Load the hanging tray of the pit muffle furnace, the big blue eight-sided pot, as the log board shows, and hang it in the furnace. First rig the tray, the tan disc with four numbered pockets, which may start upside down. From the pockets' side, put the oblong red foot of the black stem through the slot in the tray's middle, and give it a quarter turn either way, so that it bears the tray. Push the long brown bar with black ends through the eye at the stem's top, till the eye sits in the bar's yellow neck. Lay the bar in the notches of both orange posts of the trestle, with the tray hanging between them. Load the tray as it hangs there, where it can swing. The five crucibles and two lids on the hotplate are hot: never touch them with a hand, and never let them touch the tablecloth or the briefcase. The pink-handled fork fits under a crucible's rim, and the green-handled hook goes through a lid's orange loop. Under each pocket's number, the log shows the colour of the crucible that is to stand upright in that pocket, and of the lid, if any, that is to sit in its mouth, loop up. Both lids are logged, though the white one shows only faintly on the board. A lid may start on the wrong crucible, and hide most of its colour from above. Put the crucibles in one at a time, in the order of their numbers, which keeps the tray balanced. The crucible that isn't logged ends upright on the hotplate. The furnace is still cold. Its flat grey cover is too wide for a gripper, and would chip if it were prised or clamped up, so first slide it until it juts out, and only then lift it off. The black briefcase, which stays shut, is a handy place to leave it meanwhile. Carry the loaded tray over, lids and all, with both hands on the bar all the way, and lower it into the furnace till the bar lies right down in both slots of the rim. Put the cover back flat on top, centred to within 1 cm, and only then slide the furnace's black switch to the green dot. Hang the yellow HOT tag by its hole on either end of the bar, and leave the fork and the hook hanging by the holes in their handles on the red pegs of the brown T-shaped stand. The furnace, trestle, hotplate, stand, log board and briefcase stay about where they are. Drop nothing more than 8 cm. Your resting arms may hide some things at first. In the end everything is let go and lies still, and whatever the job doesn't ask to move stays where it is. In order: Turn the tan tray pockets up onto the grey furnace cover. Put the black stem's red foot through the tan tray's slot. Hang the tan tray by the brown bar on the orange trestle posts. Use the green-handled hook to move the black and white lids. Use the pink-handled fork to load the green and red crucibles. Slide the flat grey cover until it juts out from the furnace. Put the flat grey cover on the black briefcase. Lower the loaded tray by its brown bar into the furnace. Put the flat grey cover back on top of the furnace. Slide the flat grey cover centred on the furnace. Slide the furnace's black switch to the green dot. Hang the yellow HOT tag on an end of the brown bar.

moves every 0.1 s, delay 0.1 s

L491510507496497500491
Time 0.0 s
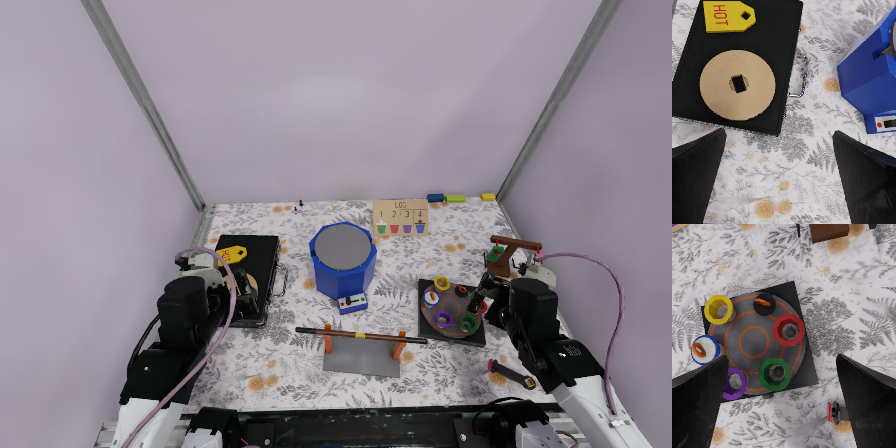C549 R591668332525556579591514462093 L437651331496547588598484513094

L483521514493493501491
L483520514493493501493
L482524517492493501490
L480521520494493501490
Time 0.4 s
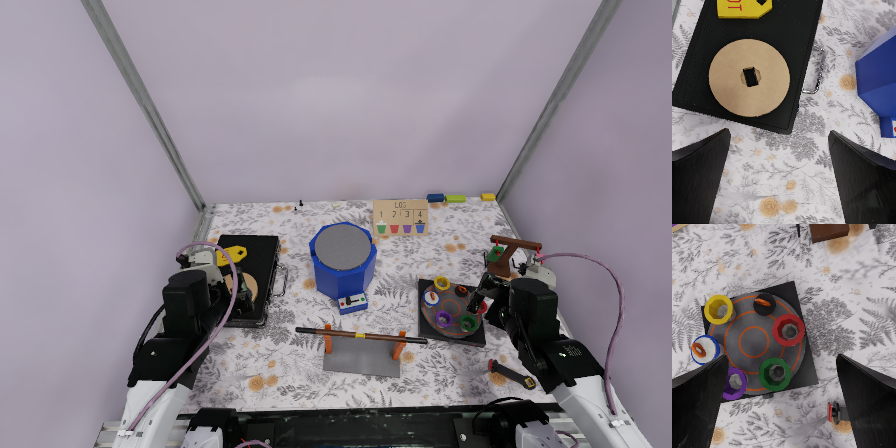C549 R591668332524556579591514462093 L432659333490557582597486521084

L474524525494491501492
L479517521497493501500
L480520522496493502491
L479519523495493502491
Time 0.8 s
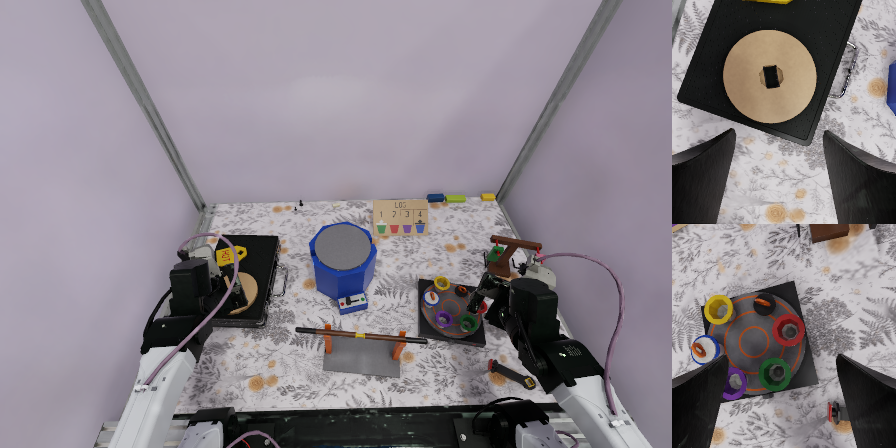C549 R591668332524556579591514462093 L426668338484566574594489531074

L475518526496492503494
L477514523497492503500
L478506522499493503500
L480497523502493504500
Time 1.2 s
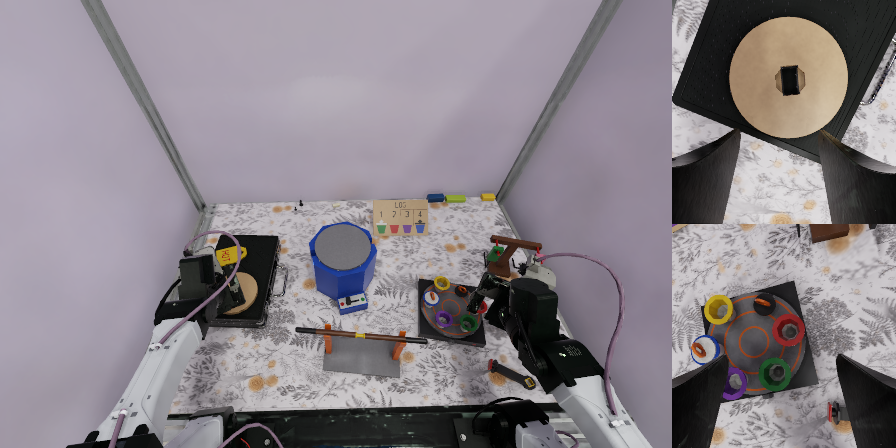C549 R591668332524556579591514462093 L421679341480574564592493537068

L479496524502493504500
L481495523503494504500
L483493520503494504500
L484490518504495503500
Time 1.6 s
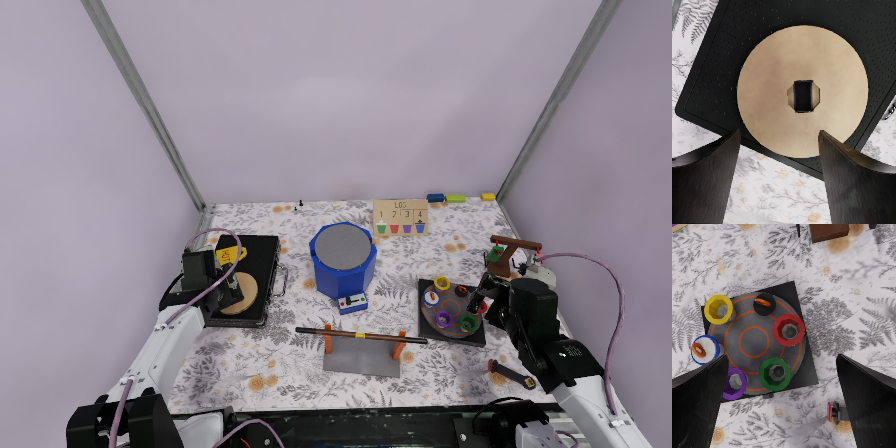C549 R591668332524556579591514462093 L418683344476577559591496542068

L485488518504495503500
L485489518504495503500
L486490517504495503500
L487491517504496503500
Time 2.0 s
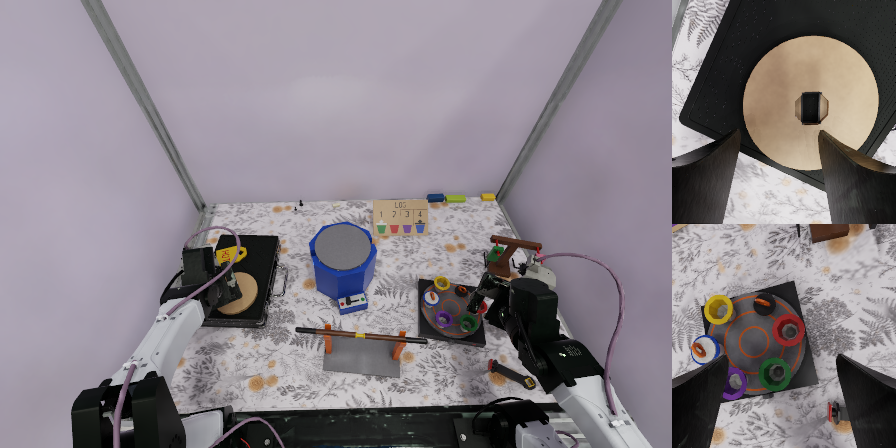C549 R591668332524556579591514462093 L416685346475578557590497543068

L488489515505496503500
L489487514505496503500
L491485513506497503500
L491484513506497502500
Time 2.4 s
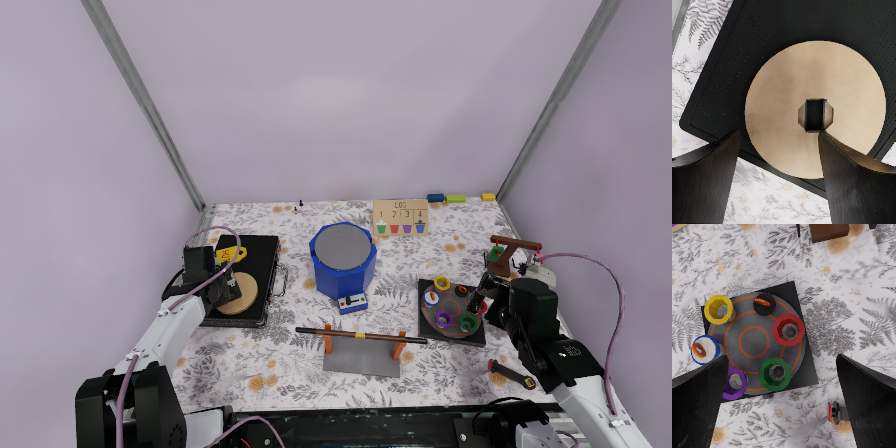C549 R591668332524556579591514462093 L415686346474578556590498544068

L491485512506497502500
L492485512505497502500
L493487511505497502500
L496492507503498501500
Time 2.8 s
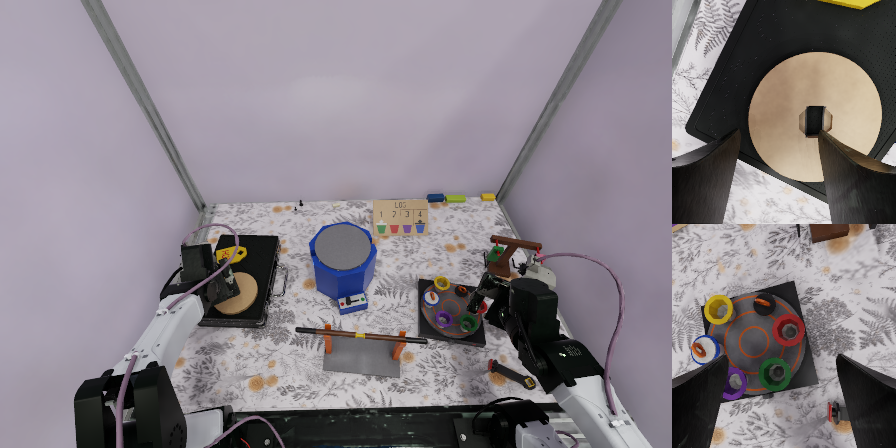C549 R591668332524556579591514462093 L413682349472576559589498546068

L498498503
hold
hold
hold
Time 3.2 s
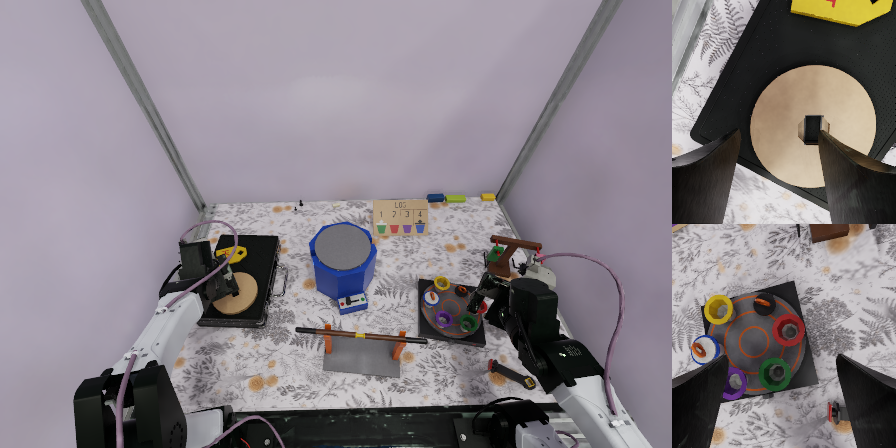C549 R591668332524556579591514462093 L413682349470575559588498547068

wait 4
L500506499498500500500
L500511499496500500500
L500514499495500499500
L499513499496500499500
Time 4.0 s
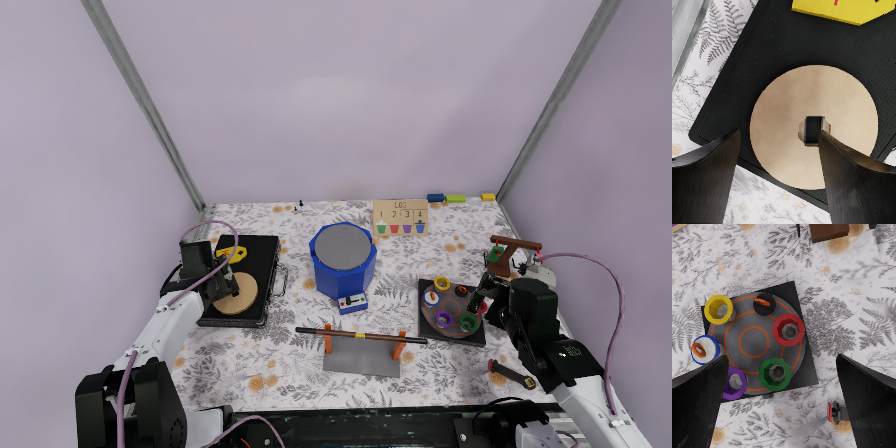C549 R591668332524556579591514462093 L412684349471577557588499547068

L499510499497500500500
L500509499497500500500
L501510500497500500500
L501511500496500499500
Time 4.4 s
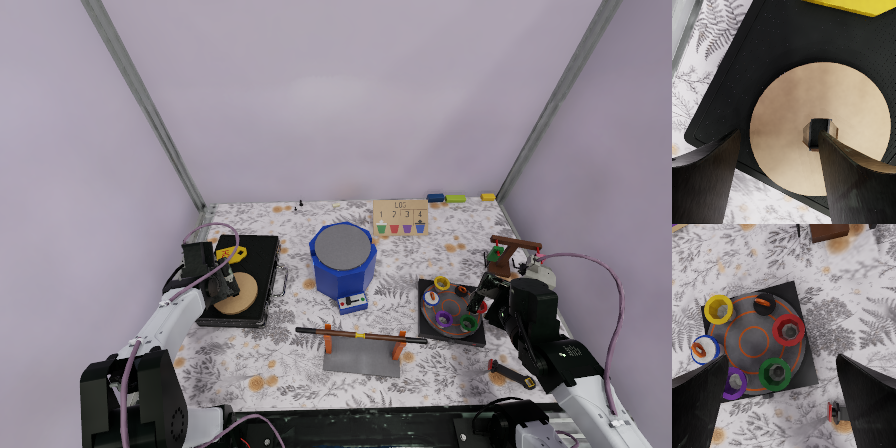C549 R591668332524556579591514462093 L412687349471579554588500548068

L501507500
L501503501
hold
hold
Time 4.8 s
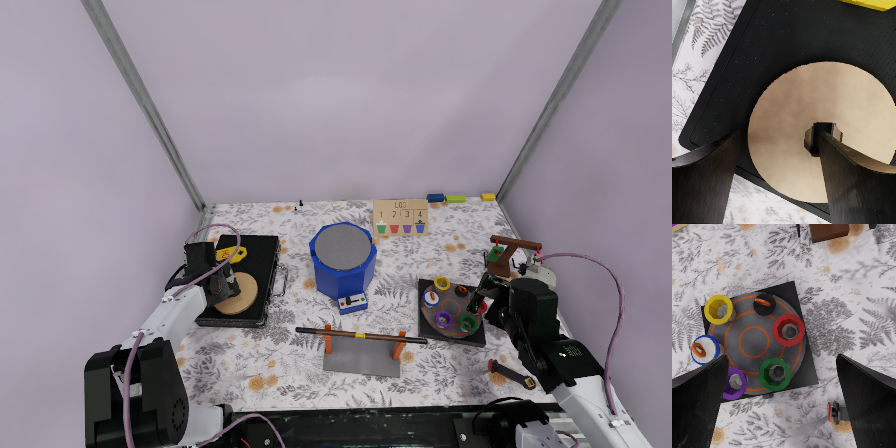C549 R591668332524556579591514462093 L412689349471580552588501548068

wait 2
R488495500500495501492 L501501499500501500460
R476490500501490503492 L501501499500501500460
R463484500501484504485 L501501499500501500460
R456476500502482506490 L501501499500501500460
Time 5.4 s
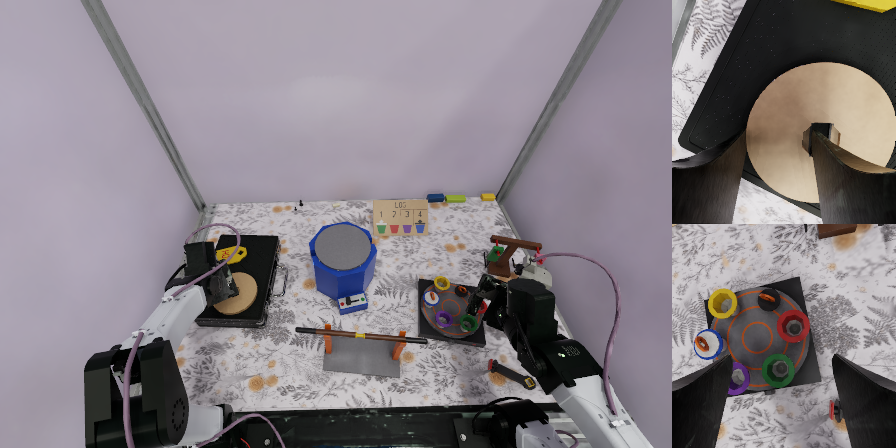C549 R586669331518558580594514469083 L412689349471580552588500548056

R459471501504483506493 L500501499500501500460
R458469502504484507492 L501501499500501500460
R458471501503483507492
R459473501502484507494
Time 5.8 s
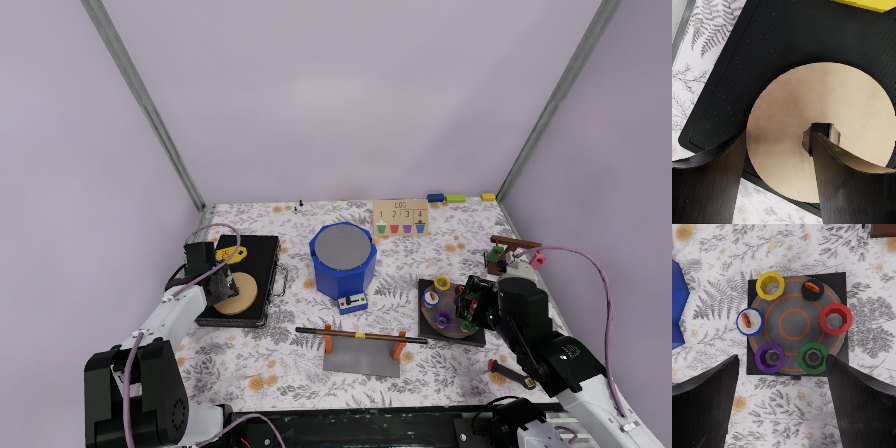C549 R574663331500557582597519487070 L412689349471580552588500548056

R458471501503483508492
R456471500503483508493
R458472500503484507495
R456470500503483508493
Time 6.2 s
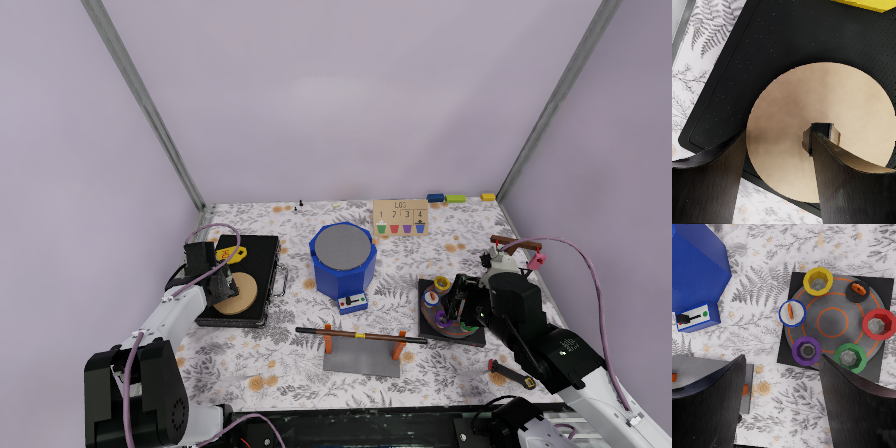C549 R562658330483556581597524504062 L412689349471580552588500548056

R455469501503482508493
R458469501503483508495
R455467501504482508492 L500491499
R453466501505481509492 L500481499
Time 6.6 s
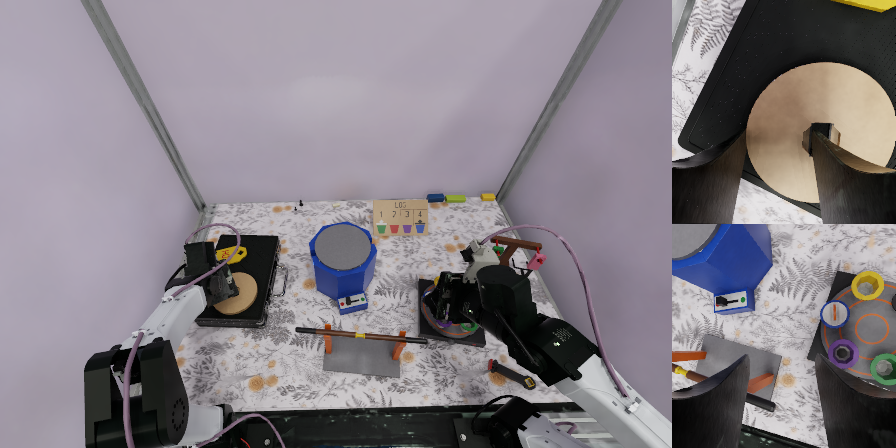C549 R551654329467557575594528519054 L412689349471580552588500547056

R454465502506482509495 L500476499
R453463503507481510493 L504470499502502500490
R451460503507480510493 L508465502505503501490
R453460503507481509495 L510465503506504501490
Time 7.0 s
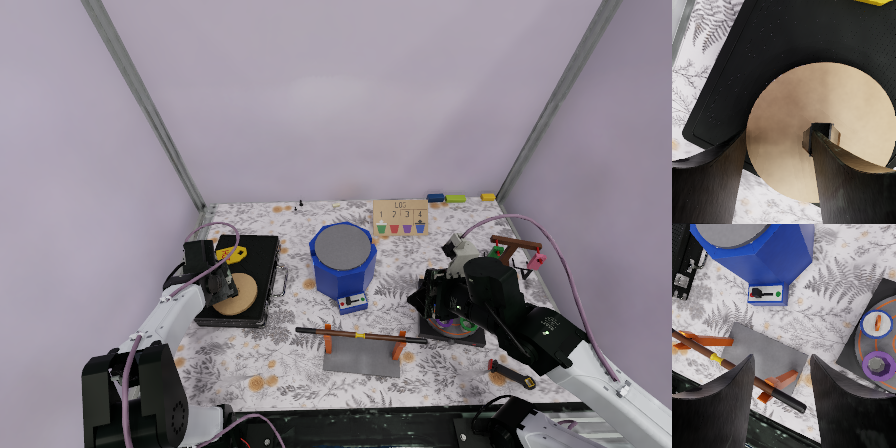C549 R539650329453556568588534534042 L413686348472581552588500547056

R451459502508480510500 L516464503509507501490
R450459501508479510500 L522464503512511500490
R453461501508480510500 L524466502513512500490
R451459501508479510500 L527469500514513500490
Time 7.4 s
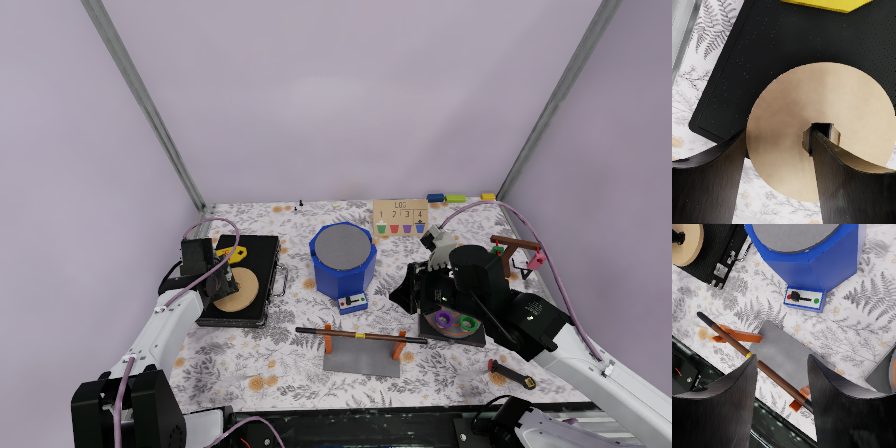C549 R527645328438552559579538548042 L417677348476575561591497540056

R450458500508478510500 L528474499514513500490
R453459499508479510500 L527478501513512500490
R451459498508479511500 L528474503515513500490
R451460497507478511500 L528471504517513500490
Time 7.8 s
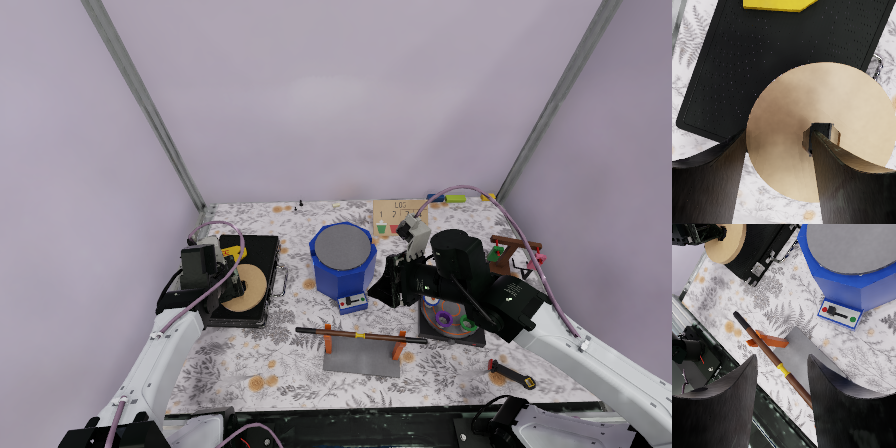C549 R515640328426548547567542561042 L424672347483568571595494529056

R453460497507479511500 L527472504517513500490
R466465498507485509500 L530468504519515500490
R480472497507490507500 L534464504520516500490
R489476497507494506500 L538461503522518500490
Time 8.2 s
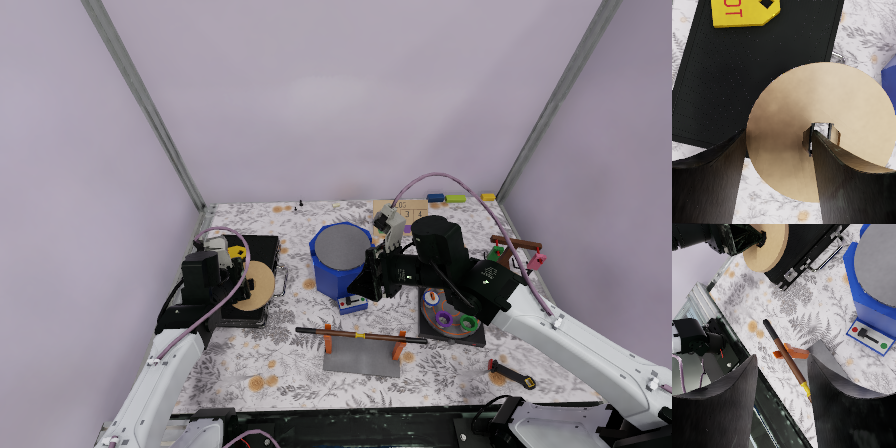C549 R505636328418545536556545570042 L432666346492557582598491515056

R491476499507495506500 L541458503523519499490
R492476500507496506500 L540457503524519499490
R492477500507497505500 L540457503524519499490
R493479500506497505500 L541457502525519499490
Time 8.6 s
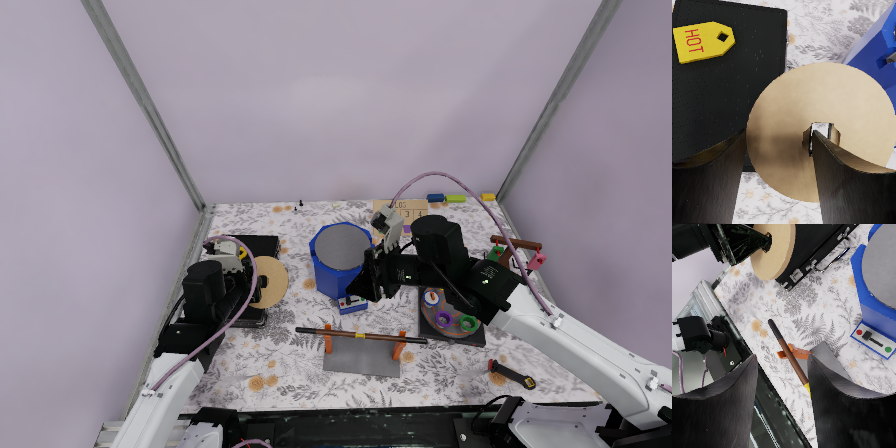C549 R505633328416542535553545572042 L443657345508541591599490495056

R495486500504498503500 L541456501525519499490
R498494500 L541454500526519499490
L541451500526519499490
L541450499526519498490
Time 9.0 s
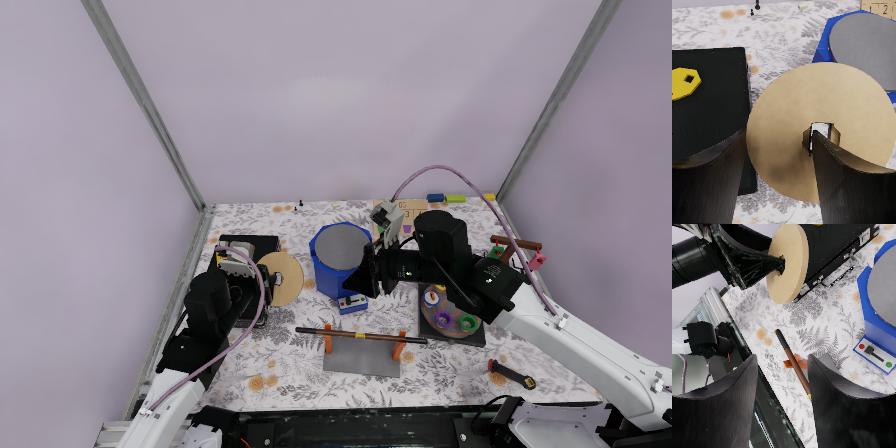C549 R503629328414538535550544575042 L454650345526523594597494475056

R501502500 L541449498526519498490
L530459498521514498490
L528461497520513498490
L525463497519512498490
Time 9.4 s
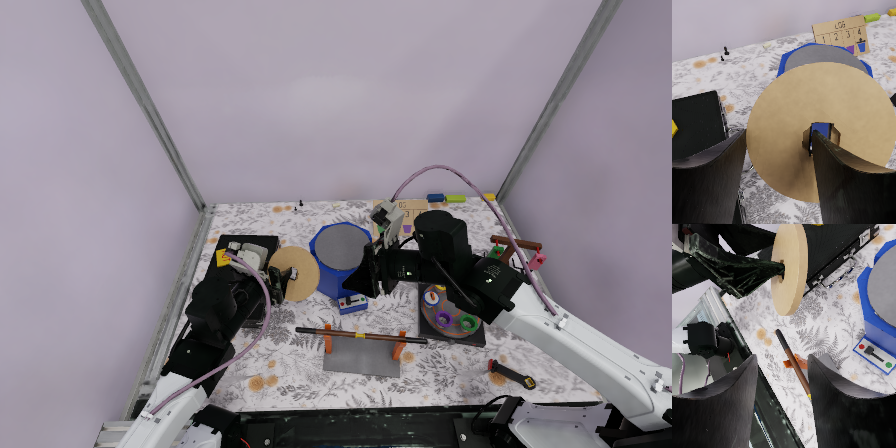C549 R503629328414538535550544575042 L463642344540508591592499460056

L526463496519512498490
L521468497515510498490
L518472498513509498490
L516476499511508498490
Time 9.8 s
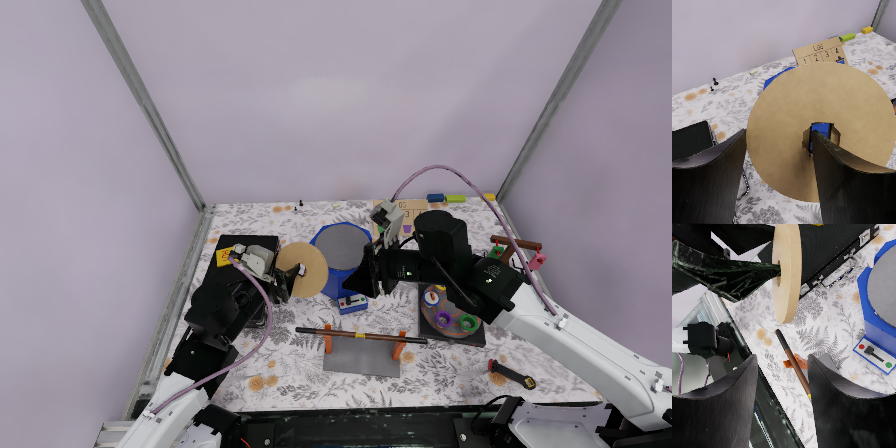C549 R503629328414538535550544575042 L469636344548497588588504452056

L516477498511507498490
L516478497510507498490
L515479497510507498490
L513480498509506498490
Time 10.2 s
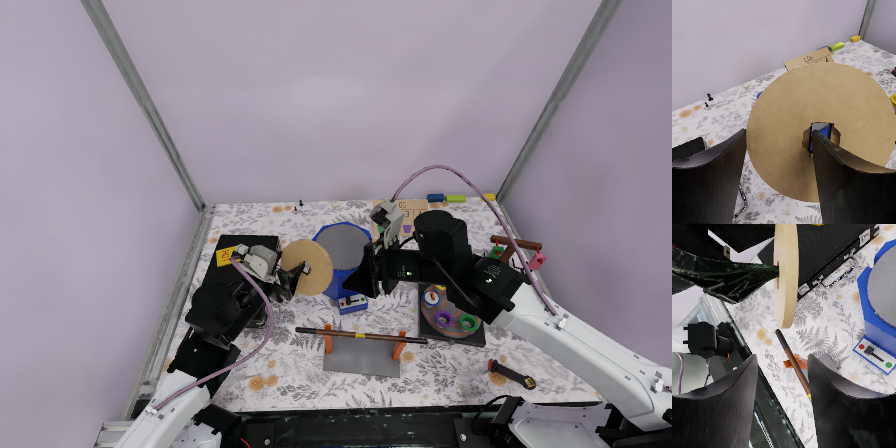C549 R503629328414538535550544575042 L472633343553492584585507447056

L513481498509506498490
L513482498508505498490
L511484498507504498490
L508486499506503498490
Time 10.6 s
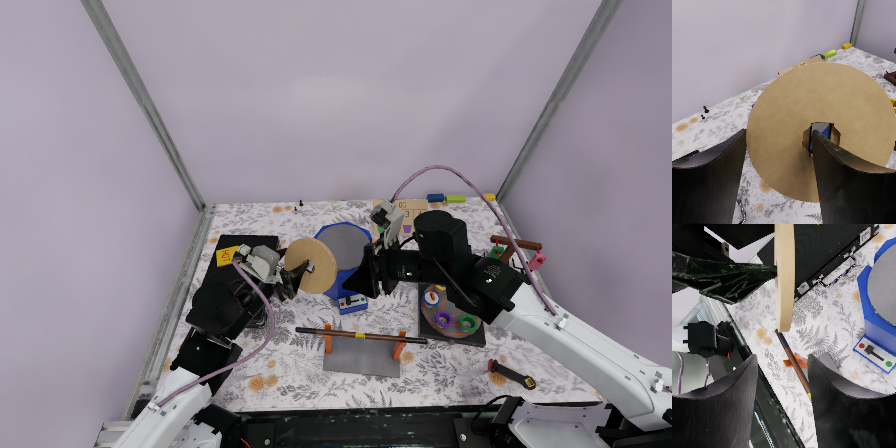C549 R503630327415538535550544575042 L475631343556489582583509445056

L505488499505502498490
L504489499504502498490
L504490499504502498490
L504490500503501498490
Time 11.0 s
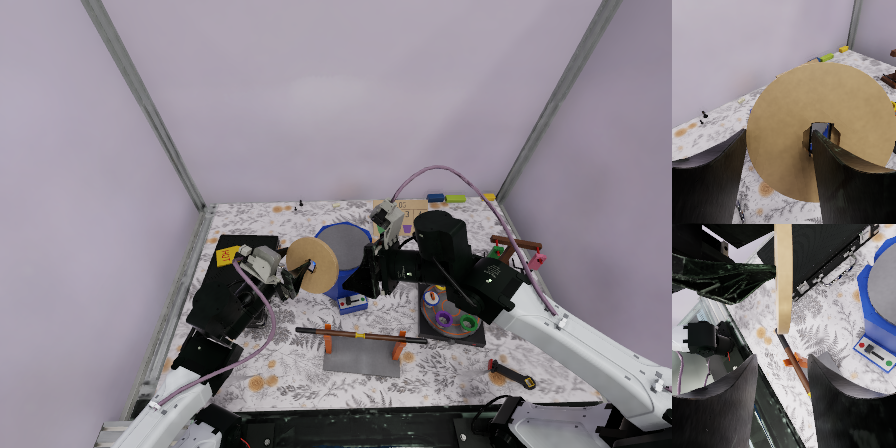C549 R503630327415538535550544575042 L475630343557487581582510444056

L503491500503501498490
L502494500
L501495500
L501496500
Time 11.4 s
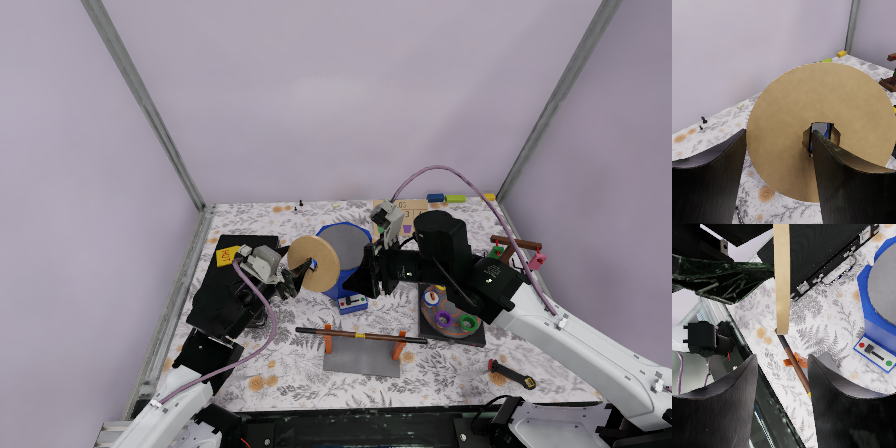C549 R503630327415538535550544575042 L476628343558484580582511443056

L501498500
hold
hold
hold
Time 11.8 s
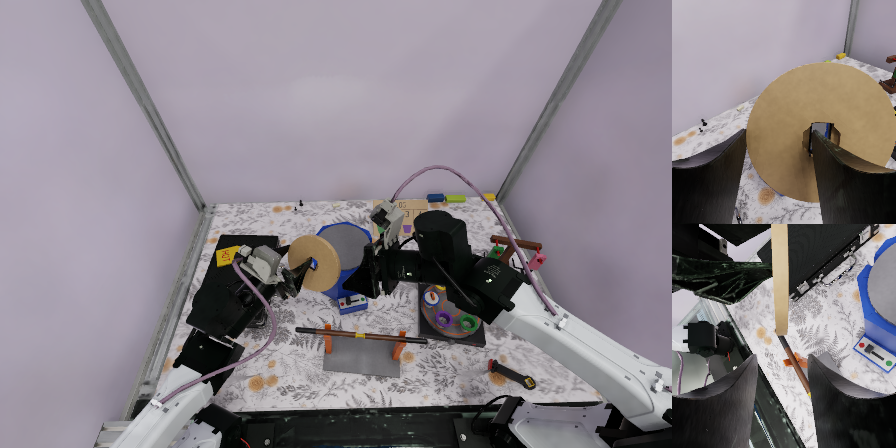C549 R503630327415539535550544575042 L476628343558484580582511443056

hold
R493503503499499499500
R487507505498498499500
R482510506498498498500
R481512504497497498500
R483507503498497499500
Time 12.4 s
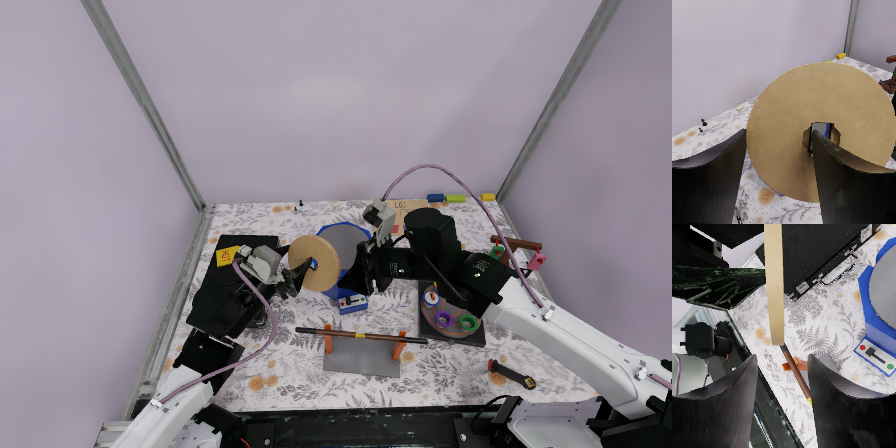C549 R499633329415542532550544574042 L476628343558484580582511443056

R489500502
R491499501
R491500500500498500500
R489501501
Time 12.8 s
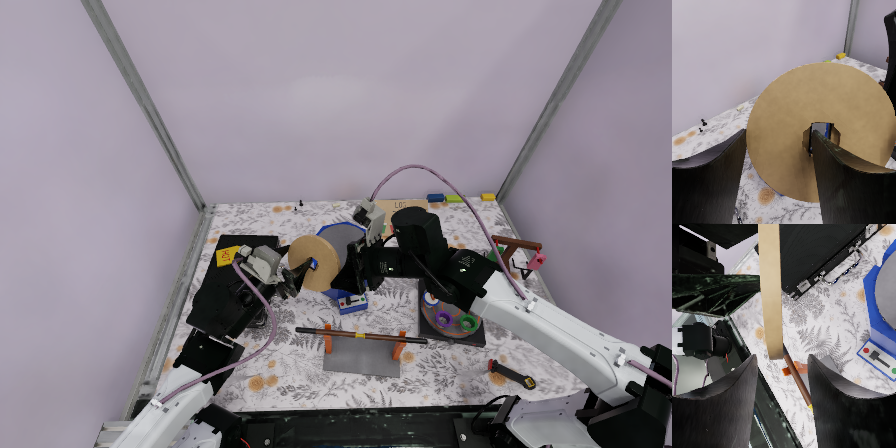C549 R497634330415543531550545574042 L476628343558484580582511443056

R489502502
R490504501499498499500
R491502501
R493500501
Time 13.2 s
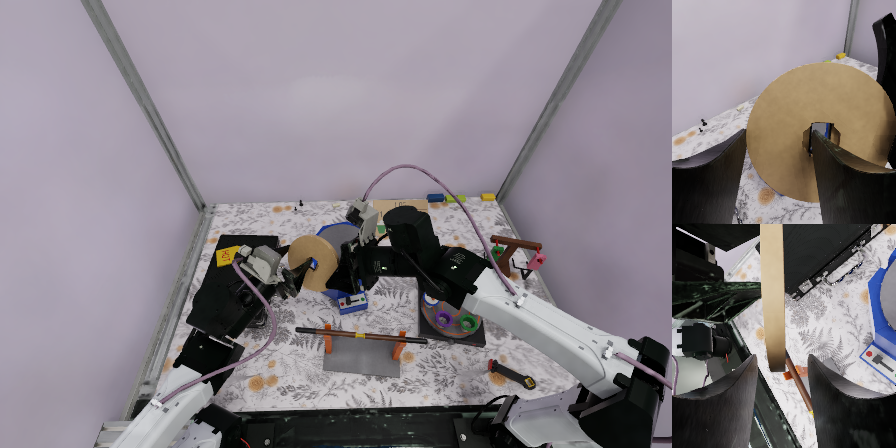C549 R494635331415544530549545575042 L476628343558484580582511443056

R497501499
R498501497
R498500497
R498500497
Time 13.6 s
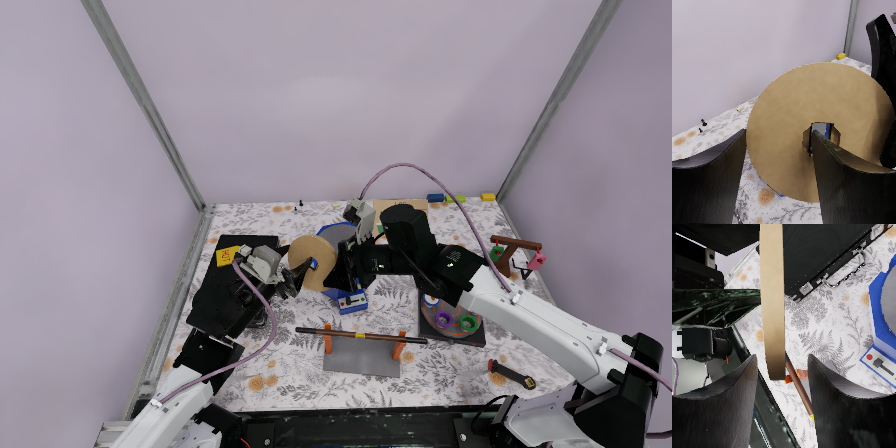C549 R493635332415544530549545575042 L476628343558484580582511443056

R499500498
R499501498
hold
R499500499500500500460
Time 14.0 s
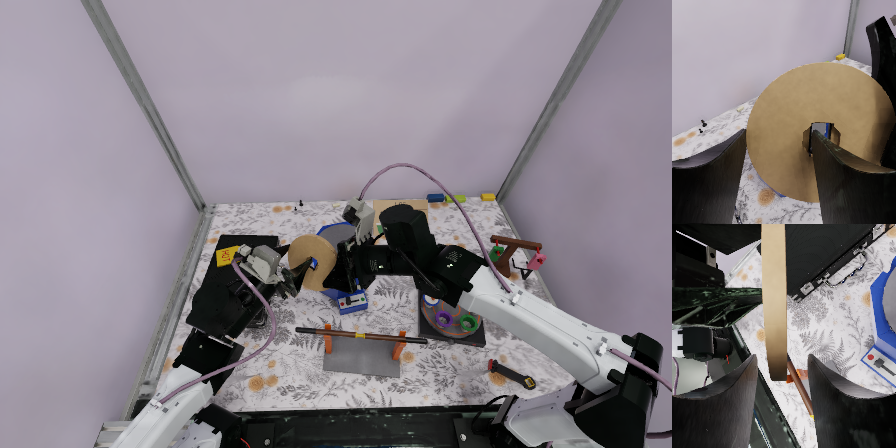C549 R493635331415544529549545575042 L476627343558484580582511443056

R500500499500500500460
R500500500500500500473
R500500501500500500490
R500500501500500500490
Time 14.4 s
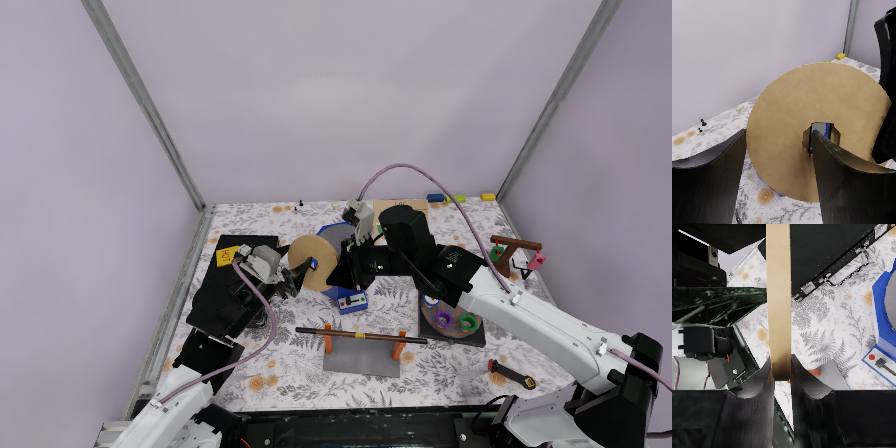C549 R493635331415544529549545575011 L476628343558484580582510443056

R500500501500500500490
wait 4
L499500500500500500514
L499500500500500500513
L499500500500500500513
R500498501
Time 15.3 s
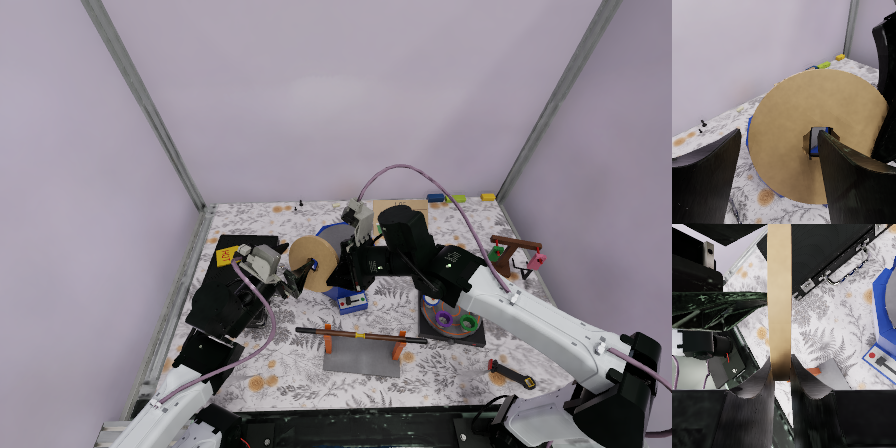C549 R493637331416546528550545574011 L476627343558483580582510443068

R500494500502500502490 L499503500
R500493500502500502490 L499503500
R500493500502500502490 L500503500
R500493500502500502490 L494502493501499500500
R500493500502500502490 L489502488503498499500
R500493500502500502490 L487502486503497499500
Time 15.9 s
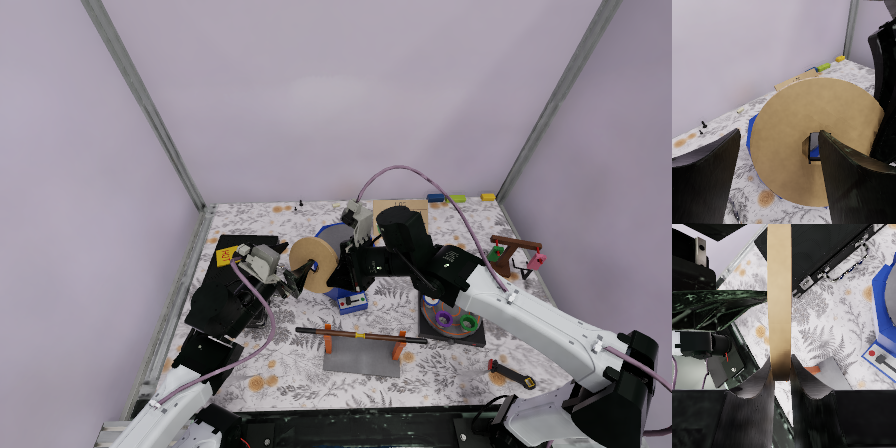C549 R493637331416546528550545574011 L475624341558480579582511443068

R500493500502500502490 L488512487501497500500
R500494500502500502490 L490520493499497501500
R500494500 L491524496497497502500
R500495500 L491525498497497502500
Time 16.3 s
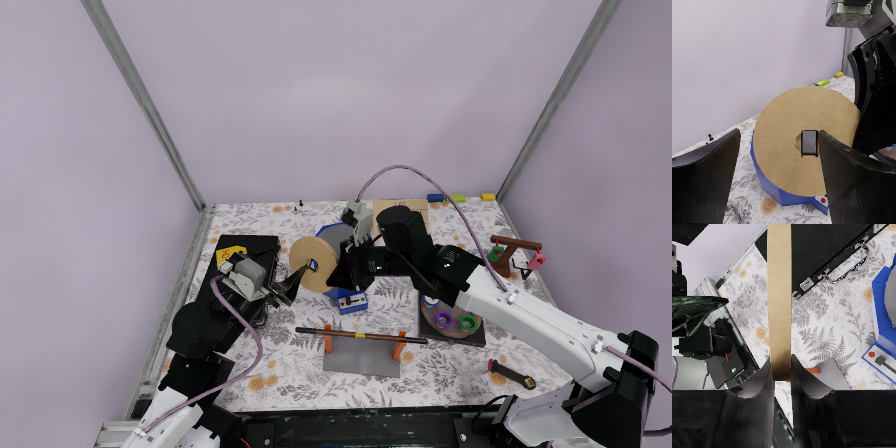C549 R493636331415545529549545574011 L473622336557474578582513445068

R500498499 L491522498497497502500
L491522498497497502500
R500503500 L492521498497498502500
R501504500 L495521500497498502500
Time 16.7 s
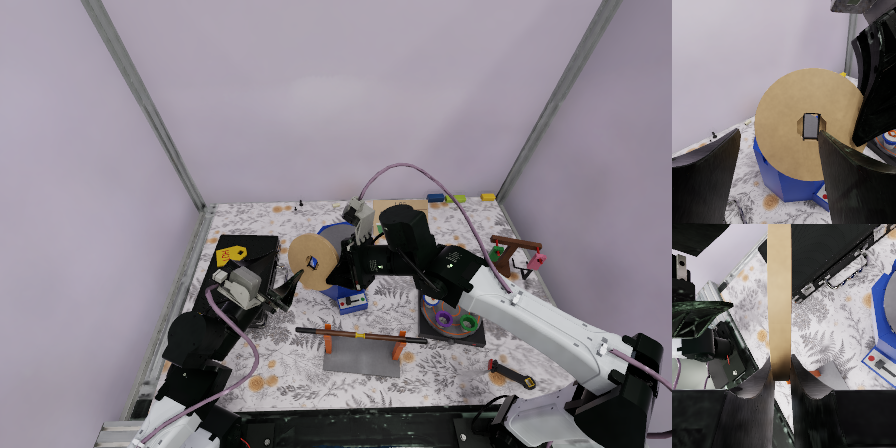C549 R493634331415543529549545575011 L470622333555471578583513446068

R501504500 L497523503495498502500
R500503500 L499523504495499502500
R500504499 L500521504495499502500
R500504500 L500520503495499502500
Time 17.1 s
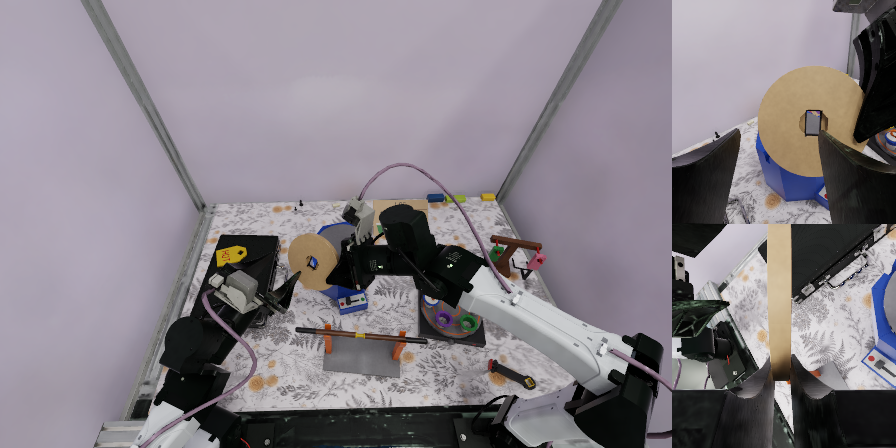C549 R493634331415543529549545575011 L470623333554471579584513447068

R500503500 L500519503496499502500
R501503500 L500517503496499502500
R501503500 L499511503497499502500
R500503500 L499505502
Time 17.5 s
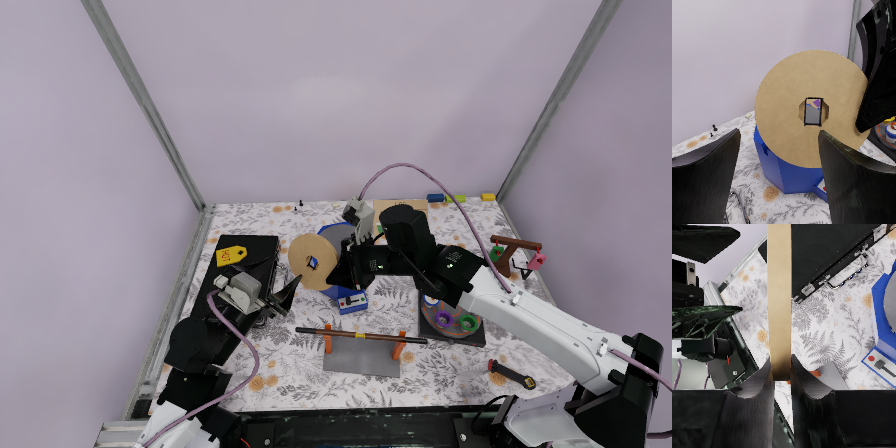C549 R493634331415543529549545575011 L470627334555474580584513447068

R500503499 L499503501
R500503499 L499503501
R500503500 L499502501
R500503500
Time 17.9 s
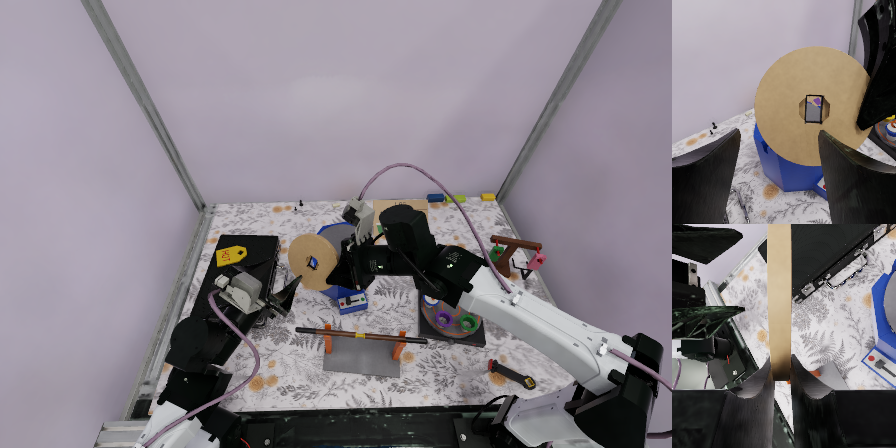C549 R493635331415543529549545575011 L470627334554475580584512447068

R500502500
R500502500
L500498500
L500498500
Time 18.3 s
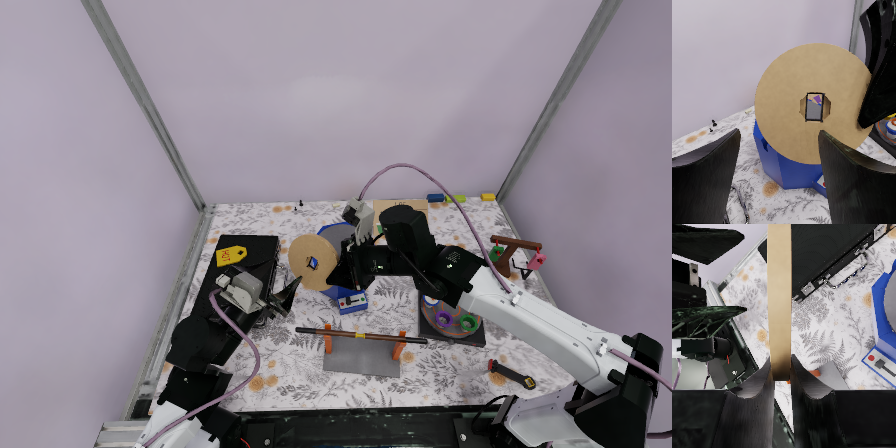C549 R493635331415543529549545575011 L470628334554476580584512447068

L500498500
L500497500
L500498500
R502497502505500501490 L500501498499503503496
R503493504510500502490 L499505496497506506500
R507487509517500503490 L499511493494510511491
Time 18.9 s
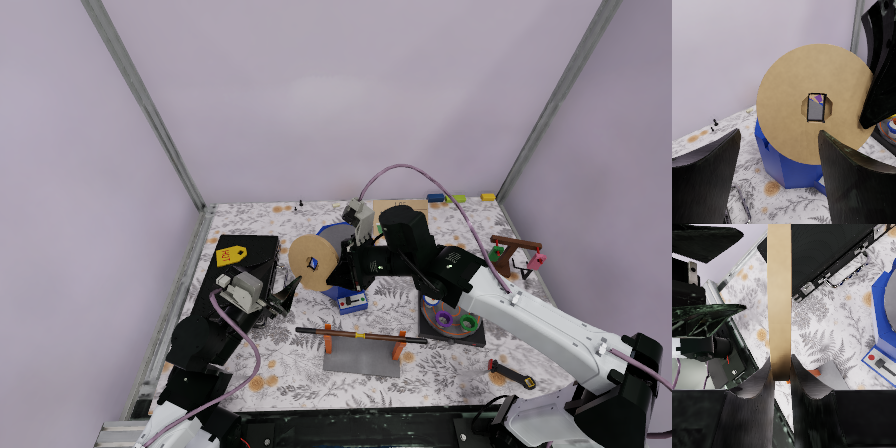C549 R493637331415544529549544575011 L469630334554478581584513447065

R509475514525501505490 L501512488492515514494
R510466517531501506490 L504512483492519516491
R510464518534501506490 L507515480491521518495
R510466520535502505490 L508520479489522519492
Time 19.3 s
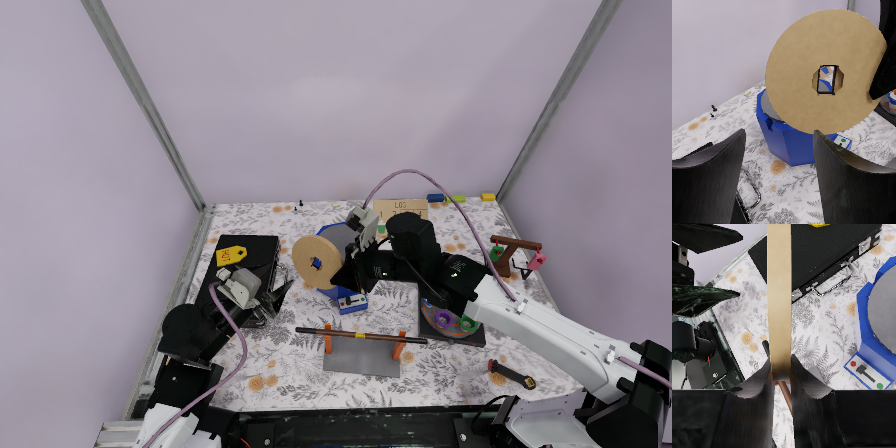C549 R495634332414536536547530583011 L466633333563492577577520439055

R511470522535503504490 L509524479487523519495
R512472524534505502490 L507525480487522518493
R513472525535506502490 L505526479487521517500
R515472526535507501490 L505525478488520517494
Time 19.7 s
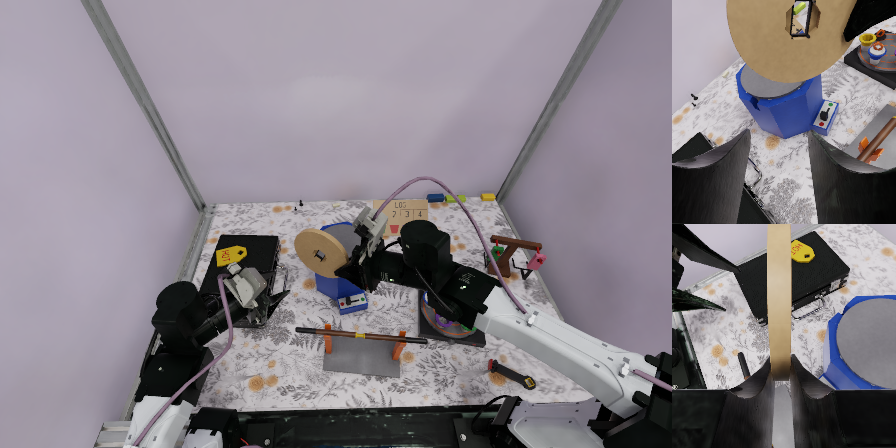C549 R498632336414525544547507588011 L467638330574513566562524425048

R516472526535507501490 L504522477489520516500
R517473526535508500490 L504521476489520516494
R517472526535509500490 L503521476488520515500
R518474526535509499490 L502522475488520516493
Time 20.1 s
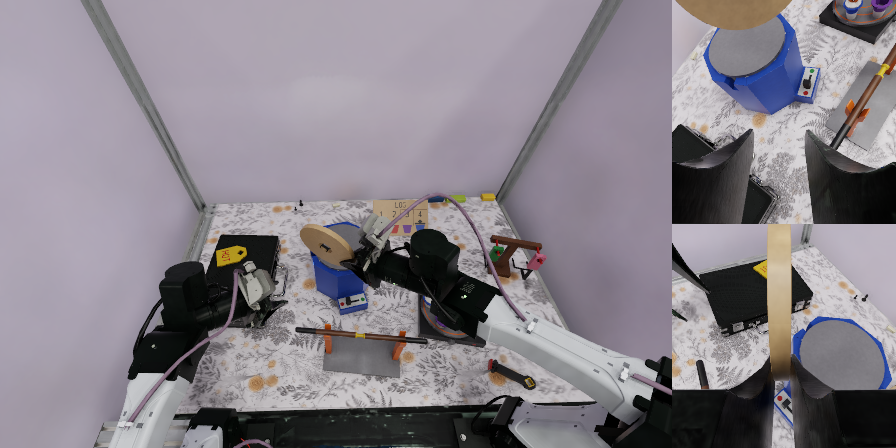C549 R501632341416514552550482585011 L467644327579533552545525414042

R519474526535510499490 L501522474487520516500
R521475526535510498490 L501522472487520516494
R521476525535511498490 L500521472488520516500
R521478525534511497490 L499521472488520517500
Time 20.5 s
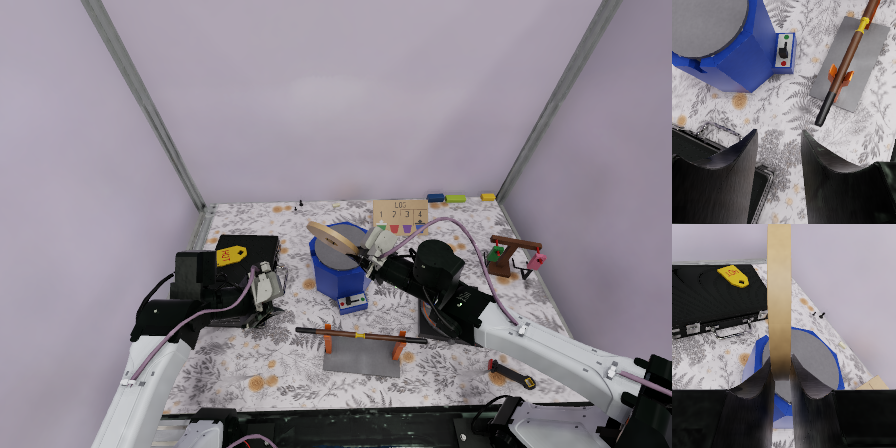C549 R505632347419503559552458574011 L467651325579552533527519406035

R521480525534511496490 L498520472488519517500
R521485527533512494490 L497518474488519518500
R520491528531512492490 L496519474487518518500
R520498528530512490490 L495518474487517518500
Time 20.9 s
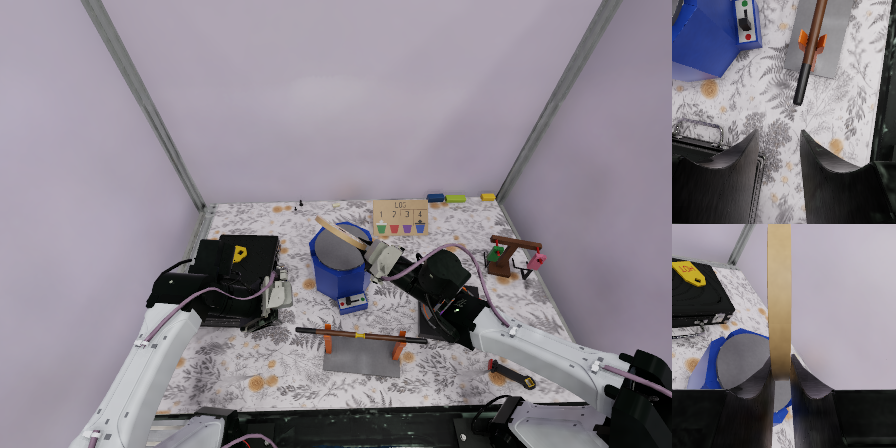C549 R509632352423491564553436555011 L466658320572568513507512401035

R521500527529512490490 L493518475487517518500
R522502526529512489490 L495511479490512512500
R522503525528512488490 L496504484493508507500
R521505524528511486490 L498499487495504502500
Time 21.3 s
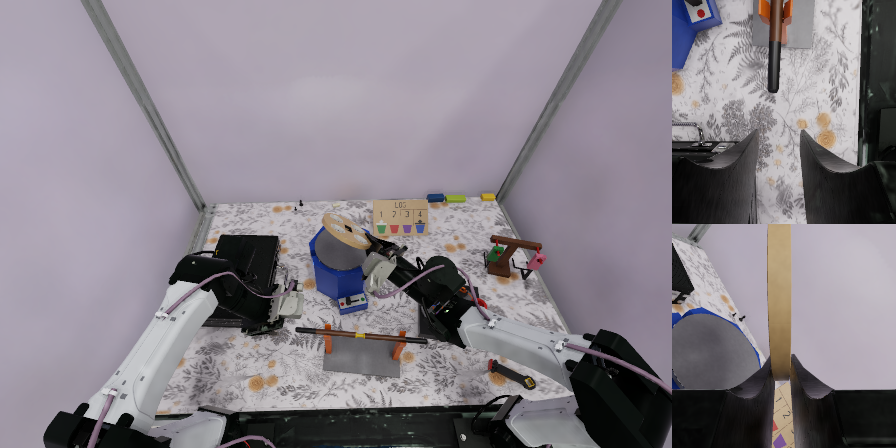C549 R514638360427486567548419535011 L465663317561579498494503400035

R521506523527510485490 L500495489496502500500
R521510522526508483490 L502495490496501499500
R520514521524507481490 L503495491497501499500
R518517519522504480490 L503495492497501499500
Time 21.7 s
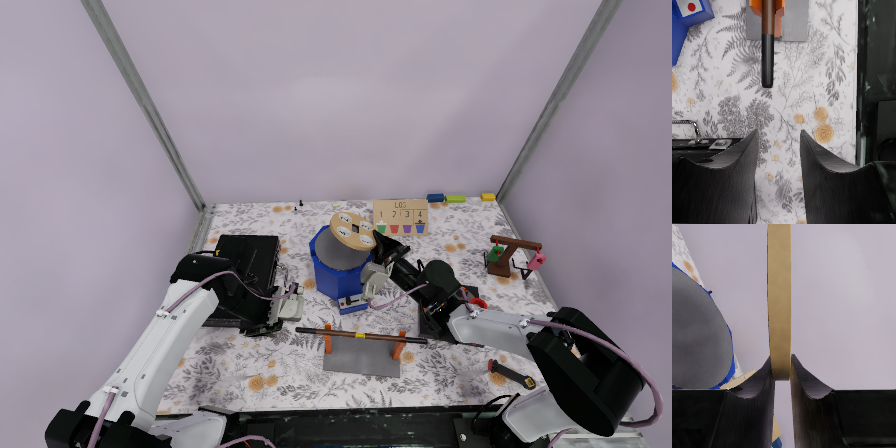C549 R520645367431485571535407514011 L464663316560580497492502400035

R515516516519503481490 L503497494
R511514512516501483490 L502497496
R508510509513500486490 L502499498
R506508507510500489490 L502499499
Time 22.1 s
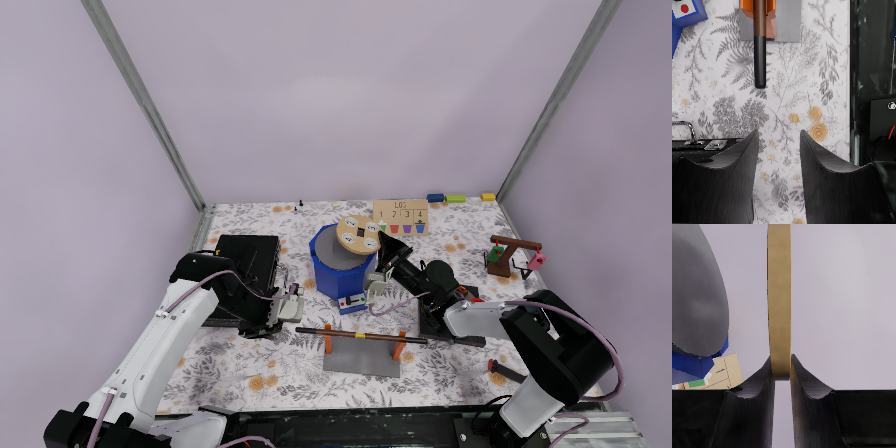C549 R523653371430488570518402501011 L465663314560580495492500400035

R506508506507500491490 L502499500
R506508506506500492490 L503499500
R506508506504500493490 L502499500
R505509506503500494490
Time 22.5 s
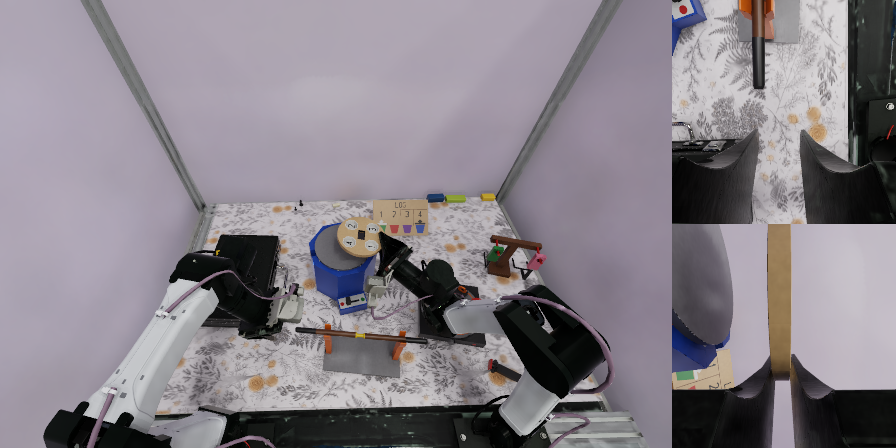C549 R524655372428491569509401496011 L465662314561579495491500400035

R505510506503500495490
R505512506502500494490
R505510506501501495490
R505506505502501497490
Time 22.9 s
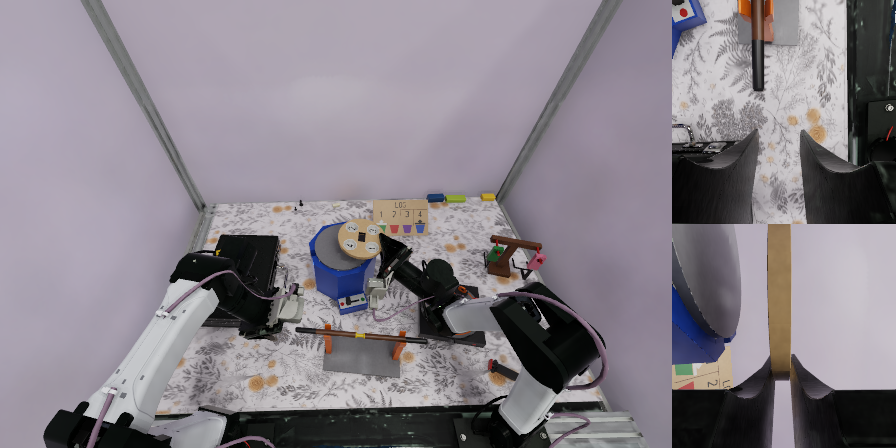C549 R525657373427493568504400495011 L465662314561579494491500400035

R504504504
R503504504
R504503504
R504502504
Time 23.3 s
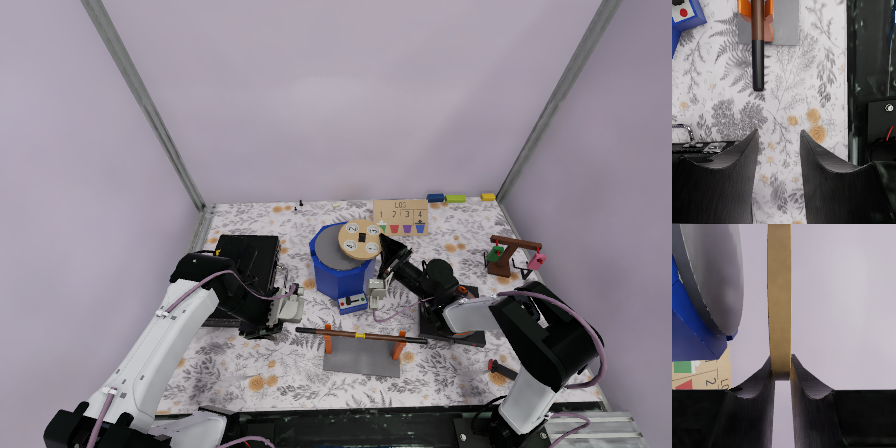C549 R525658373427494568503400494011 L465662314561579494491500400035

R503502503
R502500502
R500497501
R500496500
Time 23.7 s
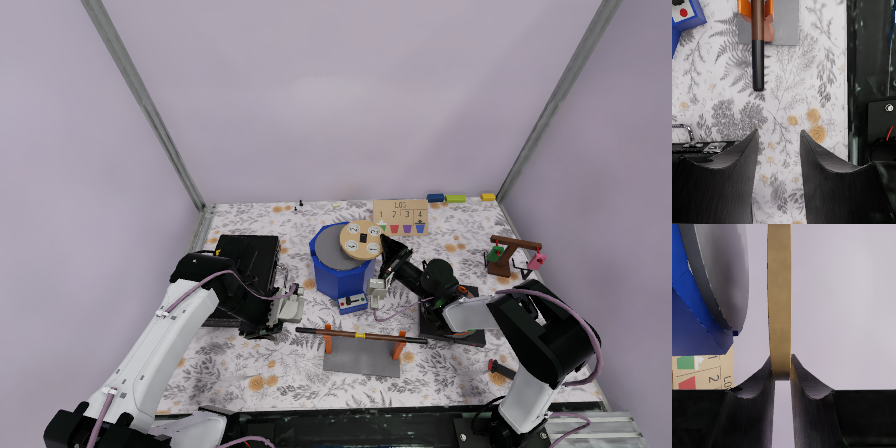C549 R526659374428494569502400494011 L465662314561579494491500400035

R500496500
R500498500
hold
hold
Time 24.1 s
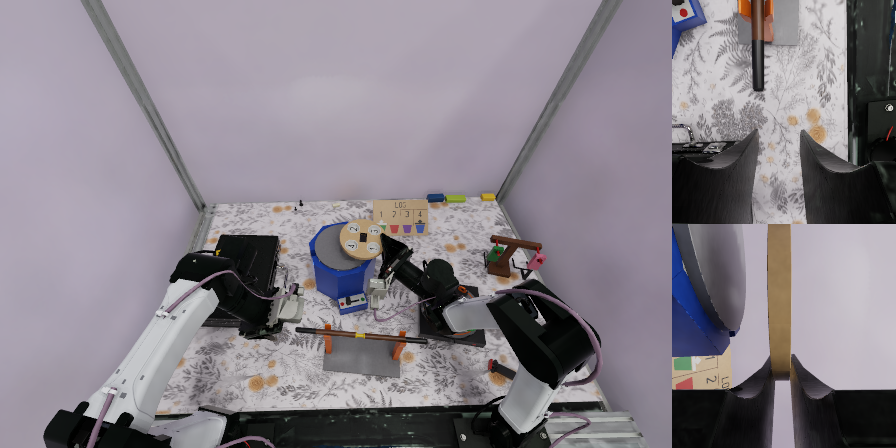C549 R526658374428493569503400493011 L465662314561579494491500400035

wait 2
R498505499498500500490
R497510498497499499490
R497515498496499498490
R497519497495499498490
R497520497495499498490
R497517497496499498490
R497516496496499498490
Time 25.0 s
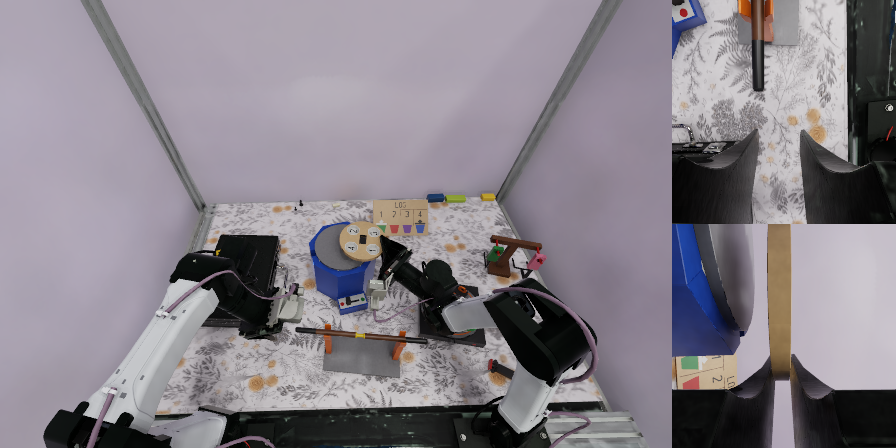C549 R526662374428496569502400496011 L465662314561579494491500400035

R497515496496499498490
R497516496496499498490
R497518496496499498490
R497517496496499498490
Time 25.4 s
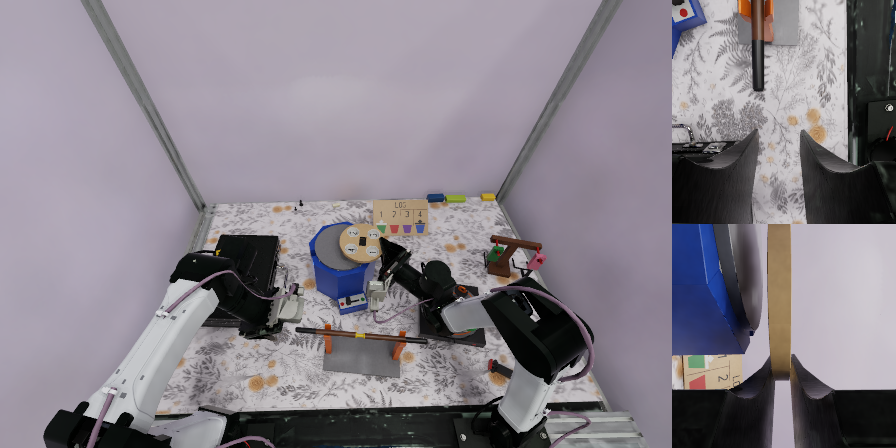C549 R526664374428498569501400498011 L465662314561579494491500400035

R497513495497499499490
R497508495
R497506496
R497506496
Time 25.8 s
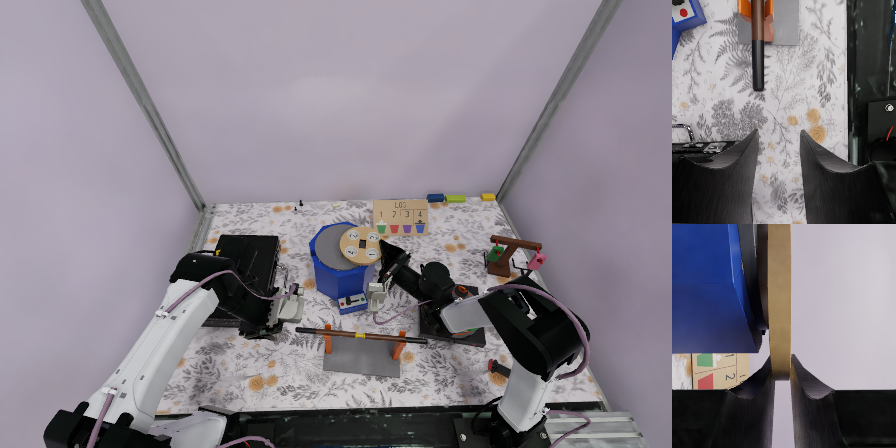C549 R526666374428499569500400499011 L465662314561579494491500400035

R497506496
R497506496
R498504498
R498502499
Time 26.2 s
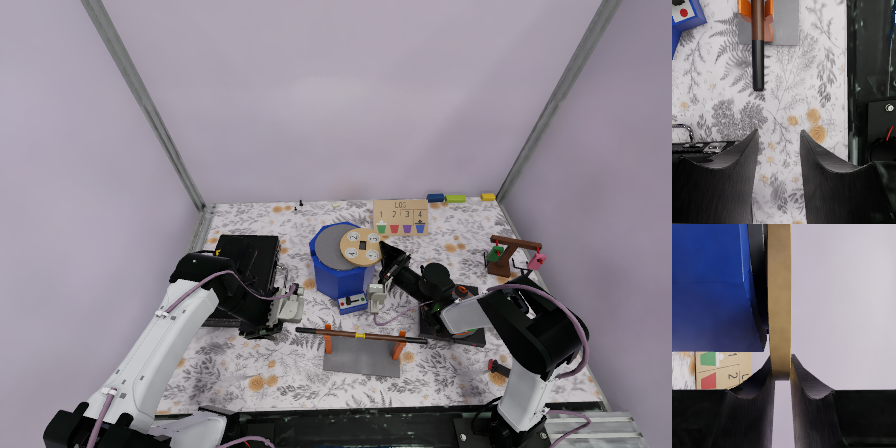C549 R526667374428500569500400500011 L465662314561579494491500400035

R498501499
R498501499
R498501499
hold
hold
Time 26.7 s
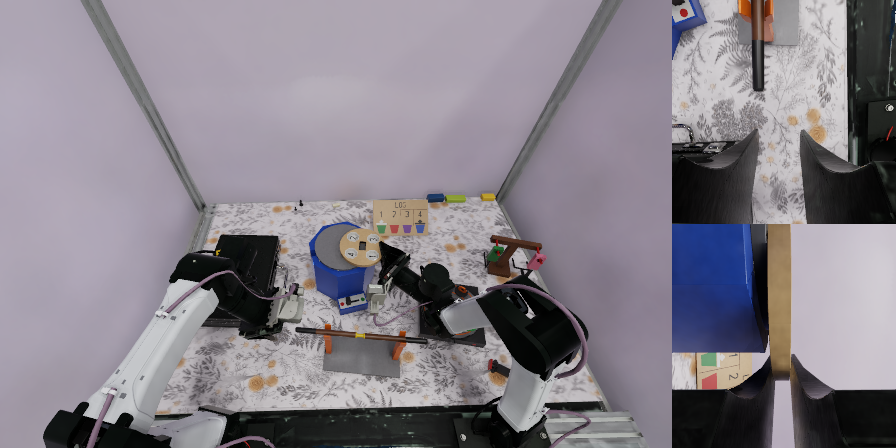C549 R525667373427500569500400500011 L465662314561579494491500400035

hold
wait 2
R500501500499500500530
R500501500499500500530
R500501500499500500527
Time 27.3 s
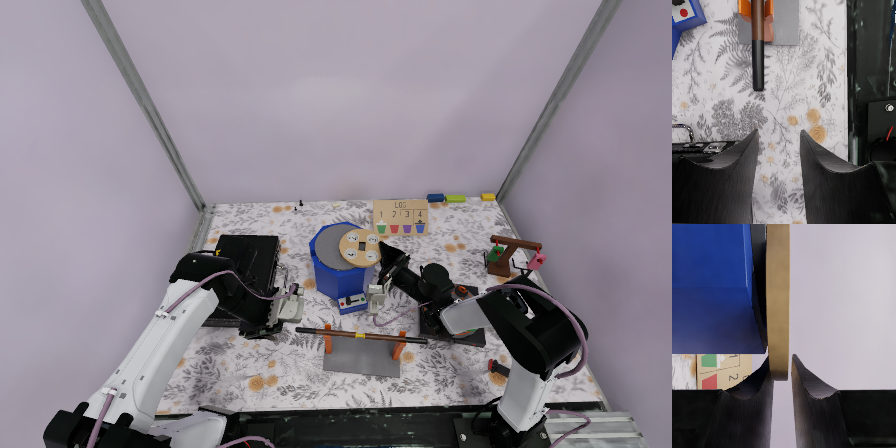C549 R525667373427499569500400499038 L465662314561579494491500400035

R500502500
R500503500
R500503500
R500502500
R512500495499502499500
R522498490499504499500
R530498485495506500500
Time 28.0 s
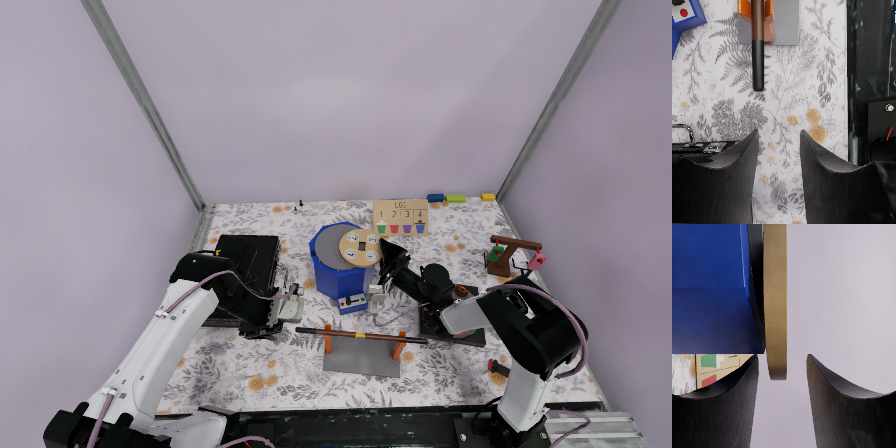C549 R526668372427501569500400501040 L465662314561579494491500400035

R532494484493507502500
R530492486488510506500
R526495487482511508500
R525501487477513510500
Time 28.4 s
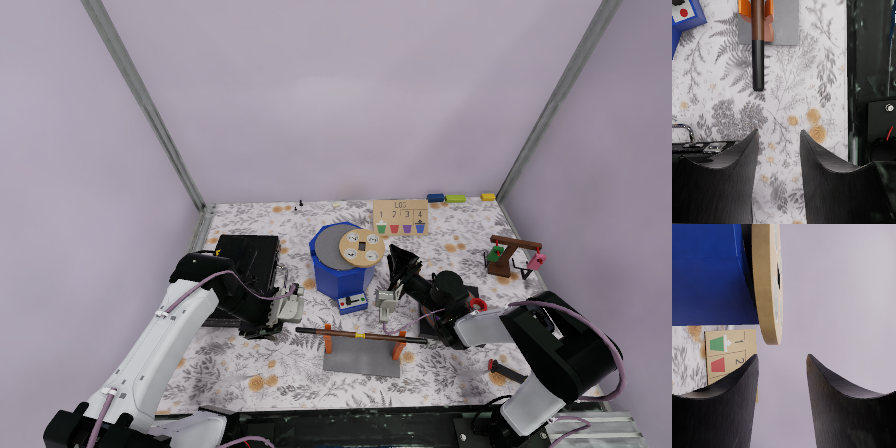C549 R533664366431502572504400507040 L465662314561579494491500400035

R525506487474515511500
R526513486473516511500
R524520485471516511500
R525523484471516511500
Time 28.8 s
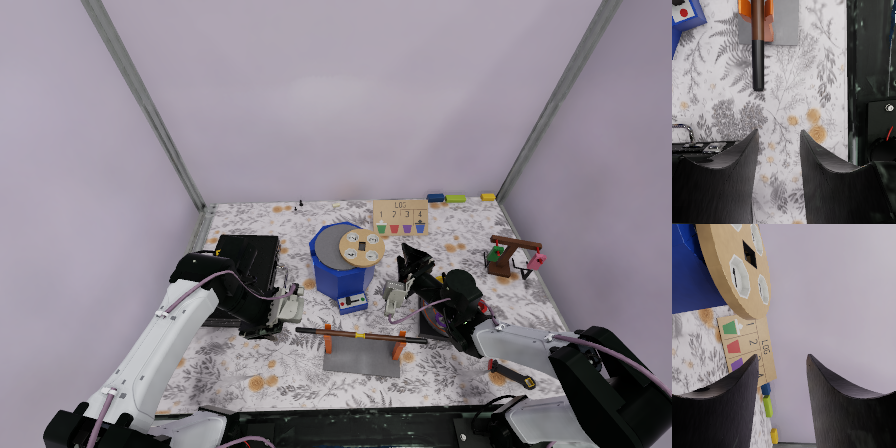C549 R539659362439508579519405524040 L465662314561579494491500400035

R525523484471517511500
R525520484473517512500
R524518484474518513500
R524514484475518514500
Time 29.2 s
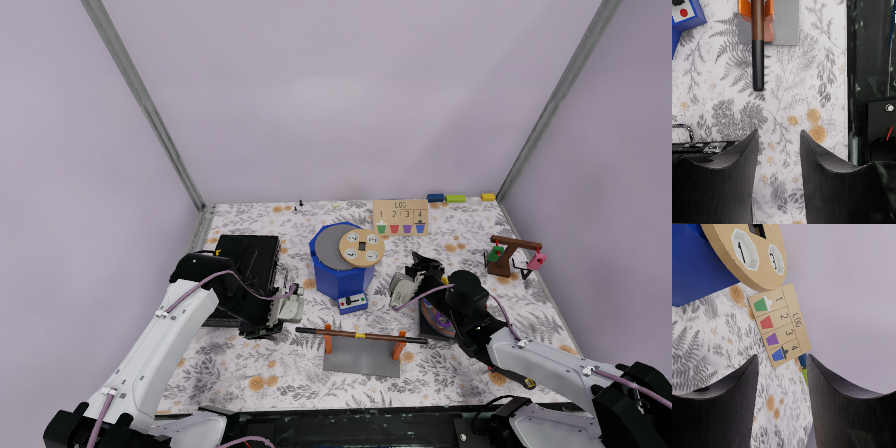C549 R545663357448521583534416542040 L465662314561579494491500400035

R523509485477519514500
R523504486479519515500
R523502488480520515500
R523503487481520516500
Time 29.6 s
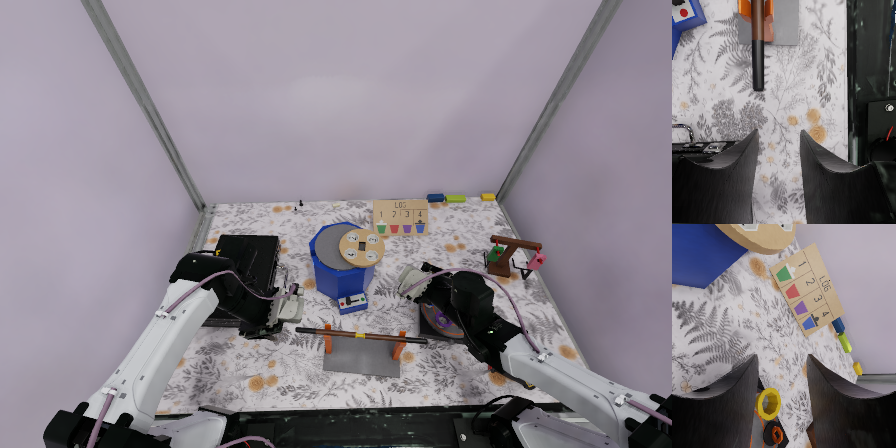C549 R550665352458532585552432552040 L465662314561579494491500400035

R524504486481521515500
R524503485482521516500
R524501485483522516500
R525501486484522516500
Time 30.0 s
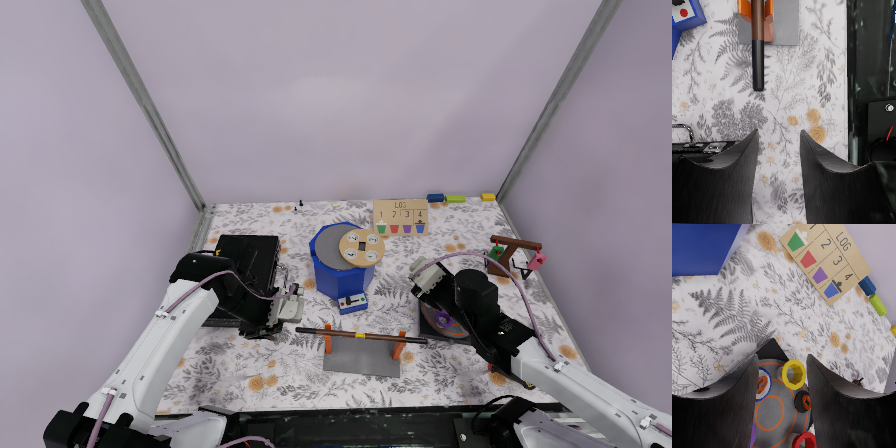C549 R554667347467542584569450552040 L465662314561579494491500400035

R526501486484523516500
R526502486484524515500
R525501486485524515500
R525501485486524515500
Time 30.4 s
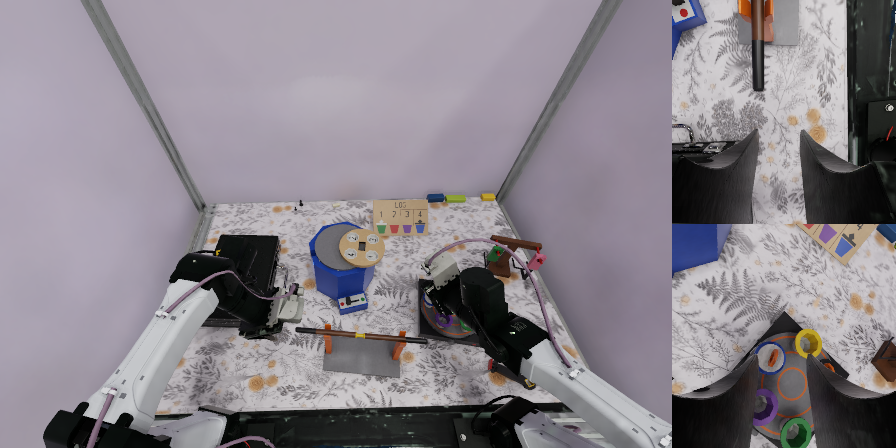C549 R560668343476551582585469544040 L465662314561579494491500400035

R526502485486524515500
R526501484487525515500
R525500484487525515500
R524500484488525515505
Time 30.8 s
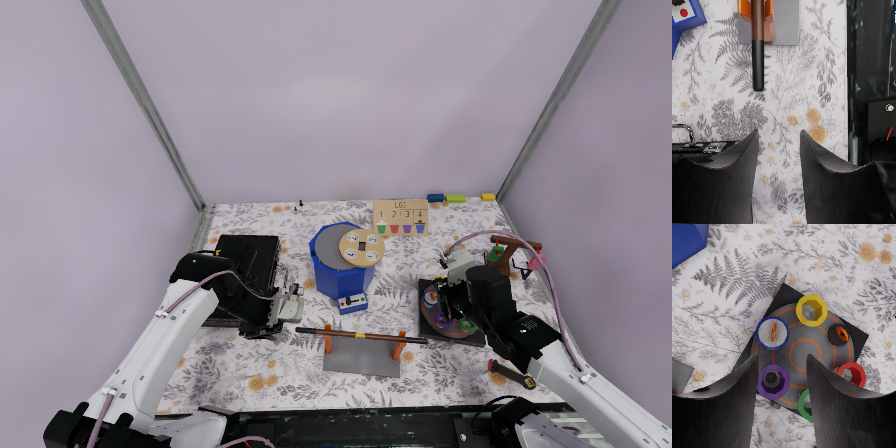C549 R565670339485560579595488528040 L465662314561579494491500400035

R524501484488525515505
R523502484489525515500
R522502483489525515500
R521502483489524515500
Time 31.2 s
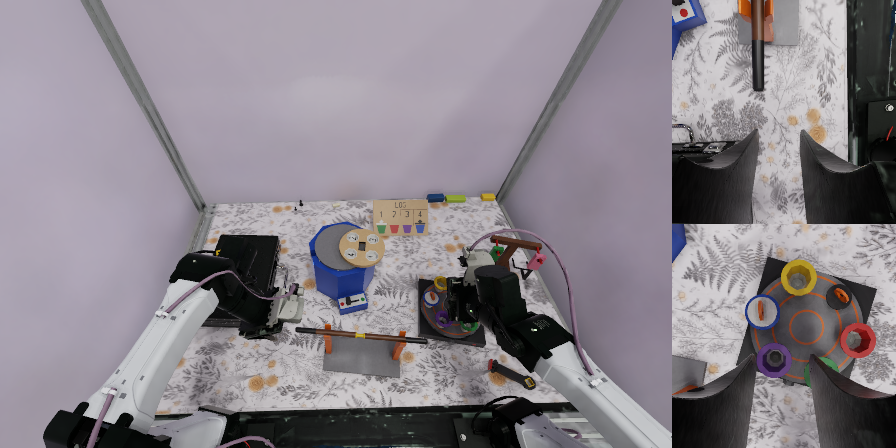C549 R571672334493568573600504505045 L465662314561579494491500400035

R521501483489524515500
R519501483490524515500
R518502482490523515500
R517502481490523515500
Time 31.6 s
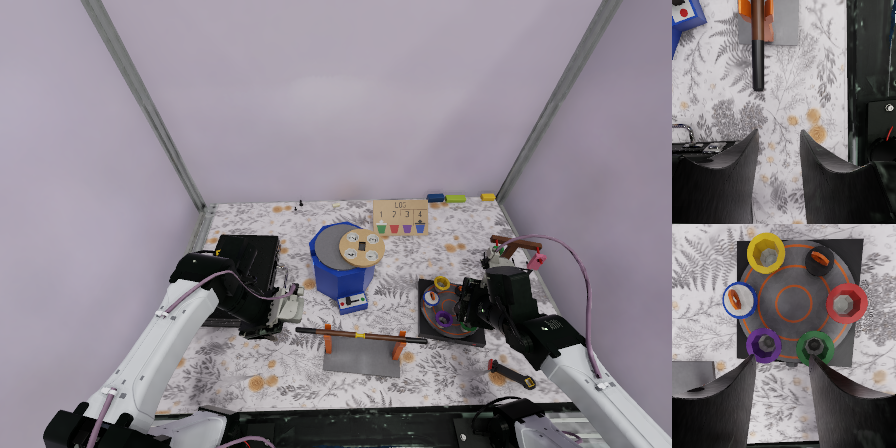C549 R577674330500574567597517481045 L465662314561579494491500400035

R517502481490524515500
R516502481491524515500
R515503481491523514500
R516503481491524514500
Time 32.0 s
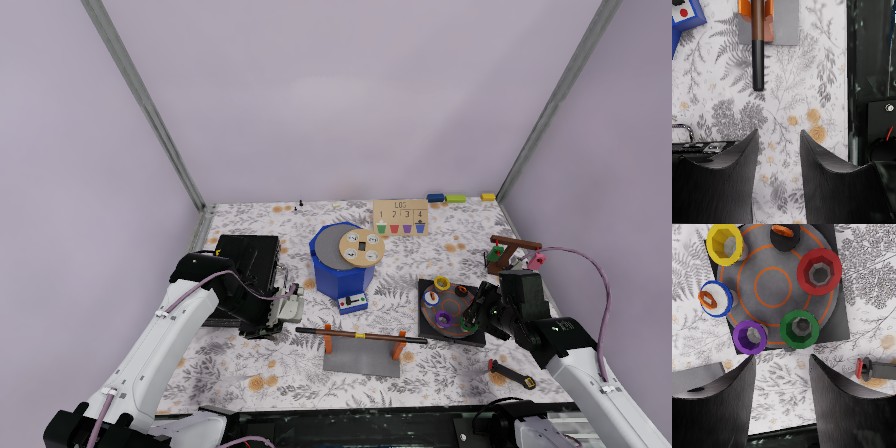C549 R582676325505580559586527457045 L465662314561579494491500400035

R516505480490524514500
R515507479490524514500
R514507479490523514500
R513508479491523514500
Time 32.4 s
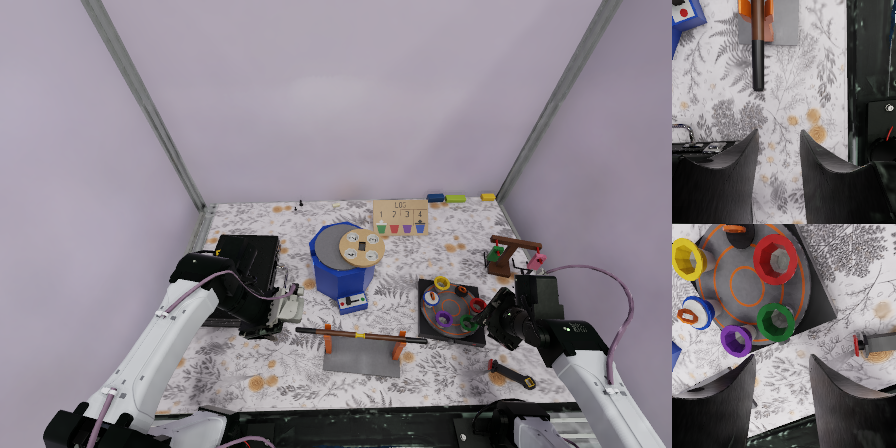C549 R587678321508585551569533435045 L465662314561579494491500400035

R513509478490523514500
R513511477490524513500
R512514475489523513500
R511516474488523514500
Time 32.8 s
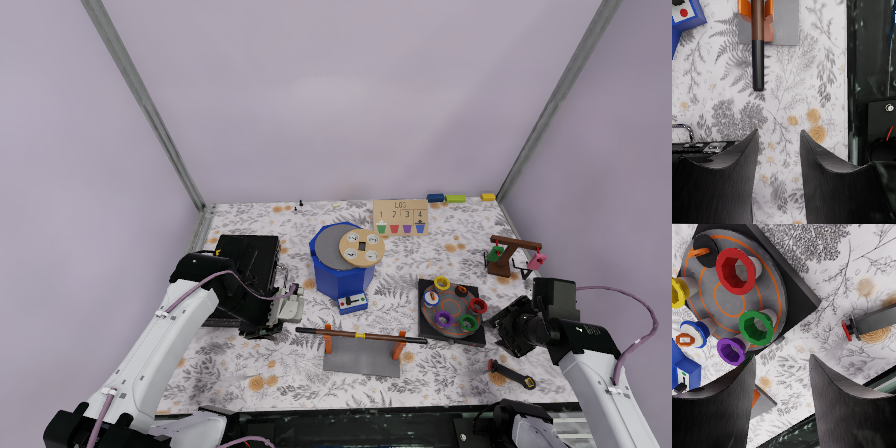C549 R592679318509589545546536419045 L465662314561579494491500400035

R510518473488524514500
R509520472487524515500
R508520472487523515500
R508520472487523515500
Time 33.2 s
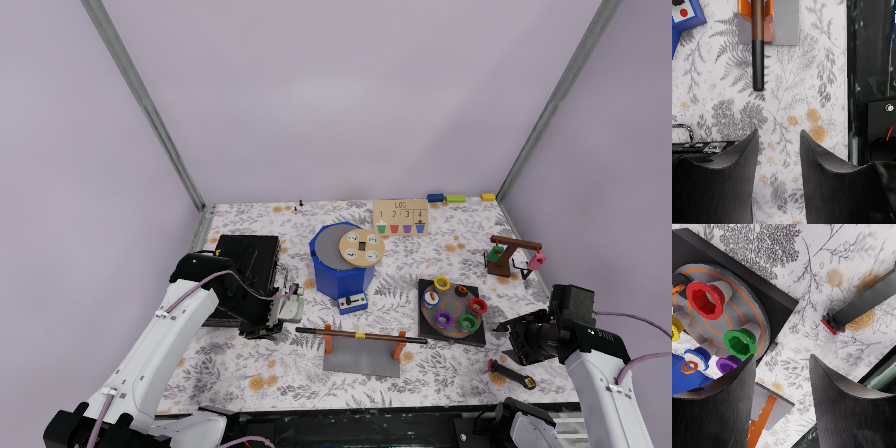C549 R598683313510593536520533408045 L465662314561579494491500400035

R507520473488523515500
R506520473488523514500
R505520473488523514500
R504520474488522514500
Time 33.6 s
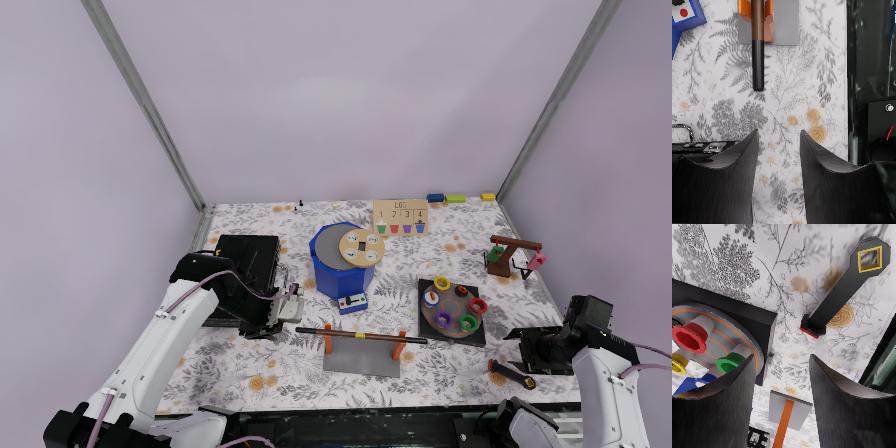C549 R603687308508596526493527404045 L465662314561579494491500400035

R502518476489520513500
R500516479490517512500
R497514481492514511500
R496512483493512510500
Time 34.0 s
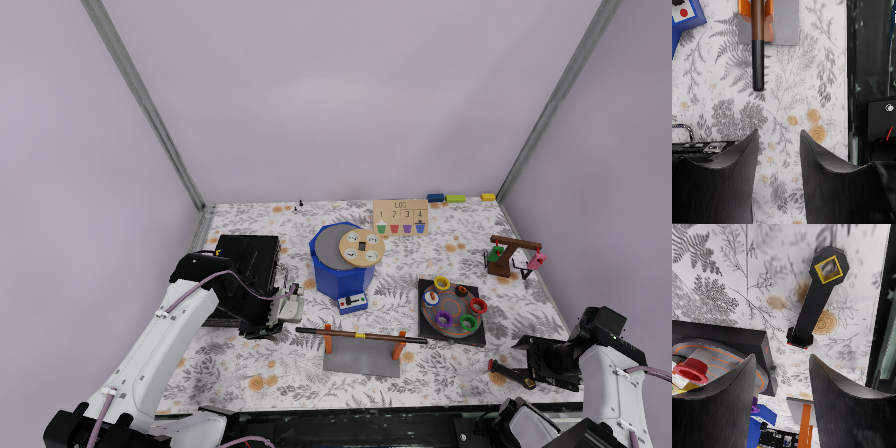C549 R606691305504598519473520406045 L465662314561579494491500400035

R495512483493510509500
R496511485493509508500
R496511485494509508500
R496510486494508508500
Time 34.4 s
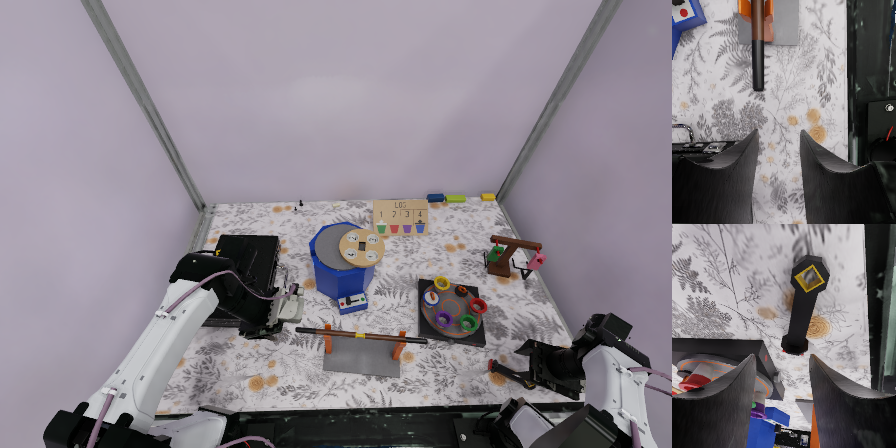C549 R607693303502599516464515408045 L465662314561579494491500400035

R495508488495506507500
R494506491496503506500
R493504492497502505500
R494504492497501504500
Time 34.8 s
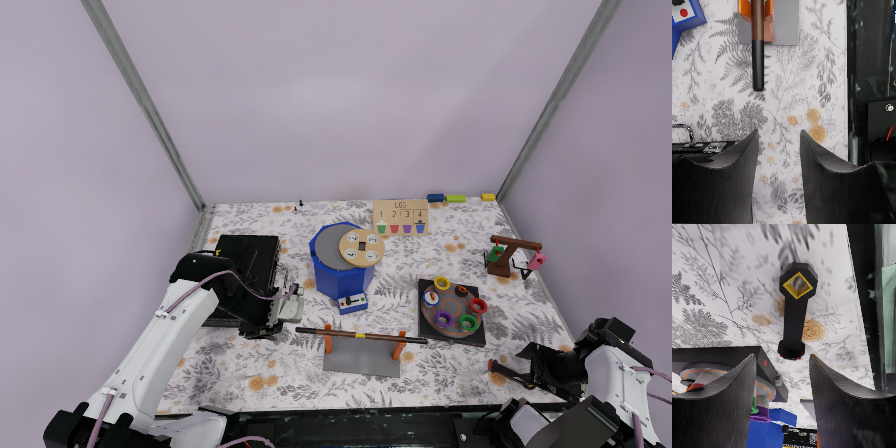C549 R608694302500599514460513409045 L465662314561579494491500400035

R494504492497501504500
R494504492497501504500
R494504492497501504500
R494502494497500503500
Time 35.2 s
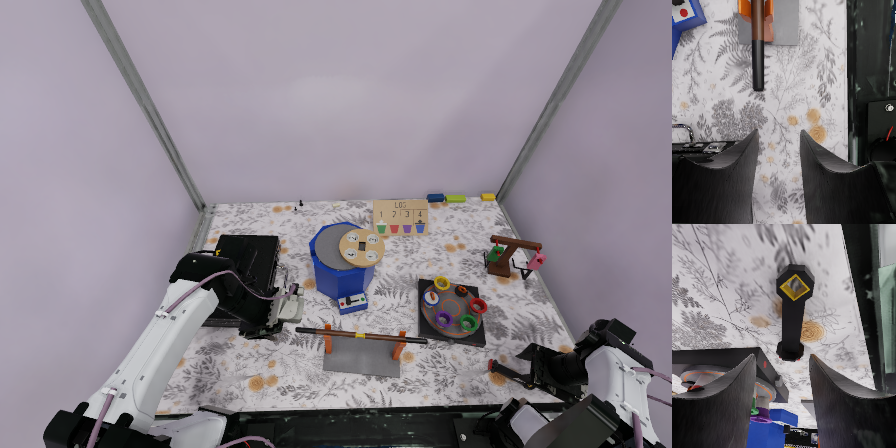C549 R608695301499599513458512410045 L465662314561579494491500400035

R495501496498499502500
R496500497
R496500498
R497500498
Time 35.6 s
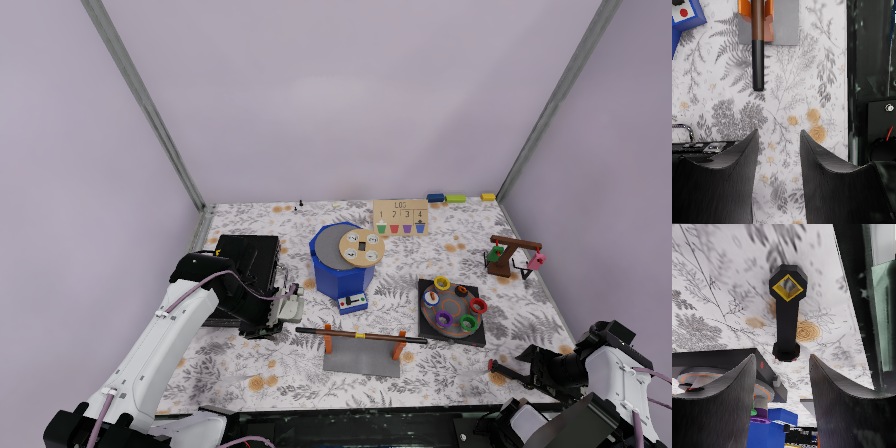C549 R607695300498599512457510410045 L465662314561579494491500400035

R498500499
hold
hold
hold
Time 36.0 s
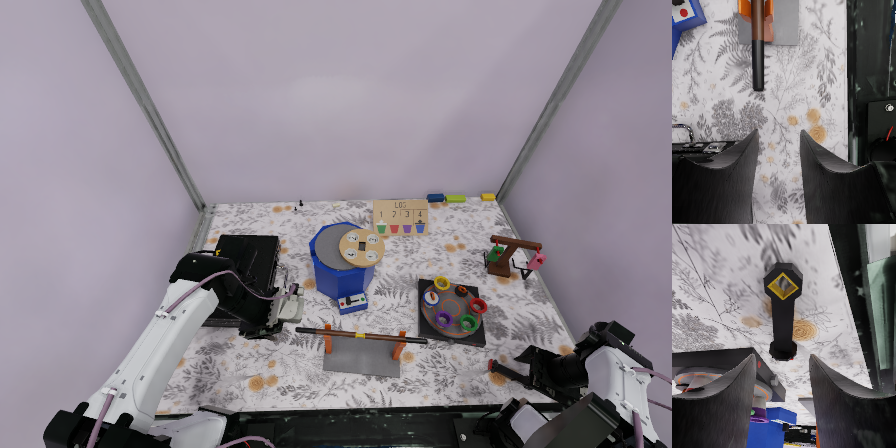C549 R606695300497599511457509410045 L465662314561579494491500400035

R500504501500499501500
R499509502499499502500
R500512502498499503500
R501514503498499503500
R503513506499498501500
R505513507500498500500
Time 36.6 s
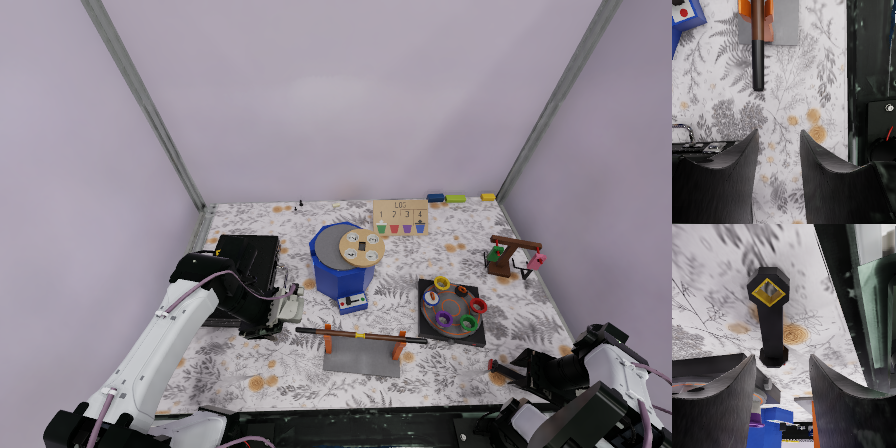C549 R605699298491599506457502410045 L465662314561579494491500400035

R505513507500498500500
R505513507500498500500
R505509507
R505508507501498499500
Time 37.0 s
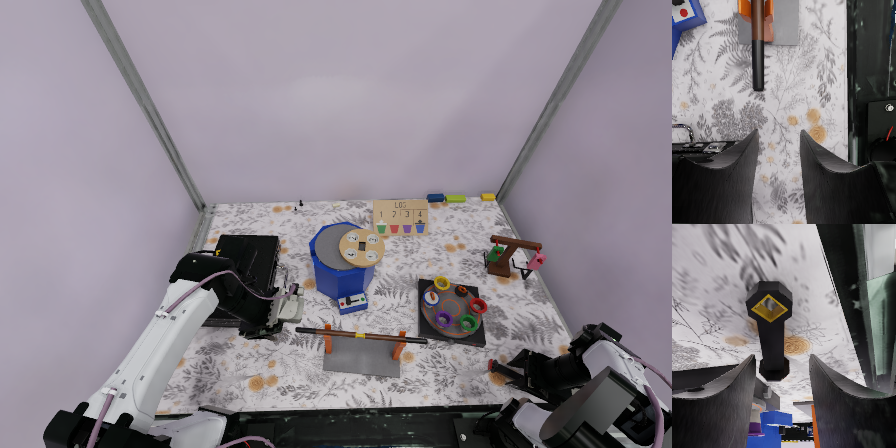C549 R605703299489599504459499409045 L465662314561579494491500400035

R504508506501499500500
R504508505
R503509505500498500500
R503509506500498500500
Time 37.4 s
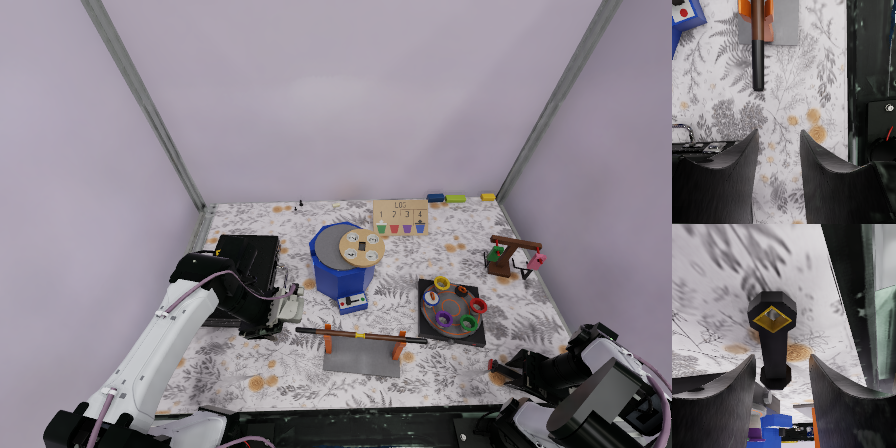C549 R605705299487599503459498409045 L465662314561579494491500400035

R504509506
R503506505
R504504505
R504502504
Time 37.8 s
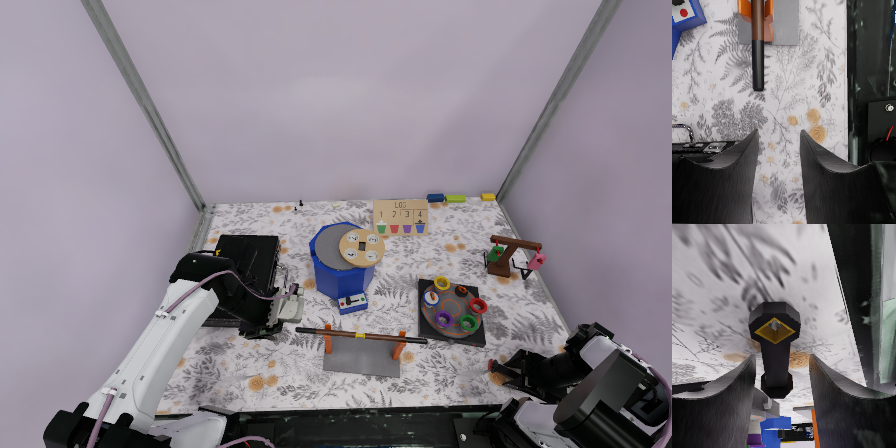C549 R605707300486599502460497409045 L465662314561579494491500400035

R503502504
R502501504
R502501503
R502501503
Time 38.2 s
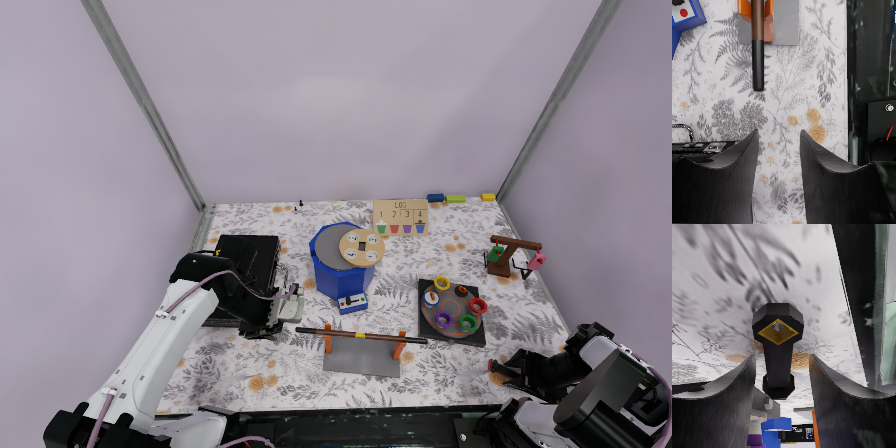C549 R605707300487599503460498408045 L465662314561579494491500400035

R502501502
hold
hold
hold
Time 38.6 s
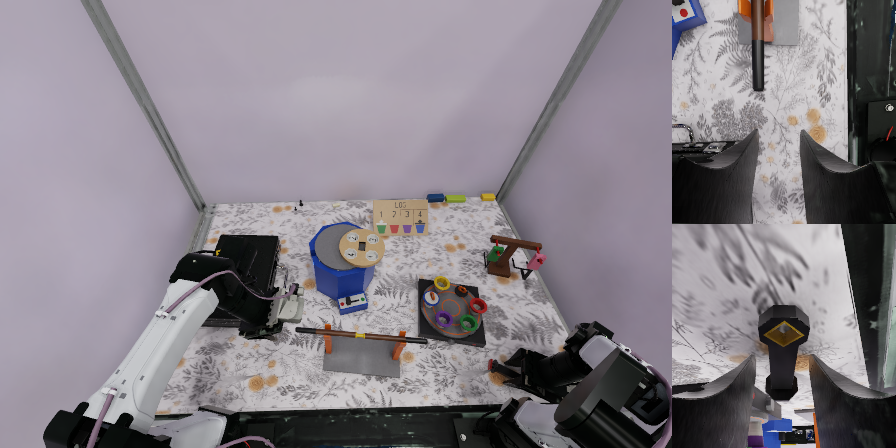C549 R606707301488599504460498408045 L465662314561579494491500400035

hold
R500500500500500500460
R500500500500500500460
R500500500500500500469
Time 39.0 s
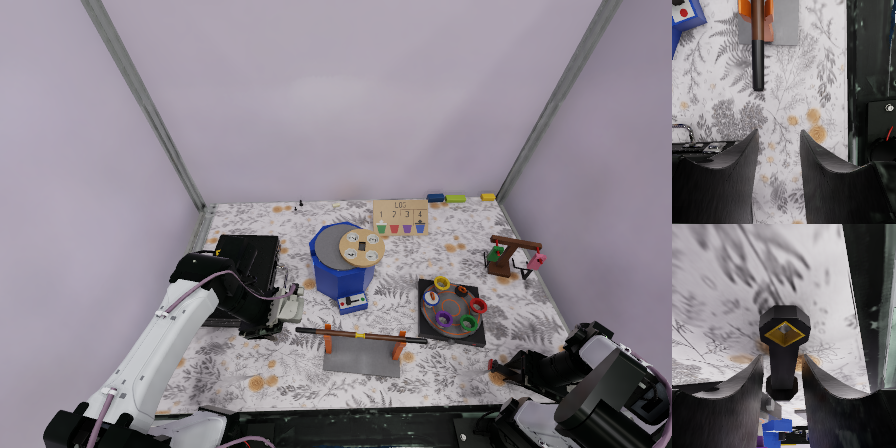C549 R606707301488599504460499408020 L465662314561579494491500400035

R500500500500500500481
R500500500500500500481
R500500500500500500481
R499489500
R500478500
R496465503502497500490
R495455508504495499490
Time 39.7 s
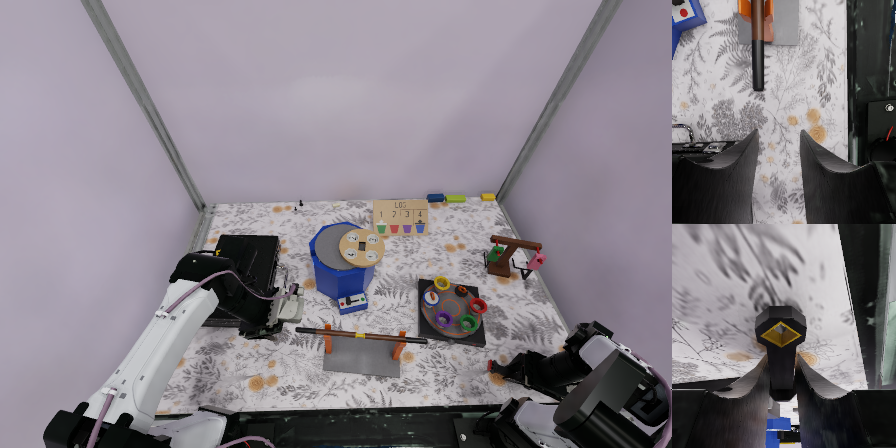C549 R605704300487599503461498408020 L465662314561579494491500400035

R488451514509489497490
R479453517511485498490
R473456518513482499490
R472458520514480499490
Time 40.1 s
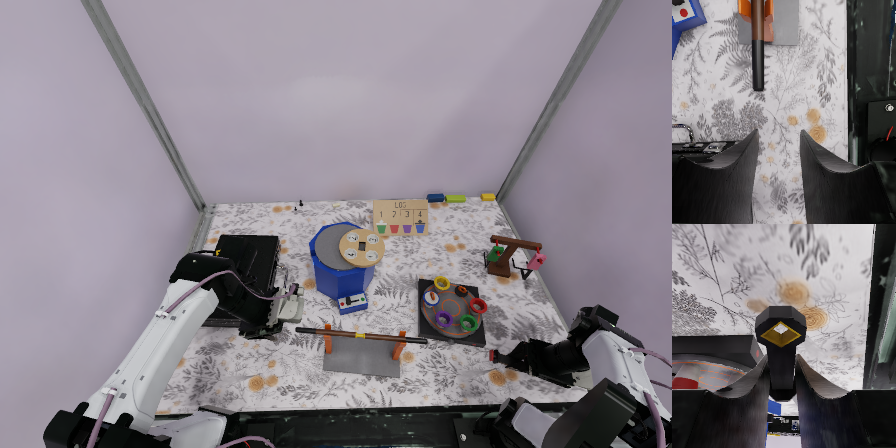C549 R601692306491599512475510404020 L465662314561579494491500400035

R474460521515480498490
R475461523516480497490
R476462524517481497490
R477462525517481497490
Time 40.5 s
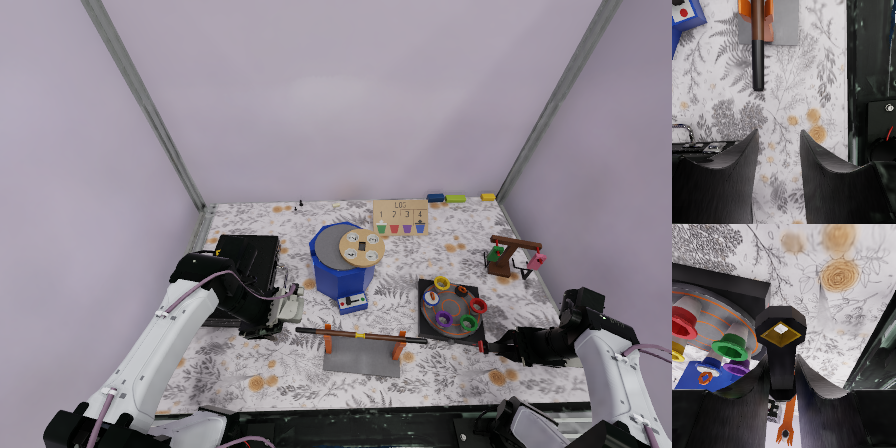C549 R593683311490597523498523403020 L465662314561579494491500400035

R477463525518481497490
R478464526518480496490
R478464527519480496490
R479464530521480495490
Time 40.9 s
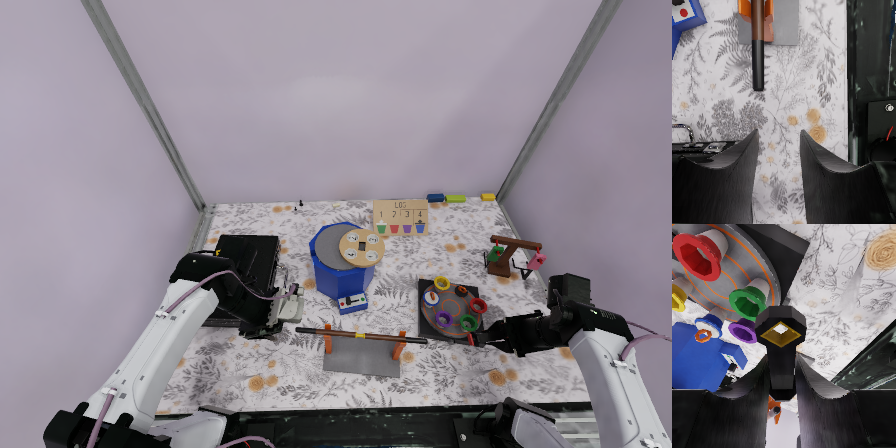C549 R585676315485594531519534408020 L465662314561579494491500400035

R480463533523480495490
R480463534524479495490
R479462535525479495490
R479461536526479496490
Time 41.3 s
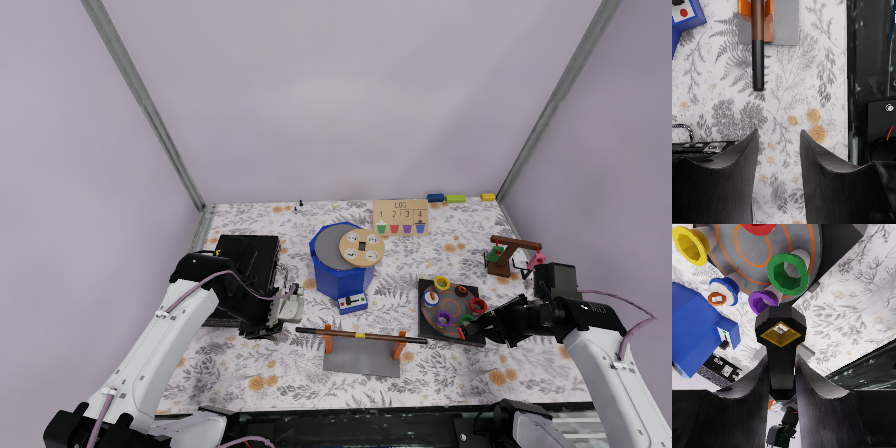C549 R578671321481589540539545419020 L465662314561579494491500400035

R478462536526479496490
R478462537526479496490
R477462537526479496490
R477462537526478496490
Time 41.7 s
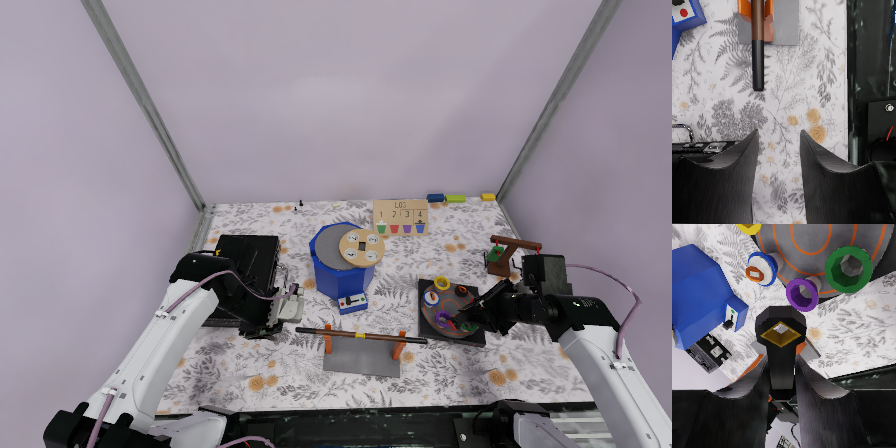C549 R571666327473583549556555438020 L465662314561579494491500400035

R477462537527478497490
R476461537528478497490
R475461537528478497490
R474460537529478498490
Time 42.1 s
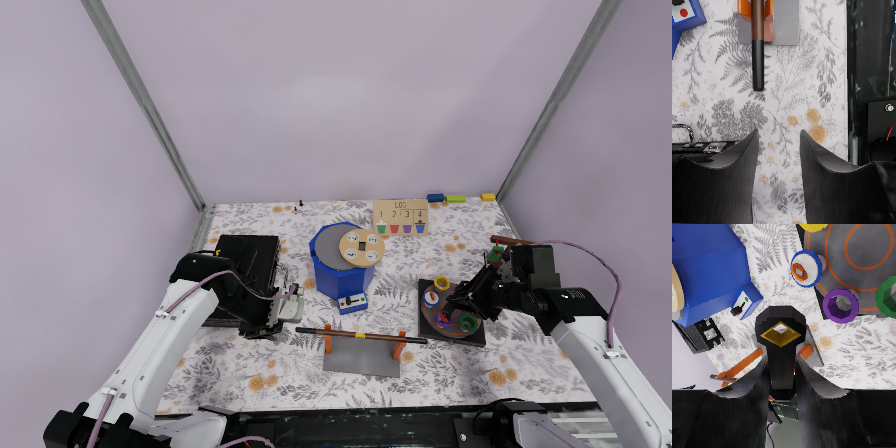C549 R564662333465576554569561460020 L465662314561579494491500400035

R474459537529477498490
R474459537530477498490
R473459536531477498490
R472459535531477499490
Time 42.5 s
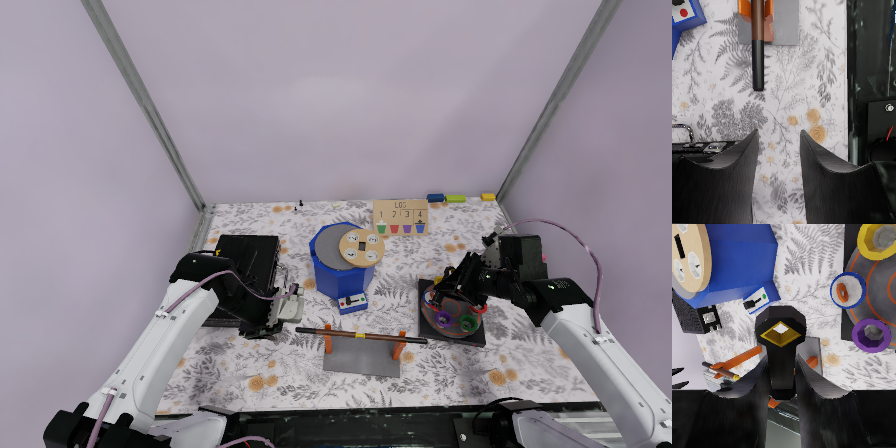C549 R557659339454568557576563485020 L465662314561579494491500400035

R472459534531477500490
R472458535532477500490
R471458534532477500490
R470457533533477500490
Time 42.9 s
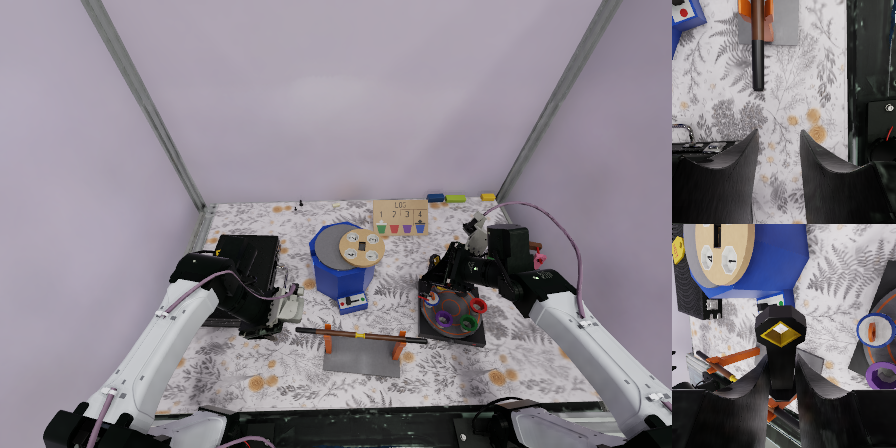C549 R550657345443559557577563512020 L465662314561579494491500400035

R470457532533477501490
R471457532533477501490
R471458532533477502490
R471459531534477502490
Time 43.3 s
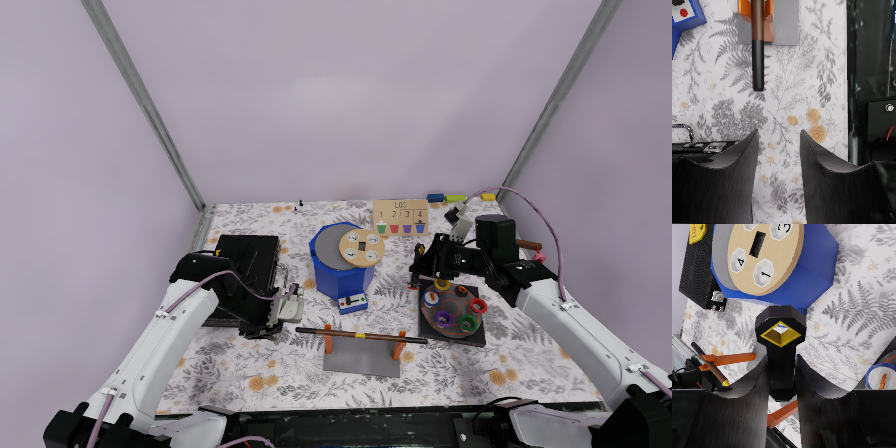C549 R542654352432550554573558538020 L465662314561579494491500400035

R470460529534477502490
R470460528534477503490
R470460528535477503490
R471460527535477504490
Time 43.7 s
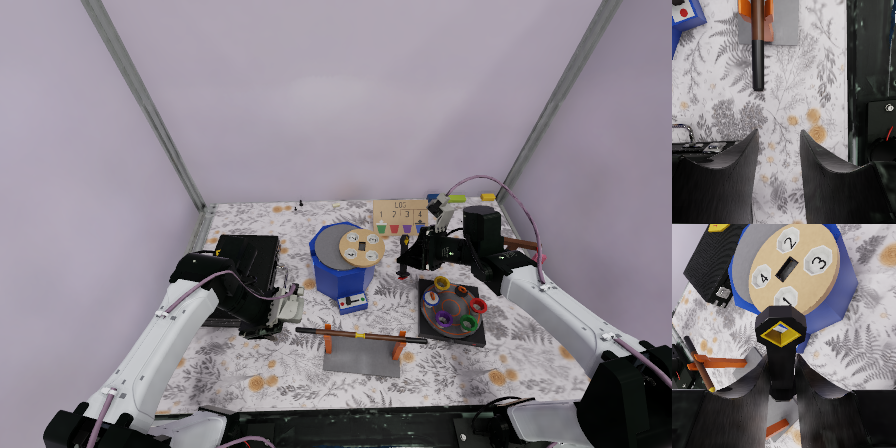C549 R535653358422540548562548562020 L465662314561579494491500400035

R471462526535477504490
R471463525535477504490
R471464524535477505490
R471466523535477505490
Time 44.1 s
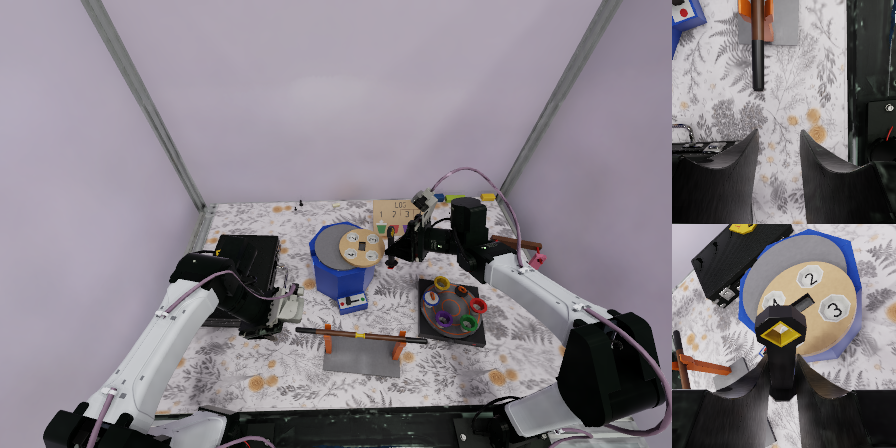C549 R527652364413530538547535581020 L465662314561579494491500400035

R473468521534478505490
R476469518532480505490
R479470515529483505490
R483473513525486505490
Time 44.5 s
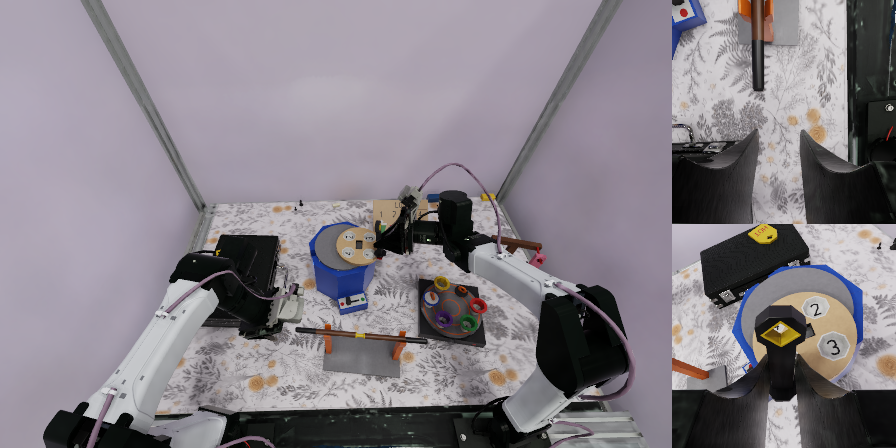C549 R521652369406521527531519593020 L465662314561579494491500400035

R486474511522488505490
R488476510520490505490
R489477509518491505490
R489478509518491504490
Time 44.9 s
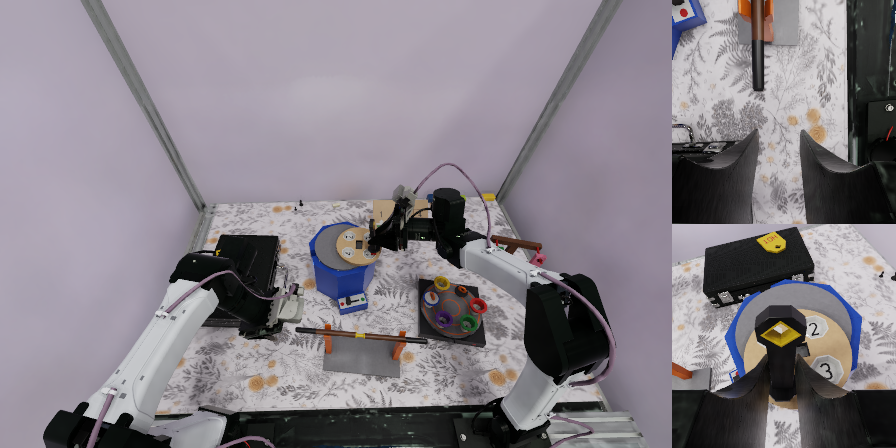C549 R518652371403516521523509597020 L465662314561579494491500400035

R489479509517492504490
R492479508515493504490
R494479506512495504490
R496479505510497503490
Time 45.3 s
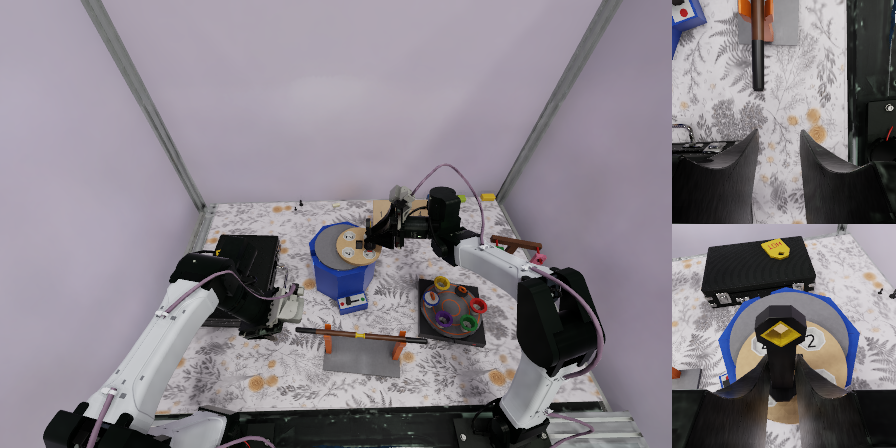C549 R516652372402513517517503598020 L465662314561579494491500400035

R497479504509497503490
R497479504509498503490
R497479504509498503490
R498481504508498502490
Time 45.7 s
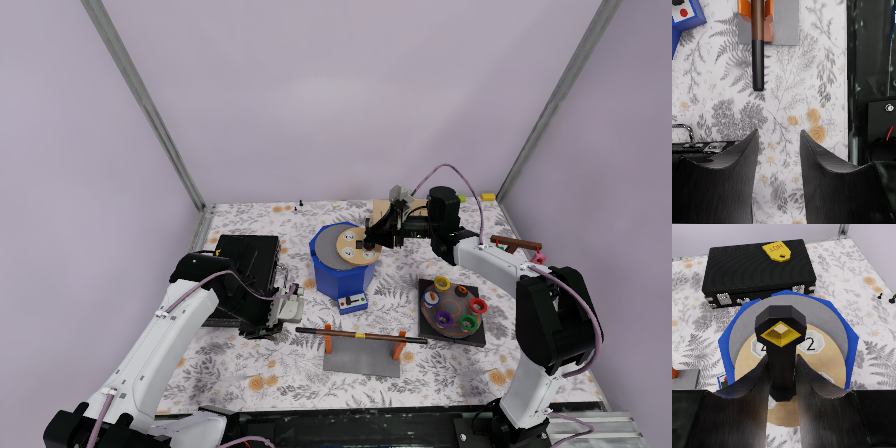C549 R515651373402511516516500599020 L465662314561579494491500400035

R499486503506499502490
R499493501503499501490
hold
R501502499
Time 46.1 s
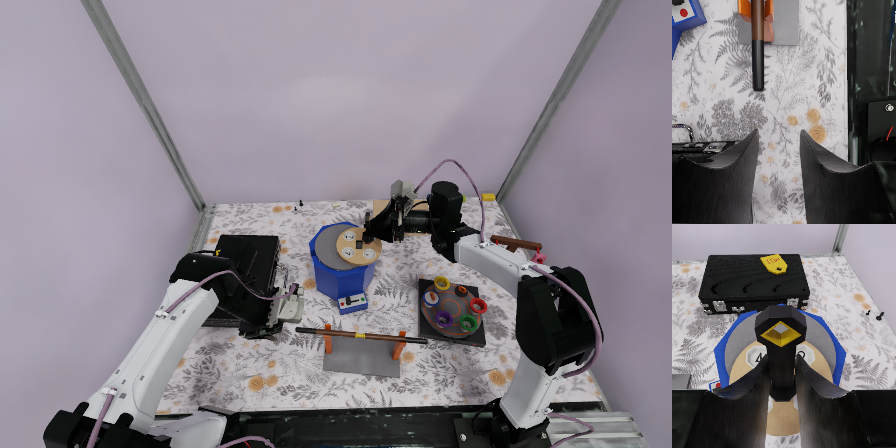C549 R515646374401509515514494599020 L465662314561579494491500400035

R501502500
R501502500
R501502500
R501502500
R501502500
R501502500
R501502500
R501502500
R497506501
R493509502498499499490
R491511502498498499490
R491509502
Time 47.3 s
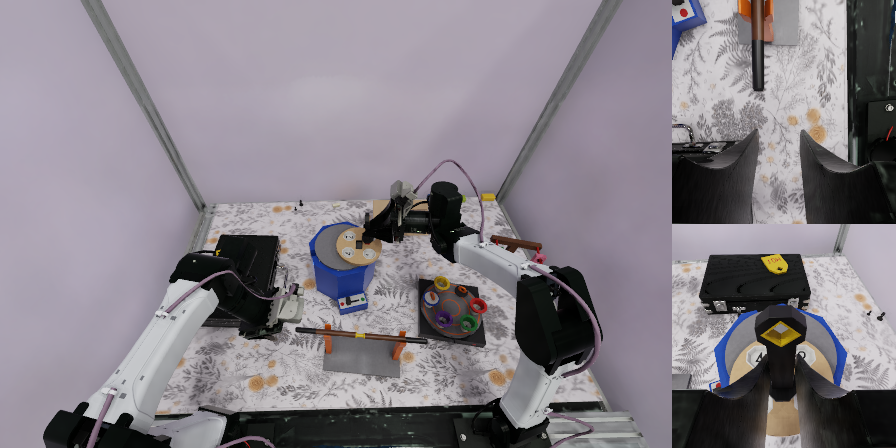C549 R514648374401509514514496599020 L465662314561579494491500400035

R492506502
R493502502500499500490
R492502503
R491503504500498500490
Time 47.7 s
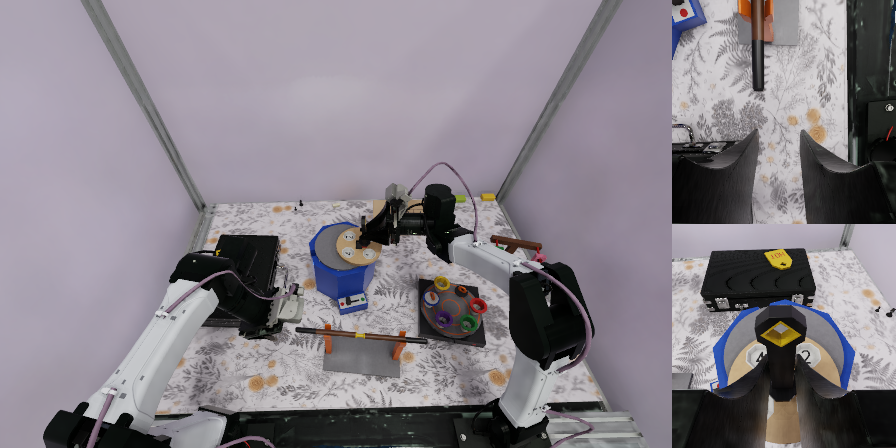C549 R512651374401510513513498599020 L465662314561579494491500400035

R491504503
R493501503
R495499501
R496498501
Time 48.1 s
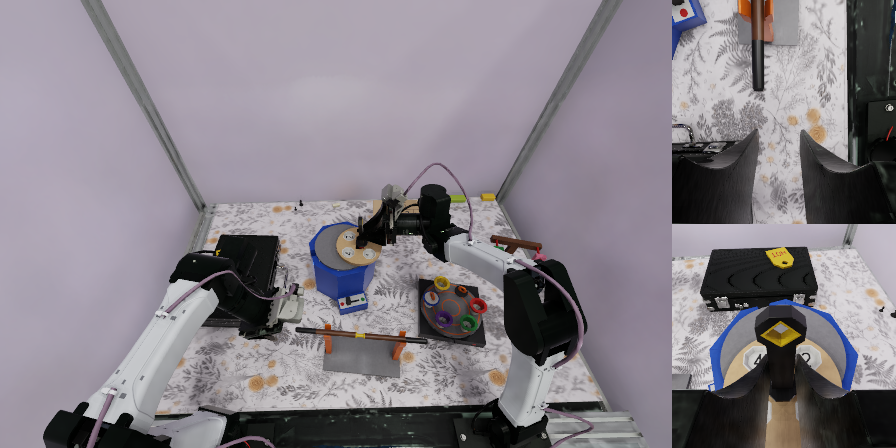C549 R511652375401510512511498599020 L465662314561579494491500400035

R497498501
R497498501
R497498501
R497498501
R498498501
R499498501
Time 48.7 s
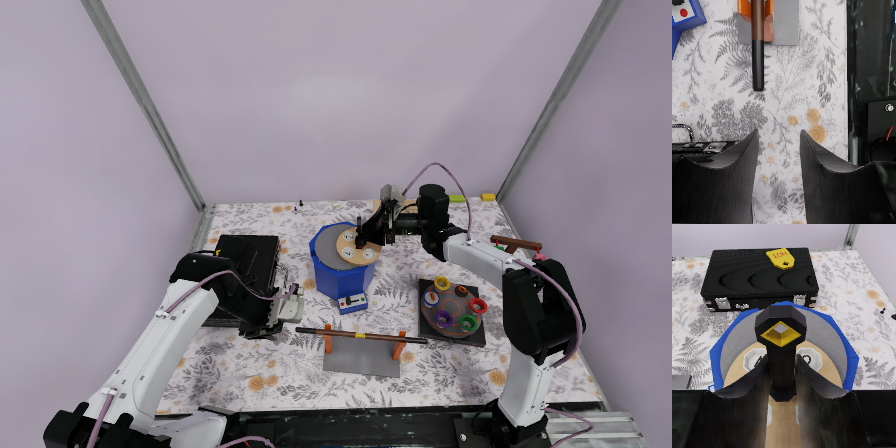C549 R510652375401510511511498599020 L465662314561579494491500400035

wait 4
R498502501500500500490
R495505501499499500490
R495505501
R496505501
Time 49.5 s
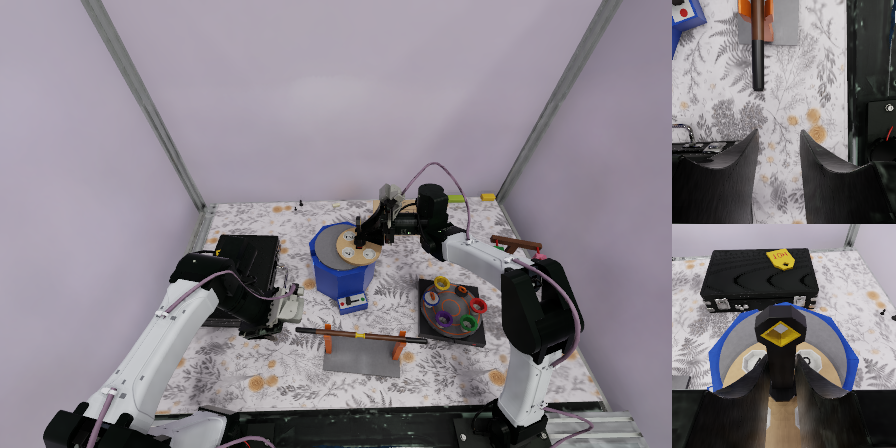C549 R509653375401510510510498599020 L465662314561579494491500400035

R499502500
hold
R502499500500500502490
R503500501
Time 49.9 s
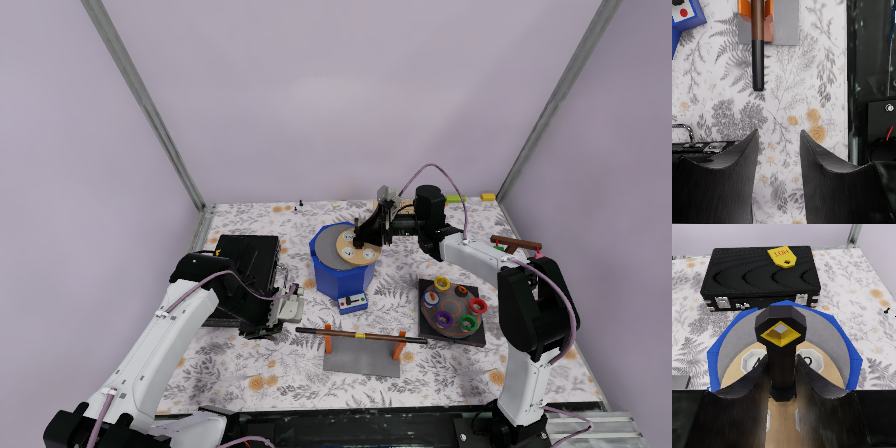C549 R508654375401511510510499599020 L465662314561579494491500400035

R504501501
R504503500499501502490
R504505499
R504506498
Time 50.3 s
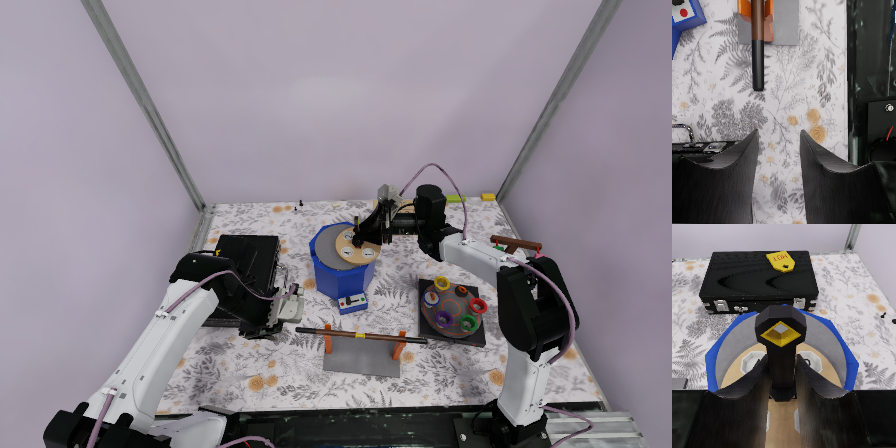C549 R508652376401508510510496599020 L465662314561579494491500400035

R505509497497501501490
R505512496495501501490
R505513496495500501490
R505512496495500501490
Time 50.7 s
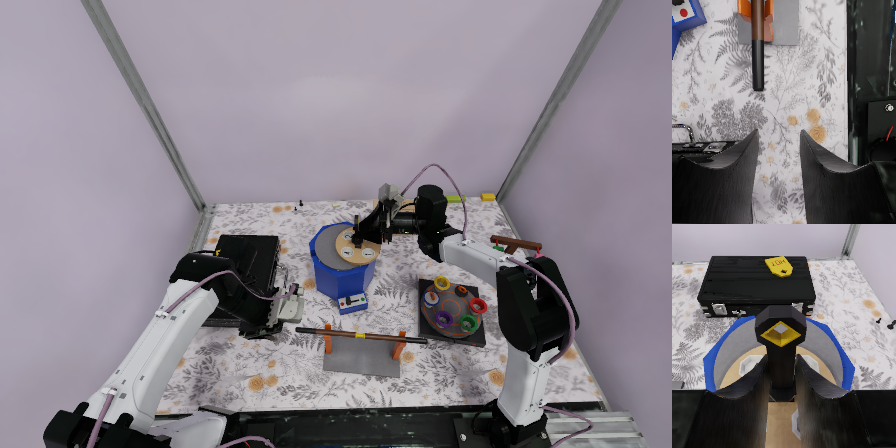C549 R508652376401506510510496599020 L465662314561579494491500400035

R505512496495500501490
R505511497496500501490
R505510497496500501490
R505510498495500500490
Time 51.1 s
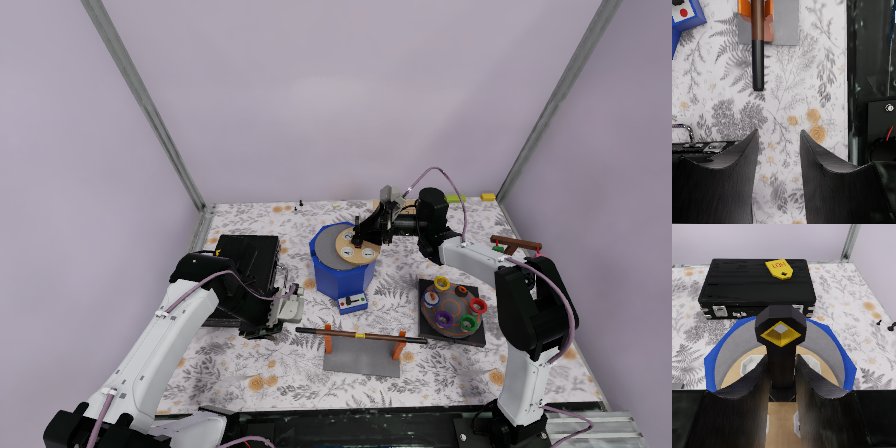C549 R508652375401504510510495599020 L465662314561579494491500400035

R504510498495500500490
R502508499496500500490
R500501500
R500499501
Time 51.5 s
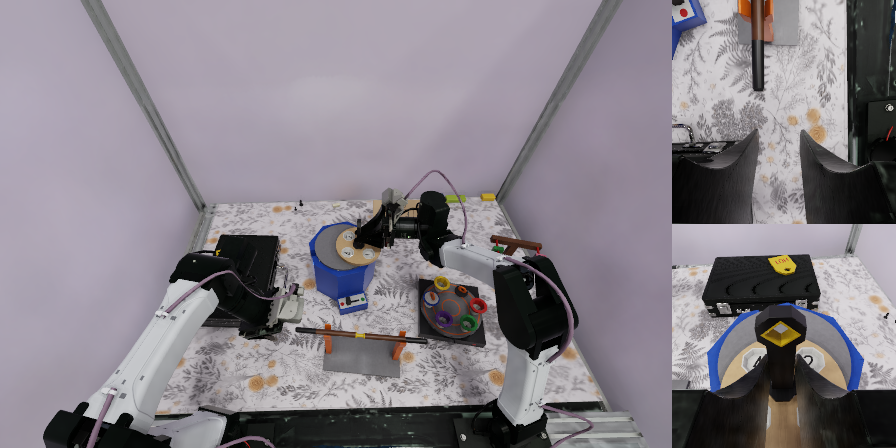C549 R509655375401505510510500599020 L465662314561579494491500400035

R501499501501501501490
hold
R501499501501501502490
hold
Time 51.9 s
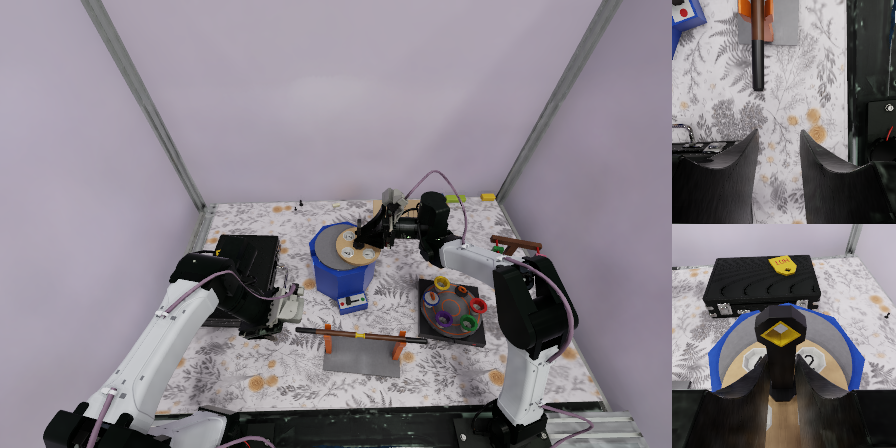C549 R509655375401504510510500599020 L465662314561579494491500400035

hold
R501499502501500502490
R501499502
R501499502
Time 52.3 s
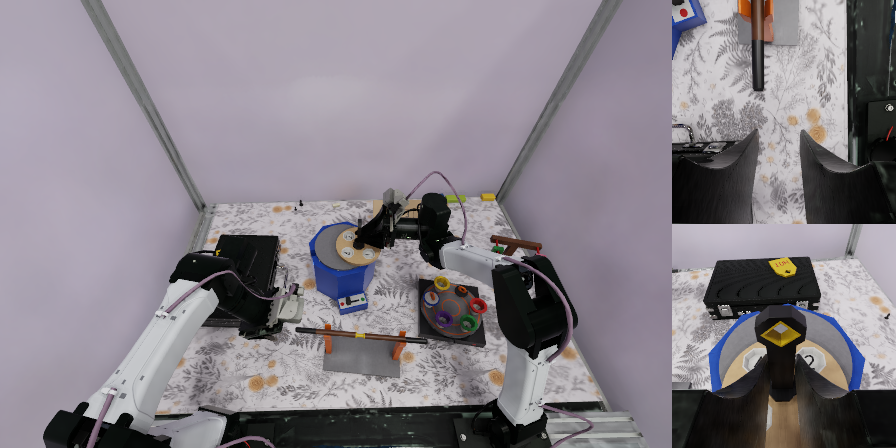C549 R510655375401502510510500599020 L465662314561579494491500400035

R501499502
R501499501501501502490
R501499502
R501500502
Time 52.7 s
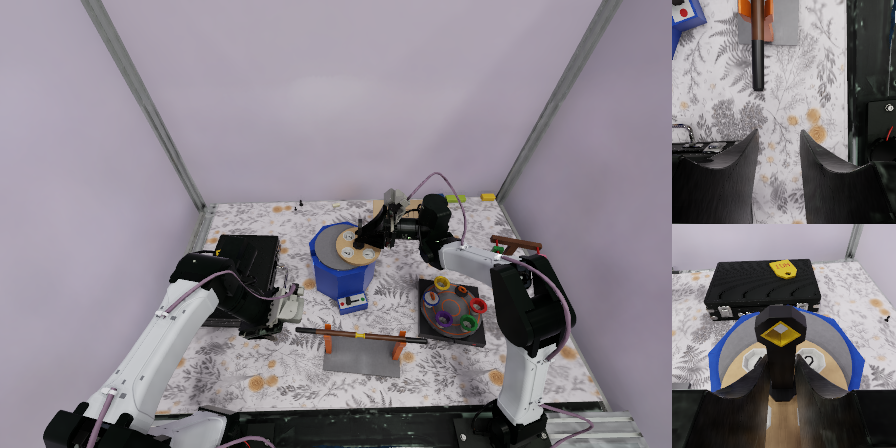C549 R510655375401501510510500600020 L465662314561579494491500400035

hold
hold
hold
hold
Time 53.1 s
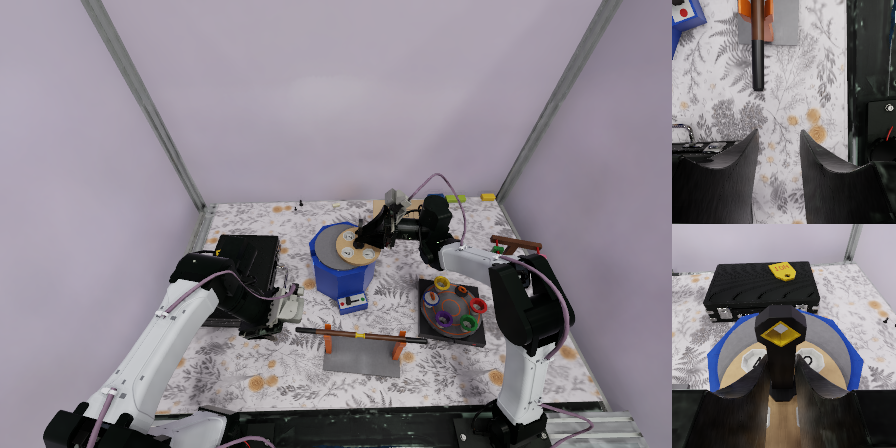C549 R510655375401500510510500599020 L465662314561579494491500400035

R499502500499502500490
R498503501497503499490
R498505502496506499490
R499506504494508498490
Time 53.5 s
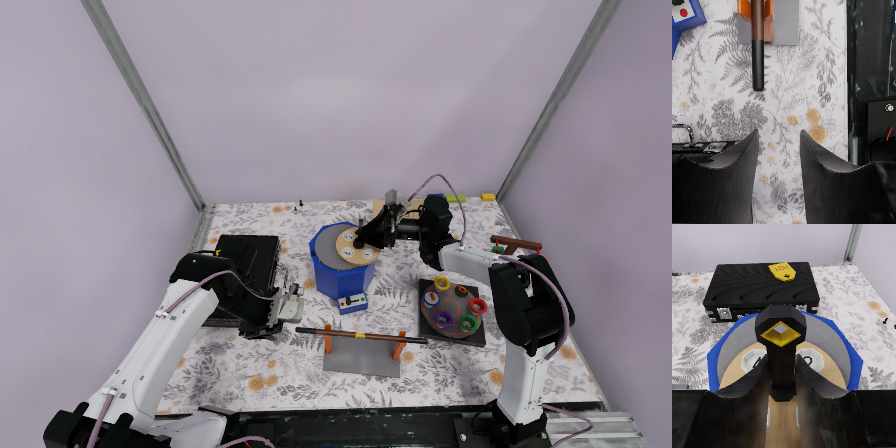C549 R510655375401500511511500599020 L465662314561579494491500400035

R500507507494512498490
R500508509493515498490
R501509508494517498490
R501509507494519498490
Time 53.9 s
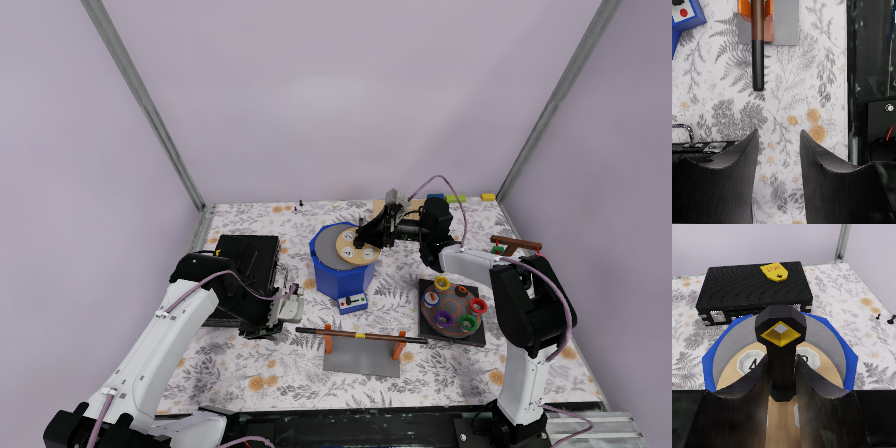C549 R510655376402500518518501598020 L465662314561579494491500400035

R502509507495520497490
R502510506495520497490
R504510506495521497490
R504510506496522497490
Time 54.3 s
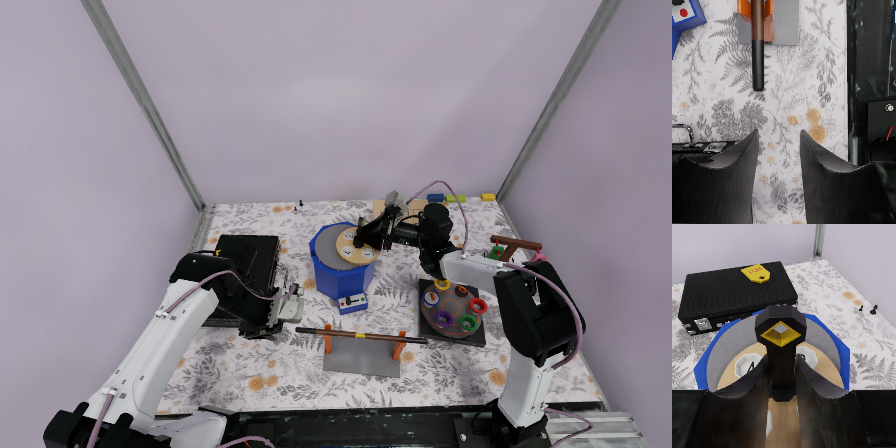C549 R510655377405500532532502595020 L465662314561579494491500400035

R506511506496525497490
R507512506496527496490
R509512506496529496490
R511512507496530496490
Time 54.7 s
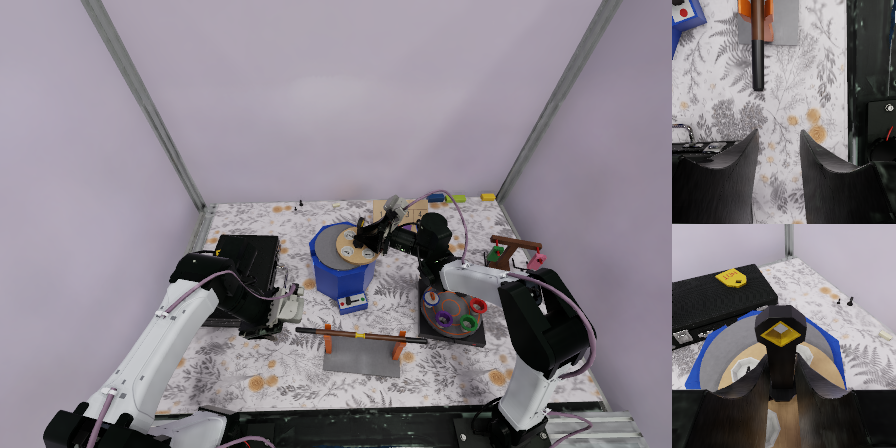C549 R510655377414500550550502586020 L465662314561579494491500400035

R512513506496531496490
R513513506496531495490
R514513506496531495490
R514513505496531495490
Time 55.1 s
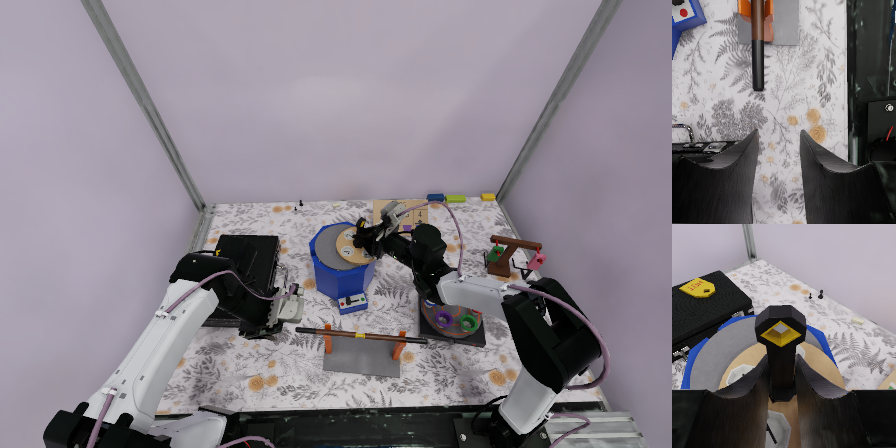C549 R511655377428500569569502572020 L465662314561579494491500400035

R515513503496531494490
R515513502496531494490
R515514500496531494490
R516514499496531493490
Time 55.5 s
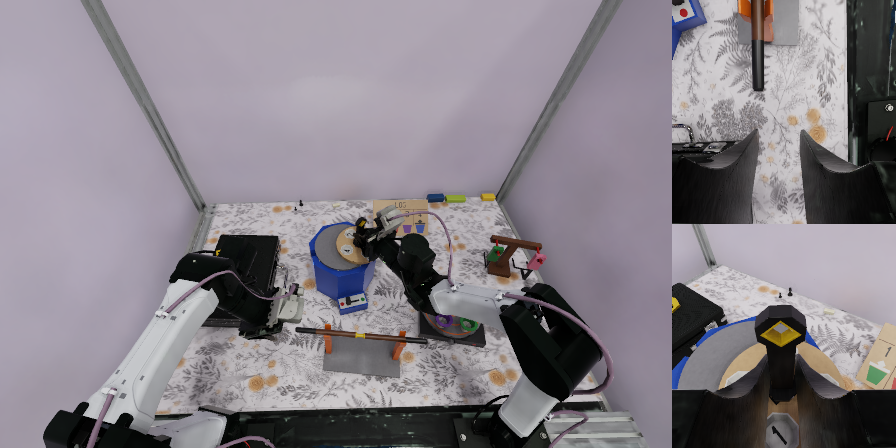C549 R511655378447500585585502553020 L465662314561579494491500400035

R516514498496530493490
R515514497496530493490
R514514498495530492490
R512514498495530492490
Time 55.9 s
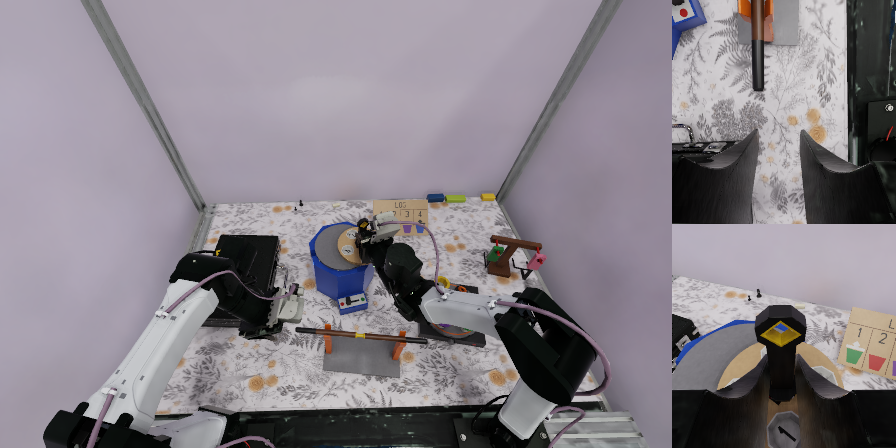C549 R513655377470499595595501530020 L465662314561579494491500400035

R512514498495530492490
R512514496495530491490
R511514495495530491490
R511513494495529491490
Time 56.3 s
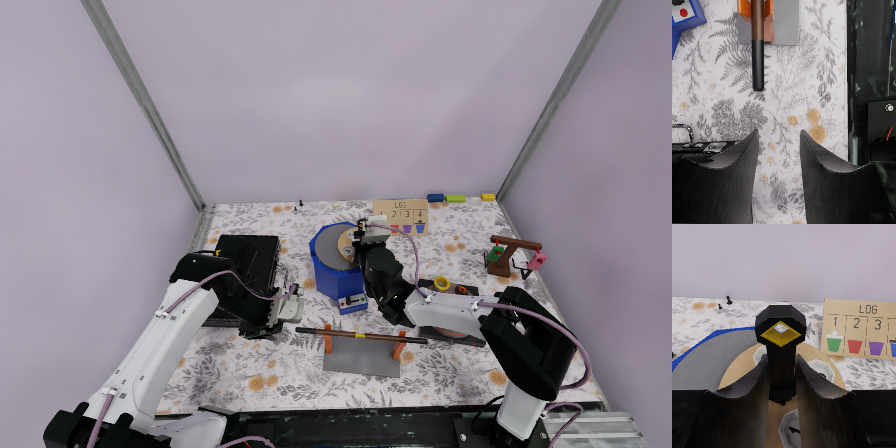C549 R513655377494499600600501506020 L465662314561579494491500400035

R504509496496527493490
R498504497497525495490
R497504497497518494490
R498504495497511494490
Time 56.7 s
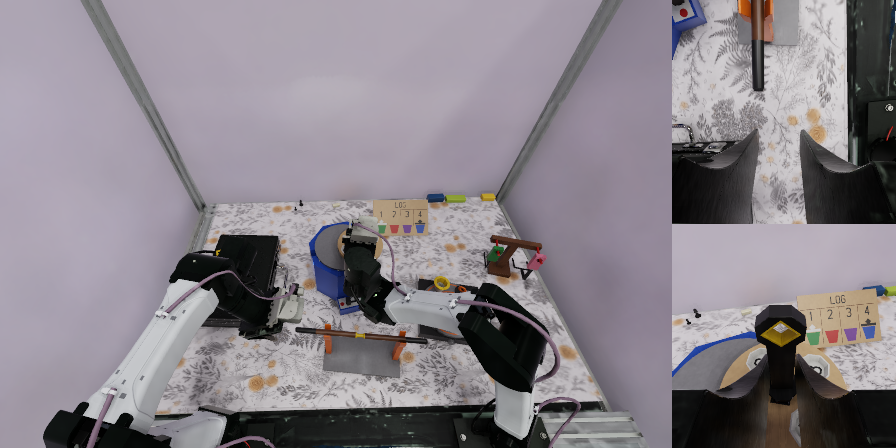C549 R513655378519499598598501481020 L465662314561579494491500400035

R499504494497505495490
R498504494497502495490
R498504494497502495490
R497504494497502495490
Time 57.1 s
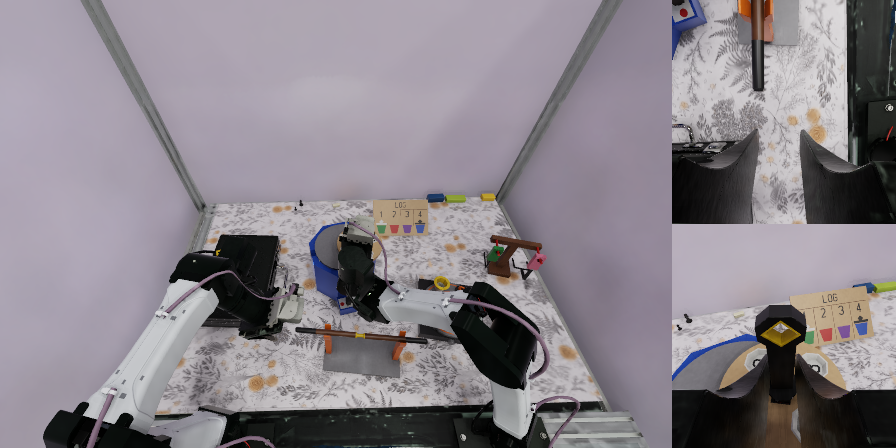C549 R513655378521499598598501479020 L465662314561579494491500400035

R497504495497502495490
R497504496497500496490
R498504498497499497490
R498504499498499497490
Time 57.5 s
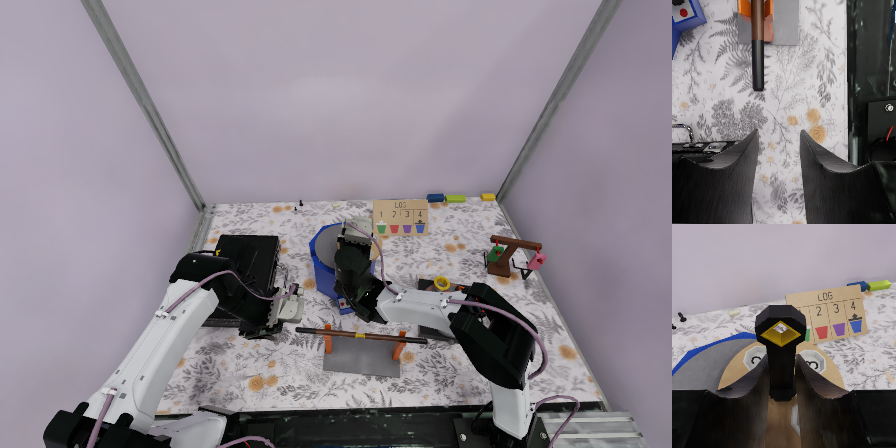C549 R513655377523500597597499477020 L465662314561579494491500400035

R498503499
R499503499
R499503499
R499503499
R499503499
R499503499
R499503499
R499503499
R499503499
R499502499
R499503499499499499527
R500503499499499499527
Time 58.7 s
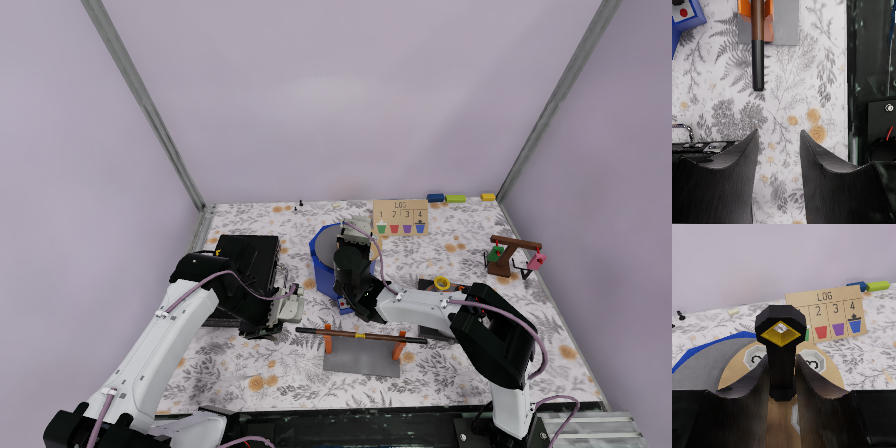C549 R513655377523500597597497477020 L465662314561579494491500400035

R500502499499499500525
R501492503503500505500
R502484506506501508500
R502483506506501508500
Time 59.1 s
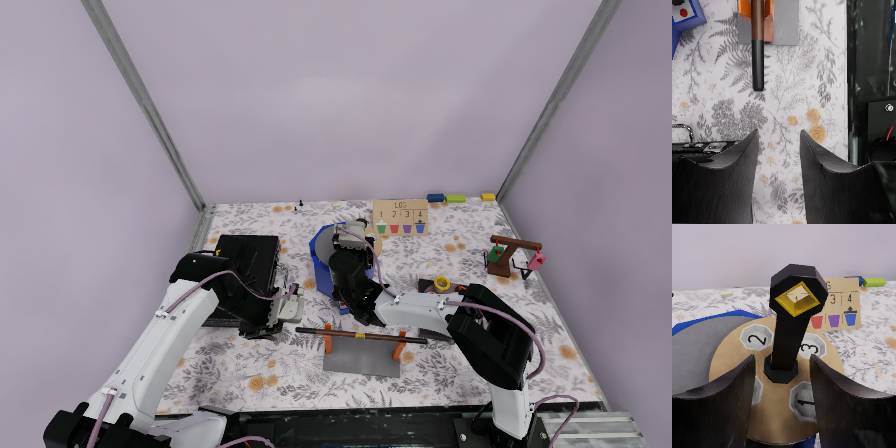C549 R512660375521504598597488479046 L465662314561579494491500400035

R500483504506501508500
R500485504505501507500
R501487503504501506500
R501490503503501504500
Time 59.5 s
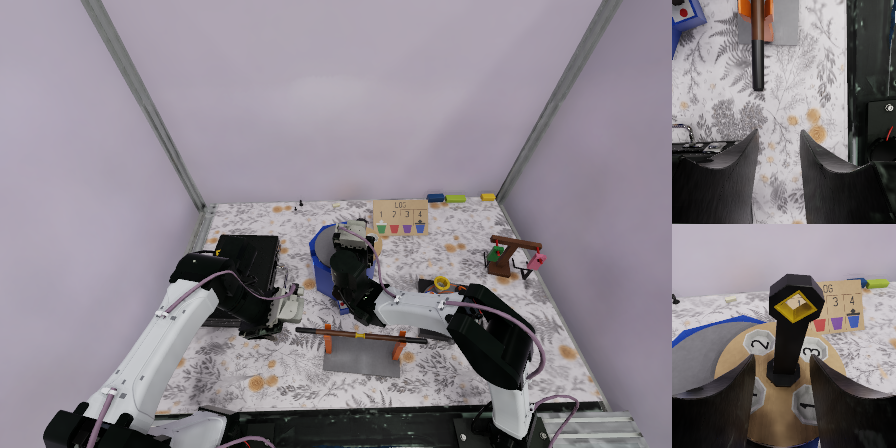C549 R511658376521502598597492479046 L465662314561579494491500400035

R501491503502501503500
R501493502502501503500
R501494502
R499493489501498501500
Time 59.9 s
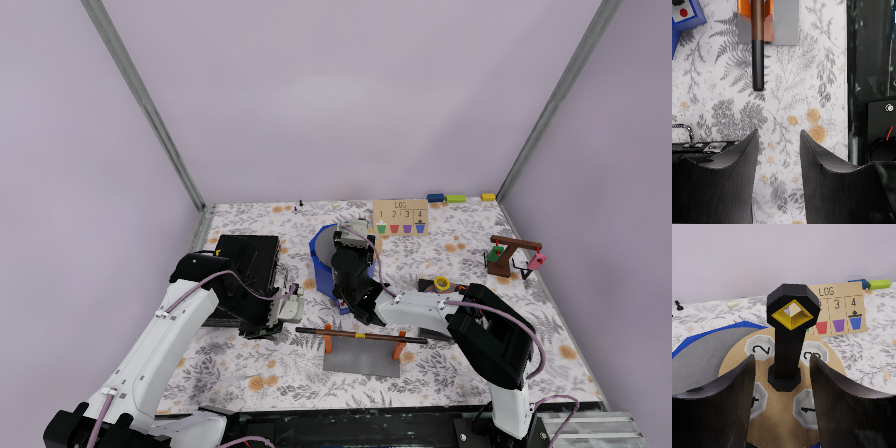C549 R512657376521501598598495479046 L465662314561579494491500400035

R496492476500495500500
R496492468499492499500
R496494463499489499500
R502499466499483499500 L512495500501500499500
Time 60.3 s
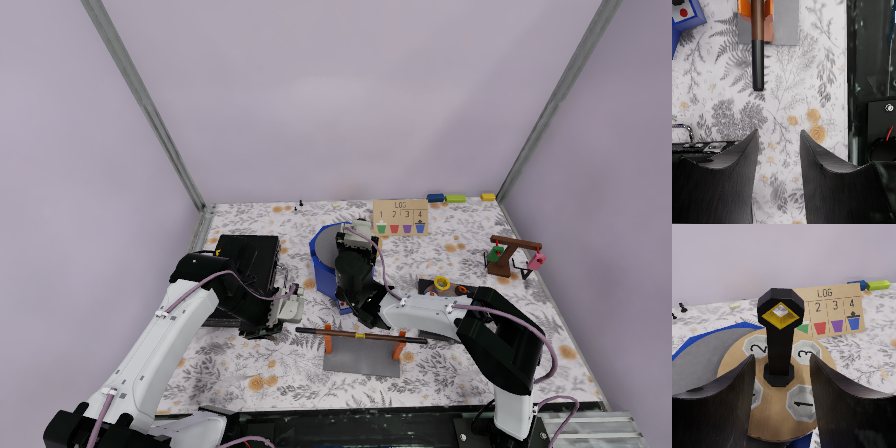C549 R513653371518500598598497482046 L465662314561579494491500400035

R510506472499479498500 L524489500
R512509479499477498500 L537487501502500498500
R508505485499476500500 L545485505505498497500
R505503491500478500500 L544485511506496496500
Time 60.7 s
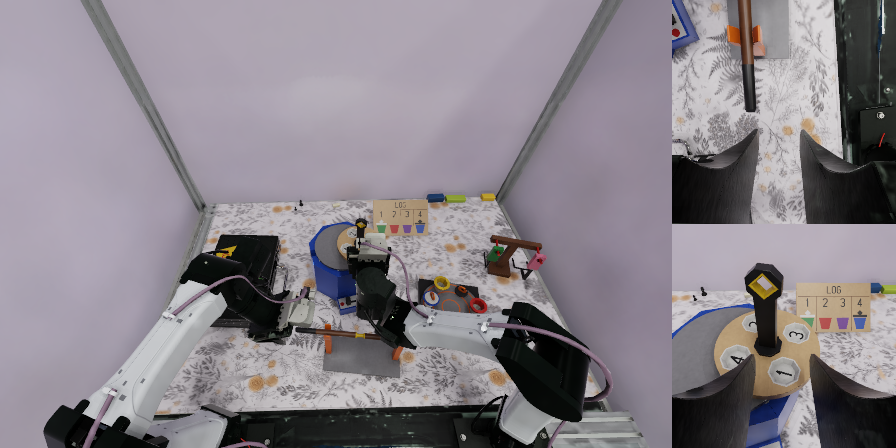C549 R517653364500501600600497500046 L474661311561579490486498401035

R503506491499478500500 L546489513507494496500
R500508491499478499500 L547492515507493495500
R500510491499478499500 L551495516507494495500
R498509492499483499500 L538497517506494496500
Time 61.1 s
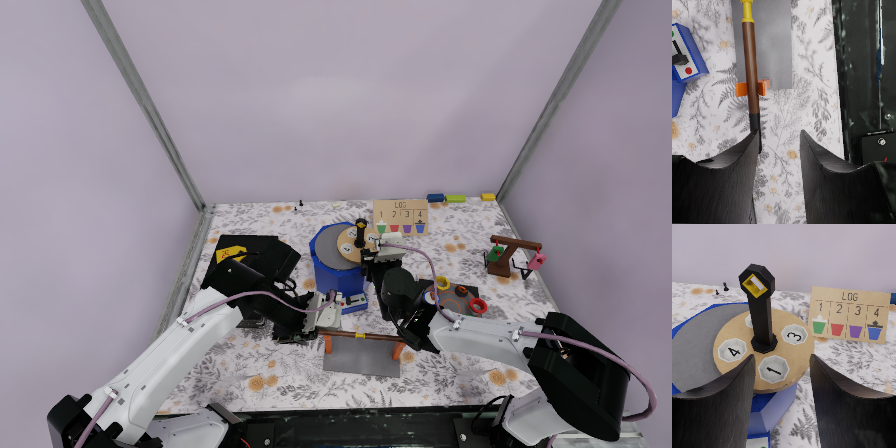C549 R520653363483501599598498517046 L487660310563577493486503401035

R497509492499483499500 L538504517505493496500
R496508492499483499500 L539508517506493496500
R499509491499482499500 L545513515506495496500
R502509492499479500500 L536513512504496497500
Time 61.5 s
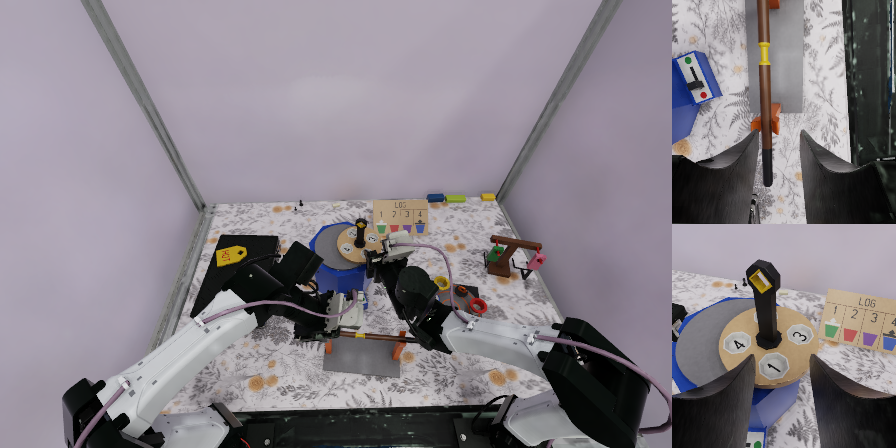C549 R521653363470501595595498530046 L497662312564576496487506401035

R501508492499476500500 L523508514504495497500
R499509493499474500496 L512501514504495497500
R495508492499472500500 L508498511504496497500
R492509491499471500500 L505499510503497498500
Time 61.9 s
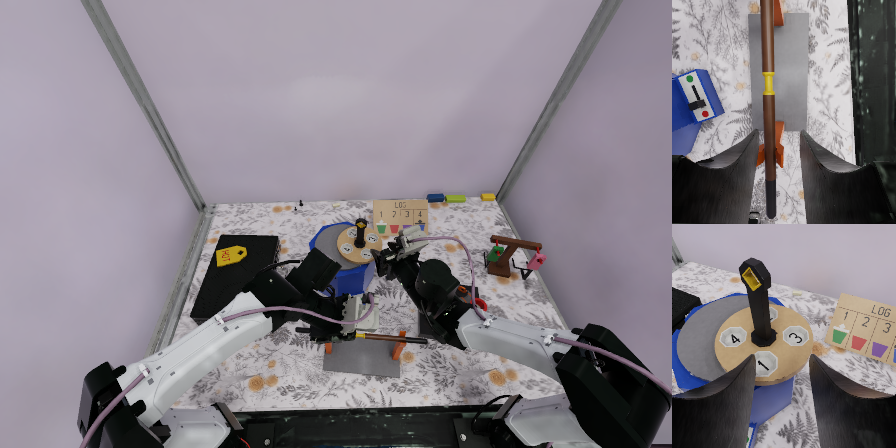C549 R525653365454501589589500546042 L502664313565576498489507401035

R491510491499470500500 L505499509503497498500
R490510492499469500500 L504500507502498499500
R489510494499469500500 L503501504
R486511498499468500500 L501501502
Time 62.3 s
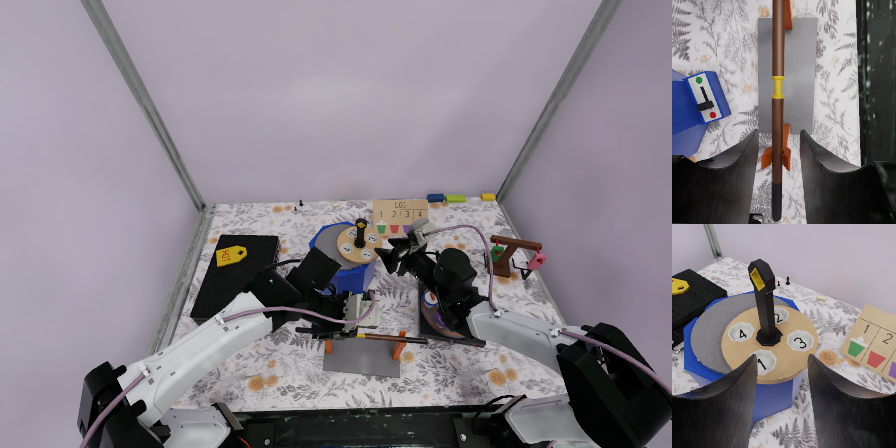C549 R527653366435501576576501565042 L503664315566575501491509401035

R485507501500467500500
R483502505501466501500
R484502505501468501500 L500502499
R485504500500474501500
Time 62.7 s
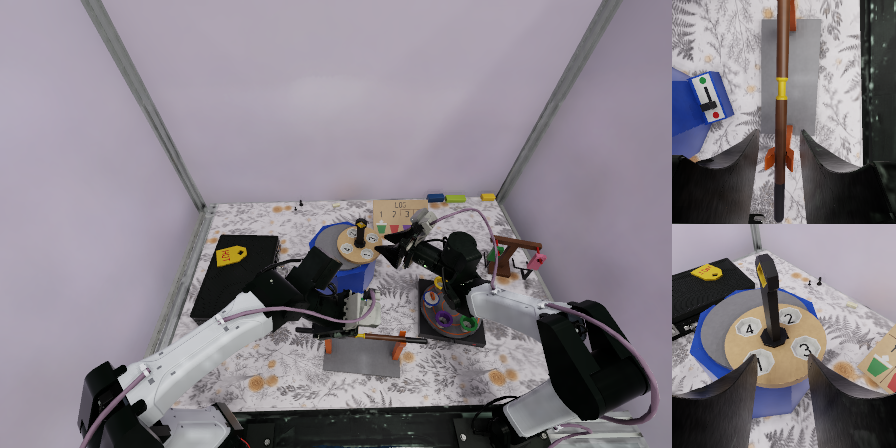C549 R525654371417500556556502583042 L503664315566575502492510401035

R486506497500478501500
R488506496499482500500
R490506501500485500500
R493507504499488500500
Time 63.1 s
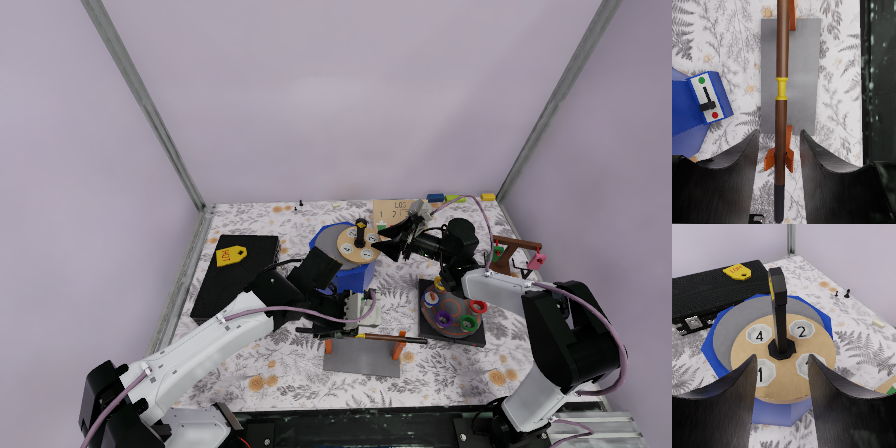C549 R522653372409498541541502591042 L503664315566575501492509401035

R494510504498489500500
R494511504498490500500
R494510503498491499500
R496510501498493499500
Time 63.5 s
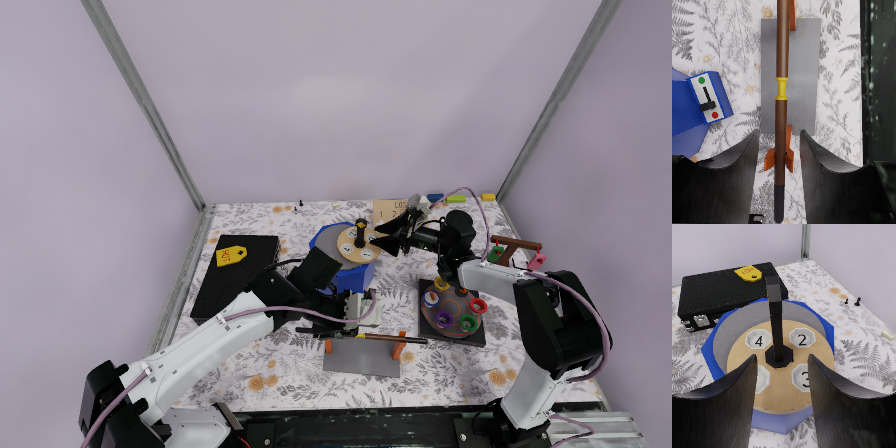C549 R521653374406497533533502594042 L503664315566575501492509401035

R497509499497495499500
R498512499497497499500
R498513499496498499500
R499514500496499499500
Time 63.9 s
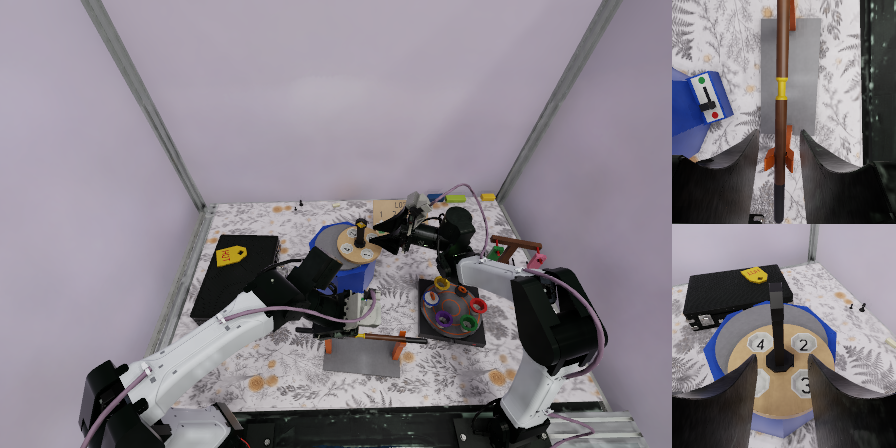C549 R521652374405497530530500595042 L503664315566575501492509401035

R499513500496499499500
R499512501497499499500
R499508500
R499504500
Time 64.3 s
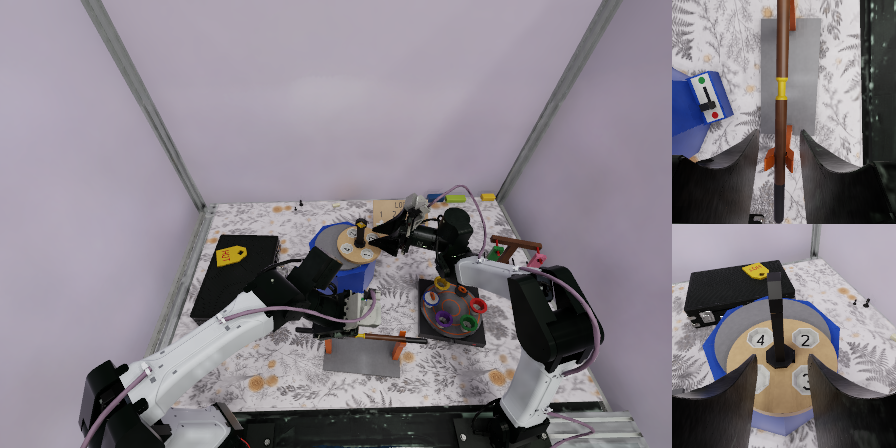C549 R520655374404498529529503596042 L503664315566575501492509401035

hold
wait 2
R491500500500498500500 L499507501498499501500
R484499501501497500500 L499512503497499503500
R479499501501495500500 L499517503496499504500
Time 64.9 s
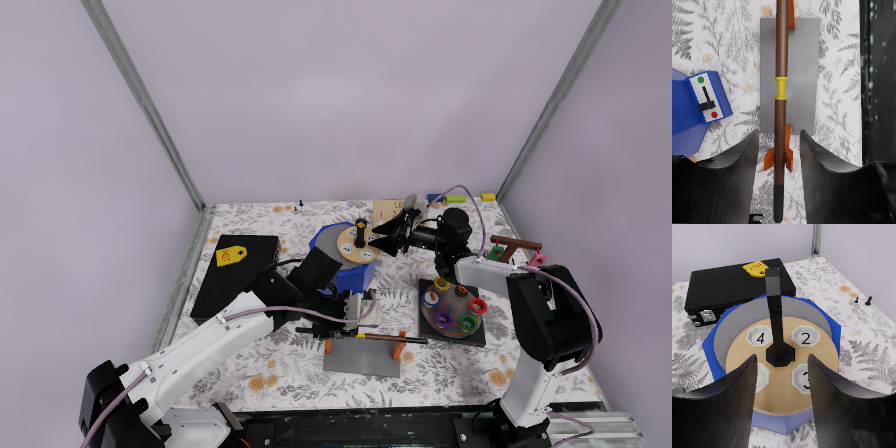C549 R520654375404498529529502596042 L503665315565576501491508401035

R481501499500496500500 L499514503496499503500
R481503497500496500500 L499512503497499503500
R483503497500496500500 L499509503498499502500
R484502499501497500500 L500510502497499502500
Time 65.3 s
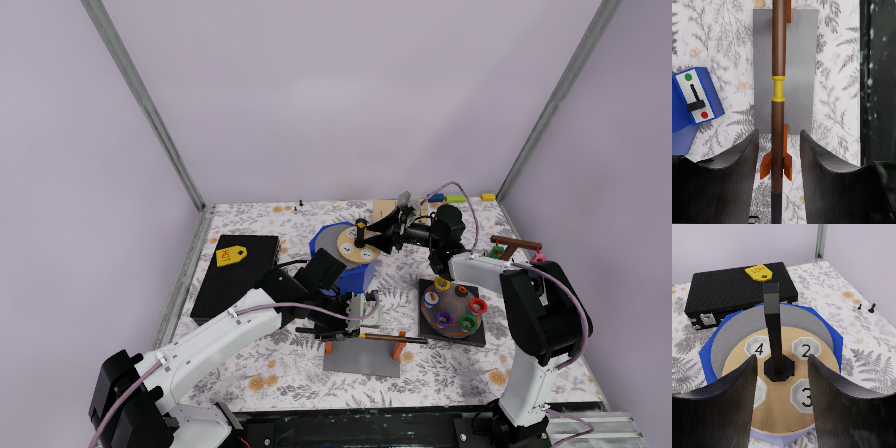C549 R516654376403498526526502597042 L503669315563578498491504400035

R484501499501497500500 L500510503497499502500
R484501498501497500500 L500510503497499502500
R484500498501497500500 L500510503497499502500
R485501498501497500500 L500508502
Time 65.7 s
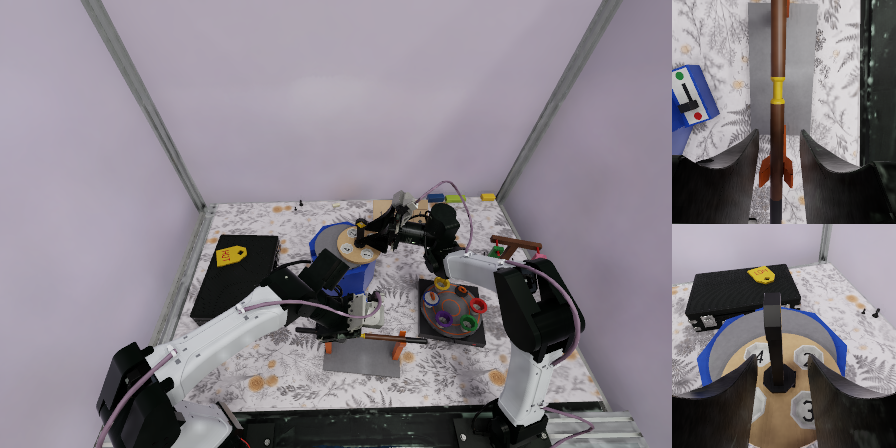C549 R513654377403497524524501597042 L503672315561579495491501400035

R489502497 L499505502
R492502497 L499502502
R494502497 L499501502
R494501497 L500501503
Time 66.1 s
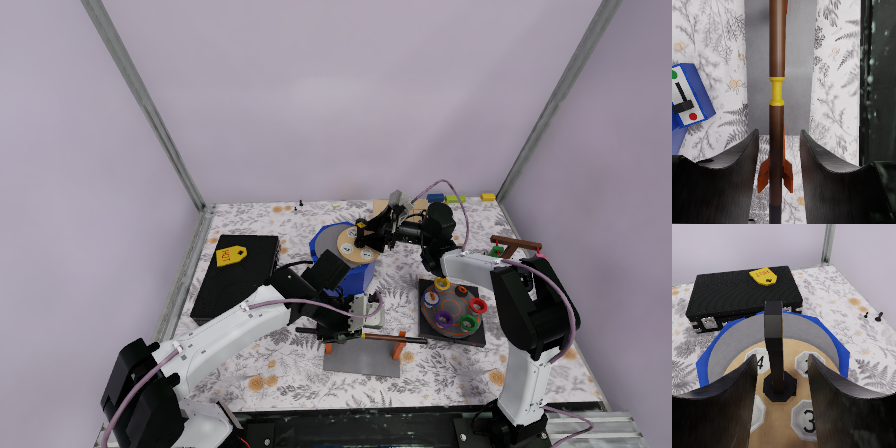C549 R511654377403497523523501597042 L503673315560580495491500400035

R494501497 L500501503
R494501497 L500501503
R496501498 L500501503
R498501499 L500500502
L501500502
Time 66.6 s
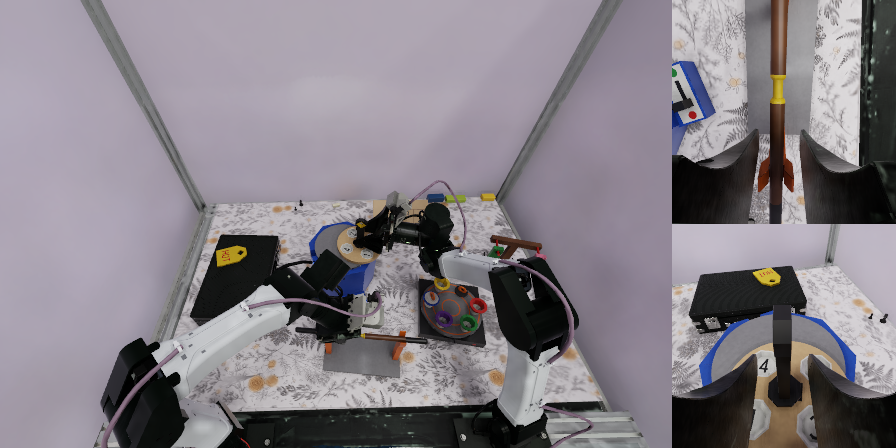C549 R510655376402497521521501598042 L502674316560580495492500400035

L502499501
L502499500
hold
hold
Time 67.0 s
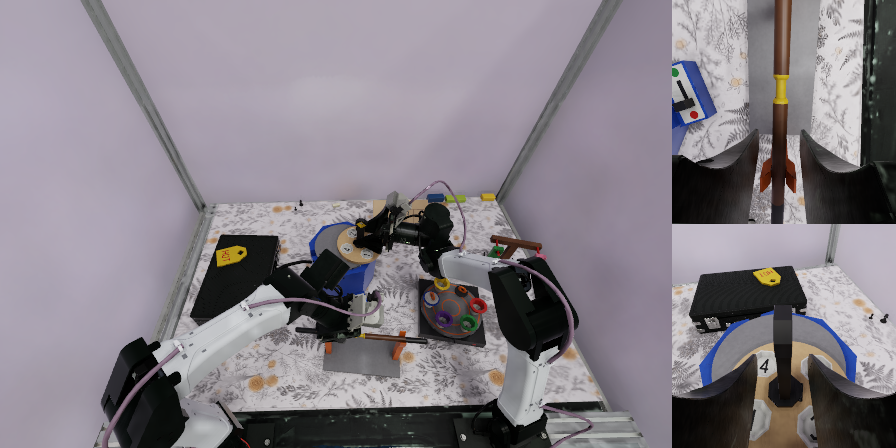C549 R510655376402497521521501598042 L503674316560580495492500400035

hold
R500500500500500500460 L501499499500500500466
R500500500500500500460 L501500499500500500466
R500500500500500500472 L501500499500500500478
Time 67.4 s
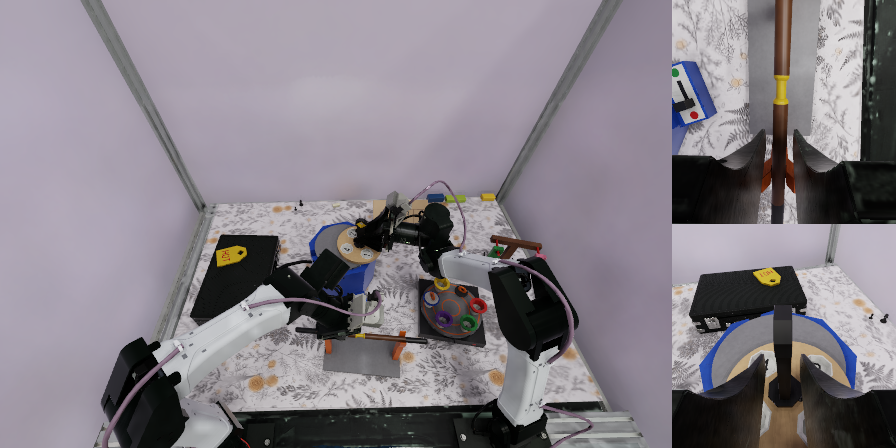C549 R510655376402497522522500598009 L503674316560580495492500400012

R500500500500500500492 L501499500500501500490
R500500500500500500491 L500499500500501500490
R500500500500500500491 L500499500500501500490
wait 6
L500488500
L500476500
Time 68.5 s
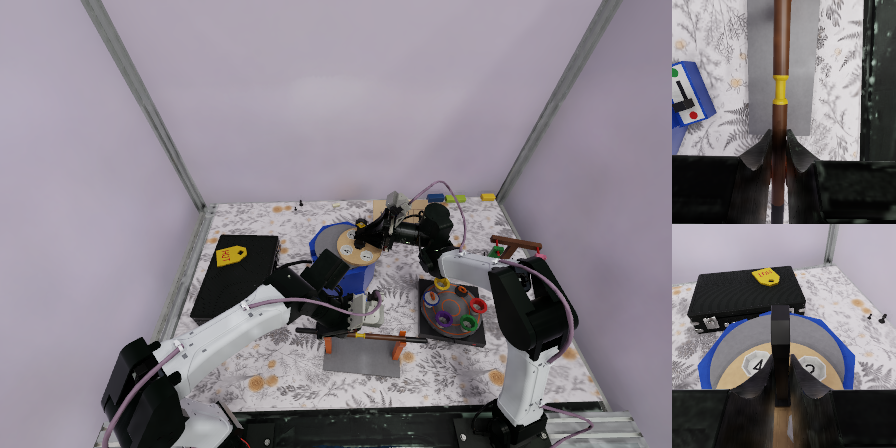C549 R510655376402497522522500598010 L503674316560580495492499400012

L498469498500498500490
L496466497500497498490
L488473492496490496490
L481477488493484494490
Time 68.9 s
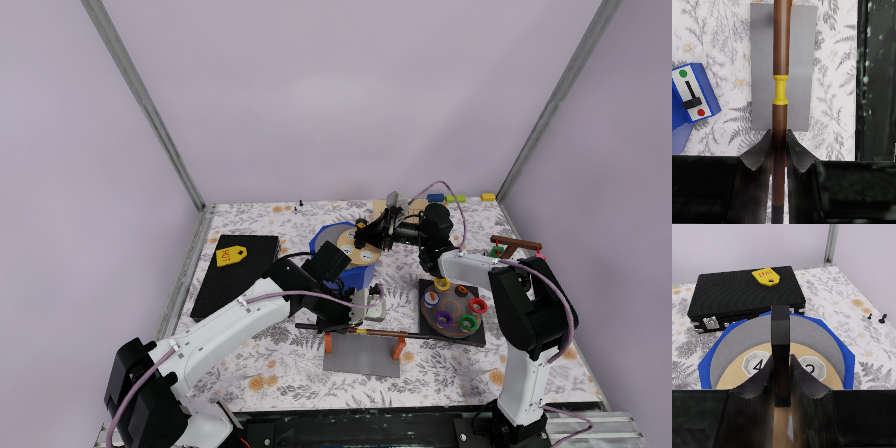C549 R510655376402497522522500598010 L502668316559580494493498400012

L479475488492478492490
L479478487490475491490
L483482489488475491490
L487486492487474490490
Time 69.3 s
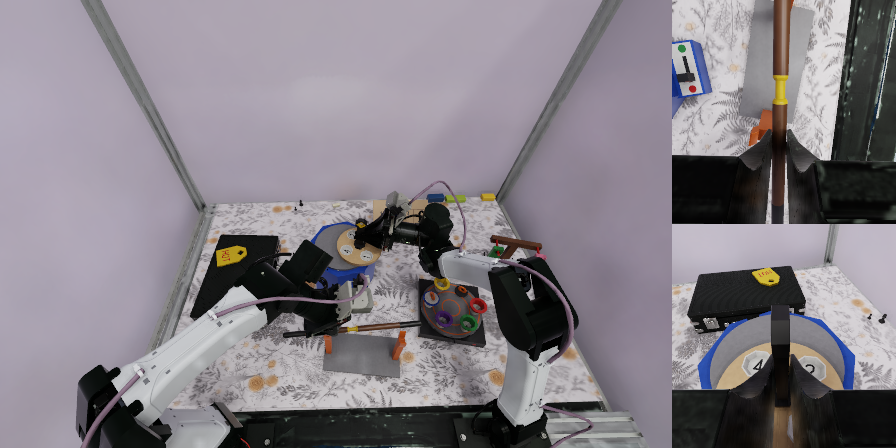C549 R510655376402497522522500598010 L496661313565576501513491401012

L490486496487473490490
L493485498488473489490
L497482501489473488490
L499482503490473488490
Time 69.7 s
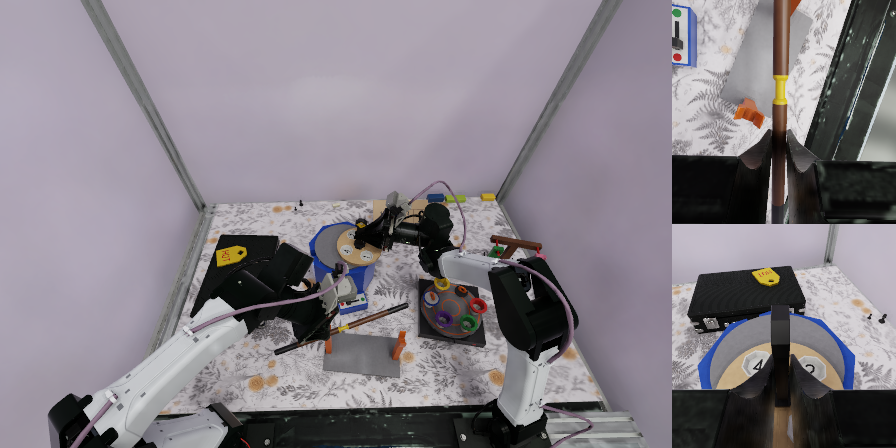C549 R510655376402497522522500598010 L492659312569572509536477409012

L500482505490473488490
L501482507490473488490
L502482511491472489490
L503483513491472489490
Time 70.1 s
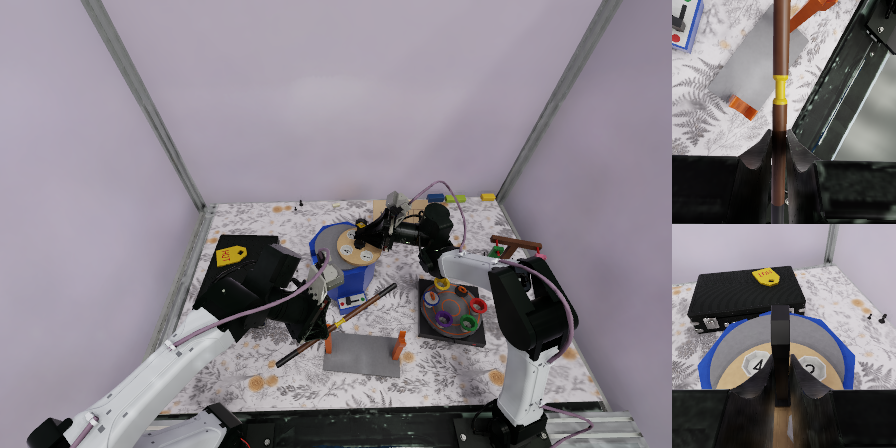C549 R510655376402497522522500598010 L491655311571568517553464423012

L504483515491471489490
L505484516492471490490
L506483519492470490490
L508482522493470490490
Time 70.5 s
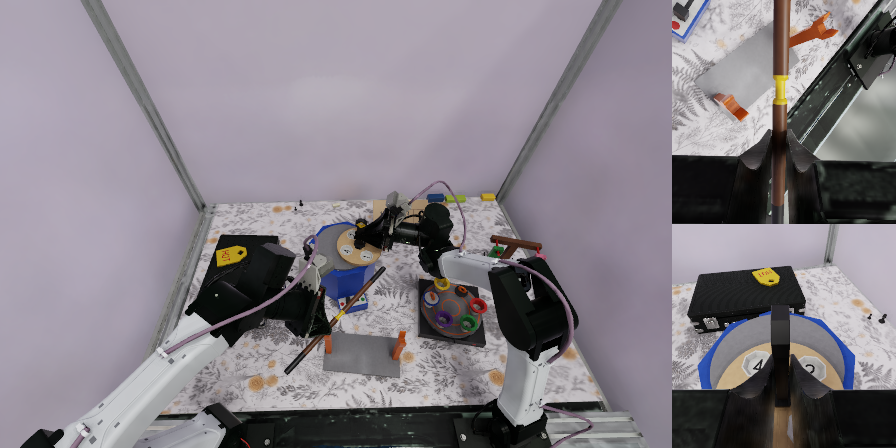C549 R510655376402497522522500598010 L492652313571566525566451442012

L510482525493469490490
L511481526494471490490
L511482523497476491490
L512482522499480492490
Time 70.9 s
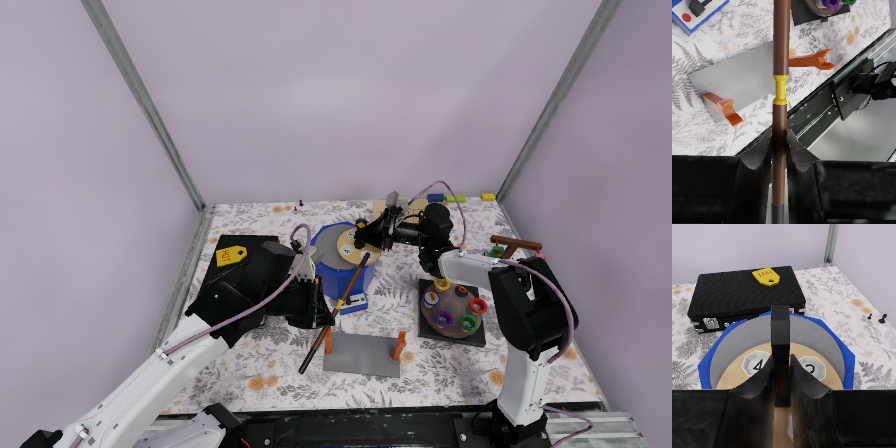C549 R510655376402497522522500598010 L493651317567566535574443465012

L512481522502484493490
L512480521503486493490
L512478522504487493490
L512477521505487493490
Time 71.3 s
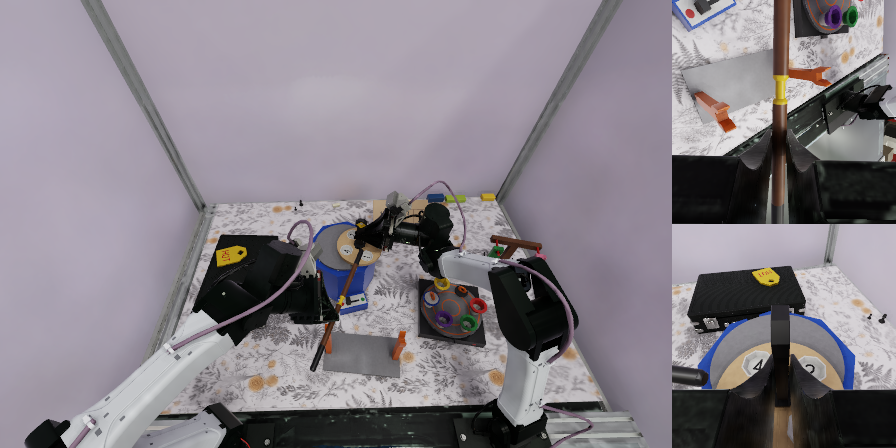C549 R510655376402497522522500598010 L495652319564567538577440477012

L512476521505488493490
L511477520506489493490
L509478518507491493490
L507479516507493494490
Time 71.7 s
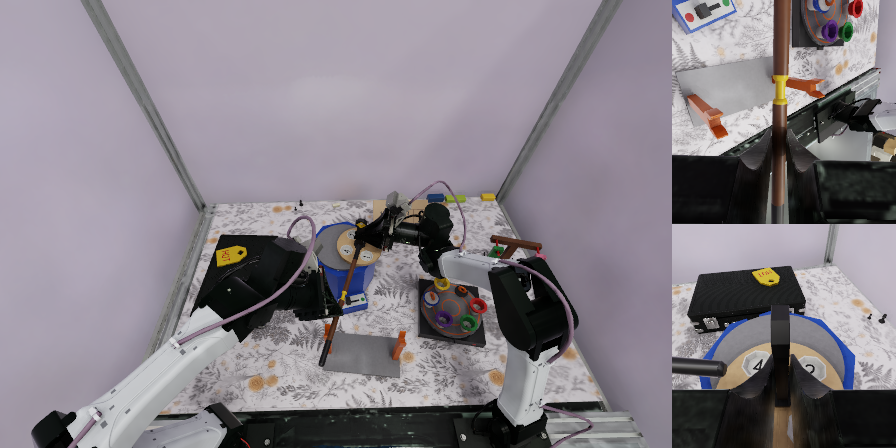C549 R510655376402497522522500598010 L497651321562567540577439483012

L506479514508494494490
L505480513508495495490
L505480513508495495490
L505480512508495495490
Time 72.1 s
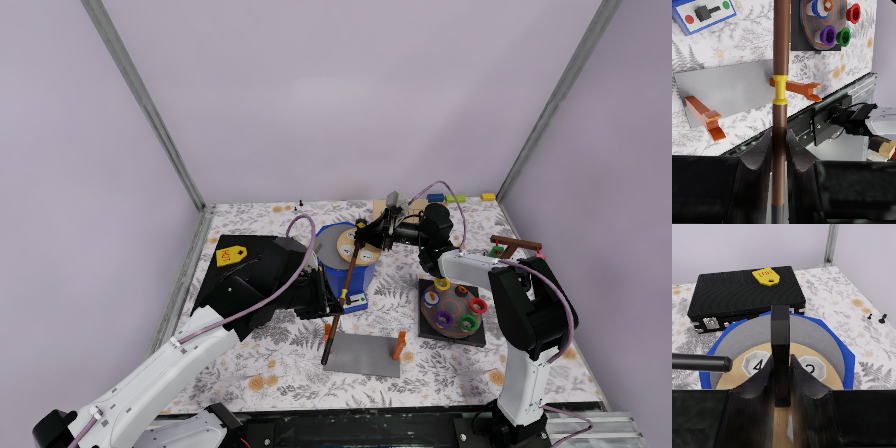C549 R510655376402497522522500598010 L497651322562567542577438485012

L505481511508496495490
L504484508506498496490
L501489504504499497490
L500493501
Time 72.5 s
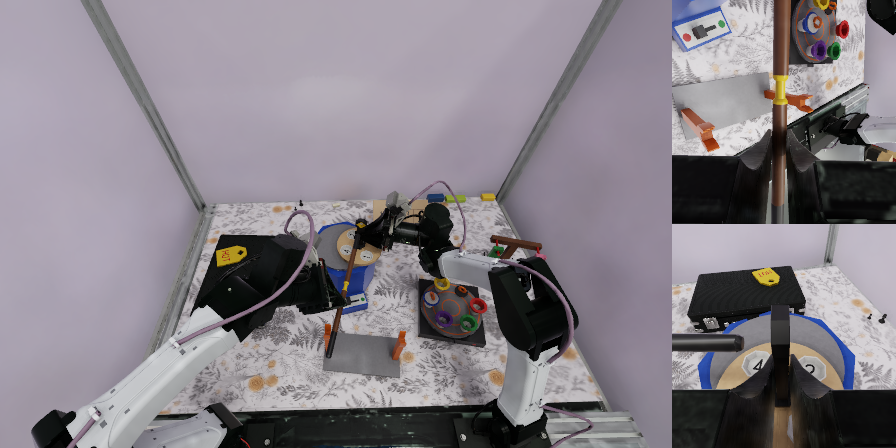C549 R510655376402497522522500598010 L499647325563562547575436484012

L499497499
L499499499
L499501499
L499502499
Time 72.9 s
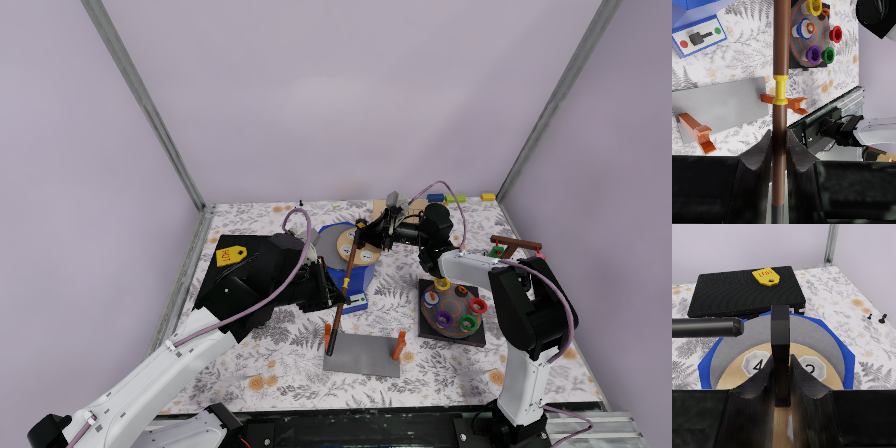C549 R510655376402497522522500598010 L499645325563560548575436483012

L499502499
L499502499
L499502499
L499502499
L499502499
L500502498
L501502501
L502501504499500501490
L502501507
L504501509499499501490
L504503510
L503505510
L502504508
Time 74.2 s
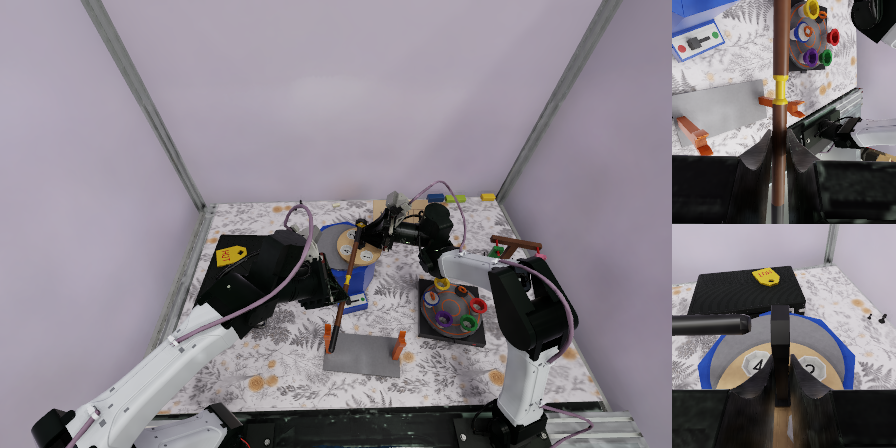C549 R510655376402497522522500598010 L500644327563560548575436483012

L500504506
L500503505
L500503505
L500503505
L500503504
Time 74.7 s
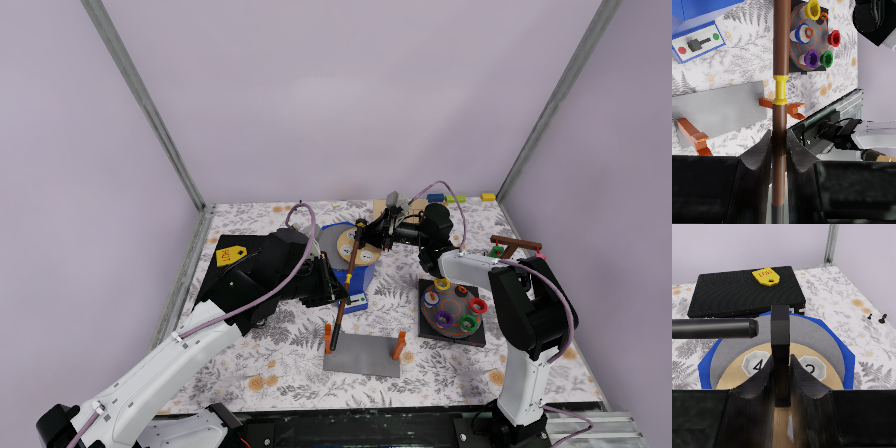C549 R510655376402497522522500598010 L500645328563561548575436483012

L500502502
hold
hold
hold
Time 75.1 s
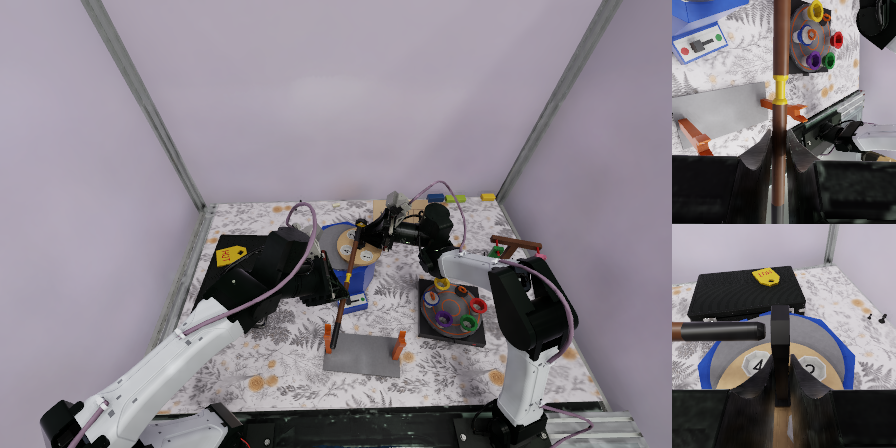C549 R510655376402497522522500598010 L500645328562561548575436484012

L502499500
L504499500
L504500500
L503500499
L502501499
hold
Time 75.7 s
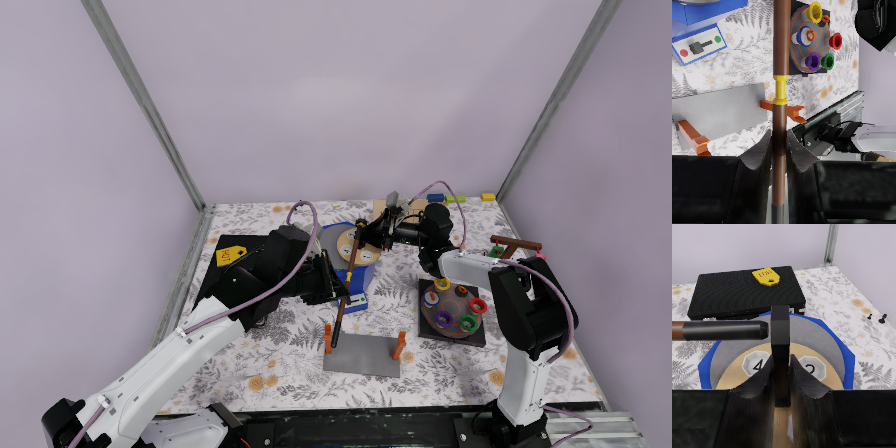C549 R510655376402497522522500598010 L500645329562561548575436484012

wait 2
L501500502
L502500506
L502499508
L502499509500499500490
L501498506
L500499504
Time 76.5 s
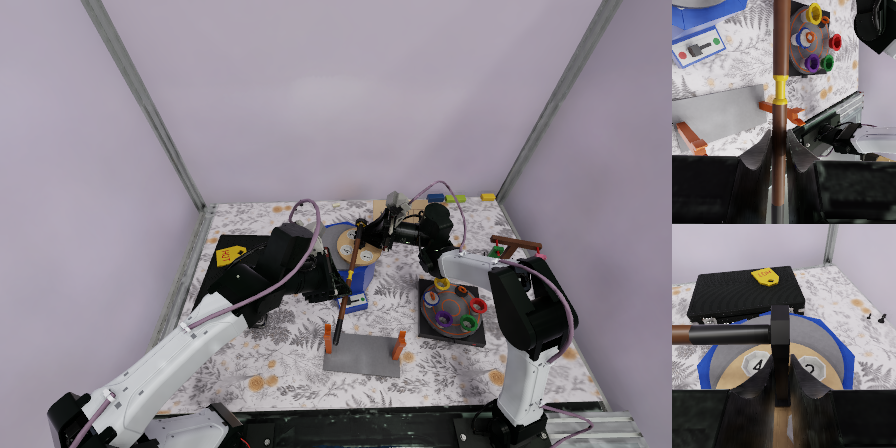C549 R510655376403497522522500598010 L501645330562562548575436484012

L499500503
L499500503
L499500503
L499500503
L499501502
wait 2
L502500510
L504501519
L506501527
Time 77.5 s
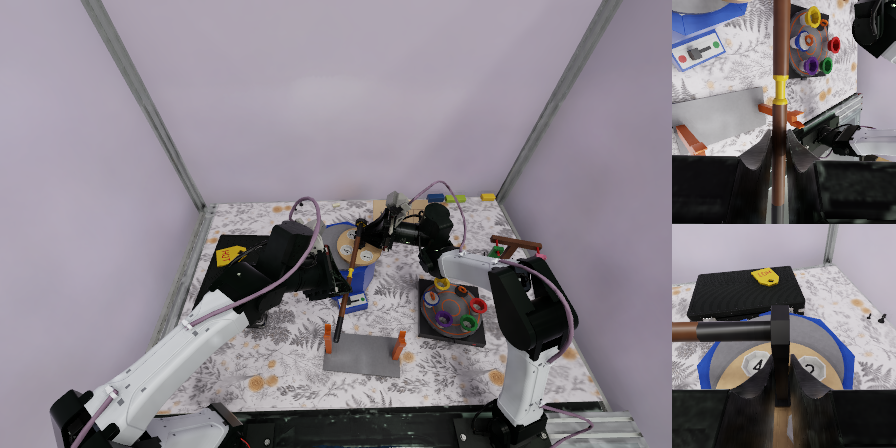C549 R510655376403497522522500598010 L502645333562561548575436485012

L506501530
L507501532
L507501534
L508501537
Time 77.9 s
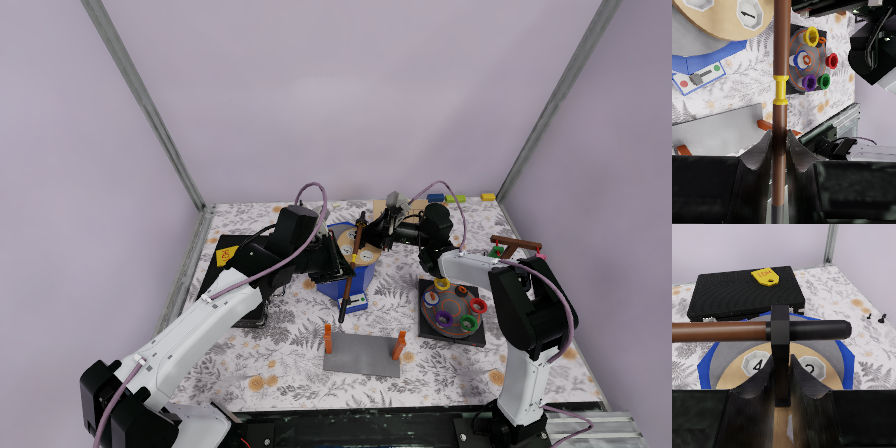C549 R510655376403497522522500598010 L504645344562561549575435485012

L508501538
L508501537
L507501533
L504502521
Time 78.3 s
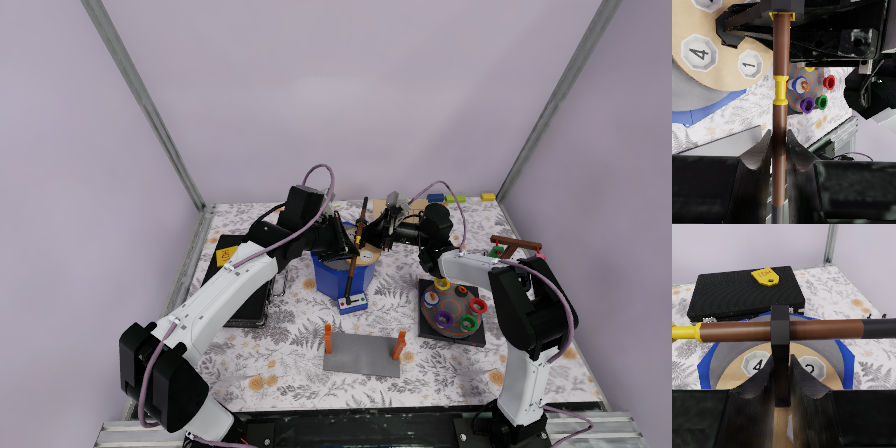C549 R510655376402497522522500598010 L507645358562560550575435485012

L503502515
L502502512
L503502512498502502490
L501502507
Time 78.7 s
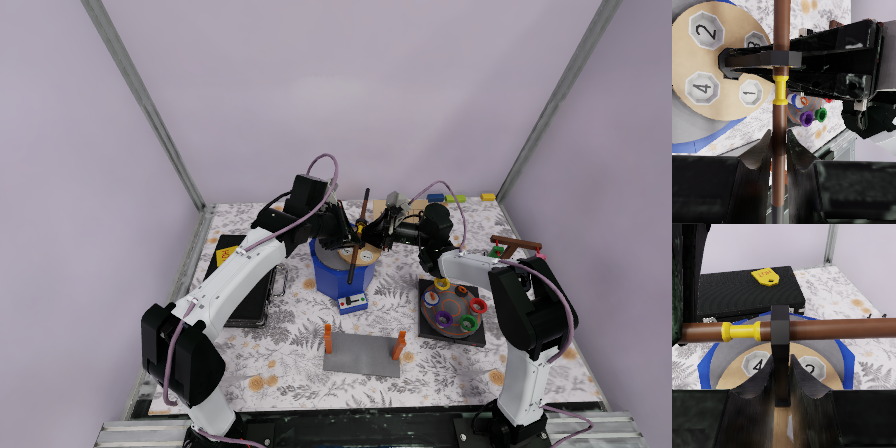C549 R510655376402497522522500598010 L509645365562560550575435485012

L500502504498502502490
L500501501498502502490
hold
L500500501
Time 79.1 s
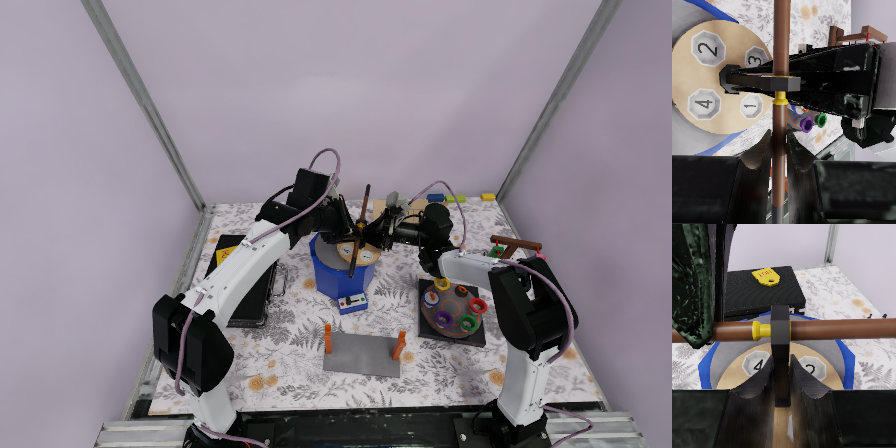C549 R510655376402497522522500598010 L509644368562560550575435485012

L500500500
L501500499
L500498498
L500495498500502500490
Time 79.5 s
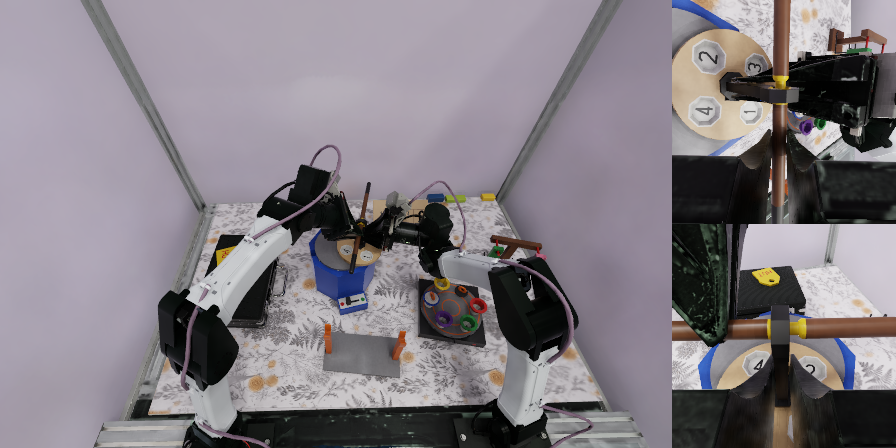C549 R510655376402497522522500598010 L510644369562561549575436486012

L499494497
L499495497
L499495497
L499495497
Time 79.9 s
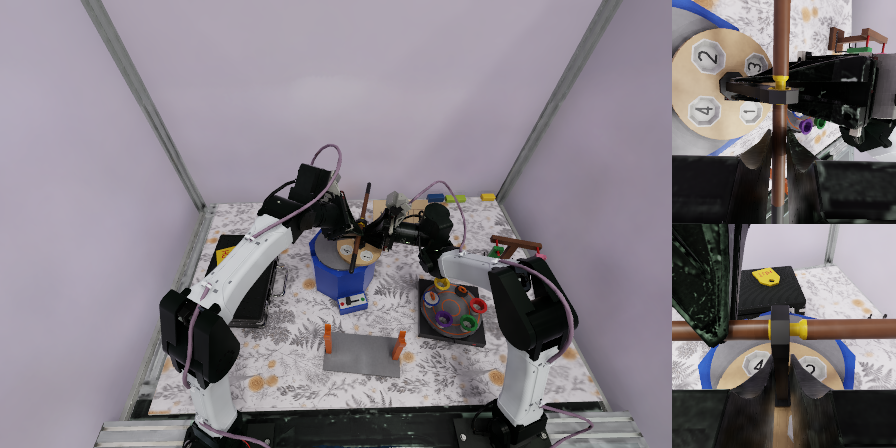C549 R510655376402497522522500598010 L510644369562561549575436486012

L499495498
L499495497
L499495498
L500496498
L500496498
L500497499
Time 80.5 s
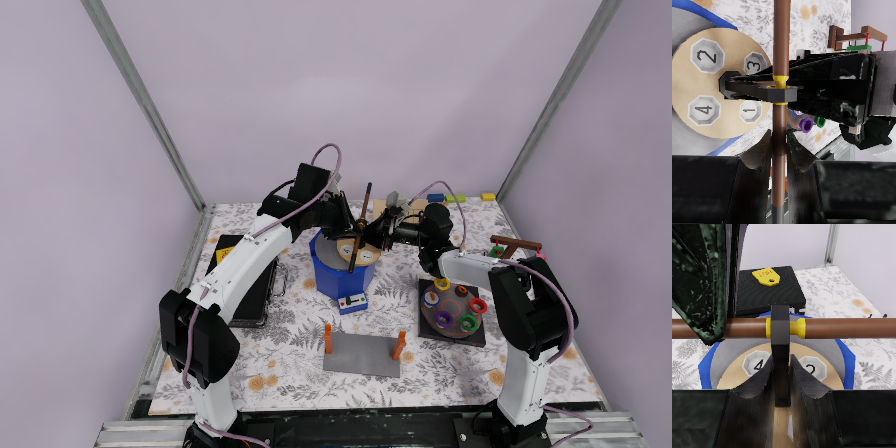C549 R510655376402497522522500598010 L510644369563561548575436485012

L500497499
L500497499
L500497499
L500497499
L500498499
L500498500
L500498500
L500498500
L500498500
L500498500
L500498500
R500500500500500500537 L500498499
R500500500500500500537
R500500500500500500532
hold
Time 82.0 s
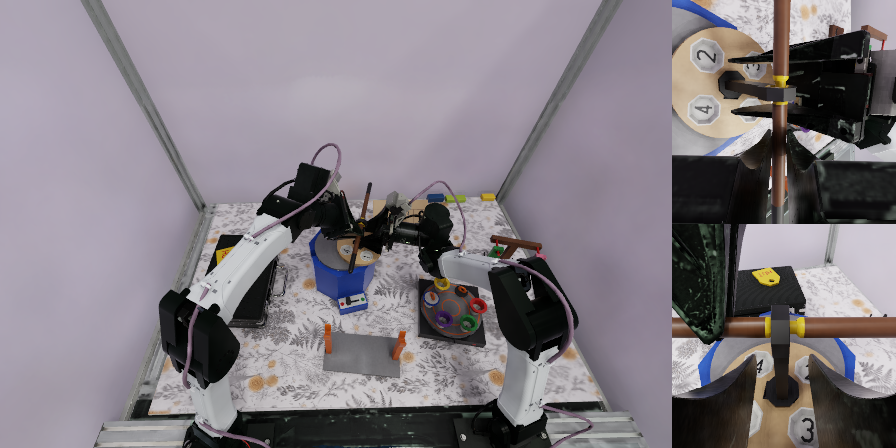C549 R510655376402497522522500598046 L510644369563561548575436484012

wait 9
R514497497499503500500
R527494494499505500500
R540491491499508500500
R550482491501511501500
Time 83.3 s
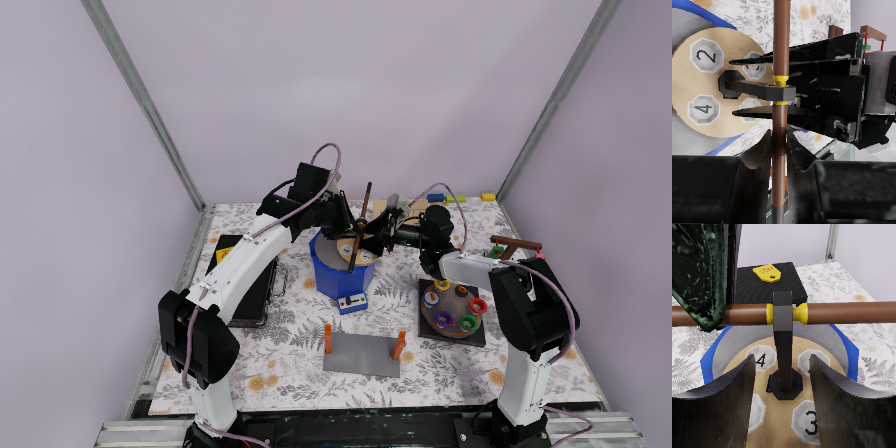C549 R513657374403499524524504597045 L510643369563561548575436484012

R540478494503509501500
R529468495502507501500
R520464496500505500500
R520461496496506498500 L500494500
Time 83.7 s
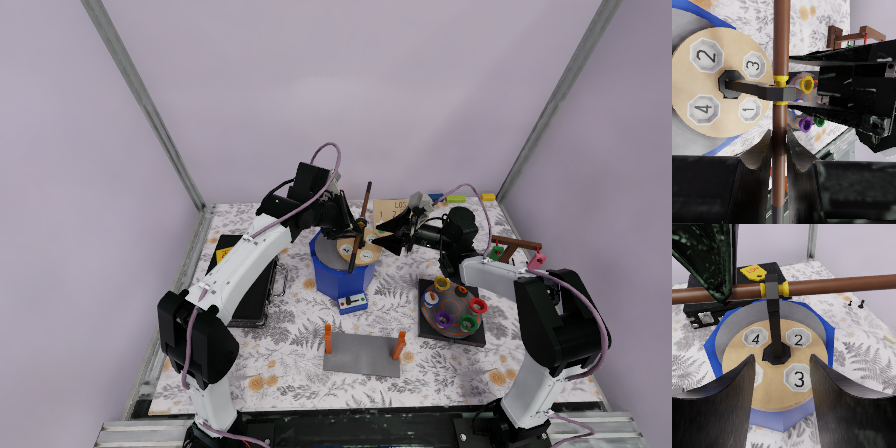C549 R523650373405498531531502595045 L510643369563561549575436484012

R524455498495508497500 L500487500
R527455500493511496500 L500480500
R530462501491513495500 L501473502
R535475502488515494500 L502473501500500497490
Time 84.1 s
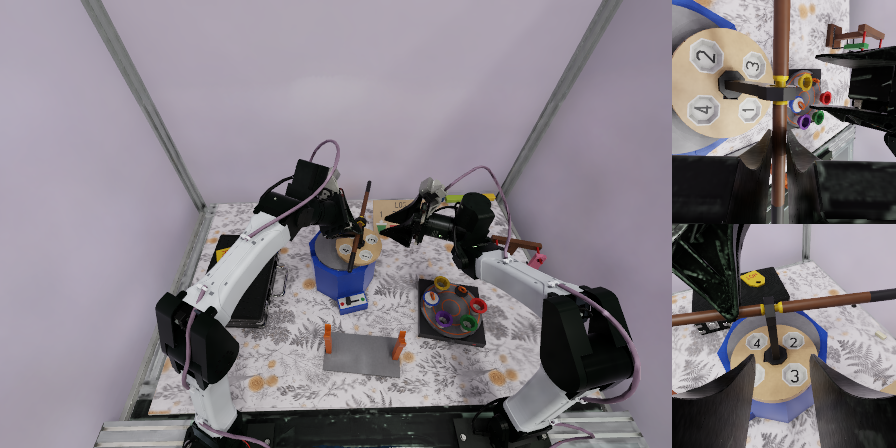C549 R528637372407502537537505593045 L509637368563560549575435484012

R538485503485517493500 L502482499497500495490
R541491503483518492500 L500489489493501490490
R543493501483519491500 L498487480490502484490
R544494499484519490500 L496484467491506482490
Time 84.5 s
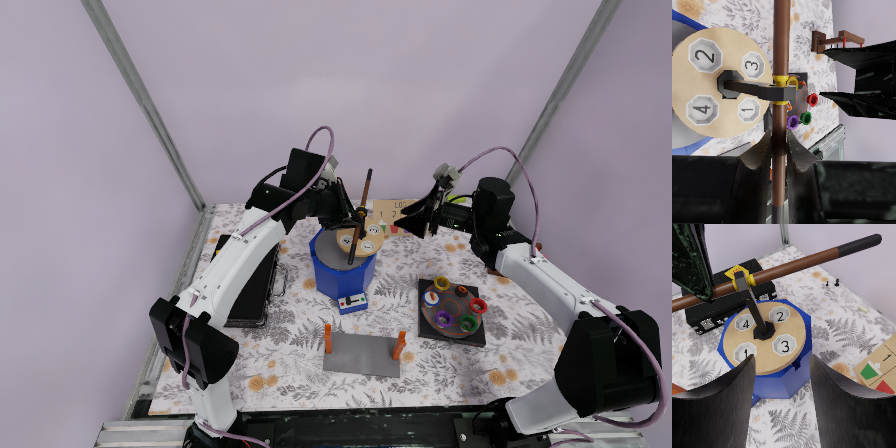C549 R538634374414514549550515585045 L508633366566558548571431485012

R544496497484519490500 L496477459494509481490
R537497496487515492500 L501475464498511483490
R538500495486516492500 L503483464500516489490
R542501495485517491500 L503494464500520494490
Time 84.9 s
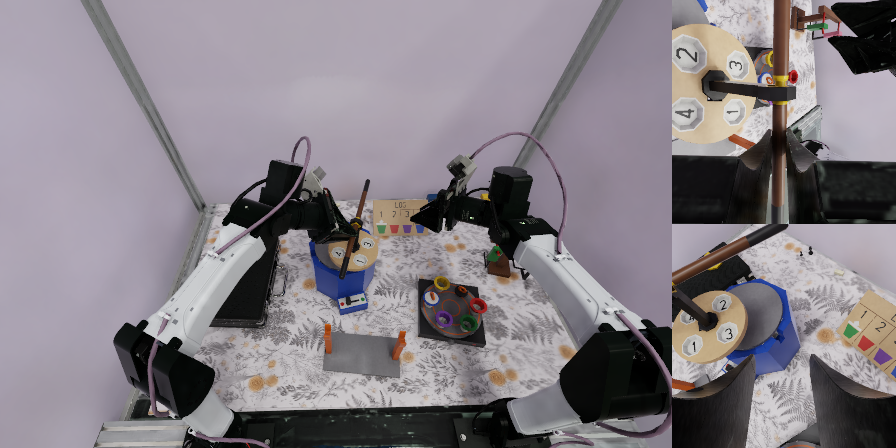C549 R548634375424529558564522573045 L506627354576550542560422484012

R547500495484520490500 L503509464500523500490
R550501496483521489500 L502519463500526505490
R551508495482521489500 L500523464501526508490
R551515495480521489500 L500524464502527509490
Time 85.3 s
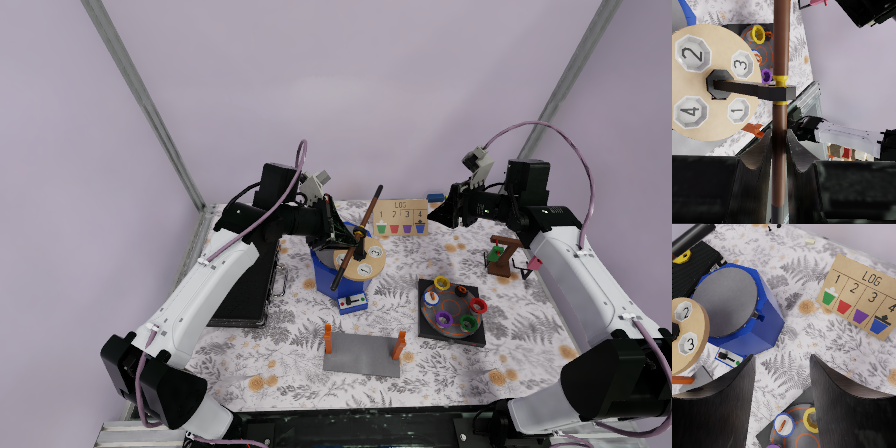C549 R560631375439543566578525557045 L505628346581551530558424472012

R552522495478521489500 L500523468503527509490
R552524495478521489500 L502522469504527509490
R552524494478521489500 L505521471505528508490
R552523493479521489500 L506524473505528508490
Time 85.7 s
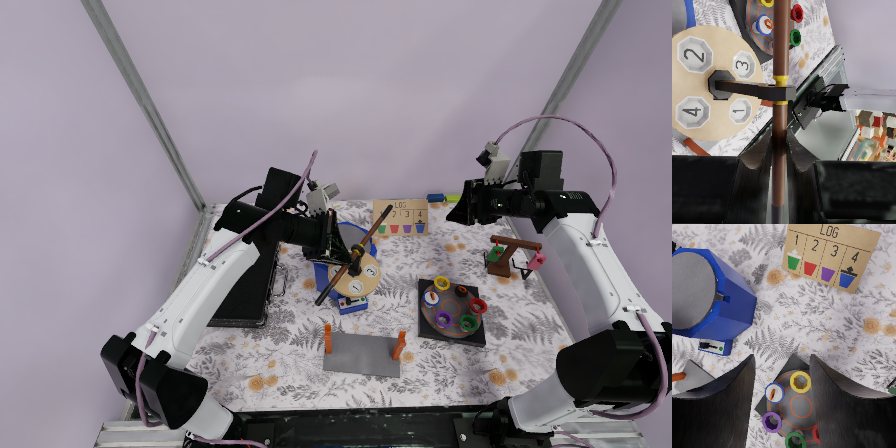C549 R574637375457561566590525536045 L504632338580557518558433454012

R552523492480521489500 L506527475504527509490
R552524492480521489500 L505528476504526509490
R551526491480521490500 L505527478505526508490
R551527492480522490500 L504526479506525508490
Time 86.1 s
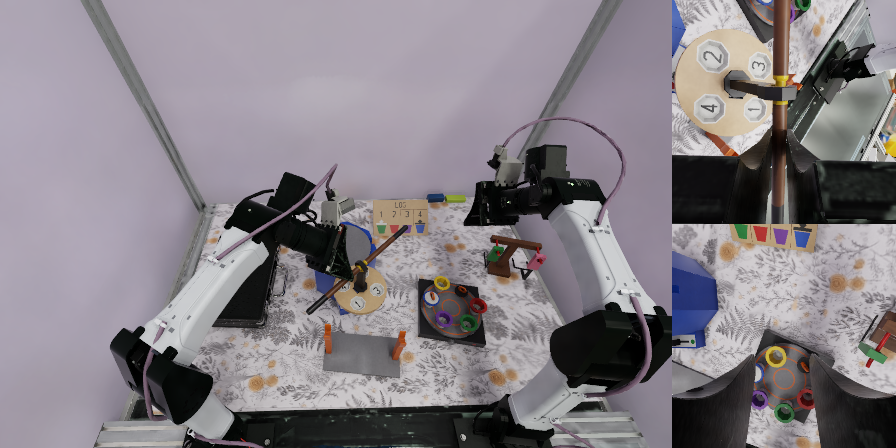C549 R587643375475576560597519515045 L504638332577563506552443437012

R538520492485517493500 L504522485503519506490
R537522491486516493500 L504522487503518507490
R537523491486517493500 L503524487503517507490
R534518494488515493500 L503524489502515507490
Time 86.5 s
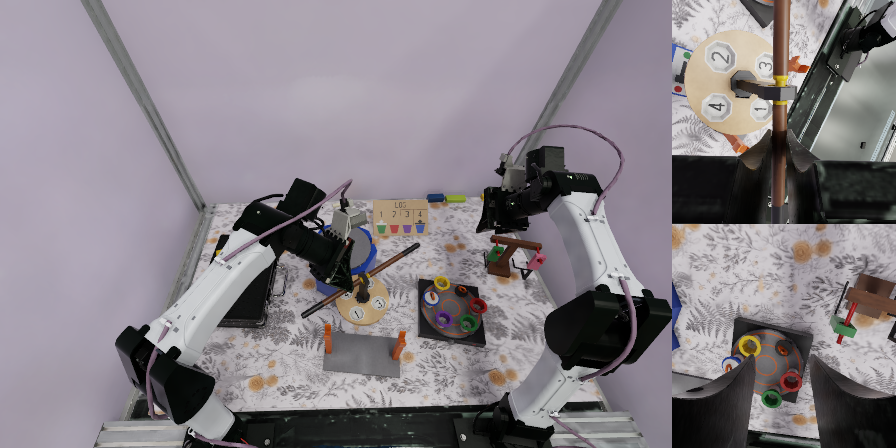C549 R596650374489586550599513499046 L505641329575567500543452424012

R535525495488516493500 L503524488502515507490
R533530494489515493500 L502526488501515507490
R534533493489515493500 L502529486501515508490
R530541493490514495500 L501531484501515508490
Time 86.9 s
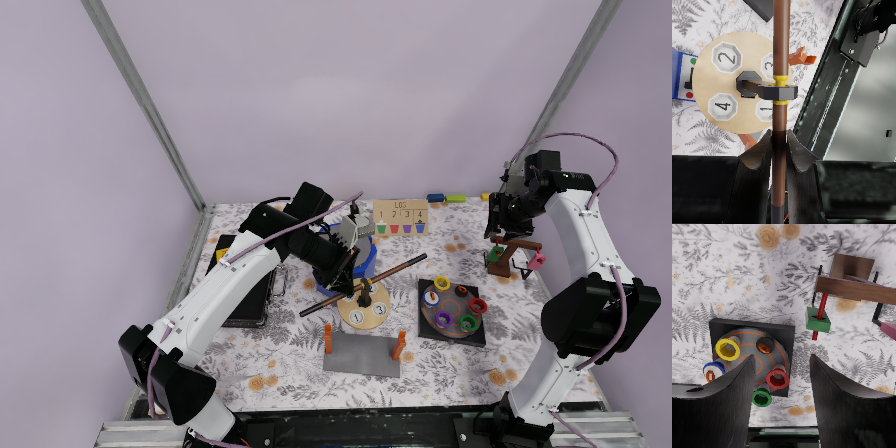C549 R604657374500591542599506487046 L506642328572569499535461415012

R526549495491512496500 L501533484501515508490
R522554497493510496500 L500530484502515508490
R517539501497508496500 L500522488501512505490
R514522504500506497500 L501522487504514505490
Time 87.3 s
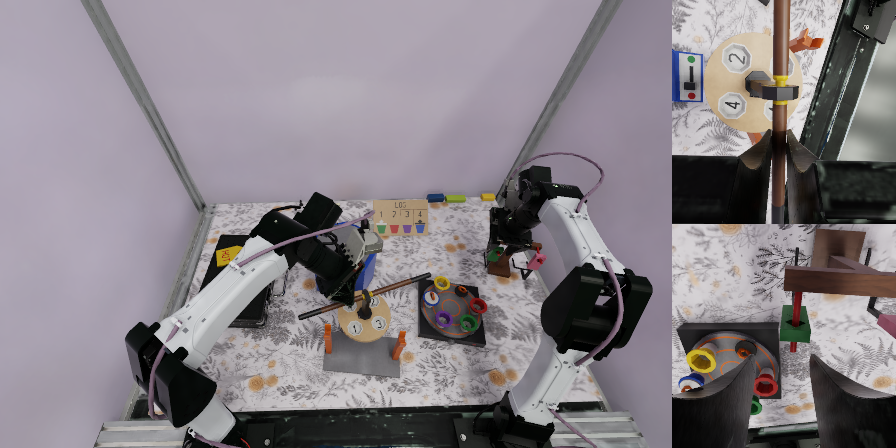C549 R608672371505595531598502480046 L506649325567574494527468409012

R512508505502505497500 L500525485506516505490
R511503504502504498500 L500527482510519505490
R510503501501504498500 L500527481512520504490
R509503499500504499500 L500524483513519502490
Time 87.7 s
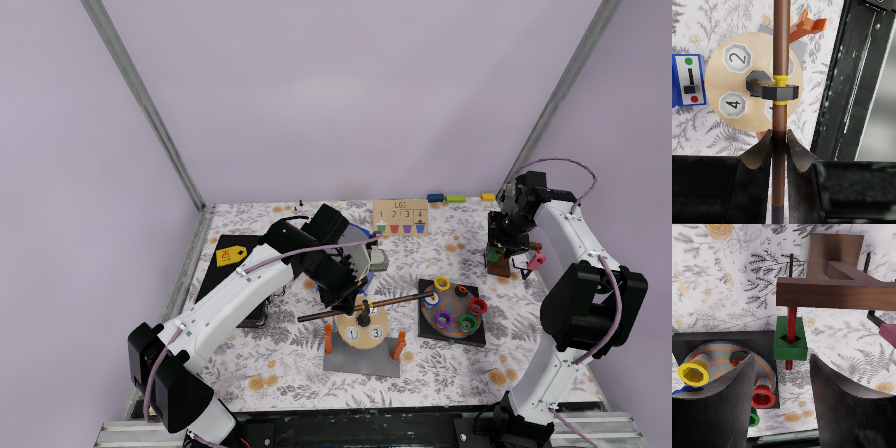C549 R609673373506594533598501479046 L506655321563577492515478404012

R509504499500504499500 L500522487512517501490
R508504498500504499500 L500519490510515501490
R505504499 L501517492508513501490
R501503499 L501516492506511501490
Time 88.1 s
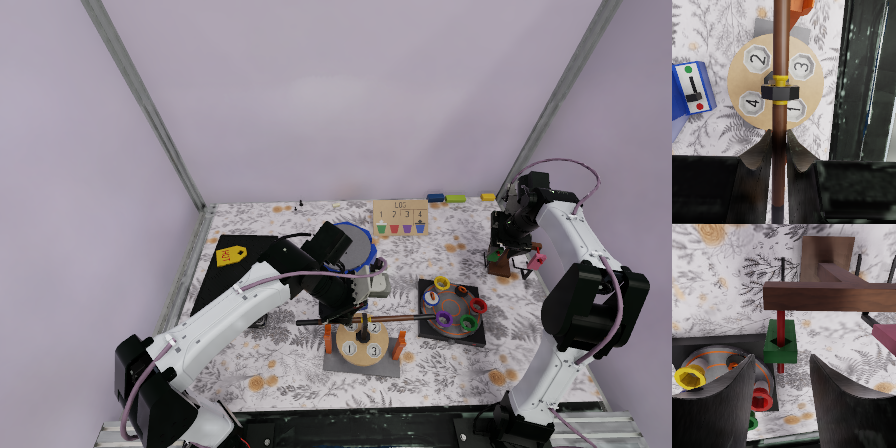C549 R611674372508594533597500476046 L505658318562578494502491400012

L500516491505510501490
L499516490504509502490
L499515490504509502490
L500514491503508502490
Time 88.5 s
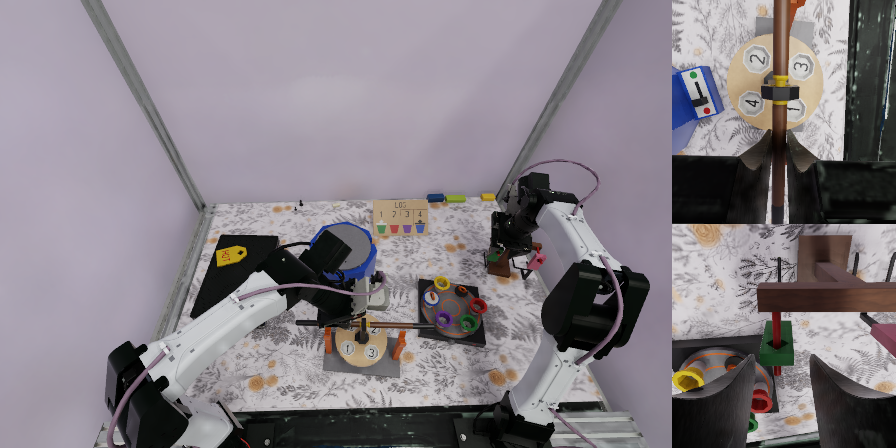C549 R612674373509594533597500475046 L504661316562578496495498400012

L501512493501506502490
L501510494499504502490
L502509495497503502490
L501510494497503502490
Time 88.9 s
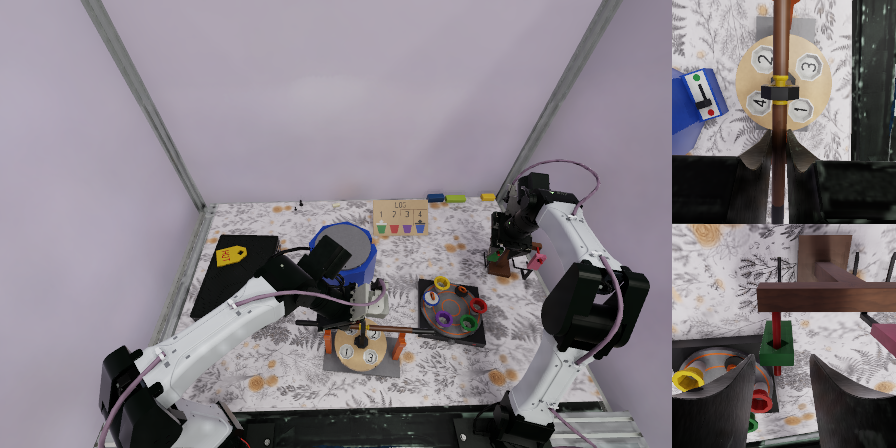C549 R612674373509594533597500475046 L504661316562578497493502400012

L501510493496503502490
L501510493496503502490
L501508494496502502490
L501506495497502502490
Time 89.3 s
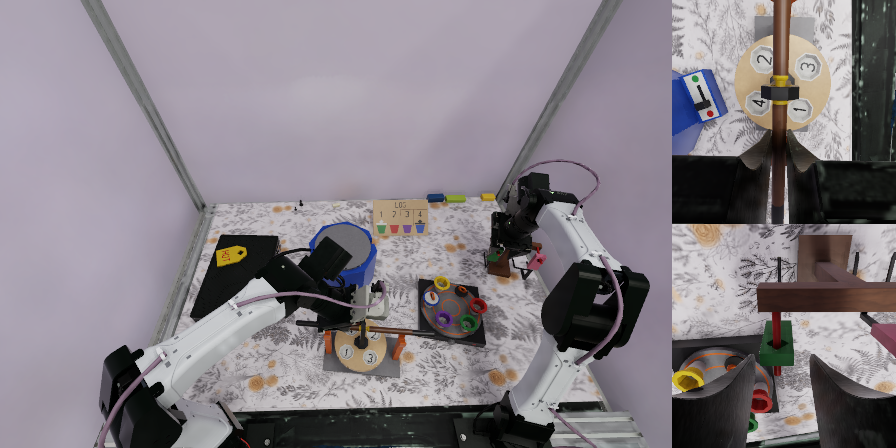C549 R612674373509594533597500475046 L504662315562579496491502400012

L500506496496501502490
L500506497497501501490
L499503497497500501490
L499501497
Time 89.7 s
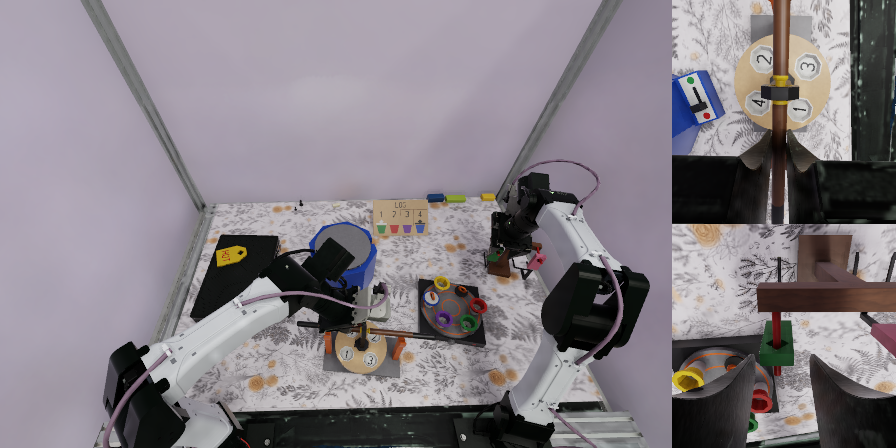C549 R612674373509594533597500475046 L505664315560579494490500400012

L499500498
hold
hold
hold
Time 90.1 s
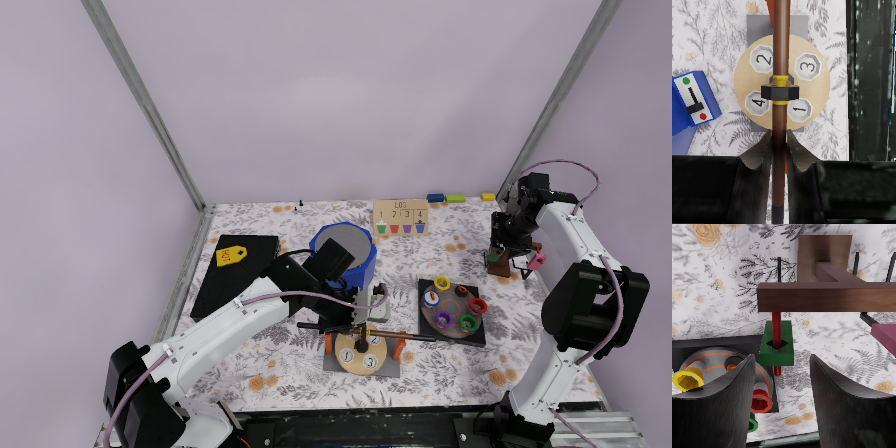C549 R612674373509594533597500475046 L505664314560579493490499401012

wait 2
L501508502
L501515502
L502520503
L504518505502499499490
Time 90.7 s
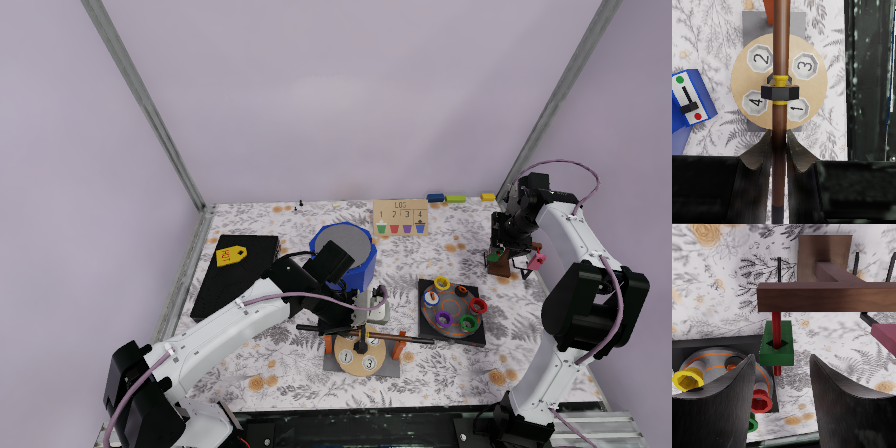C549 R612674373509594533597500475046 L504668313559580491490497401012

L506513507503499498490
L505511508504499498490
L502512508503498499490
L500513507503498501490
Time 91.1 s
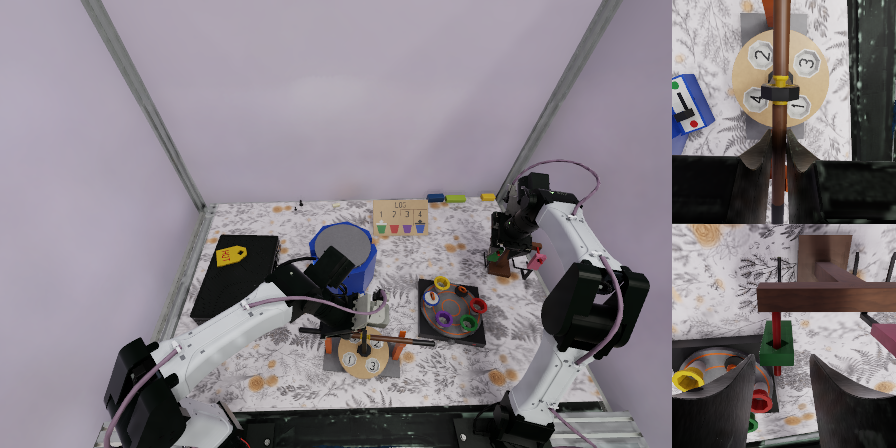C549 R612674373509594533597500475046 L506670314562578492489499401012

L499513505502498501490
L498513503501498502490
L497511503501497502490
L497509502500498503490
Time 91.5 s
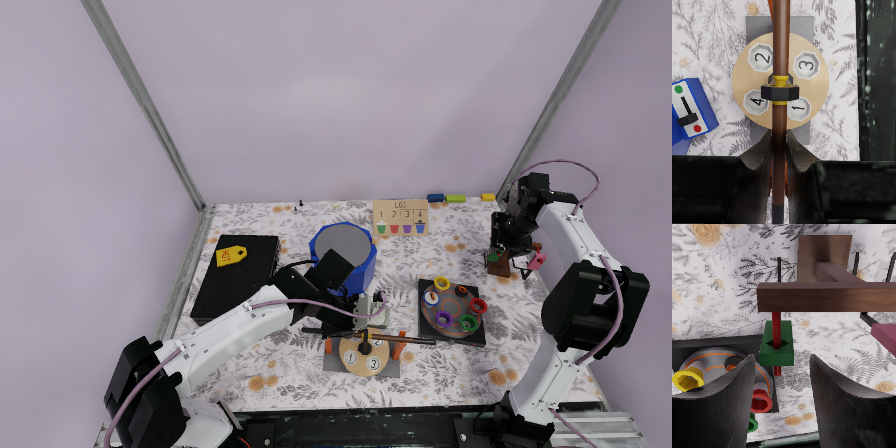C549 R612674373509594533597500475046 L506672315563578494489501401012

L496507502500498503490
L496507501500498503490
L496506501500498503490
L496506501500498503490
L495506502500498503490
L496506502500498503490
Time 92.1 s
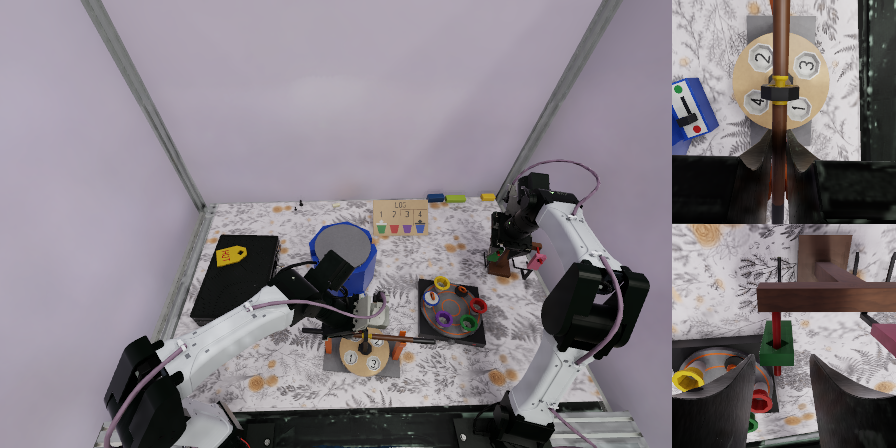C549 R612674373509594533597500475046 L506673315563578494490501401012

L496505501500498503490
L497505500
L497504501
L497504500
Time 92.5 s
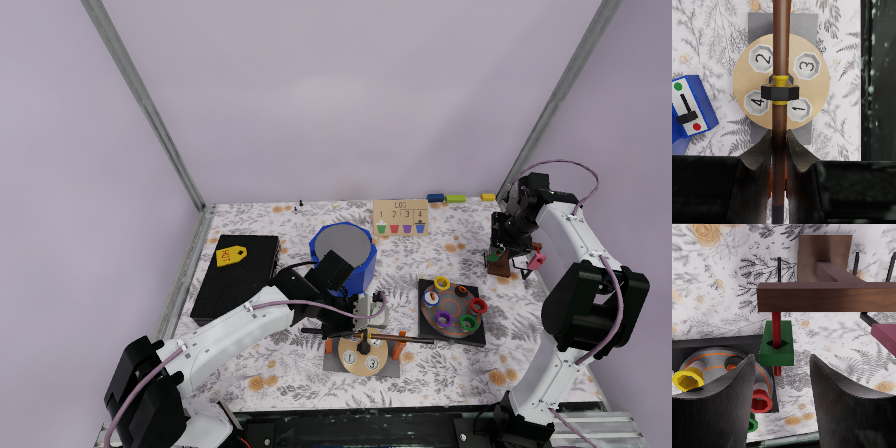C549 R612674373509594533597500475046 L506673316562579495491501400012

L498502500
L499502500
L499502500
L499502500
L499502500
L499502500
L499502500
L499502500
L499502500
L499502500
R499508504498499501500 L499502500500500501529
R497516507497499501500 L499501499499500500529
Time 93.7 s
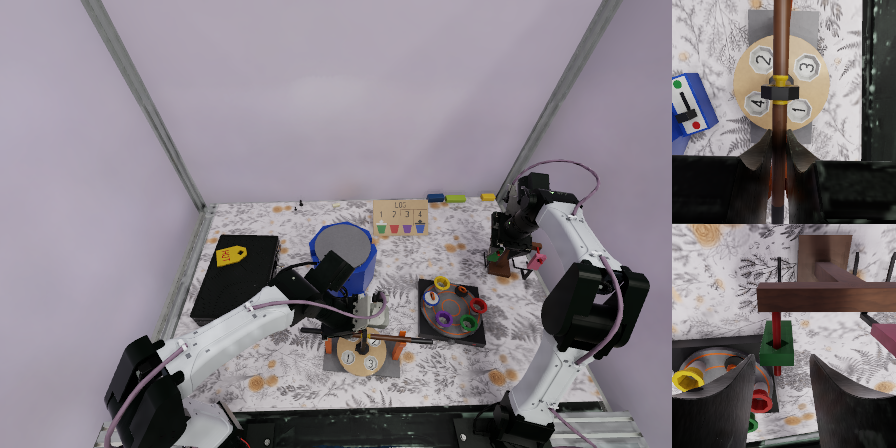C549 R612674373509594533597500475046 L506674316561579496492501400013

R497525510495499501500 L499501499499501500527
R498530511493499502500 L502494499
R497521511496499501500 L504490500501502496500
R498507511 L504490500501501496500
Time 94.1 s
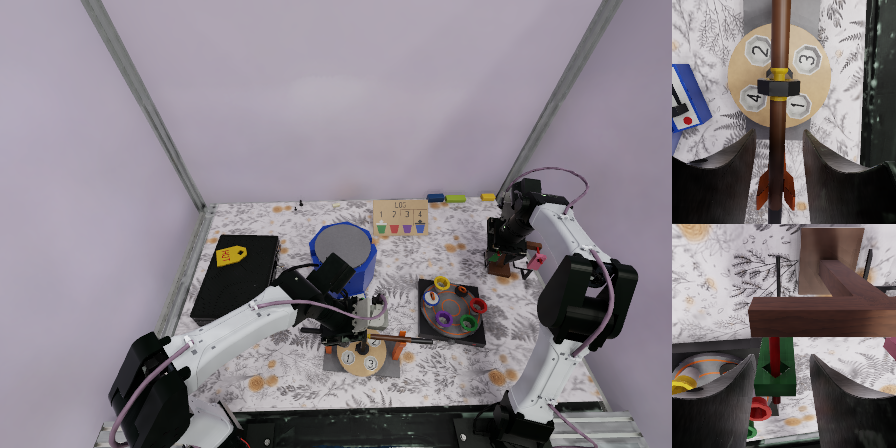C549 R612684373507597524597500475046 L504677316558581495493499400040

R498496510 L504490500502502496500
R498492510503499499500 L504490500502502496500
R498492510503499499500 L505482501504502494500
R498492510503499499500 L505476502505501493500
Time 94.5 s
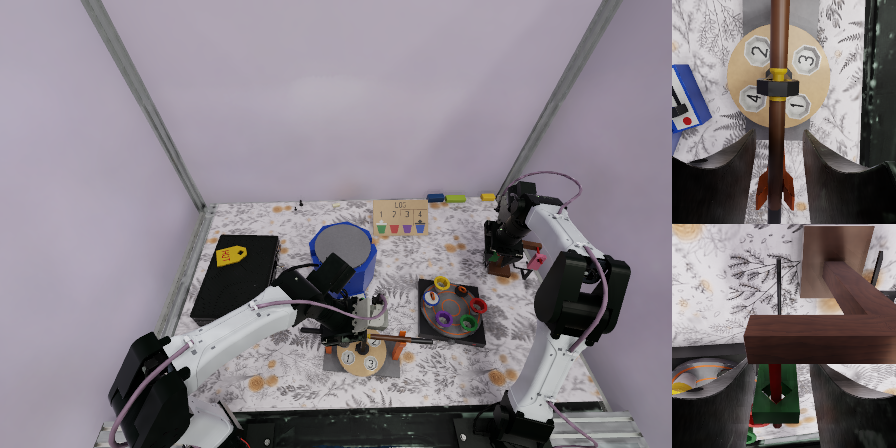C549 R611684373507597524597500475046 L504676315559581494492499400040

R498494508 L505475503506501493500
R499498504 L505476503506501493500
L504479503505501494500
R500503499 L504482503505501495500
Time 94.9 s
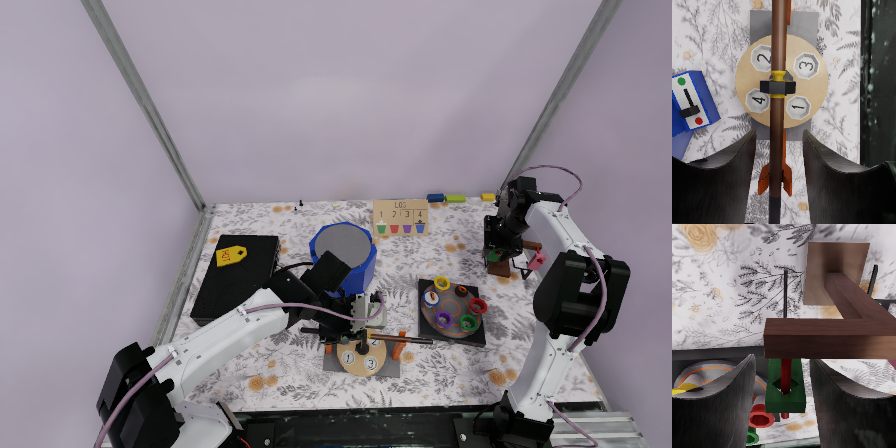C549 R611682376507596527597500476046 L505670315563578498492503400040

R500503498 L504482503505501495500
R500502498 L504483503505501496500
L503482503505501496500
L503482503505501496500
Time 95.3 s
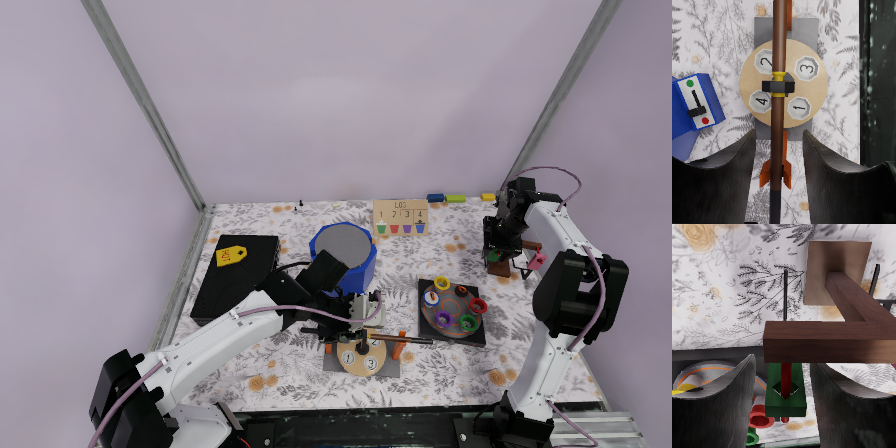C549 R611682376507596526597500476046 L505667315565576499492506401040

L502486503504500497500
L502489503503500497500
L503492503503500498500
L503493503503500498500
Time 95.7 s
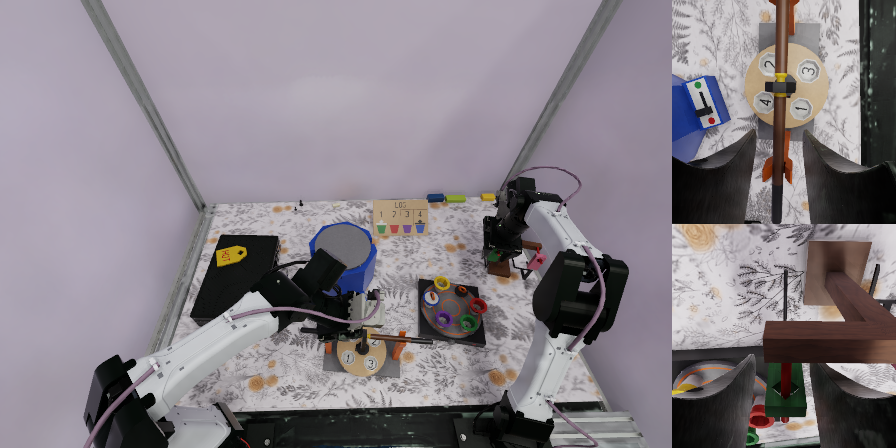C549 R611682376507596526597500476046 L505666315566575501492508401040

L503494503502501498500
L503494503
L503494503
L503495503
L502496502
L501498501
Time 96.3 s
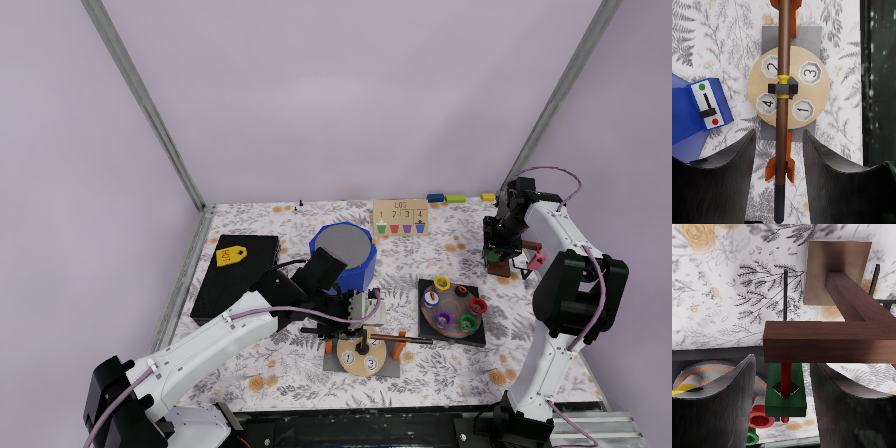C549 R611682376507596526597500476046 L505664316567574501492509401040

hold
hold
R500500499500500500460 L493499504501495499500
R500500499500500500460 L485498506501489499500
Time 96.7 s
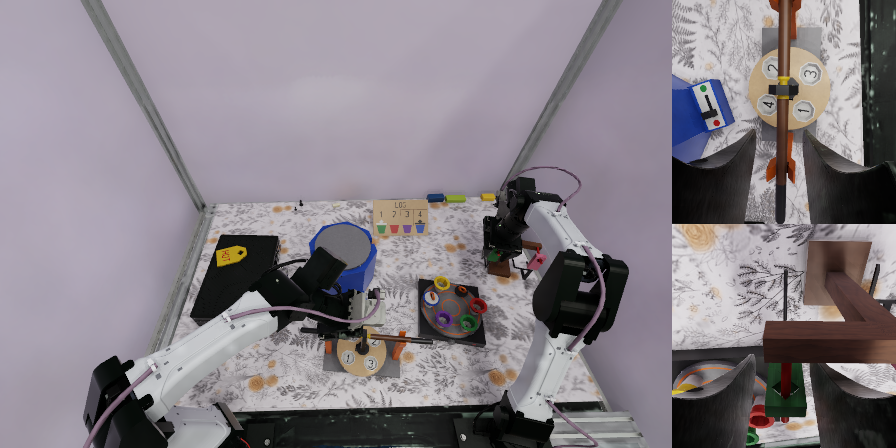C549 R611683376507596526597500476033 L505664316567574501491510401040

R500500500500500500468 L474497508500482498508
R500499500501500500475 L463502510499476499508
R500499500501500500475 L457508512497471501509
R500499500501500500475 L457511513496470501500
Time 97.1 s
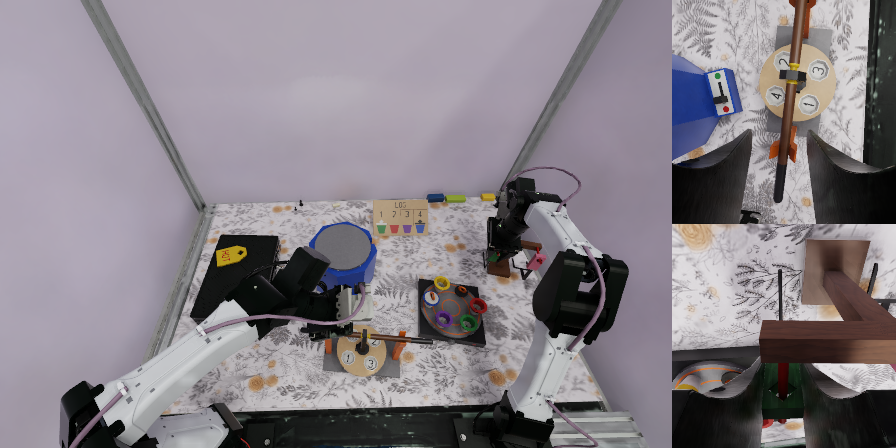C549 R611683375507596526597499476026 L497659317571569514507513401048

L457512513495469501507
L457512513495469501505
R500494501502500500490 L456512513495468501506
R500489501503500500490 L456511513495468500500
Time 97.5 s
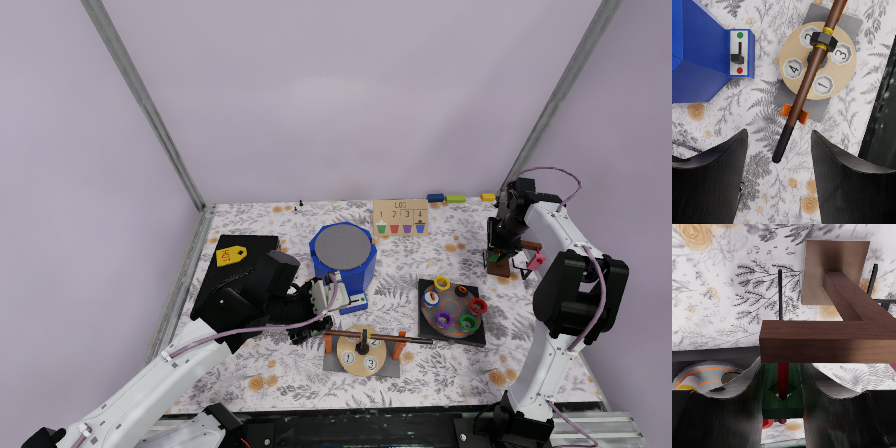C549 R611683375508596526597499476026 L486657320567568532532512406055

R500489501 L455513512495468500505
R500490501 L455513512494468500500
R498491491501500500490 L455514511494469500506
R495492481499500501490 L454514510493469500500
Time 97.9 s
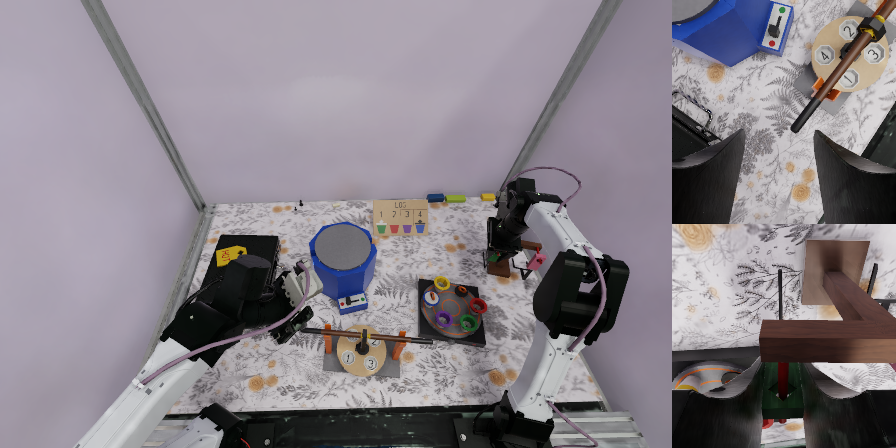C549 R611683375508596527597499476026 L473655323558564550557511418061

R492491471498500501490 L453517508492469500506
R491489468497499501490 L453517506492469500500
R488478469499501501490 L453517506492469500506
R485466472500503501490 L453517505492469499500
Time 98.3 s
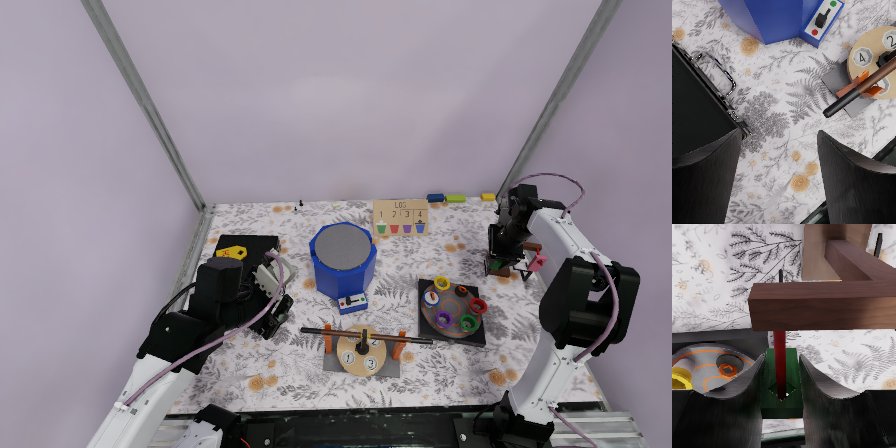C549 R609682366507597523597499476026 L460653326545563563577509436067

R479463471501507501490 L457517505491472499500
R473463470502509501490 L461518504491474499500
R470469466501511501490 L466518503491477499500
R468474465500513501490 L467517503492477499500
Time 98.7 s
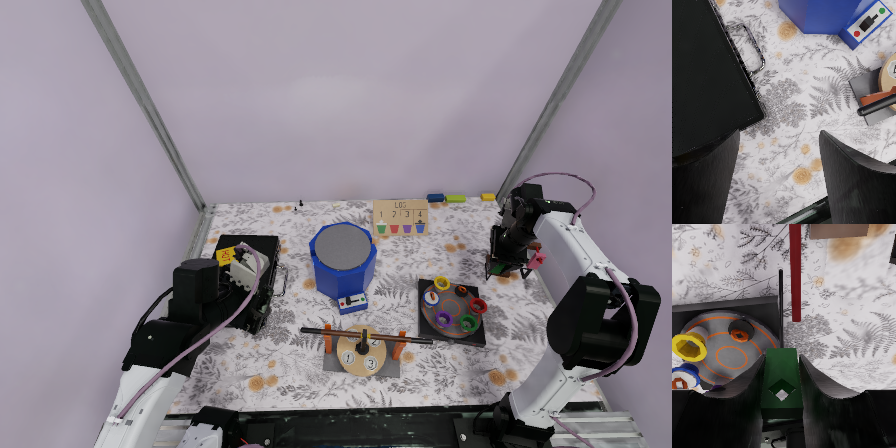C549 R602672357506597525596501471026 L449653328531563571589506455069

R468478467499515500490 L467515503493477499500
R469481468499516500490 L467513503494477499500
R468482470499518500490 L465512503494477498500
R467483471500519499490 L463511503495476498500
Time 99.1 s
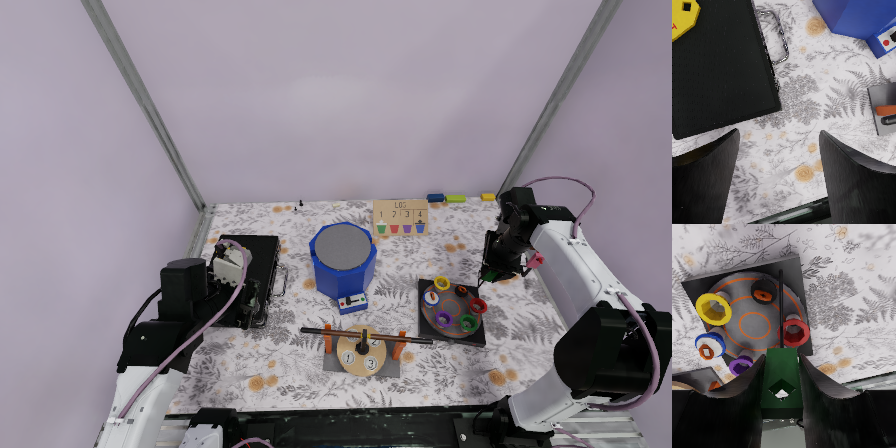C549 R591667348507597524592503460026 L441653329520564574596504472069

R472485475500517499490 L466510503495478498500
R471487476500518499490 L465509504495477498500
R470488477500519499490 L463507505495475497500
R477490482500517498490 L468507505496478498500
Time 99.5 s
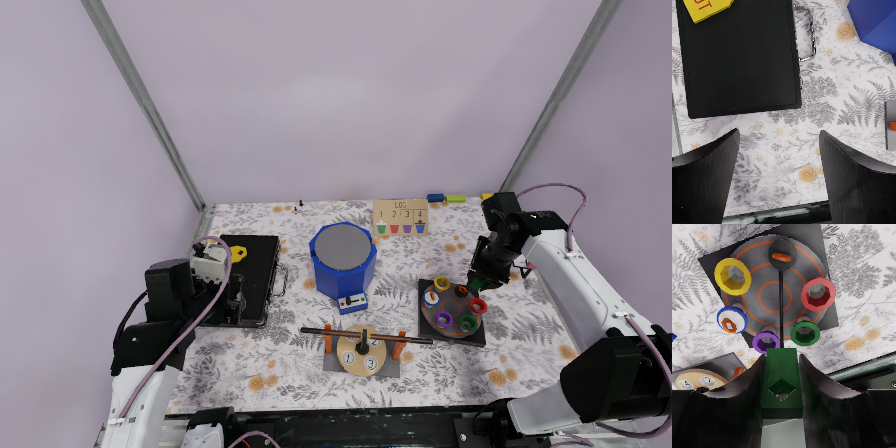C549 R580664341509597523586504449026 L432654329507564576599501490069

R474490482500517498490 L478505504497484499500
R473490483500519498490 L488505503497490499500
R481491487500516498490 L491504503498492500500
R476490488501516498490 L491504503498493500500
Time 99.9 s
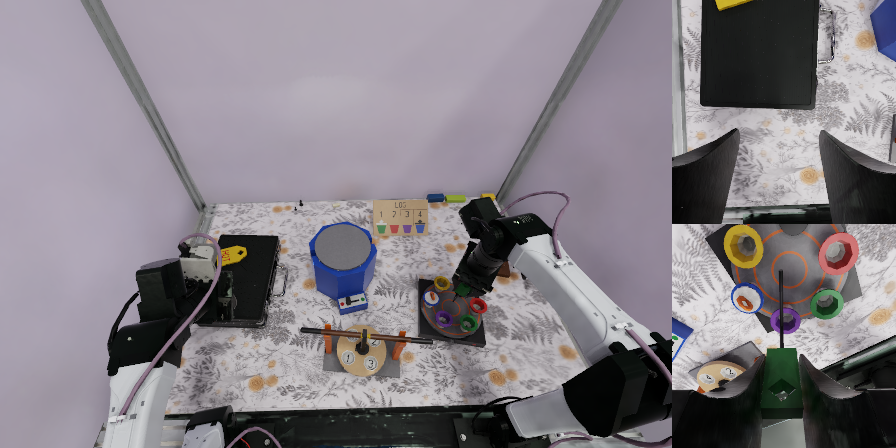C549 R569663336511597521579504439026 L428654329501565576600500498069

R475488491502519498490 L491504503498493500500
R468488493503521497490 L493504503498495500500
R460487495503521498490 L495502502499496500500
R462492501503522498490 L497500502
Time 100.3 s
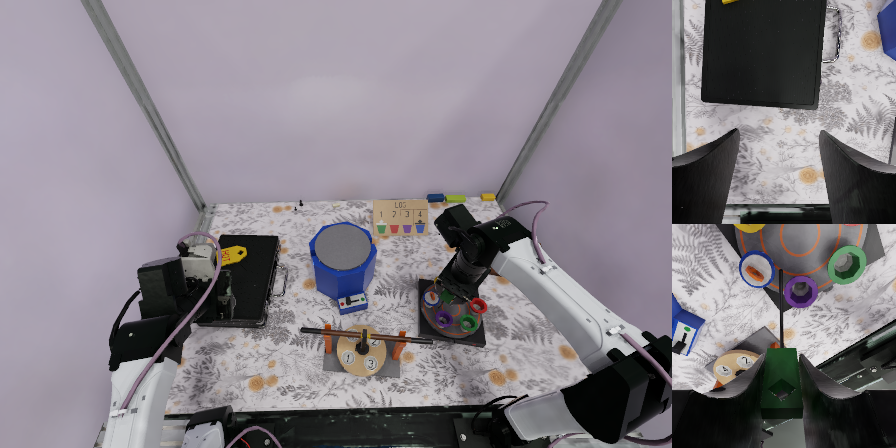C549 R558661332513597520571505429026 L427655329498567574600499503069

R467498505502522497490 L498498501
R474500506501520496490 L499498501
R482502508502516496490 L500498501
R488503509502513496490 L501498501
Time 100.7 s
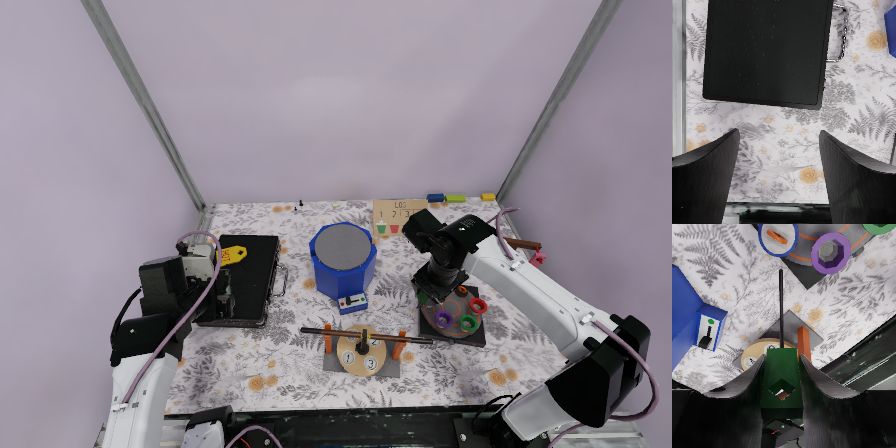C549 R547662333516597518558505419026 L426656330497568573600499505069

R493504508502510496490 L501498501
R494503509502507497490
R495502509503505497490
R495501509503504497490
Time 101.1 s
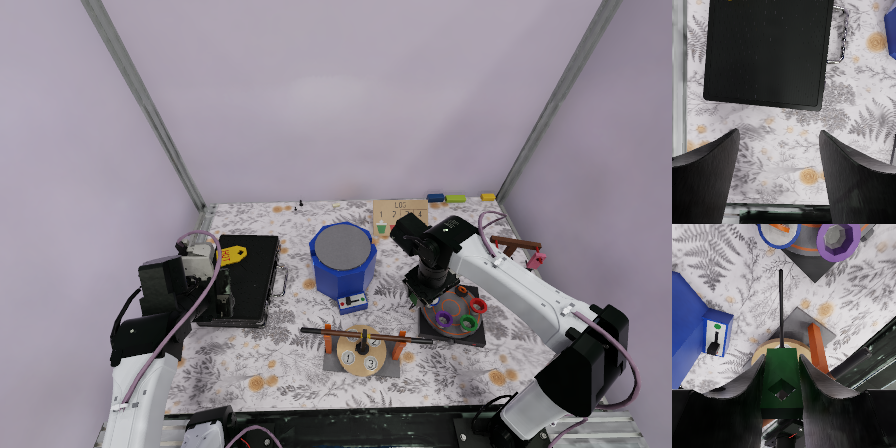C549 R544665333518597515552504415026 L426656330497567574600499505069

R494501510503504497490
R494503510503504497490
R494503511503503497490
R496500510503502497490
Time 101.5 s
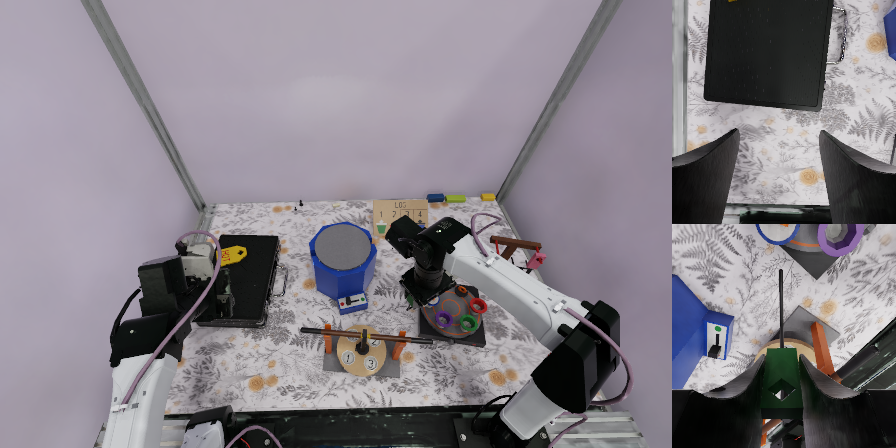C549 R542667333519597515549504413026 L426655330497567574600499505069

R498498509503501497490
R500497508503501497490
R500496508503501497490
R500496508503500497490
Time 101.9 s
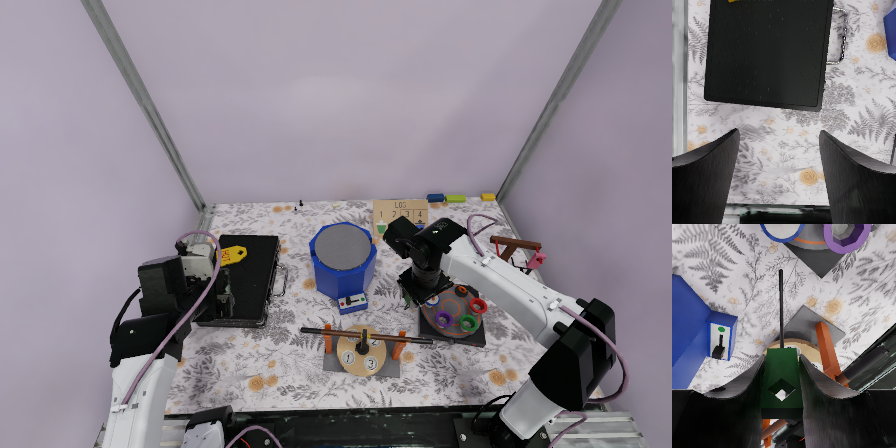C549 R542668334519597515548504413026 L426655330497567574600499505069

R500496508503500497490
R500496507502500497490
R501497504
R502498501
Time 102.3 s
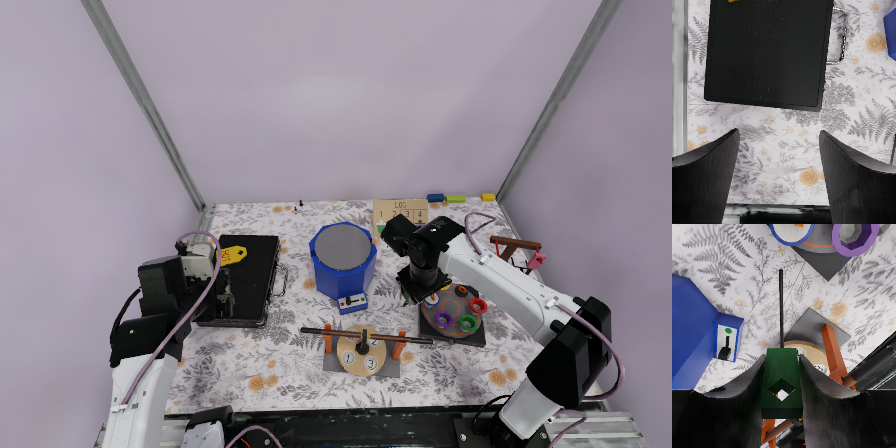C549 R541667336520596518548506413026 L426655330497567574600499505069

R503499497
R503500496
R502500497
hold
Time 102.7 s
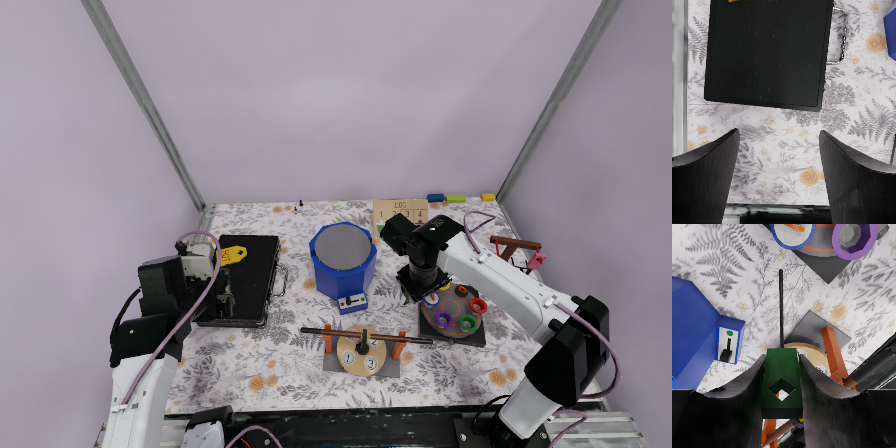C549 R542667336522596517548505413026 L426655330497567574600499505069

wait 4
R502504502499501500490
R504507504498502499490
R506509505497503499490
R505510504497502499490
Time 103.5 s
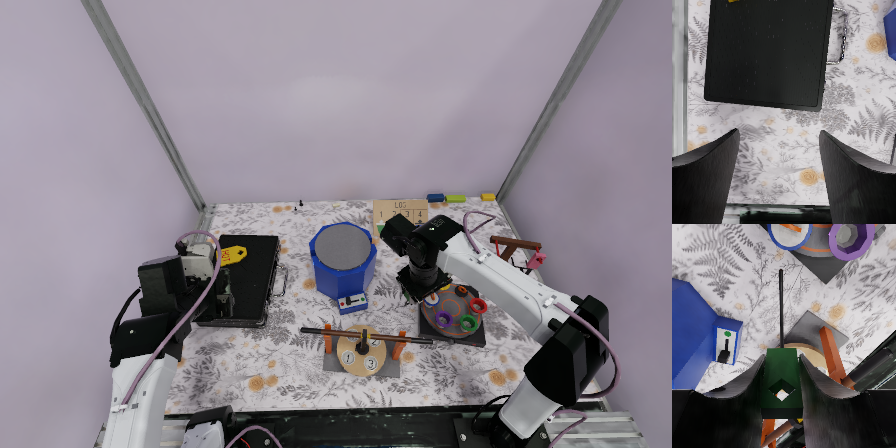C549 R542667336523596516548503413026 L426655330497567574600499505069

R506509505497503499490
R507508505498503499490
R507510505497503499490
R507511506497503498490
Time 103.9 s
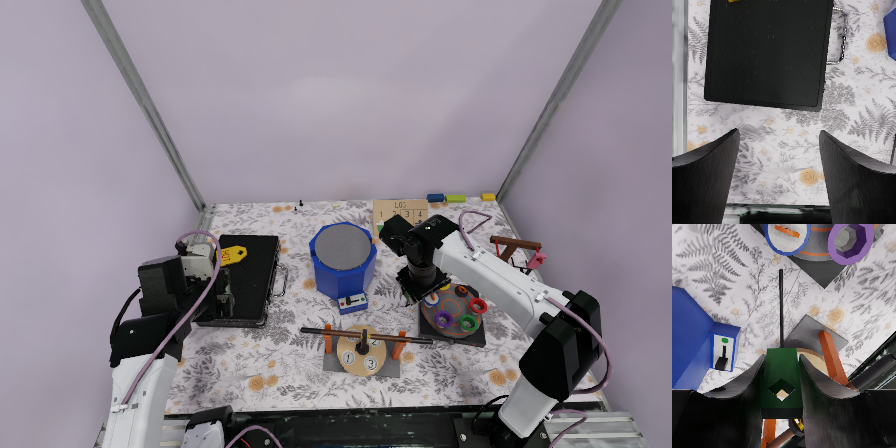C549 R543669337524596514547501412026 L426655330497567574600499505069

R507509505497503499490
R505507504498502499490
R505503503
R504502503
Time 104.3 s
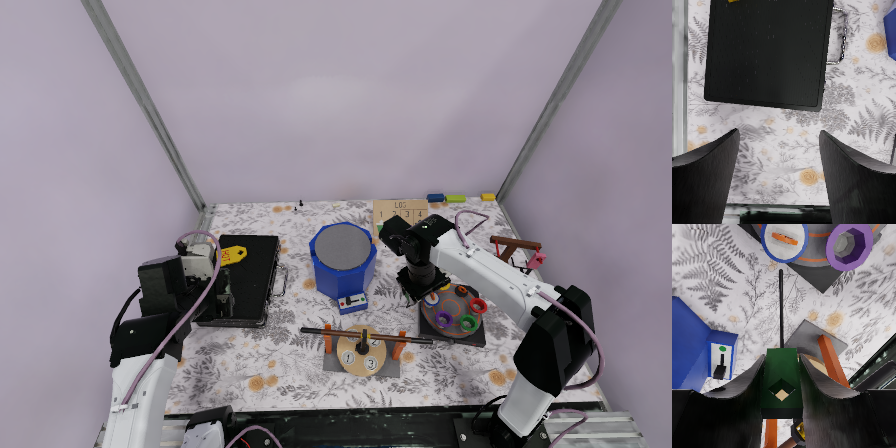C549 R544671337526596511546498411026 L426655330497567574600499505069

R504502503
R504502503
R503502502
R501502501
R500501500
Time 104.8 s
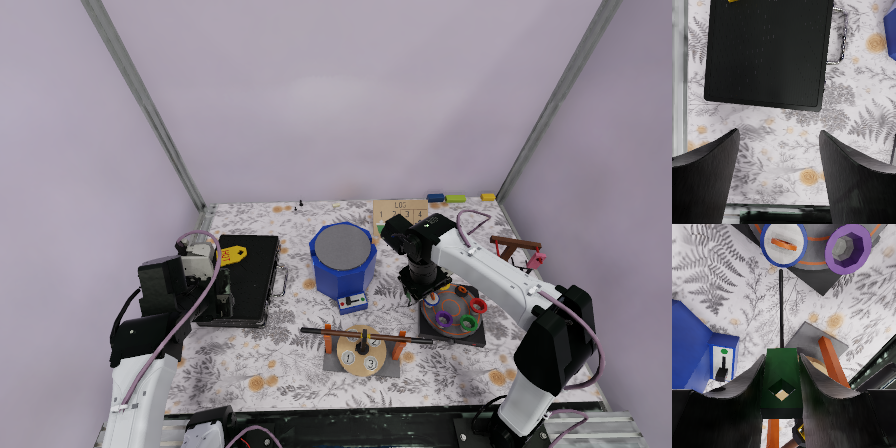C549 R545671338526596511545498411026 L426655330497567574600499505069

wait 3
R502502502500501500490
R505502503499502500490
R507503504499503500490
R508503505499503500490
R506502504
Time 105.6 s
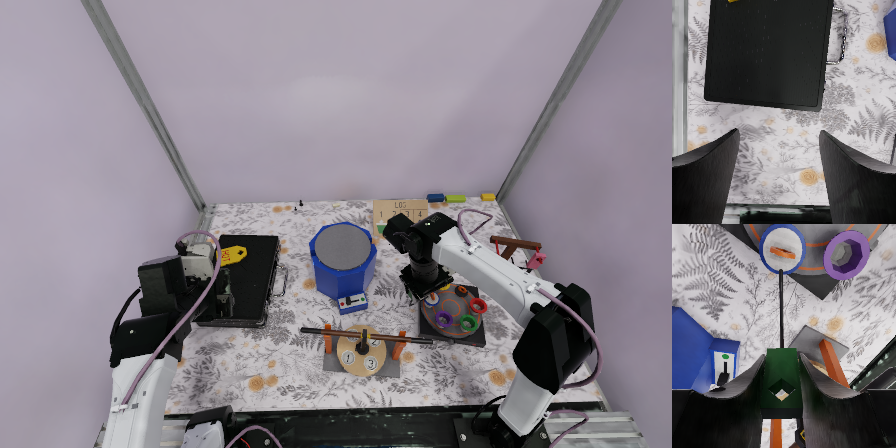C549 R547672339527596509542497409026 L426655330497567574600499505069

R503501502
hold
hold
hold
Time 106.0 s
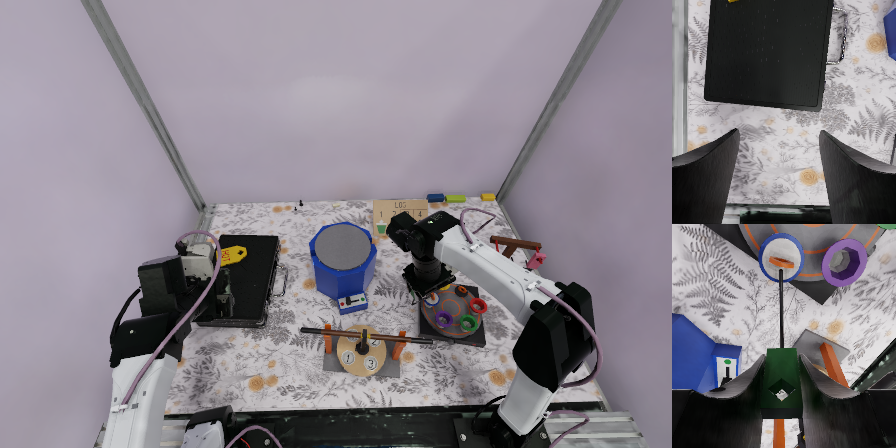C549 R548672340527596509541497409026 L426655330497567574600499505069

R502501502500501500490
R505502503500502500490
R507502504500503500490
R508502504500504500490
R508501504500504500490
R507501504499503500490
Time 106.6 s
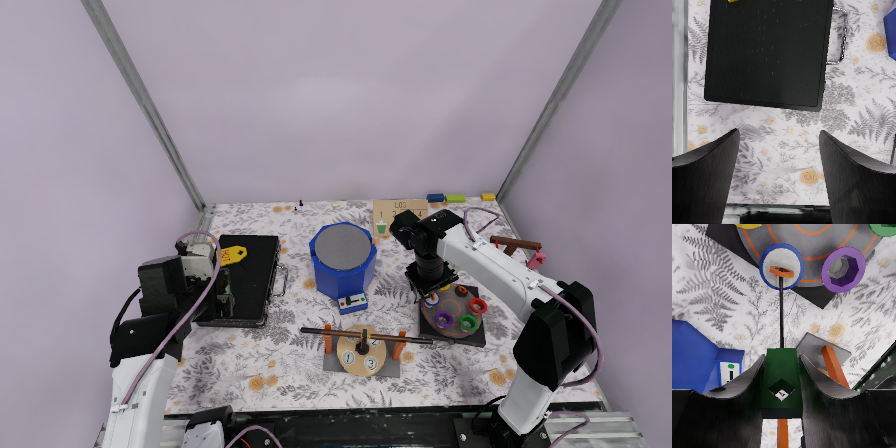C549 R550672341527596508538497408026 L426655330497567574600499505069

R505501503
R502501501
hold
hold
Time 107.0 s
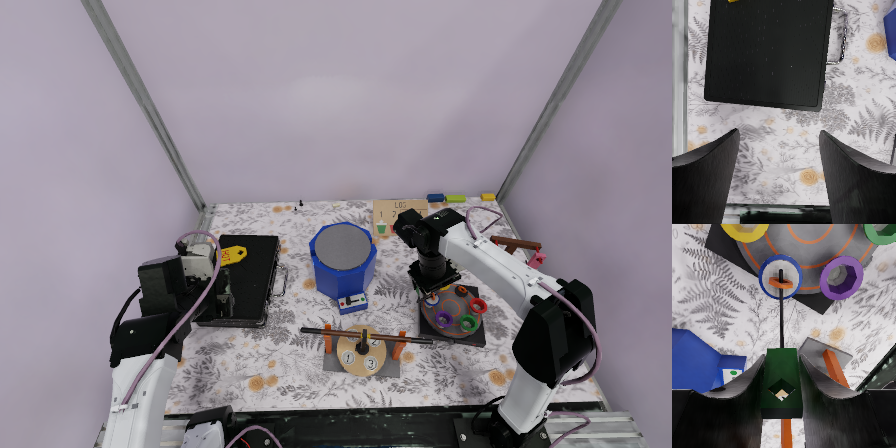C549 R551673342528596507536496407026 L426655330497567574600499505069

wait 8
R500489498504500502490
R501480497507500504490
R507471491508498504490
R512464486509496504490
R522469476507491502490
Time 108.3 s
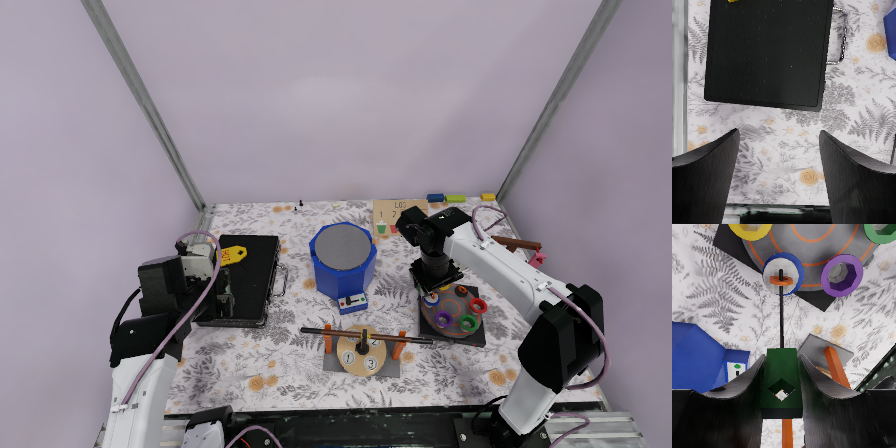C549 R552667341524596514538504408026 L426655330497567574600499505069

R532479468503488500490
R535490466500487497490
R536498467500485497490
R532503469501484497490
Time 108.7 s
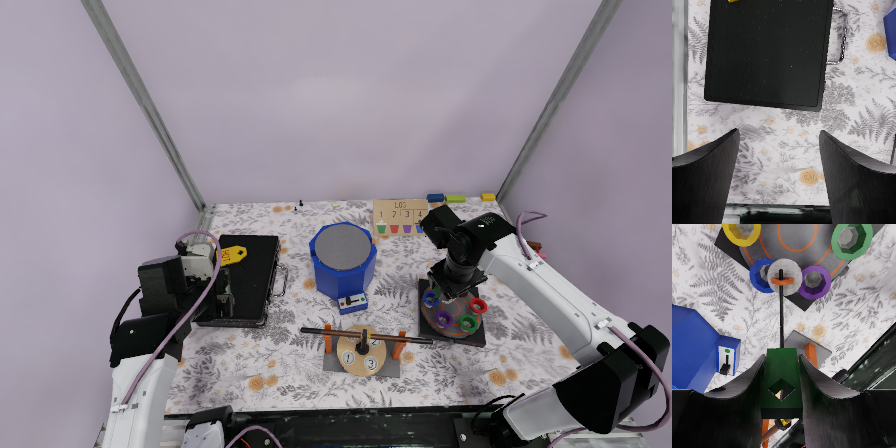C549 R560660333521596520547508412026 L426655330497567574600499505069

R530507472501484497490
R520504484502488498490
R515507491503490499490
R512511494502491500490
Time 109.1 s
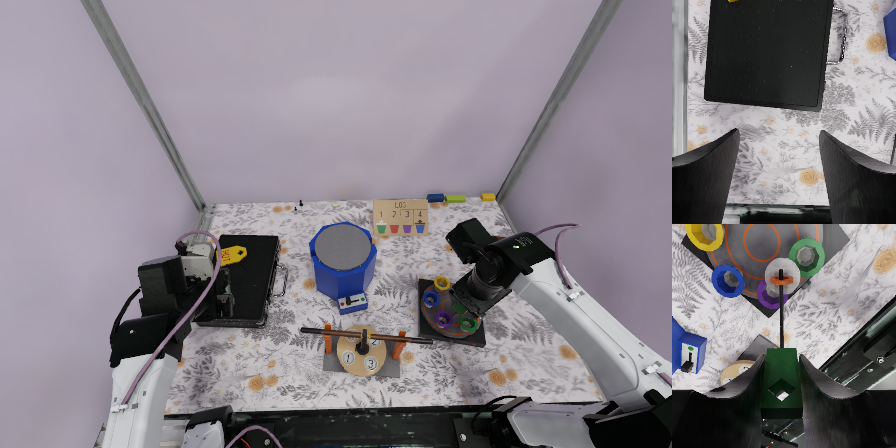C549 R569660324521595522558506419026 L426655330497567574600499505069

R512514493502492500490
R510510494503493500490
R506508496504494501490
R505508498503495501490
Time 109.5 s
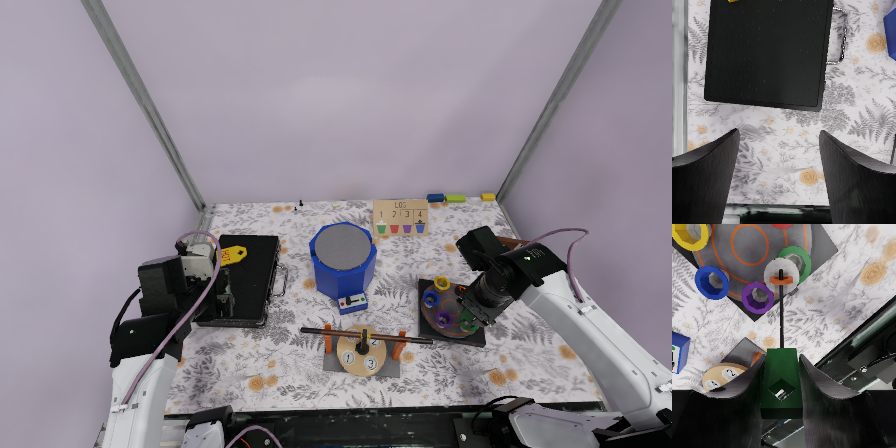C549 R572663321520595524563506423026 L426655330497567574600499505069

R505509498503496501490
R506509499503497501490
R505509498503497501490
R504507500503498501490
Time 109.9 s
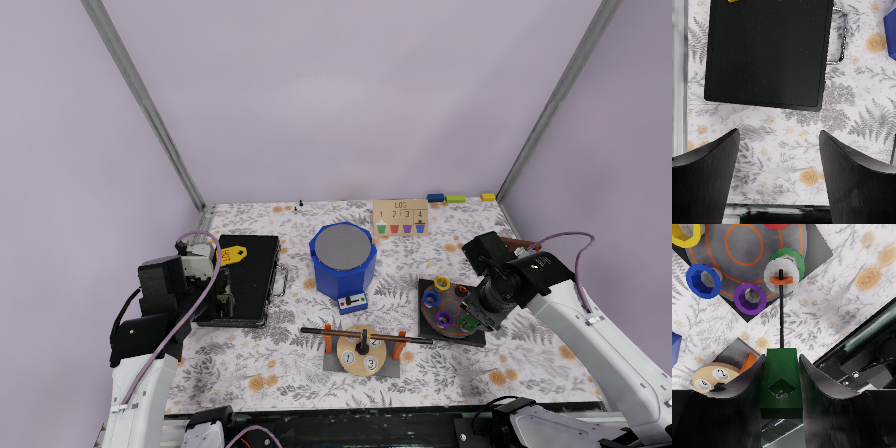C549 R574664319520595525565506425026 L426655330497567574600499505069

R501506502502498501490
R500505503
R499506504
R500505504
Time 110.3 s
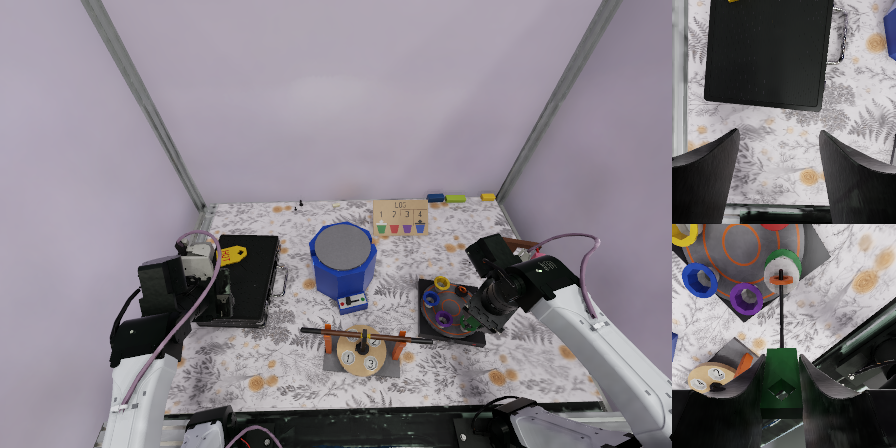C549 R575664319519595525567506426026 L426655330497567574600499505069

R500505504
R500505503
R499503502
hold
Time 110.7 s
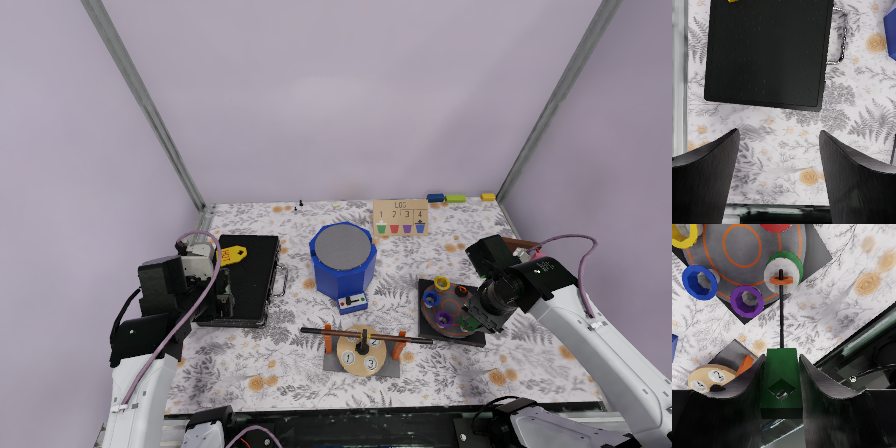C549 R575666320519595526567507426026 L426655330497567574600499505069

hold
hold
hold
hold
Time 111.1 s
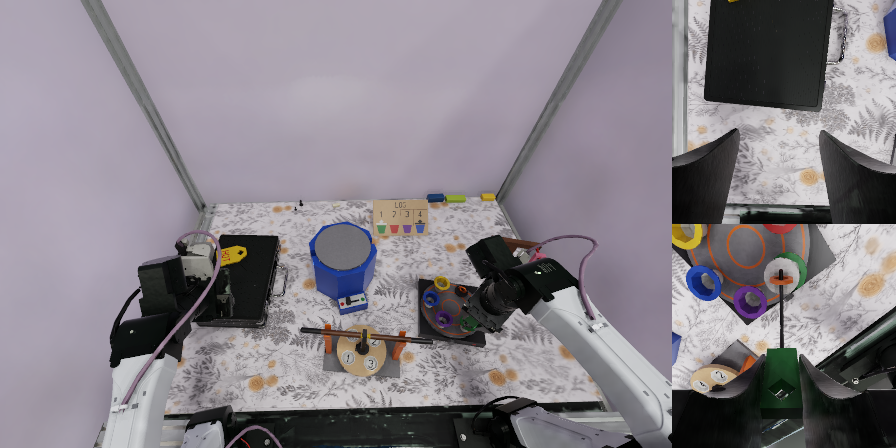C549 R575666320518595527567508426026 L426655330497567574600499505069

hold
R500505500498500499490
R500509501495500499490
R500512501493500498490
R499514502492500498490
R500513502493500498490
R500511502494500498490
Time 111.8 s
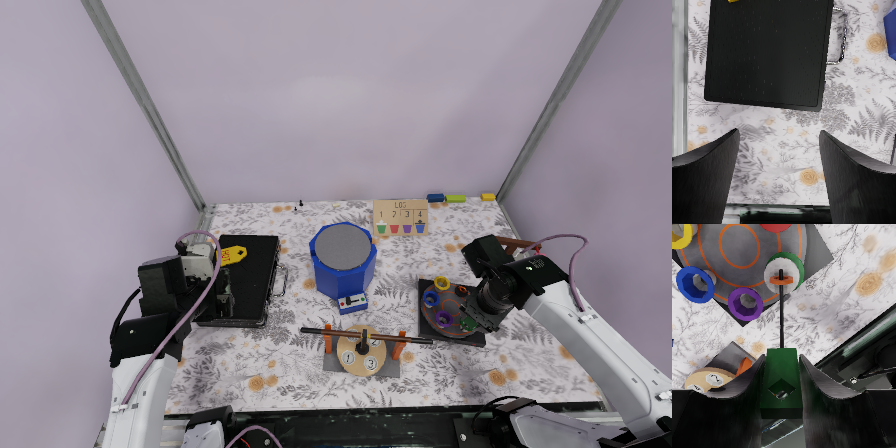C549 R574669320520596522567503426026 L426655330497567574600499505069

R500511502494500498490
R500512501493500498490
R500510501494500499490
R500506500496500499490
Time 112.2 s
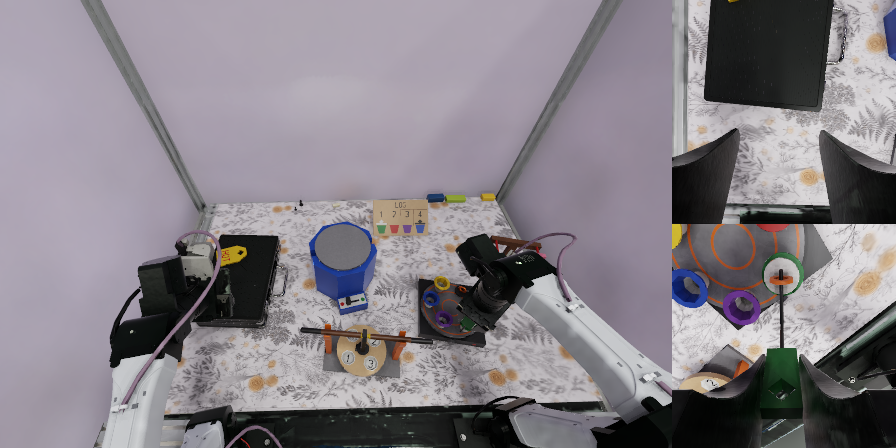C549 R574671321521596517567499426026 L426655330497567574600499505069

R500504500
R501503500
R501503500
R501503499
R501502499
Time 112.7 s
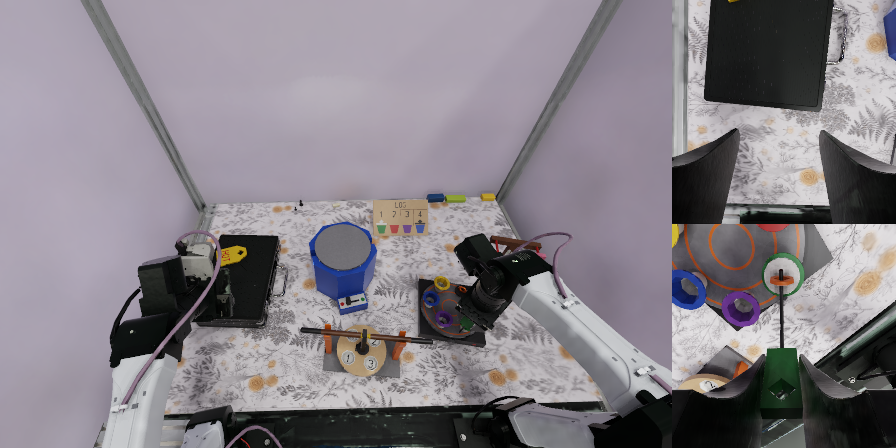C549 R574672321521596516567498426026 L426655330497567574600499505069

hold
hold
hold
hold
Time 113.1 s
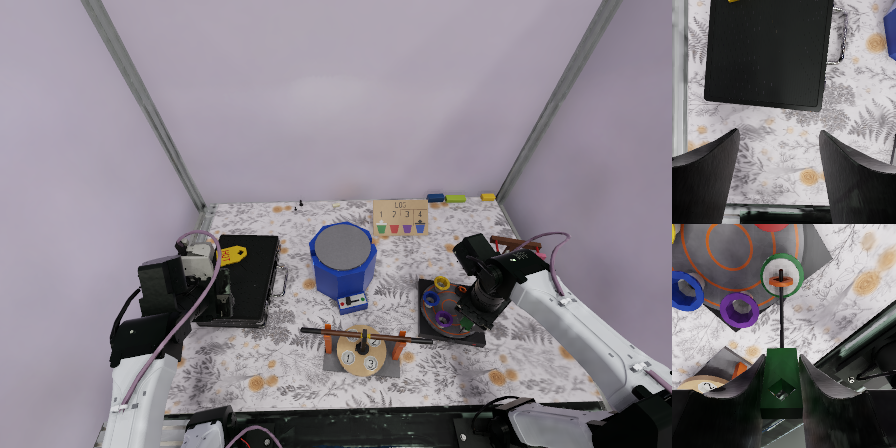C549 R574672321521596515567497426026 L426655330497567574600499505069

hold
R498501498499499500490
R496502496499498500490
R495502496
R496502497
R497502497
R497502497
R497502496
R497502496
R497502497
R498501498
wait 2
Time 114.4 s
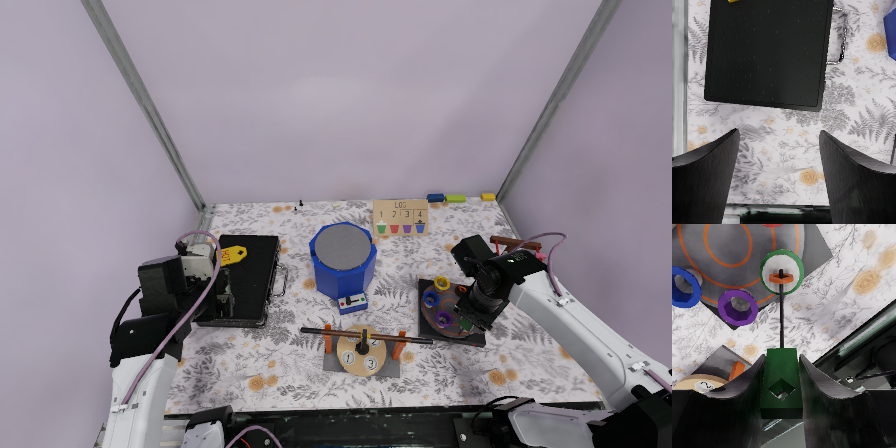C549 R574673320521597515568496427026 L426655330497567574600499505069

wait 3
R498500496500498500490
R495500491501496500490
R496500492501497500490
R495498493502496501490
R495496496503497501490
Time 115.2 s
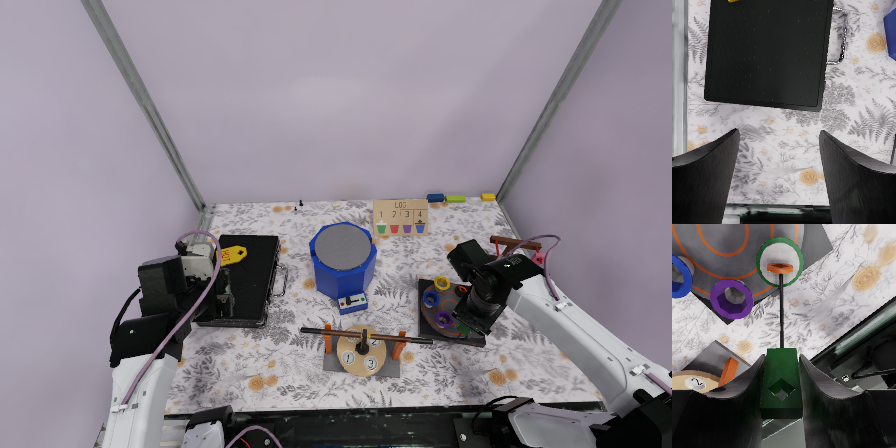C549 R572673318521597515571496429026 L426655330497567574600499505069

R495497496502497501490
R495497495502496500490
R495498495502497500490
R495498494502496500490
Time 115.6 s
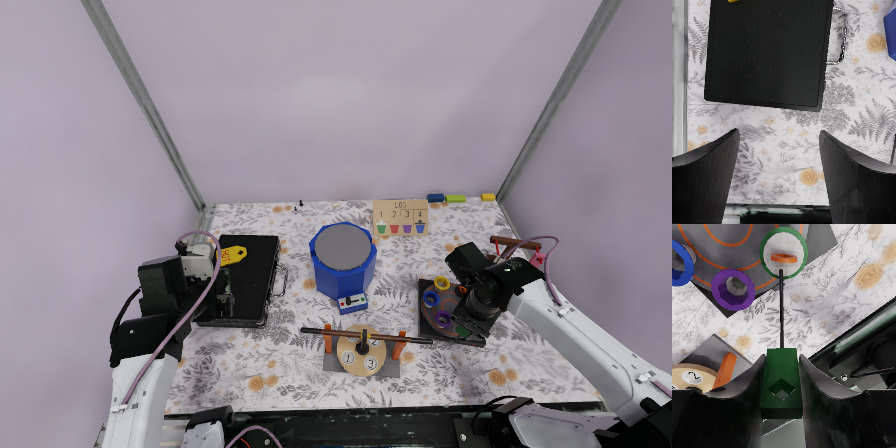C549 R570673316520597517574497433026 L426655330497567574600499505069

R496498493502496501490
R498497496502498501490
R499497498
R500498500
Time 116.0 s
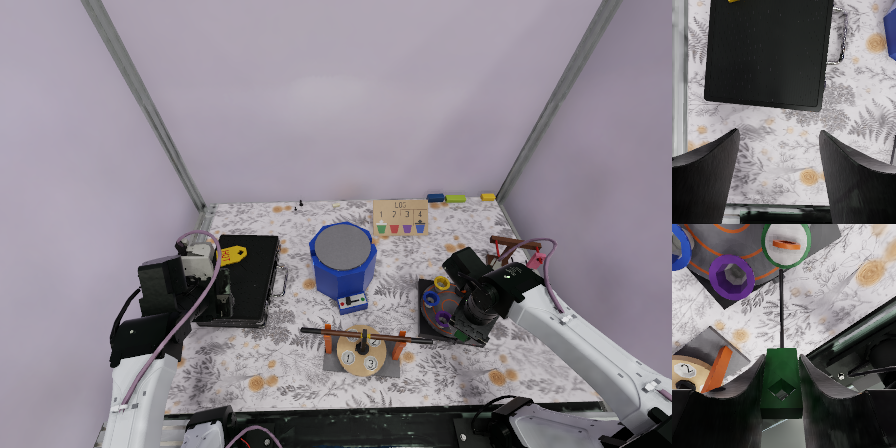C549 R569673315519597518576497435026 L426655330497567574600499505069

hold
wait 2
R500498500
hold
hold
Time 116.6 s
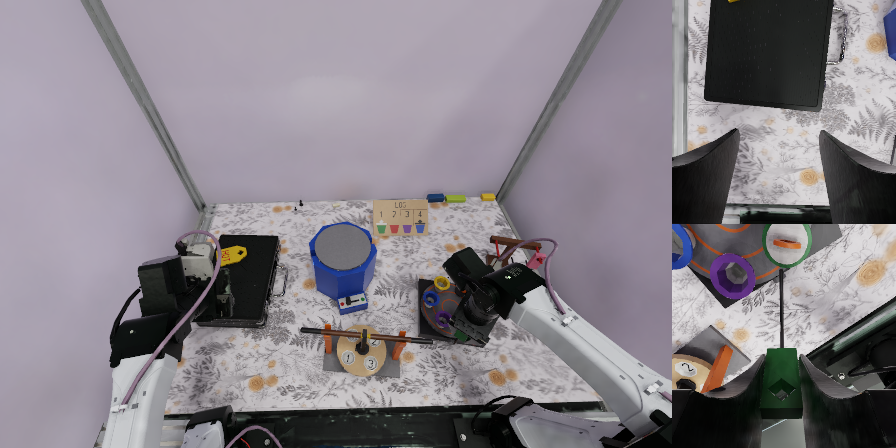C549 R569673315518596519576498435026 L426655330497567574600499505069

hold
hold
R501493498504500501490
R502487497508500503490
R503479500509500503490
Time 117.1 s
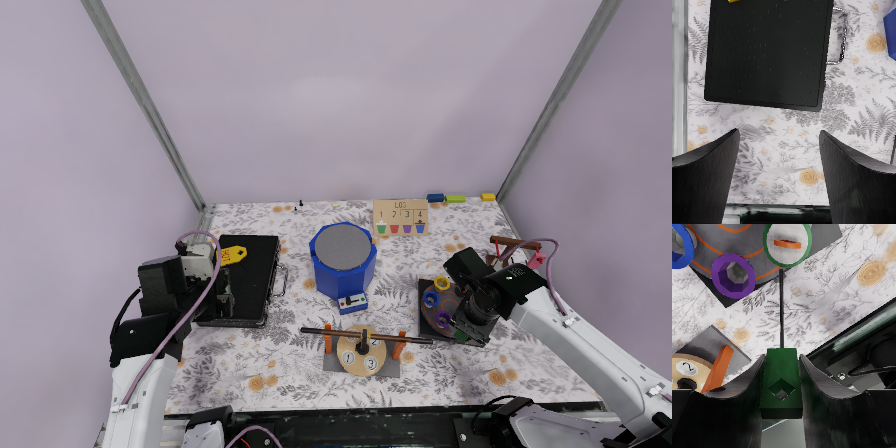C549 R569672314517596522576501435026 L426655330497567574600499505069

R505474503508500503490
R508473519504498500490
R509469536502495499490
R511484546501494498490
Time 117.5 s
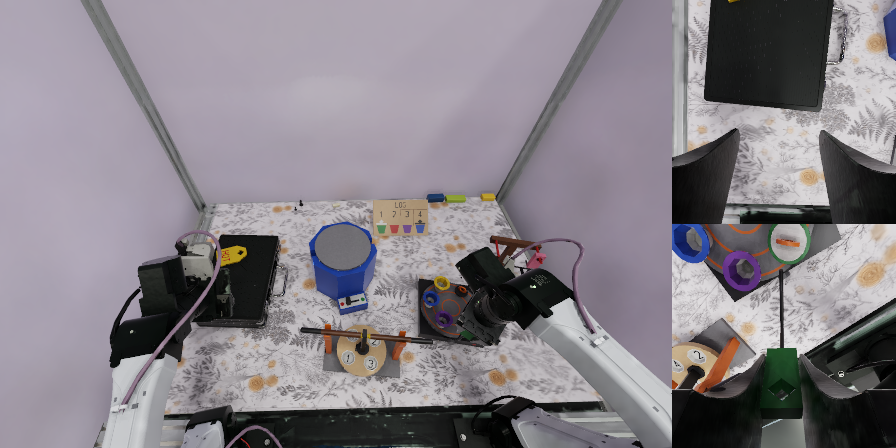C549 R571664317515595528577507436026 L426655330497567574600499505069

R510503545500492497490
R509517539499491498490
R505511531502493499490
R503514528503495500490
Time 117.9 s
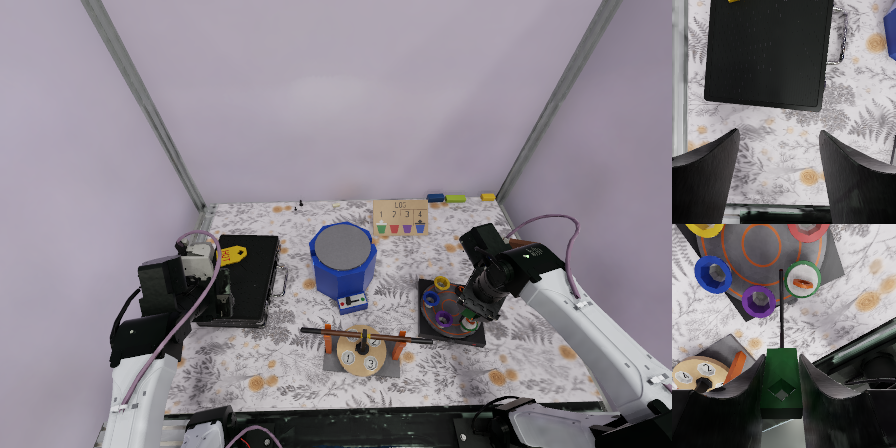C549 R574666326516596525580502440026 L426655330497567574600499505069

R502516523504496500490
R502520521503497500490
R503520519
R502516519
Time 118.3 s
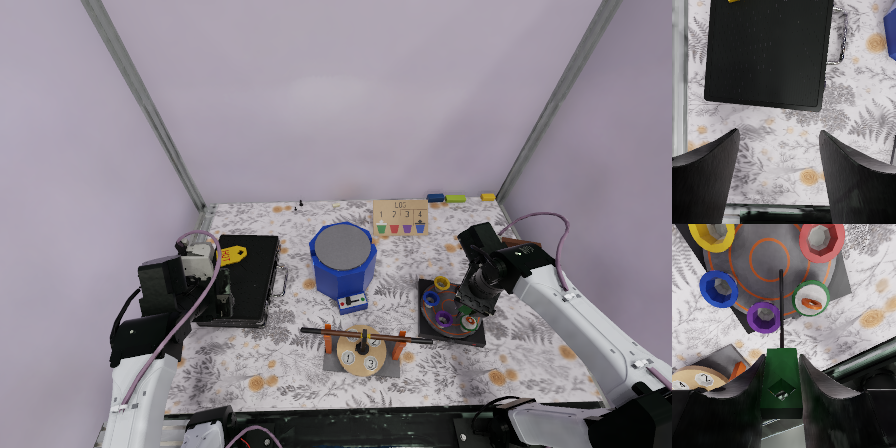C549 R574671329515595526583502444026 L426655330497567574600499505069

R502513518503499500490
R503512516
R503512515
R503512515
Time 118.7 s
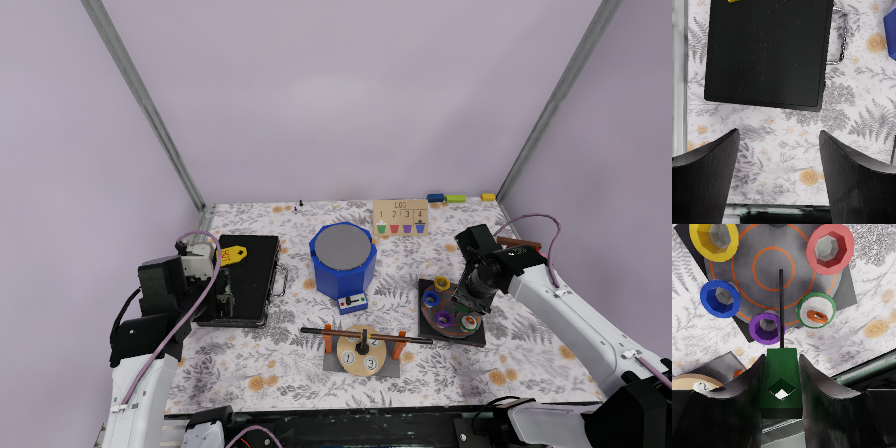C549 R574673332515595527583503445026 L426655330497567574600499505069

R503512514
R503510513
R503507511
R502505510
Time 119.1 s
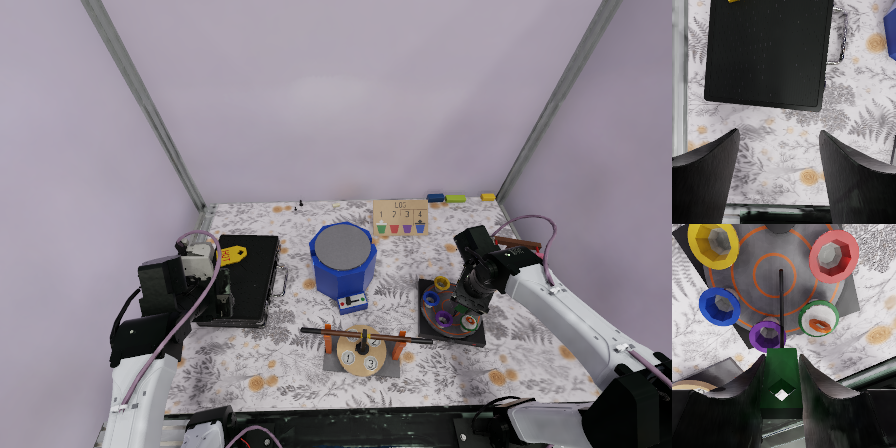C549 R574675333515595528584503445026 L426655330497567574600499505069

R502504509
R502504509
R502505508
R502504507
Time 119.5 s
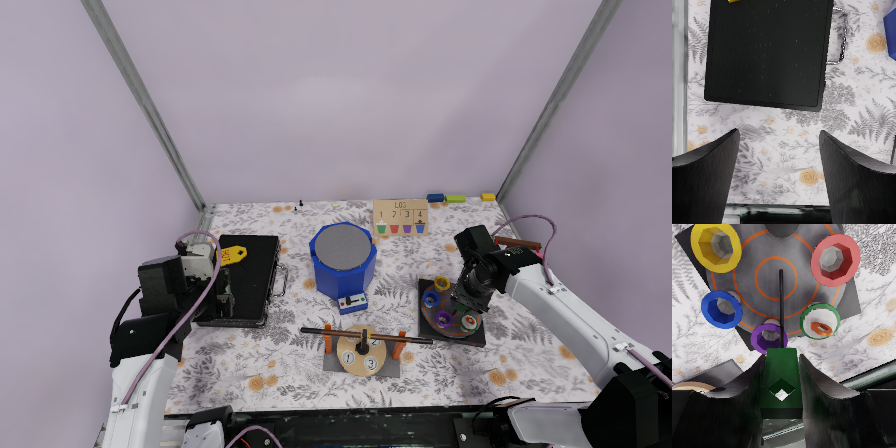C549 R574676334515595528583503445026 L426655330497567574600499505069

R501502505
R500500503
hold
hold
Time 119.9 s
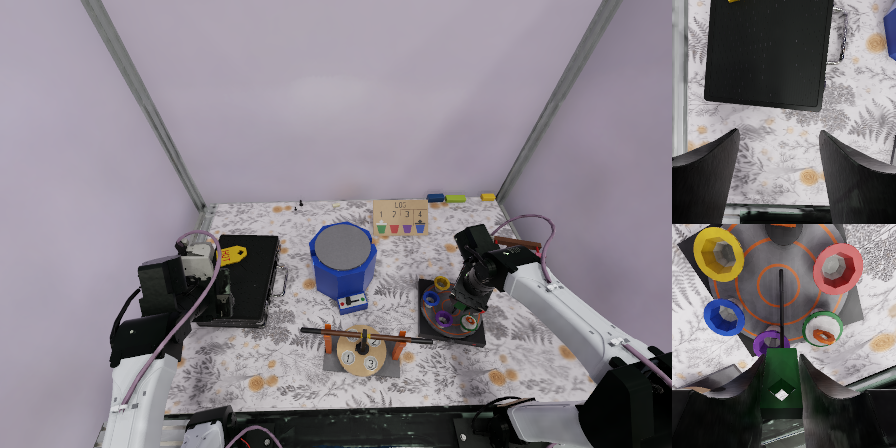C549 R575677335515595529583504445026 L426655330497567574600499505069

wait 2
R501502505499500500490
R502504509498501500490
R503505512497502500490
R502502512
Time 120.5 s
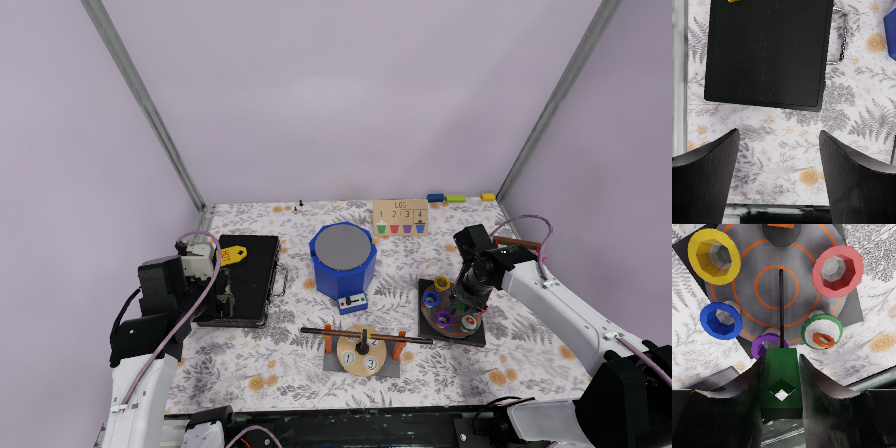C549 R576680335516596524583501444026 L426655330497567574600499505069

R501498513500501500490
R500496513
R500497513500501500490
R501499512
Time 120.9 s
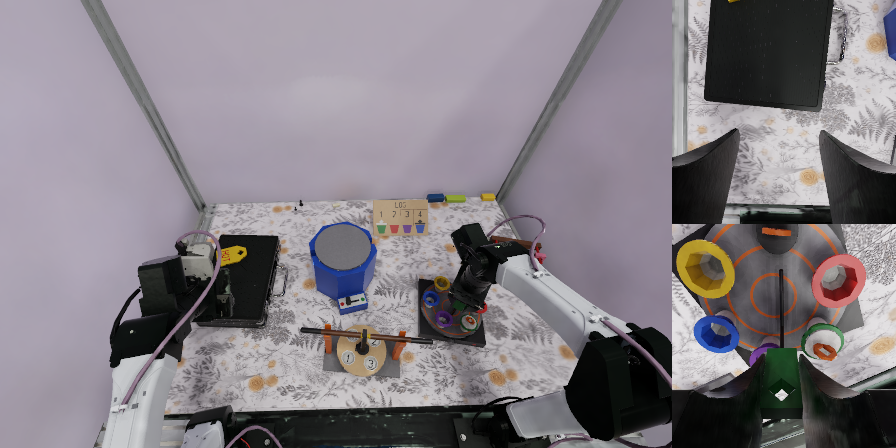C549 R576682337517596521582498443026 L426655330497567574600499505069

R500496511
R500494508
R499491508
R499491508
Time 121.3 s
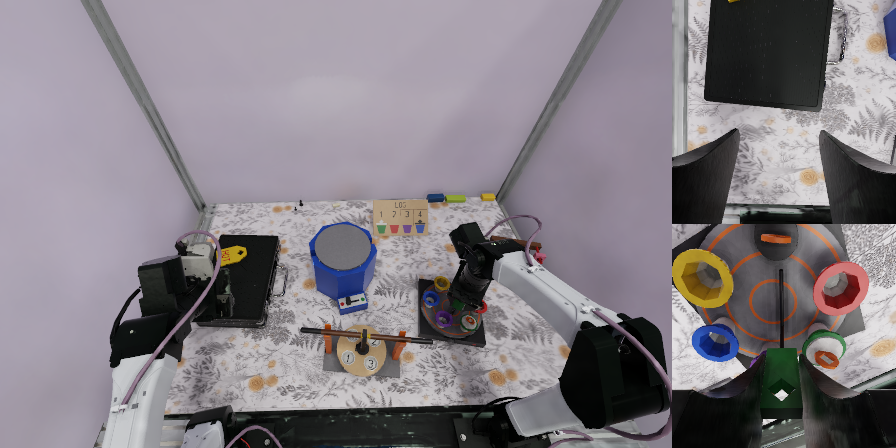C549 R576683338517597520582497442026 L426655330497567574600499505069

R499491507
R499491507
R499492506
R500495503
R500498500
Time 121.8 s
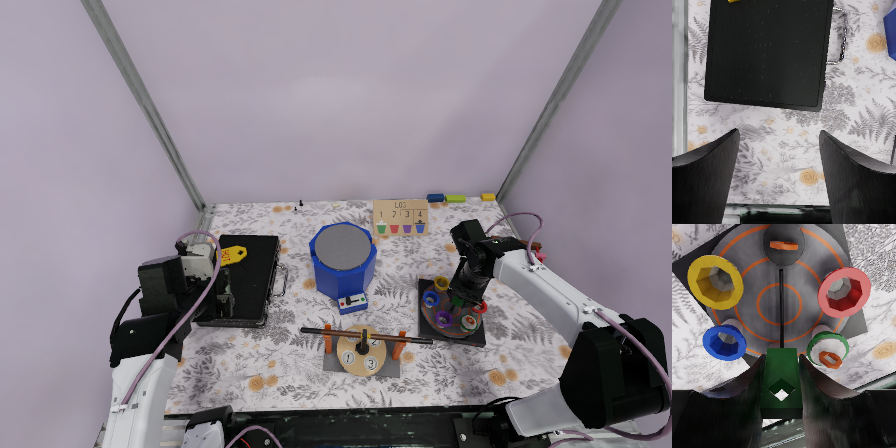C549 R576681340516596522582499442026 L426655330497567574600499505069

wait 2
R504499503499502500490
R507499507500503500490
R509500509500504500490
R508502508499504500490
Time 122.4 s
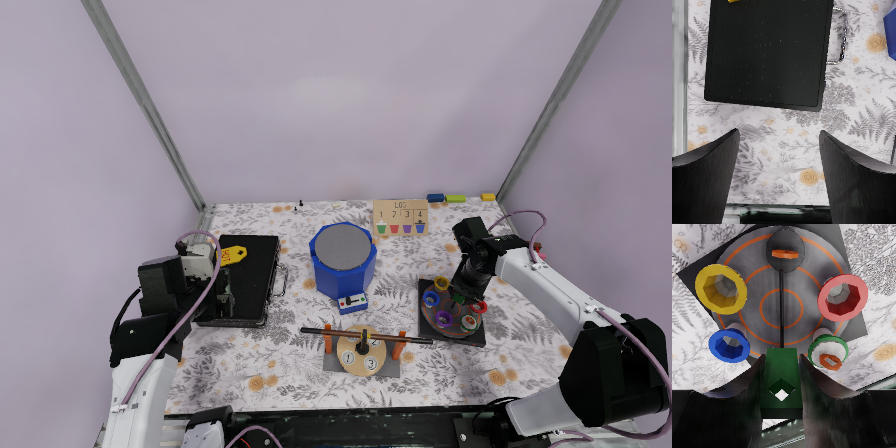C549 R578680342517596523580501440026 L426655330497567574600499505069

R506504507498503500490
R505503507
R505502507499502500490
R505502506499502500490
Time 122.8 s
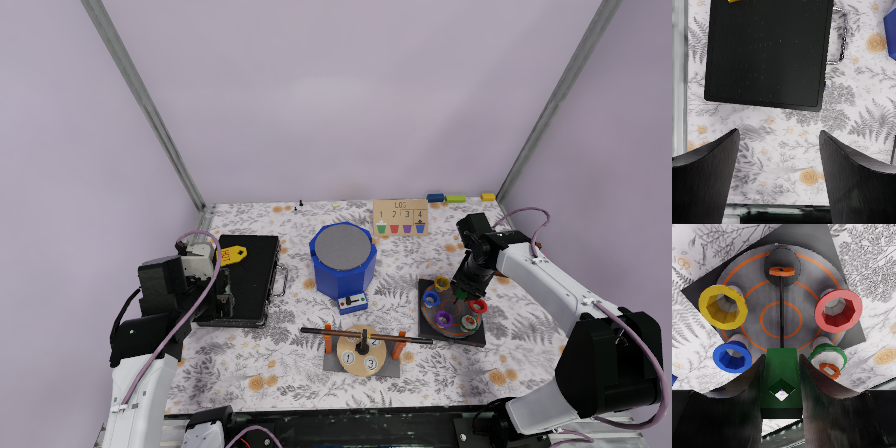C549 R580681345517596522578500438026 L426655330497567574600499505069

R504502504
R502503502
R501503500
R500503500
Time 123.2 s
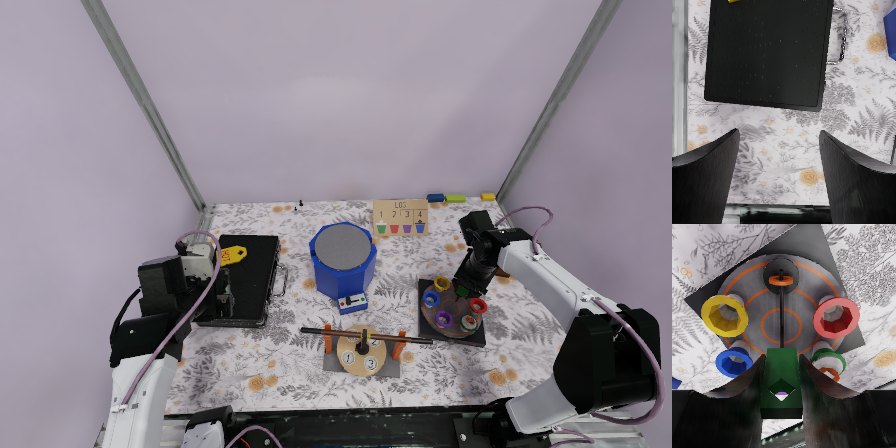C549 R581681346518596522577500437026 L426655330497567574600499505069

R500503500
R500503500
R500503500
hold
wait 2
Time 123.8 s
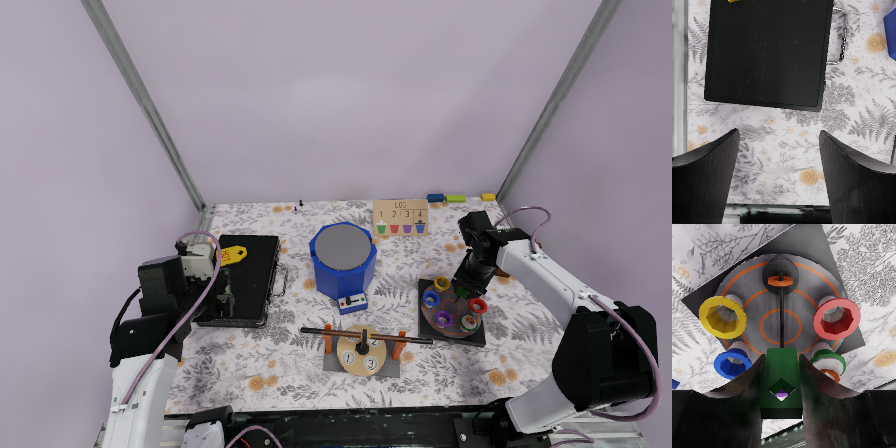C549 R581681346518596521578500437026 L426655330497567574600499505069

hold
R500491498503500500490
R500482495506500500490
R501470495508500500490
R503458496509499501490
R495450492506493500490
R488448489503488500490
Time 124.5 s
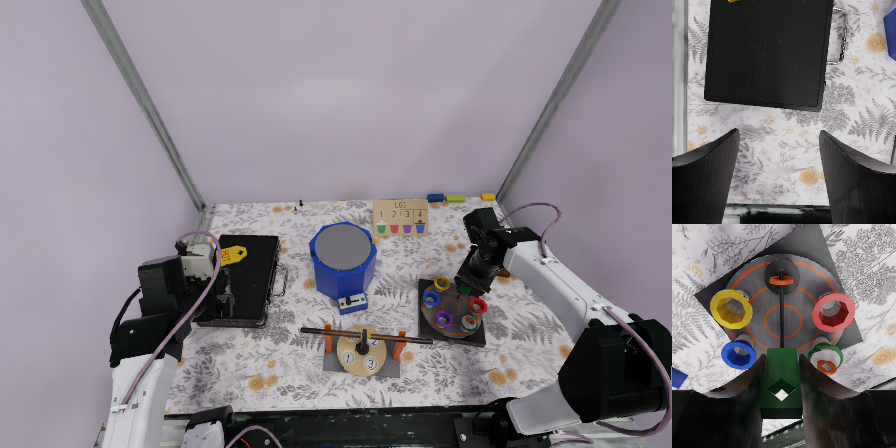C549 R581672347517594529578505438026 L426655330497567574600499505069

R476457481500482499490
R467467474498477499490
R462478470497474498490
R463483471498474498490
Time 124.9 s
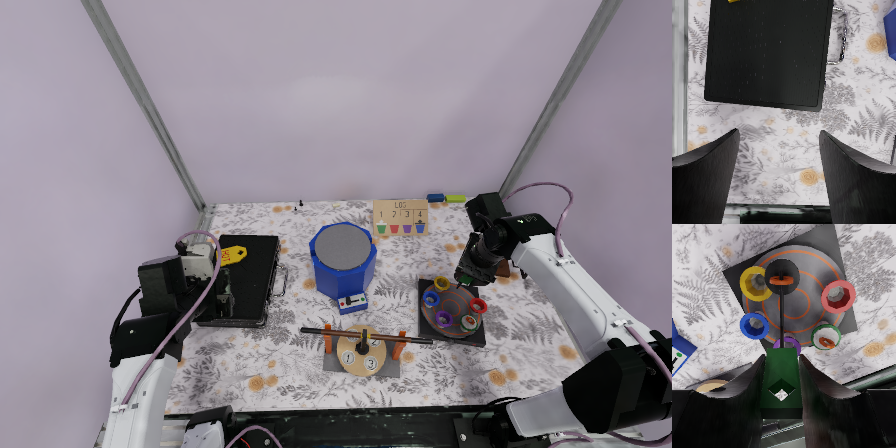C549 R573661344512594532588505453026 L426655330497567574600499505069

R467490475499475498490
R470494478500477499490
R478496483500482499490
R485504486500487500490
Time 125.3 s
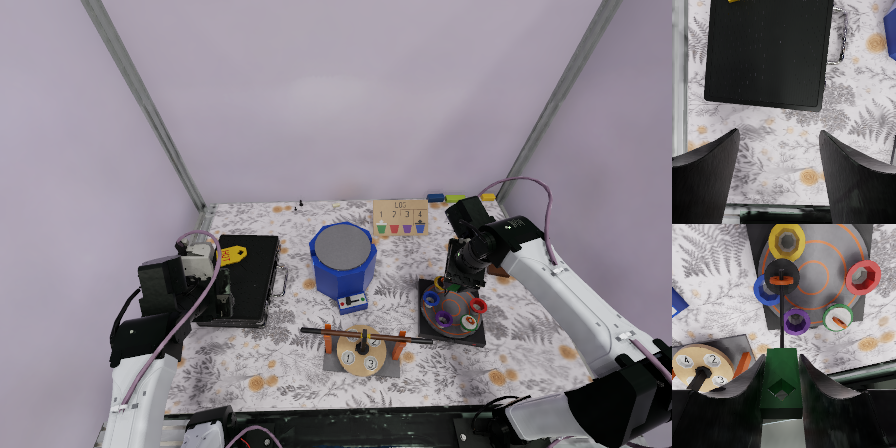C549 R564659338505594533597504474026 L426655330497567574600499505069

R490509488500491500490
R493513489500493500490
R492513491501494500490
R492511494502495501490
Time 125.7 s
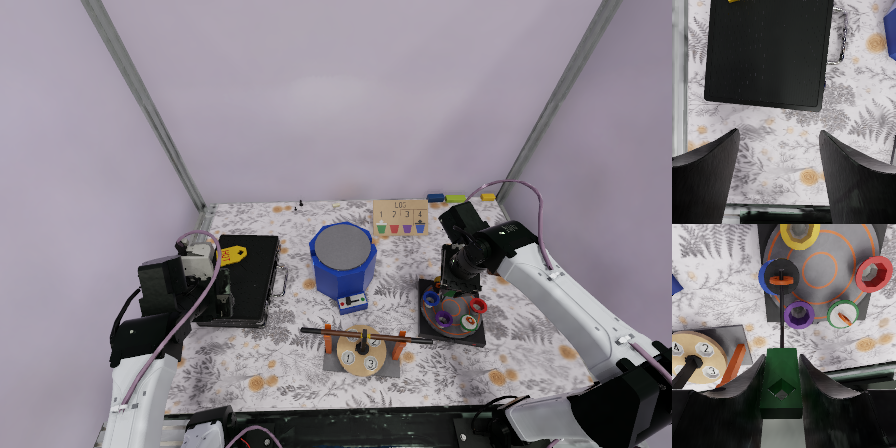C549 R563662336504595531598502480026 L426655330497567574600499505069

R492509495503495501490
R492509496503495501490
R492509496503495501490
R492507496503496501490
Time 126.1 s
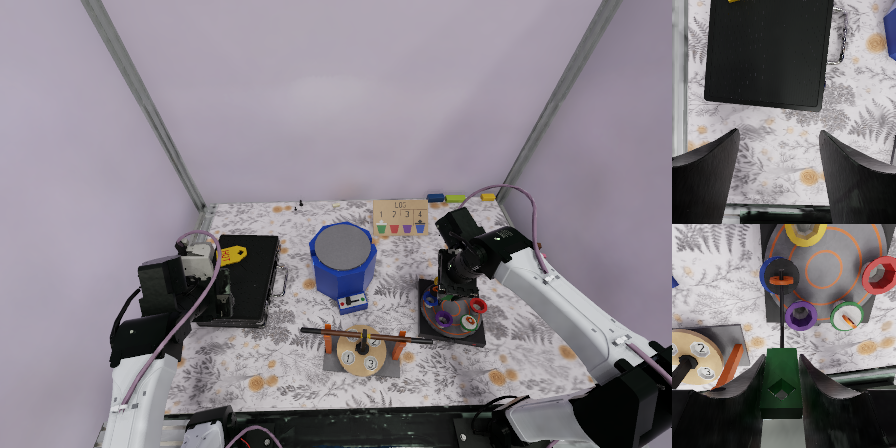C549 R562665335504595532599502483026 L426655330497567574600499505069

R494504496502497501490
R495502496502498501490
R495501496502498501490
R495501496502498501490
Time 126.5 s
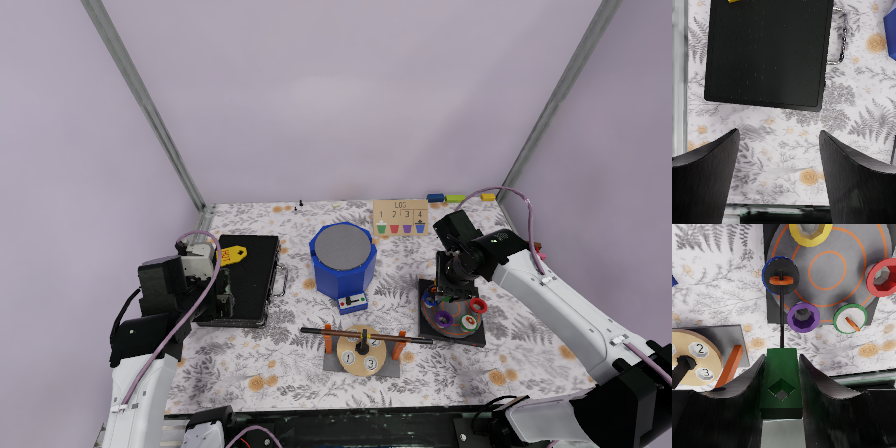C549 R561666335503595532599502484026 L426655330497567574600499505069

R496501497502498501490
R496501497
R498501498
hold
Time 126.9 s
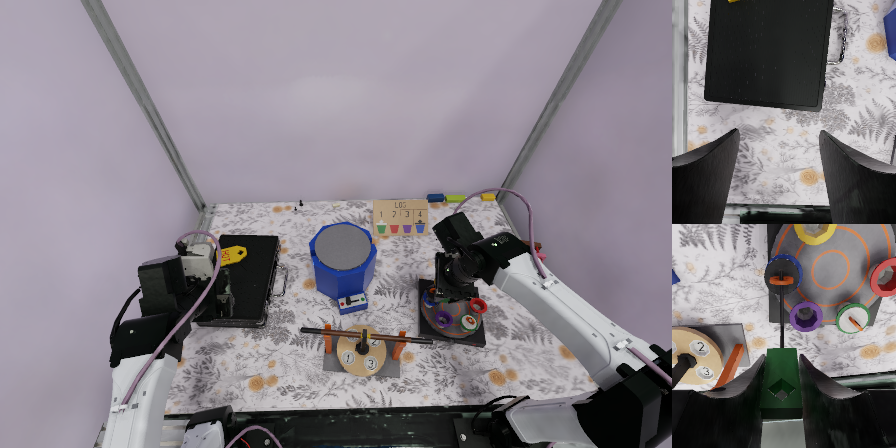C549 R560666334502594533599503486026 L426655330497567574600499505069

hold
hold
hold
hold
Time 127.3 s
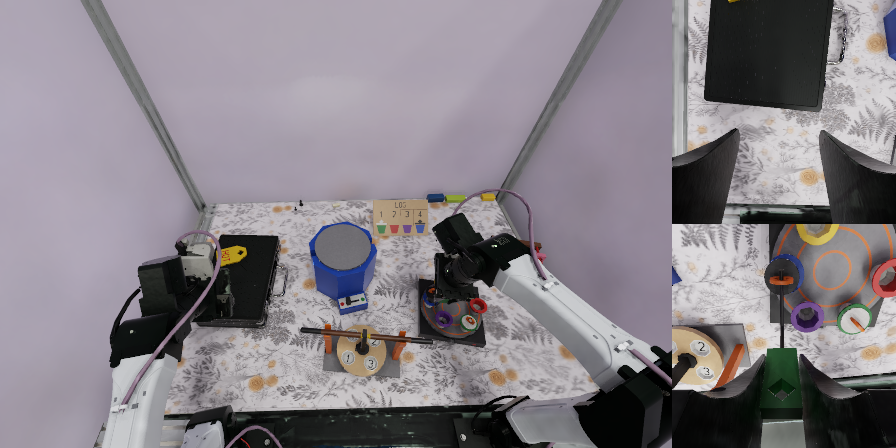C549 R560666334502594534599503486026 L426655330497567574600499505069

R500505500498500499490
R500509501496500499490
R500512501495500498490
R501515502494500498490
R501516502494501497490
R502516502494501497490
R503515502494501497490
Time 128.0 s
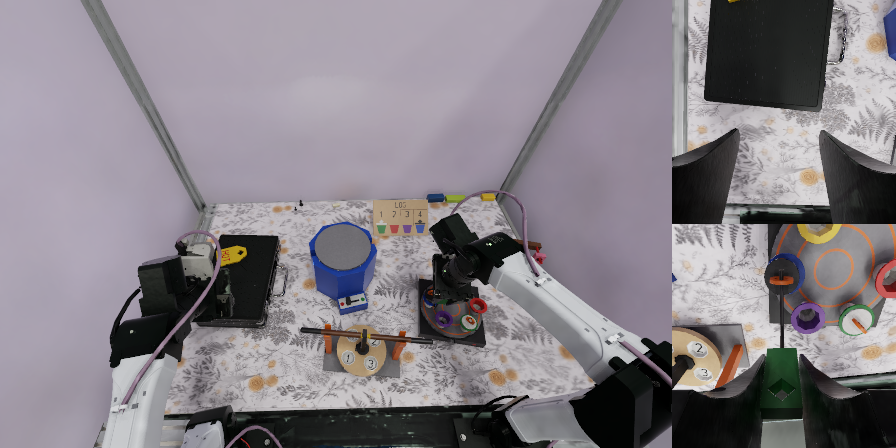C549 R560669335503595530599501486026 L426655330497567574600499505069

R503513502495501498490
R503511501496501498490
R503508501497501498490
R503507501497501498490
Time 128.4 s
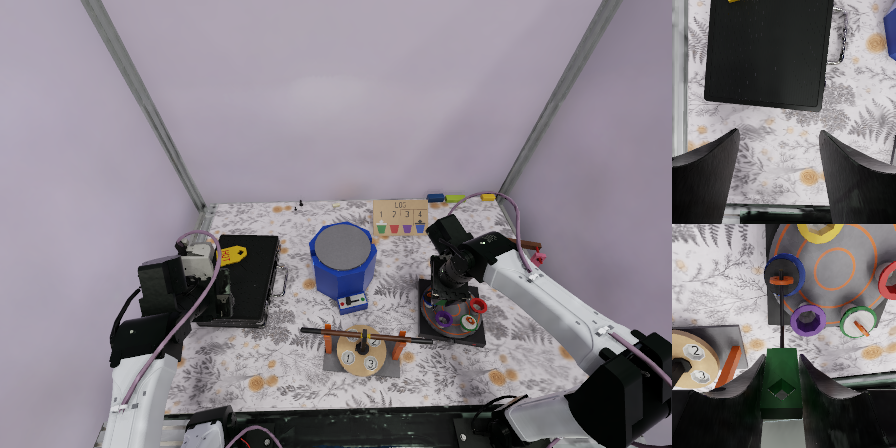C549 R560670335504596528599500486026 L426655330497567574600499505069

R503506501497501498490
R503506501497501499490
R502505501497501499490
R502502500
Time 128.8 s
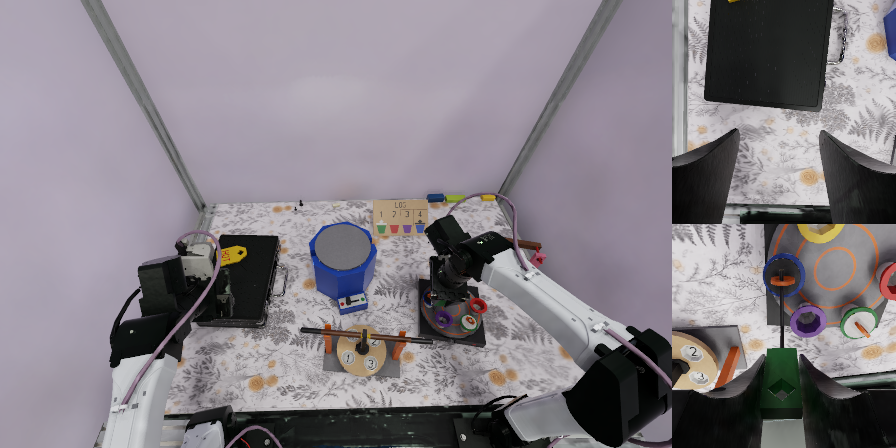C549 R560672335505596526599499486026 L426655330497567574600499505069

hold
R502499500
R502498500
R502498500
R501498500
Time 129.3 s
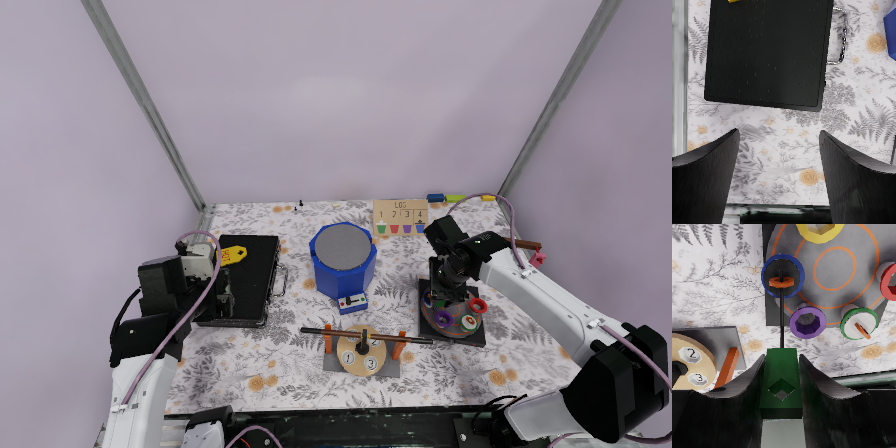C549 R560672335505597526599499485026 L426655330497567574600499505069

hold
hold
hold
hold
hold
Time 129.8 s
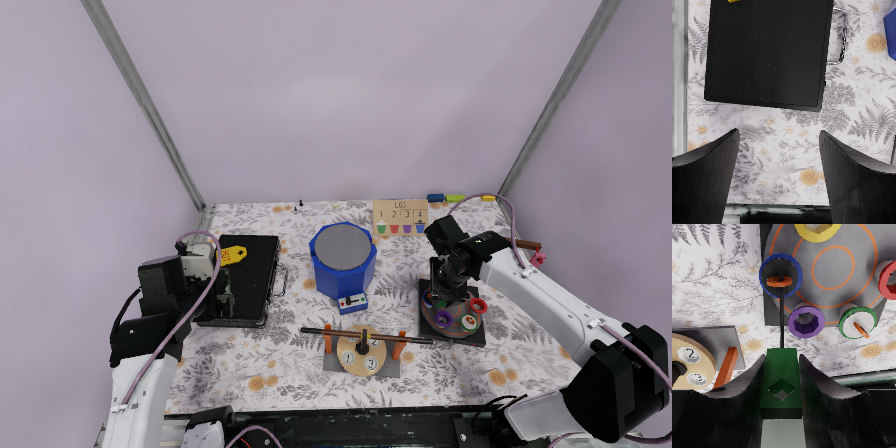C549 R560672335505597525599498485026 L426655330497567574600499505069

hold
hold
hold
hold
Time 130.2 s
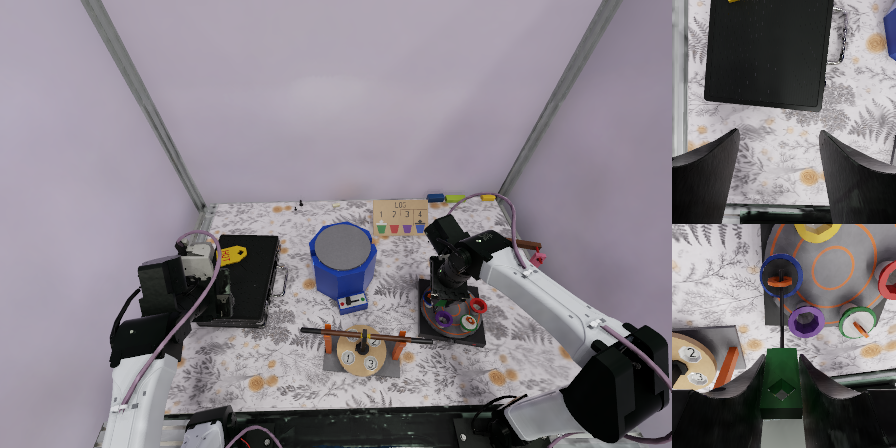C549 R560672335505597525599499485026 L426655330497567574600499505069

hold
R498502498500499500490
R497503495499498500490
R497503496
R497503496
R498503496
R499503496
R499502496
R499503496
R499503496
R499503497
R499502497
R499502497
R500502497
R500502498
hold
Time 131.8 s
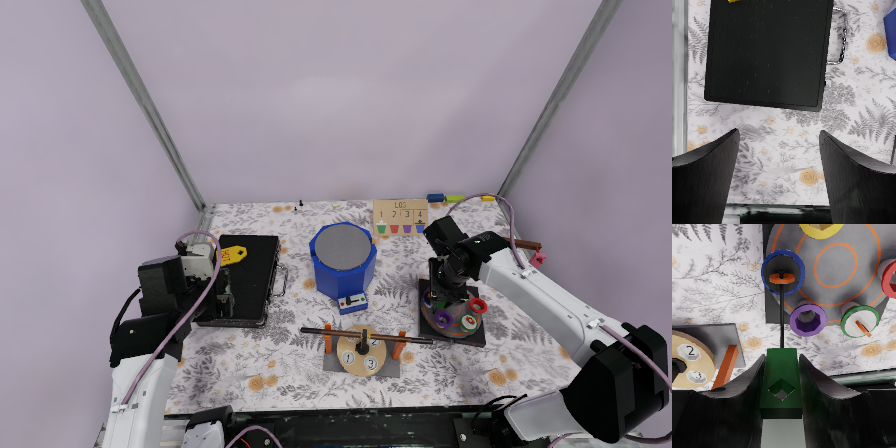C549 R560673334505597524599498486026 L426655330497567574600499505069

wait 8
R500498495
R500499491501499500490
R500498489
R500499490501498500490
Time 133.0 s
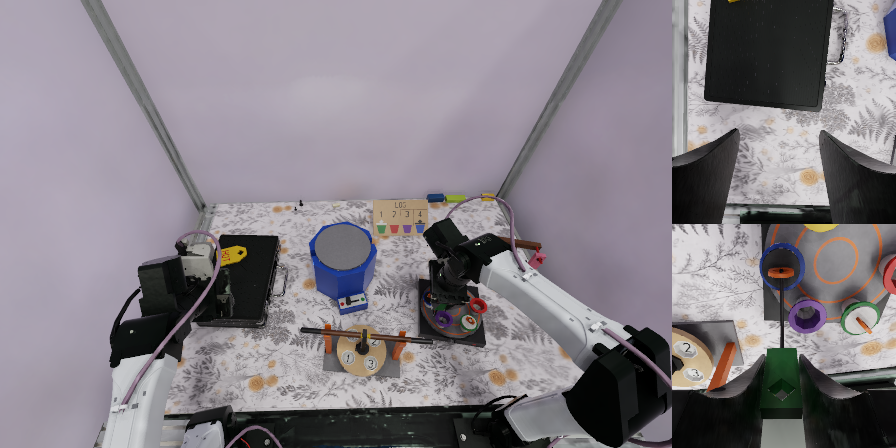C549 R560673332504597525599499488026 L426655330497567574600499505069

R500499492
R500501491500498500490
R499501491
R499500491500498500490
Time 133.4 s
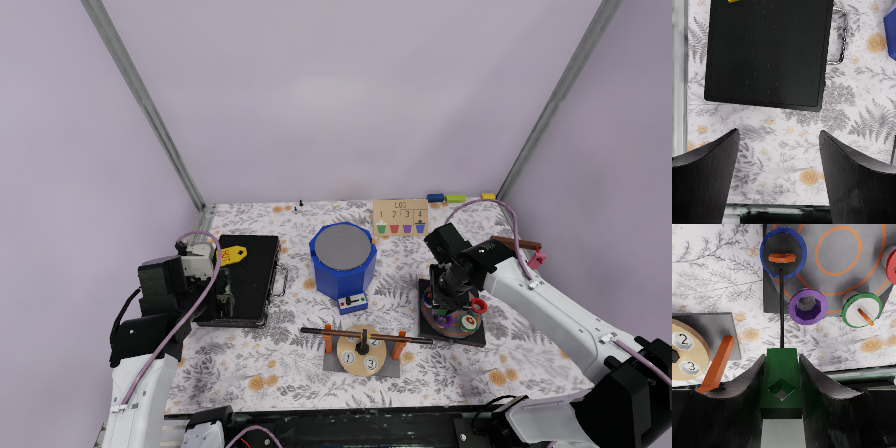C549 R560673329504597525599499490026 L426655330497567574600499505069

R499500493
R500500496
R501501497
R501501499
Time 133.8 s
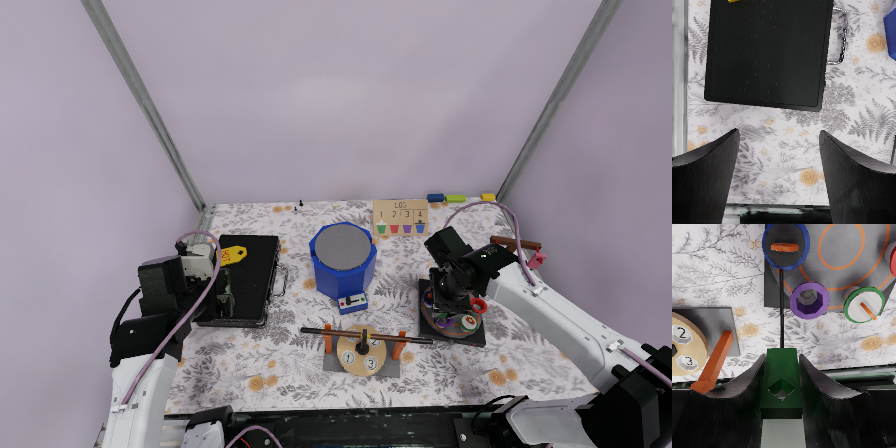C549 R559672328503597526600499491026 L426655330497567574600499505069

R501502499
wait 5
R501492498504500501490
R502483496507500503490
R513476504507501503490
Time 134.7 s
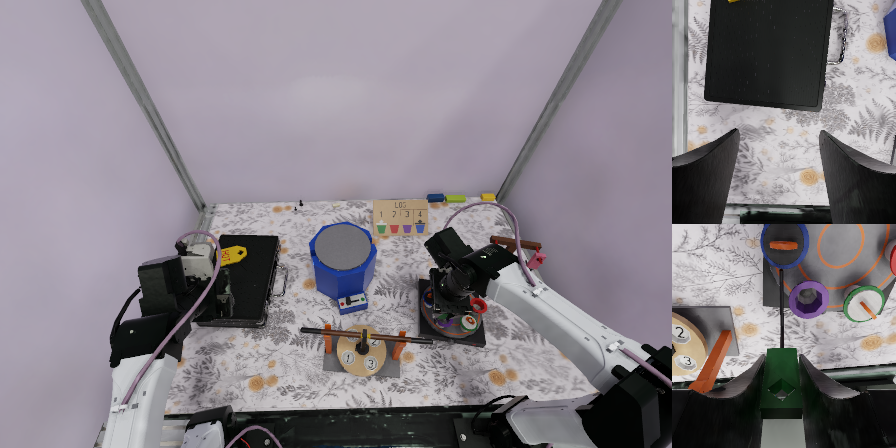C549 R560672327502596527600500491026 L426655330497567574600499505069

R523473514505502502490
R524479517501502500490
R530482524499503499490
R530487525498501499490
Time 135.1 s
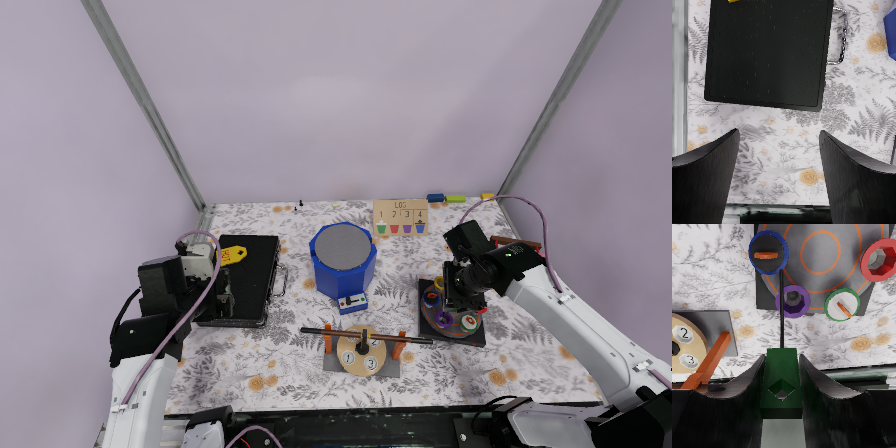C549 R566665330501595532599502488026 L426655330497567574600499505069

R536490528497501500490
R528492522
R527495523498499500490
R528498524498499500490
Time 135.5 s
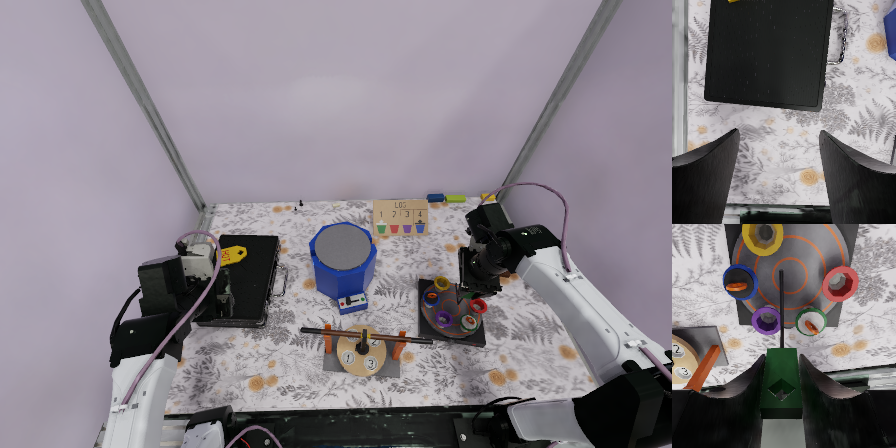C549 R576664337504596529599501484026 L426655330497567574600499505069

R534499529
R530500525499501500490
R529502525499500500490
R528504527500500500490
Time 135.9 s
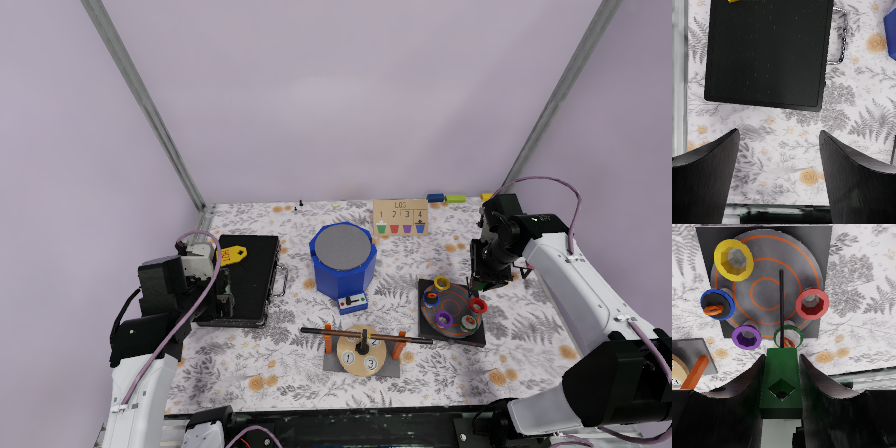C549 R585665343504597525598500482026 L426655330497567574600499505069

R535507532
R530507527
R529510529502501500490
R528511532
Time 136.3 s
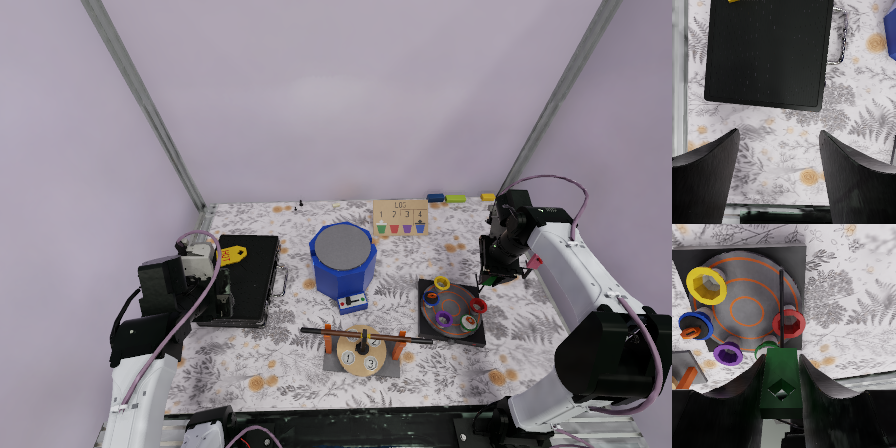C549 R593669348505598521598499480026 L426655330497567574600499505069

R532513536503501500490
R529512531503501500490
R525512528503501500490
R519510525504500500490
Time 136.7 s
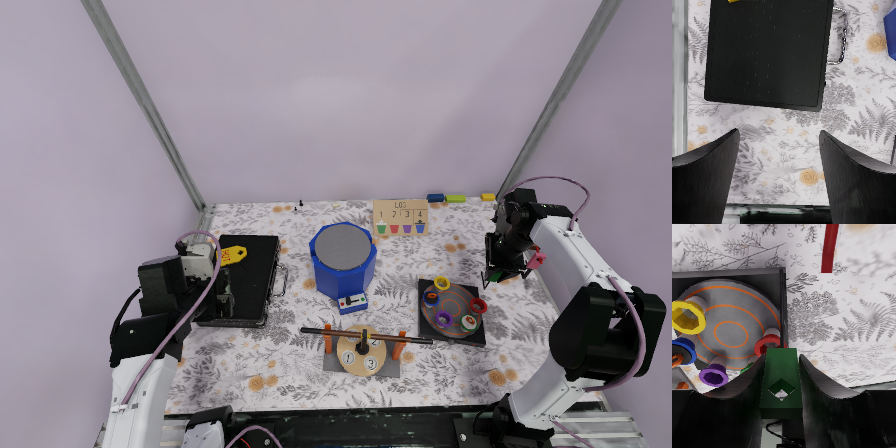C549 R601675354505598519598499479026 L426655330497567574600499505069

R518509524505500500490
R517509523505501500490
R516507521504501500490
R514506519504501500490
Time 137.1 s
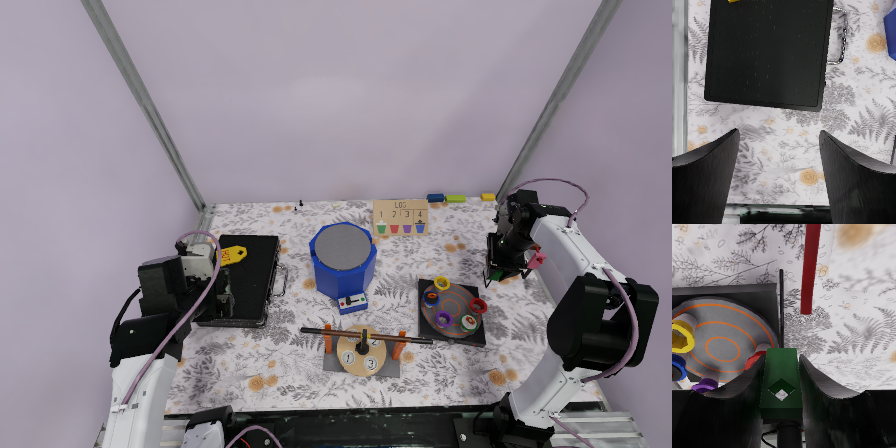C549 R604678357505598520598499478026 L426655330497567574600499505069

R513505518504501500490
R513504518504501500490
R513503517504501500490
R513504517503501500490
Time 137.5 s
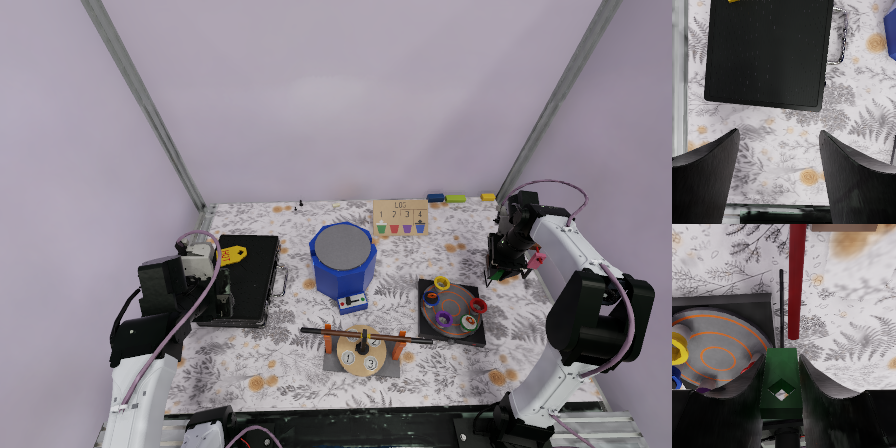C549 R606681358505598520598499478026 L426655330497567574600499505069

R511502516504501500490
R509500515504501500490
R508498513504500500490
R507498512504500500490
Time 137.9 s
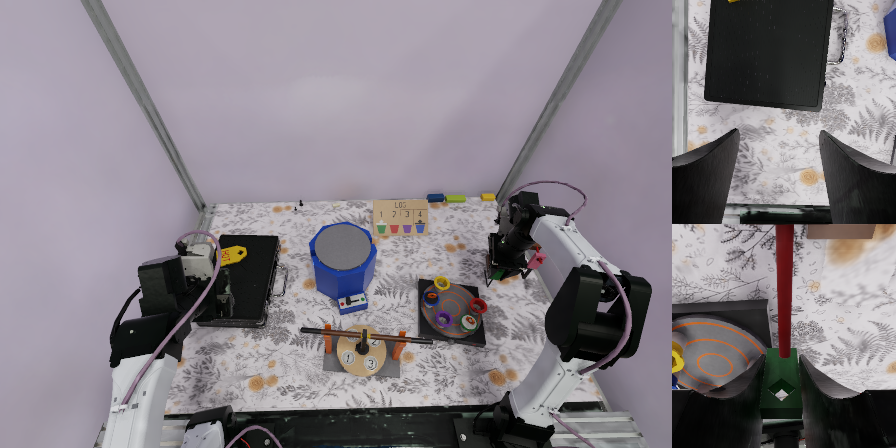C549 R607682359505598520597499478026 L426655330497567574600499505069

R507498512504501500490
R507498512504501500490
R506498511503501500490
R504498508
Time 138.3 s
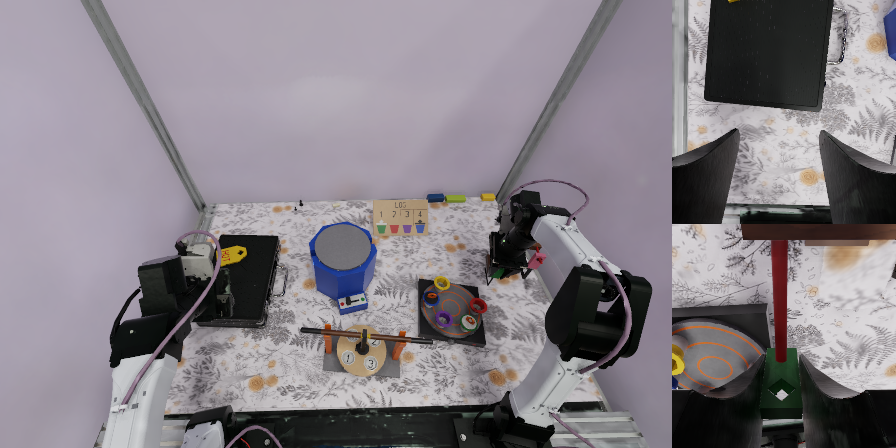C549 R608682361505597522597500477026 L426655330497567574600499505069

R501499504
hold
hold
hold
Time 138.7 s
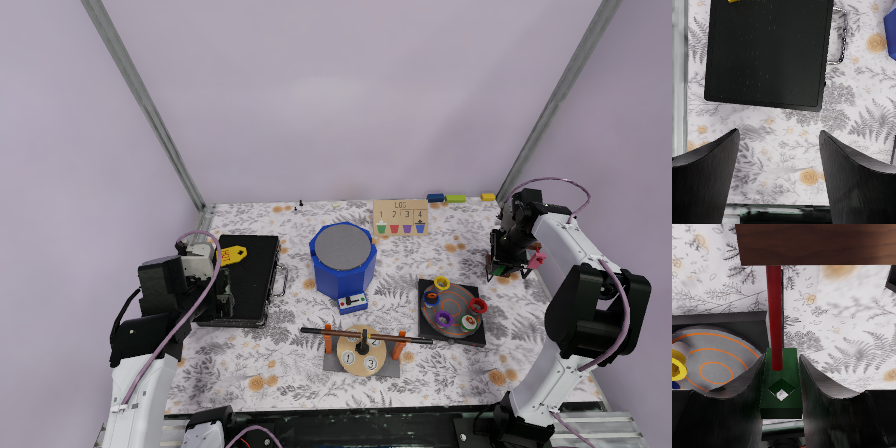C549 R609681363505597523597500477026 L426655330497567574600499505069

R500500502
R500500505500499499490
R499500508
R498500508501499500490
R498500508
R497500504
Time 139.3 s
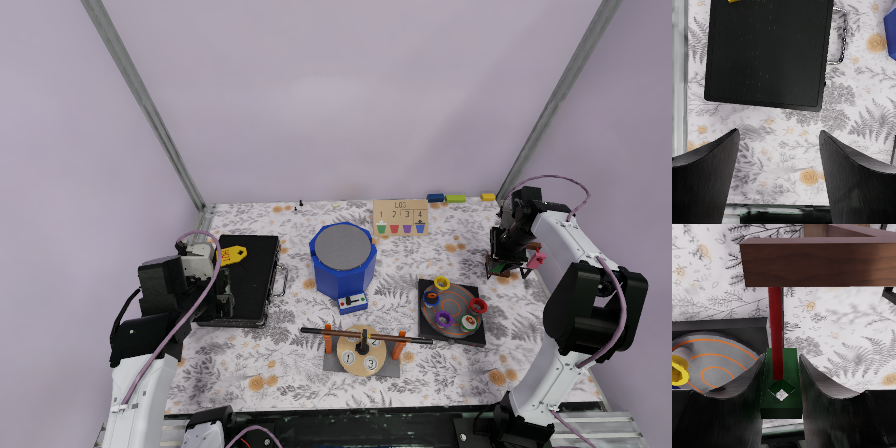C549 R609681365505597524597500477026 L426655330497567574600499505069

R497500504
R497500501
R497500501
R497500501
R497500501
R498500501
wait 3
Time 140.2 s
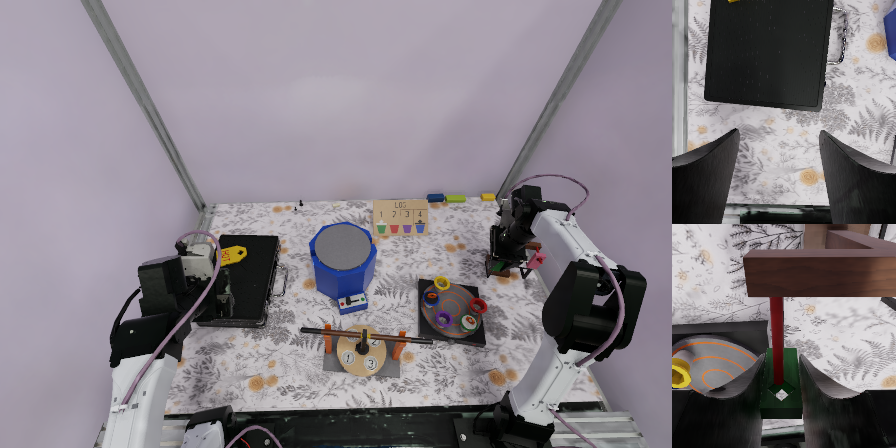C549 R609681366505597525597500478026 L426655330497567574600499505069

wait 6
R499500502
R500500504
R501500507501500499490
R502501506
R502501506
R503500508
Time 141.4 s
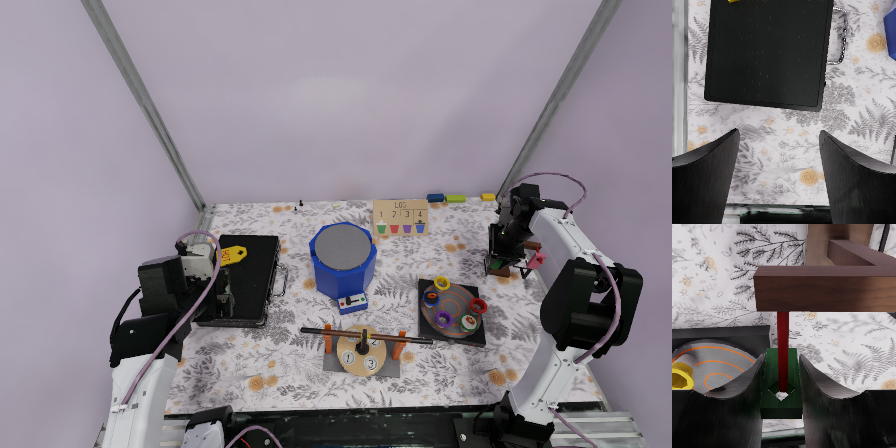C549 R609682369505597525598500478026 L426655330497567574600499505069

R503499506
R502500502
R501500498
R501500497
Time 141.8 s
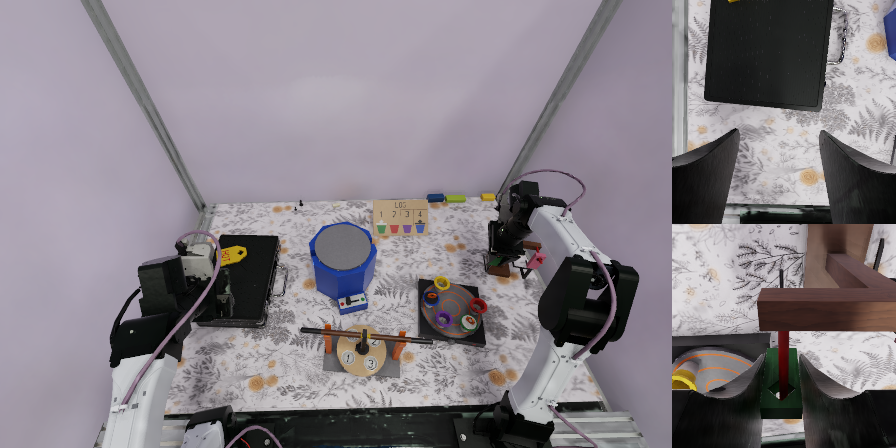C549 R610681371506596526598500478026 L426655330497567574600499505069

R501500497
R501500497
R501500497
R501500497
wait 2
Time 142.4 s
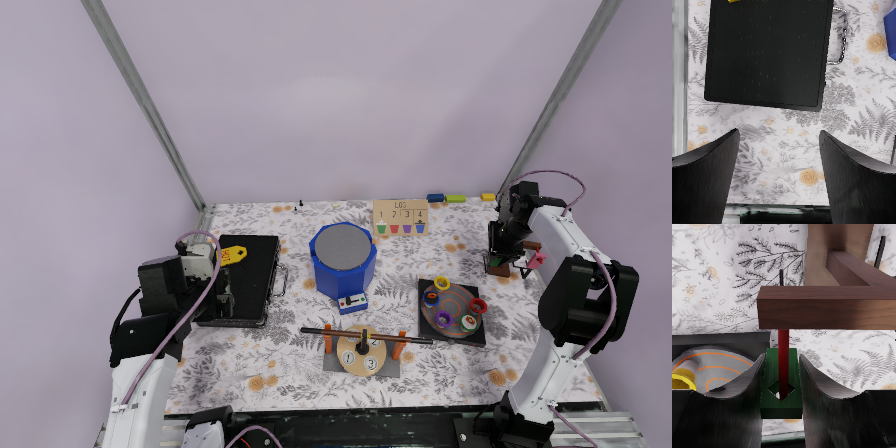C549 R610681370505597526598500478026 L426655330497567574600499505069

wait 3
R503500503
R506501506501501500490
R506502509
R506504510
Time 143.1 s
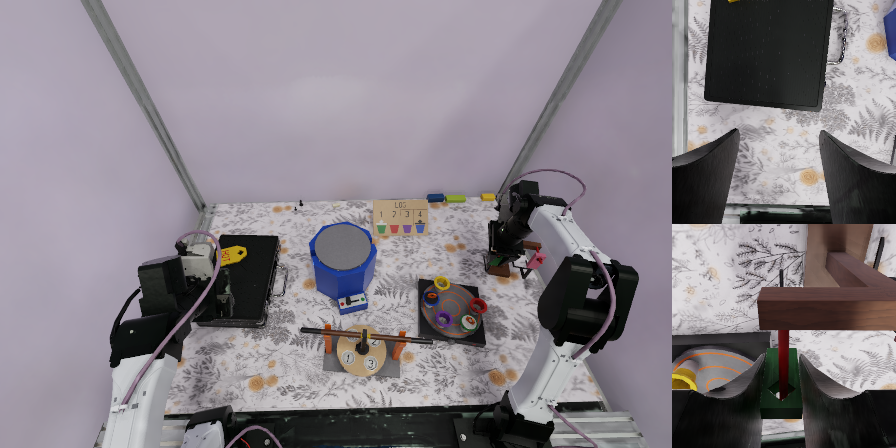C549 R610681371506596526598500478026 L426655330497567574600499505069

R505504509
R505504509
R505505507
R505505507
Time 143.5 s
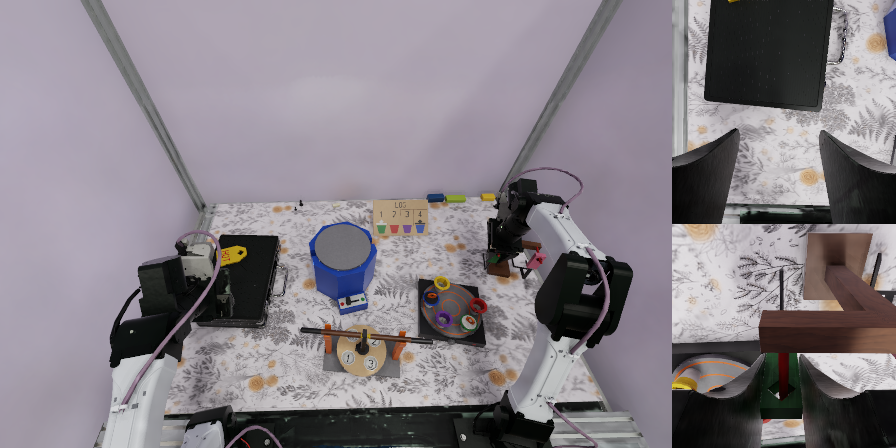C549 R611682374506596526598500478026 L426655330497567574600499505069

R504505505
R504504503
R503503501
R503503500
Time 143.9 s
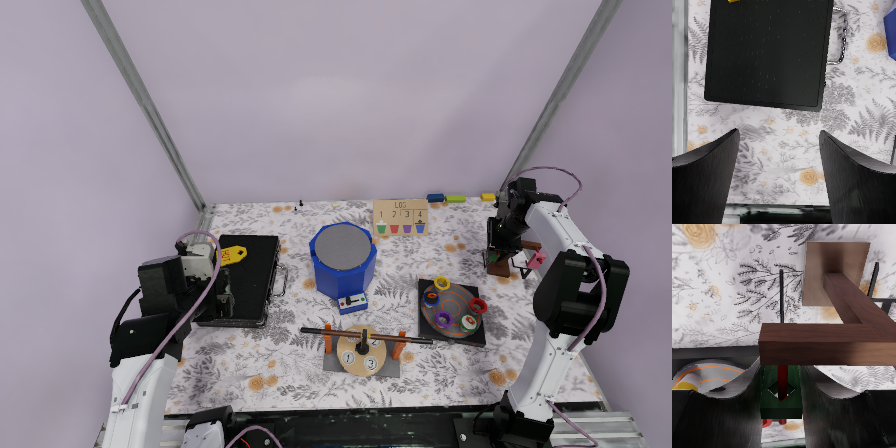C549 R611683375506596526598500478026 L426655330497567574600499505069

R503503500
R503503500
R503503500
R503503500
R502502500
R502502501
R502502501
R502502500
R502502500
R501502500
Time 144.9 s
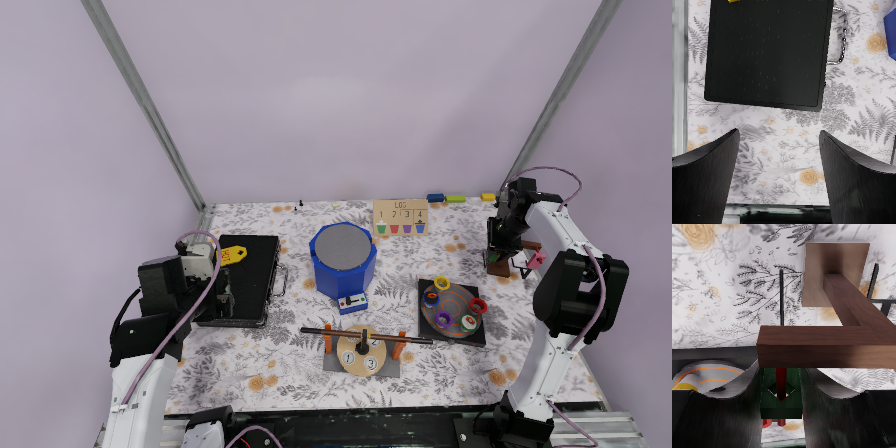C549 R611683376505596526597501478026 L426655330497567574600499505069

R501502500
R501502500
R501502500
R501502500
R501502500
R501502500501500500523
R501502500501500499523
R501502500501500499522
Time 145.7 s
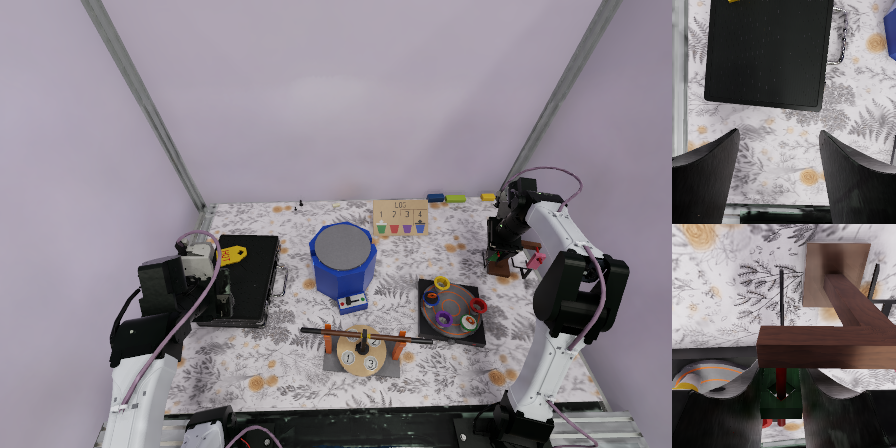C549 R612683376505596527597501477046 L426655330497567574600499505069

R498500498
R497498498
R497497499
R497496499
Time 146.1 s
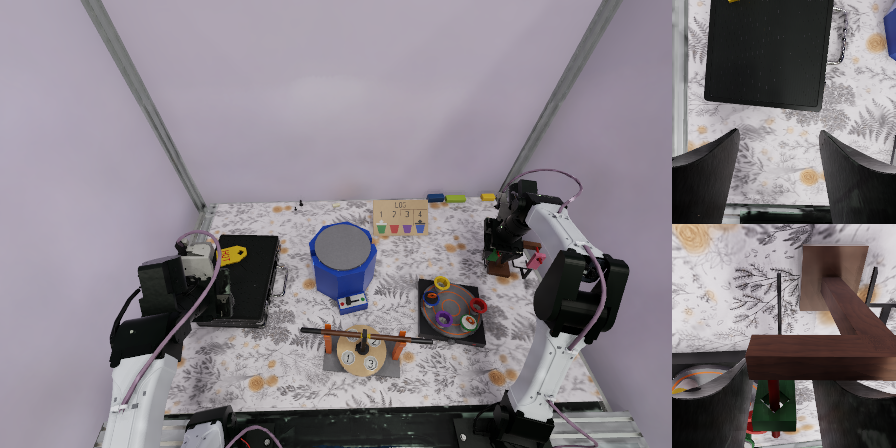C549 R612685376506596526597501477048 L426655330497567574600499505069

R497482496503500499500
R497471492506500499500
R497460488508500498500
R498449486510500498500
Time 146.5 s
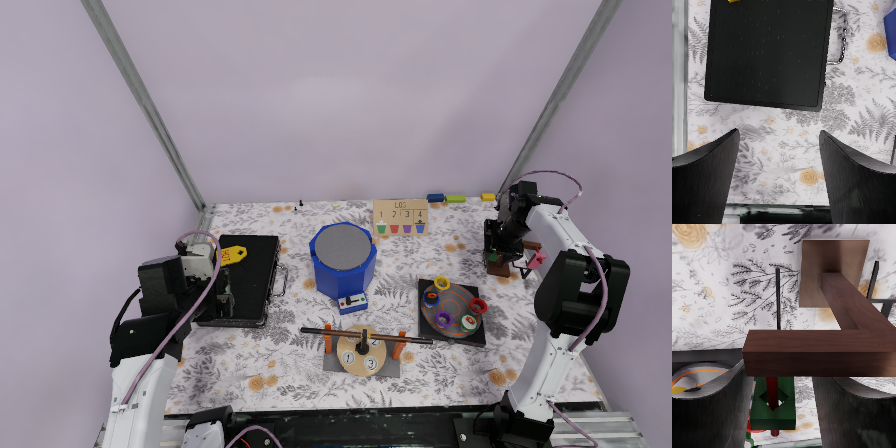C549 R612683373506596527597500477048 L426655330497567574600499505069

R503444475509500497500
R508447461506500498500
R518461455503500499500
R529471456501501499500
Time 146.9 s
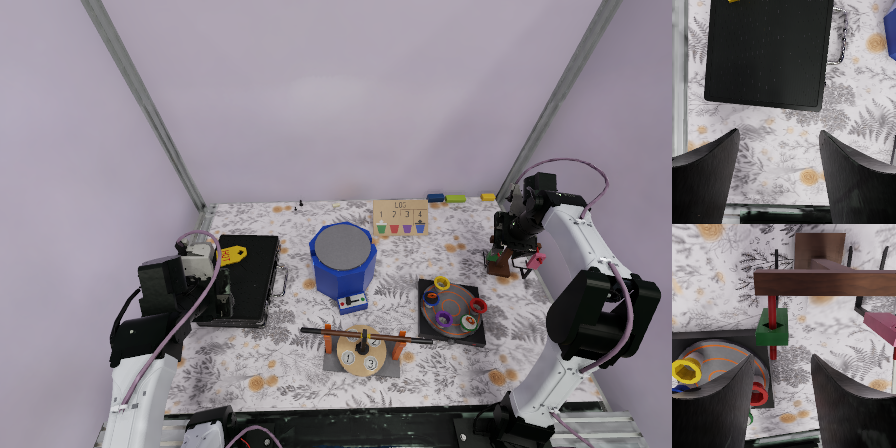C549 R614667367510592537597499477048 L426655330497567574600499505069

R528482467501500500500
R528497481500499500500
R527508492501497500500
R529512499502497500500
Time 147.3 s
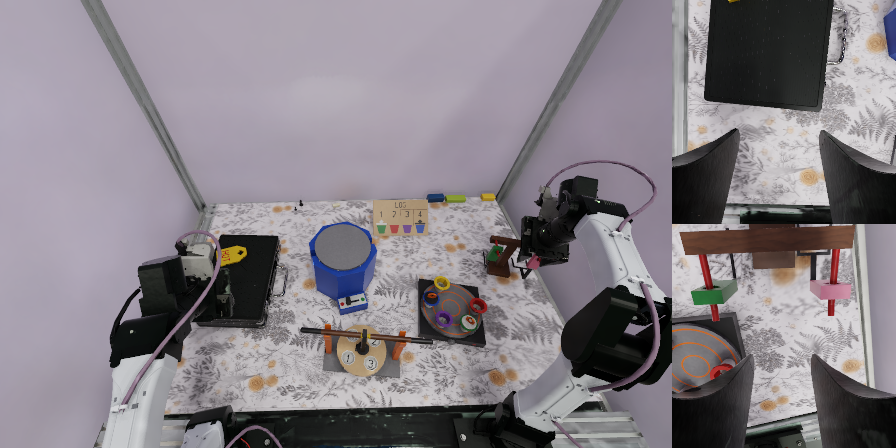C549 R625665359513592537597496474048 L426655330497567574600499505069

R522510503503497501500
R518512511503497501500
R512515515502497501500
R510516517502497502500
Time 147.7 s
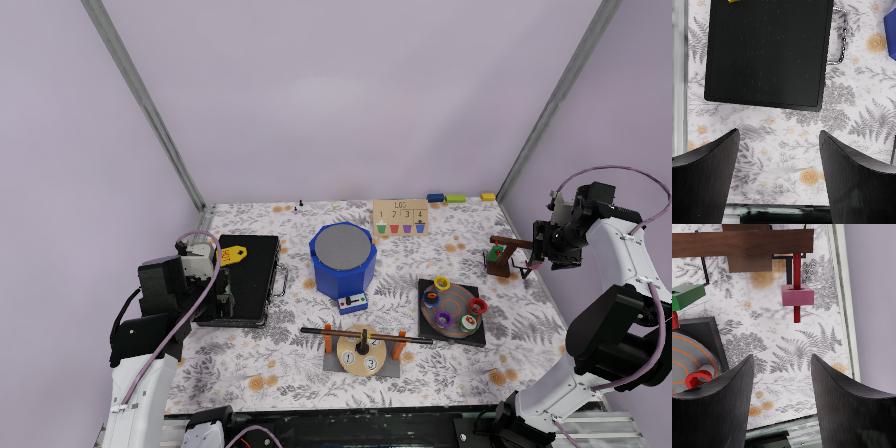C549 R632668359514591538597495475048 L426655330497567574600499505069

R511514515502499502500
R511509514503499501500
R510504513504499501500
R509502514505499500500
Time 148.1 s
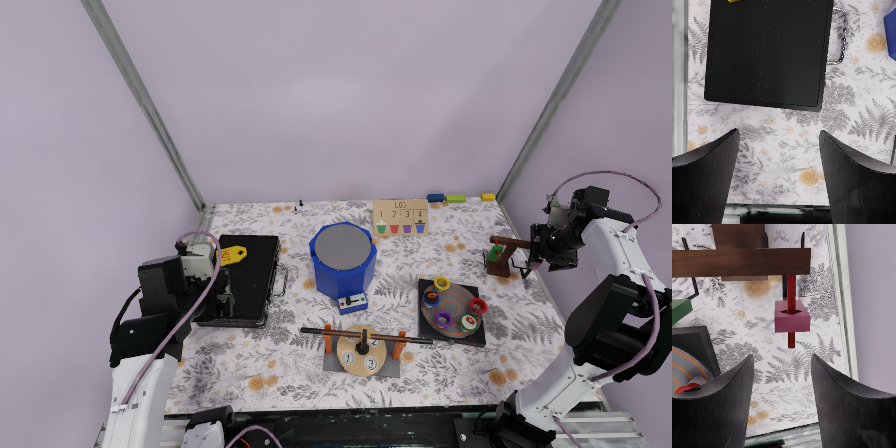C549 R634673362514592537597495476048 L426655330497567574600499505069

R509502513504499501500
R509502513504500501500
R508503512504500501500
R507499512504500501500
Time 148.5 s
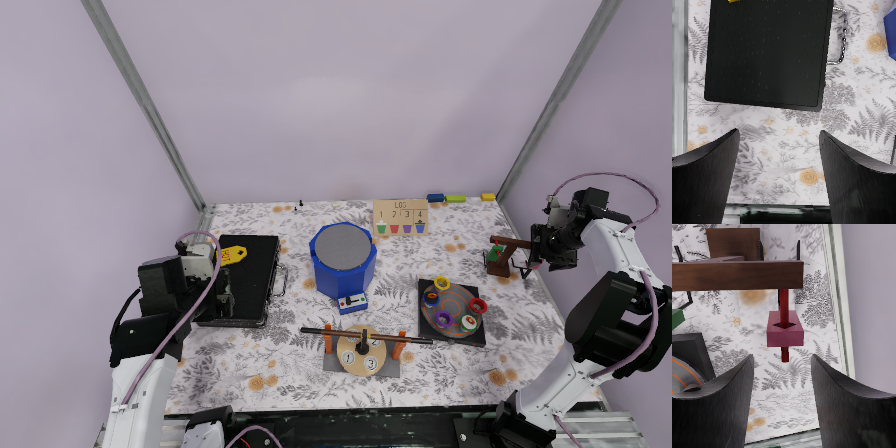C549 R636675363514592537597495476048 L426655330497567574600499505069

R505496511504499501500
R504495510504499501500
R504495509504499501500
R503493509504500501500
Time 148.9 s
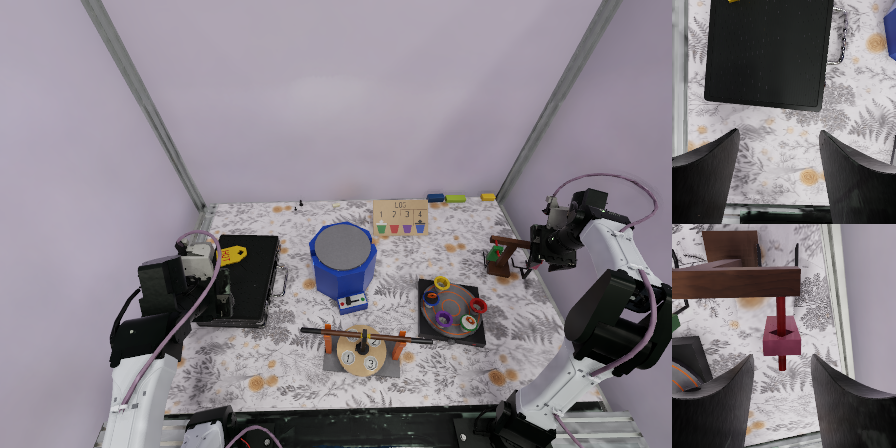C549 R637676363514592537597495476048 L426655330497567574600499505069

R503493509504500501500
R503494508504500501500
R501497505
R500499502
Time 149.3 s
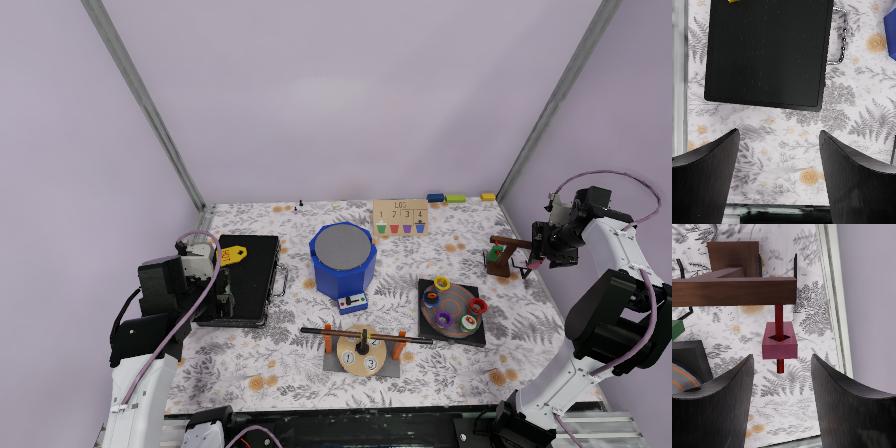C549 R637674365513591540597497476048 L426655330497567574600499505069

hold
hold
hold
hold
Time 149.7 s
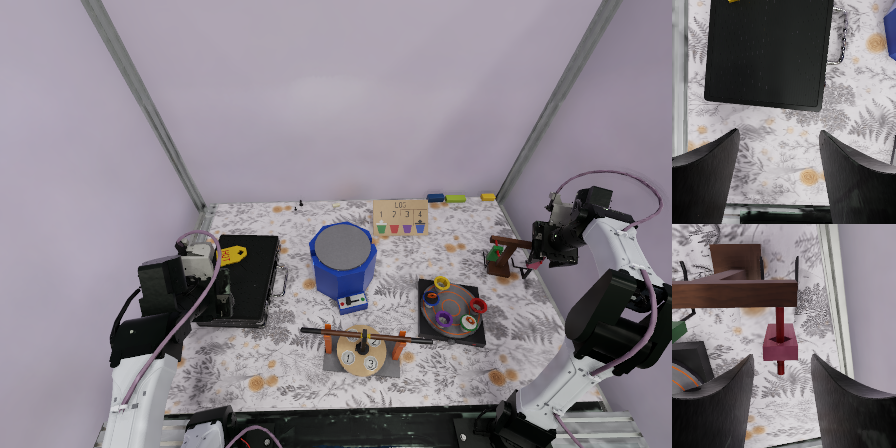C549 R637674366512591540597497476048 L426655330497567574600499505069

hold
R500506504499499500500
R499511506498499501500
R498515508497499501500
R497516507497499502500
R497512506497499501500
R498508505
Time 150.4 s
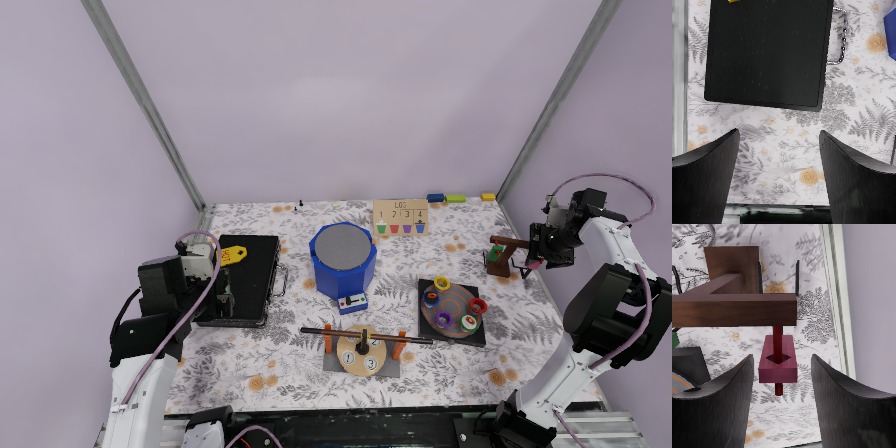C549 R638679367511592537597498476048 L426655330497567574600499505069

R498506505499499500500
R497507505498499501500
R497508505
R496507504
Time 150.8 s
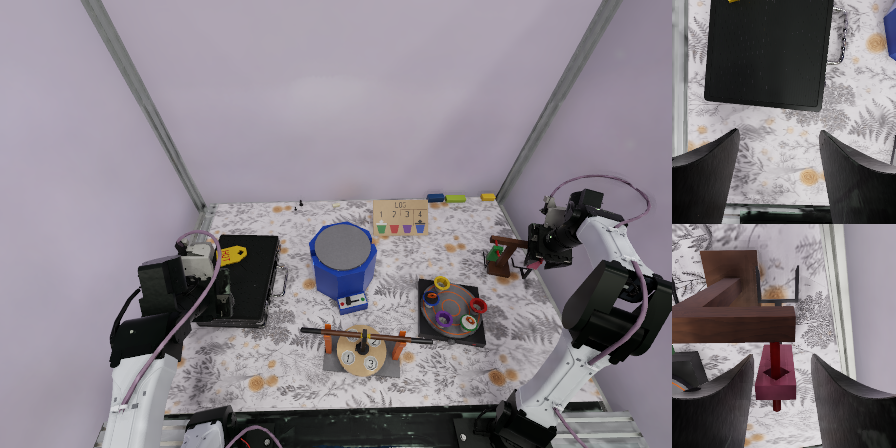C549 R639681369510592537597498476048 L426655330497567574600499505069

R494505500
R494502500
R494501500
R494501500
R494501500
R494501500
R495501500
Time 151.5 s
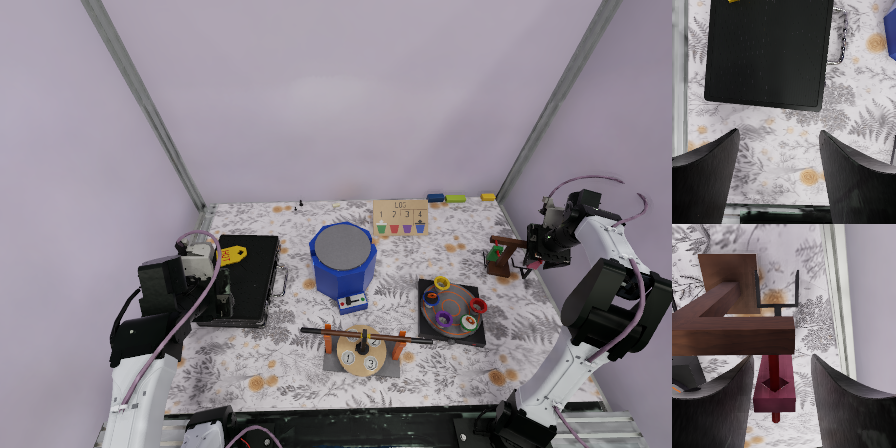C549 R639682369510593536597499477048 L426655330497567574600499505069

R496501499
R498501498
R499501498
R499501498
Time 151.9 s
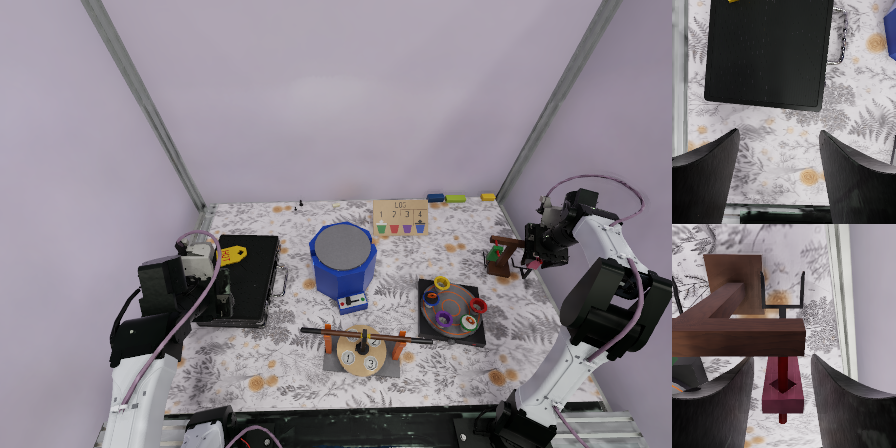C549 R638682370510593536597499477048 L426655330497567574600499505069

R499501498
R499501498
R499501498
R499501498
R499501498
R500501498
R500501498
R500501498499500500460
R500501498499500500460
R500501498499500500465
R500501498499500500475
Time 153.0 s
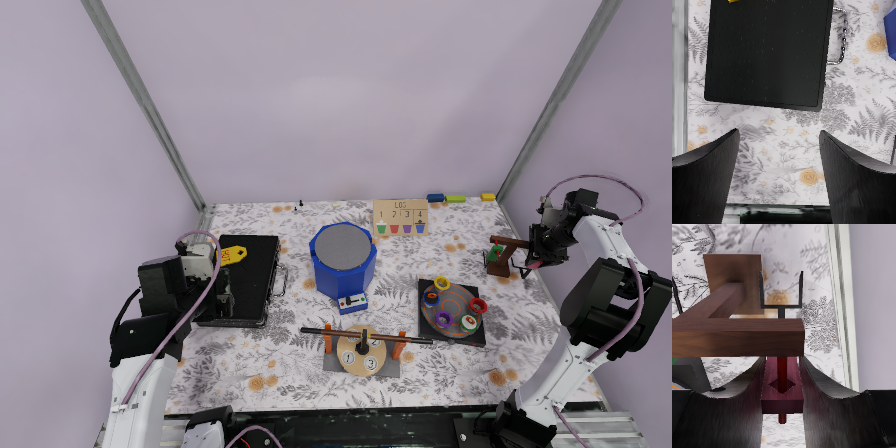C549 R638682370510593536597499477026 L426655330497567574600499505069

R500501498499500500475
R499501498499500500475
R500496499501499499490
R500491499502499499490
R500491499
R500491499
R498493489500500500490
R496494478499501501490
R494492467498502501490
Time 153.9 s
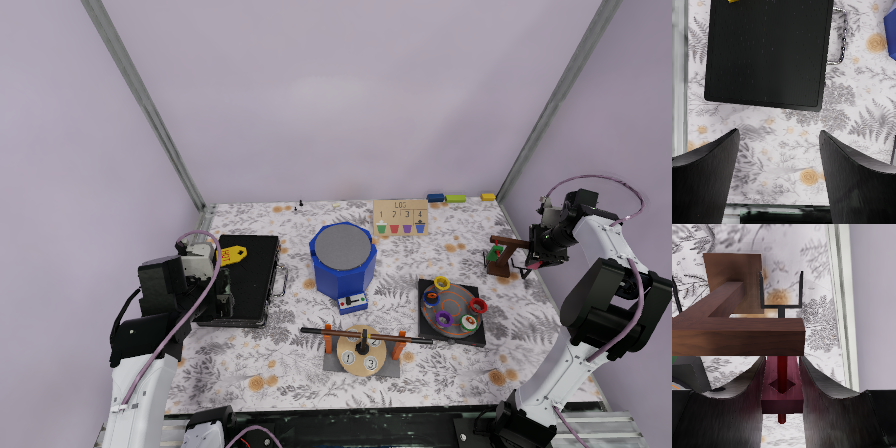C549 R637682368510593535597499477026 L426655330497567574600499505069

R493491462498503501490
R488480460500502501490
R485470458502502500490
R482465459504501500490
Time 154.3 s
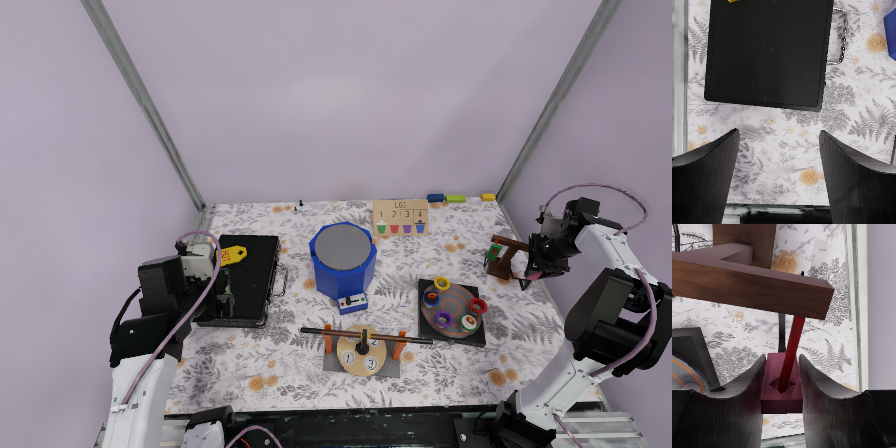C549 R632680356508594532597500476026 L426655330497567574600499505069

R479462464505500499490
R479464468506499499490
R484475479505499500490
R482479477504499501490
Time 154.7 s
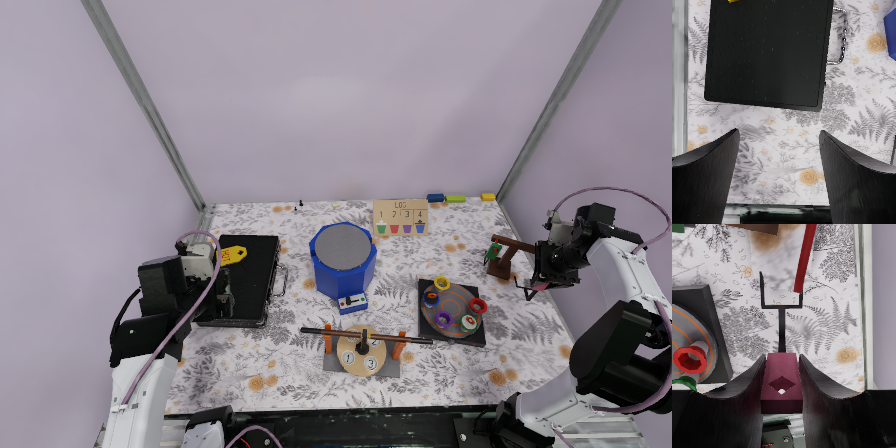C549 R626670345510593535597499476026 L426655330497567574600499505069

R479481476504499501490
R474479470505499502490
R478479478505499501490
R477479479506499501490
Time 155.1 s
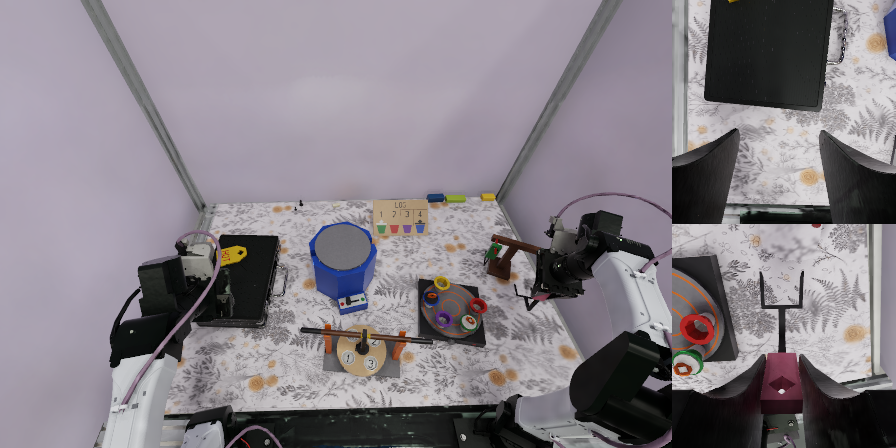C549 R620666336509593537597500477026 L426655330497567574600499505069

R474483478506499501490
R469486472505499502490
R475486478505499502490
R475485479506499502490
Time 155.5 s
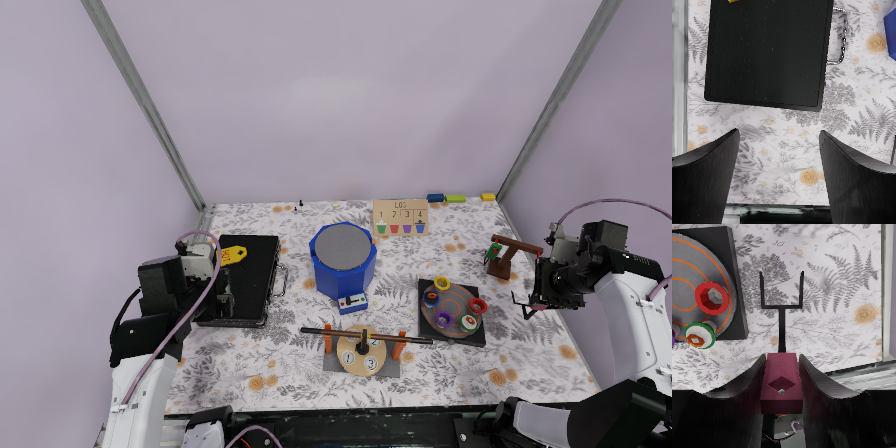C549 R613662327509591540598500478026 L426655330497567574600499505069

R474490478505499502490
R468493472504498503490
R474492479504499502490
R474493479505499502490
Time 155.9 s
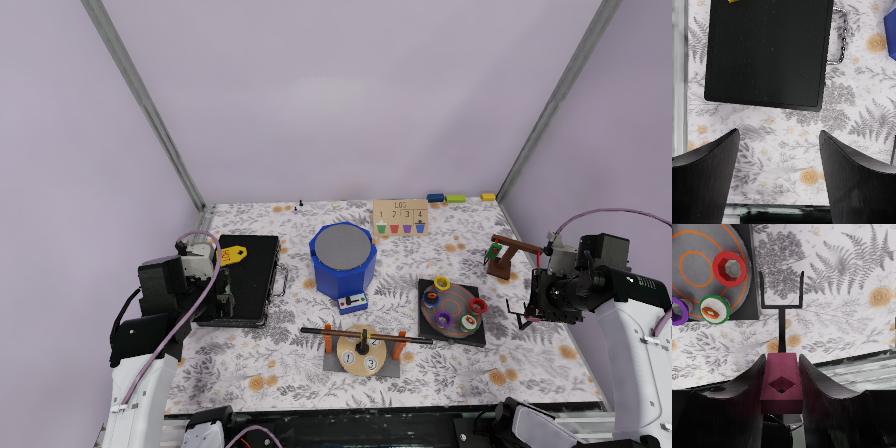C549 R605659319508590544598501480026 L426655330497567574600499505069

R472497479505500503490
R467501474504499503490
R475498480504500502490
R476501481505501501490
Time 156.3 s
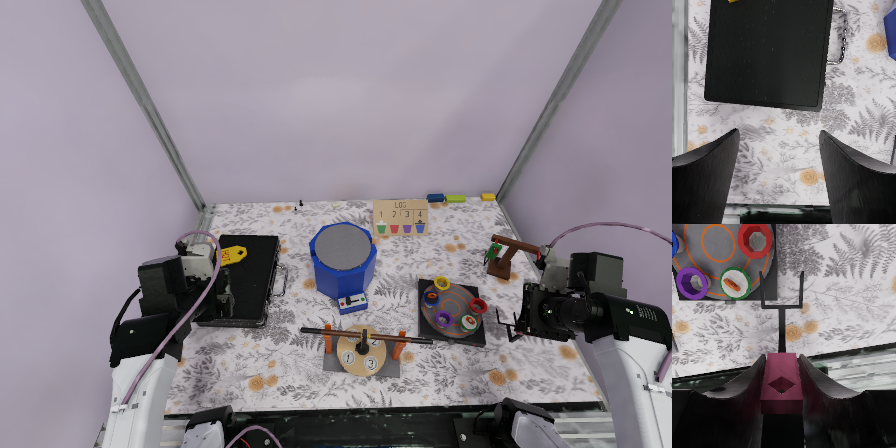C549 R595659311504588548599505484026 L426655330497567574600499505069

R476507481504502501490
R475510481504502501490
R475511482505503501490
R478512486505505501490
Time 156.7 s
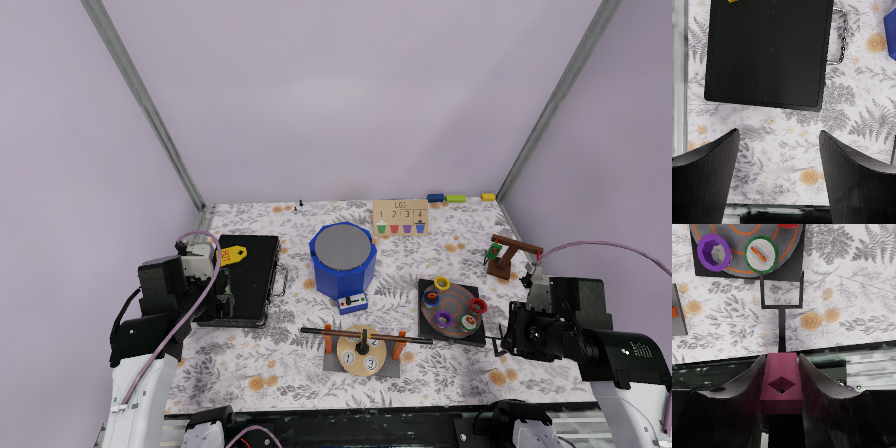C549 R587662304500586551599506489026 L426655330497567574600499505069

R480517490504506501490
R485517494504508501490
R493513500505510500490
R497510504506510500490
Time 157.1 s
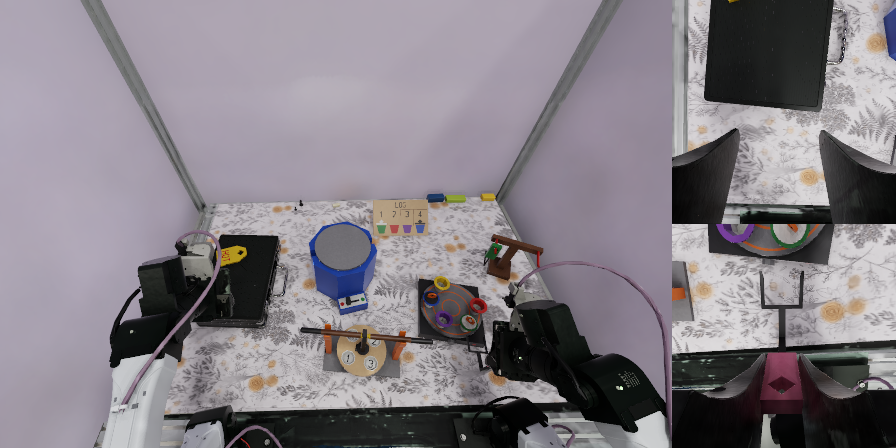C549 R579669298498586552599507492026 L426655330497567574600499505070

R498507508506509500490
R498507509506508500490
R497505511506506501490
R497502513507505501490
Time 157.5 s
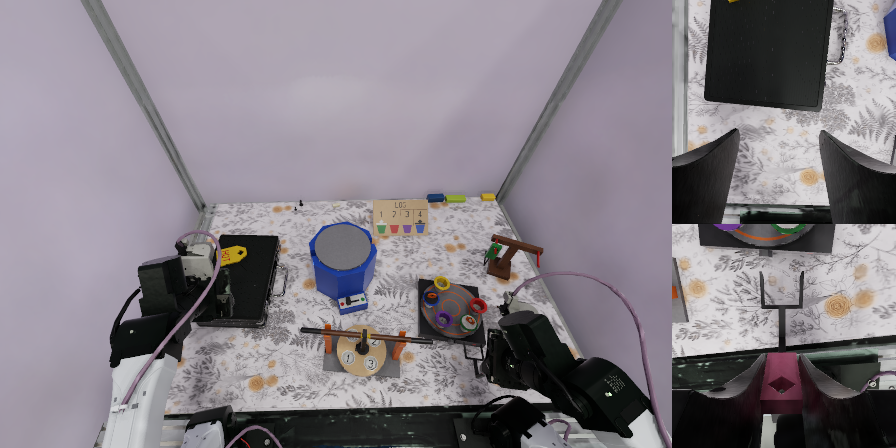C549 R578673297500586551599506489026 L426655330497567574600499505070

R496501514508505501490
R495500514508504501490
R495501513508503501490
R497498513507504501490
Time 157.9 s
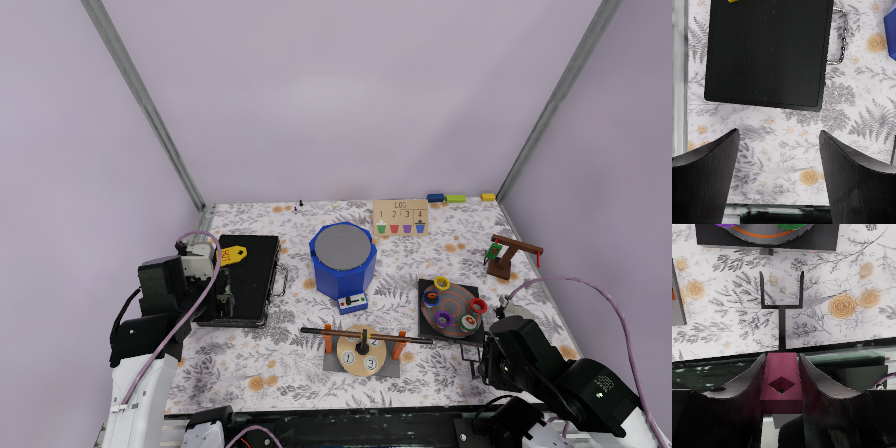C549 R577676297501585552599507488026 L426655330497567574600499505070

R498496513507504501490
R498494513507503501490
R499494512506503501490
R499494512506502501490
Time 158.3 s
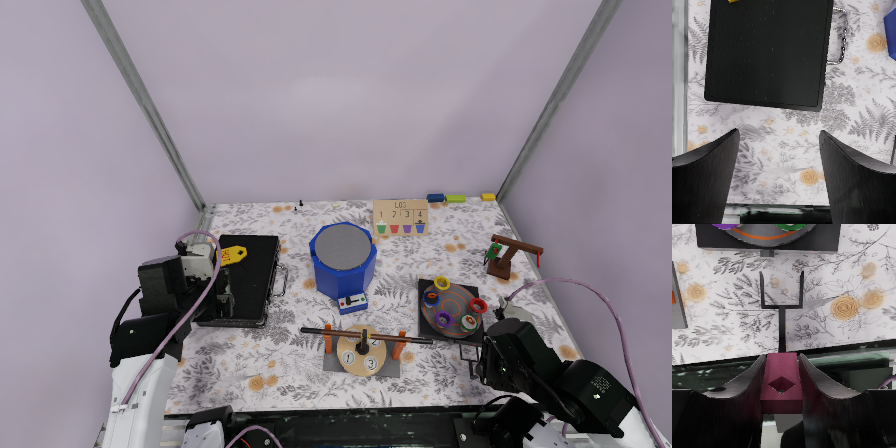C549 R577676297501585553599507487026 L426655330497567574600499505070

R499494512506502501490
R499494510505502500490
R500496507504501500490
R500497504
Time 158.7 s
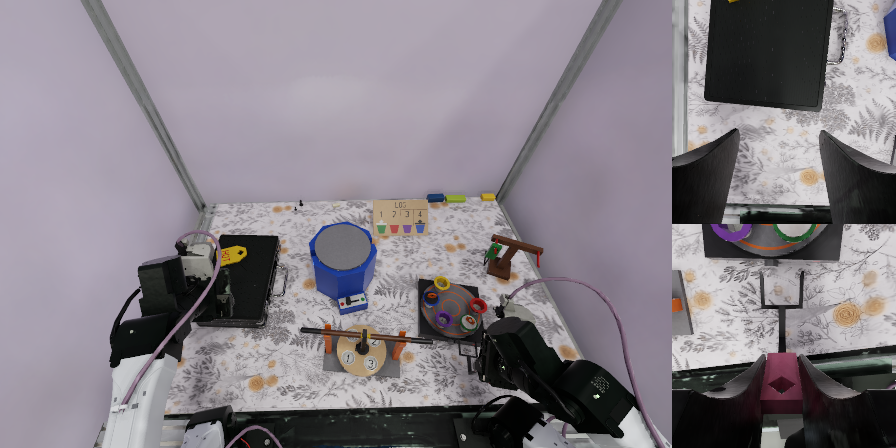C549 R577675299501583556599508486026 L426655330497567574600499505070

R500498502
hold
hold
hold
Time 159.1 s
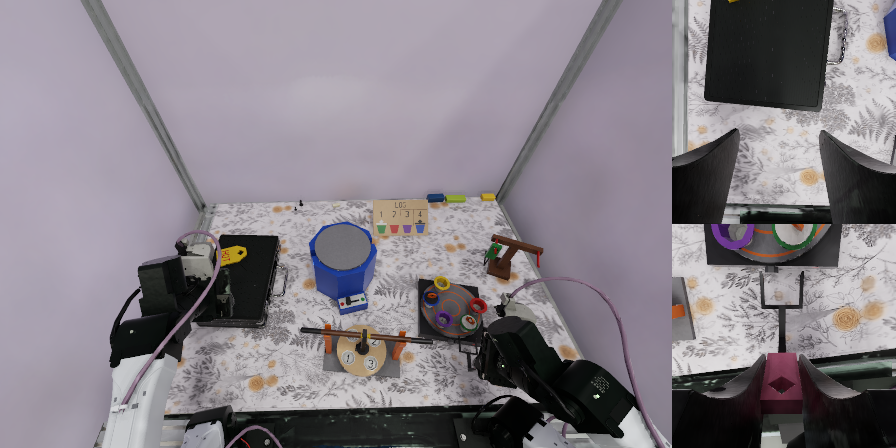C549 R577675300501582557599509485026 L426655330497567574600499505070

R500499502498500499490
R499498504496501498490
R499499506494501497490
R498497507494502497490
R497494509495502498490
R496493509495501498490
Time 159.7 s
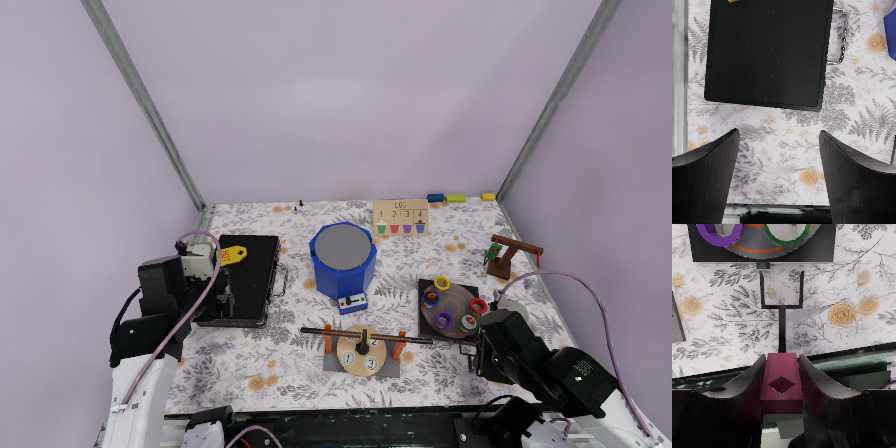C549 R577677301507586550599502483026 L426655330497567574600499505070

R496494510495501498490
R497495509494501498490
R497496509494501498490
R497496509494501498490
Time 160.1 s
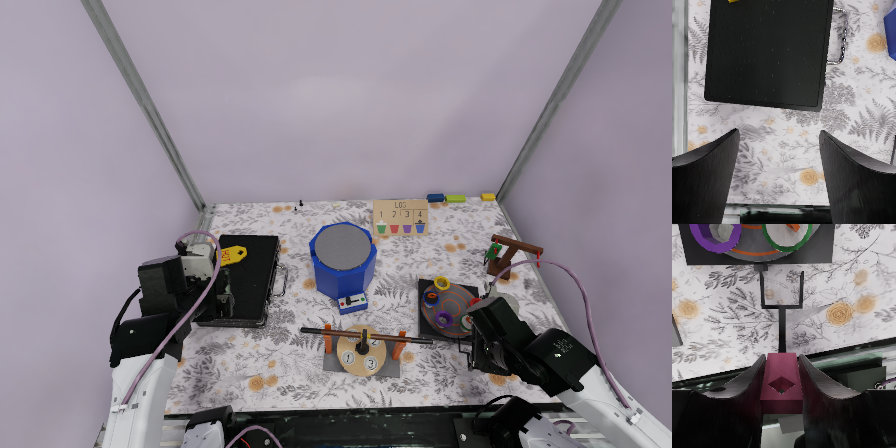C549 R576678304512589543598496480026 L426655330497567574600499505070

R497497509494501498490
R498497508494501498490
R498498508493501498490
R499499508493501498490
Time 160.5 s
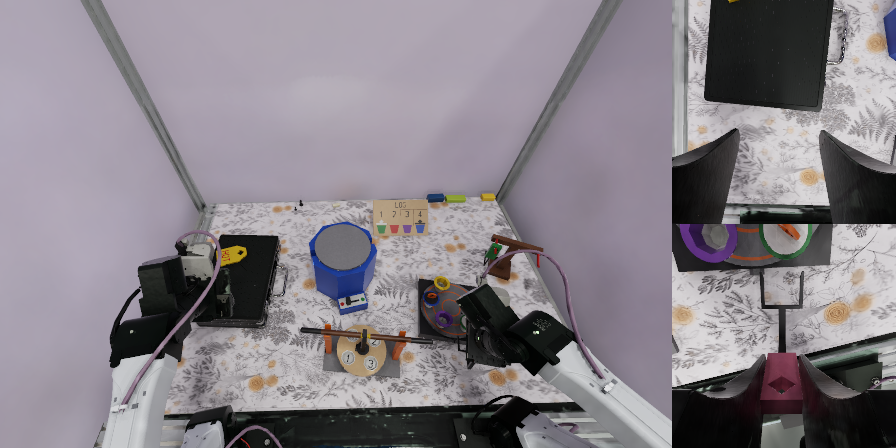C549 R576679306517592536597490479026 L426655330497567574600499505070

R499498506495501499490
R499498505495501499490
R498498505495501499490
R498498505495500500490
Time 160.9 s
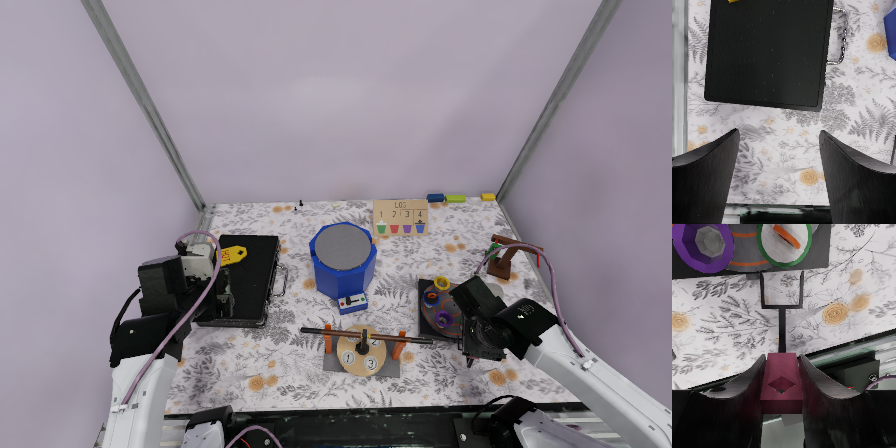C549 R576680308520593531597486478026 L426655330497567574600499505070

R499497503496500500490
R499495500
R499494499
R499495499
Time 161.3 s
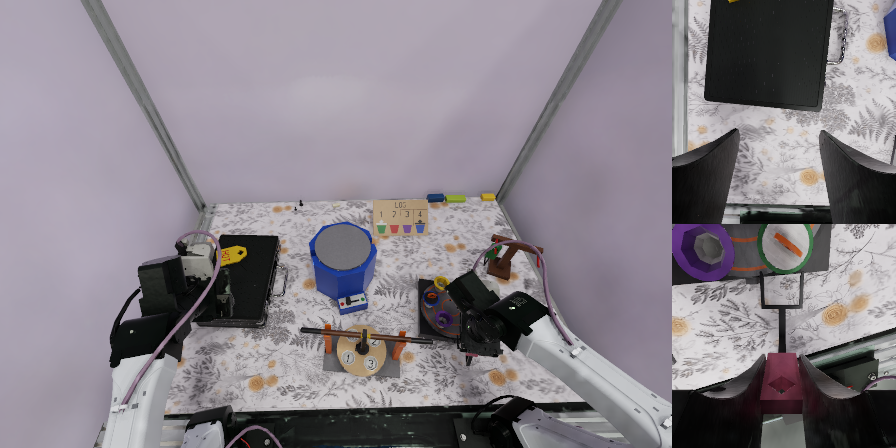C549 R576680309522593529596485477026 L426655330497567574600499505070

R499495498
R499496498
R500498496
R501500495
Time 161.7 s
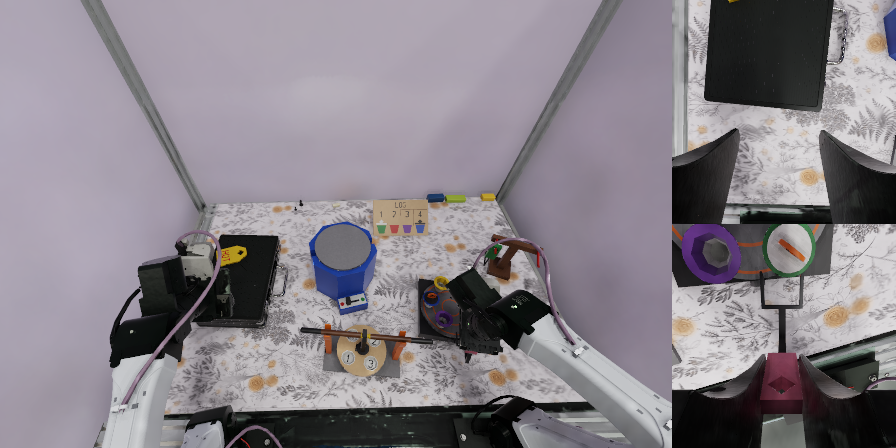C549 R575679310520593530596486478026 L426655330497567574600499505070

R501501495
R501501496
R500500498
hold
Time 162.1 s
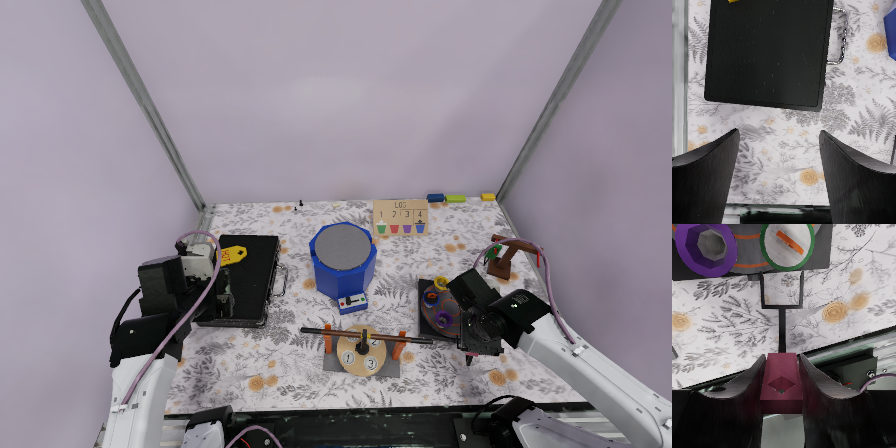C549 R575679309520594527596485478026 L426655330497567574600499505070

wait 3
R500499506500502500490
R500498510499503499490
R501498515497504499490
R502499517497505499490
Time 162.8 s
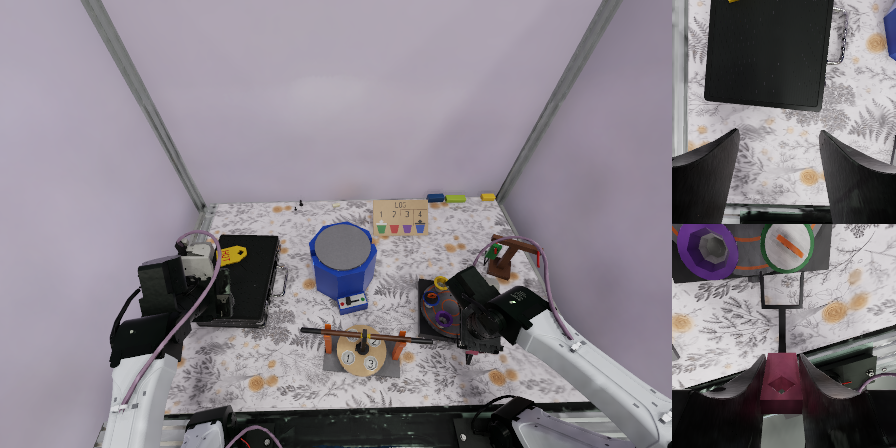C549 R575678311522594526596484477026 L426655330497567574600499505070

R503500517497506499490
R503500516498505499490
R503500514498504499490
R503500512499503500490
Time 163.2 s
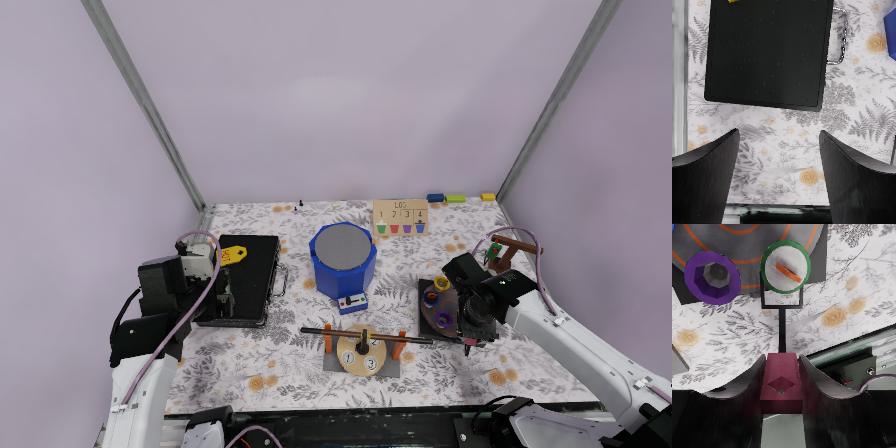C549 R576678316524595521594482472026 L426655330497567574600499505070

R503500511499503500490
R503500510
R502501510499503500490
R502501510
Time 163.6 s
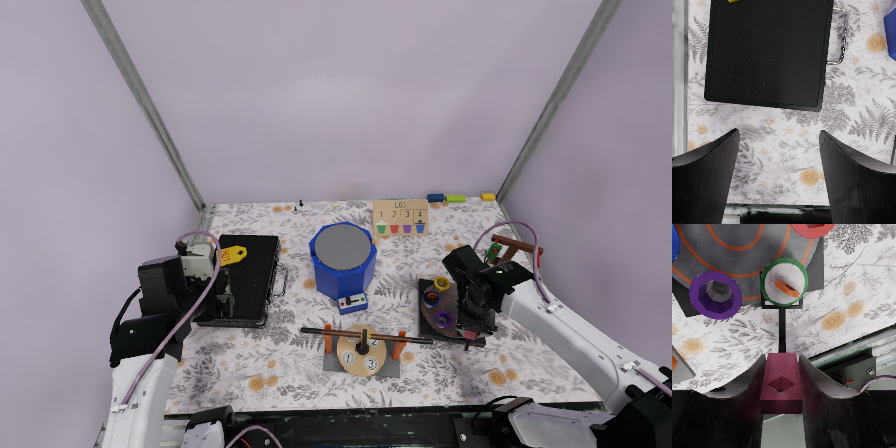C549 R577678319525595519593481469026 L426655330497567574600499505070

R501501507
R501501505
R500501502
R500501502
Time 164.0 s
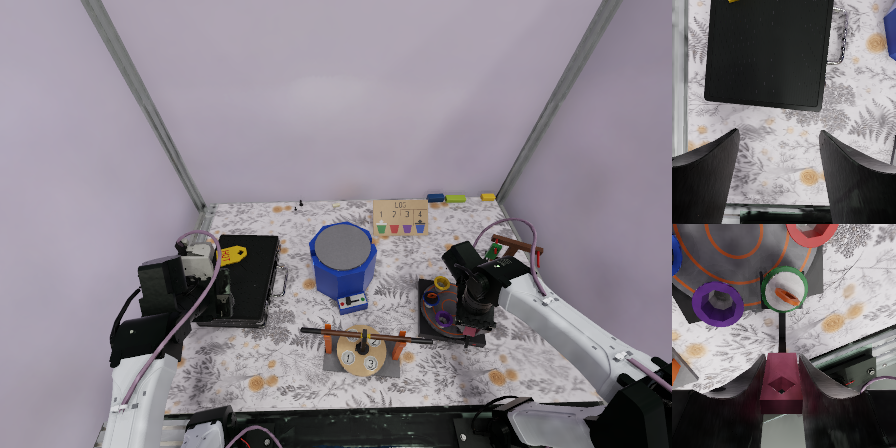C549 R577678321526595518593481468026 L426655330497567574600499505070

R500501502
R500501502
R500501502
R500501502
R500500502
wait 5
R500495500502501500490
R500489499504501501490
R501483498505501501490
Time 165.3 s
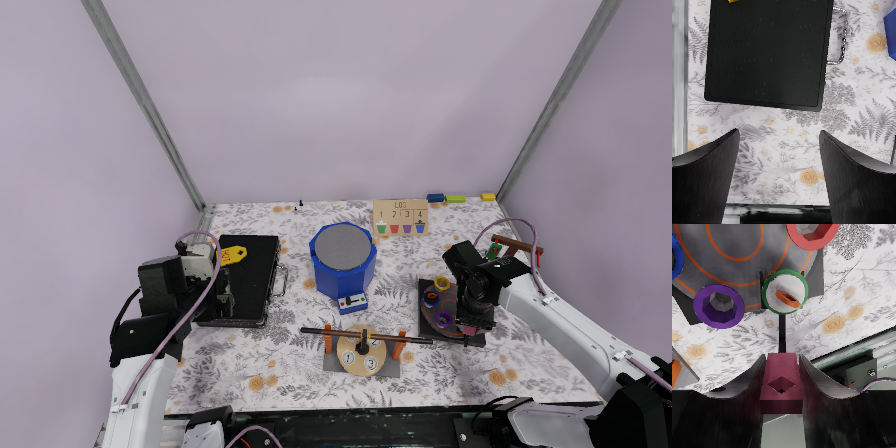C549 R577678321525595519593482468026 L426655330497567574600500505070

R501479496506500502490
R502476494506500502490
R503476491505500501490
R503480479504497501490
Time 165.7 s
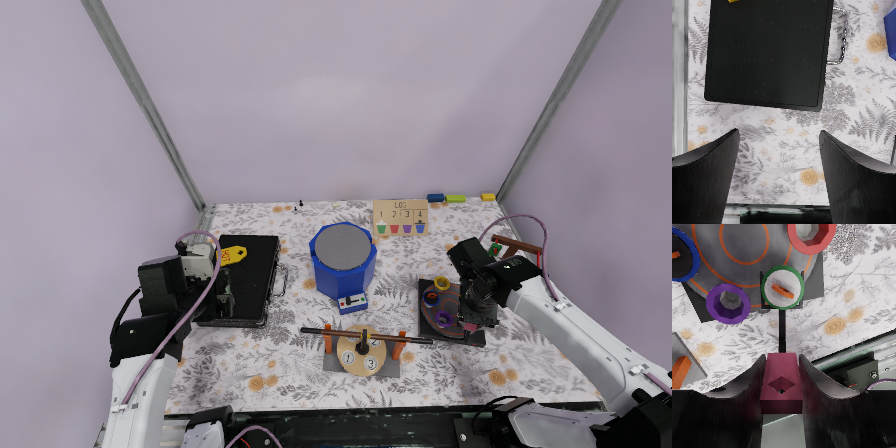C549 R577672322523594526593486467026 L426655330497567574600500505070

R502484468503494500490
R496491456503489500490
R489501448501485500490
R490510453498486498490
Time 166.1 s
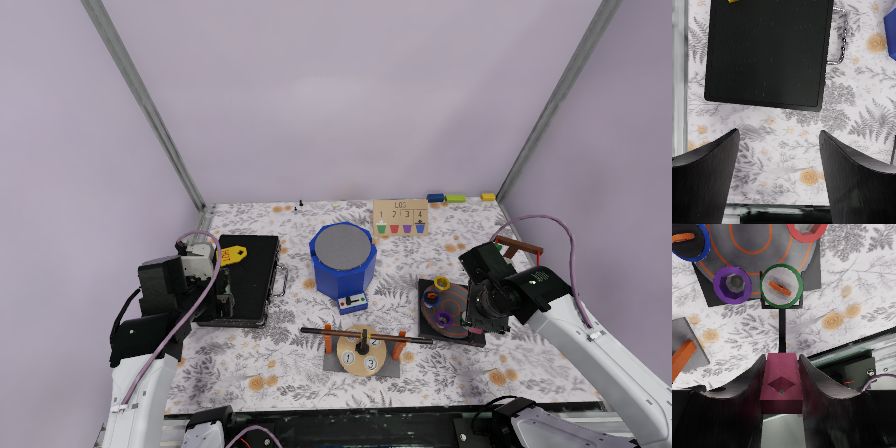C549 R575667314517592535596492475026 L426655330497567574600500505070

R487513458498488498490
R484513464500490498490
R480512465501489498490
R481510468503491498490
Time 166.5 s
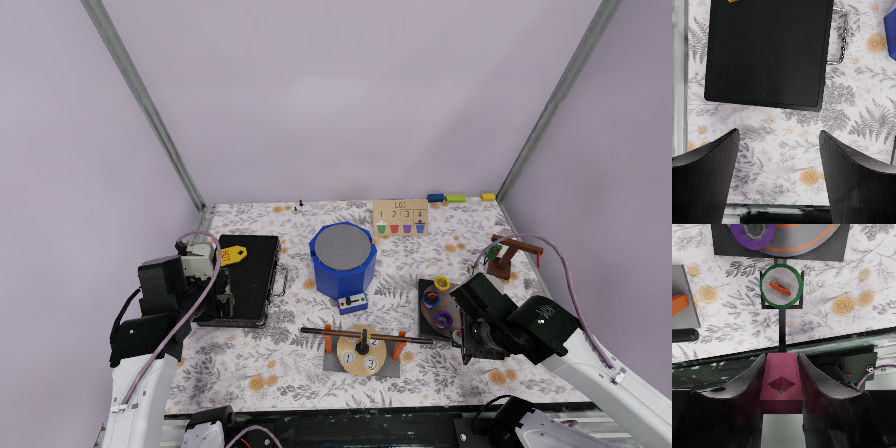C549 R567669303508592538600494494026 L426655330497567574600500505070

R481508473503493498490
R480508476504494498490
R476508478504493499490
R473507480505492499490
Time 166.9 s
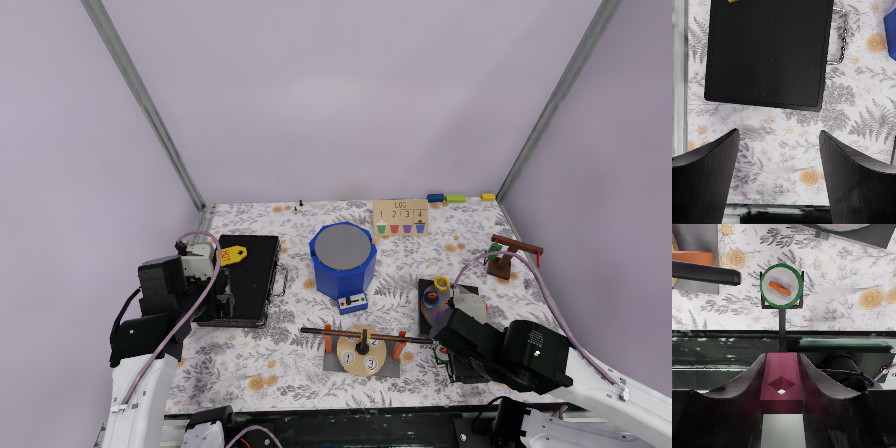C549 R557669294500591541600496509026 L426655330497567574600500505070

R483506488505496498490
R479503492506497499490
R472500494507496502490
R466497494507493503490
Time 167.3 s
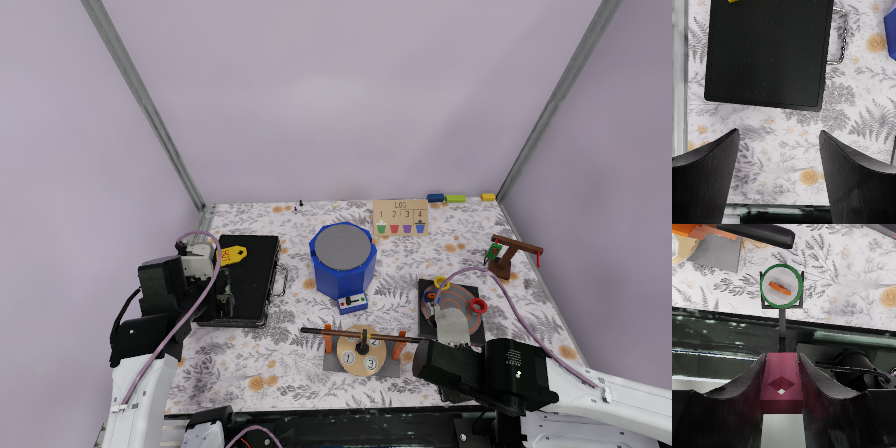C549 R551671288499591541598493518026 L426655330497567574600500505070

R458495494507491505490
R455493497508492506490
R456493498508492506490
R454493498507492506490
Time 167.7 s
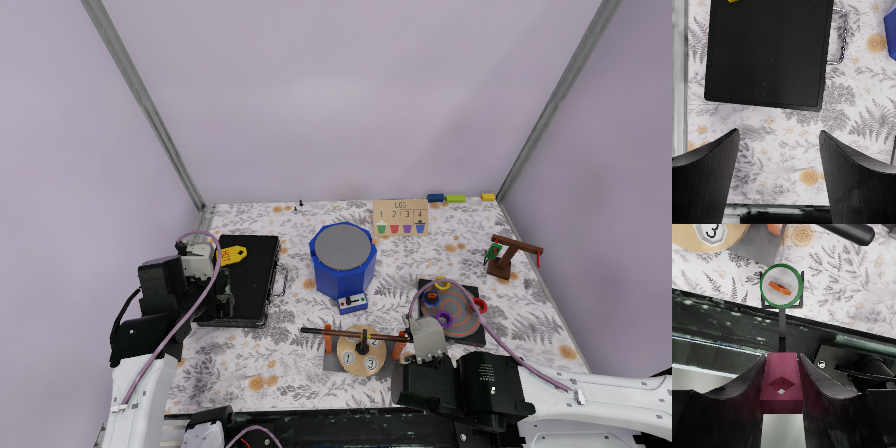C549 R538671285491590543595495530026 L426655330497567574600500505070

R453492499507492506490
R455491500507491506490
R453492502507490506490
R453492503507489505490
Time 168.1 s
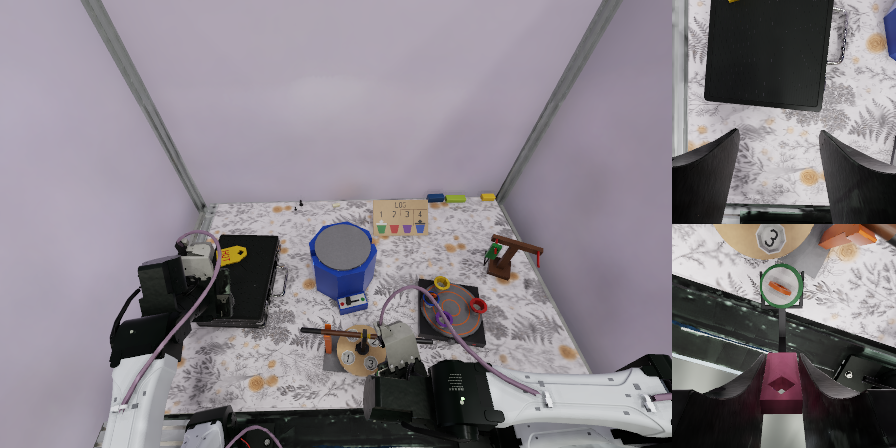C549 R525670283484589543593498537026 L426655330497567574600500505070

R455491504507490505490
R455493510507489505490
R459494514506489505490
R463494517506490505490
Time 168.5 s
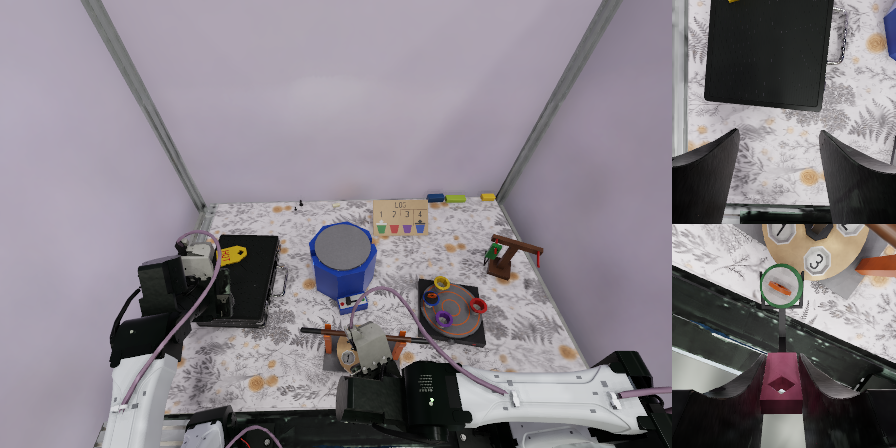C549 R513670284477587544588500547026 L426655330497567574600500505070

R471494515505493504490
R481496516503494504490
R490498515502495504490
R495499516502495504490
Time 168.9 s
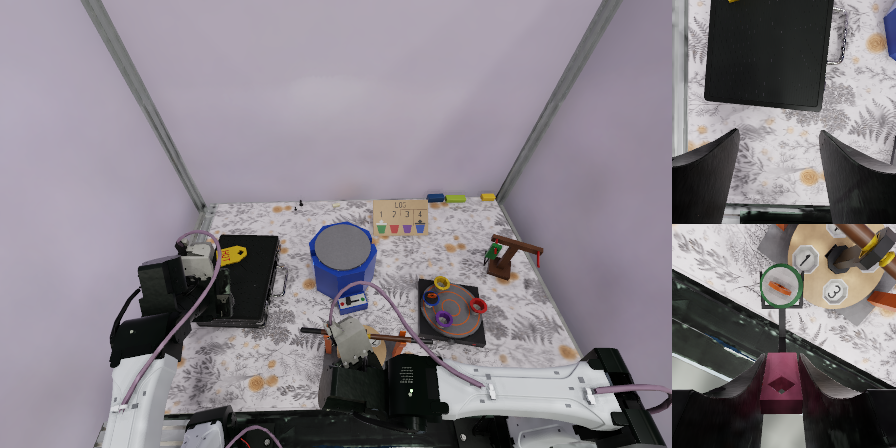C549 R507670289473586544586500552026 L426655330497567574600500505070

R497501514502496503490
R499503510502496502490
R501504508501496502490
R502504508501497502490
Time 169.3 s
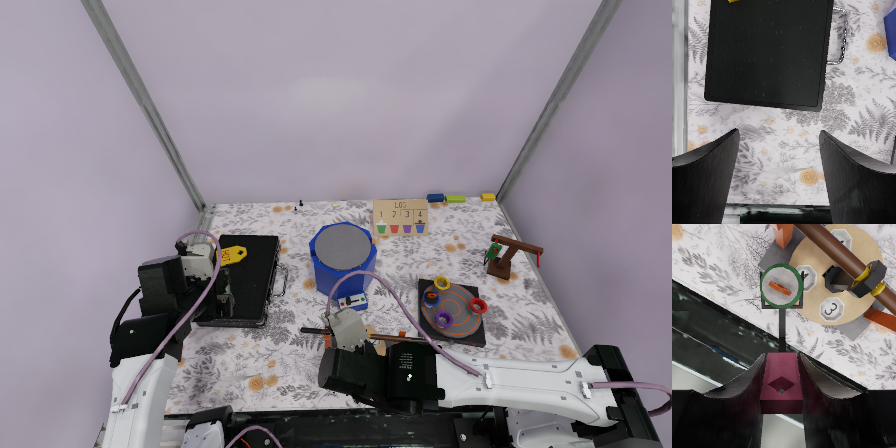C549 R505670293471585544584501554026 L426655330497567574600500505070

R503504509501497502490
R502501507501497503490
R501500504501498503490
R501498501501498503490
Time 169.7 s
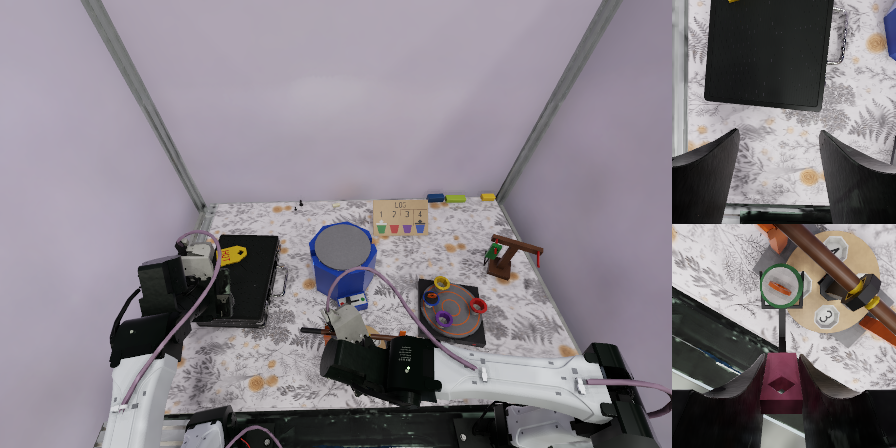C549 R506672295471585544583500556026 L426655330497567574600500505070

R501497500501499503490
R501497499501499503490
R502497500501500503490
R501497500501500503490
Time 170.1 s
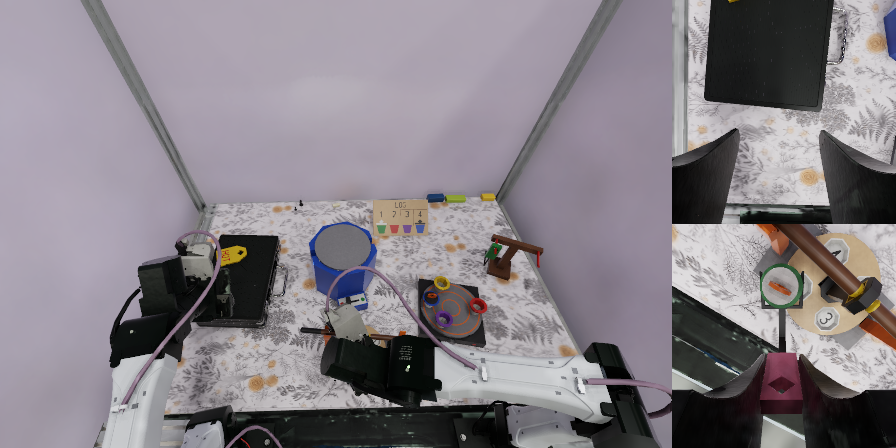C549 R506672295470585543583501556026 L426655330497567574600500505070

R500498500
hold
hold
hold
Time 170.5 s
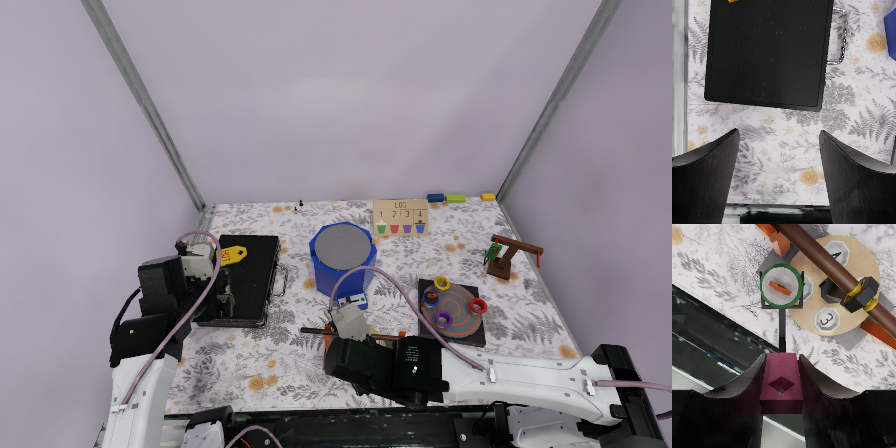C549 R506671295467584544583503556026 L426655330497567574600500505070

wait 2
R505502501
R508504502500501499490
R511504503500502498490
R508500503
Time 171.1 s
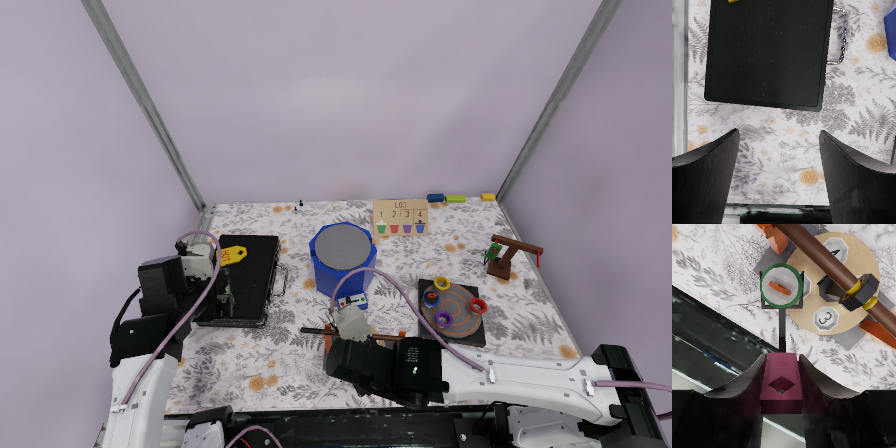C549 R508672295469584544583502556026 L426655330497567574600500505070

R507499503
R509501503500502499490
R511502503
R511502504
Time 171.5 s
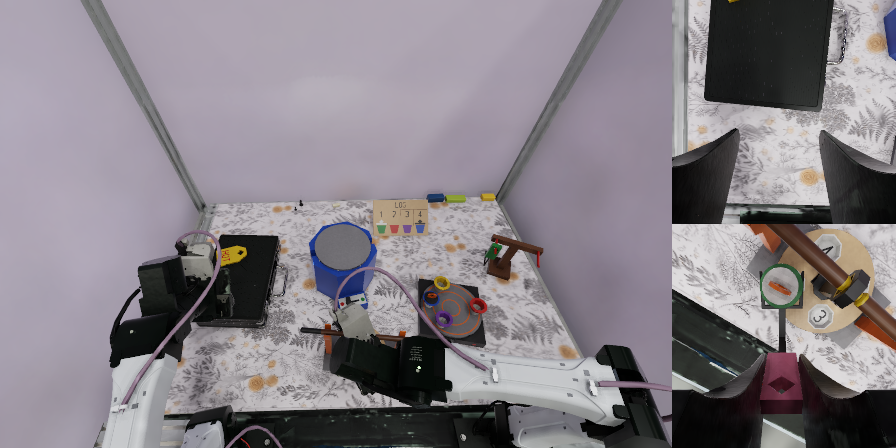C549 R509673296470584544584501555026 L426655330497567574600500505070

R508501503
R504500502
R501499501
hold
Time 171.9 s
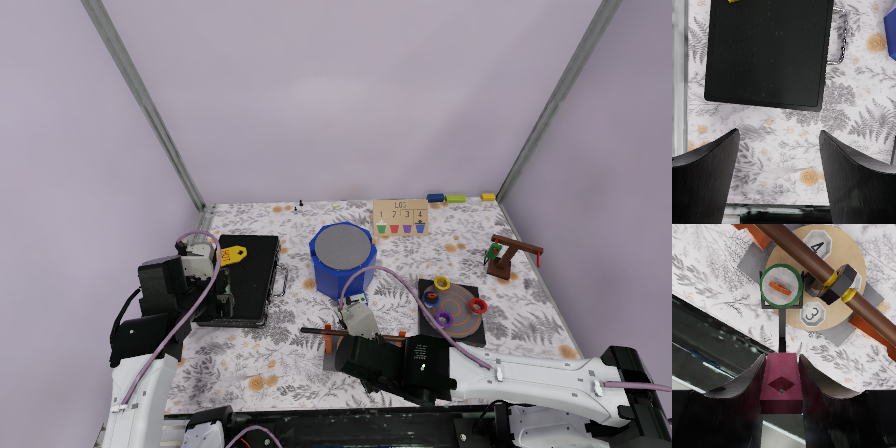C549 R511673297471585544584501554026 L426655330497567574600500505070

hold
R498504502499501498490
R497508502499501497490
R495511503499501496490
R495510502499501496490
R495510502499501496490
R495508503499501497490
R495509503499501497490
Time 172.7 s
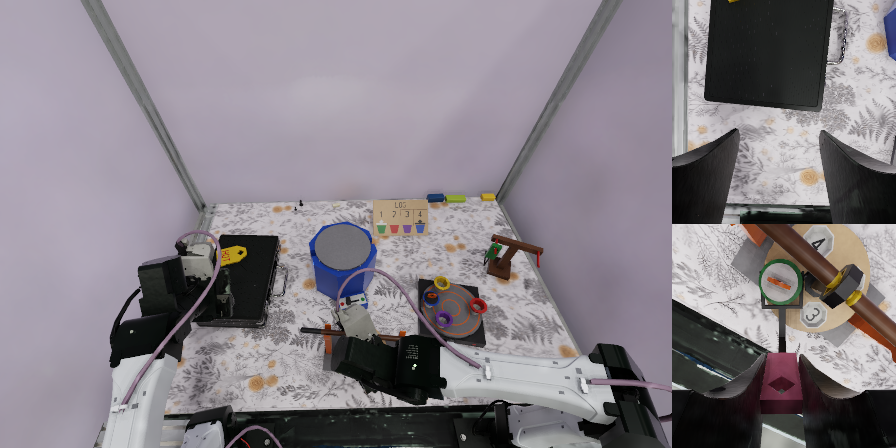C549 R511676297474586544584498554026 L426655330497567574600500505070

R496510503499501496490
R496510502499501496490
R496507502499501497490
R496504502
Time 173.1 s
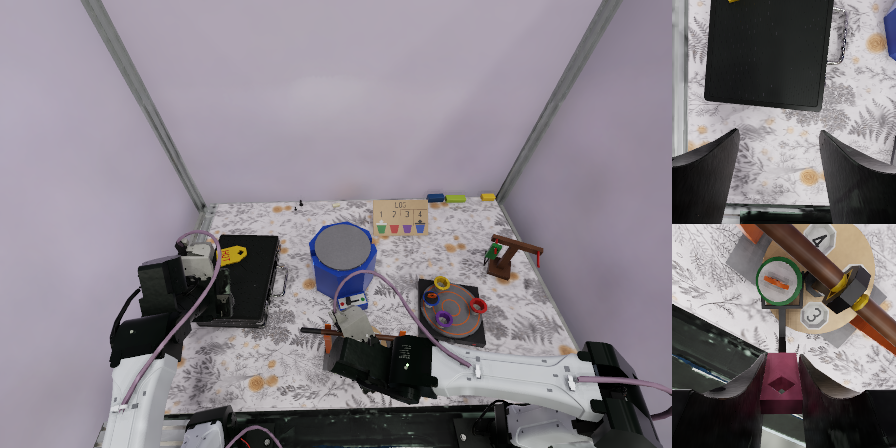C549 R511679297477587543584496554026 L426655330497567574600500505070

R496501502
R496501502
R496501502
R496500502
R496498501
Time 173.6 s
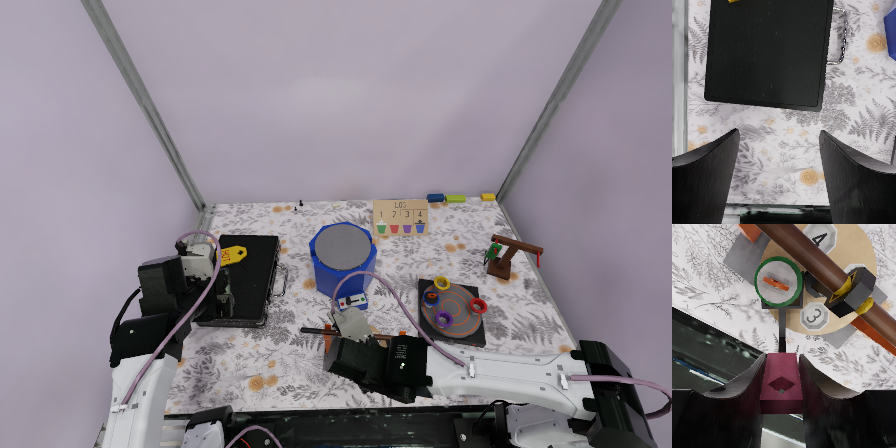C549 R511680298478588543584495554026 L426655330497567574600500505070

R498498500
hold
R502501499
R502501499
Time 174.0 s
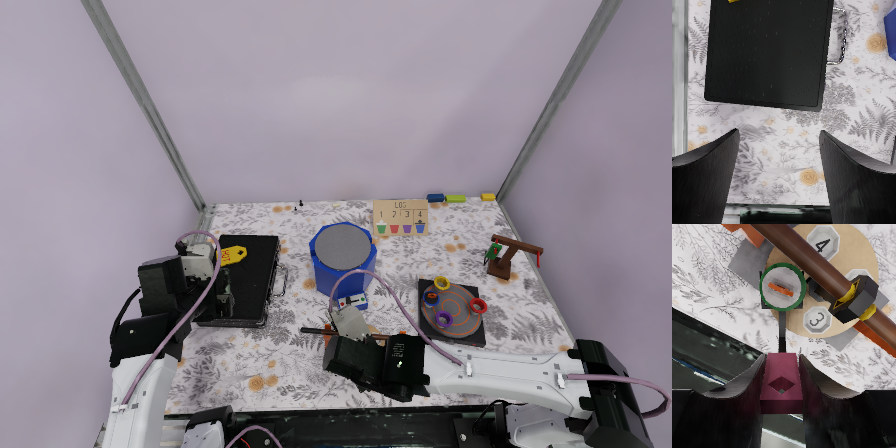C549 R510679298477587543584496553026 L426655330497567574600500505070

R502501499
R502501499
R502501499
R502501499
R502501499
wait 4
R502501495500498499490
R503502490500497499490
R503502491500497499490
R503502492
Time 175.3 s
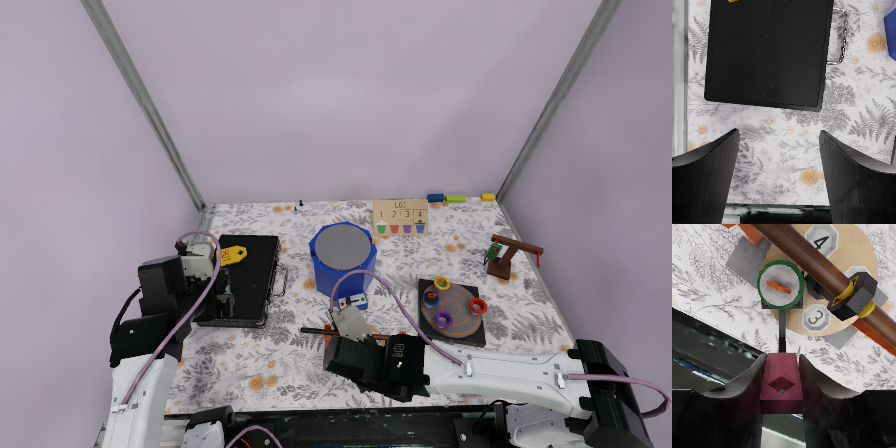C549 R510679297478588543584495554026 L426655330497567574600500505070

R504502494
R504502495
R509502490500497500490
R512502486500496500490
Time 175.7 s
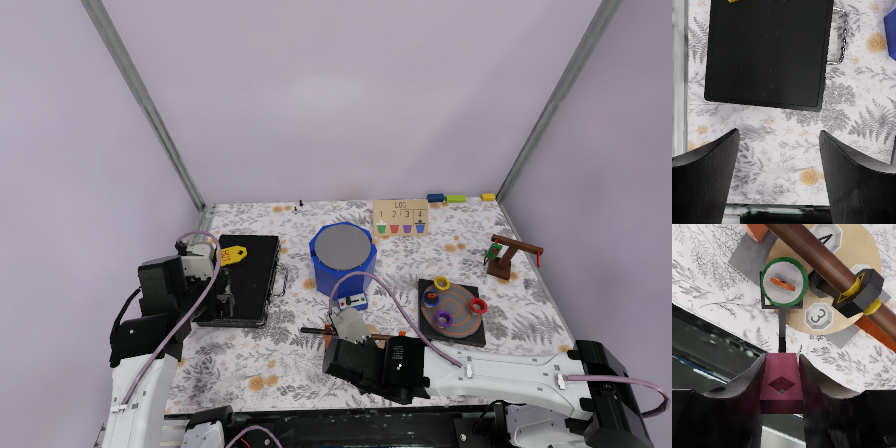C549 R510680296478588542584495554026 L426655330497567574600500505070

R514501484500495500490
R510497486501496502490
R508497488501496502490
R509499489500496501490
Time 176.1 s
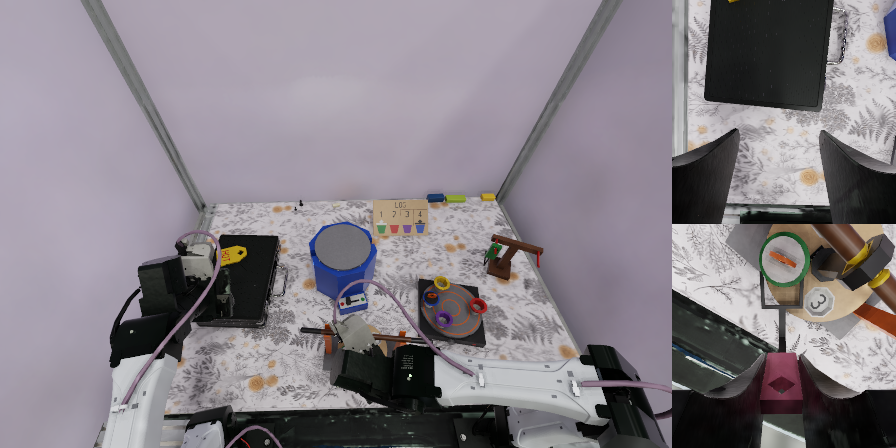C549 R513680292476588541581495558026 L426655330497567574600500505070

R508500491500497501490
R508500491500497501490
R508500490500497501490
R506500492
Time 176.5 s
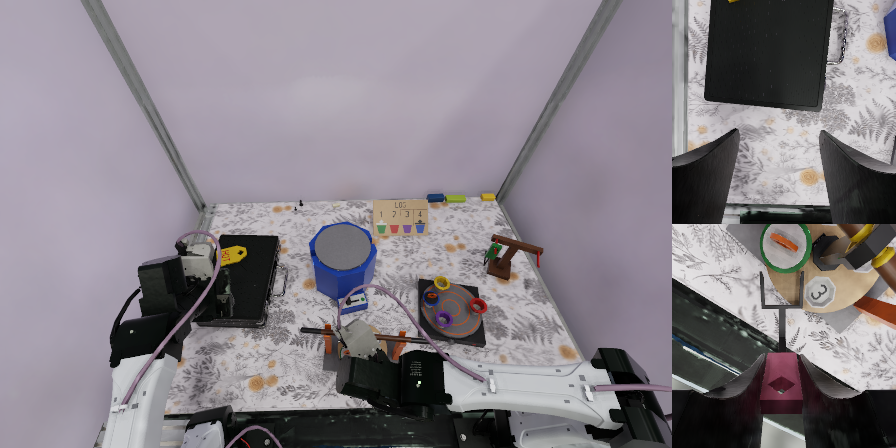C549 R515680290475588541580495560026 L426655330497567574600500505070

R504500495
R503500497
R503501498
R503501498
R503501498
R503500498
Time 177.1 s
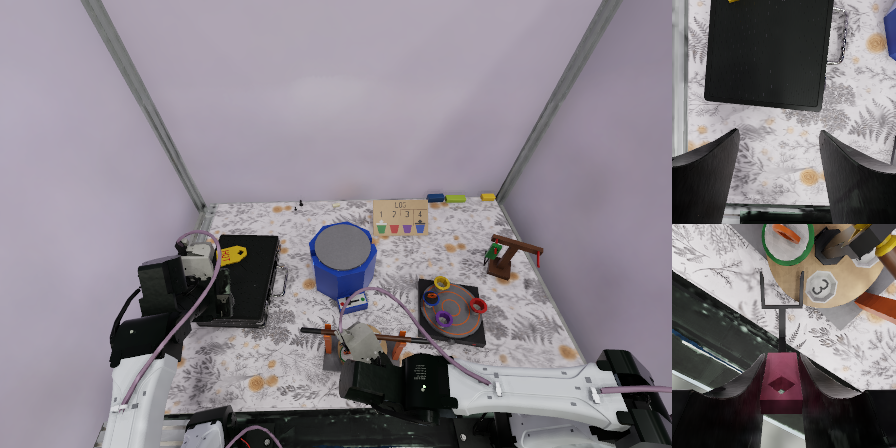C549 R516680289474588541580495560026 L426655330497567574600500505070

R501500498
hold
hold
hold
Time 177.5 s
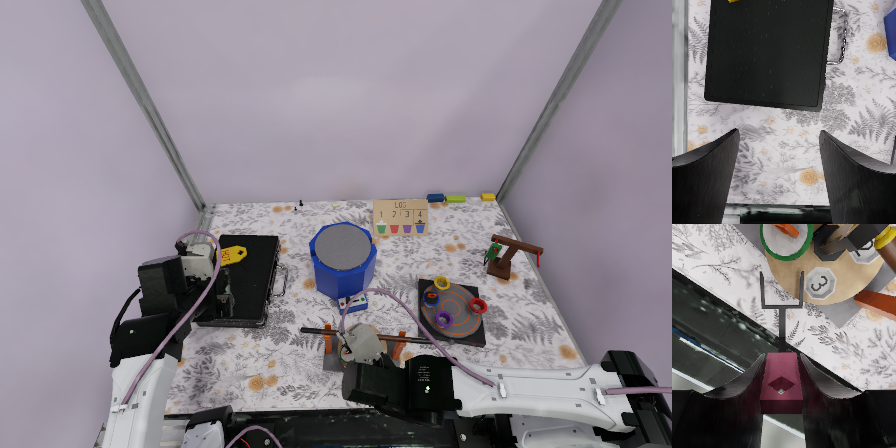C549 R517680289474588541579495561026 L426655330497567574600500505070

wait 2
R500490500501500504490
R502480500502500508490
R506469499503500511490
R509461498503500512490
R519453500503503507490
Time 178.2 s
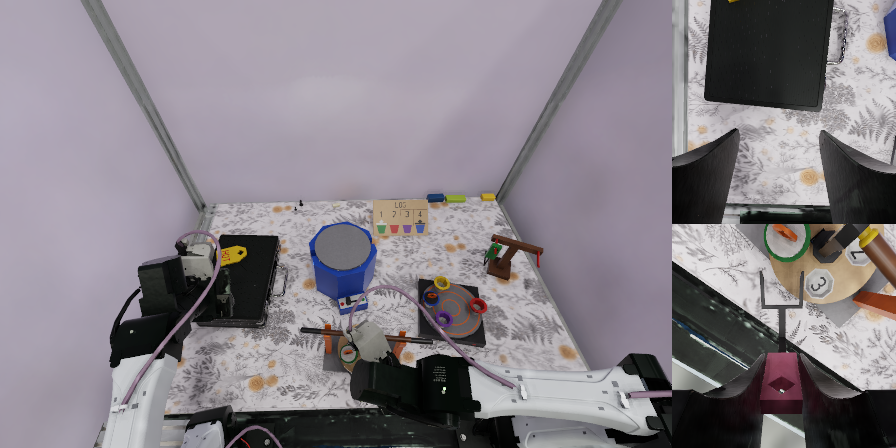C549 R517672288464583542579503561026 L426655330497567574600500505070

R528448502502505501490
R536440506503508498490
R540433511504510497490
R551437515505512496490
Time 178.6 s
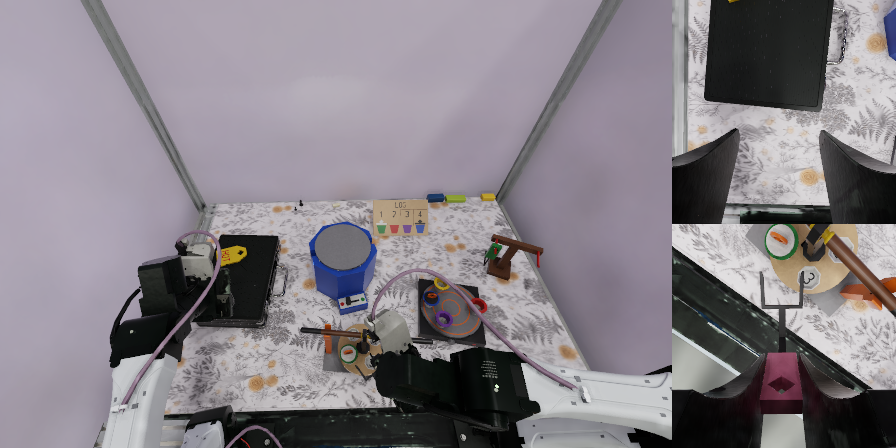C549 R524656288461581544580507559026 L426655330497567574600500505070

R559443519505513494490
R562457520504514493490
R560468519504513492490
R556475517504511492490
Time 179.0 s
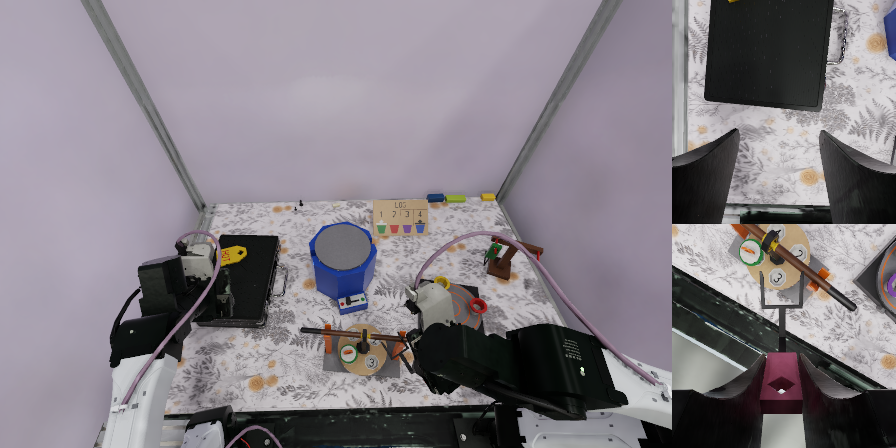C549 R538640293467580551587505549026 L426655330497567574600500505070

R541483513504507492490
R540487513504507493490
R542491514504507494490
R549491517505509494490
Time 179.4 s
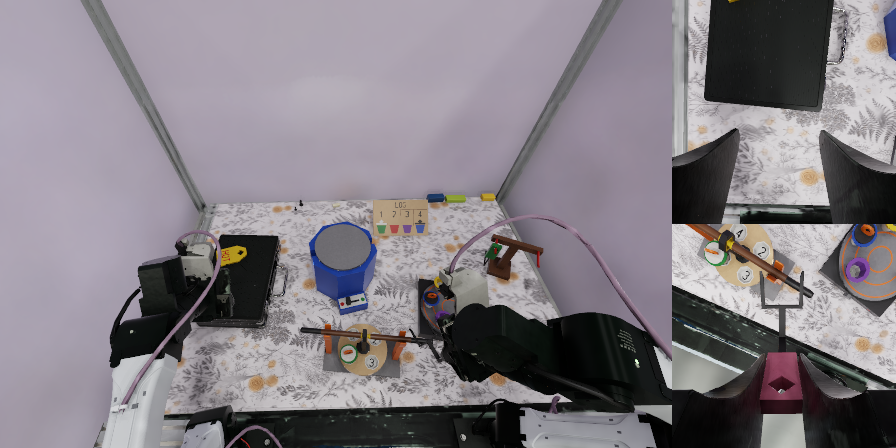C549 R549637296475580555591501541026 L426655330497567574600500505070

R552497516505509495490
R550506513504507494490
R537511509501504493490
R529516509500502494490
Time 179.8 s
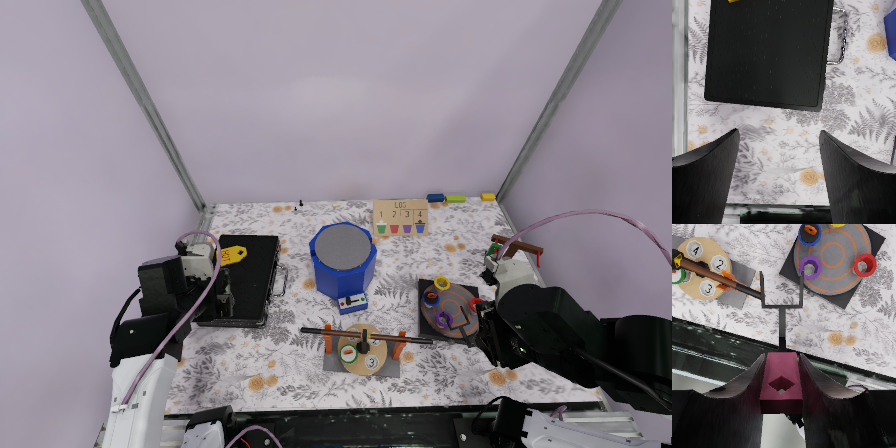C549 R567637300485577562596497527026 L426655330497567574600500505070

R524517511501500496490
R525523514501501496490
R524523515502500497490
R520522515504498499490
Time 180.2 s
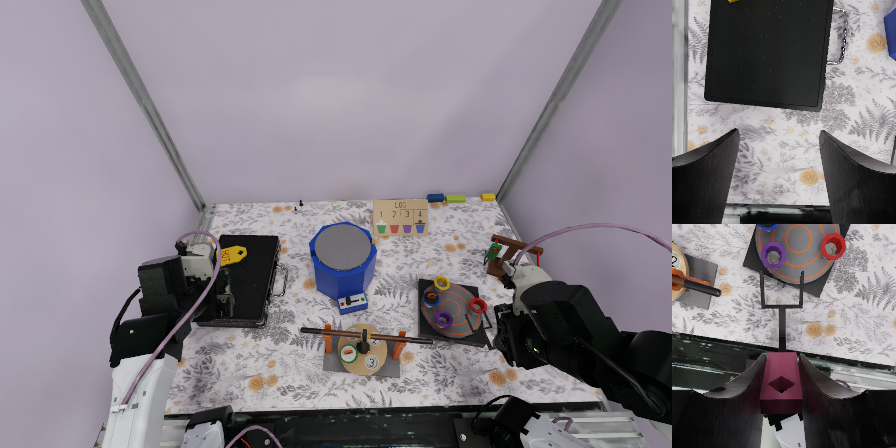C549 R578645302494579561598493518026 L426655330497567574600500505070

R519524517505497499490
R517527518505497499490
R516529520505496499490
R509520519505494499490
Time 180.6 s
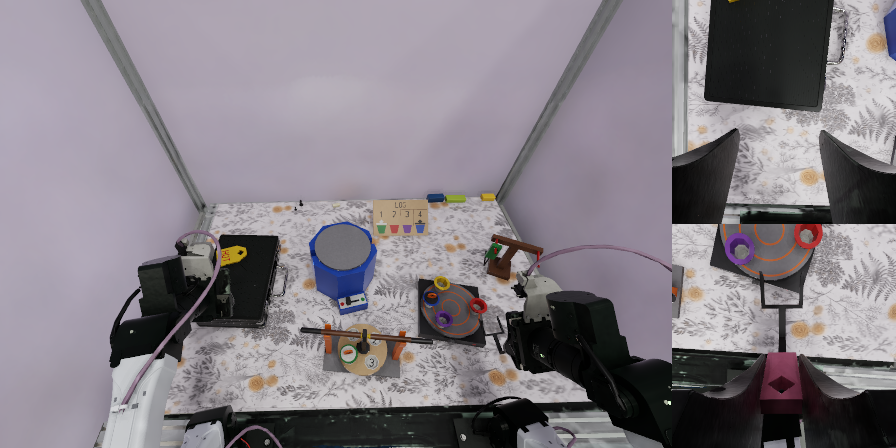C549 R586656303500578562599492510026 L426655330497567574600500505070

R510520519506494499490
R510521520507494499490
R513527519507496499490
R510517517506496499490
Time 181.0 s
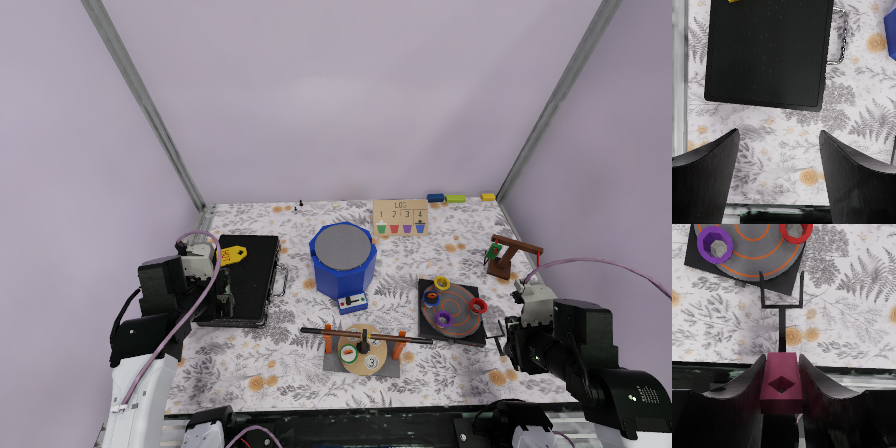C549 R591666304502578562599491508026 L426655330497567574600500505070

R506512518507495499490
R505508518507495499490
R506512516506496499490
R506510513505497500490
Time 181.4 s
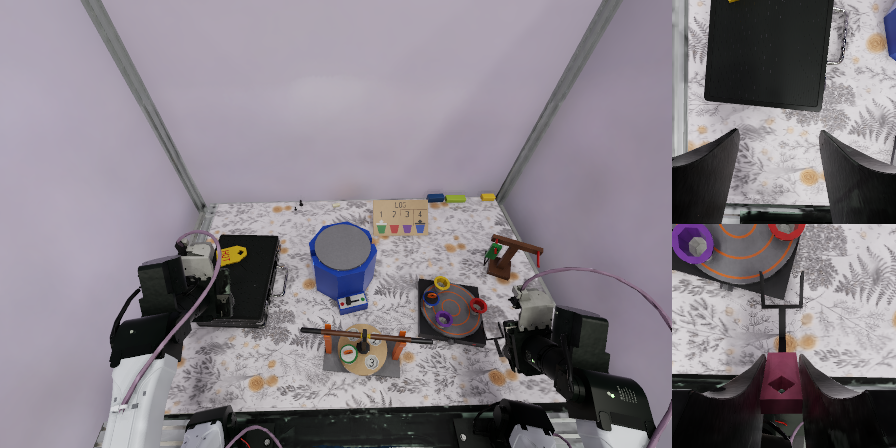C549 R593672306503577564599490508026 L426655330497567574600500505070

R505506513505497500490
R504503513505497500490
R503503513505497500490
R503503512505497500490
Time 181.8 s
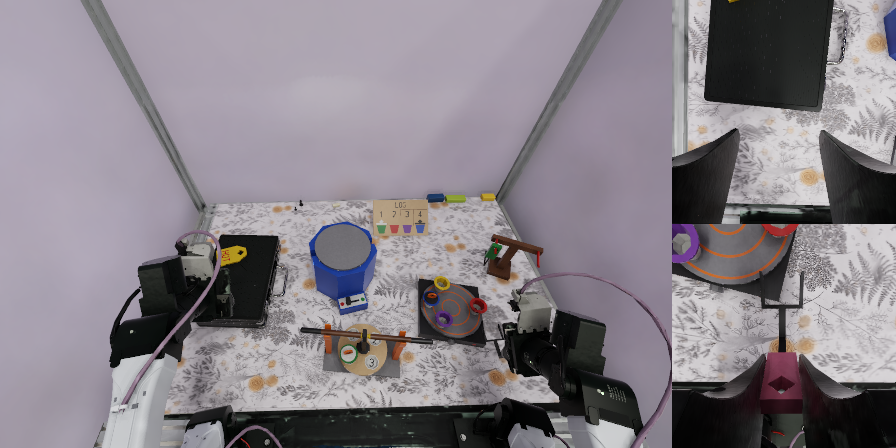C549 R595676307503577564599489508026 L426655330497567574600500505070

R503503511505498500490
R503503511504498500490
R502500510504497500490
R502498510504497500490
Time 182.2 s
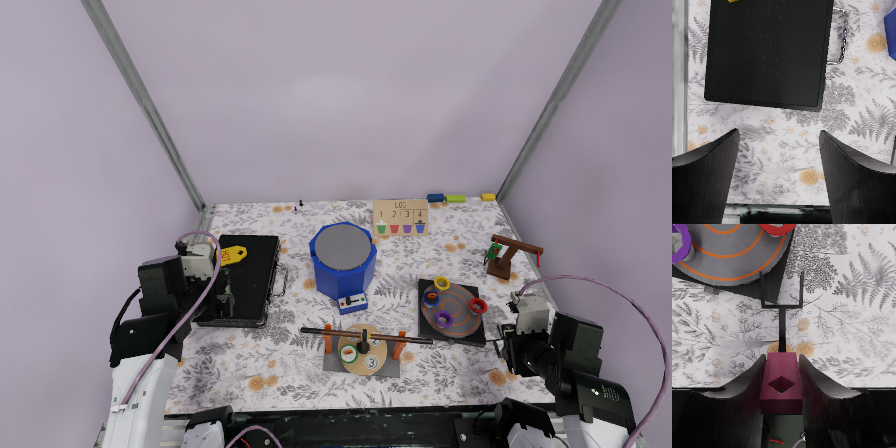C549 R596679307503576565599489508026 L426655330497567574600500505070

R501496509504498500490
R500496509504498500490
R500496509503498500490
R500496508503498500490
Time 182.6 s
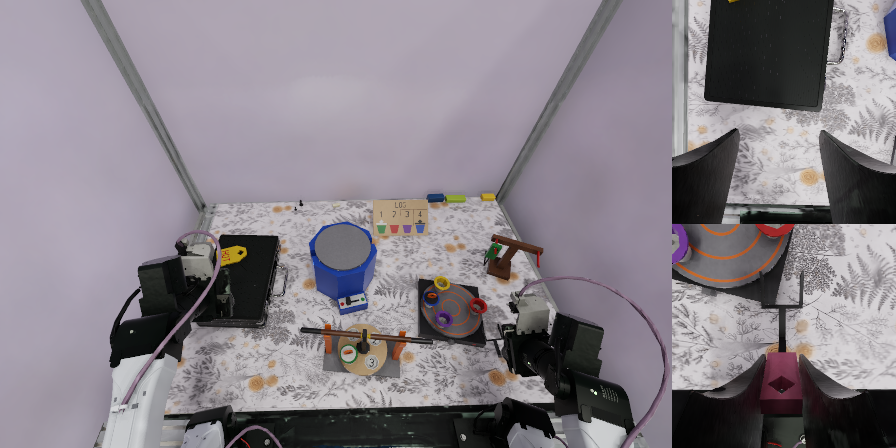C549 R596678308504575566599488508026 L426655330497567574600500505070

R500497507502498501490
R499498505
R499498503
R500498502
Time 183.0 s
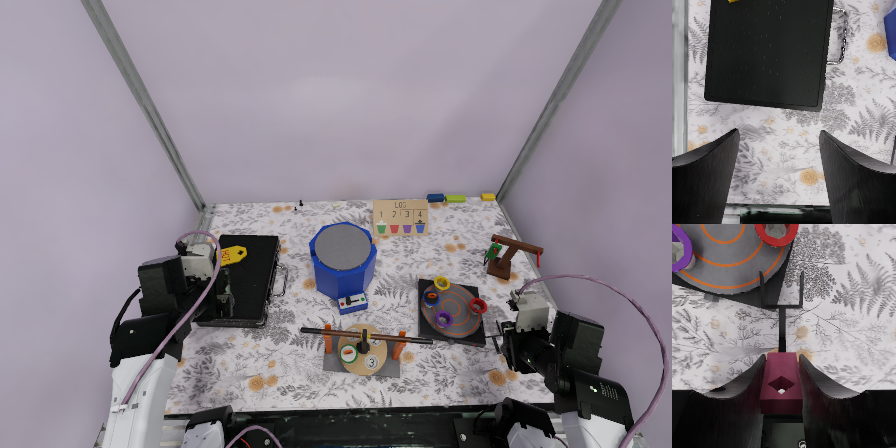C549 R596678309502575567599489510026 L426655330497567574600500505070

R501498500
hold
hold
hold
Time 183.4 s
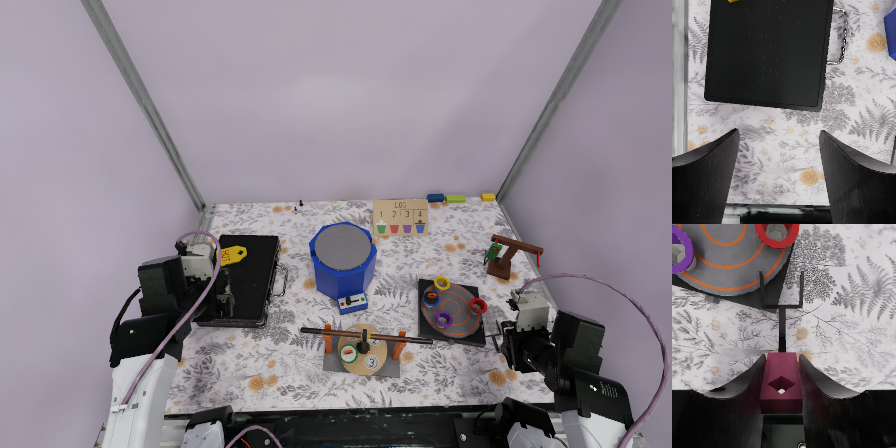C549 R596678310502574567599489510026 L426655330497567574600500505070

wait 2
R500498502499500500490
R500497504497499501490
R500497506495499502490
R501495508495499502490
R501495509495499502490
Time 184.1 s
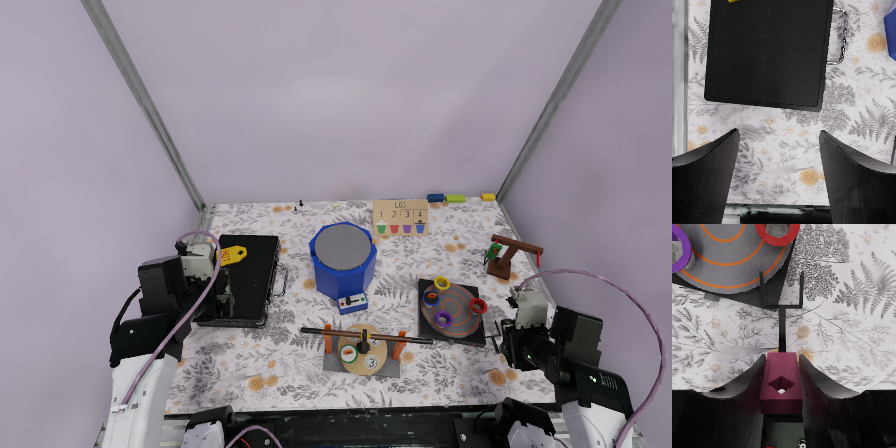C549 R596679310500578562599492510026 L426655330497567574600500505070

R501495509496499502490
R501496510496499502490
R501496510496498502490
R500496511496498502490
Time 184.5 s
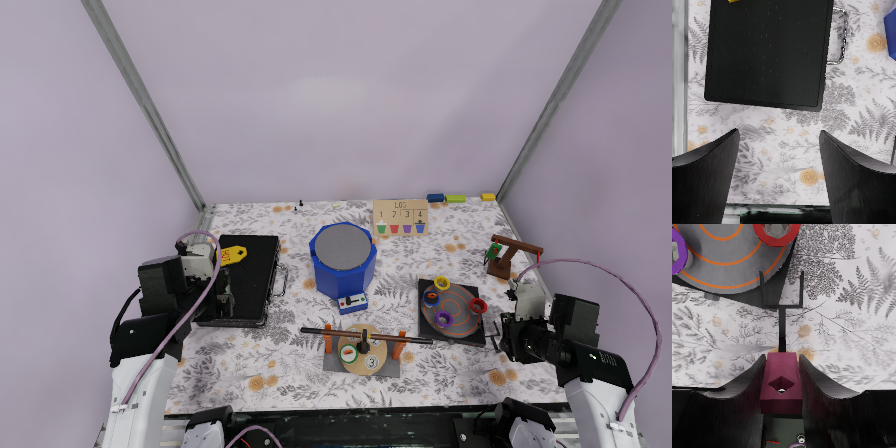C549 R597679312497583556599496511026 L426655330497567574600500505070

R500497511495498502490
R500498511495498501490
R499498511496498501490
R499497509498498501490
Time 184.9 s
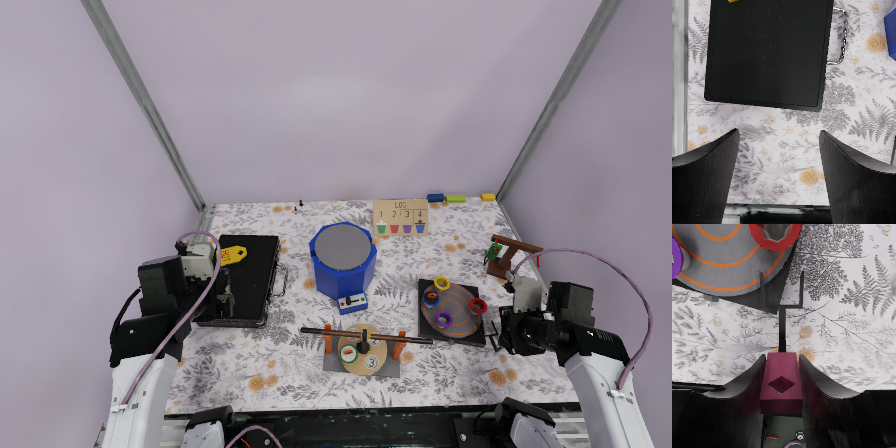C549 R597681315494587549599500512026 L426655330497567574600500505070

R500498508497498501490
R499499508497498501490
R499499508497499501490
R498498505
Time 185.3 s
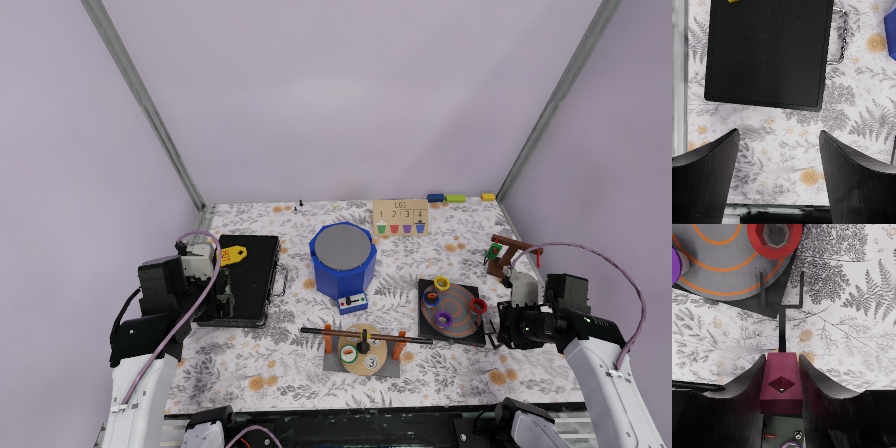C549 R598682317492589545599502513026 L426655330497567574600500505070

R498496503
R498494503
R498494502
R498495502
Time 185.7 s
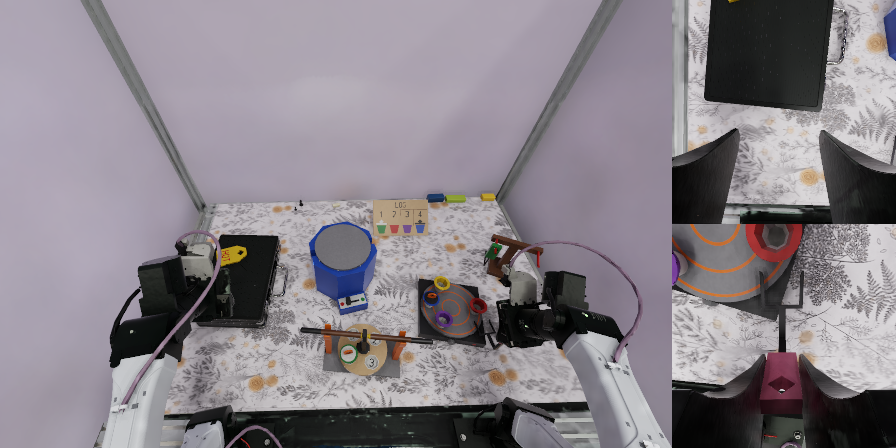C549 R598682317492589545599502513026 L426655330497567574600500505070

R498496501
R498499499
hold
hold
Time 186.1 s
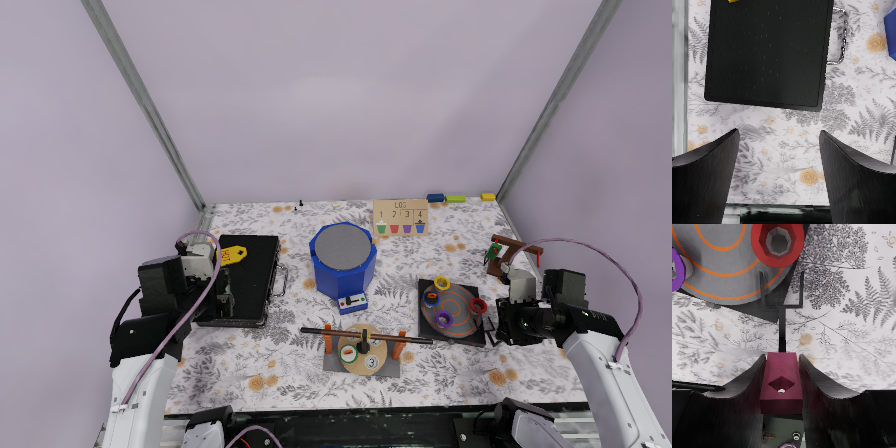C549 R597681318492589545599502515026 L426655330497567574600500505070

hold
hold
hold
hold
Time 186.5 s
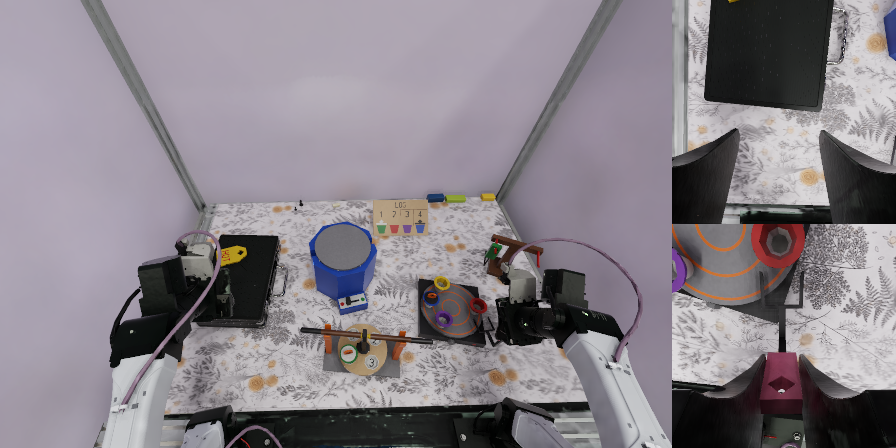C549 R597681318492589545599502514026 L426655330497567574600500505070

hold
hold
hold
hold
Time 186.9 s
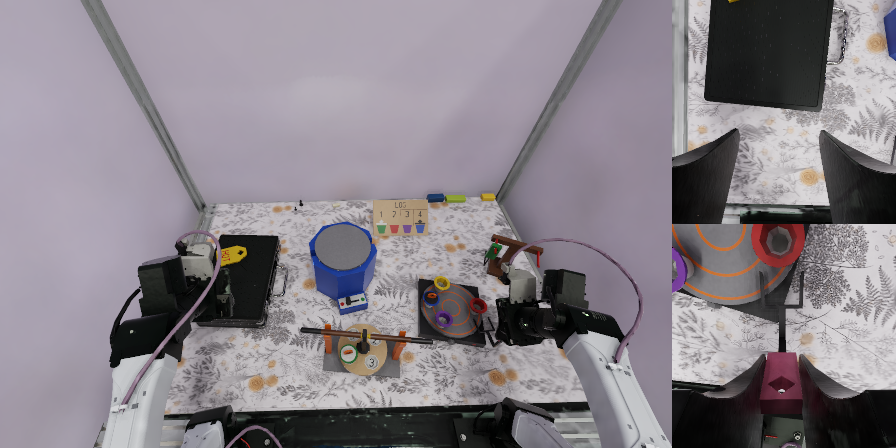C549 R597681318492589545599502514026 L426655330497567574600500505070

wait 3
R500499504499499500490
R500498508498498500490
R500498512498497501490
R500499514497497501490
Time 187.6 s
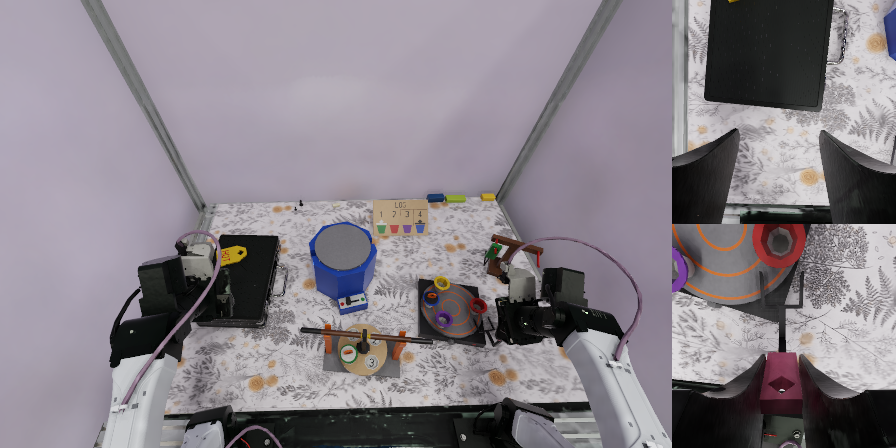C549 R597680319492589544599502515026 L426655330497567574600500505070

R500500515497497501490
R499500516497497501490
R499499517497497501490
R499500515498497501490
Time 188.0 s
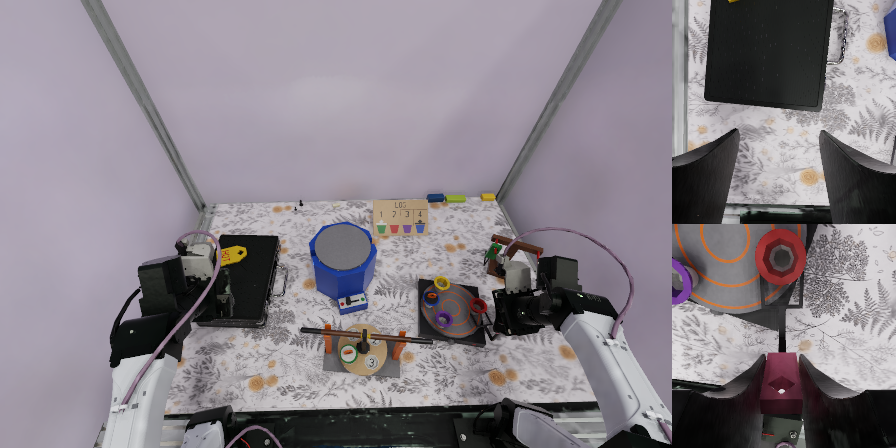C549 R597679323489591540598504518026 L426655330497567574600500505070

R500500513
R500501511499498501490
R500500512
R499500513499498500490
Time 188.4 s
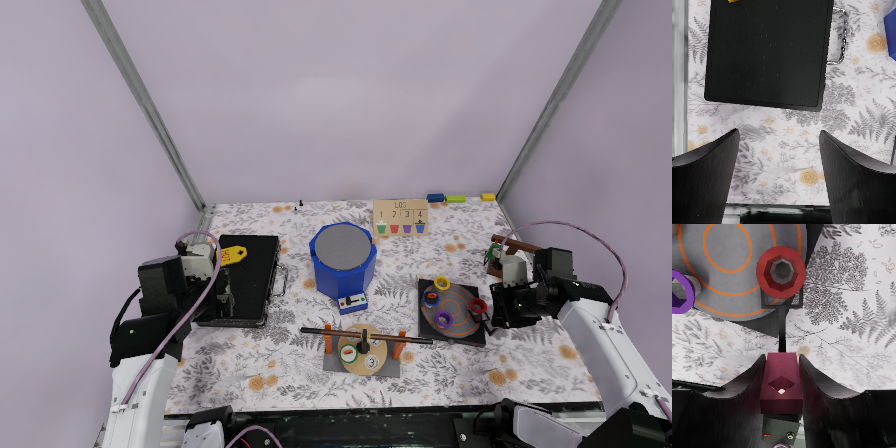C549 R596679326488592538598504519026 L426655330497567574600500505070

R499501512499498500490
R499501509
R501501506
R501501504
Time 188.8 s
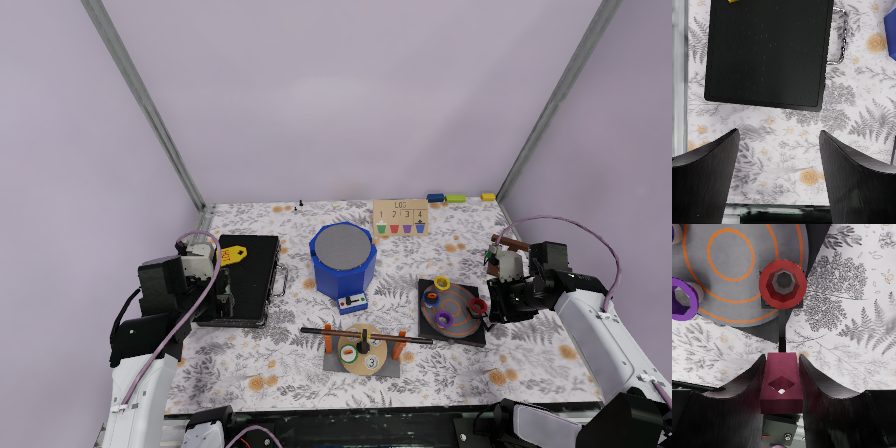C549 R596679329488592537598505521026 L426655330497567574600500505070

R501501504
R501501504
R501501504
R501501503
R501501503
R501500502
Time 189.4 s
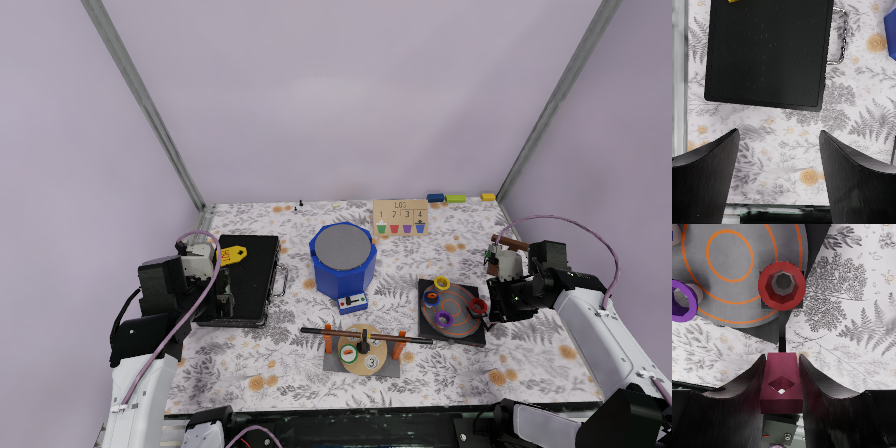C549 R596679329488592537598505521026 L426655330497567574600500505070

R501500502
hold
hold
hold
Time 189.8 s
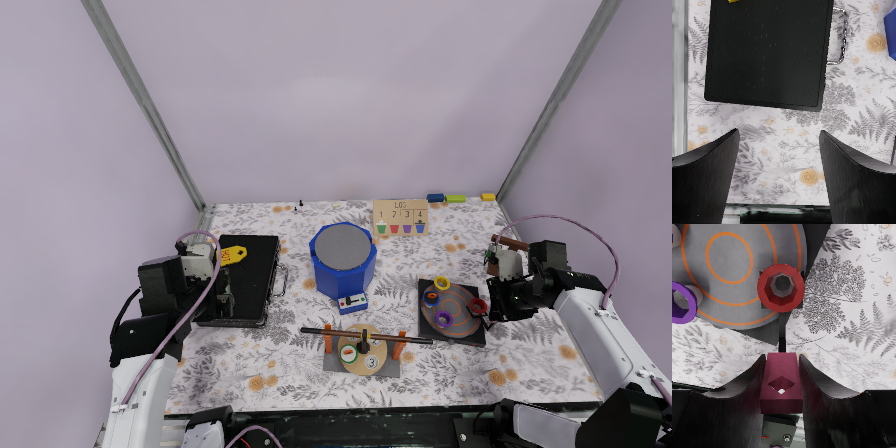C549 R596679329488592537598505521026 L426655330497567574600500505070

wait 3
R499492498503500500490
R499484497506500499490
R498475496508499498490
R497468495510499498490
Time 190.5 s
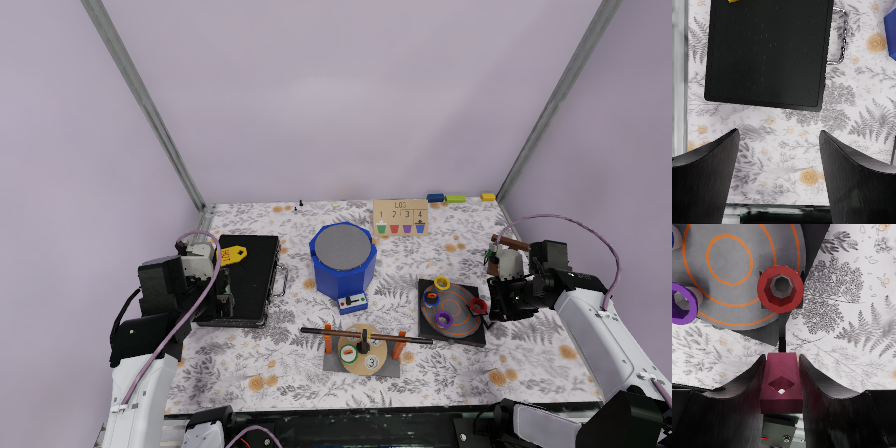C549 R596677330489591541598503521026 L426655330497567574600500505070

R488463502507493498490
R479462508503487499490
R469464512500481499490
R466470511498478500490
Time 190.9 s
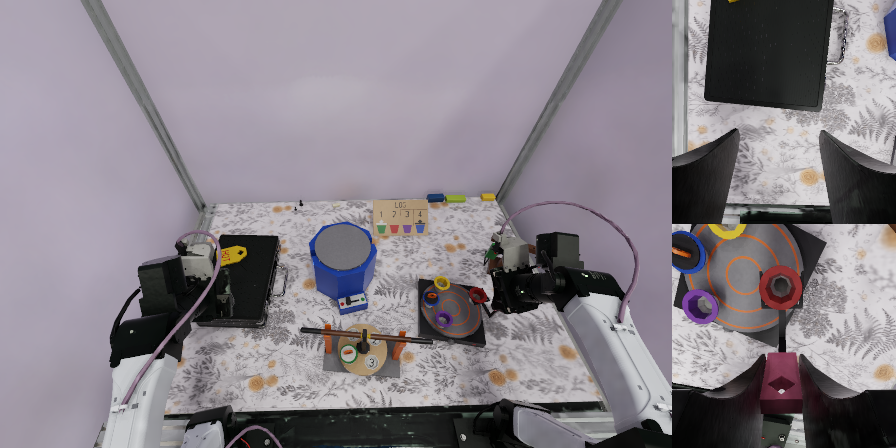C549 R592664334487586549596498529026 L426655330497567574600500505070

R466478505496477500490
R466482502496476500490
R466484501497475500490
R466485500498474500490
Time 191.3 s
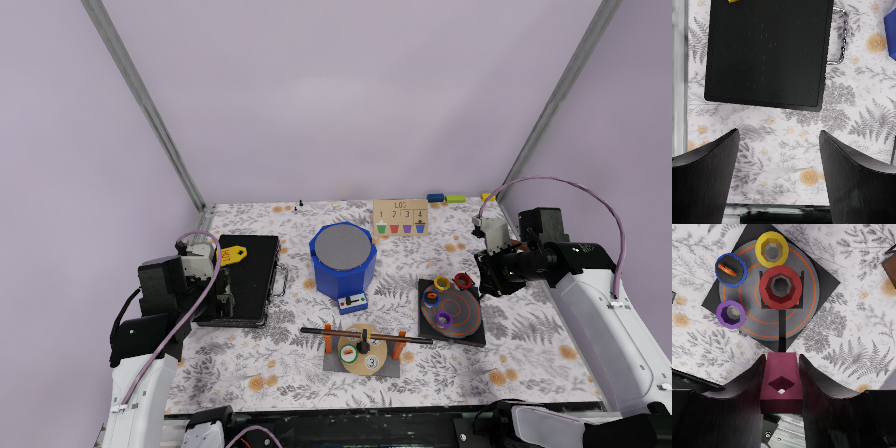C549 R582657339478587545587497549026 L426655330497567574600500505070

R466488498498474500490
R467489497498474500490
R467492495498473501490
R468493495498473501490
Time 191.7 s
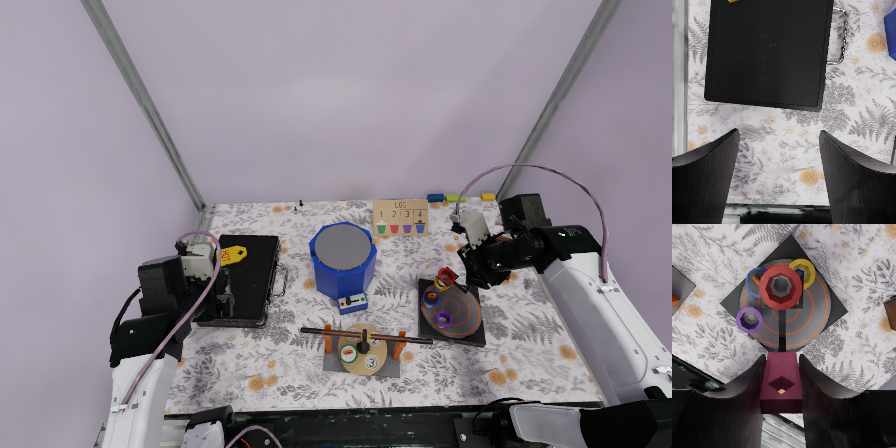C549 R573653341470587539573495568026 L426655330497567574600500505070

R468495493499473501490
R468496492499473501490
R468498491499473501490
R469500490499473501490
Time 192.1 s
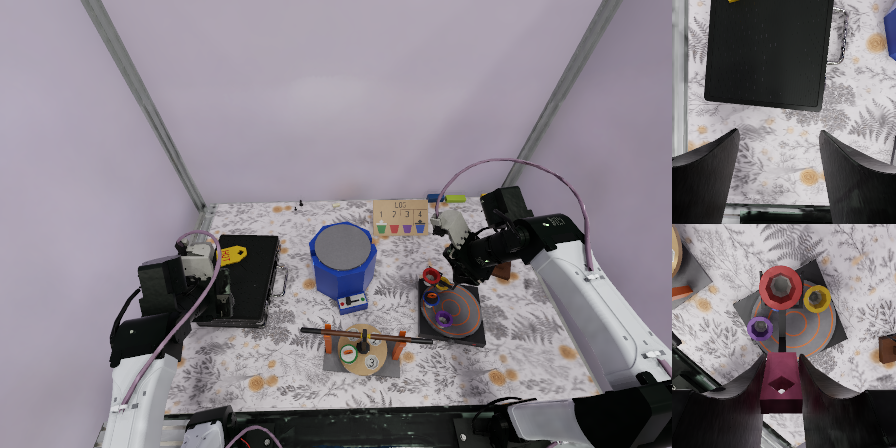C549 R564651341462587532556494583026 L426655330497567574600500505070

R470503489499472502490
R470504487499472502490
R470505486499472502490
R470506485499472502490
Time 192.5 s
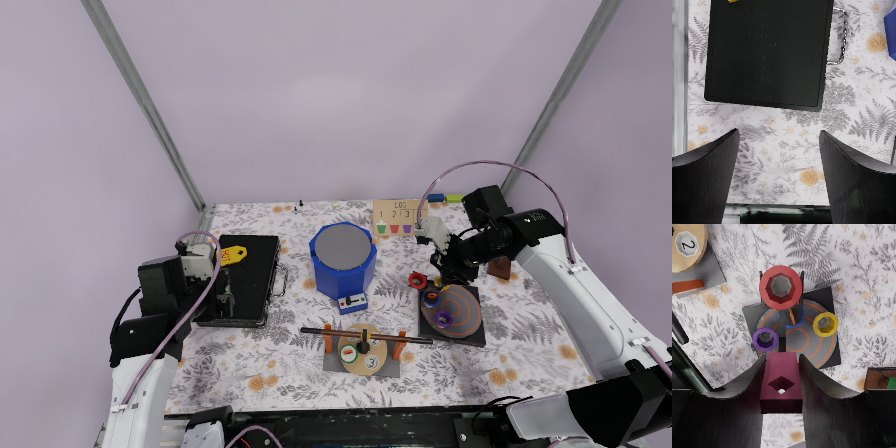C549 R557653341456587522534493594026 L426655330497567574600500505070

R471509483499472502490
R472511482499473503490
R472514480498473503490
R473519478497472503490
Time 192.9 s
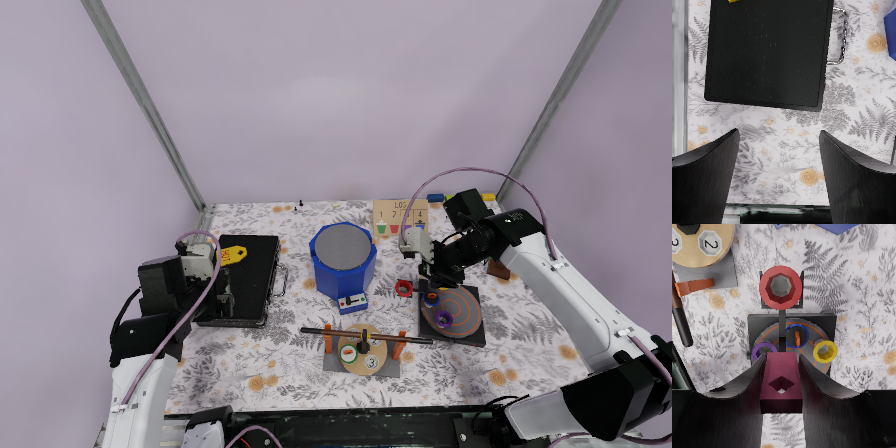C549 R549654339452587514511490599026 L426655330497567574600500505070

R474526474496472502490
R478530472496474502490
R483526475496479502490
R486521479497483503490
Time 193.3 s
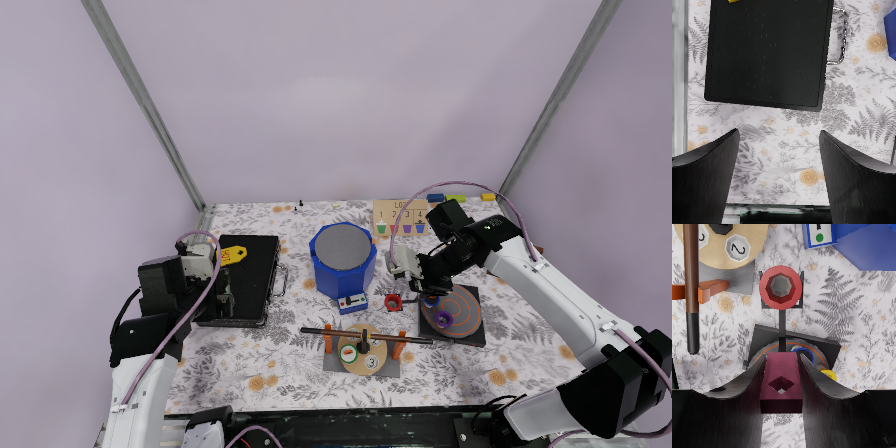C549 R543661333451587501488492599026 L426655330497567574600500505070

R488517482498487504490
R489517482498488504490
R491515481497490503490
R492511482498491504490
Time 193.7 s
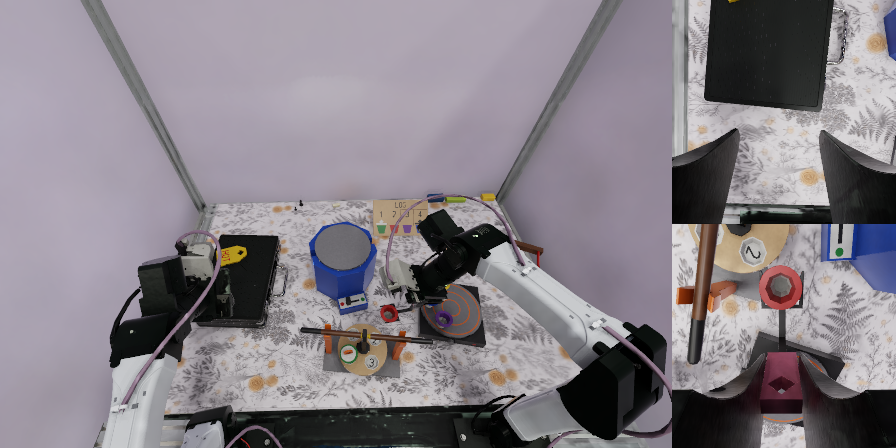C549 R541666331451587497479492597026 L426655330497567574600500505070

R492509483498492504490
R493509482498492504490
R493507482498492504490
R494505482498492504490
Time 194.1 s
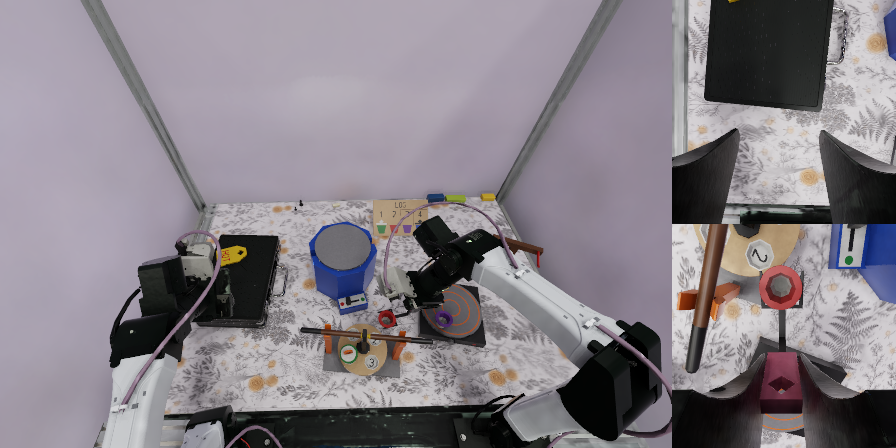C549 R540669330451587495475492596026 L426655330497567574600500505070

R495502484498494504490
R496500485498495504490
R497499485497496504490
R497499485497496503490
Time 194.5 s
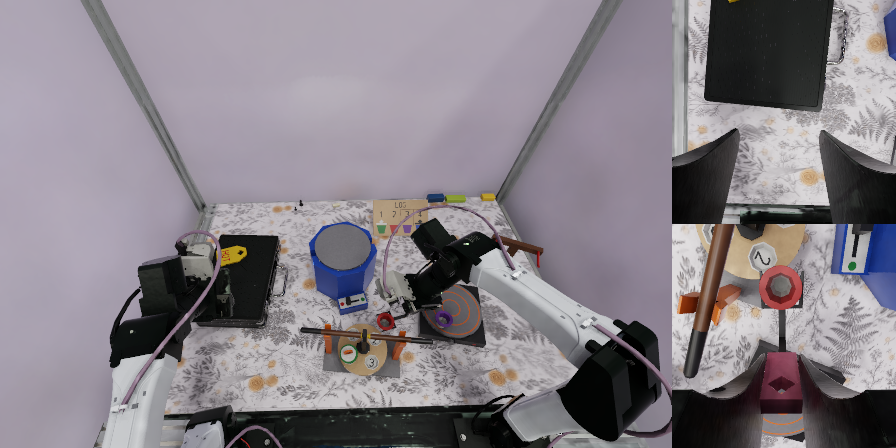C549 R539670329451587494473491596026 L426655330497567574600500505070

R497499485497496503490
R498499486497497503490
R499500489497498502490
R501501493
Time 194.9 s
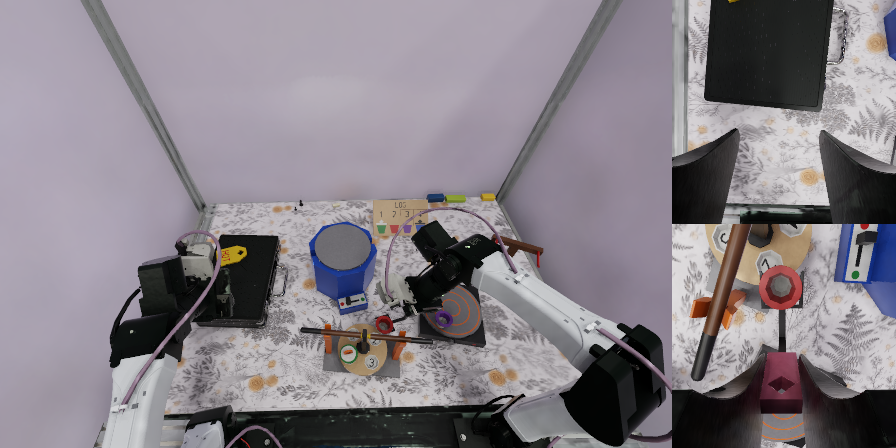C549 R538669327448585492470491595026 L426655330497567574600500505070

R501501496
R502502498
R502502499
R502502500
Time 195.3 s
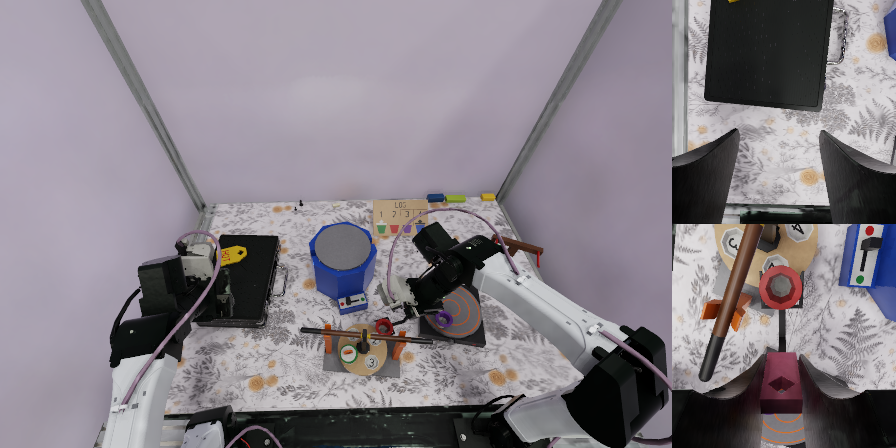C549 R538669326448585490469492595026 L426655330497567574600500505070

R501501501
hold
hold
R501501502
R500501502
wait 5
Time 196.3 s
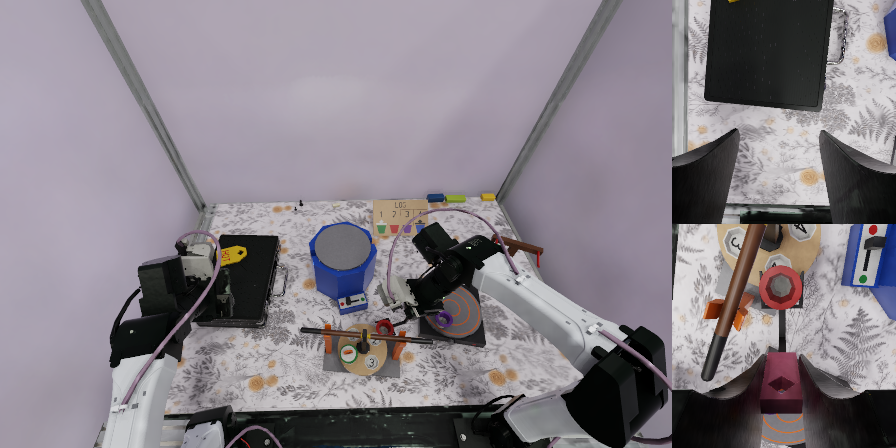C549 R538669325449585489469493595026 L426655330497567574600500505070

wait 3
R498500501
R496501501501501498490
R494502500
R492503500501501497490
R492502501502502497490
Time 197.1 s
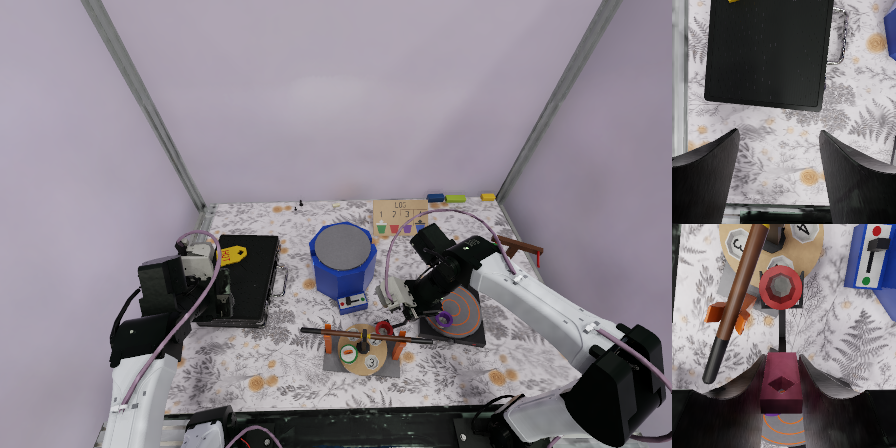C549 R537670324450586488468495595026 L426655330497567574600500505070

R493502502502503497490
R493501502503503497490
R493501502503503497490
R493502502502501497490
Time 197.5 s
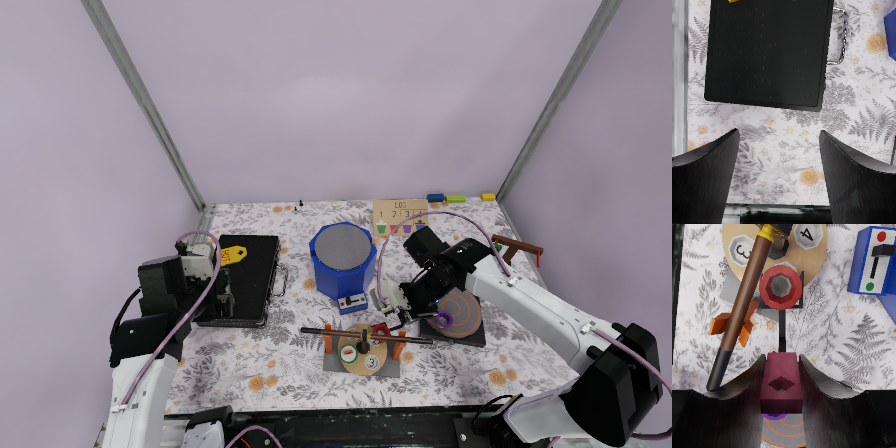C549 R535671323452587488469495595026 L426655330497567574600500505070

R492503503502500497490
R494503504
R496500505
R497497507503502500490
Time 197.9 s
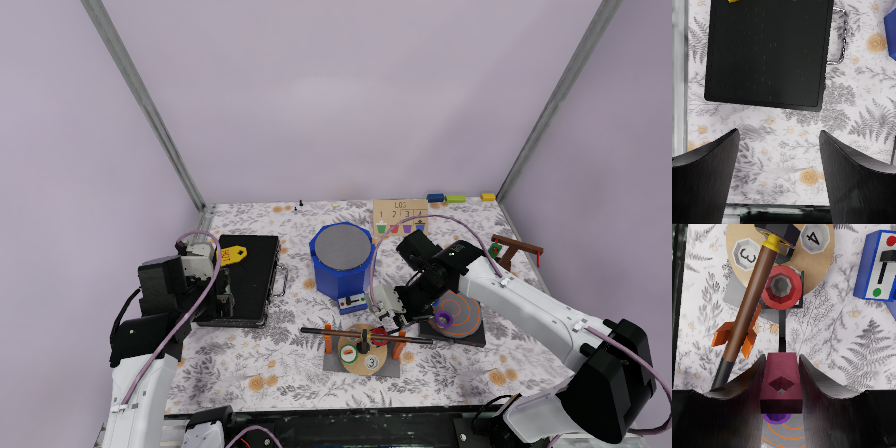C549 R534672322454588486467498595026 L426655330497567574600500505070

R497496507504502500490
R497496507504502500490
R497496507504501500490
R497496506503501501490
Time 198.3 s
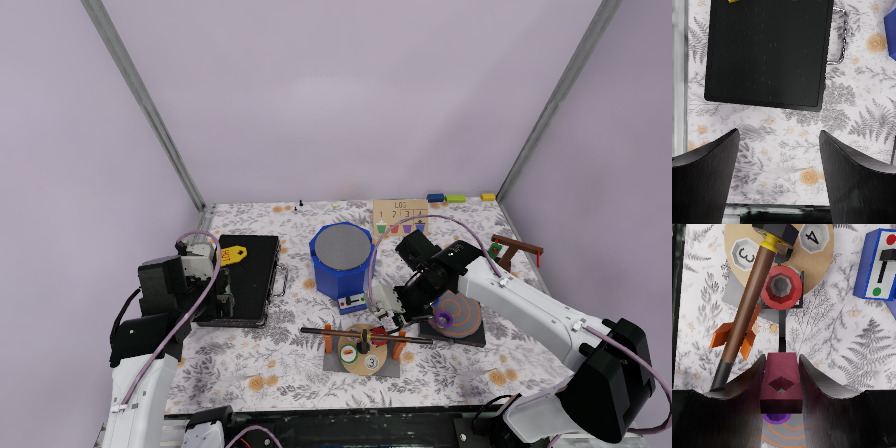C549 R534672323454588488468497595026 L426655330497567574600500505070

R498496504
R499497503
R500498501
hold
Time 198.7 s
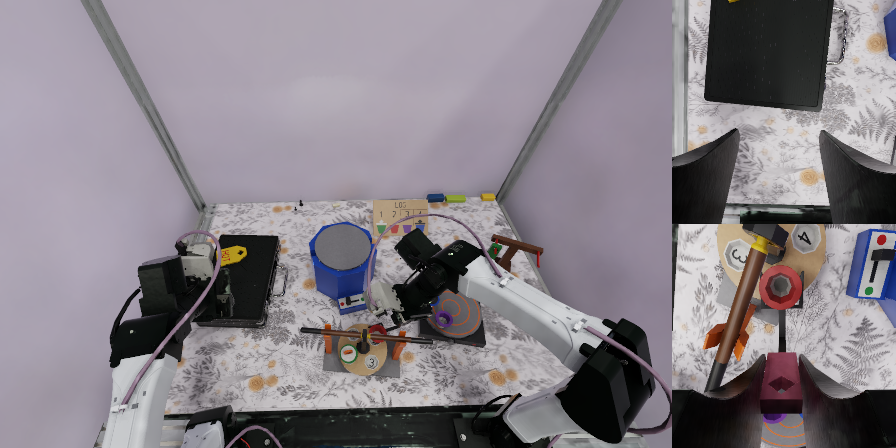C549 R533672324454588489469495595026 L426655330497567574600500505070

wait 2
R498504501499500499490
R497509502497500498490
R496512503496499497490
R497513502496499497490
R498513500496499497490
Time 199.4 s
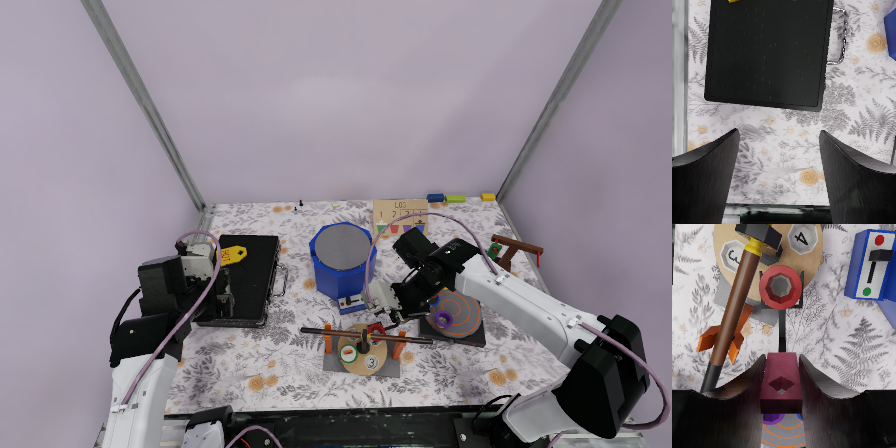C549 R532673325455588488469497595026 L426655330497567574600500505070

R498511499497499498490
R498512500496499498490
R497514500496499497490
R497514500496499497490
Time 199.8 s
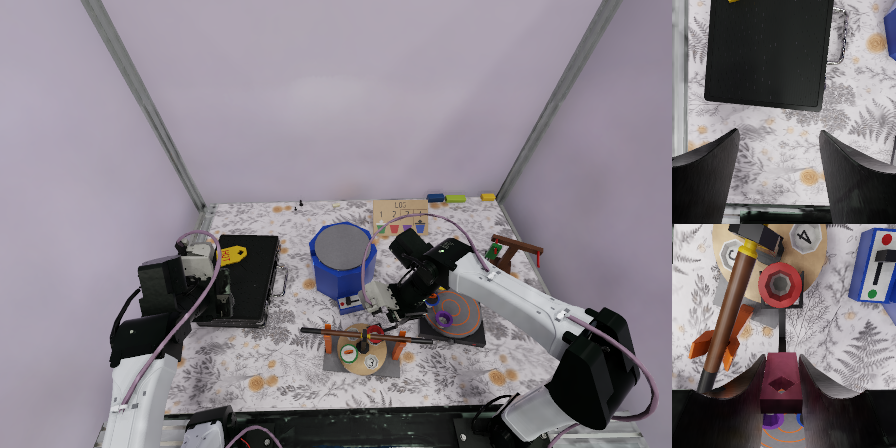C549 R532676325456589486469500595026 L426655330497567574600500505070

R498511499497499498490
R499507499
R500505499
R500505499
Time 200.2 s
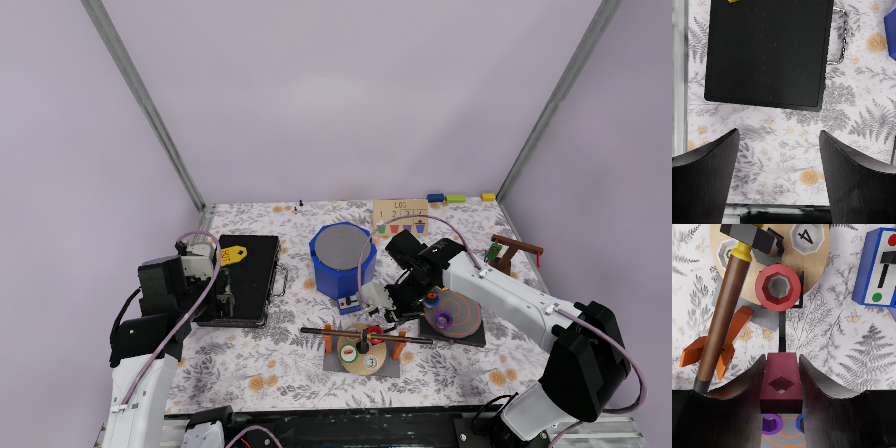C549 R531677325457589485468501595026 L426655330497567574600500505070

R500505499
R500504499
R500503499
hold
hold
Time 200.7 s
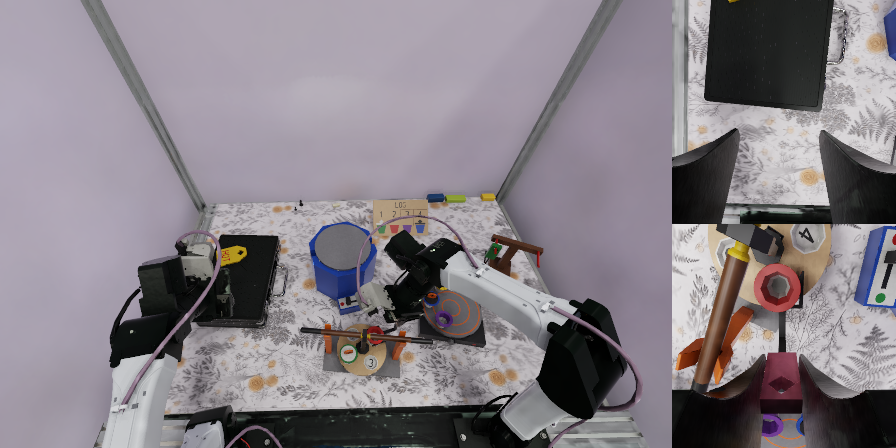C549 R531678325458589484468502595026 L426655330497567574600500505070

hold
R503500499499501500490
R506501499
R509501499499503499490
R511502499499503499490
R510502498499503499490
R510502498
R510502498
R509502498
R516502499499505499490
R521502500499507499490
R523501500499507500490
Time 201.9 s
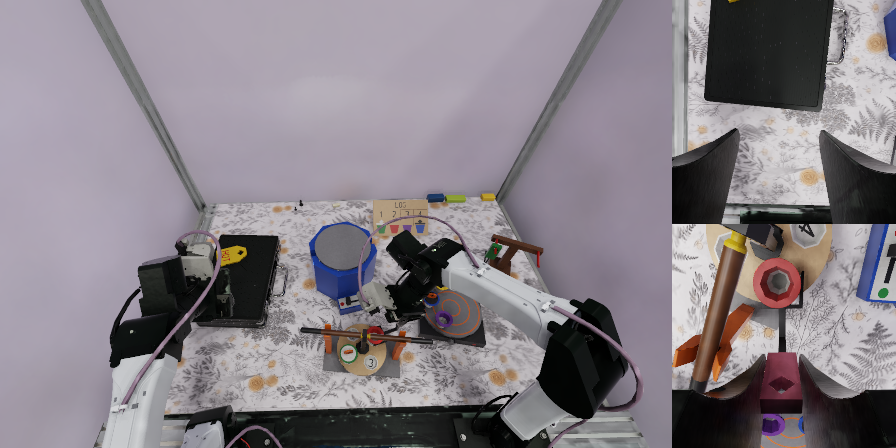C549 R534679326458589484472504596026 L426655330497567574600500505070

R515498500500505500490
R512498499500504500490
R509498498500503500490
R511499498500504500490
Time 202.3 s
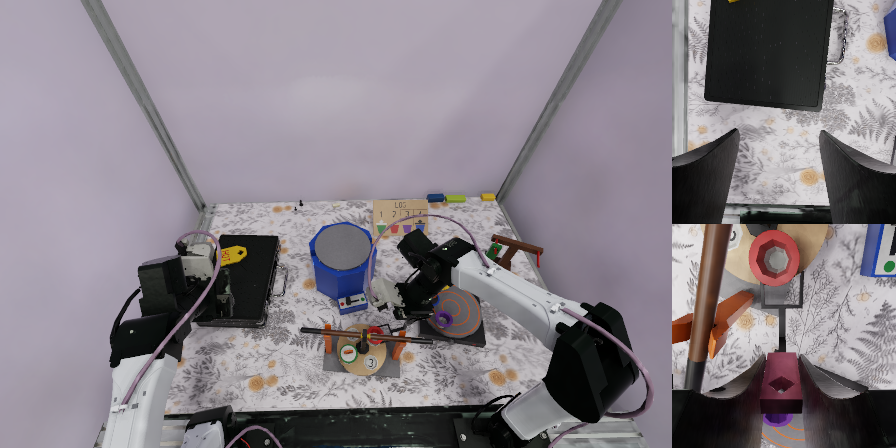C549 R538679327457589486476504597026 L426655330497567574600500505070

R513499498500504500490
R513499498500504500490
R512499499500504500490
R509499499
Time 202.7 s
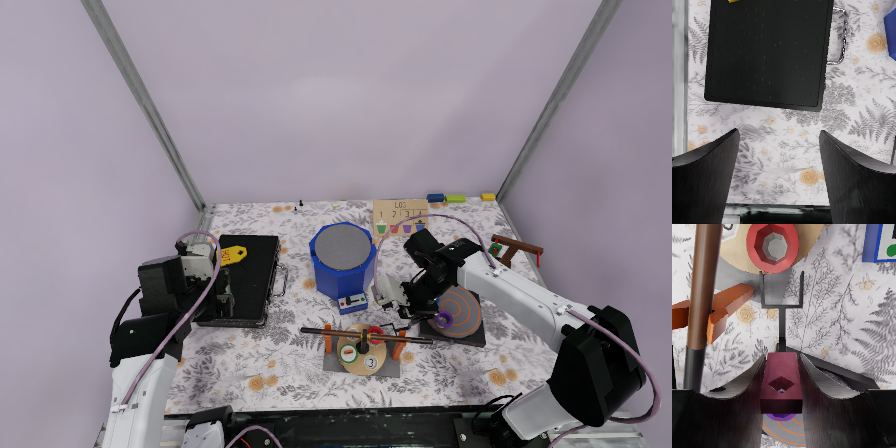C549 R541679327457589488480504598026 L426655330497567574600500505070

R505499498
R503499497
R503499496
R503499496
R503499496
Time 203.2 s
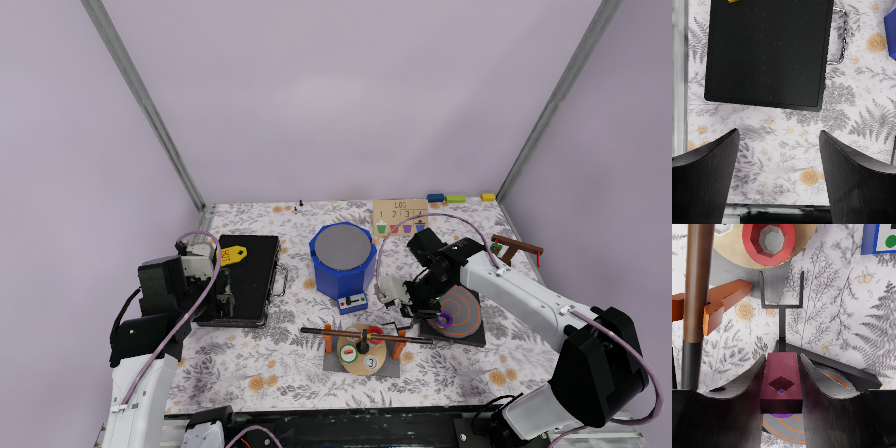C549 R542679327457589488481504598026 L426655330497567574600500505070

R502499497
R502500499
hold
hold
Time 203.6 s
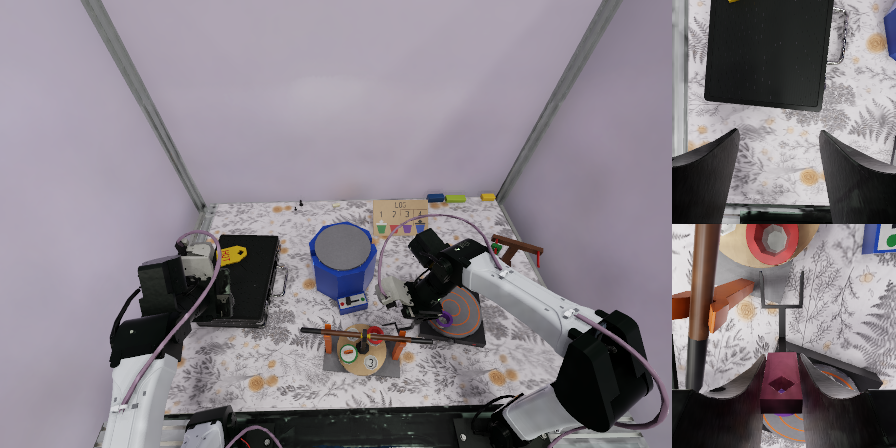C549 R543679327456589489481503598026 L426655330497567574600500505070

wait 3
R506492498502502502490
R512484496506504503490
R513467500507506504490
R509452504507506504490
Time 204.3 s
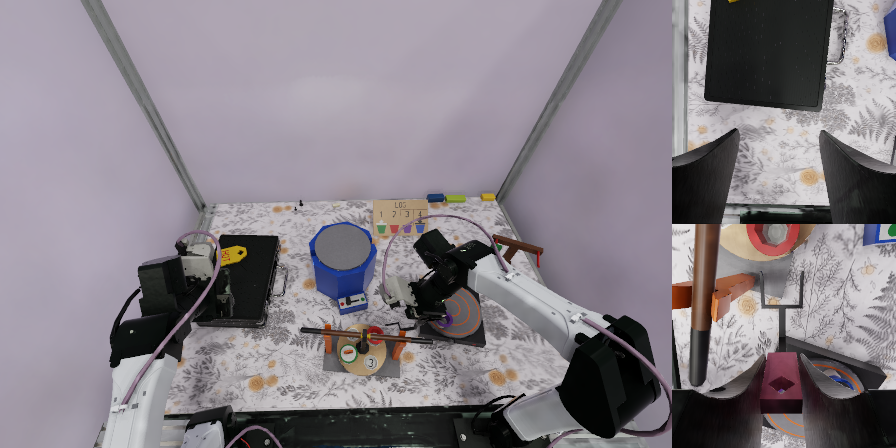C549 R546676326455589493485500599026 L426655330497567574600500505070

R509450512505511503490
R511451517504517504490
R518462513503522504490
R523470508503525504490
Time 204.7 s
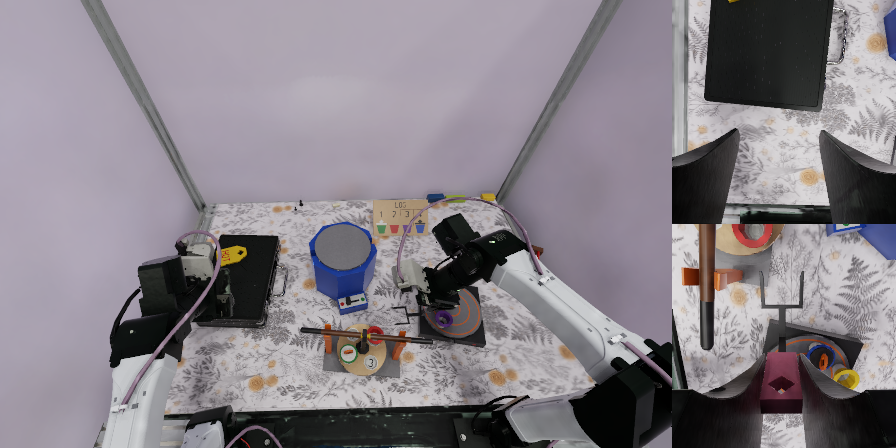C549 R550663330451587505499494600026 L426655330497567574600500505070

R525477503505525503490
R526482501506526503490
R528492496506526503490
R530498495506526503490
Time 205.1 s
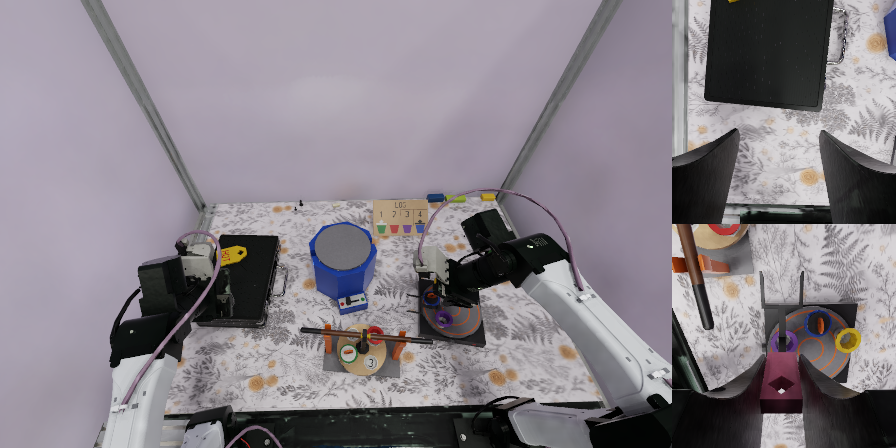C549 R559657328452585521524490597026 L426655330497567574600500505070

R531502494507527503490
R532503493508527502490
R533506491509525502490
R533509489509524501490
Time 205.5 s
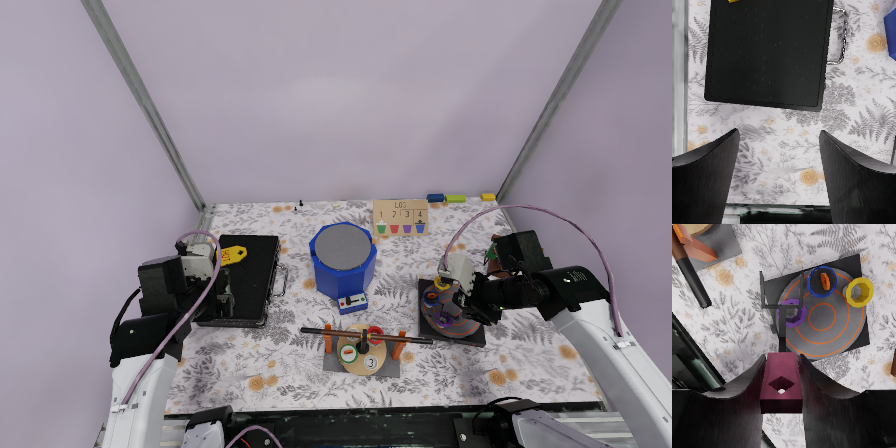C549 R569659321458584536549487586026 L426655330497567574600500505070

R526507494508519501490
R524511493507516500490
R523513493507514500490
R525518491506514499490
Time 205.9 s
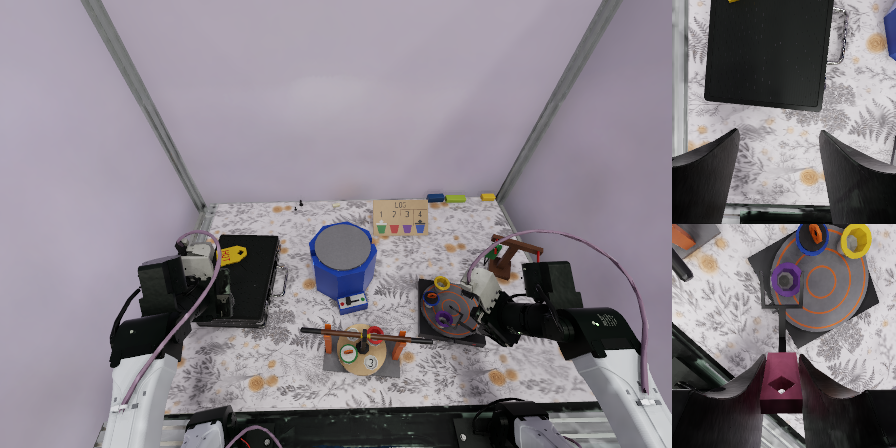C549 R578664315466581547565484575026 L426655330497567574600500505070

R518511495506510499490
R512510500506506499490
R509512504505503499490
R508515504504502499490
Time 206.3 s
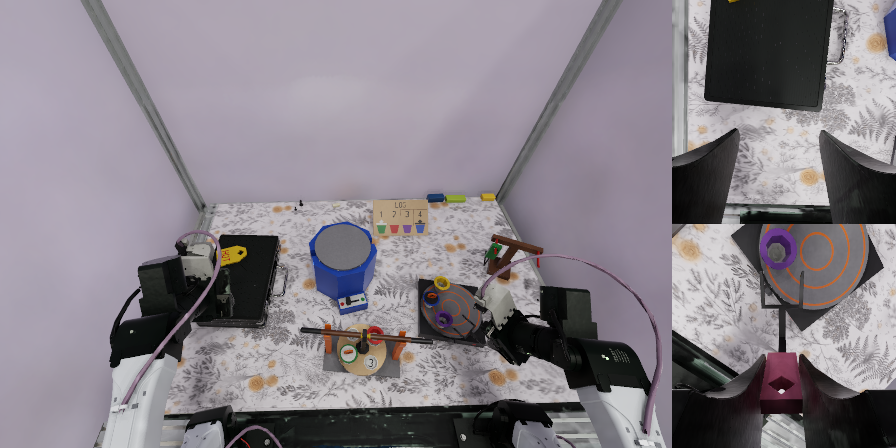C549 R583669310472580553573482566026 L426655330497567574600500505070

R506512506504500499490
R504506509506499499490
R503504510506498499490
R502503510506498500490
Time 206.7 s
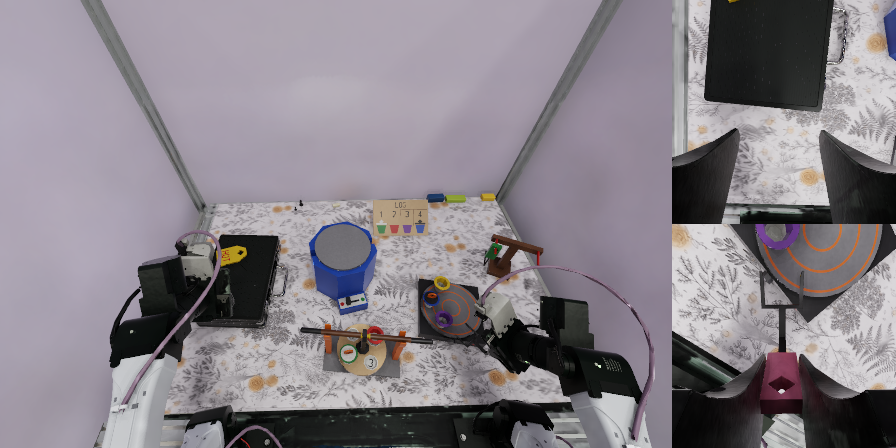C549 R585675308475581553575482564026 L426655330497567574600500505070

R502502510506498500490
R502502510506498500490
R501502510505498500490
R500499511505497500490
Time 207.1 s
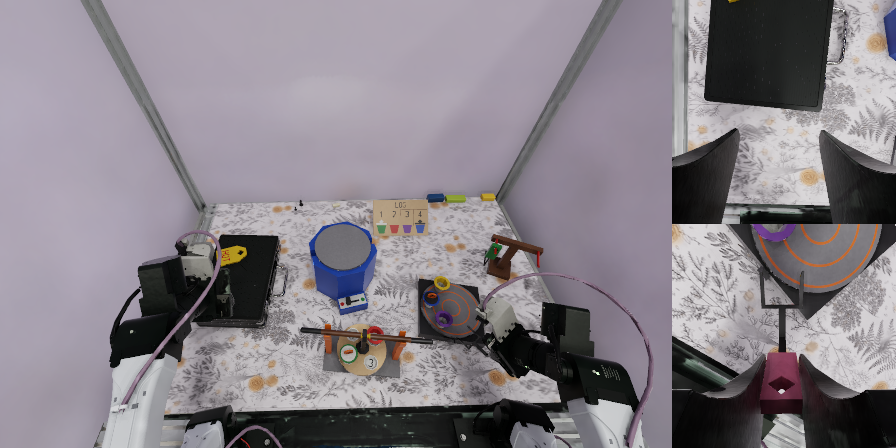C549 R586677307476580554576481562026 L426655330497567574600500505070

R499497512505497500490
R499495512505497500490
R499495512505497500490
R499495512505497500490
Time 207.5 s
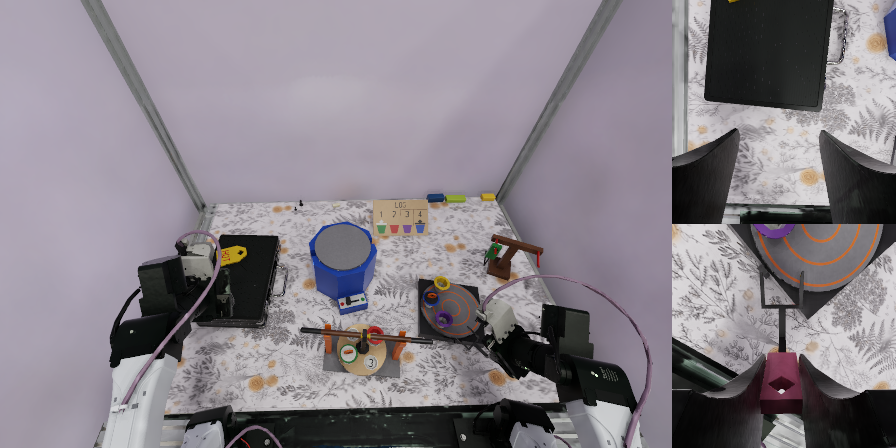C549 R586678307476580554576481562026 L426655330497567574600500505070

R499495512505497500490
R499496510504497501490
R499497507503498501490
R499498504
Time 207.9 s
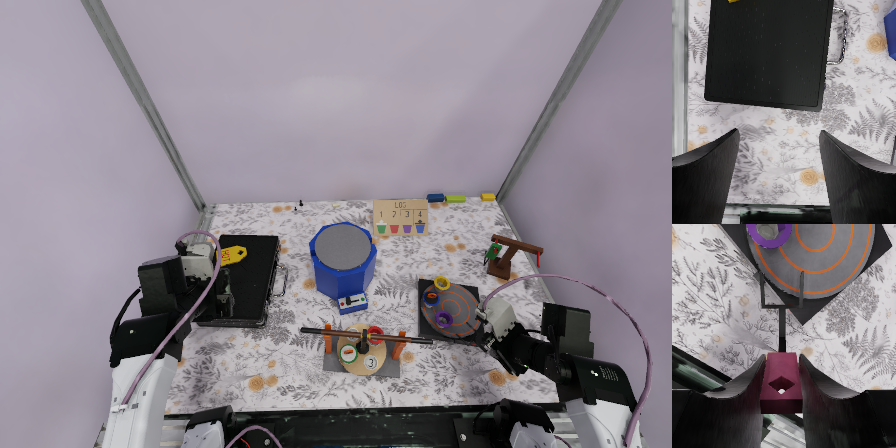C549 R586677309474578557575479563026 L426655330497567574600500505070

R499499502
hold
hold
hold
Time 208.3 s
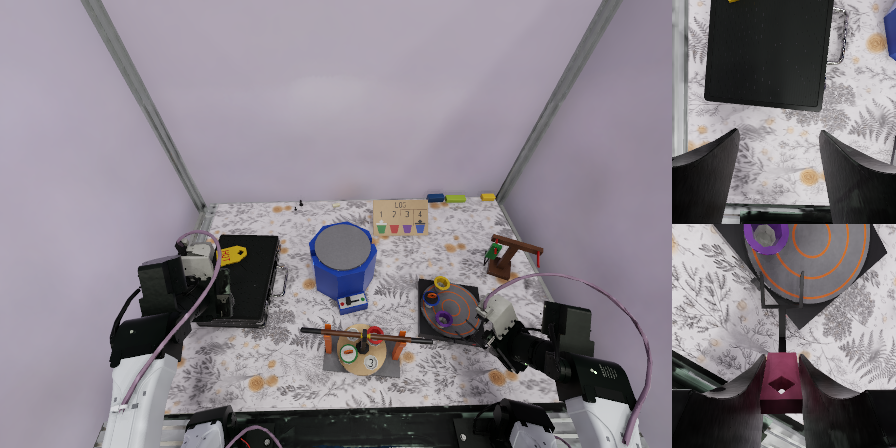C549 R586676310474577558574478563026 L426655330497567574600500505070

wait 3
R499500501497499500490
R498500504495498501490
R498501506492498502490
R498500508492497502490
R498496511494497501490
R498493513495497501490
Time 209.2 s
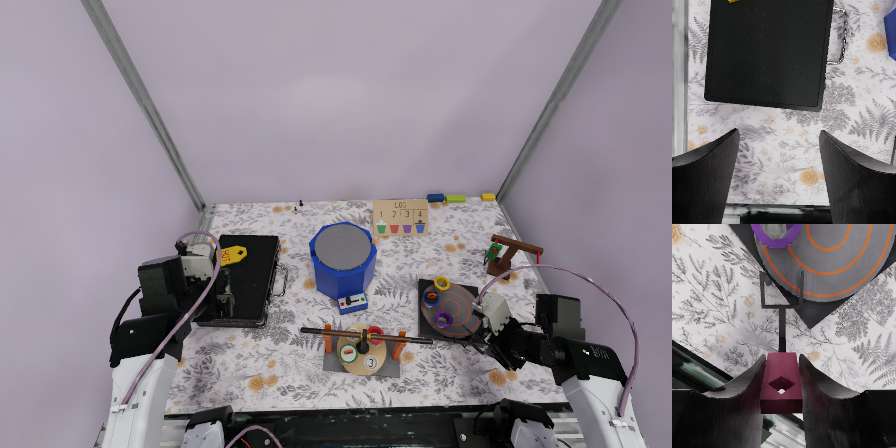C549 R586681310471584546574489567026 L426655330497567574600500505070

R497494513496497501490
R498494513496497501490
R499494510498498500490
R498494510497498500490
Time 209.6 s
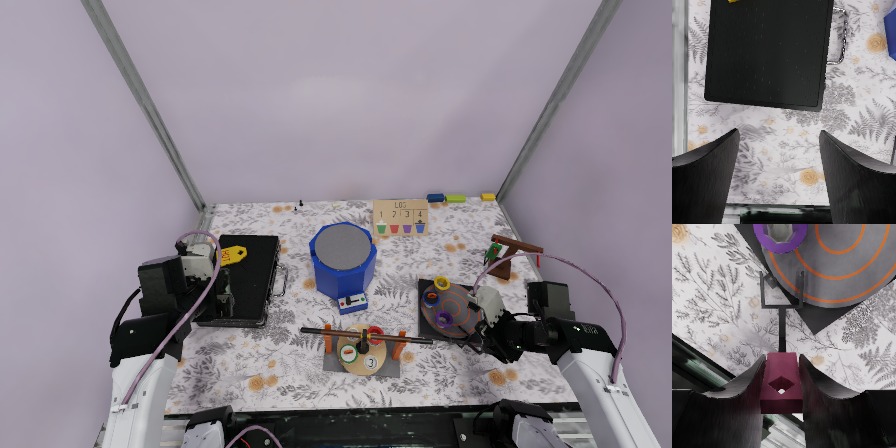C549 R585682313468587538572496569026 L426655330497567574600500505070

R498495510497498500490
R498495509497498500490
R500494508
R500491506
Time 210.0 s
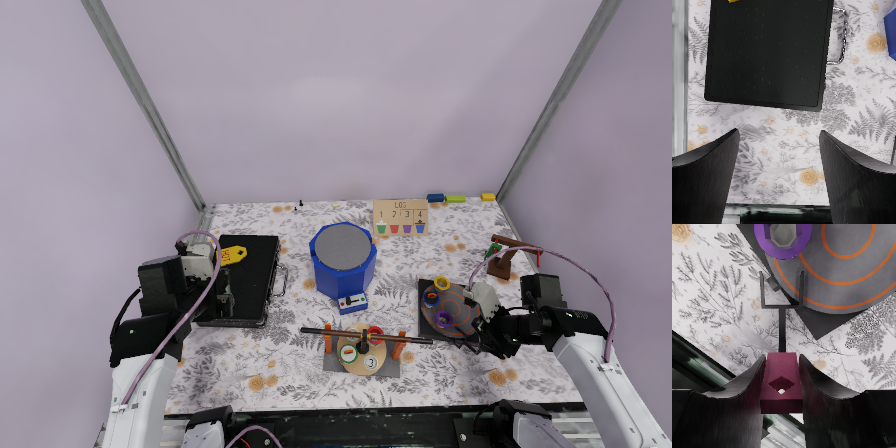C549 R584684314467588533571501571026 L426655330497567574600500505070

R500490506
R500490505
R500491505
R501492504
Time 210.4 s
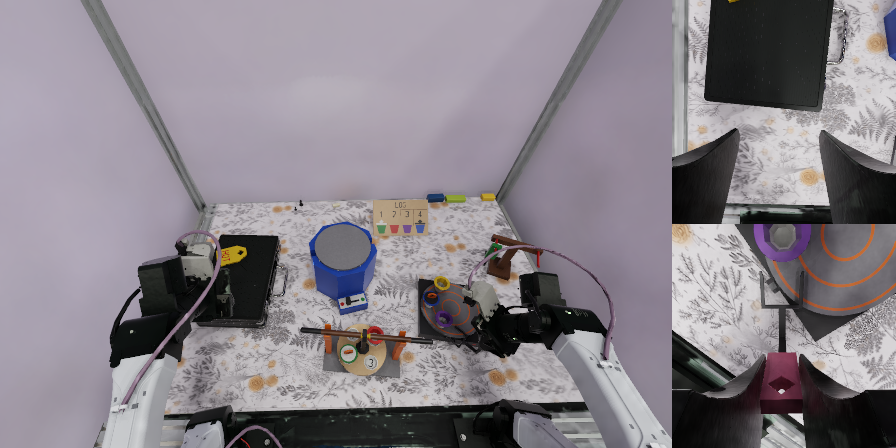C549 R584682315467588534570499571026 L426655330497567574600500505070

R501496501
R500499498
R500501497
R500502497
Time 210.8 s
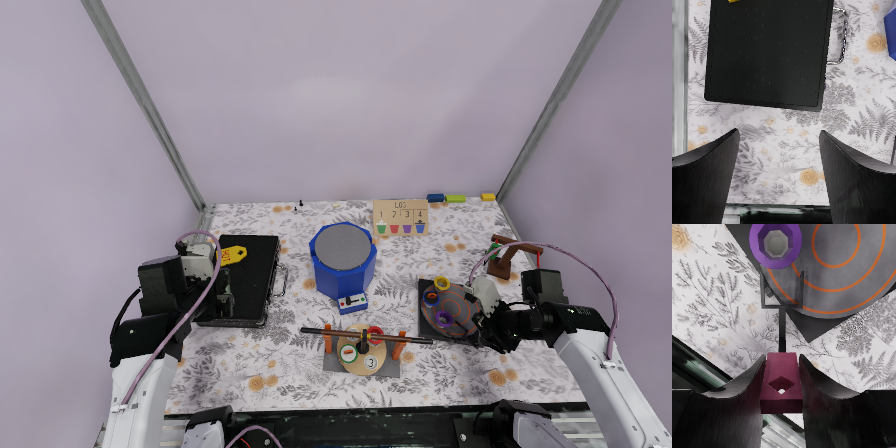C549 R584681316467587536570498571026 L426655330497567574600500505070

R501502497
R501501497
R501501498
R501501498
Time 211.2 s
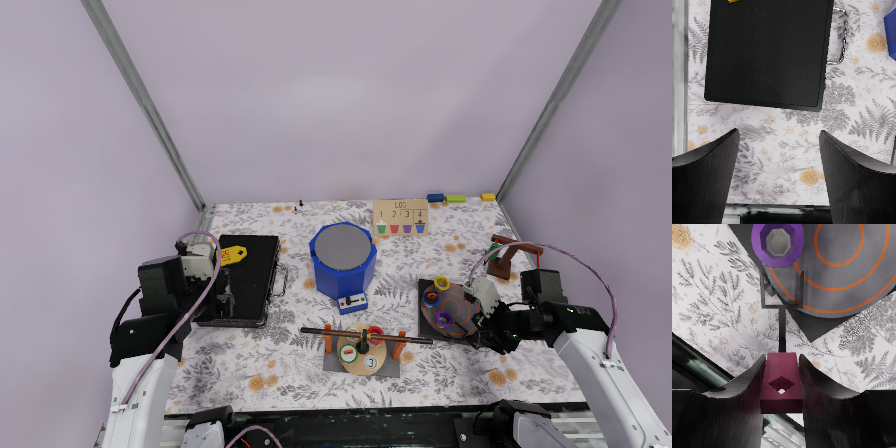C549 R584681315467588534570499571026 L426655330497567574600500505070

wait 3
R498499504499498500490
R496498508498497500490
R493497513497495501490
R491497515497494501490
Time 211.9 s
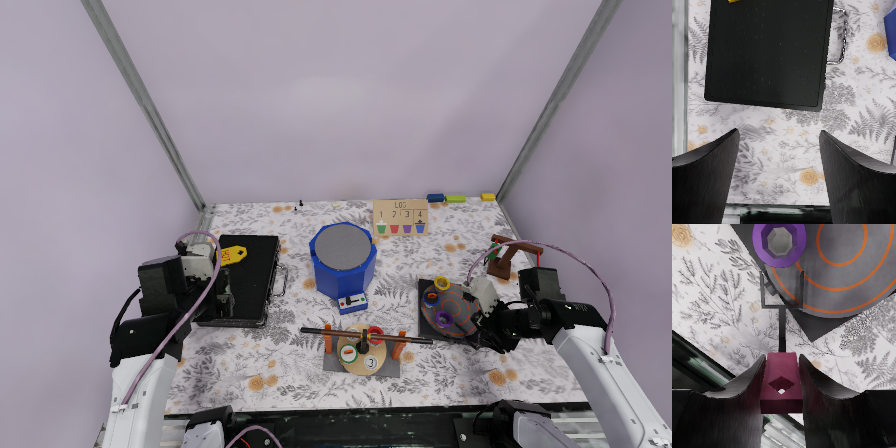C549 R583681317466589531569501573026 L426655330497567574600500505070

R490497515497494501490
R490498514498494501490
R491498512499495500490
R492498511499496500490
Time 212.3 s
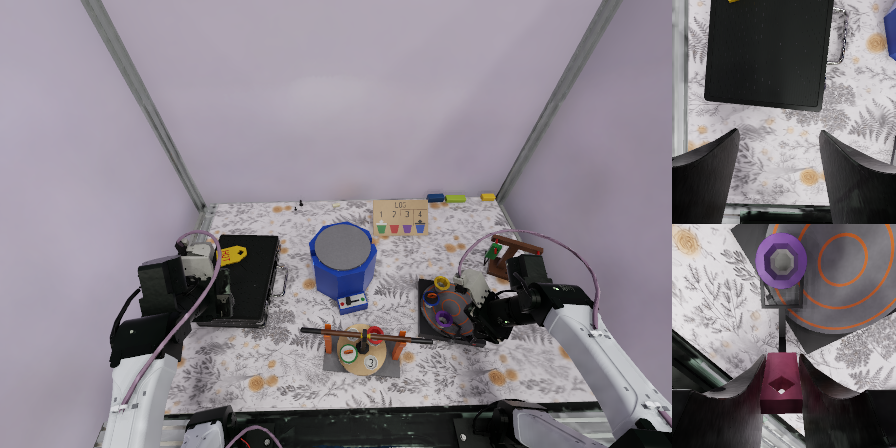C549 R580681320464590525564504577026 L426655330497567574600500505070

R493498510500496500490
R494498511500496500490
R494498510500496500490
R494498510500497500490
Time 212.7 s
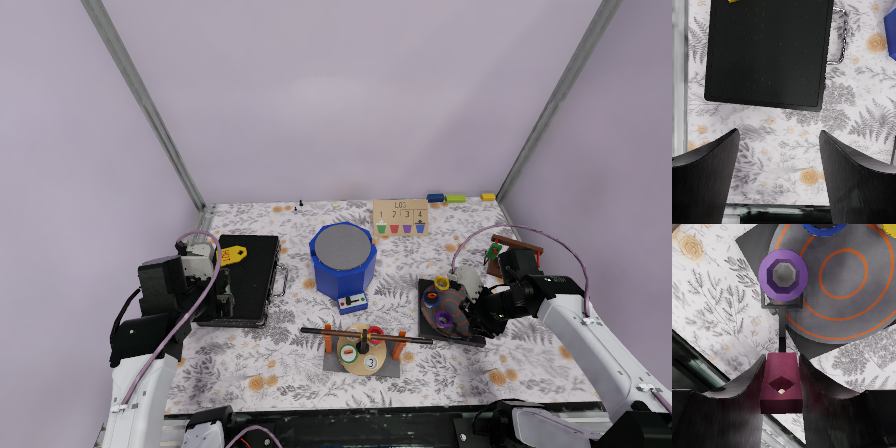C549 R578680323463590523561505579026 L426655330497567574600500505070

R496498507
R498499505
R499499503
R499499503
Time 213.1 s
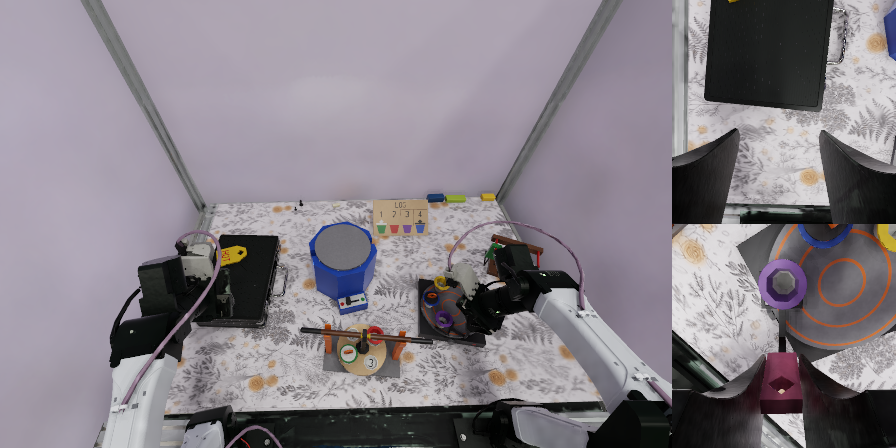C549 R577680324463590522560506580026 L426655330497567574600500505070

R499499503
R499499503
R499499503
R499499503
R499500502
R500500502
R500500502
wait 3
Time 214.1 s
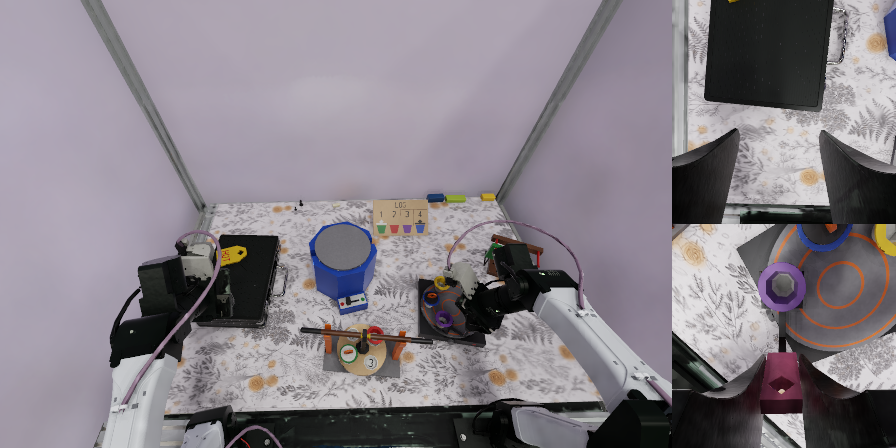C549 R577680324463590522560505580026 L426655330497567574600500505070

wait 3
R500495499502500500490
R500489499504500500490
R500484498505500500490
R500479497506499500490
R500476495506499500490
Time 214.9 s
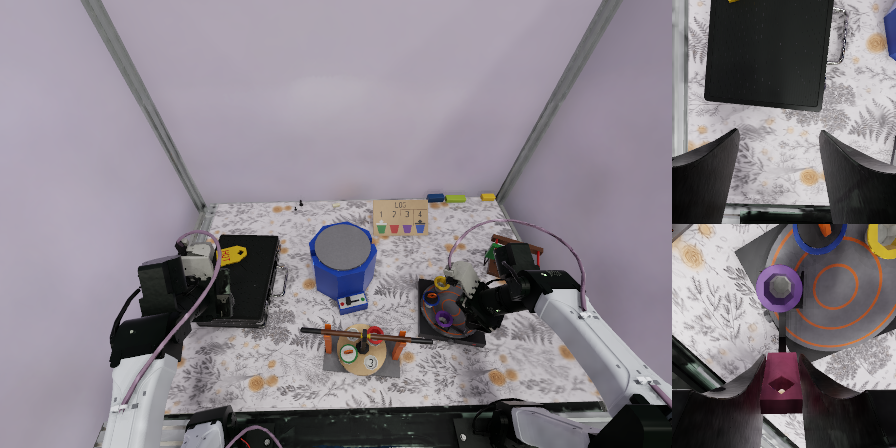C549 R577677325463589526560501580026 L426655330497567574600500505070

R500478492505499500490
R499483479
R497488469501499501490
R492493457
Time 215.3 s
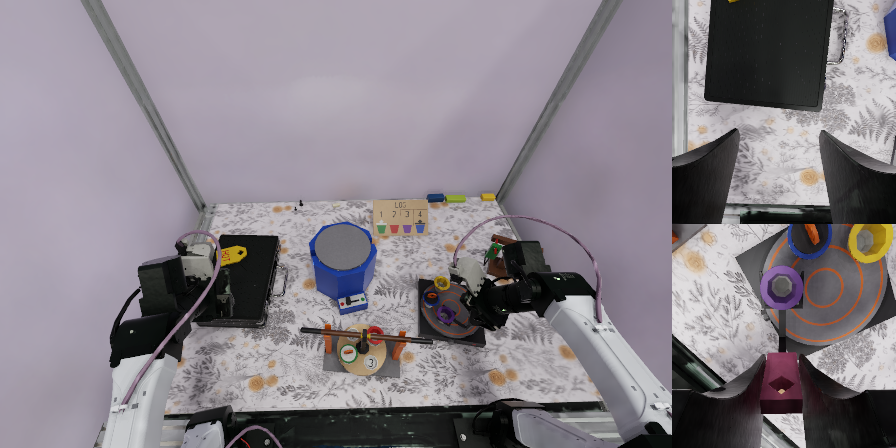C549 R577671324463587532560496580026 L426655330497567574600500505070

R486499449498499503490
R485508449495499503490
R481511449494500503490
R478512451494501503490
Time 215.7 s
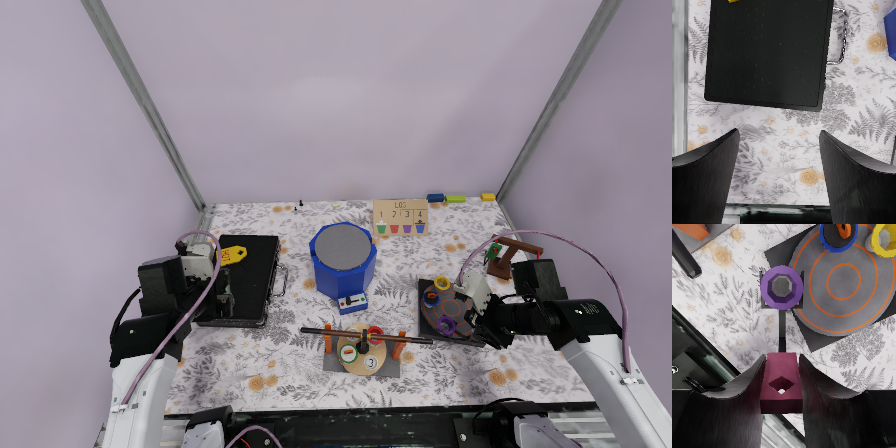C549 R573668312460585535558493581026 L426655330497567574600500505070

R482512460494502502490
R485511465494504502490
R486511471493506501490
R484513474494505500490
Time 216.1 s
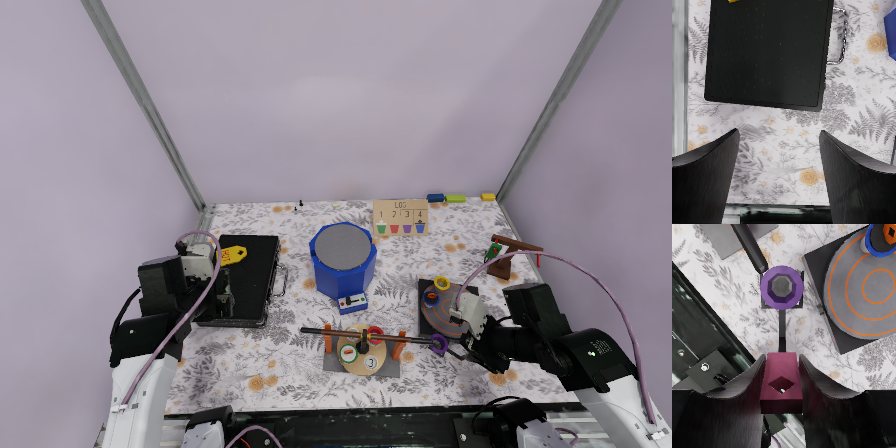C549 R566667302456583535556495583026 L426655330497567574600500505070

R483513476494505500490
R485511482496507500490
R485509487498508501490
R482508491500508501490
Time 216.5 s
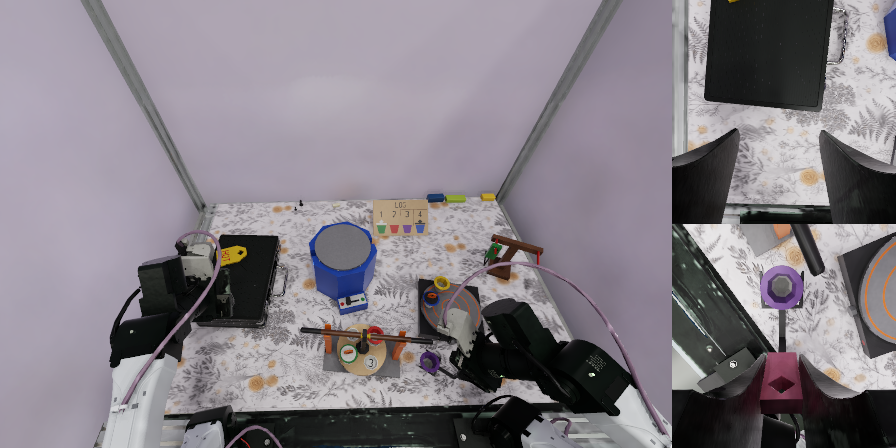C549 R559669294455585529553499585026 L426655330497567574600500505070

R480508493501509501490
R475507496501509501490
R472506498502509502490
R465506503502509502490
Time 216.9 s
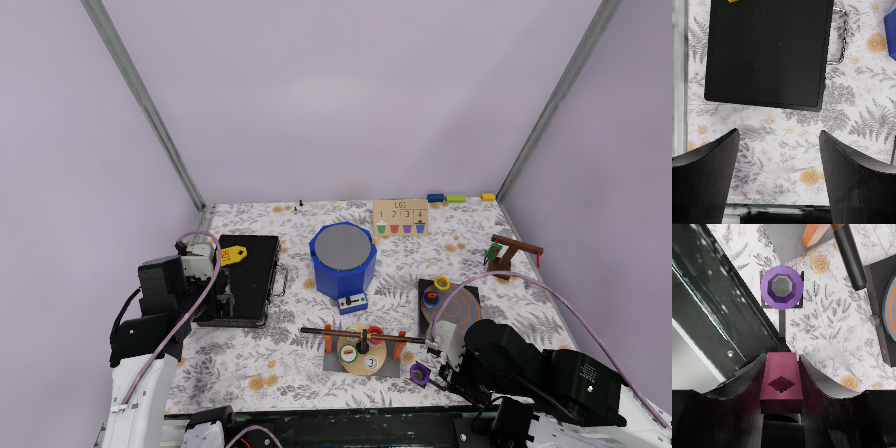C549 R552669288454584527552500586026 L426655330497567574600500505070

R462505506503509503490
R463503509504509504490
R467499514505508505490
R472495518505507506490
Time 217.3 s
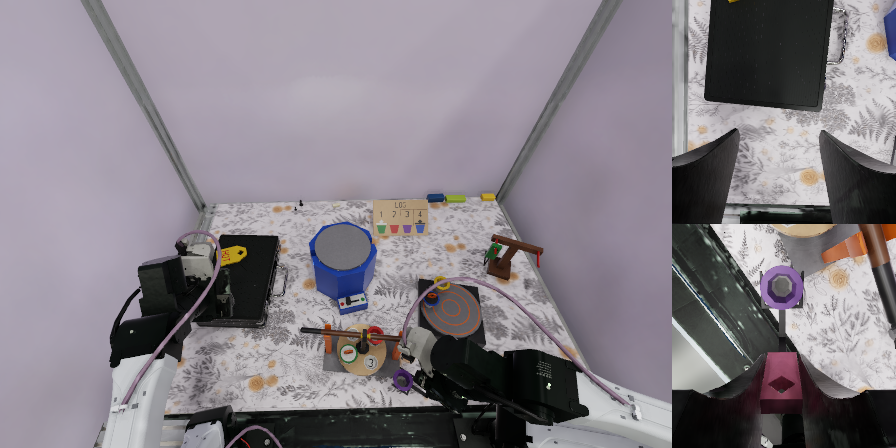C549 R542673287457586527554500584026 L426655330497567574600500505070

R476493519505506506490
R479491518505504506490
R482491516505503506490
R484491515505503505490
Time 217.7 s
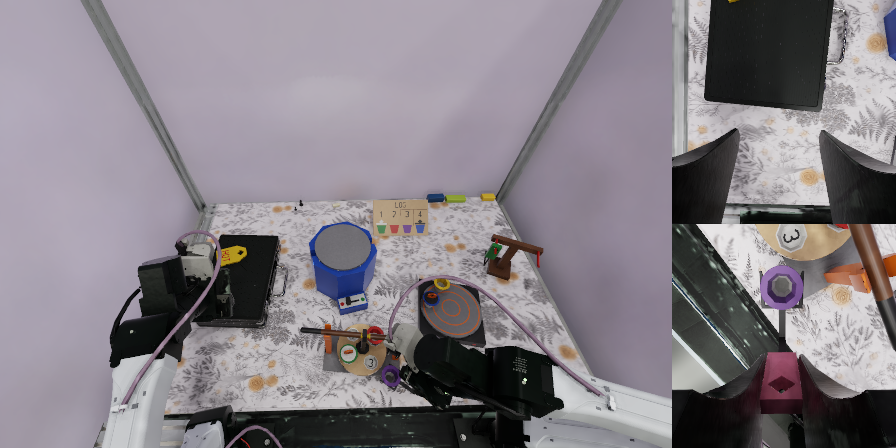C549 R537673289457585529556500583026 L426655330497567574600500505070

R486492515504503505490
R486493516504503504490
R487493516504503504490
R489493513504503504490
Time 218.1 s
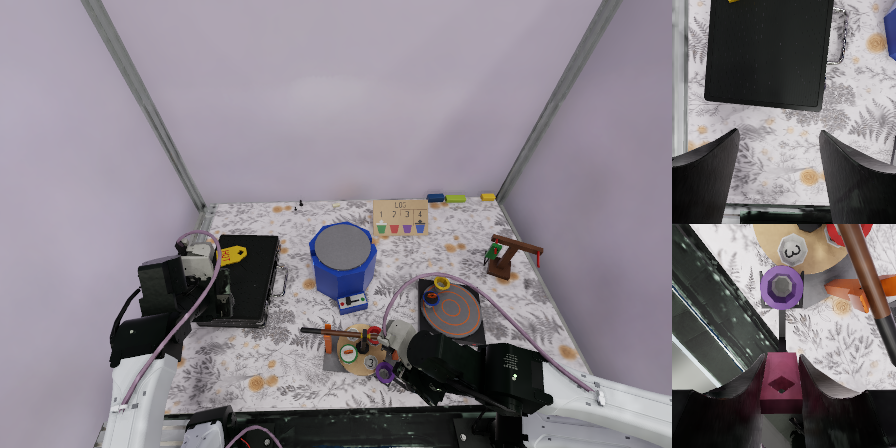C549 R534673291456585529556501583026 L426655330497567574600500505070

R492492511504502504490
R494492510504502504490
R495492510504502504490
R495493510504502504490
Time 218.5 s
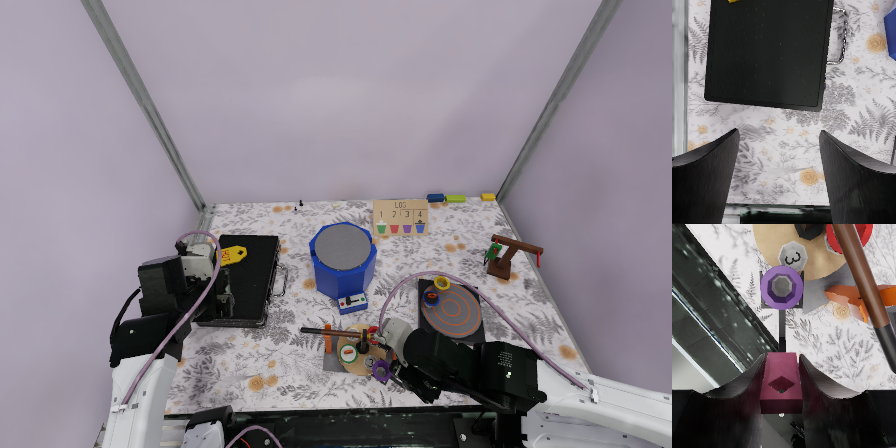C549 R533673291456585530557501582026 L426655330497567574600500505070

R496493509504502503490
R497493508504502503490
R498495506503501502490
R499497504
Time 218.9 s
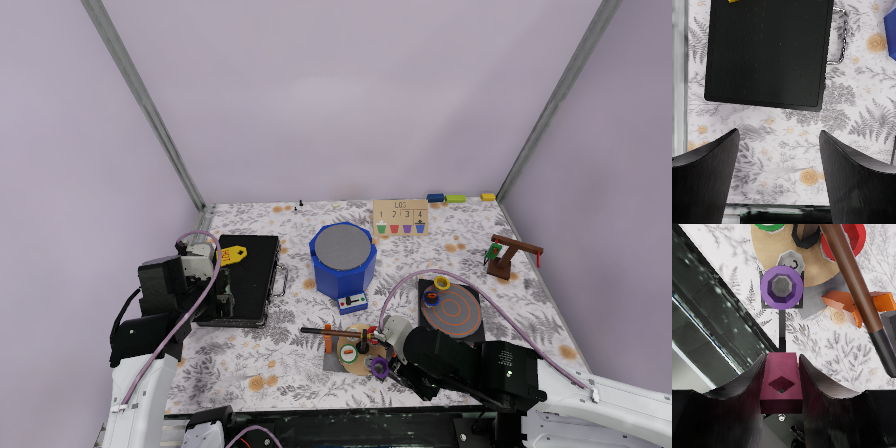C549 R532672293454583532558500582026 L426655330497567574600500505070

R500498503
hold
hold
hold
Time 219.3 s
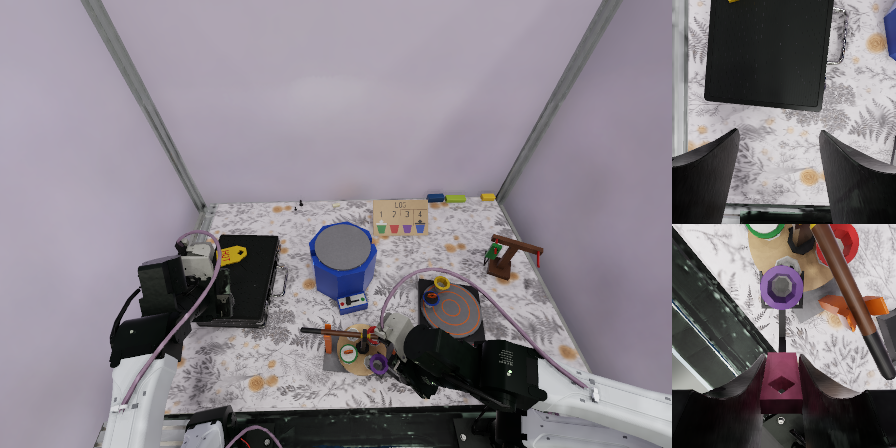C549 R532672294454582533558500581026 L426655330497567574600500505070

hold
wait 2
R498501502499501498490
R495502505499501497490
R494503506498502497490
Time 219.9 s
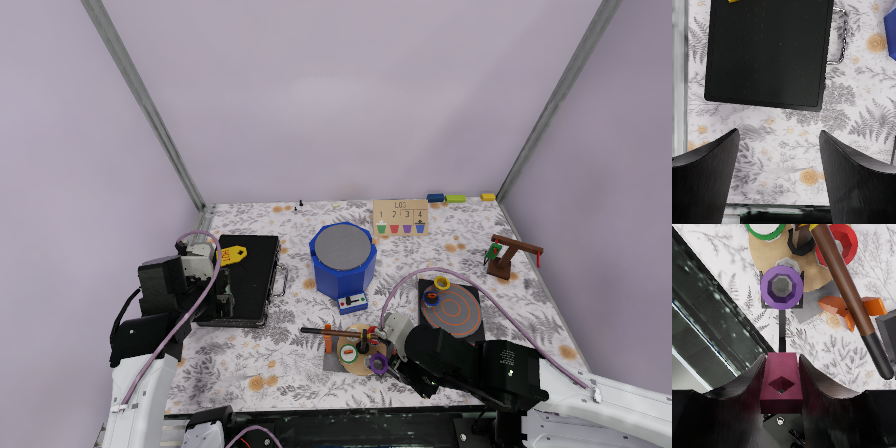C549 R531670294453582534558500581026 L426655330497567574600500505070

R495506507498502495490
R495507506498502495490
R494506506498501496490
R495506506498501496490
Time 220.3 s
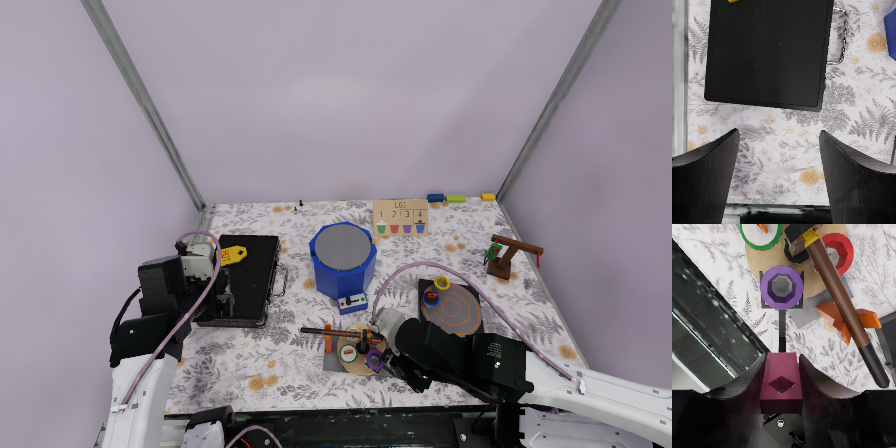C549 R529671296457584533560499580026 L426655330497567574600500505070

R498506504498501497490
R498505501
R499504499
R499504499
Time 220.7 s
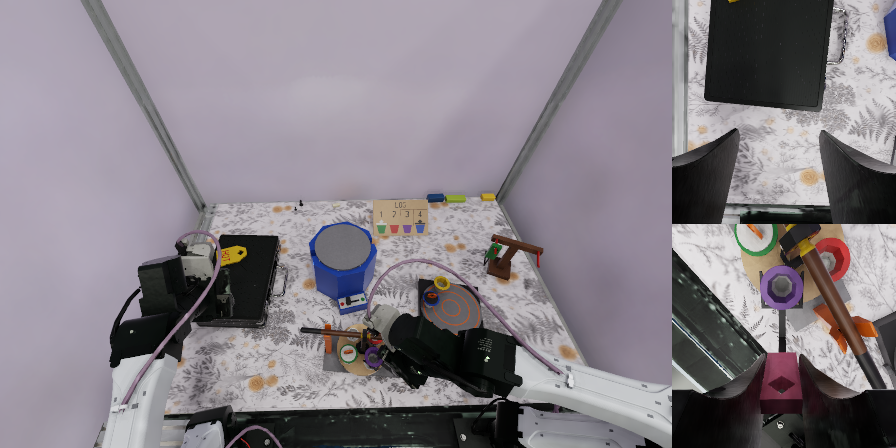C549 R528672298458585533561498580026 L426655330497567574600500505070

R499504499
R499504499
R500503499
R500502499
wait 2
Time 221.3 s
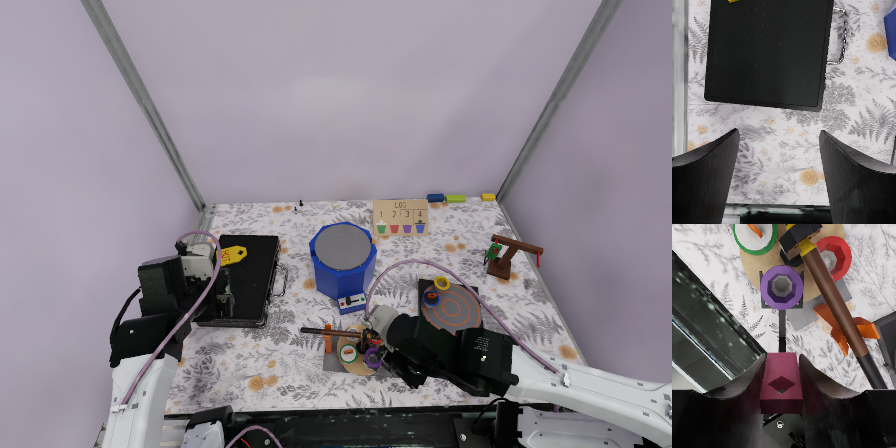C549 R528672298459585533561498580026 L426655330497567574600500505070

hold
R498505500499500498490
R497509501498500496490
R496513502497500495490
R496512501498500496490
R496510501498500497490
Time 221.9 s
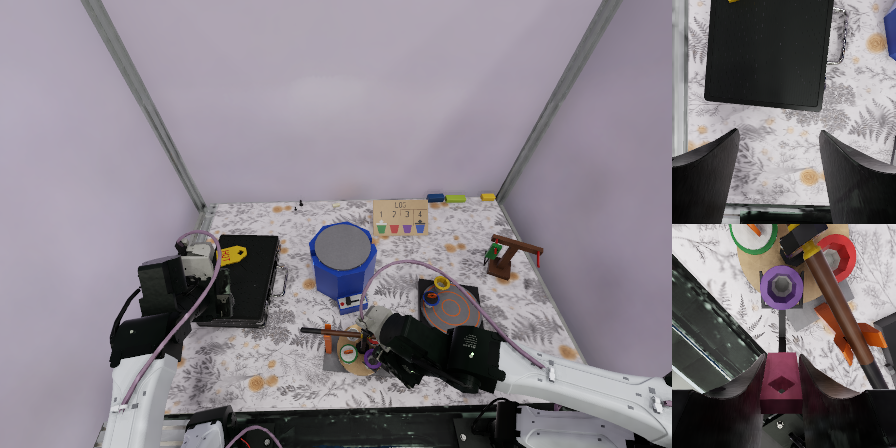C549 R527676298464588531561497580026 L426655330497567574600500505070

R496508501499500497490
R497508501498500497490
R497509501498500497490
R499507500
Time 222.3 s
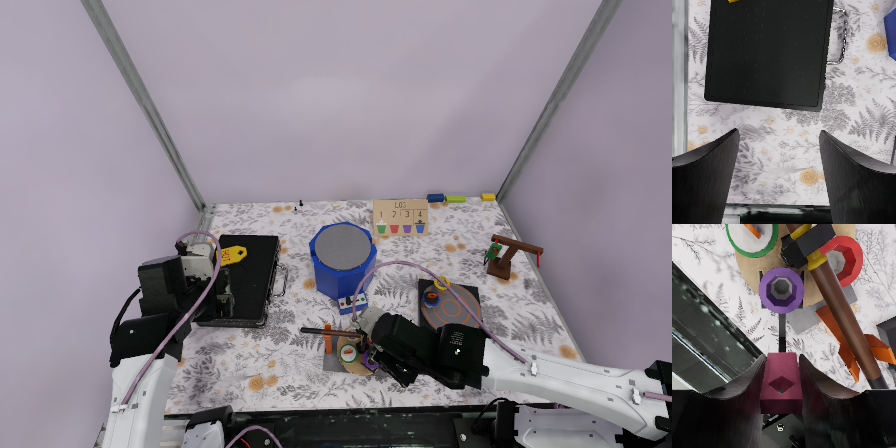C549 R526678299466589530561496580026 L426655330497567574600500505070

R499504500
hold
hold
hold
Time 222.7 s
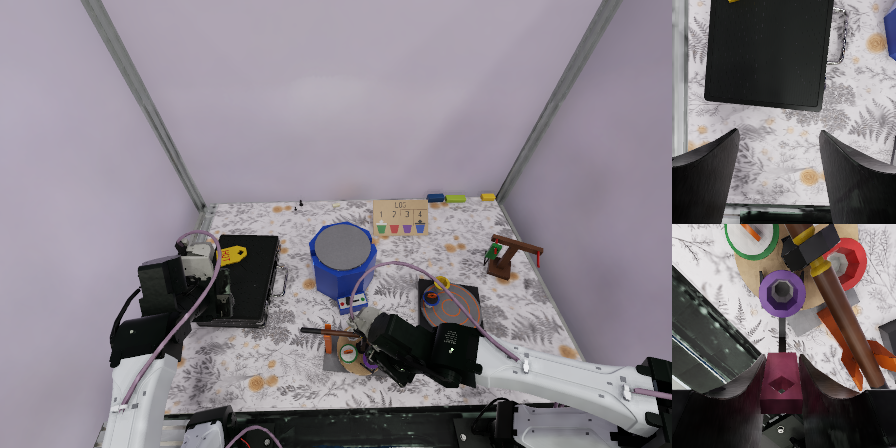C549 R525679299466590529561497580026 L426655330497567574600500505070

R502501499
R502501499
R502501499
R502501499
R501501499
R502501499
R502501499
R501501499
R502501499
R505501496
R508501493500499500490
R508502493
R508502493
R507504494
R507506494
R514507489500498499490
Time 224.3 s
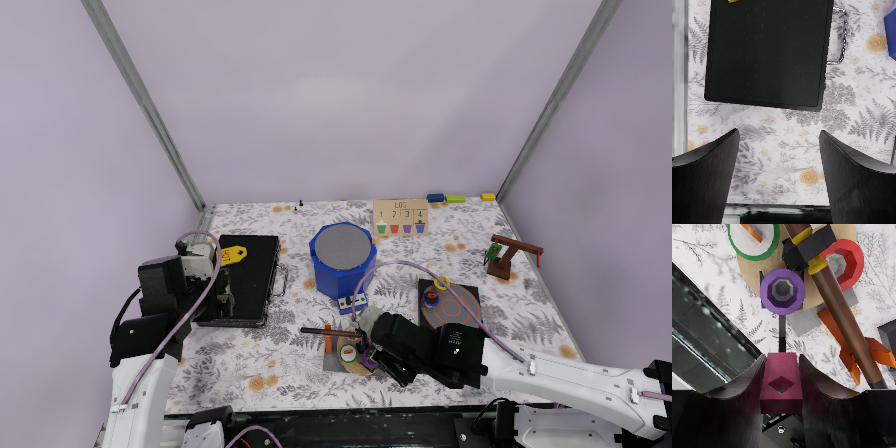C549 R526678299465589530561497580026 L426655330497567574600500505070

R520507484500498500490
R519505486
R515501487501498502490
R513503488501498502490
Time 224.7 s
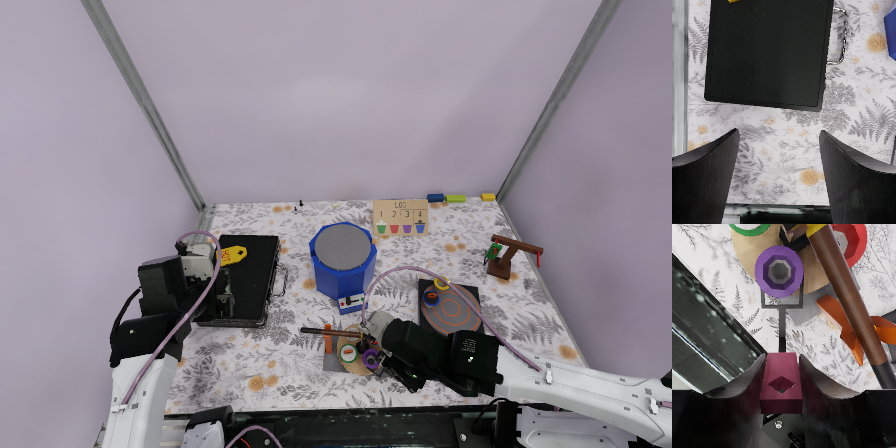C549 R530678296463588530560498580026 L426655330497567574600500505070

R515507487
R512506490501498500490
R509505491501498501490
R510506492
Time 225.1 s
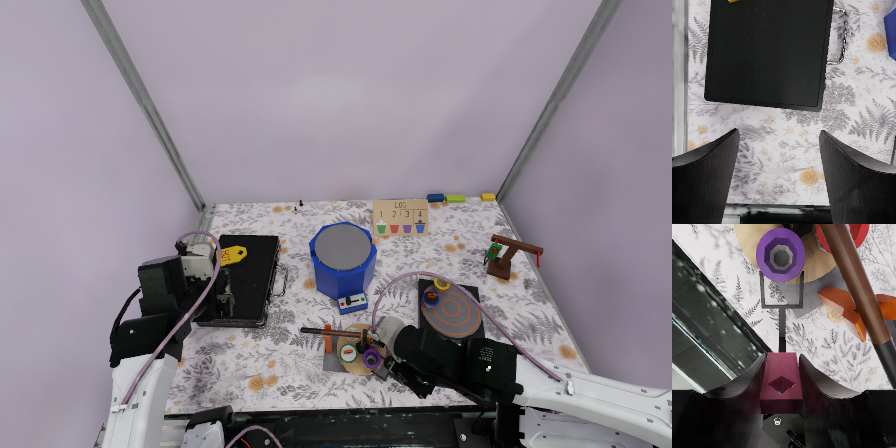C549 R533678294461587531559498581026 L426655330497567574600500505070

R511506492501499500490
R510505492501499501490
R509505492
R508506494
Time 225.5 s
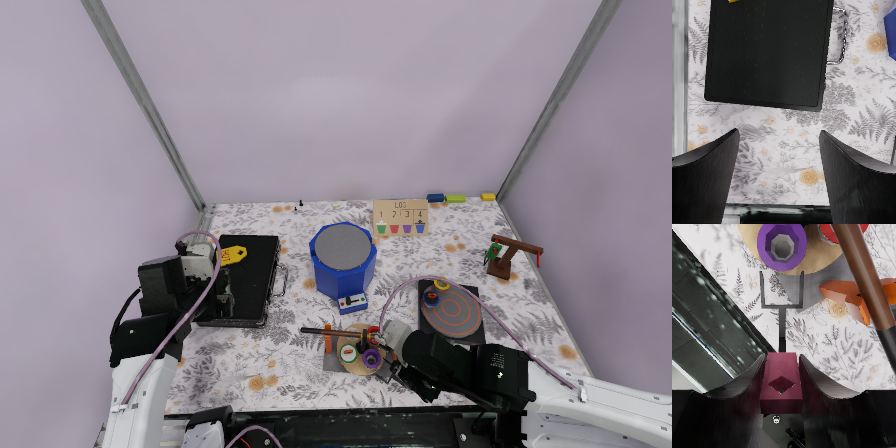C549 R536679292458585531558499582026 L426655330497567574600500505070

R505505496
R505506497
R505506497
R505506497
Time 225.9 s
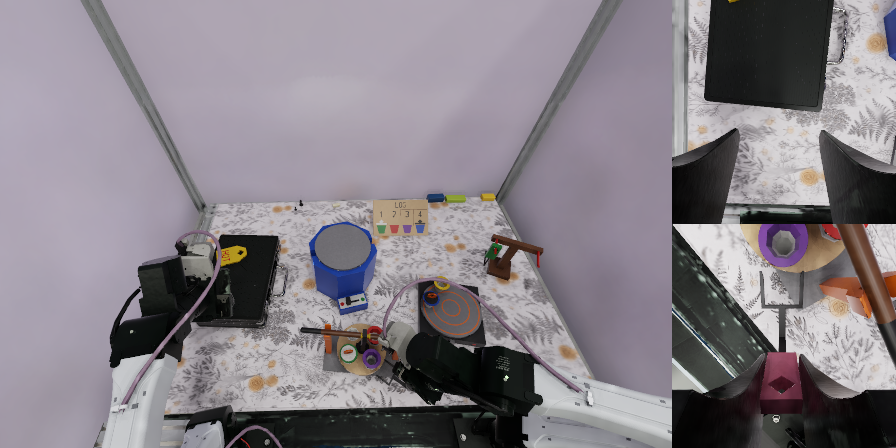C549 R536679292458585531558499582026 L426655330497567574600500505070

R504505497
R503503499
hold
hold
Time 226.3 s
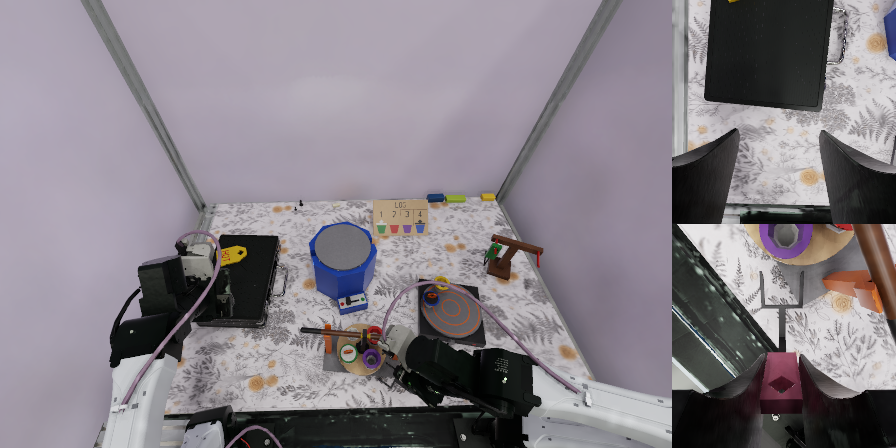C549 R537680291459586530557498582026 L426655330497567574600500505070

hold
hold
hold
hold
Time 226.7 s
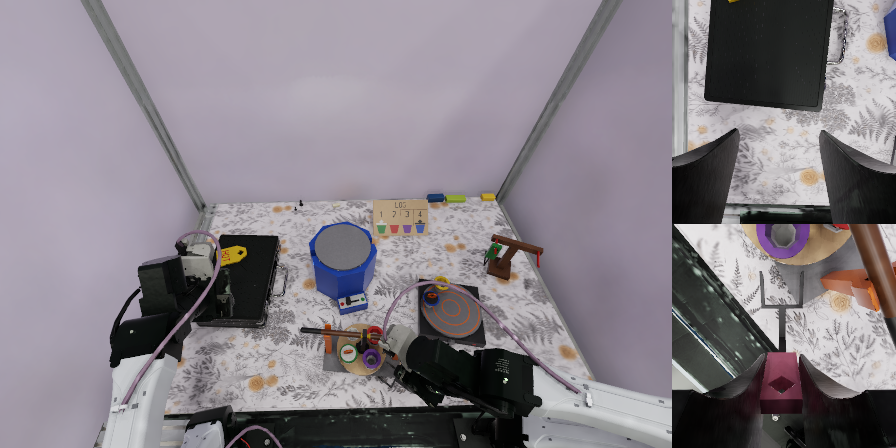C549 R537680291459586531558498582026 L426655330497567574600500505070

R501494499502500504490
R503488498504499508490
R504478498505499511490
R503472498505499512490
R501461498503499507490
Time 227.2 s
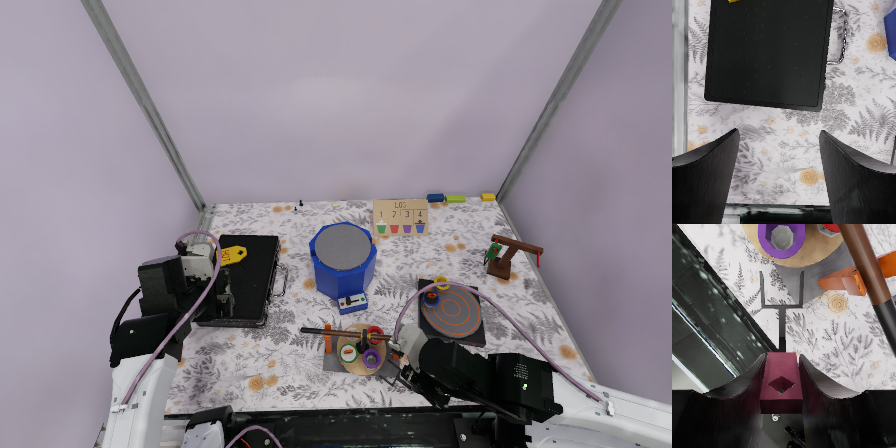C549 R539675291451580534558501582026 L426655330497567574600500505070

R500451498502499503490
R501435502501500501490
R503426504
R515431511500501498490
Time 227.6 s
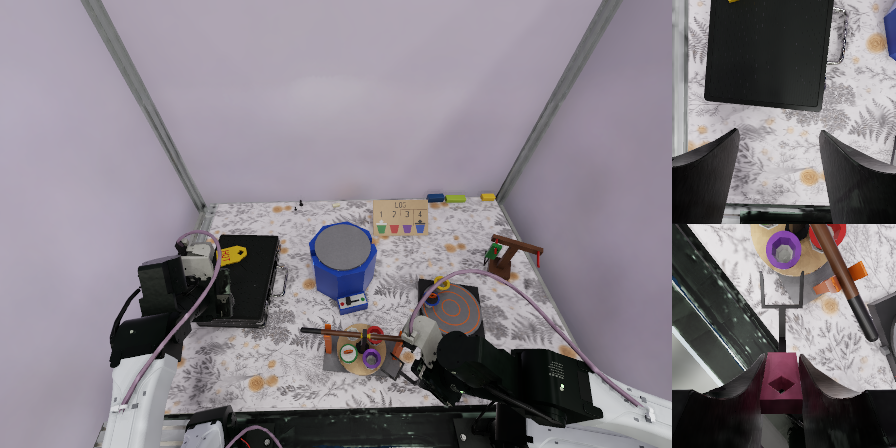C549 R538659291447577536558502582026 L426655330497567574600500505070

R526438516499500495490
R534452521499499493490
R536463520498495492490
R535474518498492493490
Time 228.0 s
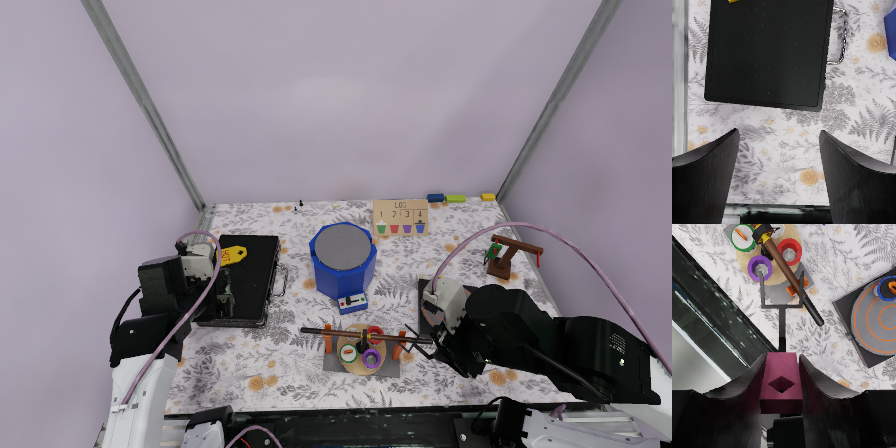C549 R547641300454578542566498575026 L426655330497567574600500505070

R532480518498490494490
R519486509498489497490
R517489510499488498490
R518490514500488499490
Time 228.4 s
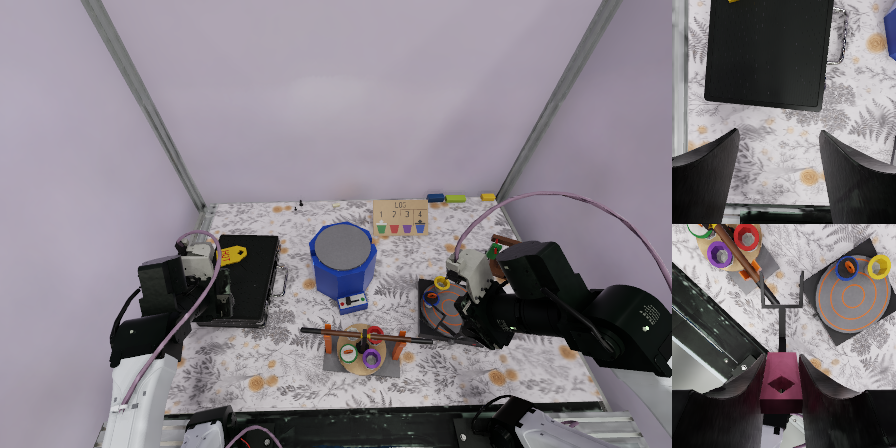C549 R558637306459582540566496575026 L426655330497567574600500505070

R515490514501490500490
R517493519502491500490
R517497520502489500490
R519498522502491501490
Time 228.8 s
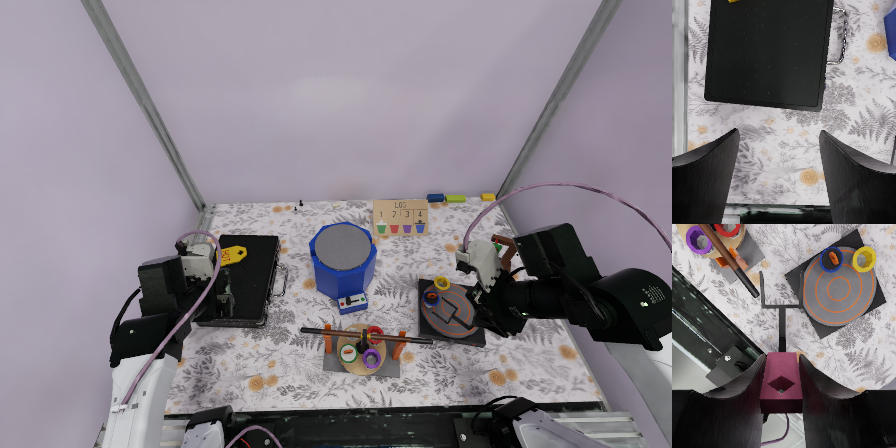C549 R566638312462584538565495576026 L426655330497567574600500505070

R521504525502492500490
R518508524503490500490
R520513526503491501490
R513512521503491501490
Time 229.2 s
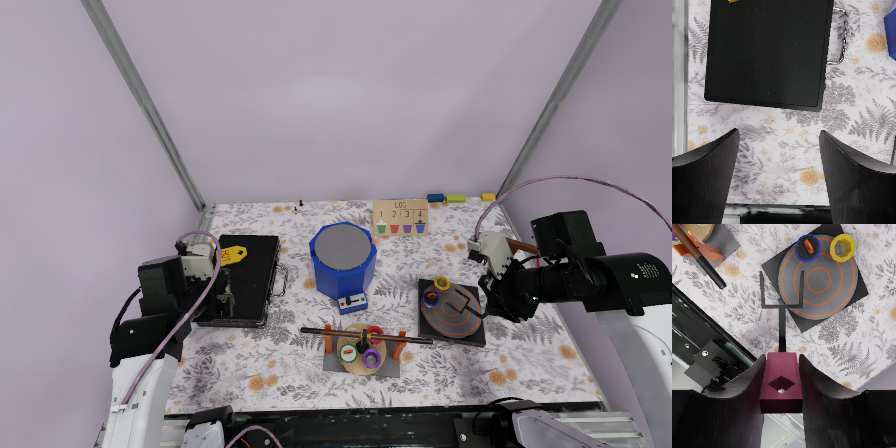C549 R575641319466586538565493575026 L426655330497567574600500505070

R510520521503492502490
R508525522504492502490
R511531525505494502490
R508522523505495503490
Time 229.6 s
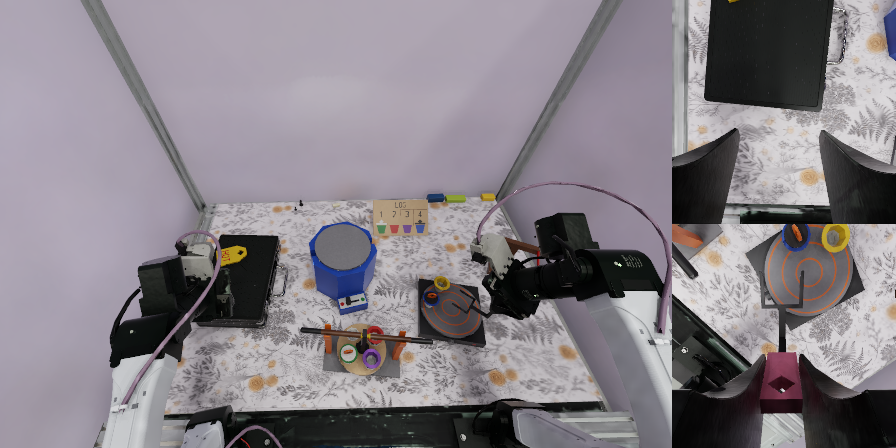C549 R581650322467588535564494577026 L426655330497567574600500505070

R505524523506494503490
R503528522507494503490
R503535520506495503490
R502527518506496503490
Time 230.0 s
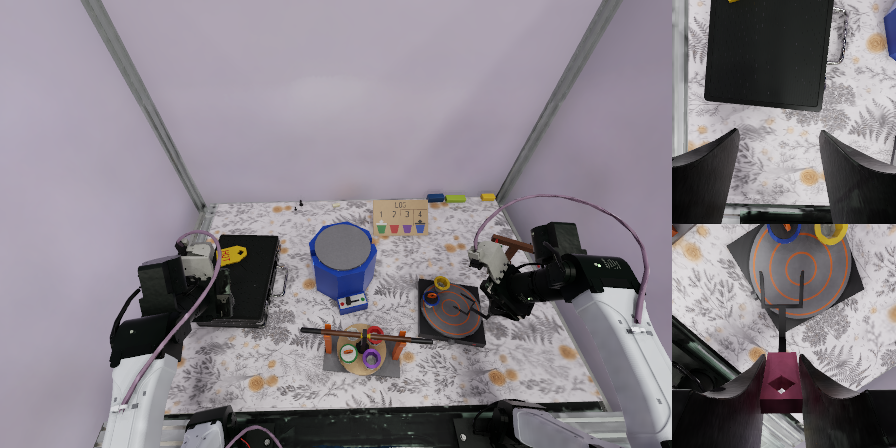C549 R584661325468589533562494578026 L426655330497567574600500505070

R500519518508496504490
R498515517508496504490
R497516514507496504490
R496514512506496504490
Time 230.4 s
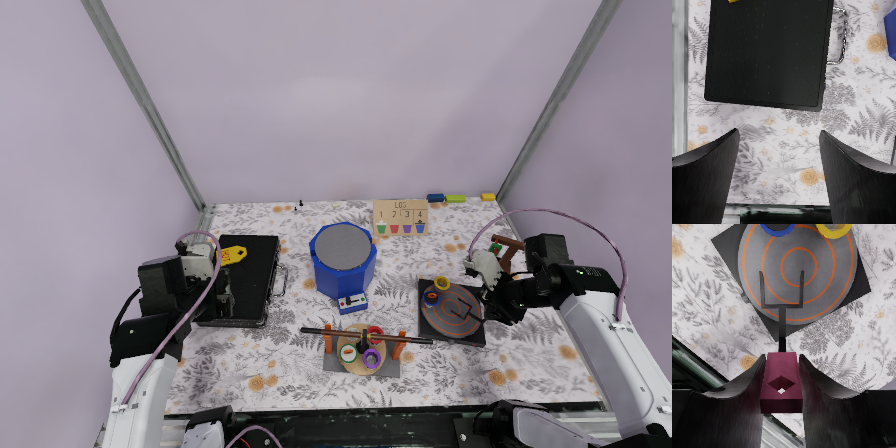C549 R585669326468588534562492578026 L426655330497567574600500505070

R496509512506497504490
R496506511506497504490
R495505510506497504490
R495505509505497504490
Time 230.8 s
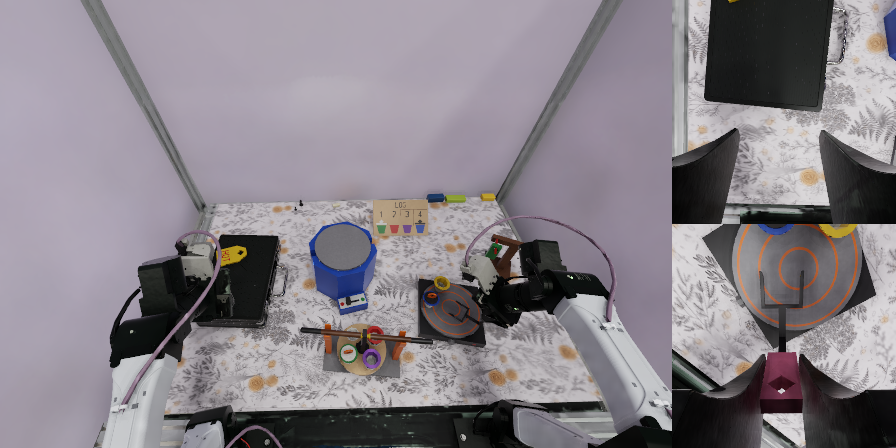C549 R586673327468588535562491578026 L426655330497567574600500505070

R496505508505497505490
R496504509505497504490
R495502508505497504490
R494499508505497504490
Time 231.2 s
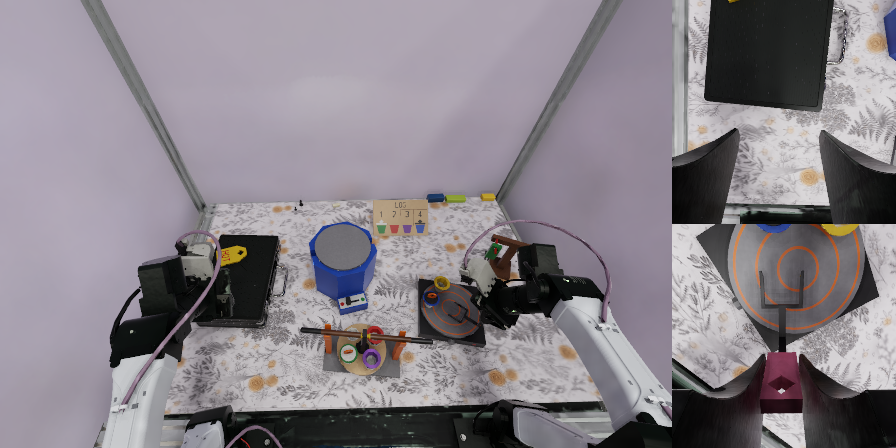C549 R586676328468588536562491578026 L426655330497567574600500505070

R494497507504497504490
R494496507504497504490
R494496506504497505490
R494496506504497505490
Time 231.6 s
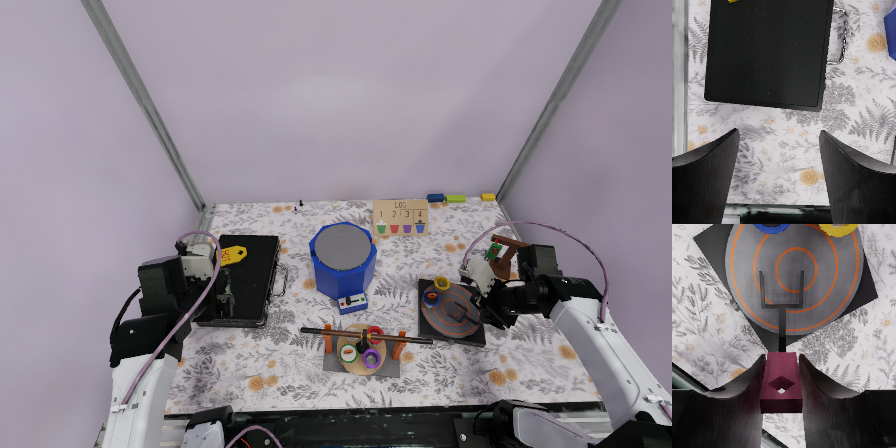C549 R586676328468587536562490578026 L426655330497567574600500505070

R495497505503497504490
R496498504502498503490
R498499502
hold
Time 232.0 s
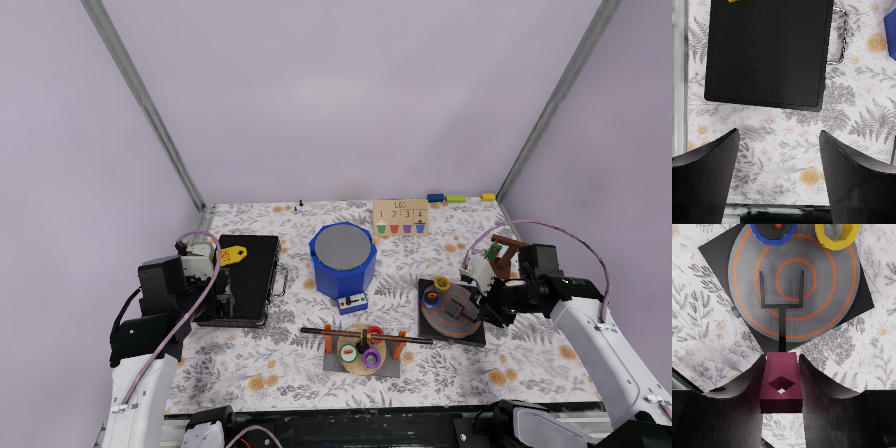C549 R584675329464585538560490579026 L426655330497567574600500505070

hold
hold
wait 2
R498502504498499500490
R496505507496498500490
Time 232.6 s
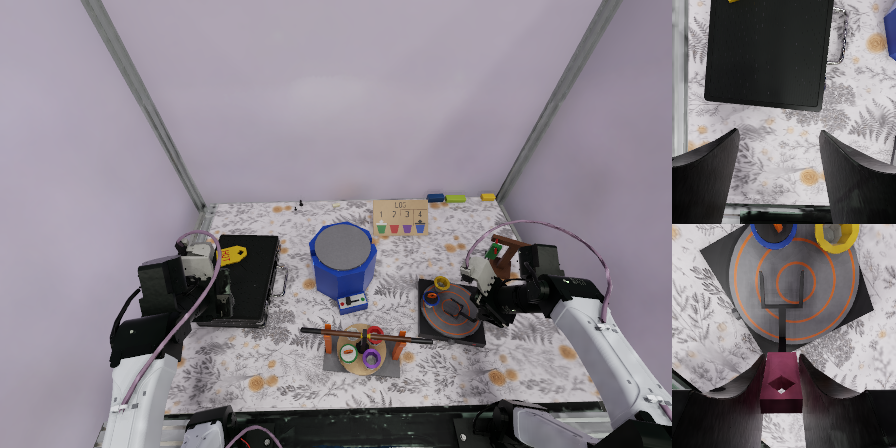C549 R584675329463585538560491579026 L426655330497567574600500505070

R495507510495497500490
R495504512496497500490
R494499513498497500490
R494498512499497500490
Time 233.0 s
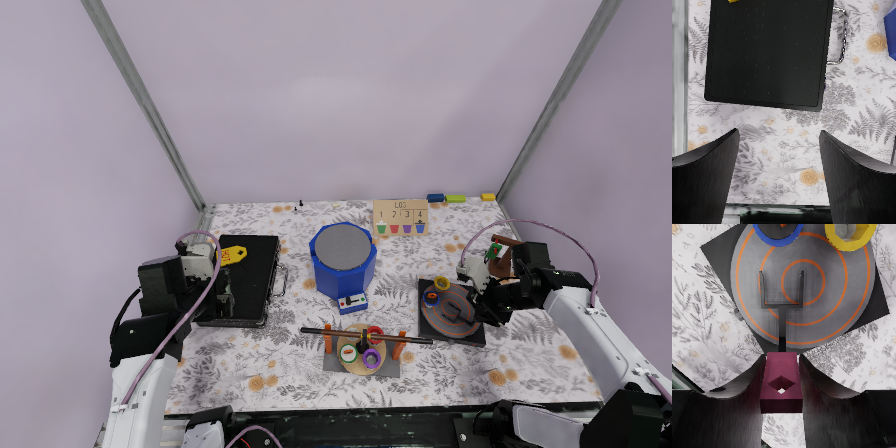C549 R584680331462587530559498581026 L426655330497567574600500505070

R494499511499497500490
R493500509498496500490
R493499509499496500490
R494496508500497500490
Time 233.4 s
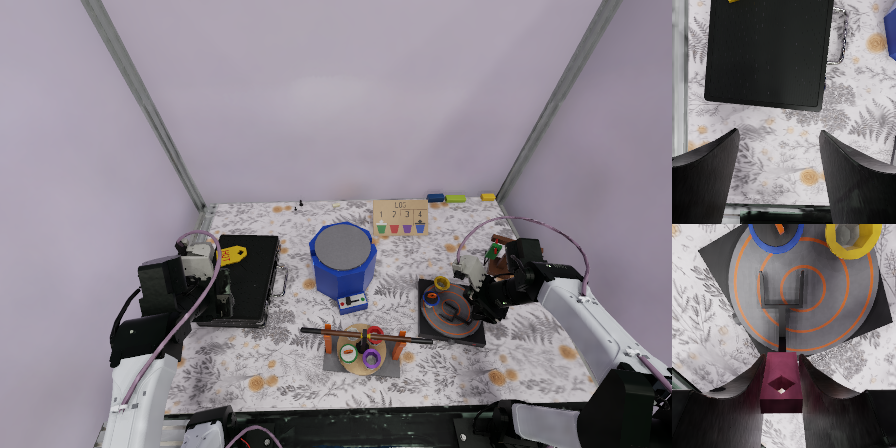C549 R583682332461588526558501582026 L426655330497567574600500505070

R495494506
R496493506
R496493505
R496493505
R496493505
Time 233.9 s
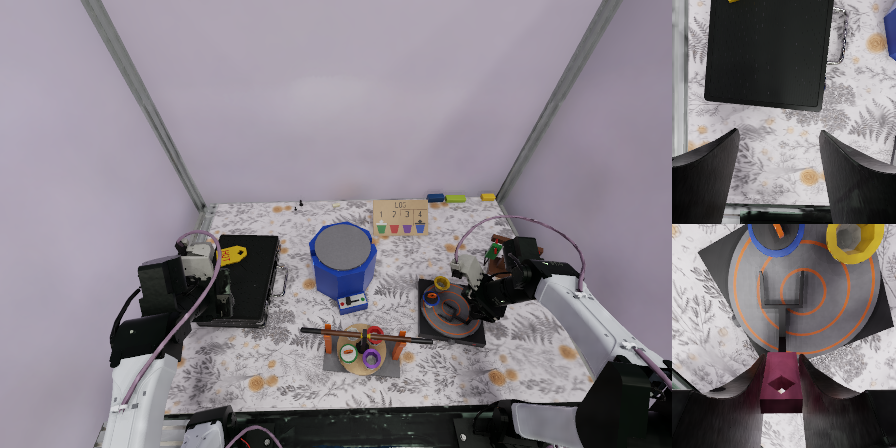C549 R583682333461588526557501582026 L426655330497567574600500505070

R496494504
R498498501
hold
R500501498
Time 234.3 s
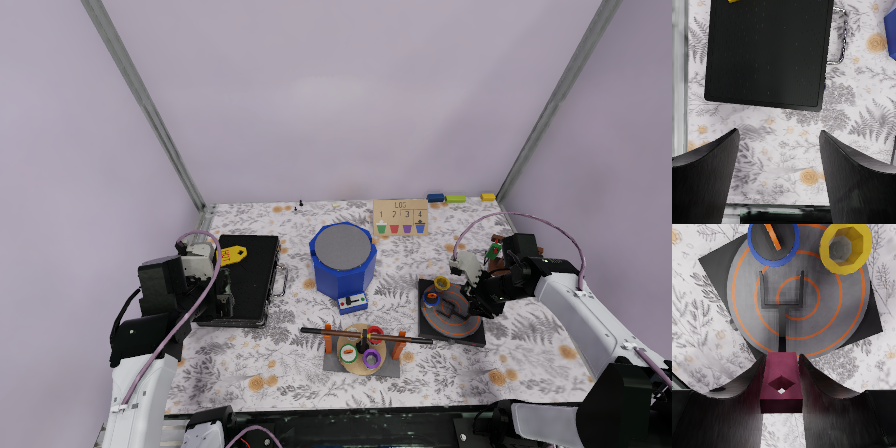C549 R582680334461588527556500583026 L426655330497567574600500505070

R500501498
R500500498
R500500498
hold
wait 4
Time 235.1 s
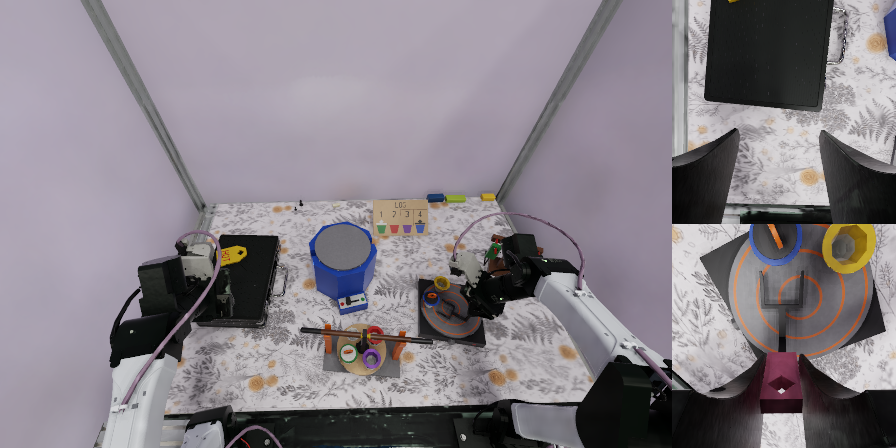C549 R582680334461588526556500583026 L426655330497567574600500505070

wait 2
R495500505500498500490
R490500509500496500490
R486500512499494500490
R485501512499494500490
R488500511500495500490
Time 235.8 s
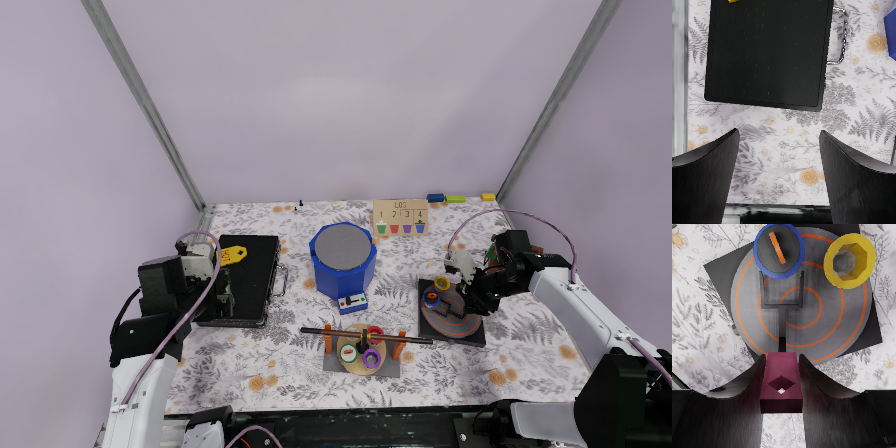C549 R578680337459588523551501586026 L426655330497567574600500505070

R492500506500497500490
R494500505500497500490
R494500505
R492500506500497500490
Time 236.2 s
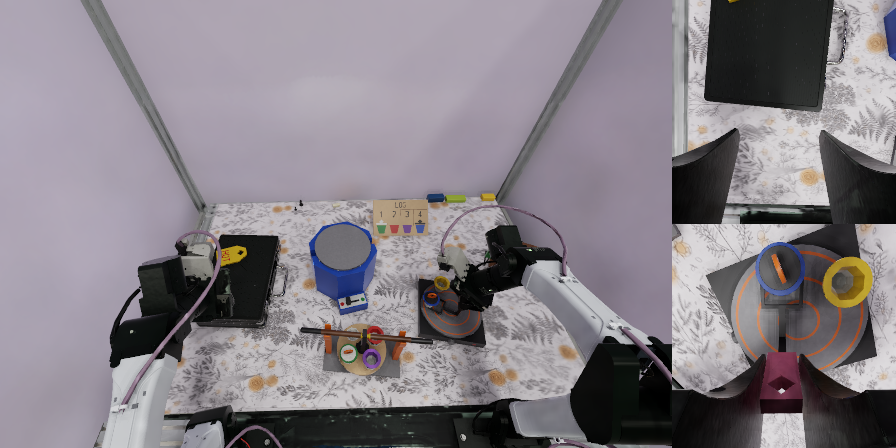C549 R576680339458588522549501587026 L426655330497567574600500505070

R491501506500497500490
R491500506500496500490
R494501505
R497500503
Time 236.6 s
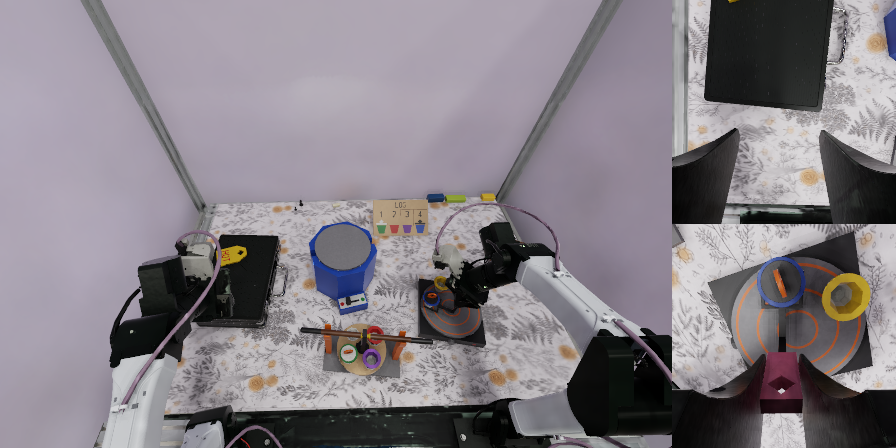C549 R574680340458588520546502589026 L426655330497567574600500505070

hold
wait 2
R499491499503500499490
R499481498506500499490
R498472497509499500490
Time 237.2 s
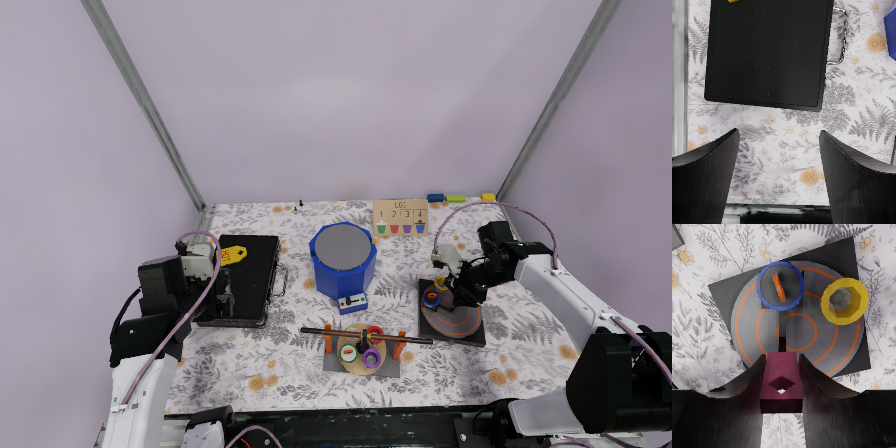C549 R573680340458588520545502589026 L426655330497567574600500505070

R498464496511498500490
R488463496509493500490
R478466496505487499490
R469472496502482499490
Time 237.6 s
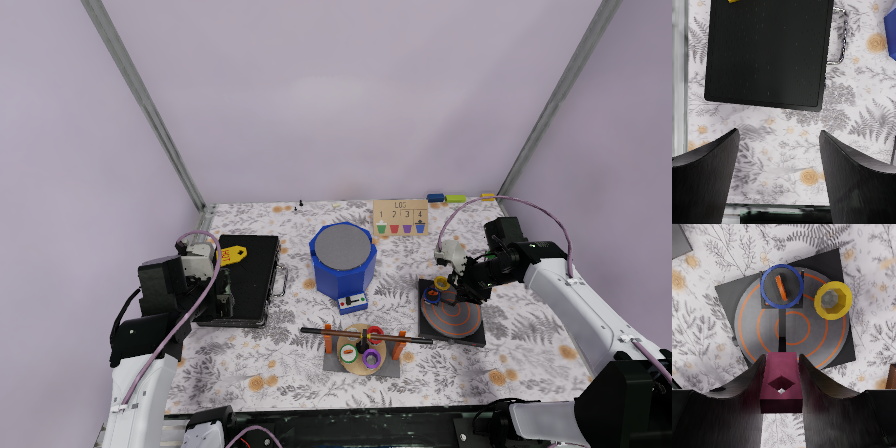C549 R570670340456586526540493591026 L426655330497567574600500505070

R466478495500480499490
R467486494498480499490
R468491493498479499490
R468492493498479499490
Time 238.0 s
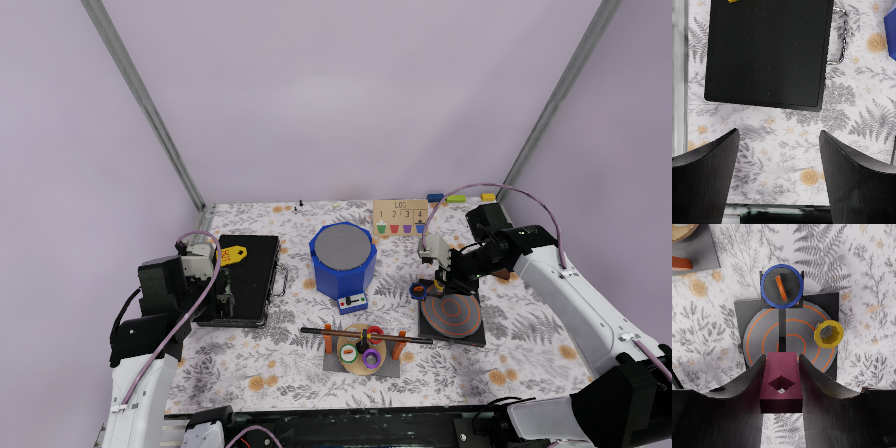C549 R559663340452586517520492598026 L426655330497567574600500505070

R468492494499479500490
R468493494500479500490
R468496494500478500490
R468498494499478500490
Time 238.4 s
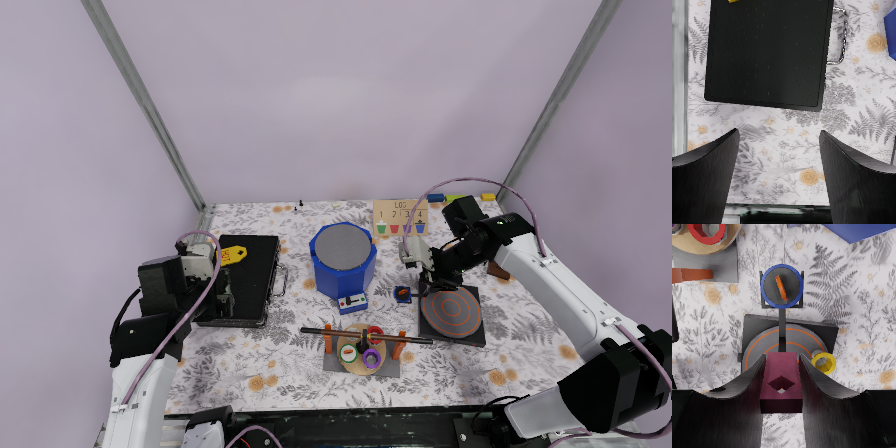C549 R549660339450586506498492600026 L426655330497567574600500505070

R467499495499478500490
R467501495499478500490
R468503494500478500490
R469504494500478500490
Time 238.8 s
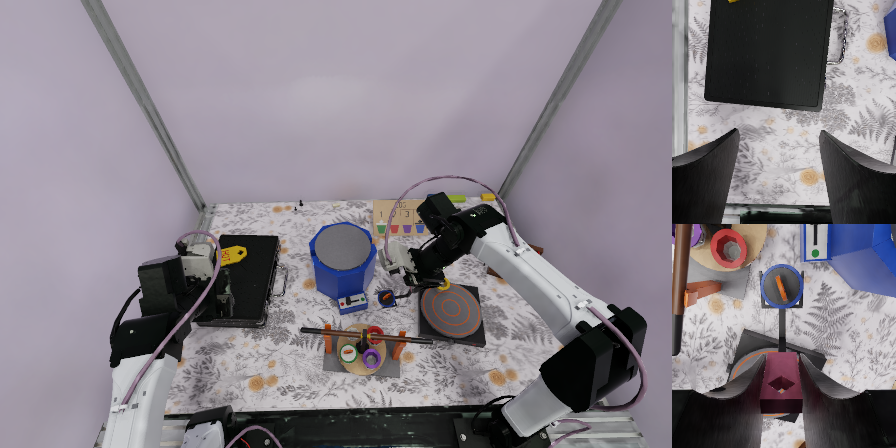C549 R538660339450587495476492597026 L426655330497567574600500505070

R469506494500478500490
R469508495500478500490
R469510495499478500490
R470513494499479500490
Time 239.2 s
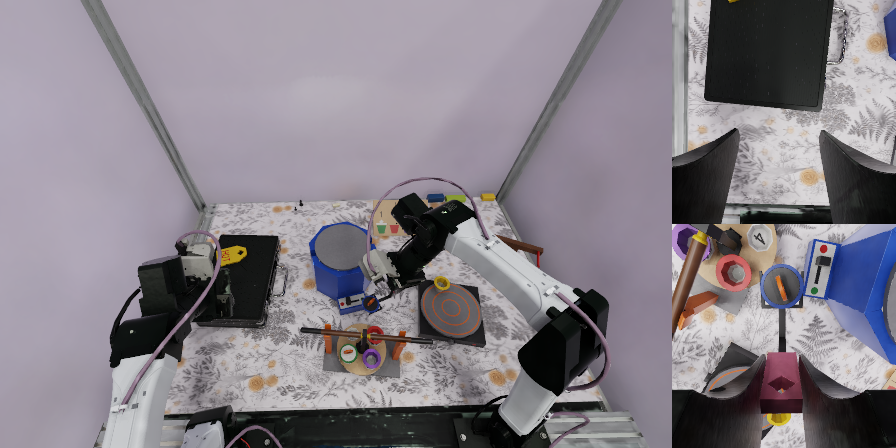C549 R527662339452587485455490589026 L426655330497567574600500505070

R474513494499481500490
R480512493499484500490
R485510494499487500490
R489508495499490500490
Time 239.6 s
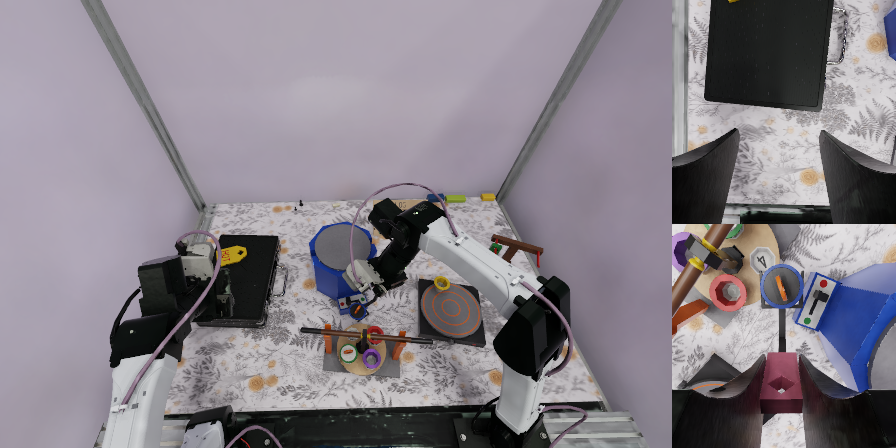C549 R519666338456587477440490580026 L426655330497567574600500505070

R491508496499492500490
R492508495498493500490
R493507495498494500490
R493507495498494500490
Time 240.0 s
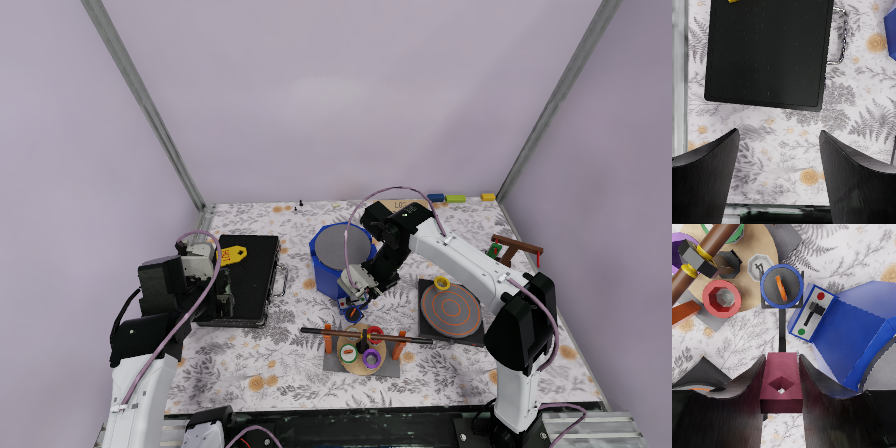C549 R516669338457587475435490575026 L426655330497567574600500505070

R494506495498494500490
R494506495498495500490
R497504495498496500490
R499503495
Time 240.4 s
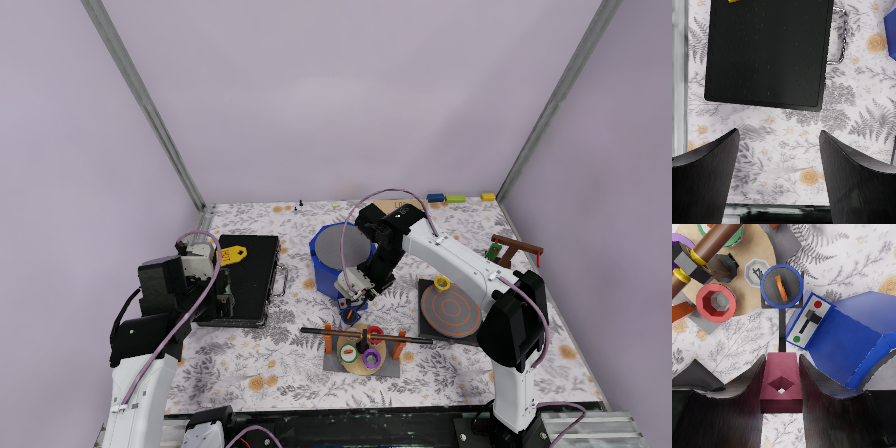C549 R514670338458587473431490572026 L426655330497567574600500505070

R500501495
R501500495
R501501495
R501501495
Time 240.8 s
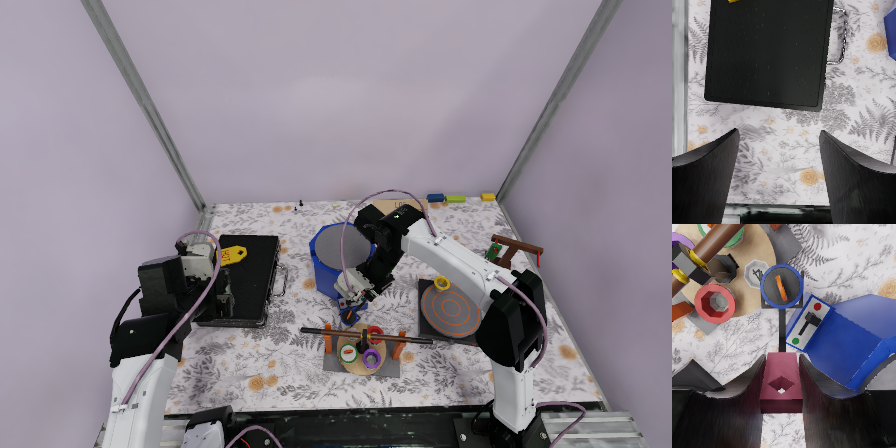C549 R514670338458587472430489571026 L426655330497567574600500505070

R501501495
R501501496
R500501497
hold
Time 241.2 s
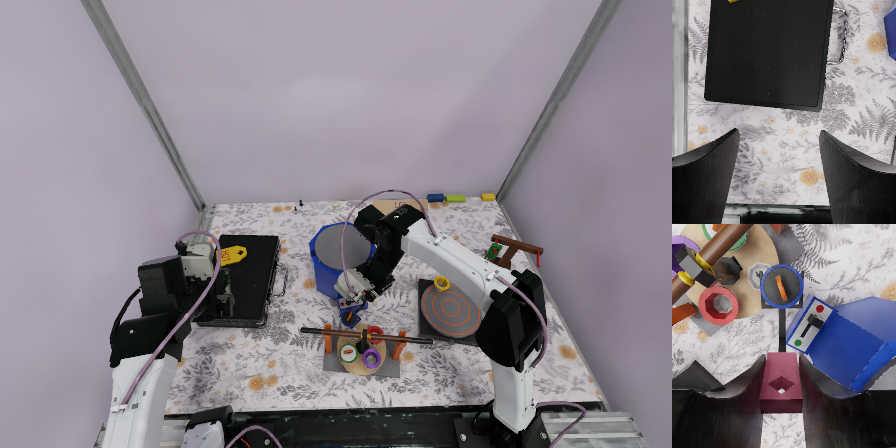C549 R514670337459586471430490571026 L426655330497567574600500505070

hold
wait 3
R503502497
R505502494499500499490
R506503492498500498490
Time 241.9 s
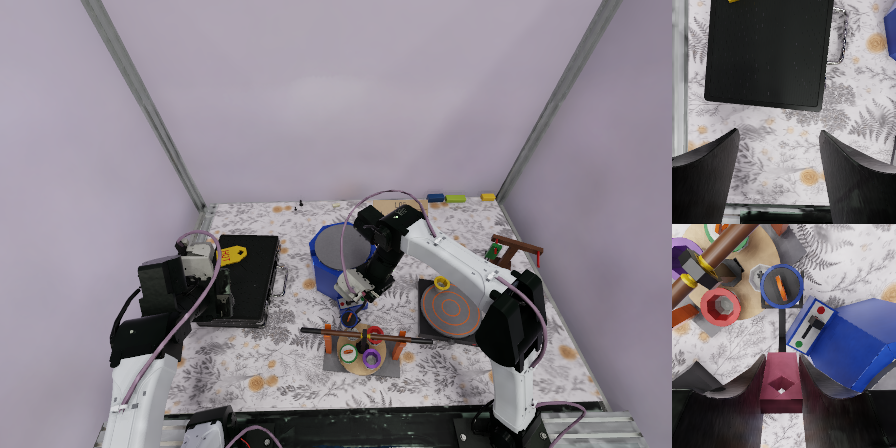C549 R514671336459586470430491571026 L426655330497567574600500505070

R506503491
R507503490498500498490
R507503489498500498490
R506500491
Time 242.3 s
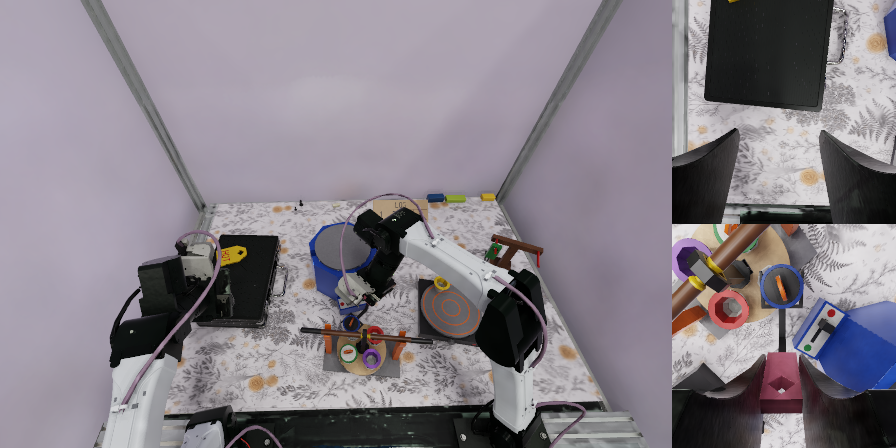C549 R515673334461586467430495571026 L426655330497567574600500505070

R505498493
R504495495
R503493497
R502492498
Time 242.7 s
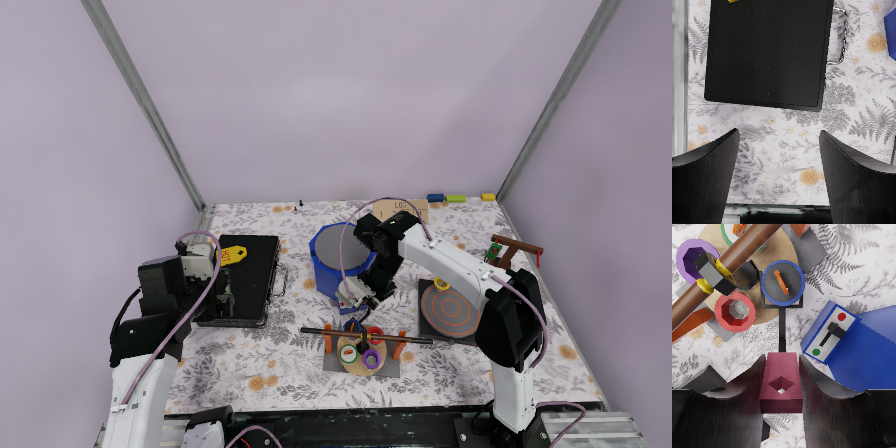C549 R516675333463586466429498571026 L426655330497567574600500505070

R502492498
R502491498
R501492499
R500494500
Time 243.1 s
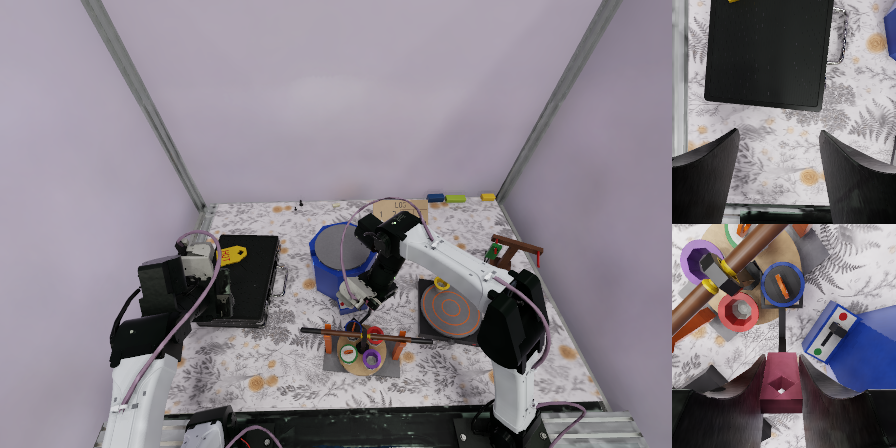C549 R517673332462586466429496571026 L426655330497567574600500505070

R500498501
R499501502
R500503502
R500502502
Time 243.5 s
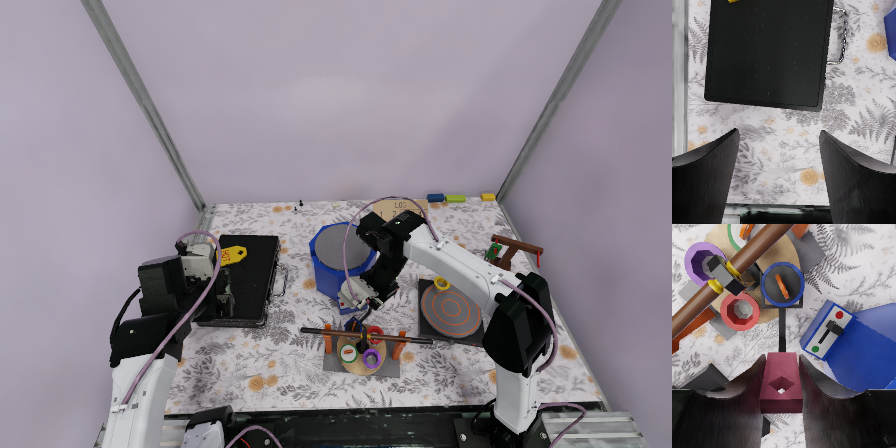C549 R516672332461586468429494571026 L426655330497567574600500505070

R500502502
R500502501
R500502501
R500502501
R500502501
hold
R501508502498501498490
R501512504497501497490
R502516505496501497490
R502515505496501497490
R502512505497501498490
R501509504498501498490
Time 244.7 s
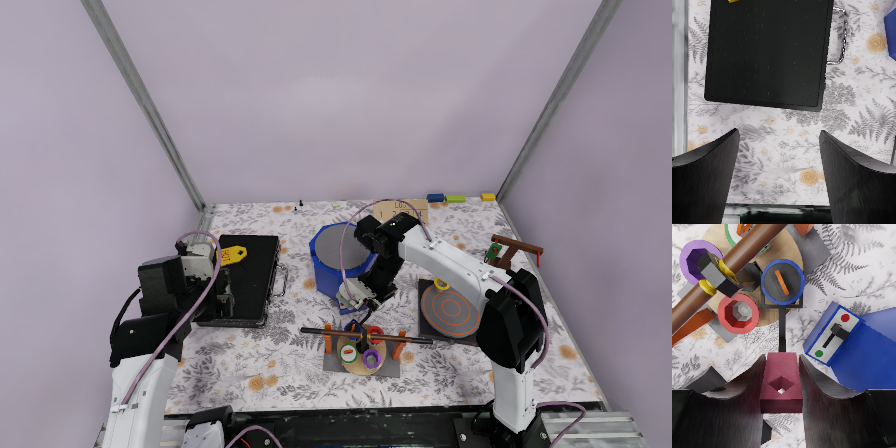C549 R516676333463586465429499571026 L426655330497567574600500505070

R501509504498501498490
R502511504497501498490
R502513505497501498490
R502510505498501498490
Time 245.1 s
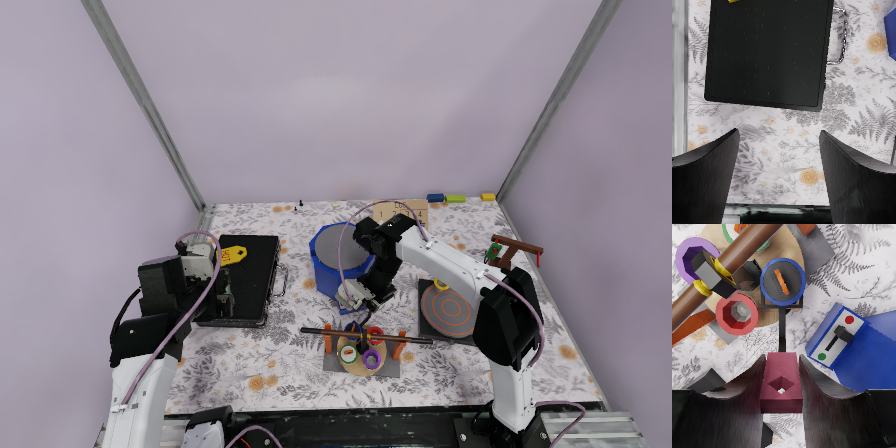C549 R516678333465586463429501571026 L426655330497567574600500505070

R502507505
R502504505
R502503505
R502503504
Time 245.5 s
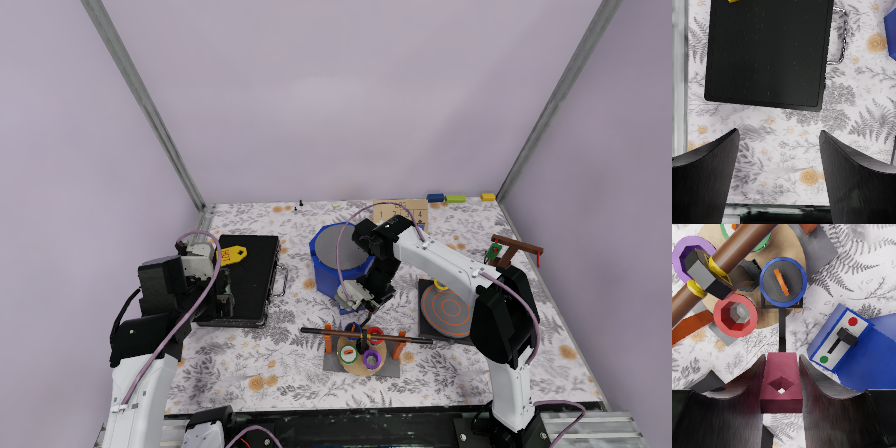C549 R516679333465586462429502571026 L426655330497567574600500505070

R502503504
R502502504
R502501504
R502499504
R501498503
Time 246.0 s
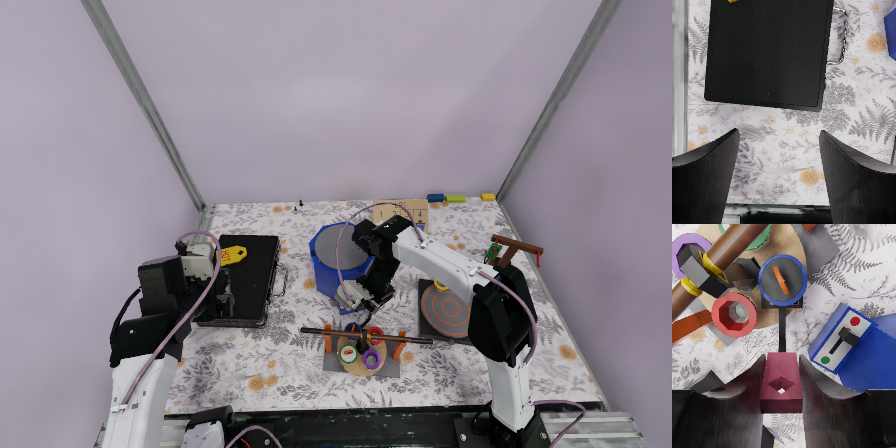C549 R517680333465586462430503571026 L426655330497567574600500505070

hold
hold
hold
hold
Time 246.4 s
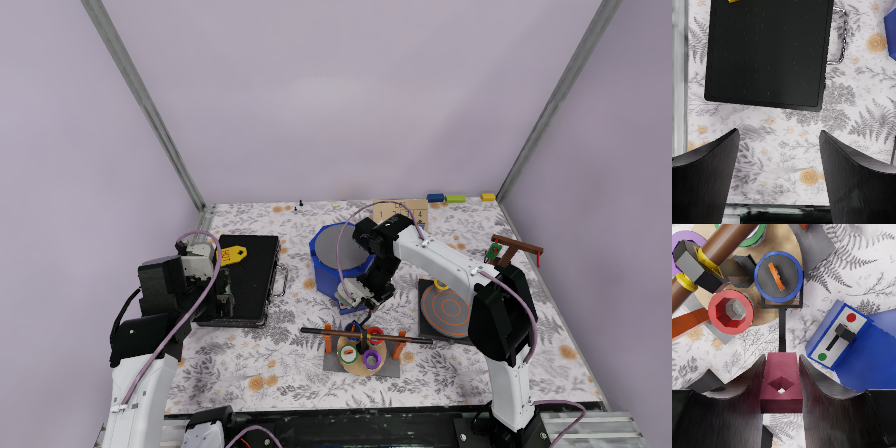C549 R517680334465586463430502572026 L426655330497567574600500505070

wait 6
R505499501499502500490
R509498503500503500490
R509498503
R507499501
R504499498
R502499497
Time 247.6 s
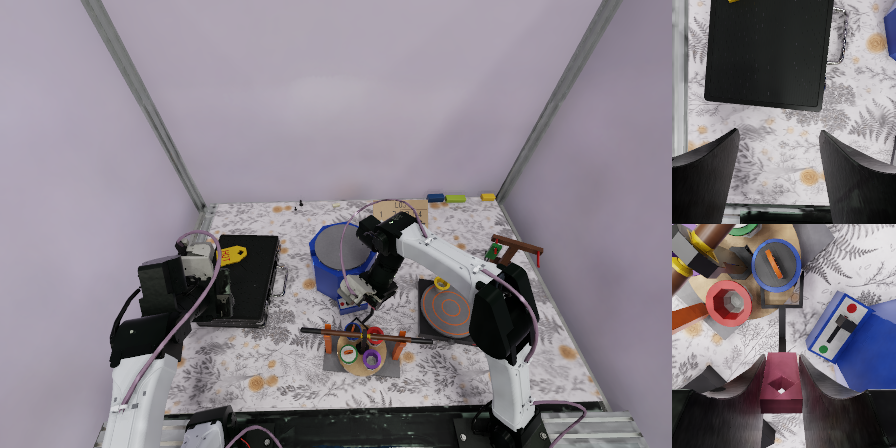C549 R518680336464586464432502573026 L426655330497567574600500505070

R506499501500502500490
R509499505500503500490
R510499507500504500490
R510499507500504500490
R509499506500503500490
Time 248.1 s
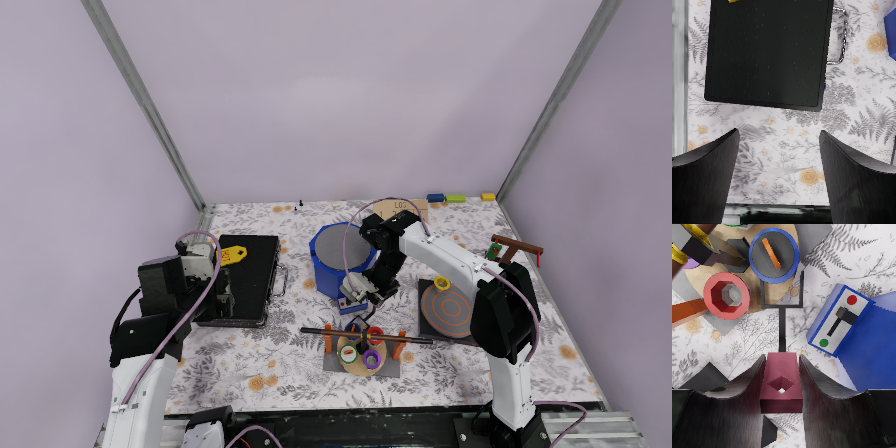C549 R520680338463586465434502575026 L426655330497567574600500505070

R508499505500503500490
R508499505500503500490
R509499505500503500490
R506499503
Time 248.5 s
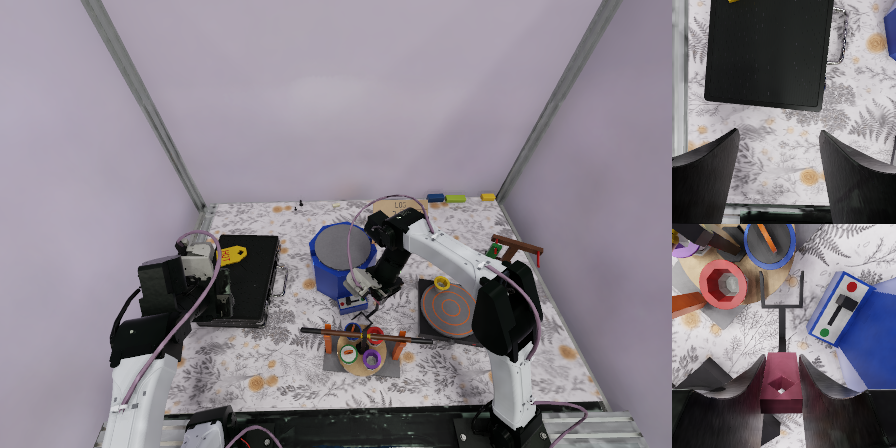C549 R522680340462586466437502577026 L426655330497567574600500505070

R504499502
R502499500
hold
R501499499
R501499499
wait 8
R503490506503502502490
R505480514506503504490
R513476514506510504490
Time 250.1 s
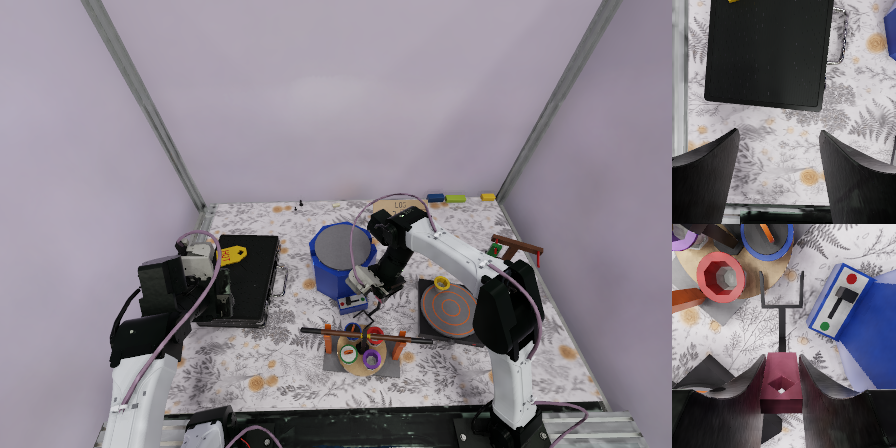C549 R524680341461586467438502579026 L426655330497567574600500505070

R519472512506516503490
R525472509506521502490
R528477507504524502490
R529484509503527501490
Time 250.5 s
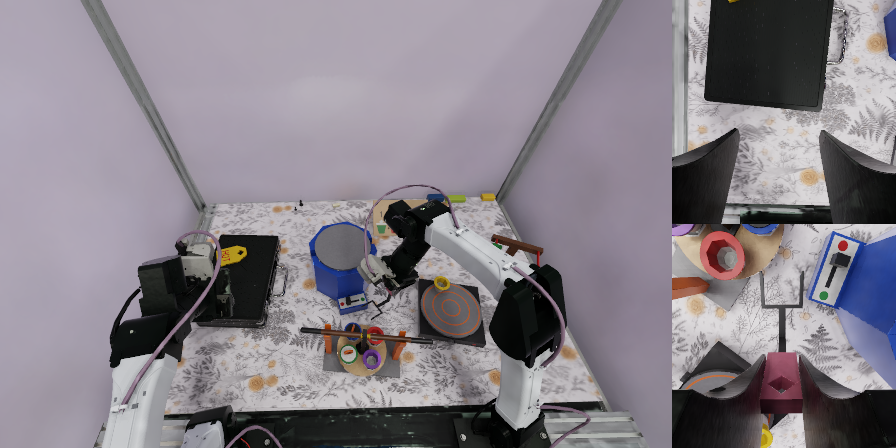C549 R533672343455586477453499588026 L426655330497567574600500505070

R529489512503528501490
R528491513503528500490
R528491514504528500490
R528491515504528501490
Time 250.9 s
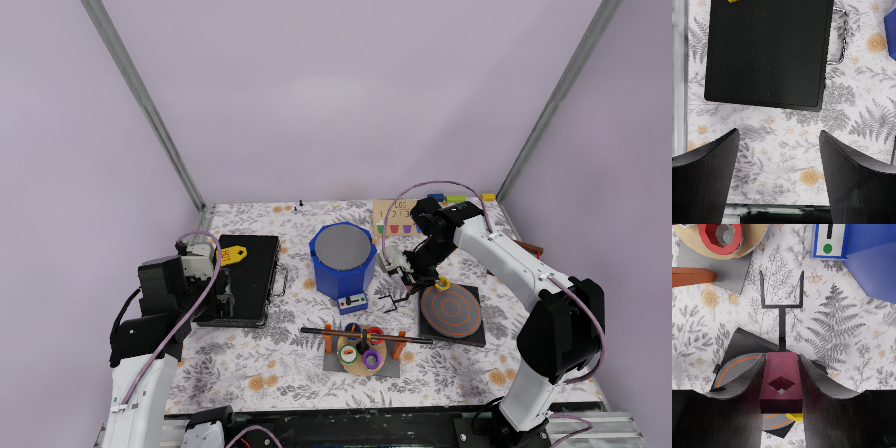C549 R544669343452587489478501598026 L426655330497567574600500505070

R529492515504529501490
R530493516504529501490
R530493516504529500490
R531494517505528500490
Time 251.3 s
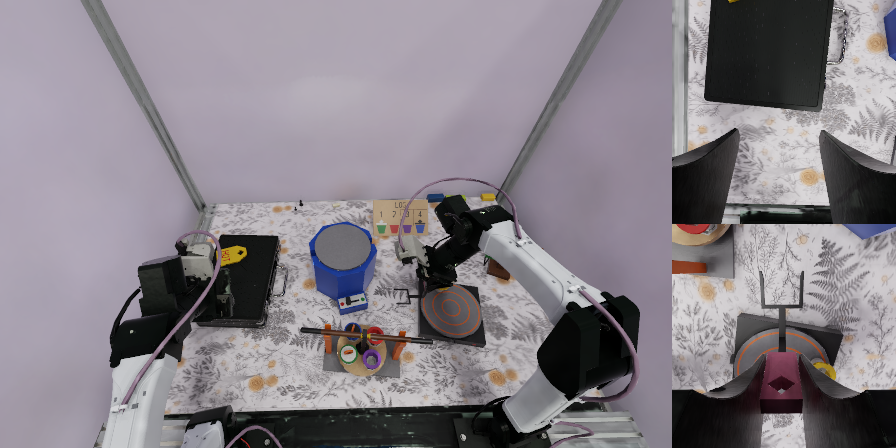C549 R554668344452588502507501600026 L426655330497567574600500505070

R531495517505528500490
R532496517505528500490
R533496518505528500490
R533497518505528500490
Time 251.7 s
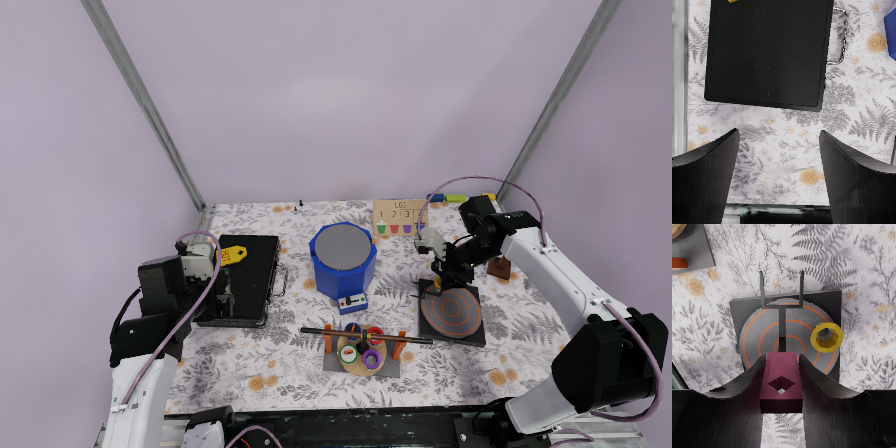C549 R565667345455588515534501594026 L426655330497567574600500505070

R534497518505529500490
R534498518505529500490
R535498519505529500490
R536498519506528499490
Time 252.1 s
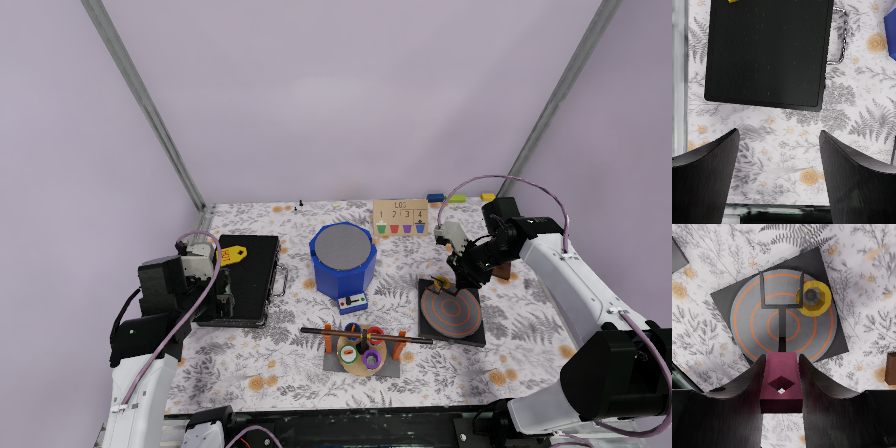C549 R576667346462589525559502581026 L426655330497567574600500505070

R536499519506528499490
R537499519506528499490
R537499519506528499490
R538500520506529498490
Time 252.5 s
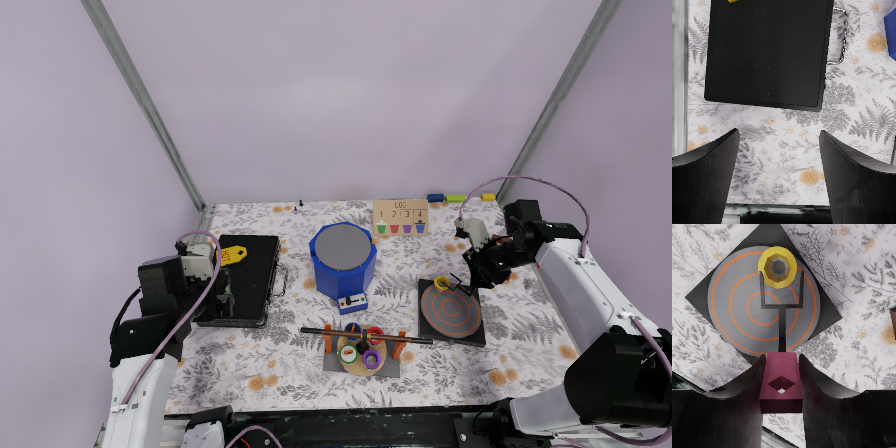C549 R587669348471590533578503562026 L426655330497567574600500505070

R539501519506529498490
R540501519506529498490
R541501519506529498490
R542503520506529497490
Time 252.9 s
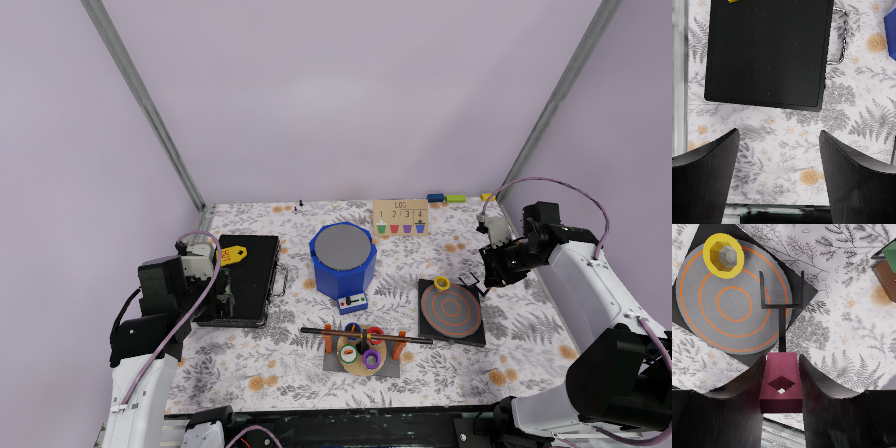C549 R598670349482590539593502538026 L426655330497567574600500505070

R542505520506529497490
R542509520505529498490
R544511520504529498490
R545514520504529498490
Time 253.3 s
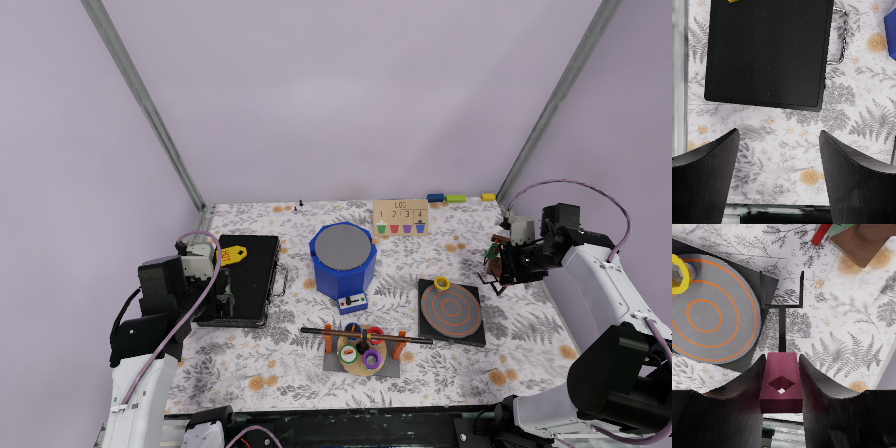C549 R609671349494590543599501511026 L426655330497567574600500505070

R545515519504529498490
R543514520505528497490
R540513519505525497490
R535513519504522497490
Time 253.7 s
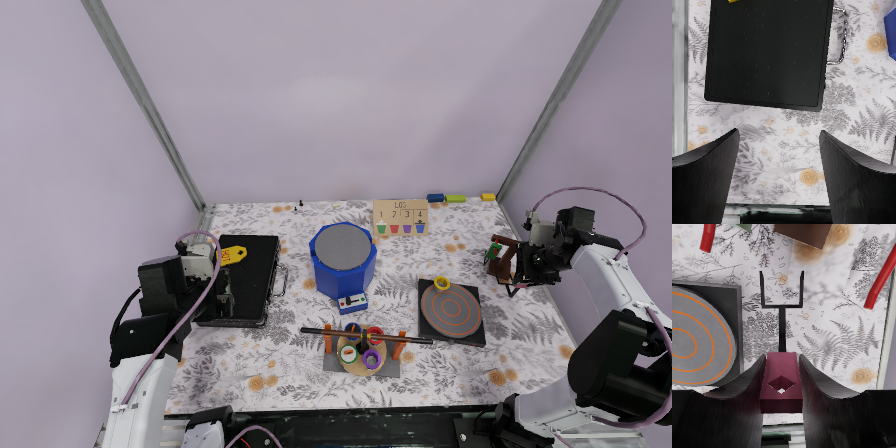C549 R620675350505591541599501485026 L426655330497567574600500505070

R531511518504518497490
R527509518505515496490
R524506519506512496490
R522504519506510495490
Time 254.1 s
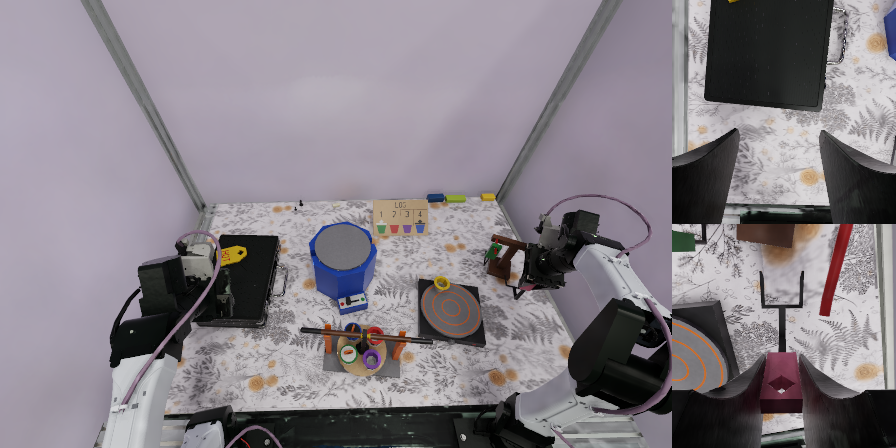C549 R625679351510592539596502471026 L426655330497567574600500505070

R521505518505509496490
R520506517505509496490
R521505517505509496490
R520503517505508495490
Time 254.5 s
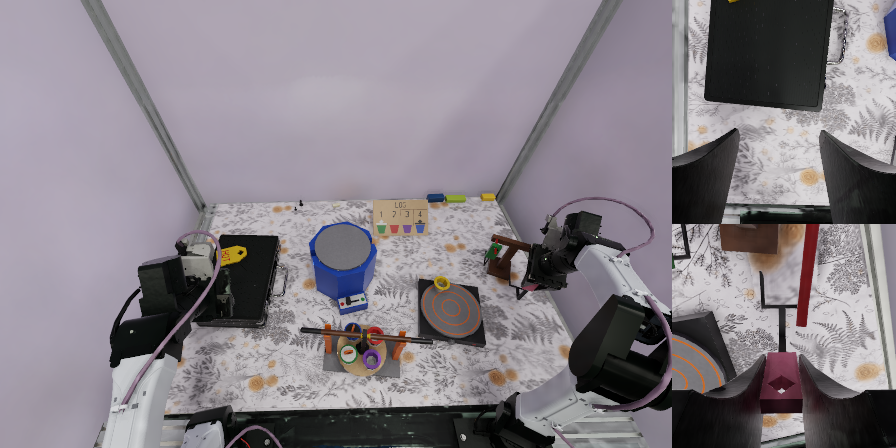C549 R627680351513592538593502464026 L426655330497567574600500505070

R517502517505506495490
R515501517505504495490
R513500517505503496490
R513500517505502496490
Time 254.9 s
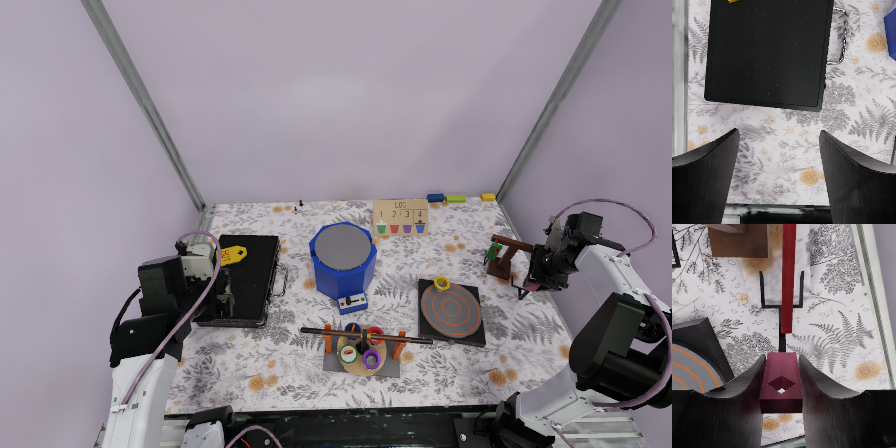C549 R629681351514592537592502461026 L426655330497567574600500505070

R513500517505502496490
R513499517505502496490
R512498516505502496490
R510495514505501496490
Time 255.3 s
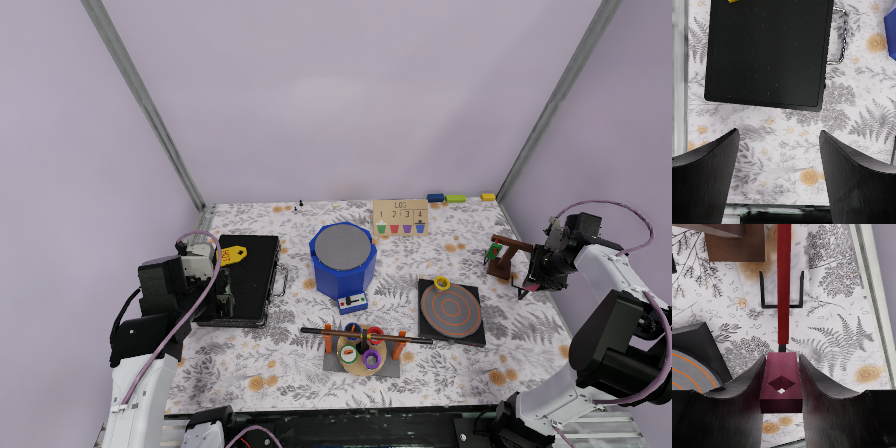C549 R630683352515592537592501460026 L426655330497567574600500505070

R507492512505501496490
R505492508504500497490
R502495504
R499498501
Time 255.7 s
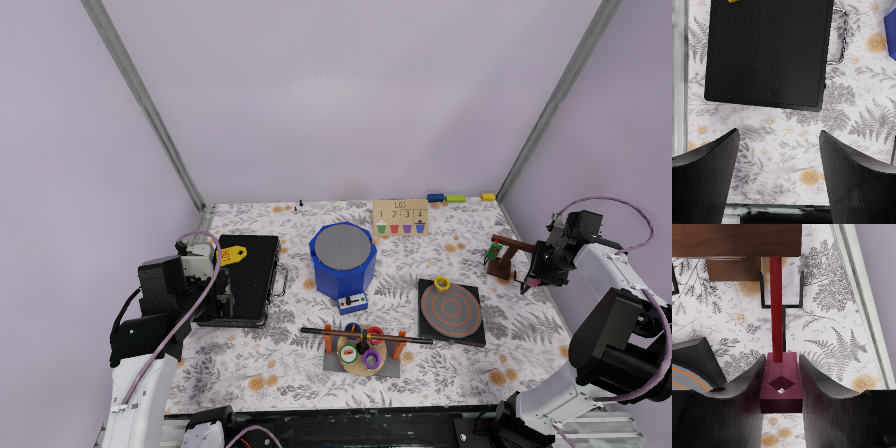C549 R632681356519589541591500459026 L426655330497567574600500505070

R498499499
R498499499
R498499499
R498499499
R498499499
R498499499
R499499499
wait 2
R499499502
R499499505
R499499507500499500490
R500501508
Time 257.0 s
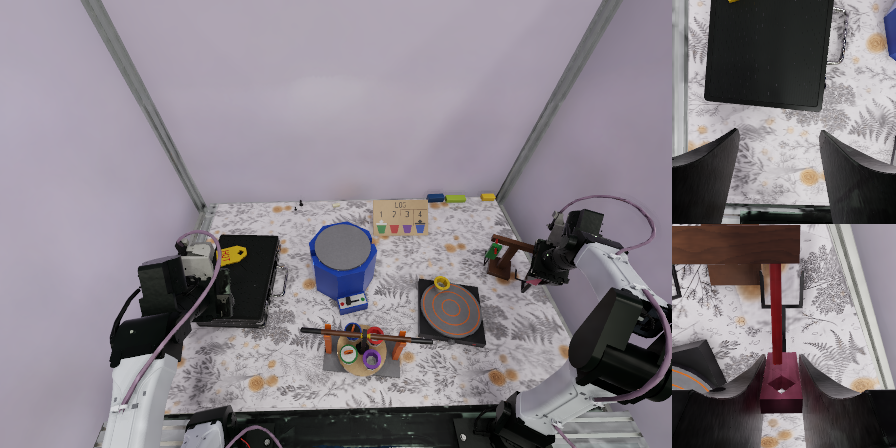C549 R633680357519588543591500459026 L426655330497567574600500505070

R498504505
R497508502
R496510500497499502490
R496510500497499502490
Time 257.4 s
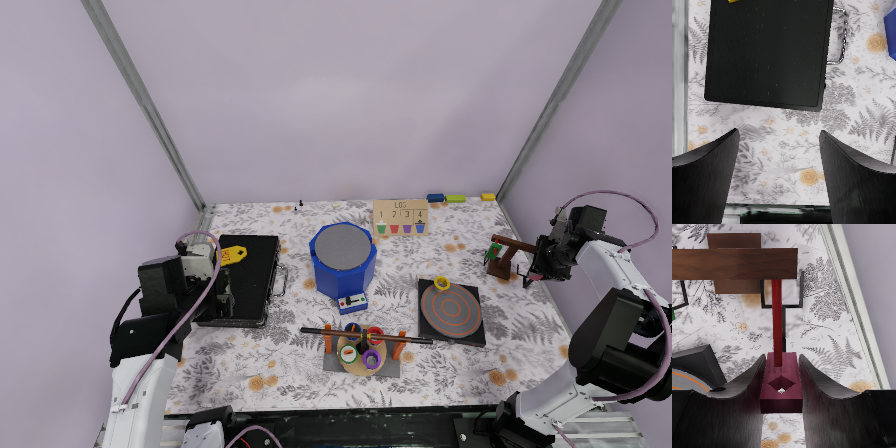C549 R633678358520588544591500459026 L426655330497567574600500505070

R496510500497499502490
R496510500497499502490
R496509500497499501490
R497506499
R498502499
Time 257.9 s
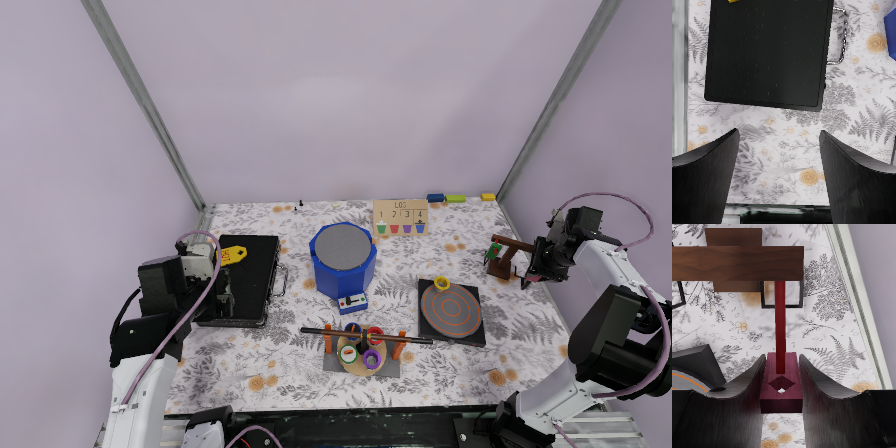C549 R632681358519589542592500460026 L426655330497567574600500505070

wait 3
R502500501
R503500504
R505500506
R506500509501500500490
R506499509
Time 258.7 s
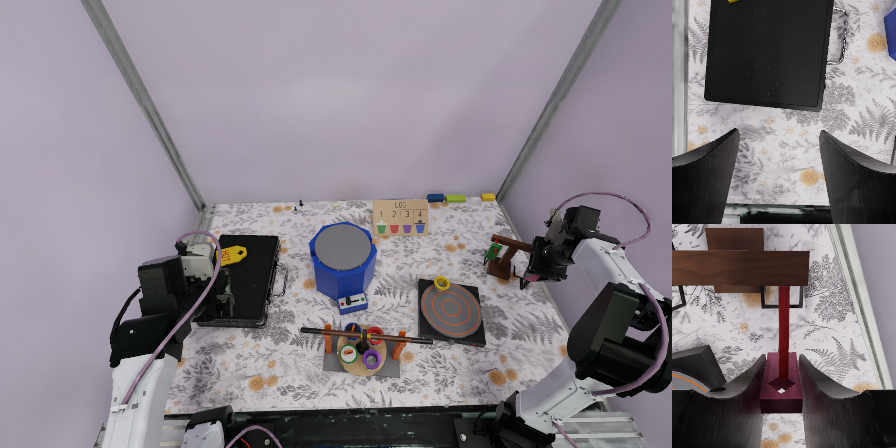C549 R633681359518589541592500460026 L426655330497567574600500505070

R506499509
R505498507
R504498505
R503499504
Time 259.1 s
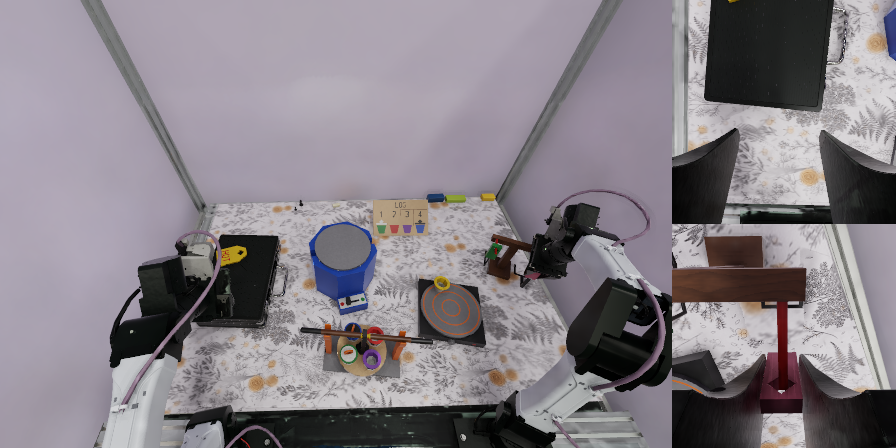C549 R634681361519589541592499460026 L426655330497567574600500505070

R503499504
R503499504
R503499504
R503499504
R502499503
R501499503
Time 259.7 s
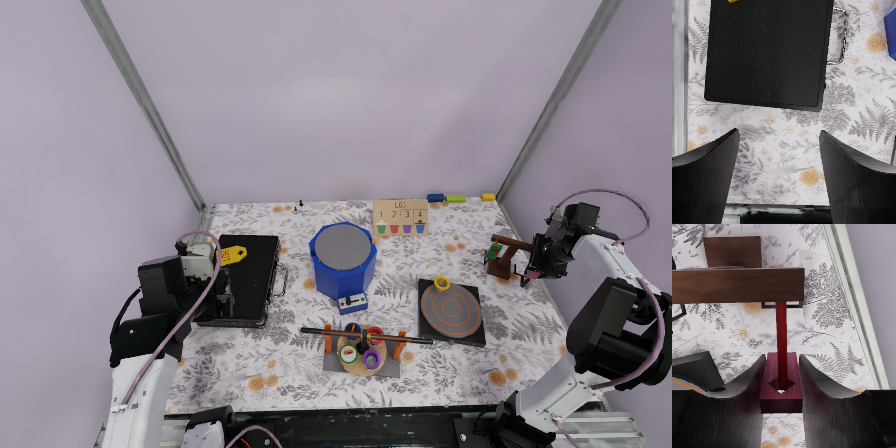C549 R634681361519589541591499460026 L426655330497567574600500505070

R501499503
R501499503
R501499503
R500499503
R500499503
R500499503
R500499502
hold
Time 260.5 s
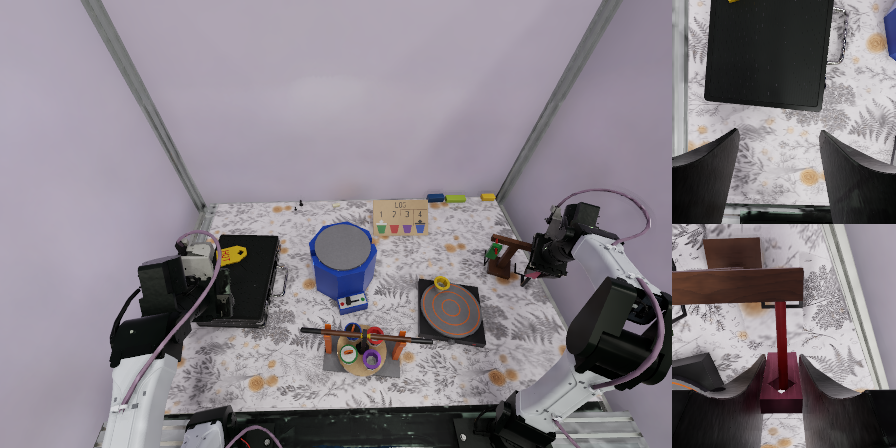C549 R634681361519589541591499460026 L426655330497567574600500505070

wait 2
R498499498
R497499495
R497499494
R497499491
R496500487500501500490
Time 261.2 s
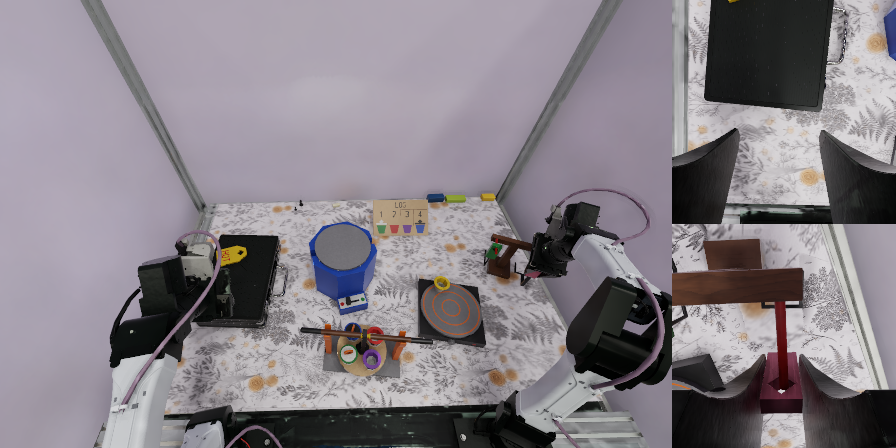C549 R634681362519589542592499460026 L426655330497567574600500505070

R496500485
R496500485
R496499486
R498498486
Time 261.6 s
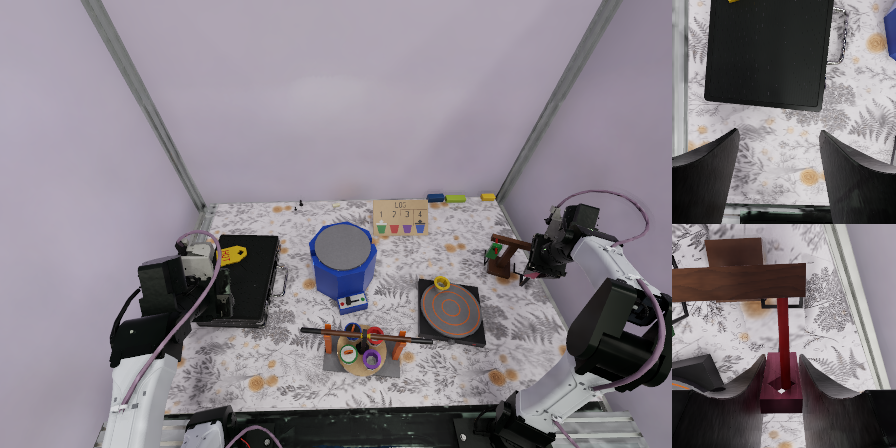C549 R634682362519588543592500460026 L426655330497567574600500505070

R498498486
R498498487
R499499491
R499502493497501501490
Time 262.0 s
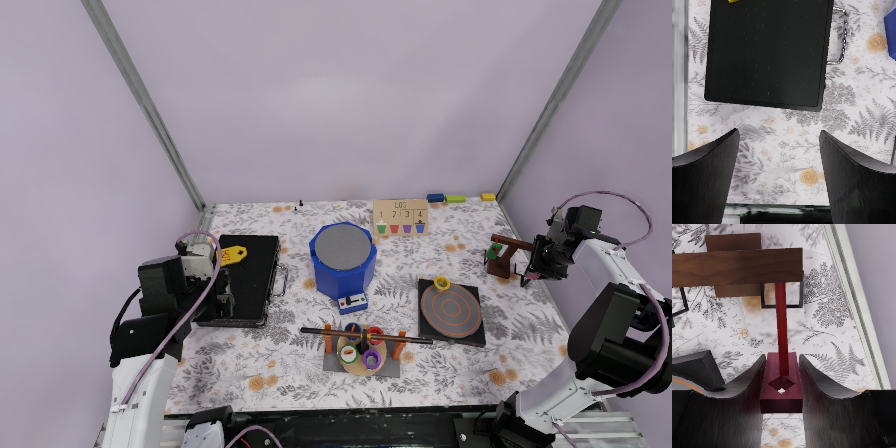C549 R633680360520588544591500460026 L426655330497567574600500505070

R499504494497501501490
R499505495497501501490
R500504497
R499503498
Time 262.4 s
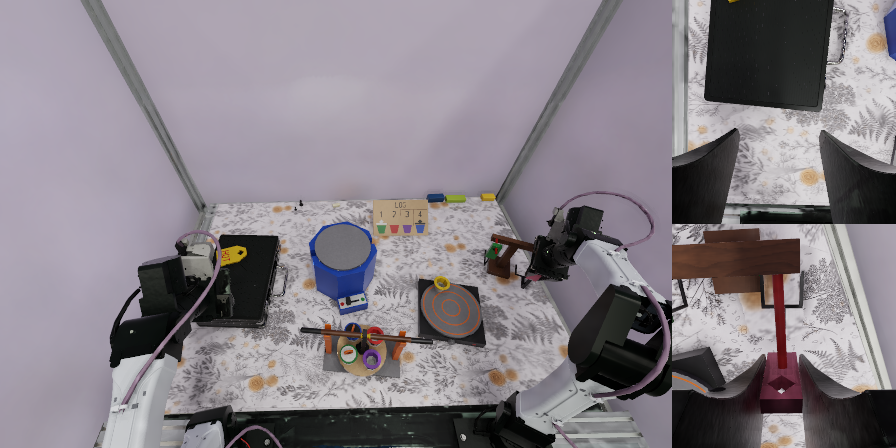C549 R633680359519588543591500459026 L426655330497567574600500505070

R500503499
R500503500
R500502500
R501502501
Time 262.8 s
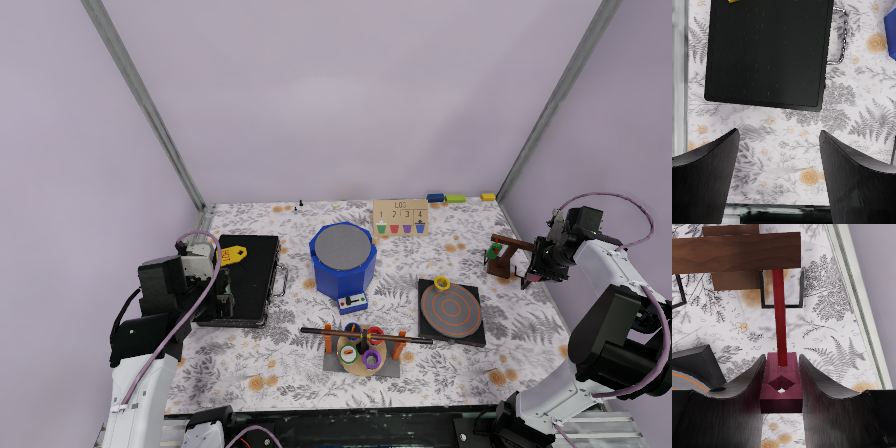C549 R633681358519589542591500459026 L426655330497567574600500505070

R501502501
R501502501
R501502501
R501502501
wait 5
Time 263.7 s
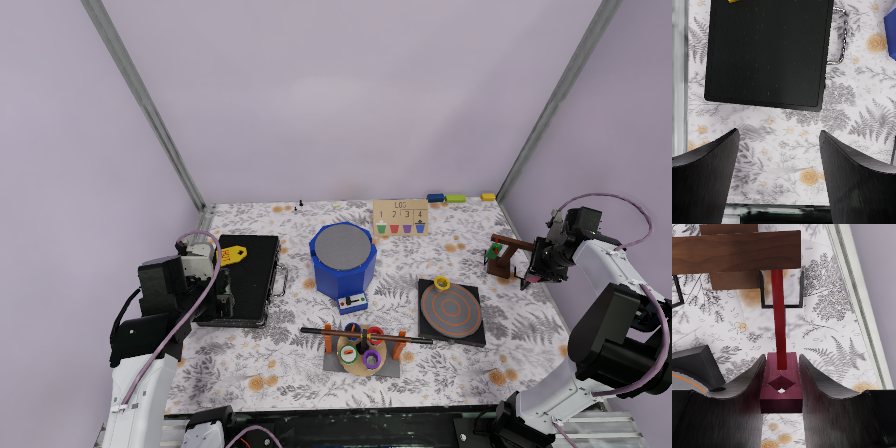C549 R633681358519589542591500459026 L426655330497567574600500505070

hold
R502497503
R503496504
R503496504
R503495504
R503494503
R502494503
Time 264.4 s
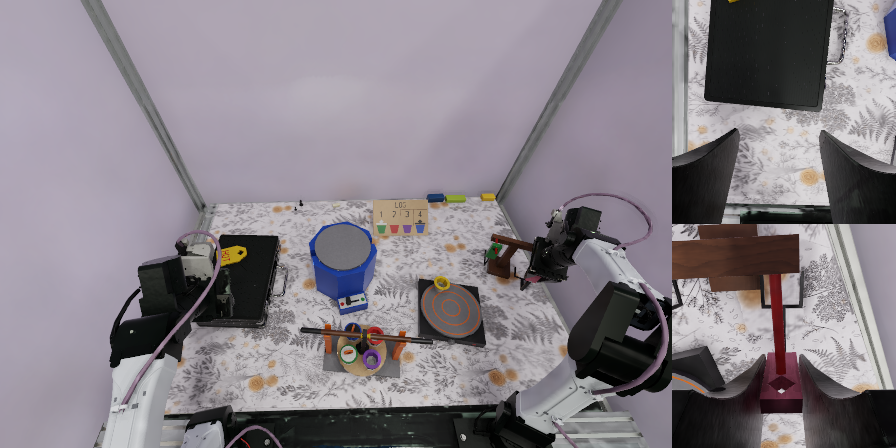C549 R633682359518589541591500459026 L426655330497567574600500505070

R502495503
R501498502
hold
hold
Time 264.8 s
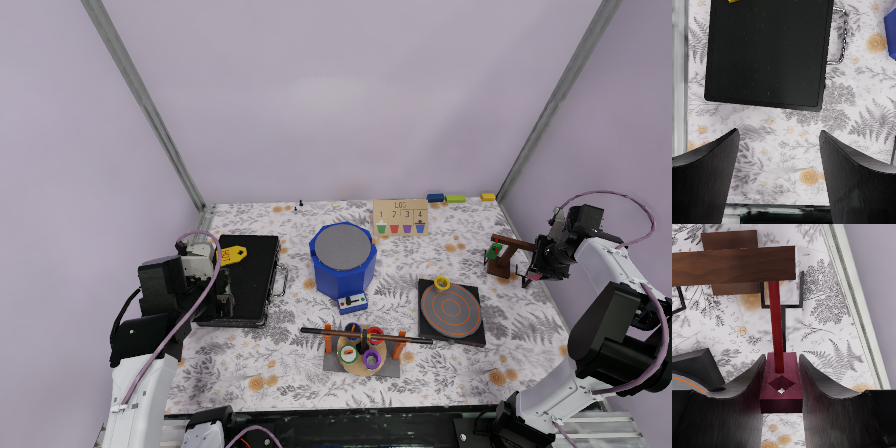C549 R634681359519589542591500459026 L426655330497567574600500505070

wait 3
R500500502
R501500504
R501499507
R500499509501499499490
R499499508
R499499508
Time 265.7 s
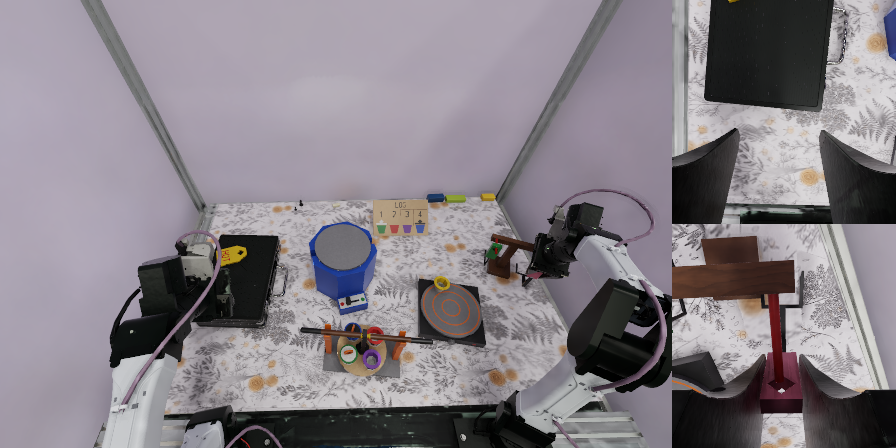C549 R635681361519589542591500459026 L426655330497567574600500505070

R501498510
R501498509
R499499506
R498500502
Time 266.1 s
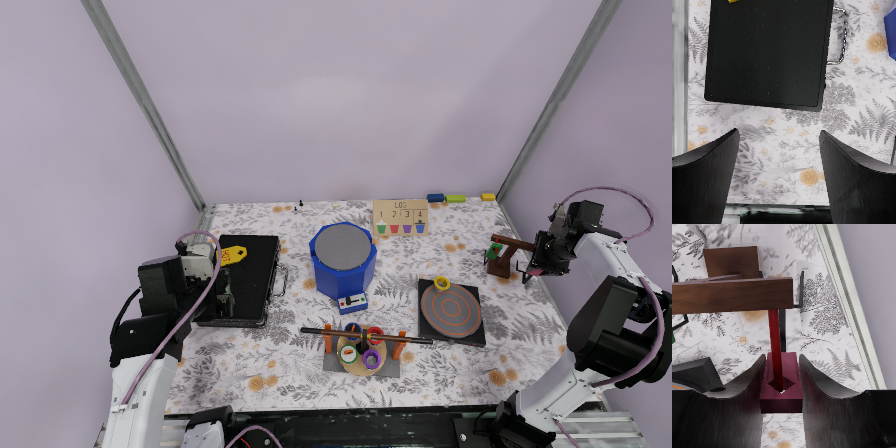C549 R636680363519588543591500459026 L426655330497567574600500505070

R498499502
R498499502
R497499502
R498500502
R498500502
R498500501
R498500501
R498500501
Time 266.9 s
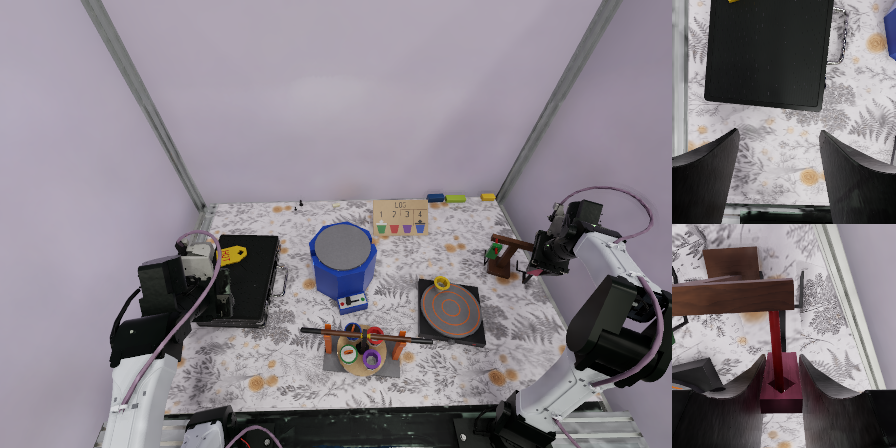C549 R635680363520588542591499459026 L426655330497567574600500505070

hold
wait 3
R502502503
R503503506
R504505509
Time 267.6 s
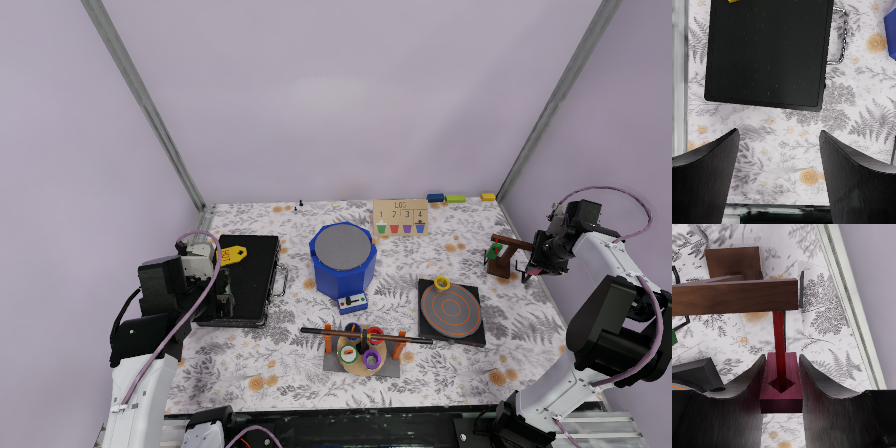C549 R635681363519589542591499459026 L426655330497567574600500505070

R505504511
R505503511
R504504511
R504504510500499500490
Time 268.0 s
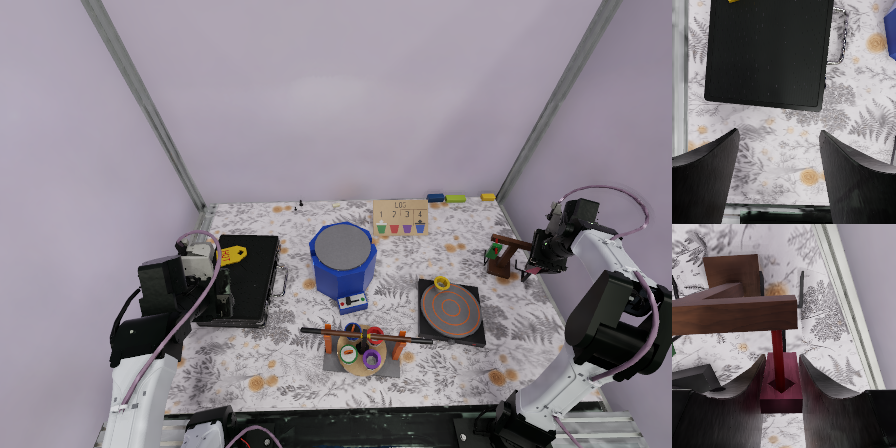C549 R636682366519589542591499459026 L426655330497567574600500505070

R503505510
R503504508
R501504504
R500504502
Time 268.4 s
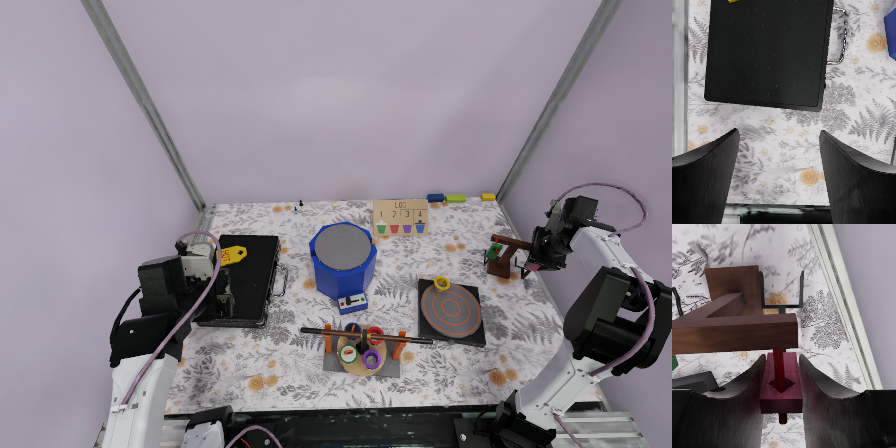C549 R637682368520589542591499459026 L426655330497567574600500505070

R500504501
R500505501
R500504501
R500504501
R500504500
R499504500
R499504500
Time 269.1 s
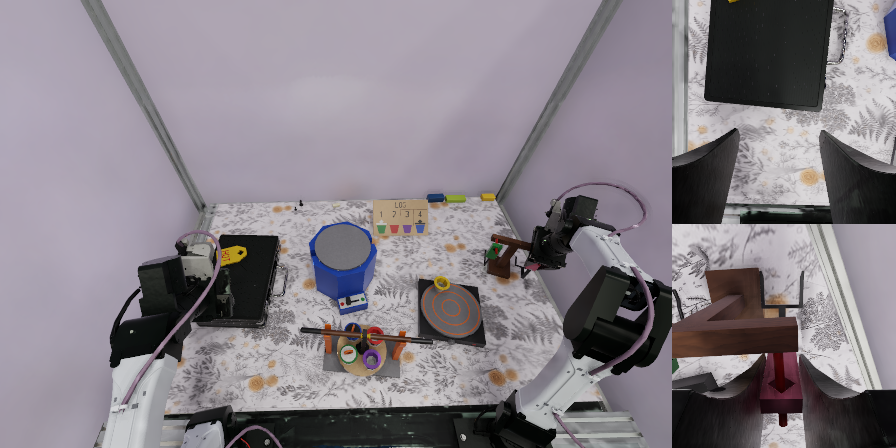C549 R637682368520588542591499459026 L426655330497567574600500505070

R499504500
R499504499
R499504499
R499504499500500501523 L506502502500501495500
R500504499500500501523 L511504505499501490500
R500504499499500501522 L520506508499502483493
R499499497 L525508511498501477493
R499493497 L529509513498501472491
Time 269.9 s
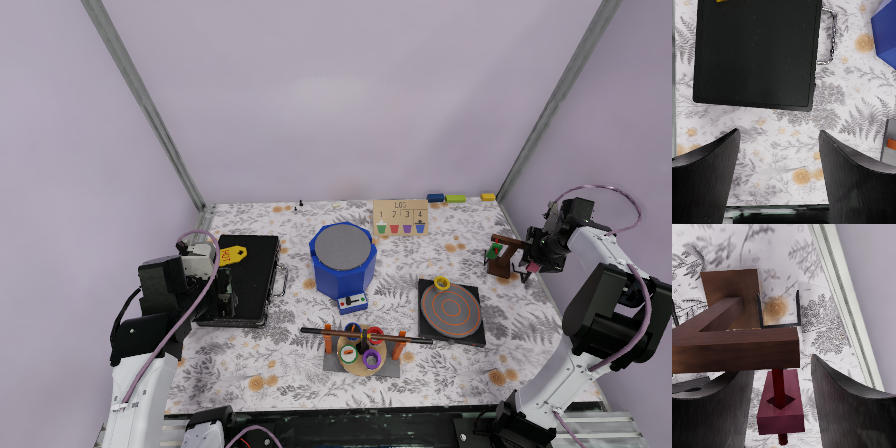C549 R638685369519589541591499459048 L429656331505567574599490503064

R499492497 L531510514498501470500
R499492497 L533510514499502469494
R499492498 L535509514499502468500
R496482492503500498500 L535505514500502468495
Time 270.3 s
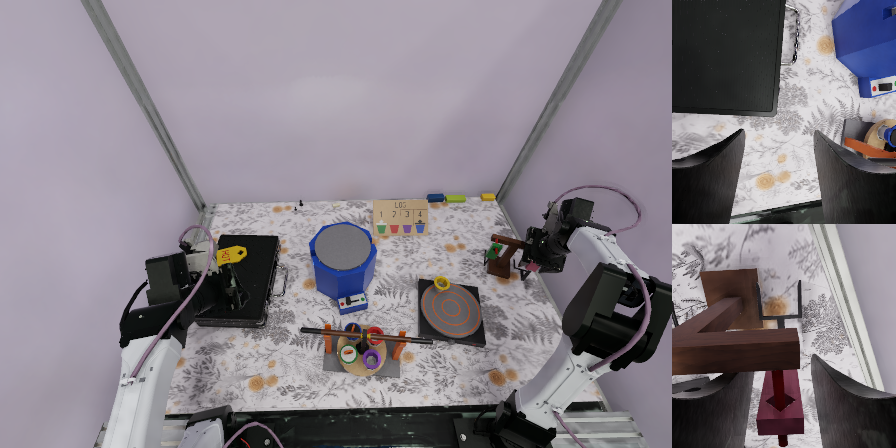C549 R638685369519589541591499459048 L437661335523566571593465503058

R494471486505500497500 L534504515500502468500
R491458485507499497500 L534504515499502469495
R492449489508498497500 L534503514499503469500
R494462494506498498500 L527499511500503476500
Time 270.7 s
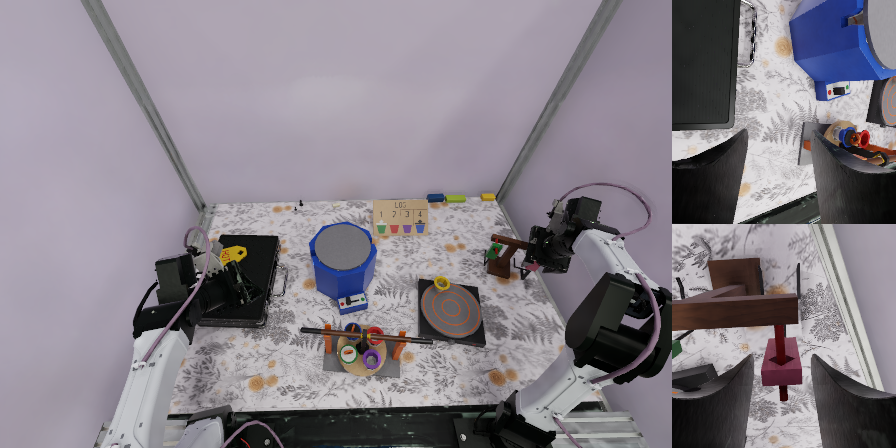C549 R636675365522586547591499459048 L445664339540559570581441504053

R485470495504494501493 L526498509501503477500
R477472497504490503493 L525497509501503478500
R474470498505489503495 L525499508501503479500
R466467501508485503494 L526501508499503478494
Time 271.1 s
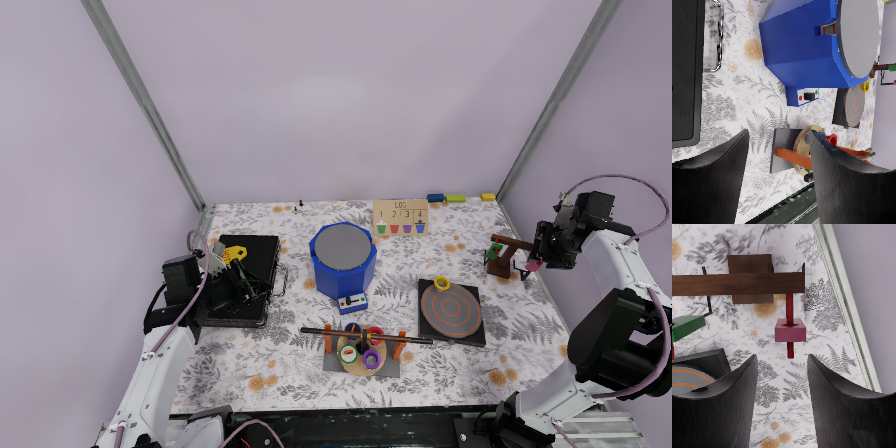C549 R631668363517585550594502465041 L451666342550550570568427504052

R460467503510482503494 L526500508500503477494
R464475504509484504495 L523498507500503480495
R459482504508482505494 L523498507501504480500
R456489503507481506495 L522496508501504481500
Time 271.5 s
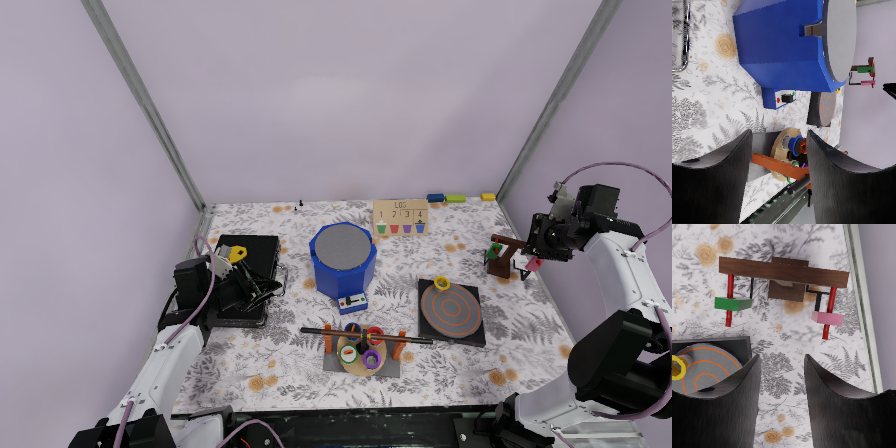C549 R621658363508579561598507479034 L456668344559542570554416505047

R462495503505483505500 L519496506501503483500
R459492505507482505495 L519497504501503484500
R458489508509481505495 L519495504501503484500
R463491508509484505500 L516495503502503486500
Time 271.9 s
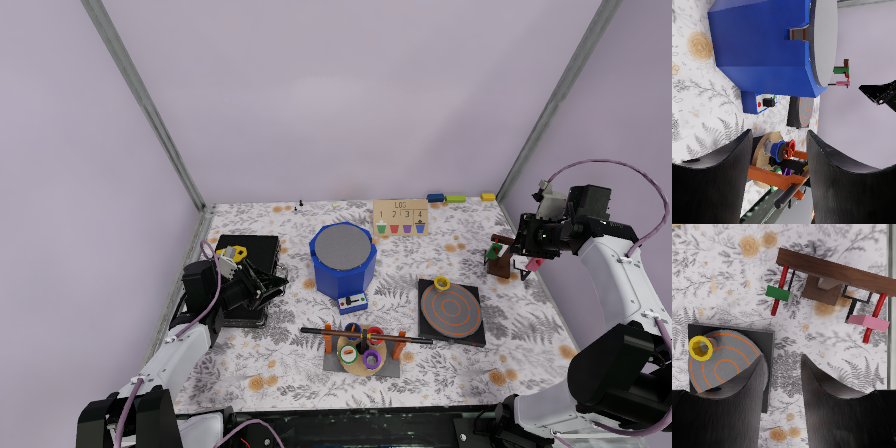C549 R610657363493577564599512496026 L461669347564533569541409504047

R460489512511482505495 L516497503501503486500
R459488514512481505495 L515496503501503486500
R465490514511484504500 L514496501501503488500
R461489515512482504500 L514497501501503488500
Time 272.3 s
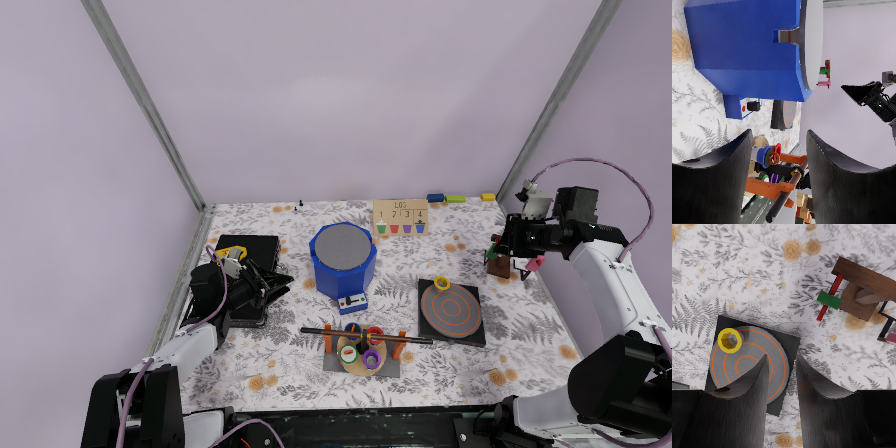C549 R598655364479572567598517513022 L465670349568526569531405505047

R458488516513481505500 L514496501501503487500
R464489515512483504500 L513497500501503489500
R460489517512482505492 L513497500501503489500
R459489518513481505492 L513495500502503489500
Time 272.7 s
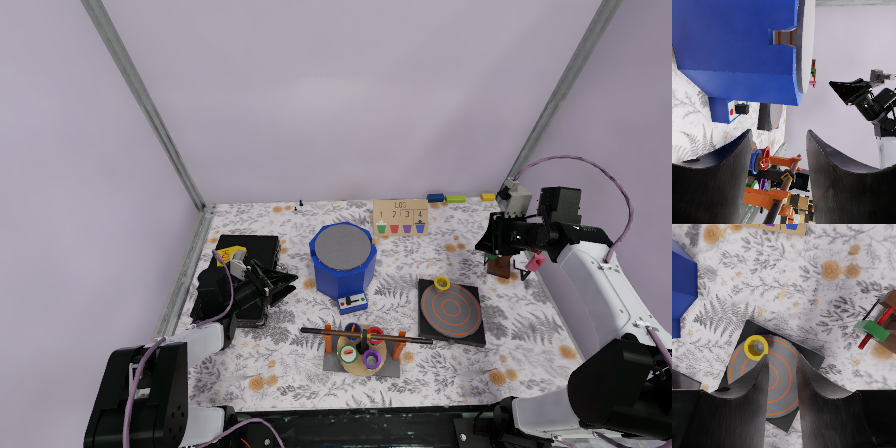C549 R588654367466566567594519529019 L468671350571519568521402506047

R463490516512484504494 L512495500502503490500
R460492517512482505500 L512498499501503489500
R458494518512481505500 L512497499501502489500
R464495518510483505500 L511496499501502490500
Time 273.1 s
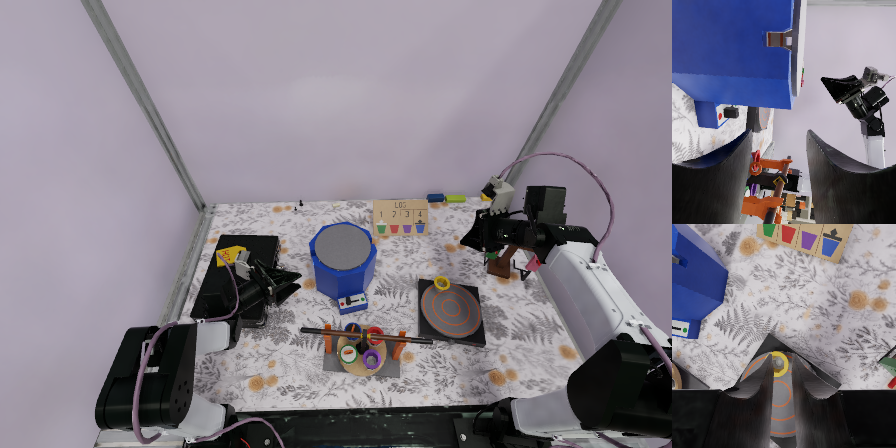C549 R577651369453557567587519545014 L470672352573513568513401505047

R460499520510482505494 L512496499501502490500
R459502522510481506494 L511495500502501489500
R463501520509483505500 L510496500502501490500
R460500521510482505500 L506497499501500493500
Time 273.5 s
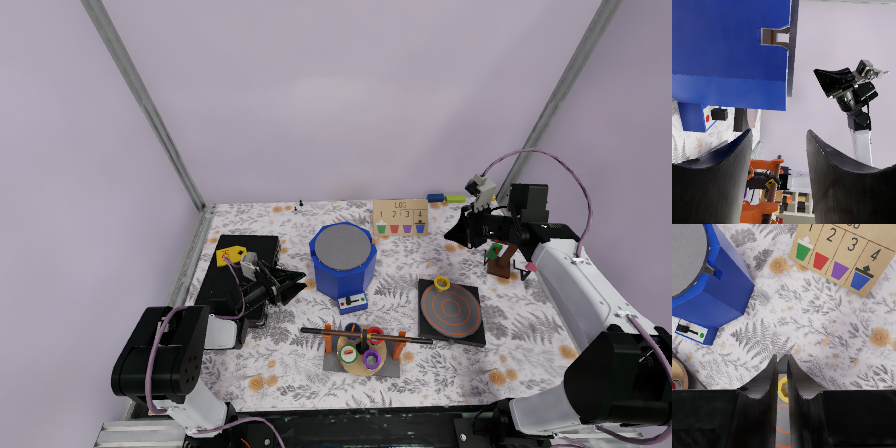C549 R565651373440550562578519560006 L474673352575507565504400506047

R458498522511481506500 L503493499502500496500
R462496522511483505500 L501492499503499498500
R460495525512482506495 L501495498
R459490527514481506495 L501497498
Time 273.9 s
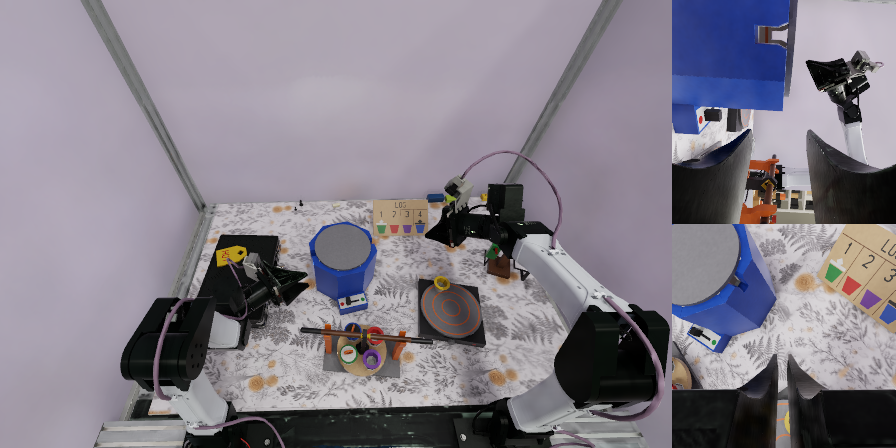C549 R555654376429546554567520571001 L475672352576504565501400504047

R462487526514482506500 L501498498
R459490526514481506500 L501498498
R458492526514481506500
R461493525513482506500
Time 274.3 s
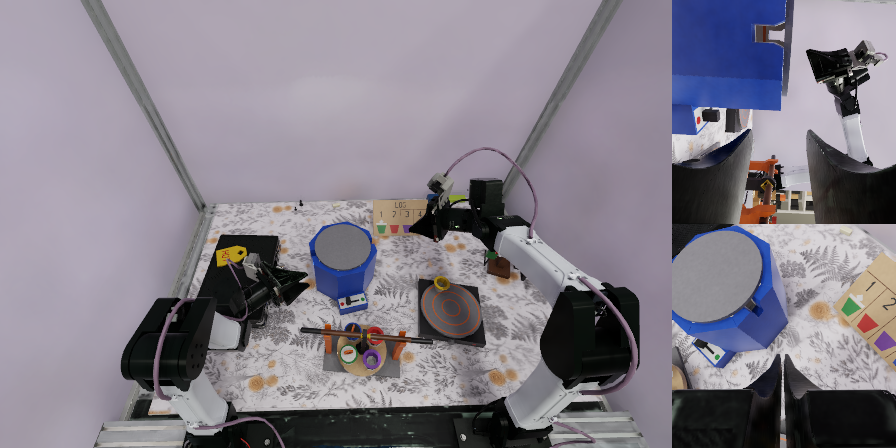C549 R544654382419537546554516582000 L475672352575503566501400504047

R460496526513482506500
R459498526513481506500
R462497525513482506500
R460502525513482506500
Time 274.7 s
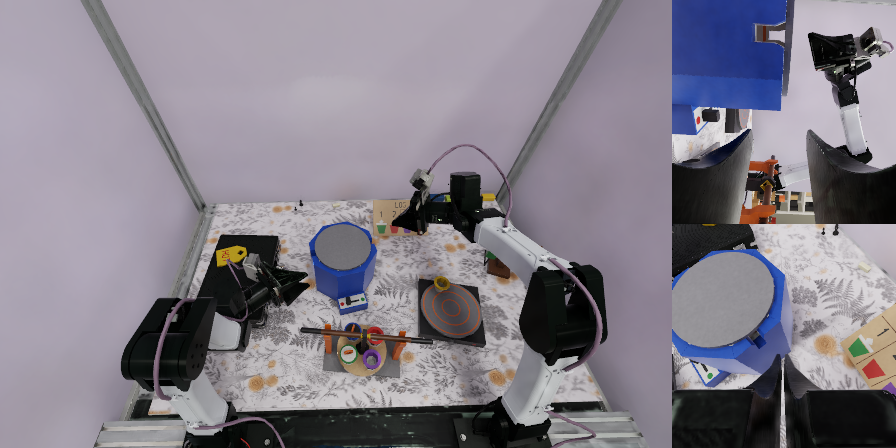C549 R533655389411530535540511591000 L475672352575503566500400504047

R461506524512482506500
R462507524512482506500
R472505518510486505500
R479508513508489504500
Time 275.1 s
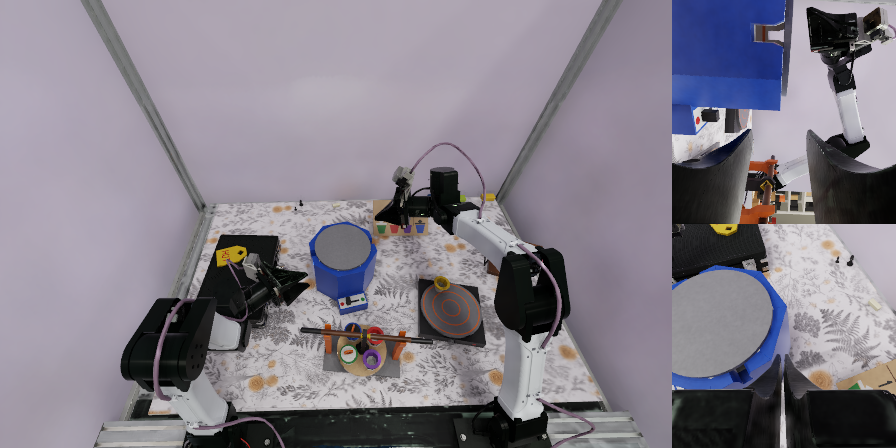C549 R522659395406524524526505596000 L475671352575503566500400504047

R484509510507491503500
R485508512507492503500
R485511511506492503500
R487512508504493502500
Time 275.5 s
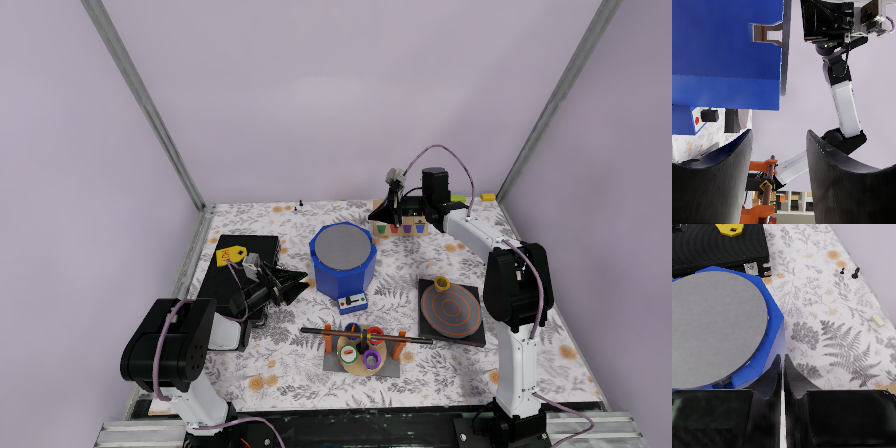C549 R520661398404521520521502598000 L475671352575503566500400504047

R489510507504494502500
R490508507504495502500
R490507506504495502500
R489508507504495502500
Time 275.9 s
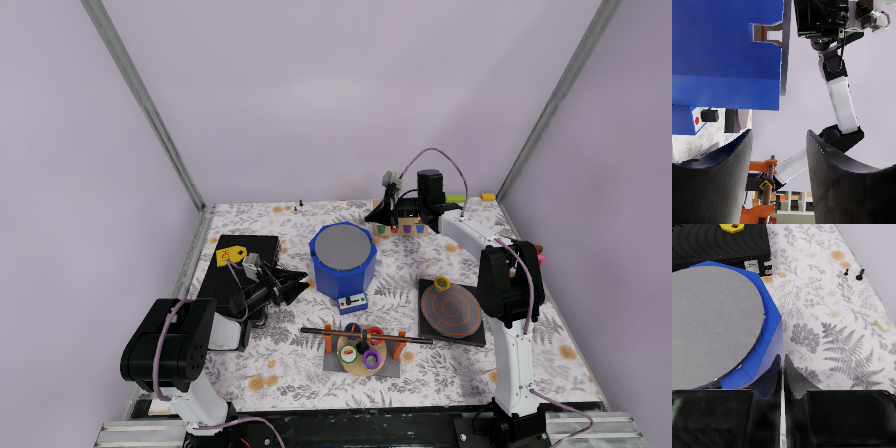C549 R518664399404521518518501598000 L475671352575503566500400504047

R490508507504495502500
R491506505503495502500
R493504504503496502500
R494501503503497502500
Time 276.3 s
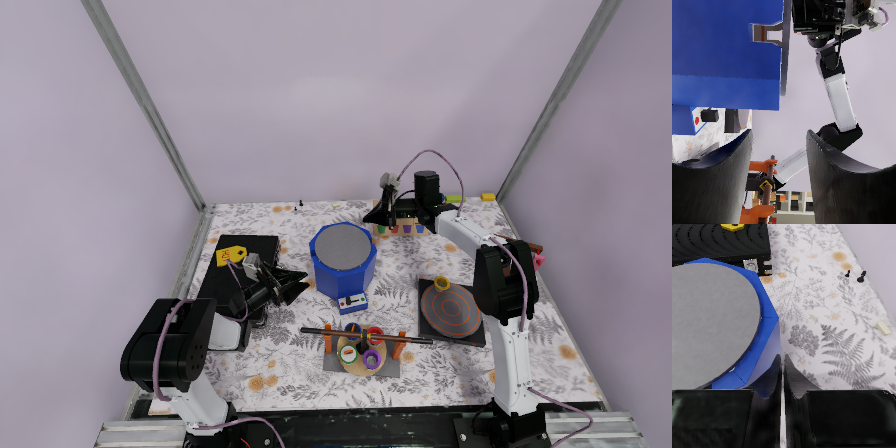C549 R517666400403520516516500599000 L475671352575503566500400504047

R494501503503497502500
R494501503502497502500
R495502502501497502500
R495503502501497501500
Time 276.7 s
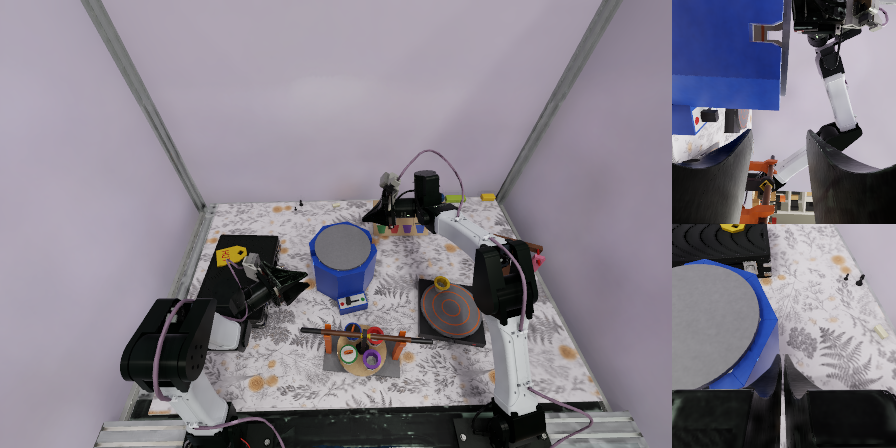C549 R516666400403519515515498599000 L475671352575503566500400504047

R497502501
hold
hold
hold
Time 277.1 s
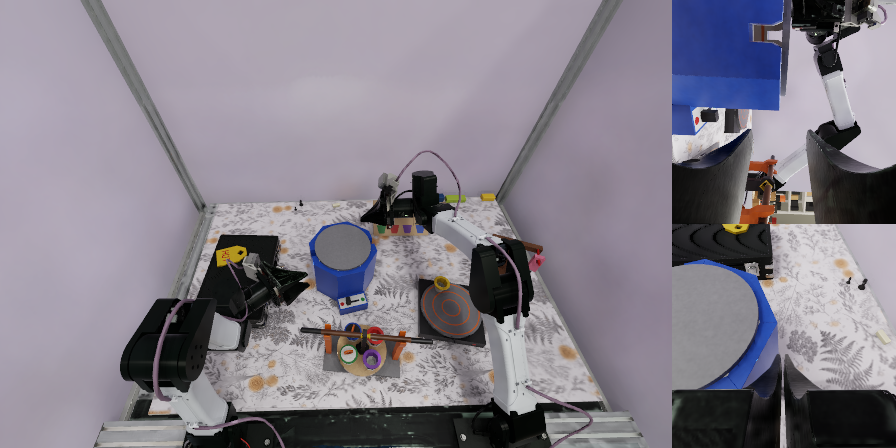C549 R515666400403518513513498599000 L475671352575503566500400504047

hold
hold
hold
hold
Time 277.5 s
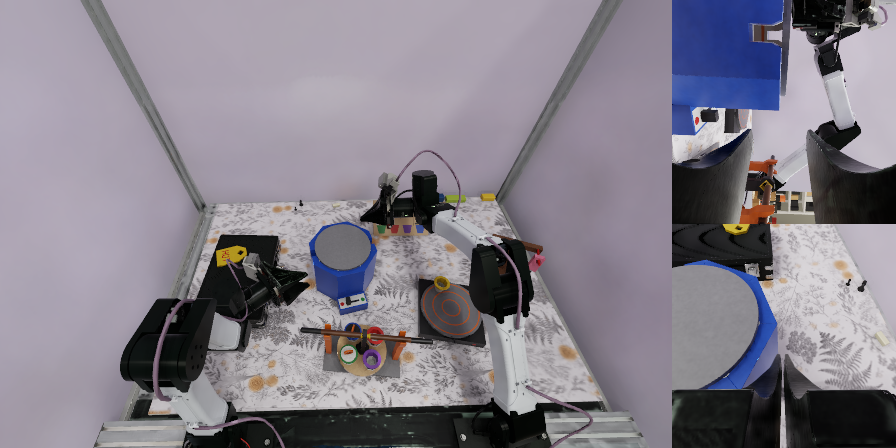C549 R515666401403518513513497599000 L475671352575503566500400504047

R500501494498500500500
R499500489497500500500
R497502484496499499500
R496502479495499499500
R493497477496498499500
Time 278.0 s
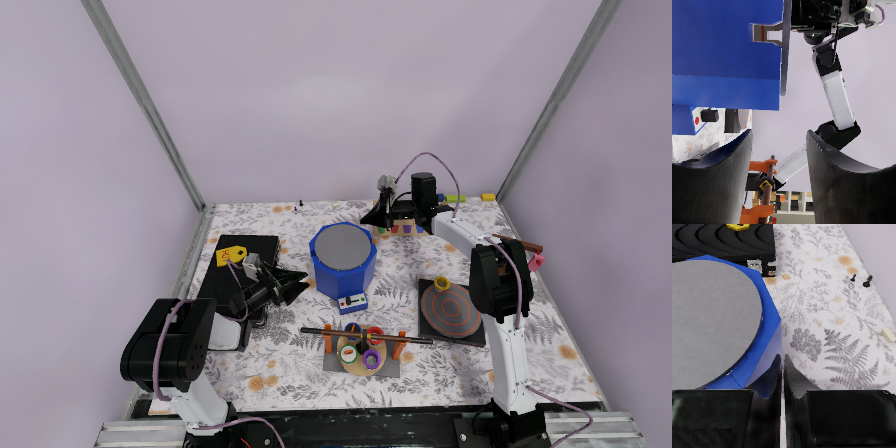C549 R514669399403519512512501599000 L475671352575503566500400504047

R492492476497498500500
R491486477499498500500
R487485474499497500500
R483486471498495501500
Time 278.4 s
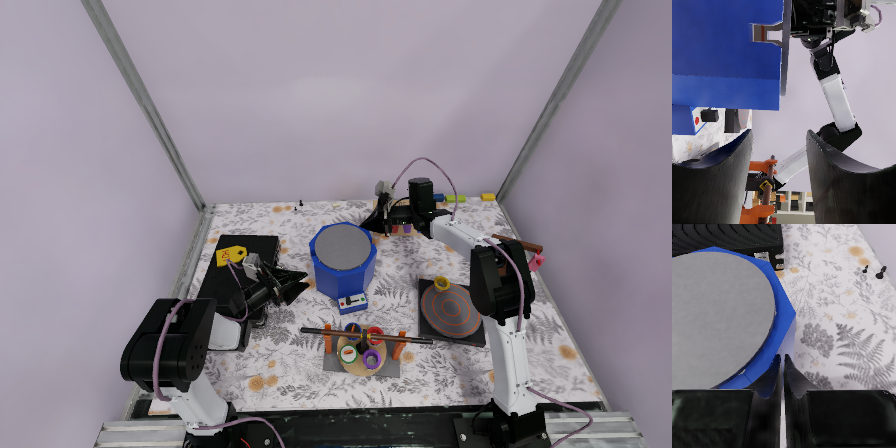C549 R514671396403521513514502599000 L475671352575503566500400504047

R480486469498493501500
R478486466497491502500
R478486466497491502500
R476486464496490502500
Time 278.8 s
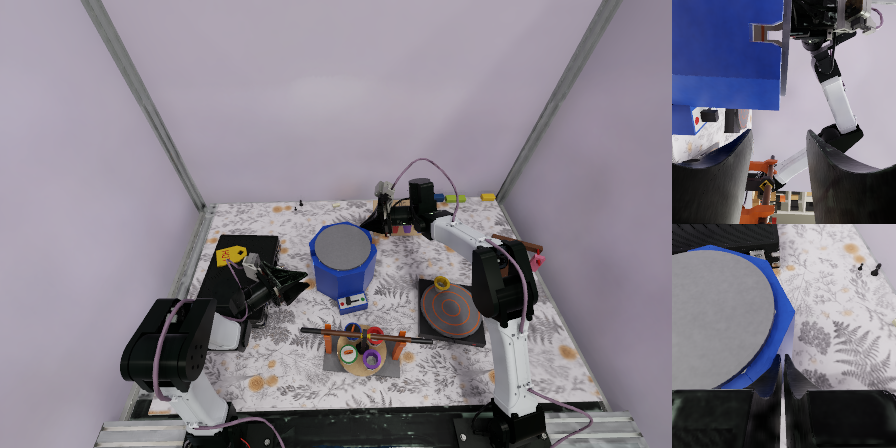C549 R514671396404523515516500599000 L475671352575503566500400504047

R474486462496489502500
R472486459495488503500
R471486457495488503500
R470486456494487503500
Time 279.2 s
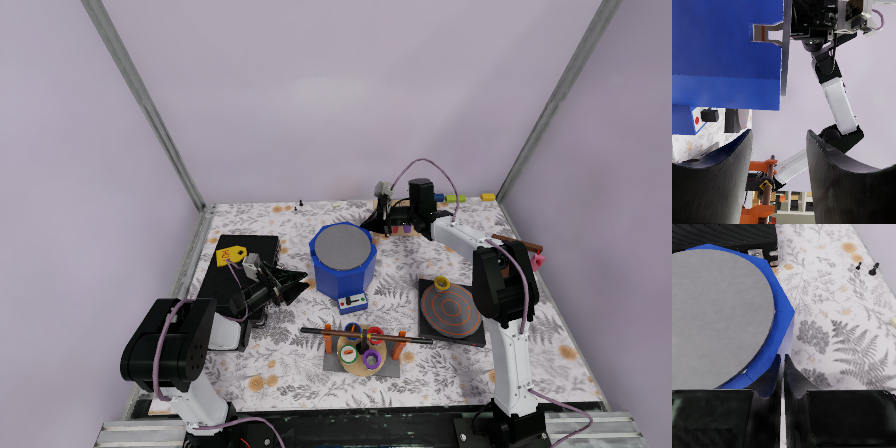C549 R514671396404523517517499599000 L475671352575503566500400504047

R470486456494487503500
R470486457493486504500
R471486457493486504500
R472487457493486504500
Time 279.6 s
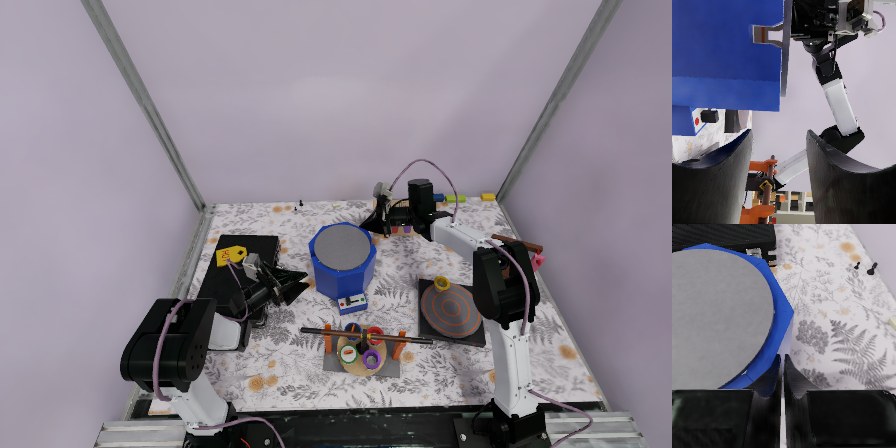C549 R514671396404524517517498598000 L475671352575503566500400504047

R472487457493486504500
R472486458493486504500
R473486458493486504500
R473487458493486504500
R473486458493486504500
R473487458493486504500
R473487458493486504500
R472487458493486504500
R473487458493486504500
R500500500500500500500
hold
R498499498
R497499498
R500493499501500501500
R503486500502500501500
R503482499
R503478498504500501500
R501479495503500501500
R499481493503499501500
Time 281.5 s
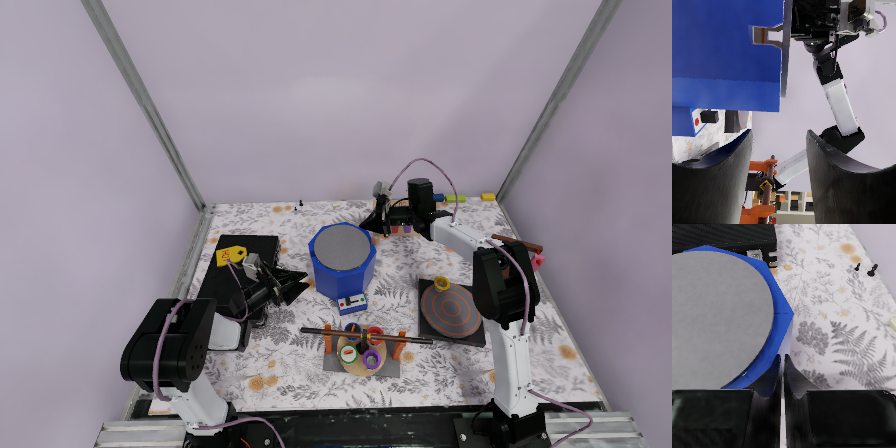C549 R513670396404524517517498599000 L475671352575503566500400504047

R498481491503499501500
R497481490503499501500
R497481490
R497482490
R497483490
R497485490
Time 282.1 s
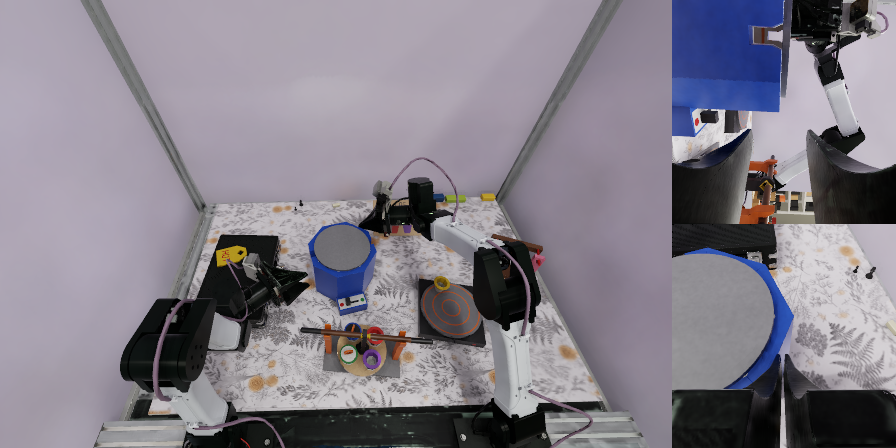C549 R513669396404524518517497598000 L475671352575503566500400504047

R497486491
R496489492
R495495494
R499502498
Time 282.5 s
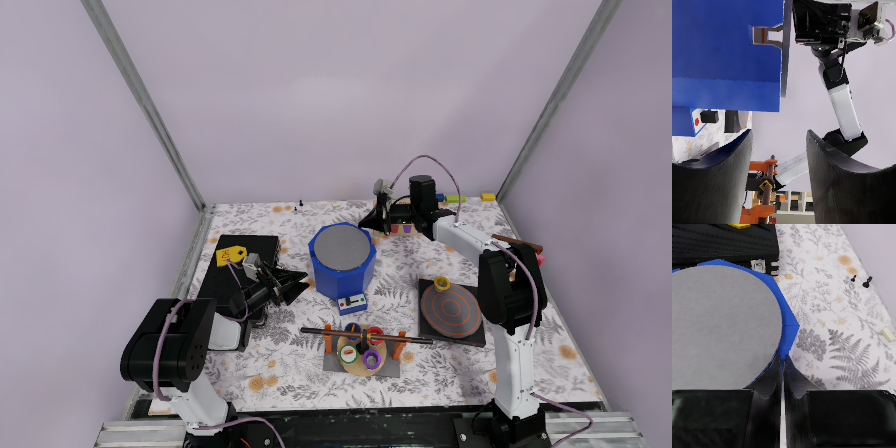C549 R511664392404522515515494599000 L475671352575503566500400504047

R506506504
R508506507498503499500
R506504507
R506504507
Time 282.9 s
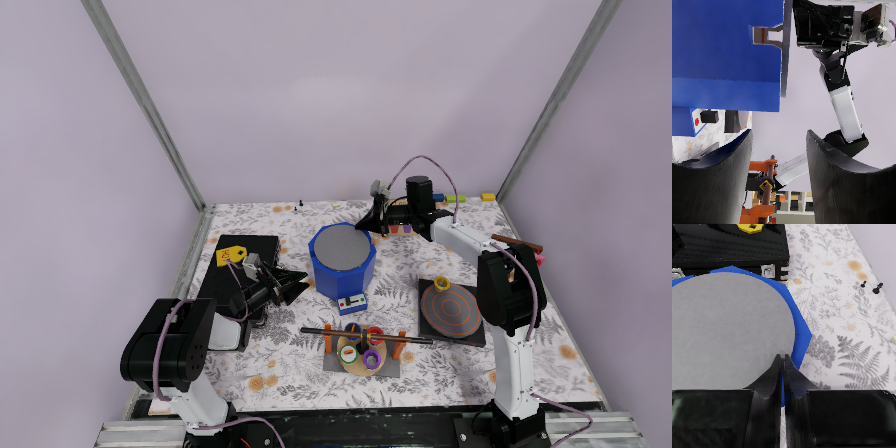C549 R511664391403522514514496599000 L475671352575503566500400504047

R506504507
R505504506
R503504505
R501504504
R500504503
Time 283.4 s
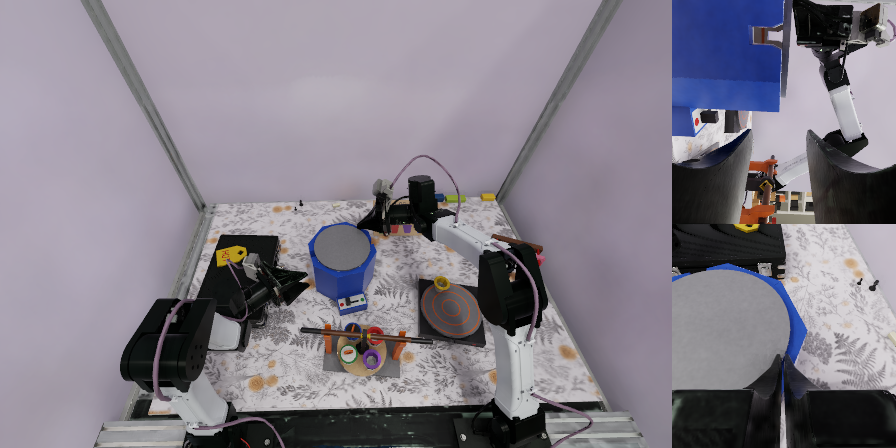C549 R512664392404522516515496599000 L475671352575503566500400504047

R499503502
R502503505
R504504506500501500500
R506503507
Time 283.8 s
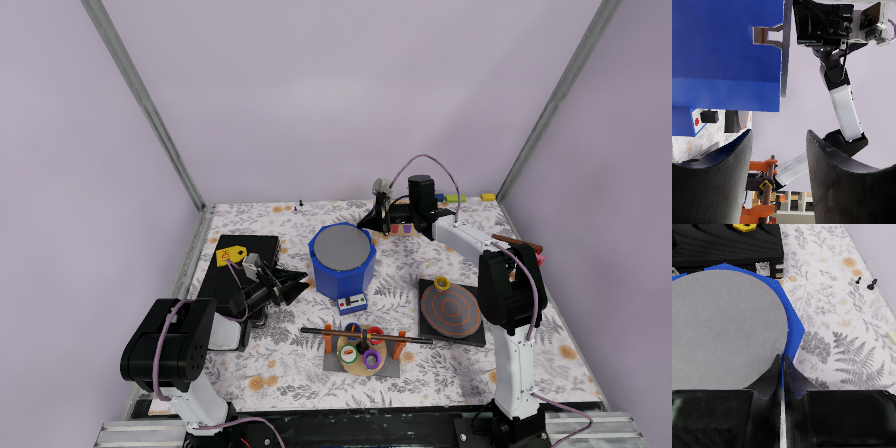C549 R512664393404522516516496599000 L475671352575503566500400504047

R507503506500501500500
R505504505
R503507503500500500500
R501508501
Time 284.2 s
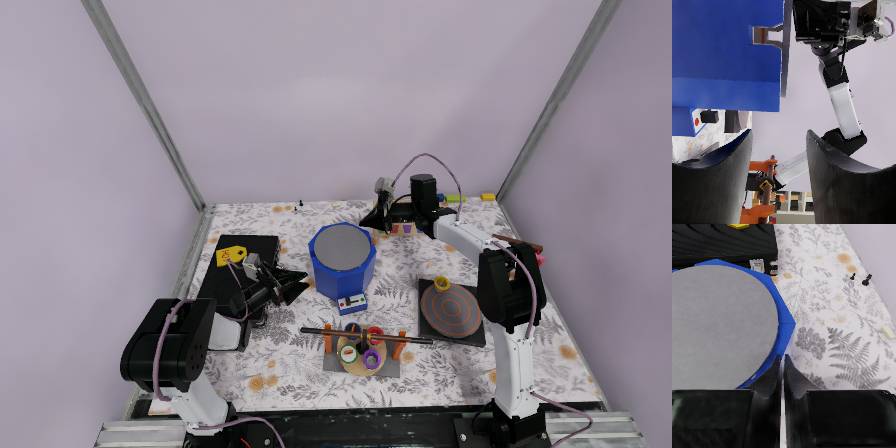C549 R514665395404523518517496598000 L475671352575503566500400504047

R500507500
R500504500
R500503500
R500502500
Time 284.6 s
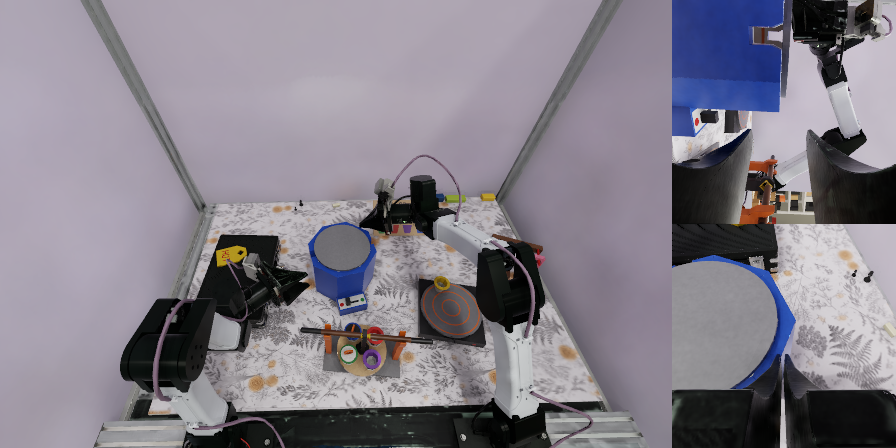C549 R514666395404523517517497598000 L475671352575503566500400504047

R500503500
R500503500
R500502500
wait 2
R500502499
R500502499
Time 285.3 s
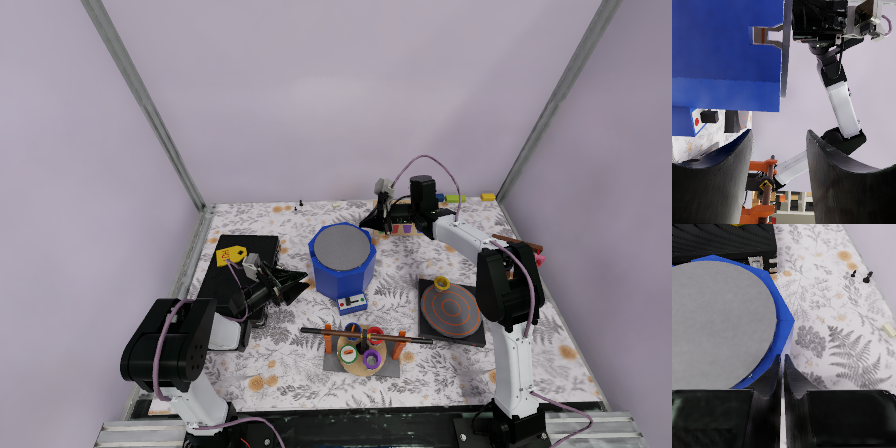C549 R514666395404523518517496598000 L475671352575503566500400504047

R500502499
R500503498
R500503498
R500502498
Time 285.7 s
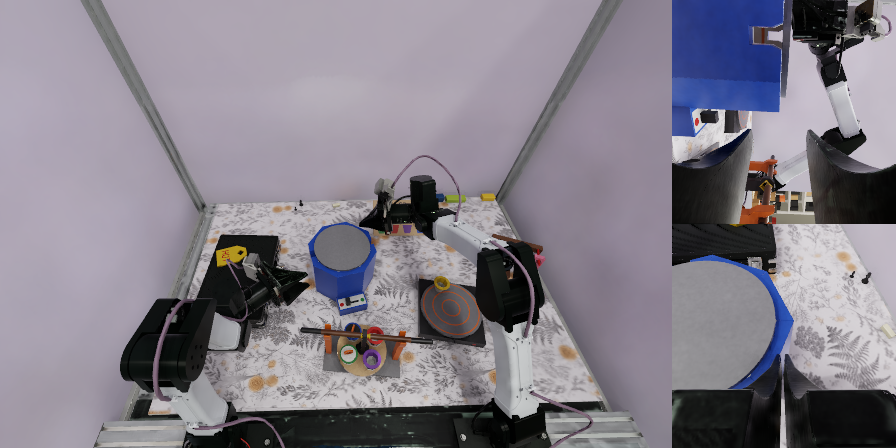C549 R514667395404523518517496598000 L475671352575503566500400504047

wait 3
R500498500
R500497501501500501500
R499496502
R499495503503500501500
R497496501
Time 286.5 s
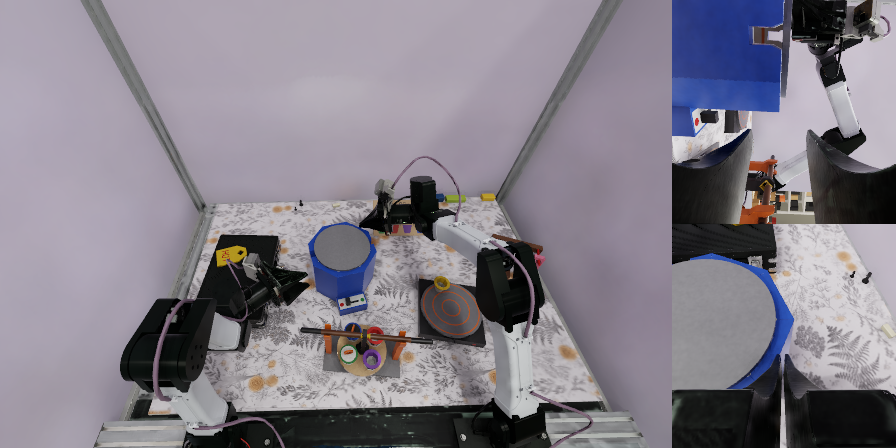C549 R514667395404522518517495598000 L475671352575503566500400504047

R494496499502499501500
R493497498
R491497496
R488498494500498500500
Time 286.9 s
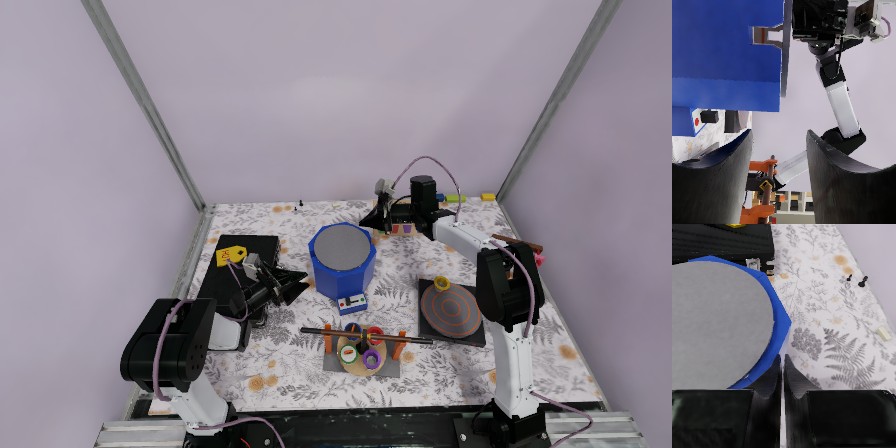C549 R514666396404521518517493598000 L475671352575503566500400504047

R489499494
R491498495
R491498495
R491498496
R491498496
R492498496
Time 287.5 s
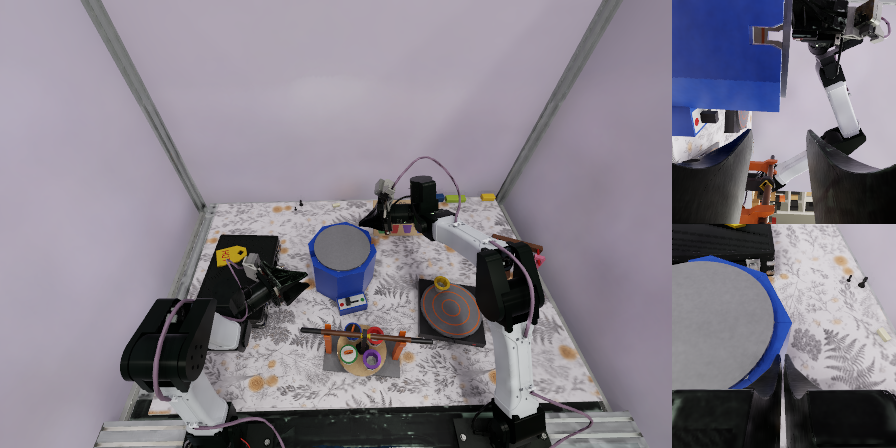C549 R513666395404521518516493598000 L475671352575503566500400504047

R495498498
R499498500
R501498501
R502498502
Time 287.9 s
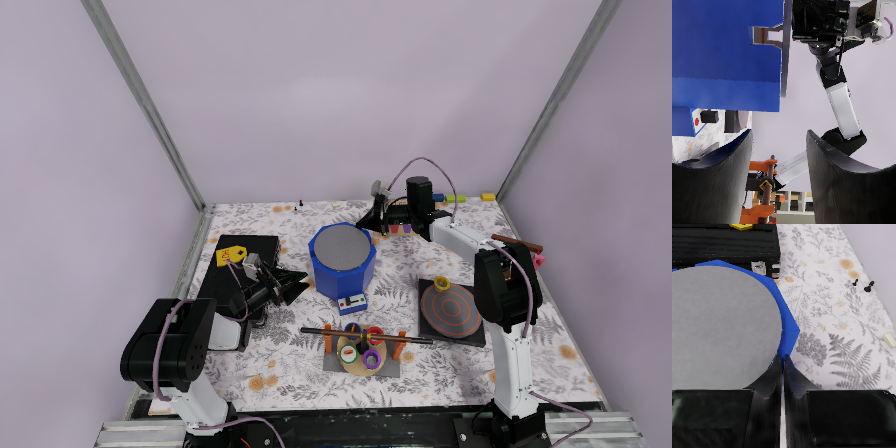C549 R511666394404521516515494599000 L475671352575503566500400504047

R502498502
R502498501
R502498501
R501498501
R501498501
R501498501
R501498501
R500498501
R500497501
R498500499
R497503497500499500500
R495500494
R494498492500498500500
R490498488
R487498484500496500500
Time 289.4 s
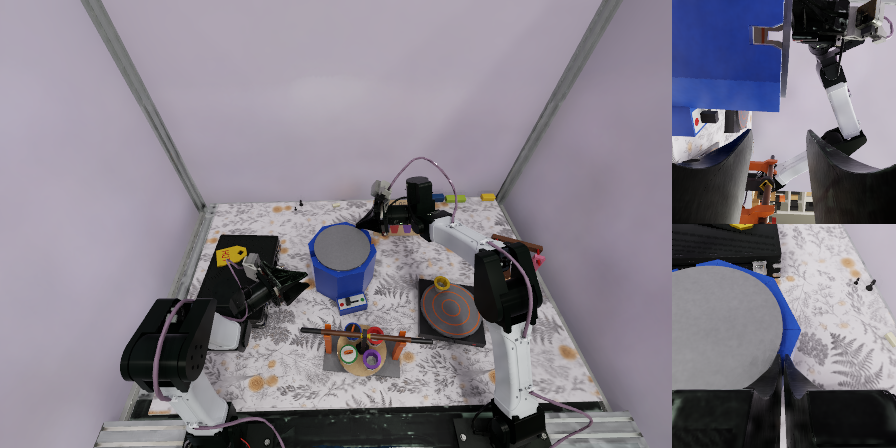C549 R511666394404522516515494599000 L475671352575503566500400504047

R488499485500497500500
R488500484499496500500
R488500482499496499500
R488501481499496499500
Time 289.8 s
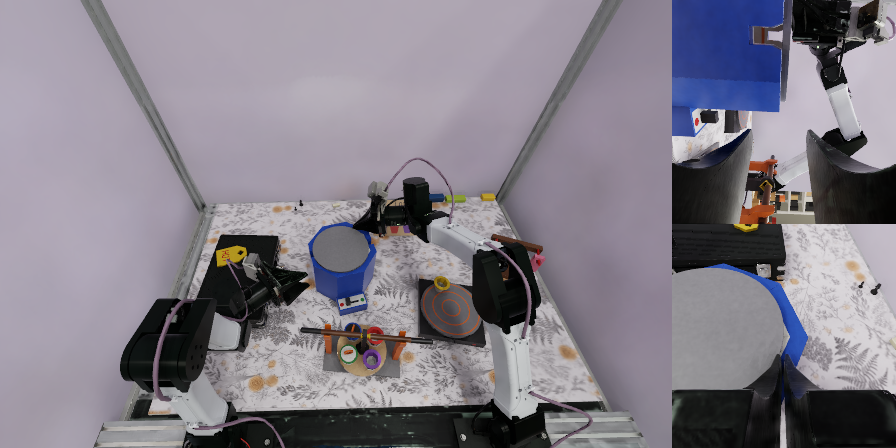C549 R508666393403522514513494599000 L475671352575503566500400504047

R489501482498497499500
R490502482498497499500
R491503482498497499500
R491504482498496499500
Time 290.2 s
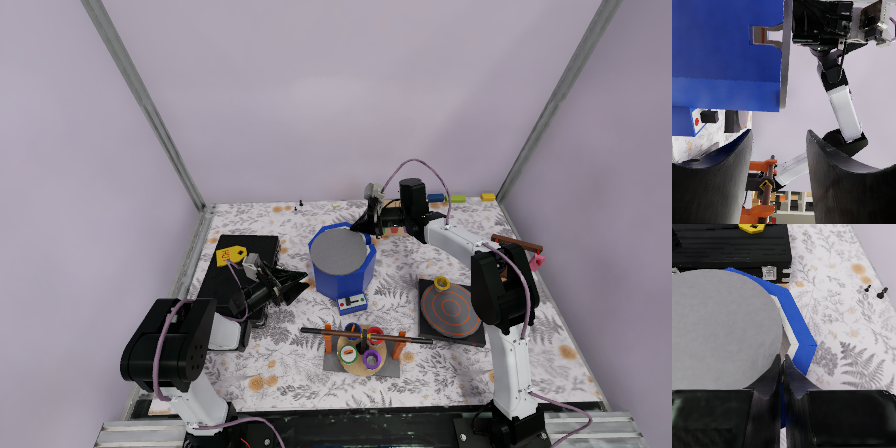C549 R506667391403522513512494599000 L475671352575503566500400504047

R491505481497496499500
R492504483497497499500
R494503485498497500500
R496502487
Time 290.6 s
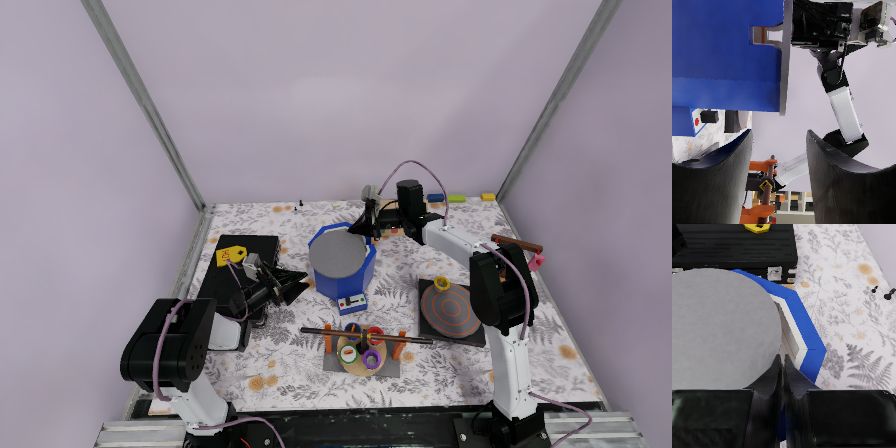C549 R505667389403522511511495599000 L475671352575503566500400504047

R497502488
R497501488
R497501488
R497501489
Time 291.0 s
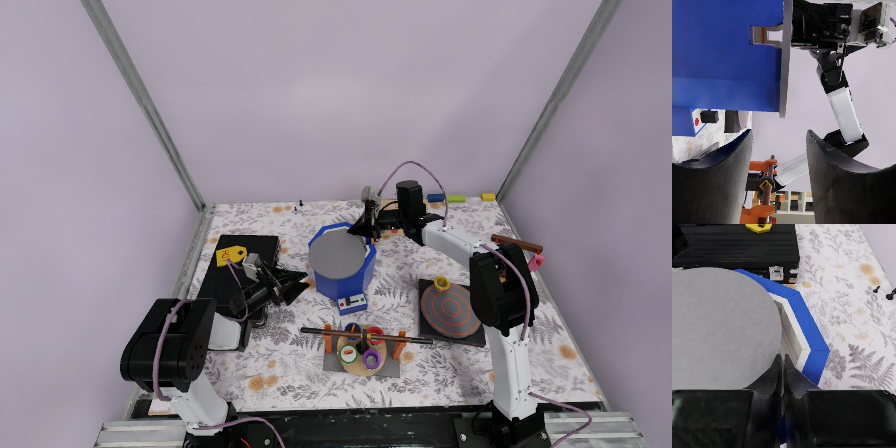C549 R505668388403523511510496599000 L475671352575503566500400504047

R498500493
R499499496
R500498499
R500498499
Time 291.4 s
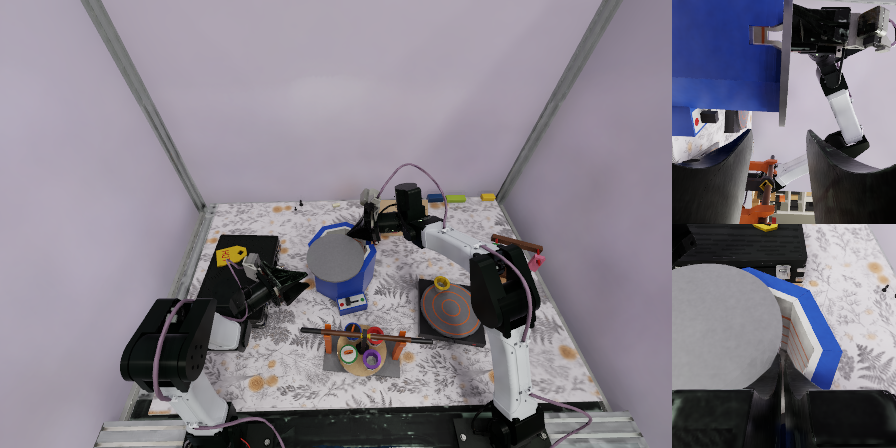C549 R504668386403523509509497600000 L475671352575503566500400504047

R500498499
R500498499
R500497499
R500498500
R500498500
R500498500
R500498500
R500498500
R497498499
R495498497501499500500
R494498496
R495498497
R496499498
hold
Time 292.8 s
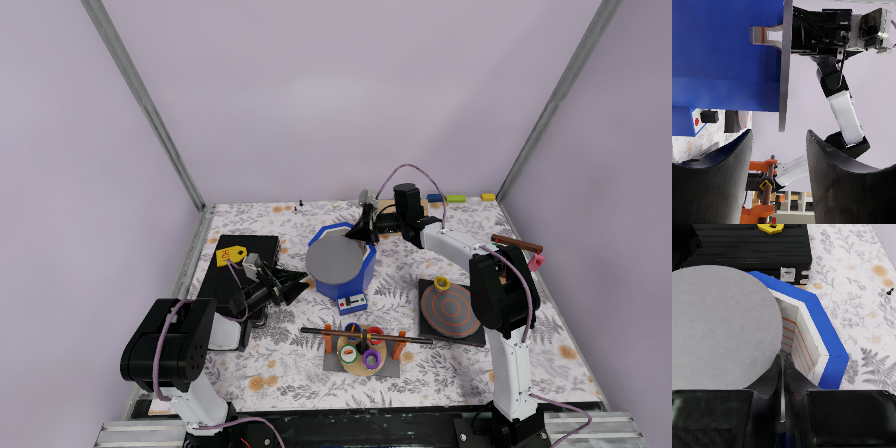C549 R503668385403523508508497600000 L475671352575503566500400504047

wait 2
R502493504502501500500 L507499503501502500500
R504487508504501501500 L513497505502504500500
R507481510505502501500 L519497507502506500500
R508476512506502502500 L520497509502506500500
R509474513507503502500 L517499510501505500500
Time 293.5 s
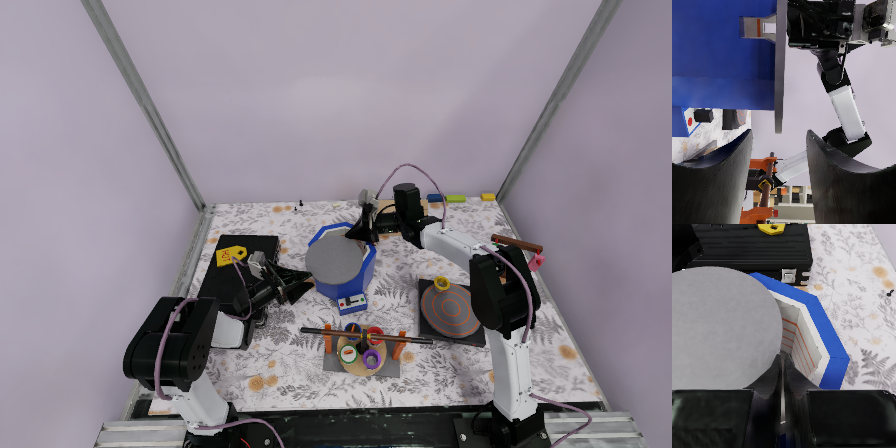C549 R503667385403522508507496600000 L480670352579501562500400501047

R507476512507502502500 L511501507500503500500
R507480513506502501500 L509503507500503500500
R507483513505502501500 L508503507
R507486513505503501500 L510503507500503500500
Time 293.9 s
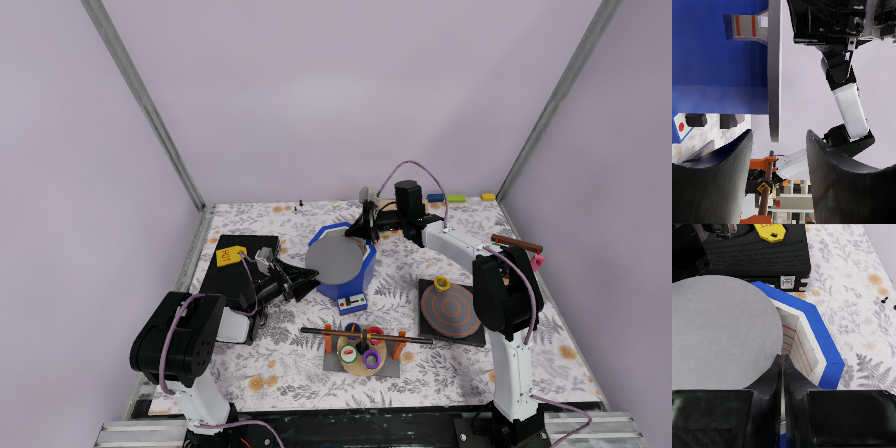C549 R503663385403521508507494600000 L483670353581501559500400501047

R508489512504503501500 L510502506500503500500
R508490512504503500500 L510501506500503500500
R507490511504503500500 L509501506
R505492509503502500500 L506502506
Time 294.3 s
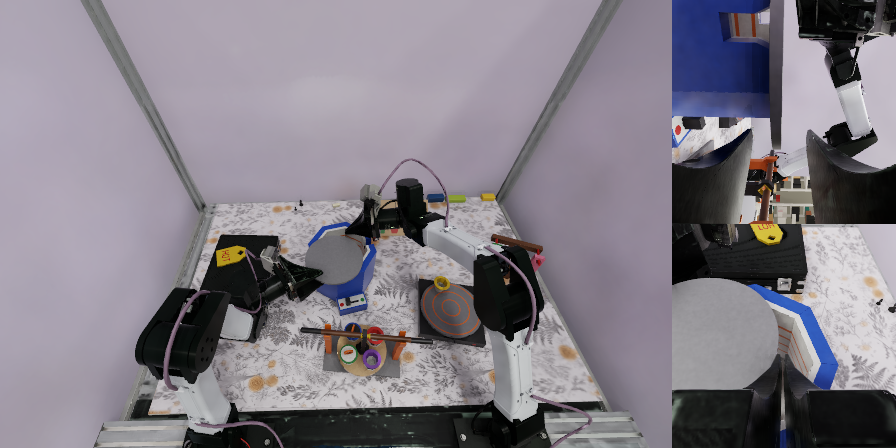C549 R504661387403520510508492599000 L486670353582501557500400501047

R503497505 L503503506
R501501502 L501503507
R500503501 L501502507
R500503501 L501502507
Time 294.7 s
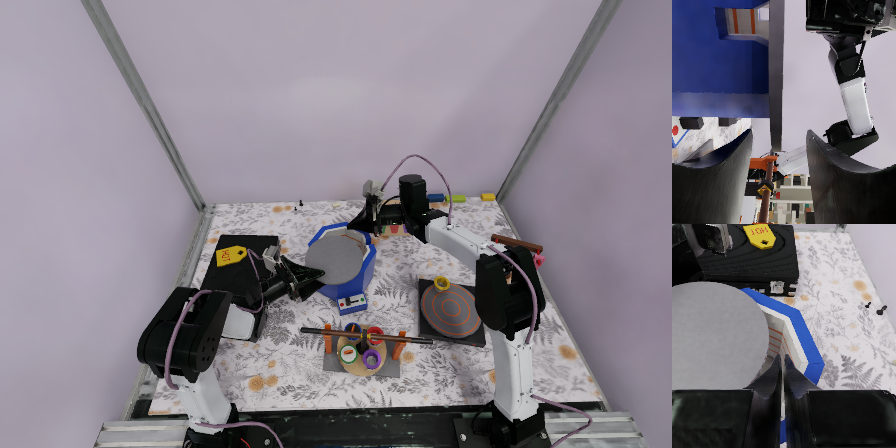C549 R504660388403520511509491599000 L487670353583501556500400501047

R500502501 L501502506
R500502501 L500502503
R500502501
hold
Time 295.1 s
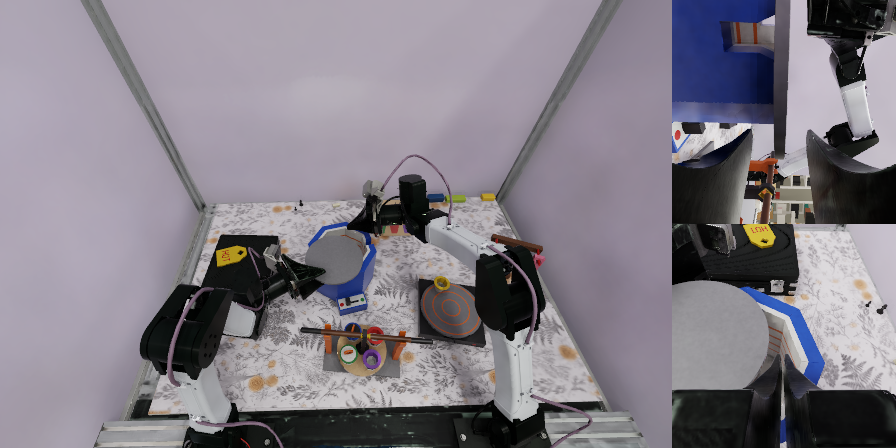C549 R504660388403520511509491599000 L487671355583501556501400502047

hold
hold
R504493492501501499514 L500499501501500500460
R509485484502501498506 L500499501501500500460
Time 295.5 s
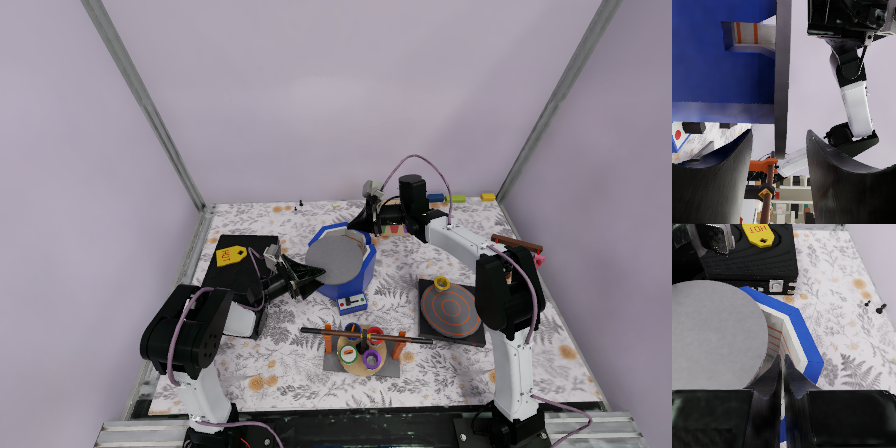C549 R505660388403520511510491599001 L487671355583501556501400502034

R516482471504502497508 L500499500501500500467
R521483461505502496500 L500501500500500500494
R522491460505502495500 L500501500500500500494
R522500462505503494500 L500501500500500500494
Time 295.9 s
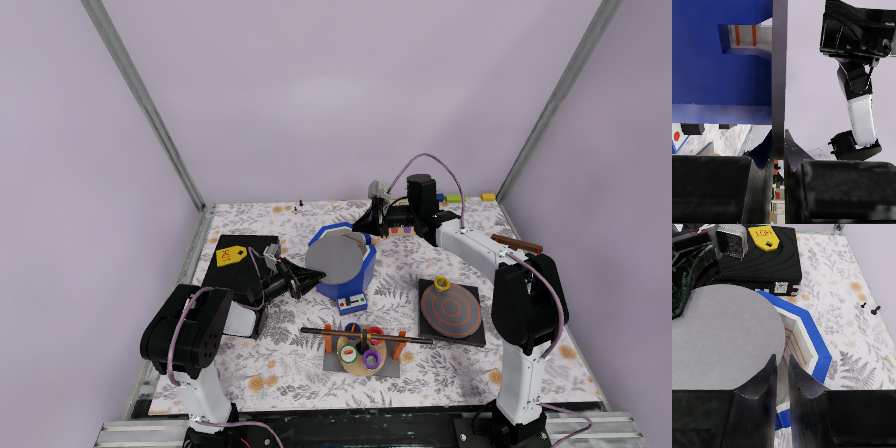C549 R509651378403522514511484598008 L487671355583501556500400501007

R523509462504504493500
R524515460503504492500
R525514460504504492509
R525511460506504492509
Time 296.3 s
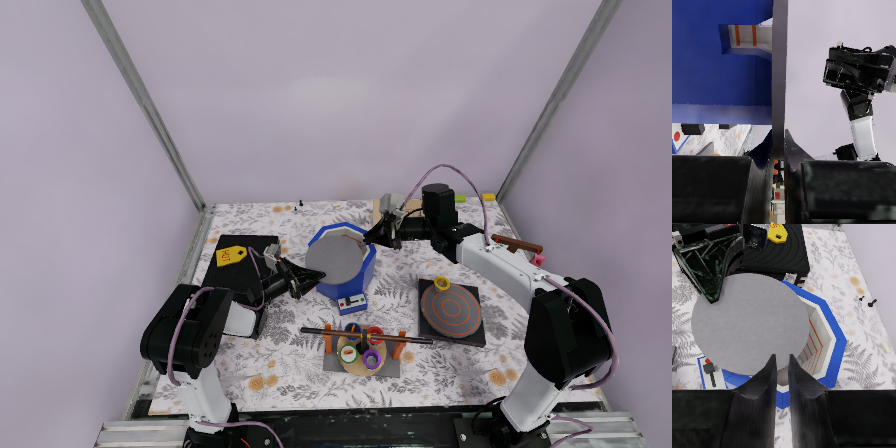C549 R516650366405526519513476596010 L487671355583501556500400501007

R525513459506504492506
R524516458505504491505 L500494500
R523518458505504491500 L500488500
R521521459505504491500 L500482500
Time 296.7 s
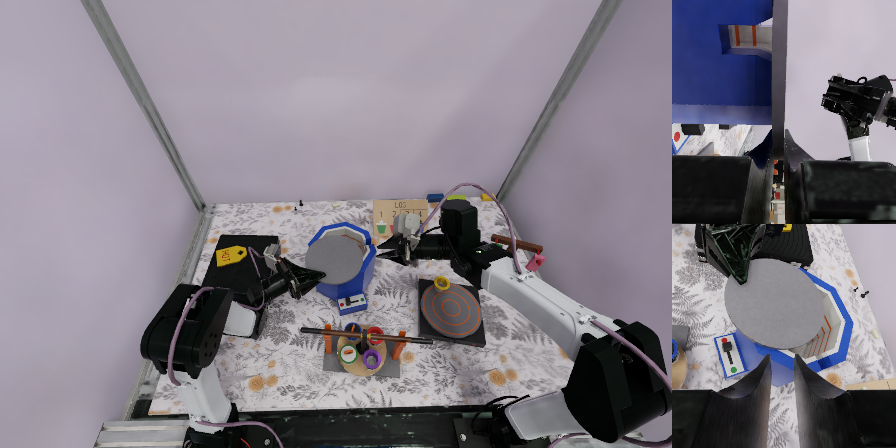C549 R524648353408529526515466593020 L487671355583501556500400501007

R521523458505505490505 L500476499
R520524458505505490500 L500469499
R518524462504504490500 L500467499
R517525461504504490500 L493464498505499500494
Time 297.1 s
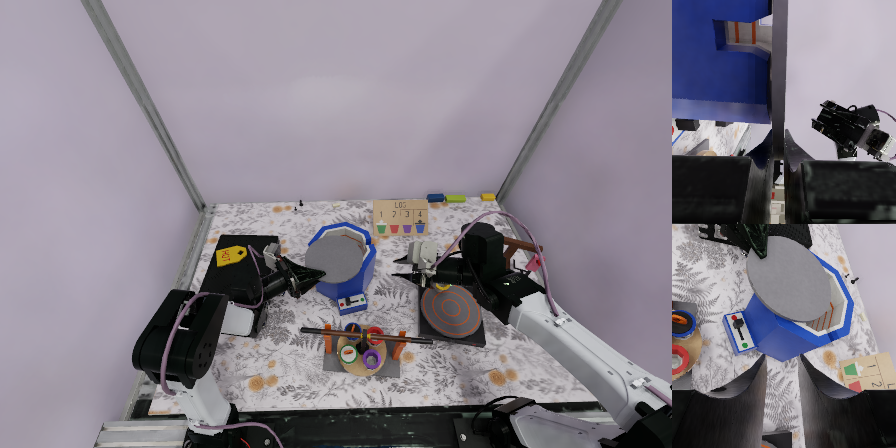C549 R531648341412532534517454587025 L487668355583505556501400507007

R518528461503504489500 L486463496506497501494
R516530464502504489500 L483467495506496501494
R516531463502504489509 L475469491506494503494
R517532463503505488509 L468475487505493504494
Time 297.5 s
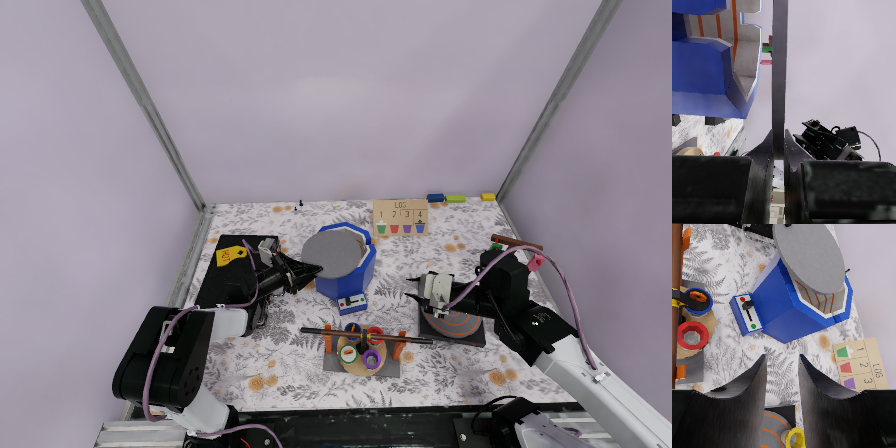C549 R537648330415534541517444581028 L484660354581504559501400505007

R515534469501505489506 L470483486503494504494
R516534469502506488500 L466489481502493505494
R518536470503507487500 L464495477501494506494
R515537476500506488500 L471499478500496506494
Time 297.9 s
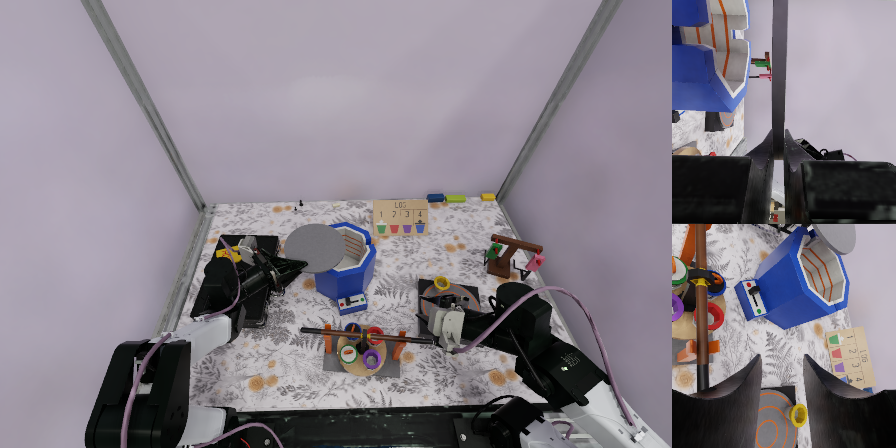C549 R541651318419535548516435575034 L473655352574507567504400505007

R515536479501507488500 L469499477501495506494
R514535485501508488500 L469503475501496507494
R510538488499507488500 L473506476500497506494
R510537490499507489500 L468508475501495506494
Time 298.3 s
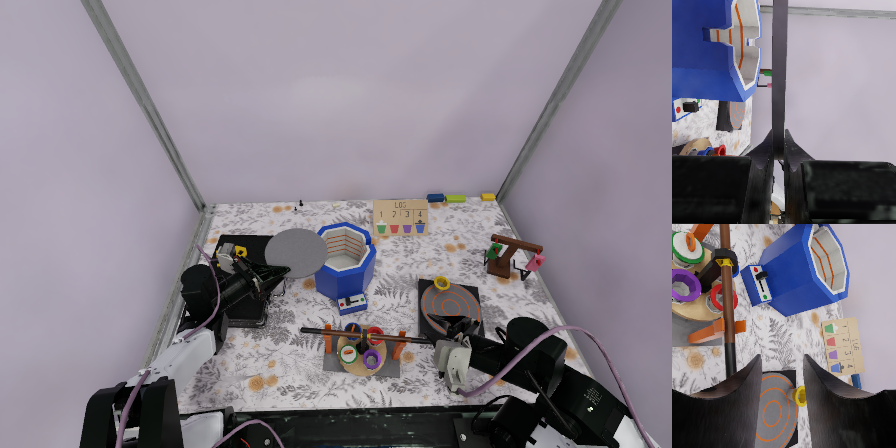C549 R544655309422536551512428569034 L461655347567511574509401507007

R511534495500509491500 L469510474501496506494
R509534496499508492500 L472512474500497506494
R507538496499508492500 L470514475501496506494
R506541499500509493500 L472516474501498506494
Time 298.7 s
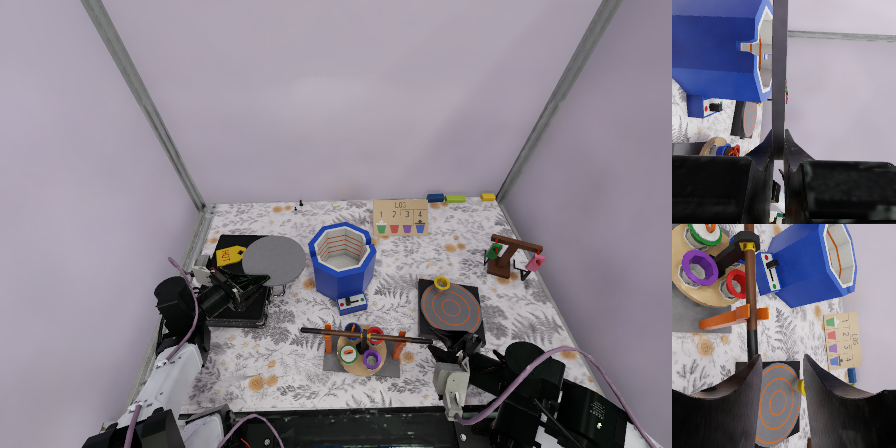C549 R546659306426537555510425565034 L450657343558515580513401509007

R504541500499508493500 L476517474501499505494
R504532503499507495500 L475520474501499505494
R504518506499507498500 L478521473501499506494
R502513506498506499500 L486517476502501505494
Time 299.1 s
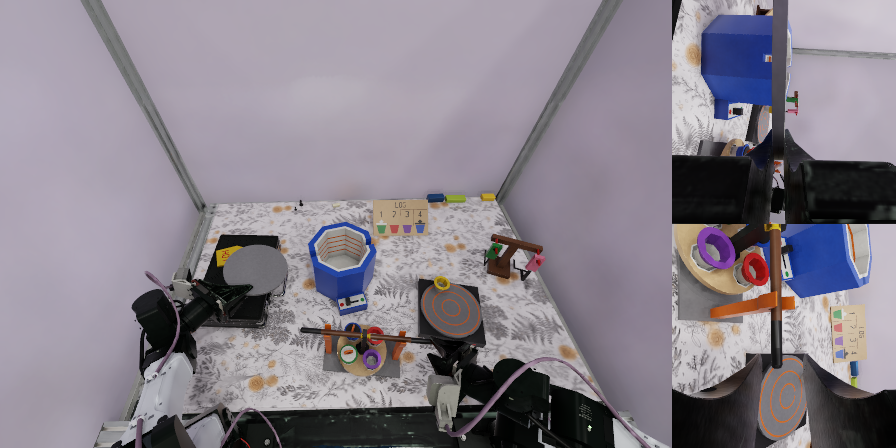C549 R547667305429540558508423564034 L439662339550519584517402512007

R500513504498504499500 L488517477502502504494
R498514503497503499500 L493516478503503503494
R498514502497502499500 L492516479503503503494
R497511502498502499500 L496513483502503501494
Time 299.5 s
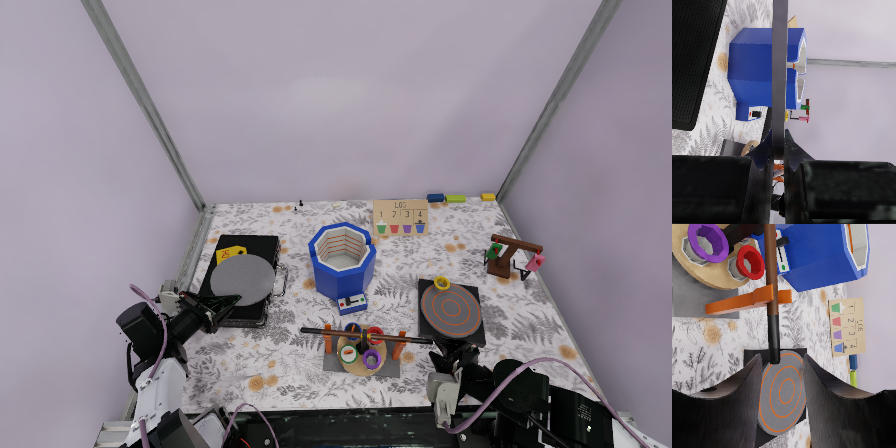C549 R548669306431542560509424564034 L432667335544522587521403514007

R497505502 L501512485502505500494
R497500501 L503510486502505500494
R497498500 L502509486503505500494
R498498499 L502508486503504499494
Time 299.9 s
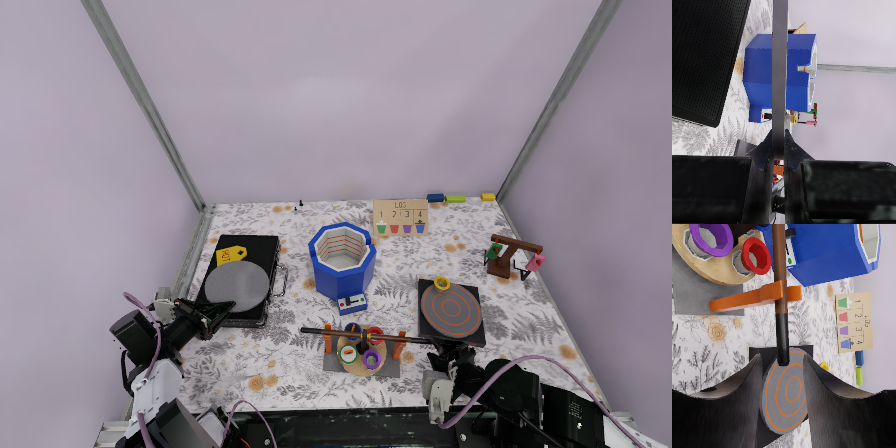C549 R547670306433542560510424565034 L429671333542524587523404515007

L504507487503505499494
L505506487503505498494
L505506488503505498494
L505505488503504498494
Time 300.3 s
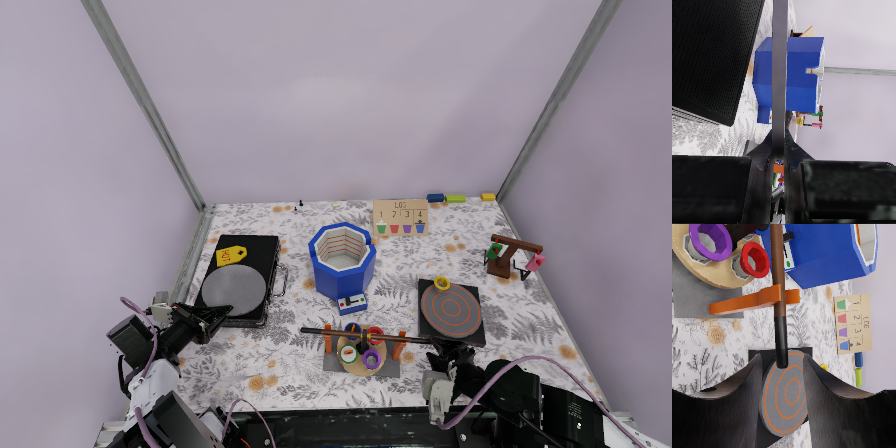C549 R547670306432542560511424564034 L427673332541525588525404516007

L507502489503505497494
L509500489504505497494
L510498490504506496494
L510497491504505496494
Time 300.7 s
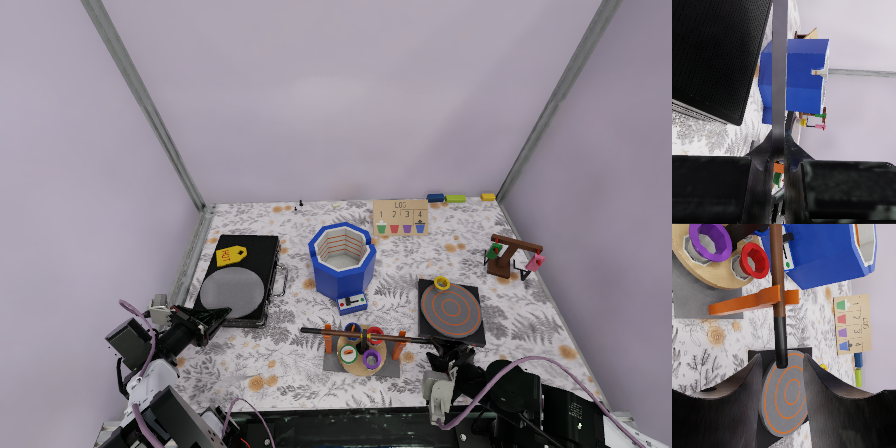C549 R547670306432541560511424564034 L426675331540526588526405517007

L511496491504505496494
L511496491504505497494
L509495492504505497494
L506493495504504499494
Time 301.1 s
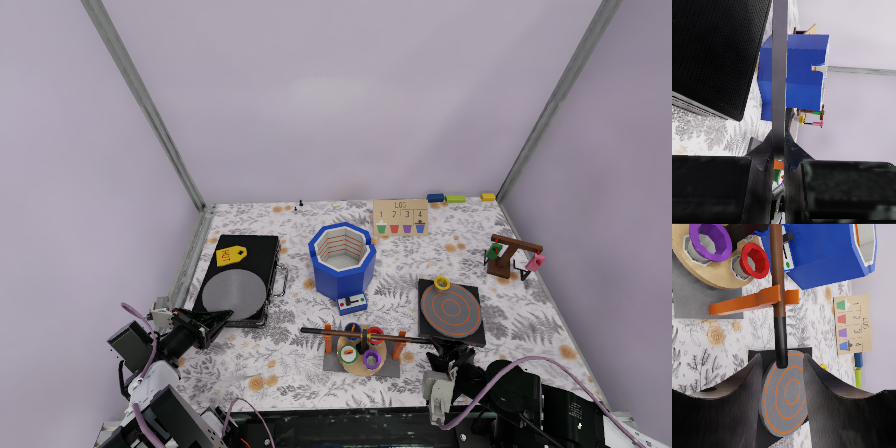C549 R547670306432541560511424564034 L428675330542525587523404516007

L504494497503503499494
L504496498
L502498499
hold
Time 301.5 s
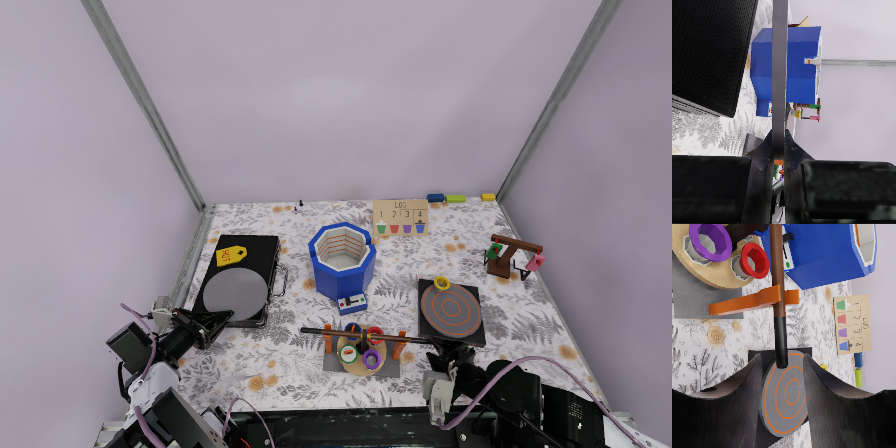C549 R547670306432541560511424564034 L429673329545521587523403512007

hold
L500502500
hold
hold
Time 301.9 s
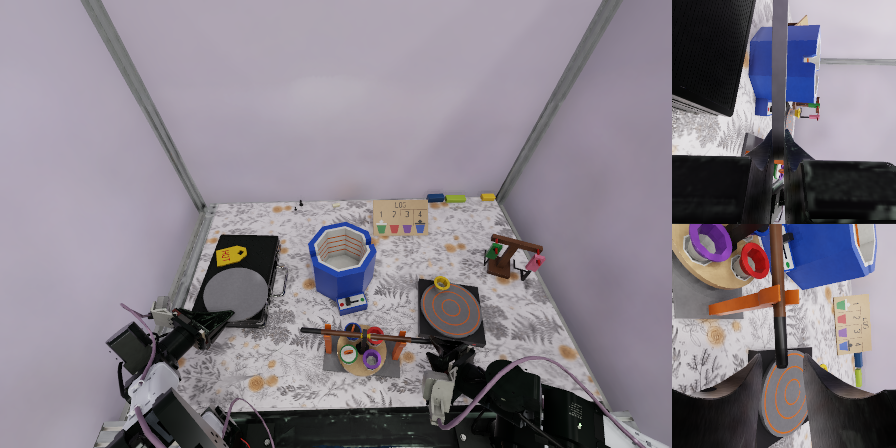C549 R547670306432541560511424564034 L429673329545521587523403512007

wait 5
L501506501498501499494
L503510501497502497494
L503514501496502496494
L502516502496502496494
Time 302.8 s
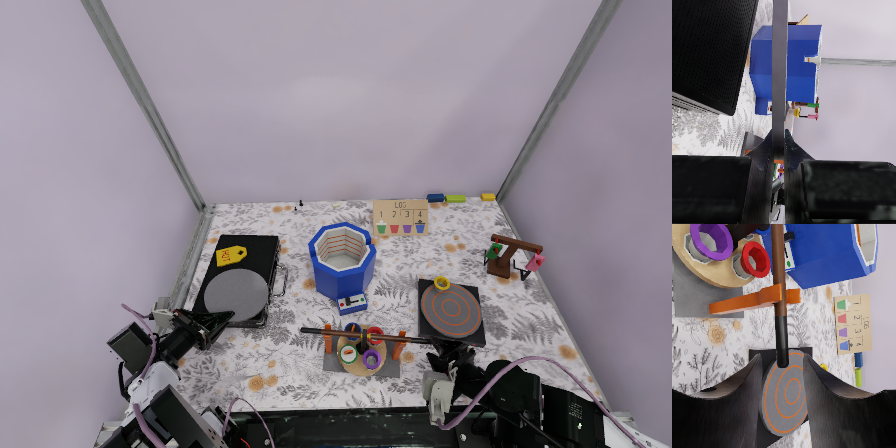C549 R547670306432542560510424564034 L429675329546522586519403515007

L503515502497502498494
L503514503498502499494
L502513503499502499494
L501513504499502499494
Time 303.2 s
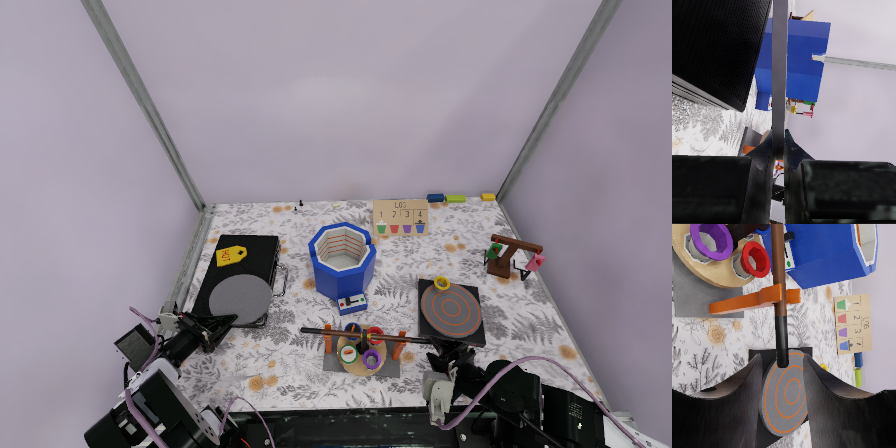C549 R547670306432542560510424564034 L430680329548524584515403519007

L500513504498502499494
L501512504498502499494
L501512503499501501514
L501513503500501502505
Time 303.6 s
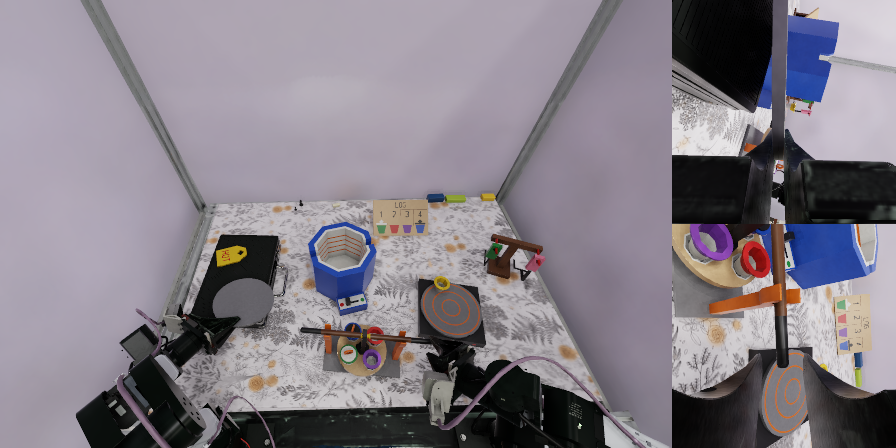C549 R547670306432542560510424564034 L431684329550525583510403523007

L500515503501500503523
L500518502500499503515
L500514502500499503513
L499512503500499503515
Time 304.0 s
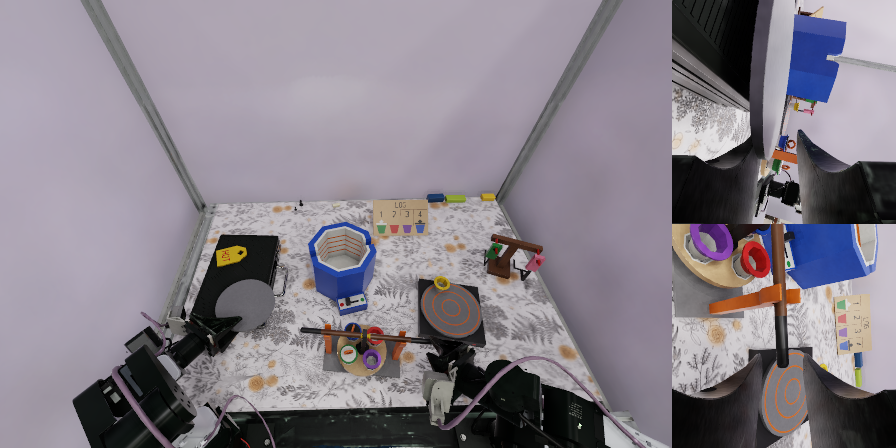C549 R547670306432542560510424564034 L431688329550525583511403523031

L498511504500499503514
L498514504499498503510
L499512503499498502500
L498511503499498503500
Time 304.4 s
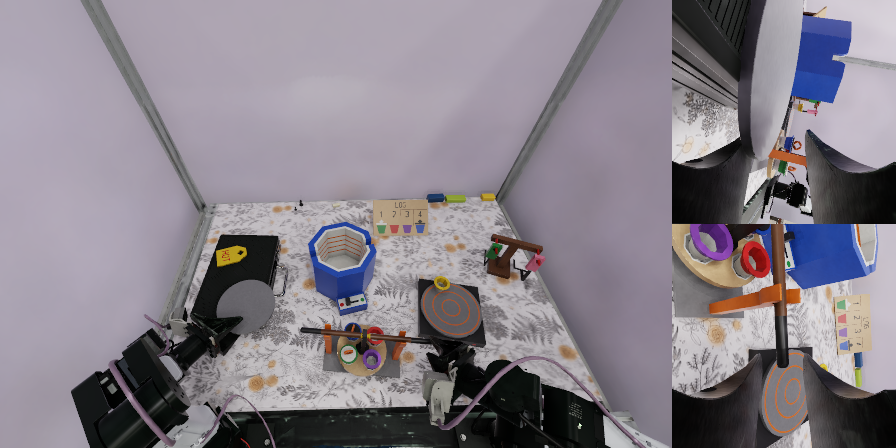C549 R547670306432542560510424564034 L431690329550525583513403521044

L498511503498498502500
L498513503498498502500
L499513502497497502500
L499511502497497502500
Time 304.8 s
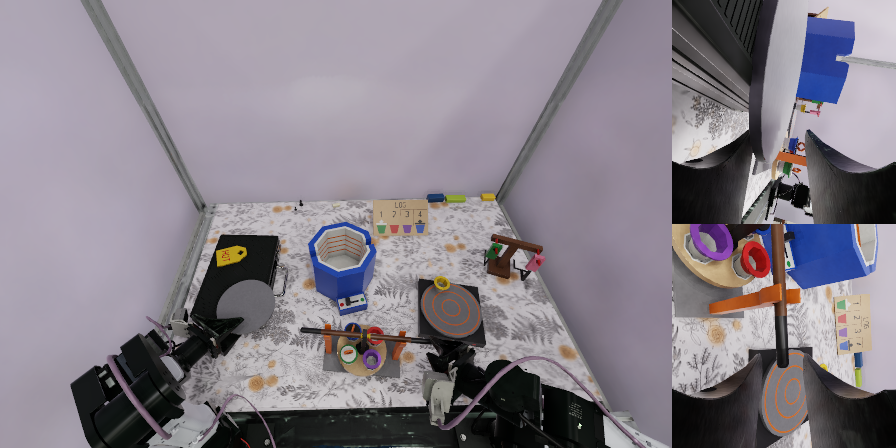C549 R547670306432542560510424564034 L431692329550524583513403520044

L498508503497498502500
L497506503498498501500
L498506503497498501500
L498506503497498501500
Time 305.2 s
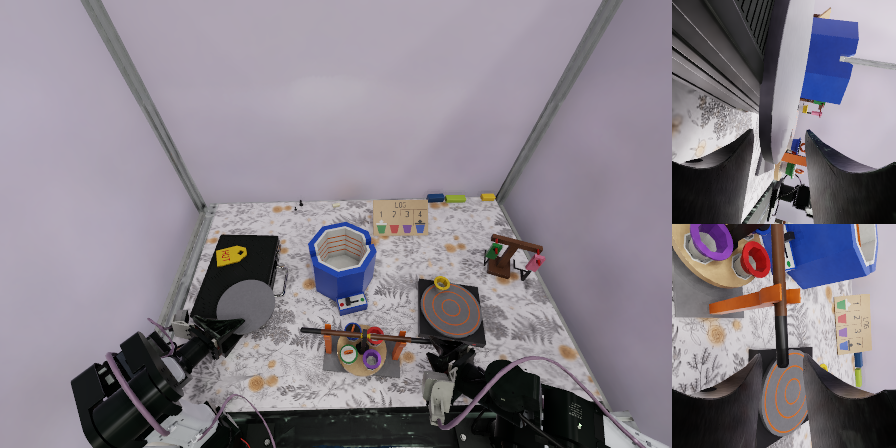C549 R547670306432542560510424564034 L431693329549525583514403521044

L498504503498498501500
L498503502
L499502501
hold
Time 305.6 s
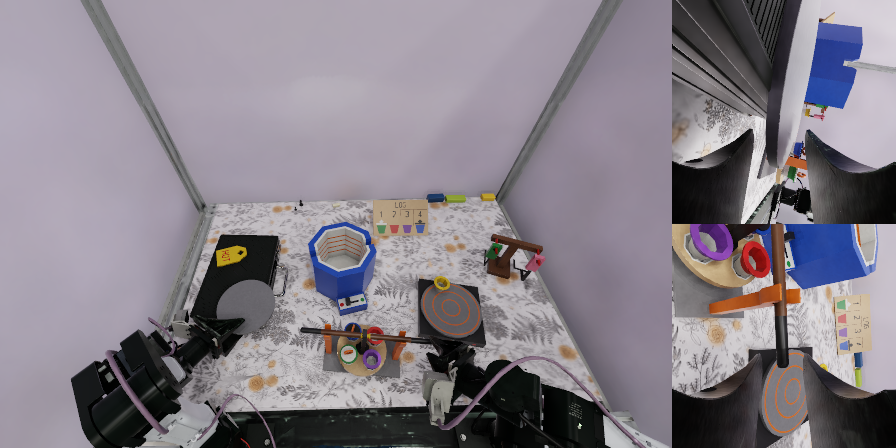C549 R547670306432542560510424564034 L430694330547527584515404522044

hold
hold
hold
hold
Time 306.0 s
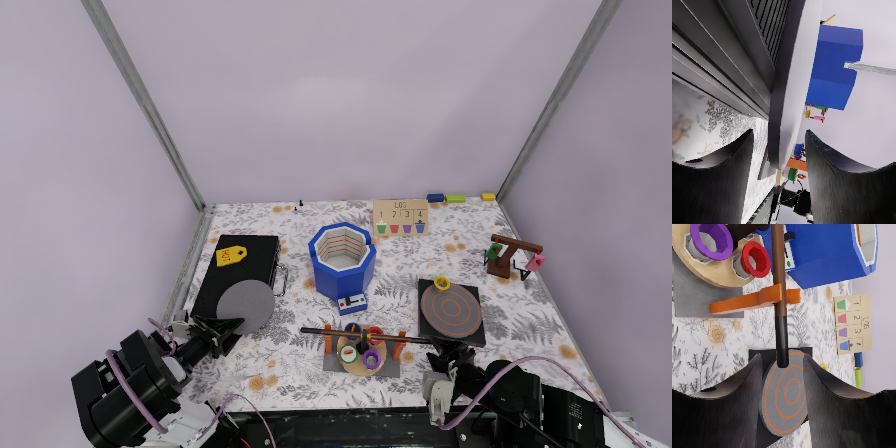C549 R547670306432542560510424564034 L430694330547527584515404523044

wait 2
L497498497500498500500
L494496495501496501500
L492495492501494501500
L490494490501492501500
L490494490501492500500
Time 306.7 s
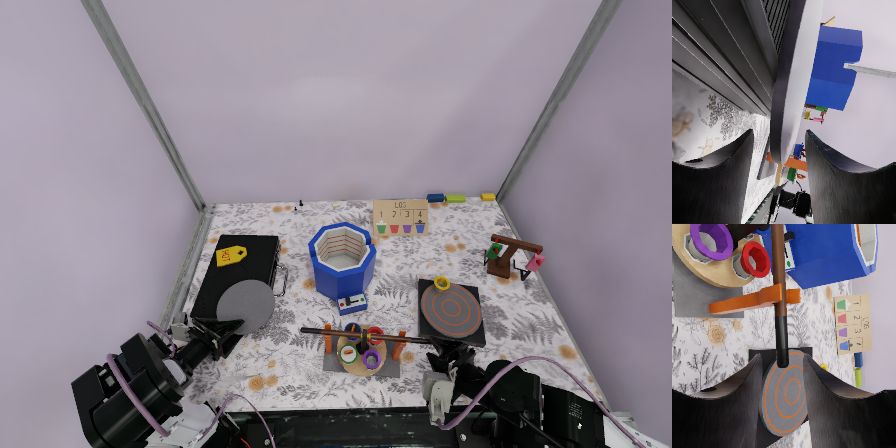C549 R547670306432542560510424564034 L429693328544527586514404523044

L491495489500492500500
L493496489500492499500
L493495489500492500500
L493496490500493500500
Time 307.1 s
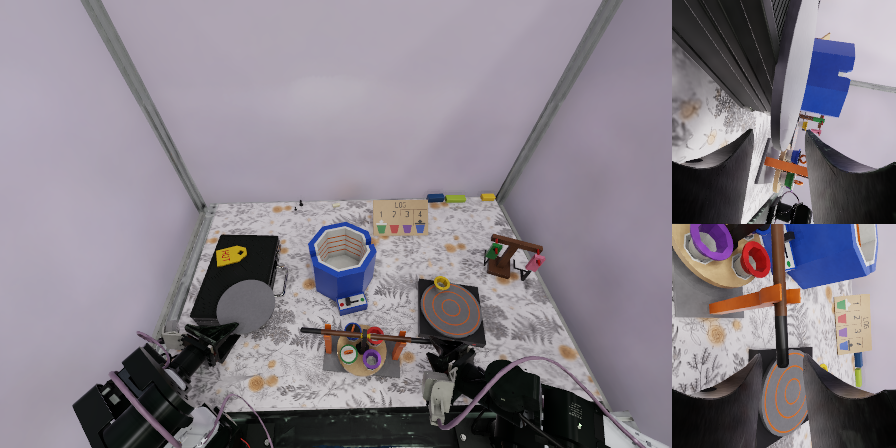C549 R547670306432542560510424564034 L427692325536527589513404524044

L493496490500493499500
L493497490500493499500
L495498489500493499500
L496497490500493499500
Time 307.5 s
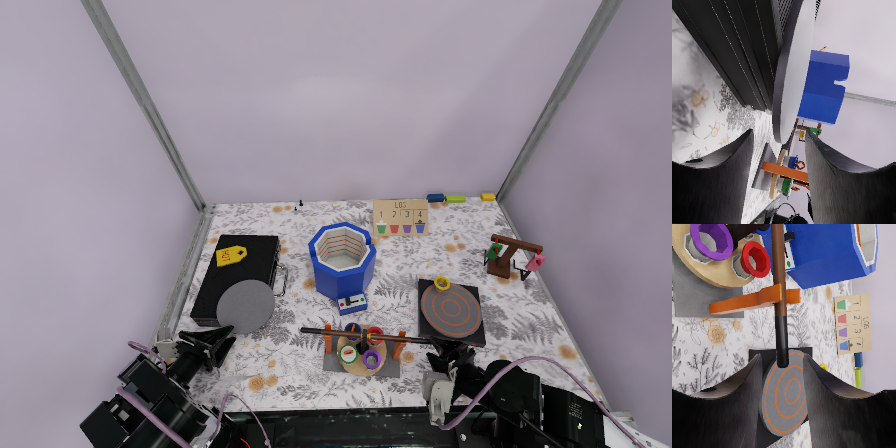C549 R547670306432542560510424564034 L425692323528527592510404526044

L496497490500493499500
L497497490500495500500
L498497491500496500500
L501496492500500502500
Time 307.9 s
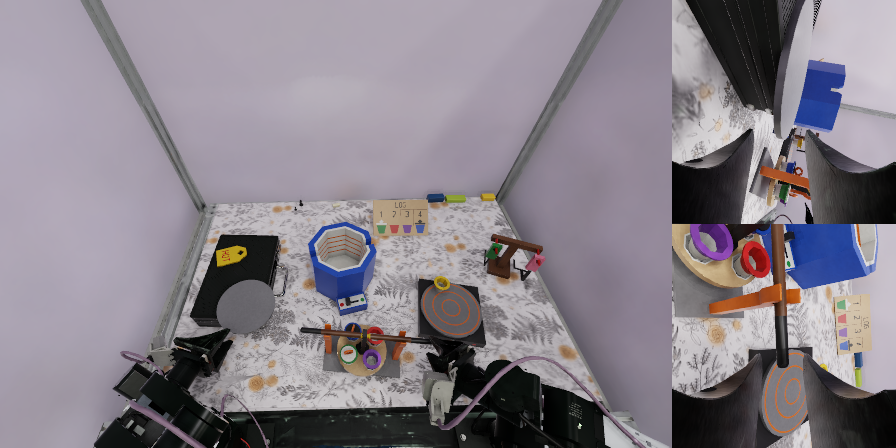C549 R547670306432542560510424564034 L423691320522528594509404526044

L503494492501503504500
L506491492501507508500
L505487493502510512500
L507483494504513516500
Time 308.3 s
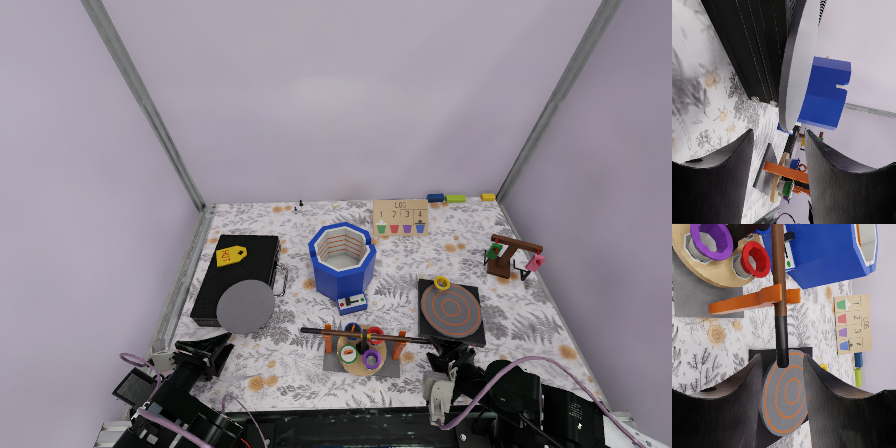C549 R547670306432542560510424564034 L425691318524530592515405527044

L510483493504515518500
L515484492504517519500
L516484492505519520500
L517485493505520521500
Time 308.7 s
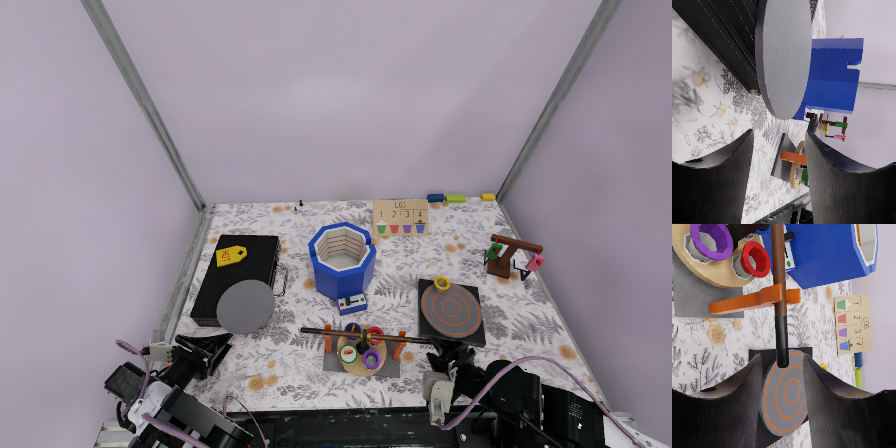C549 R547670306432542560510424564034 L427686317531532589535409521044

L517487493505519521500
L517488494505519522500
L516487494506518523500
L515487495507518523495
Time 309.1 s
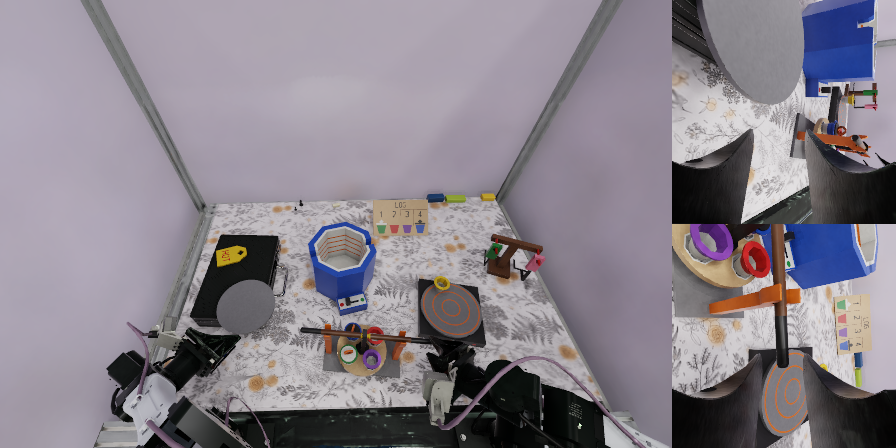C549 R547670306432542560510424564034 L432684316541536584555417509044

L514487496507518522495
L514488496508518521500
L514488497508518521500
L514488498509518521500
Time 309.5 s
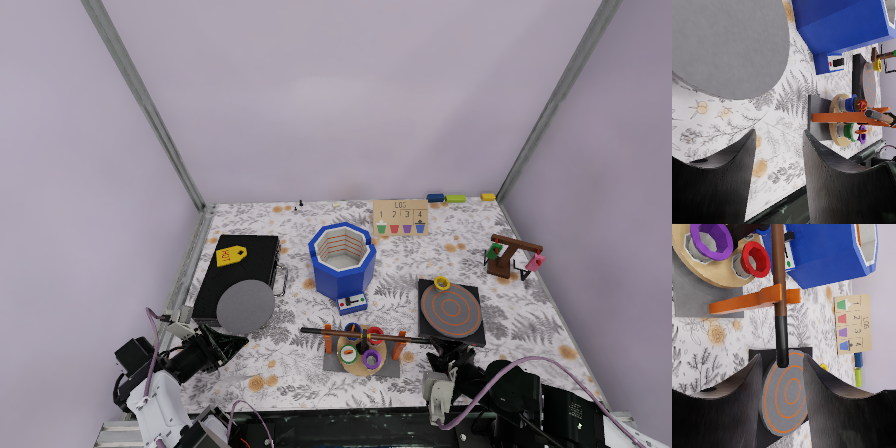C549 R547670306432542560510424564034 L437681316549540578570429492040

L514487498509518521500
L513487499510517521500
L513487499510517520500
L513487499511517520500
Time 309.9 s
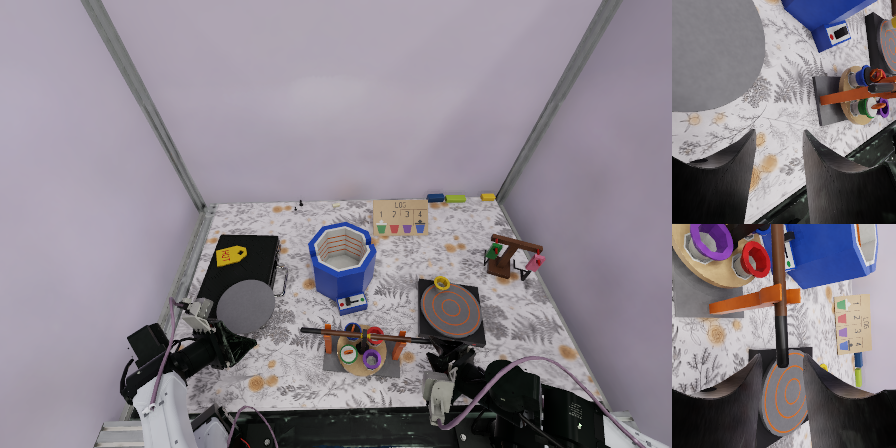C549 R547670306432542560510424564034 L443679315556543571579445471040

L513487500512517519500
L512486500512517519500
L513486501513517519500
L512485502514517519500
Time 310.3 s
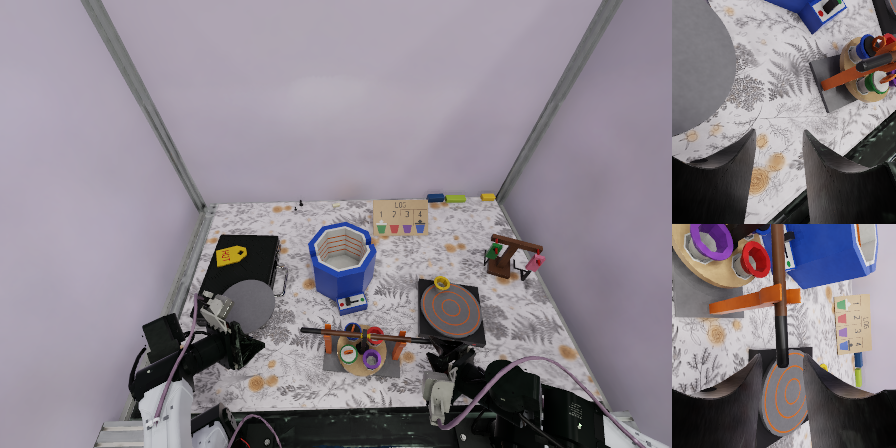C549 R547670306432542560510424564034 L449677315562546564579462451040

L512486502515517519500
L511485504516517519495
L511484505517517519495
L512483507519517518500
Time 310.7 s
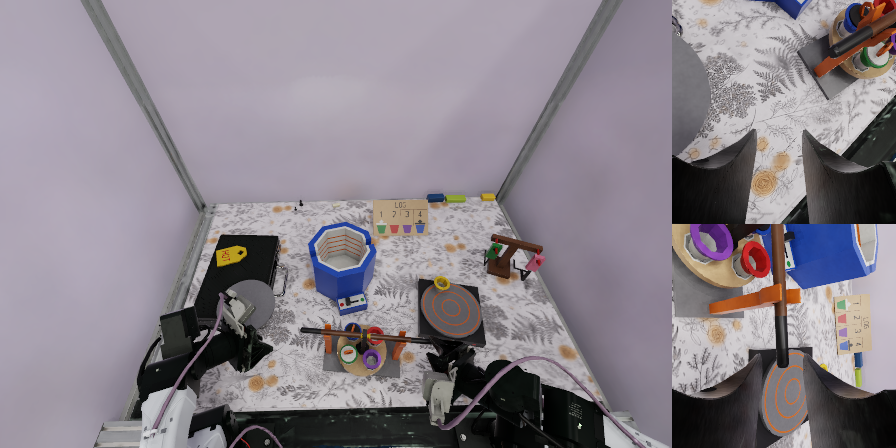C549 R547670306432542560510424564034 L456676313567551555571479433036

L511482508520516518500
L511482508521516517500
L512481509521516516500
L512480510522516516500
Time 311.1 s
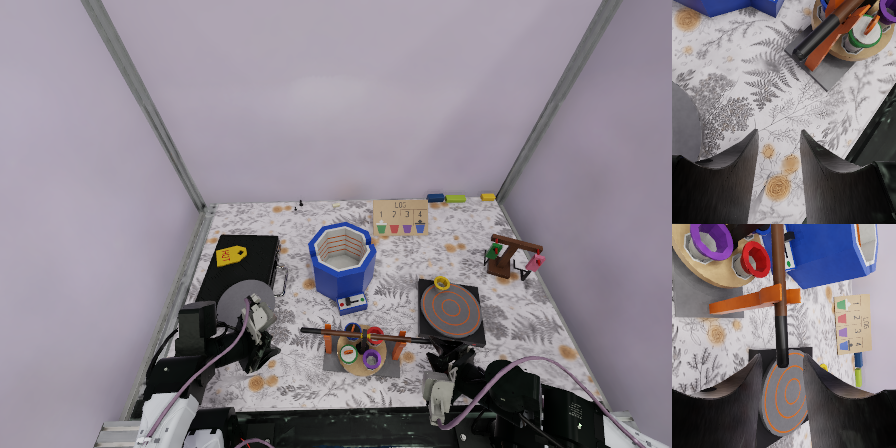C549 R547670306432542560510424564034 L462675312570554547557498418036

L513480510522517515500
L513480511523517514500
L513480512523517513500
L514482512523517513500
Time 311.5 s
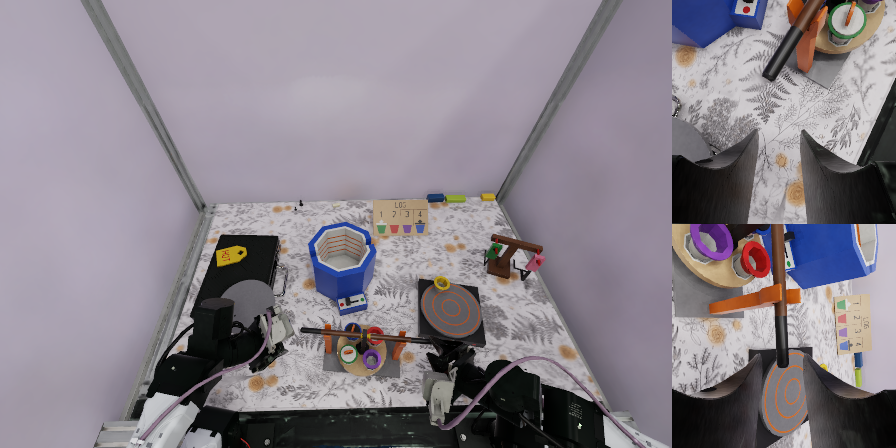C549 R547670306432542560510424564034 L468673312572556541539517409036

L515482513523517513500
L515482513522516511500
L513482514521514509500
L510482515520512507500
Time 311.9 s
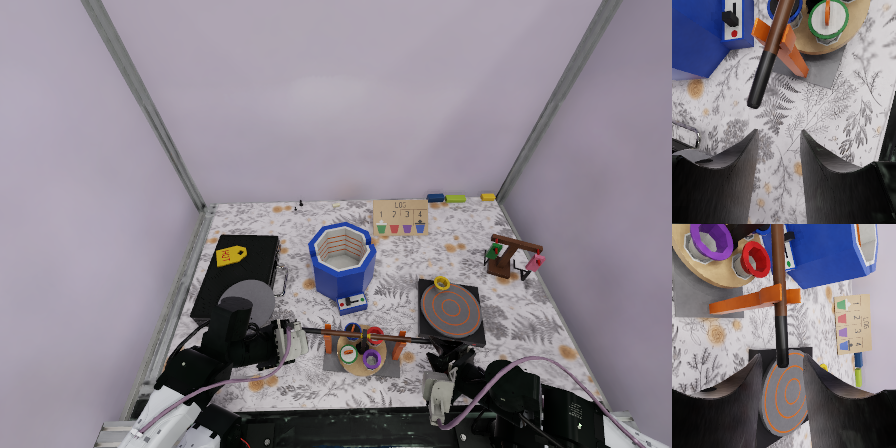C549 R547670306432542560510424564034 L473673311572560535518533407036

L509482515518510506500
L509482514517509505500
L510483514516509504500
L510483514516509504500
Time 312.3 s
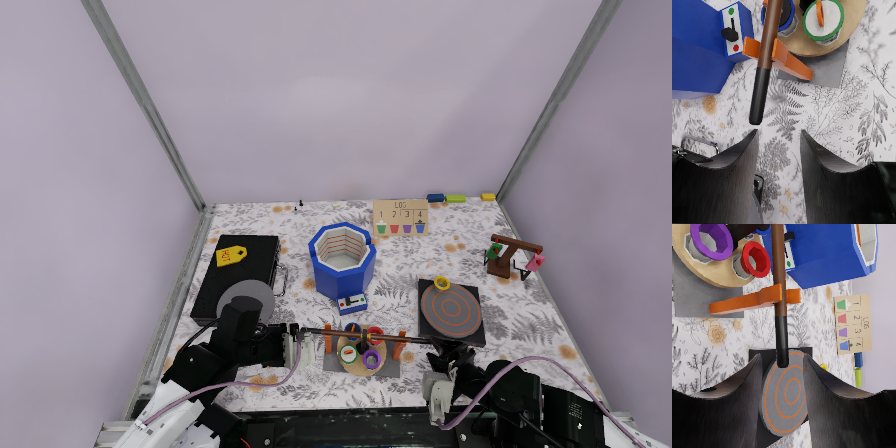C549 R547670306432542560510424564034 L476673312572561533505542410036

L508483513514507503500
L506483512512505501500
L506483511509504499500
L506483510508503498500
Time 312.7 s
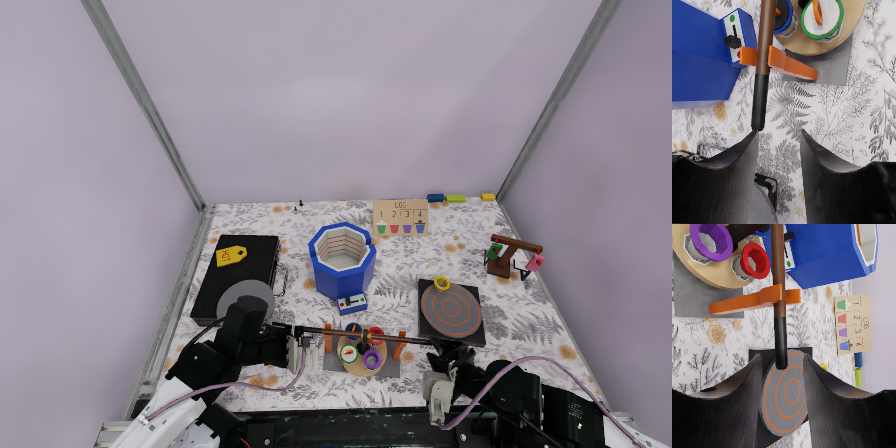C549 R547670306432542560510424564034 L476673313571562533499547412035

L506483510508502498500
L505483510507502498500
L505483510507502498500
L505484509506501498500
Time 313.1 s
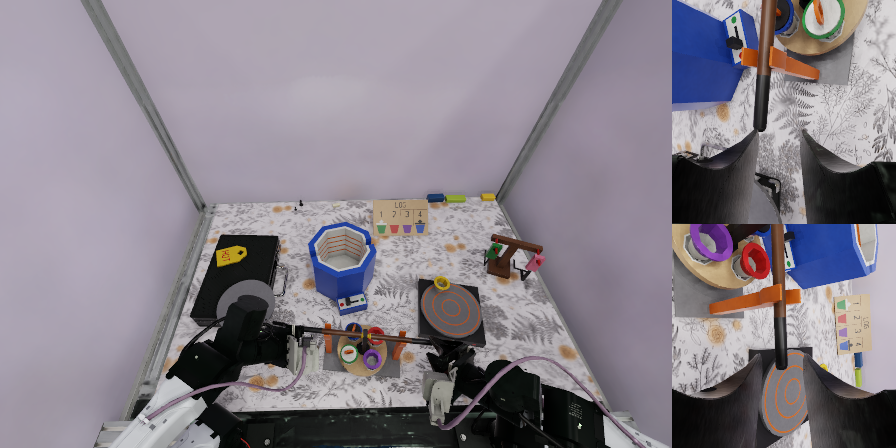C549 R547670306432542560510424564034 L477671314572561534498550413035

L503488505504501498500
L501494501
L499499498
L499500497
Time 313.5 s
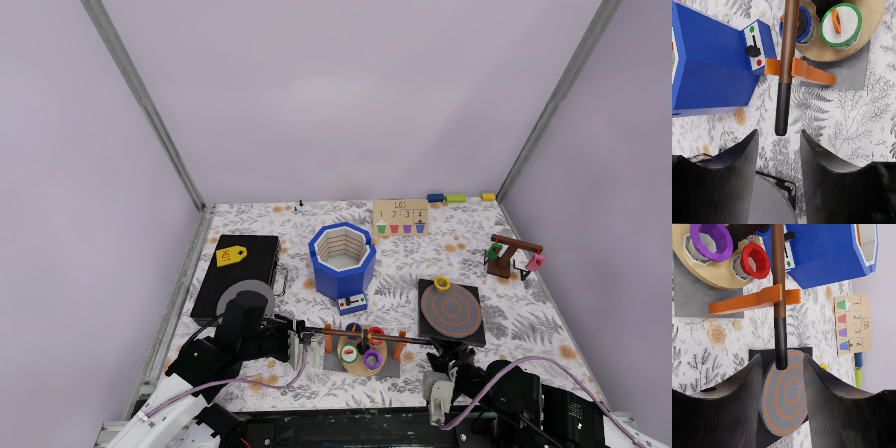C549 R547670306432542560510424564034 L478668316573559536498554416035

L499501497
L499502498
L499502498
L499502498
L499502497
L499502498
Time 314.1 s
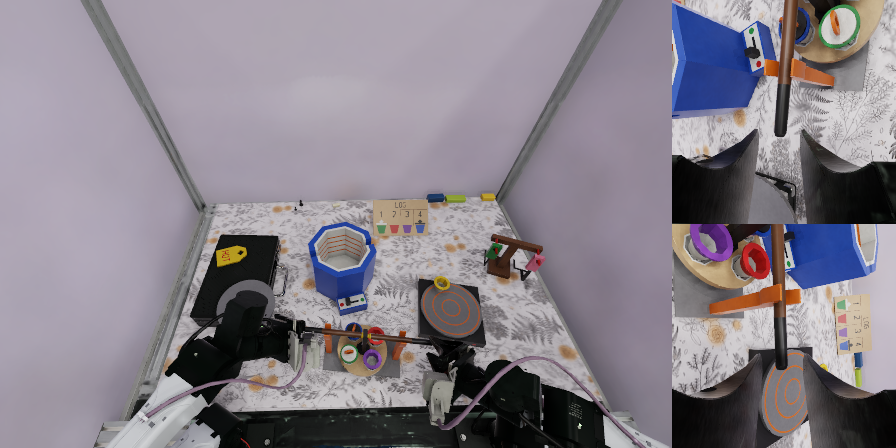C549 R547670306432542560510424564034 L478668316573559535498553415035

L499502498
L499502499
hold
hold
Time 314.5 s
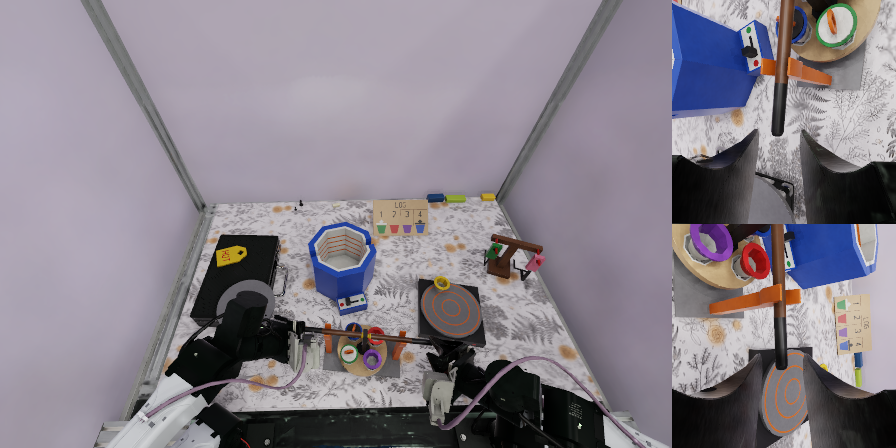C549 R547670306432542560510424564034 L478669315573559534497553415035

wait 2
R499500503499501499500 L505504502498501501500
R498500505499502498500 L509507504495502503500
R497502507498502497500 L513510506494503504500
R495500508498502497500 L515512508492504504500
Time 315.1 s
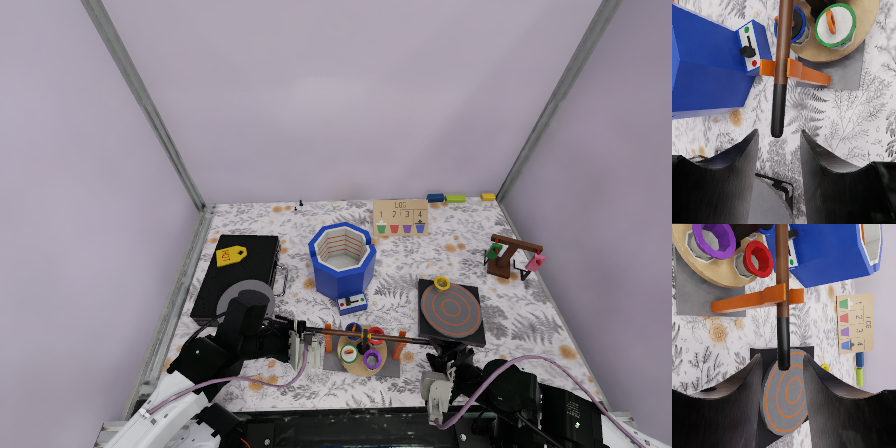C549 R547672306434546559507425566034 L479670316572562531495550413035

R495497510499503499500 L516513508493504504500
R494494510500503500500 L516510509495503503500
R494490509 L514505507498503501500
R494490509501502502500 L510499506
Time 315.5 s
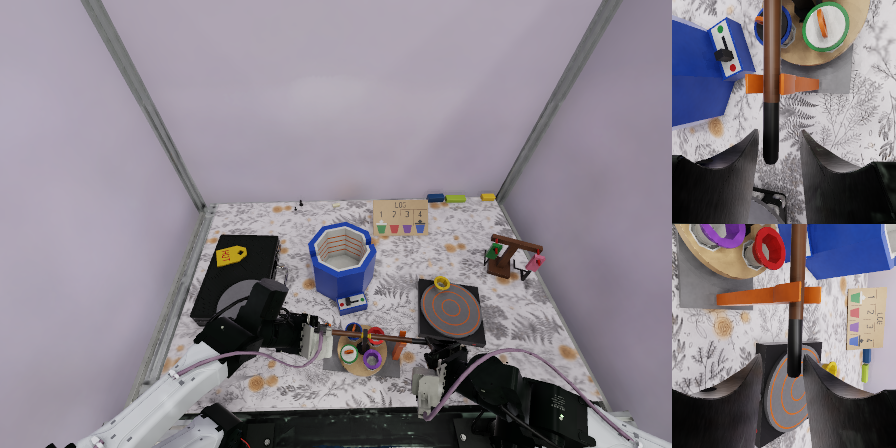C549 R546675308438551559504427568034 L483676318569569521489539409035

R494491510500503501500 L506496505
R494492511 L504496504
R493493510500503500500 L504496504
R494492509 L504496504
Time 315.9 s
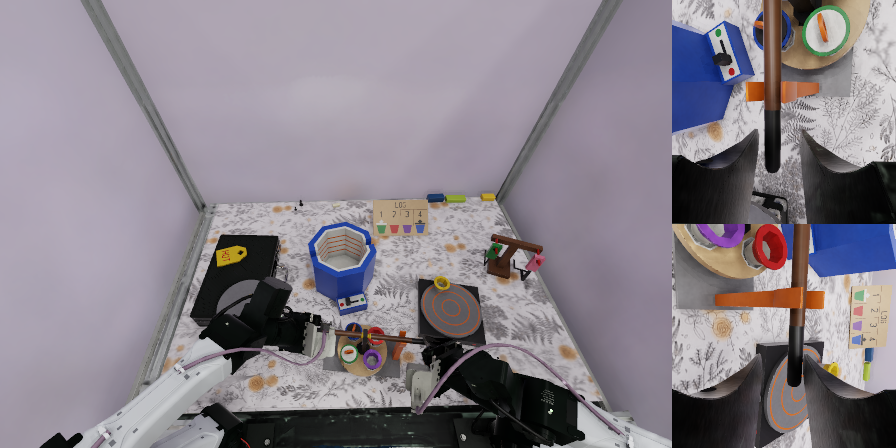C549 R545677310441554560503428569034 L484676318569569522489540409035

R494492509500502501500 L504496503
R494493509500502501500 L503497502
R495493508 L502499501
R495491507
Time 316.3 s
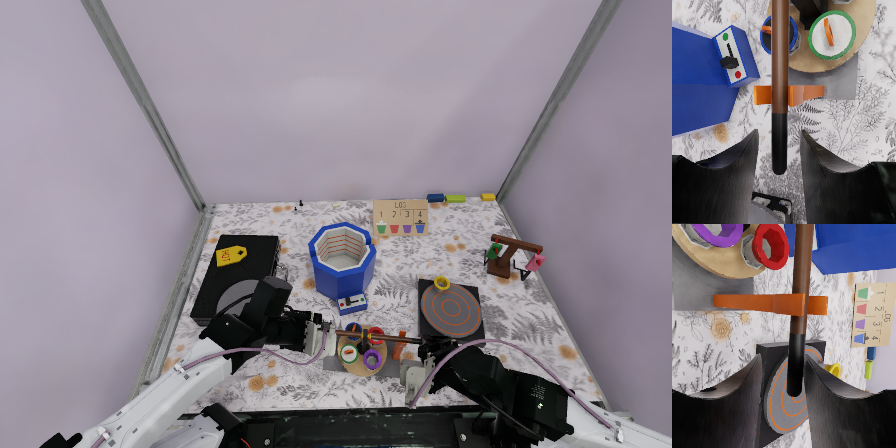C549 R544678311443556560502428570034 L485675319570567523489542410035

R496489505
R497489504
R497489504
R497489504
R497490504
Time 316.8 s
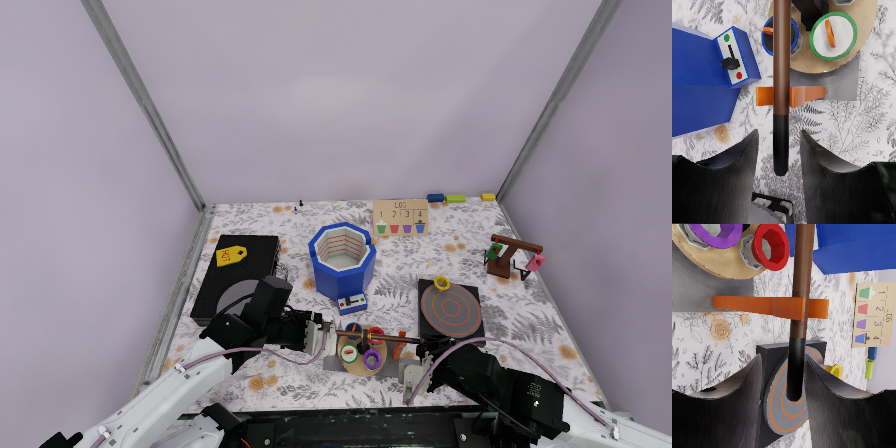C549 R544678311443556560503429570034 L485675319570567523489542410035

R497491503
R498495502
R499498501
hold
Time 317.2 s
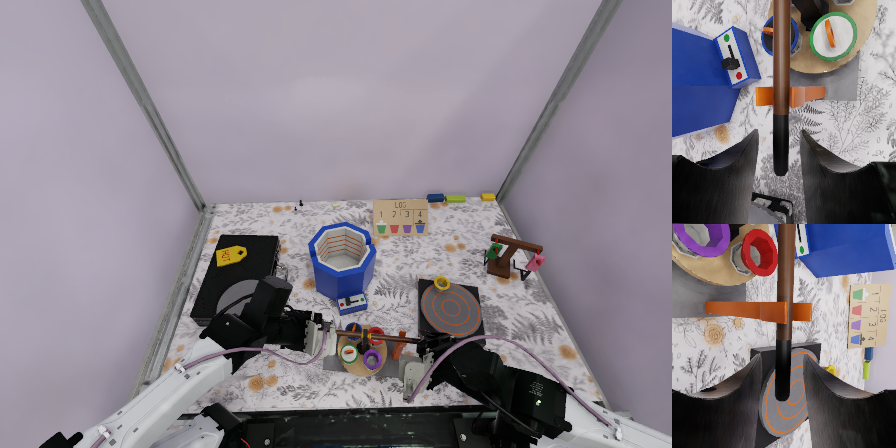C549 R543676312442554561505428569034 L485675319570567523489542410035

hold
hold
hold
R501500500500500499466 L500501499499500501465
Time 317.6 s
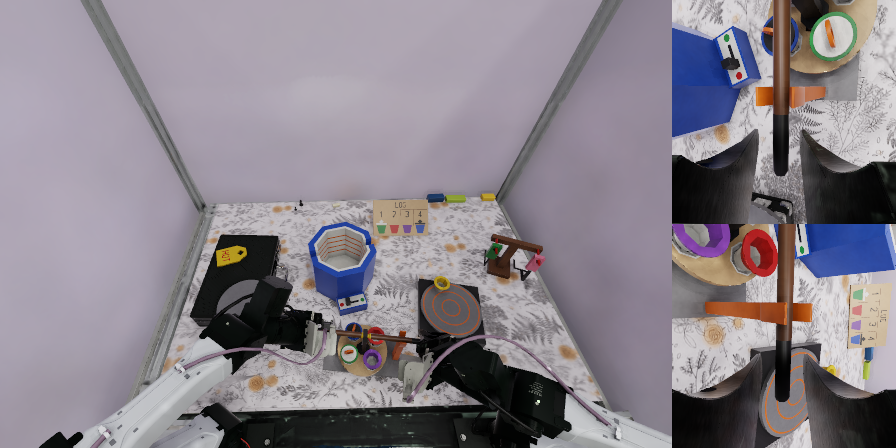C549 R543676312442554561505428569034 L485675319570567523489542410035

R501500500499500499466 L500501499499500501465
R501500500499500499479 L499500499499500501478
R500501499499500499489 L499500500500500500489
R500501499500500499489 L499500500500500500489
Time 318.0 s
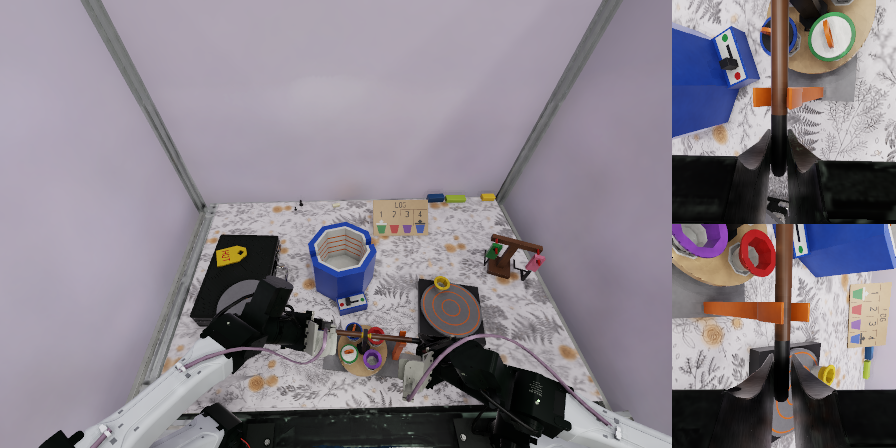C549 R543676313442554561505428569012 L485675319570568522490541409013

R500501499500500499489 L499500500500500500489
R500491499 L499489500
R500480499 L499479500
R500464500 L500463500
R500454500 L500451501
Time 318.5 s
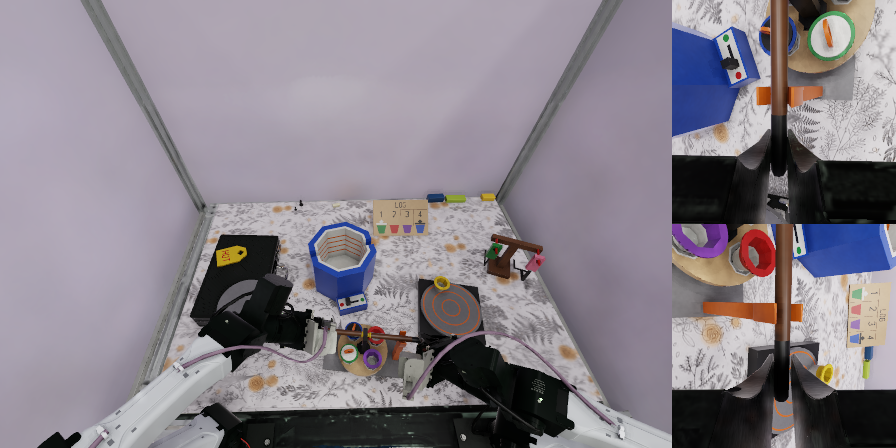C549 R543671312443555560505429570012 L485671319570568522489540409013

R499448501501499500490 L499445502
R499446502 L498444503501499500490
R497450512500496500490 L496448510501497500490
R494454521500494501490 L494452516501496499490
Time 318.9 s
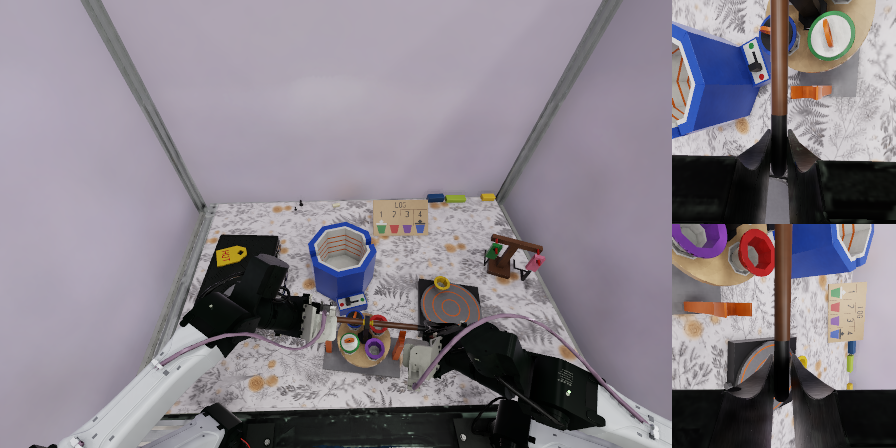C549 R544653314443555562506428569012 L485653320570568523490541409013

R491463532500491501490 L492461524500494499490
R488469537500489500490 L490467527499494499490
R486476538500487500490 L491474529500494499490
R486479538501487500490 L491476530501495499490
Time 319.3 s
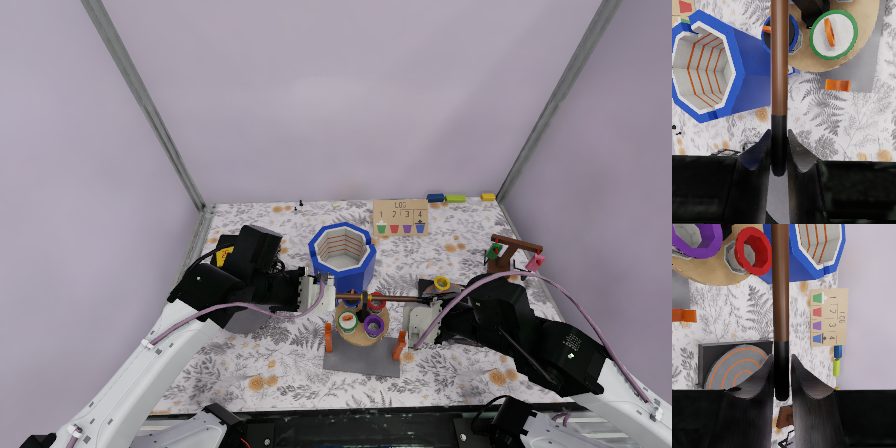C549 R541643327441556558503430571012 L482642329567569527496540408013

R487484530502488501490 L493481524501496498490
R488486531502488501490 L493483525502496498490
R488486533503488501490 L493484527502496498490
R488486532503489502490 L494485526503496498490
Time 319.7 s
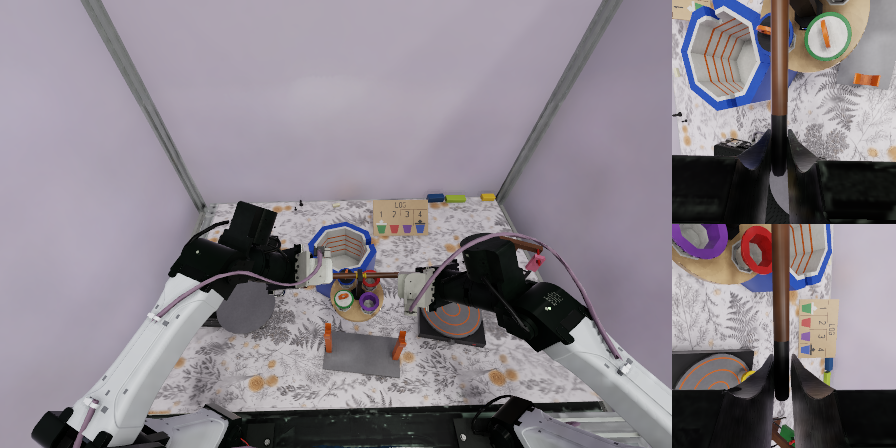C549 R539639338438557553498431573012 L480639337565569530502539408013

R488488534503489502490 L494486528503496498490
R487489535504489502490 L494488529503496498490
R487489532504489502490 L494488528504496498490
R487490534504489502490 L494489529504496498490
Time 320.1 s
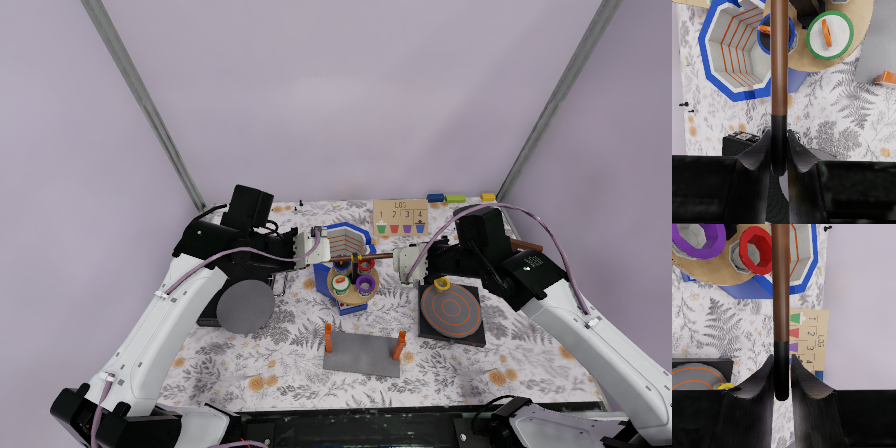C549 R537638351434558549494432573012 L478637345563570534507538408013

R487491536504488502490 L494490530504495498490
R488490533504489502490 L495490529504496498490
R488492535504489502490 L495491531504495498490
R488492535504489502490 L495492532504495498490
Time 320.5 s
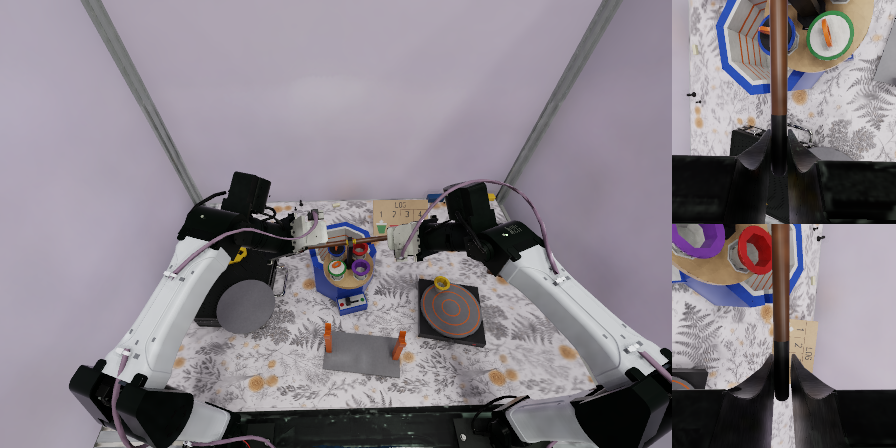C549 R534638363431558544490432573012 L475637354561570537512538408013

R489491531504490502490 L495491529504495498490
R488492533504489502490 L495492530504495498490
R489493533503490502490 L495493531504495498490
R491492523503491502490 L496492524504496498490
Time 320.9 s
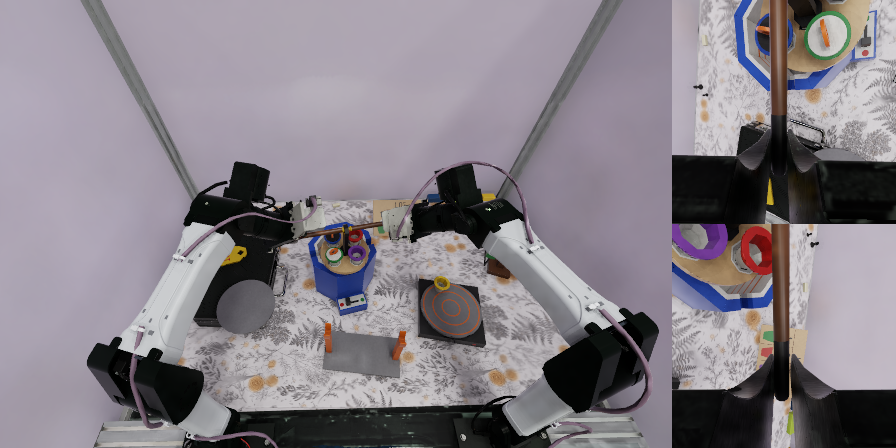C549 R531638375429557540485432571012 L473637362559570541518538409013

R491494520503491503490 L497493522504497498490
R492495517503492503490 L498494519503498498490
R492494517503492503490 L497494519504497498490
R492497515502492503490 L498497518503498498490
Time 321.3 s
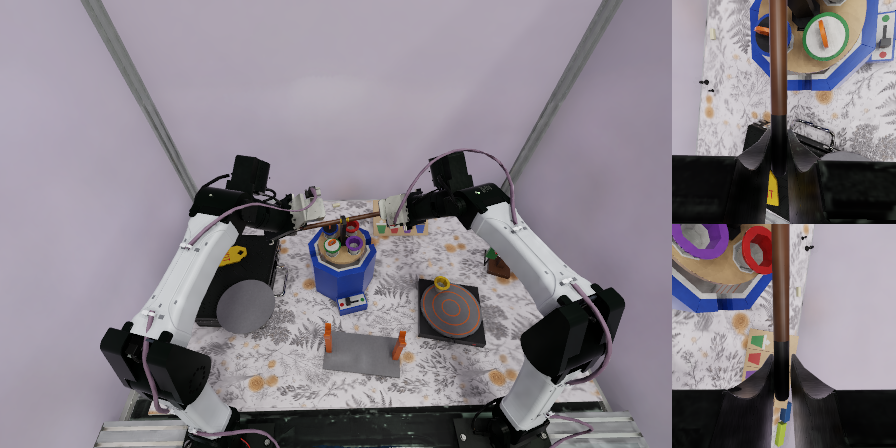C549 R530638383427557538483431570012 L472637368557570543521539410013

R493503506500494502490 L499503511501499498490
R495505500499495502490 L499505508500499499490
R496504497499496502490 L500505505500500499490
R496502496499496502490 L500503504
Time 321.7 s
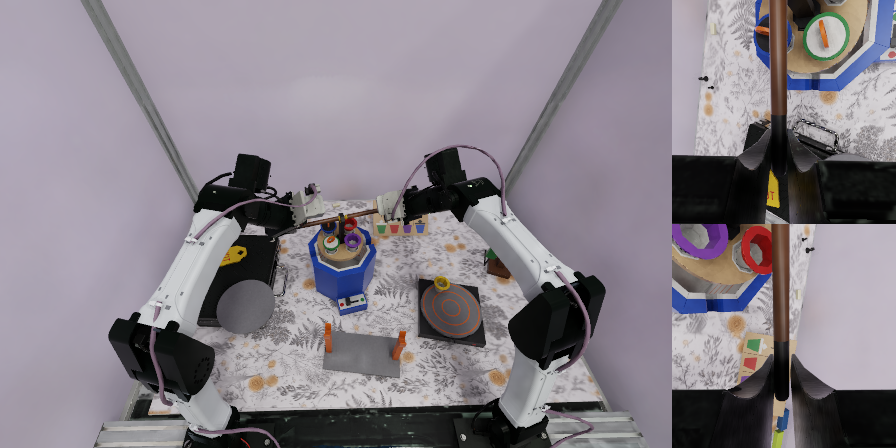C549 R529641385426558536482433572012 L472640370557571543522537410013

R496504496499496502490 L500505504500500499490
R496506496498496502490 L500508504499500499490
R496508495497496502490 L500510503498500499490
R496510495497496501490 L499512503
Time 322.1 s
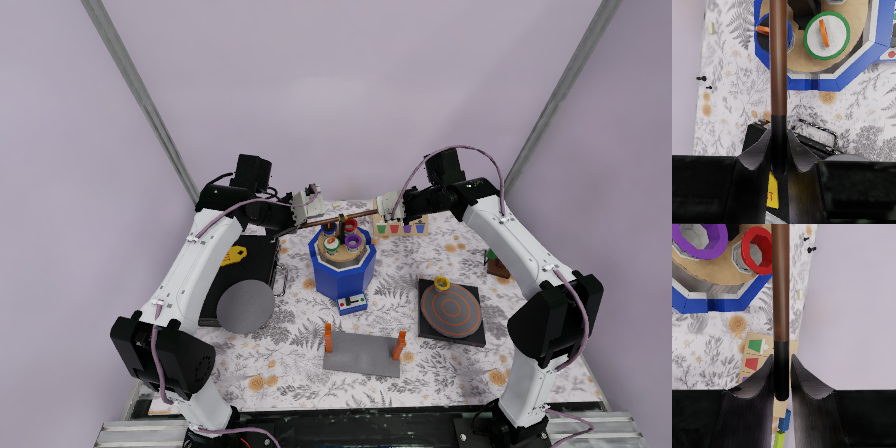C549 R529642386426558535482433572012 L472641370556571542522536409013

R496509494497497501490 L499512502498500499490
R496507493497497501490 L500510502
R496505493498497501490 L500508502
R496504493498497502490 L500507502
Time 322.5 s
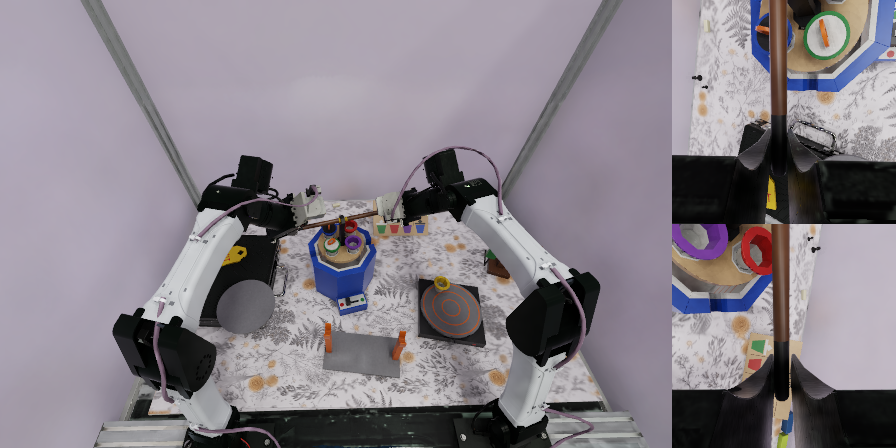C549 R529644386427559534481434573012 L472642370556572541522535409013

R496504493498497502490 L499507502
R496504494498497502490 L500507502
R496504493498497502490 L500506502
R495503494499497502490 L499505501
R495500494499497502490 L499502501
R495497495500497502490 L499499502
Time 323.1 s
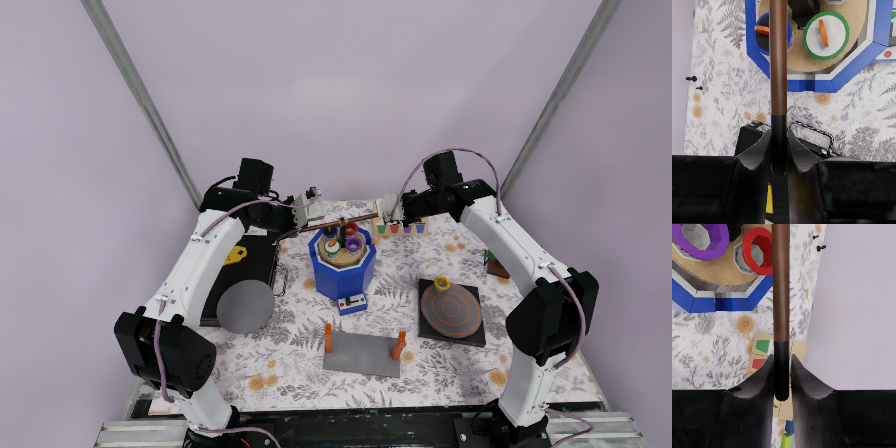C549 R529646385427560532481436575012 L472645370557572539522532408013

R495494497501497502490 L499496503
R496494497501497502490 L499496503
R496494497501497502490 L499497503
R496494497501498502490 L499496503
R497495498 L500497503
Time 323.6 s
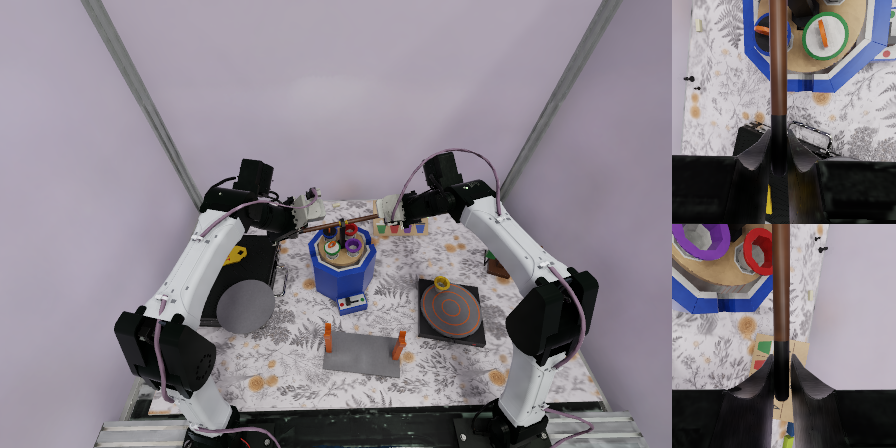C549 R529646385426559532481436575012 L472645370557572539522533408013

R498496498 L499497503
R498496498 L500497502
R498496498 L500497502
R498497498 L500497502
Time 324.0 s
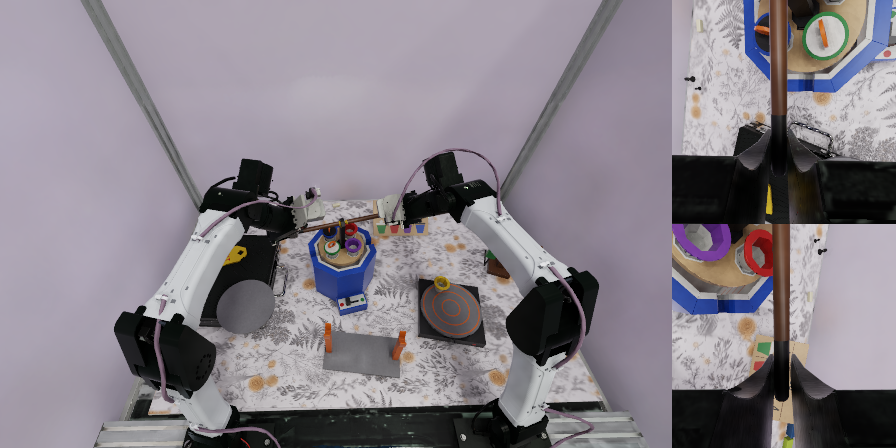C549 R529646385426559532481436574012 L472645370557572540522533408013

R499497499 L500497502
R499497498 L500498502
R499497498 L500498501
R499497498 L500498501
R499497498 L500498501
R499497498 L500498501
R499497498 L500498501
R499498498 L500498501
R499498499 L500498501
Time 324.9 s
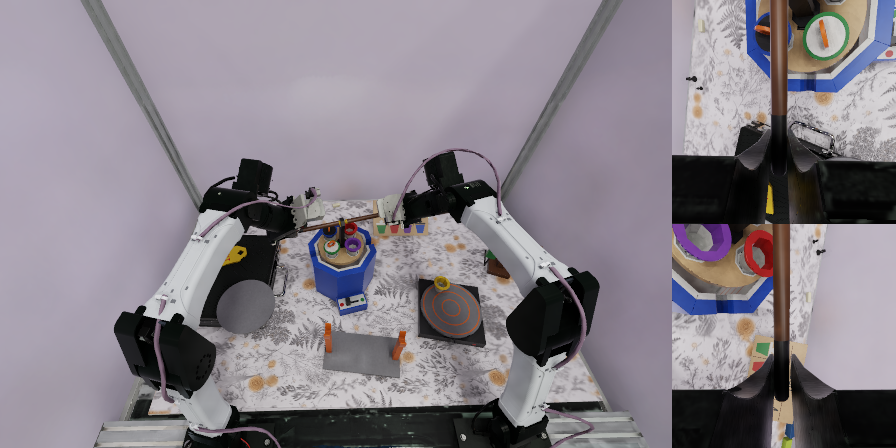C549 R529645385426559532481436574012 L472644371557572540522533408013

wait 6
R500502500 L503501499499501500490
R501505500499500499490 L505504497498501500490
R501508499 L504507497497501501490
R501512499497500499490 L503511497496500501490
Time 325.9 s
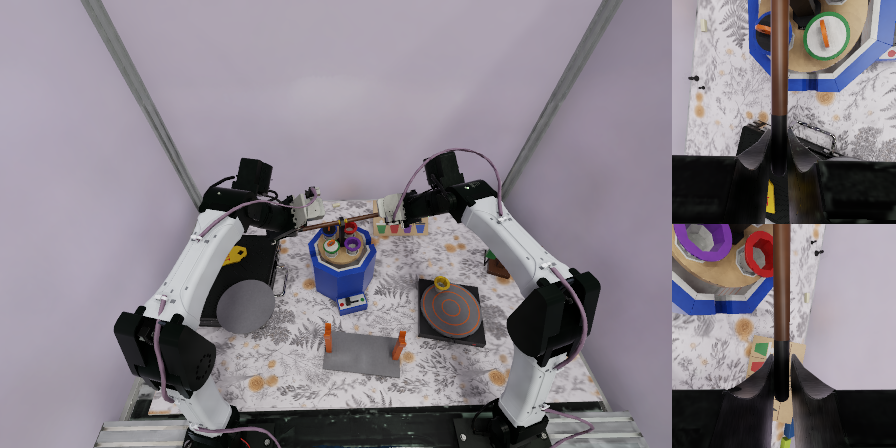C549 R529645385425558532481435574012 L472644371557571541523534409013

R501513499496500499490 L502512498495500501490
R501516499496500499490 L503515497494500501490
R501519499495500498490 L503518497494500501490
R501520499495500498490 L503519496493500501490
R501519499495500498490 L503517496494500501490
R501519499495500498490 L503517496494500500490
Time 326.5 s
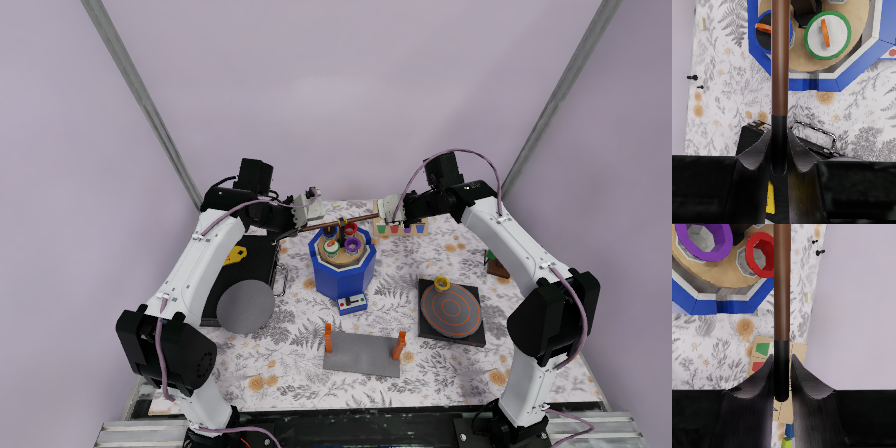C549 R529646385425558532481436574012 L472645371556572540523533408013

R501518499495500498490 L503516495494500500490
R501518499495500498490 L503516495494500500490
R501518499495500498490 L503516495494500500490
R501518499495500498490 L503516495494500500490
R501517499496500499490 L503515495494500500490
R501515500496500499490 L502513495495500500490
R500511501 L502508496496501500490
R500505502 L502502497
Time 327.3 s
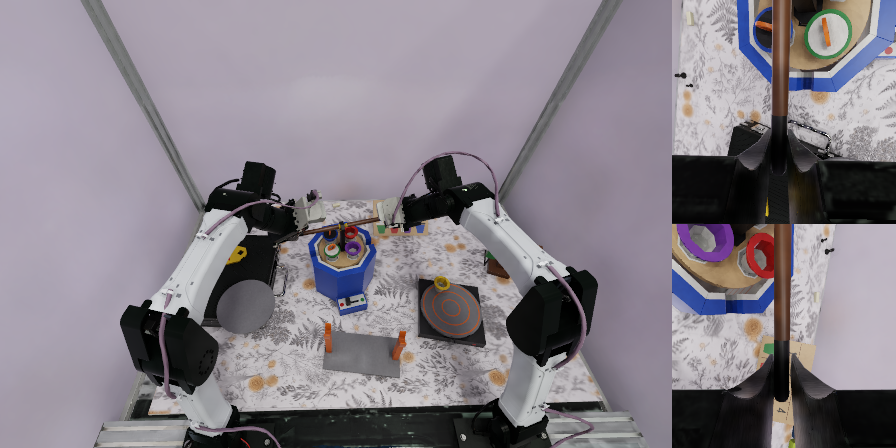C549 R529650384426561529480439577012 L472650371556574537523529407013

R500500502 L502498498
R500498502 L502496497
R500497502 L502495497
R500497502 L502495497
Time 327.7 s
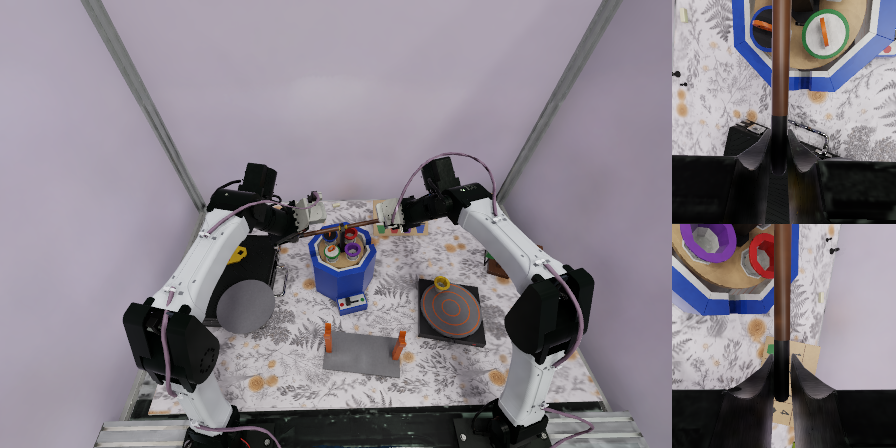C549 R529650384426561529480440577012 L472650371556575536523528407013

R500497502 L502495497
R500497502 L502495498
R500497502 L502495498
R500497502 L502495498
R501497503 L502496499
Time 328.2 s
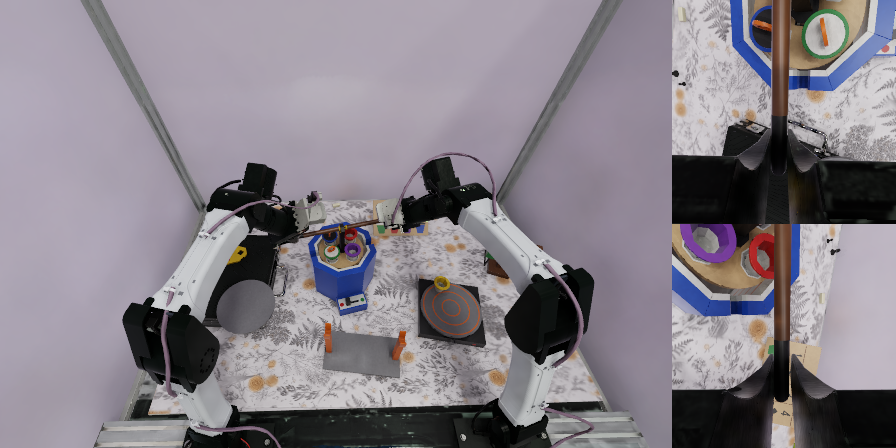C549 R529651384426561528480440577012 L472650370555575536523527407013

R501497503 L502496500
R501497503 L502496500
R501500504 L502499500
R501503506 L502503500500500499490
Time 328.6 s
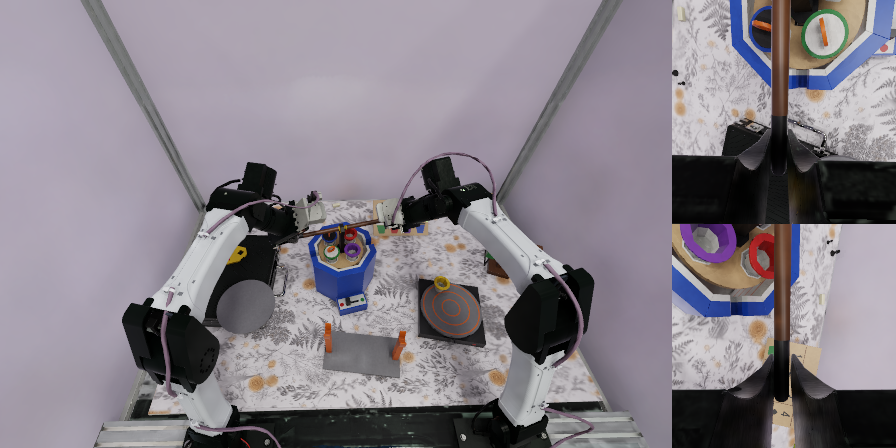C549 R529650384425561528480440577012 L471650370555575536523527407013

R501507505500501499490 L502507500498500500490
R501511505499501498490 L502512500
R501515505498501498490 L502516500496500500490
R502518505497501498490 L503519500495500500490
R502517504497501498490 L503518500495500500490
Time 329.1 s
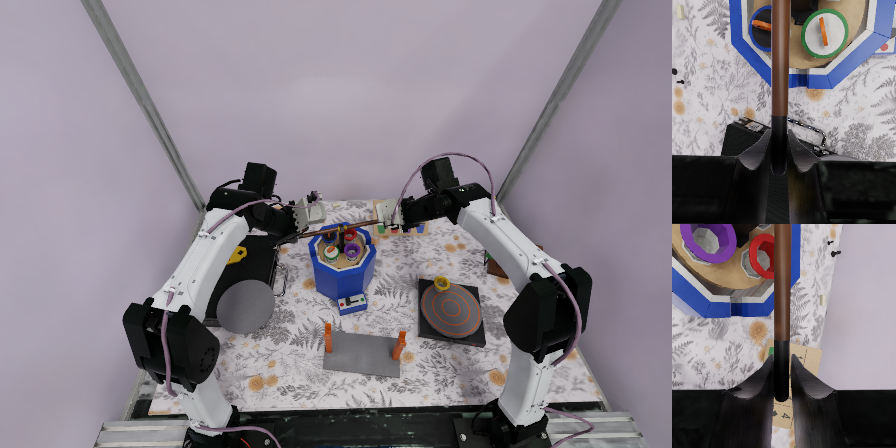C549 R529652384425561527480441578012 L471651370555576535524526406013

R502517503497501498490 L503519500495501500490
R502515502497501497490 L503518499495501500490
R502515502498501497490 L502518498496501500490
R502516501497501497490 L502519498495500500490
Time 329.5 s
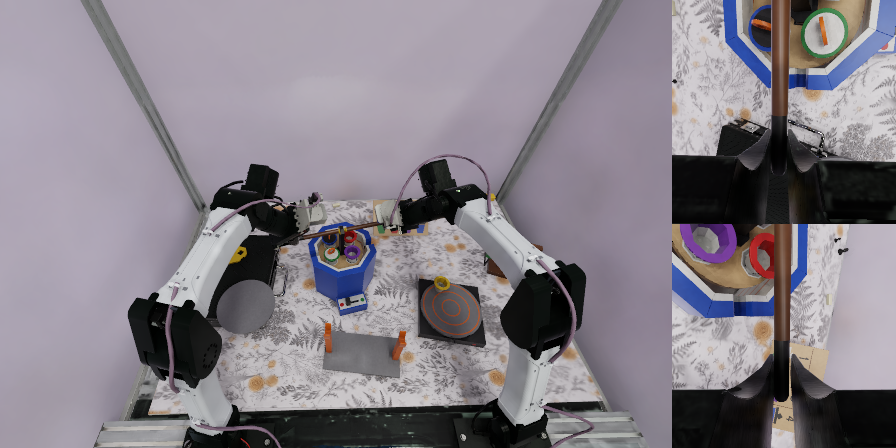C549 R529655385426562526480443579012 L471653371554577533524524406013

R502516501497501497490 L502520497495500500490
R502518500497501497490 L502522497494500500490
R502517500497501497490 L502521497494500500490
R502514500497501497490 L502519497495501500490
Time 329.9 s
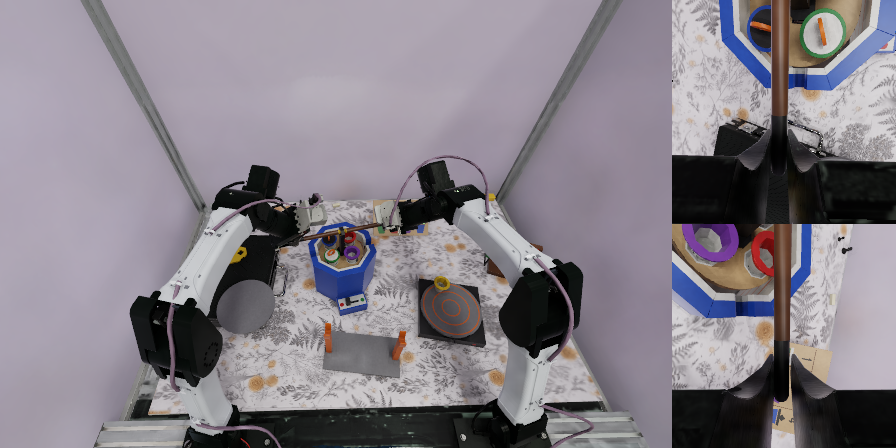C549 R529657385426562525479444580012 L471655371554578532524523406013

R502512500498501498490 L502517497496501500490
R502510499498501498490 L502515497496501500490
R502510499 L502515497496500500490
R502510499 L502515497496500500490
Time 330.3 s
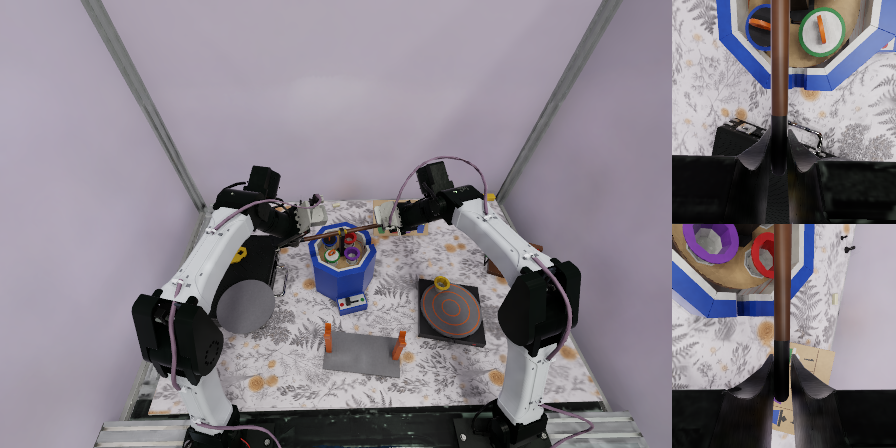C549 R529657385426563524479444580012 L471655371554578532524522405013

R502509499 L502514497496500500490
R502507499 L502512497497501500490
R502504499 L502508497
L501504498
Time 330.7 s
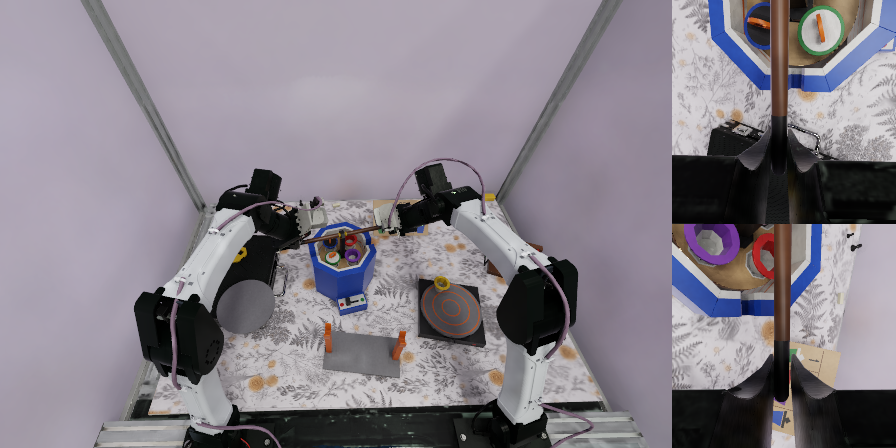C549 R529660385427564523479446582012 L472658371554578530524520405013

L501502498
R501498501
R501497501
R500497501
R500497501
R500497501
R500498501
R500497501
R501497501
R498501500 L499503498498500500490
R496505498499500499490 L499507497
R496512498498500499490 L499513497495500501490
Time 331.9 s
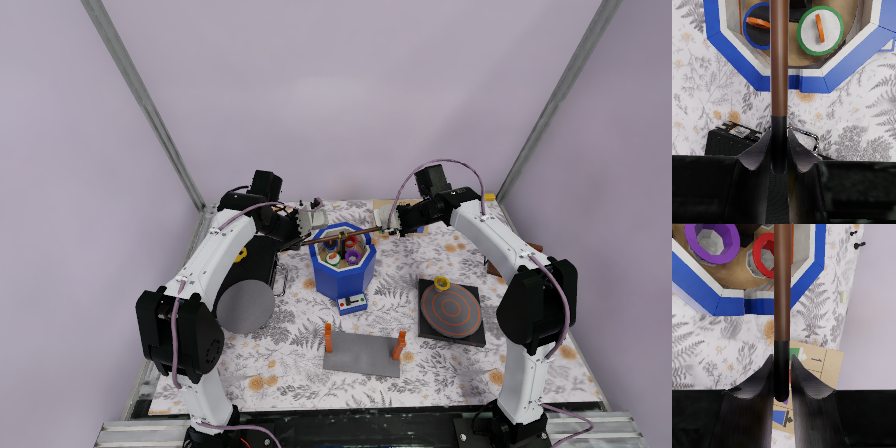C549 R529661385427565523479447582012 L472659370554579529523519405013

R496516499497500498490 L499518497494499501490
R497521499495500499490 L498522499493499501490
R496524500494499499490 L496524499492498501490
R495528500493499499490 L495526499491498501490
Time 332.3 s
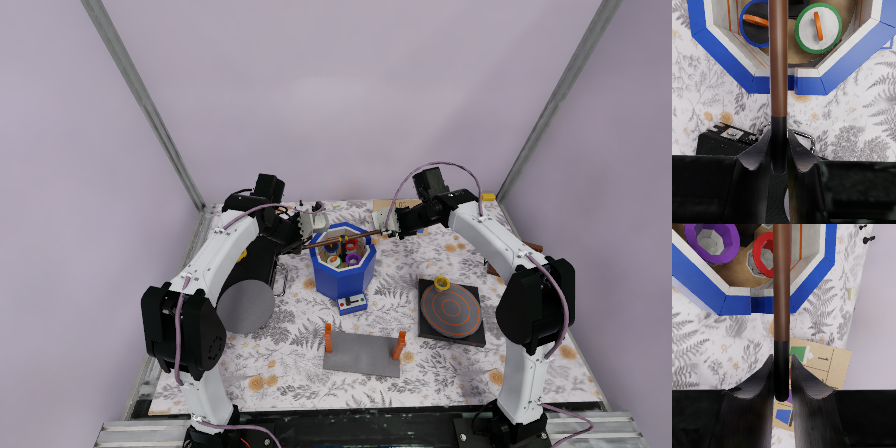C549 R530664385429567522478450583012 L472664370554580526523515404013

R495529499493499500490 L495527499491498501490
R495521499495499500490 L495520499493498501490
R495519498495499500490 L495517498494498501490
R494516500496498501490 L495515499495498501490
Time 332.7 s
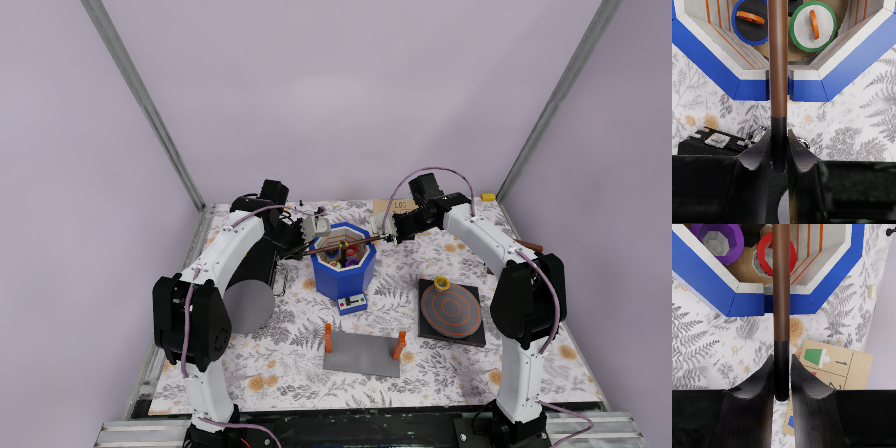C549 R530671384431570519478455586012 L472671370553582520523509403013

R494517500496498501490 L494515499495498501490
R494515499497498501490 L494513499495498501490
R494514499497498501490 L494512499495498501490
R494512499497498501490 L494510499496499501490
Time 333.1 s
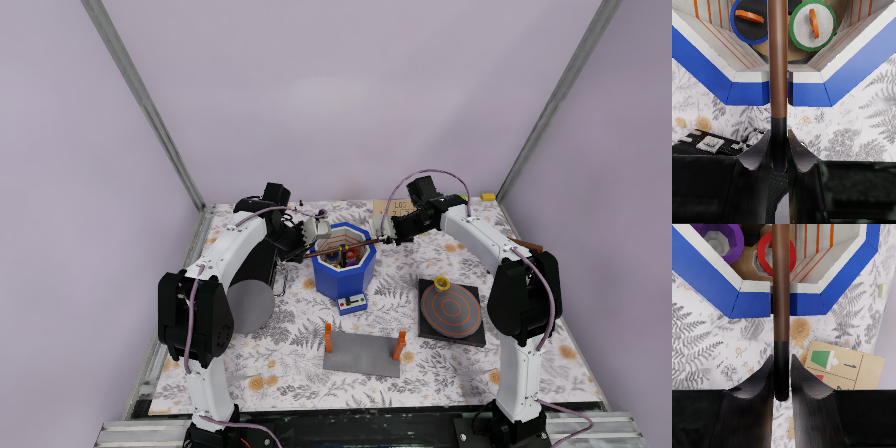C549 R530674384431571517477457587012 L472674370552583518523506403013

R494513499497498501490 L494511499496498501490
R494515499497498501490 L494512499495498501490
R494514499497498501490 L494512498495498501490
R494511499497498501490 L494509499496498501490
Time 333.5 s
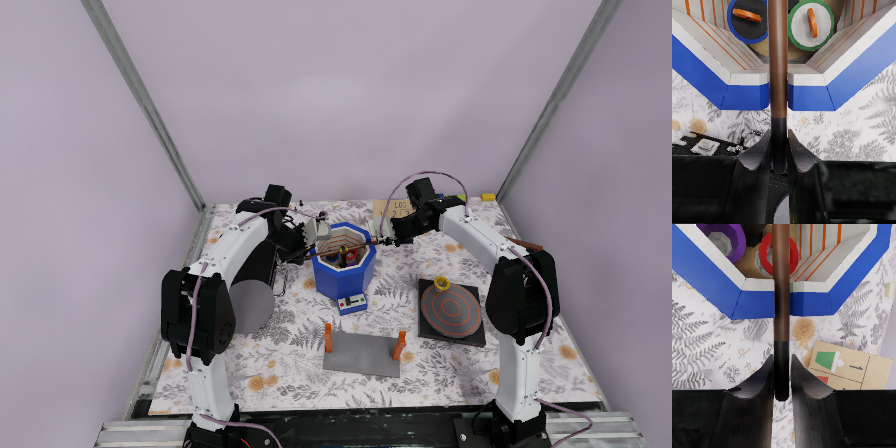C549 R530676384432571516477459588012 L472677370552584516523504403013

R494509499498498502490 L494506499497498501490
R494506499 L494503498
R494505499 L494503498
R494505499 L494503498
R494505499 L494503498
R494505499 L494502498
R494505499 L494502498
R494505499 L495503498
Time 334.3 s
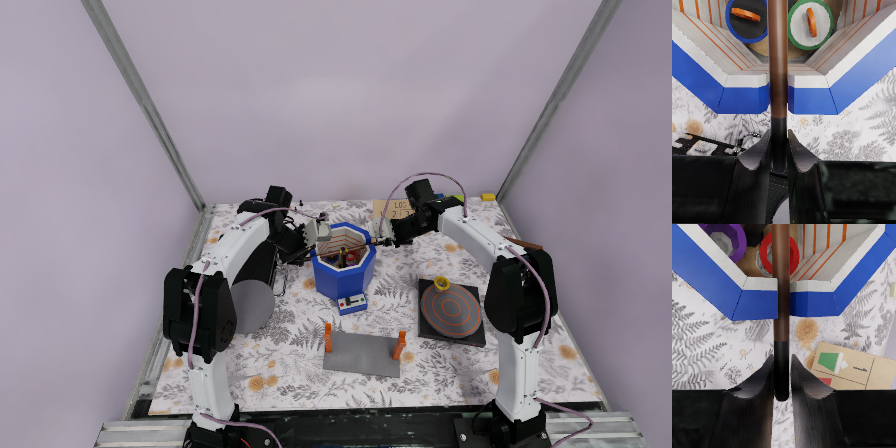C549 R530677385432572515477459588012 L472678370552584515523503403013

R495504499 L495502499
R495504499 L495502499
R495504499 L495502499
R496503499 L496503499
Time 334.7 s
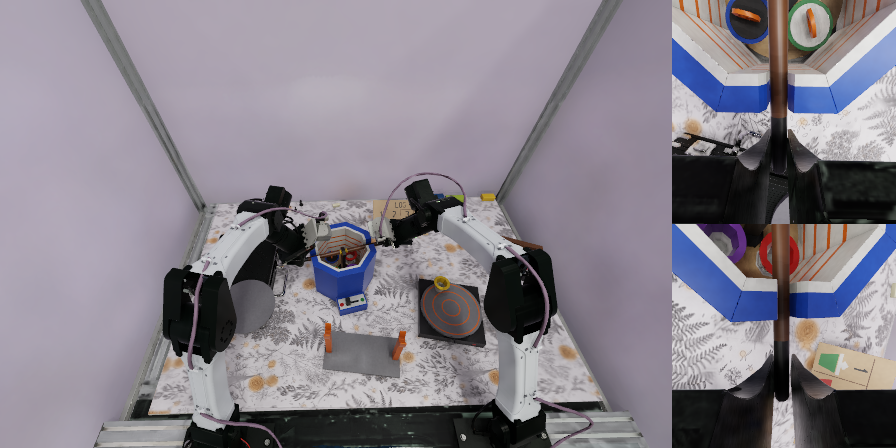C549 R530678385431571515477460589012 L472678370552584515524503403013

R496503499 L496502499
R496503499 L497502499
R496503499 L497502499
R496503499 L498502498
R496503499 L498502498
R496503499 L498502499
R496503499 L498502499
R496503499 L499502500
R496503499 L499502500
R496503499 L499502500
R496503499 L499502500
R496503499 L499502500
R496503499 L499501500
R496503499 L498501500
R496503499499499501525 L498502500500500500524
R496503499499499501525 L499502500500500500524
R497503499499499501523 L499501500500500500522
R511502500498503497500 L500495505
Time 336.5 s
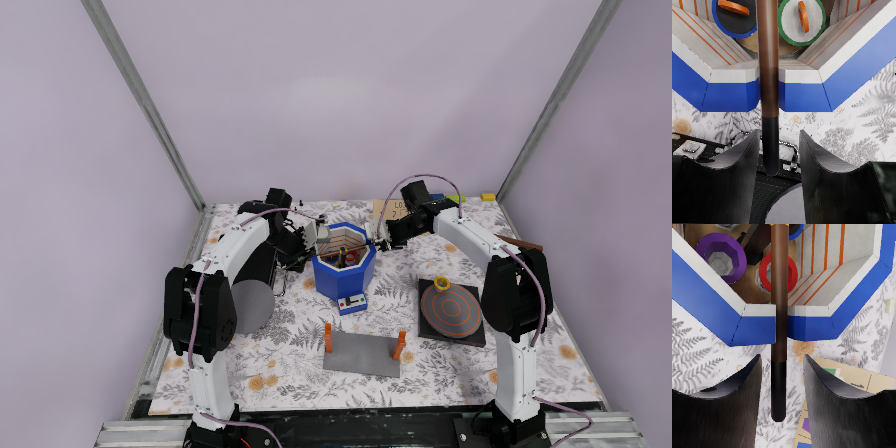C549 R523679383427567511474458587036 L472681367551585510524498403036

R520500502499505495500 L501490508505500499500
R521500503499506495500 L501490508505500499500
R520500502499505495500 L501490508505500499500
R515500500499504495500 L501490507505500499500
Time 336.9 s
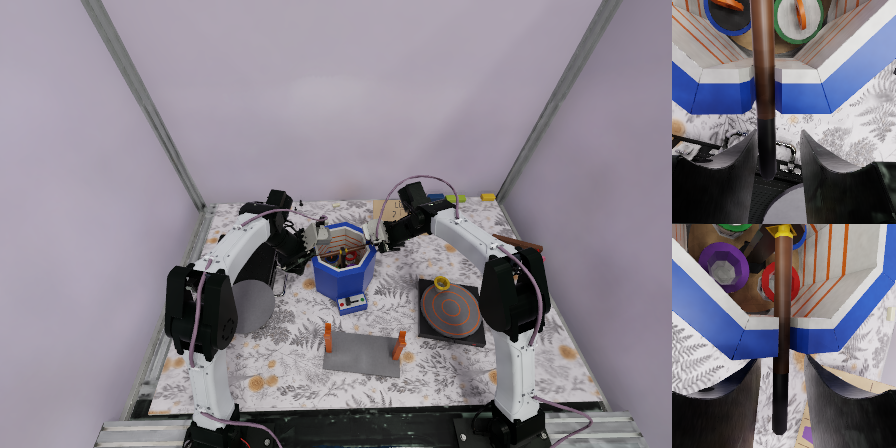C549 R525679384428568512475458588036 L472681367551585510524497403036

R509499498499502496500 L501490507505500499500
R503497497 L501491507504500499500
R500495498 L501491505504500499500
R499493500 L500491504503500500500
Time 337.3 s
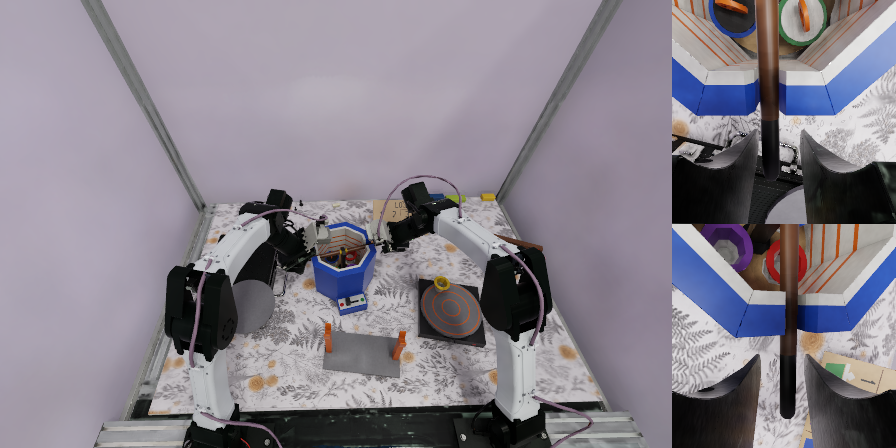C549 R528681384431571512476462589036 L472680368551585512524499403036

R498492501 L500493503
R505483501504501502500 L494482501505499499500
R512474501505503502500 L489473498507498499500
R520471498505505502500 L482467491506495497500
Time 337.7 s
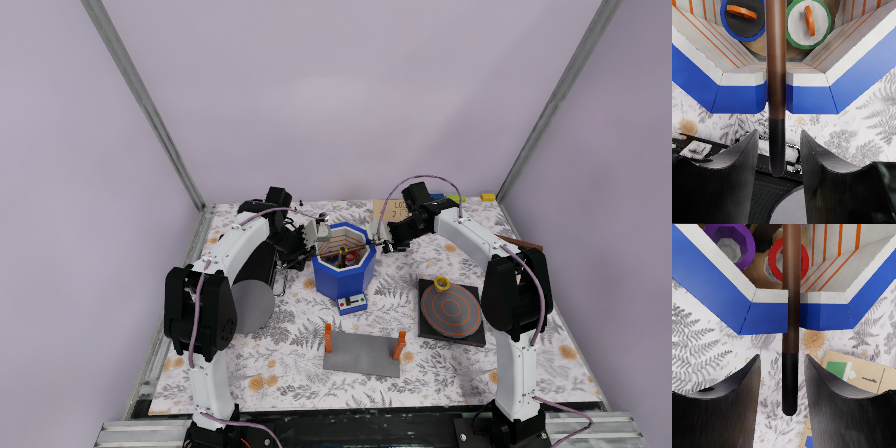C549 R529677384431571513476460588036 L471676370552584516524503403036

R527476495504507502500 L478468484504492496500
R530490487499513503506 L478478472498488491500
R529500484496517504506 L481489462492485487500
R519506489495515504505 L490500468490488488500
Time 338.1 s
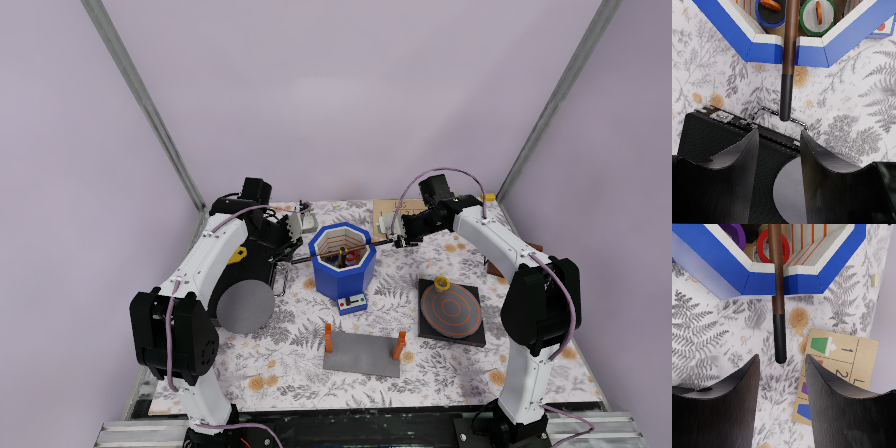C549 R537669379431569522485457589041 L463663365554579529534511407036

R518501492496518506505 L493500470490487485500
R521499493497521507505 L494500471489485482500
R527501486495525508507 L490503466487482479500
R530496485496528508500 L488499466488480478500
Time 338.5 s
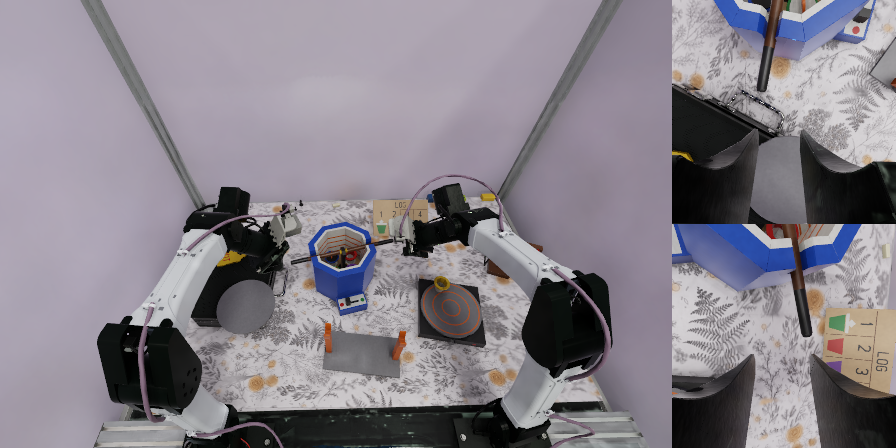C549 R544669373433568530502461592047 L458660356559573534548501412036

R530493488497528508506 L491498468490481477500
R529495488496529509500 L493500470489481476500
R530498488495529509506 L492504472489481476505
R531500487495529509500 L492505474488481475505
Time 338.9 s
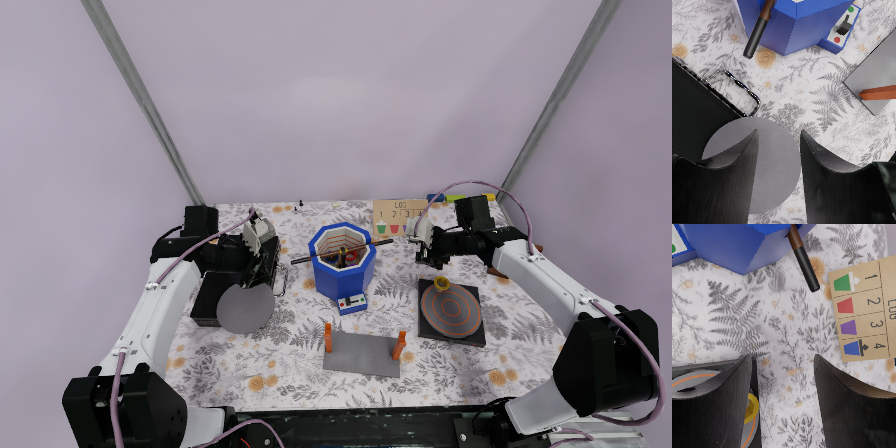C549 R553664366438565545527464589054 L452656346563563545565488425037

R532500486495529509506 L492507475489482475500
R532500486495529509500 L492508476489482475500
R532500486494529509506 L492509477489483474500
R532501485494529509500 L492510478489483474500
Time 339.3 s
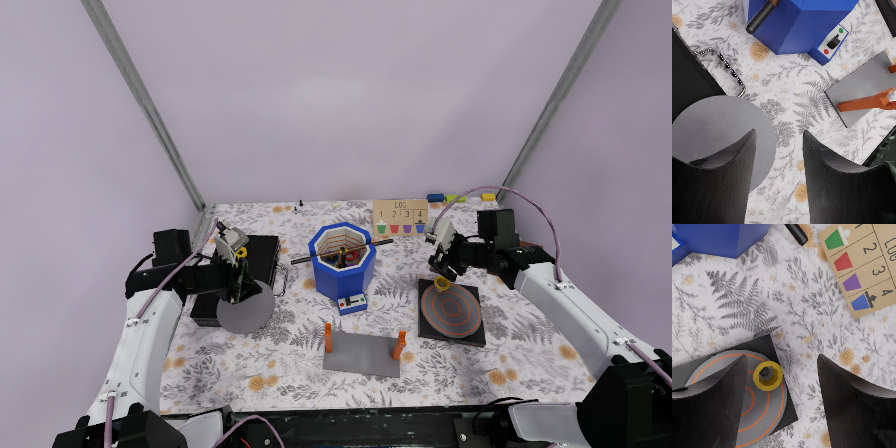C549 R562661359447563557552470580060 L446656339564553556575472441040

R532502484494529509506 L492512480490483474500
R533504482493529509500 L492513480490483474500
R533505482492529509506 L492514481490483474500
R534507480491529509500 L492514482491484473500
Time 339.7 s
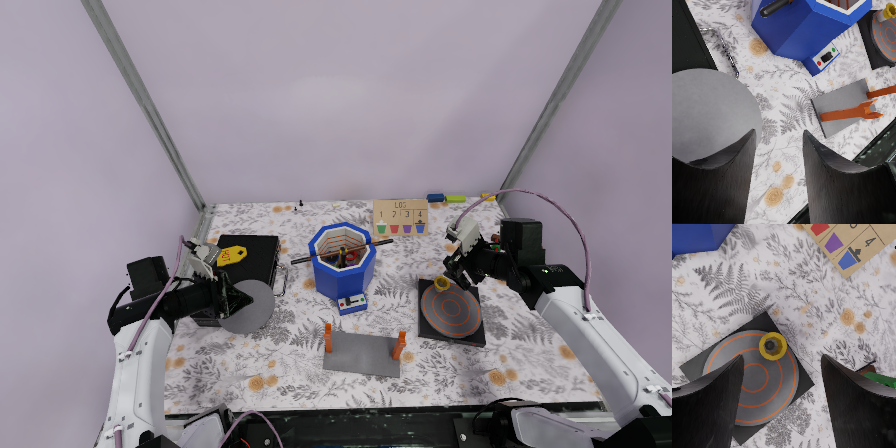C549 R572657353459560569572475564067 L440658332560544567579454459040

R534510478490529509500 L492516483491484473500
R534511476490529509500 L492518484491484473500
R534511476490529509500 L491519485491484473500
R533511476490528510500 L491519486492484473500
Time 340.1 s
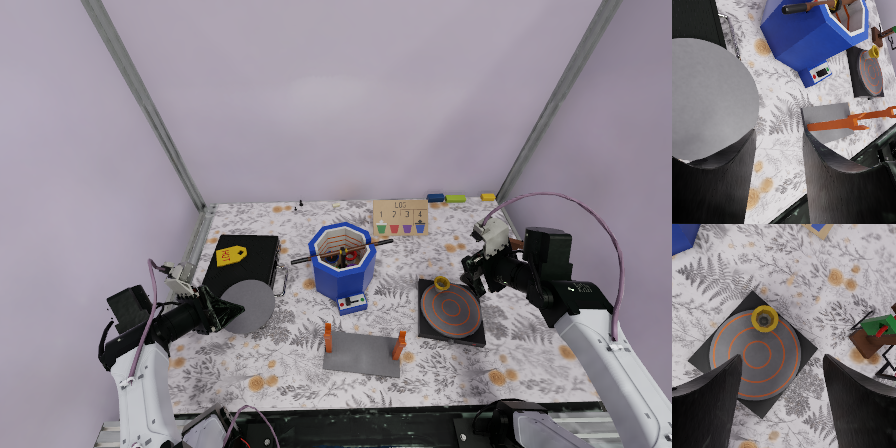C549 R582654346474560575588483544069 L435662327553536577575438477040

R534512476489528510500 L491521486492484473500
R533512476489528510500 L492523487493484472500
R533512475489528510500 L492524488493484472500
R532508476490528510500 L492525489494484472500
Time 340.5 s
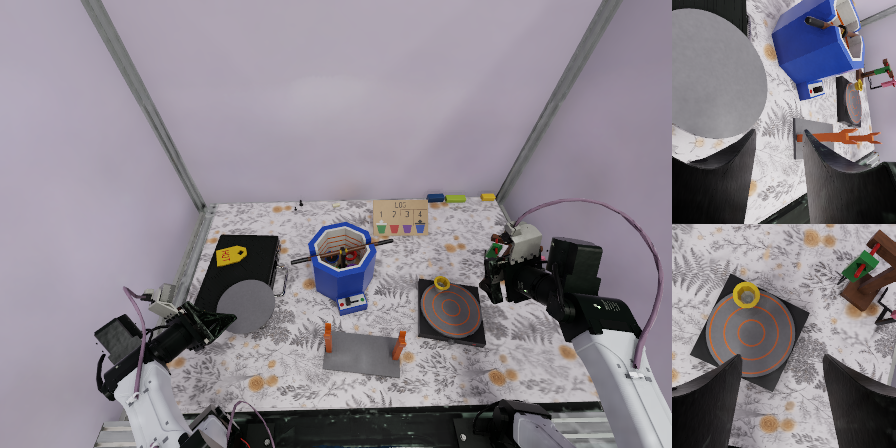C549 R592653338489564576598492520069 L430669323543530585564423495040

R523507484493520508500 L491527491494484473500
R513505494495513505500 L491529492495484474500
R506503502497506503500 L492530494495485475500
R504502506499504502500 L493529496496487476500
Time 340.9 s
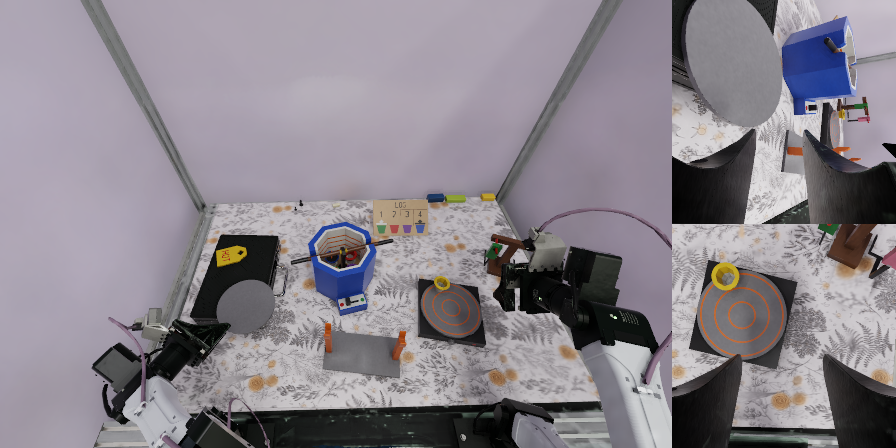C549 R597655332497568573600498505069 L425677320530527591547413510040

R504501508500503502500 L496522498497490480500
R504500509500503501500 L498520499498492483500
R504500508 L500517500499494485500
R504499507 L501517499499495486500
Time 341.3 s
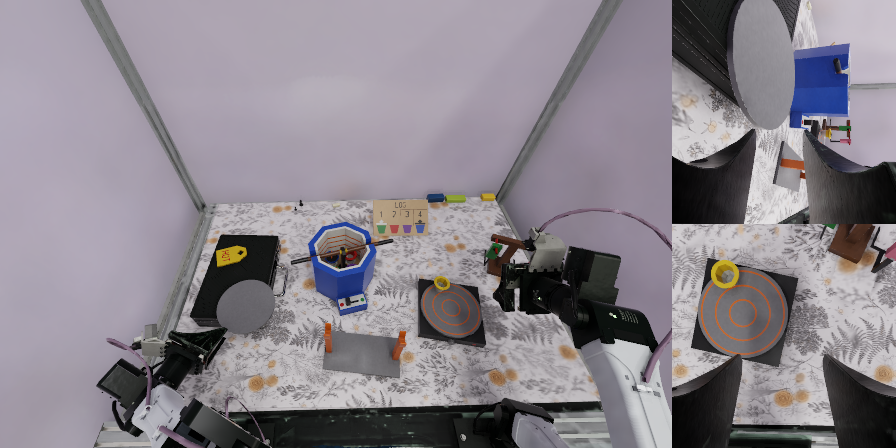C549 R597656332498570572600500503069 L423683320523525594535408516040

R502497506 L502515499499496488500
R502496505 L503514499499496489500
R501496504 L504514499498497489500
R500498502 L504515499498497489500
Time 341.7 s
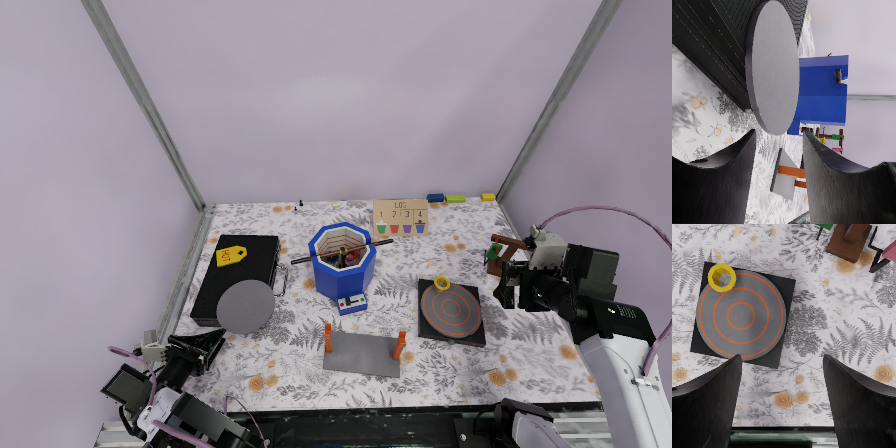C549 R597655334499569572600500502069 L422685320520524595529406517040

R500500501 L503516499498497490500
L505516498497497490500
L506513497498498492500
L505509498498498494500
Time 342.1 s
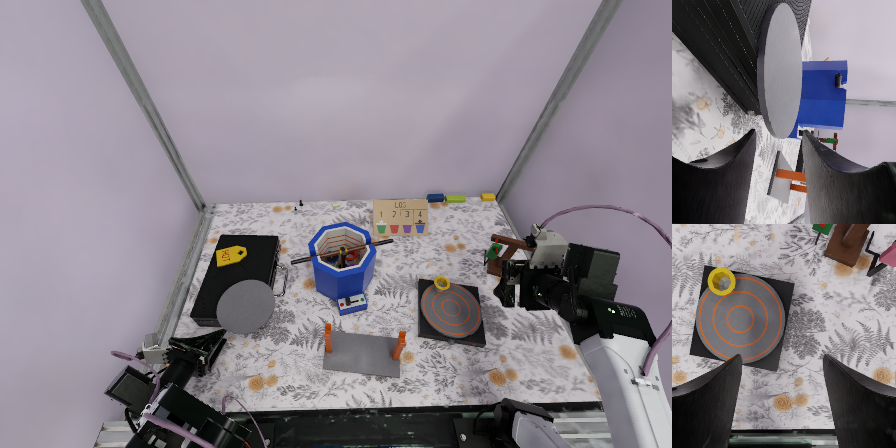C549 R598655334499568573600499502069 L421687320520523595525405518040

L505509497498499494500
L507510497497499493500
L508511496497499492500
L507509496497499493500
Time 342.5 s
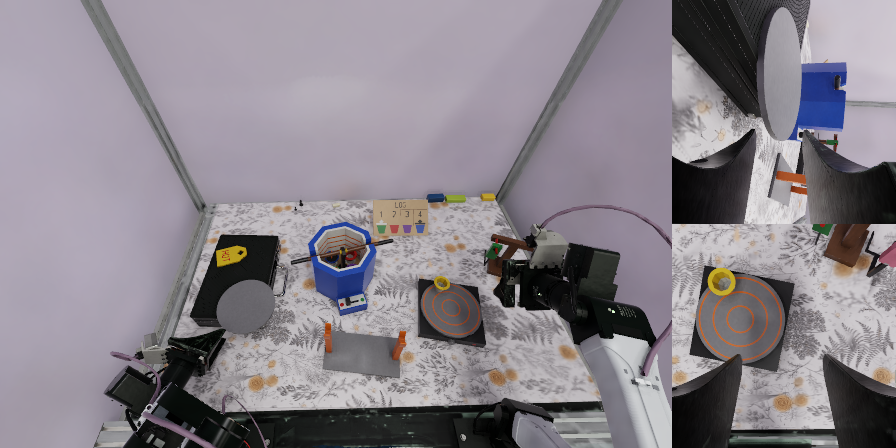C549 R598655334499568573600499502069 L421688320519523595523404518040

L504505498498499496500
hold
hold
hold
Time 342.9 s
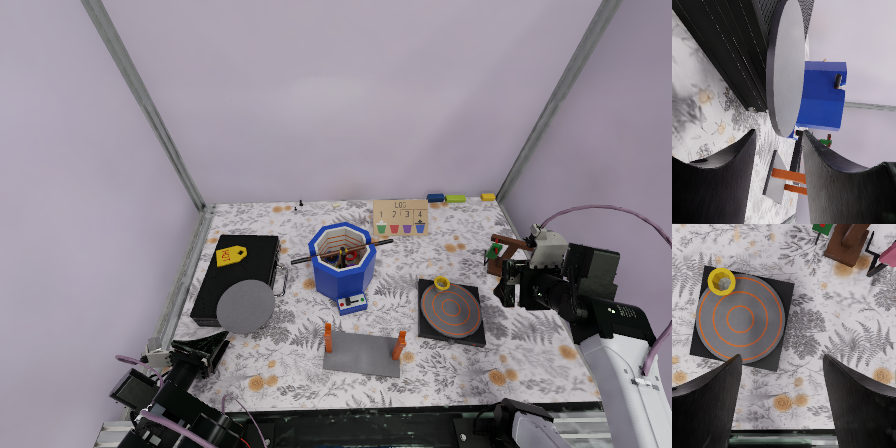C549 R598655334499568573600499502069 L422689320520524595519404520040

L502501503499503499500
L504501507498506498500
L506502510498509496500
L505501513498510497500
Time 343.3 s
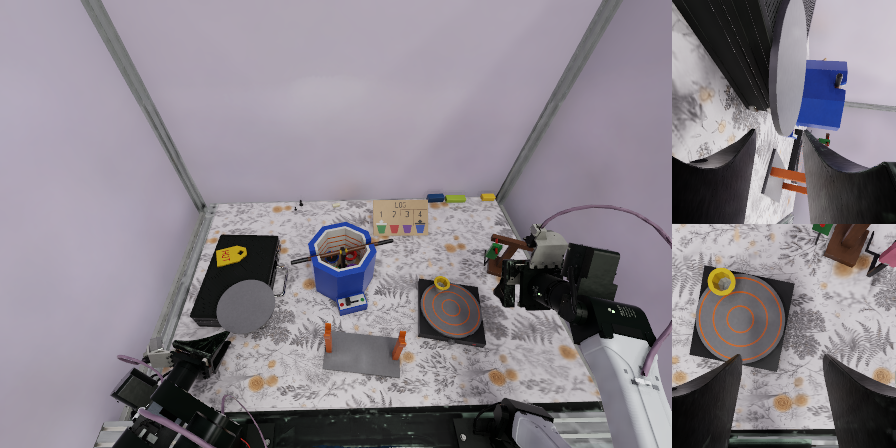C549 R598655334499568573600499502069 L425691320524525594516404522040

L502498515499510499500
L502497516500511500500
L502497516500510501500
L502499515500509500500
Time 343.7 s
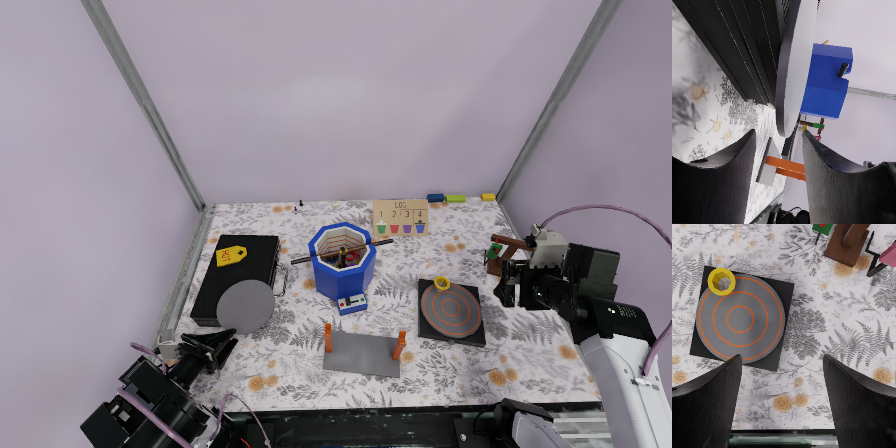C549 R598655334499568573600499502069 L427693323535527590512404524040

L502499512500508501500
L502498512501507501500
L501498512501507501500
L503499511501507501500
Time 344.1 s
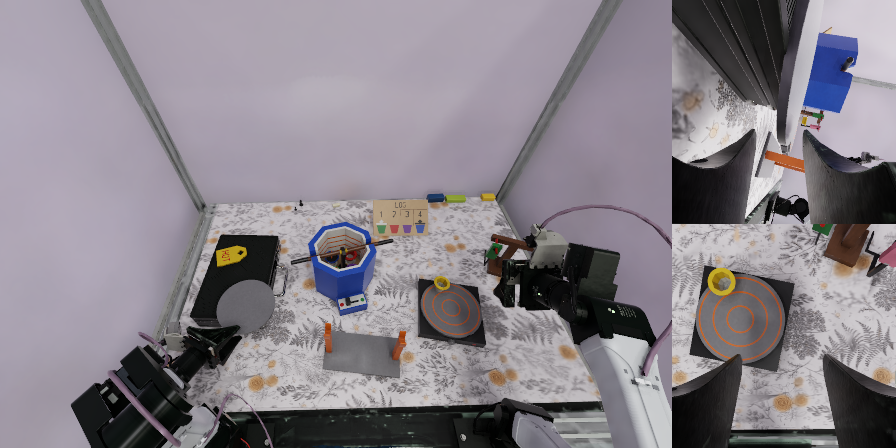C549 R598655334499568573600499502069 L429694325542527587512404525040

L502499511501506501500
L500497510501505502500
L497496508502503502500
L496495507502502502500
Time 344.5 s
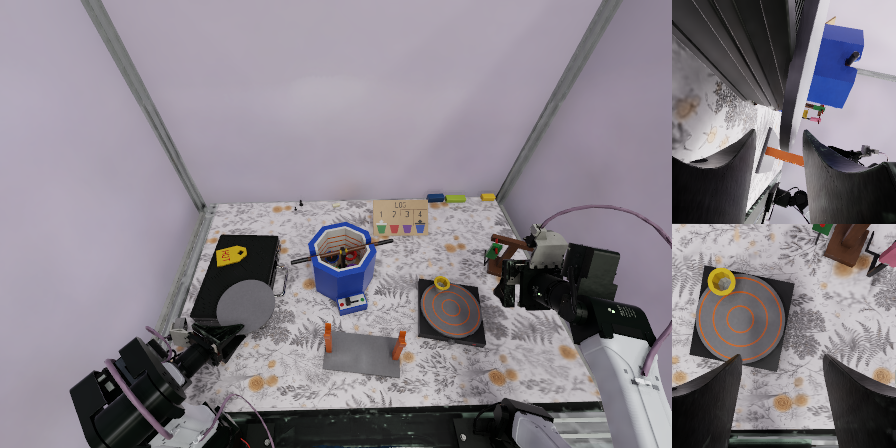C549 R598655334499568573600499502069 L430694327545528585512404525040

L497496506
L497496505
L497496505
L498497505
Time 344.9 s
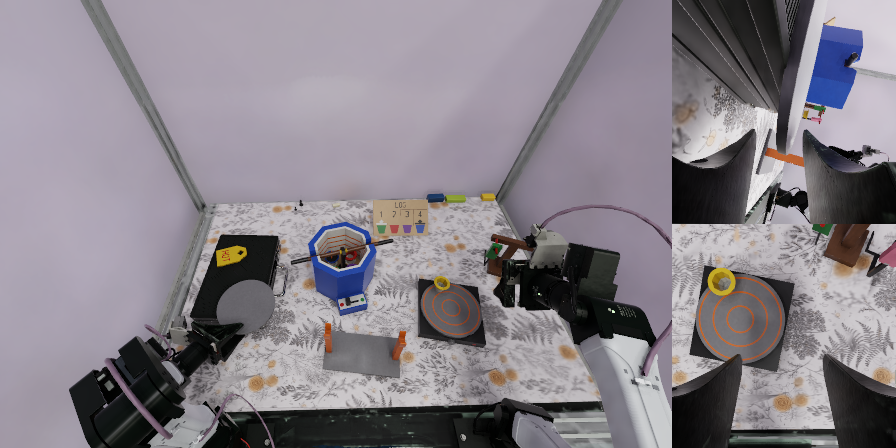C549 R598655334499568573600499502069 L430694327545528585513404524040

L500498502
hold
hold
hold
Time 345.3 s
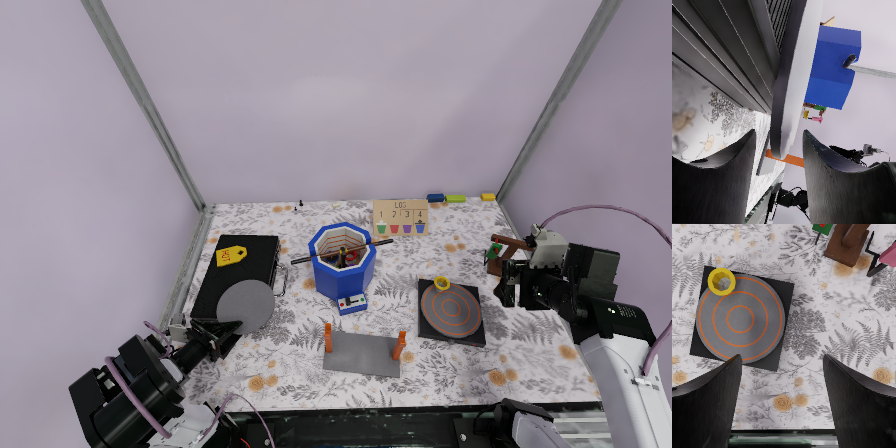C549 R598655334499568573600499502069 L429694328546528584513404524040

hold
L500500500501500501460
L500500500501500501460
L500499500501500501474
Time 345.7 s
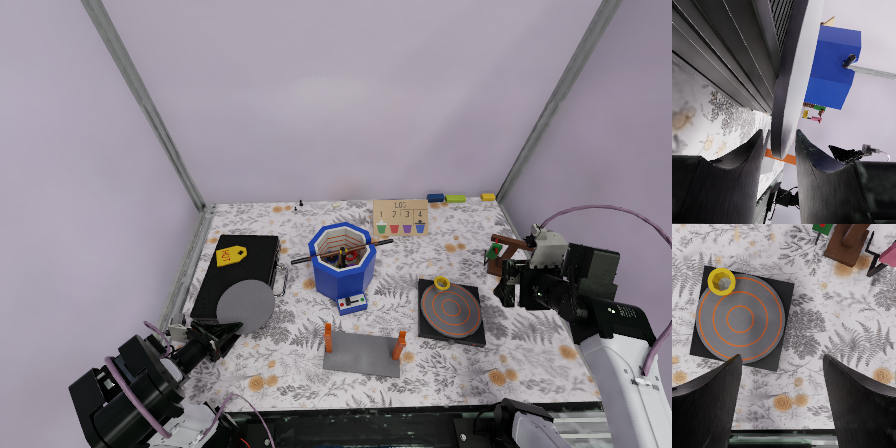C549 R598655334499568573600499502069 L430692328548524584512403521011

L498504499497498503490
L498504499497498503490
L498504499497498503490
L498499499497498502490
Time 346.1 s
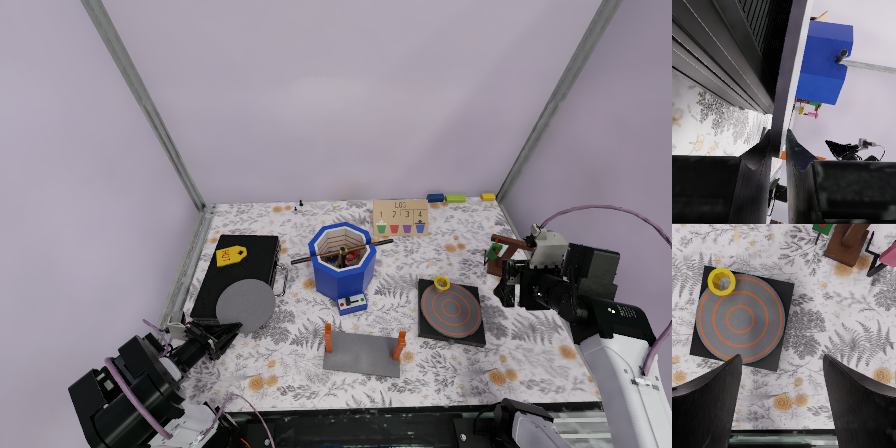C549 R598655334499568573600499502069 L430691328548525584512403521011

L498492499497497502490
L498485499498497502490
L498481499498497502491
L498479499496497501492
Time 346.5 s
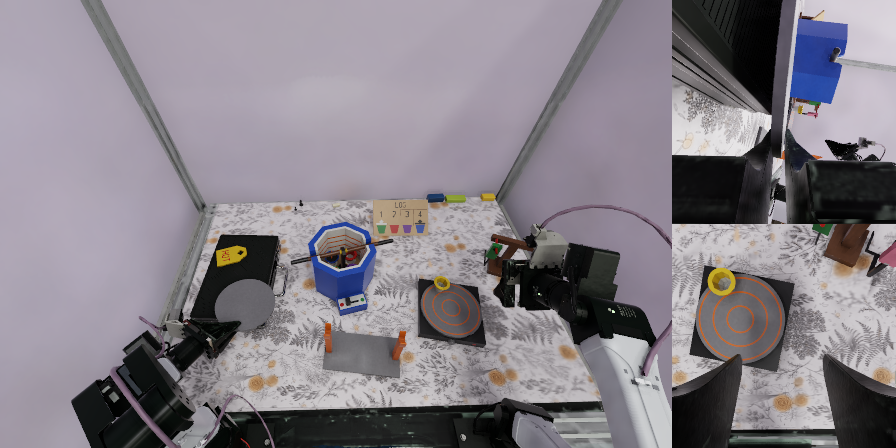C549 R598655334499568573600499502069 L430686328548524584515403519008

L499479499495497499494
L499475499496498499494
L500471499498499498494
L502469500500500498494
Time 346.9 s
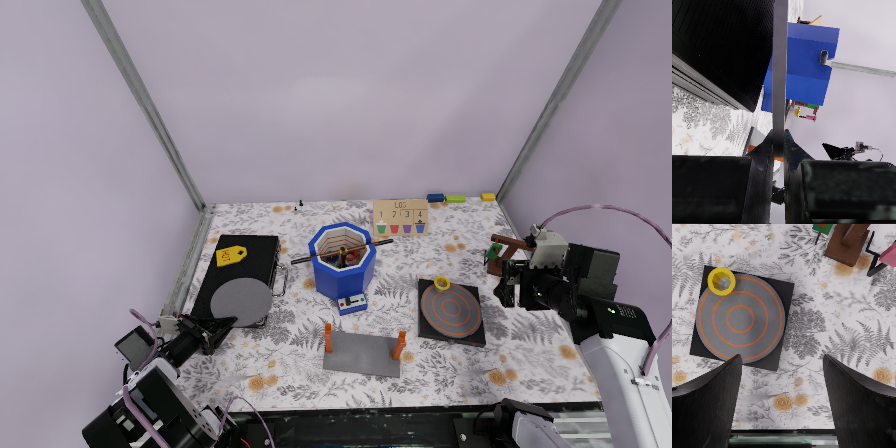C549 R598655334499568573600499502069 L429679329546528585515404523007

L504470500503501498494
L507473501505502497494
L509475502508503496494
L510475503510503496494
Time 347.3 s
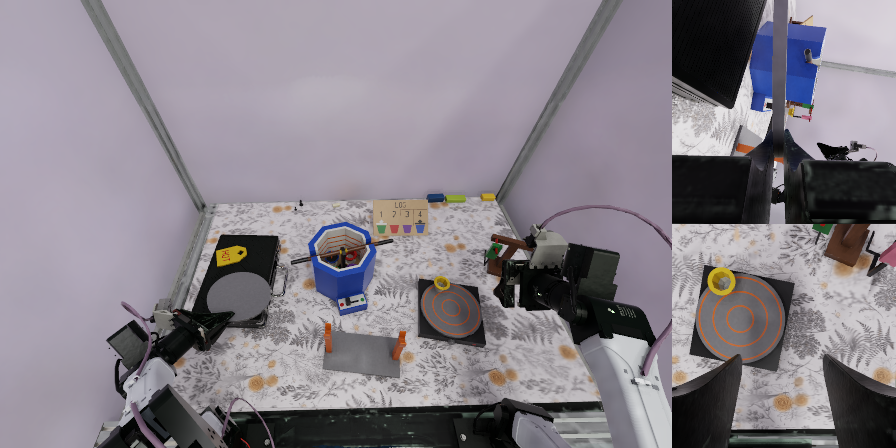C549 R598655334499568573600499502069 L430673329546526585514404522007

L510475504512504497494
L512478502512504496494
L513479501511505496494
L512480501511505497494
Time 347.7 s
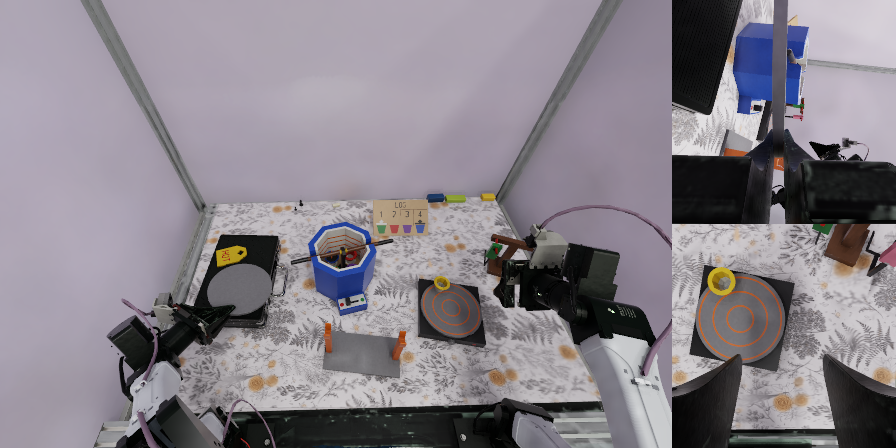C549 R598655334499568573600499502069 L431669331547519586512402515007

L512479500512505499494
L512480500512505500494
L512481500511504500494
L512481500511504500494
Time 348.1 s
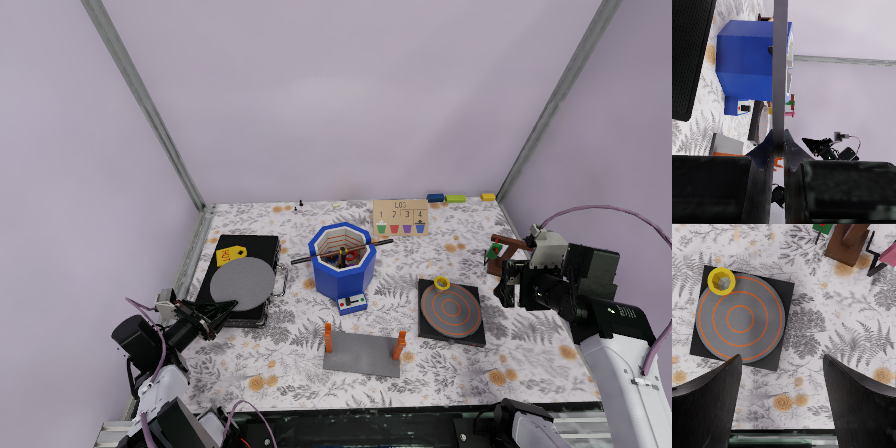C549 R598655334499568573600499502069 L434665333549512586510401508007

L512481501511504501494
L512482501511503501494
L512483502511503501494
L513483503511502500494
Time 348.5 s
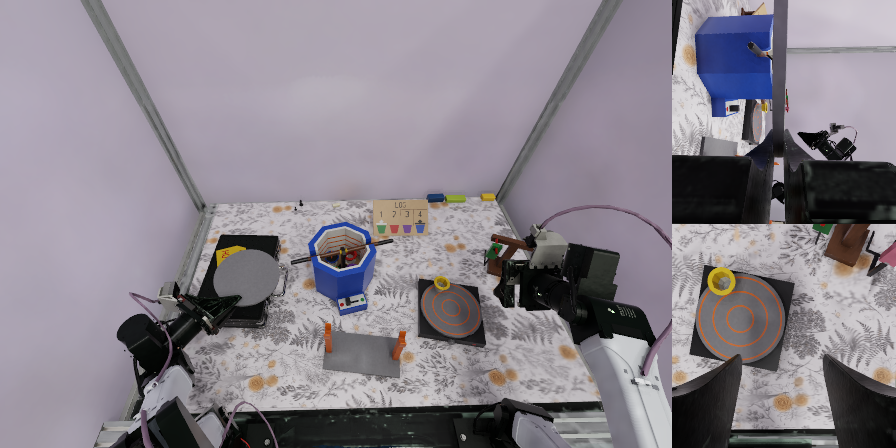C549 R598655334499568573600499502069 L437660334553505584510401499007

L513482505512501500494
L516479507514501500494
L518476509516501501494
L524472513518501501494
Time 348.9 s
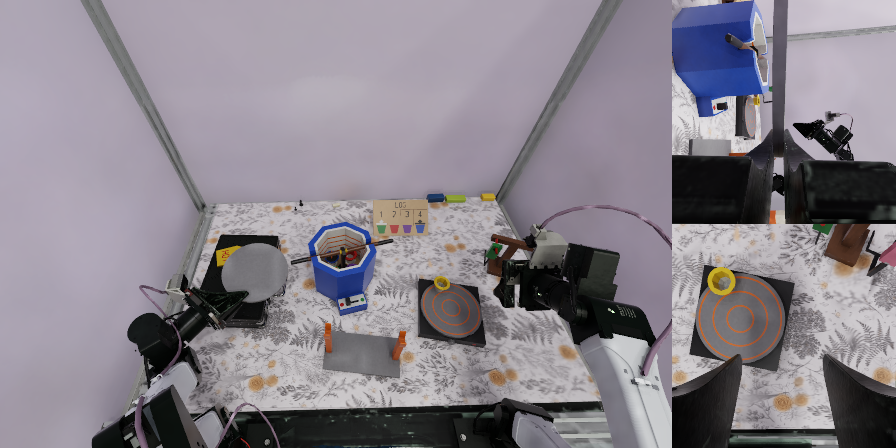C549 R598655334499568573600499502069 L443657335560498580509401491007

L529468516520501500494
L523470515518499500494
L523469518518499500494
L523468522519498500494
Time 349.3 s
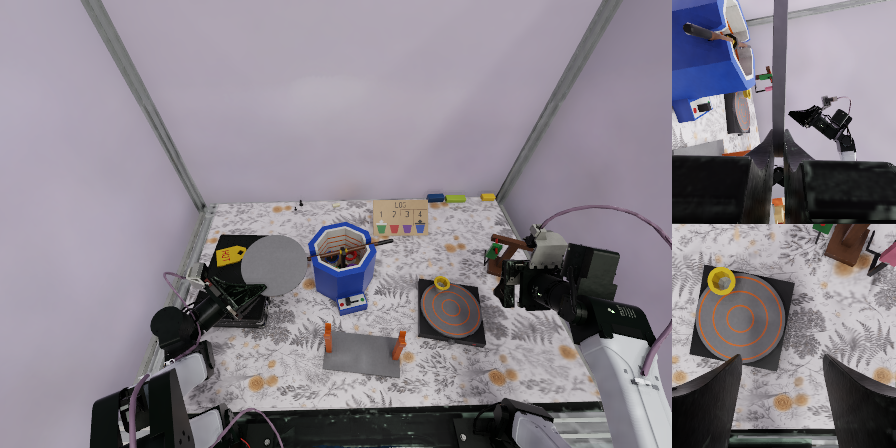C549 R598655334499568573600499502069 L454654338567492574508402482007

L521469523518498500494
L527476523515500499494
L527480524514500500494
L524482524513500500494
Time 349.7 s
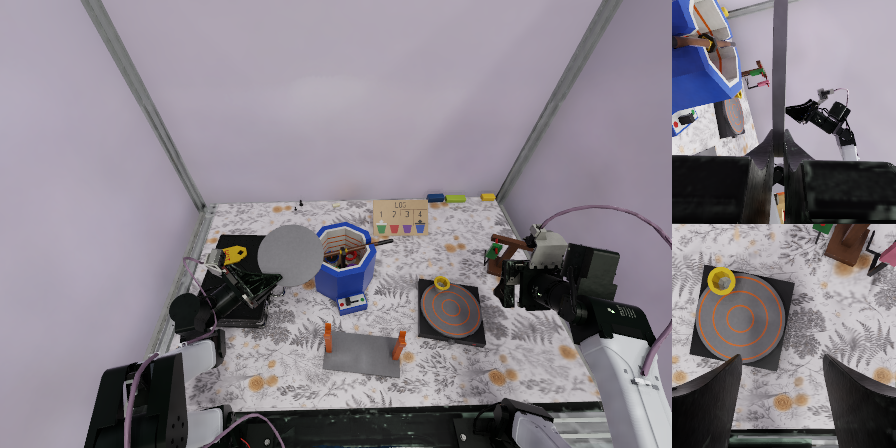C549 R598655334499568573600499502069 L464651344573487567505403476007

L527488523509502499494
L526493523506502499494
L523494521505502499494
L521498519503502499494
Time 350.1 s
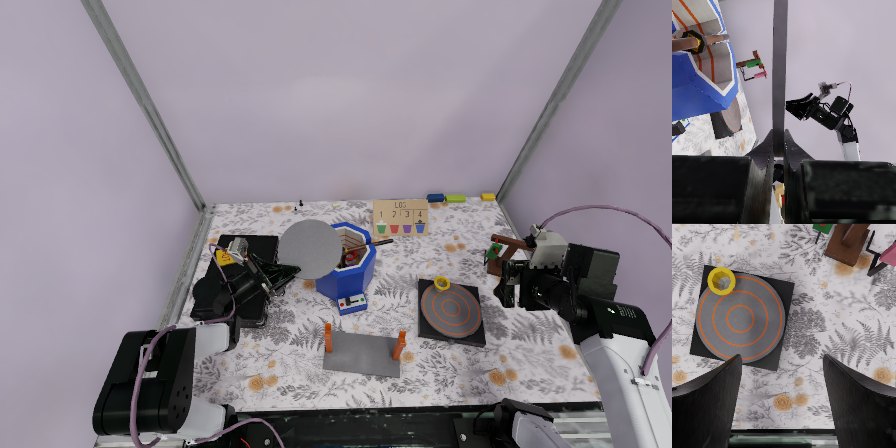C549 R598655334499568573600499502069 L475653349579488560503403477007

L515500517501500498494
L513503516499500498494
L510501513499499498494
L507498512499498498494
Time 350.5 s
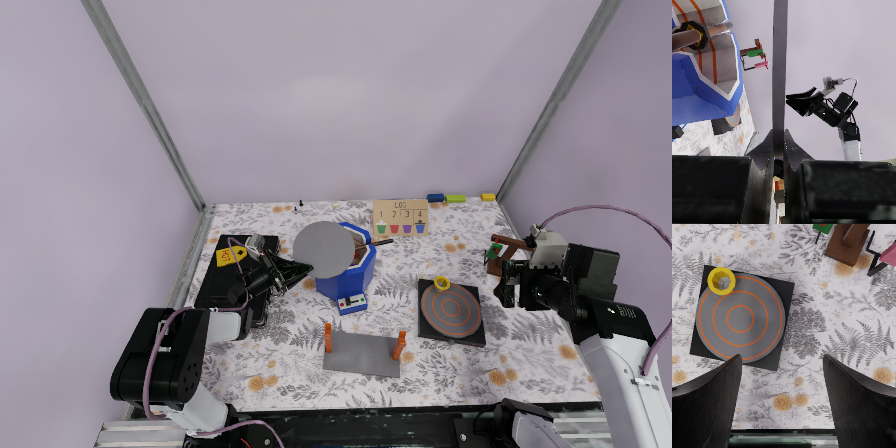C549 R598655334499568573600499502069 L481658352583492556502401483007

L504496511500498498494
L503495511500497498494
L503496510499497498494
L503496509499498498494
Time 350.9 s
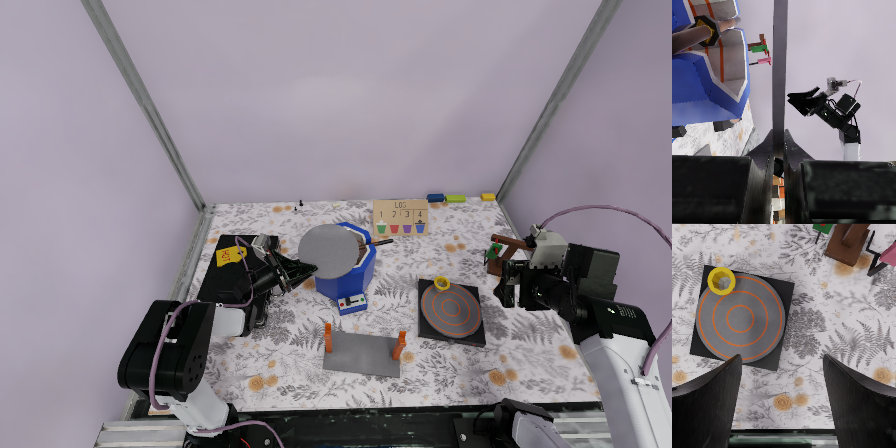C549 R598655334499568573600499502069 L482660354584495555502401488007

L504496509500498498494
L503496510500498498494
L502494508
L501491507502497498494
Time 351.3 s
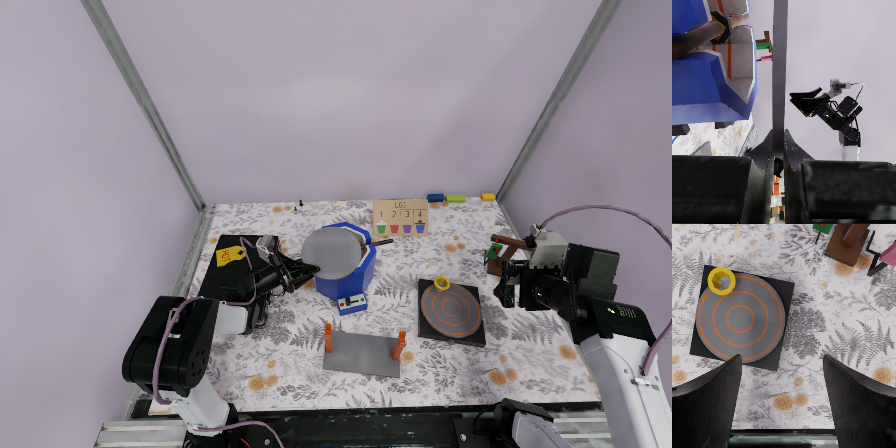C549 R598655334499568573600499502069 L484663354584498554502400493007

L499488506504497498494
L499487507504497498494
L499487507505497498494
L499486506505497498494
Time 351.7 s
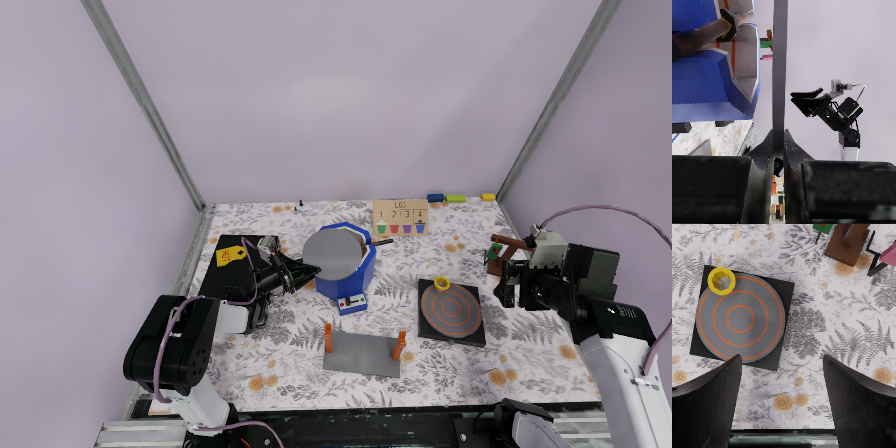C549 R598655334499568573600499502069 L484663355584499553502400494007

L499488505505497498494
L499490503504497498494
L499491502504498499494
L500493500504499499494
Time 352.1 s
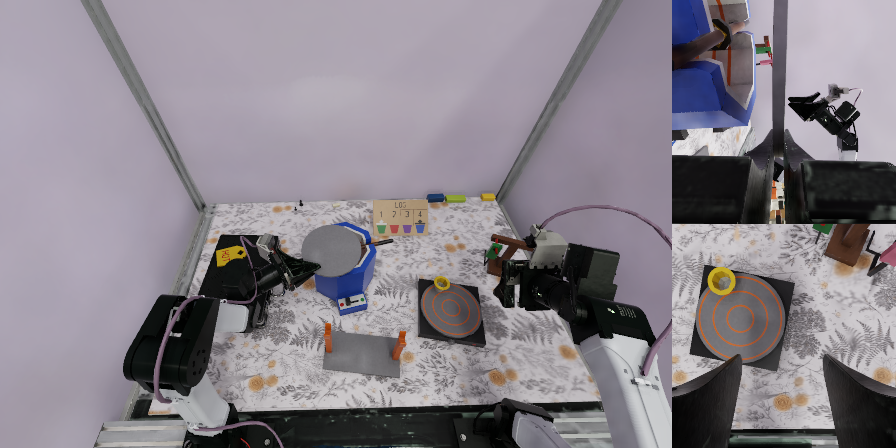C549 R598655334499568573600499502069 L484661356583497556501400492007

L500495500
L500496499
L500498499
hold
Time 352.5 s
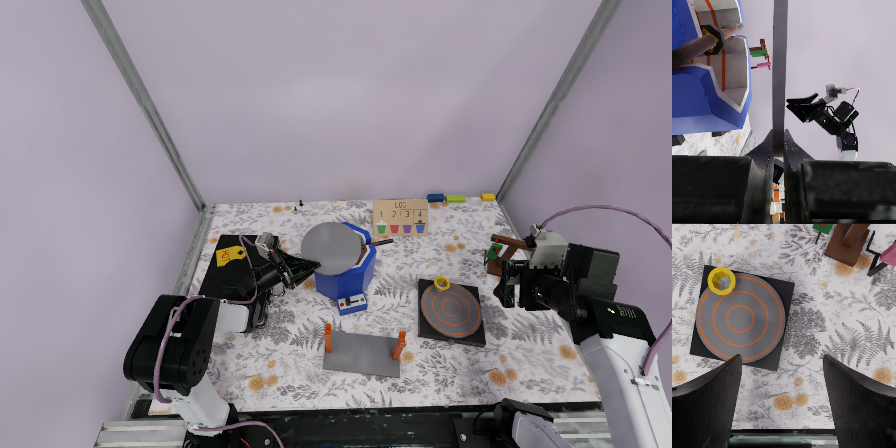C549 R598655334499568573600499502069 L484660356583495556501401489007

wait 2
L500508498497500501494
L500515497494500501494
L500521497492500501494
L500525497491500501494
L500529497490500501494
L499528497490500501494
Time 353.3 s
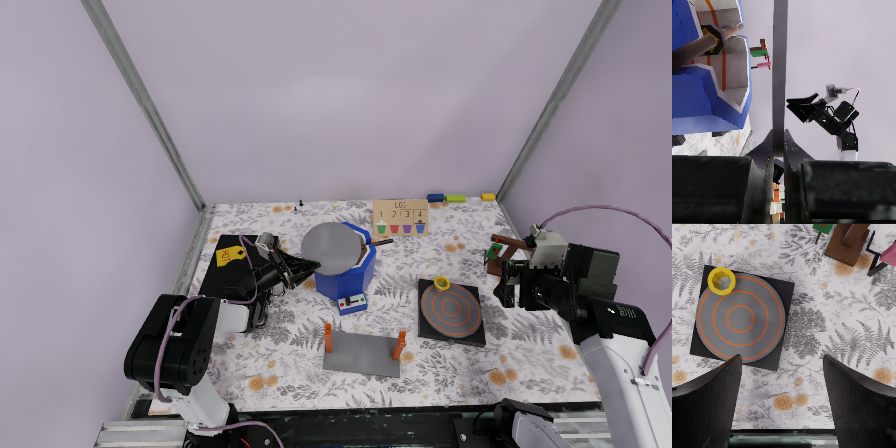C549 R598655334499568573600499502069 L484661356583496556501400491007

L499526497490500501494
L499524496491500501494
L499525496491500501494
L499528497490500501494
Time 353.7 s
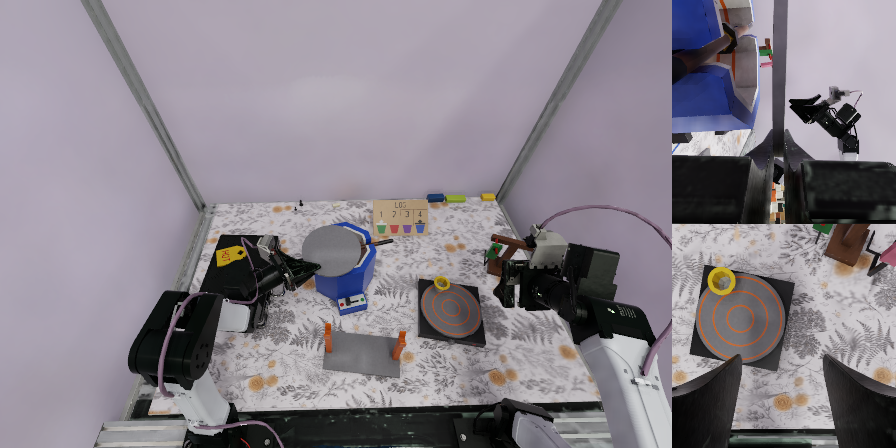C549 R598655334499568573600499502069 L484664357583497556501400494007

L499528497490500501494
L499524496491500501494
L499520495493500501494
L499517495494500501494
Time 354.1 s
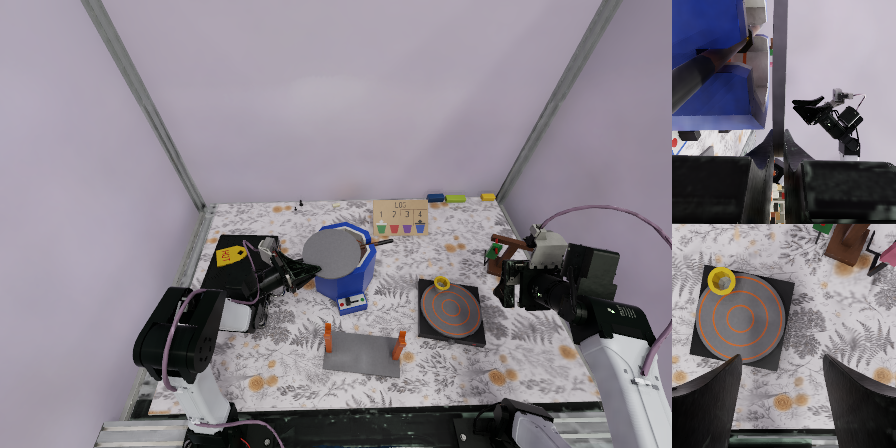C549 R598655334499568573600499502069 L484667357583499556501400497007

L499517495494500501494
L499517495494500501494
L499517495494500501494
L499515496494500501494
L499511497496500501494
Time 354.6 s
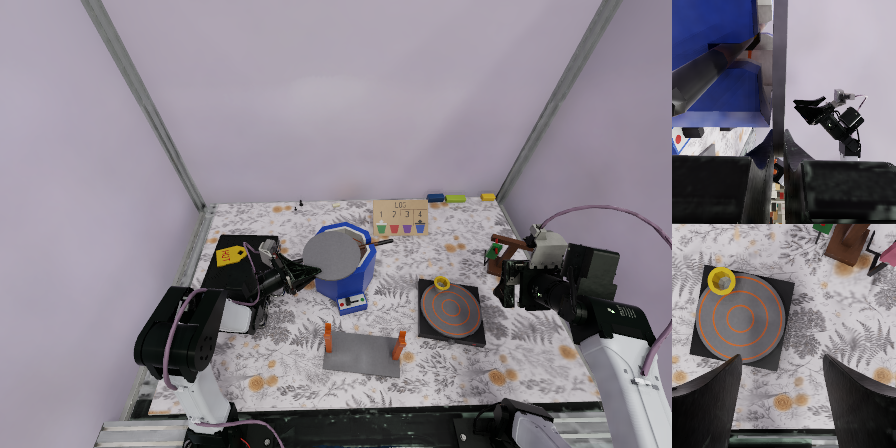C549 R598655334499569573600499502069 L484670356583502556502400501007

L499505499
L500503499
L500502500
L500502500
L500502500
L500502500
L500502500
L500502500
L500502500
L500502500
L500502500
L500502500499500500524
L500502500499500500524
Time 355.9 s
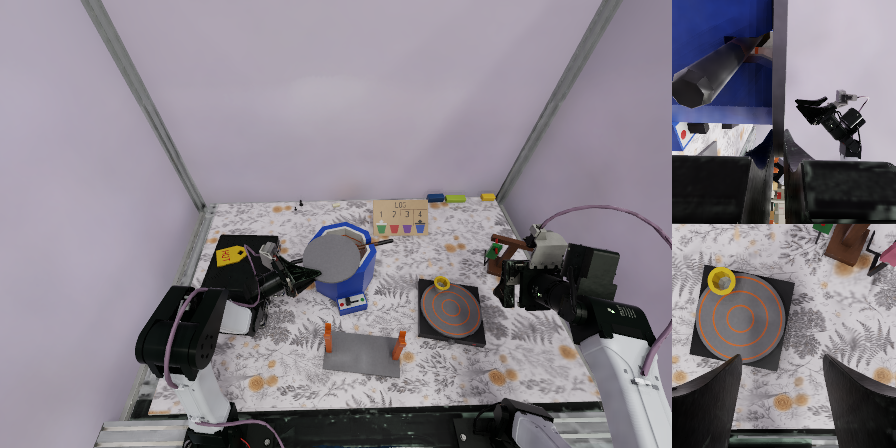C549 R598655334499569573600499502069 L484671356583503556502400502008

L500501500499500500522
hold
hold
L500498500
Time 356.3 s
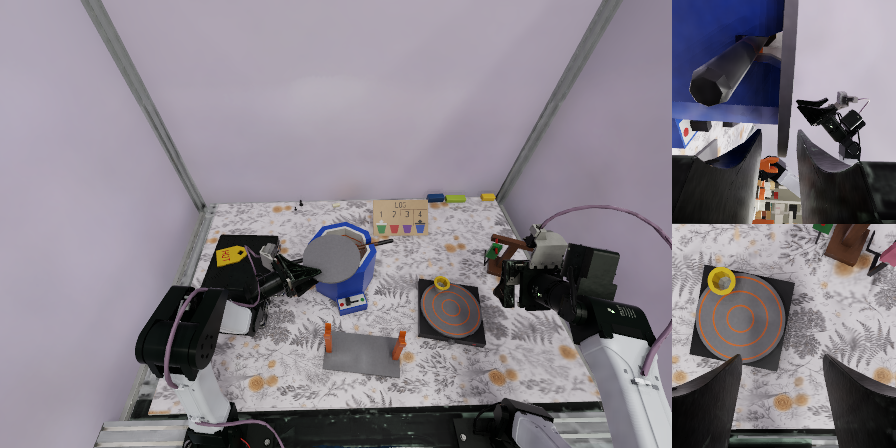C549 R597655334499569573600499502069 L484671356583504556502400504030

L500498500
L500498500
L500498500
R490496501499500500494 L500498500
R480493503499500499494 L500498500
R468489504498502498487 L488496495501497500500
R463484506499505497491 L477495490501494500500
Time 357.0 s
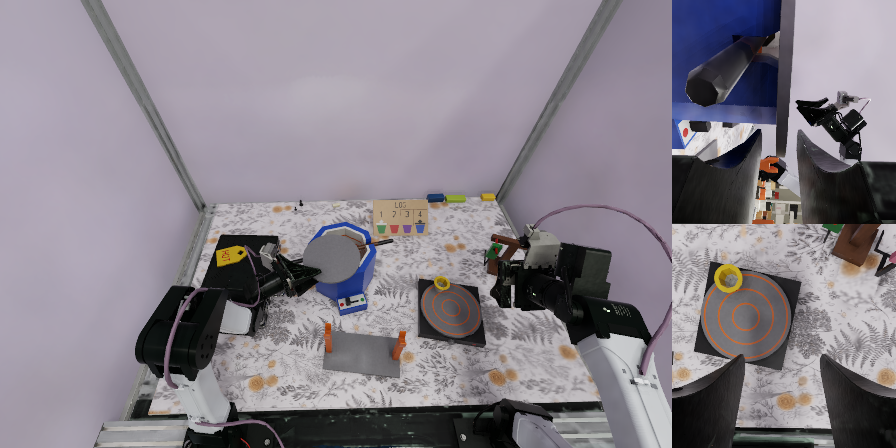C549 R591656334495570571600499508062 L484671356583504556502400503030

R478482506500508497494 L478495490500494500500
R481482507502511496492 L476492492502494501500
R481483507502513496493 L477493494503496502500
R482484506502511496495 L481498493502497502500
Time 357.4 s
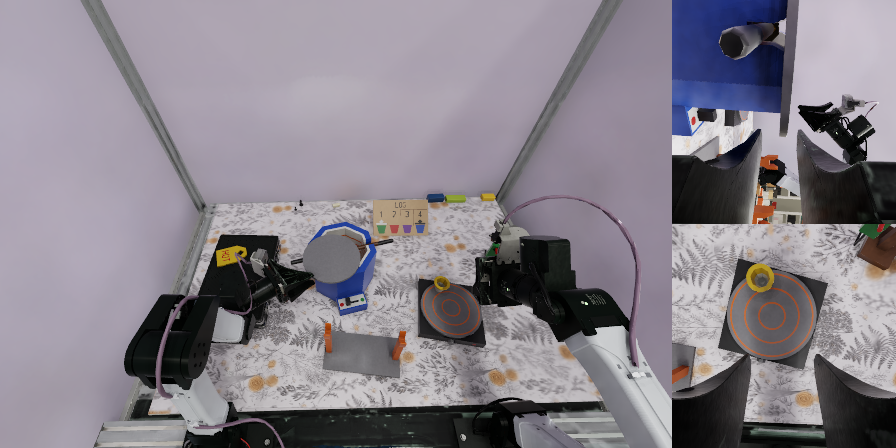C549 R580654335498573569600496507049 L477671353579504562502400505030

R477483507503510496492 L482500498503501505510
R477483508504512496492 L486501501505506508510
R477484508505512496494 L488500502505508509507
R472485509506511496491 L489496505506509509506
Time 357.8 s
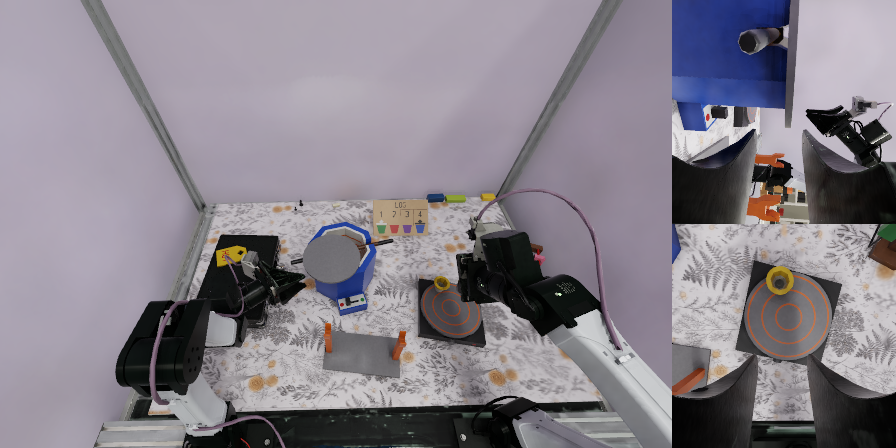C549 R568653336501573568599492507041 L472673353578507562507400502039

R473485509507512496492 L490495505507509509506
R469484510508512495494 L490496504506509509500
R465484511509511496491 L490498503505509509500
R466486512510512496492 L490497502505508508500
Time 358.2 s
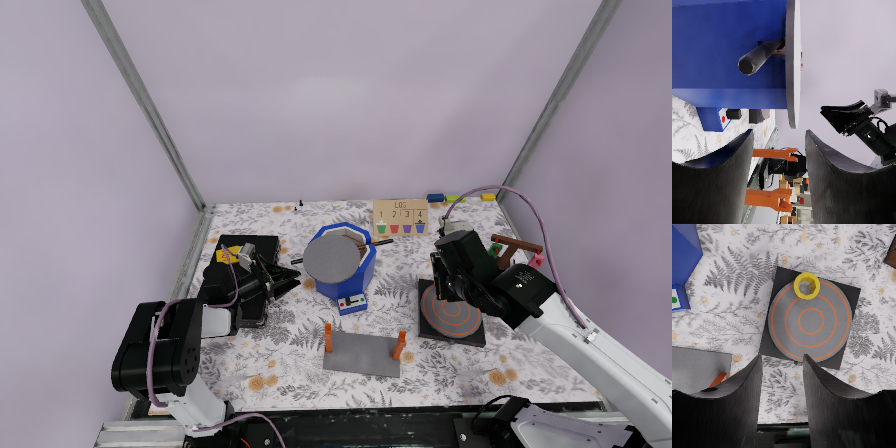C549 R555653337506572569599488505030 L469673355581511558516401496045

R467486512511512496494 L491496501505508508500
R480485510510511497500 L493496500504507505500
R479486510511511498492 L493495500503507505507
R477486510512511498492 L492494500503507505507
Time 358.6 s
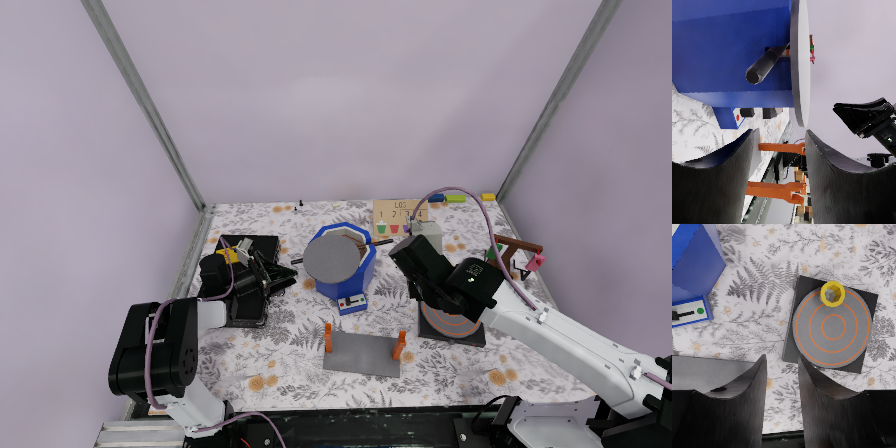C549 R544653339511569571599485500023 L467674356583514554522403491046

R467486511513510497494 L491494502504507505505
R474488509511507497500 L493493500503506504500
R477489510512508497492 L494493499503506504500
R477487511513508498493 L494494499503506504500
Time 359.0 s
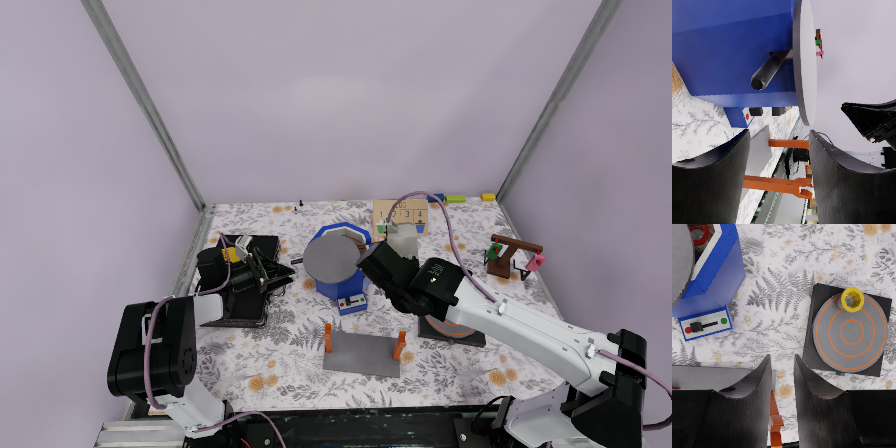C549 R533655340514565574598482497015 L465674357584517552527405488051

R467486513515508499495 L492492500504507504500
R473488509513506499500 L493491500503506503500
R475490509514506498500 L493492499502506502506
R474488510515506499500 L493494498502506502506
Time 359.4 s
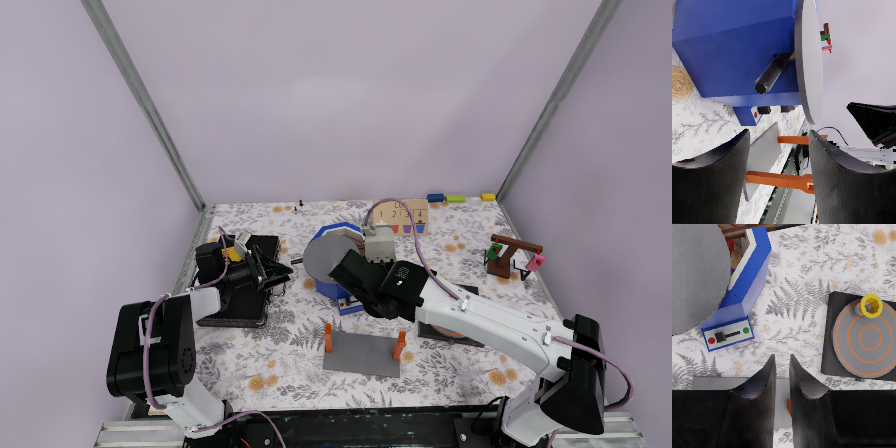C549 R522656341516560578598481494009 L463674359584520550532407483052

R464487513518506500500 L492494499502507503500
R472488510515505500500 L493494499502506502500
R472490511516505501491 L494495498501506502500
R470488512517505502491 L494498497500506502500
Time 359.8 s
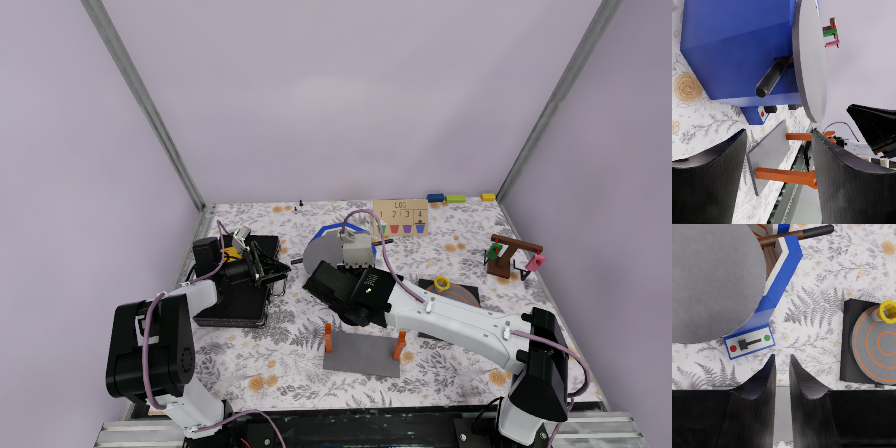C549 R512659342518554582598479492004 L461673360585522548536409478056

R461487515520505504500 L493498498500507502500
R468488511517504504500 L494497498500506501500
R469491510517504504500 L494499497499506501505
R468489512518504505500 L494499496499506501505
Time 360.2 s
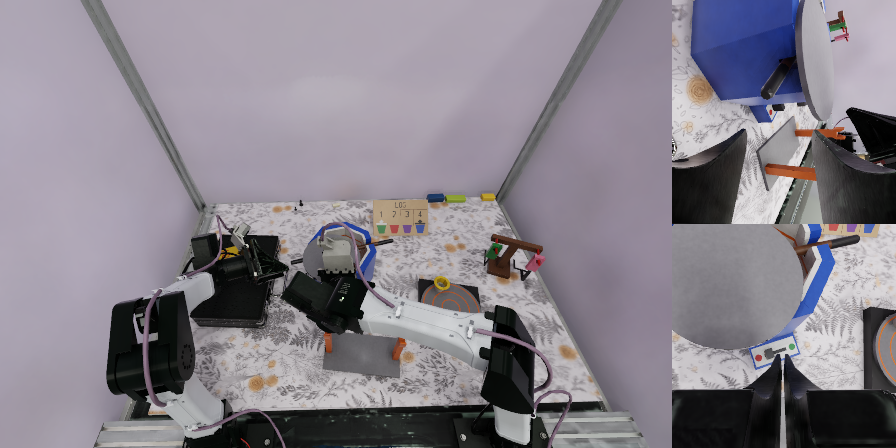C549 R502662344517547587598481491000 L459673360585525546540412475058

R459488514521503506500 L492498498500507501500
R467489510518503505500 L493497498500506500500
R467492509518502505500 L493497497500506501500
R466490510519502506500 L493497496500507501500
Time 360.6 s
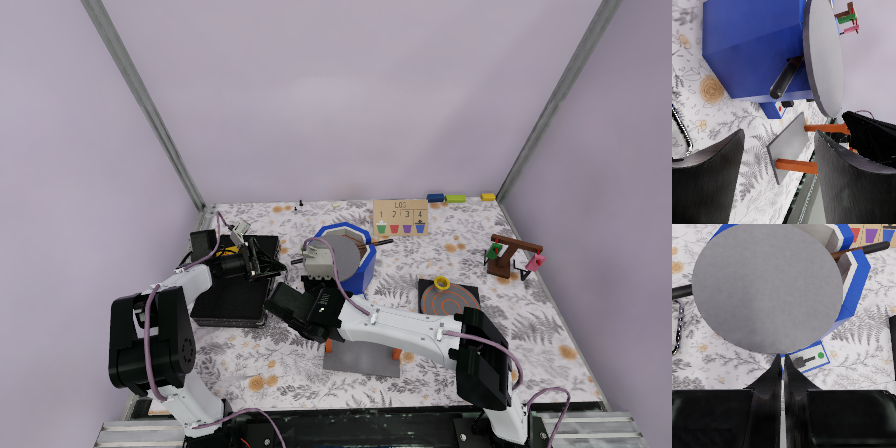C549 R491665345515538591598486490000 L457674362585529544543415471061

R462489512520502507500 L492496498500507502500
R458494511520502507500 L489496500502508504507
R458497509519502507500 L487498499502509506507
R470491508516502506500 L484500500503510508509
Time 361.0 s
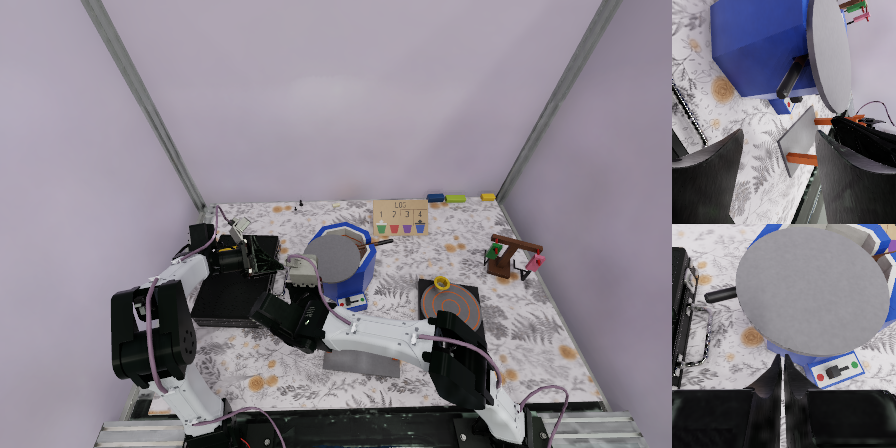C549 R479670348511528595599491491000 L454674364586532540547420463067

R483484506513503506500 L481502500504511511505
R494476504510504505500 L478504500504512513508
R500477503508505504500 L476504499505514515505
R503481501507505502500 L475504499505515516509
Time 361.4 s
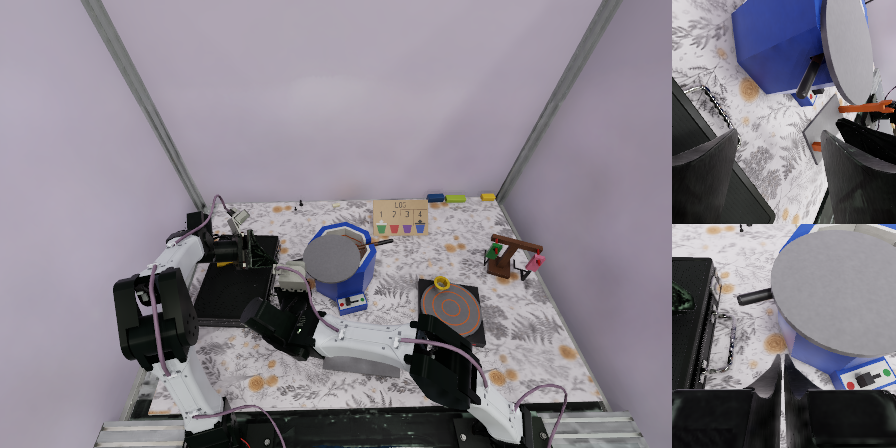C549 R474671349508523597600496492000 L448674369584541534554431451075

R503482501506505501500 L474504497505515517506
R502483500505504501500 L474504496505515517510
R501486500504503501500 L474504495505515517506
R501492499 L474504497506515517509
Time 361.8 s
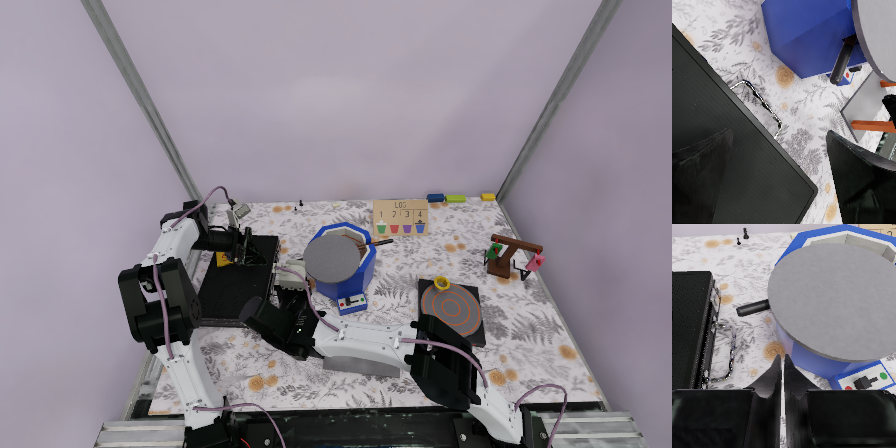C549 R474667349512518598599497489000 L440675373579554528558450436086

R501498499 L473504497505515517506
L473504498505515518507
L472504499505514518500
L472505498505514518500
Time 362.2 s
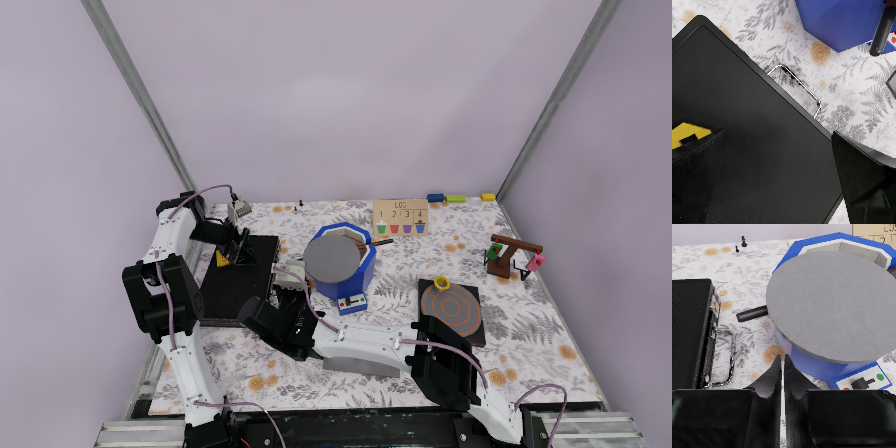C549 R475666349513517598599497488000 L432677377570567525556470422093

L472505499505514517500
L471505500506514517500
L471505501506514517500
L472505499505513517500
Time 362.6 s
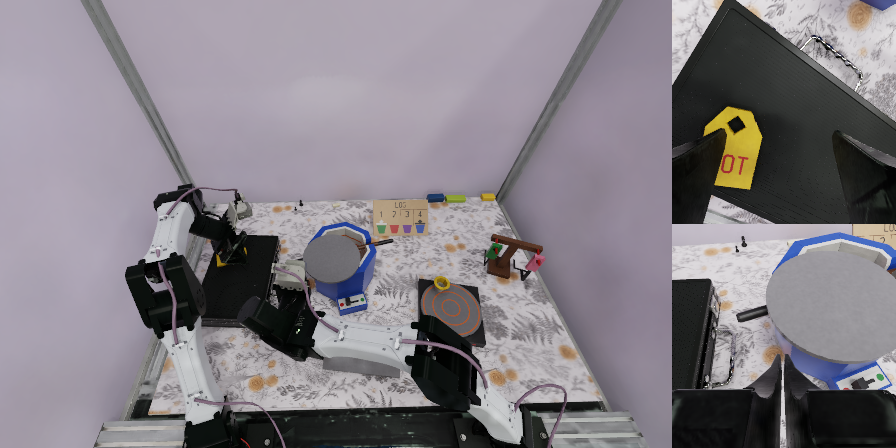C549 R475666349513517598599497488000 L424678381559577524548490413093

L475504499504512515500
L479503498503510512500
L485502496501507508500
L488502495500506506500
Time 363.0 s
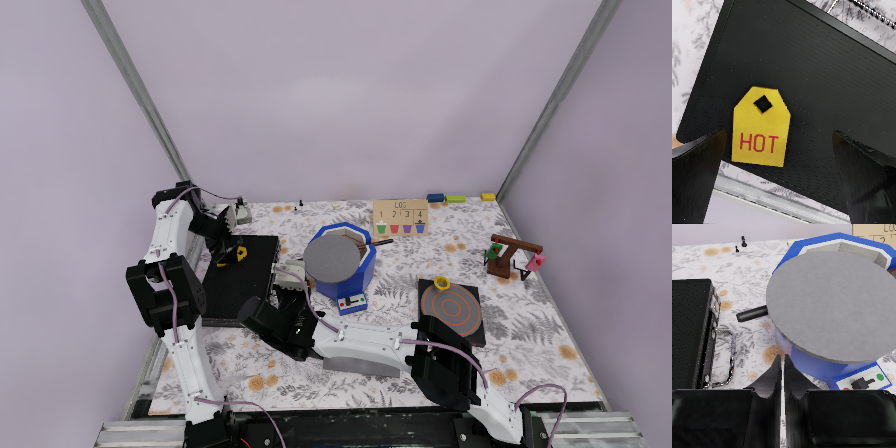C549 R475666349513517598599497488000 L419679383549584524539503408093

L489501496499505505500
L489501497500504504500
L489501498501504504500
L490502497500504504500
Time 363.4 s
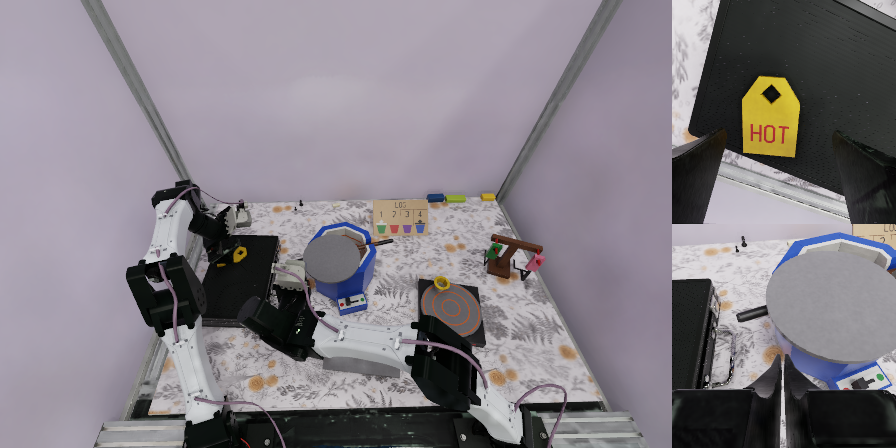C549 R475666349513517598599497488000 L416680384545586524533509406093

L489502497500504504500
L492501495499502502500
L495501494
L497501493
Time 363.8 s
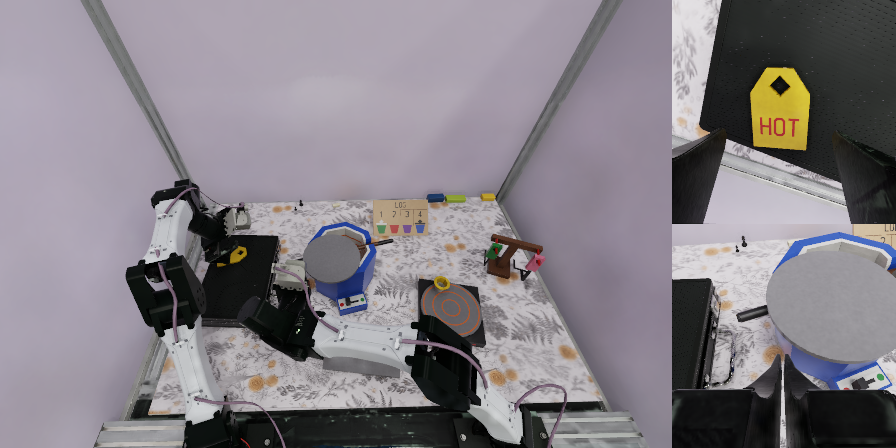C549 R475667349513517598599497488000 L414680385541587525529513405093

L498501492497500498500
L499501491496499498500
L500501491496499498500
L500501491496499498500
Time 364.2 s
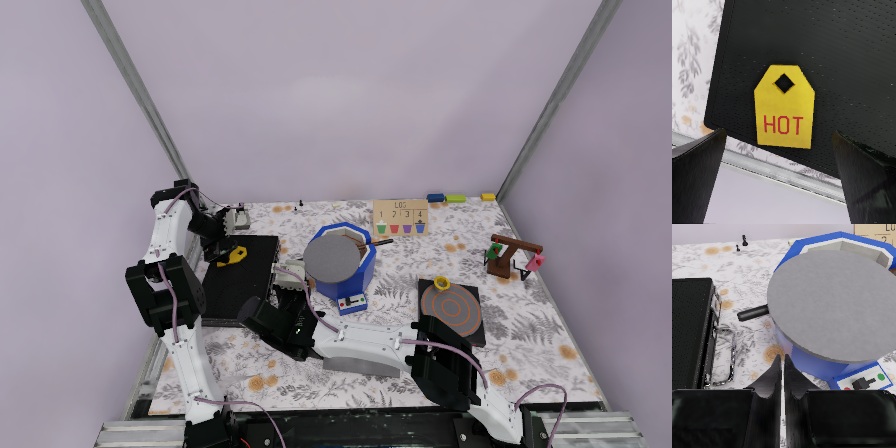C549 R475667349512517598599497488000 L413680385541588526529514405093

L502501492496499498500
L502501493497500498500
L503500495
L502500498
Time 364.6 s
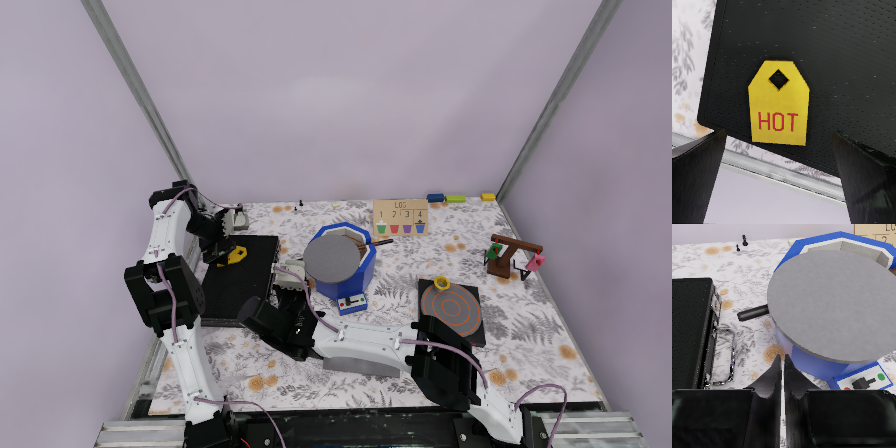C549 R475667349512517598599497488000 L413680383541588524530511405093

hold
hold
L501499502
L501499502
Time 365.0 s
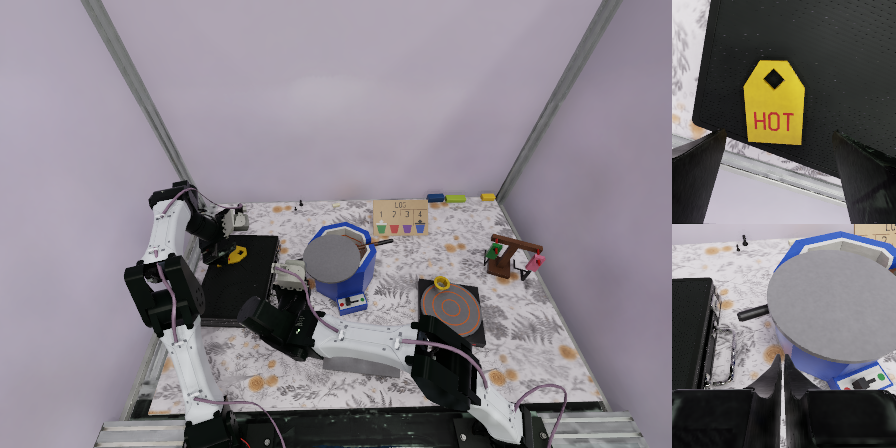C549 R475667349512517598599497488000 L413680383542588523530511405093

L501499502
L501499502
hold
hold
hold
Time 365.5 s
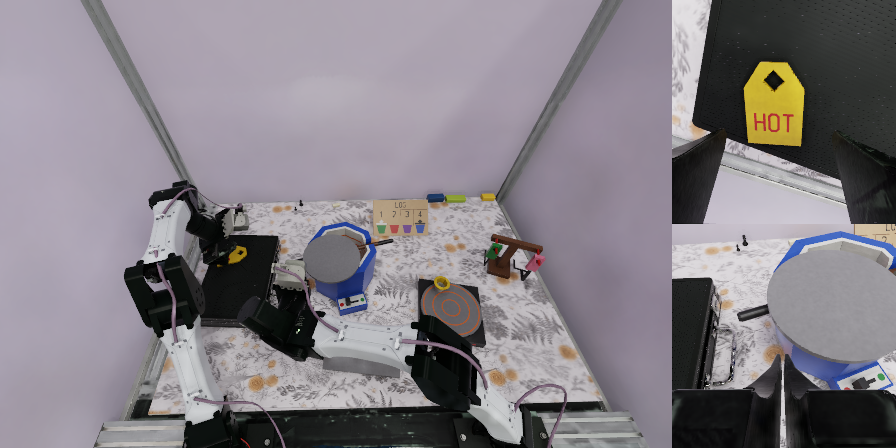C549 R475667349512517598599497488000 L413680383542588523530511405093

hold
R505498503501502500500
R509497507501503500500
R512497511502505499500
R514496512502505499500
R519496517502507499500
R523496522502508500500
R524496523502508500500
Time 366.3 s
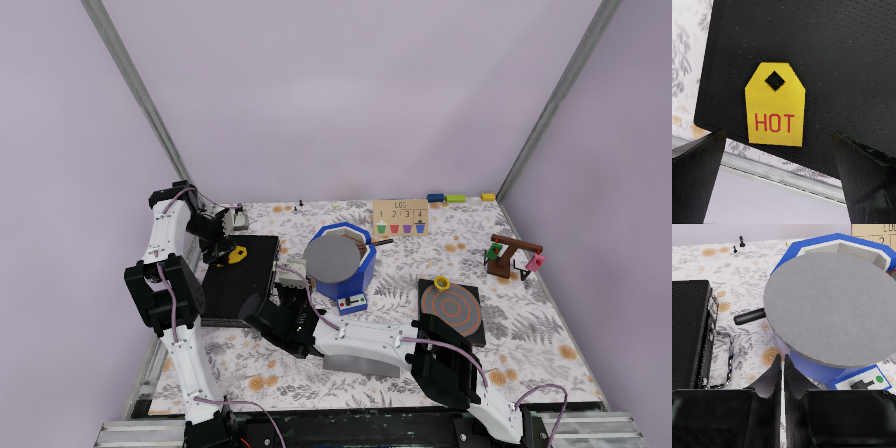C549 R477667352515517597599497486000 L413680383543587523530511405093

R523496521502508500500
R520496517502507499500
R517497512501506499500
R516497511501505499500
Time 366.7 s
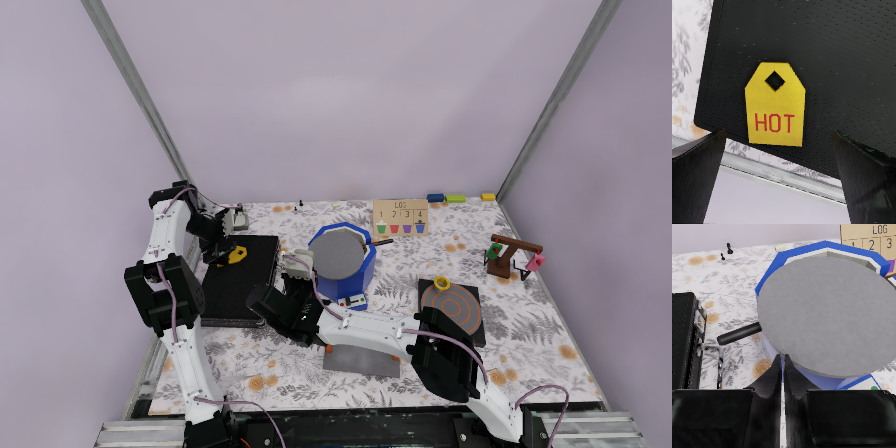C549 R480666356518517597598497482000 L413680383543587523530511405093

R516497511501505499500
R517497512501506499500
R518496513501506499500
R519496514501506499500
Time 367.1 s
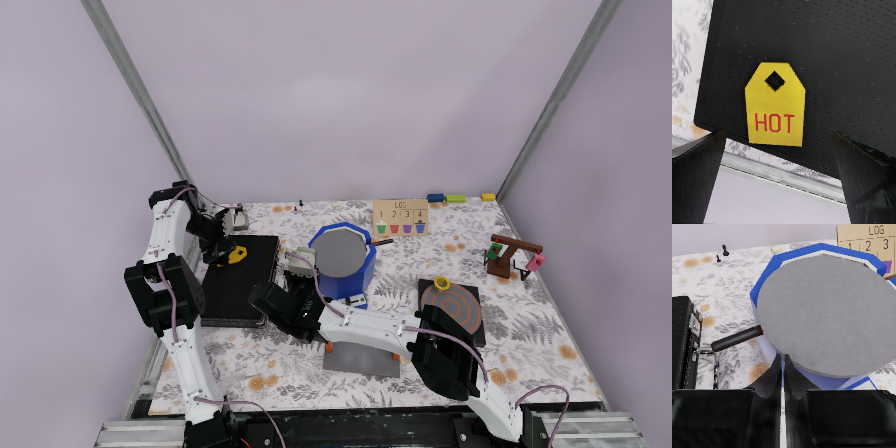C549 R481667358520517596598497480000 L413680383543587523530511405093

R516496511502505499500
R514496509502505499500
R512496506502504499500
R511496506501504499500
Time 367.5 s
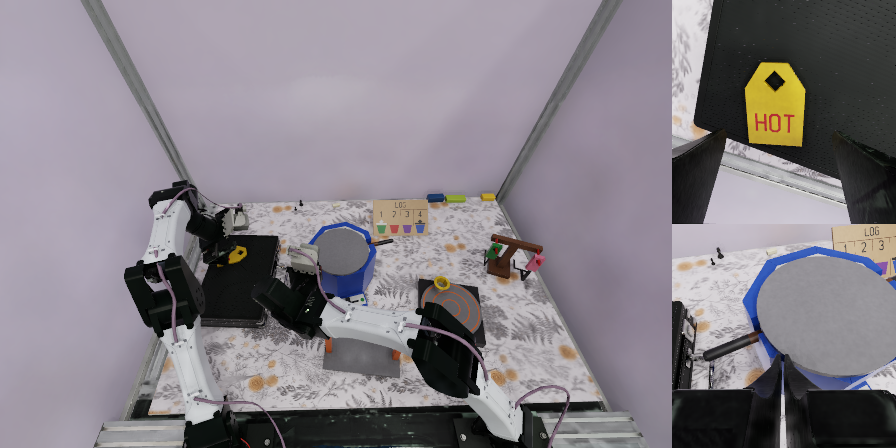C549 R483666359521517596598497479000 L413680383543587523530511405093

R511497506501504499500
R511496506501504499500
R511496505501504499500
R511497505501504499500
R510497505501504499500
R510497505501503499500
R506497503
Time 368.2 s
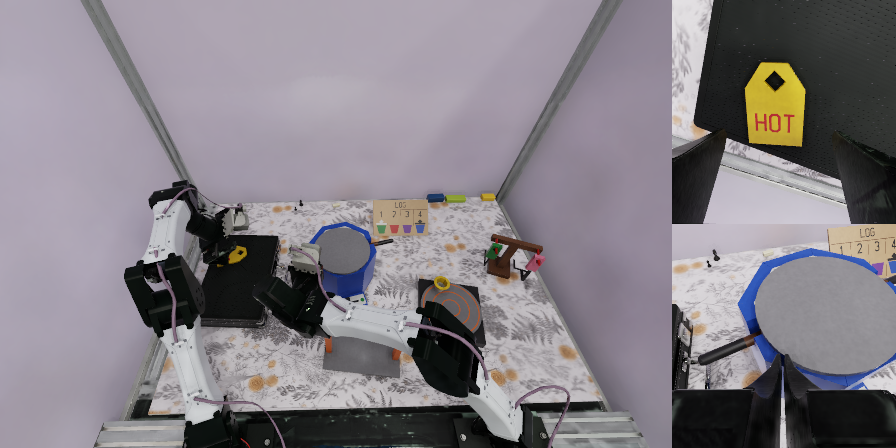C549 R486666361525516595597496475000 L413680383543587523530511405093

R497497497
R491498492
R491499492500497501500
R492499493
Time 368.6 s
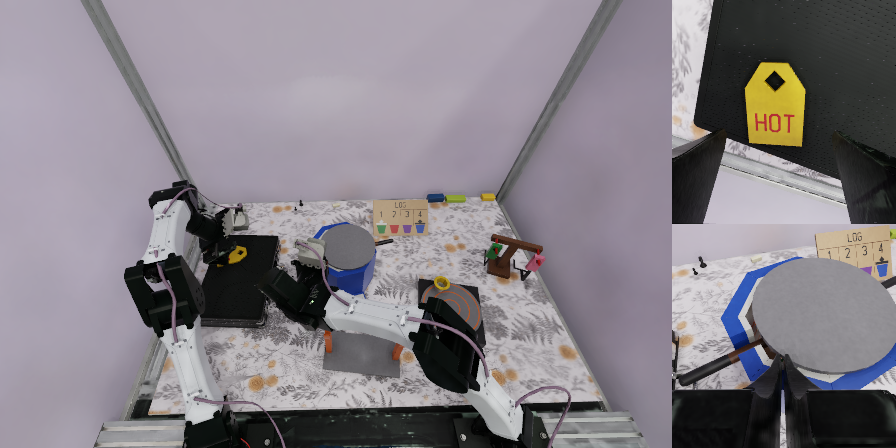C549 R488666363527516595596496473000 L413680383543587523530511405093

R493499494
R494501495
R497501498
R499502501
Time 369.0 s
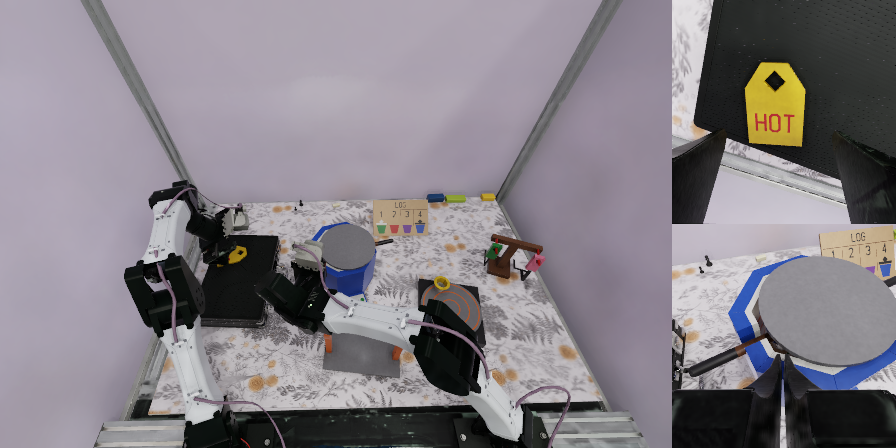C549 R486665361525516595597496475000 L413680383543587523530511405093

R500501502
hold
hold
R497489498501499503500
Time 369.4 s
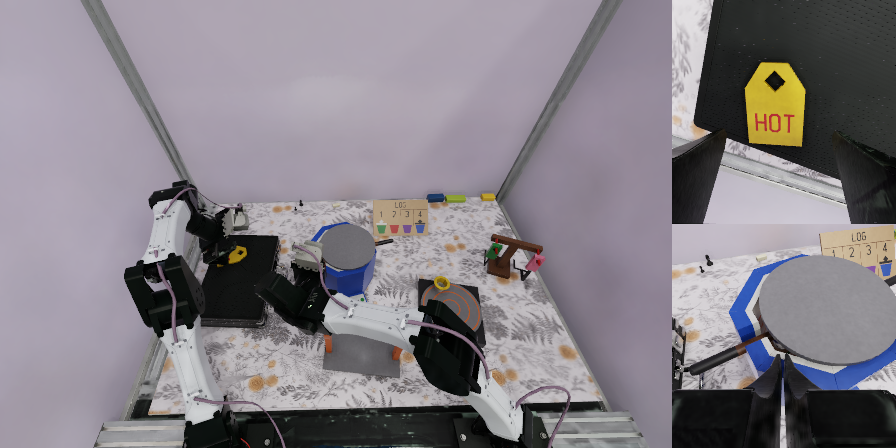C549 R486665361525516595597497475000 L413680383543587523530511405093

R495478494502498505500
R500470498502495505500
R505465502501493504500
R512462508499486502500
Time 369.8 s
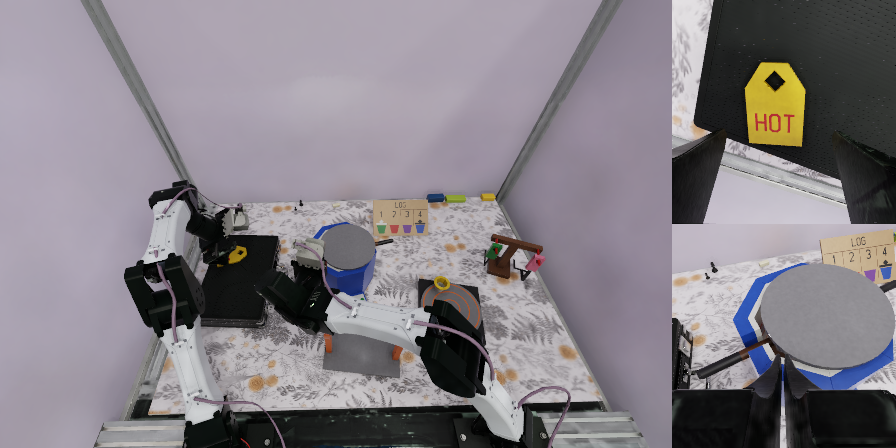C549 R487659360523515596597500477000 L413680383543587523530511405093

R515461514498481501500
R521467521497476499500
R522469526497474499500
R519478526497471499500
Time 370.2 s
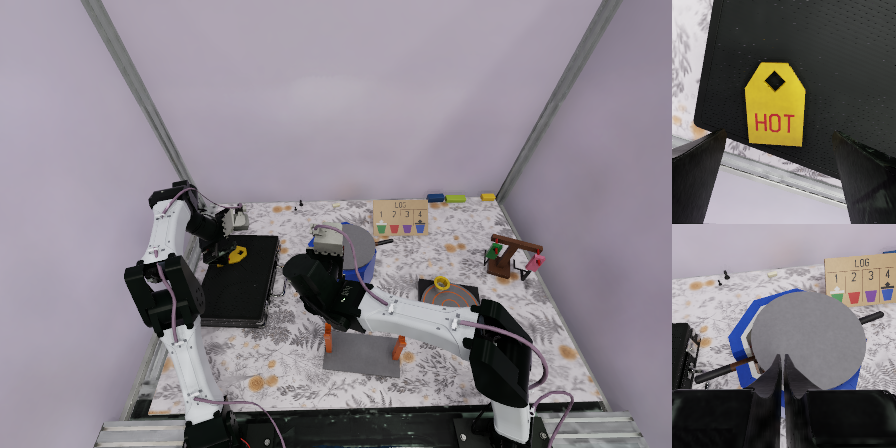C549 R497647363508517598600500492000 L413680383543587523530511405093

R514486523496469498500
R510496520496469498500
R508501518496469497500
R507507516497469498500
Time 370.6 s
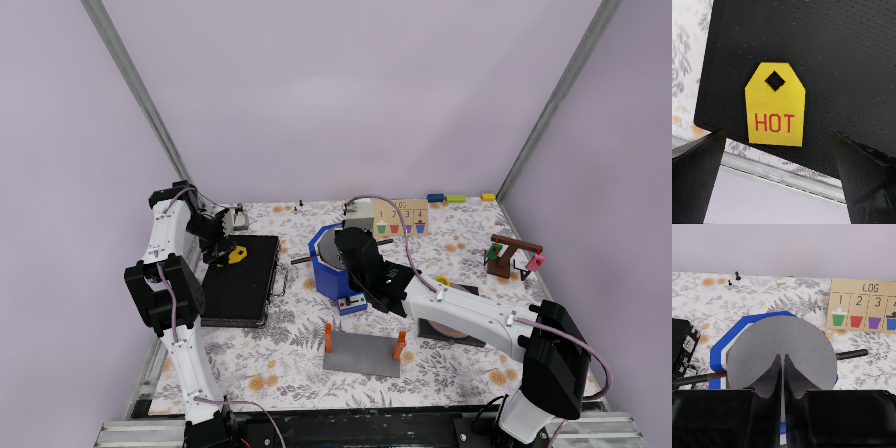C549 R507643370486522597599499514000 L413680383543587523530511405093

R507509514497469498500
R507511514498469499500
R506511513498469500500
R506514512499469501500
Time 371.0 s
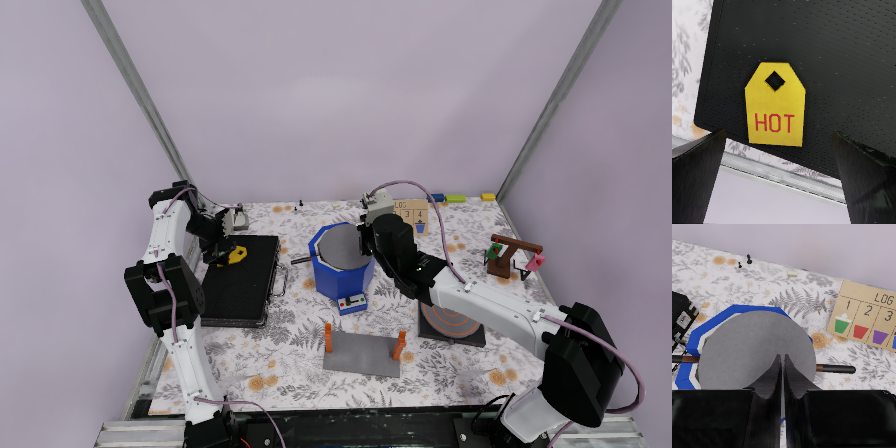C549 R515647375466528590593498536000 L413680383543587523530511405093

R507517511499469501500
R507521510499469501500
R505522509500471502500
R499518506501475502500
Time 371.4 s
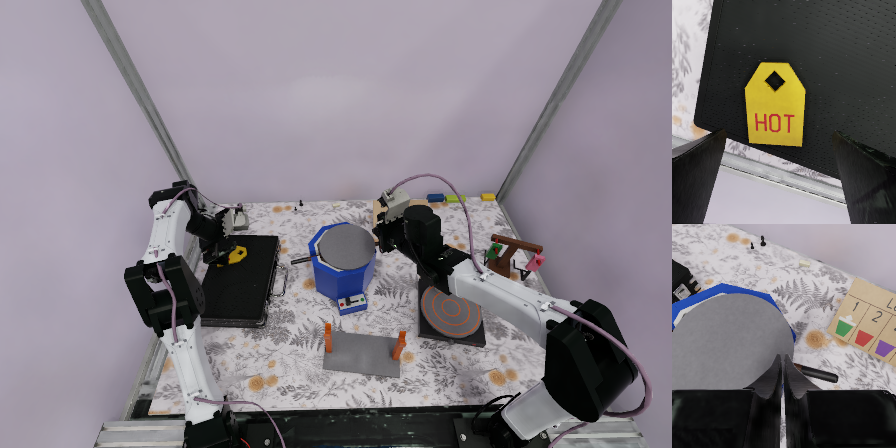C549 R523653379449531580584499554000 L413680383543587523530511405093

R495523505500478502500
R493527504500481501500
R495529505499484500500
R498527505499487500500
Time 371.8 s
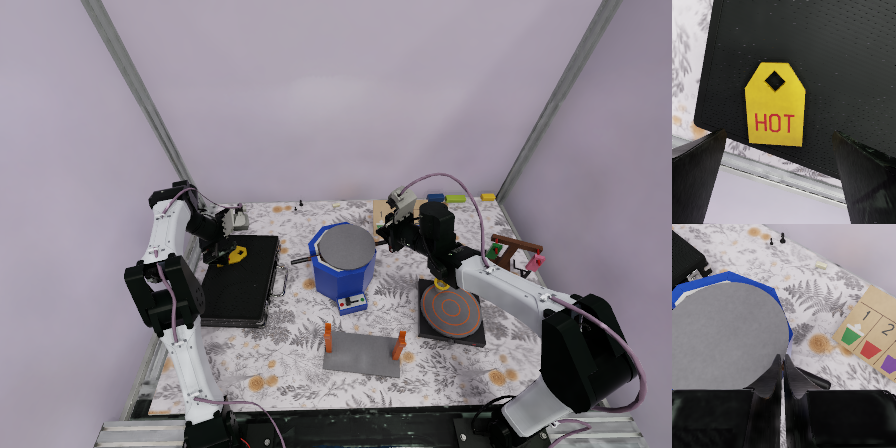C549 R525657380438531572576500566000 L413680383543587523530511405093

R498522506500489501500
R498519505500490501500
R498519505500491501500
R499520505499491501500
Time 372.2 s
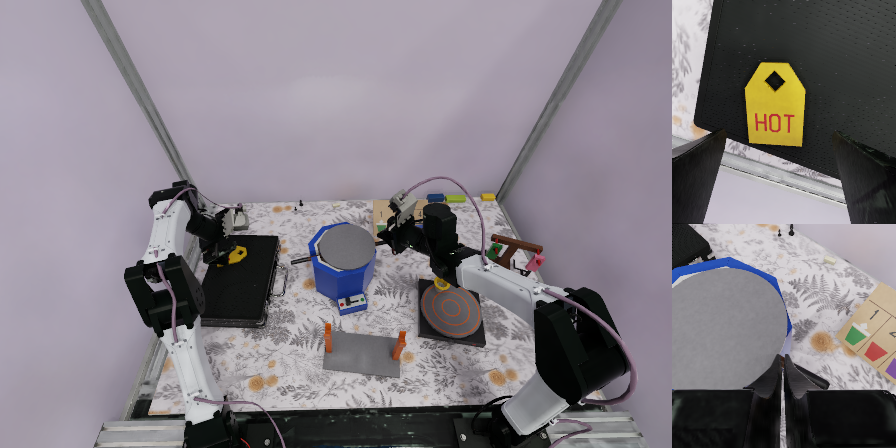C549 R526660381433531568571500570000 L413680383543587523530511405093

R499521505499492501500
R499520505499493501500
R498518504499494500500
R497515503499494501500
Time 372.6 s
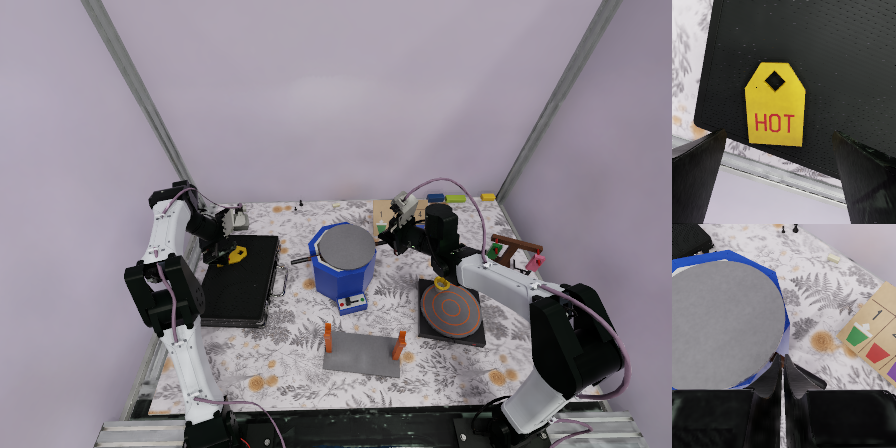C549 R527663381431531566569500572000 L413680383543587523530511405093

R497513503499495501500
R497513504499496501500
R498514504499496501500
R498514504499496501500
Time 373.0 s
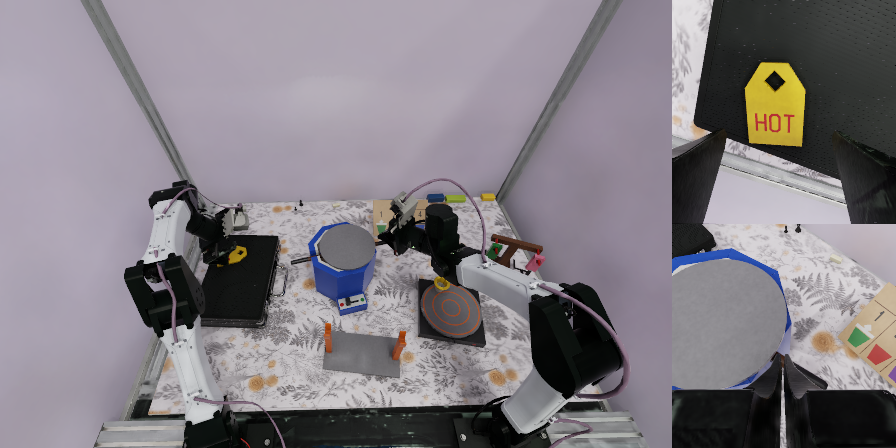C549 R526663381430530565568500573000 L413680383543587523530511405093

R498513503498497500500
R498507502
R498499501
R498495501
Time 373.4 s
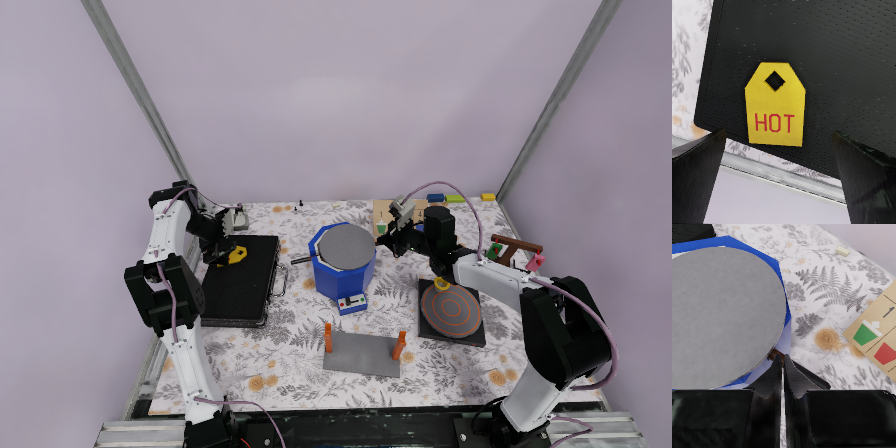C549 R526667382429532562566502575000 L413680383543587523530511405093

R499495501
R499495502
R500496502
R500496502
R500496502
R500496502
R500496501
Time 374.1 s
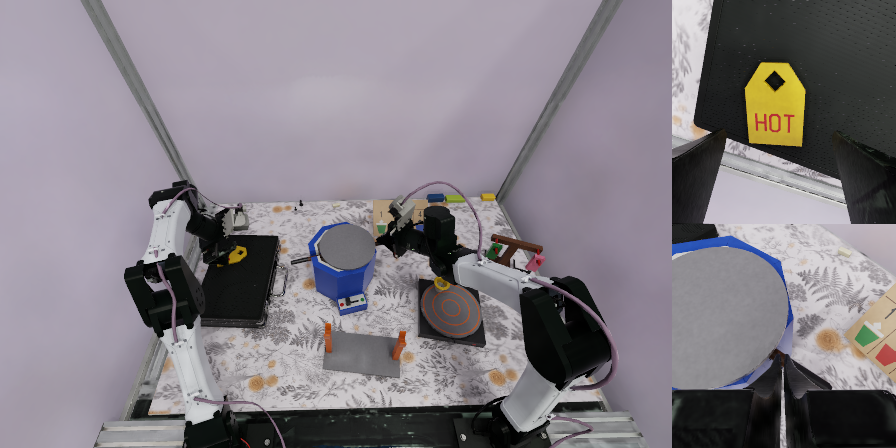C549 R526667382428532562566502575000 L413680383543587523530511405093

R500497501
hold
hold
hold
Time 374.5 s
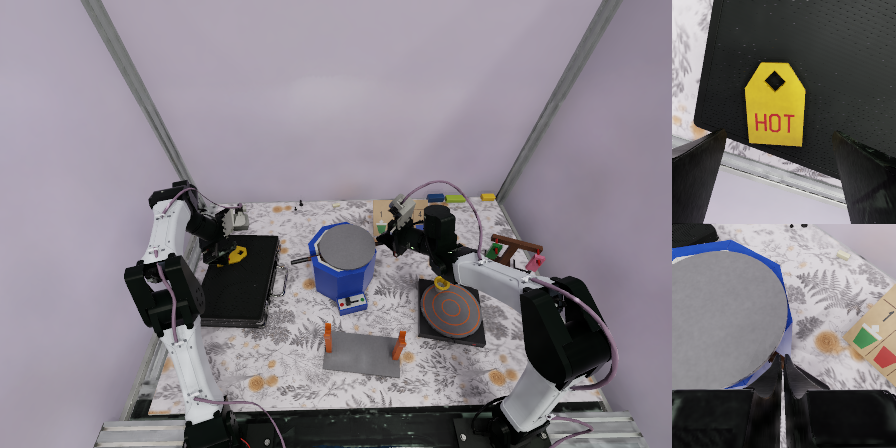C549 R526666382428531562566502575000 L413680383543587523530511405093

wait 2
R497501497500499500500
R493502495
R493502495
R492502494499498500500
R491502494
R488502492499497500500
R487502491499497500500
R486502491499497500500
R487502491499497500500
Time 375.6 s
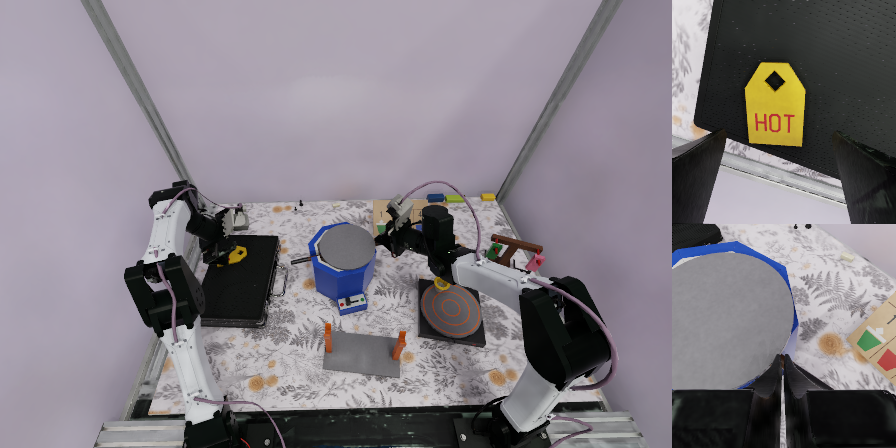C549 R524666381427531561565502576000 L413680383543587523530511405093

R489502492
R490502493
R492502494
R493502494
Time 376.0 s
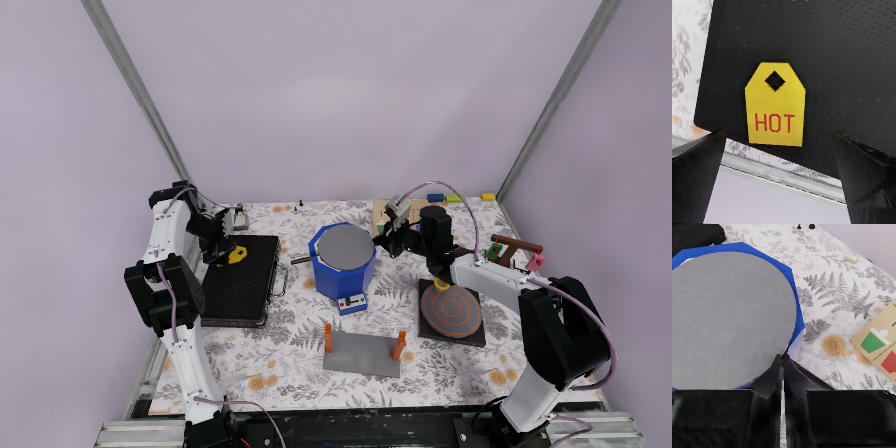C549 R523666381427531561564501577000 L413680383543587523530511405093

R493502494
R493502494
R493502494
R495502496
R498502497
R500501499
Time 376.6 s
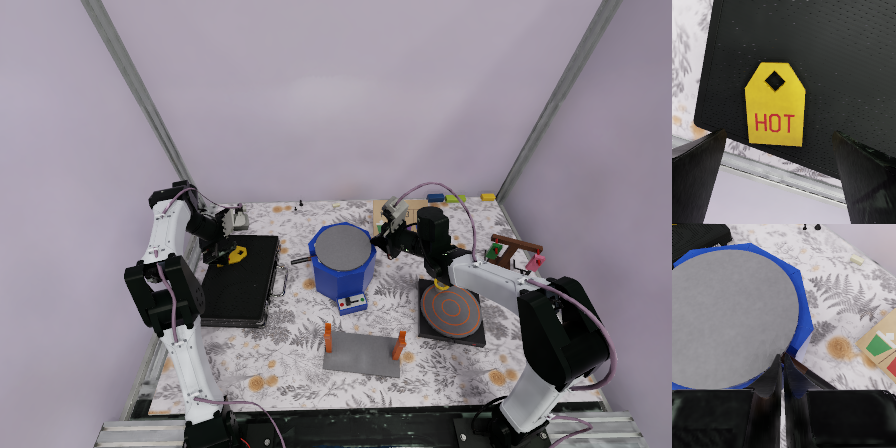C549 R521666379426531559563501578000 L413680383543587523530511405093

R501501499
R501502499
R501502499
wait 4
R501502499
hold
R508492500502501501500
R515483501504503501500
R515475491503503501500
R513468481502503500500
R508468470501503498500
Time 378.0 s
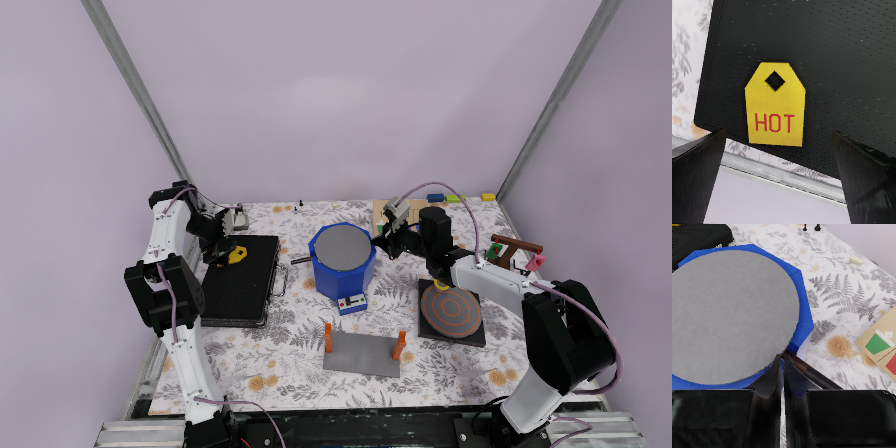C549 R522662377426530560563501578000 L413680383543587523530511405093

R503475463499504497500
R500486459496505495500
R492501457493505494500
R489512459492506493500
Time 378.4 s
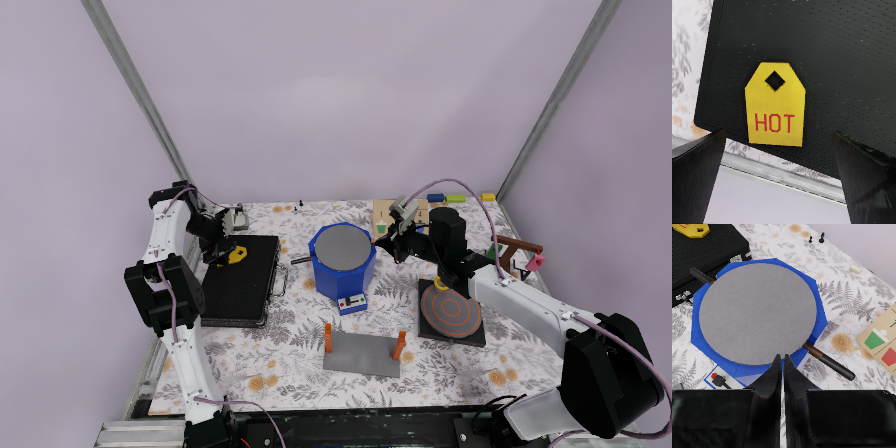C549 R521652364426531560563499578000 L413680383543587523530511405093

R488518461492508492500
R495518476493508493500
R494521482495509494500
R492524487496509494500
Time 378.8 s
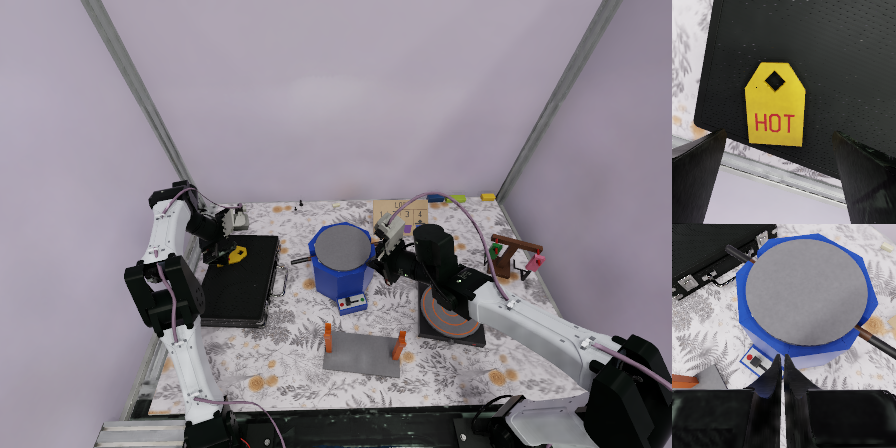C549 R515656353429540558563501577000 L413680383543587523530511405093

R486530483496509494500
R487522487497507495500
R487527494498507496500
R488533500498508496500
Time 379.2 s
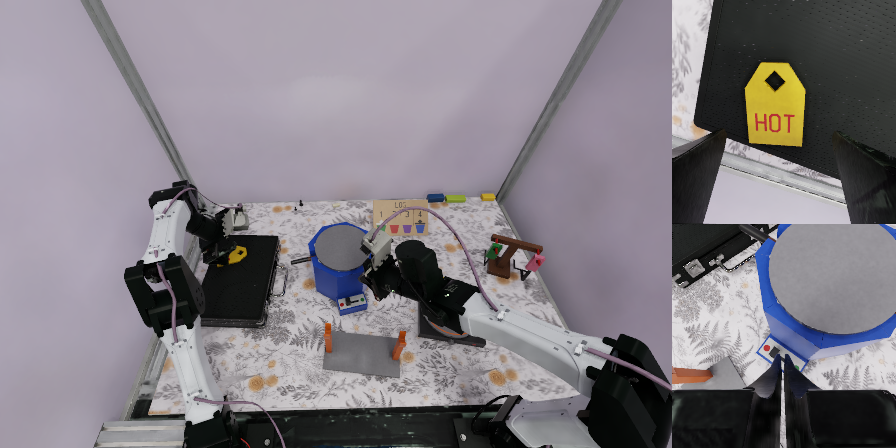C549 R509662346432545558565500576000 L413680383543587523530511405093

R483543499497508495500
R484533499498507496500
R483529503500507498500
R483526508502507499500
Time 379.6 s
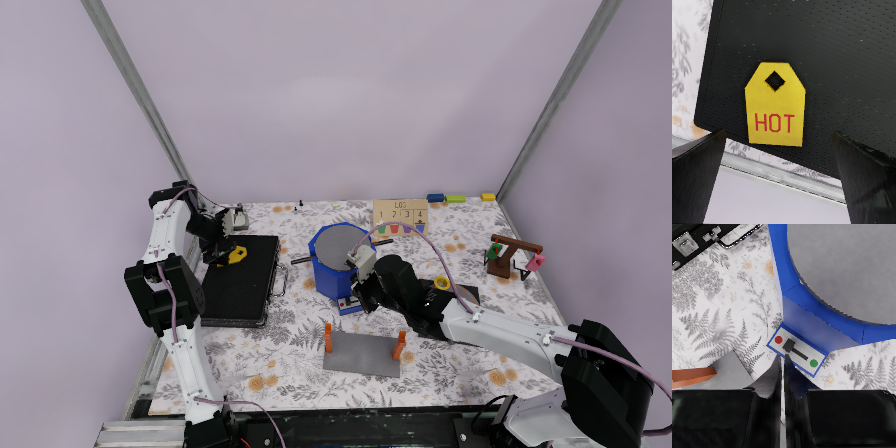C549 R505674342437553557567500574000 L413680383543587523530511405093

R480530509502507500500
R483527507502506500500
R485522509502505501500
R487515511503505502500
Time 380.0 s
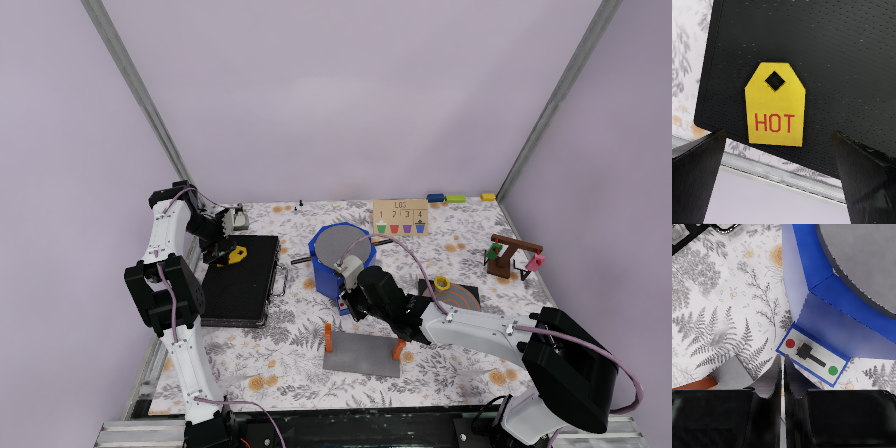C549 R500684342440556557569500573000 L413680383543587523530511405093

R488514512504505502500
R488513511503504501500
R488508511504504501500
R489504511504504502500
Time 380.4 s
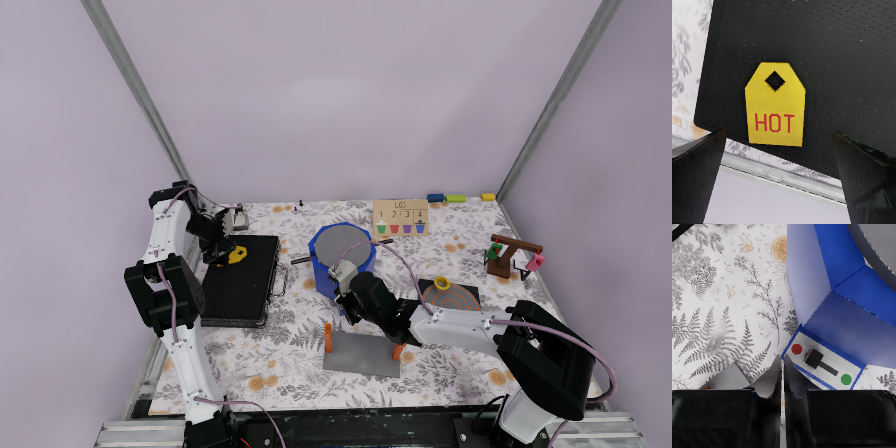C549 R498690342442558557570500572000 L413680383543587523530511405093

R489501512505504503500
R488498513505504503500
R488498513505503503500
R488499513504503503500
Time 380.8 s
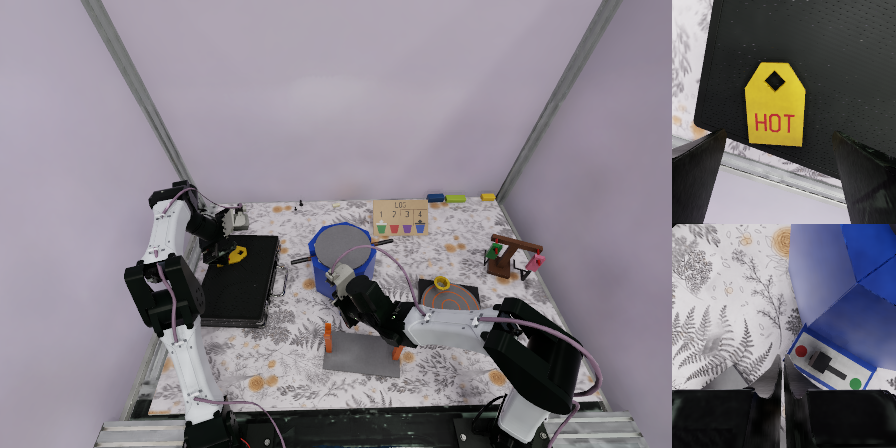C549 R497694342443559557570499571000 L413680383543587523530511405093

R489495513505503503500
R489492513505503504500
R490489512505503504500
R490489512505503504500
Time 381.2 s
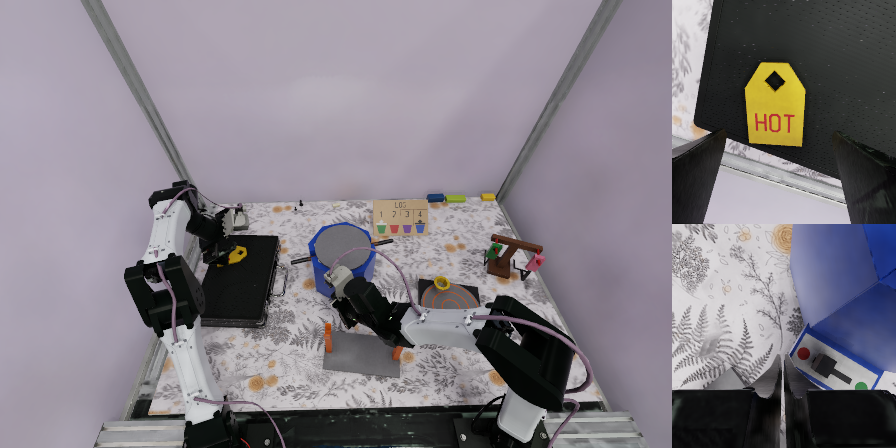C549 R496695342443559557570499571000 L413680383543587523530511405093

R491490512505503503500
R491490512505503503500
R493492510504502503500
R496495506503502502500
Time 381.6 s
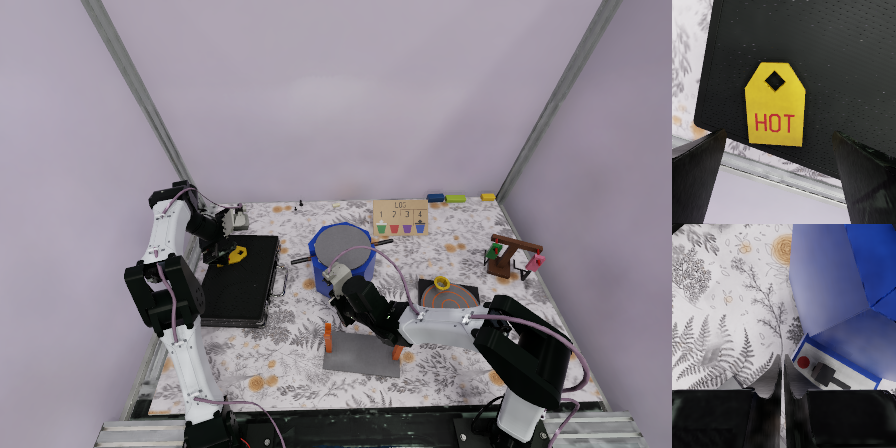C549 R494693344442556559571499570000 L413680383543587523530511405093

R499498503
hold
hold
hold
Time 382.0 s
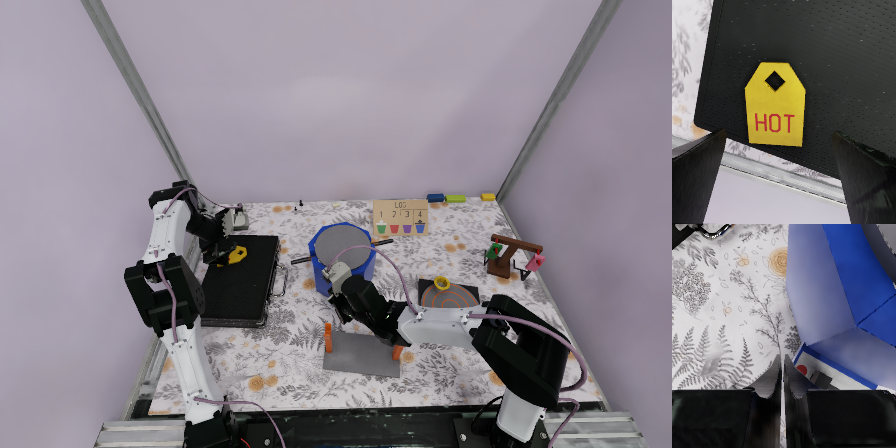C549 R493692345443554561572498569000 L413680383543587523530511405093

hold
R507501501499501500500
R513501502499502499500
R518502504499503499500
R522503505499504499500
R526503506499505499500
R528503505499505499500
R526500503499504499500
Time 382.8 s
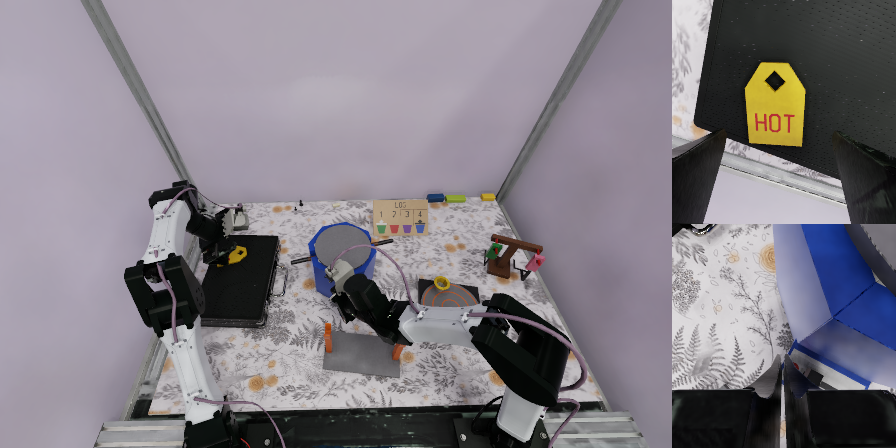C549 R497694347445556562574498567000 L413680383543587523530511405093

R520496502500503500500
R518493502
R520494503500503500500
R522496503500504500500
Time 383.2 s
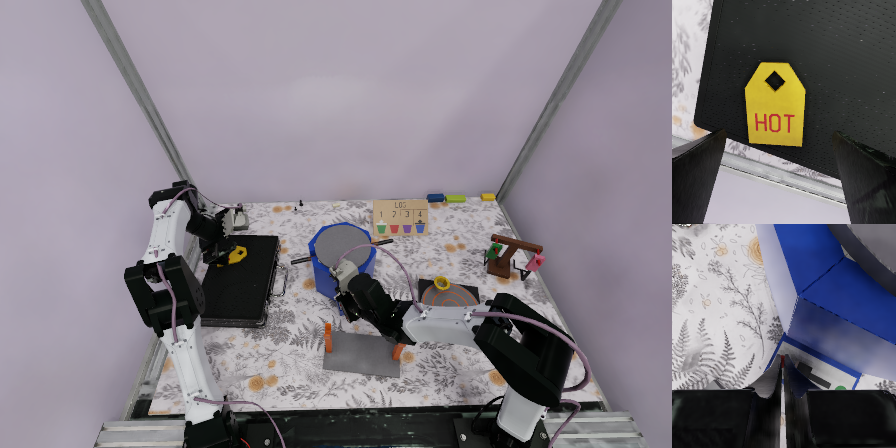C549 R499694347446556563575499566000 L413680383543587523530511405093

R524497504500504499500
R524497504500504499500
R522497504500504499500
R519497504500503499500
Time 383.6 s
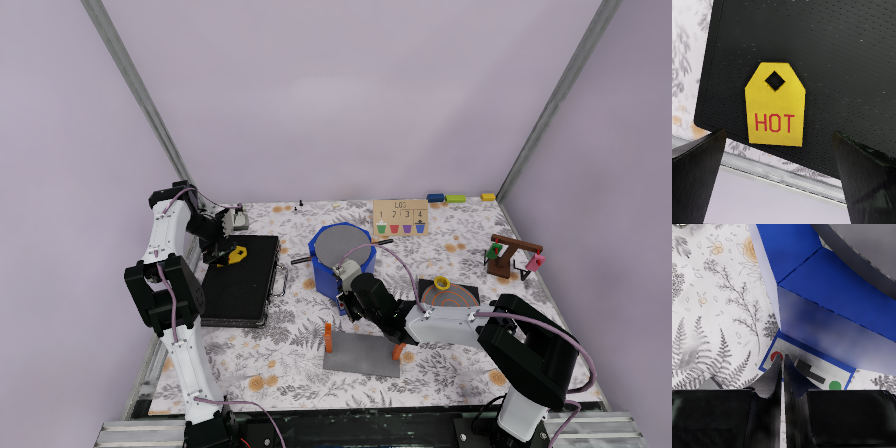C549 R500694347446556563576499565000 L413680383543587523530511405093

R518497503500503499500
R518497503500503499500
R518497503500503499500
R515498503
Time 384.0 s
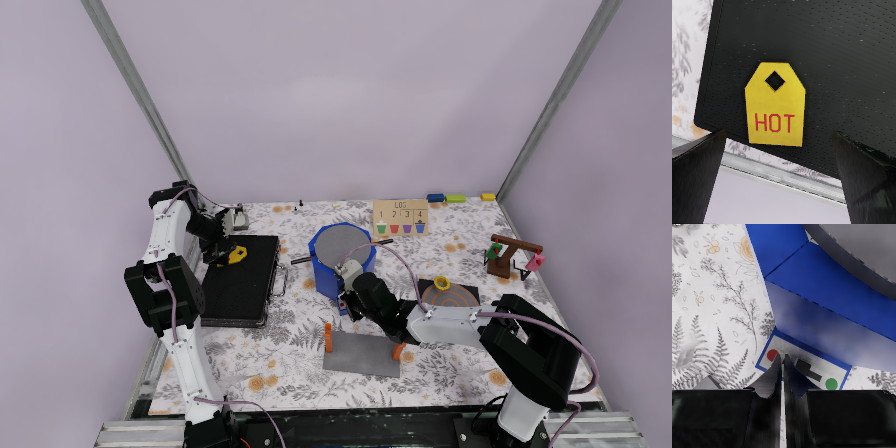C549 R503693348447556564577499564000 L413680383543587523530511405093

R509499502
R505502500
R503504499
R503504499
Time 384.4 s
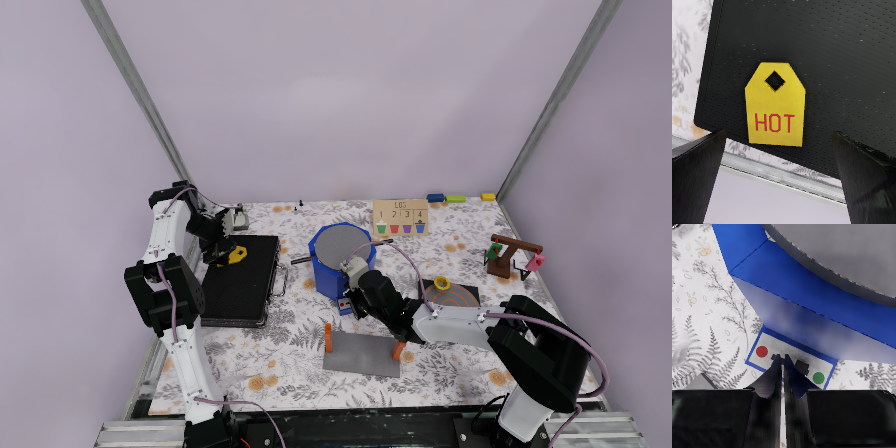C549 R504693348448556564577499563000 L413680383543587523530511405093

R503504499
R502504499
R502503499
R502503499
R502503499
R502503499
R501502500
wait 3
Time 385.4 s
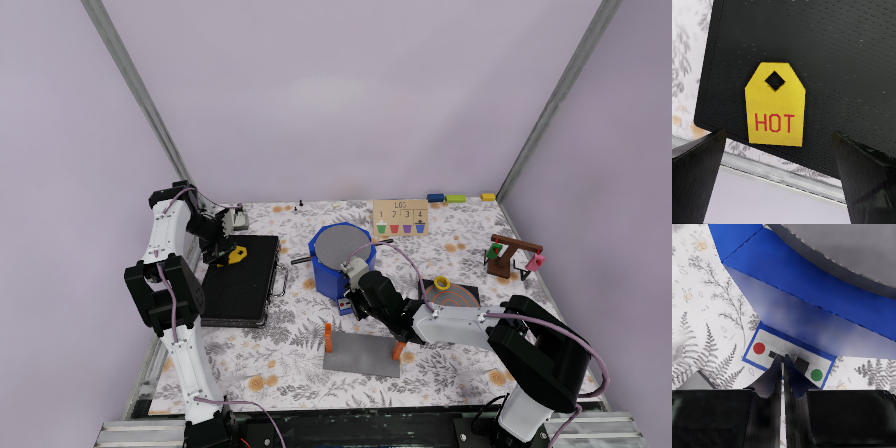C549 R505693348448557564578499563000 L413680383543587523530511405094

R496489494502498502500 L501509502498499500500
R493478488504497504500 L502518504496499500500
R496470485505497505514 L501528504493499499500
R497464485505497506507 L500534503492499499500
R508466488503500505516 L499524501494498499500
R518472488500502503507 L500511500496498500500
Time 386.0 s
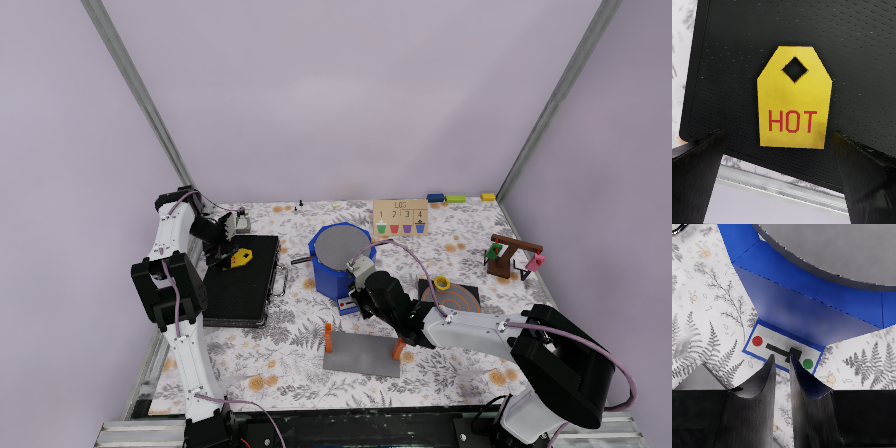C549 R508684346448551568579498562008 L413689383544588517530503405094

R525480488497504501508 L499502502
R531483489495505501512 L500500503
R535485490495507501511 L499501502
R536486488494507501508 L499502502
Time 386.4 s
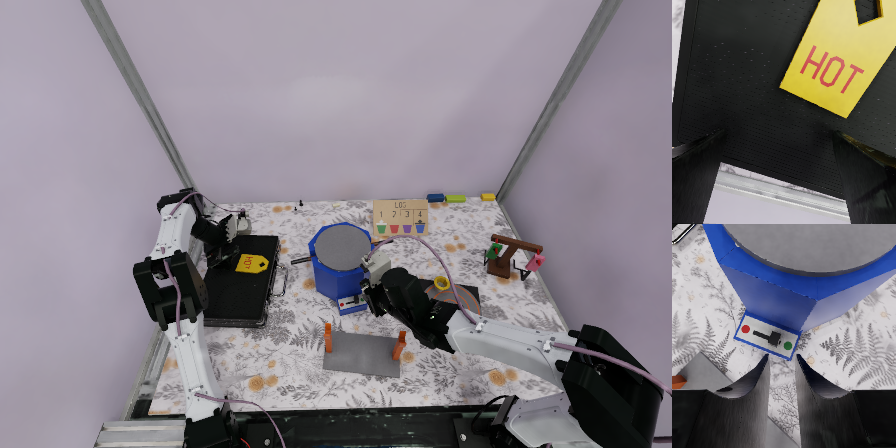C549 R519676345453552572582497556027 L413689384544588517530503405094

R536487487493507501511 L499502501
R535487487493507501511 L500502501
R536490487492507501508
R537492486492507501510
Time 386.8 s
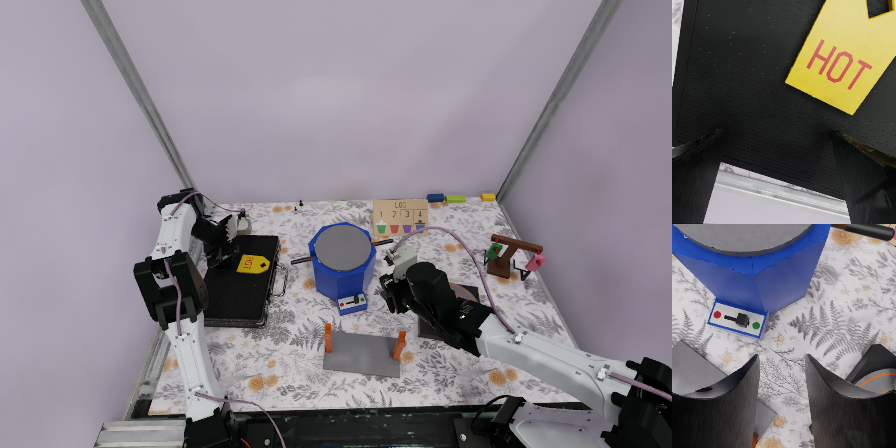C549 R532670344461553575588497548038 L413689384543588517532502405094

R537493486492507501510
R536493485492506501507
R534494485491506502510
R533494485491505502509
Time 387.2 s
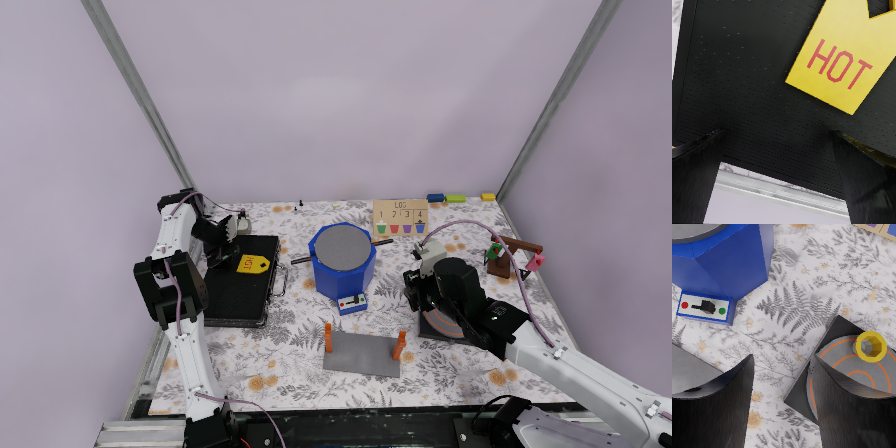C549 R548665342472556578593497536050 L413689384543589517532502405094

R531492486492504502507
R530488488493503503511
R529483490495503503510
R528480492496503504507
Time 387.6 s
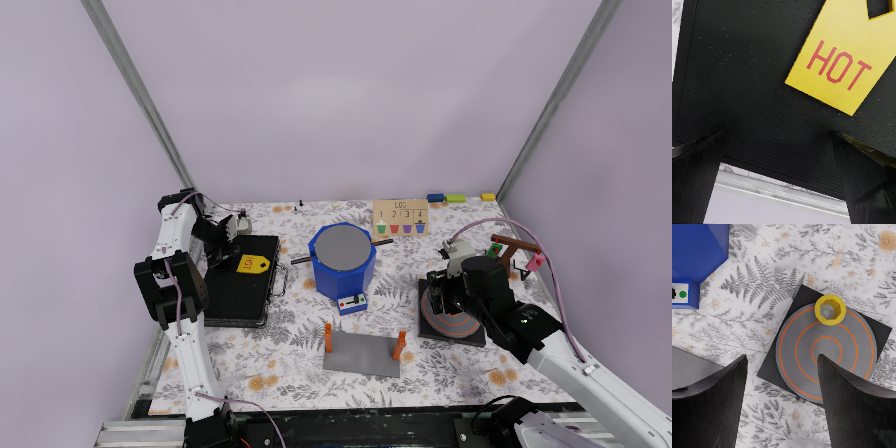C549 R563665339483562576597497524066 L413689384543589517532502405094

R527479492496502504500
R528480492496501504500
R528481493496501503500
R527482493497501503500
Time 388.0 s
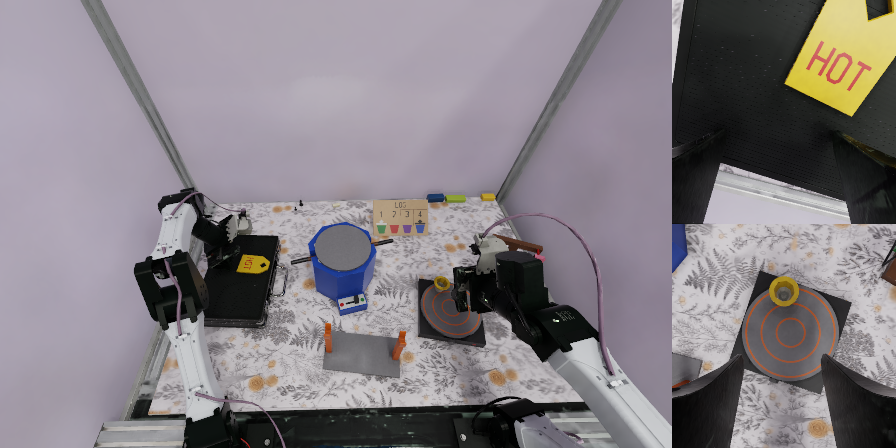C549 R578661337493566575599497512066 L413689384543589517532502405094

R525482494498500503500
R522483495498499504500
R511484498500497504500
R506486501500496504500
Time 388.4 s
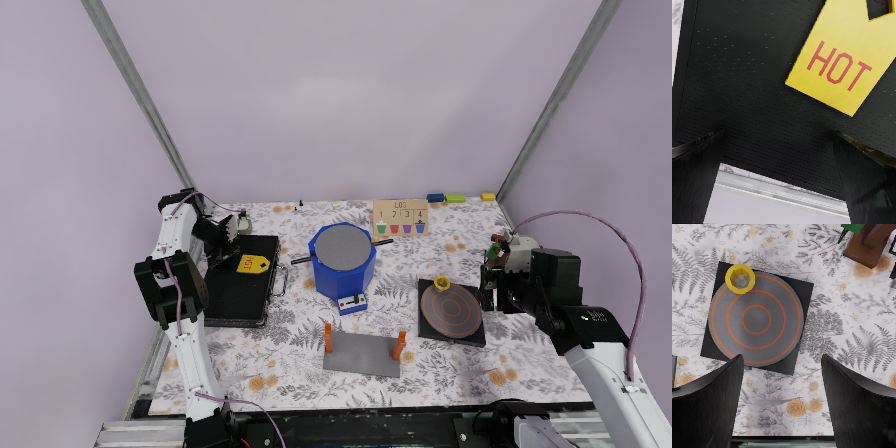C549 R591658334501569573600496502066 L413689384543589517532502405094

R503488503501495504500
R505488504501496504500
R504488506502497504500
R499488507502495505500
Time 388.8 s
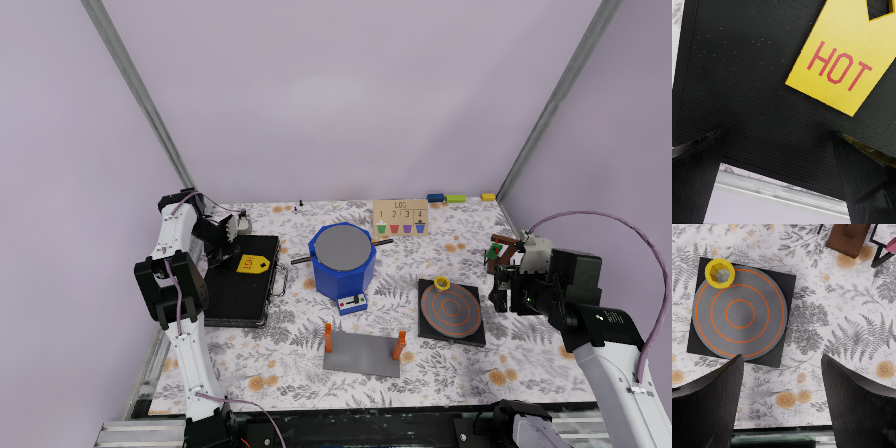C549 R596658332503570571600495500066 L413689384543589517532503405094

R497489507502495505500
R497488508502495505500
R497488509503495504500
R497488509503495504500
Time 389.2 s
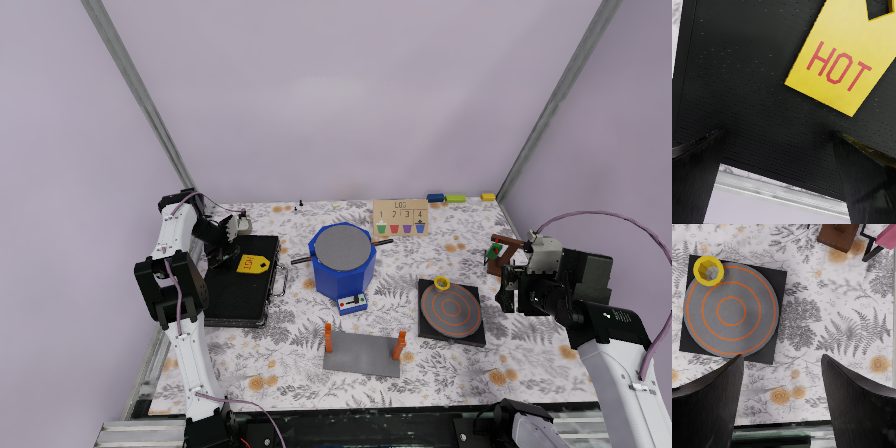C549 R599658331504571570600496498066 L413690384543589517532502405094

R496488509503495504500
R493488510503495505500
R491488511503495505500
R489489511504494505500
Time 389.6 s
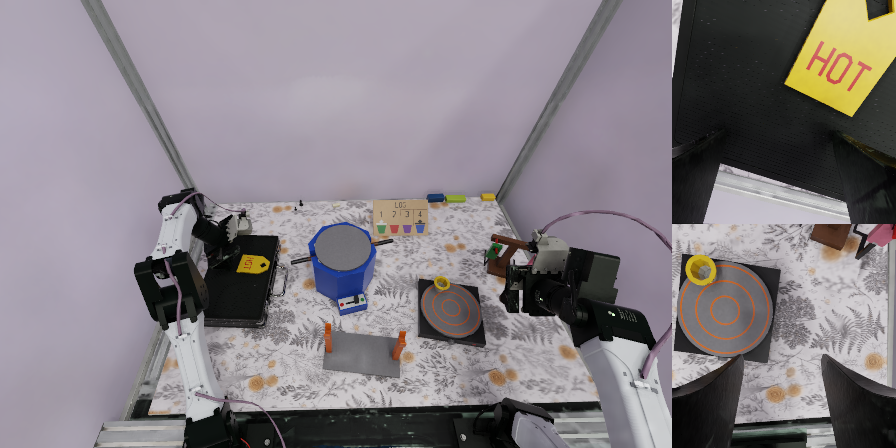C549 R601658331505572570600495497066 L413690384543589517532502405094

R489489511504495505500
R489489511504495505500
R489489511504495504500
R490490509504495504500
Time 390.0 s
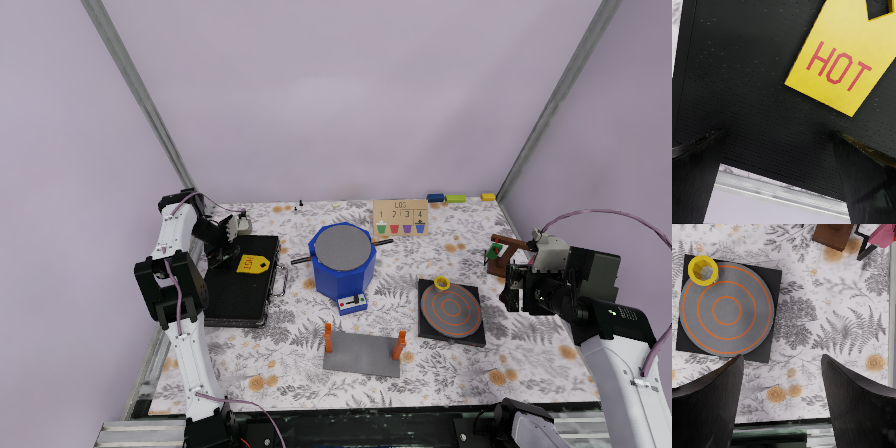C549 R600656332503571570600497499066 L413690384543589517532502405094

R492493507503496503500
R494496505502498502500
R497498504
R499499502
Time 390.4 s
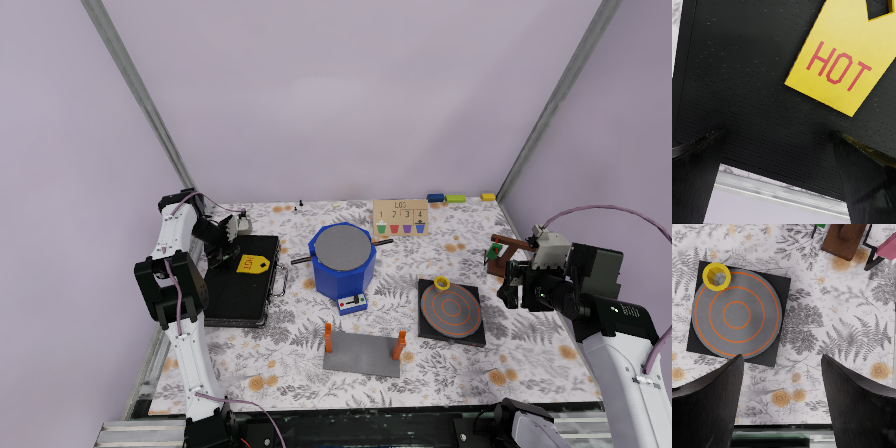C549 R599655333500570571600499501066 L413690384543589517532502405094

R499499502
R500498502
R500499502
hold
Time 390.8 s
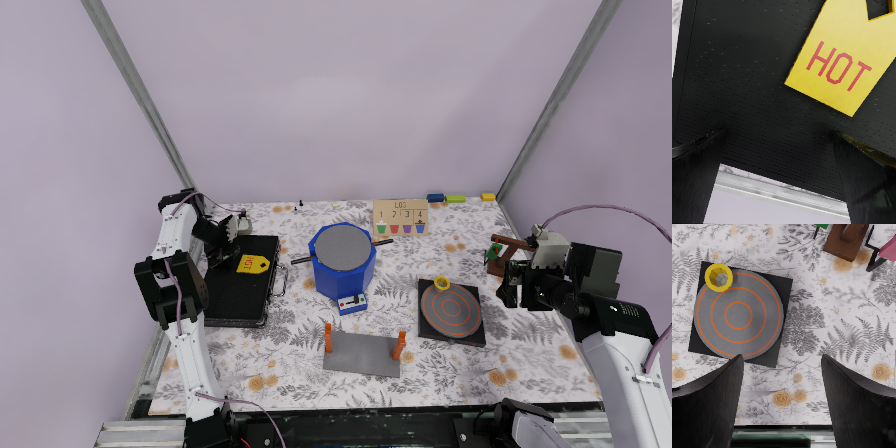C549 R598655333499570572600500502066 L413690384543589517532502405094

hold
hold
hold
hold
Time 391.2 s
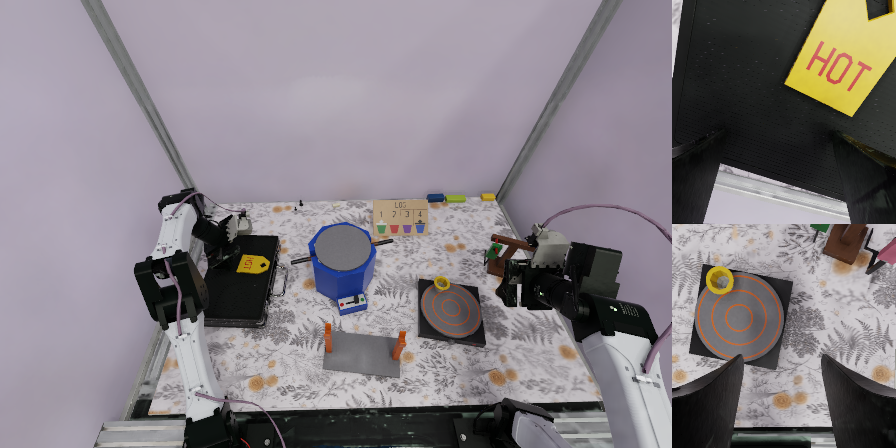C549 R598655334499569572600500501066 L413690384543589517532502405094

hold
L500489498
L501478495
L506476494501504502500
L511475494502507504500
L520477493503514507495
L527476491504519510495
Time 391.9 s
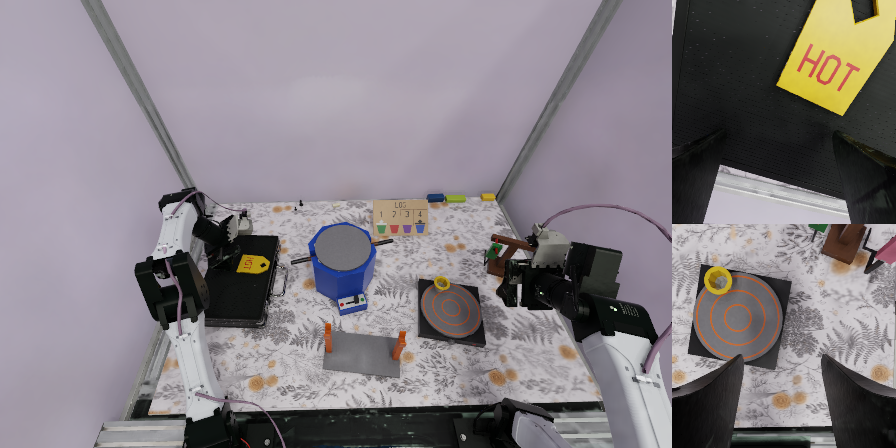C549 R599655334500569572600499501066 L416688383543589514528501404093

L529478489504521511494
L525481489504520511500
L517485491504517510500
L506488494503511508500
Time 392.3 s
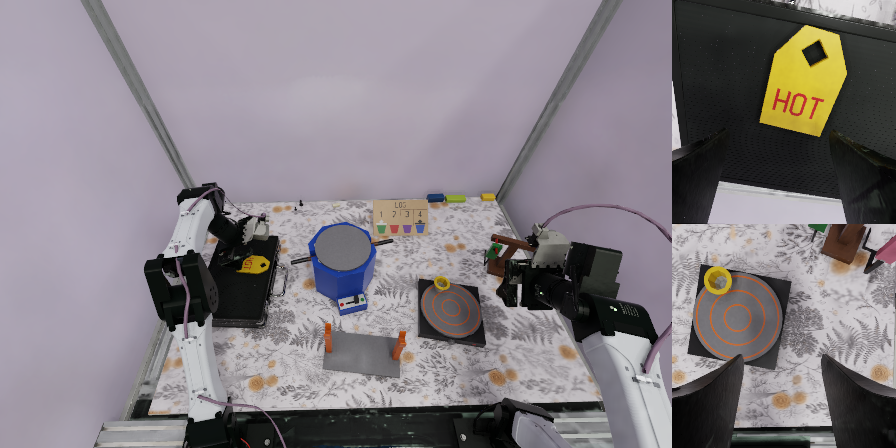C549 R599655334500569572600499501066 L427685380539592507507505400088

L503489496503509507500
L502488498503508507500
L504488497503508506500
L506486497504508506500
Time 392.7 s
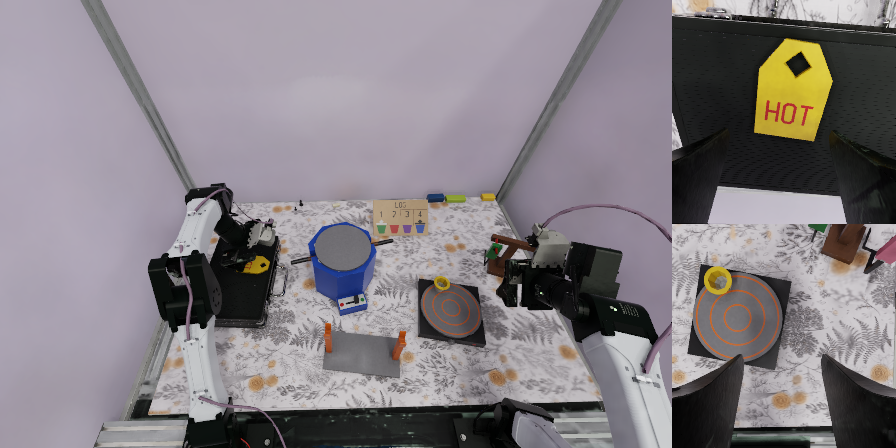C549 R599655334500569572600499501066 L429685379535594504499505400088

L506486496504508506500
L505485497504508506500
L504486500504507505500
L502487501504505504500
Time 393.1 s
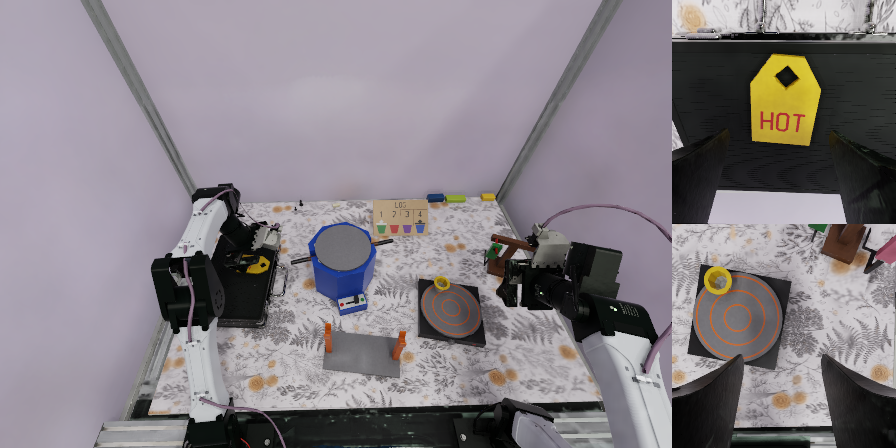C549 R599655334500569572600499501066 L432684377532595502492505400088

L499489501503503503500
L497489501503502503500
L497488501503502503500
L497488501503502503500
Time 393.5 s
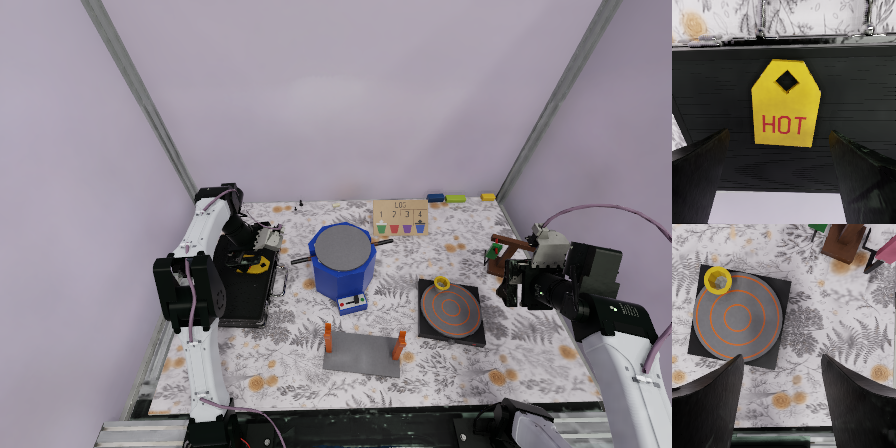C549 R599655334500569572600499501066 L432684377532595502491505401088

L497488501503501502500
L498489501503501502500
L499490501
L499493501
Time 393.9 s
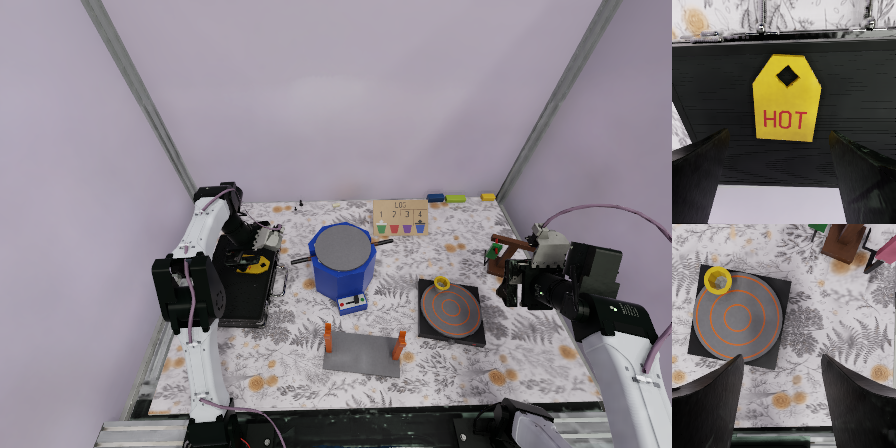C549 R599655334500569572600499501066 L432682378530595504490507401088

L500497500
hold
hold
hold
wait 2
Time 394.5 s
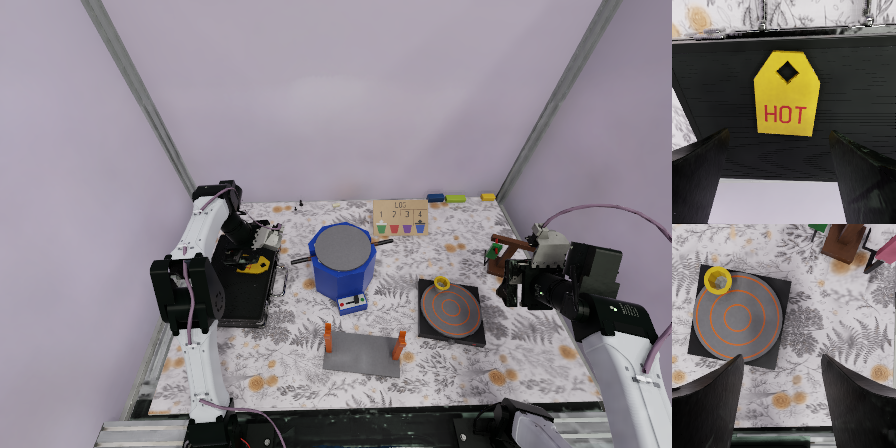C549 R599655334500569572600499501066 L432681378529596504489508401088

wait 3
L501509500498500500500
L501515499496500499500
L501519499495500499500
L501522498494500499500
L501525498493500499500
L501527498493500499500
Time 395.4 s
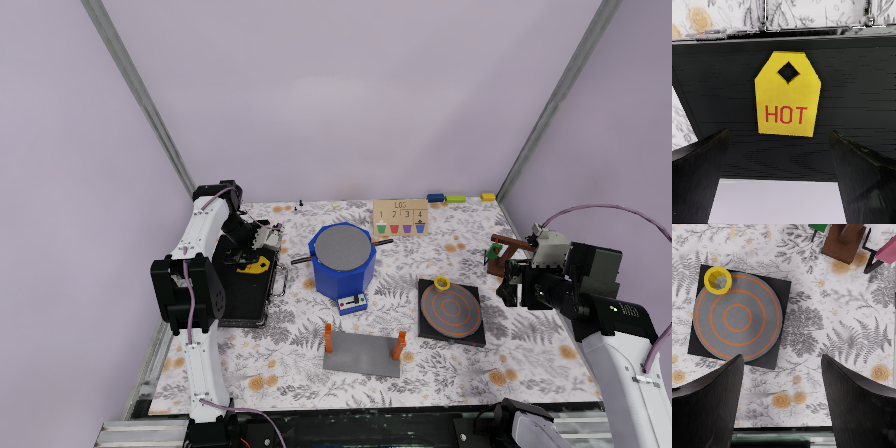C549 R599655334500569572600499501066 L432682378529596503489507401088

L502526497493500499500
L502524497493500499500
L502524497494500499500
L502523497494500499500
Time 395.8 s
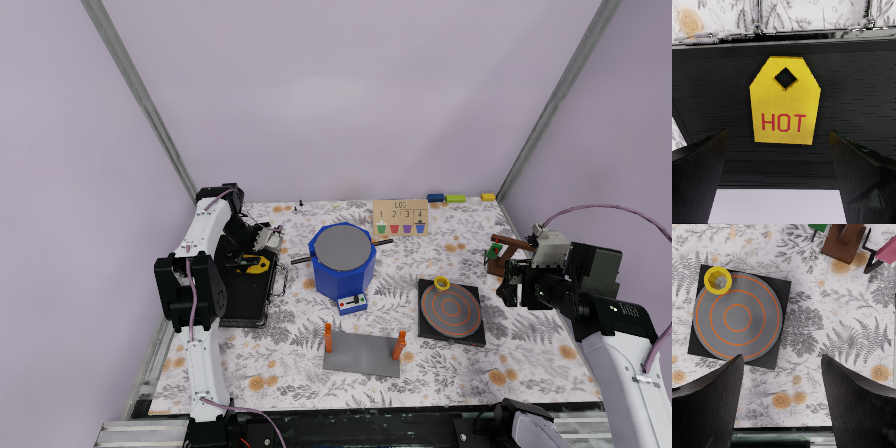C549 R599655334500569572600499501066 L432685377530596500489504401088

L502520497495500499500
L502518498495500500500
L501518498495500500500
L501518498495500499500
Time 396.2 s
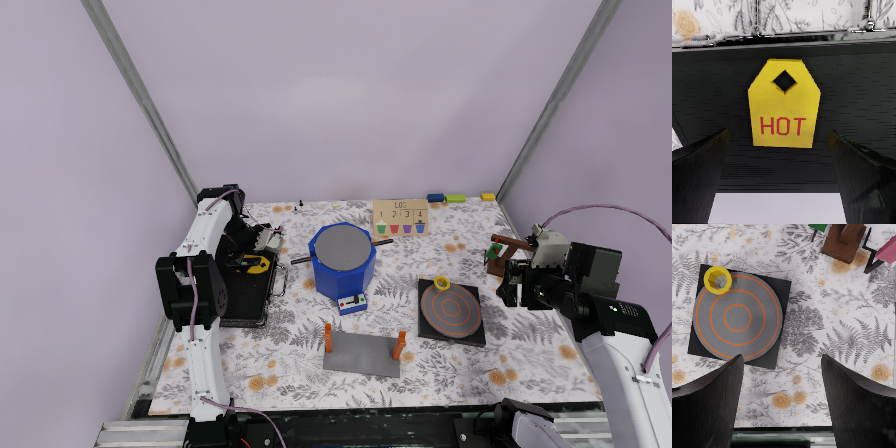C549 R599655334500569572600499501066 L432686377530596500489503401088

L500517498495500499500
L500514498496500500500
L500507498
L500501499
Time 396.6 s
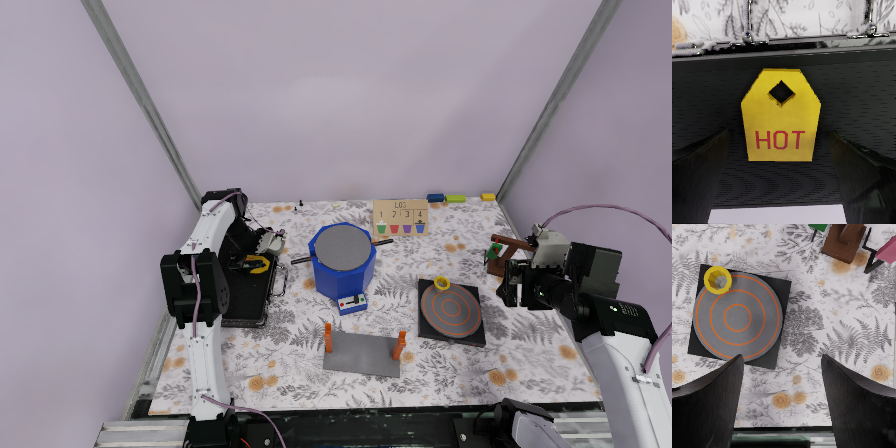C549 R599655334500569572600499501066 L432690377530595496488499401088

hold
hold
L500499499500500500460
L500499499500500500460
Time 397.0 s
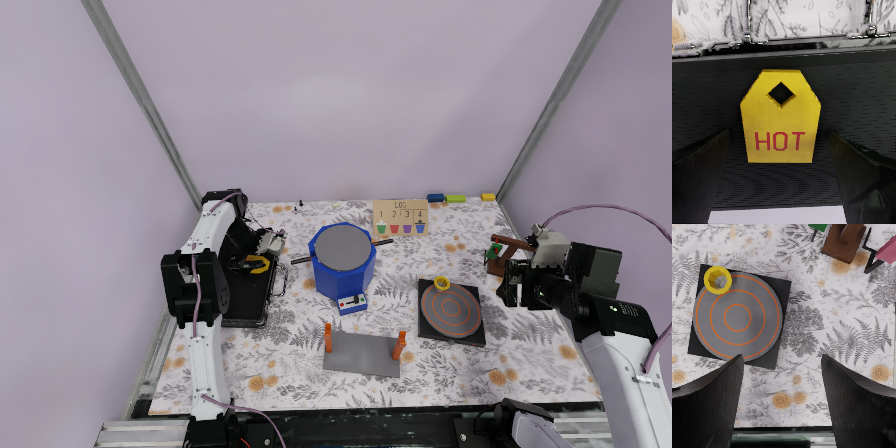C549 R599655334500569572600499501066 L432690377530595496488499401077

L500499499500500500460
L500499500500500500460
L500499500500500500460
L500499499500500500460
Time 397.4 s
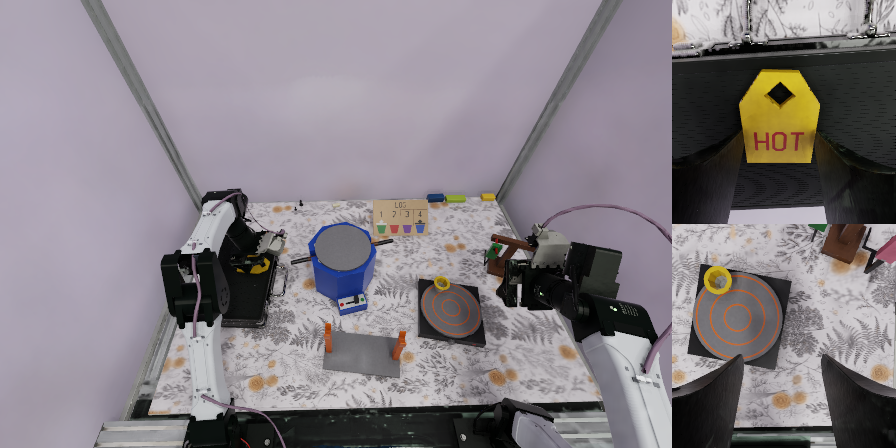C549 R599655334500569572600499501066 L432690377530595496488499401062

L500488494
L500476488
L500468485502497498490
L500459485506495496490
L503456488510491490490
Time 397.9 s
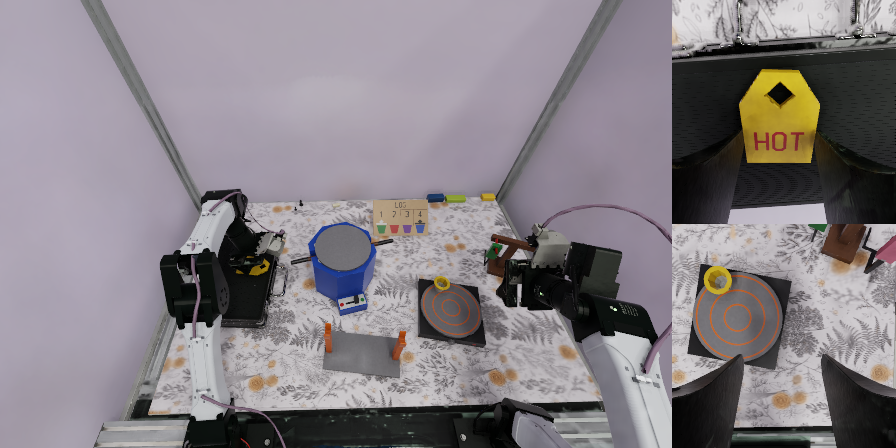C549 R599655334500569572600499501066 L433687374530595495488498401062

L508460489511487485490
L511468494511483480490
L512475498510481478490
L514477501508481475490
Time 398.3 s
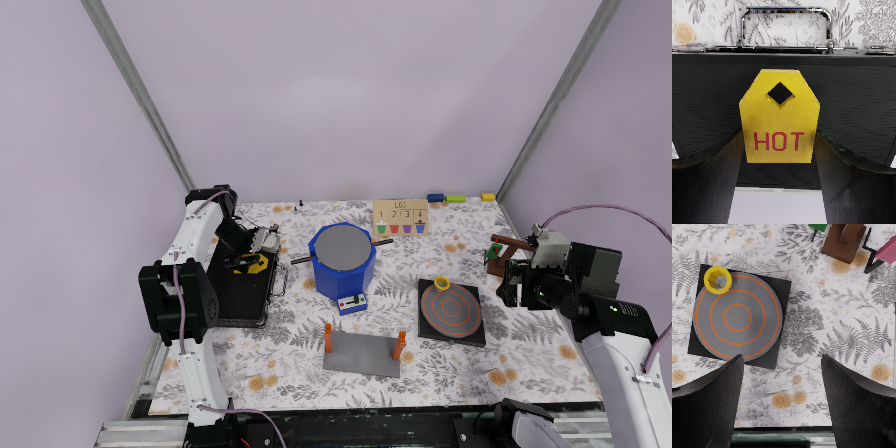C549 R599655334500569572600499501066 L435677369541591505500506400062

L516477503508481474490
L517476503506482473490
L517476502504482472490
L517475502503483471490
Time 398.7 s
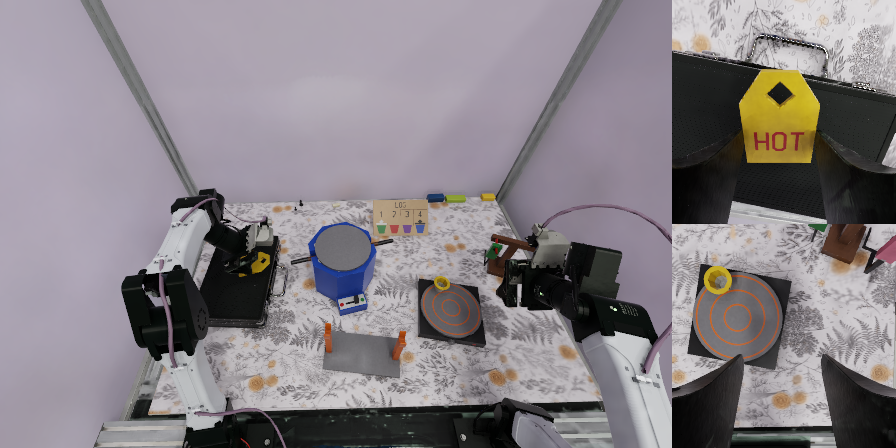C549 R599655334500569572600499501066 L438674368557581515517506402062

L517477501501484471490
L517478500499485471490
L517478500498485471490
L517478500497486471490
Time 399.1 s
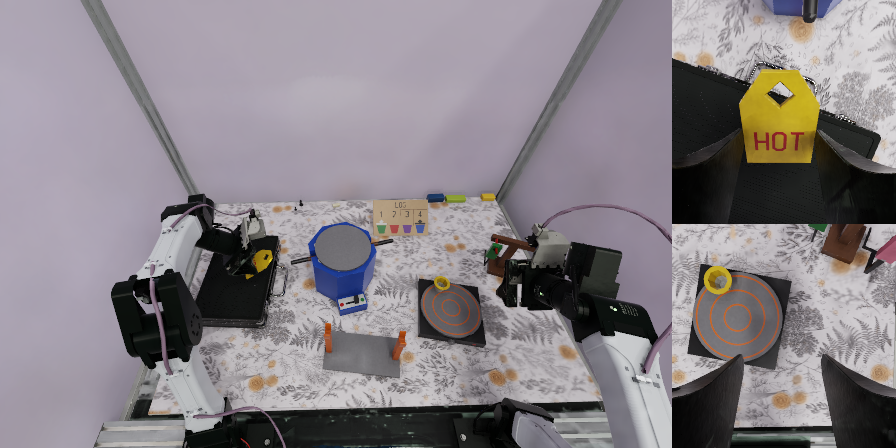C549 R599655334500569572600499501066 L441672366571567522532497405062

L517478499496486471490
L516478500496486471490
L515479499495486471490
L514480500494486472490
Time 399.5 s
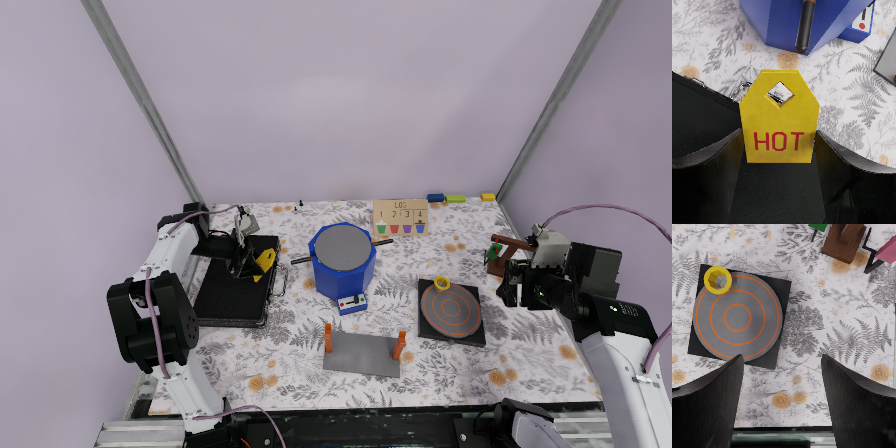C549 R599655334500569572600499501066 L445671364581552527542480412062

L513479501493487472490
L512480501492487473490
L512481501492488474490
L510482501492488475490
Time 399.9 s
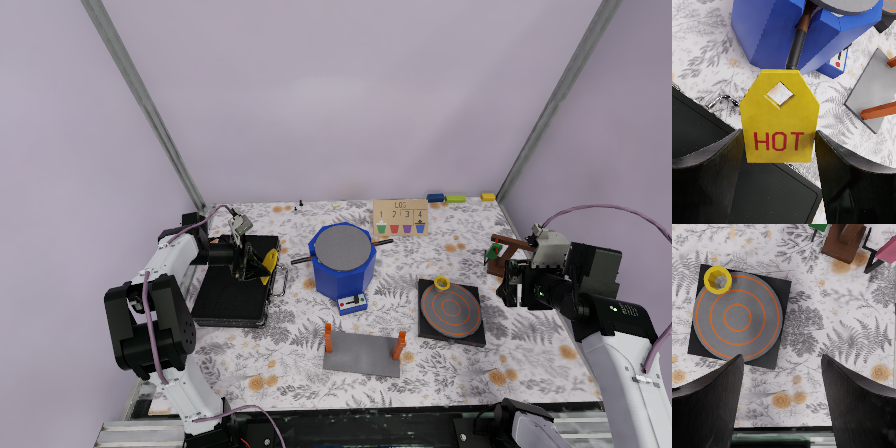C549 R599655334500569572600499501066 L449672363586538533548459422062

L509481502493489477490
L507481503494490479490
L505481504495491481490
L504481504495492483490
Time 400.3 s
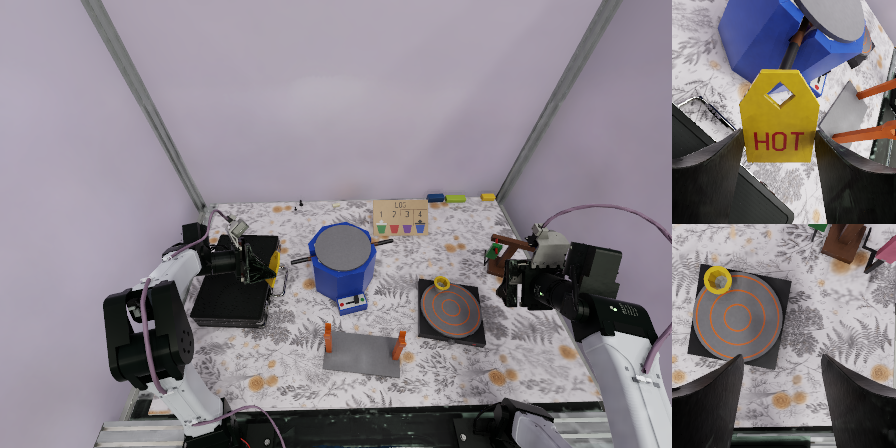C549 R599655334500569572600499501066 L452673361588528539548441435062

L503482504496492484490
L504483503496493485490
L505484502496494486490
L504483502497495487490
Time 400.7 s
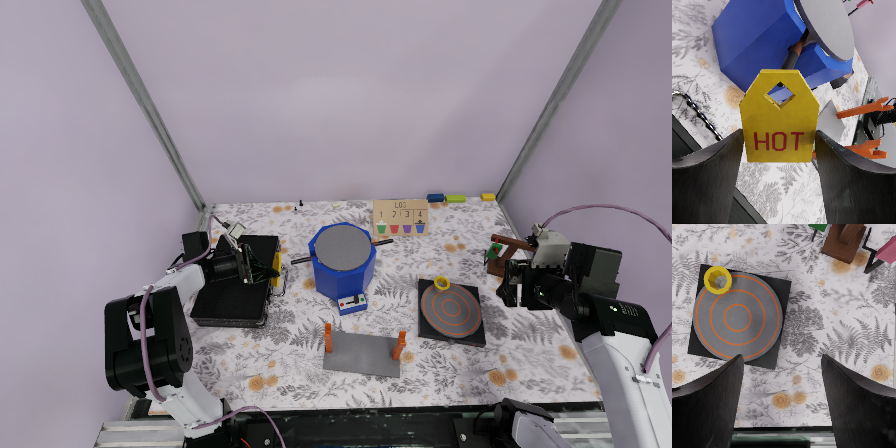C549 R599655334500569572600499501066 L453674361587522544545428447062

L504484502497495488490
L504485500496494488490
L505486499495494489490
L504487499494493489490
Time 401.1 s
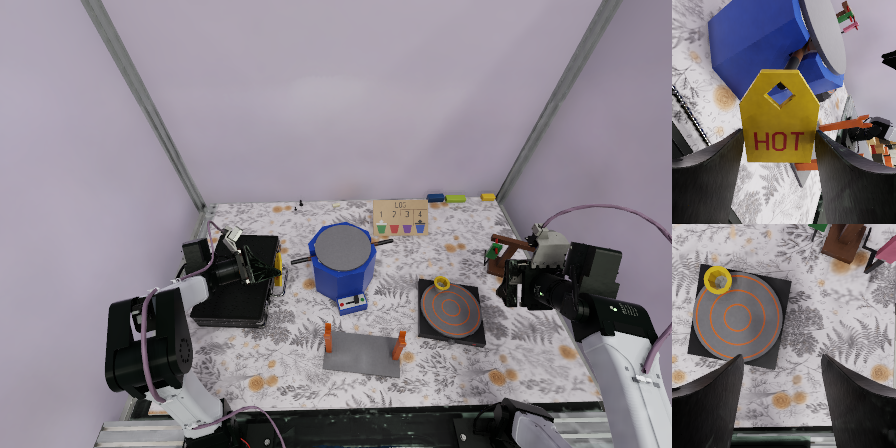C549 R599655334500569572600499501066 L454676360586518549540418460062

L504489501493491490490
L504492501491490491490
L504494501491490492490
L504494502492491493490
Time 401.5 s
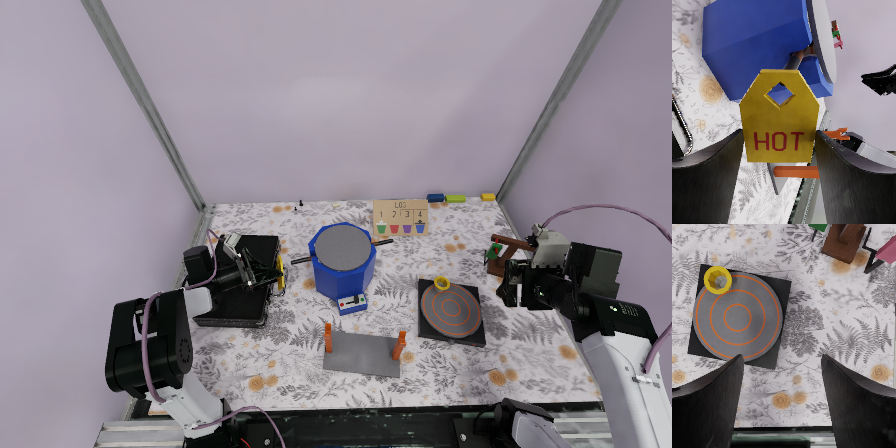C549 R599655334500569572600499501066 L456677359583517553534409476062

L503495503493491494490
L503496503493492495490
L503497502493492496490
L502497502495493497490
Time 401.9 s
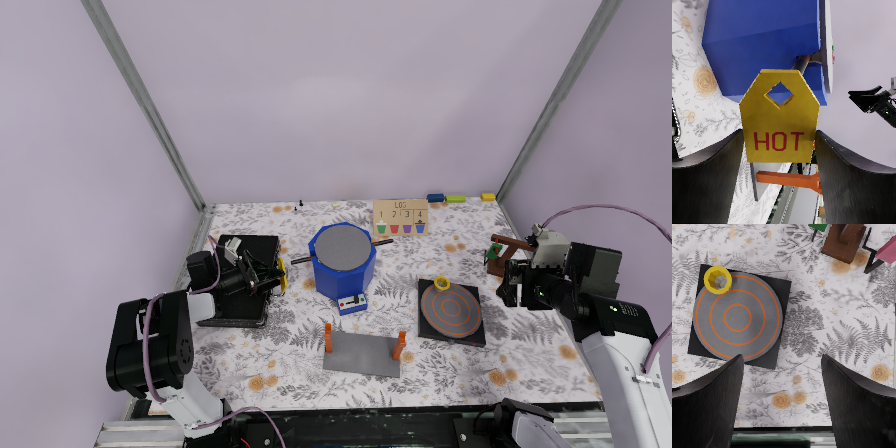C549 R599655334500569572600499501066 L457679359580519557529405490062

L501496501499495498490
L500493502502496499490
L500491503505497500490
L500491503506498501490
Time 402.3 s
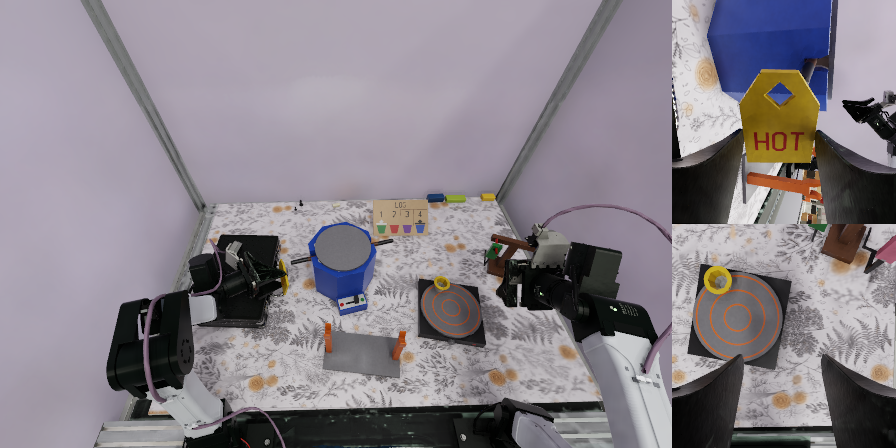C549 R599655334500569572600499501066 L457680358579521558527404498062

L500491502506499501490
L500491501506499501490
L500491501506500501490
L500492501506500501490
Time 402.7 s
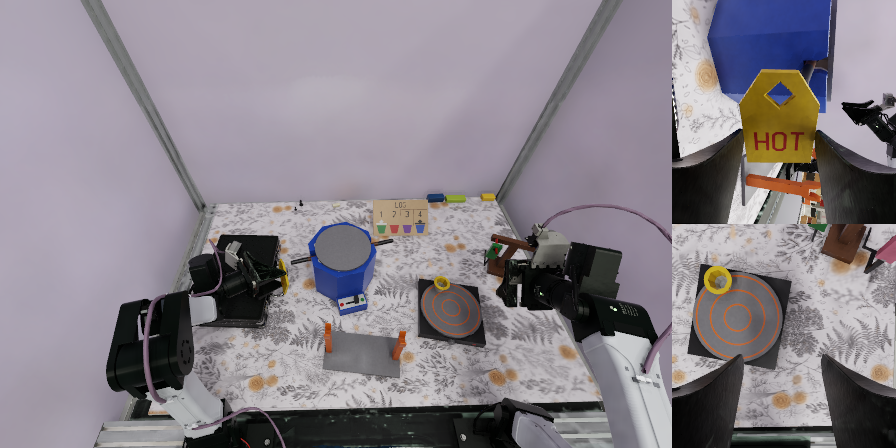C549 R599655334500569572600499501066 L457679358578520559528404496062

L500494502504500501490
L500497501
hold
hold
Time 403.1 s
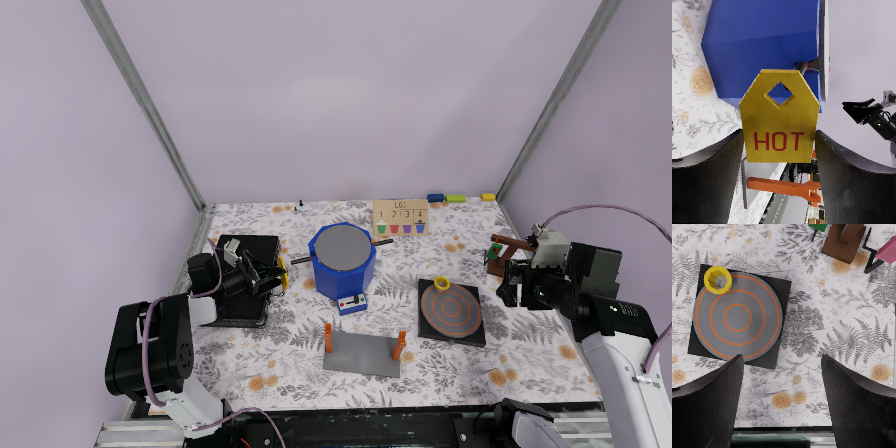C549 R599655334500569572600499501066 L457677359578519560529404492062

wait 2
L503501501500501500490
L506502502500502500490
L508502503
L509502502500503500490
L508502503
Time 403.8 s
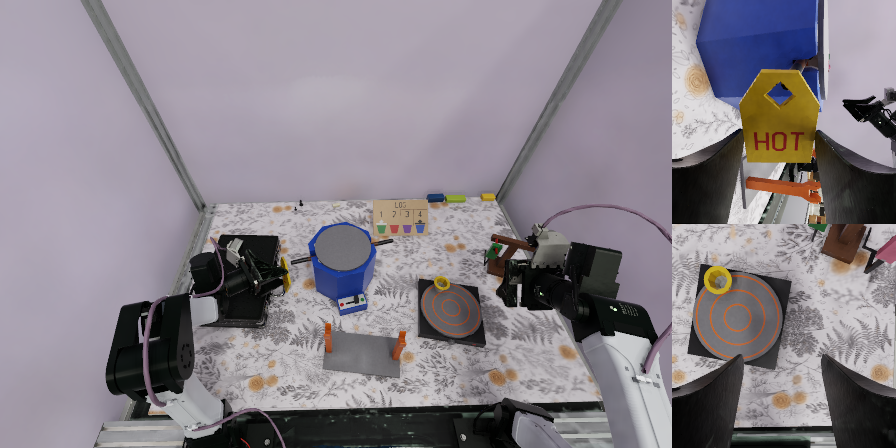C549 R599655334500569572600499501066 L460677358579519558529405492062

L507502502500503500490
L505502503
L502502504
L500502505
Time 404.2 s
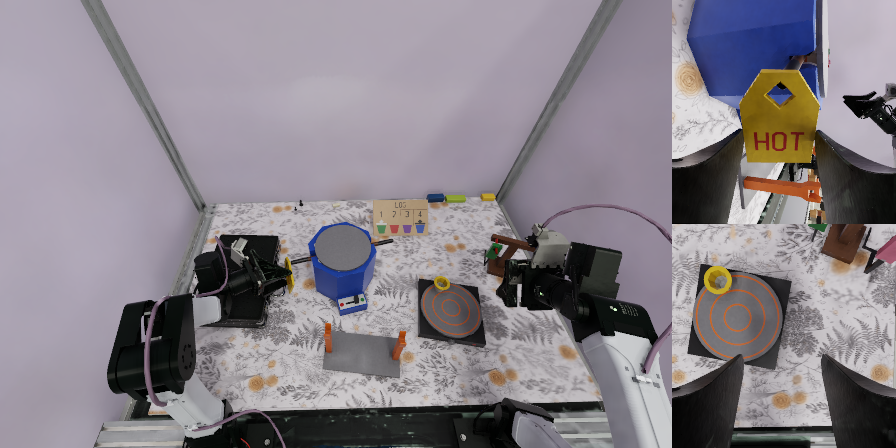C549 R599655334500569572600499501066 L462677358580519557528405491062

L500502505
L500502505
L500502505
L499502505
L499501504
L500500502
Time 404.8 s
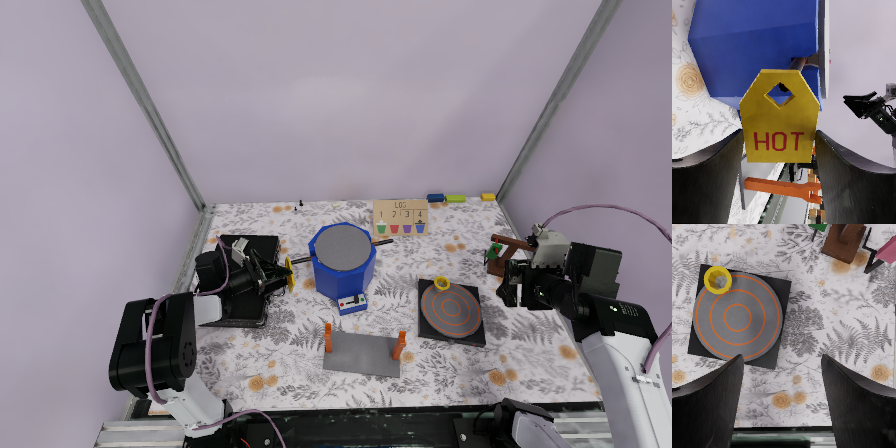C549 R599655334500569572600499501066 L462678359580519556528404491062

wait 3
L504499501500502500490
L508499502
L512499502500504500490
L514500501500505500490
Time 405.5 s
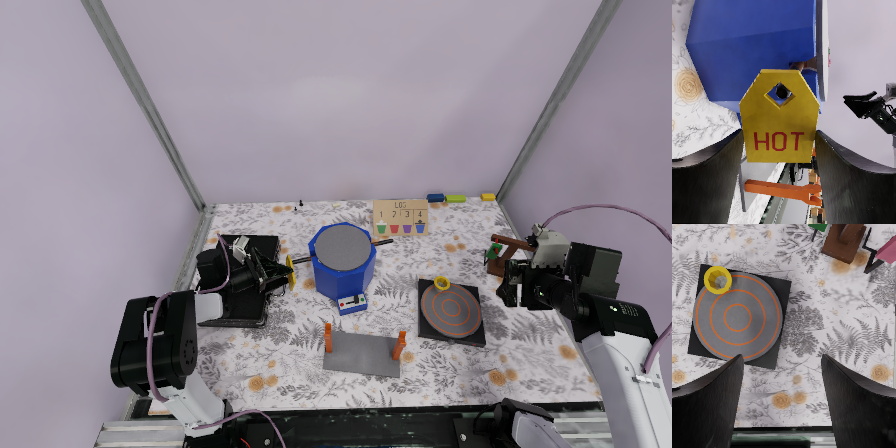C549 R599655334500569572600499501066 L463677360582518555528405490062

L513501502500504500490
L511502502499504500490
L510502502499503500490
L509502502499503500490
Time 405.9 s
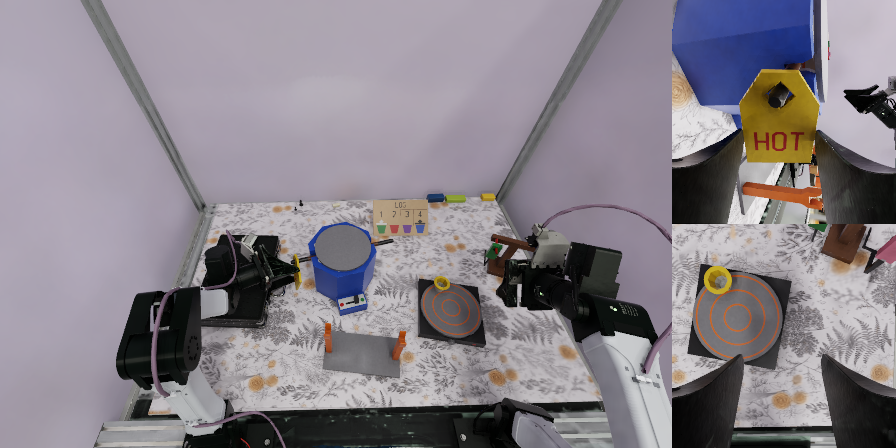C549 R599655334500569572600499501066 L467677361584518551528405488062

L509502501499503500490
L509502501
L508502501499503500490
L505502500
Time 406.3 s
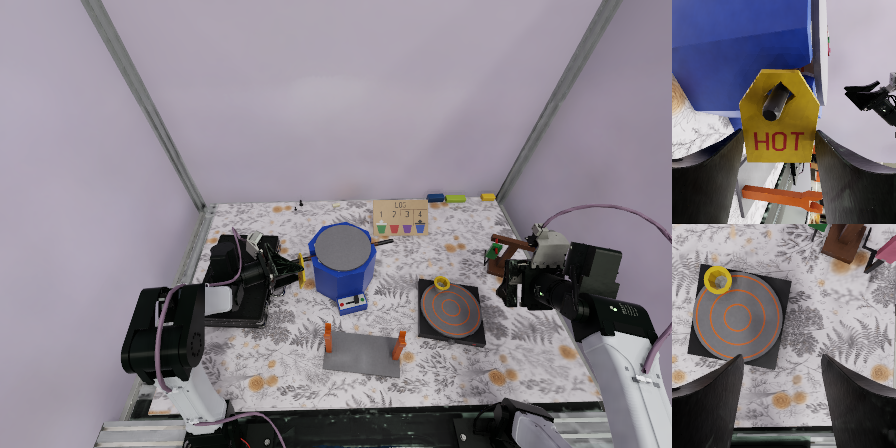C549 R599655334500569572600499501066 L470678362586518548527405487062

L502502500
L500502498
L500502498
L500502498
L500502498
L500502498
L500502498
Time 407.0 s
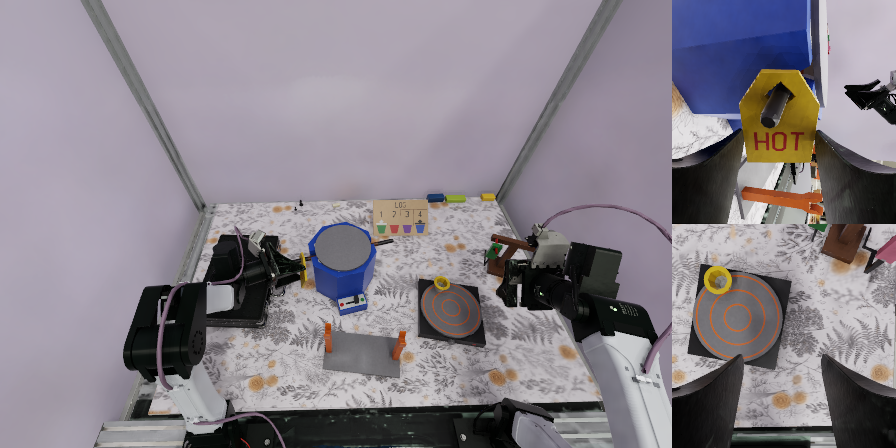C549 R599655334500569572600499501066 L471678362586518548527405487062

L500502498
hold
hold
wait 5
L500501499499500500516
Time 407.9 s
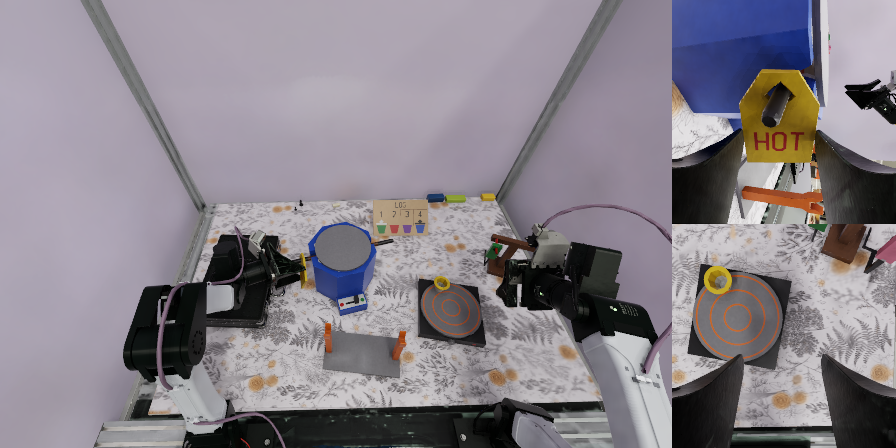C549 R599655334500569572600499501066 L471678362586518548527405487062

L500501499499500500516
L500501499499500500515
hold
hold
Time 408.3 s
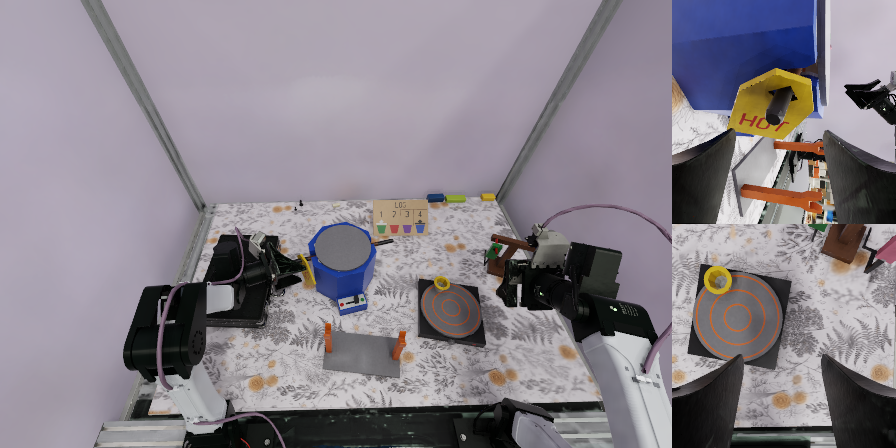C549 R599655334500569572600499501066 L471679361586519547527404489076

hold
hold
L487497496501495500500
L474496492501491500500
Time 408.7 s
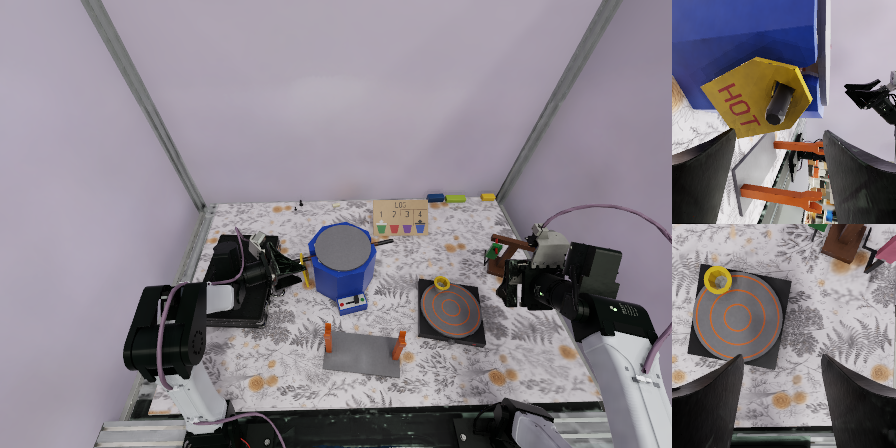C549 R599655334500569572600499501066 L471679361586519547527404489076

L465493489501489500500
L461486492502488500500
L473484496504492500500
L480482494503497500500
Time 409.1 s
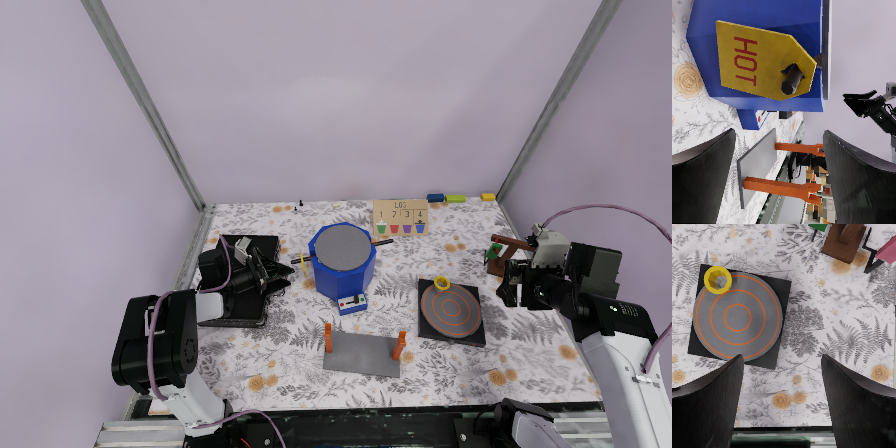C549 R599655334500569572600499501066 L460677359580519557528405491076

L483483491
L480480490
L477474491
L484477495
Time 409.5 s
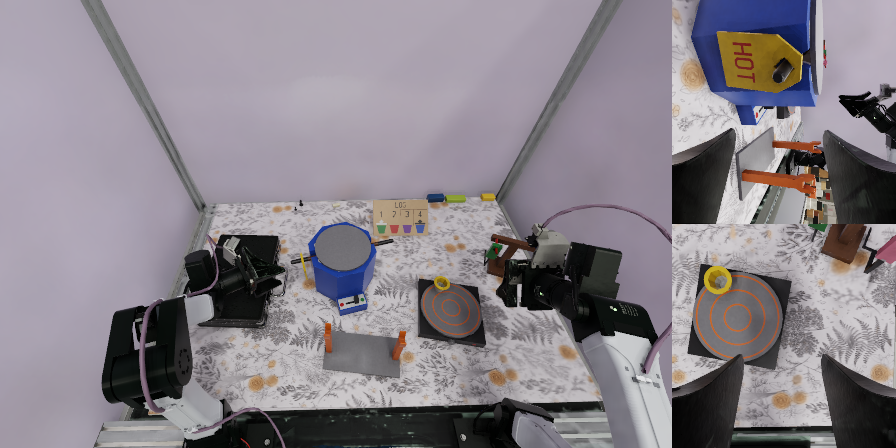C549 R599655334500569572600499501066 L455673357580519557528404493076

L491483497
L497491497
L498493498
L498492499
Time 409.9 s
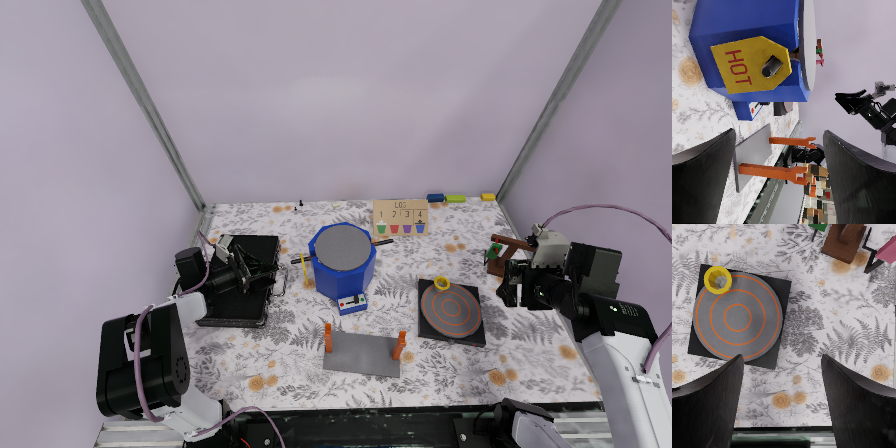C549 R599655334500569572600499501066 L454671356580519556528404492076

L497492500
L497492501
L498494502
L499498501
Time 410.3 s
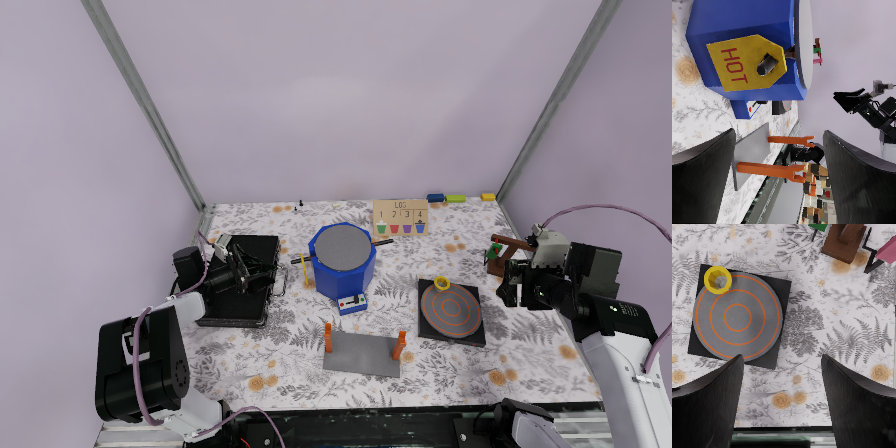C549 R599655334500569572600499501066 L453669356580518557528404491076

hold
hold
hold
hold
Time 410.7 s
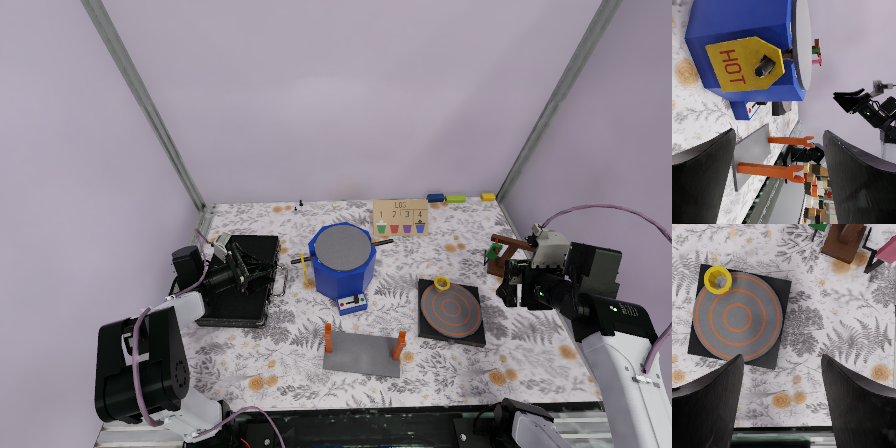C549 R599655334500569572600499501066 L453669356580518557528404491076

hold
hold
hold
hold
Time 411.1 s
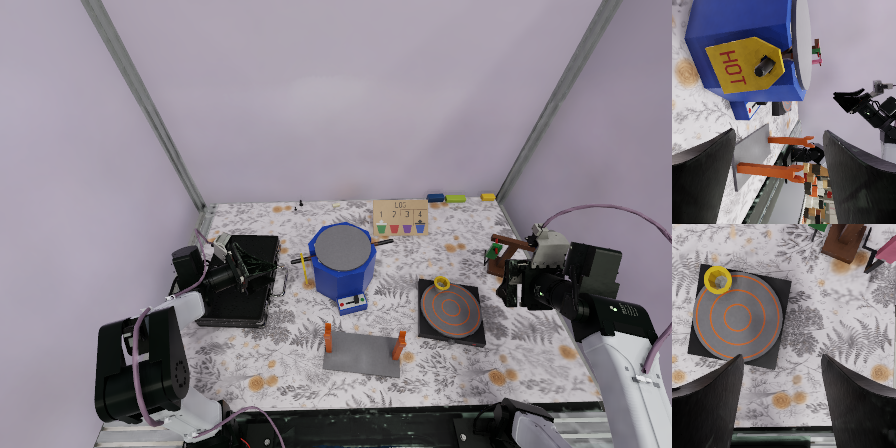C549 R599655334500569572600499501066 L453669356580518557528404491076

hold
hold
hold
hold
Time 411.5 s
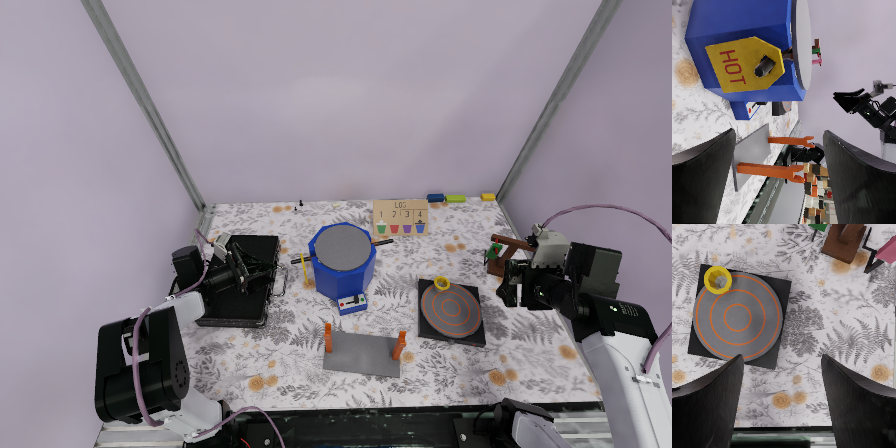C549 R599655334500569572600499501066 L453669356580518557528404491076

hold
hold
hold
hold
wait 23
done
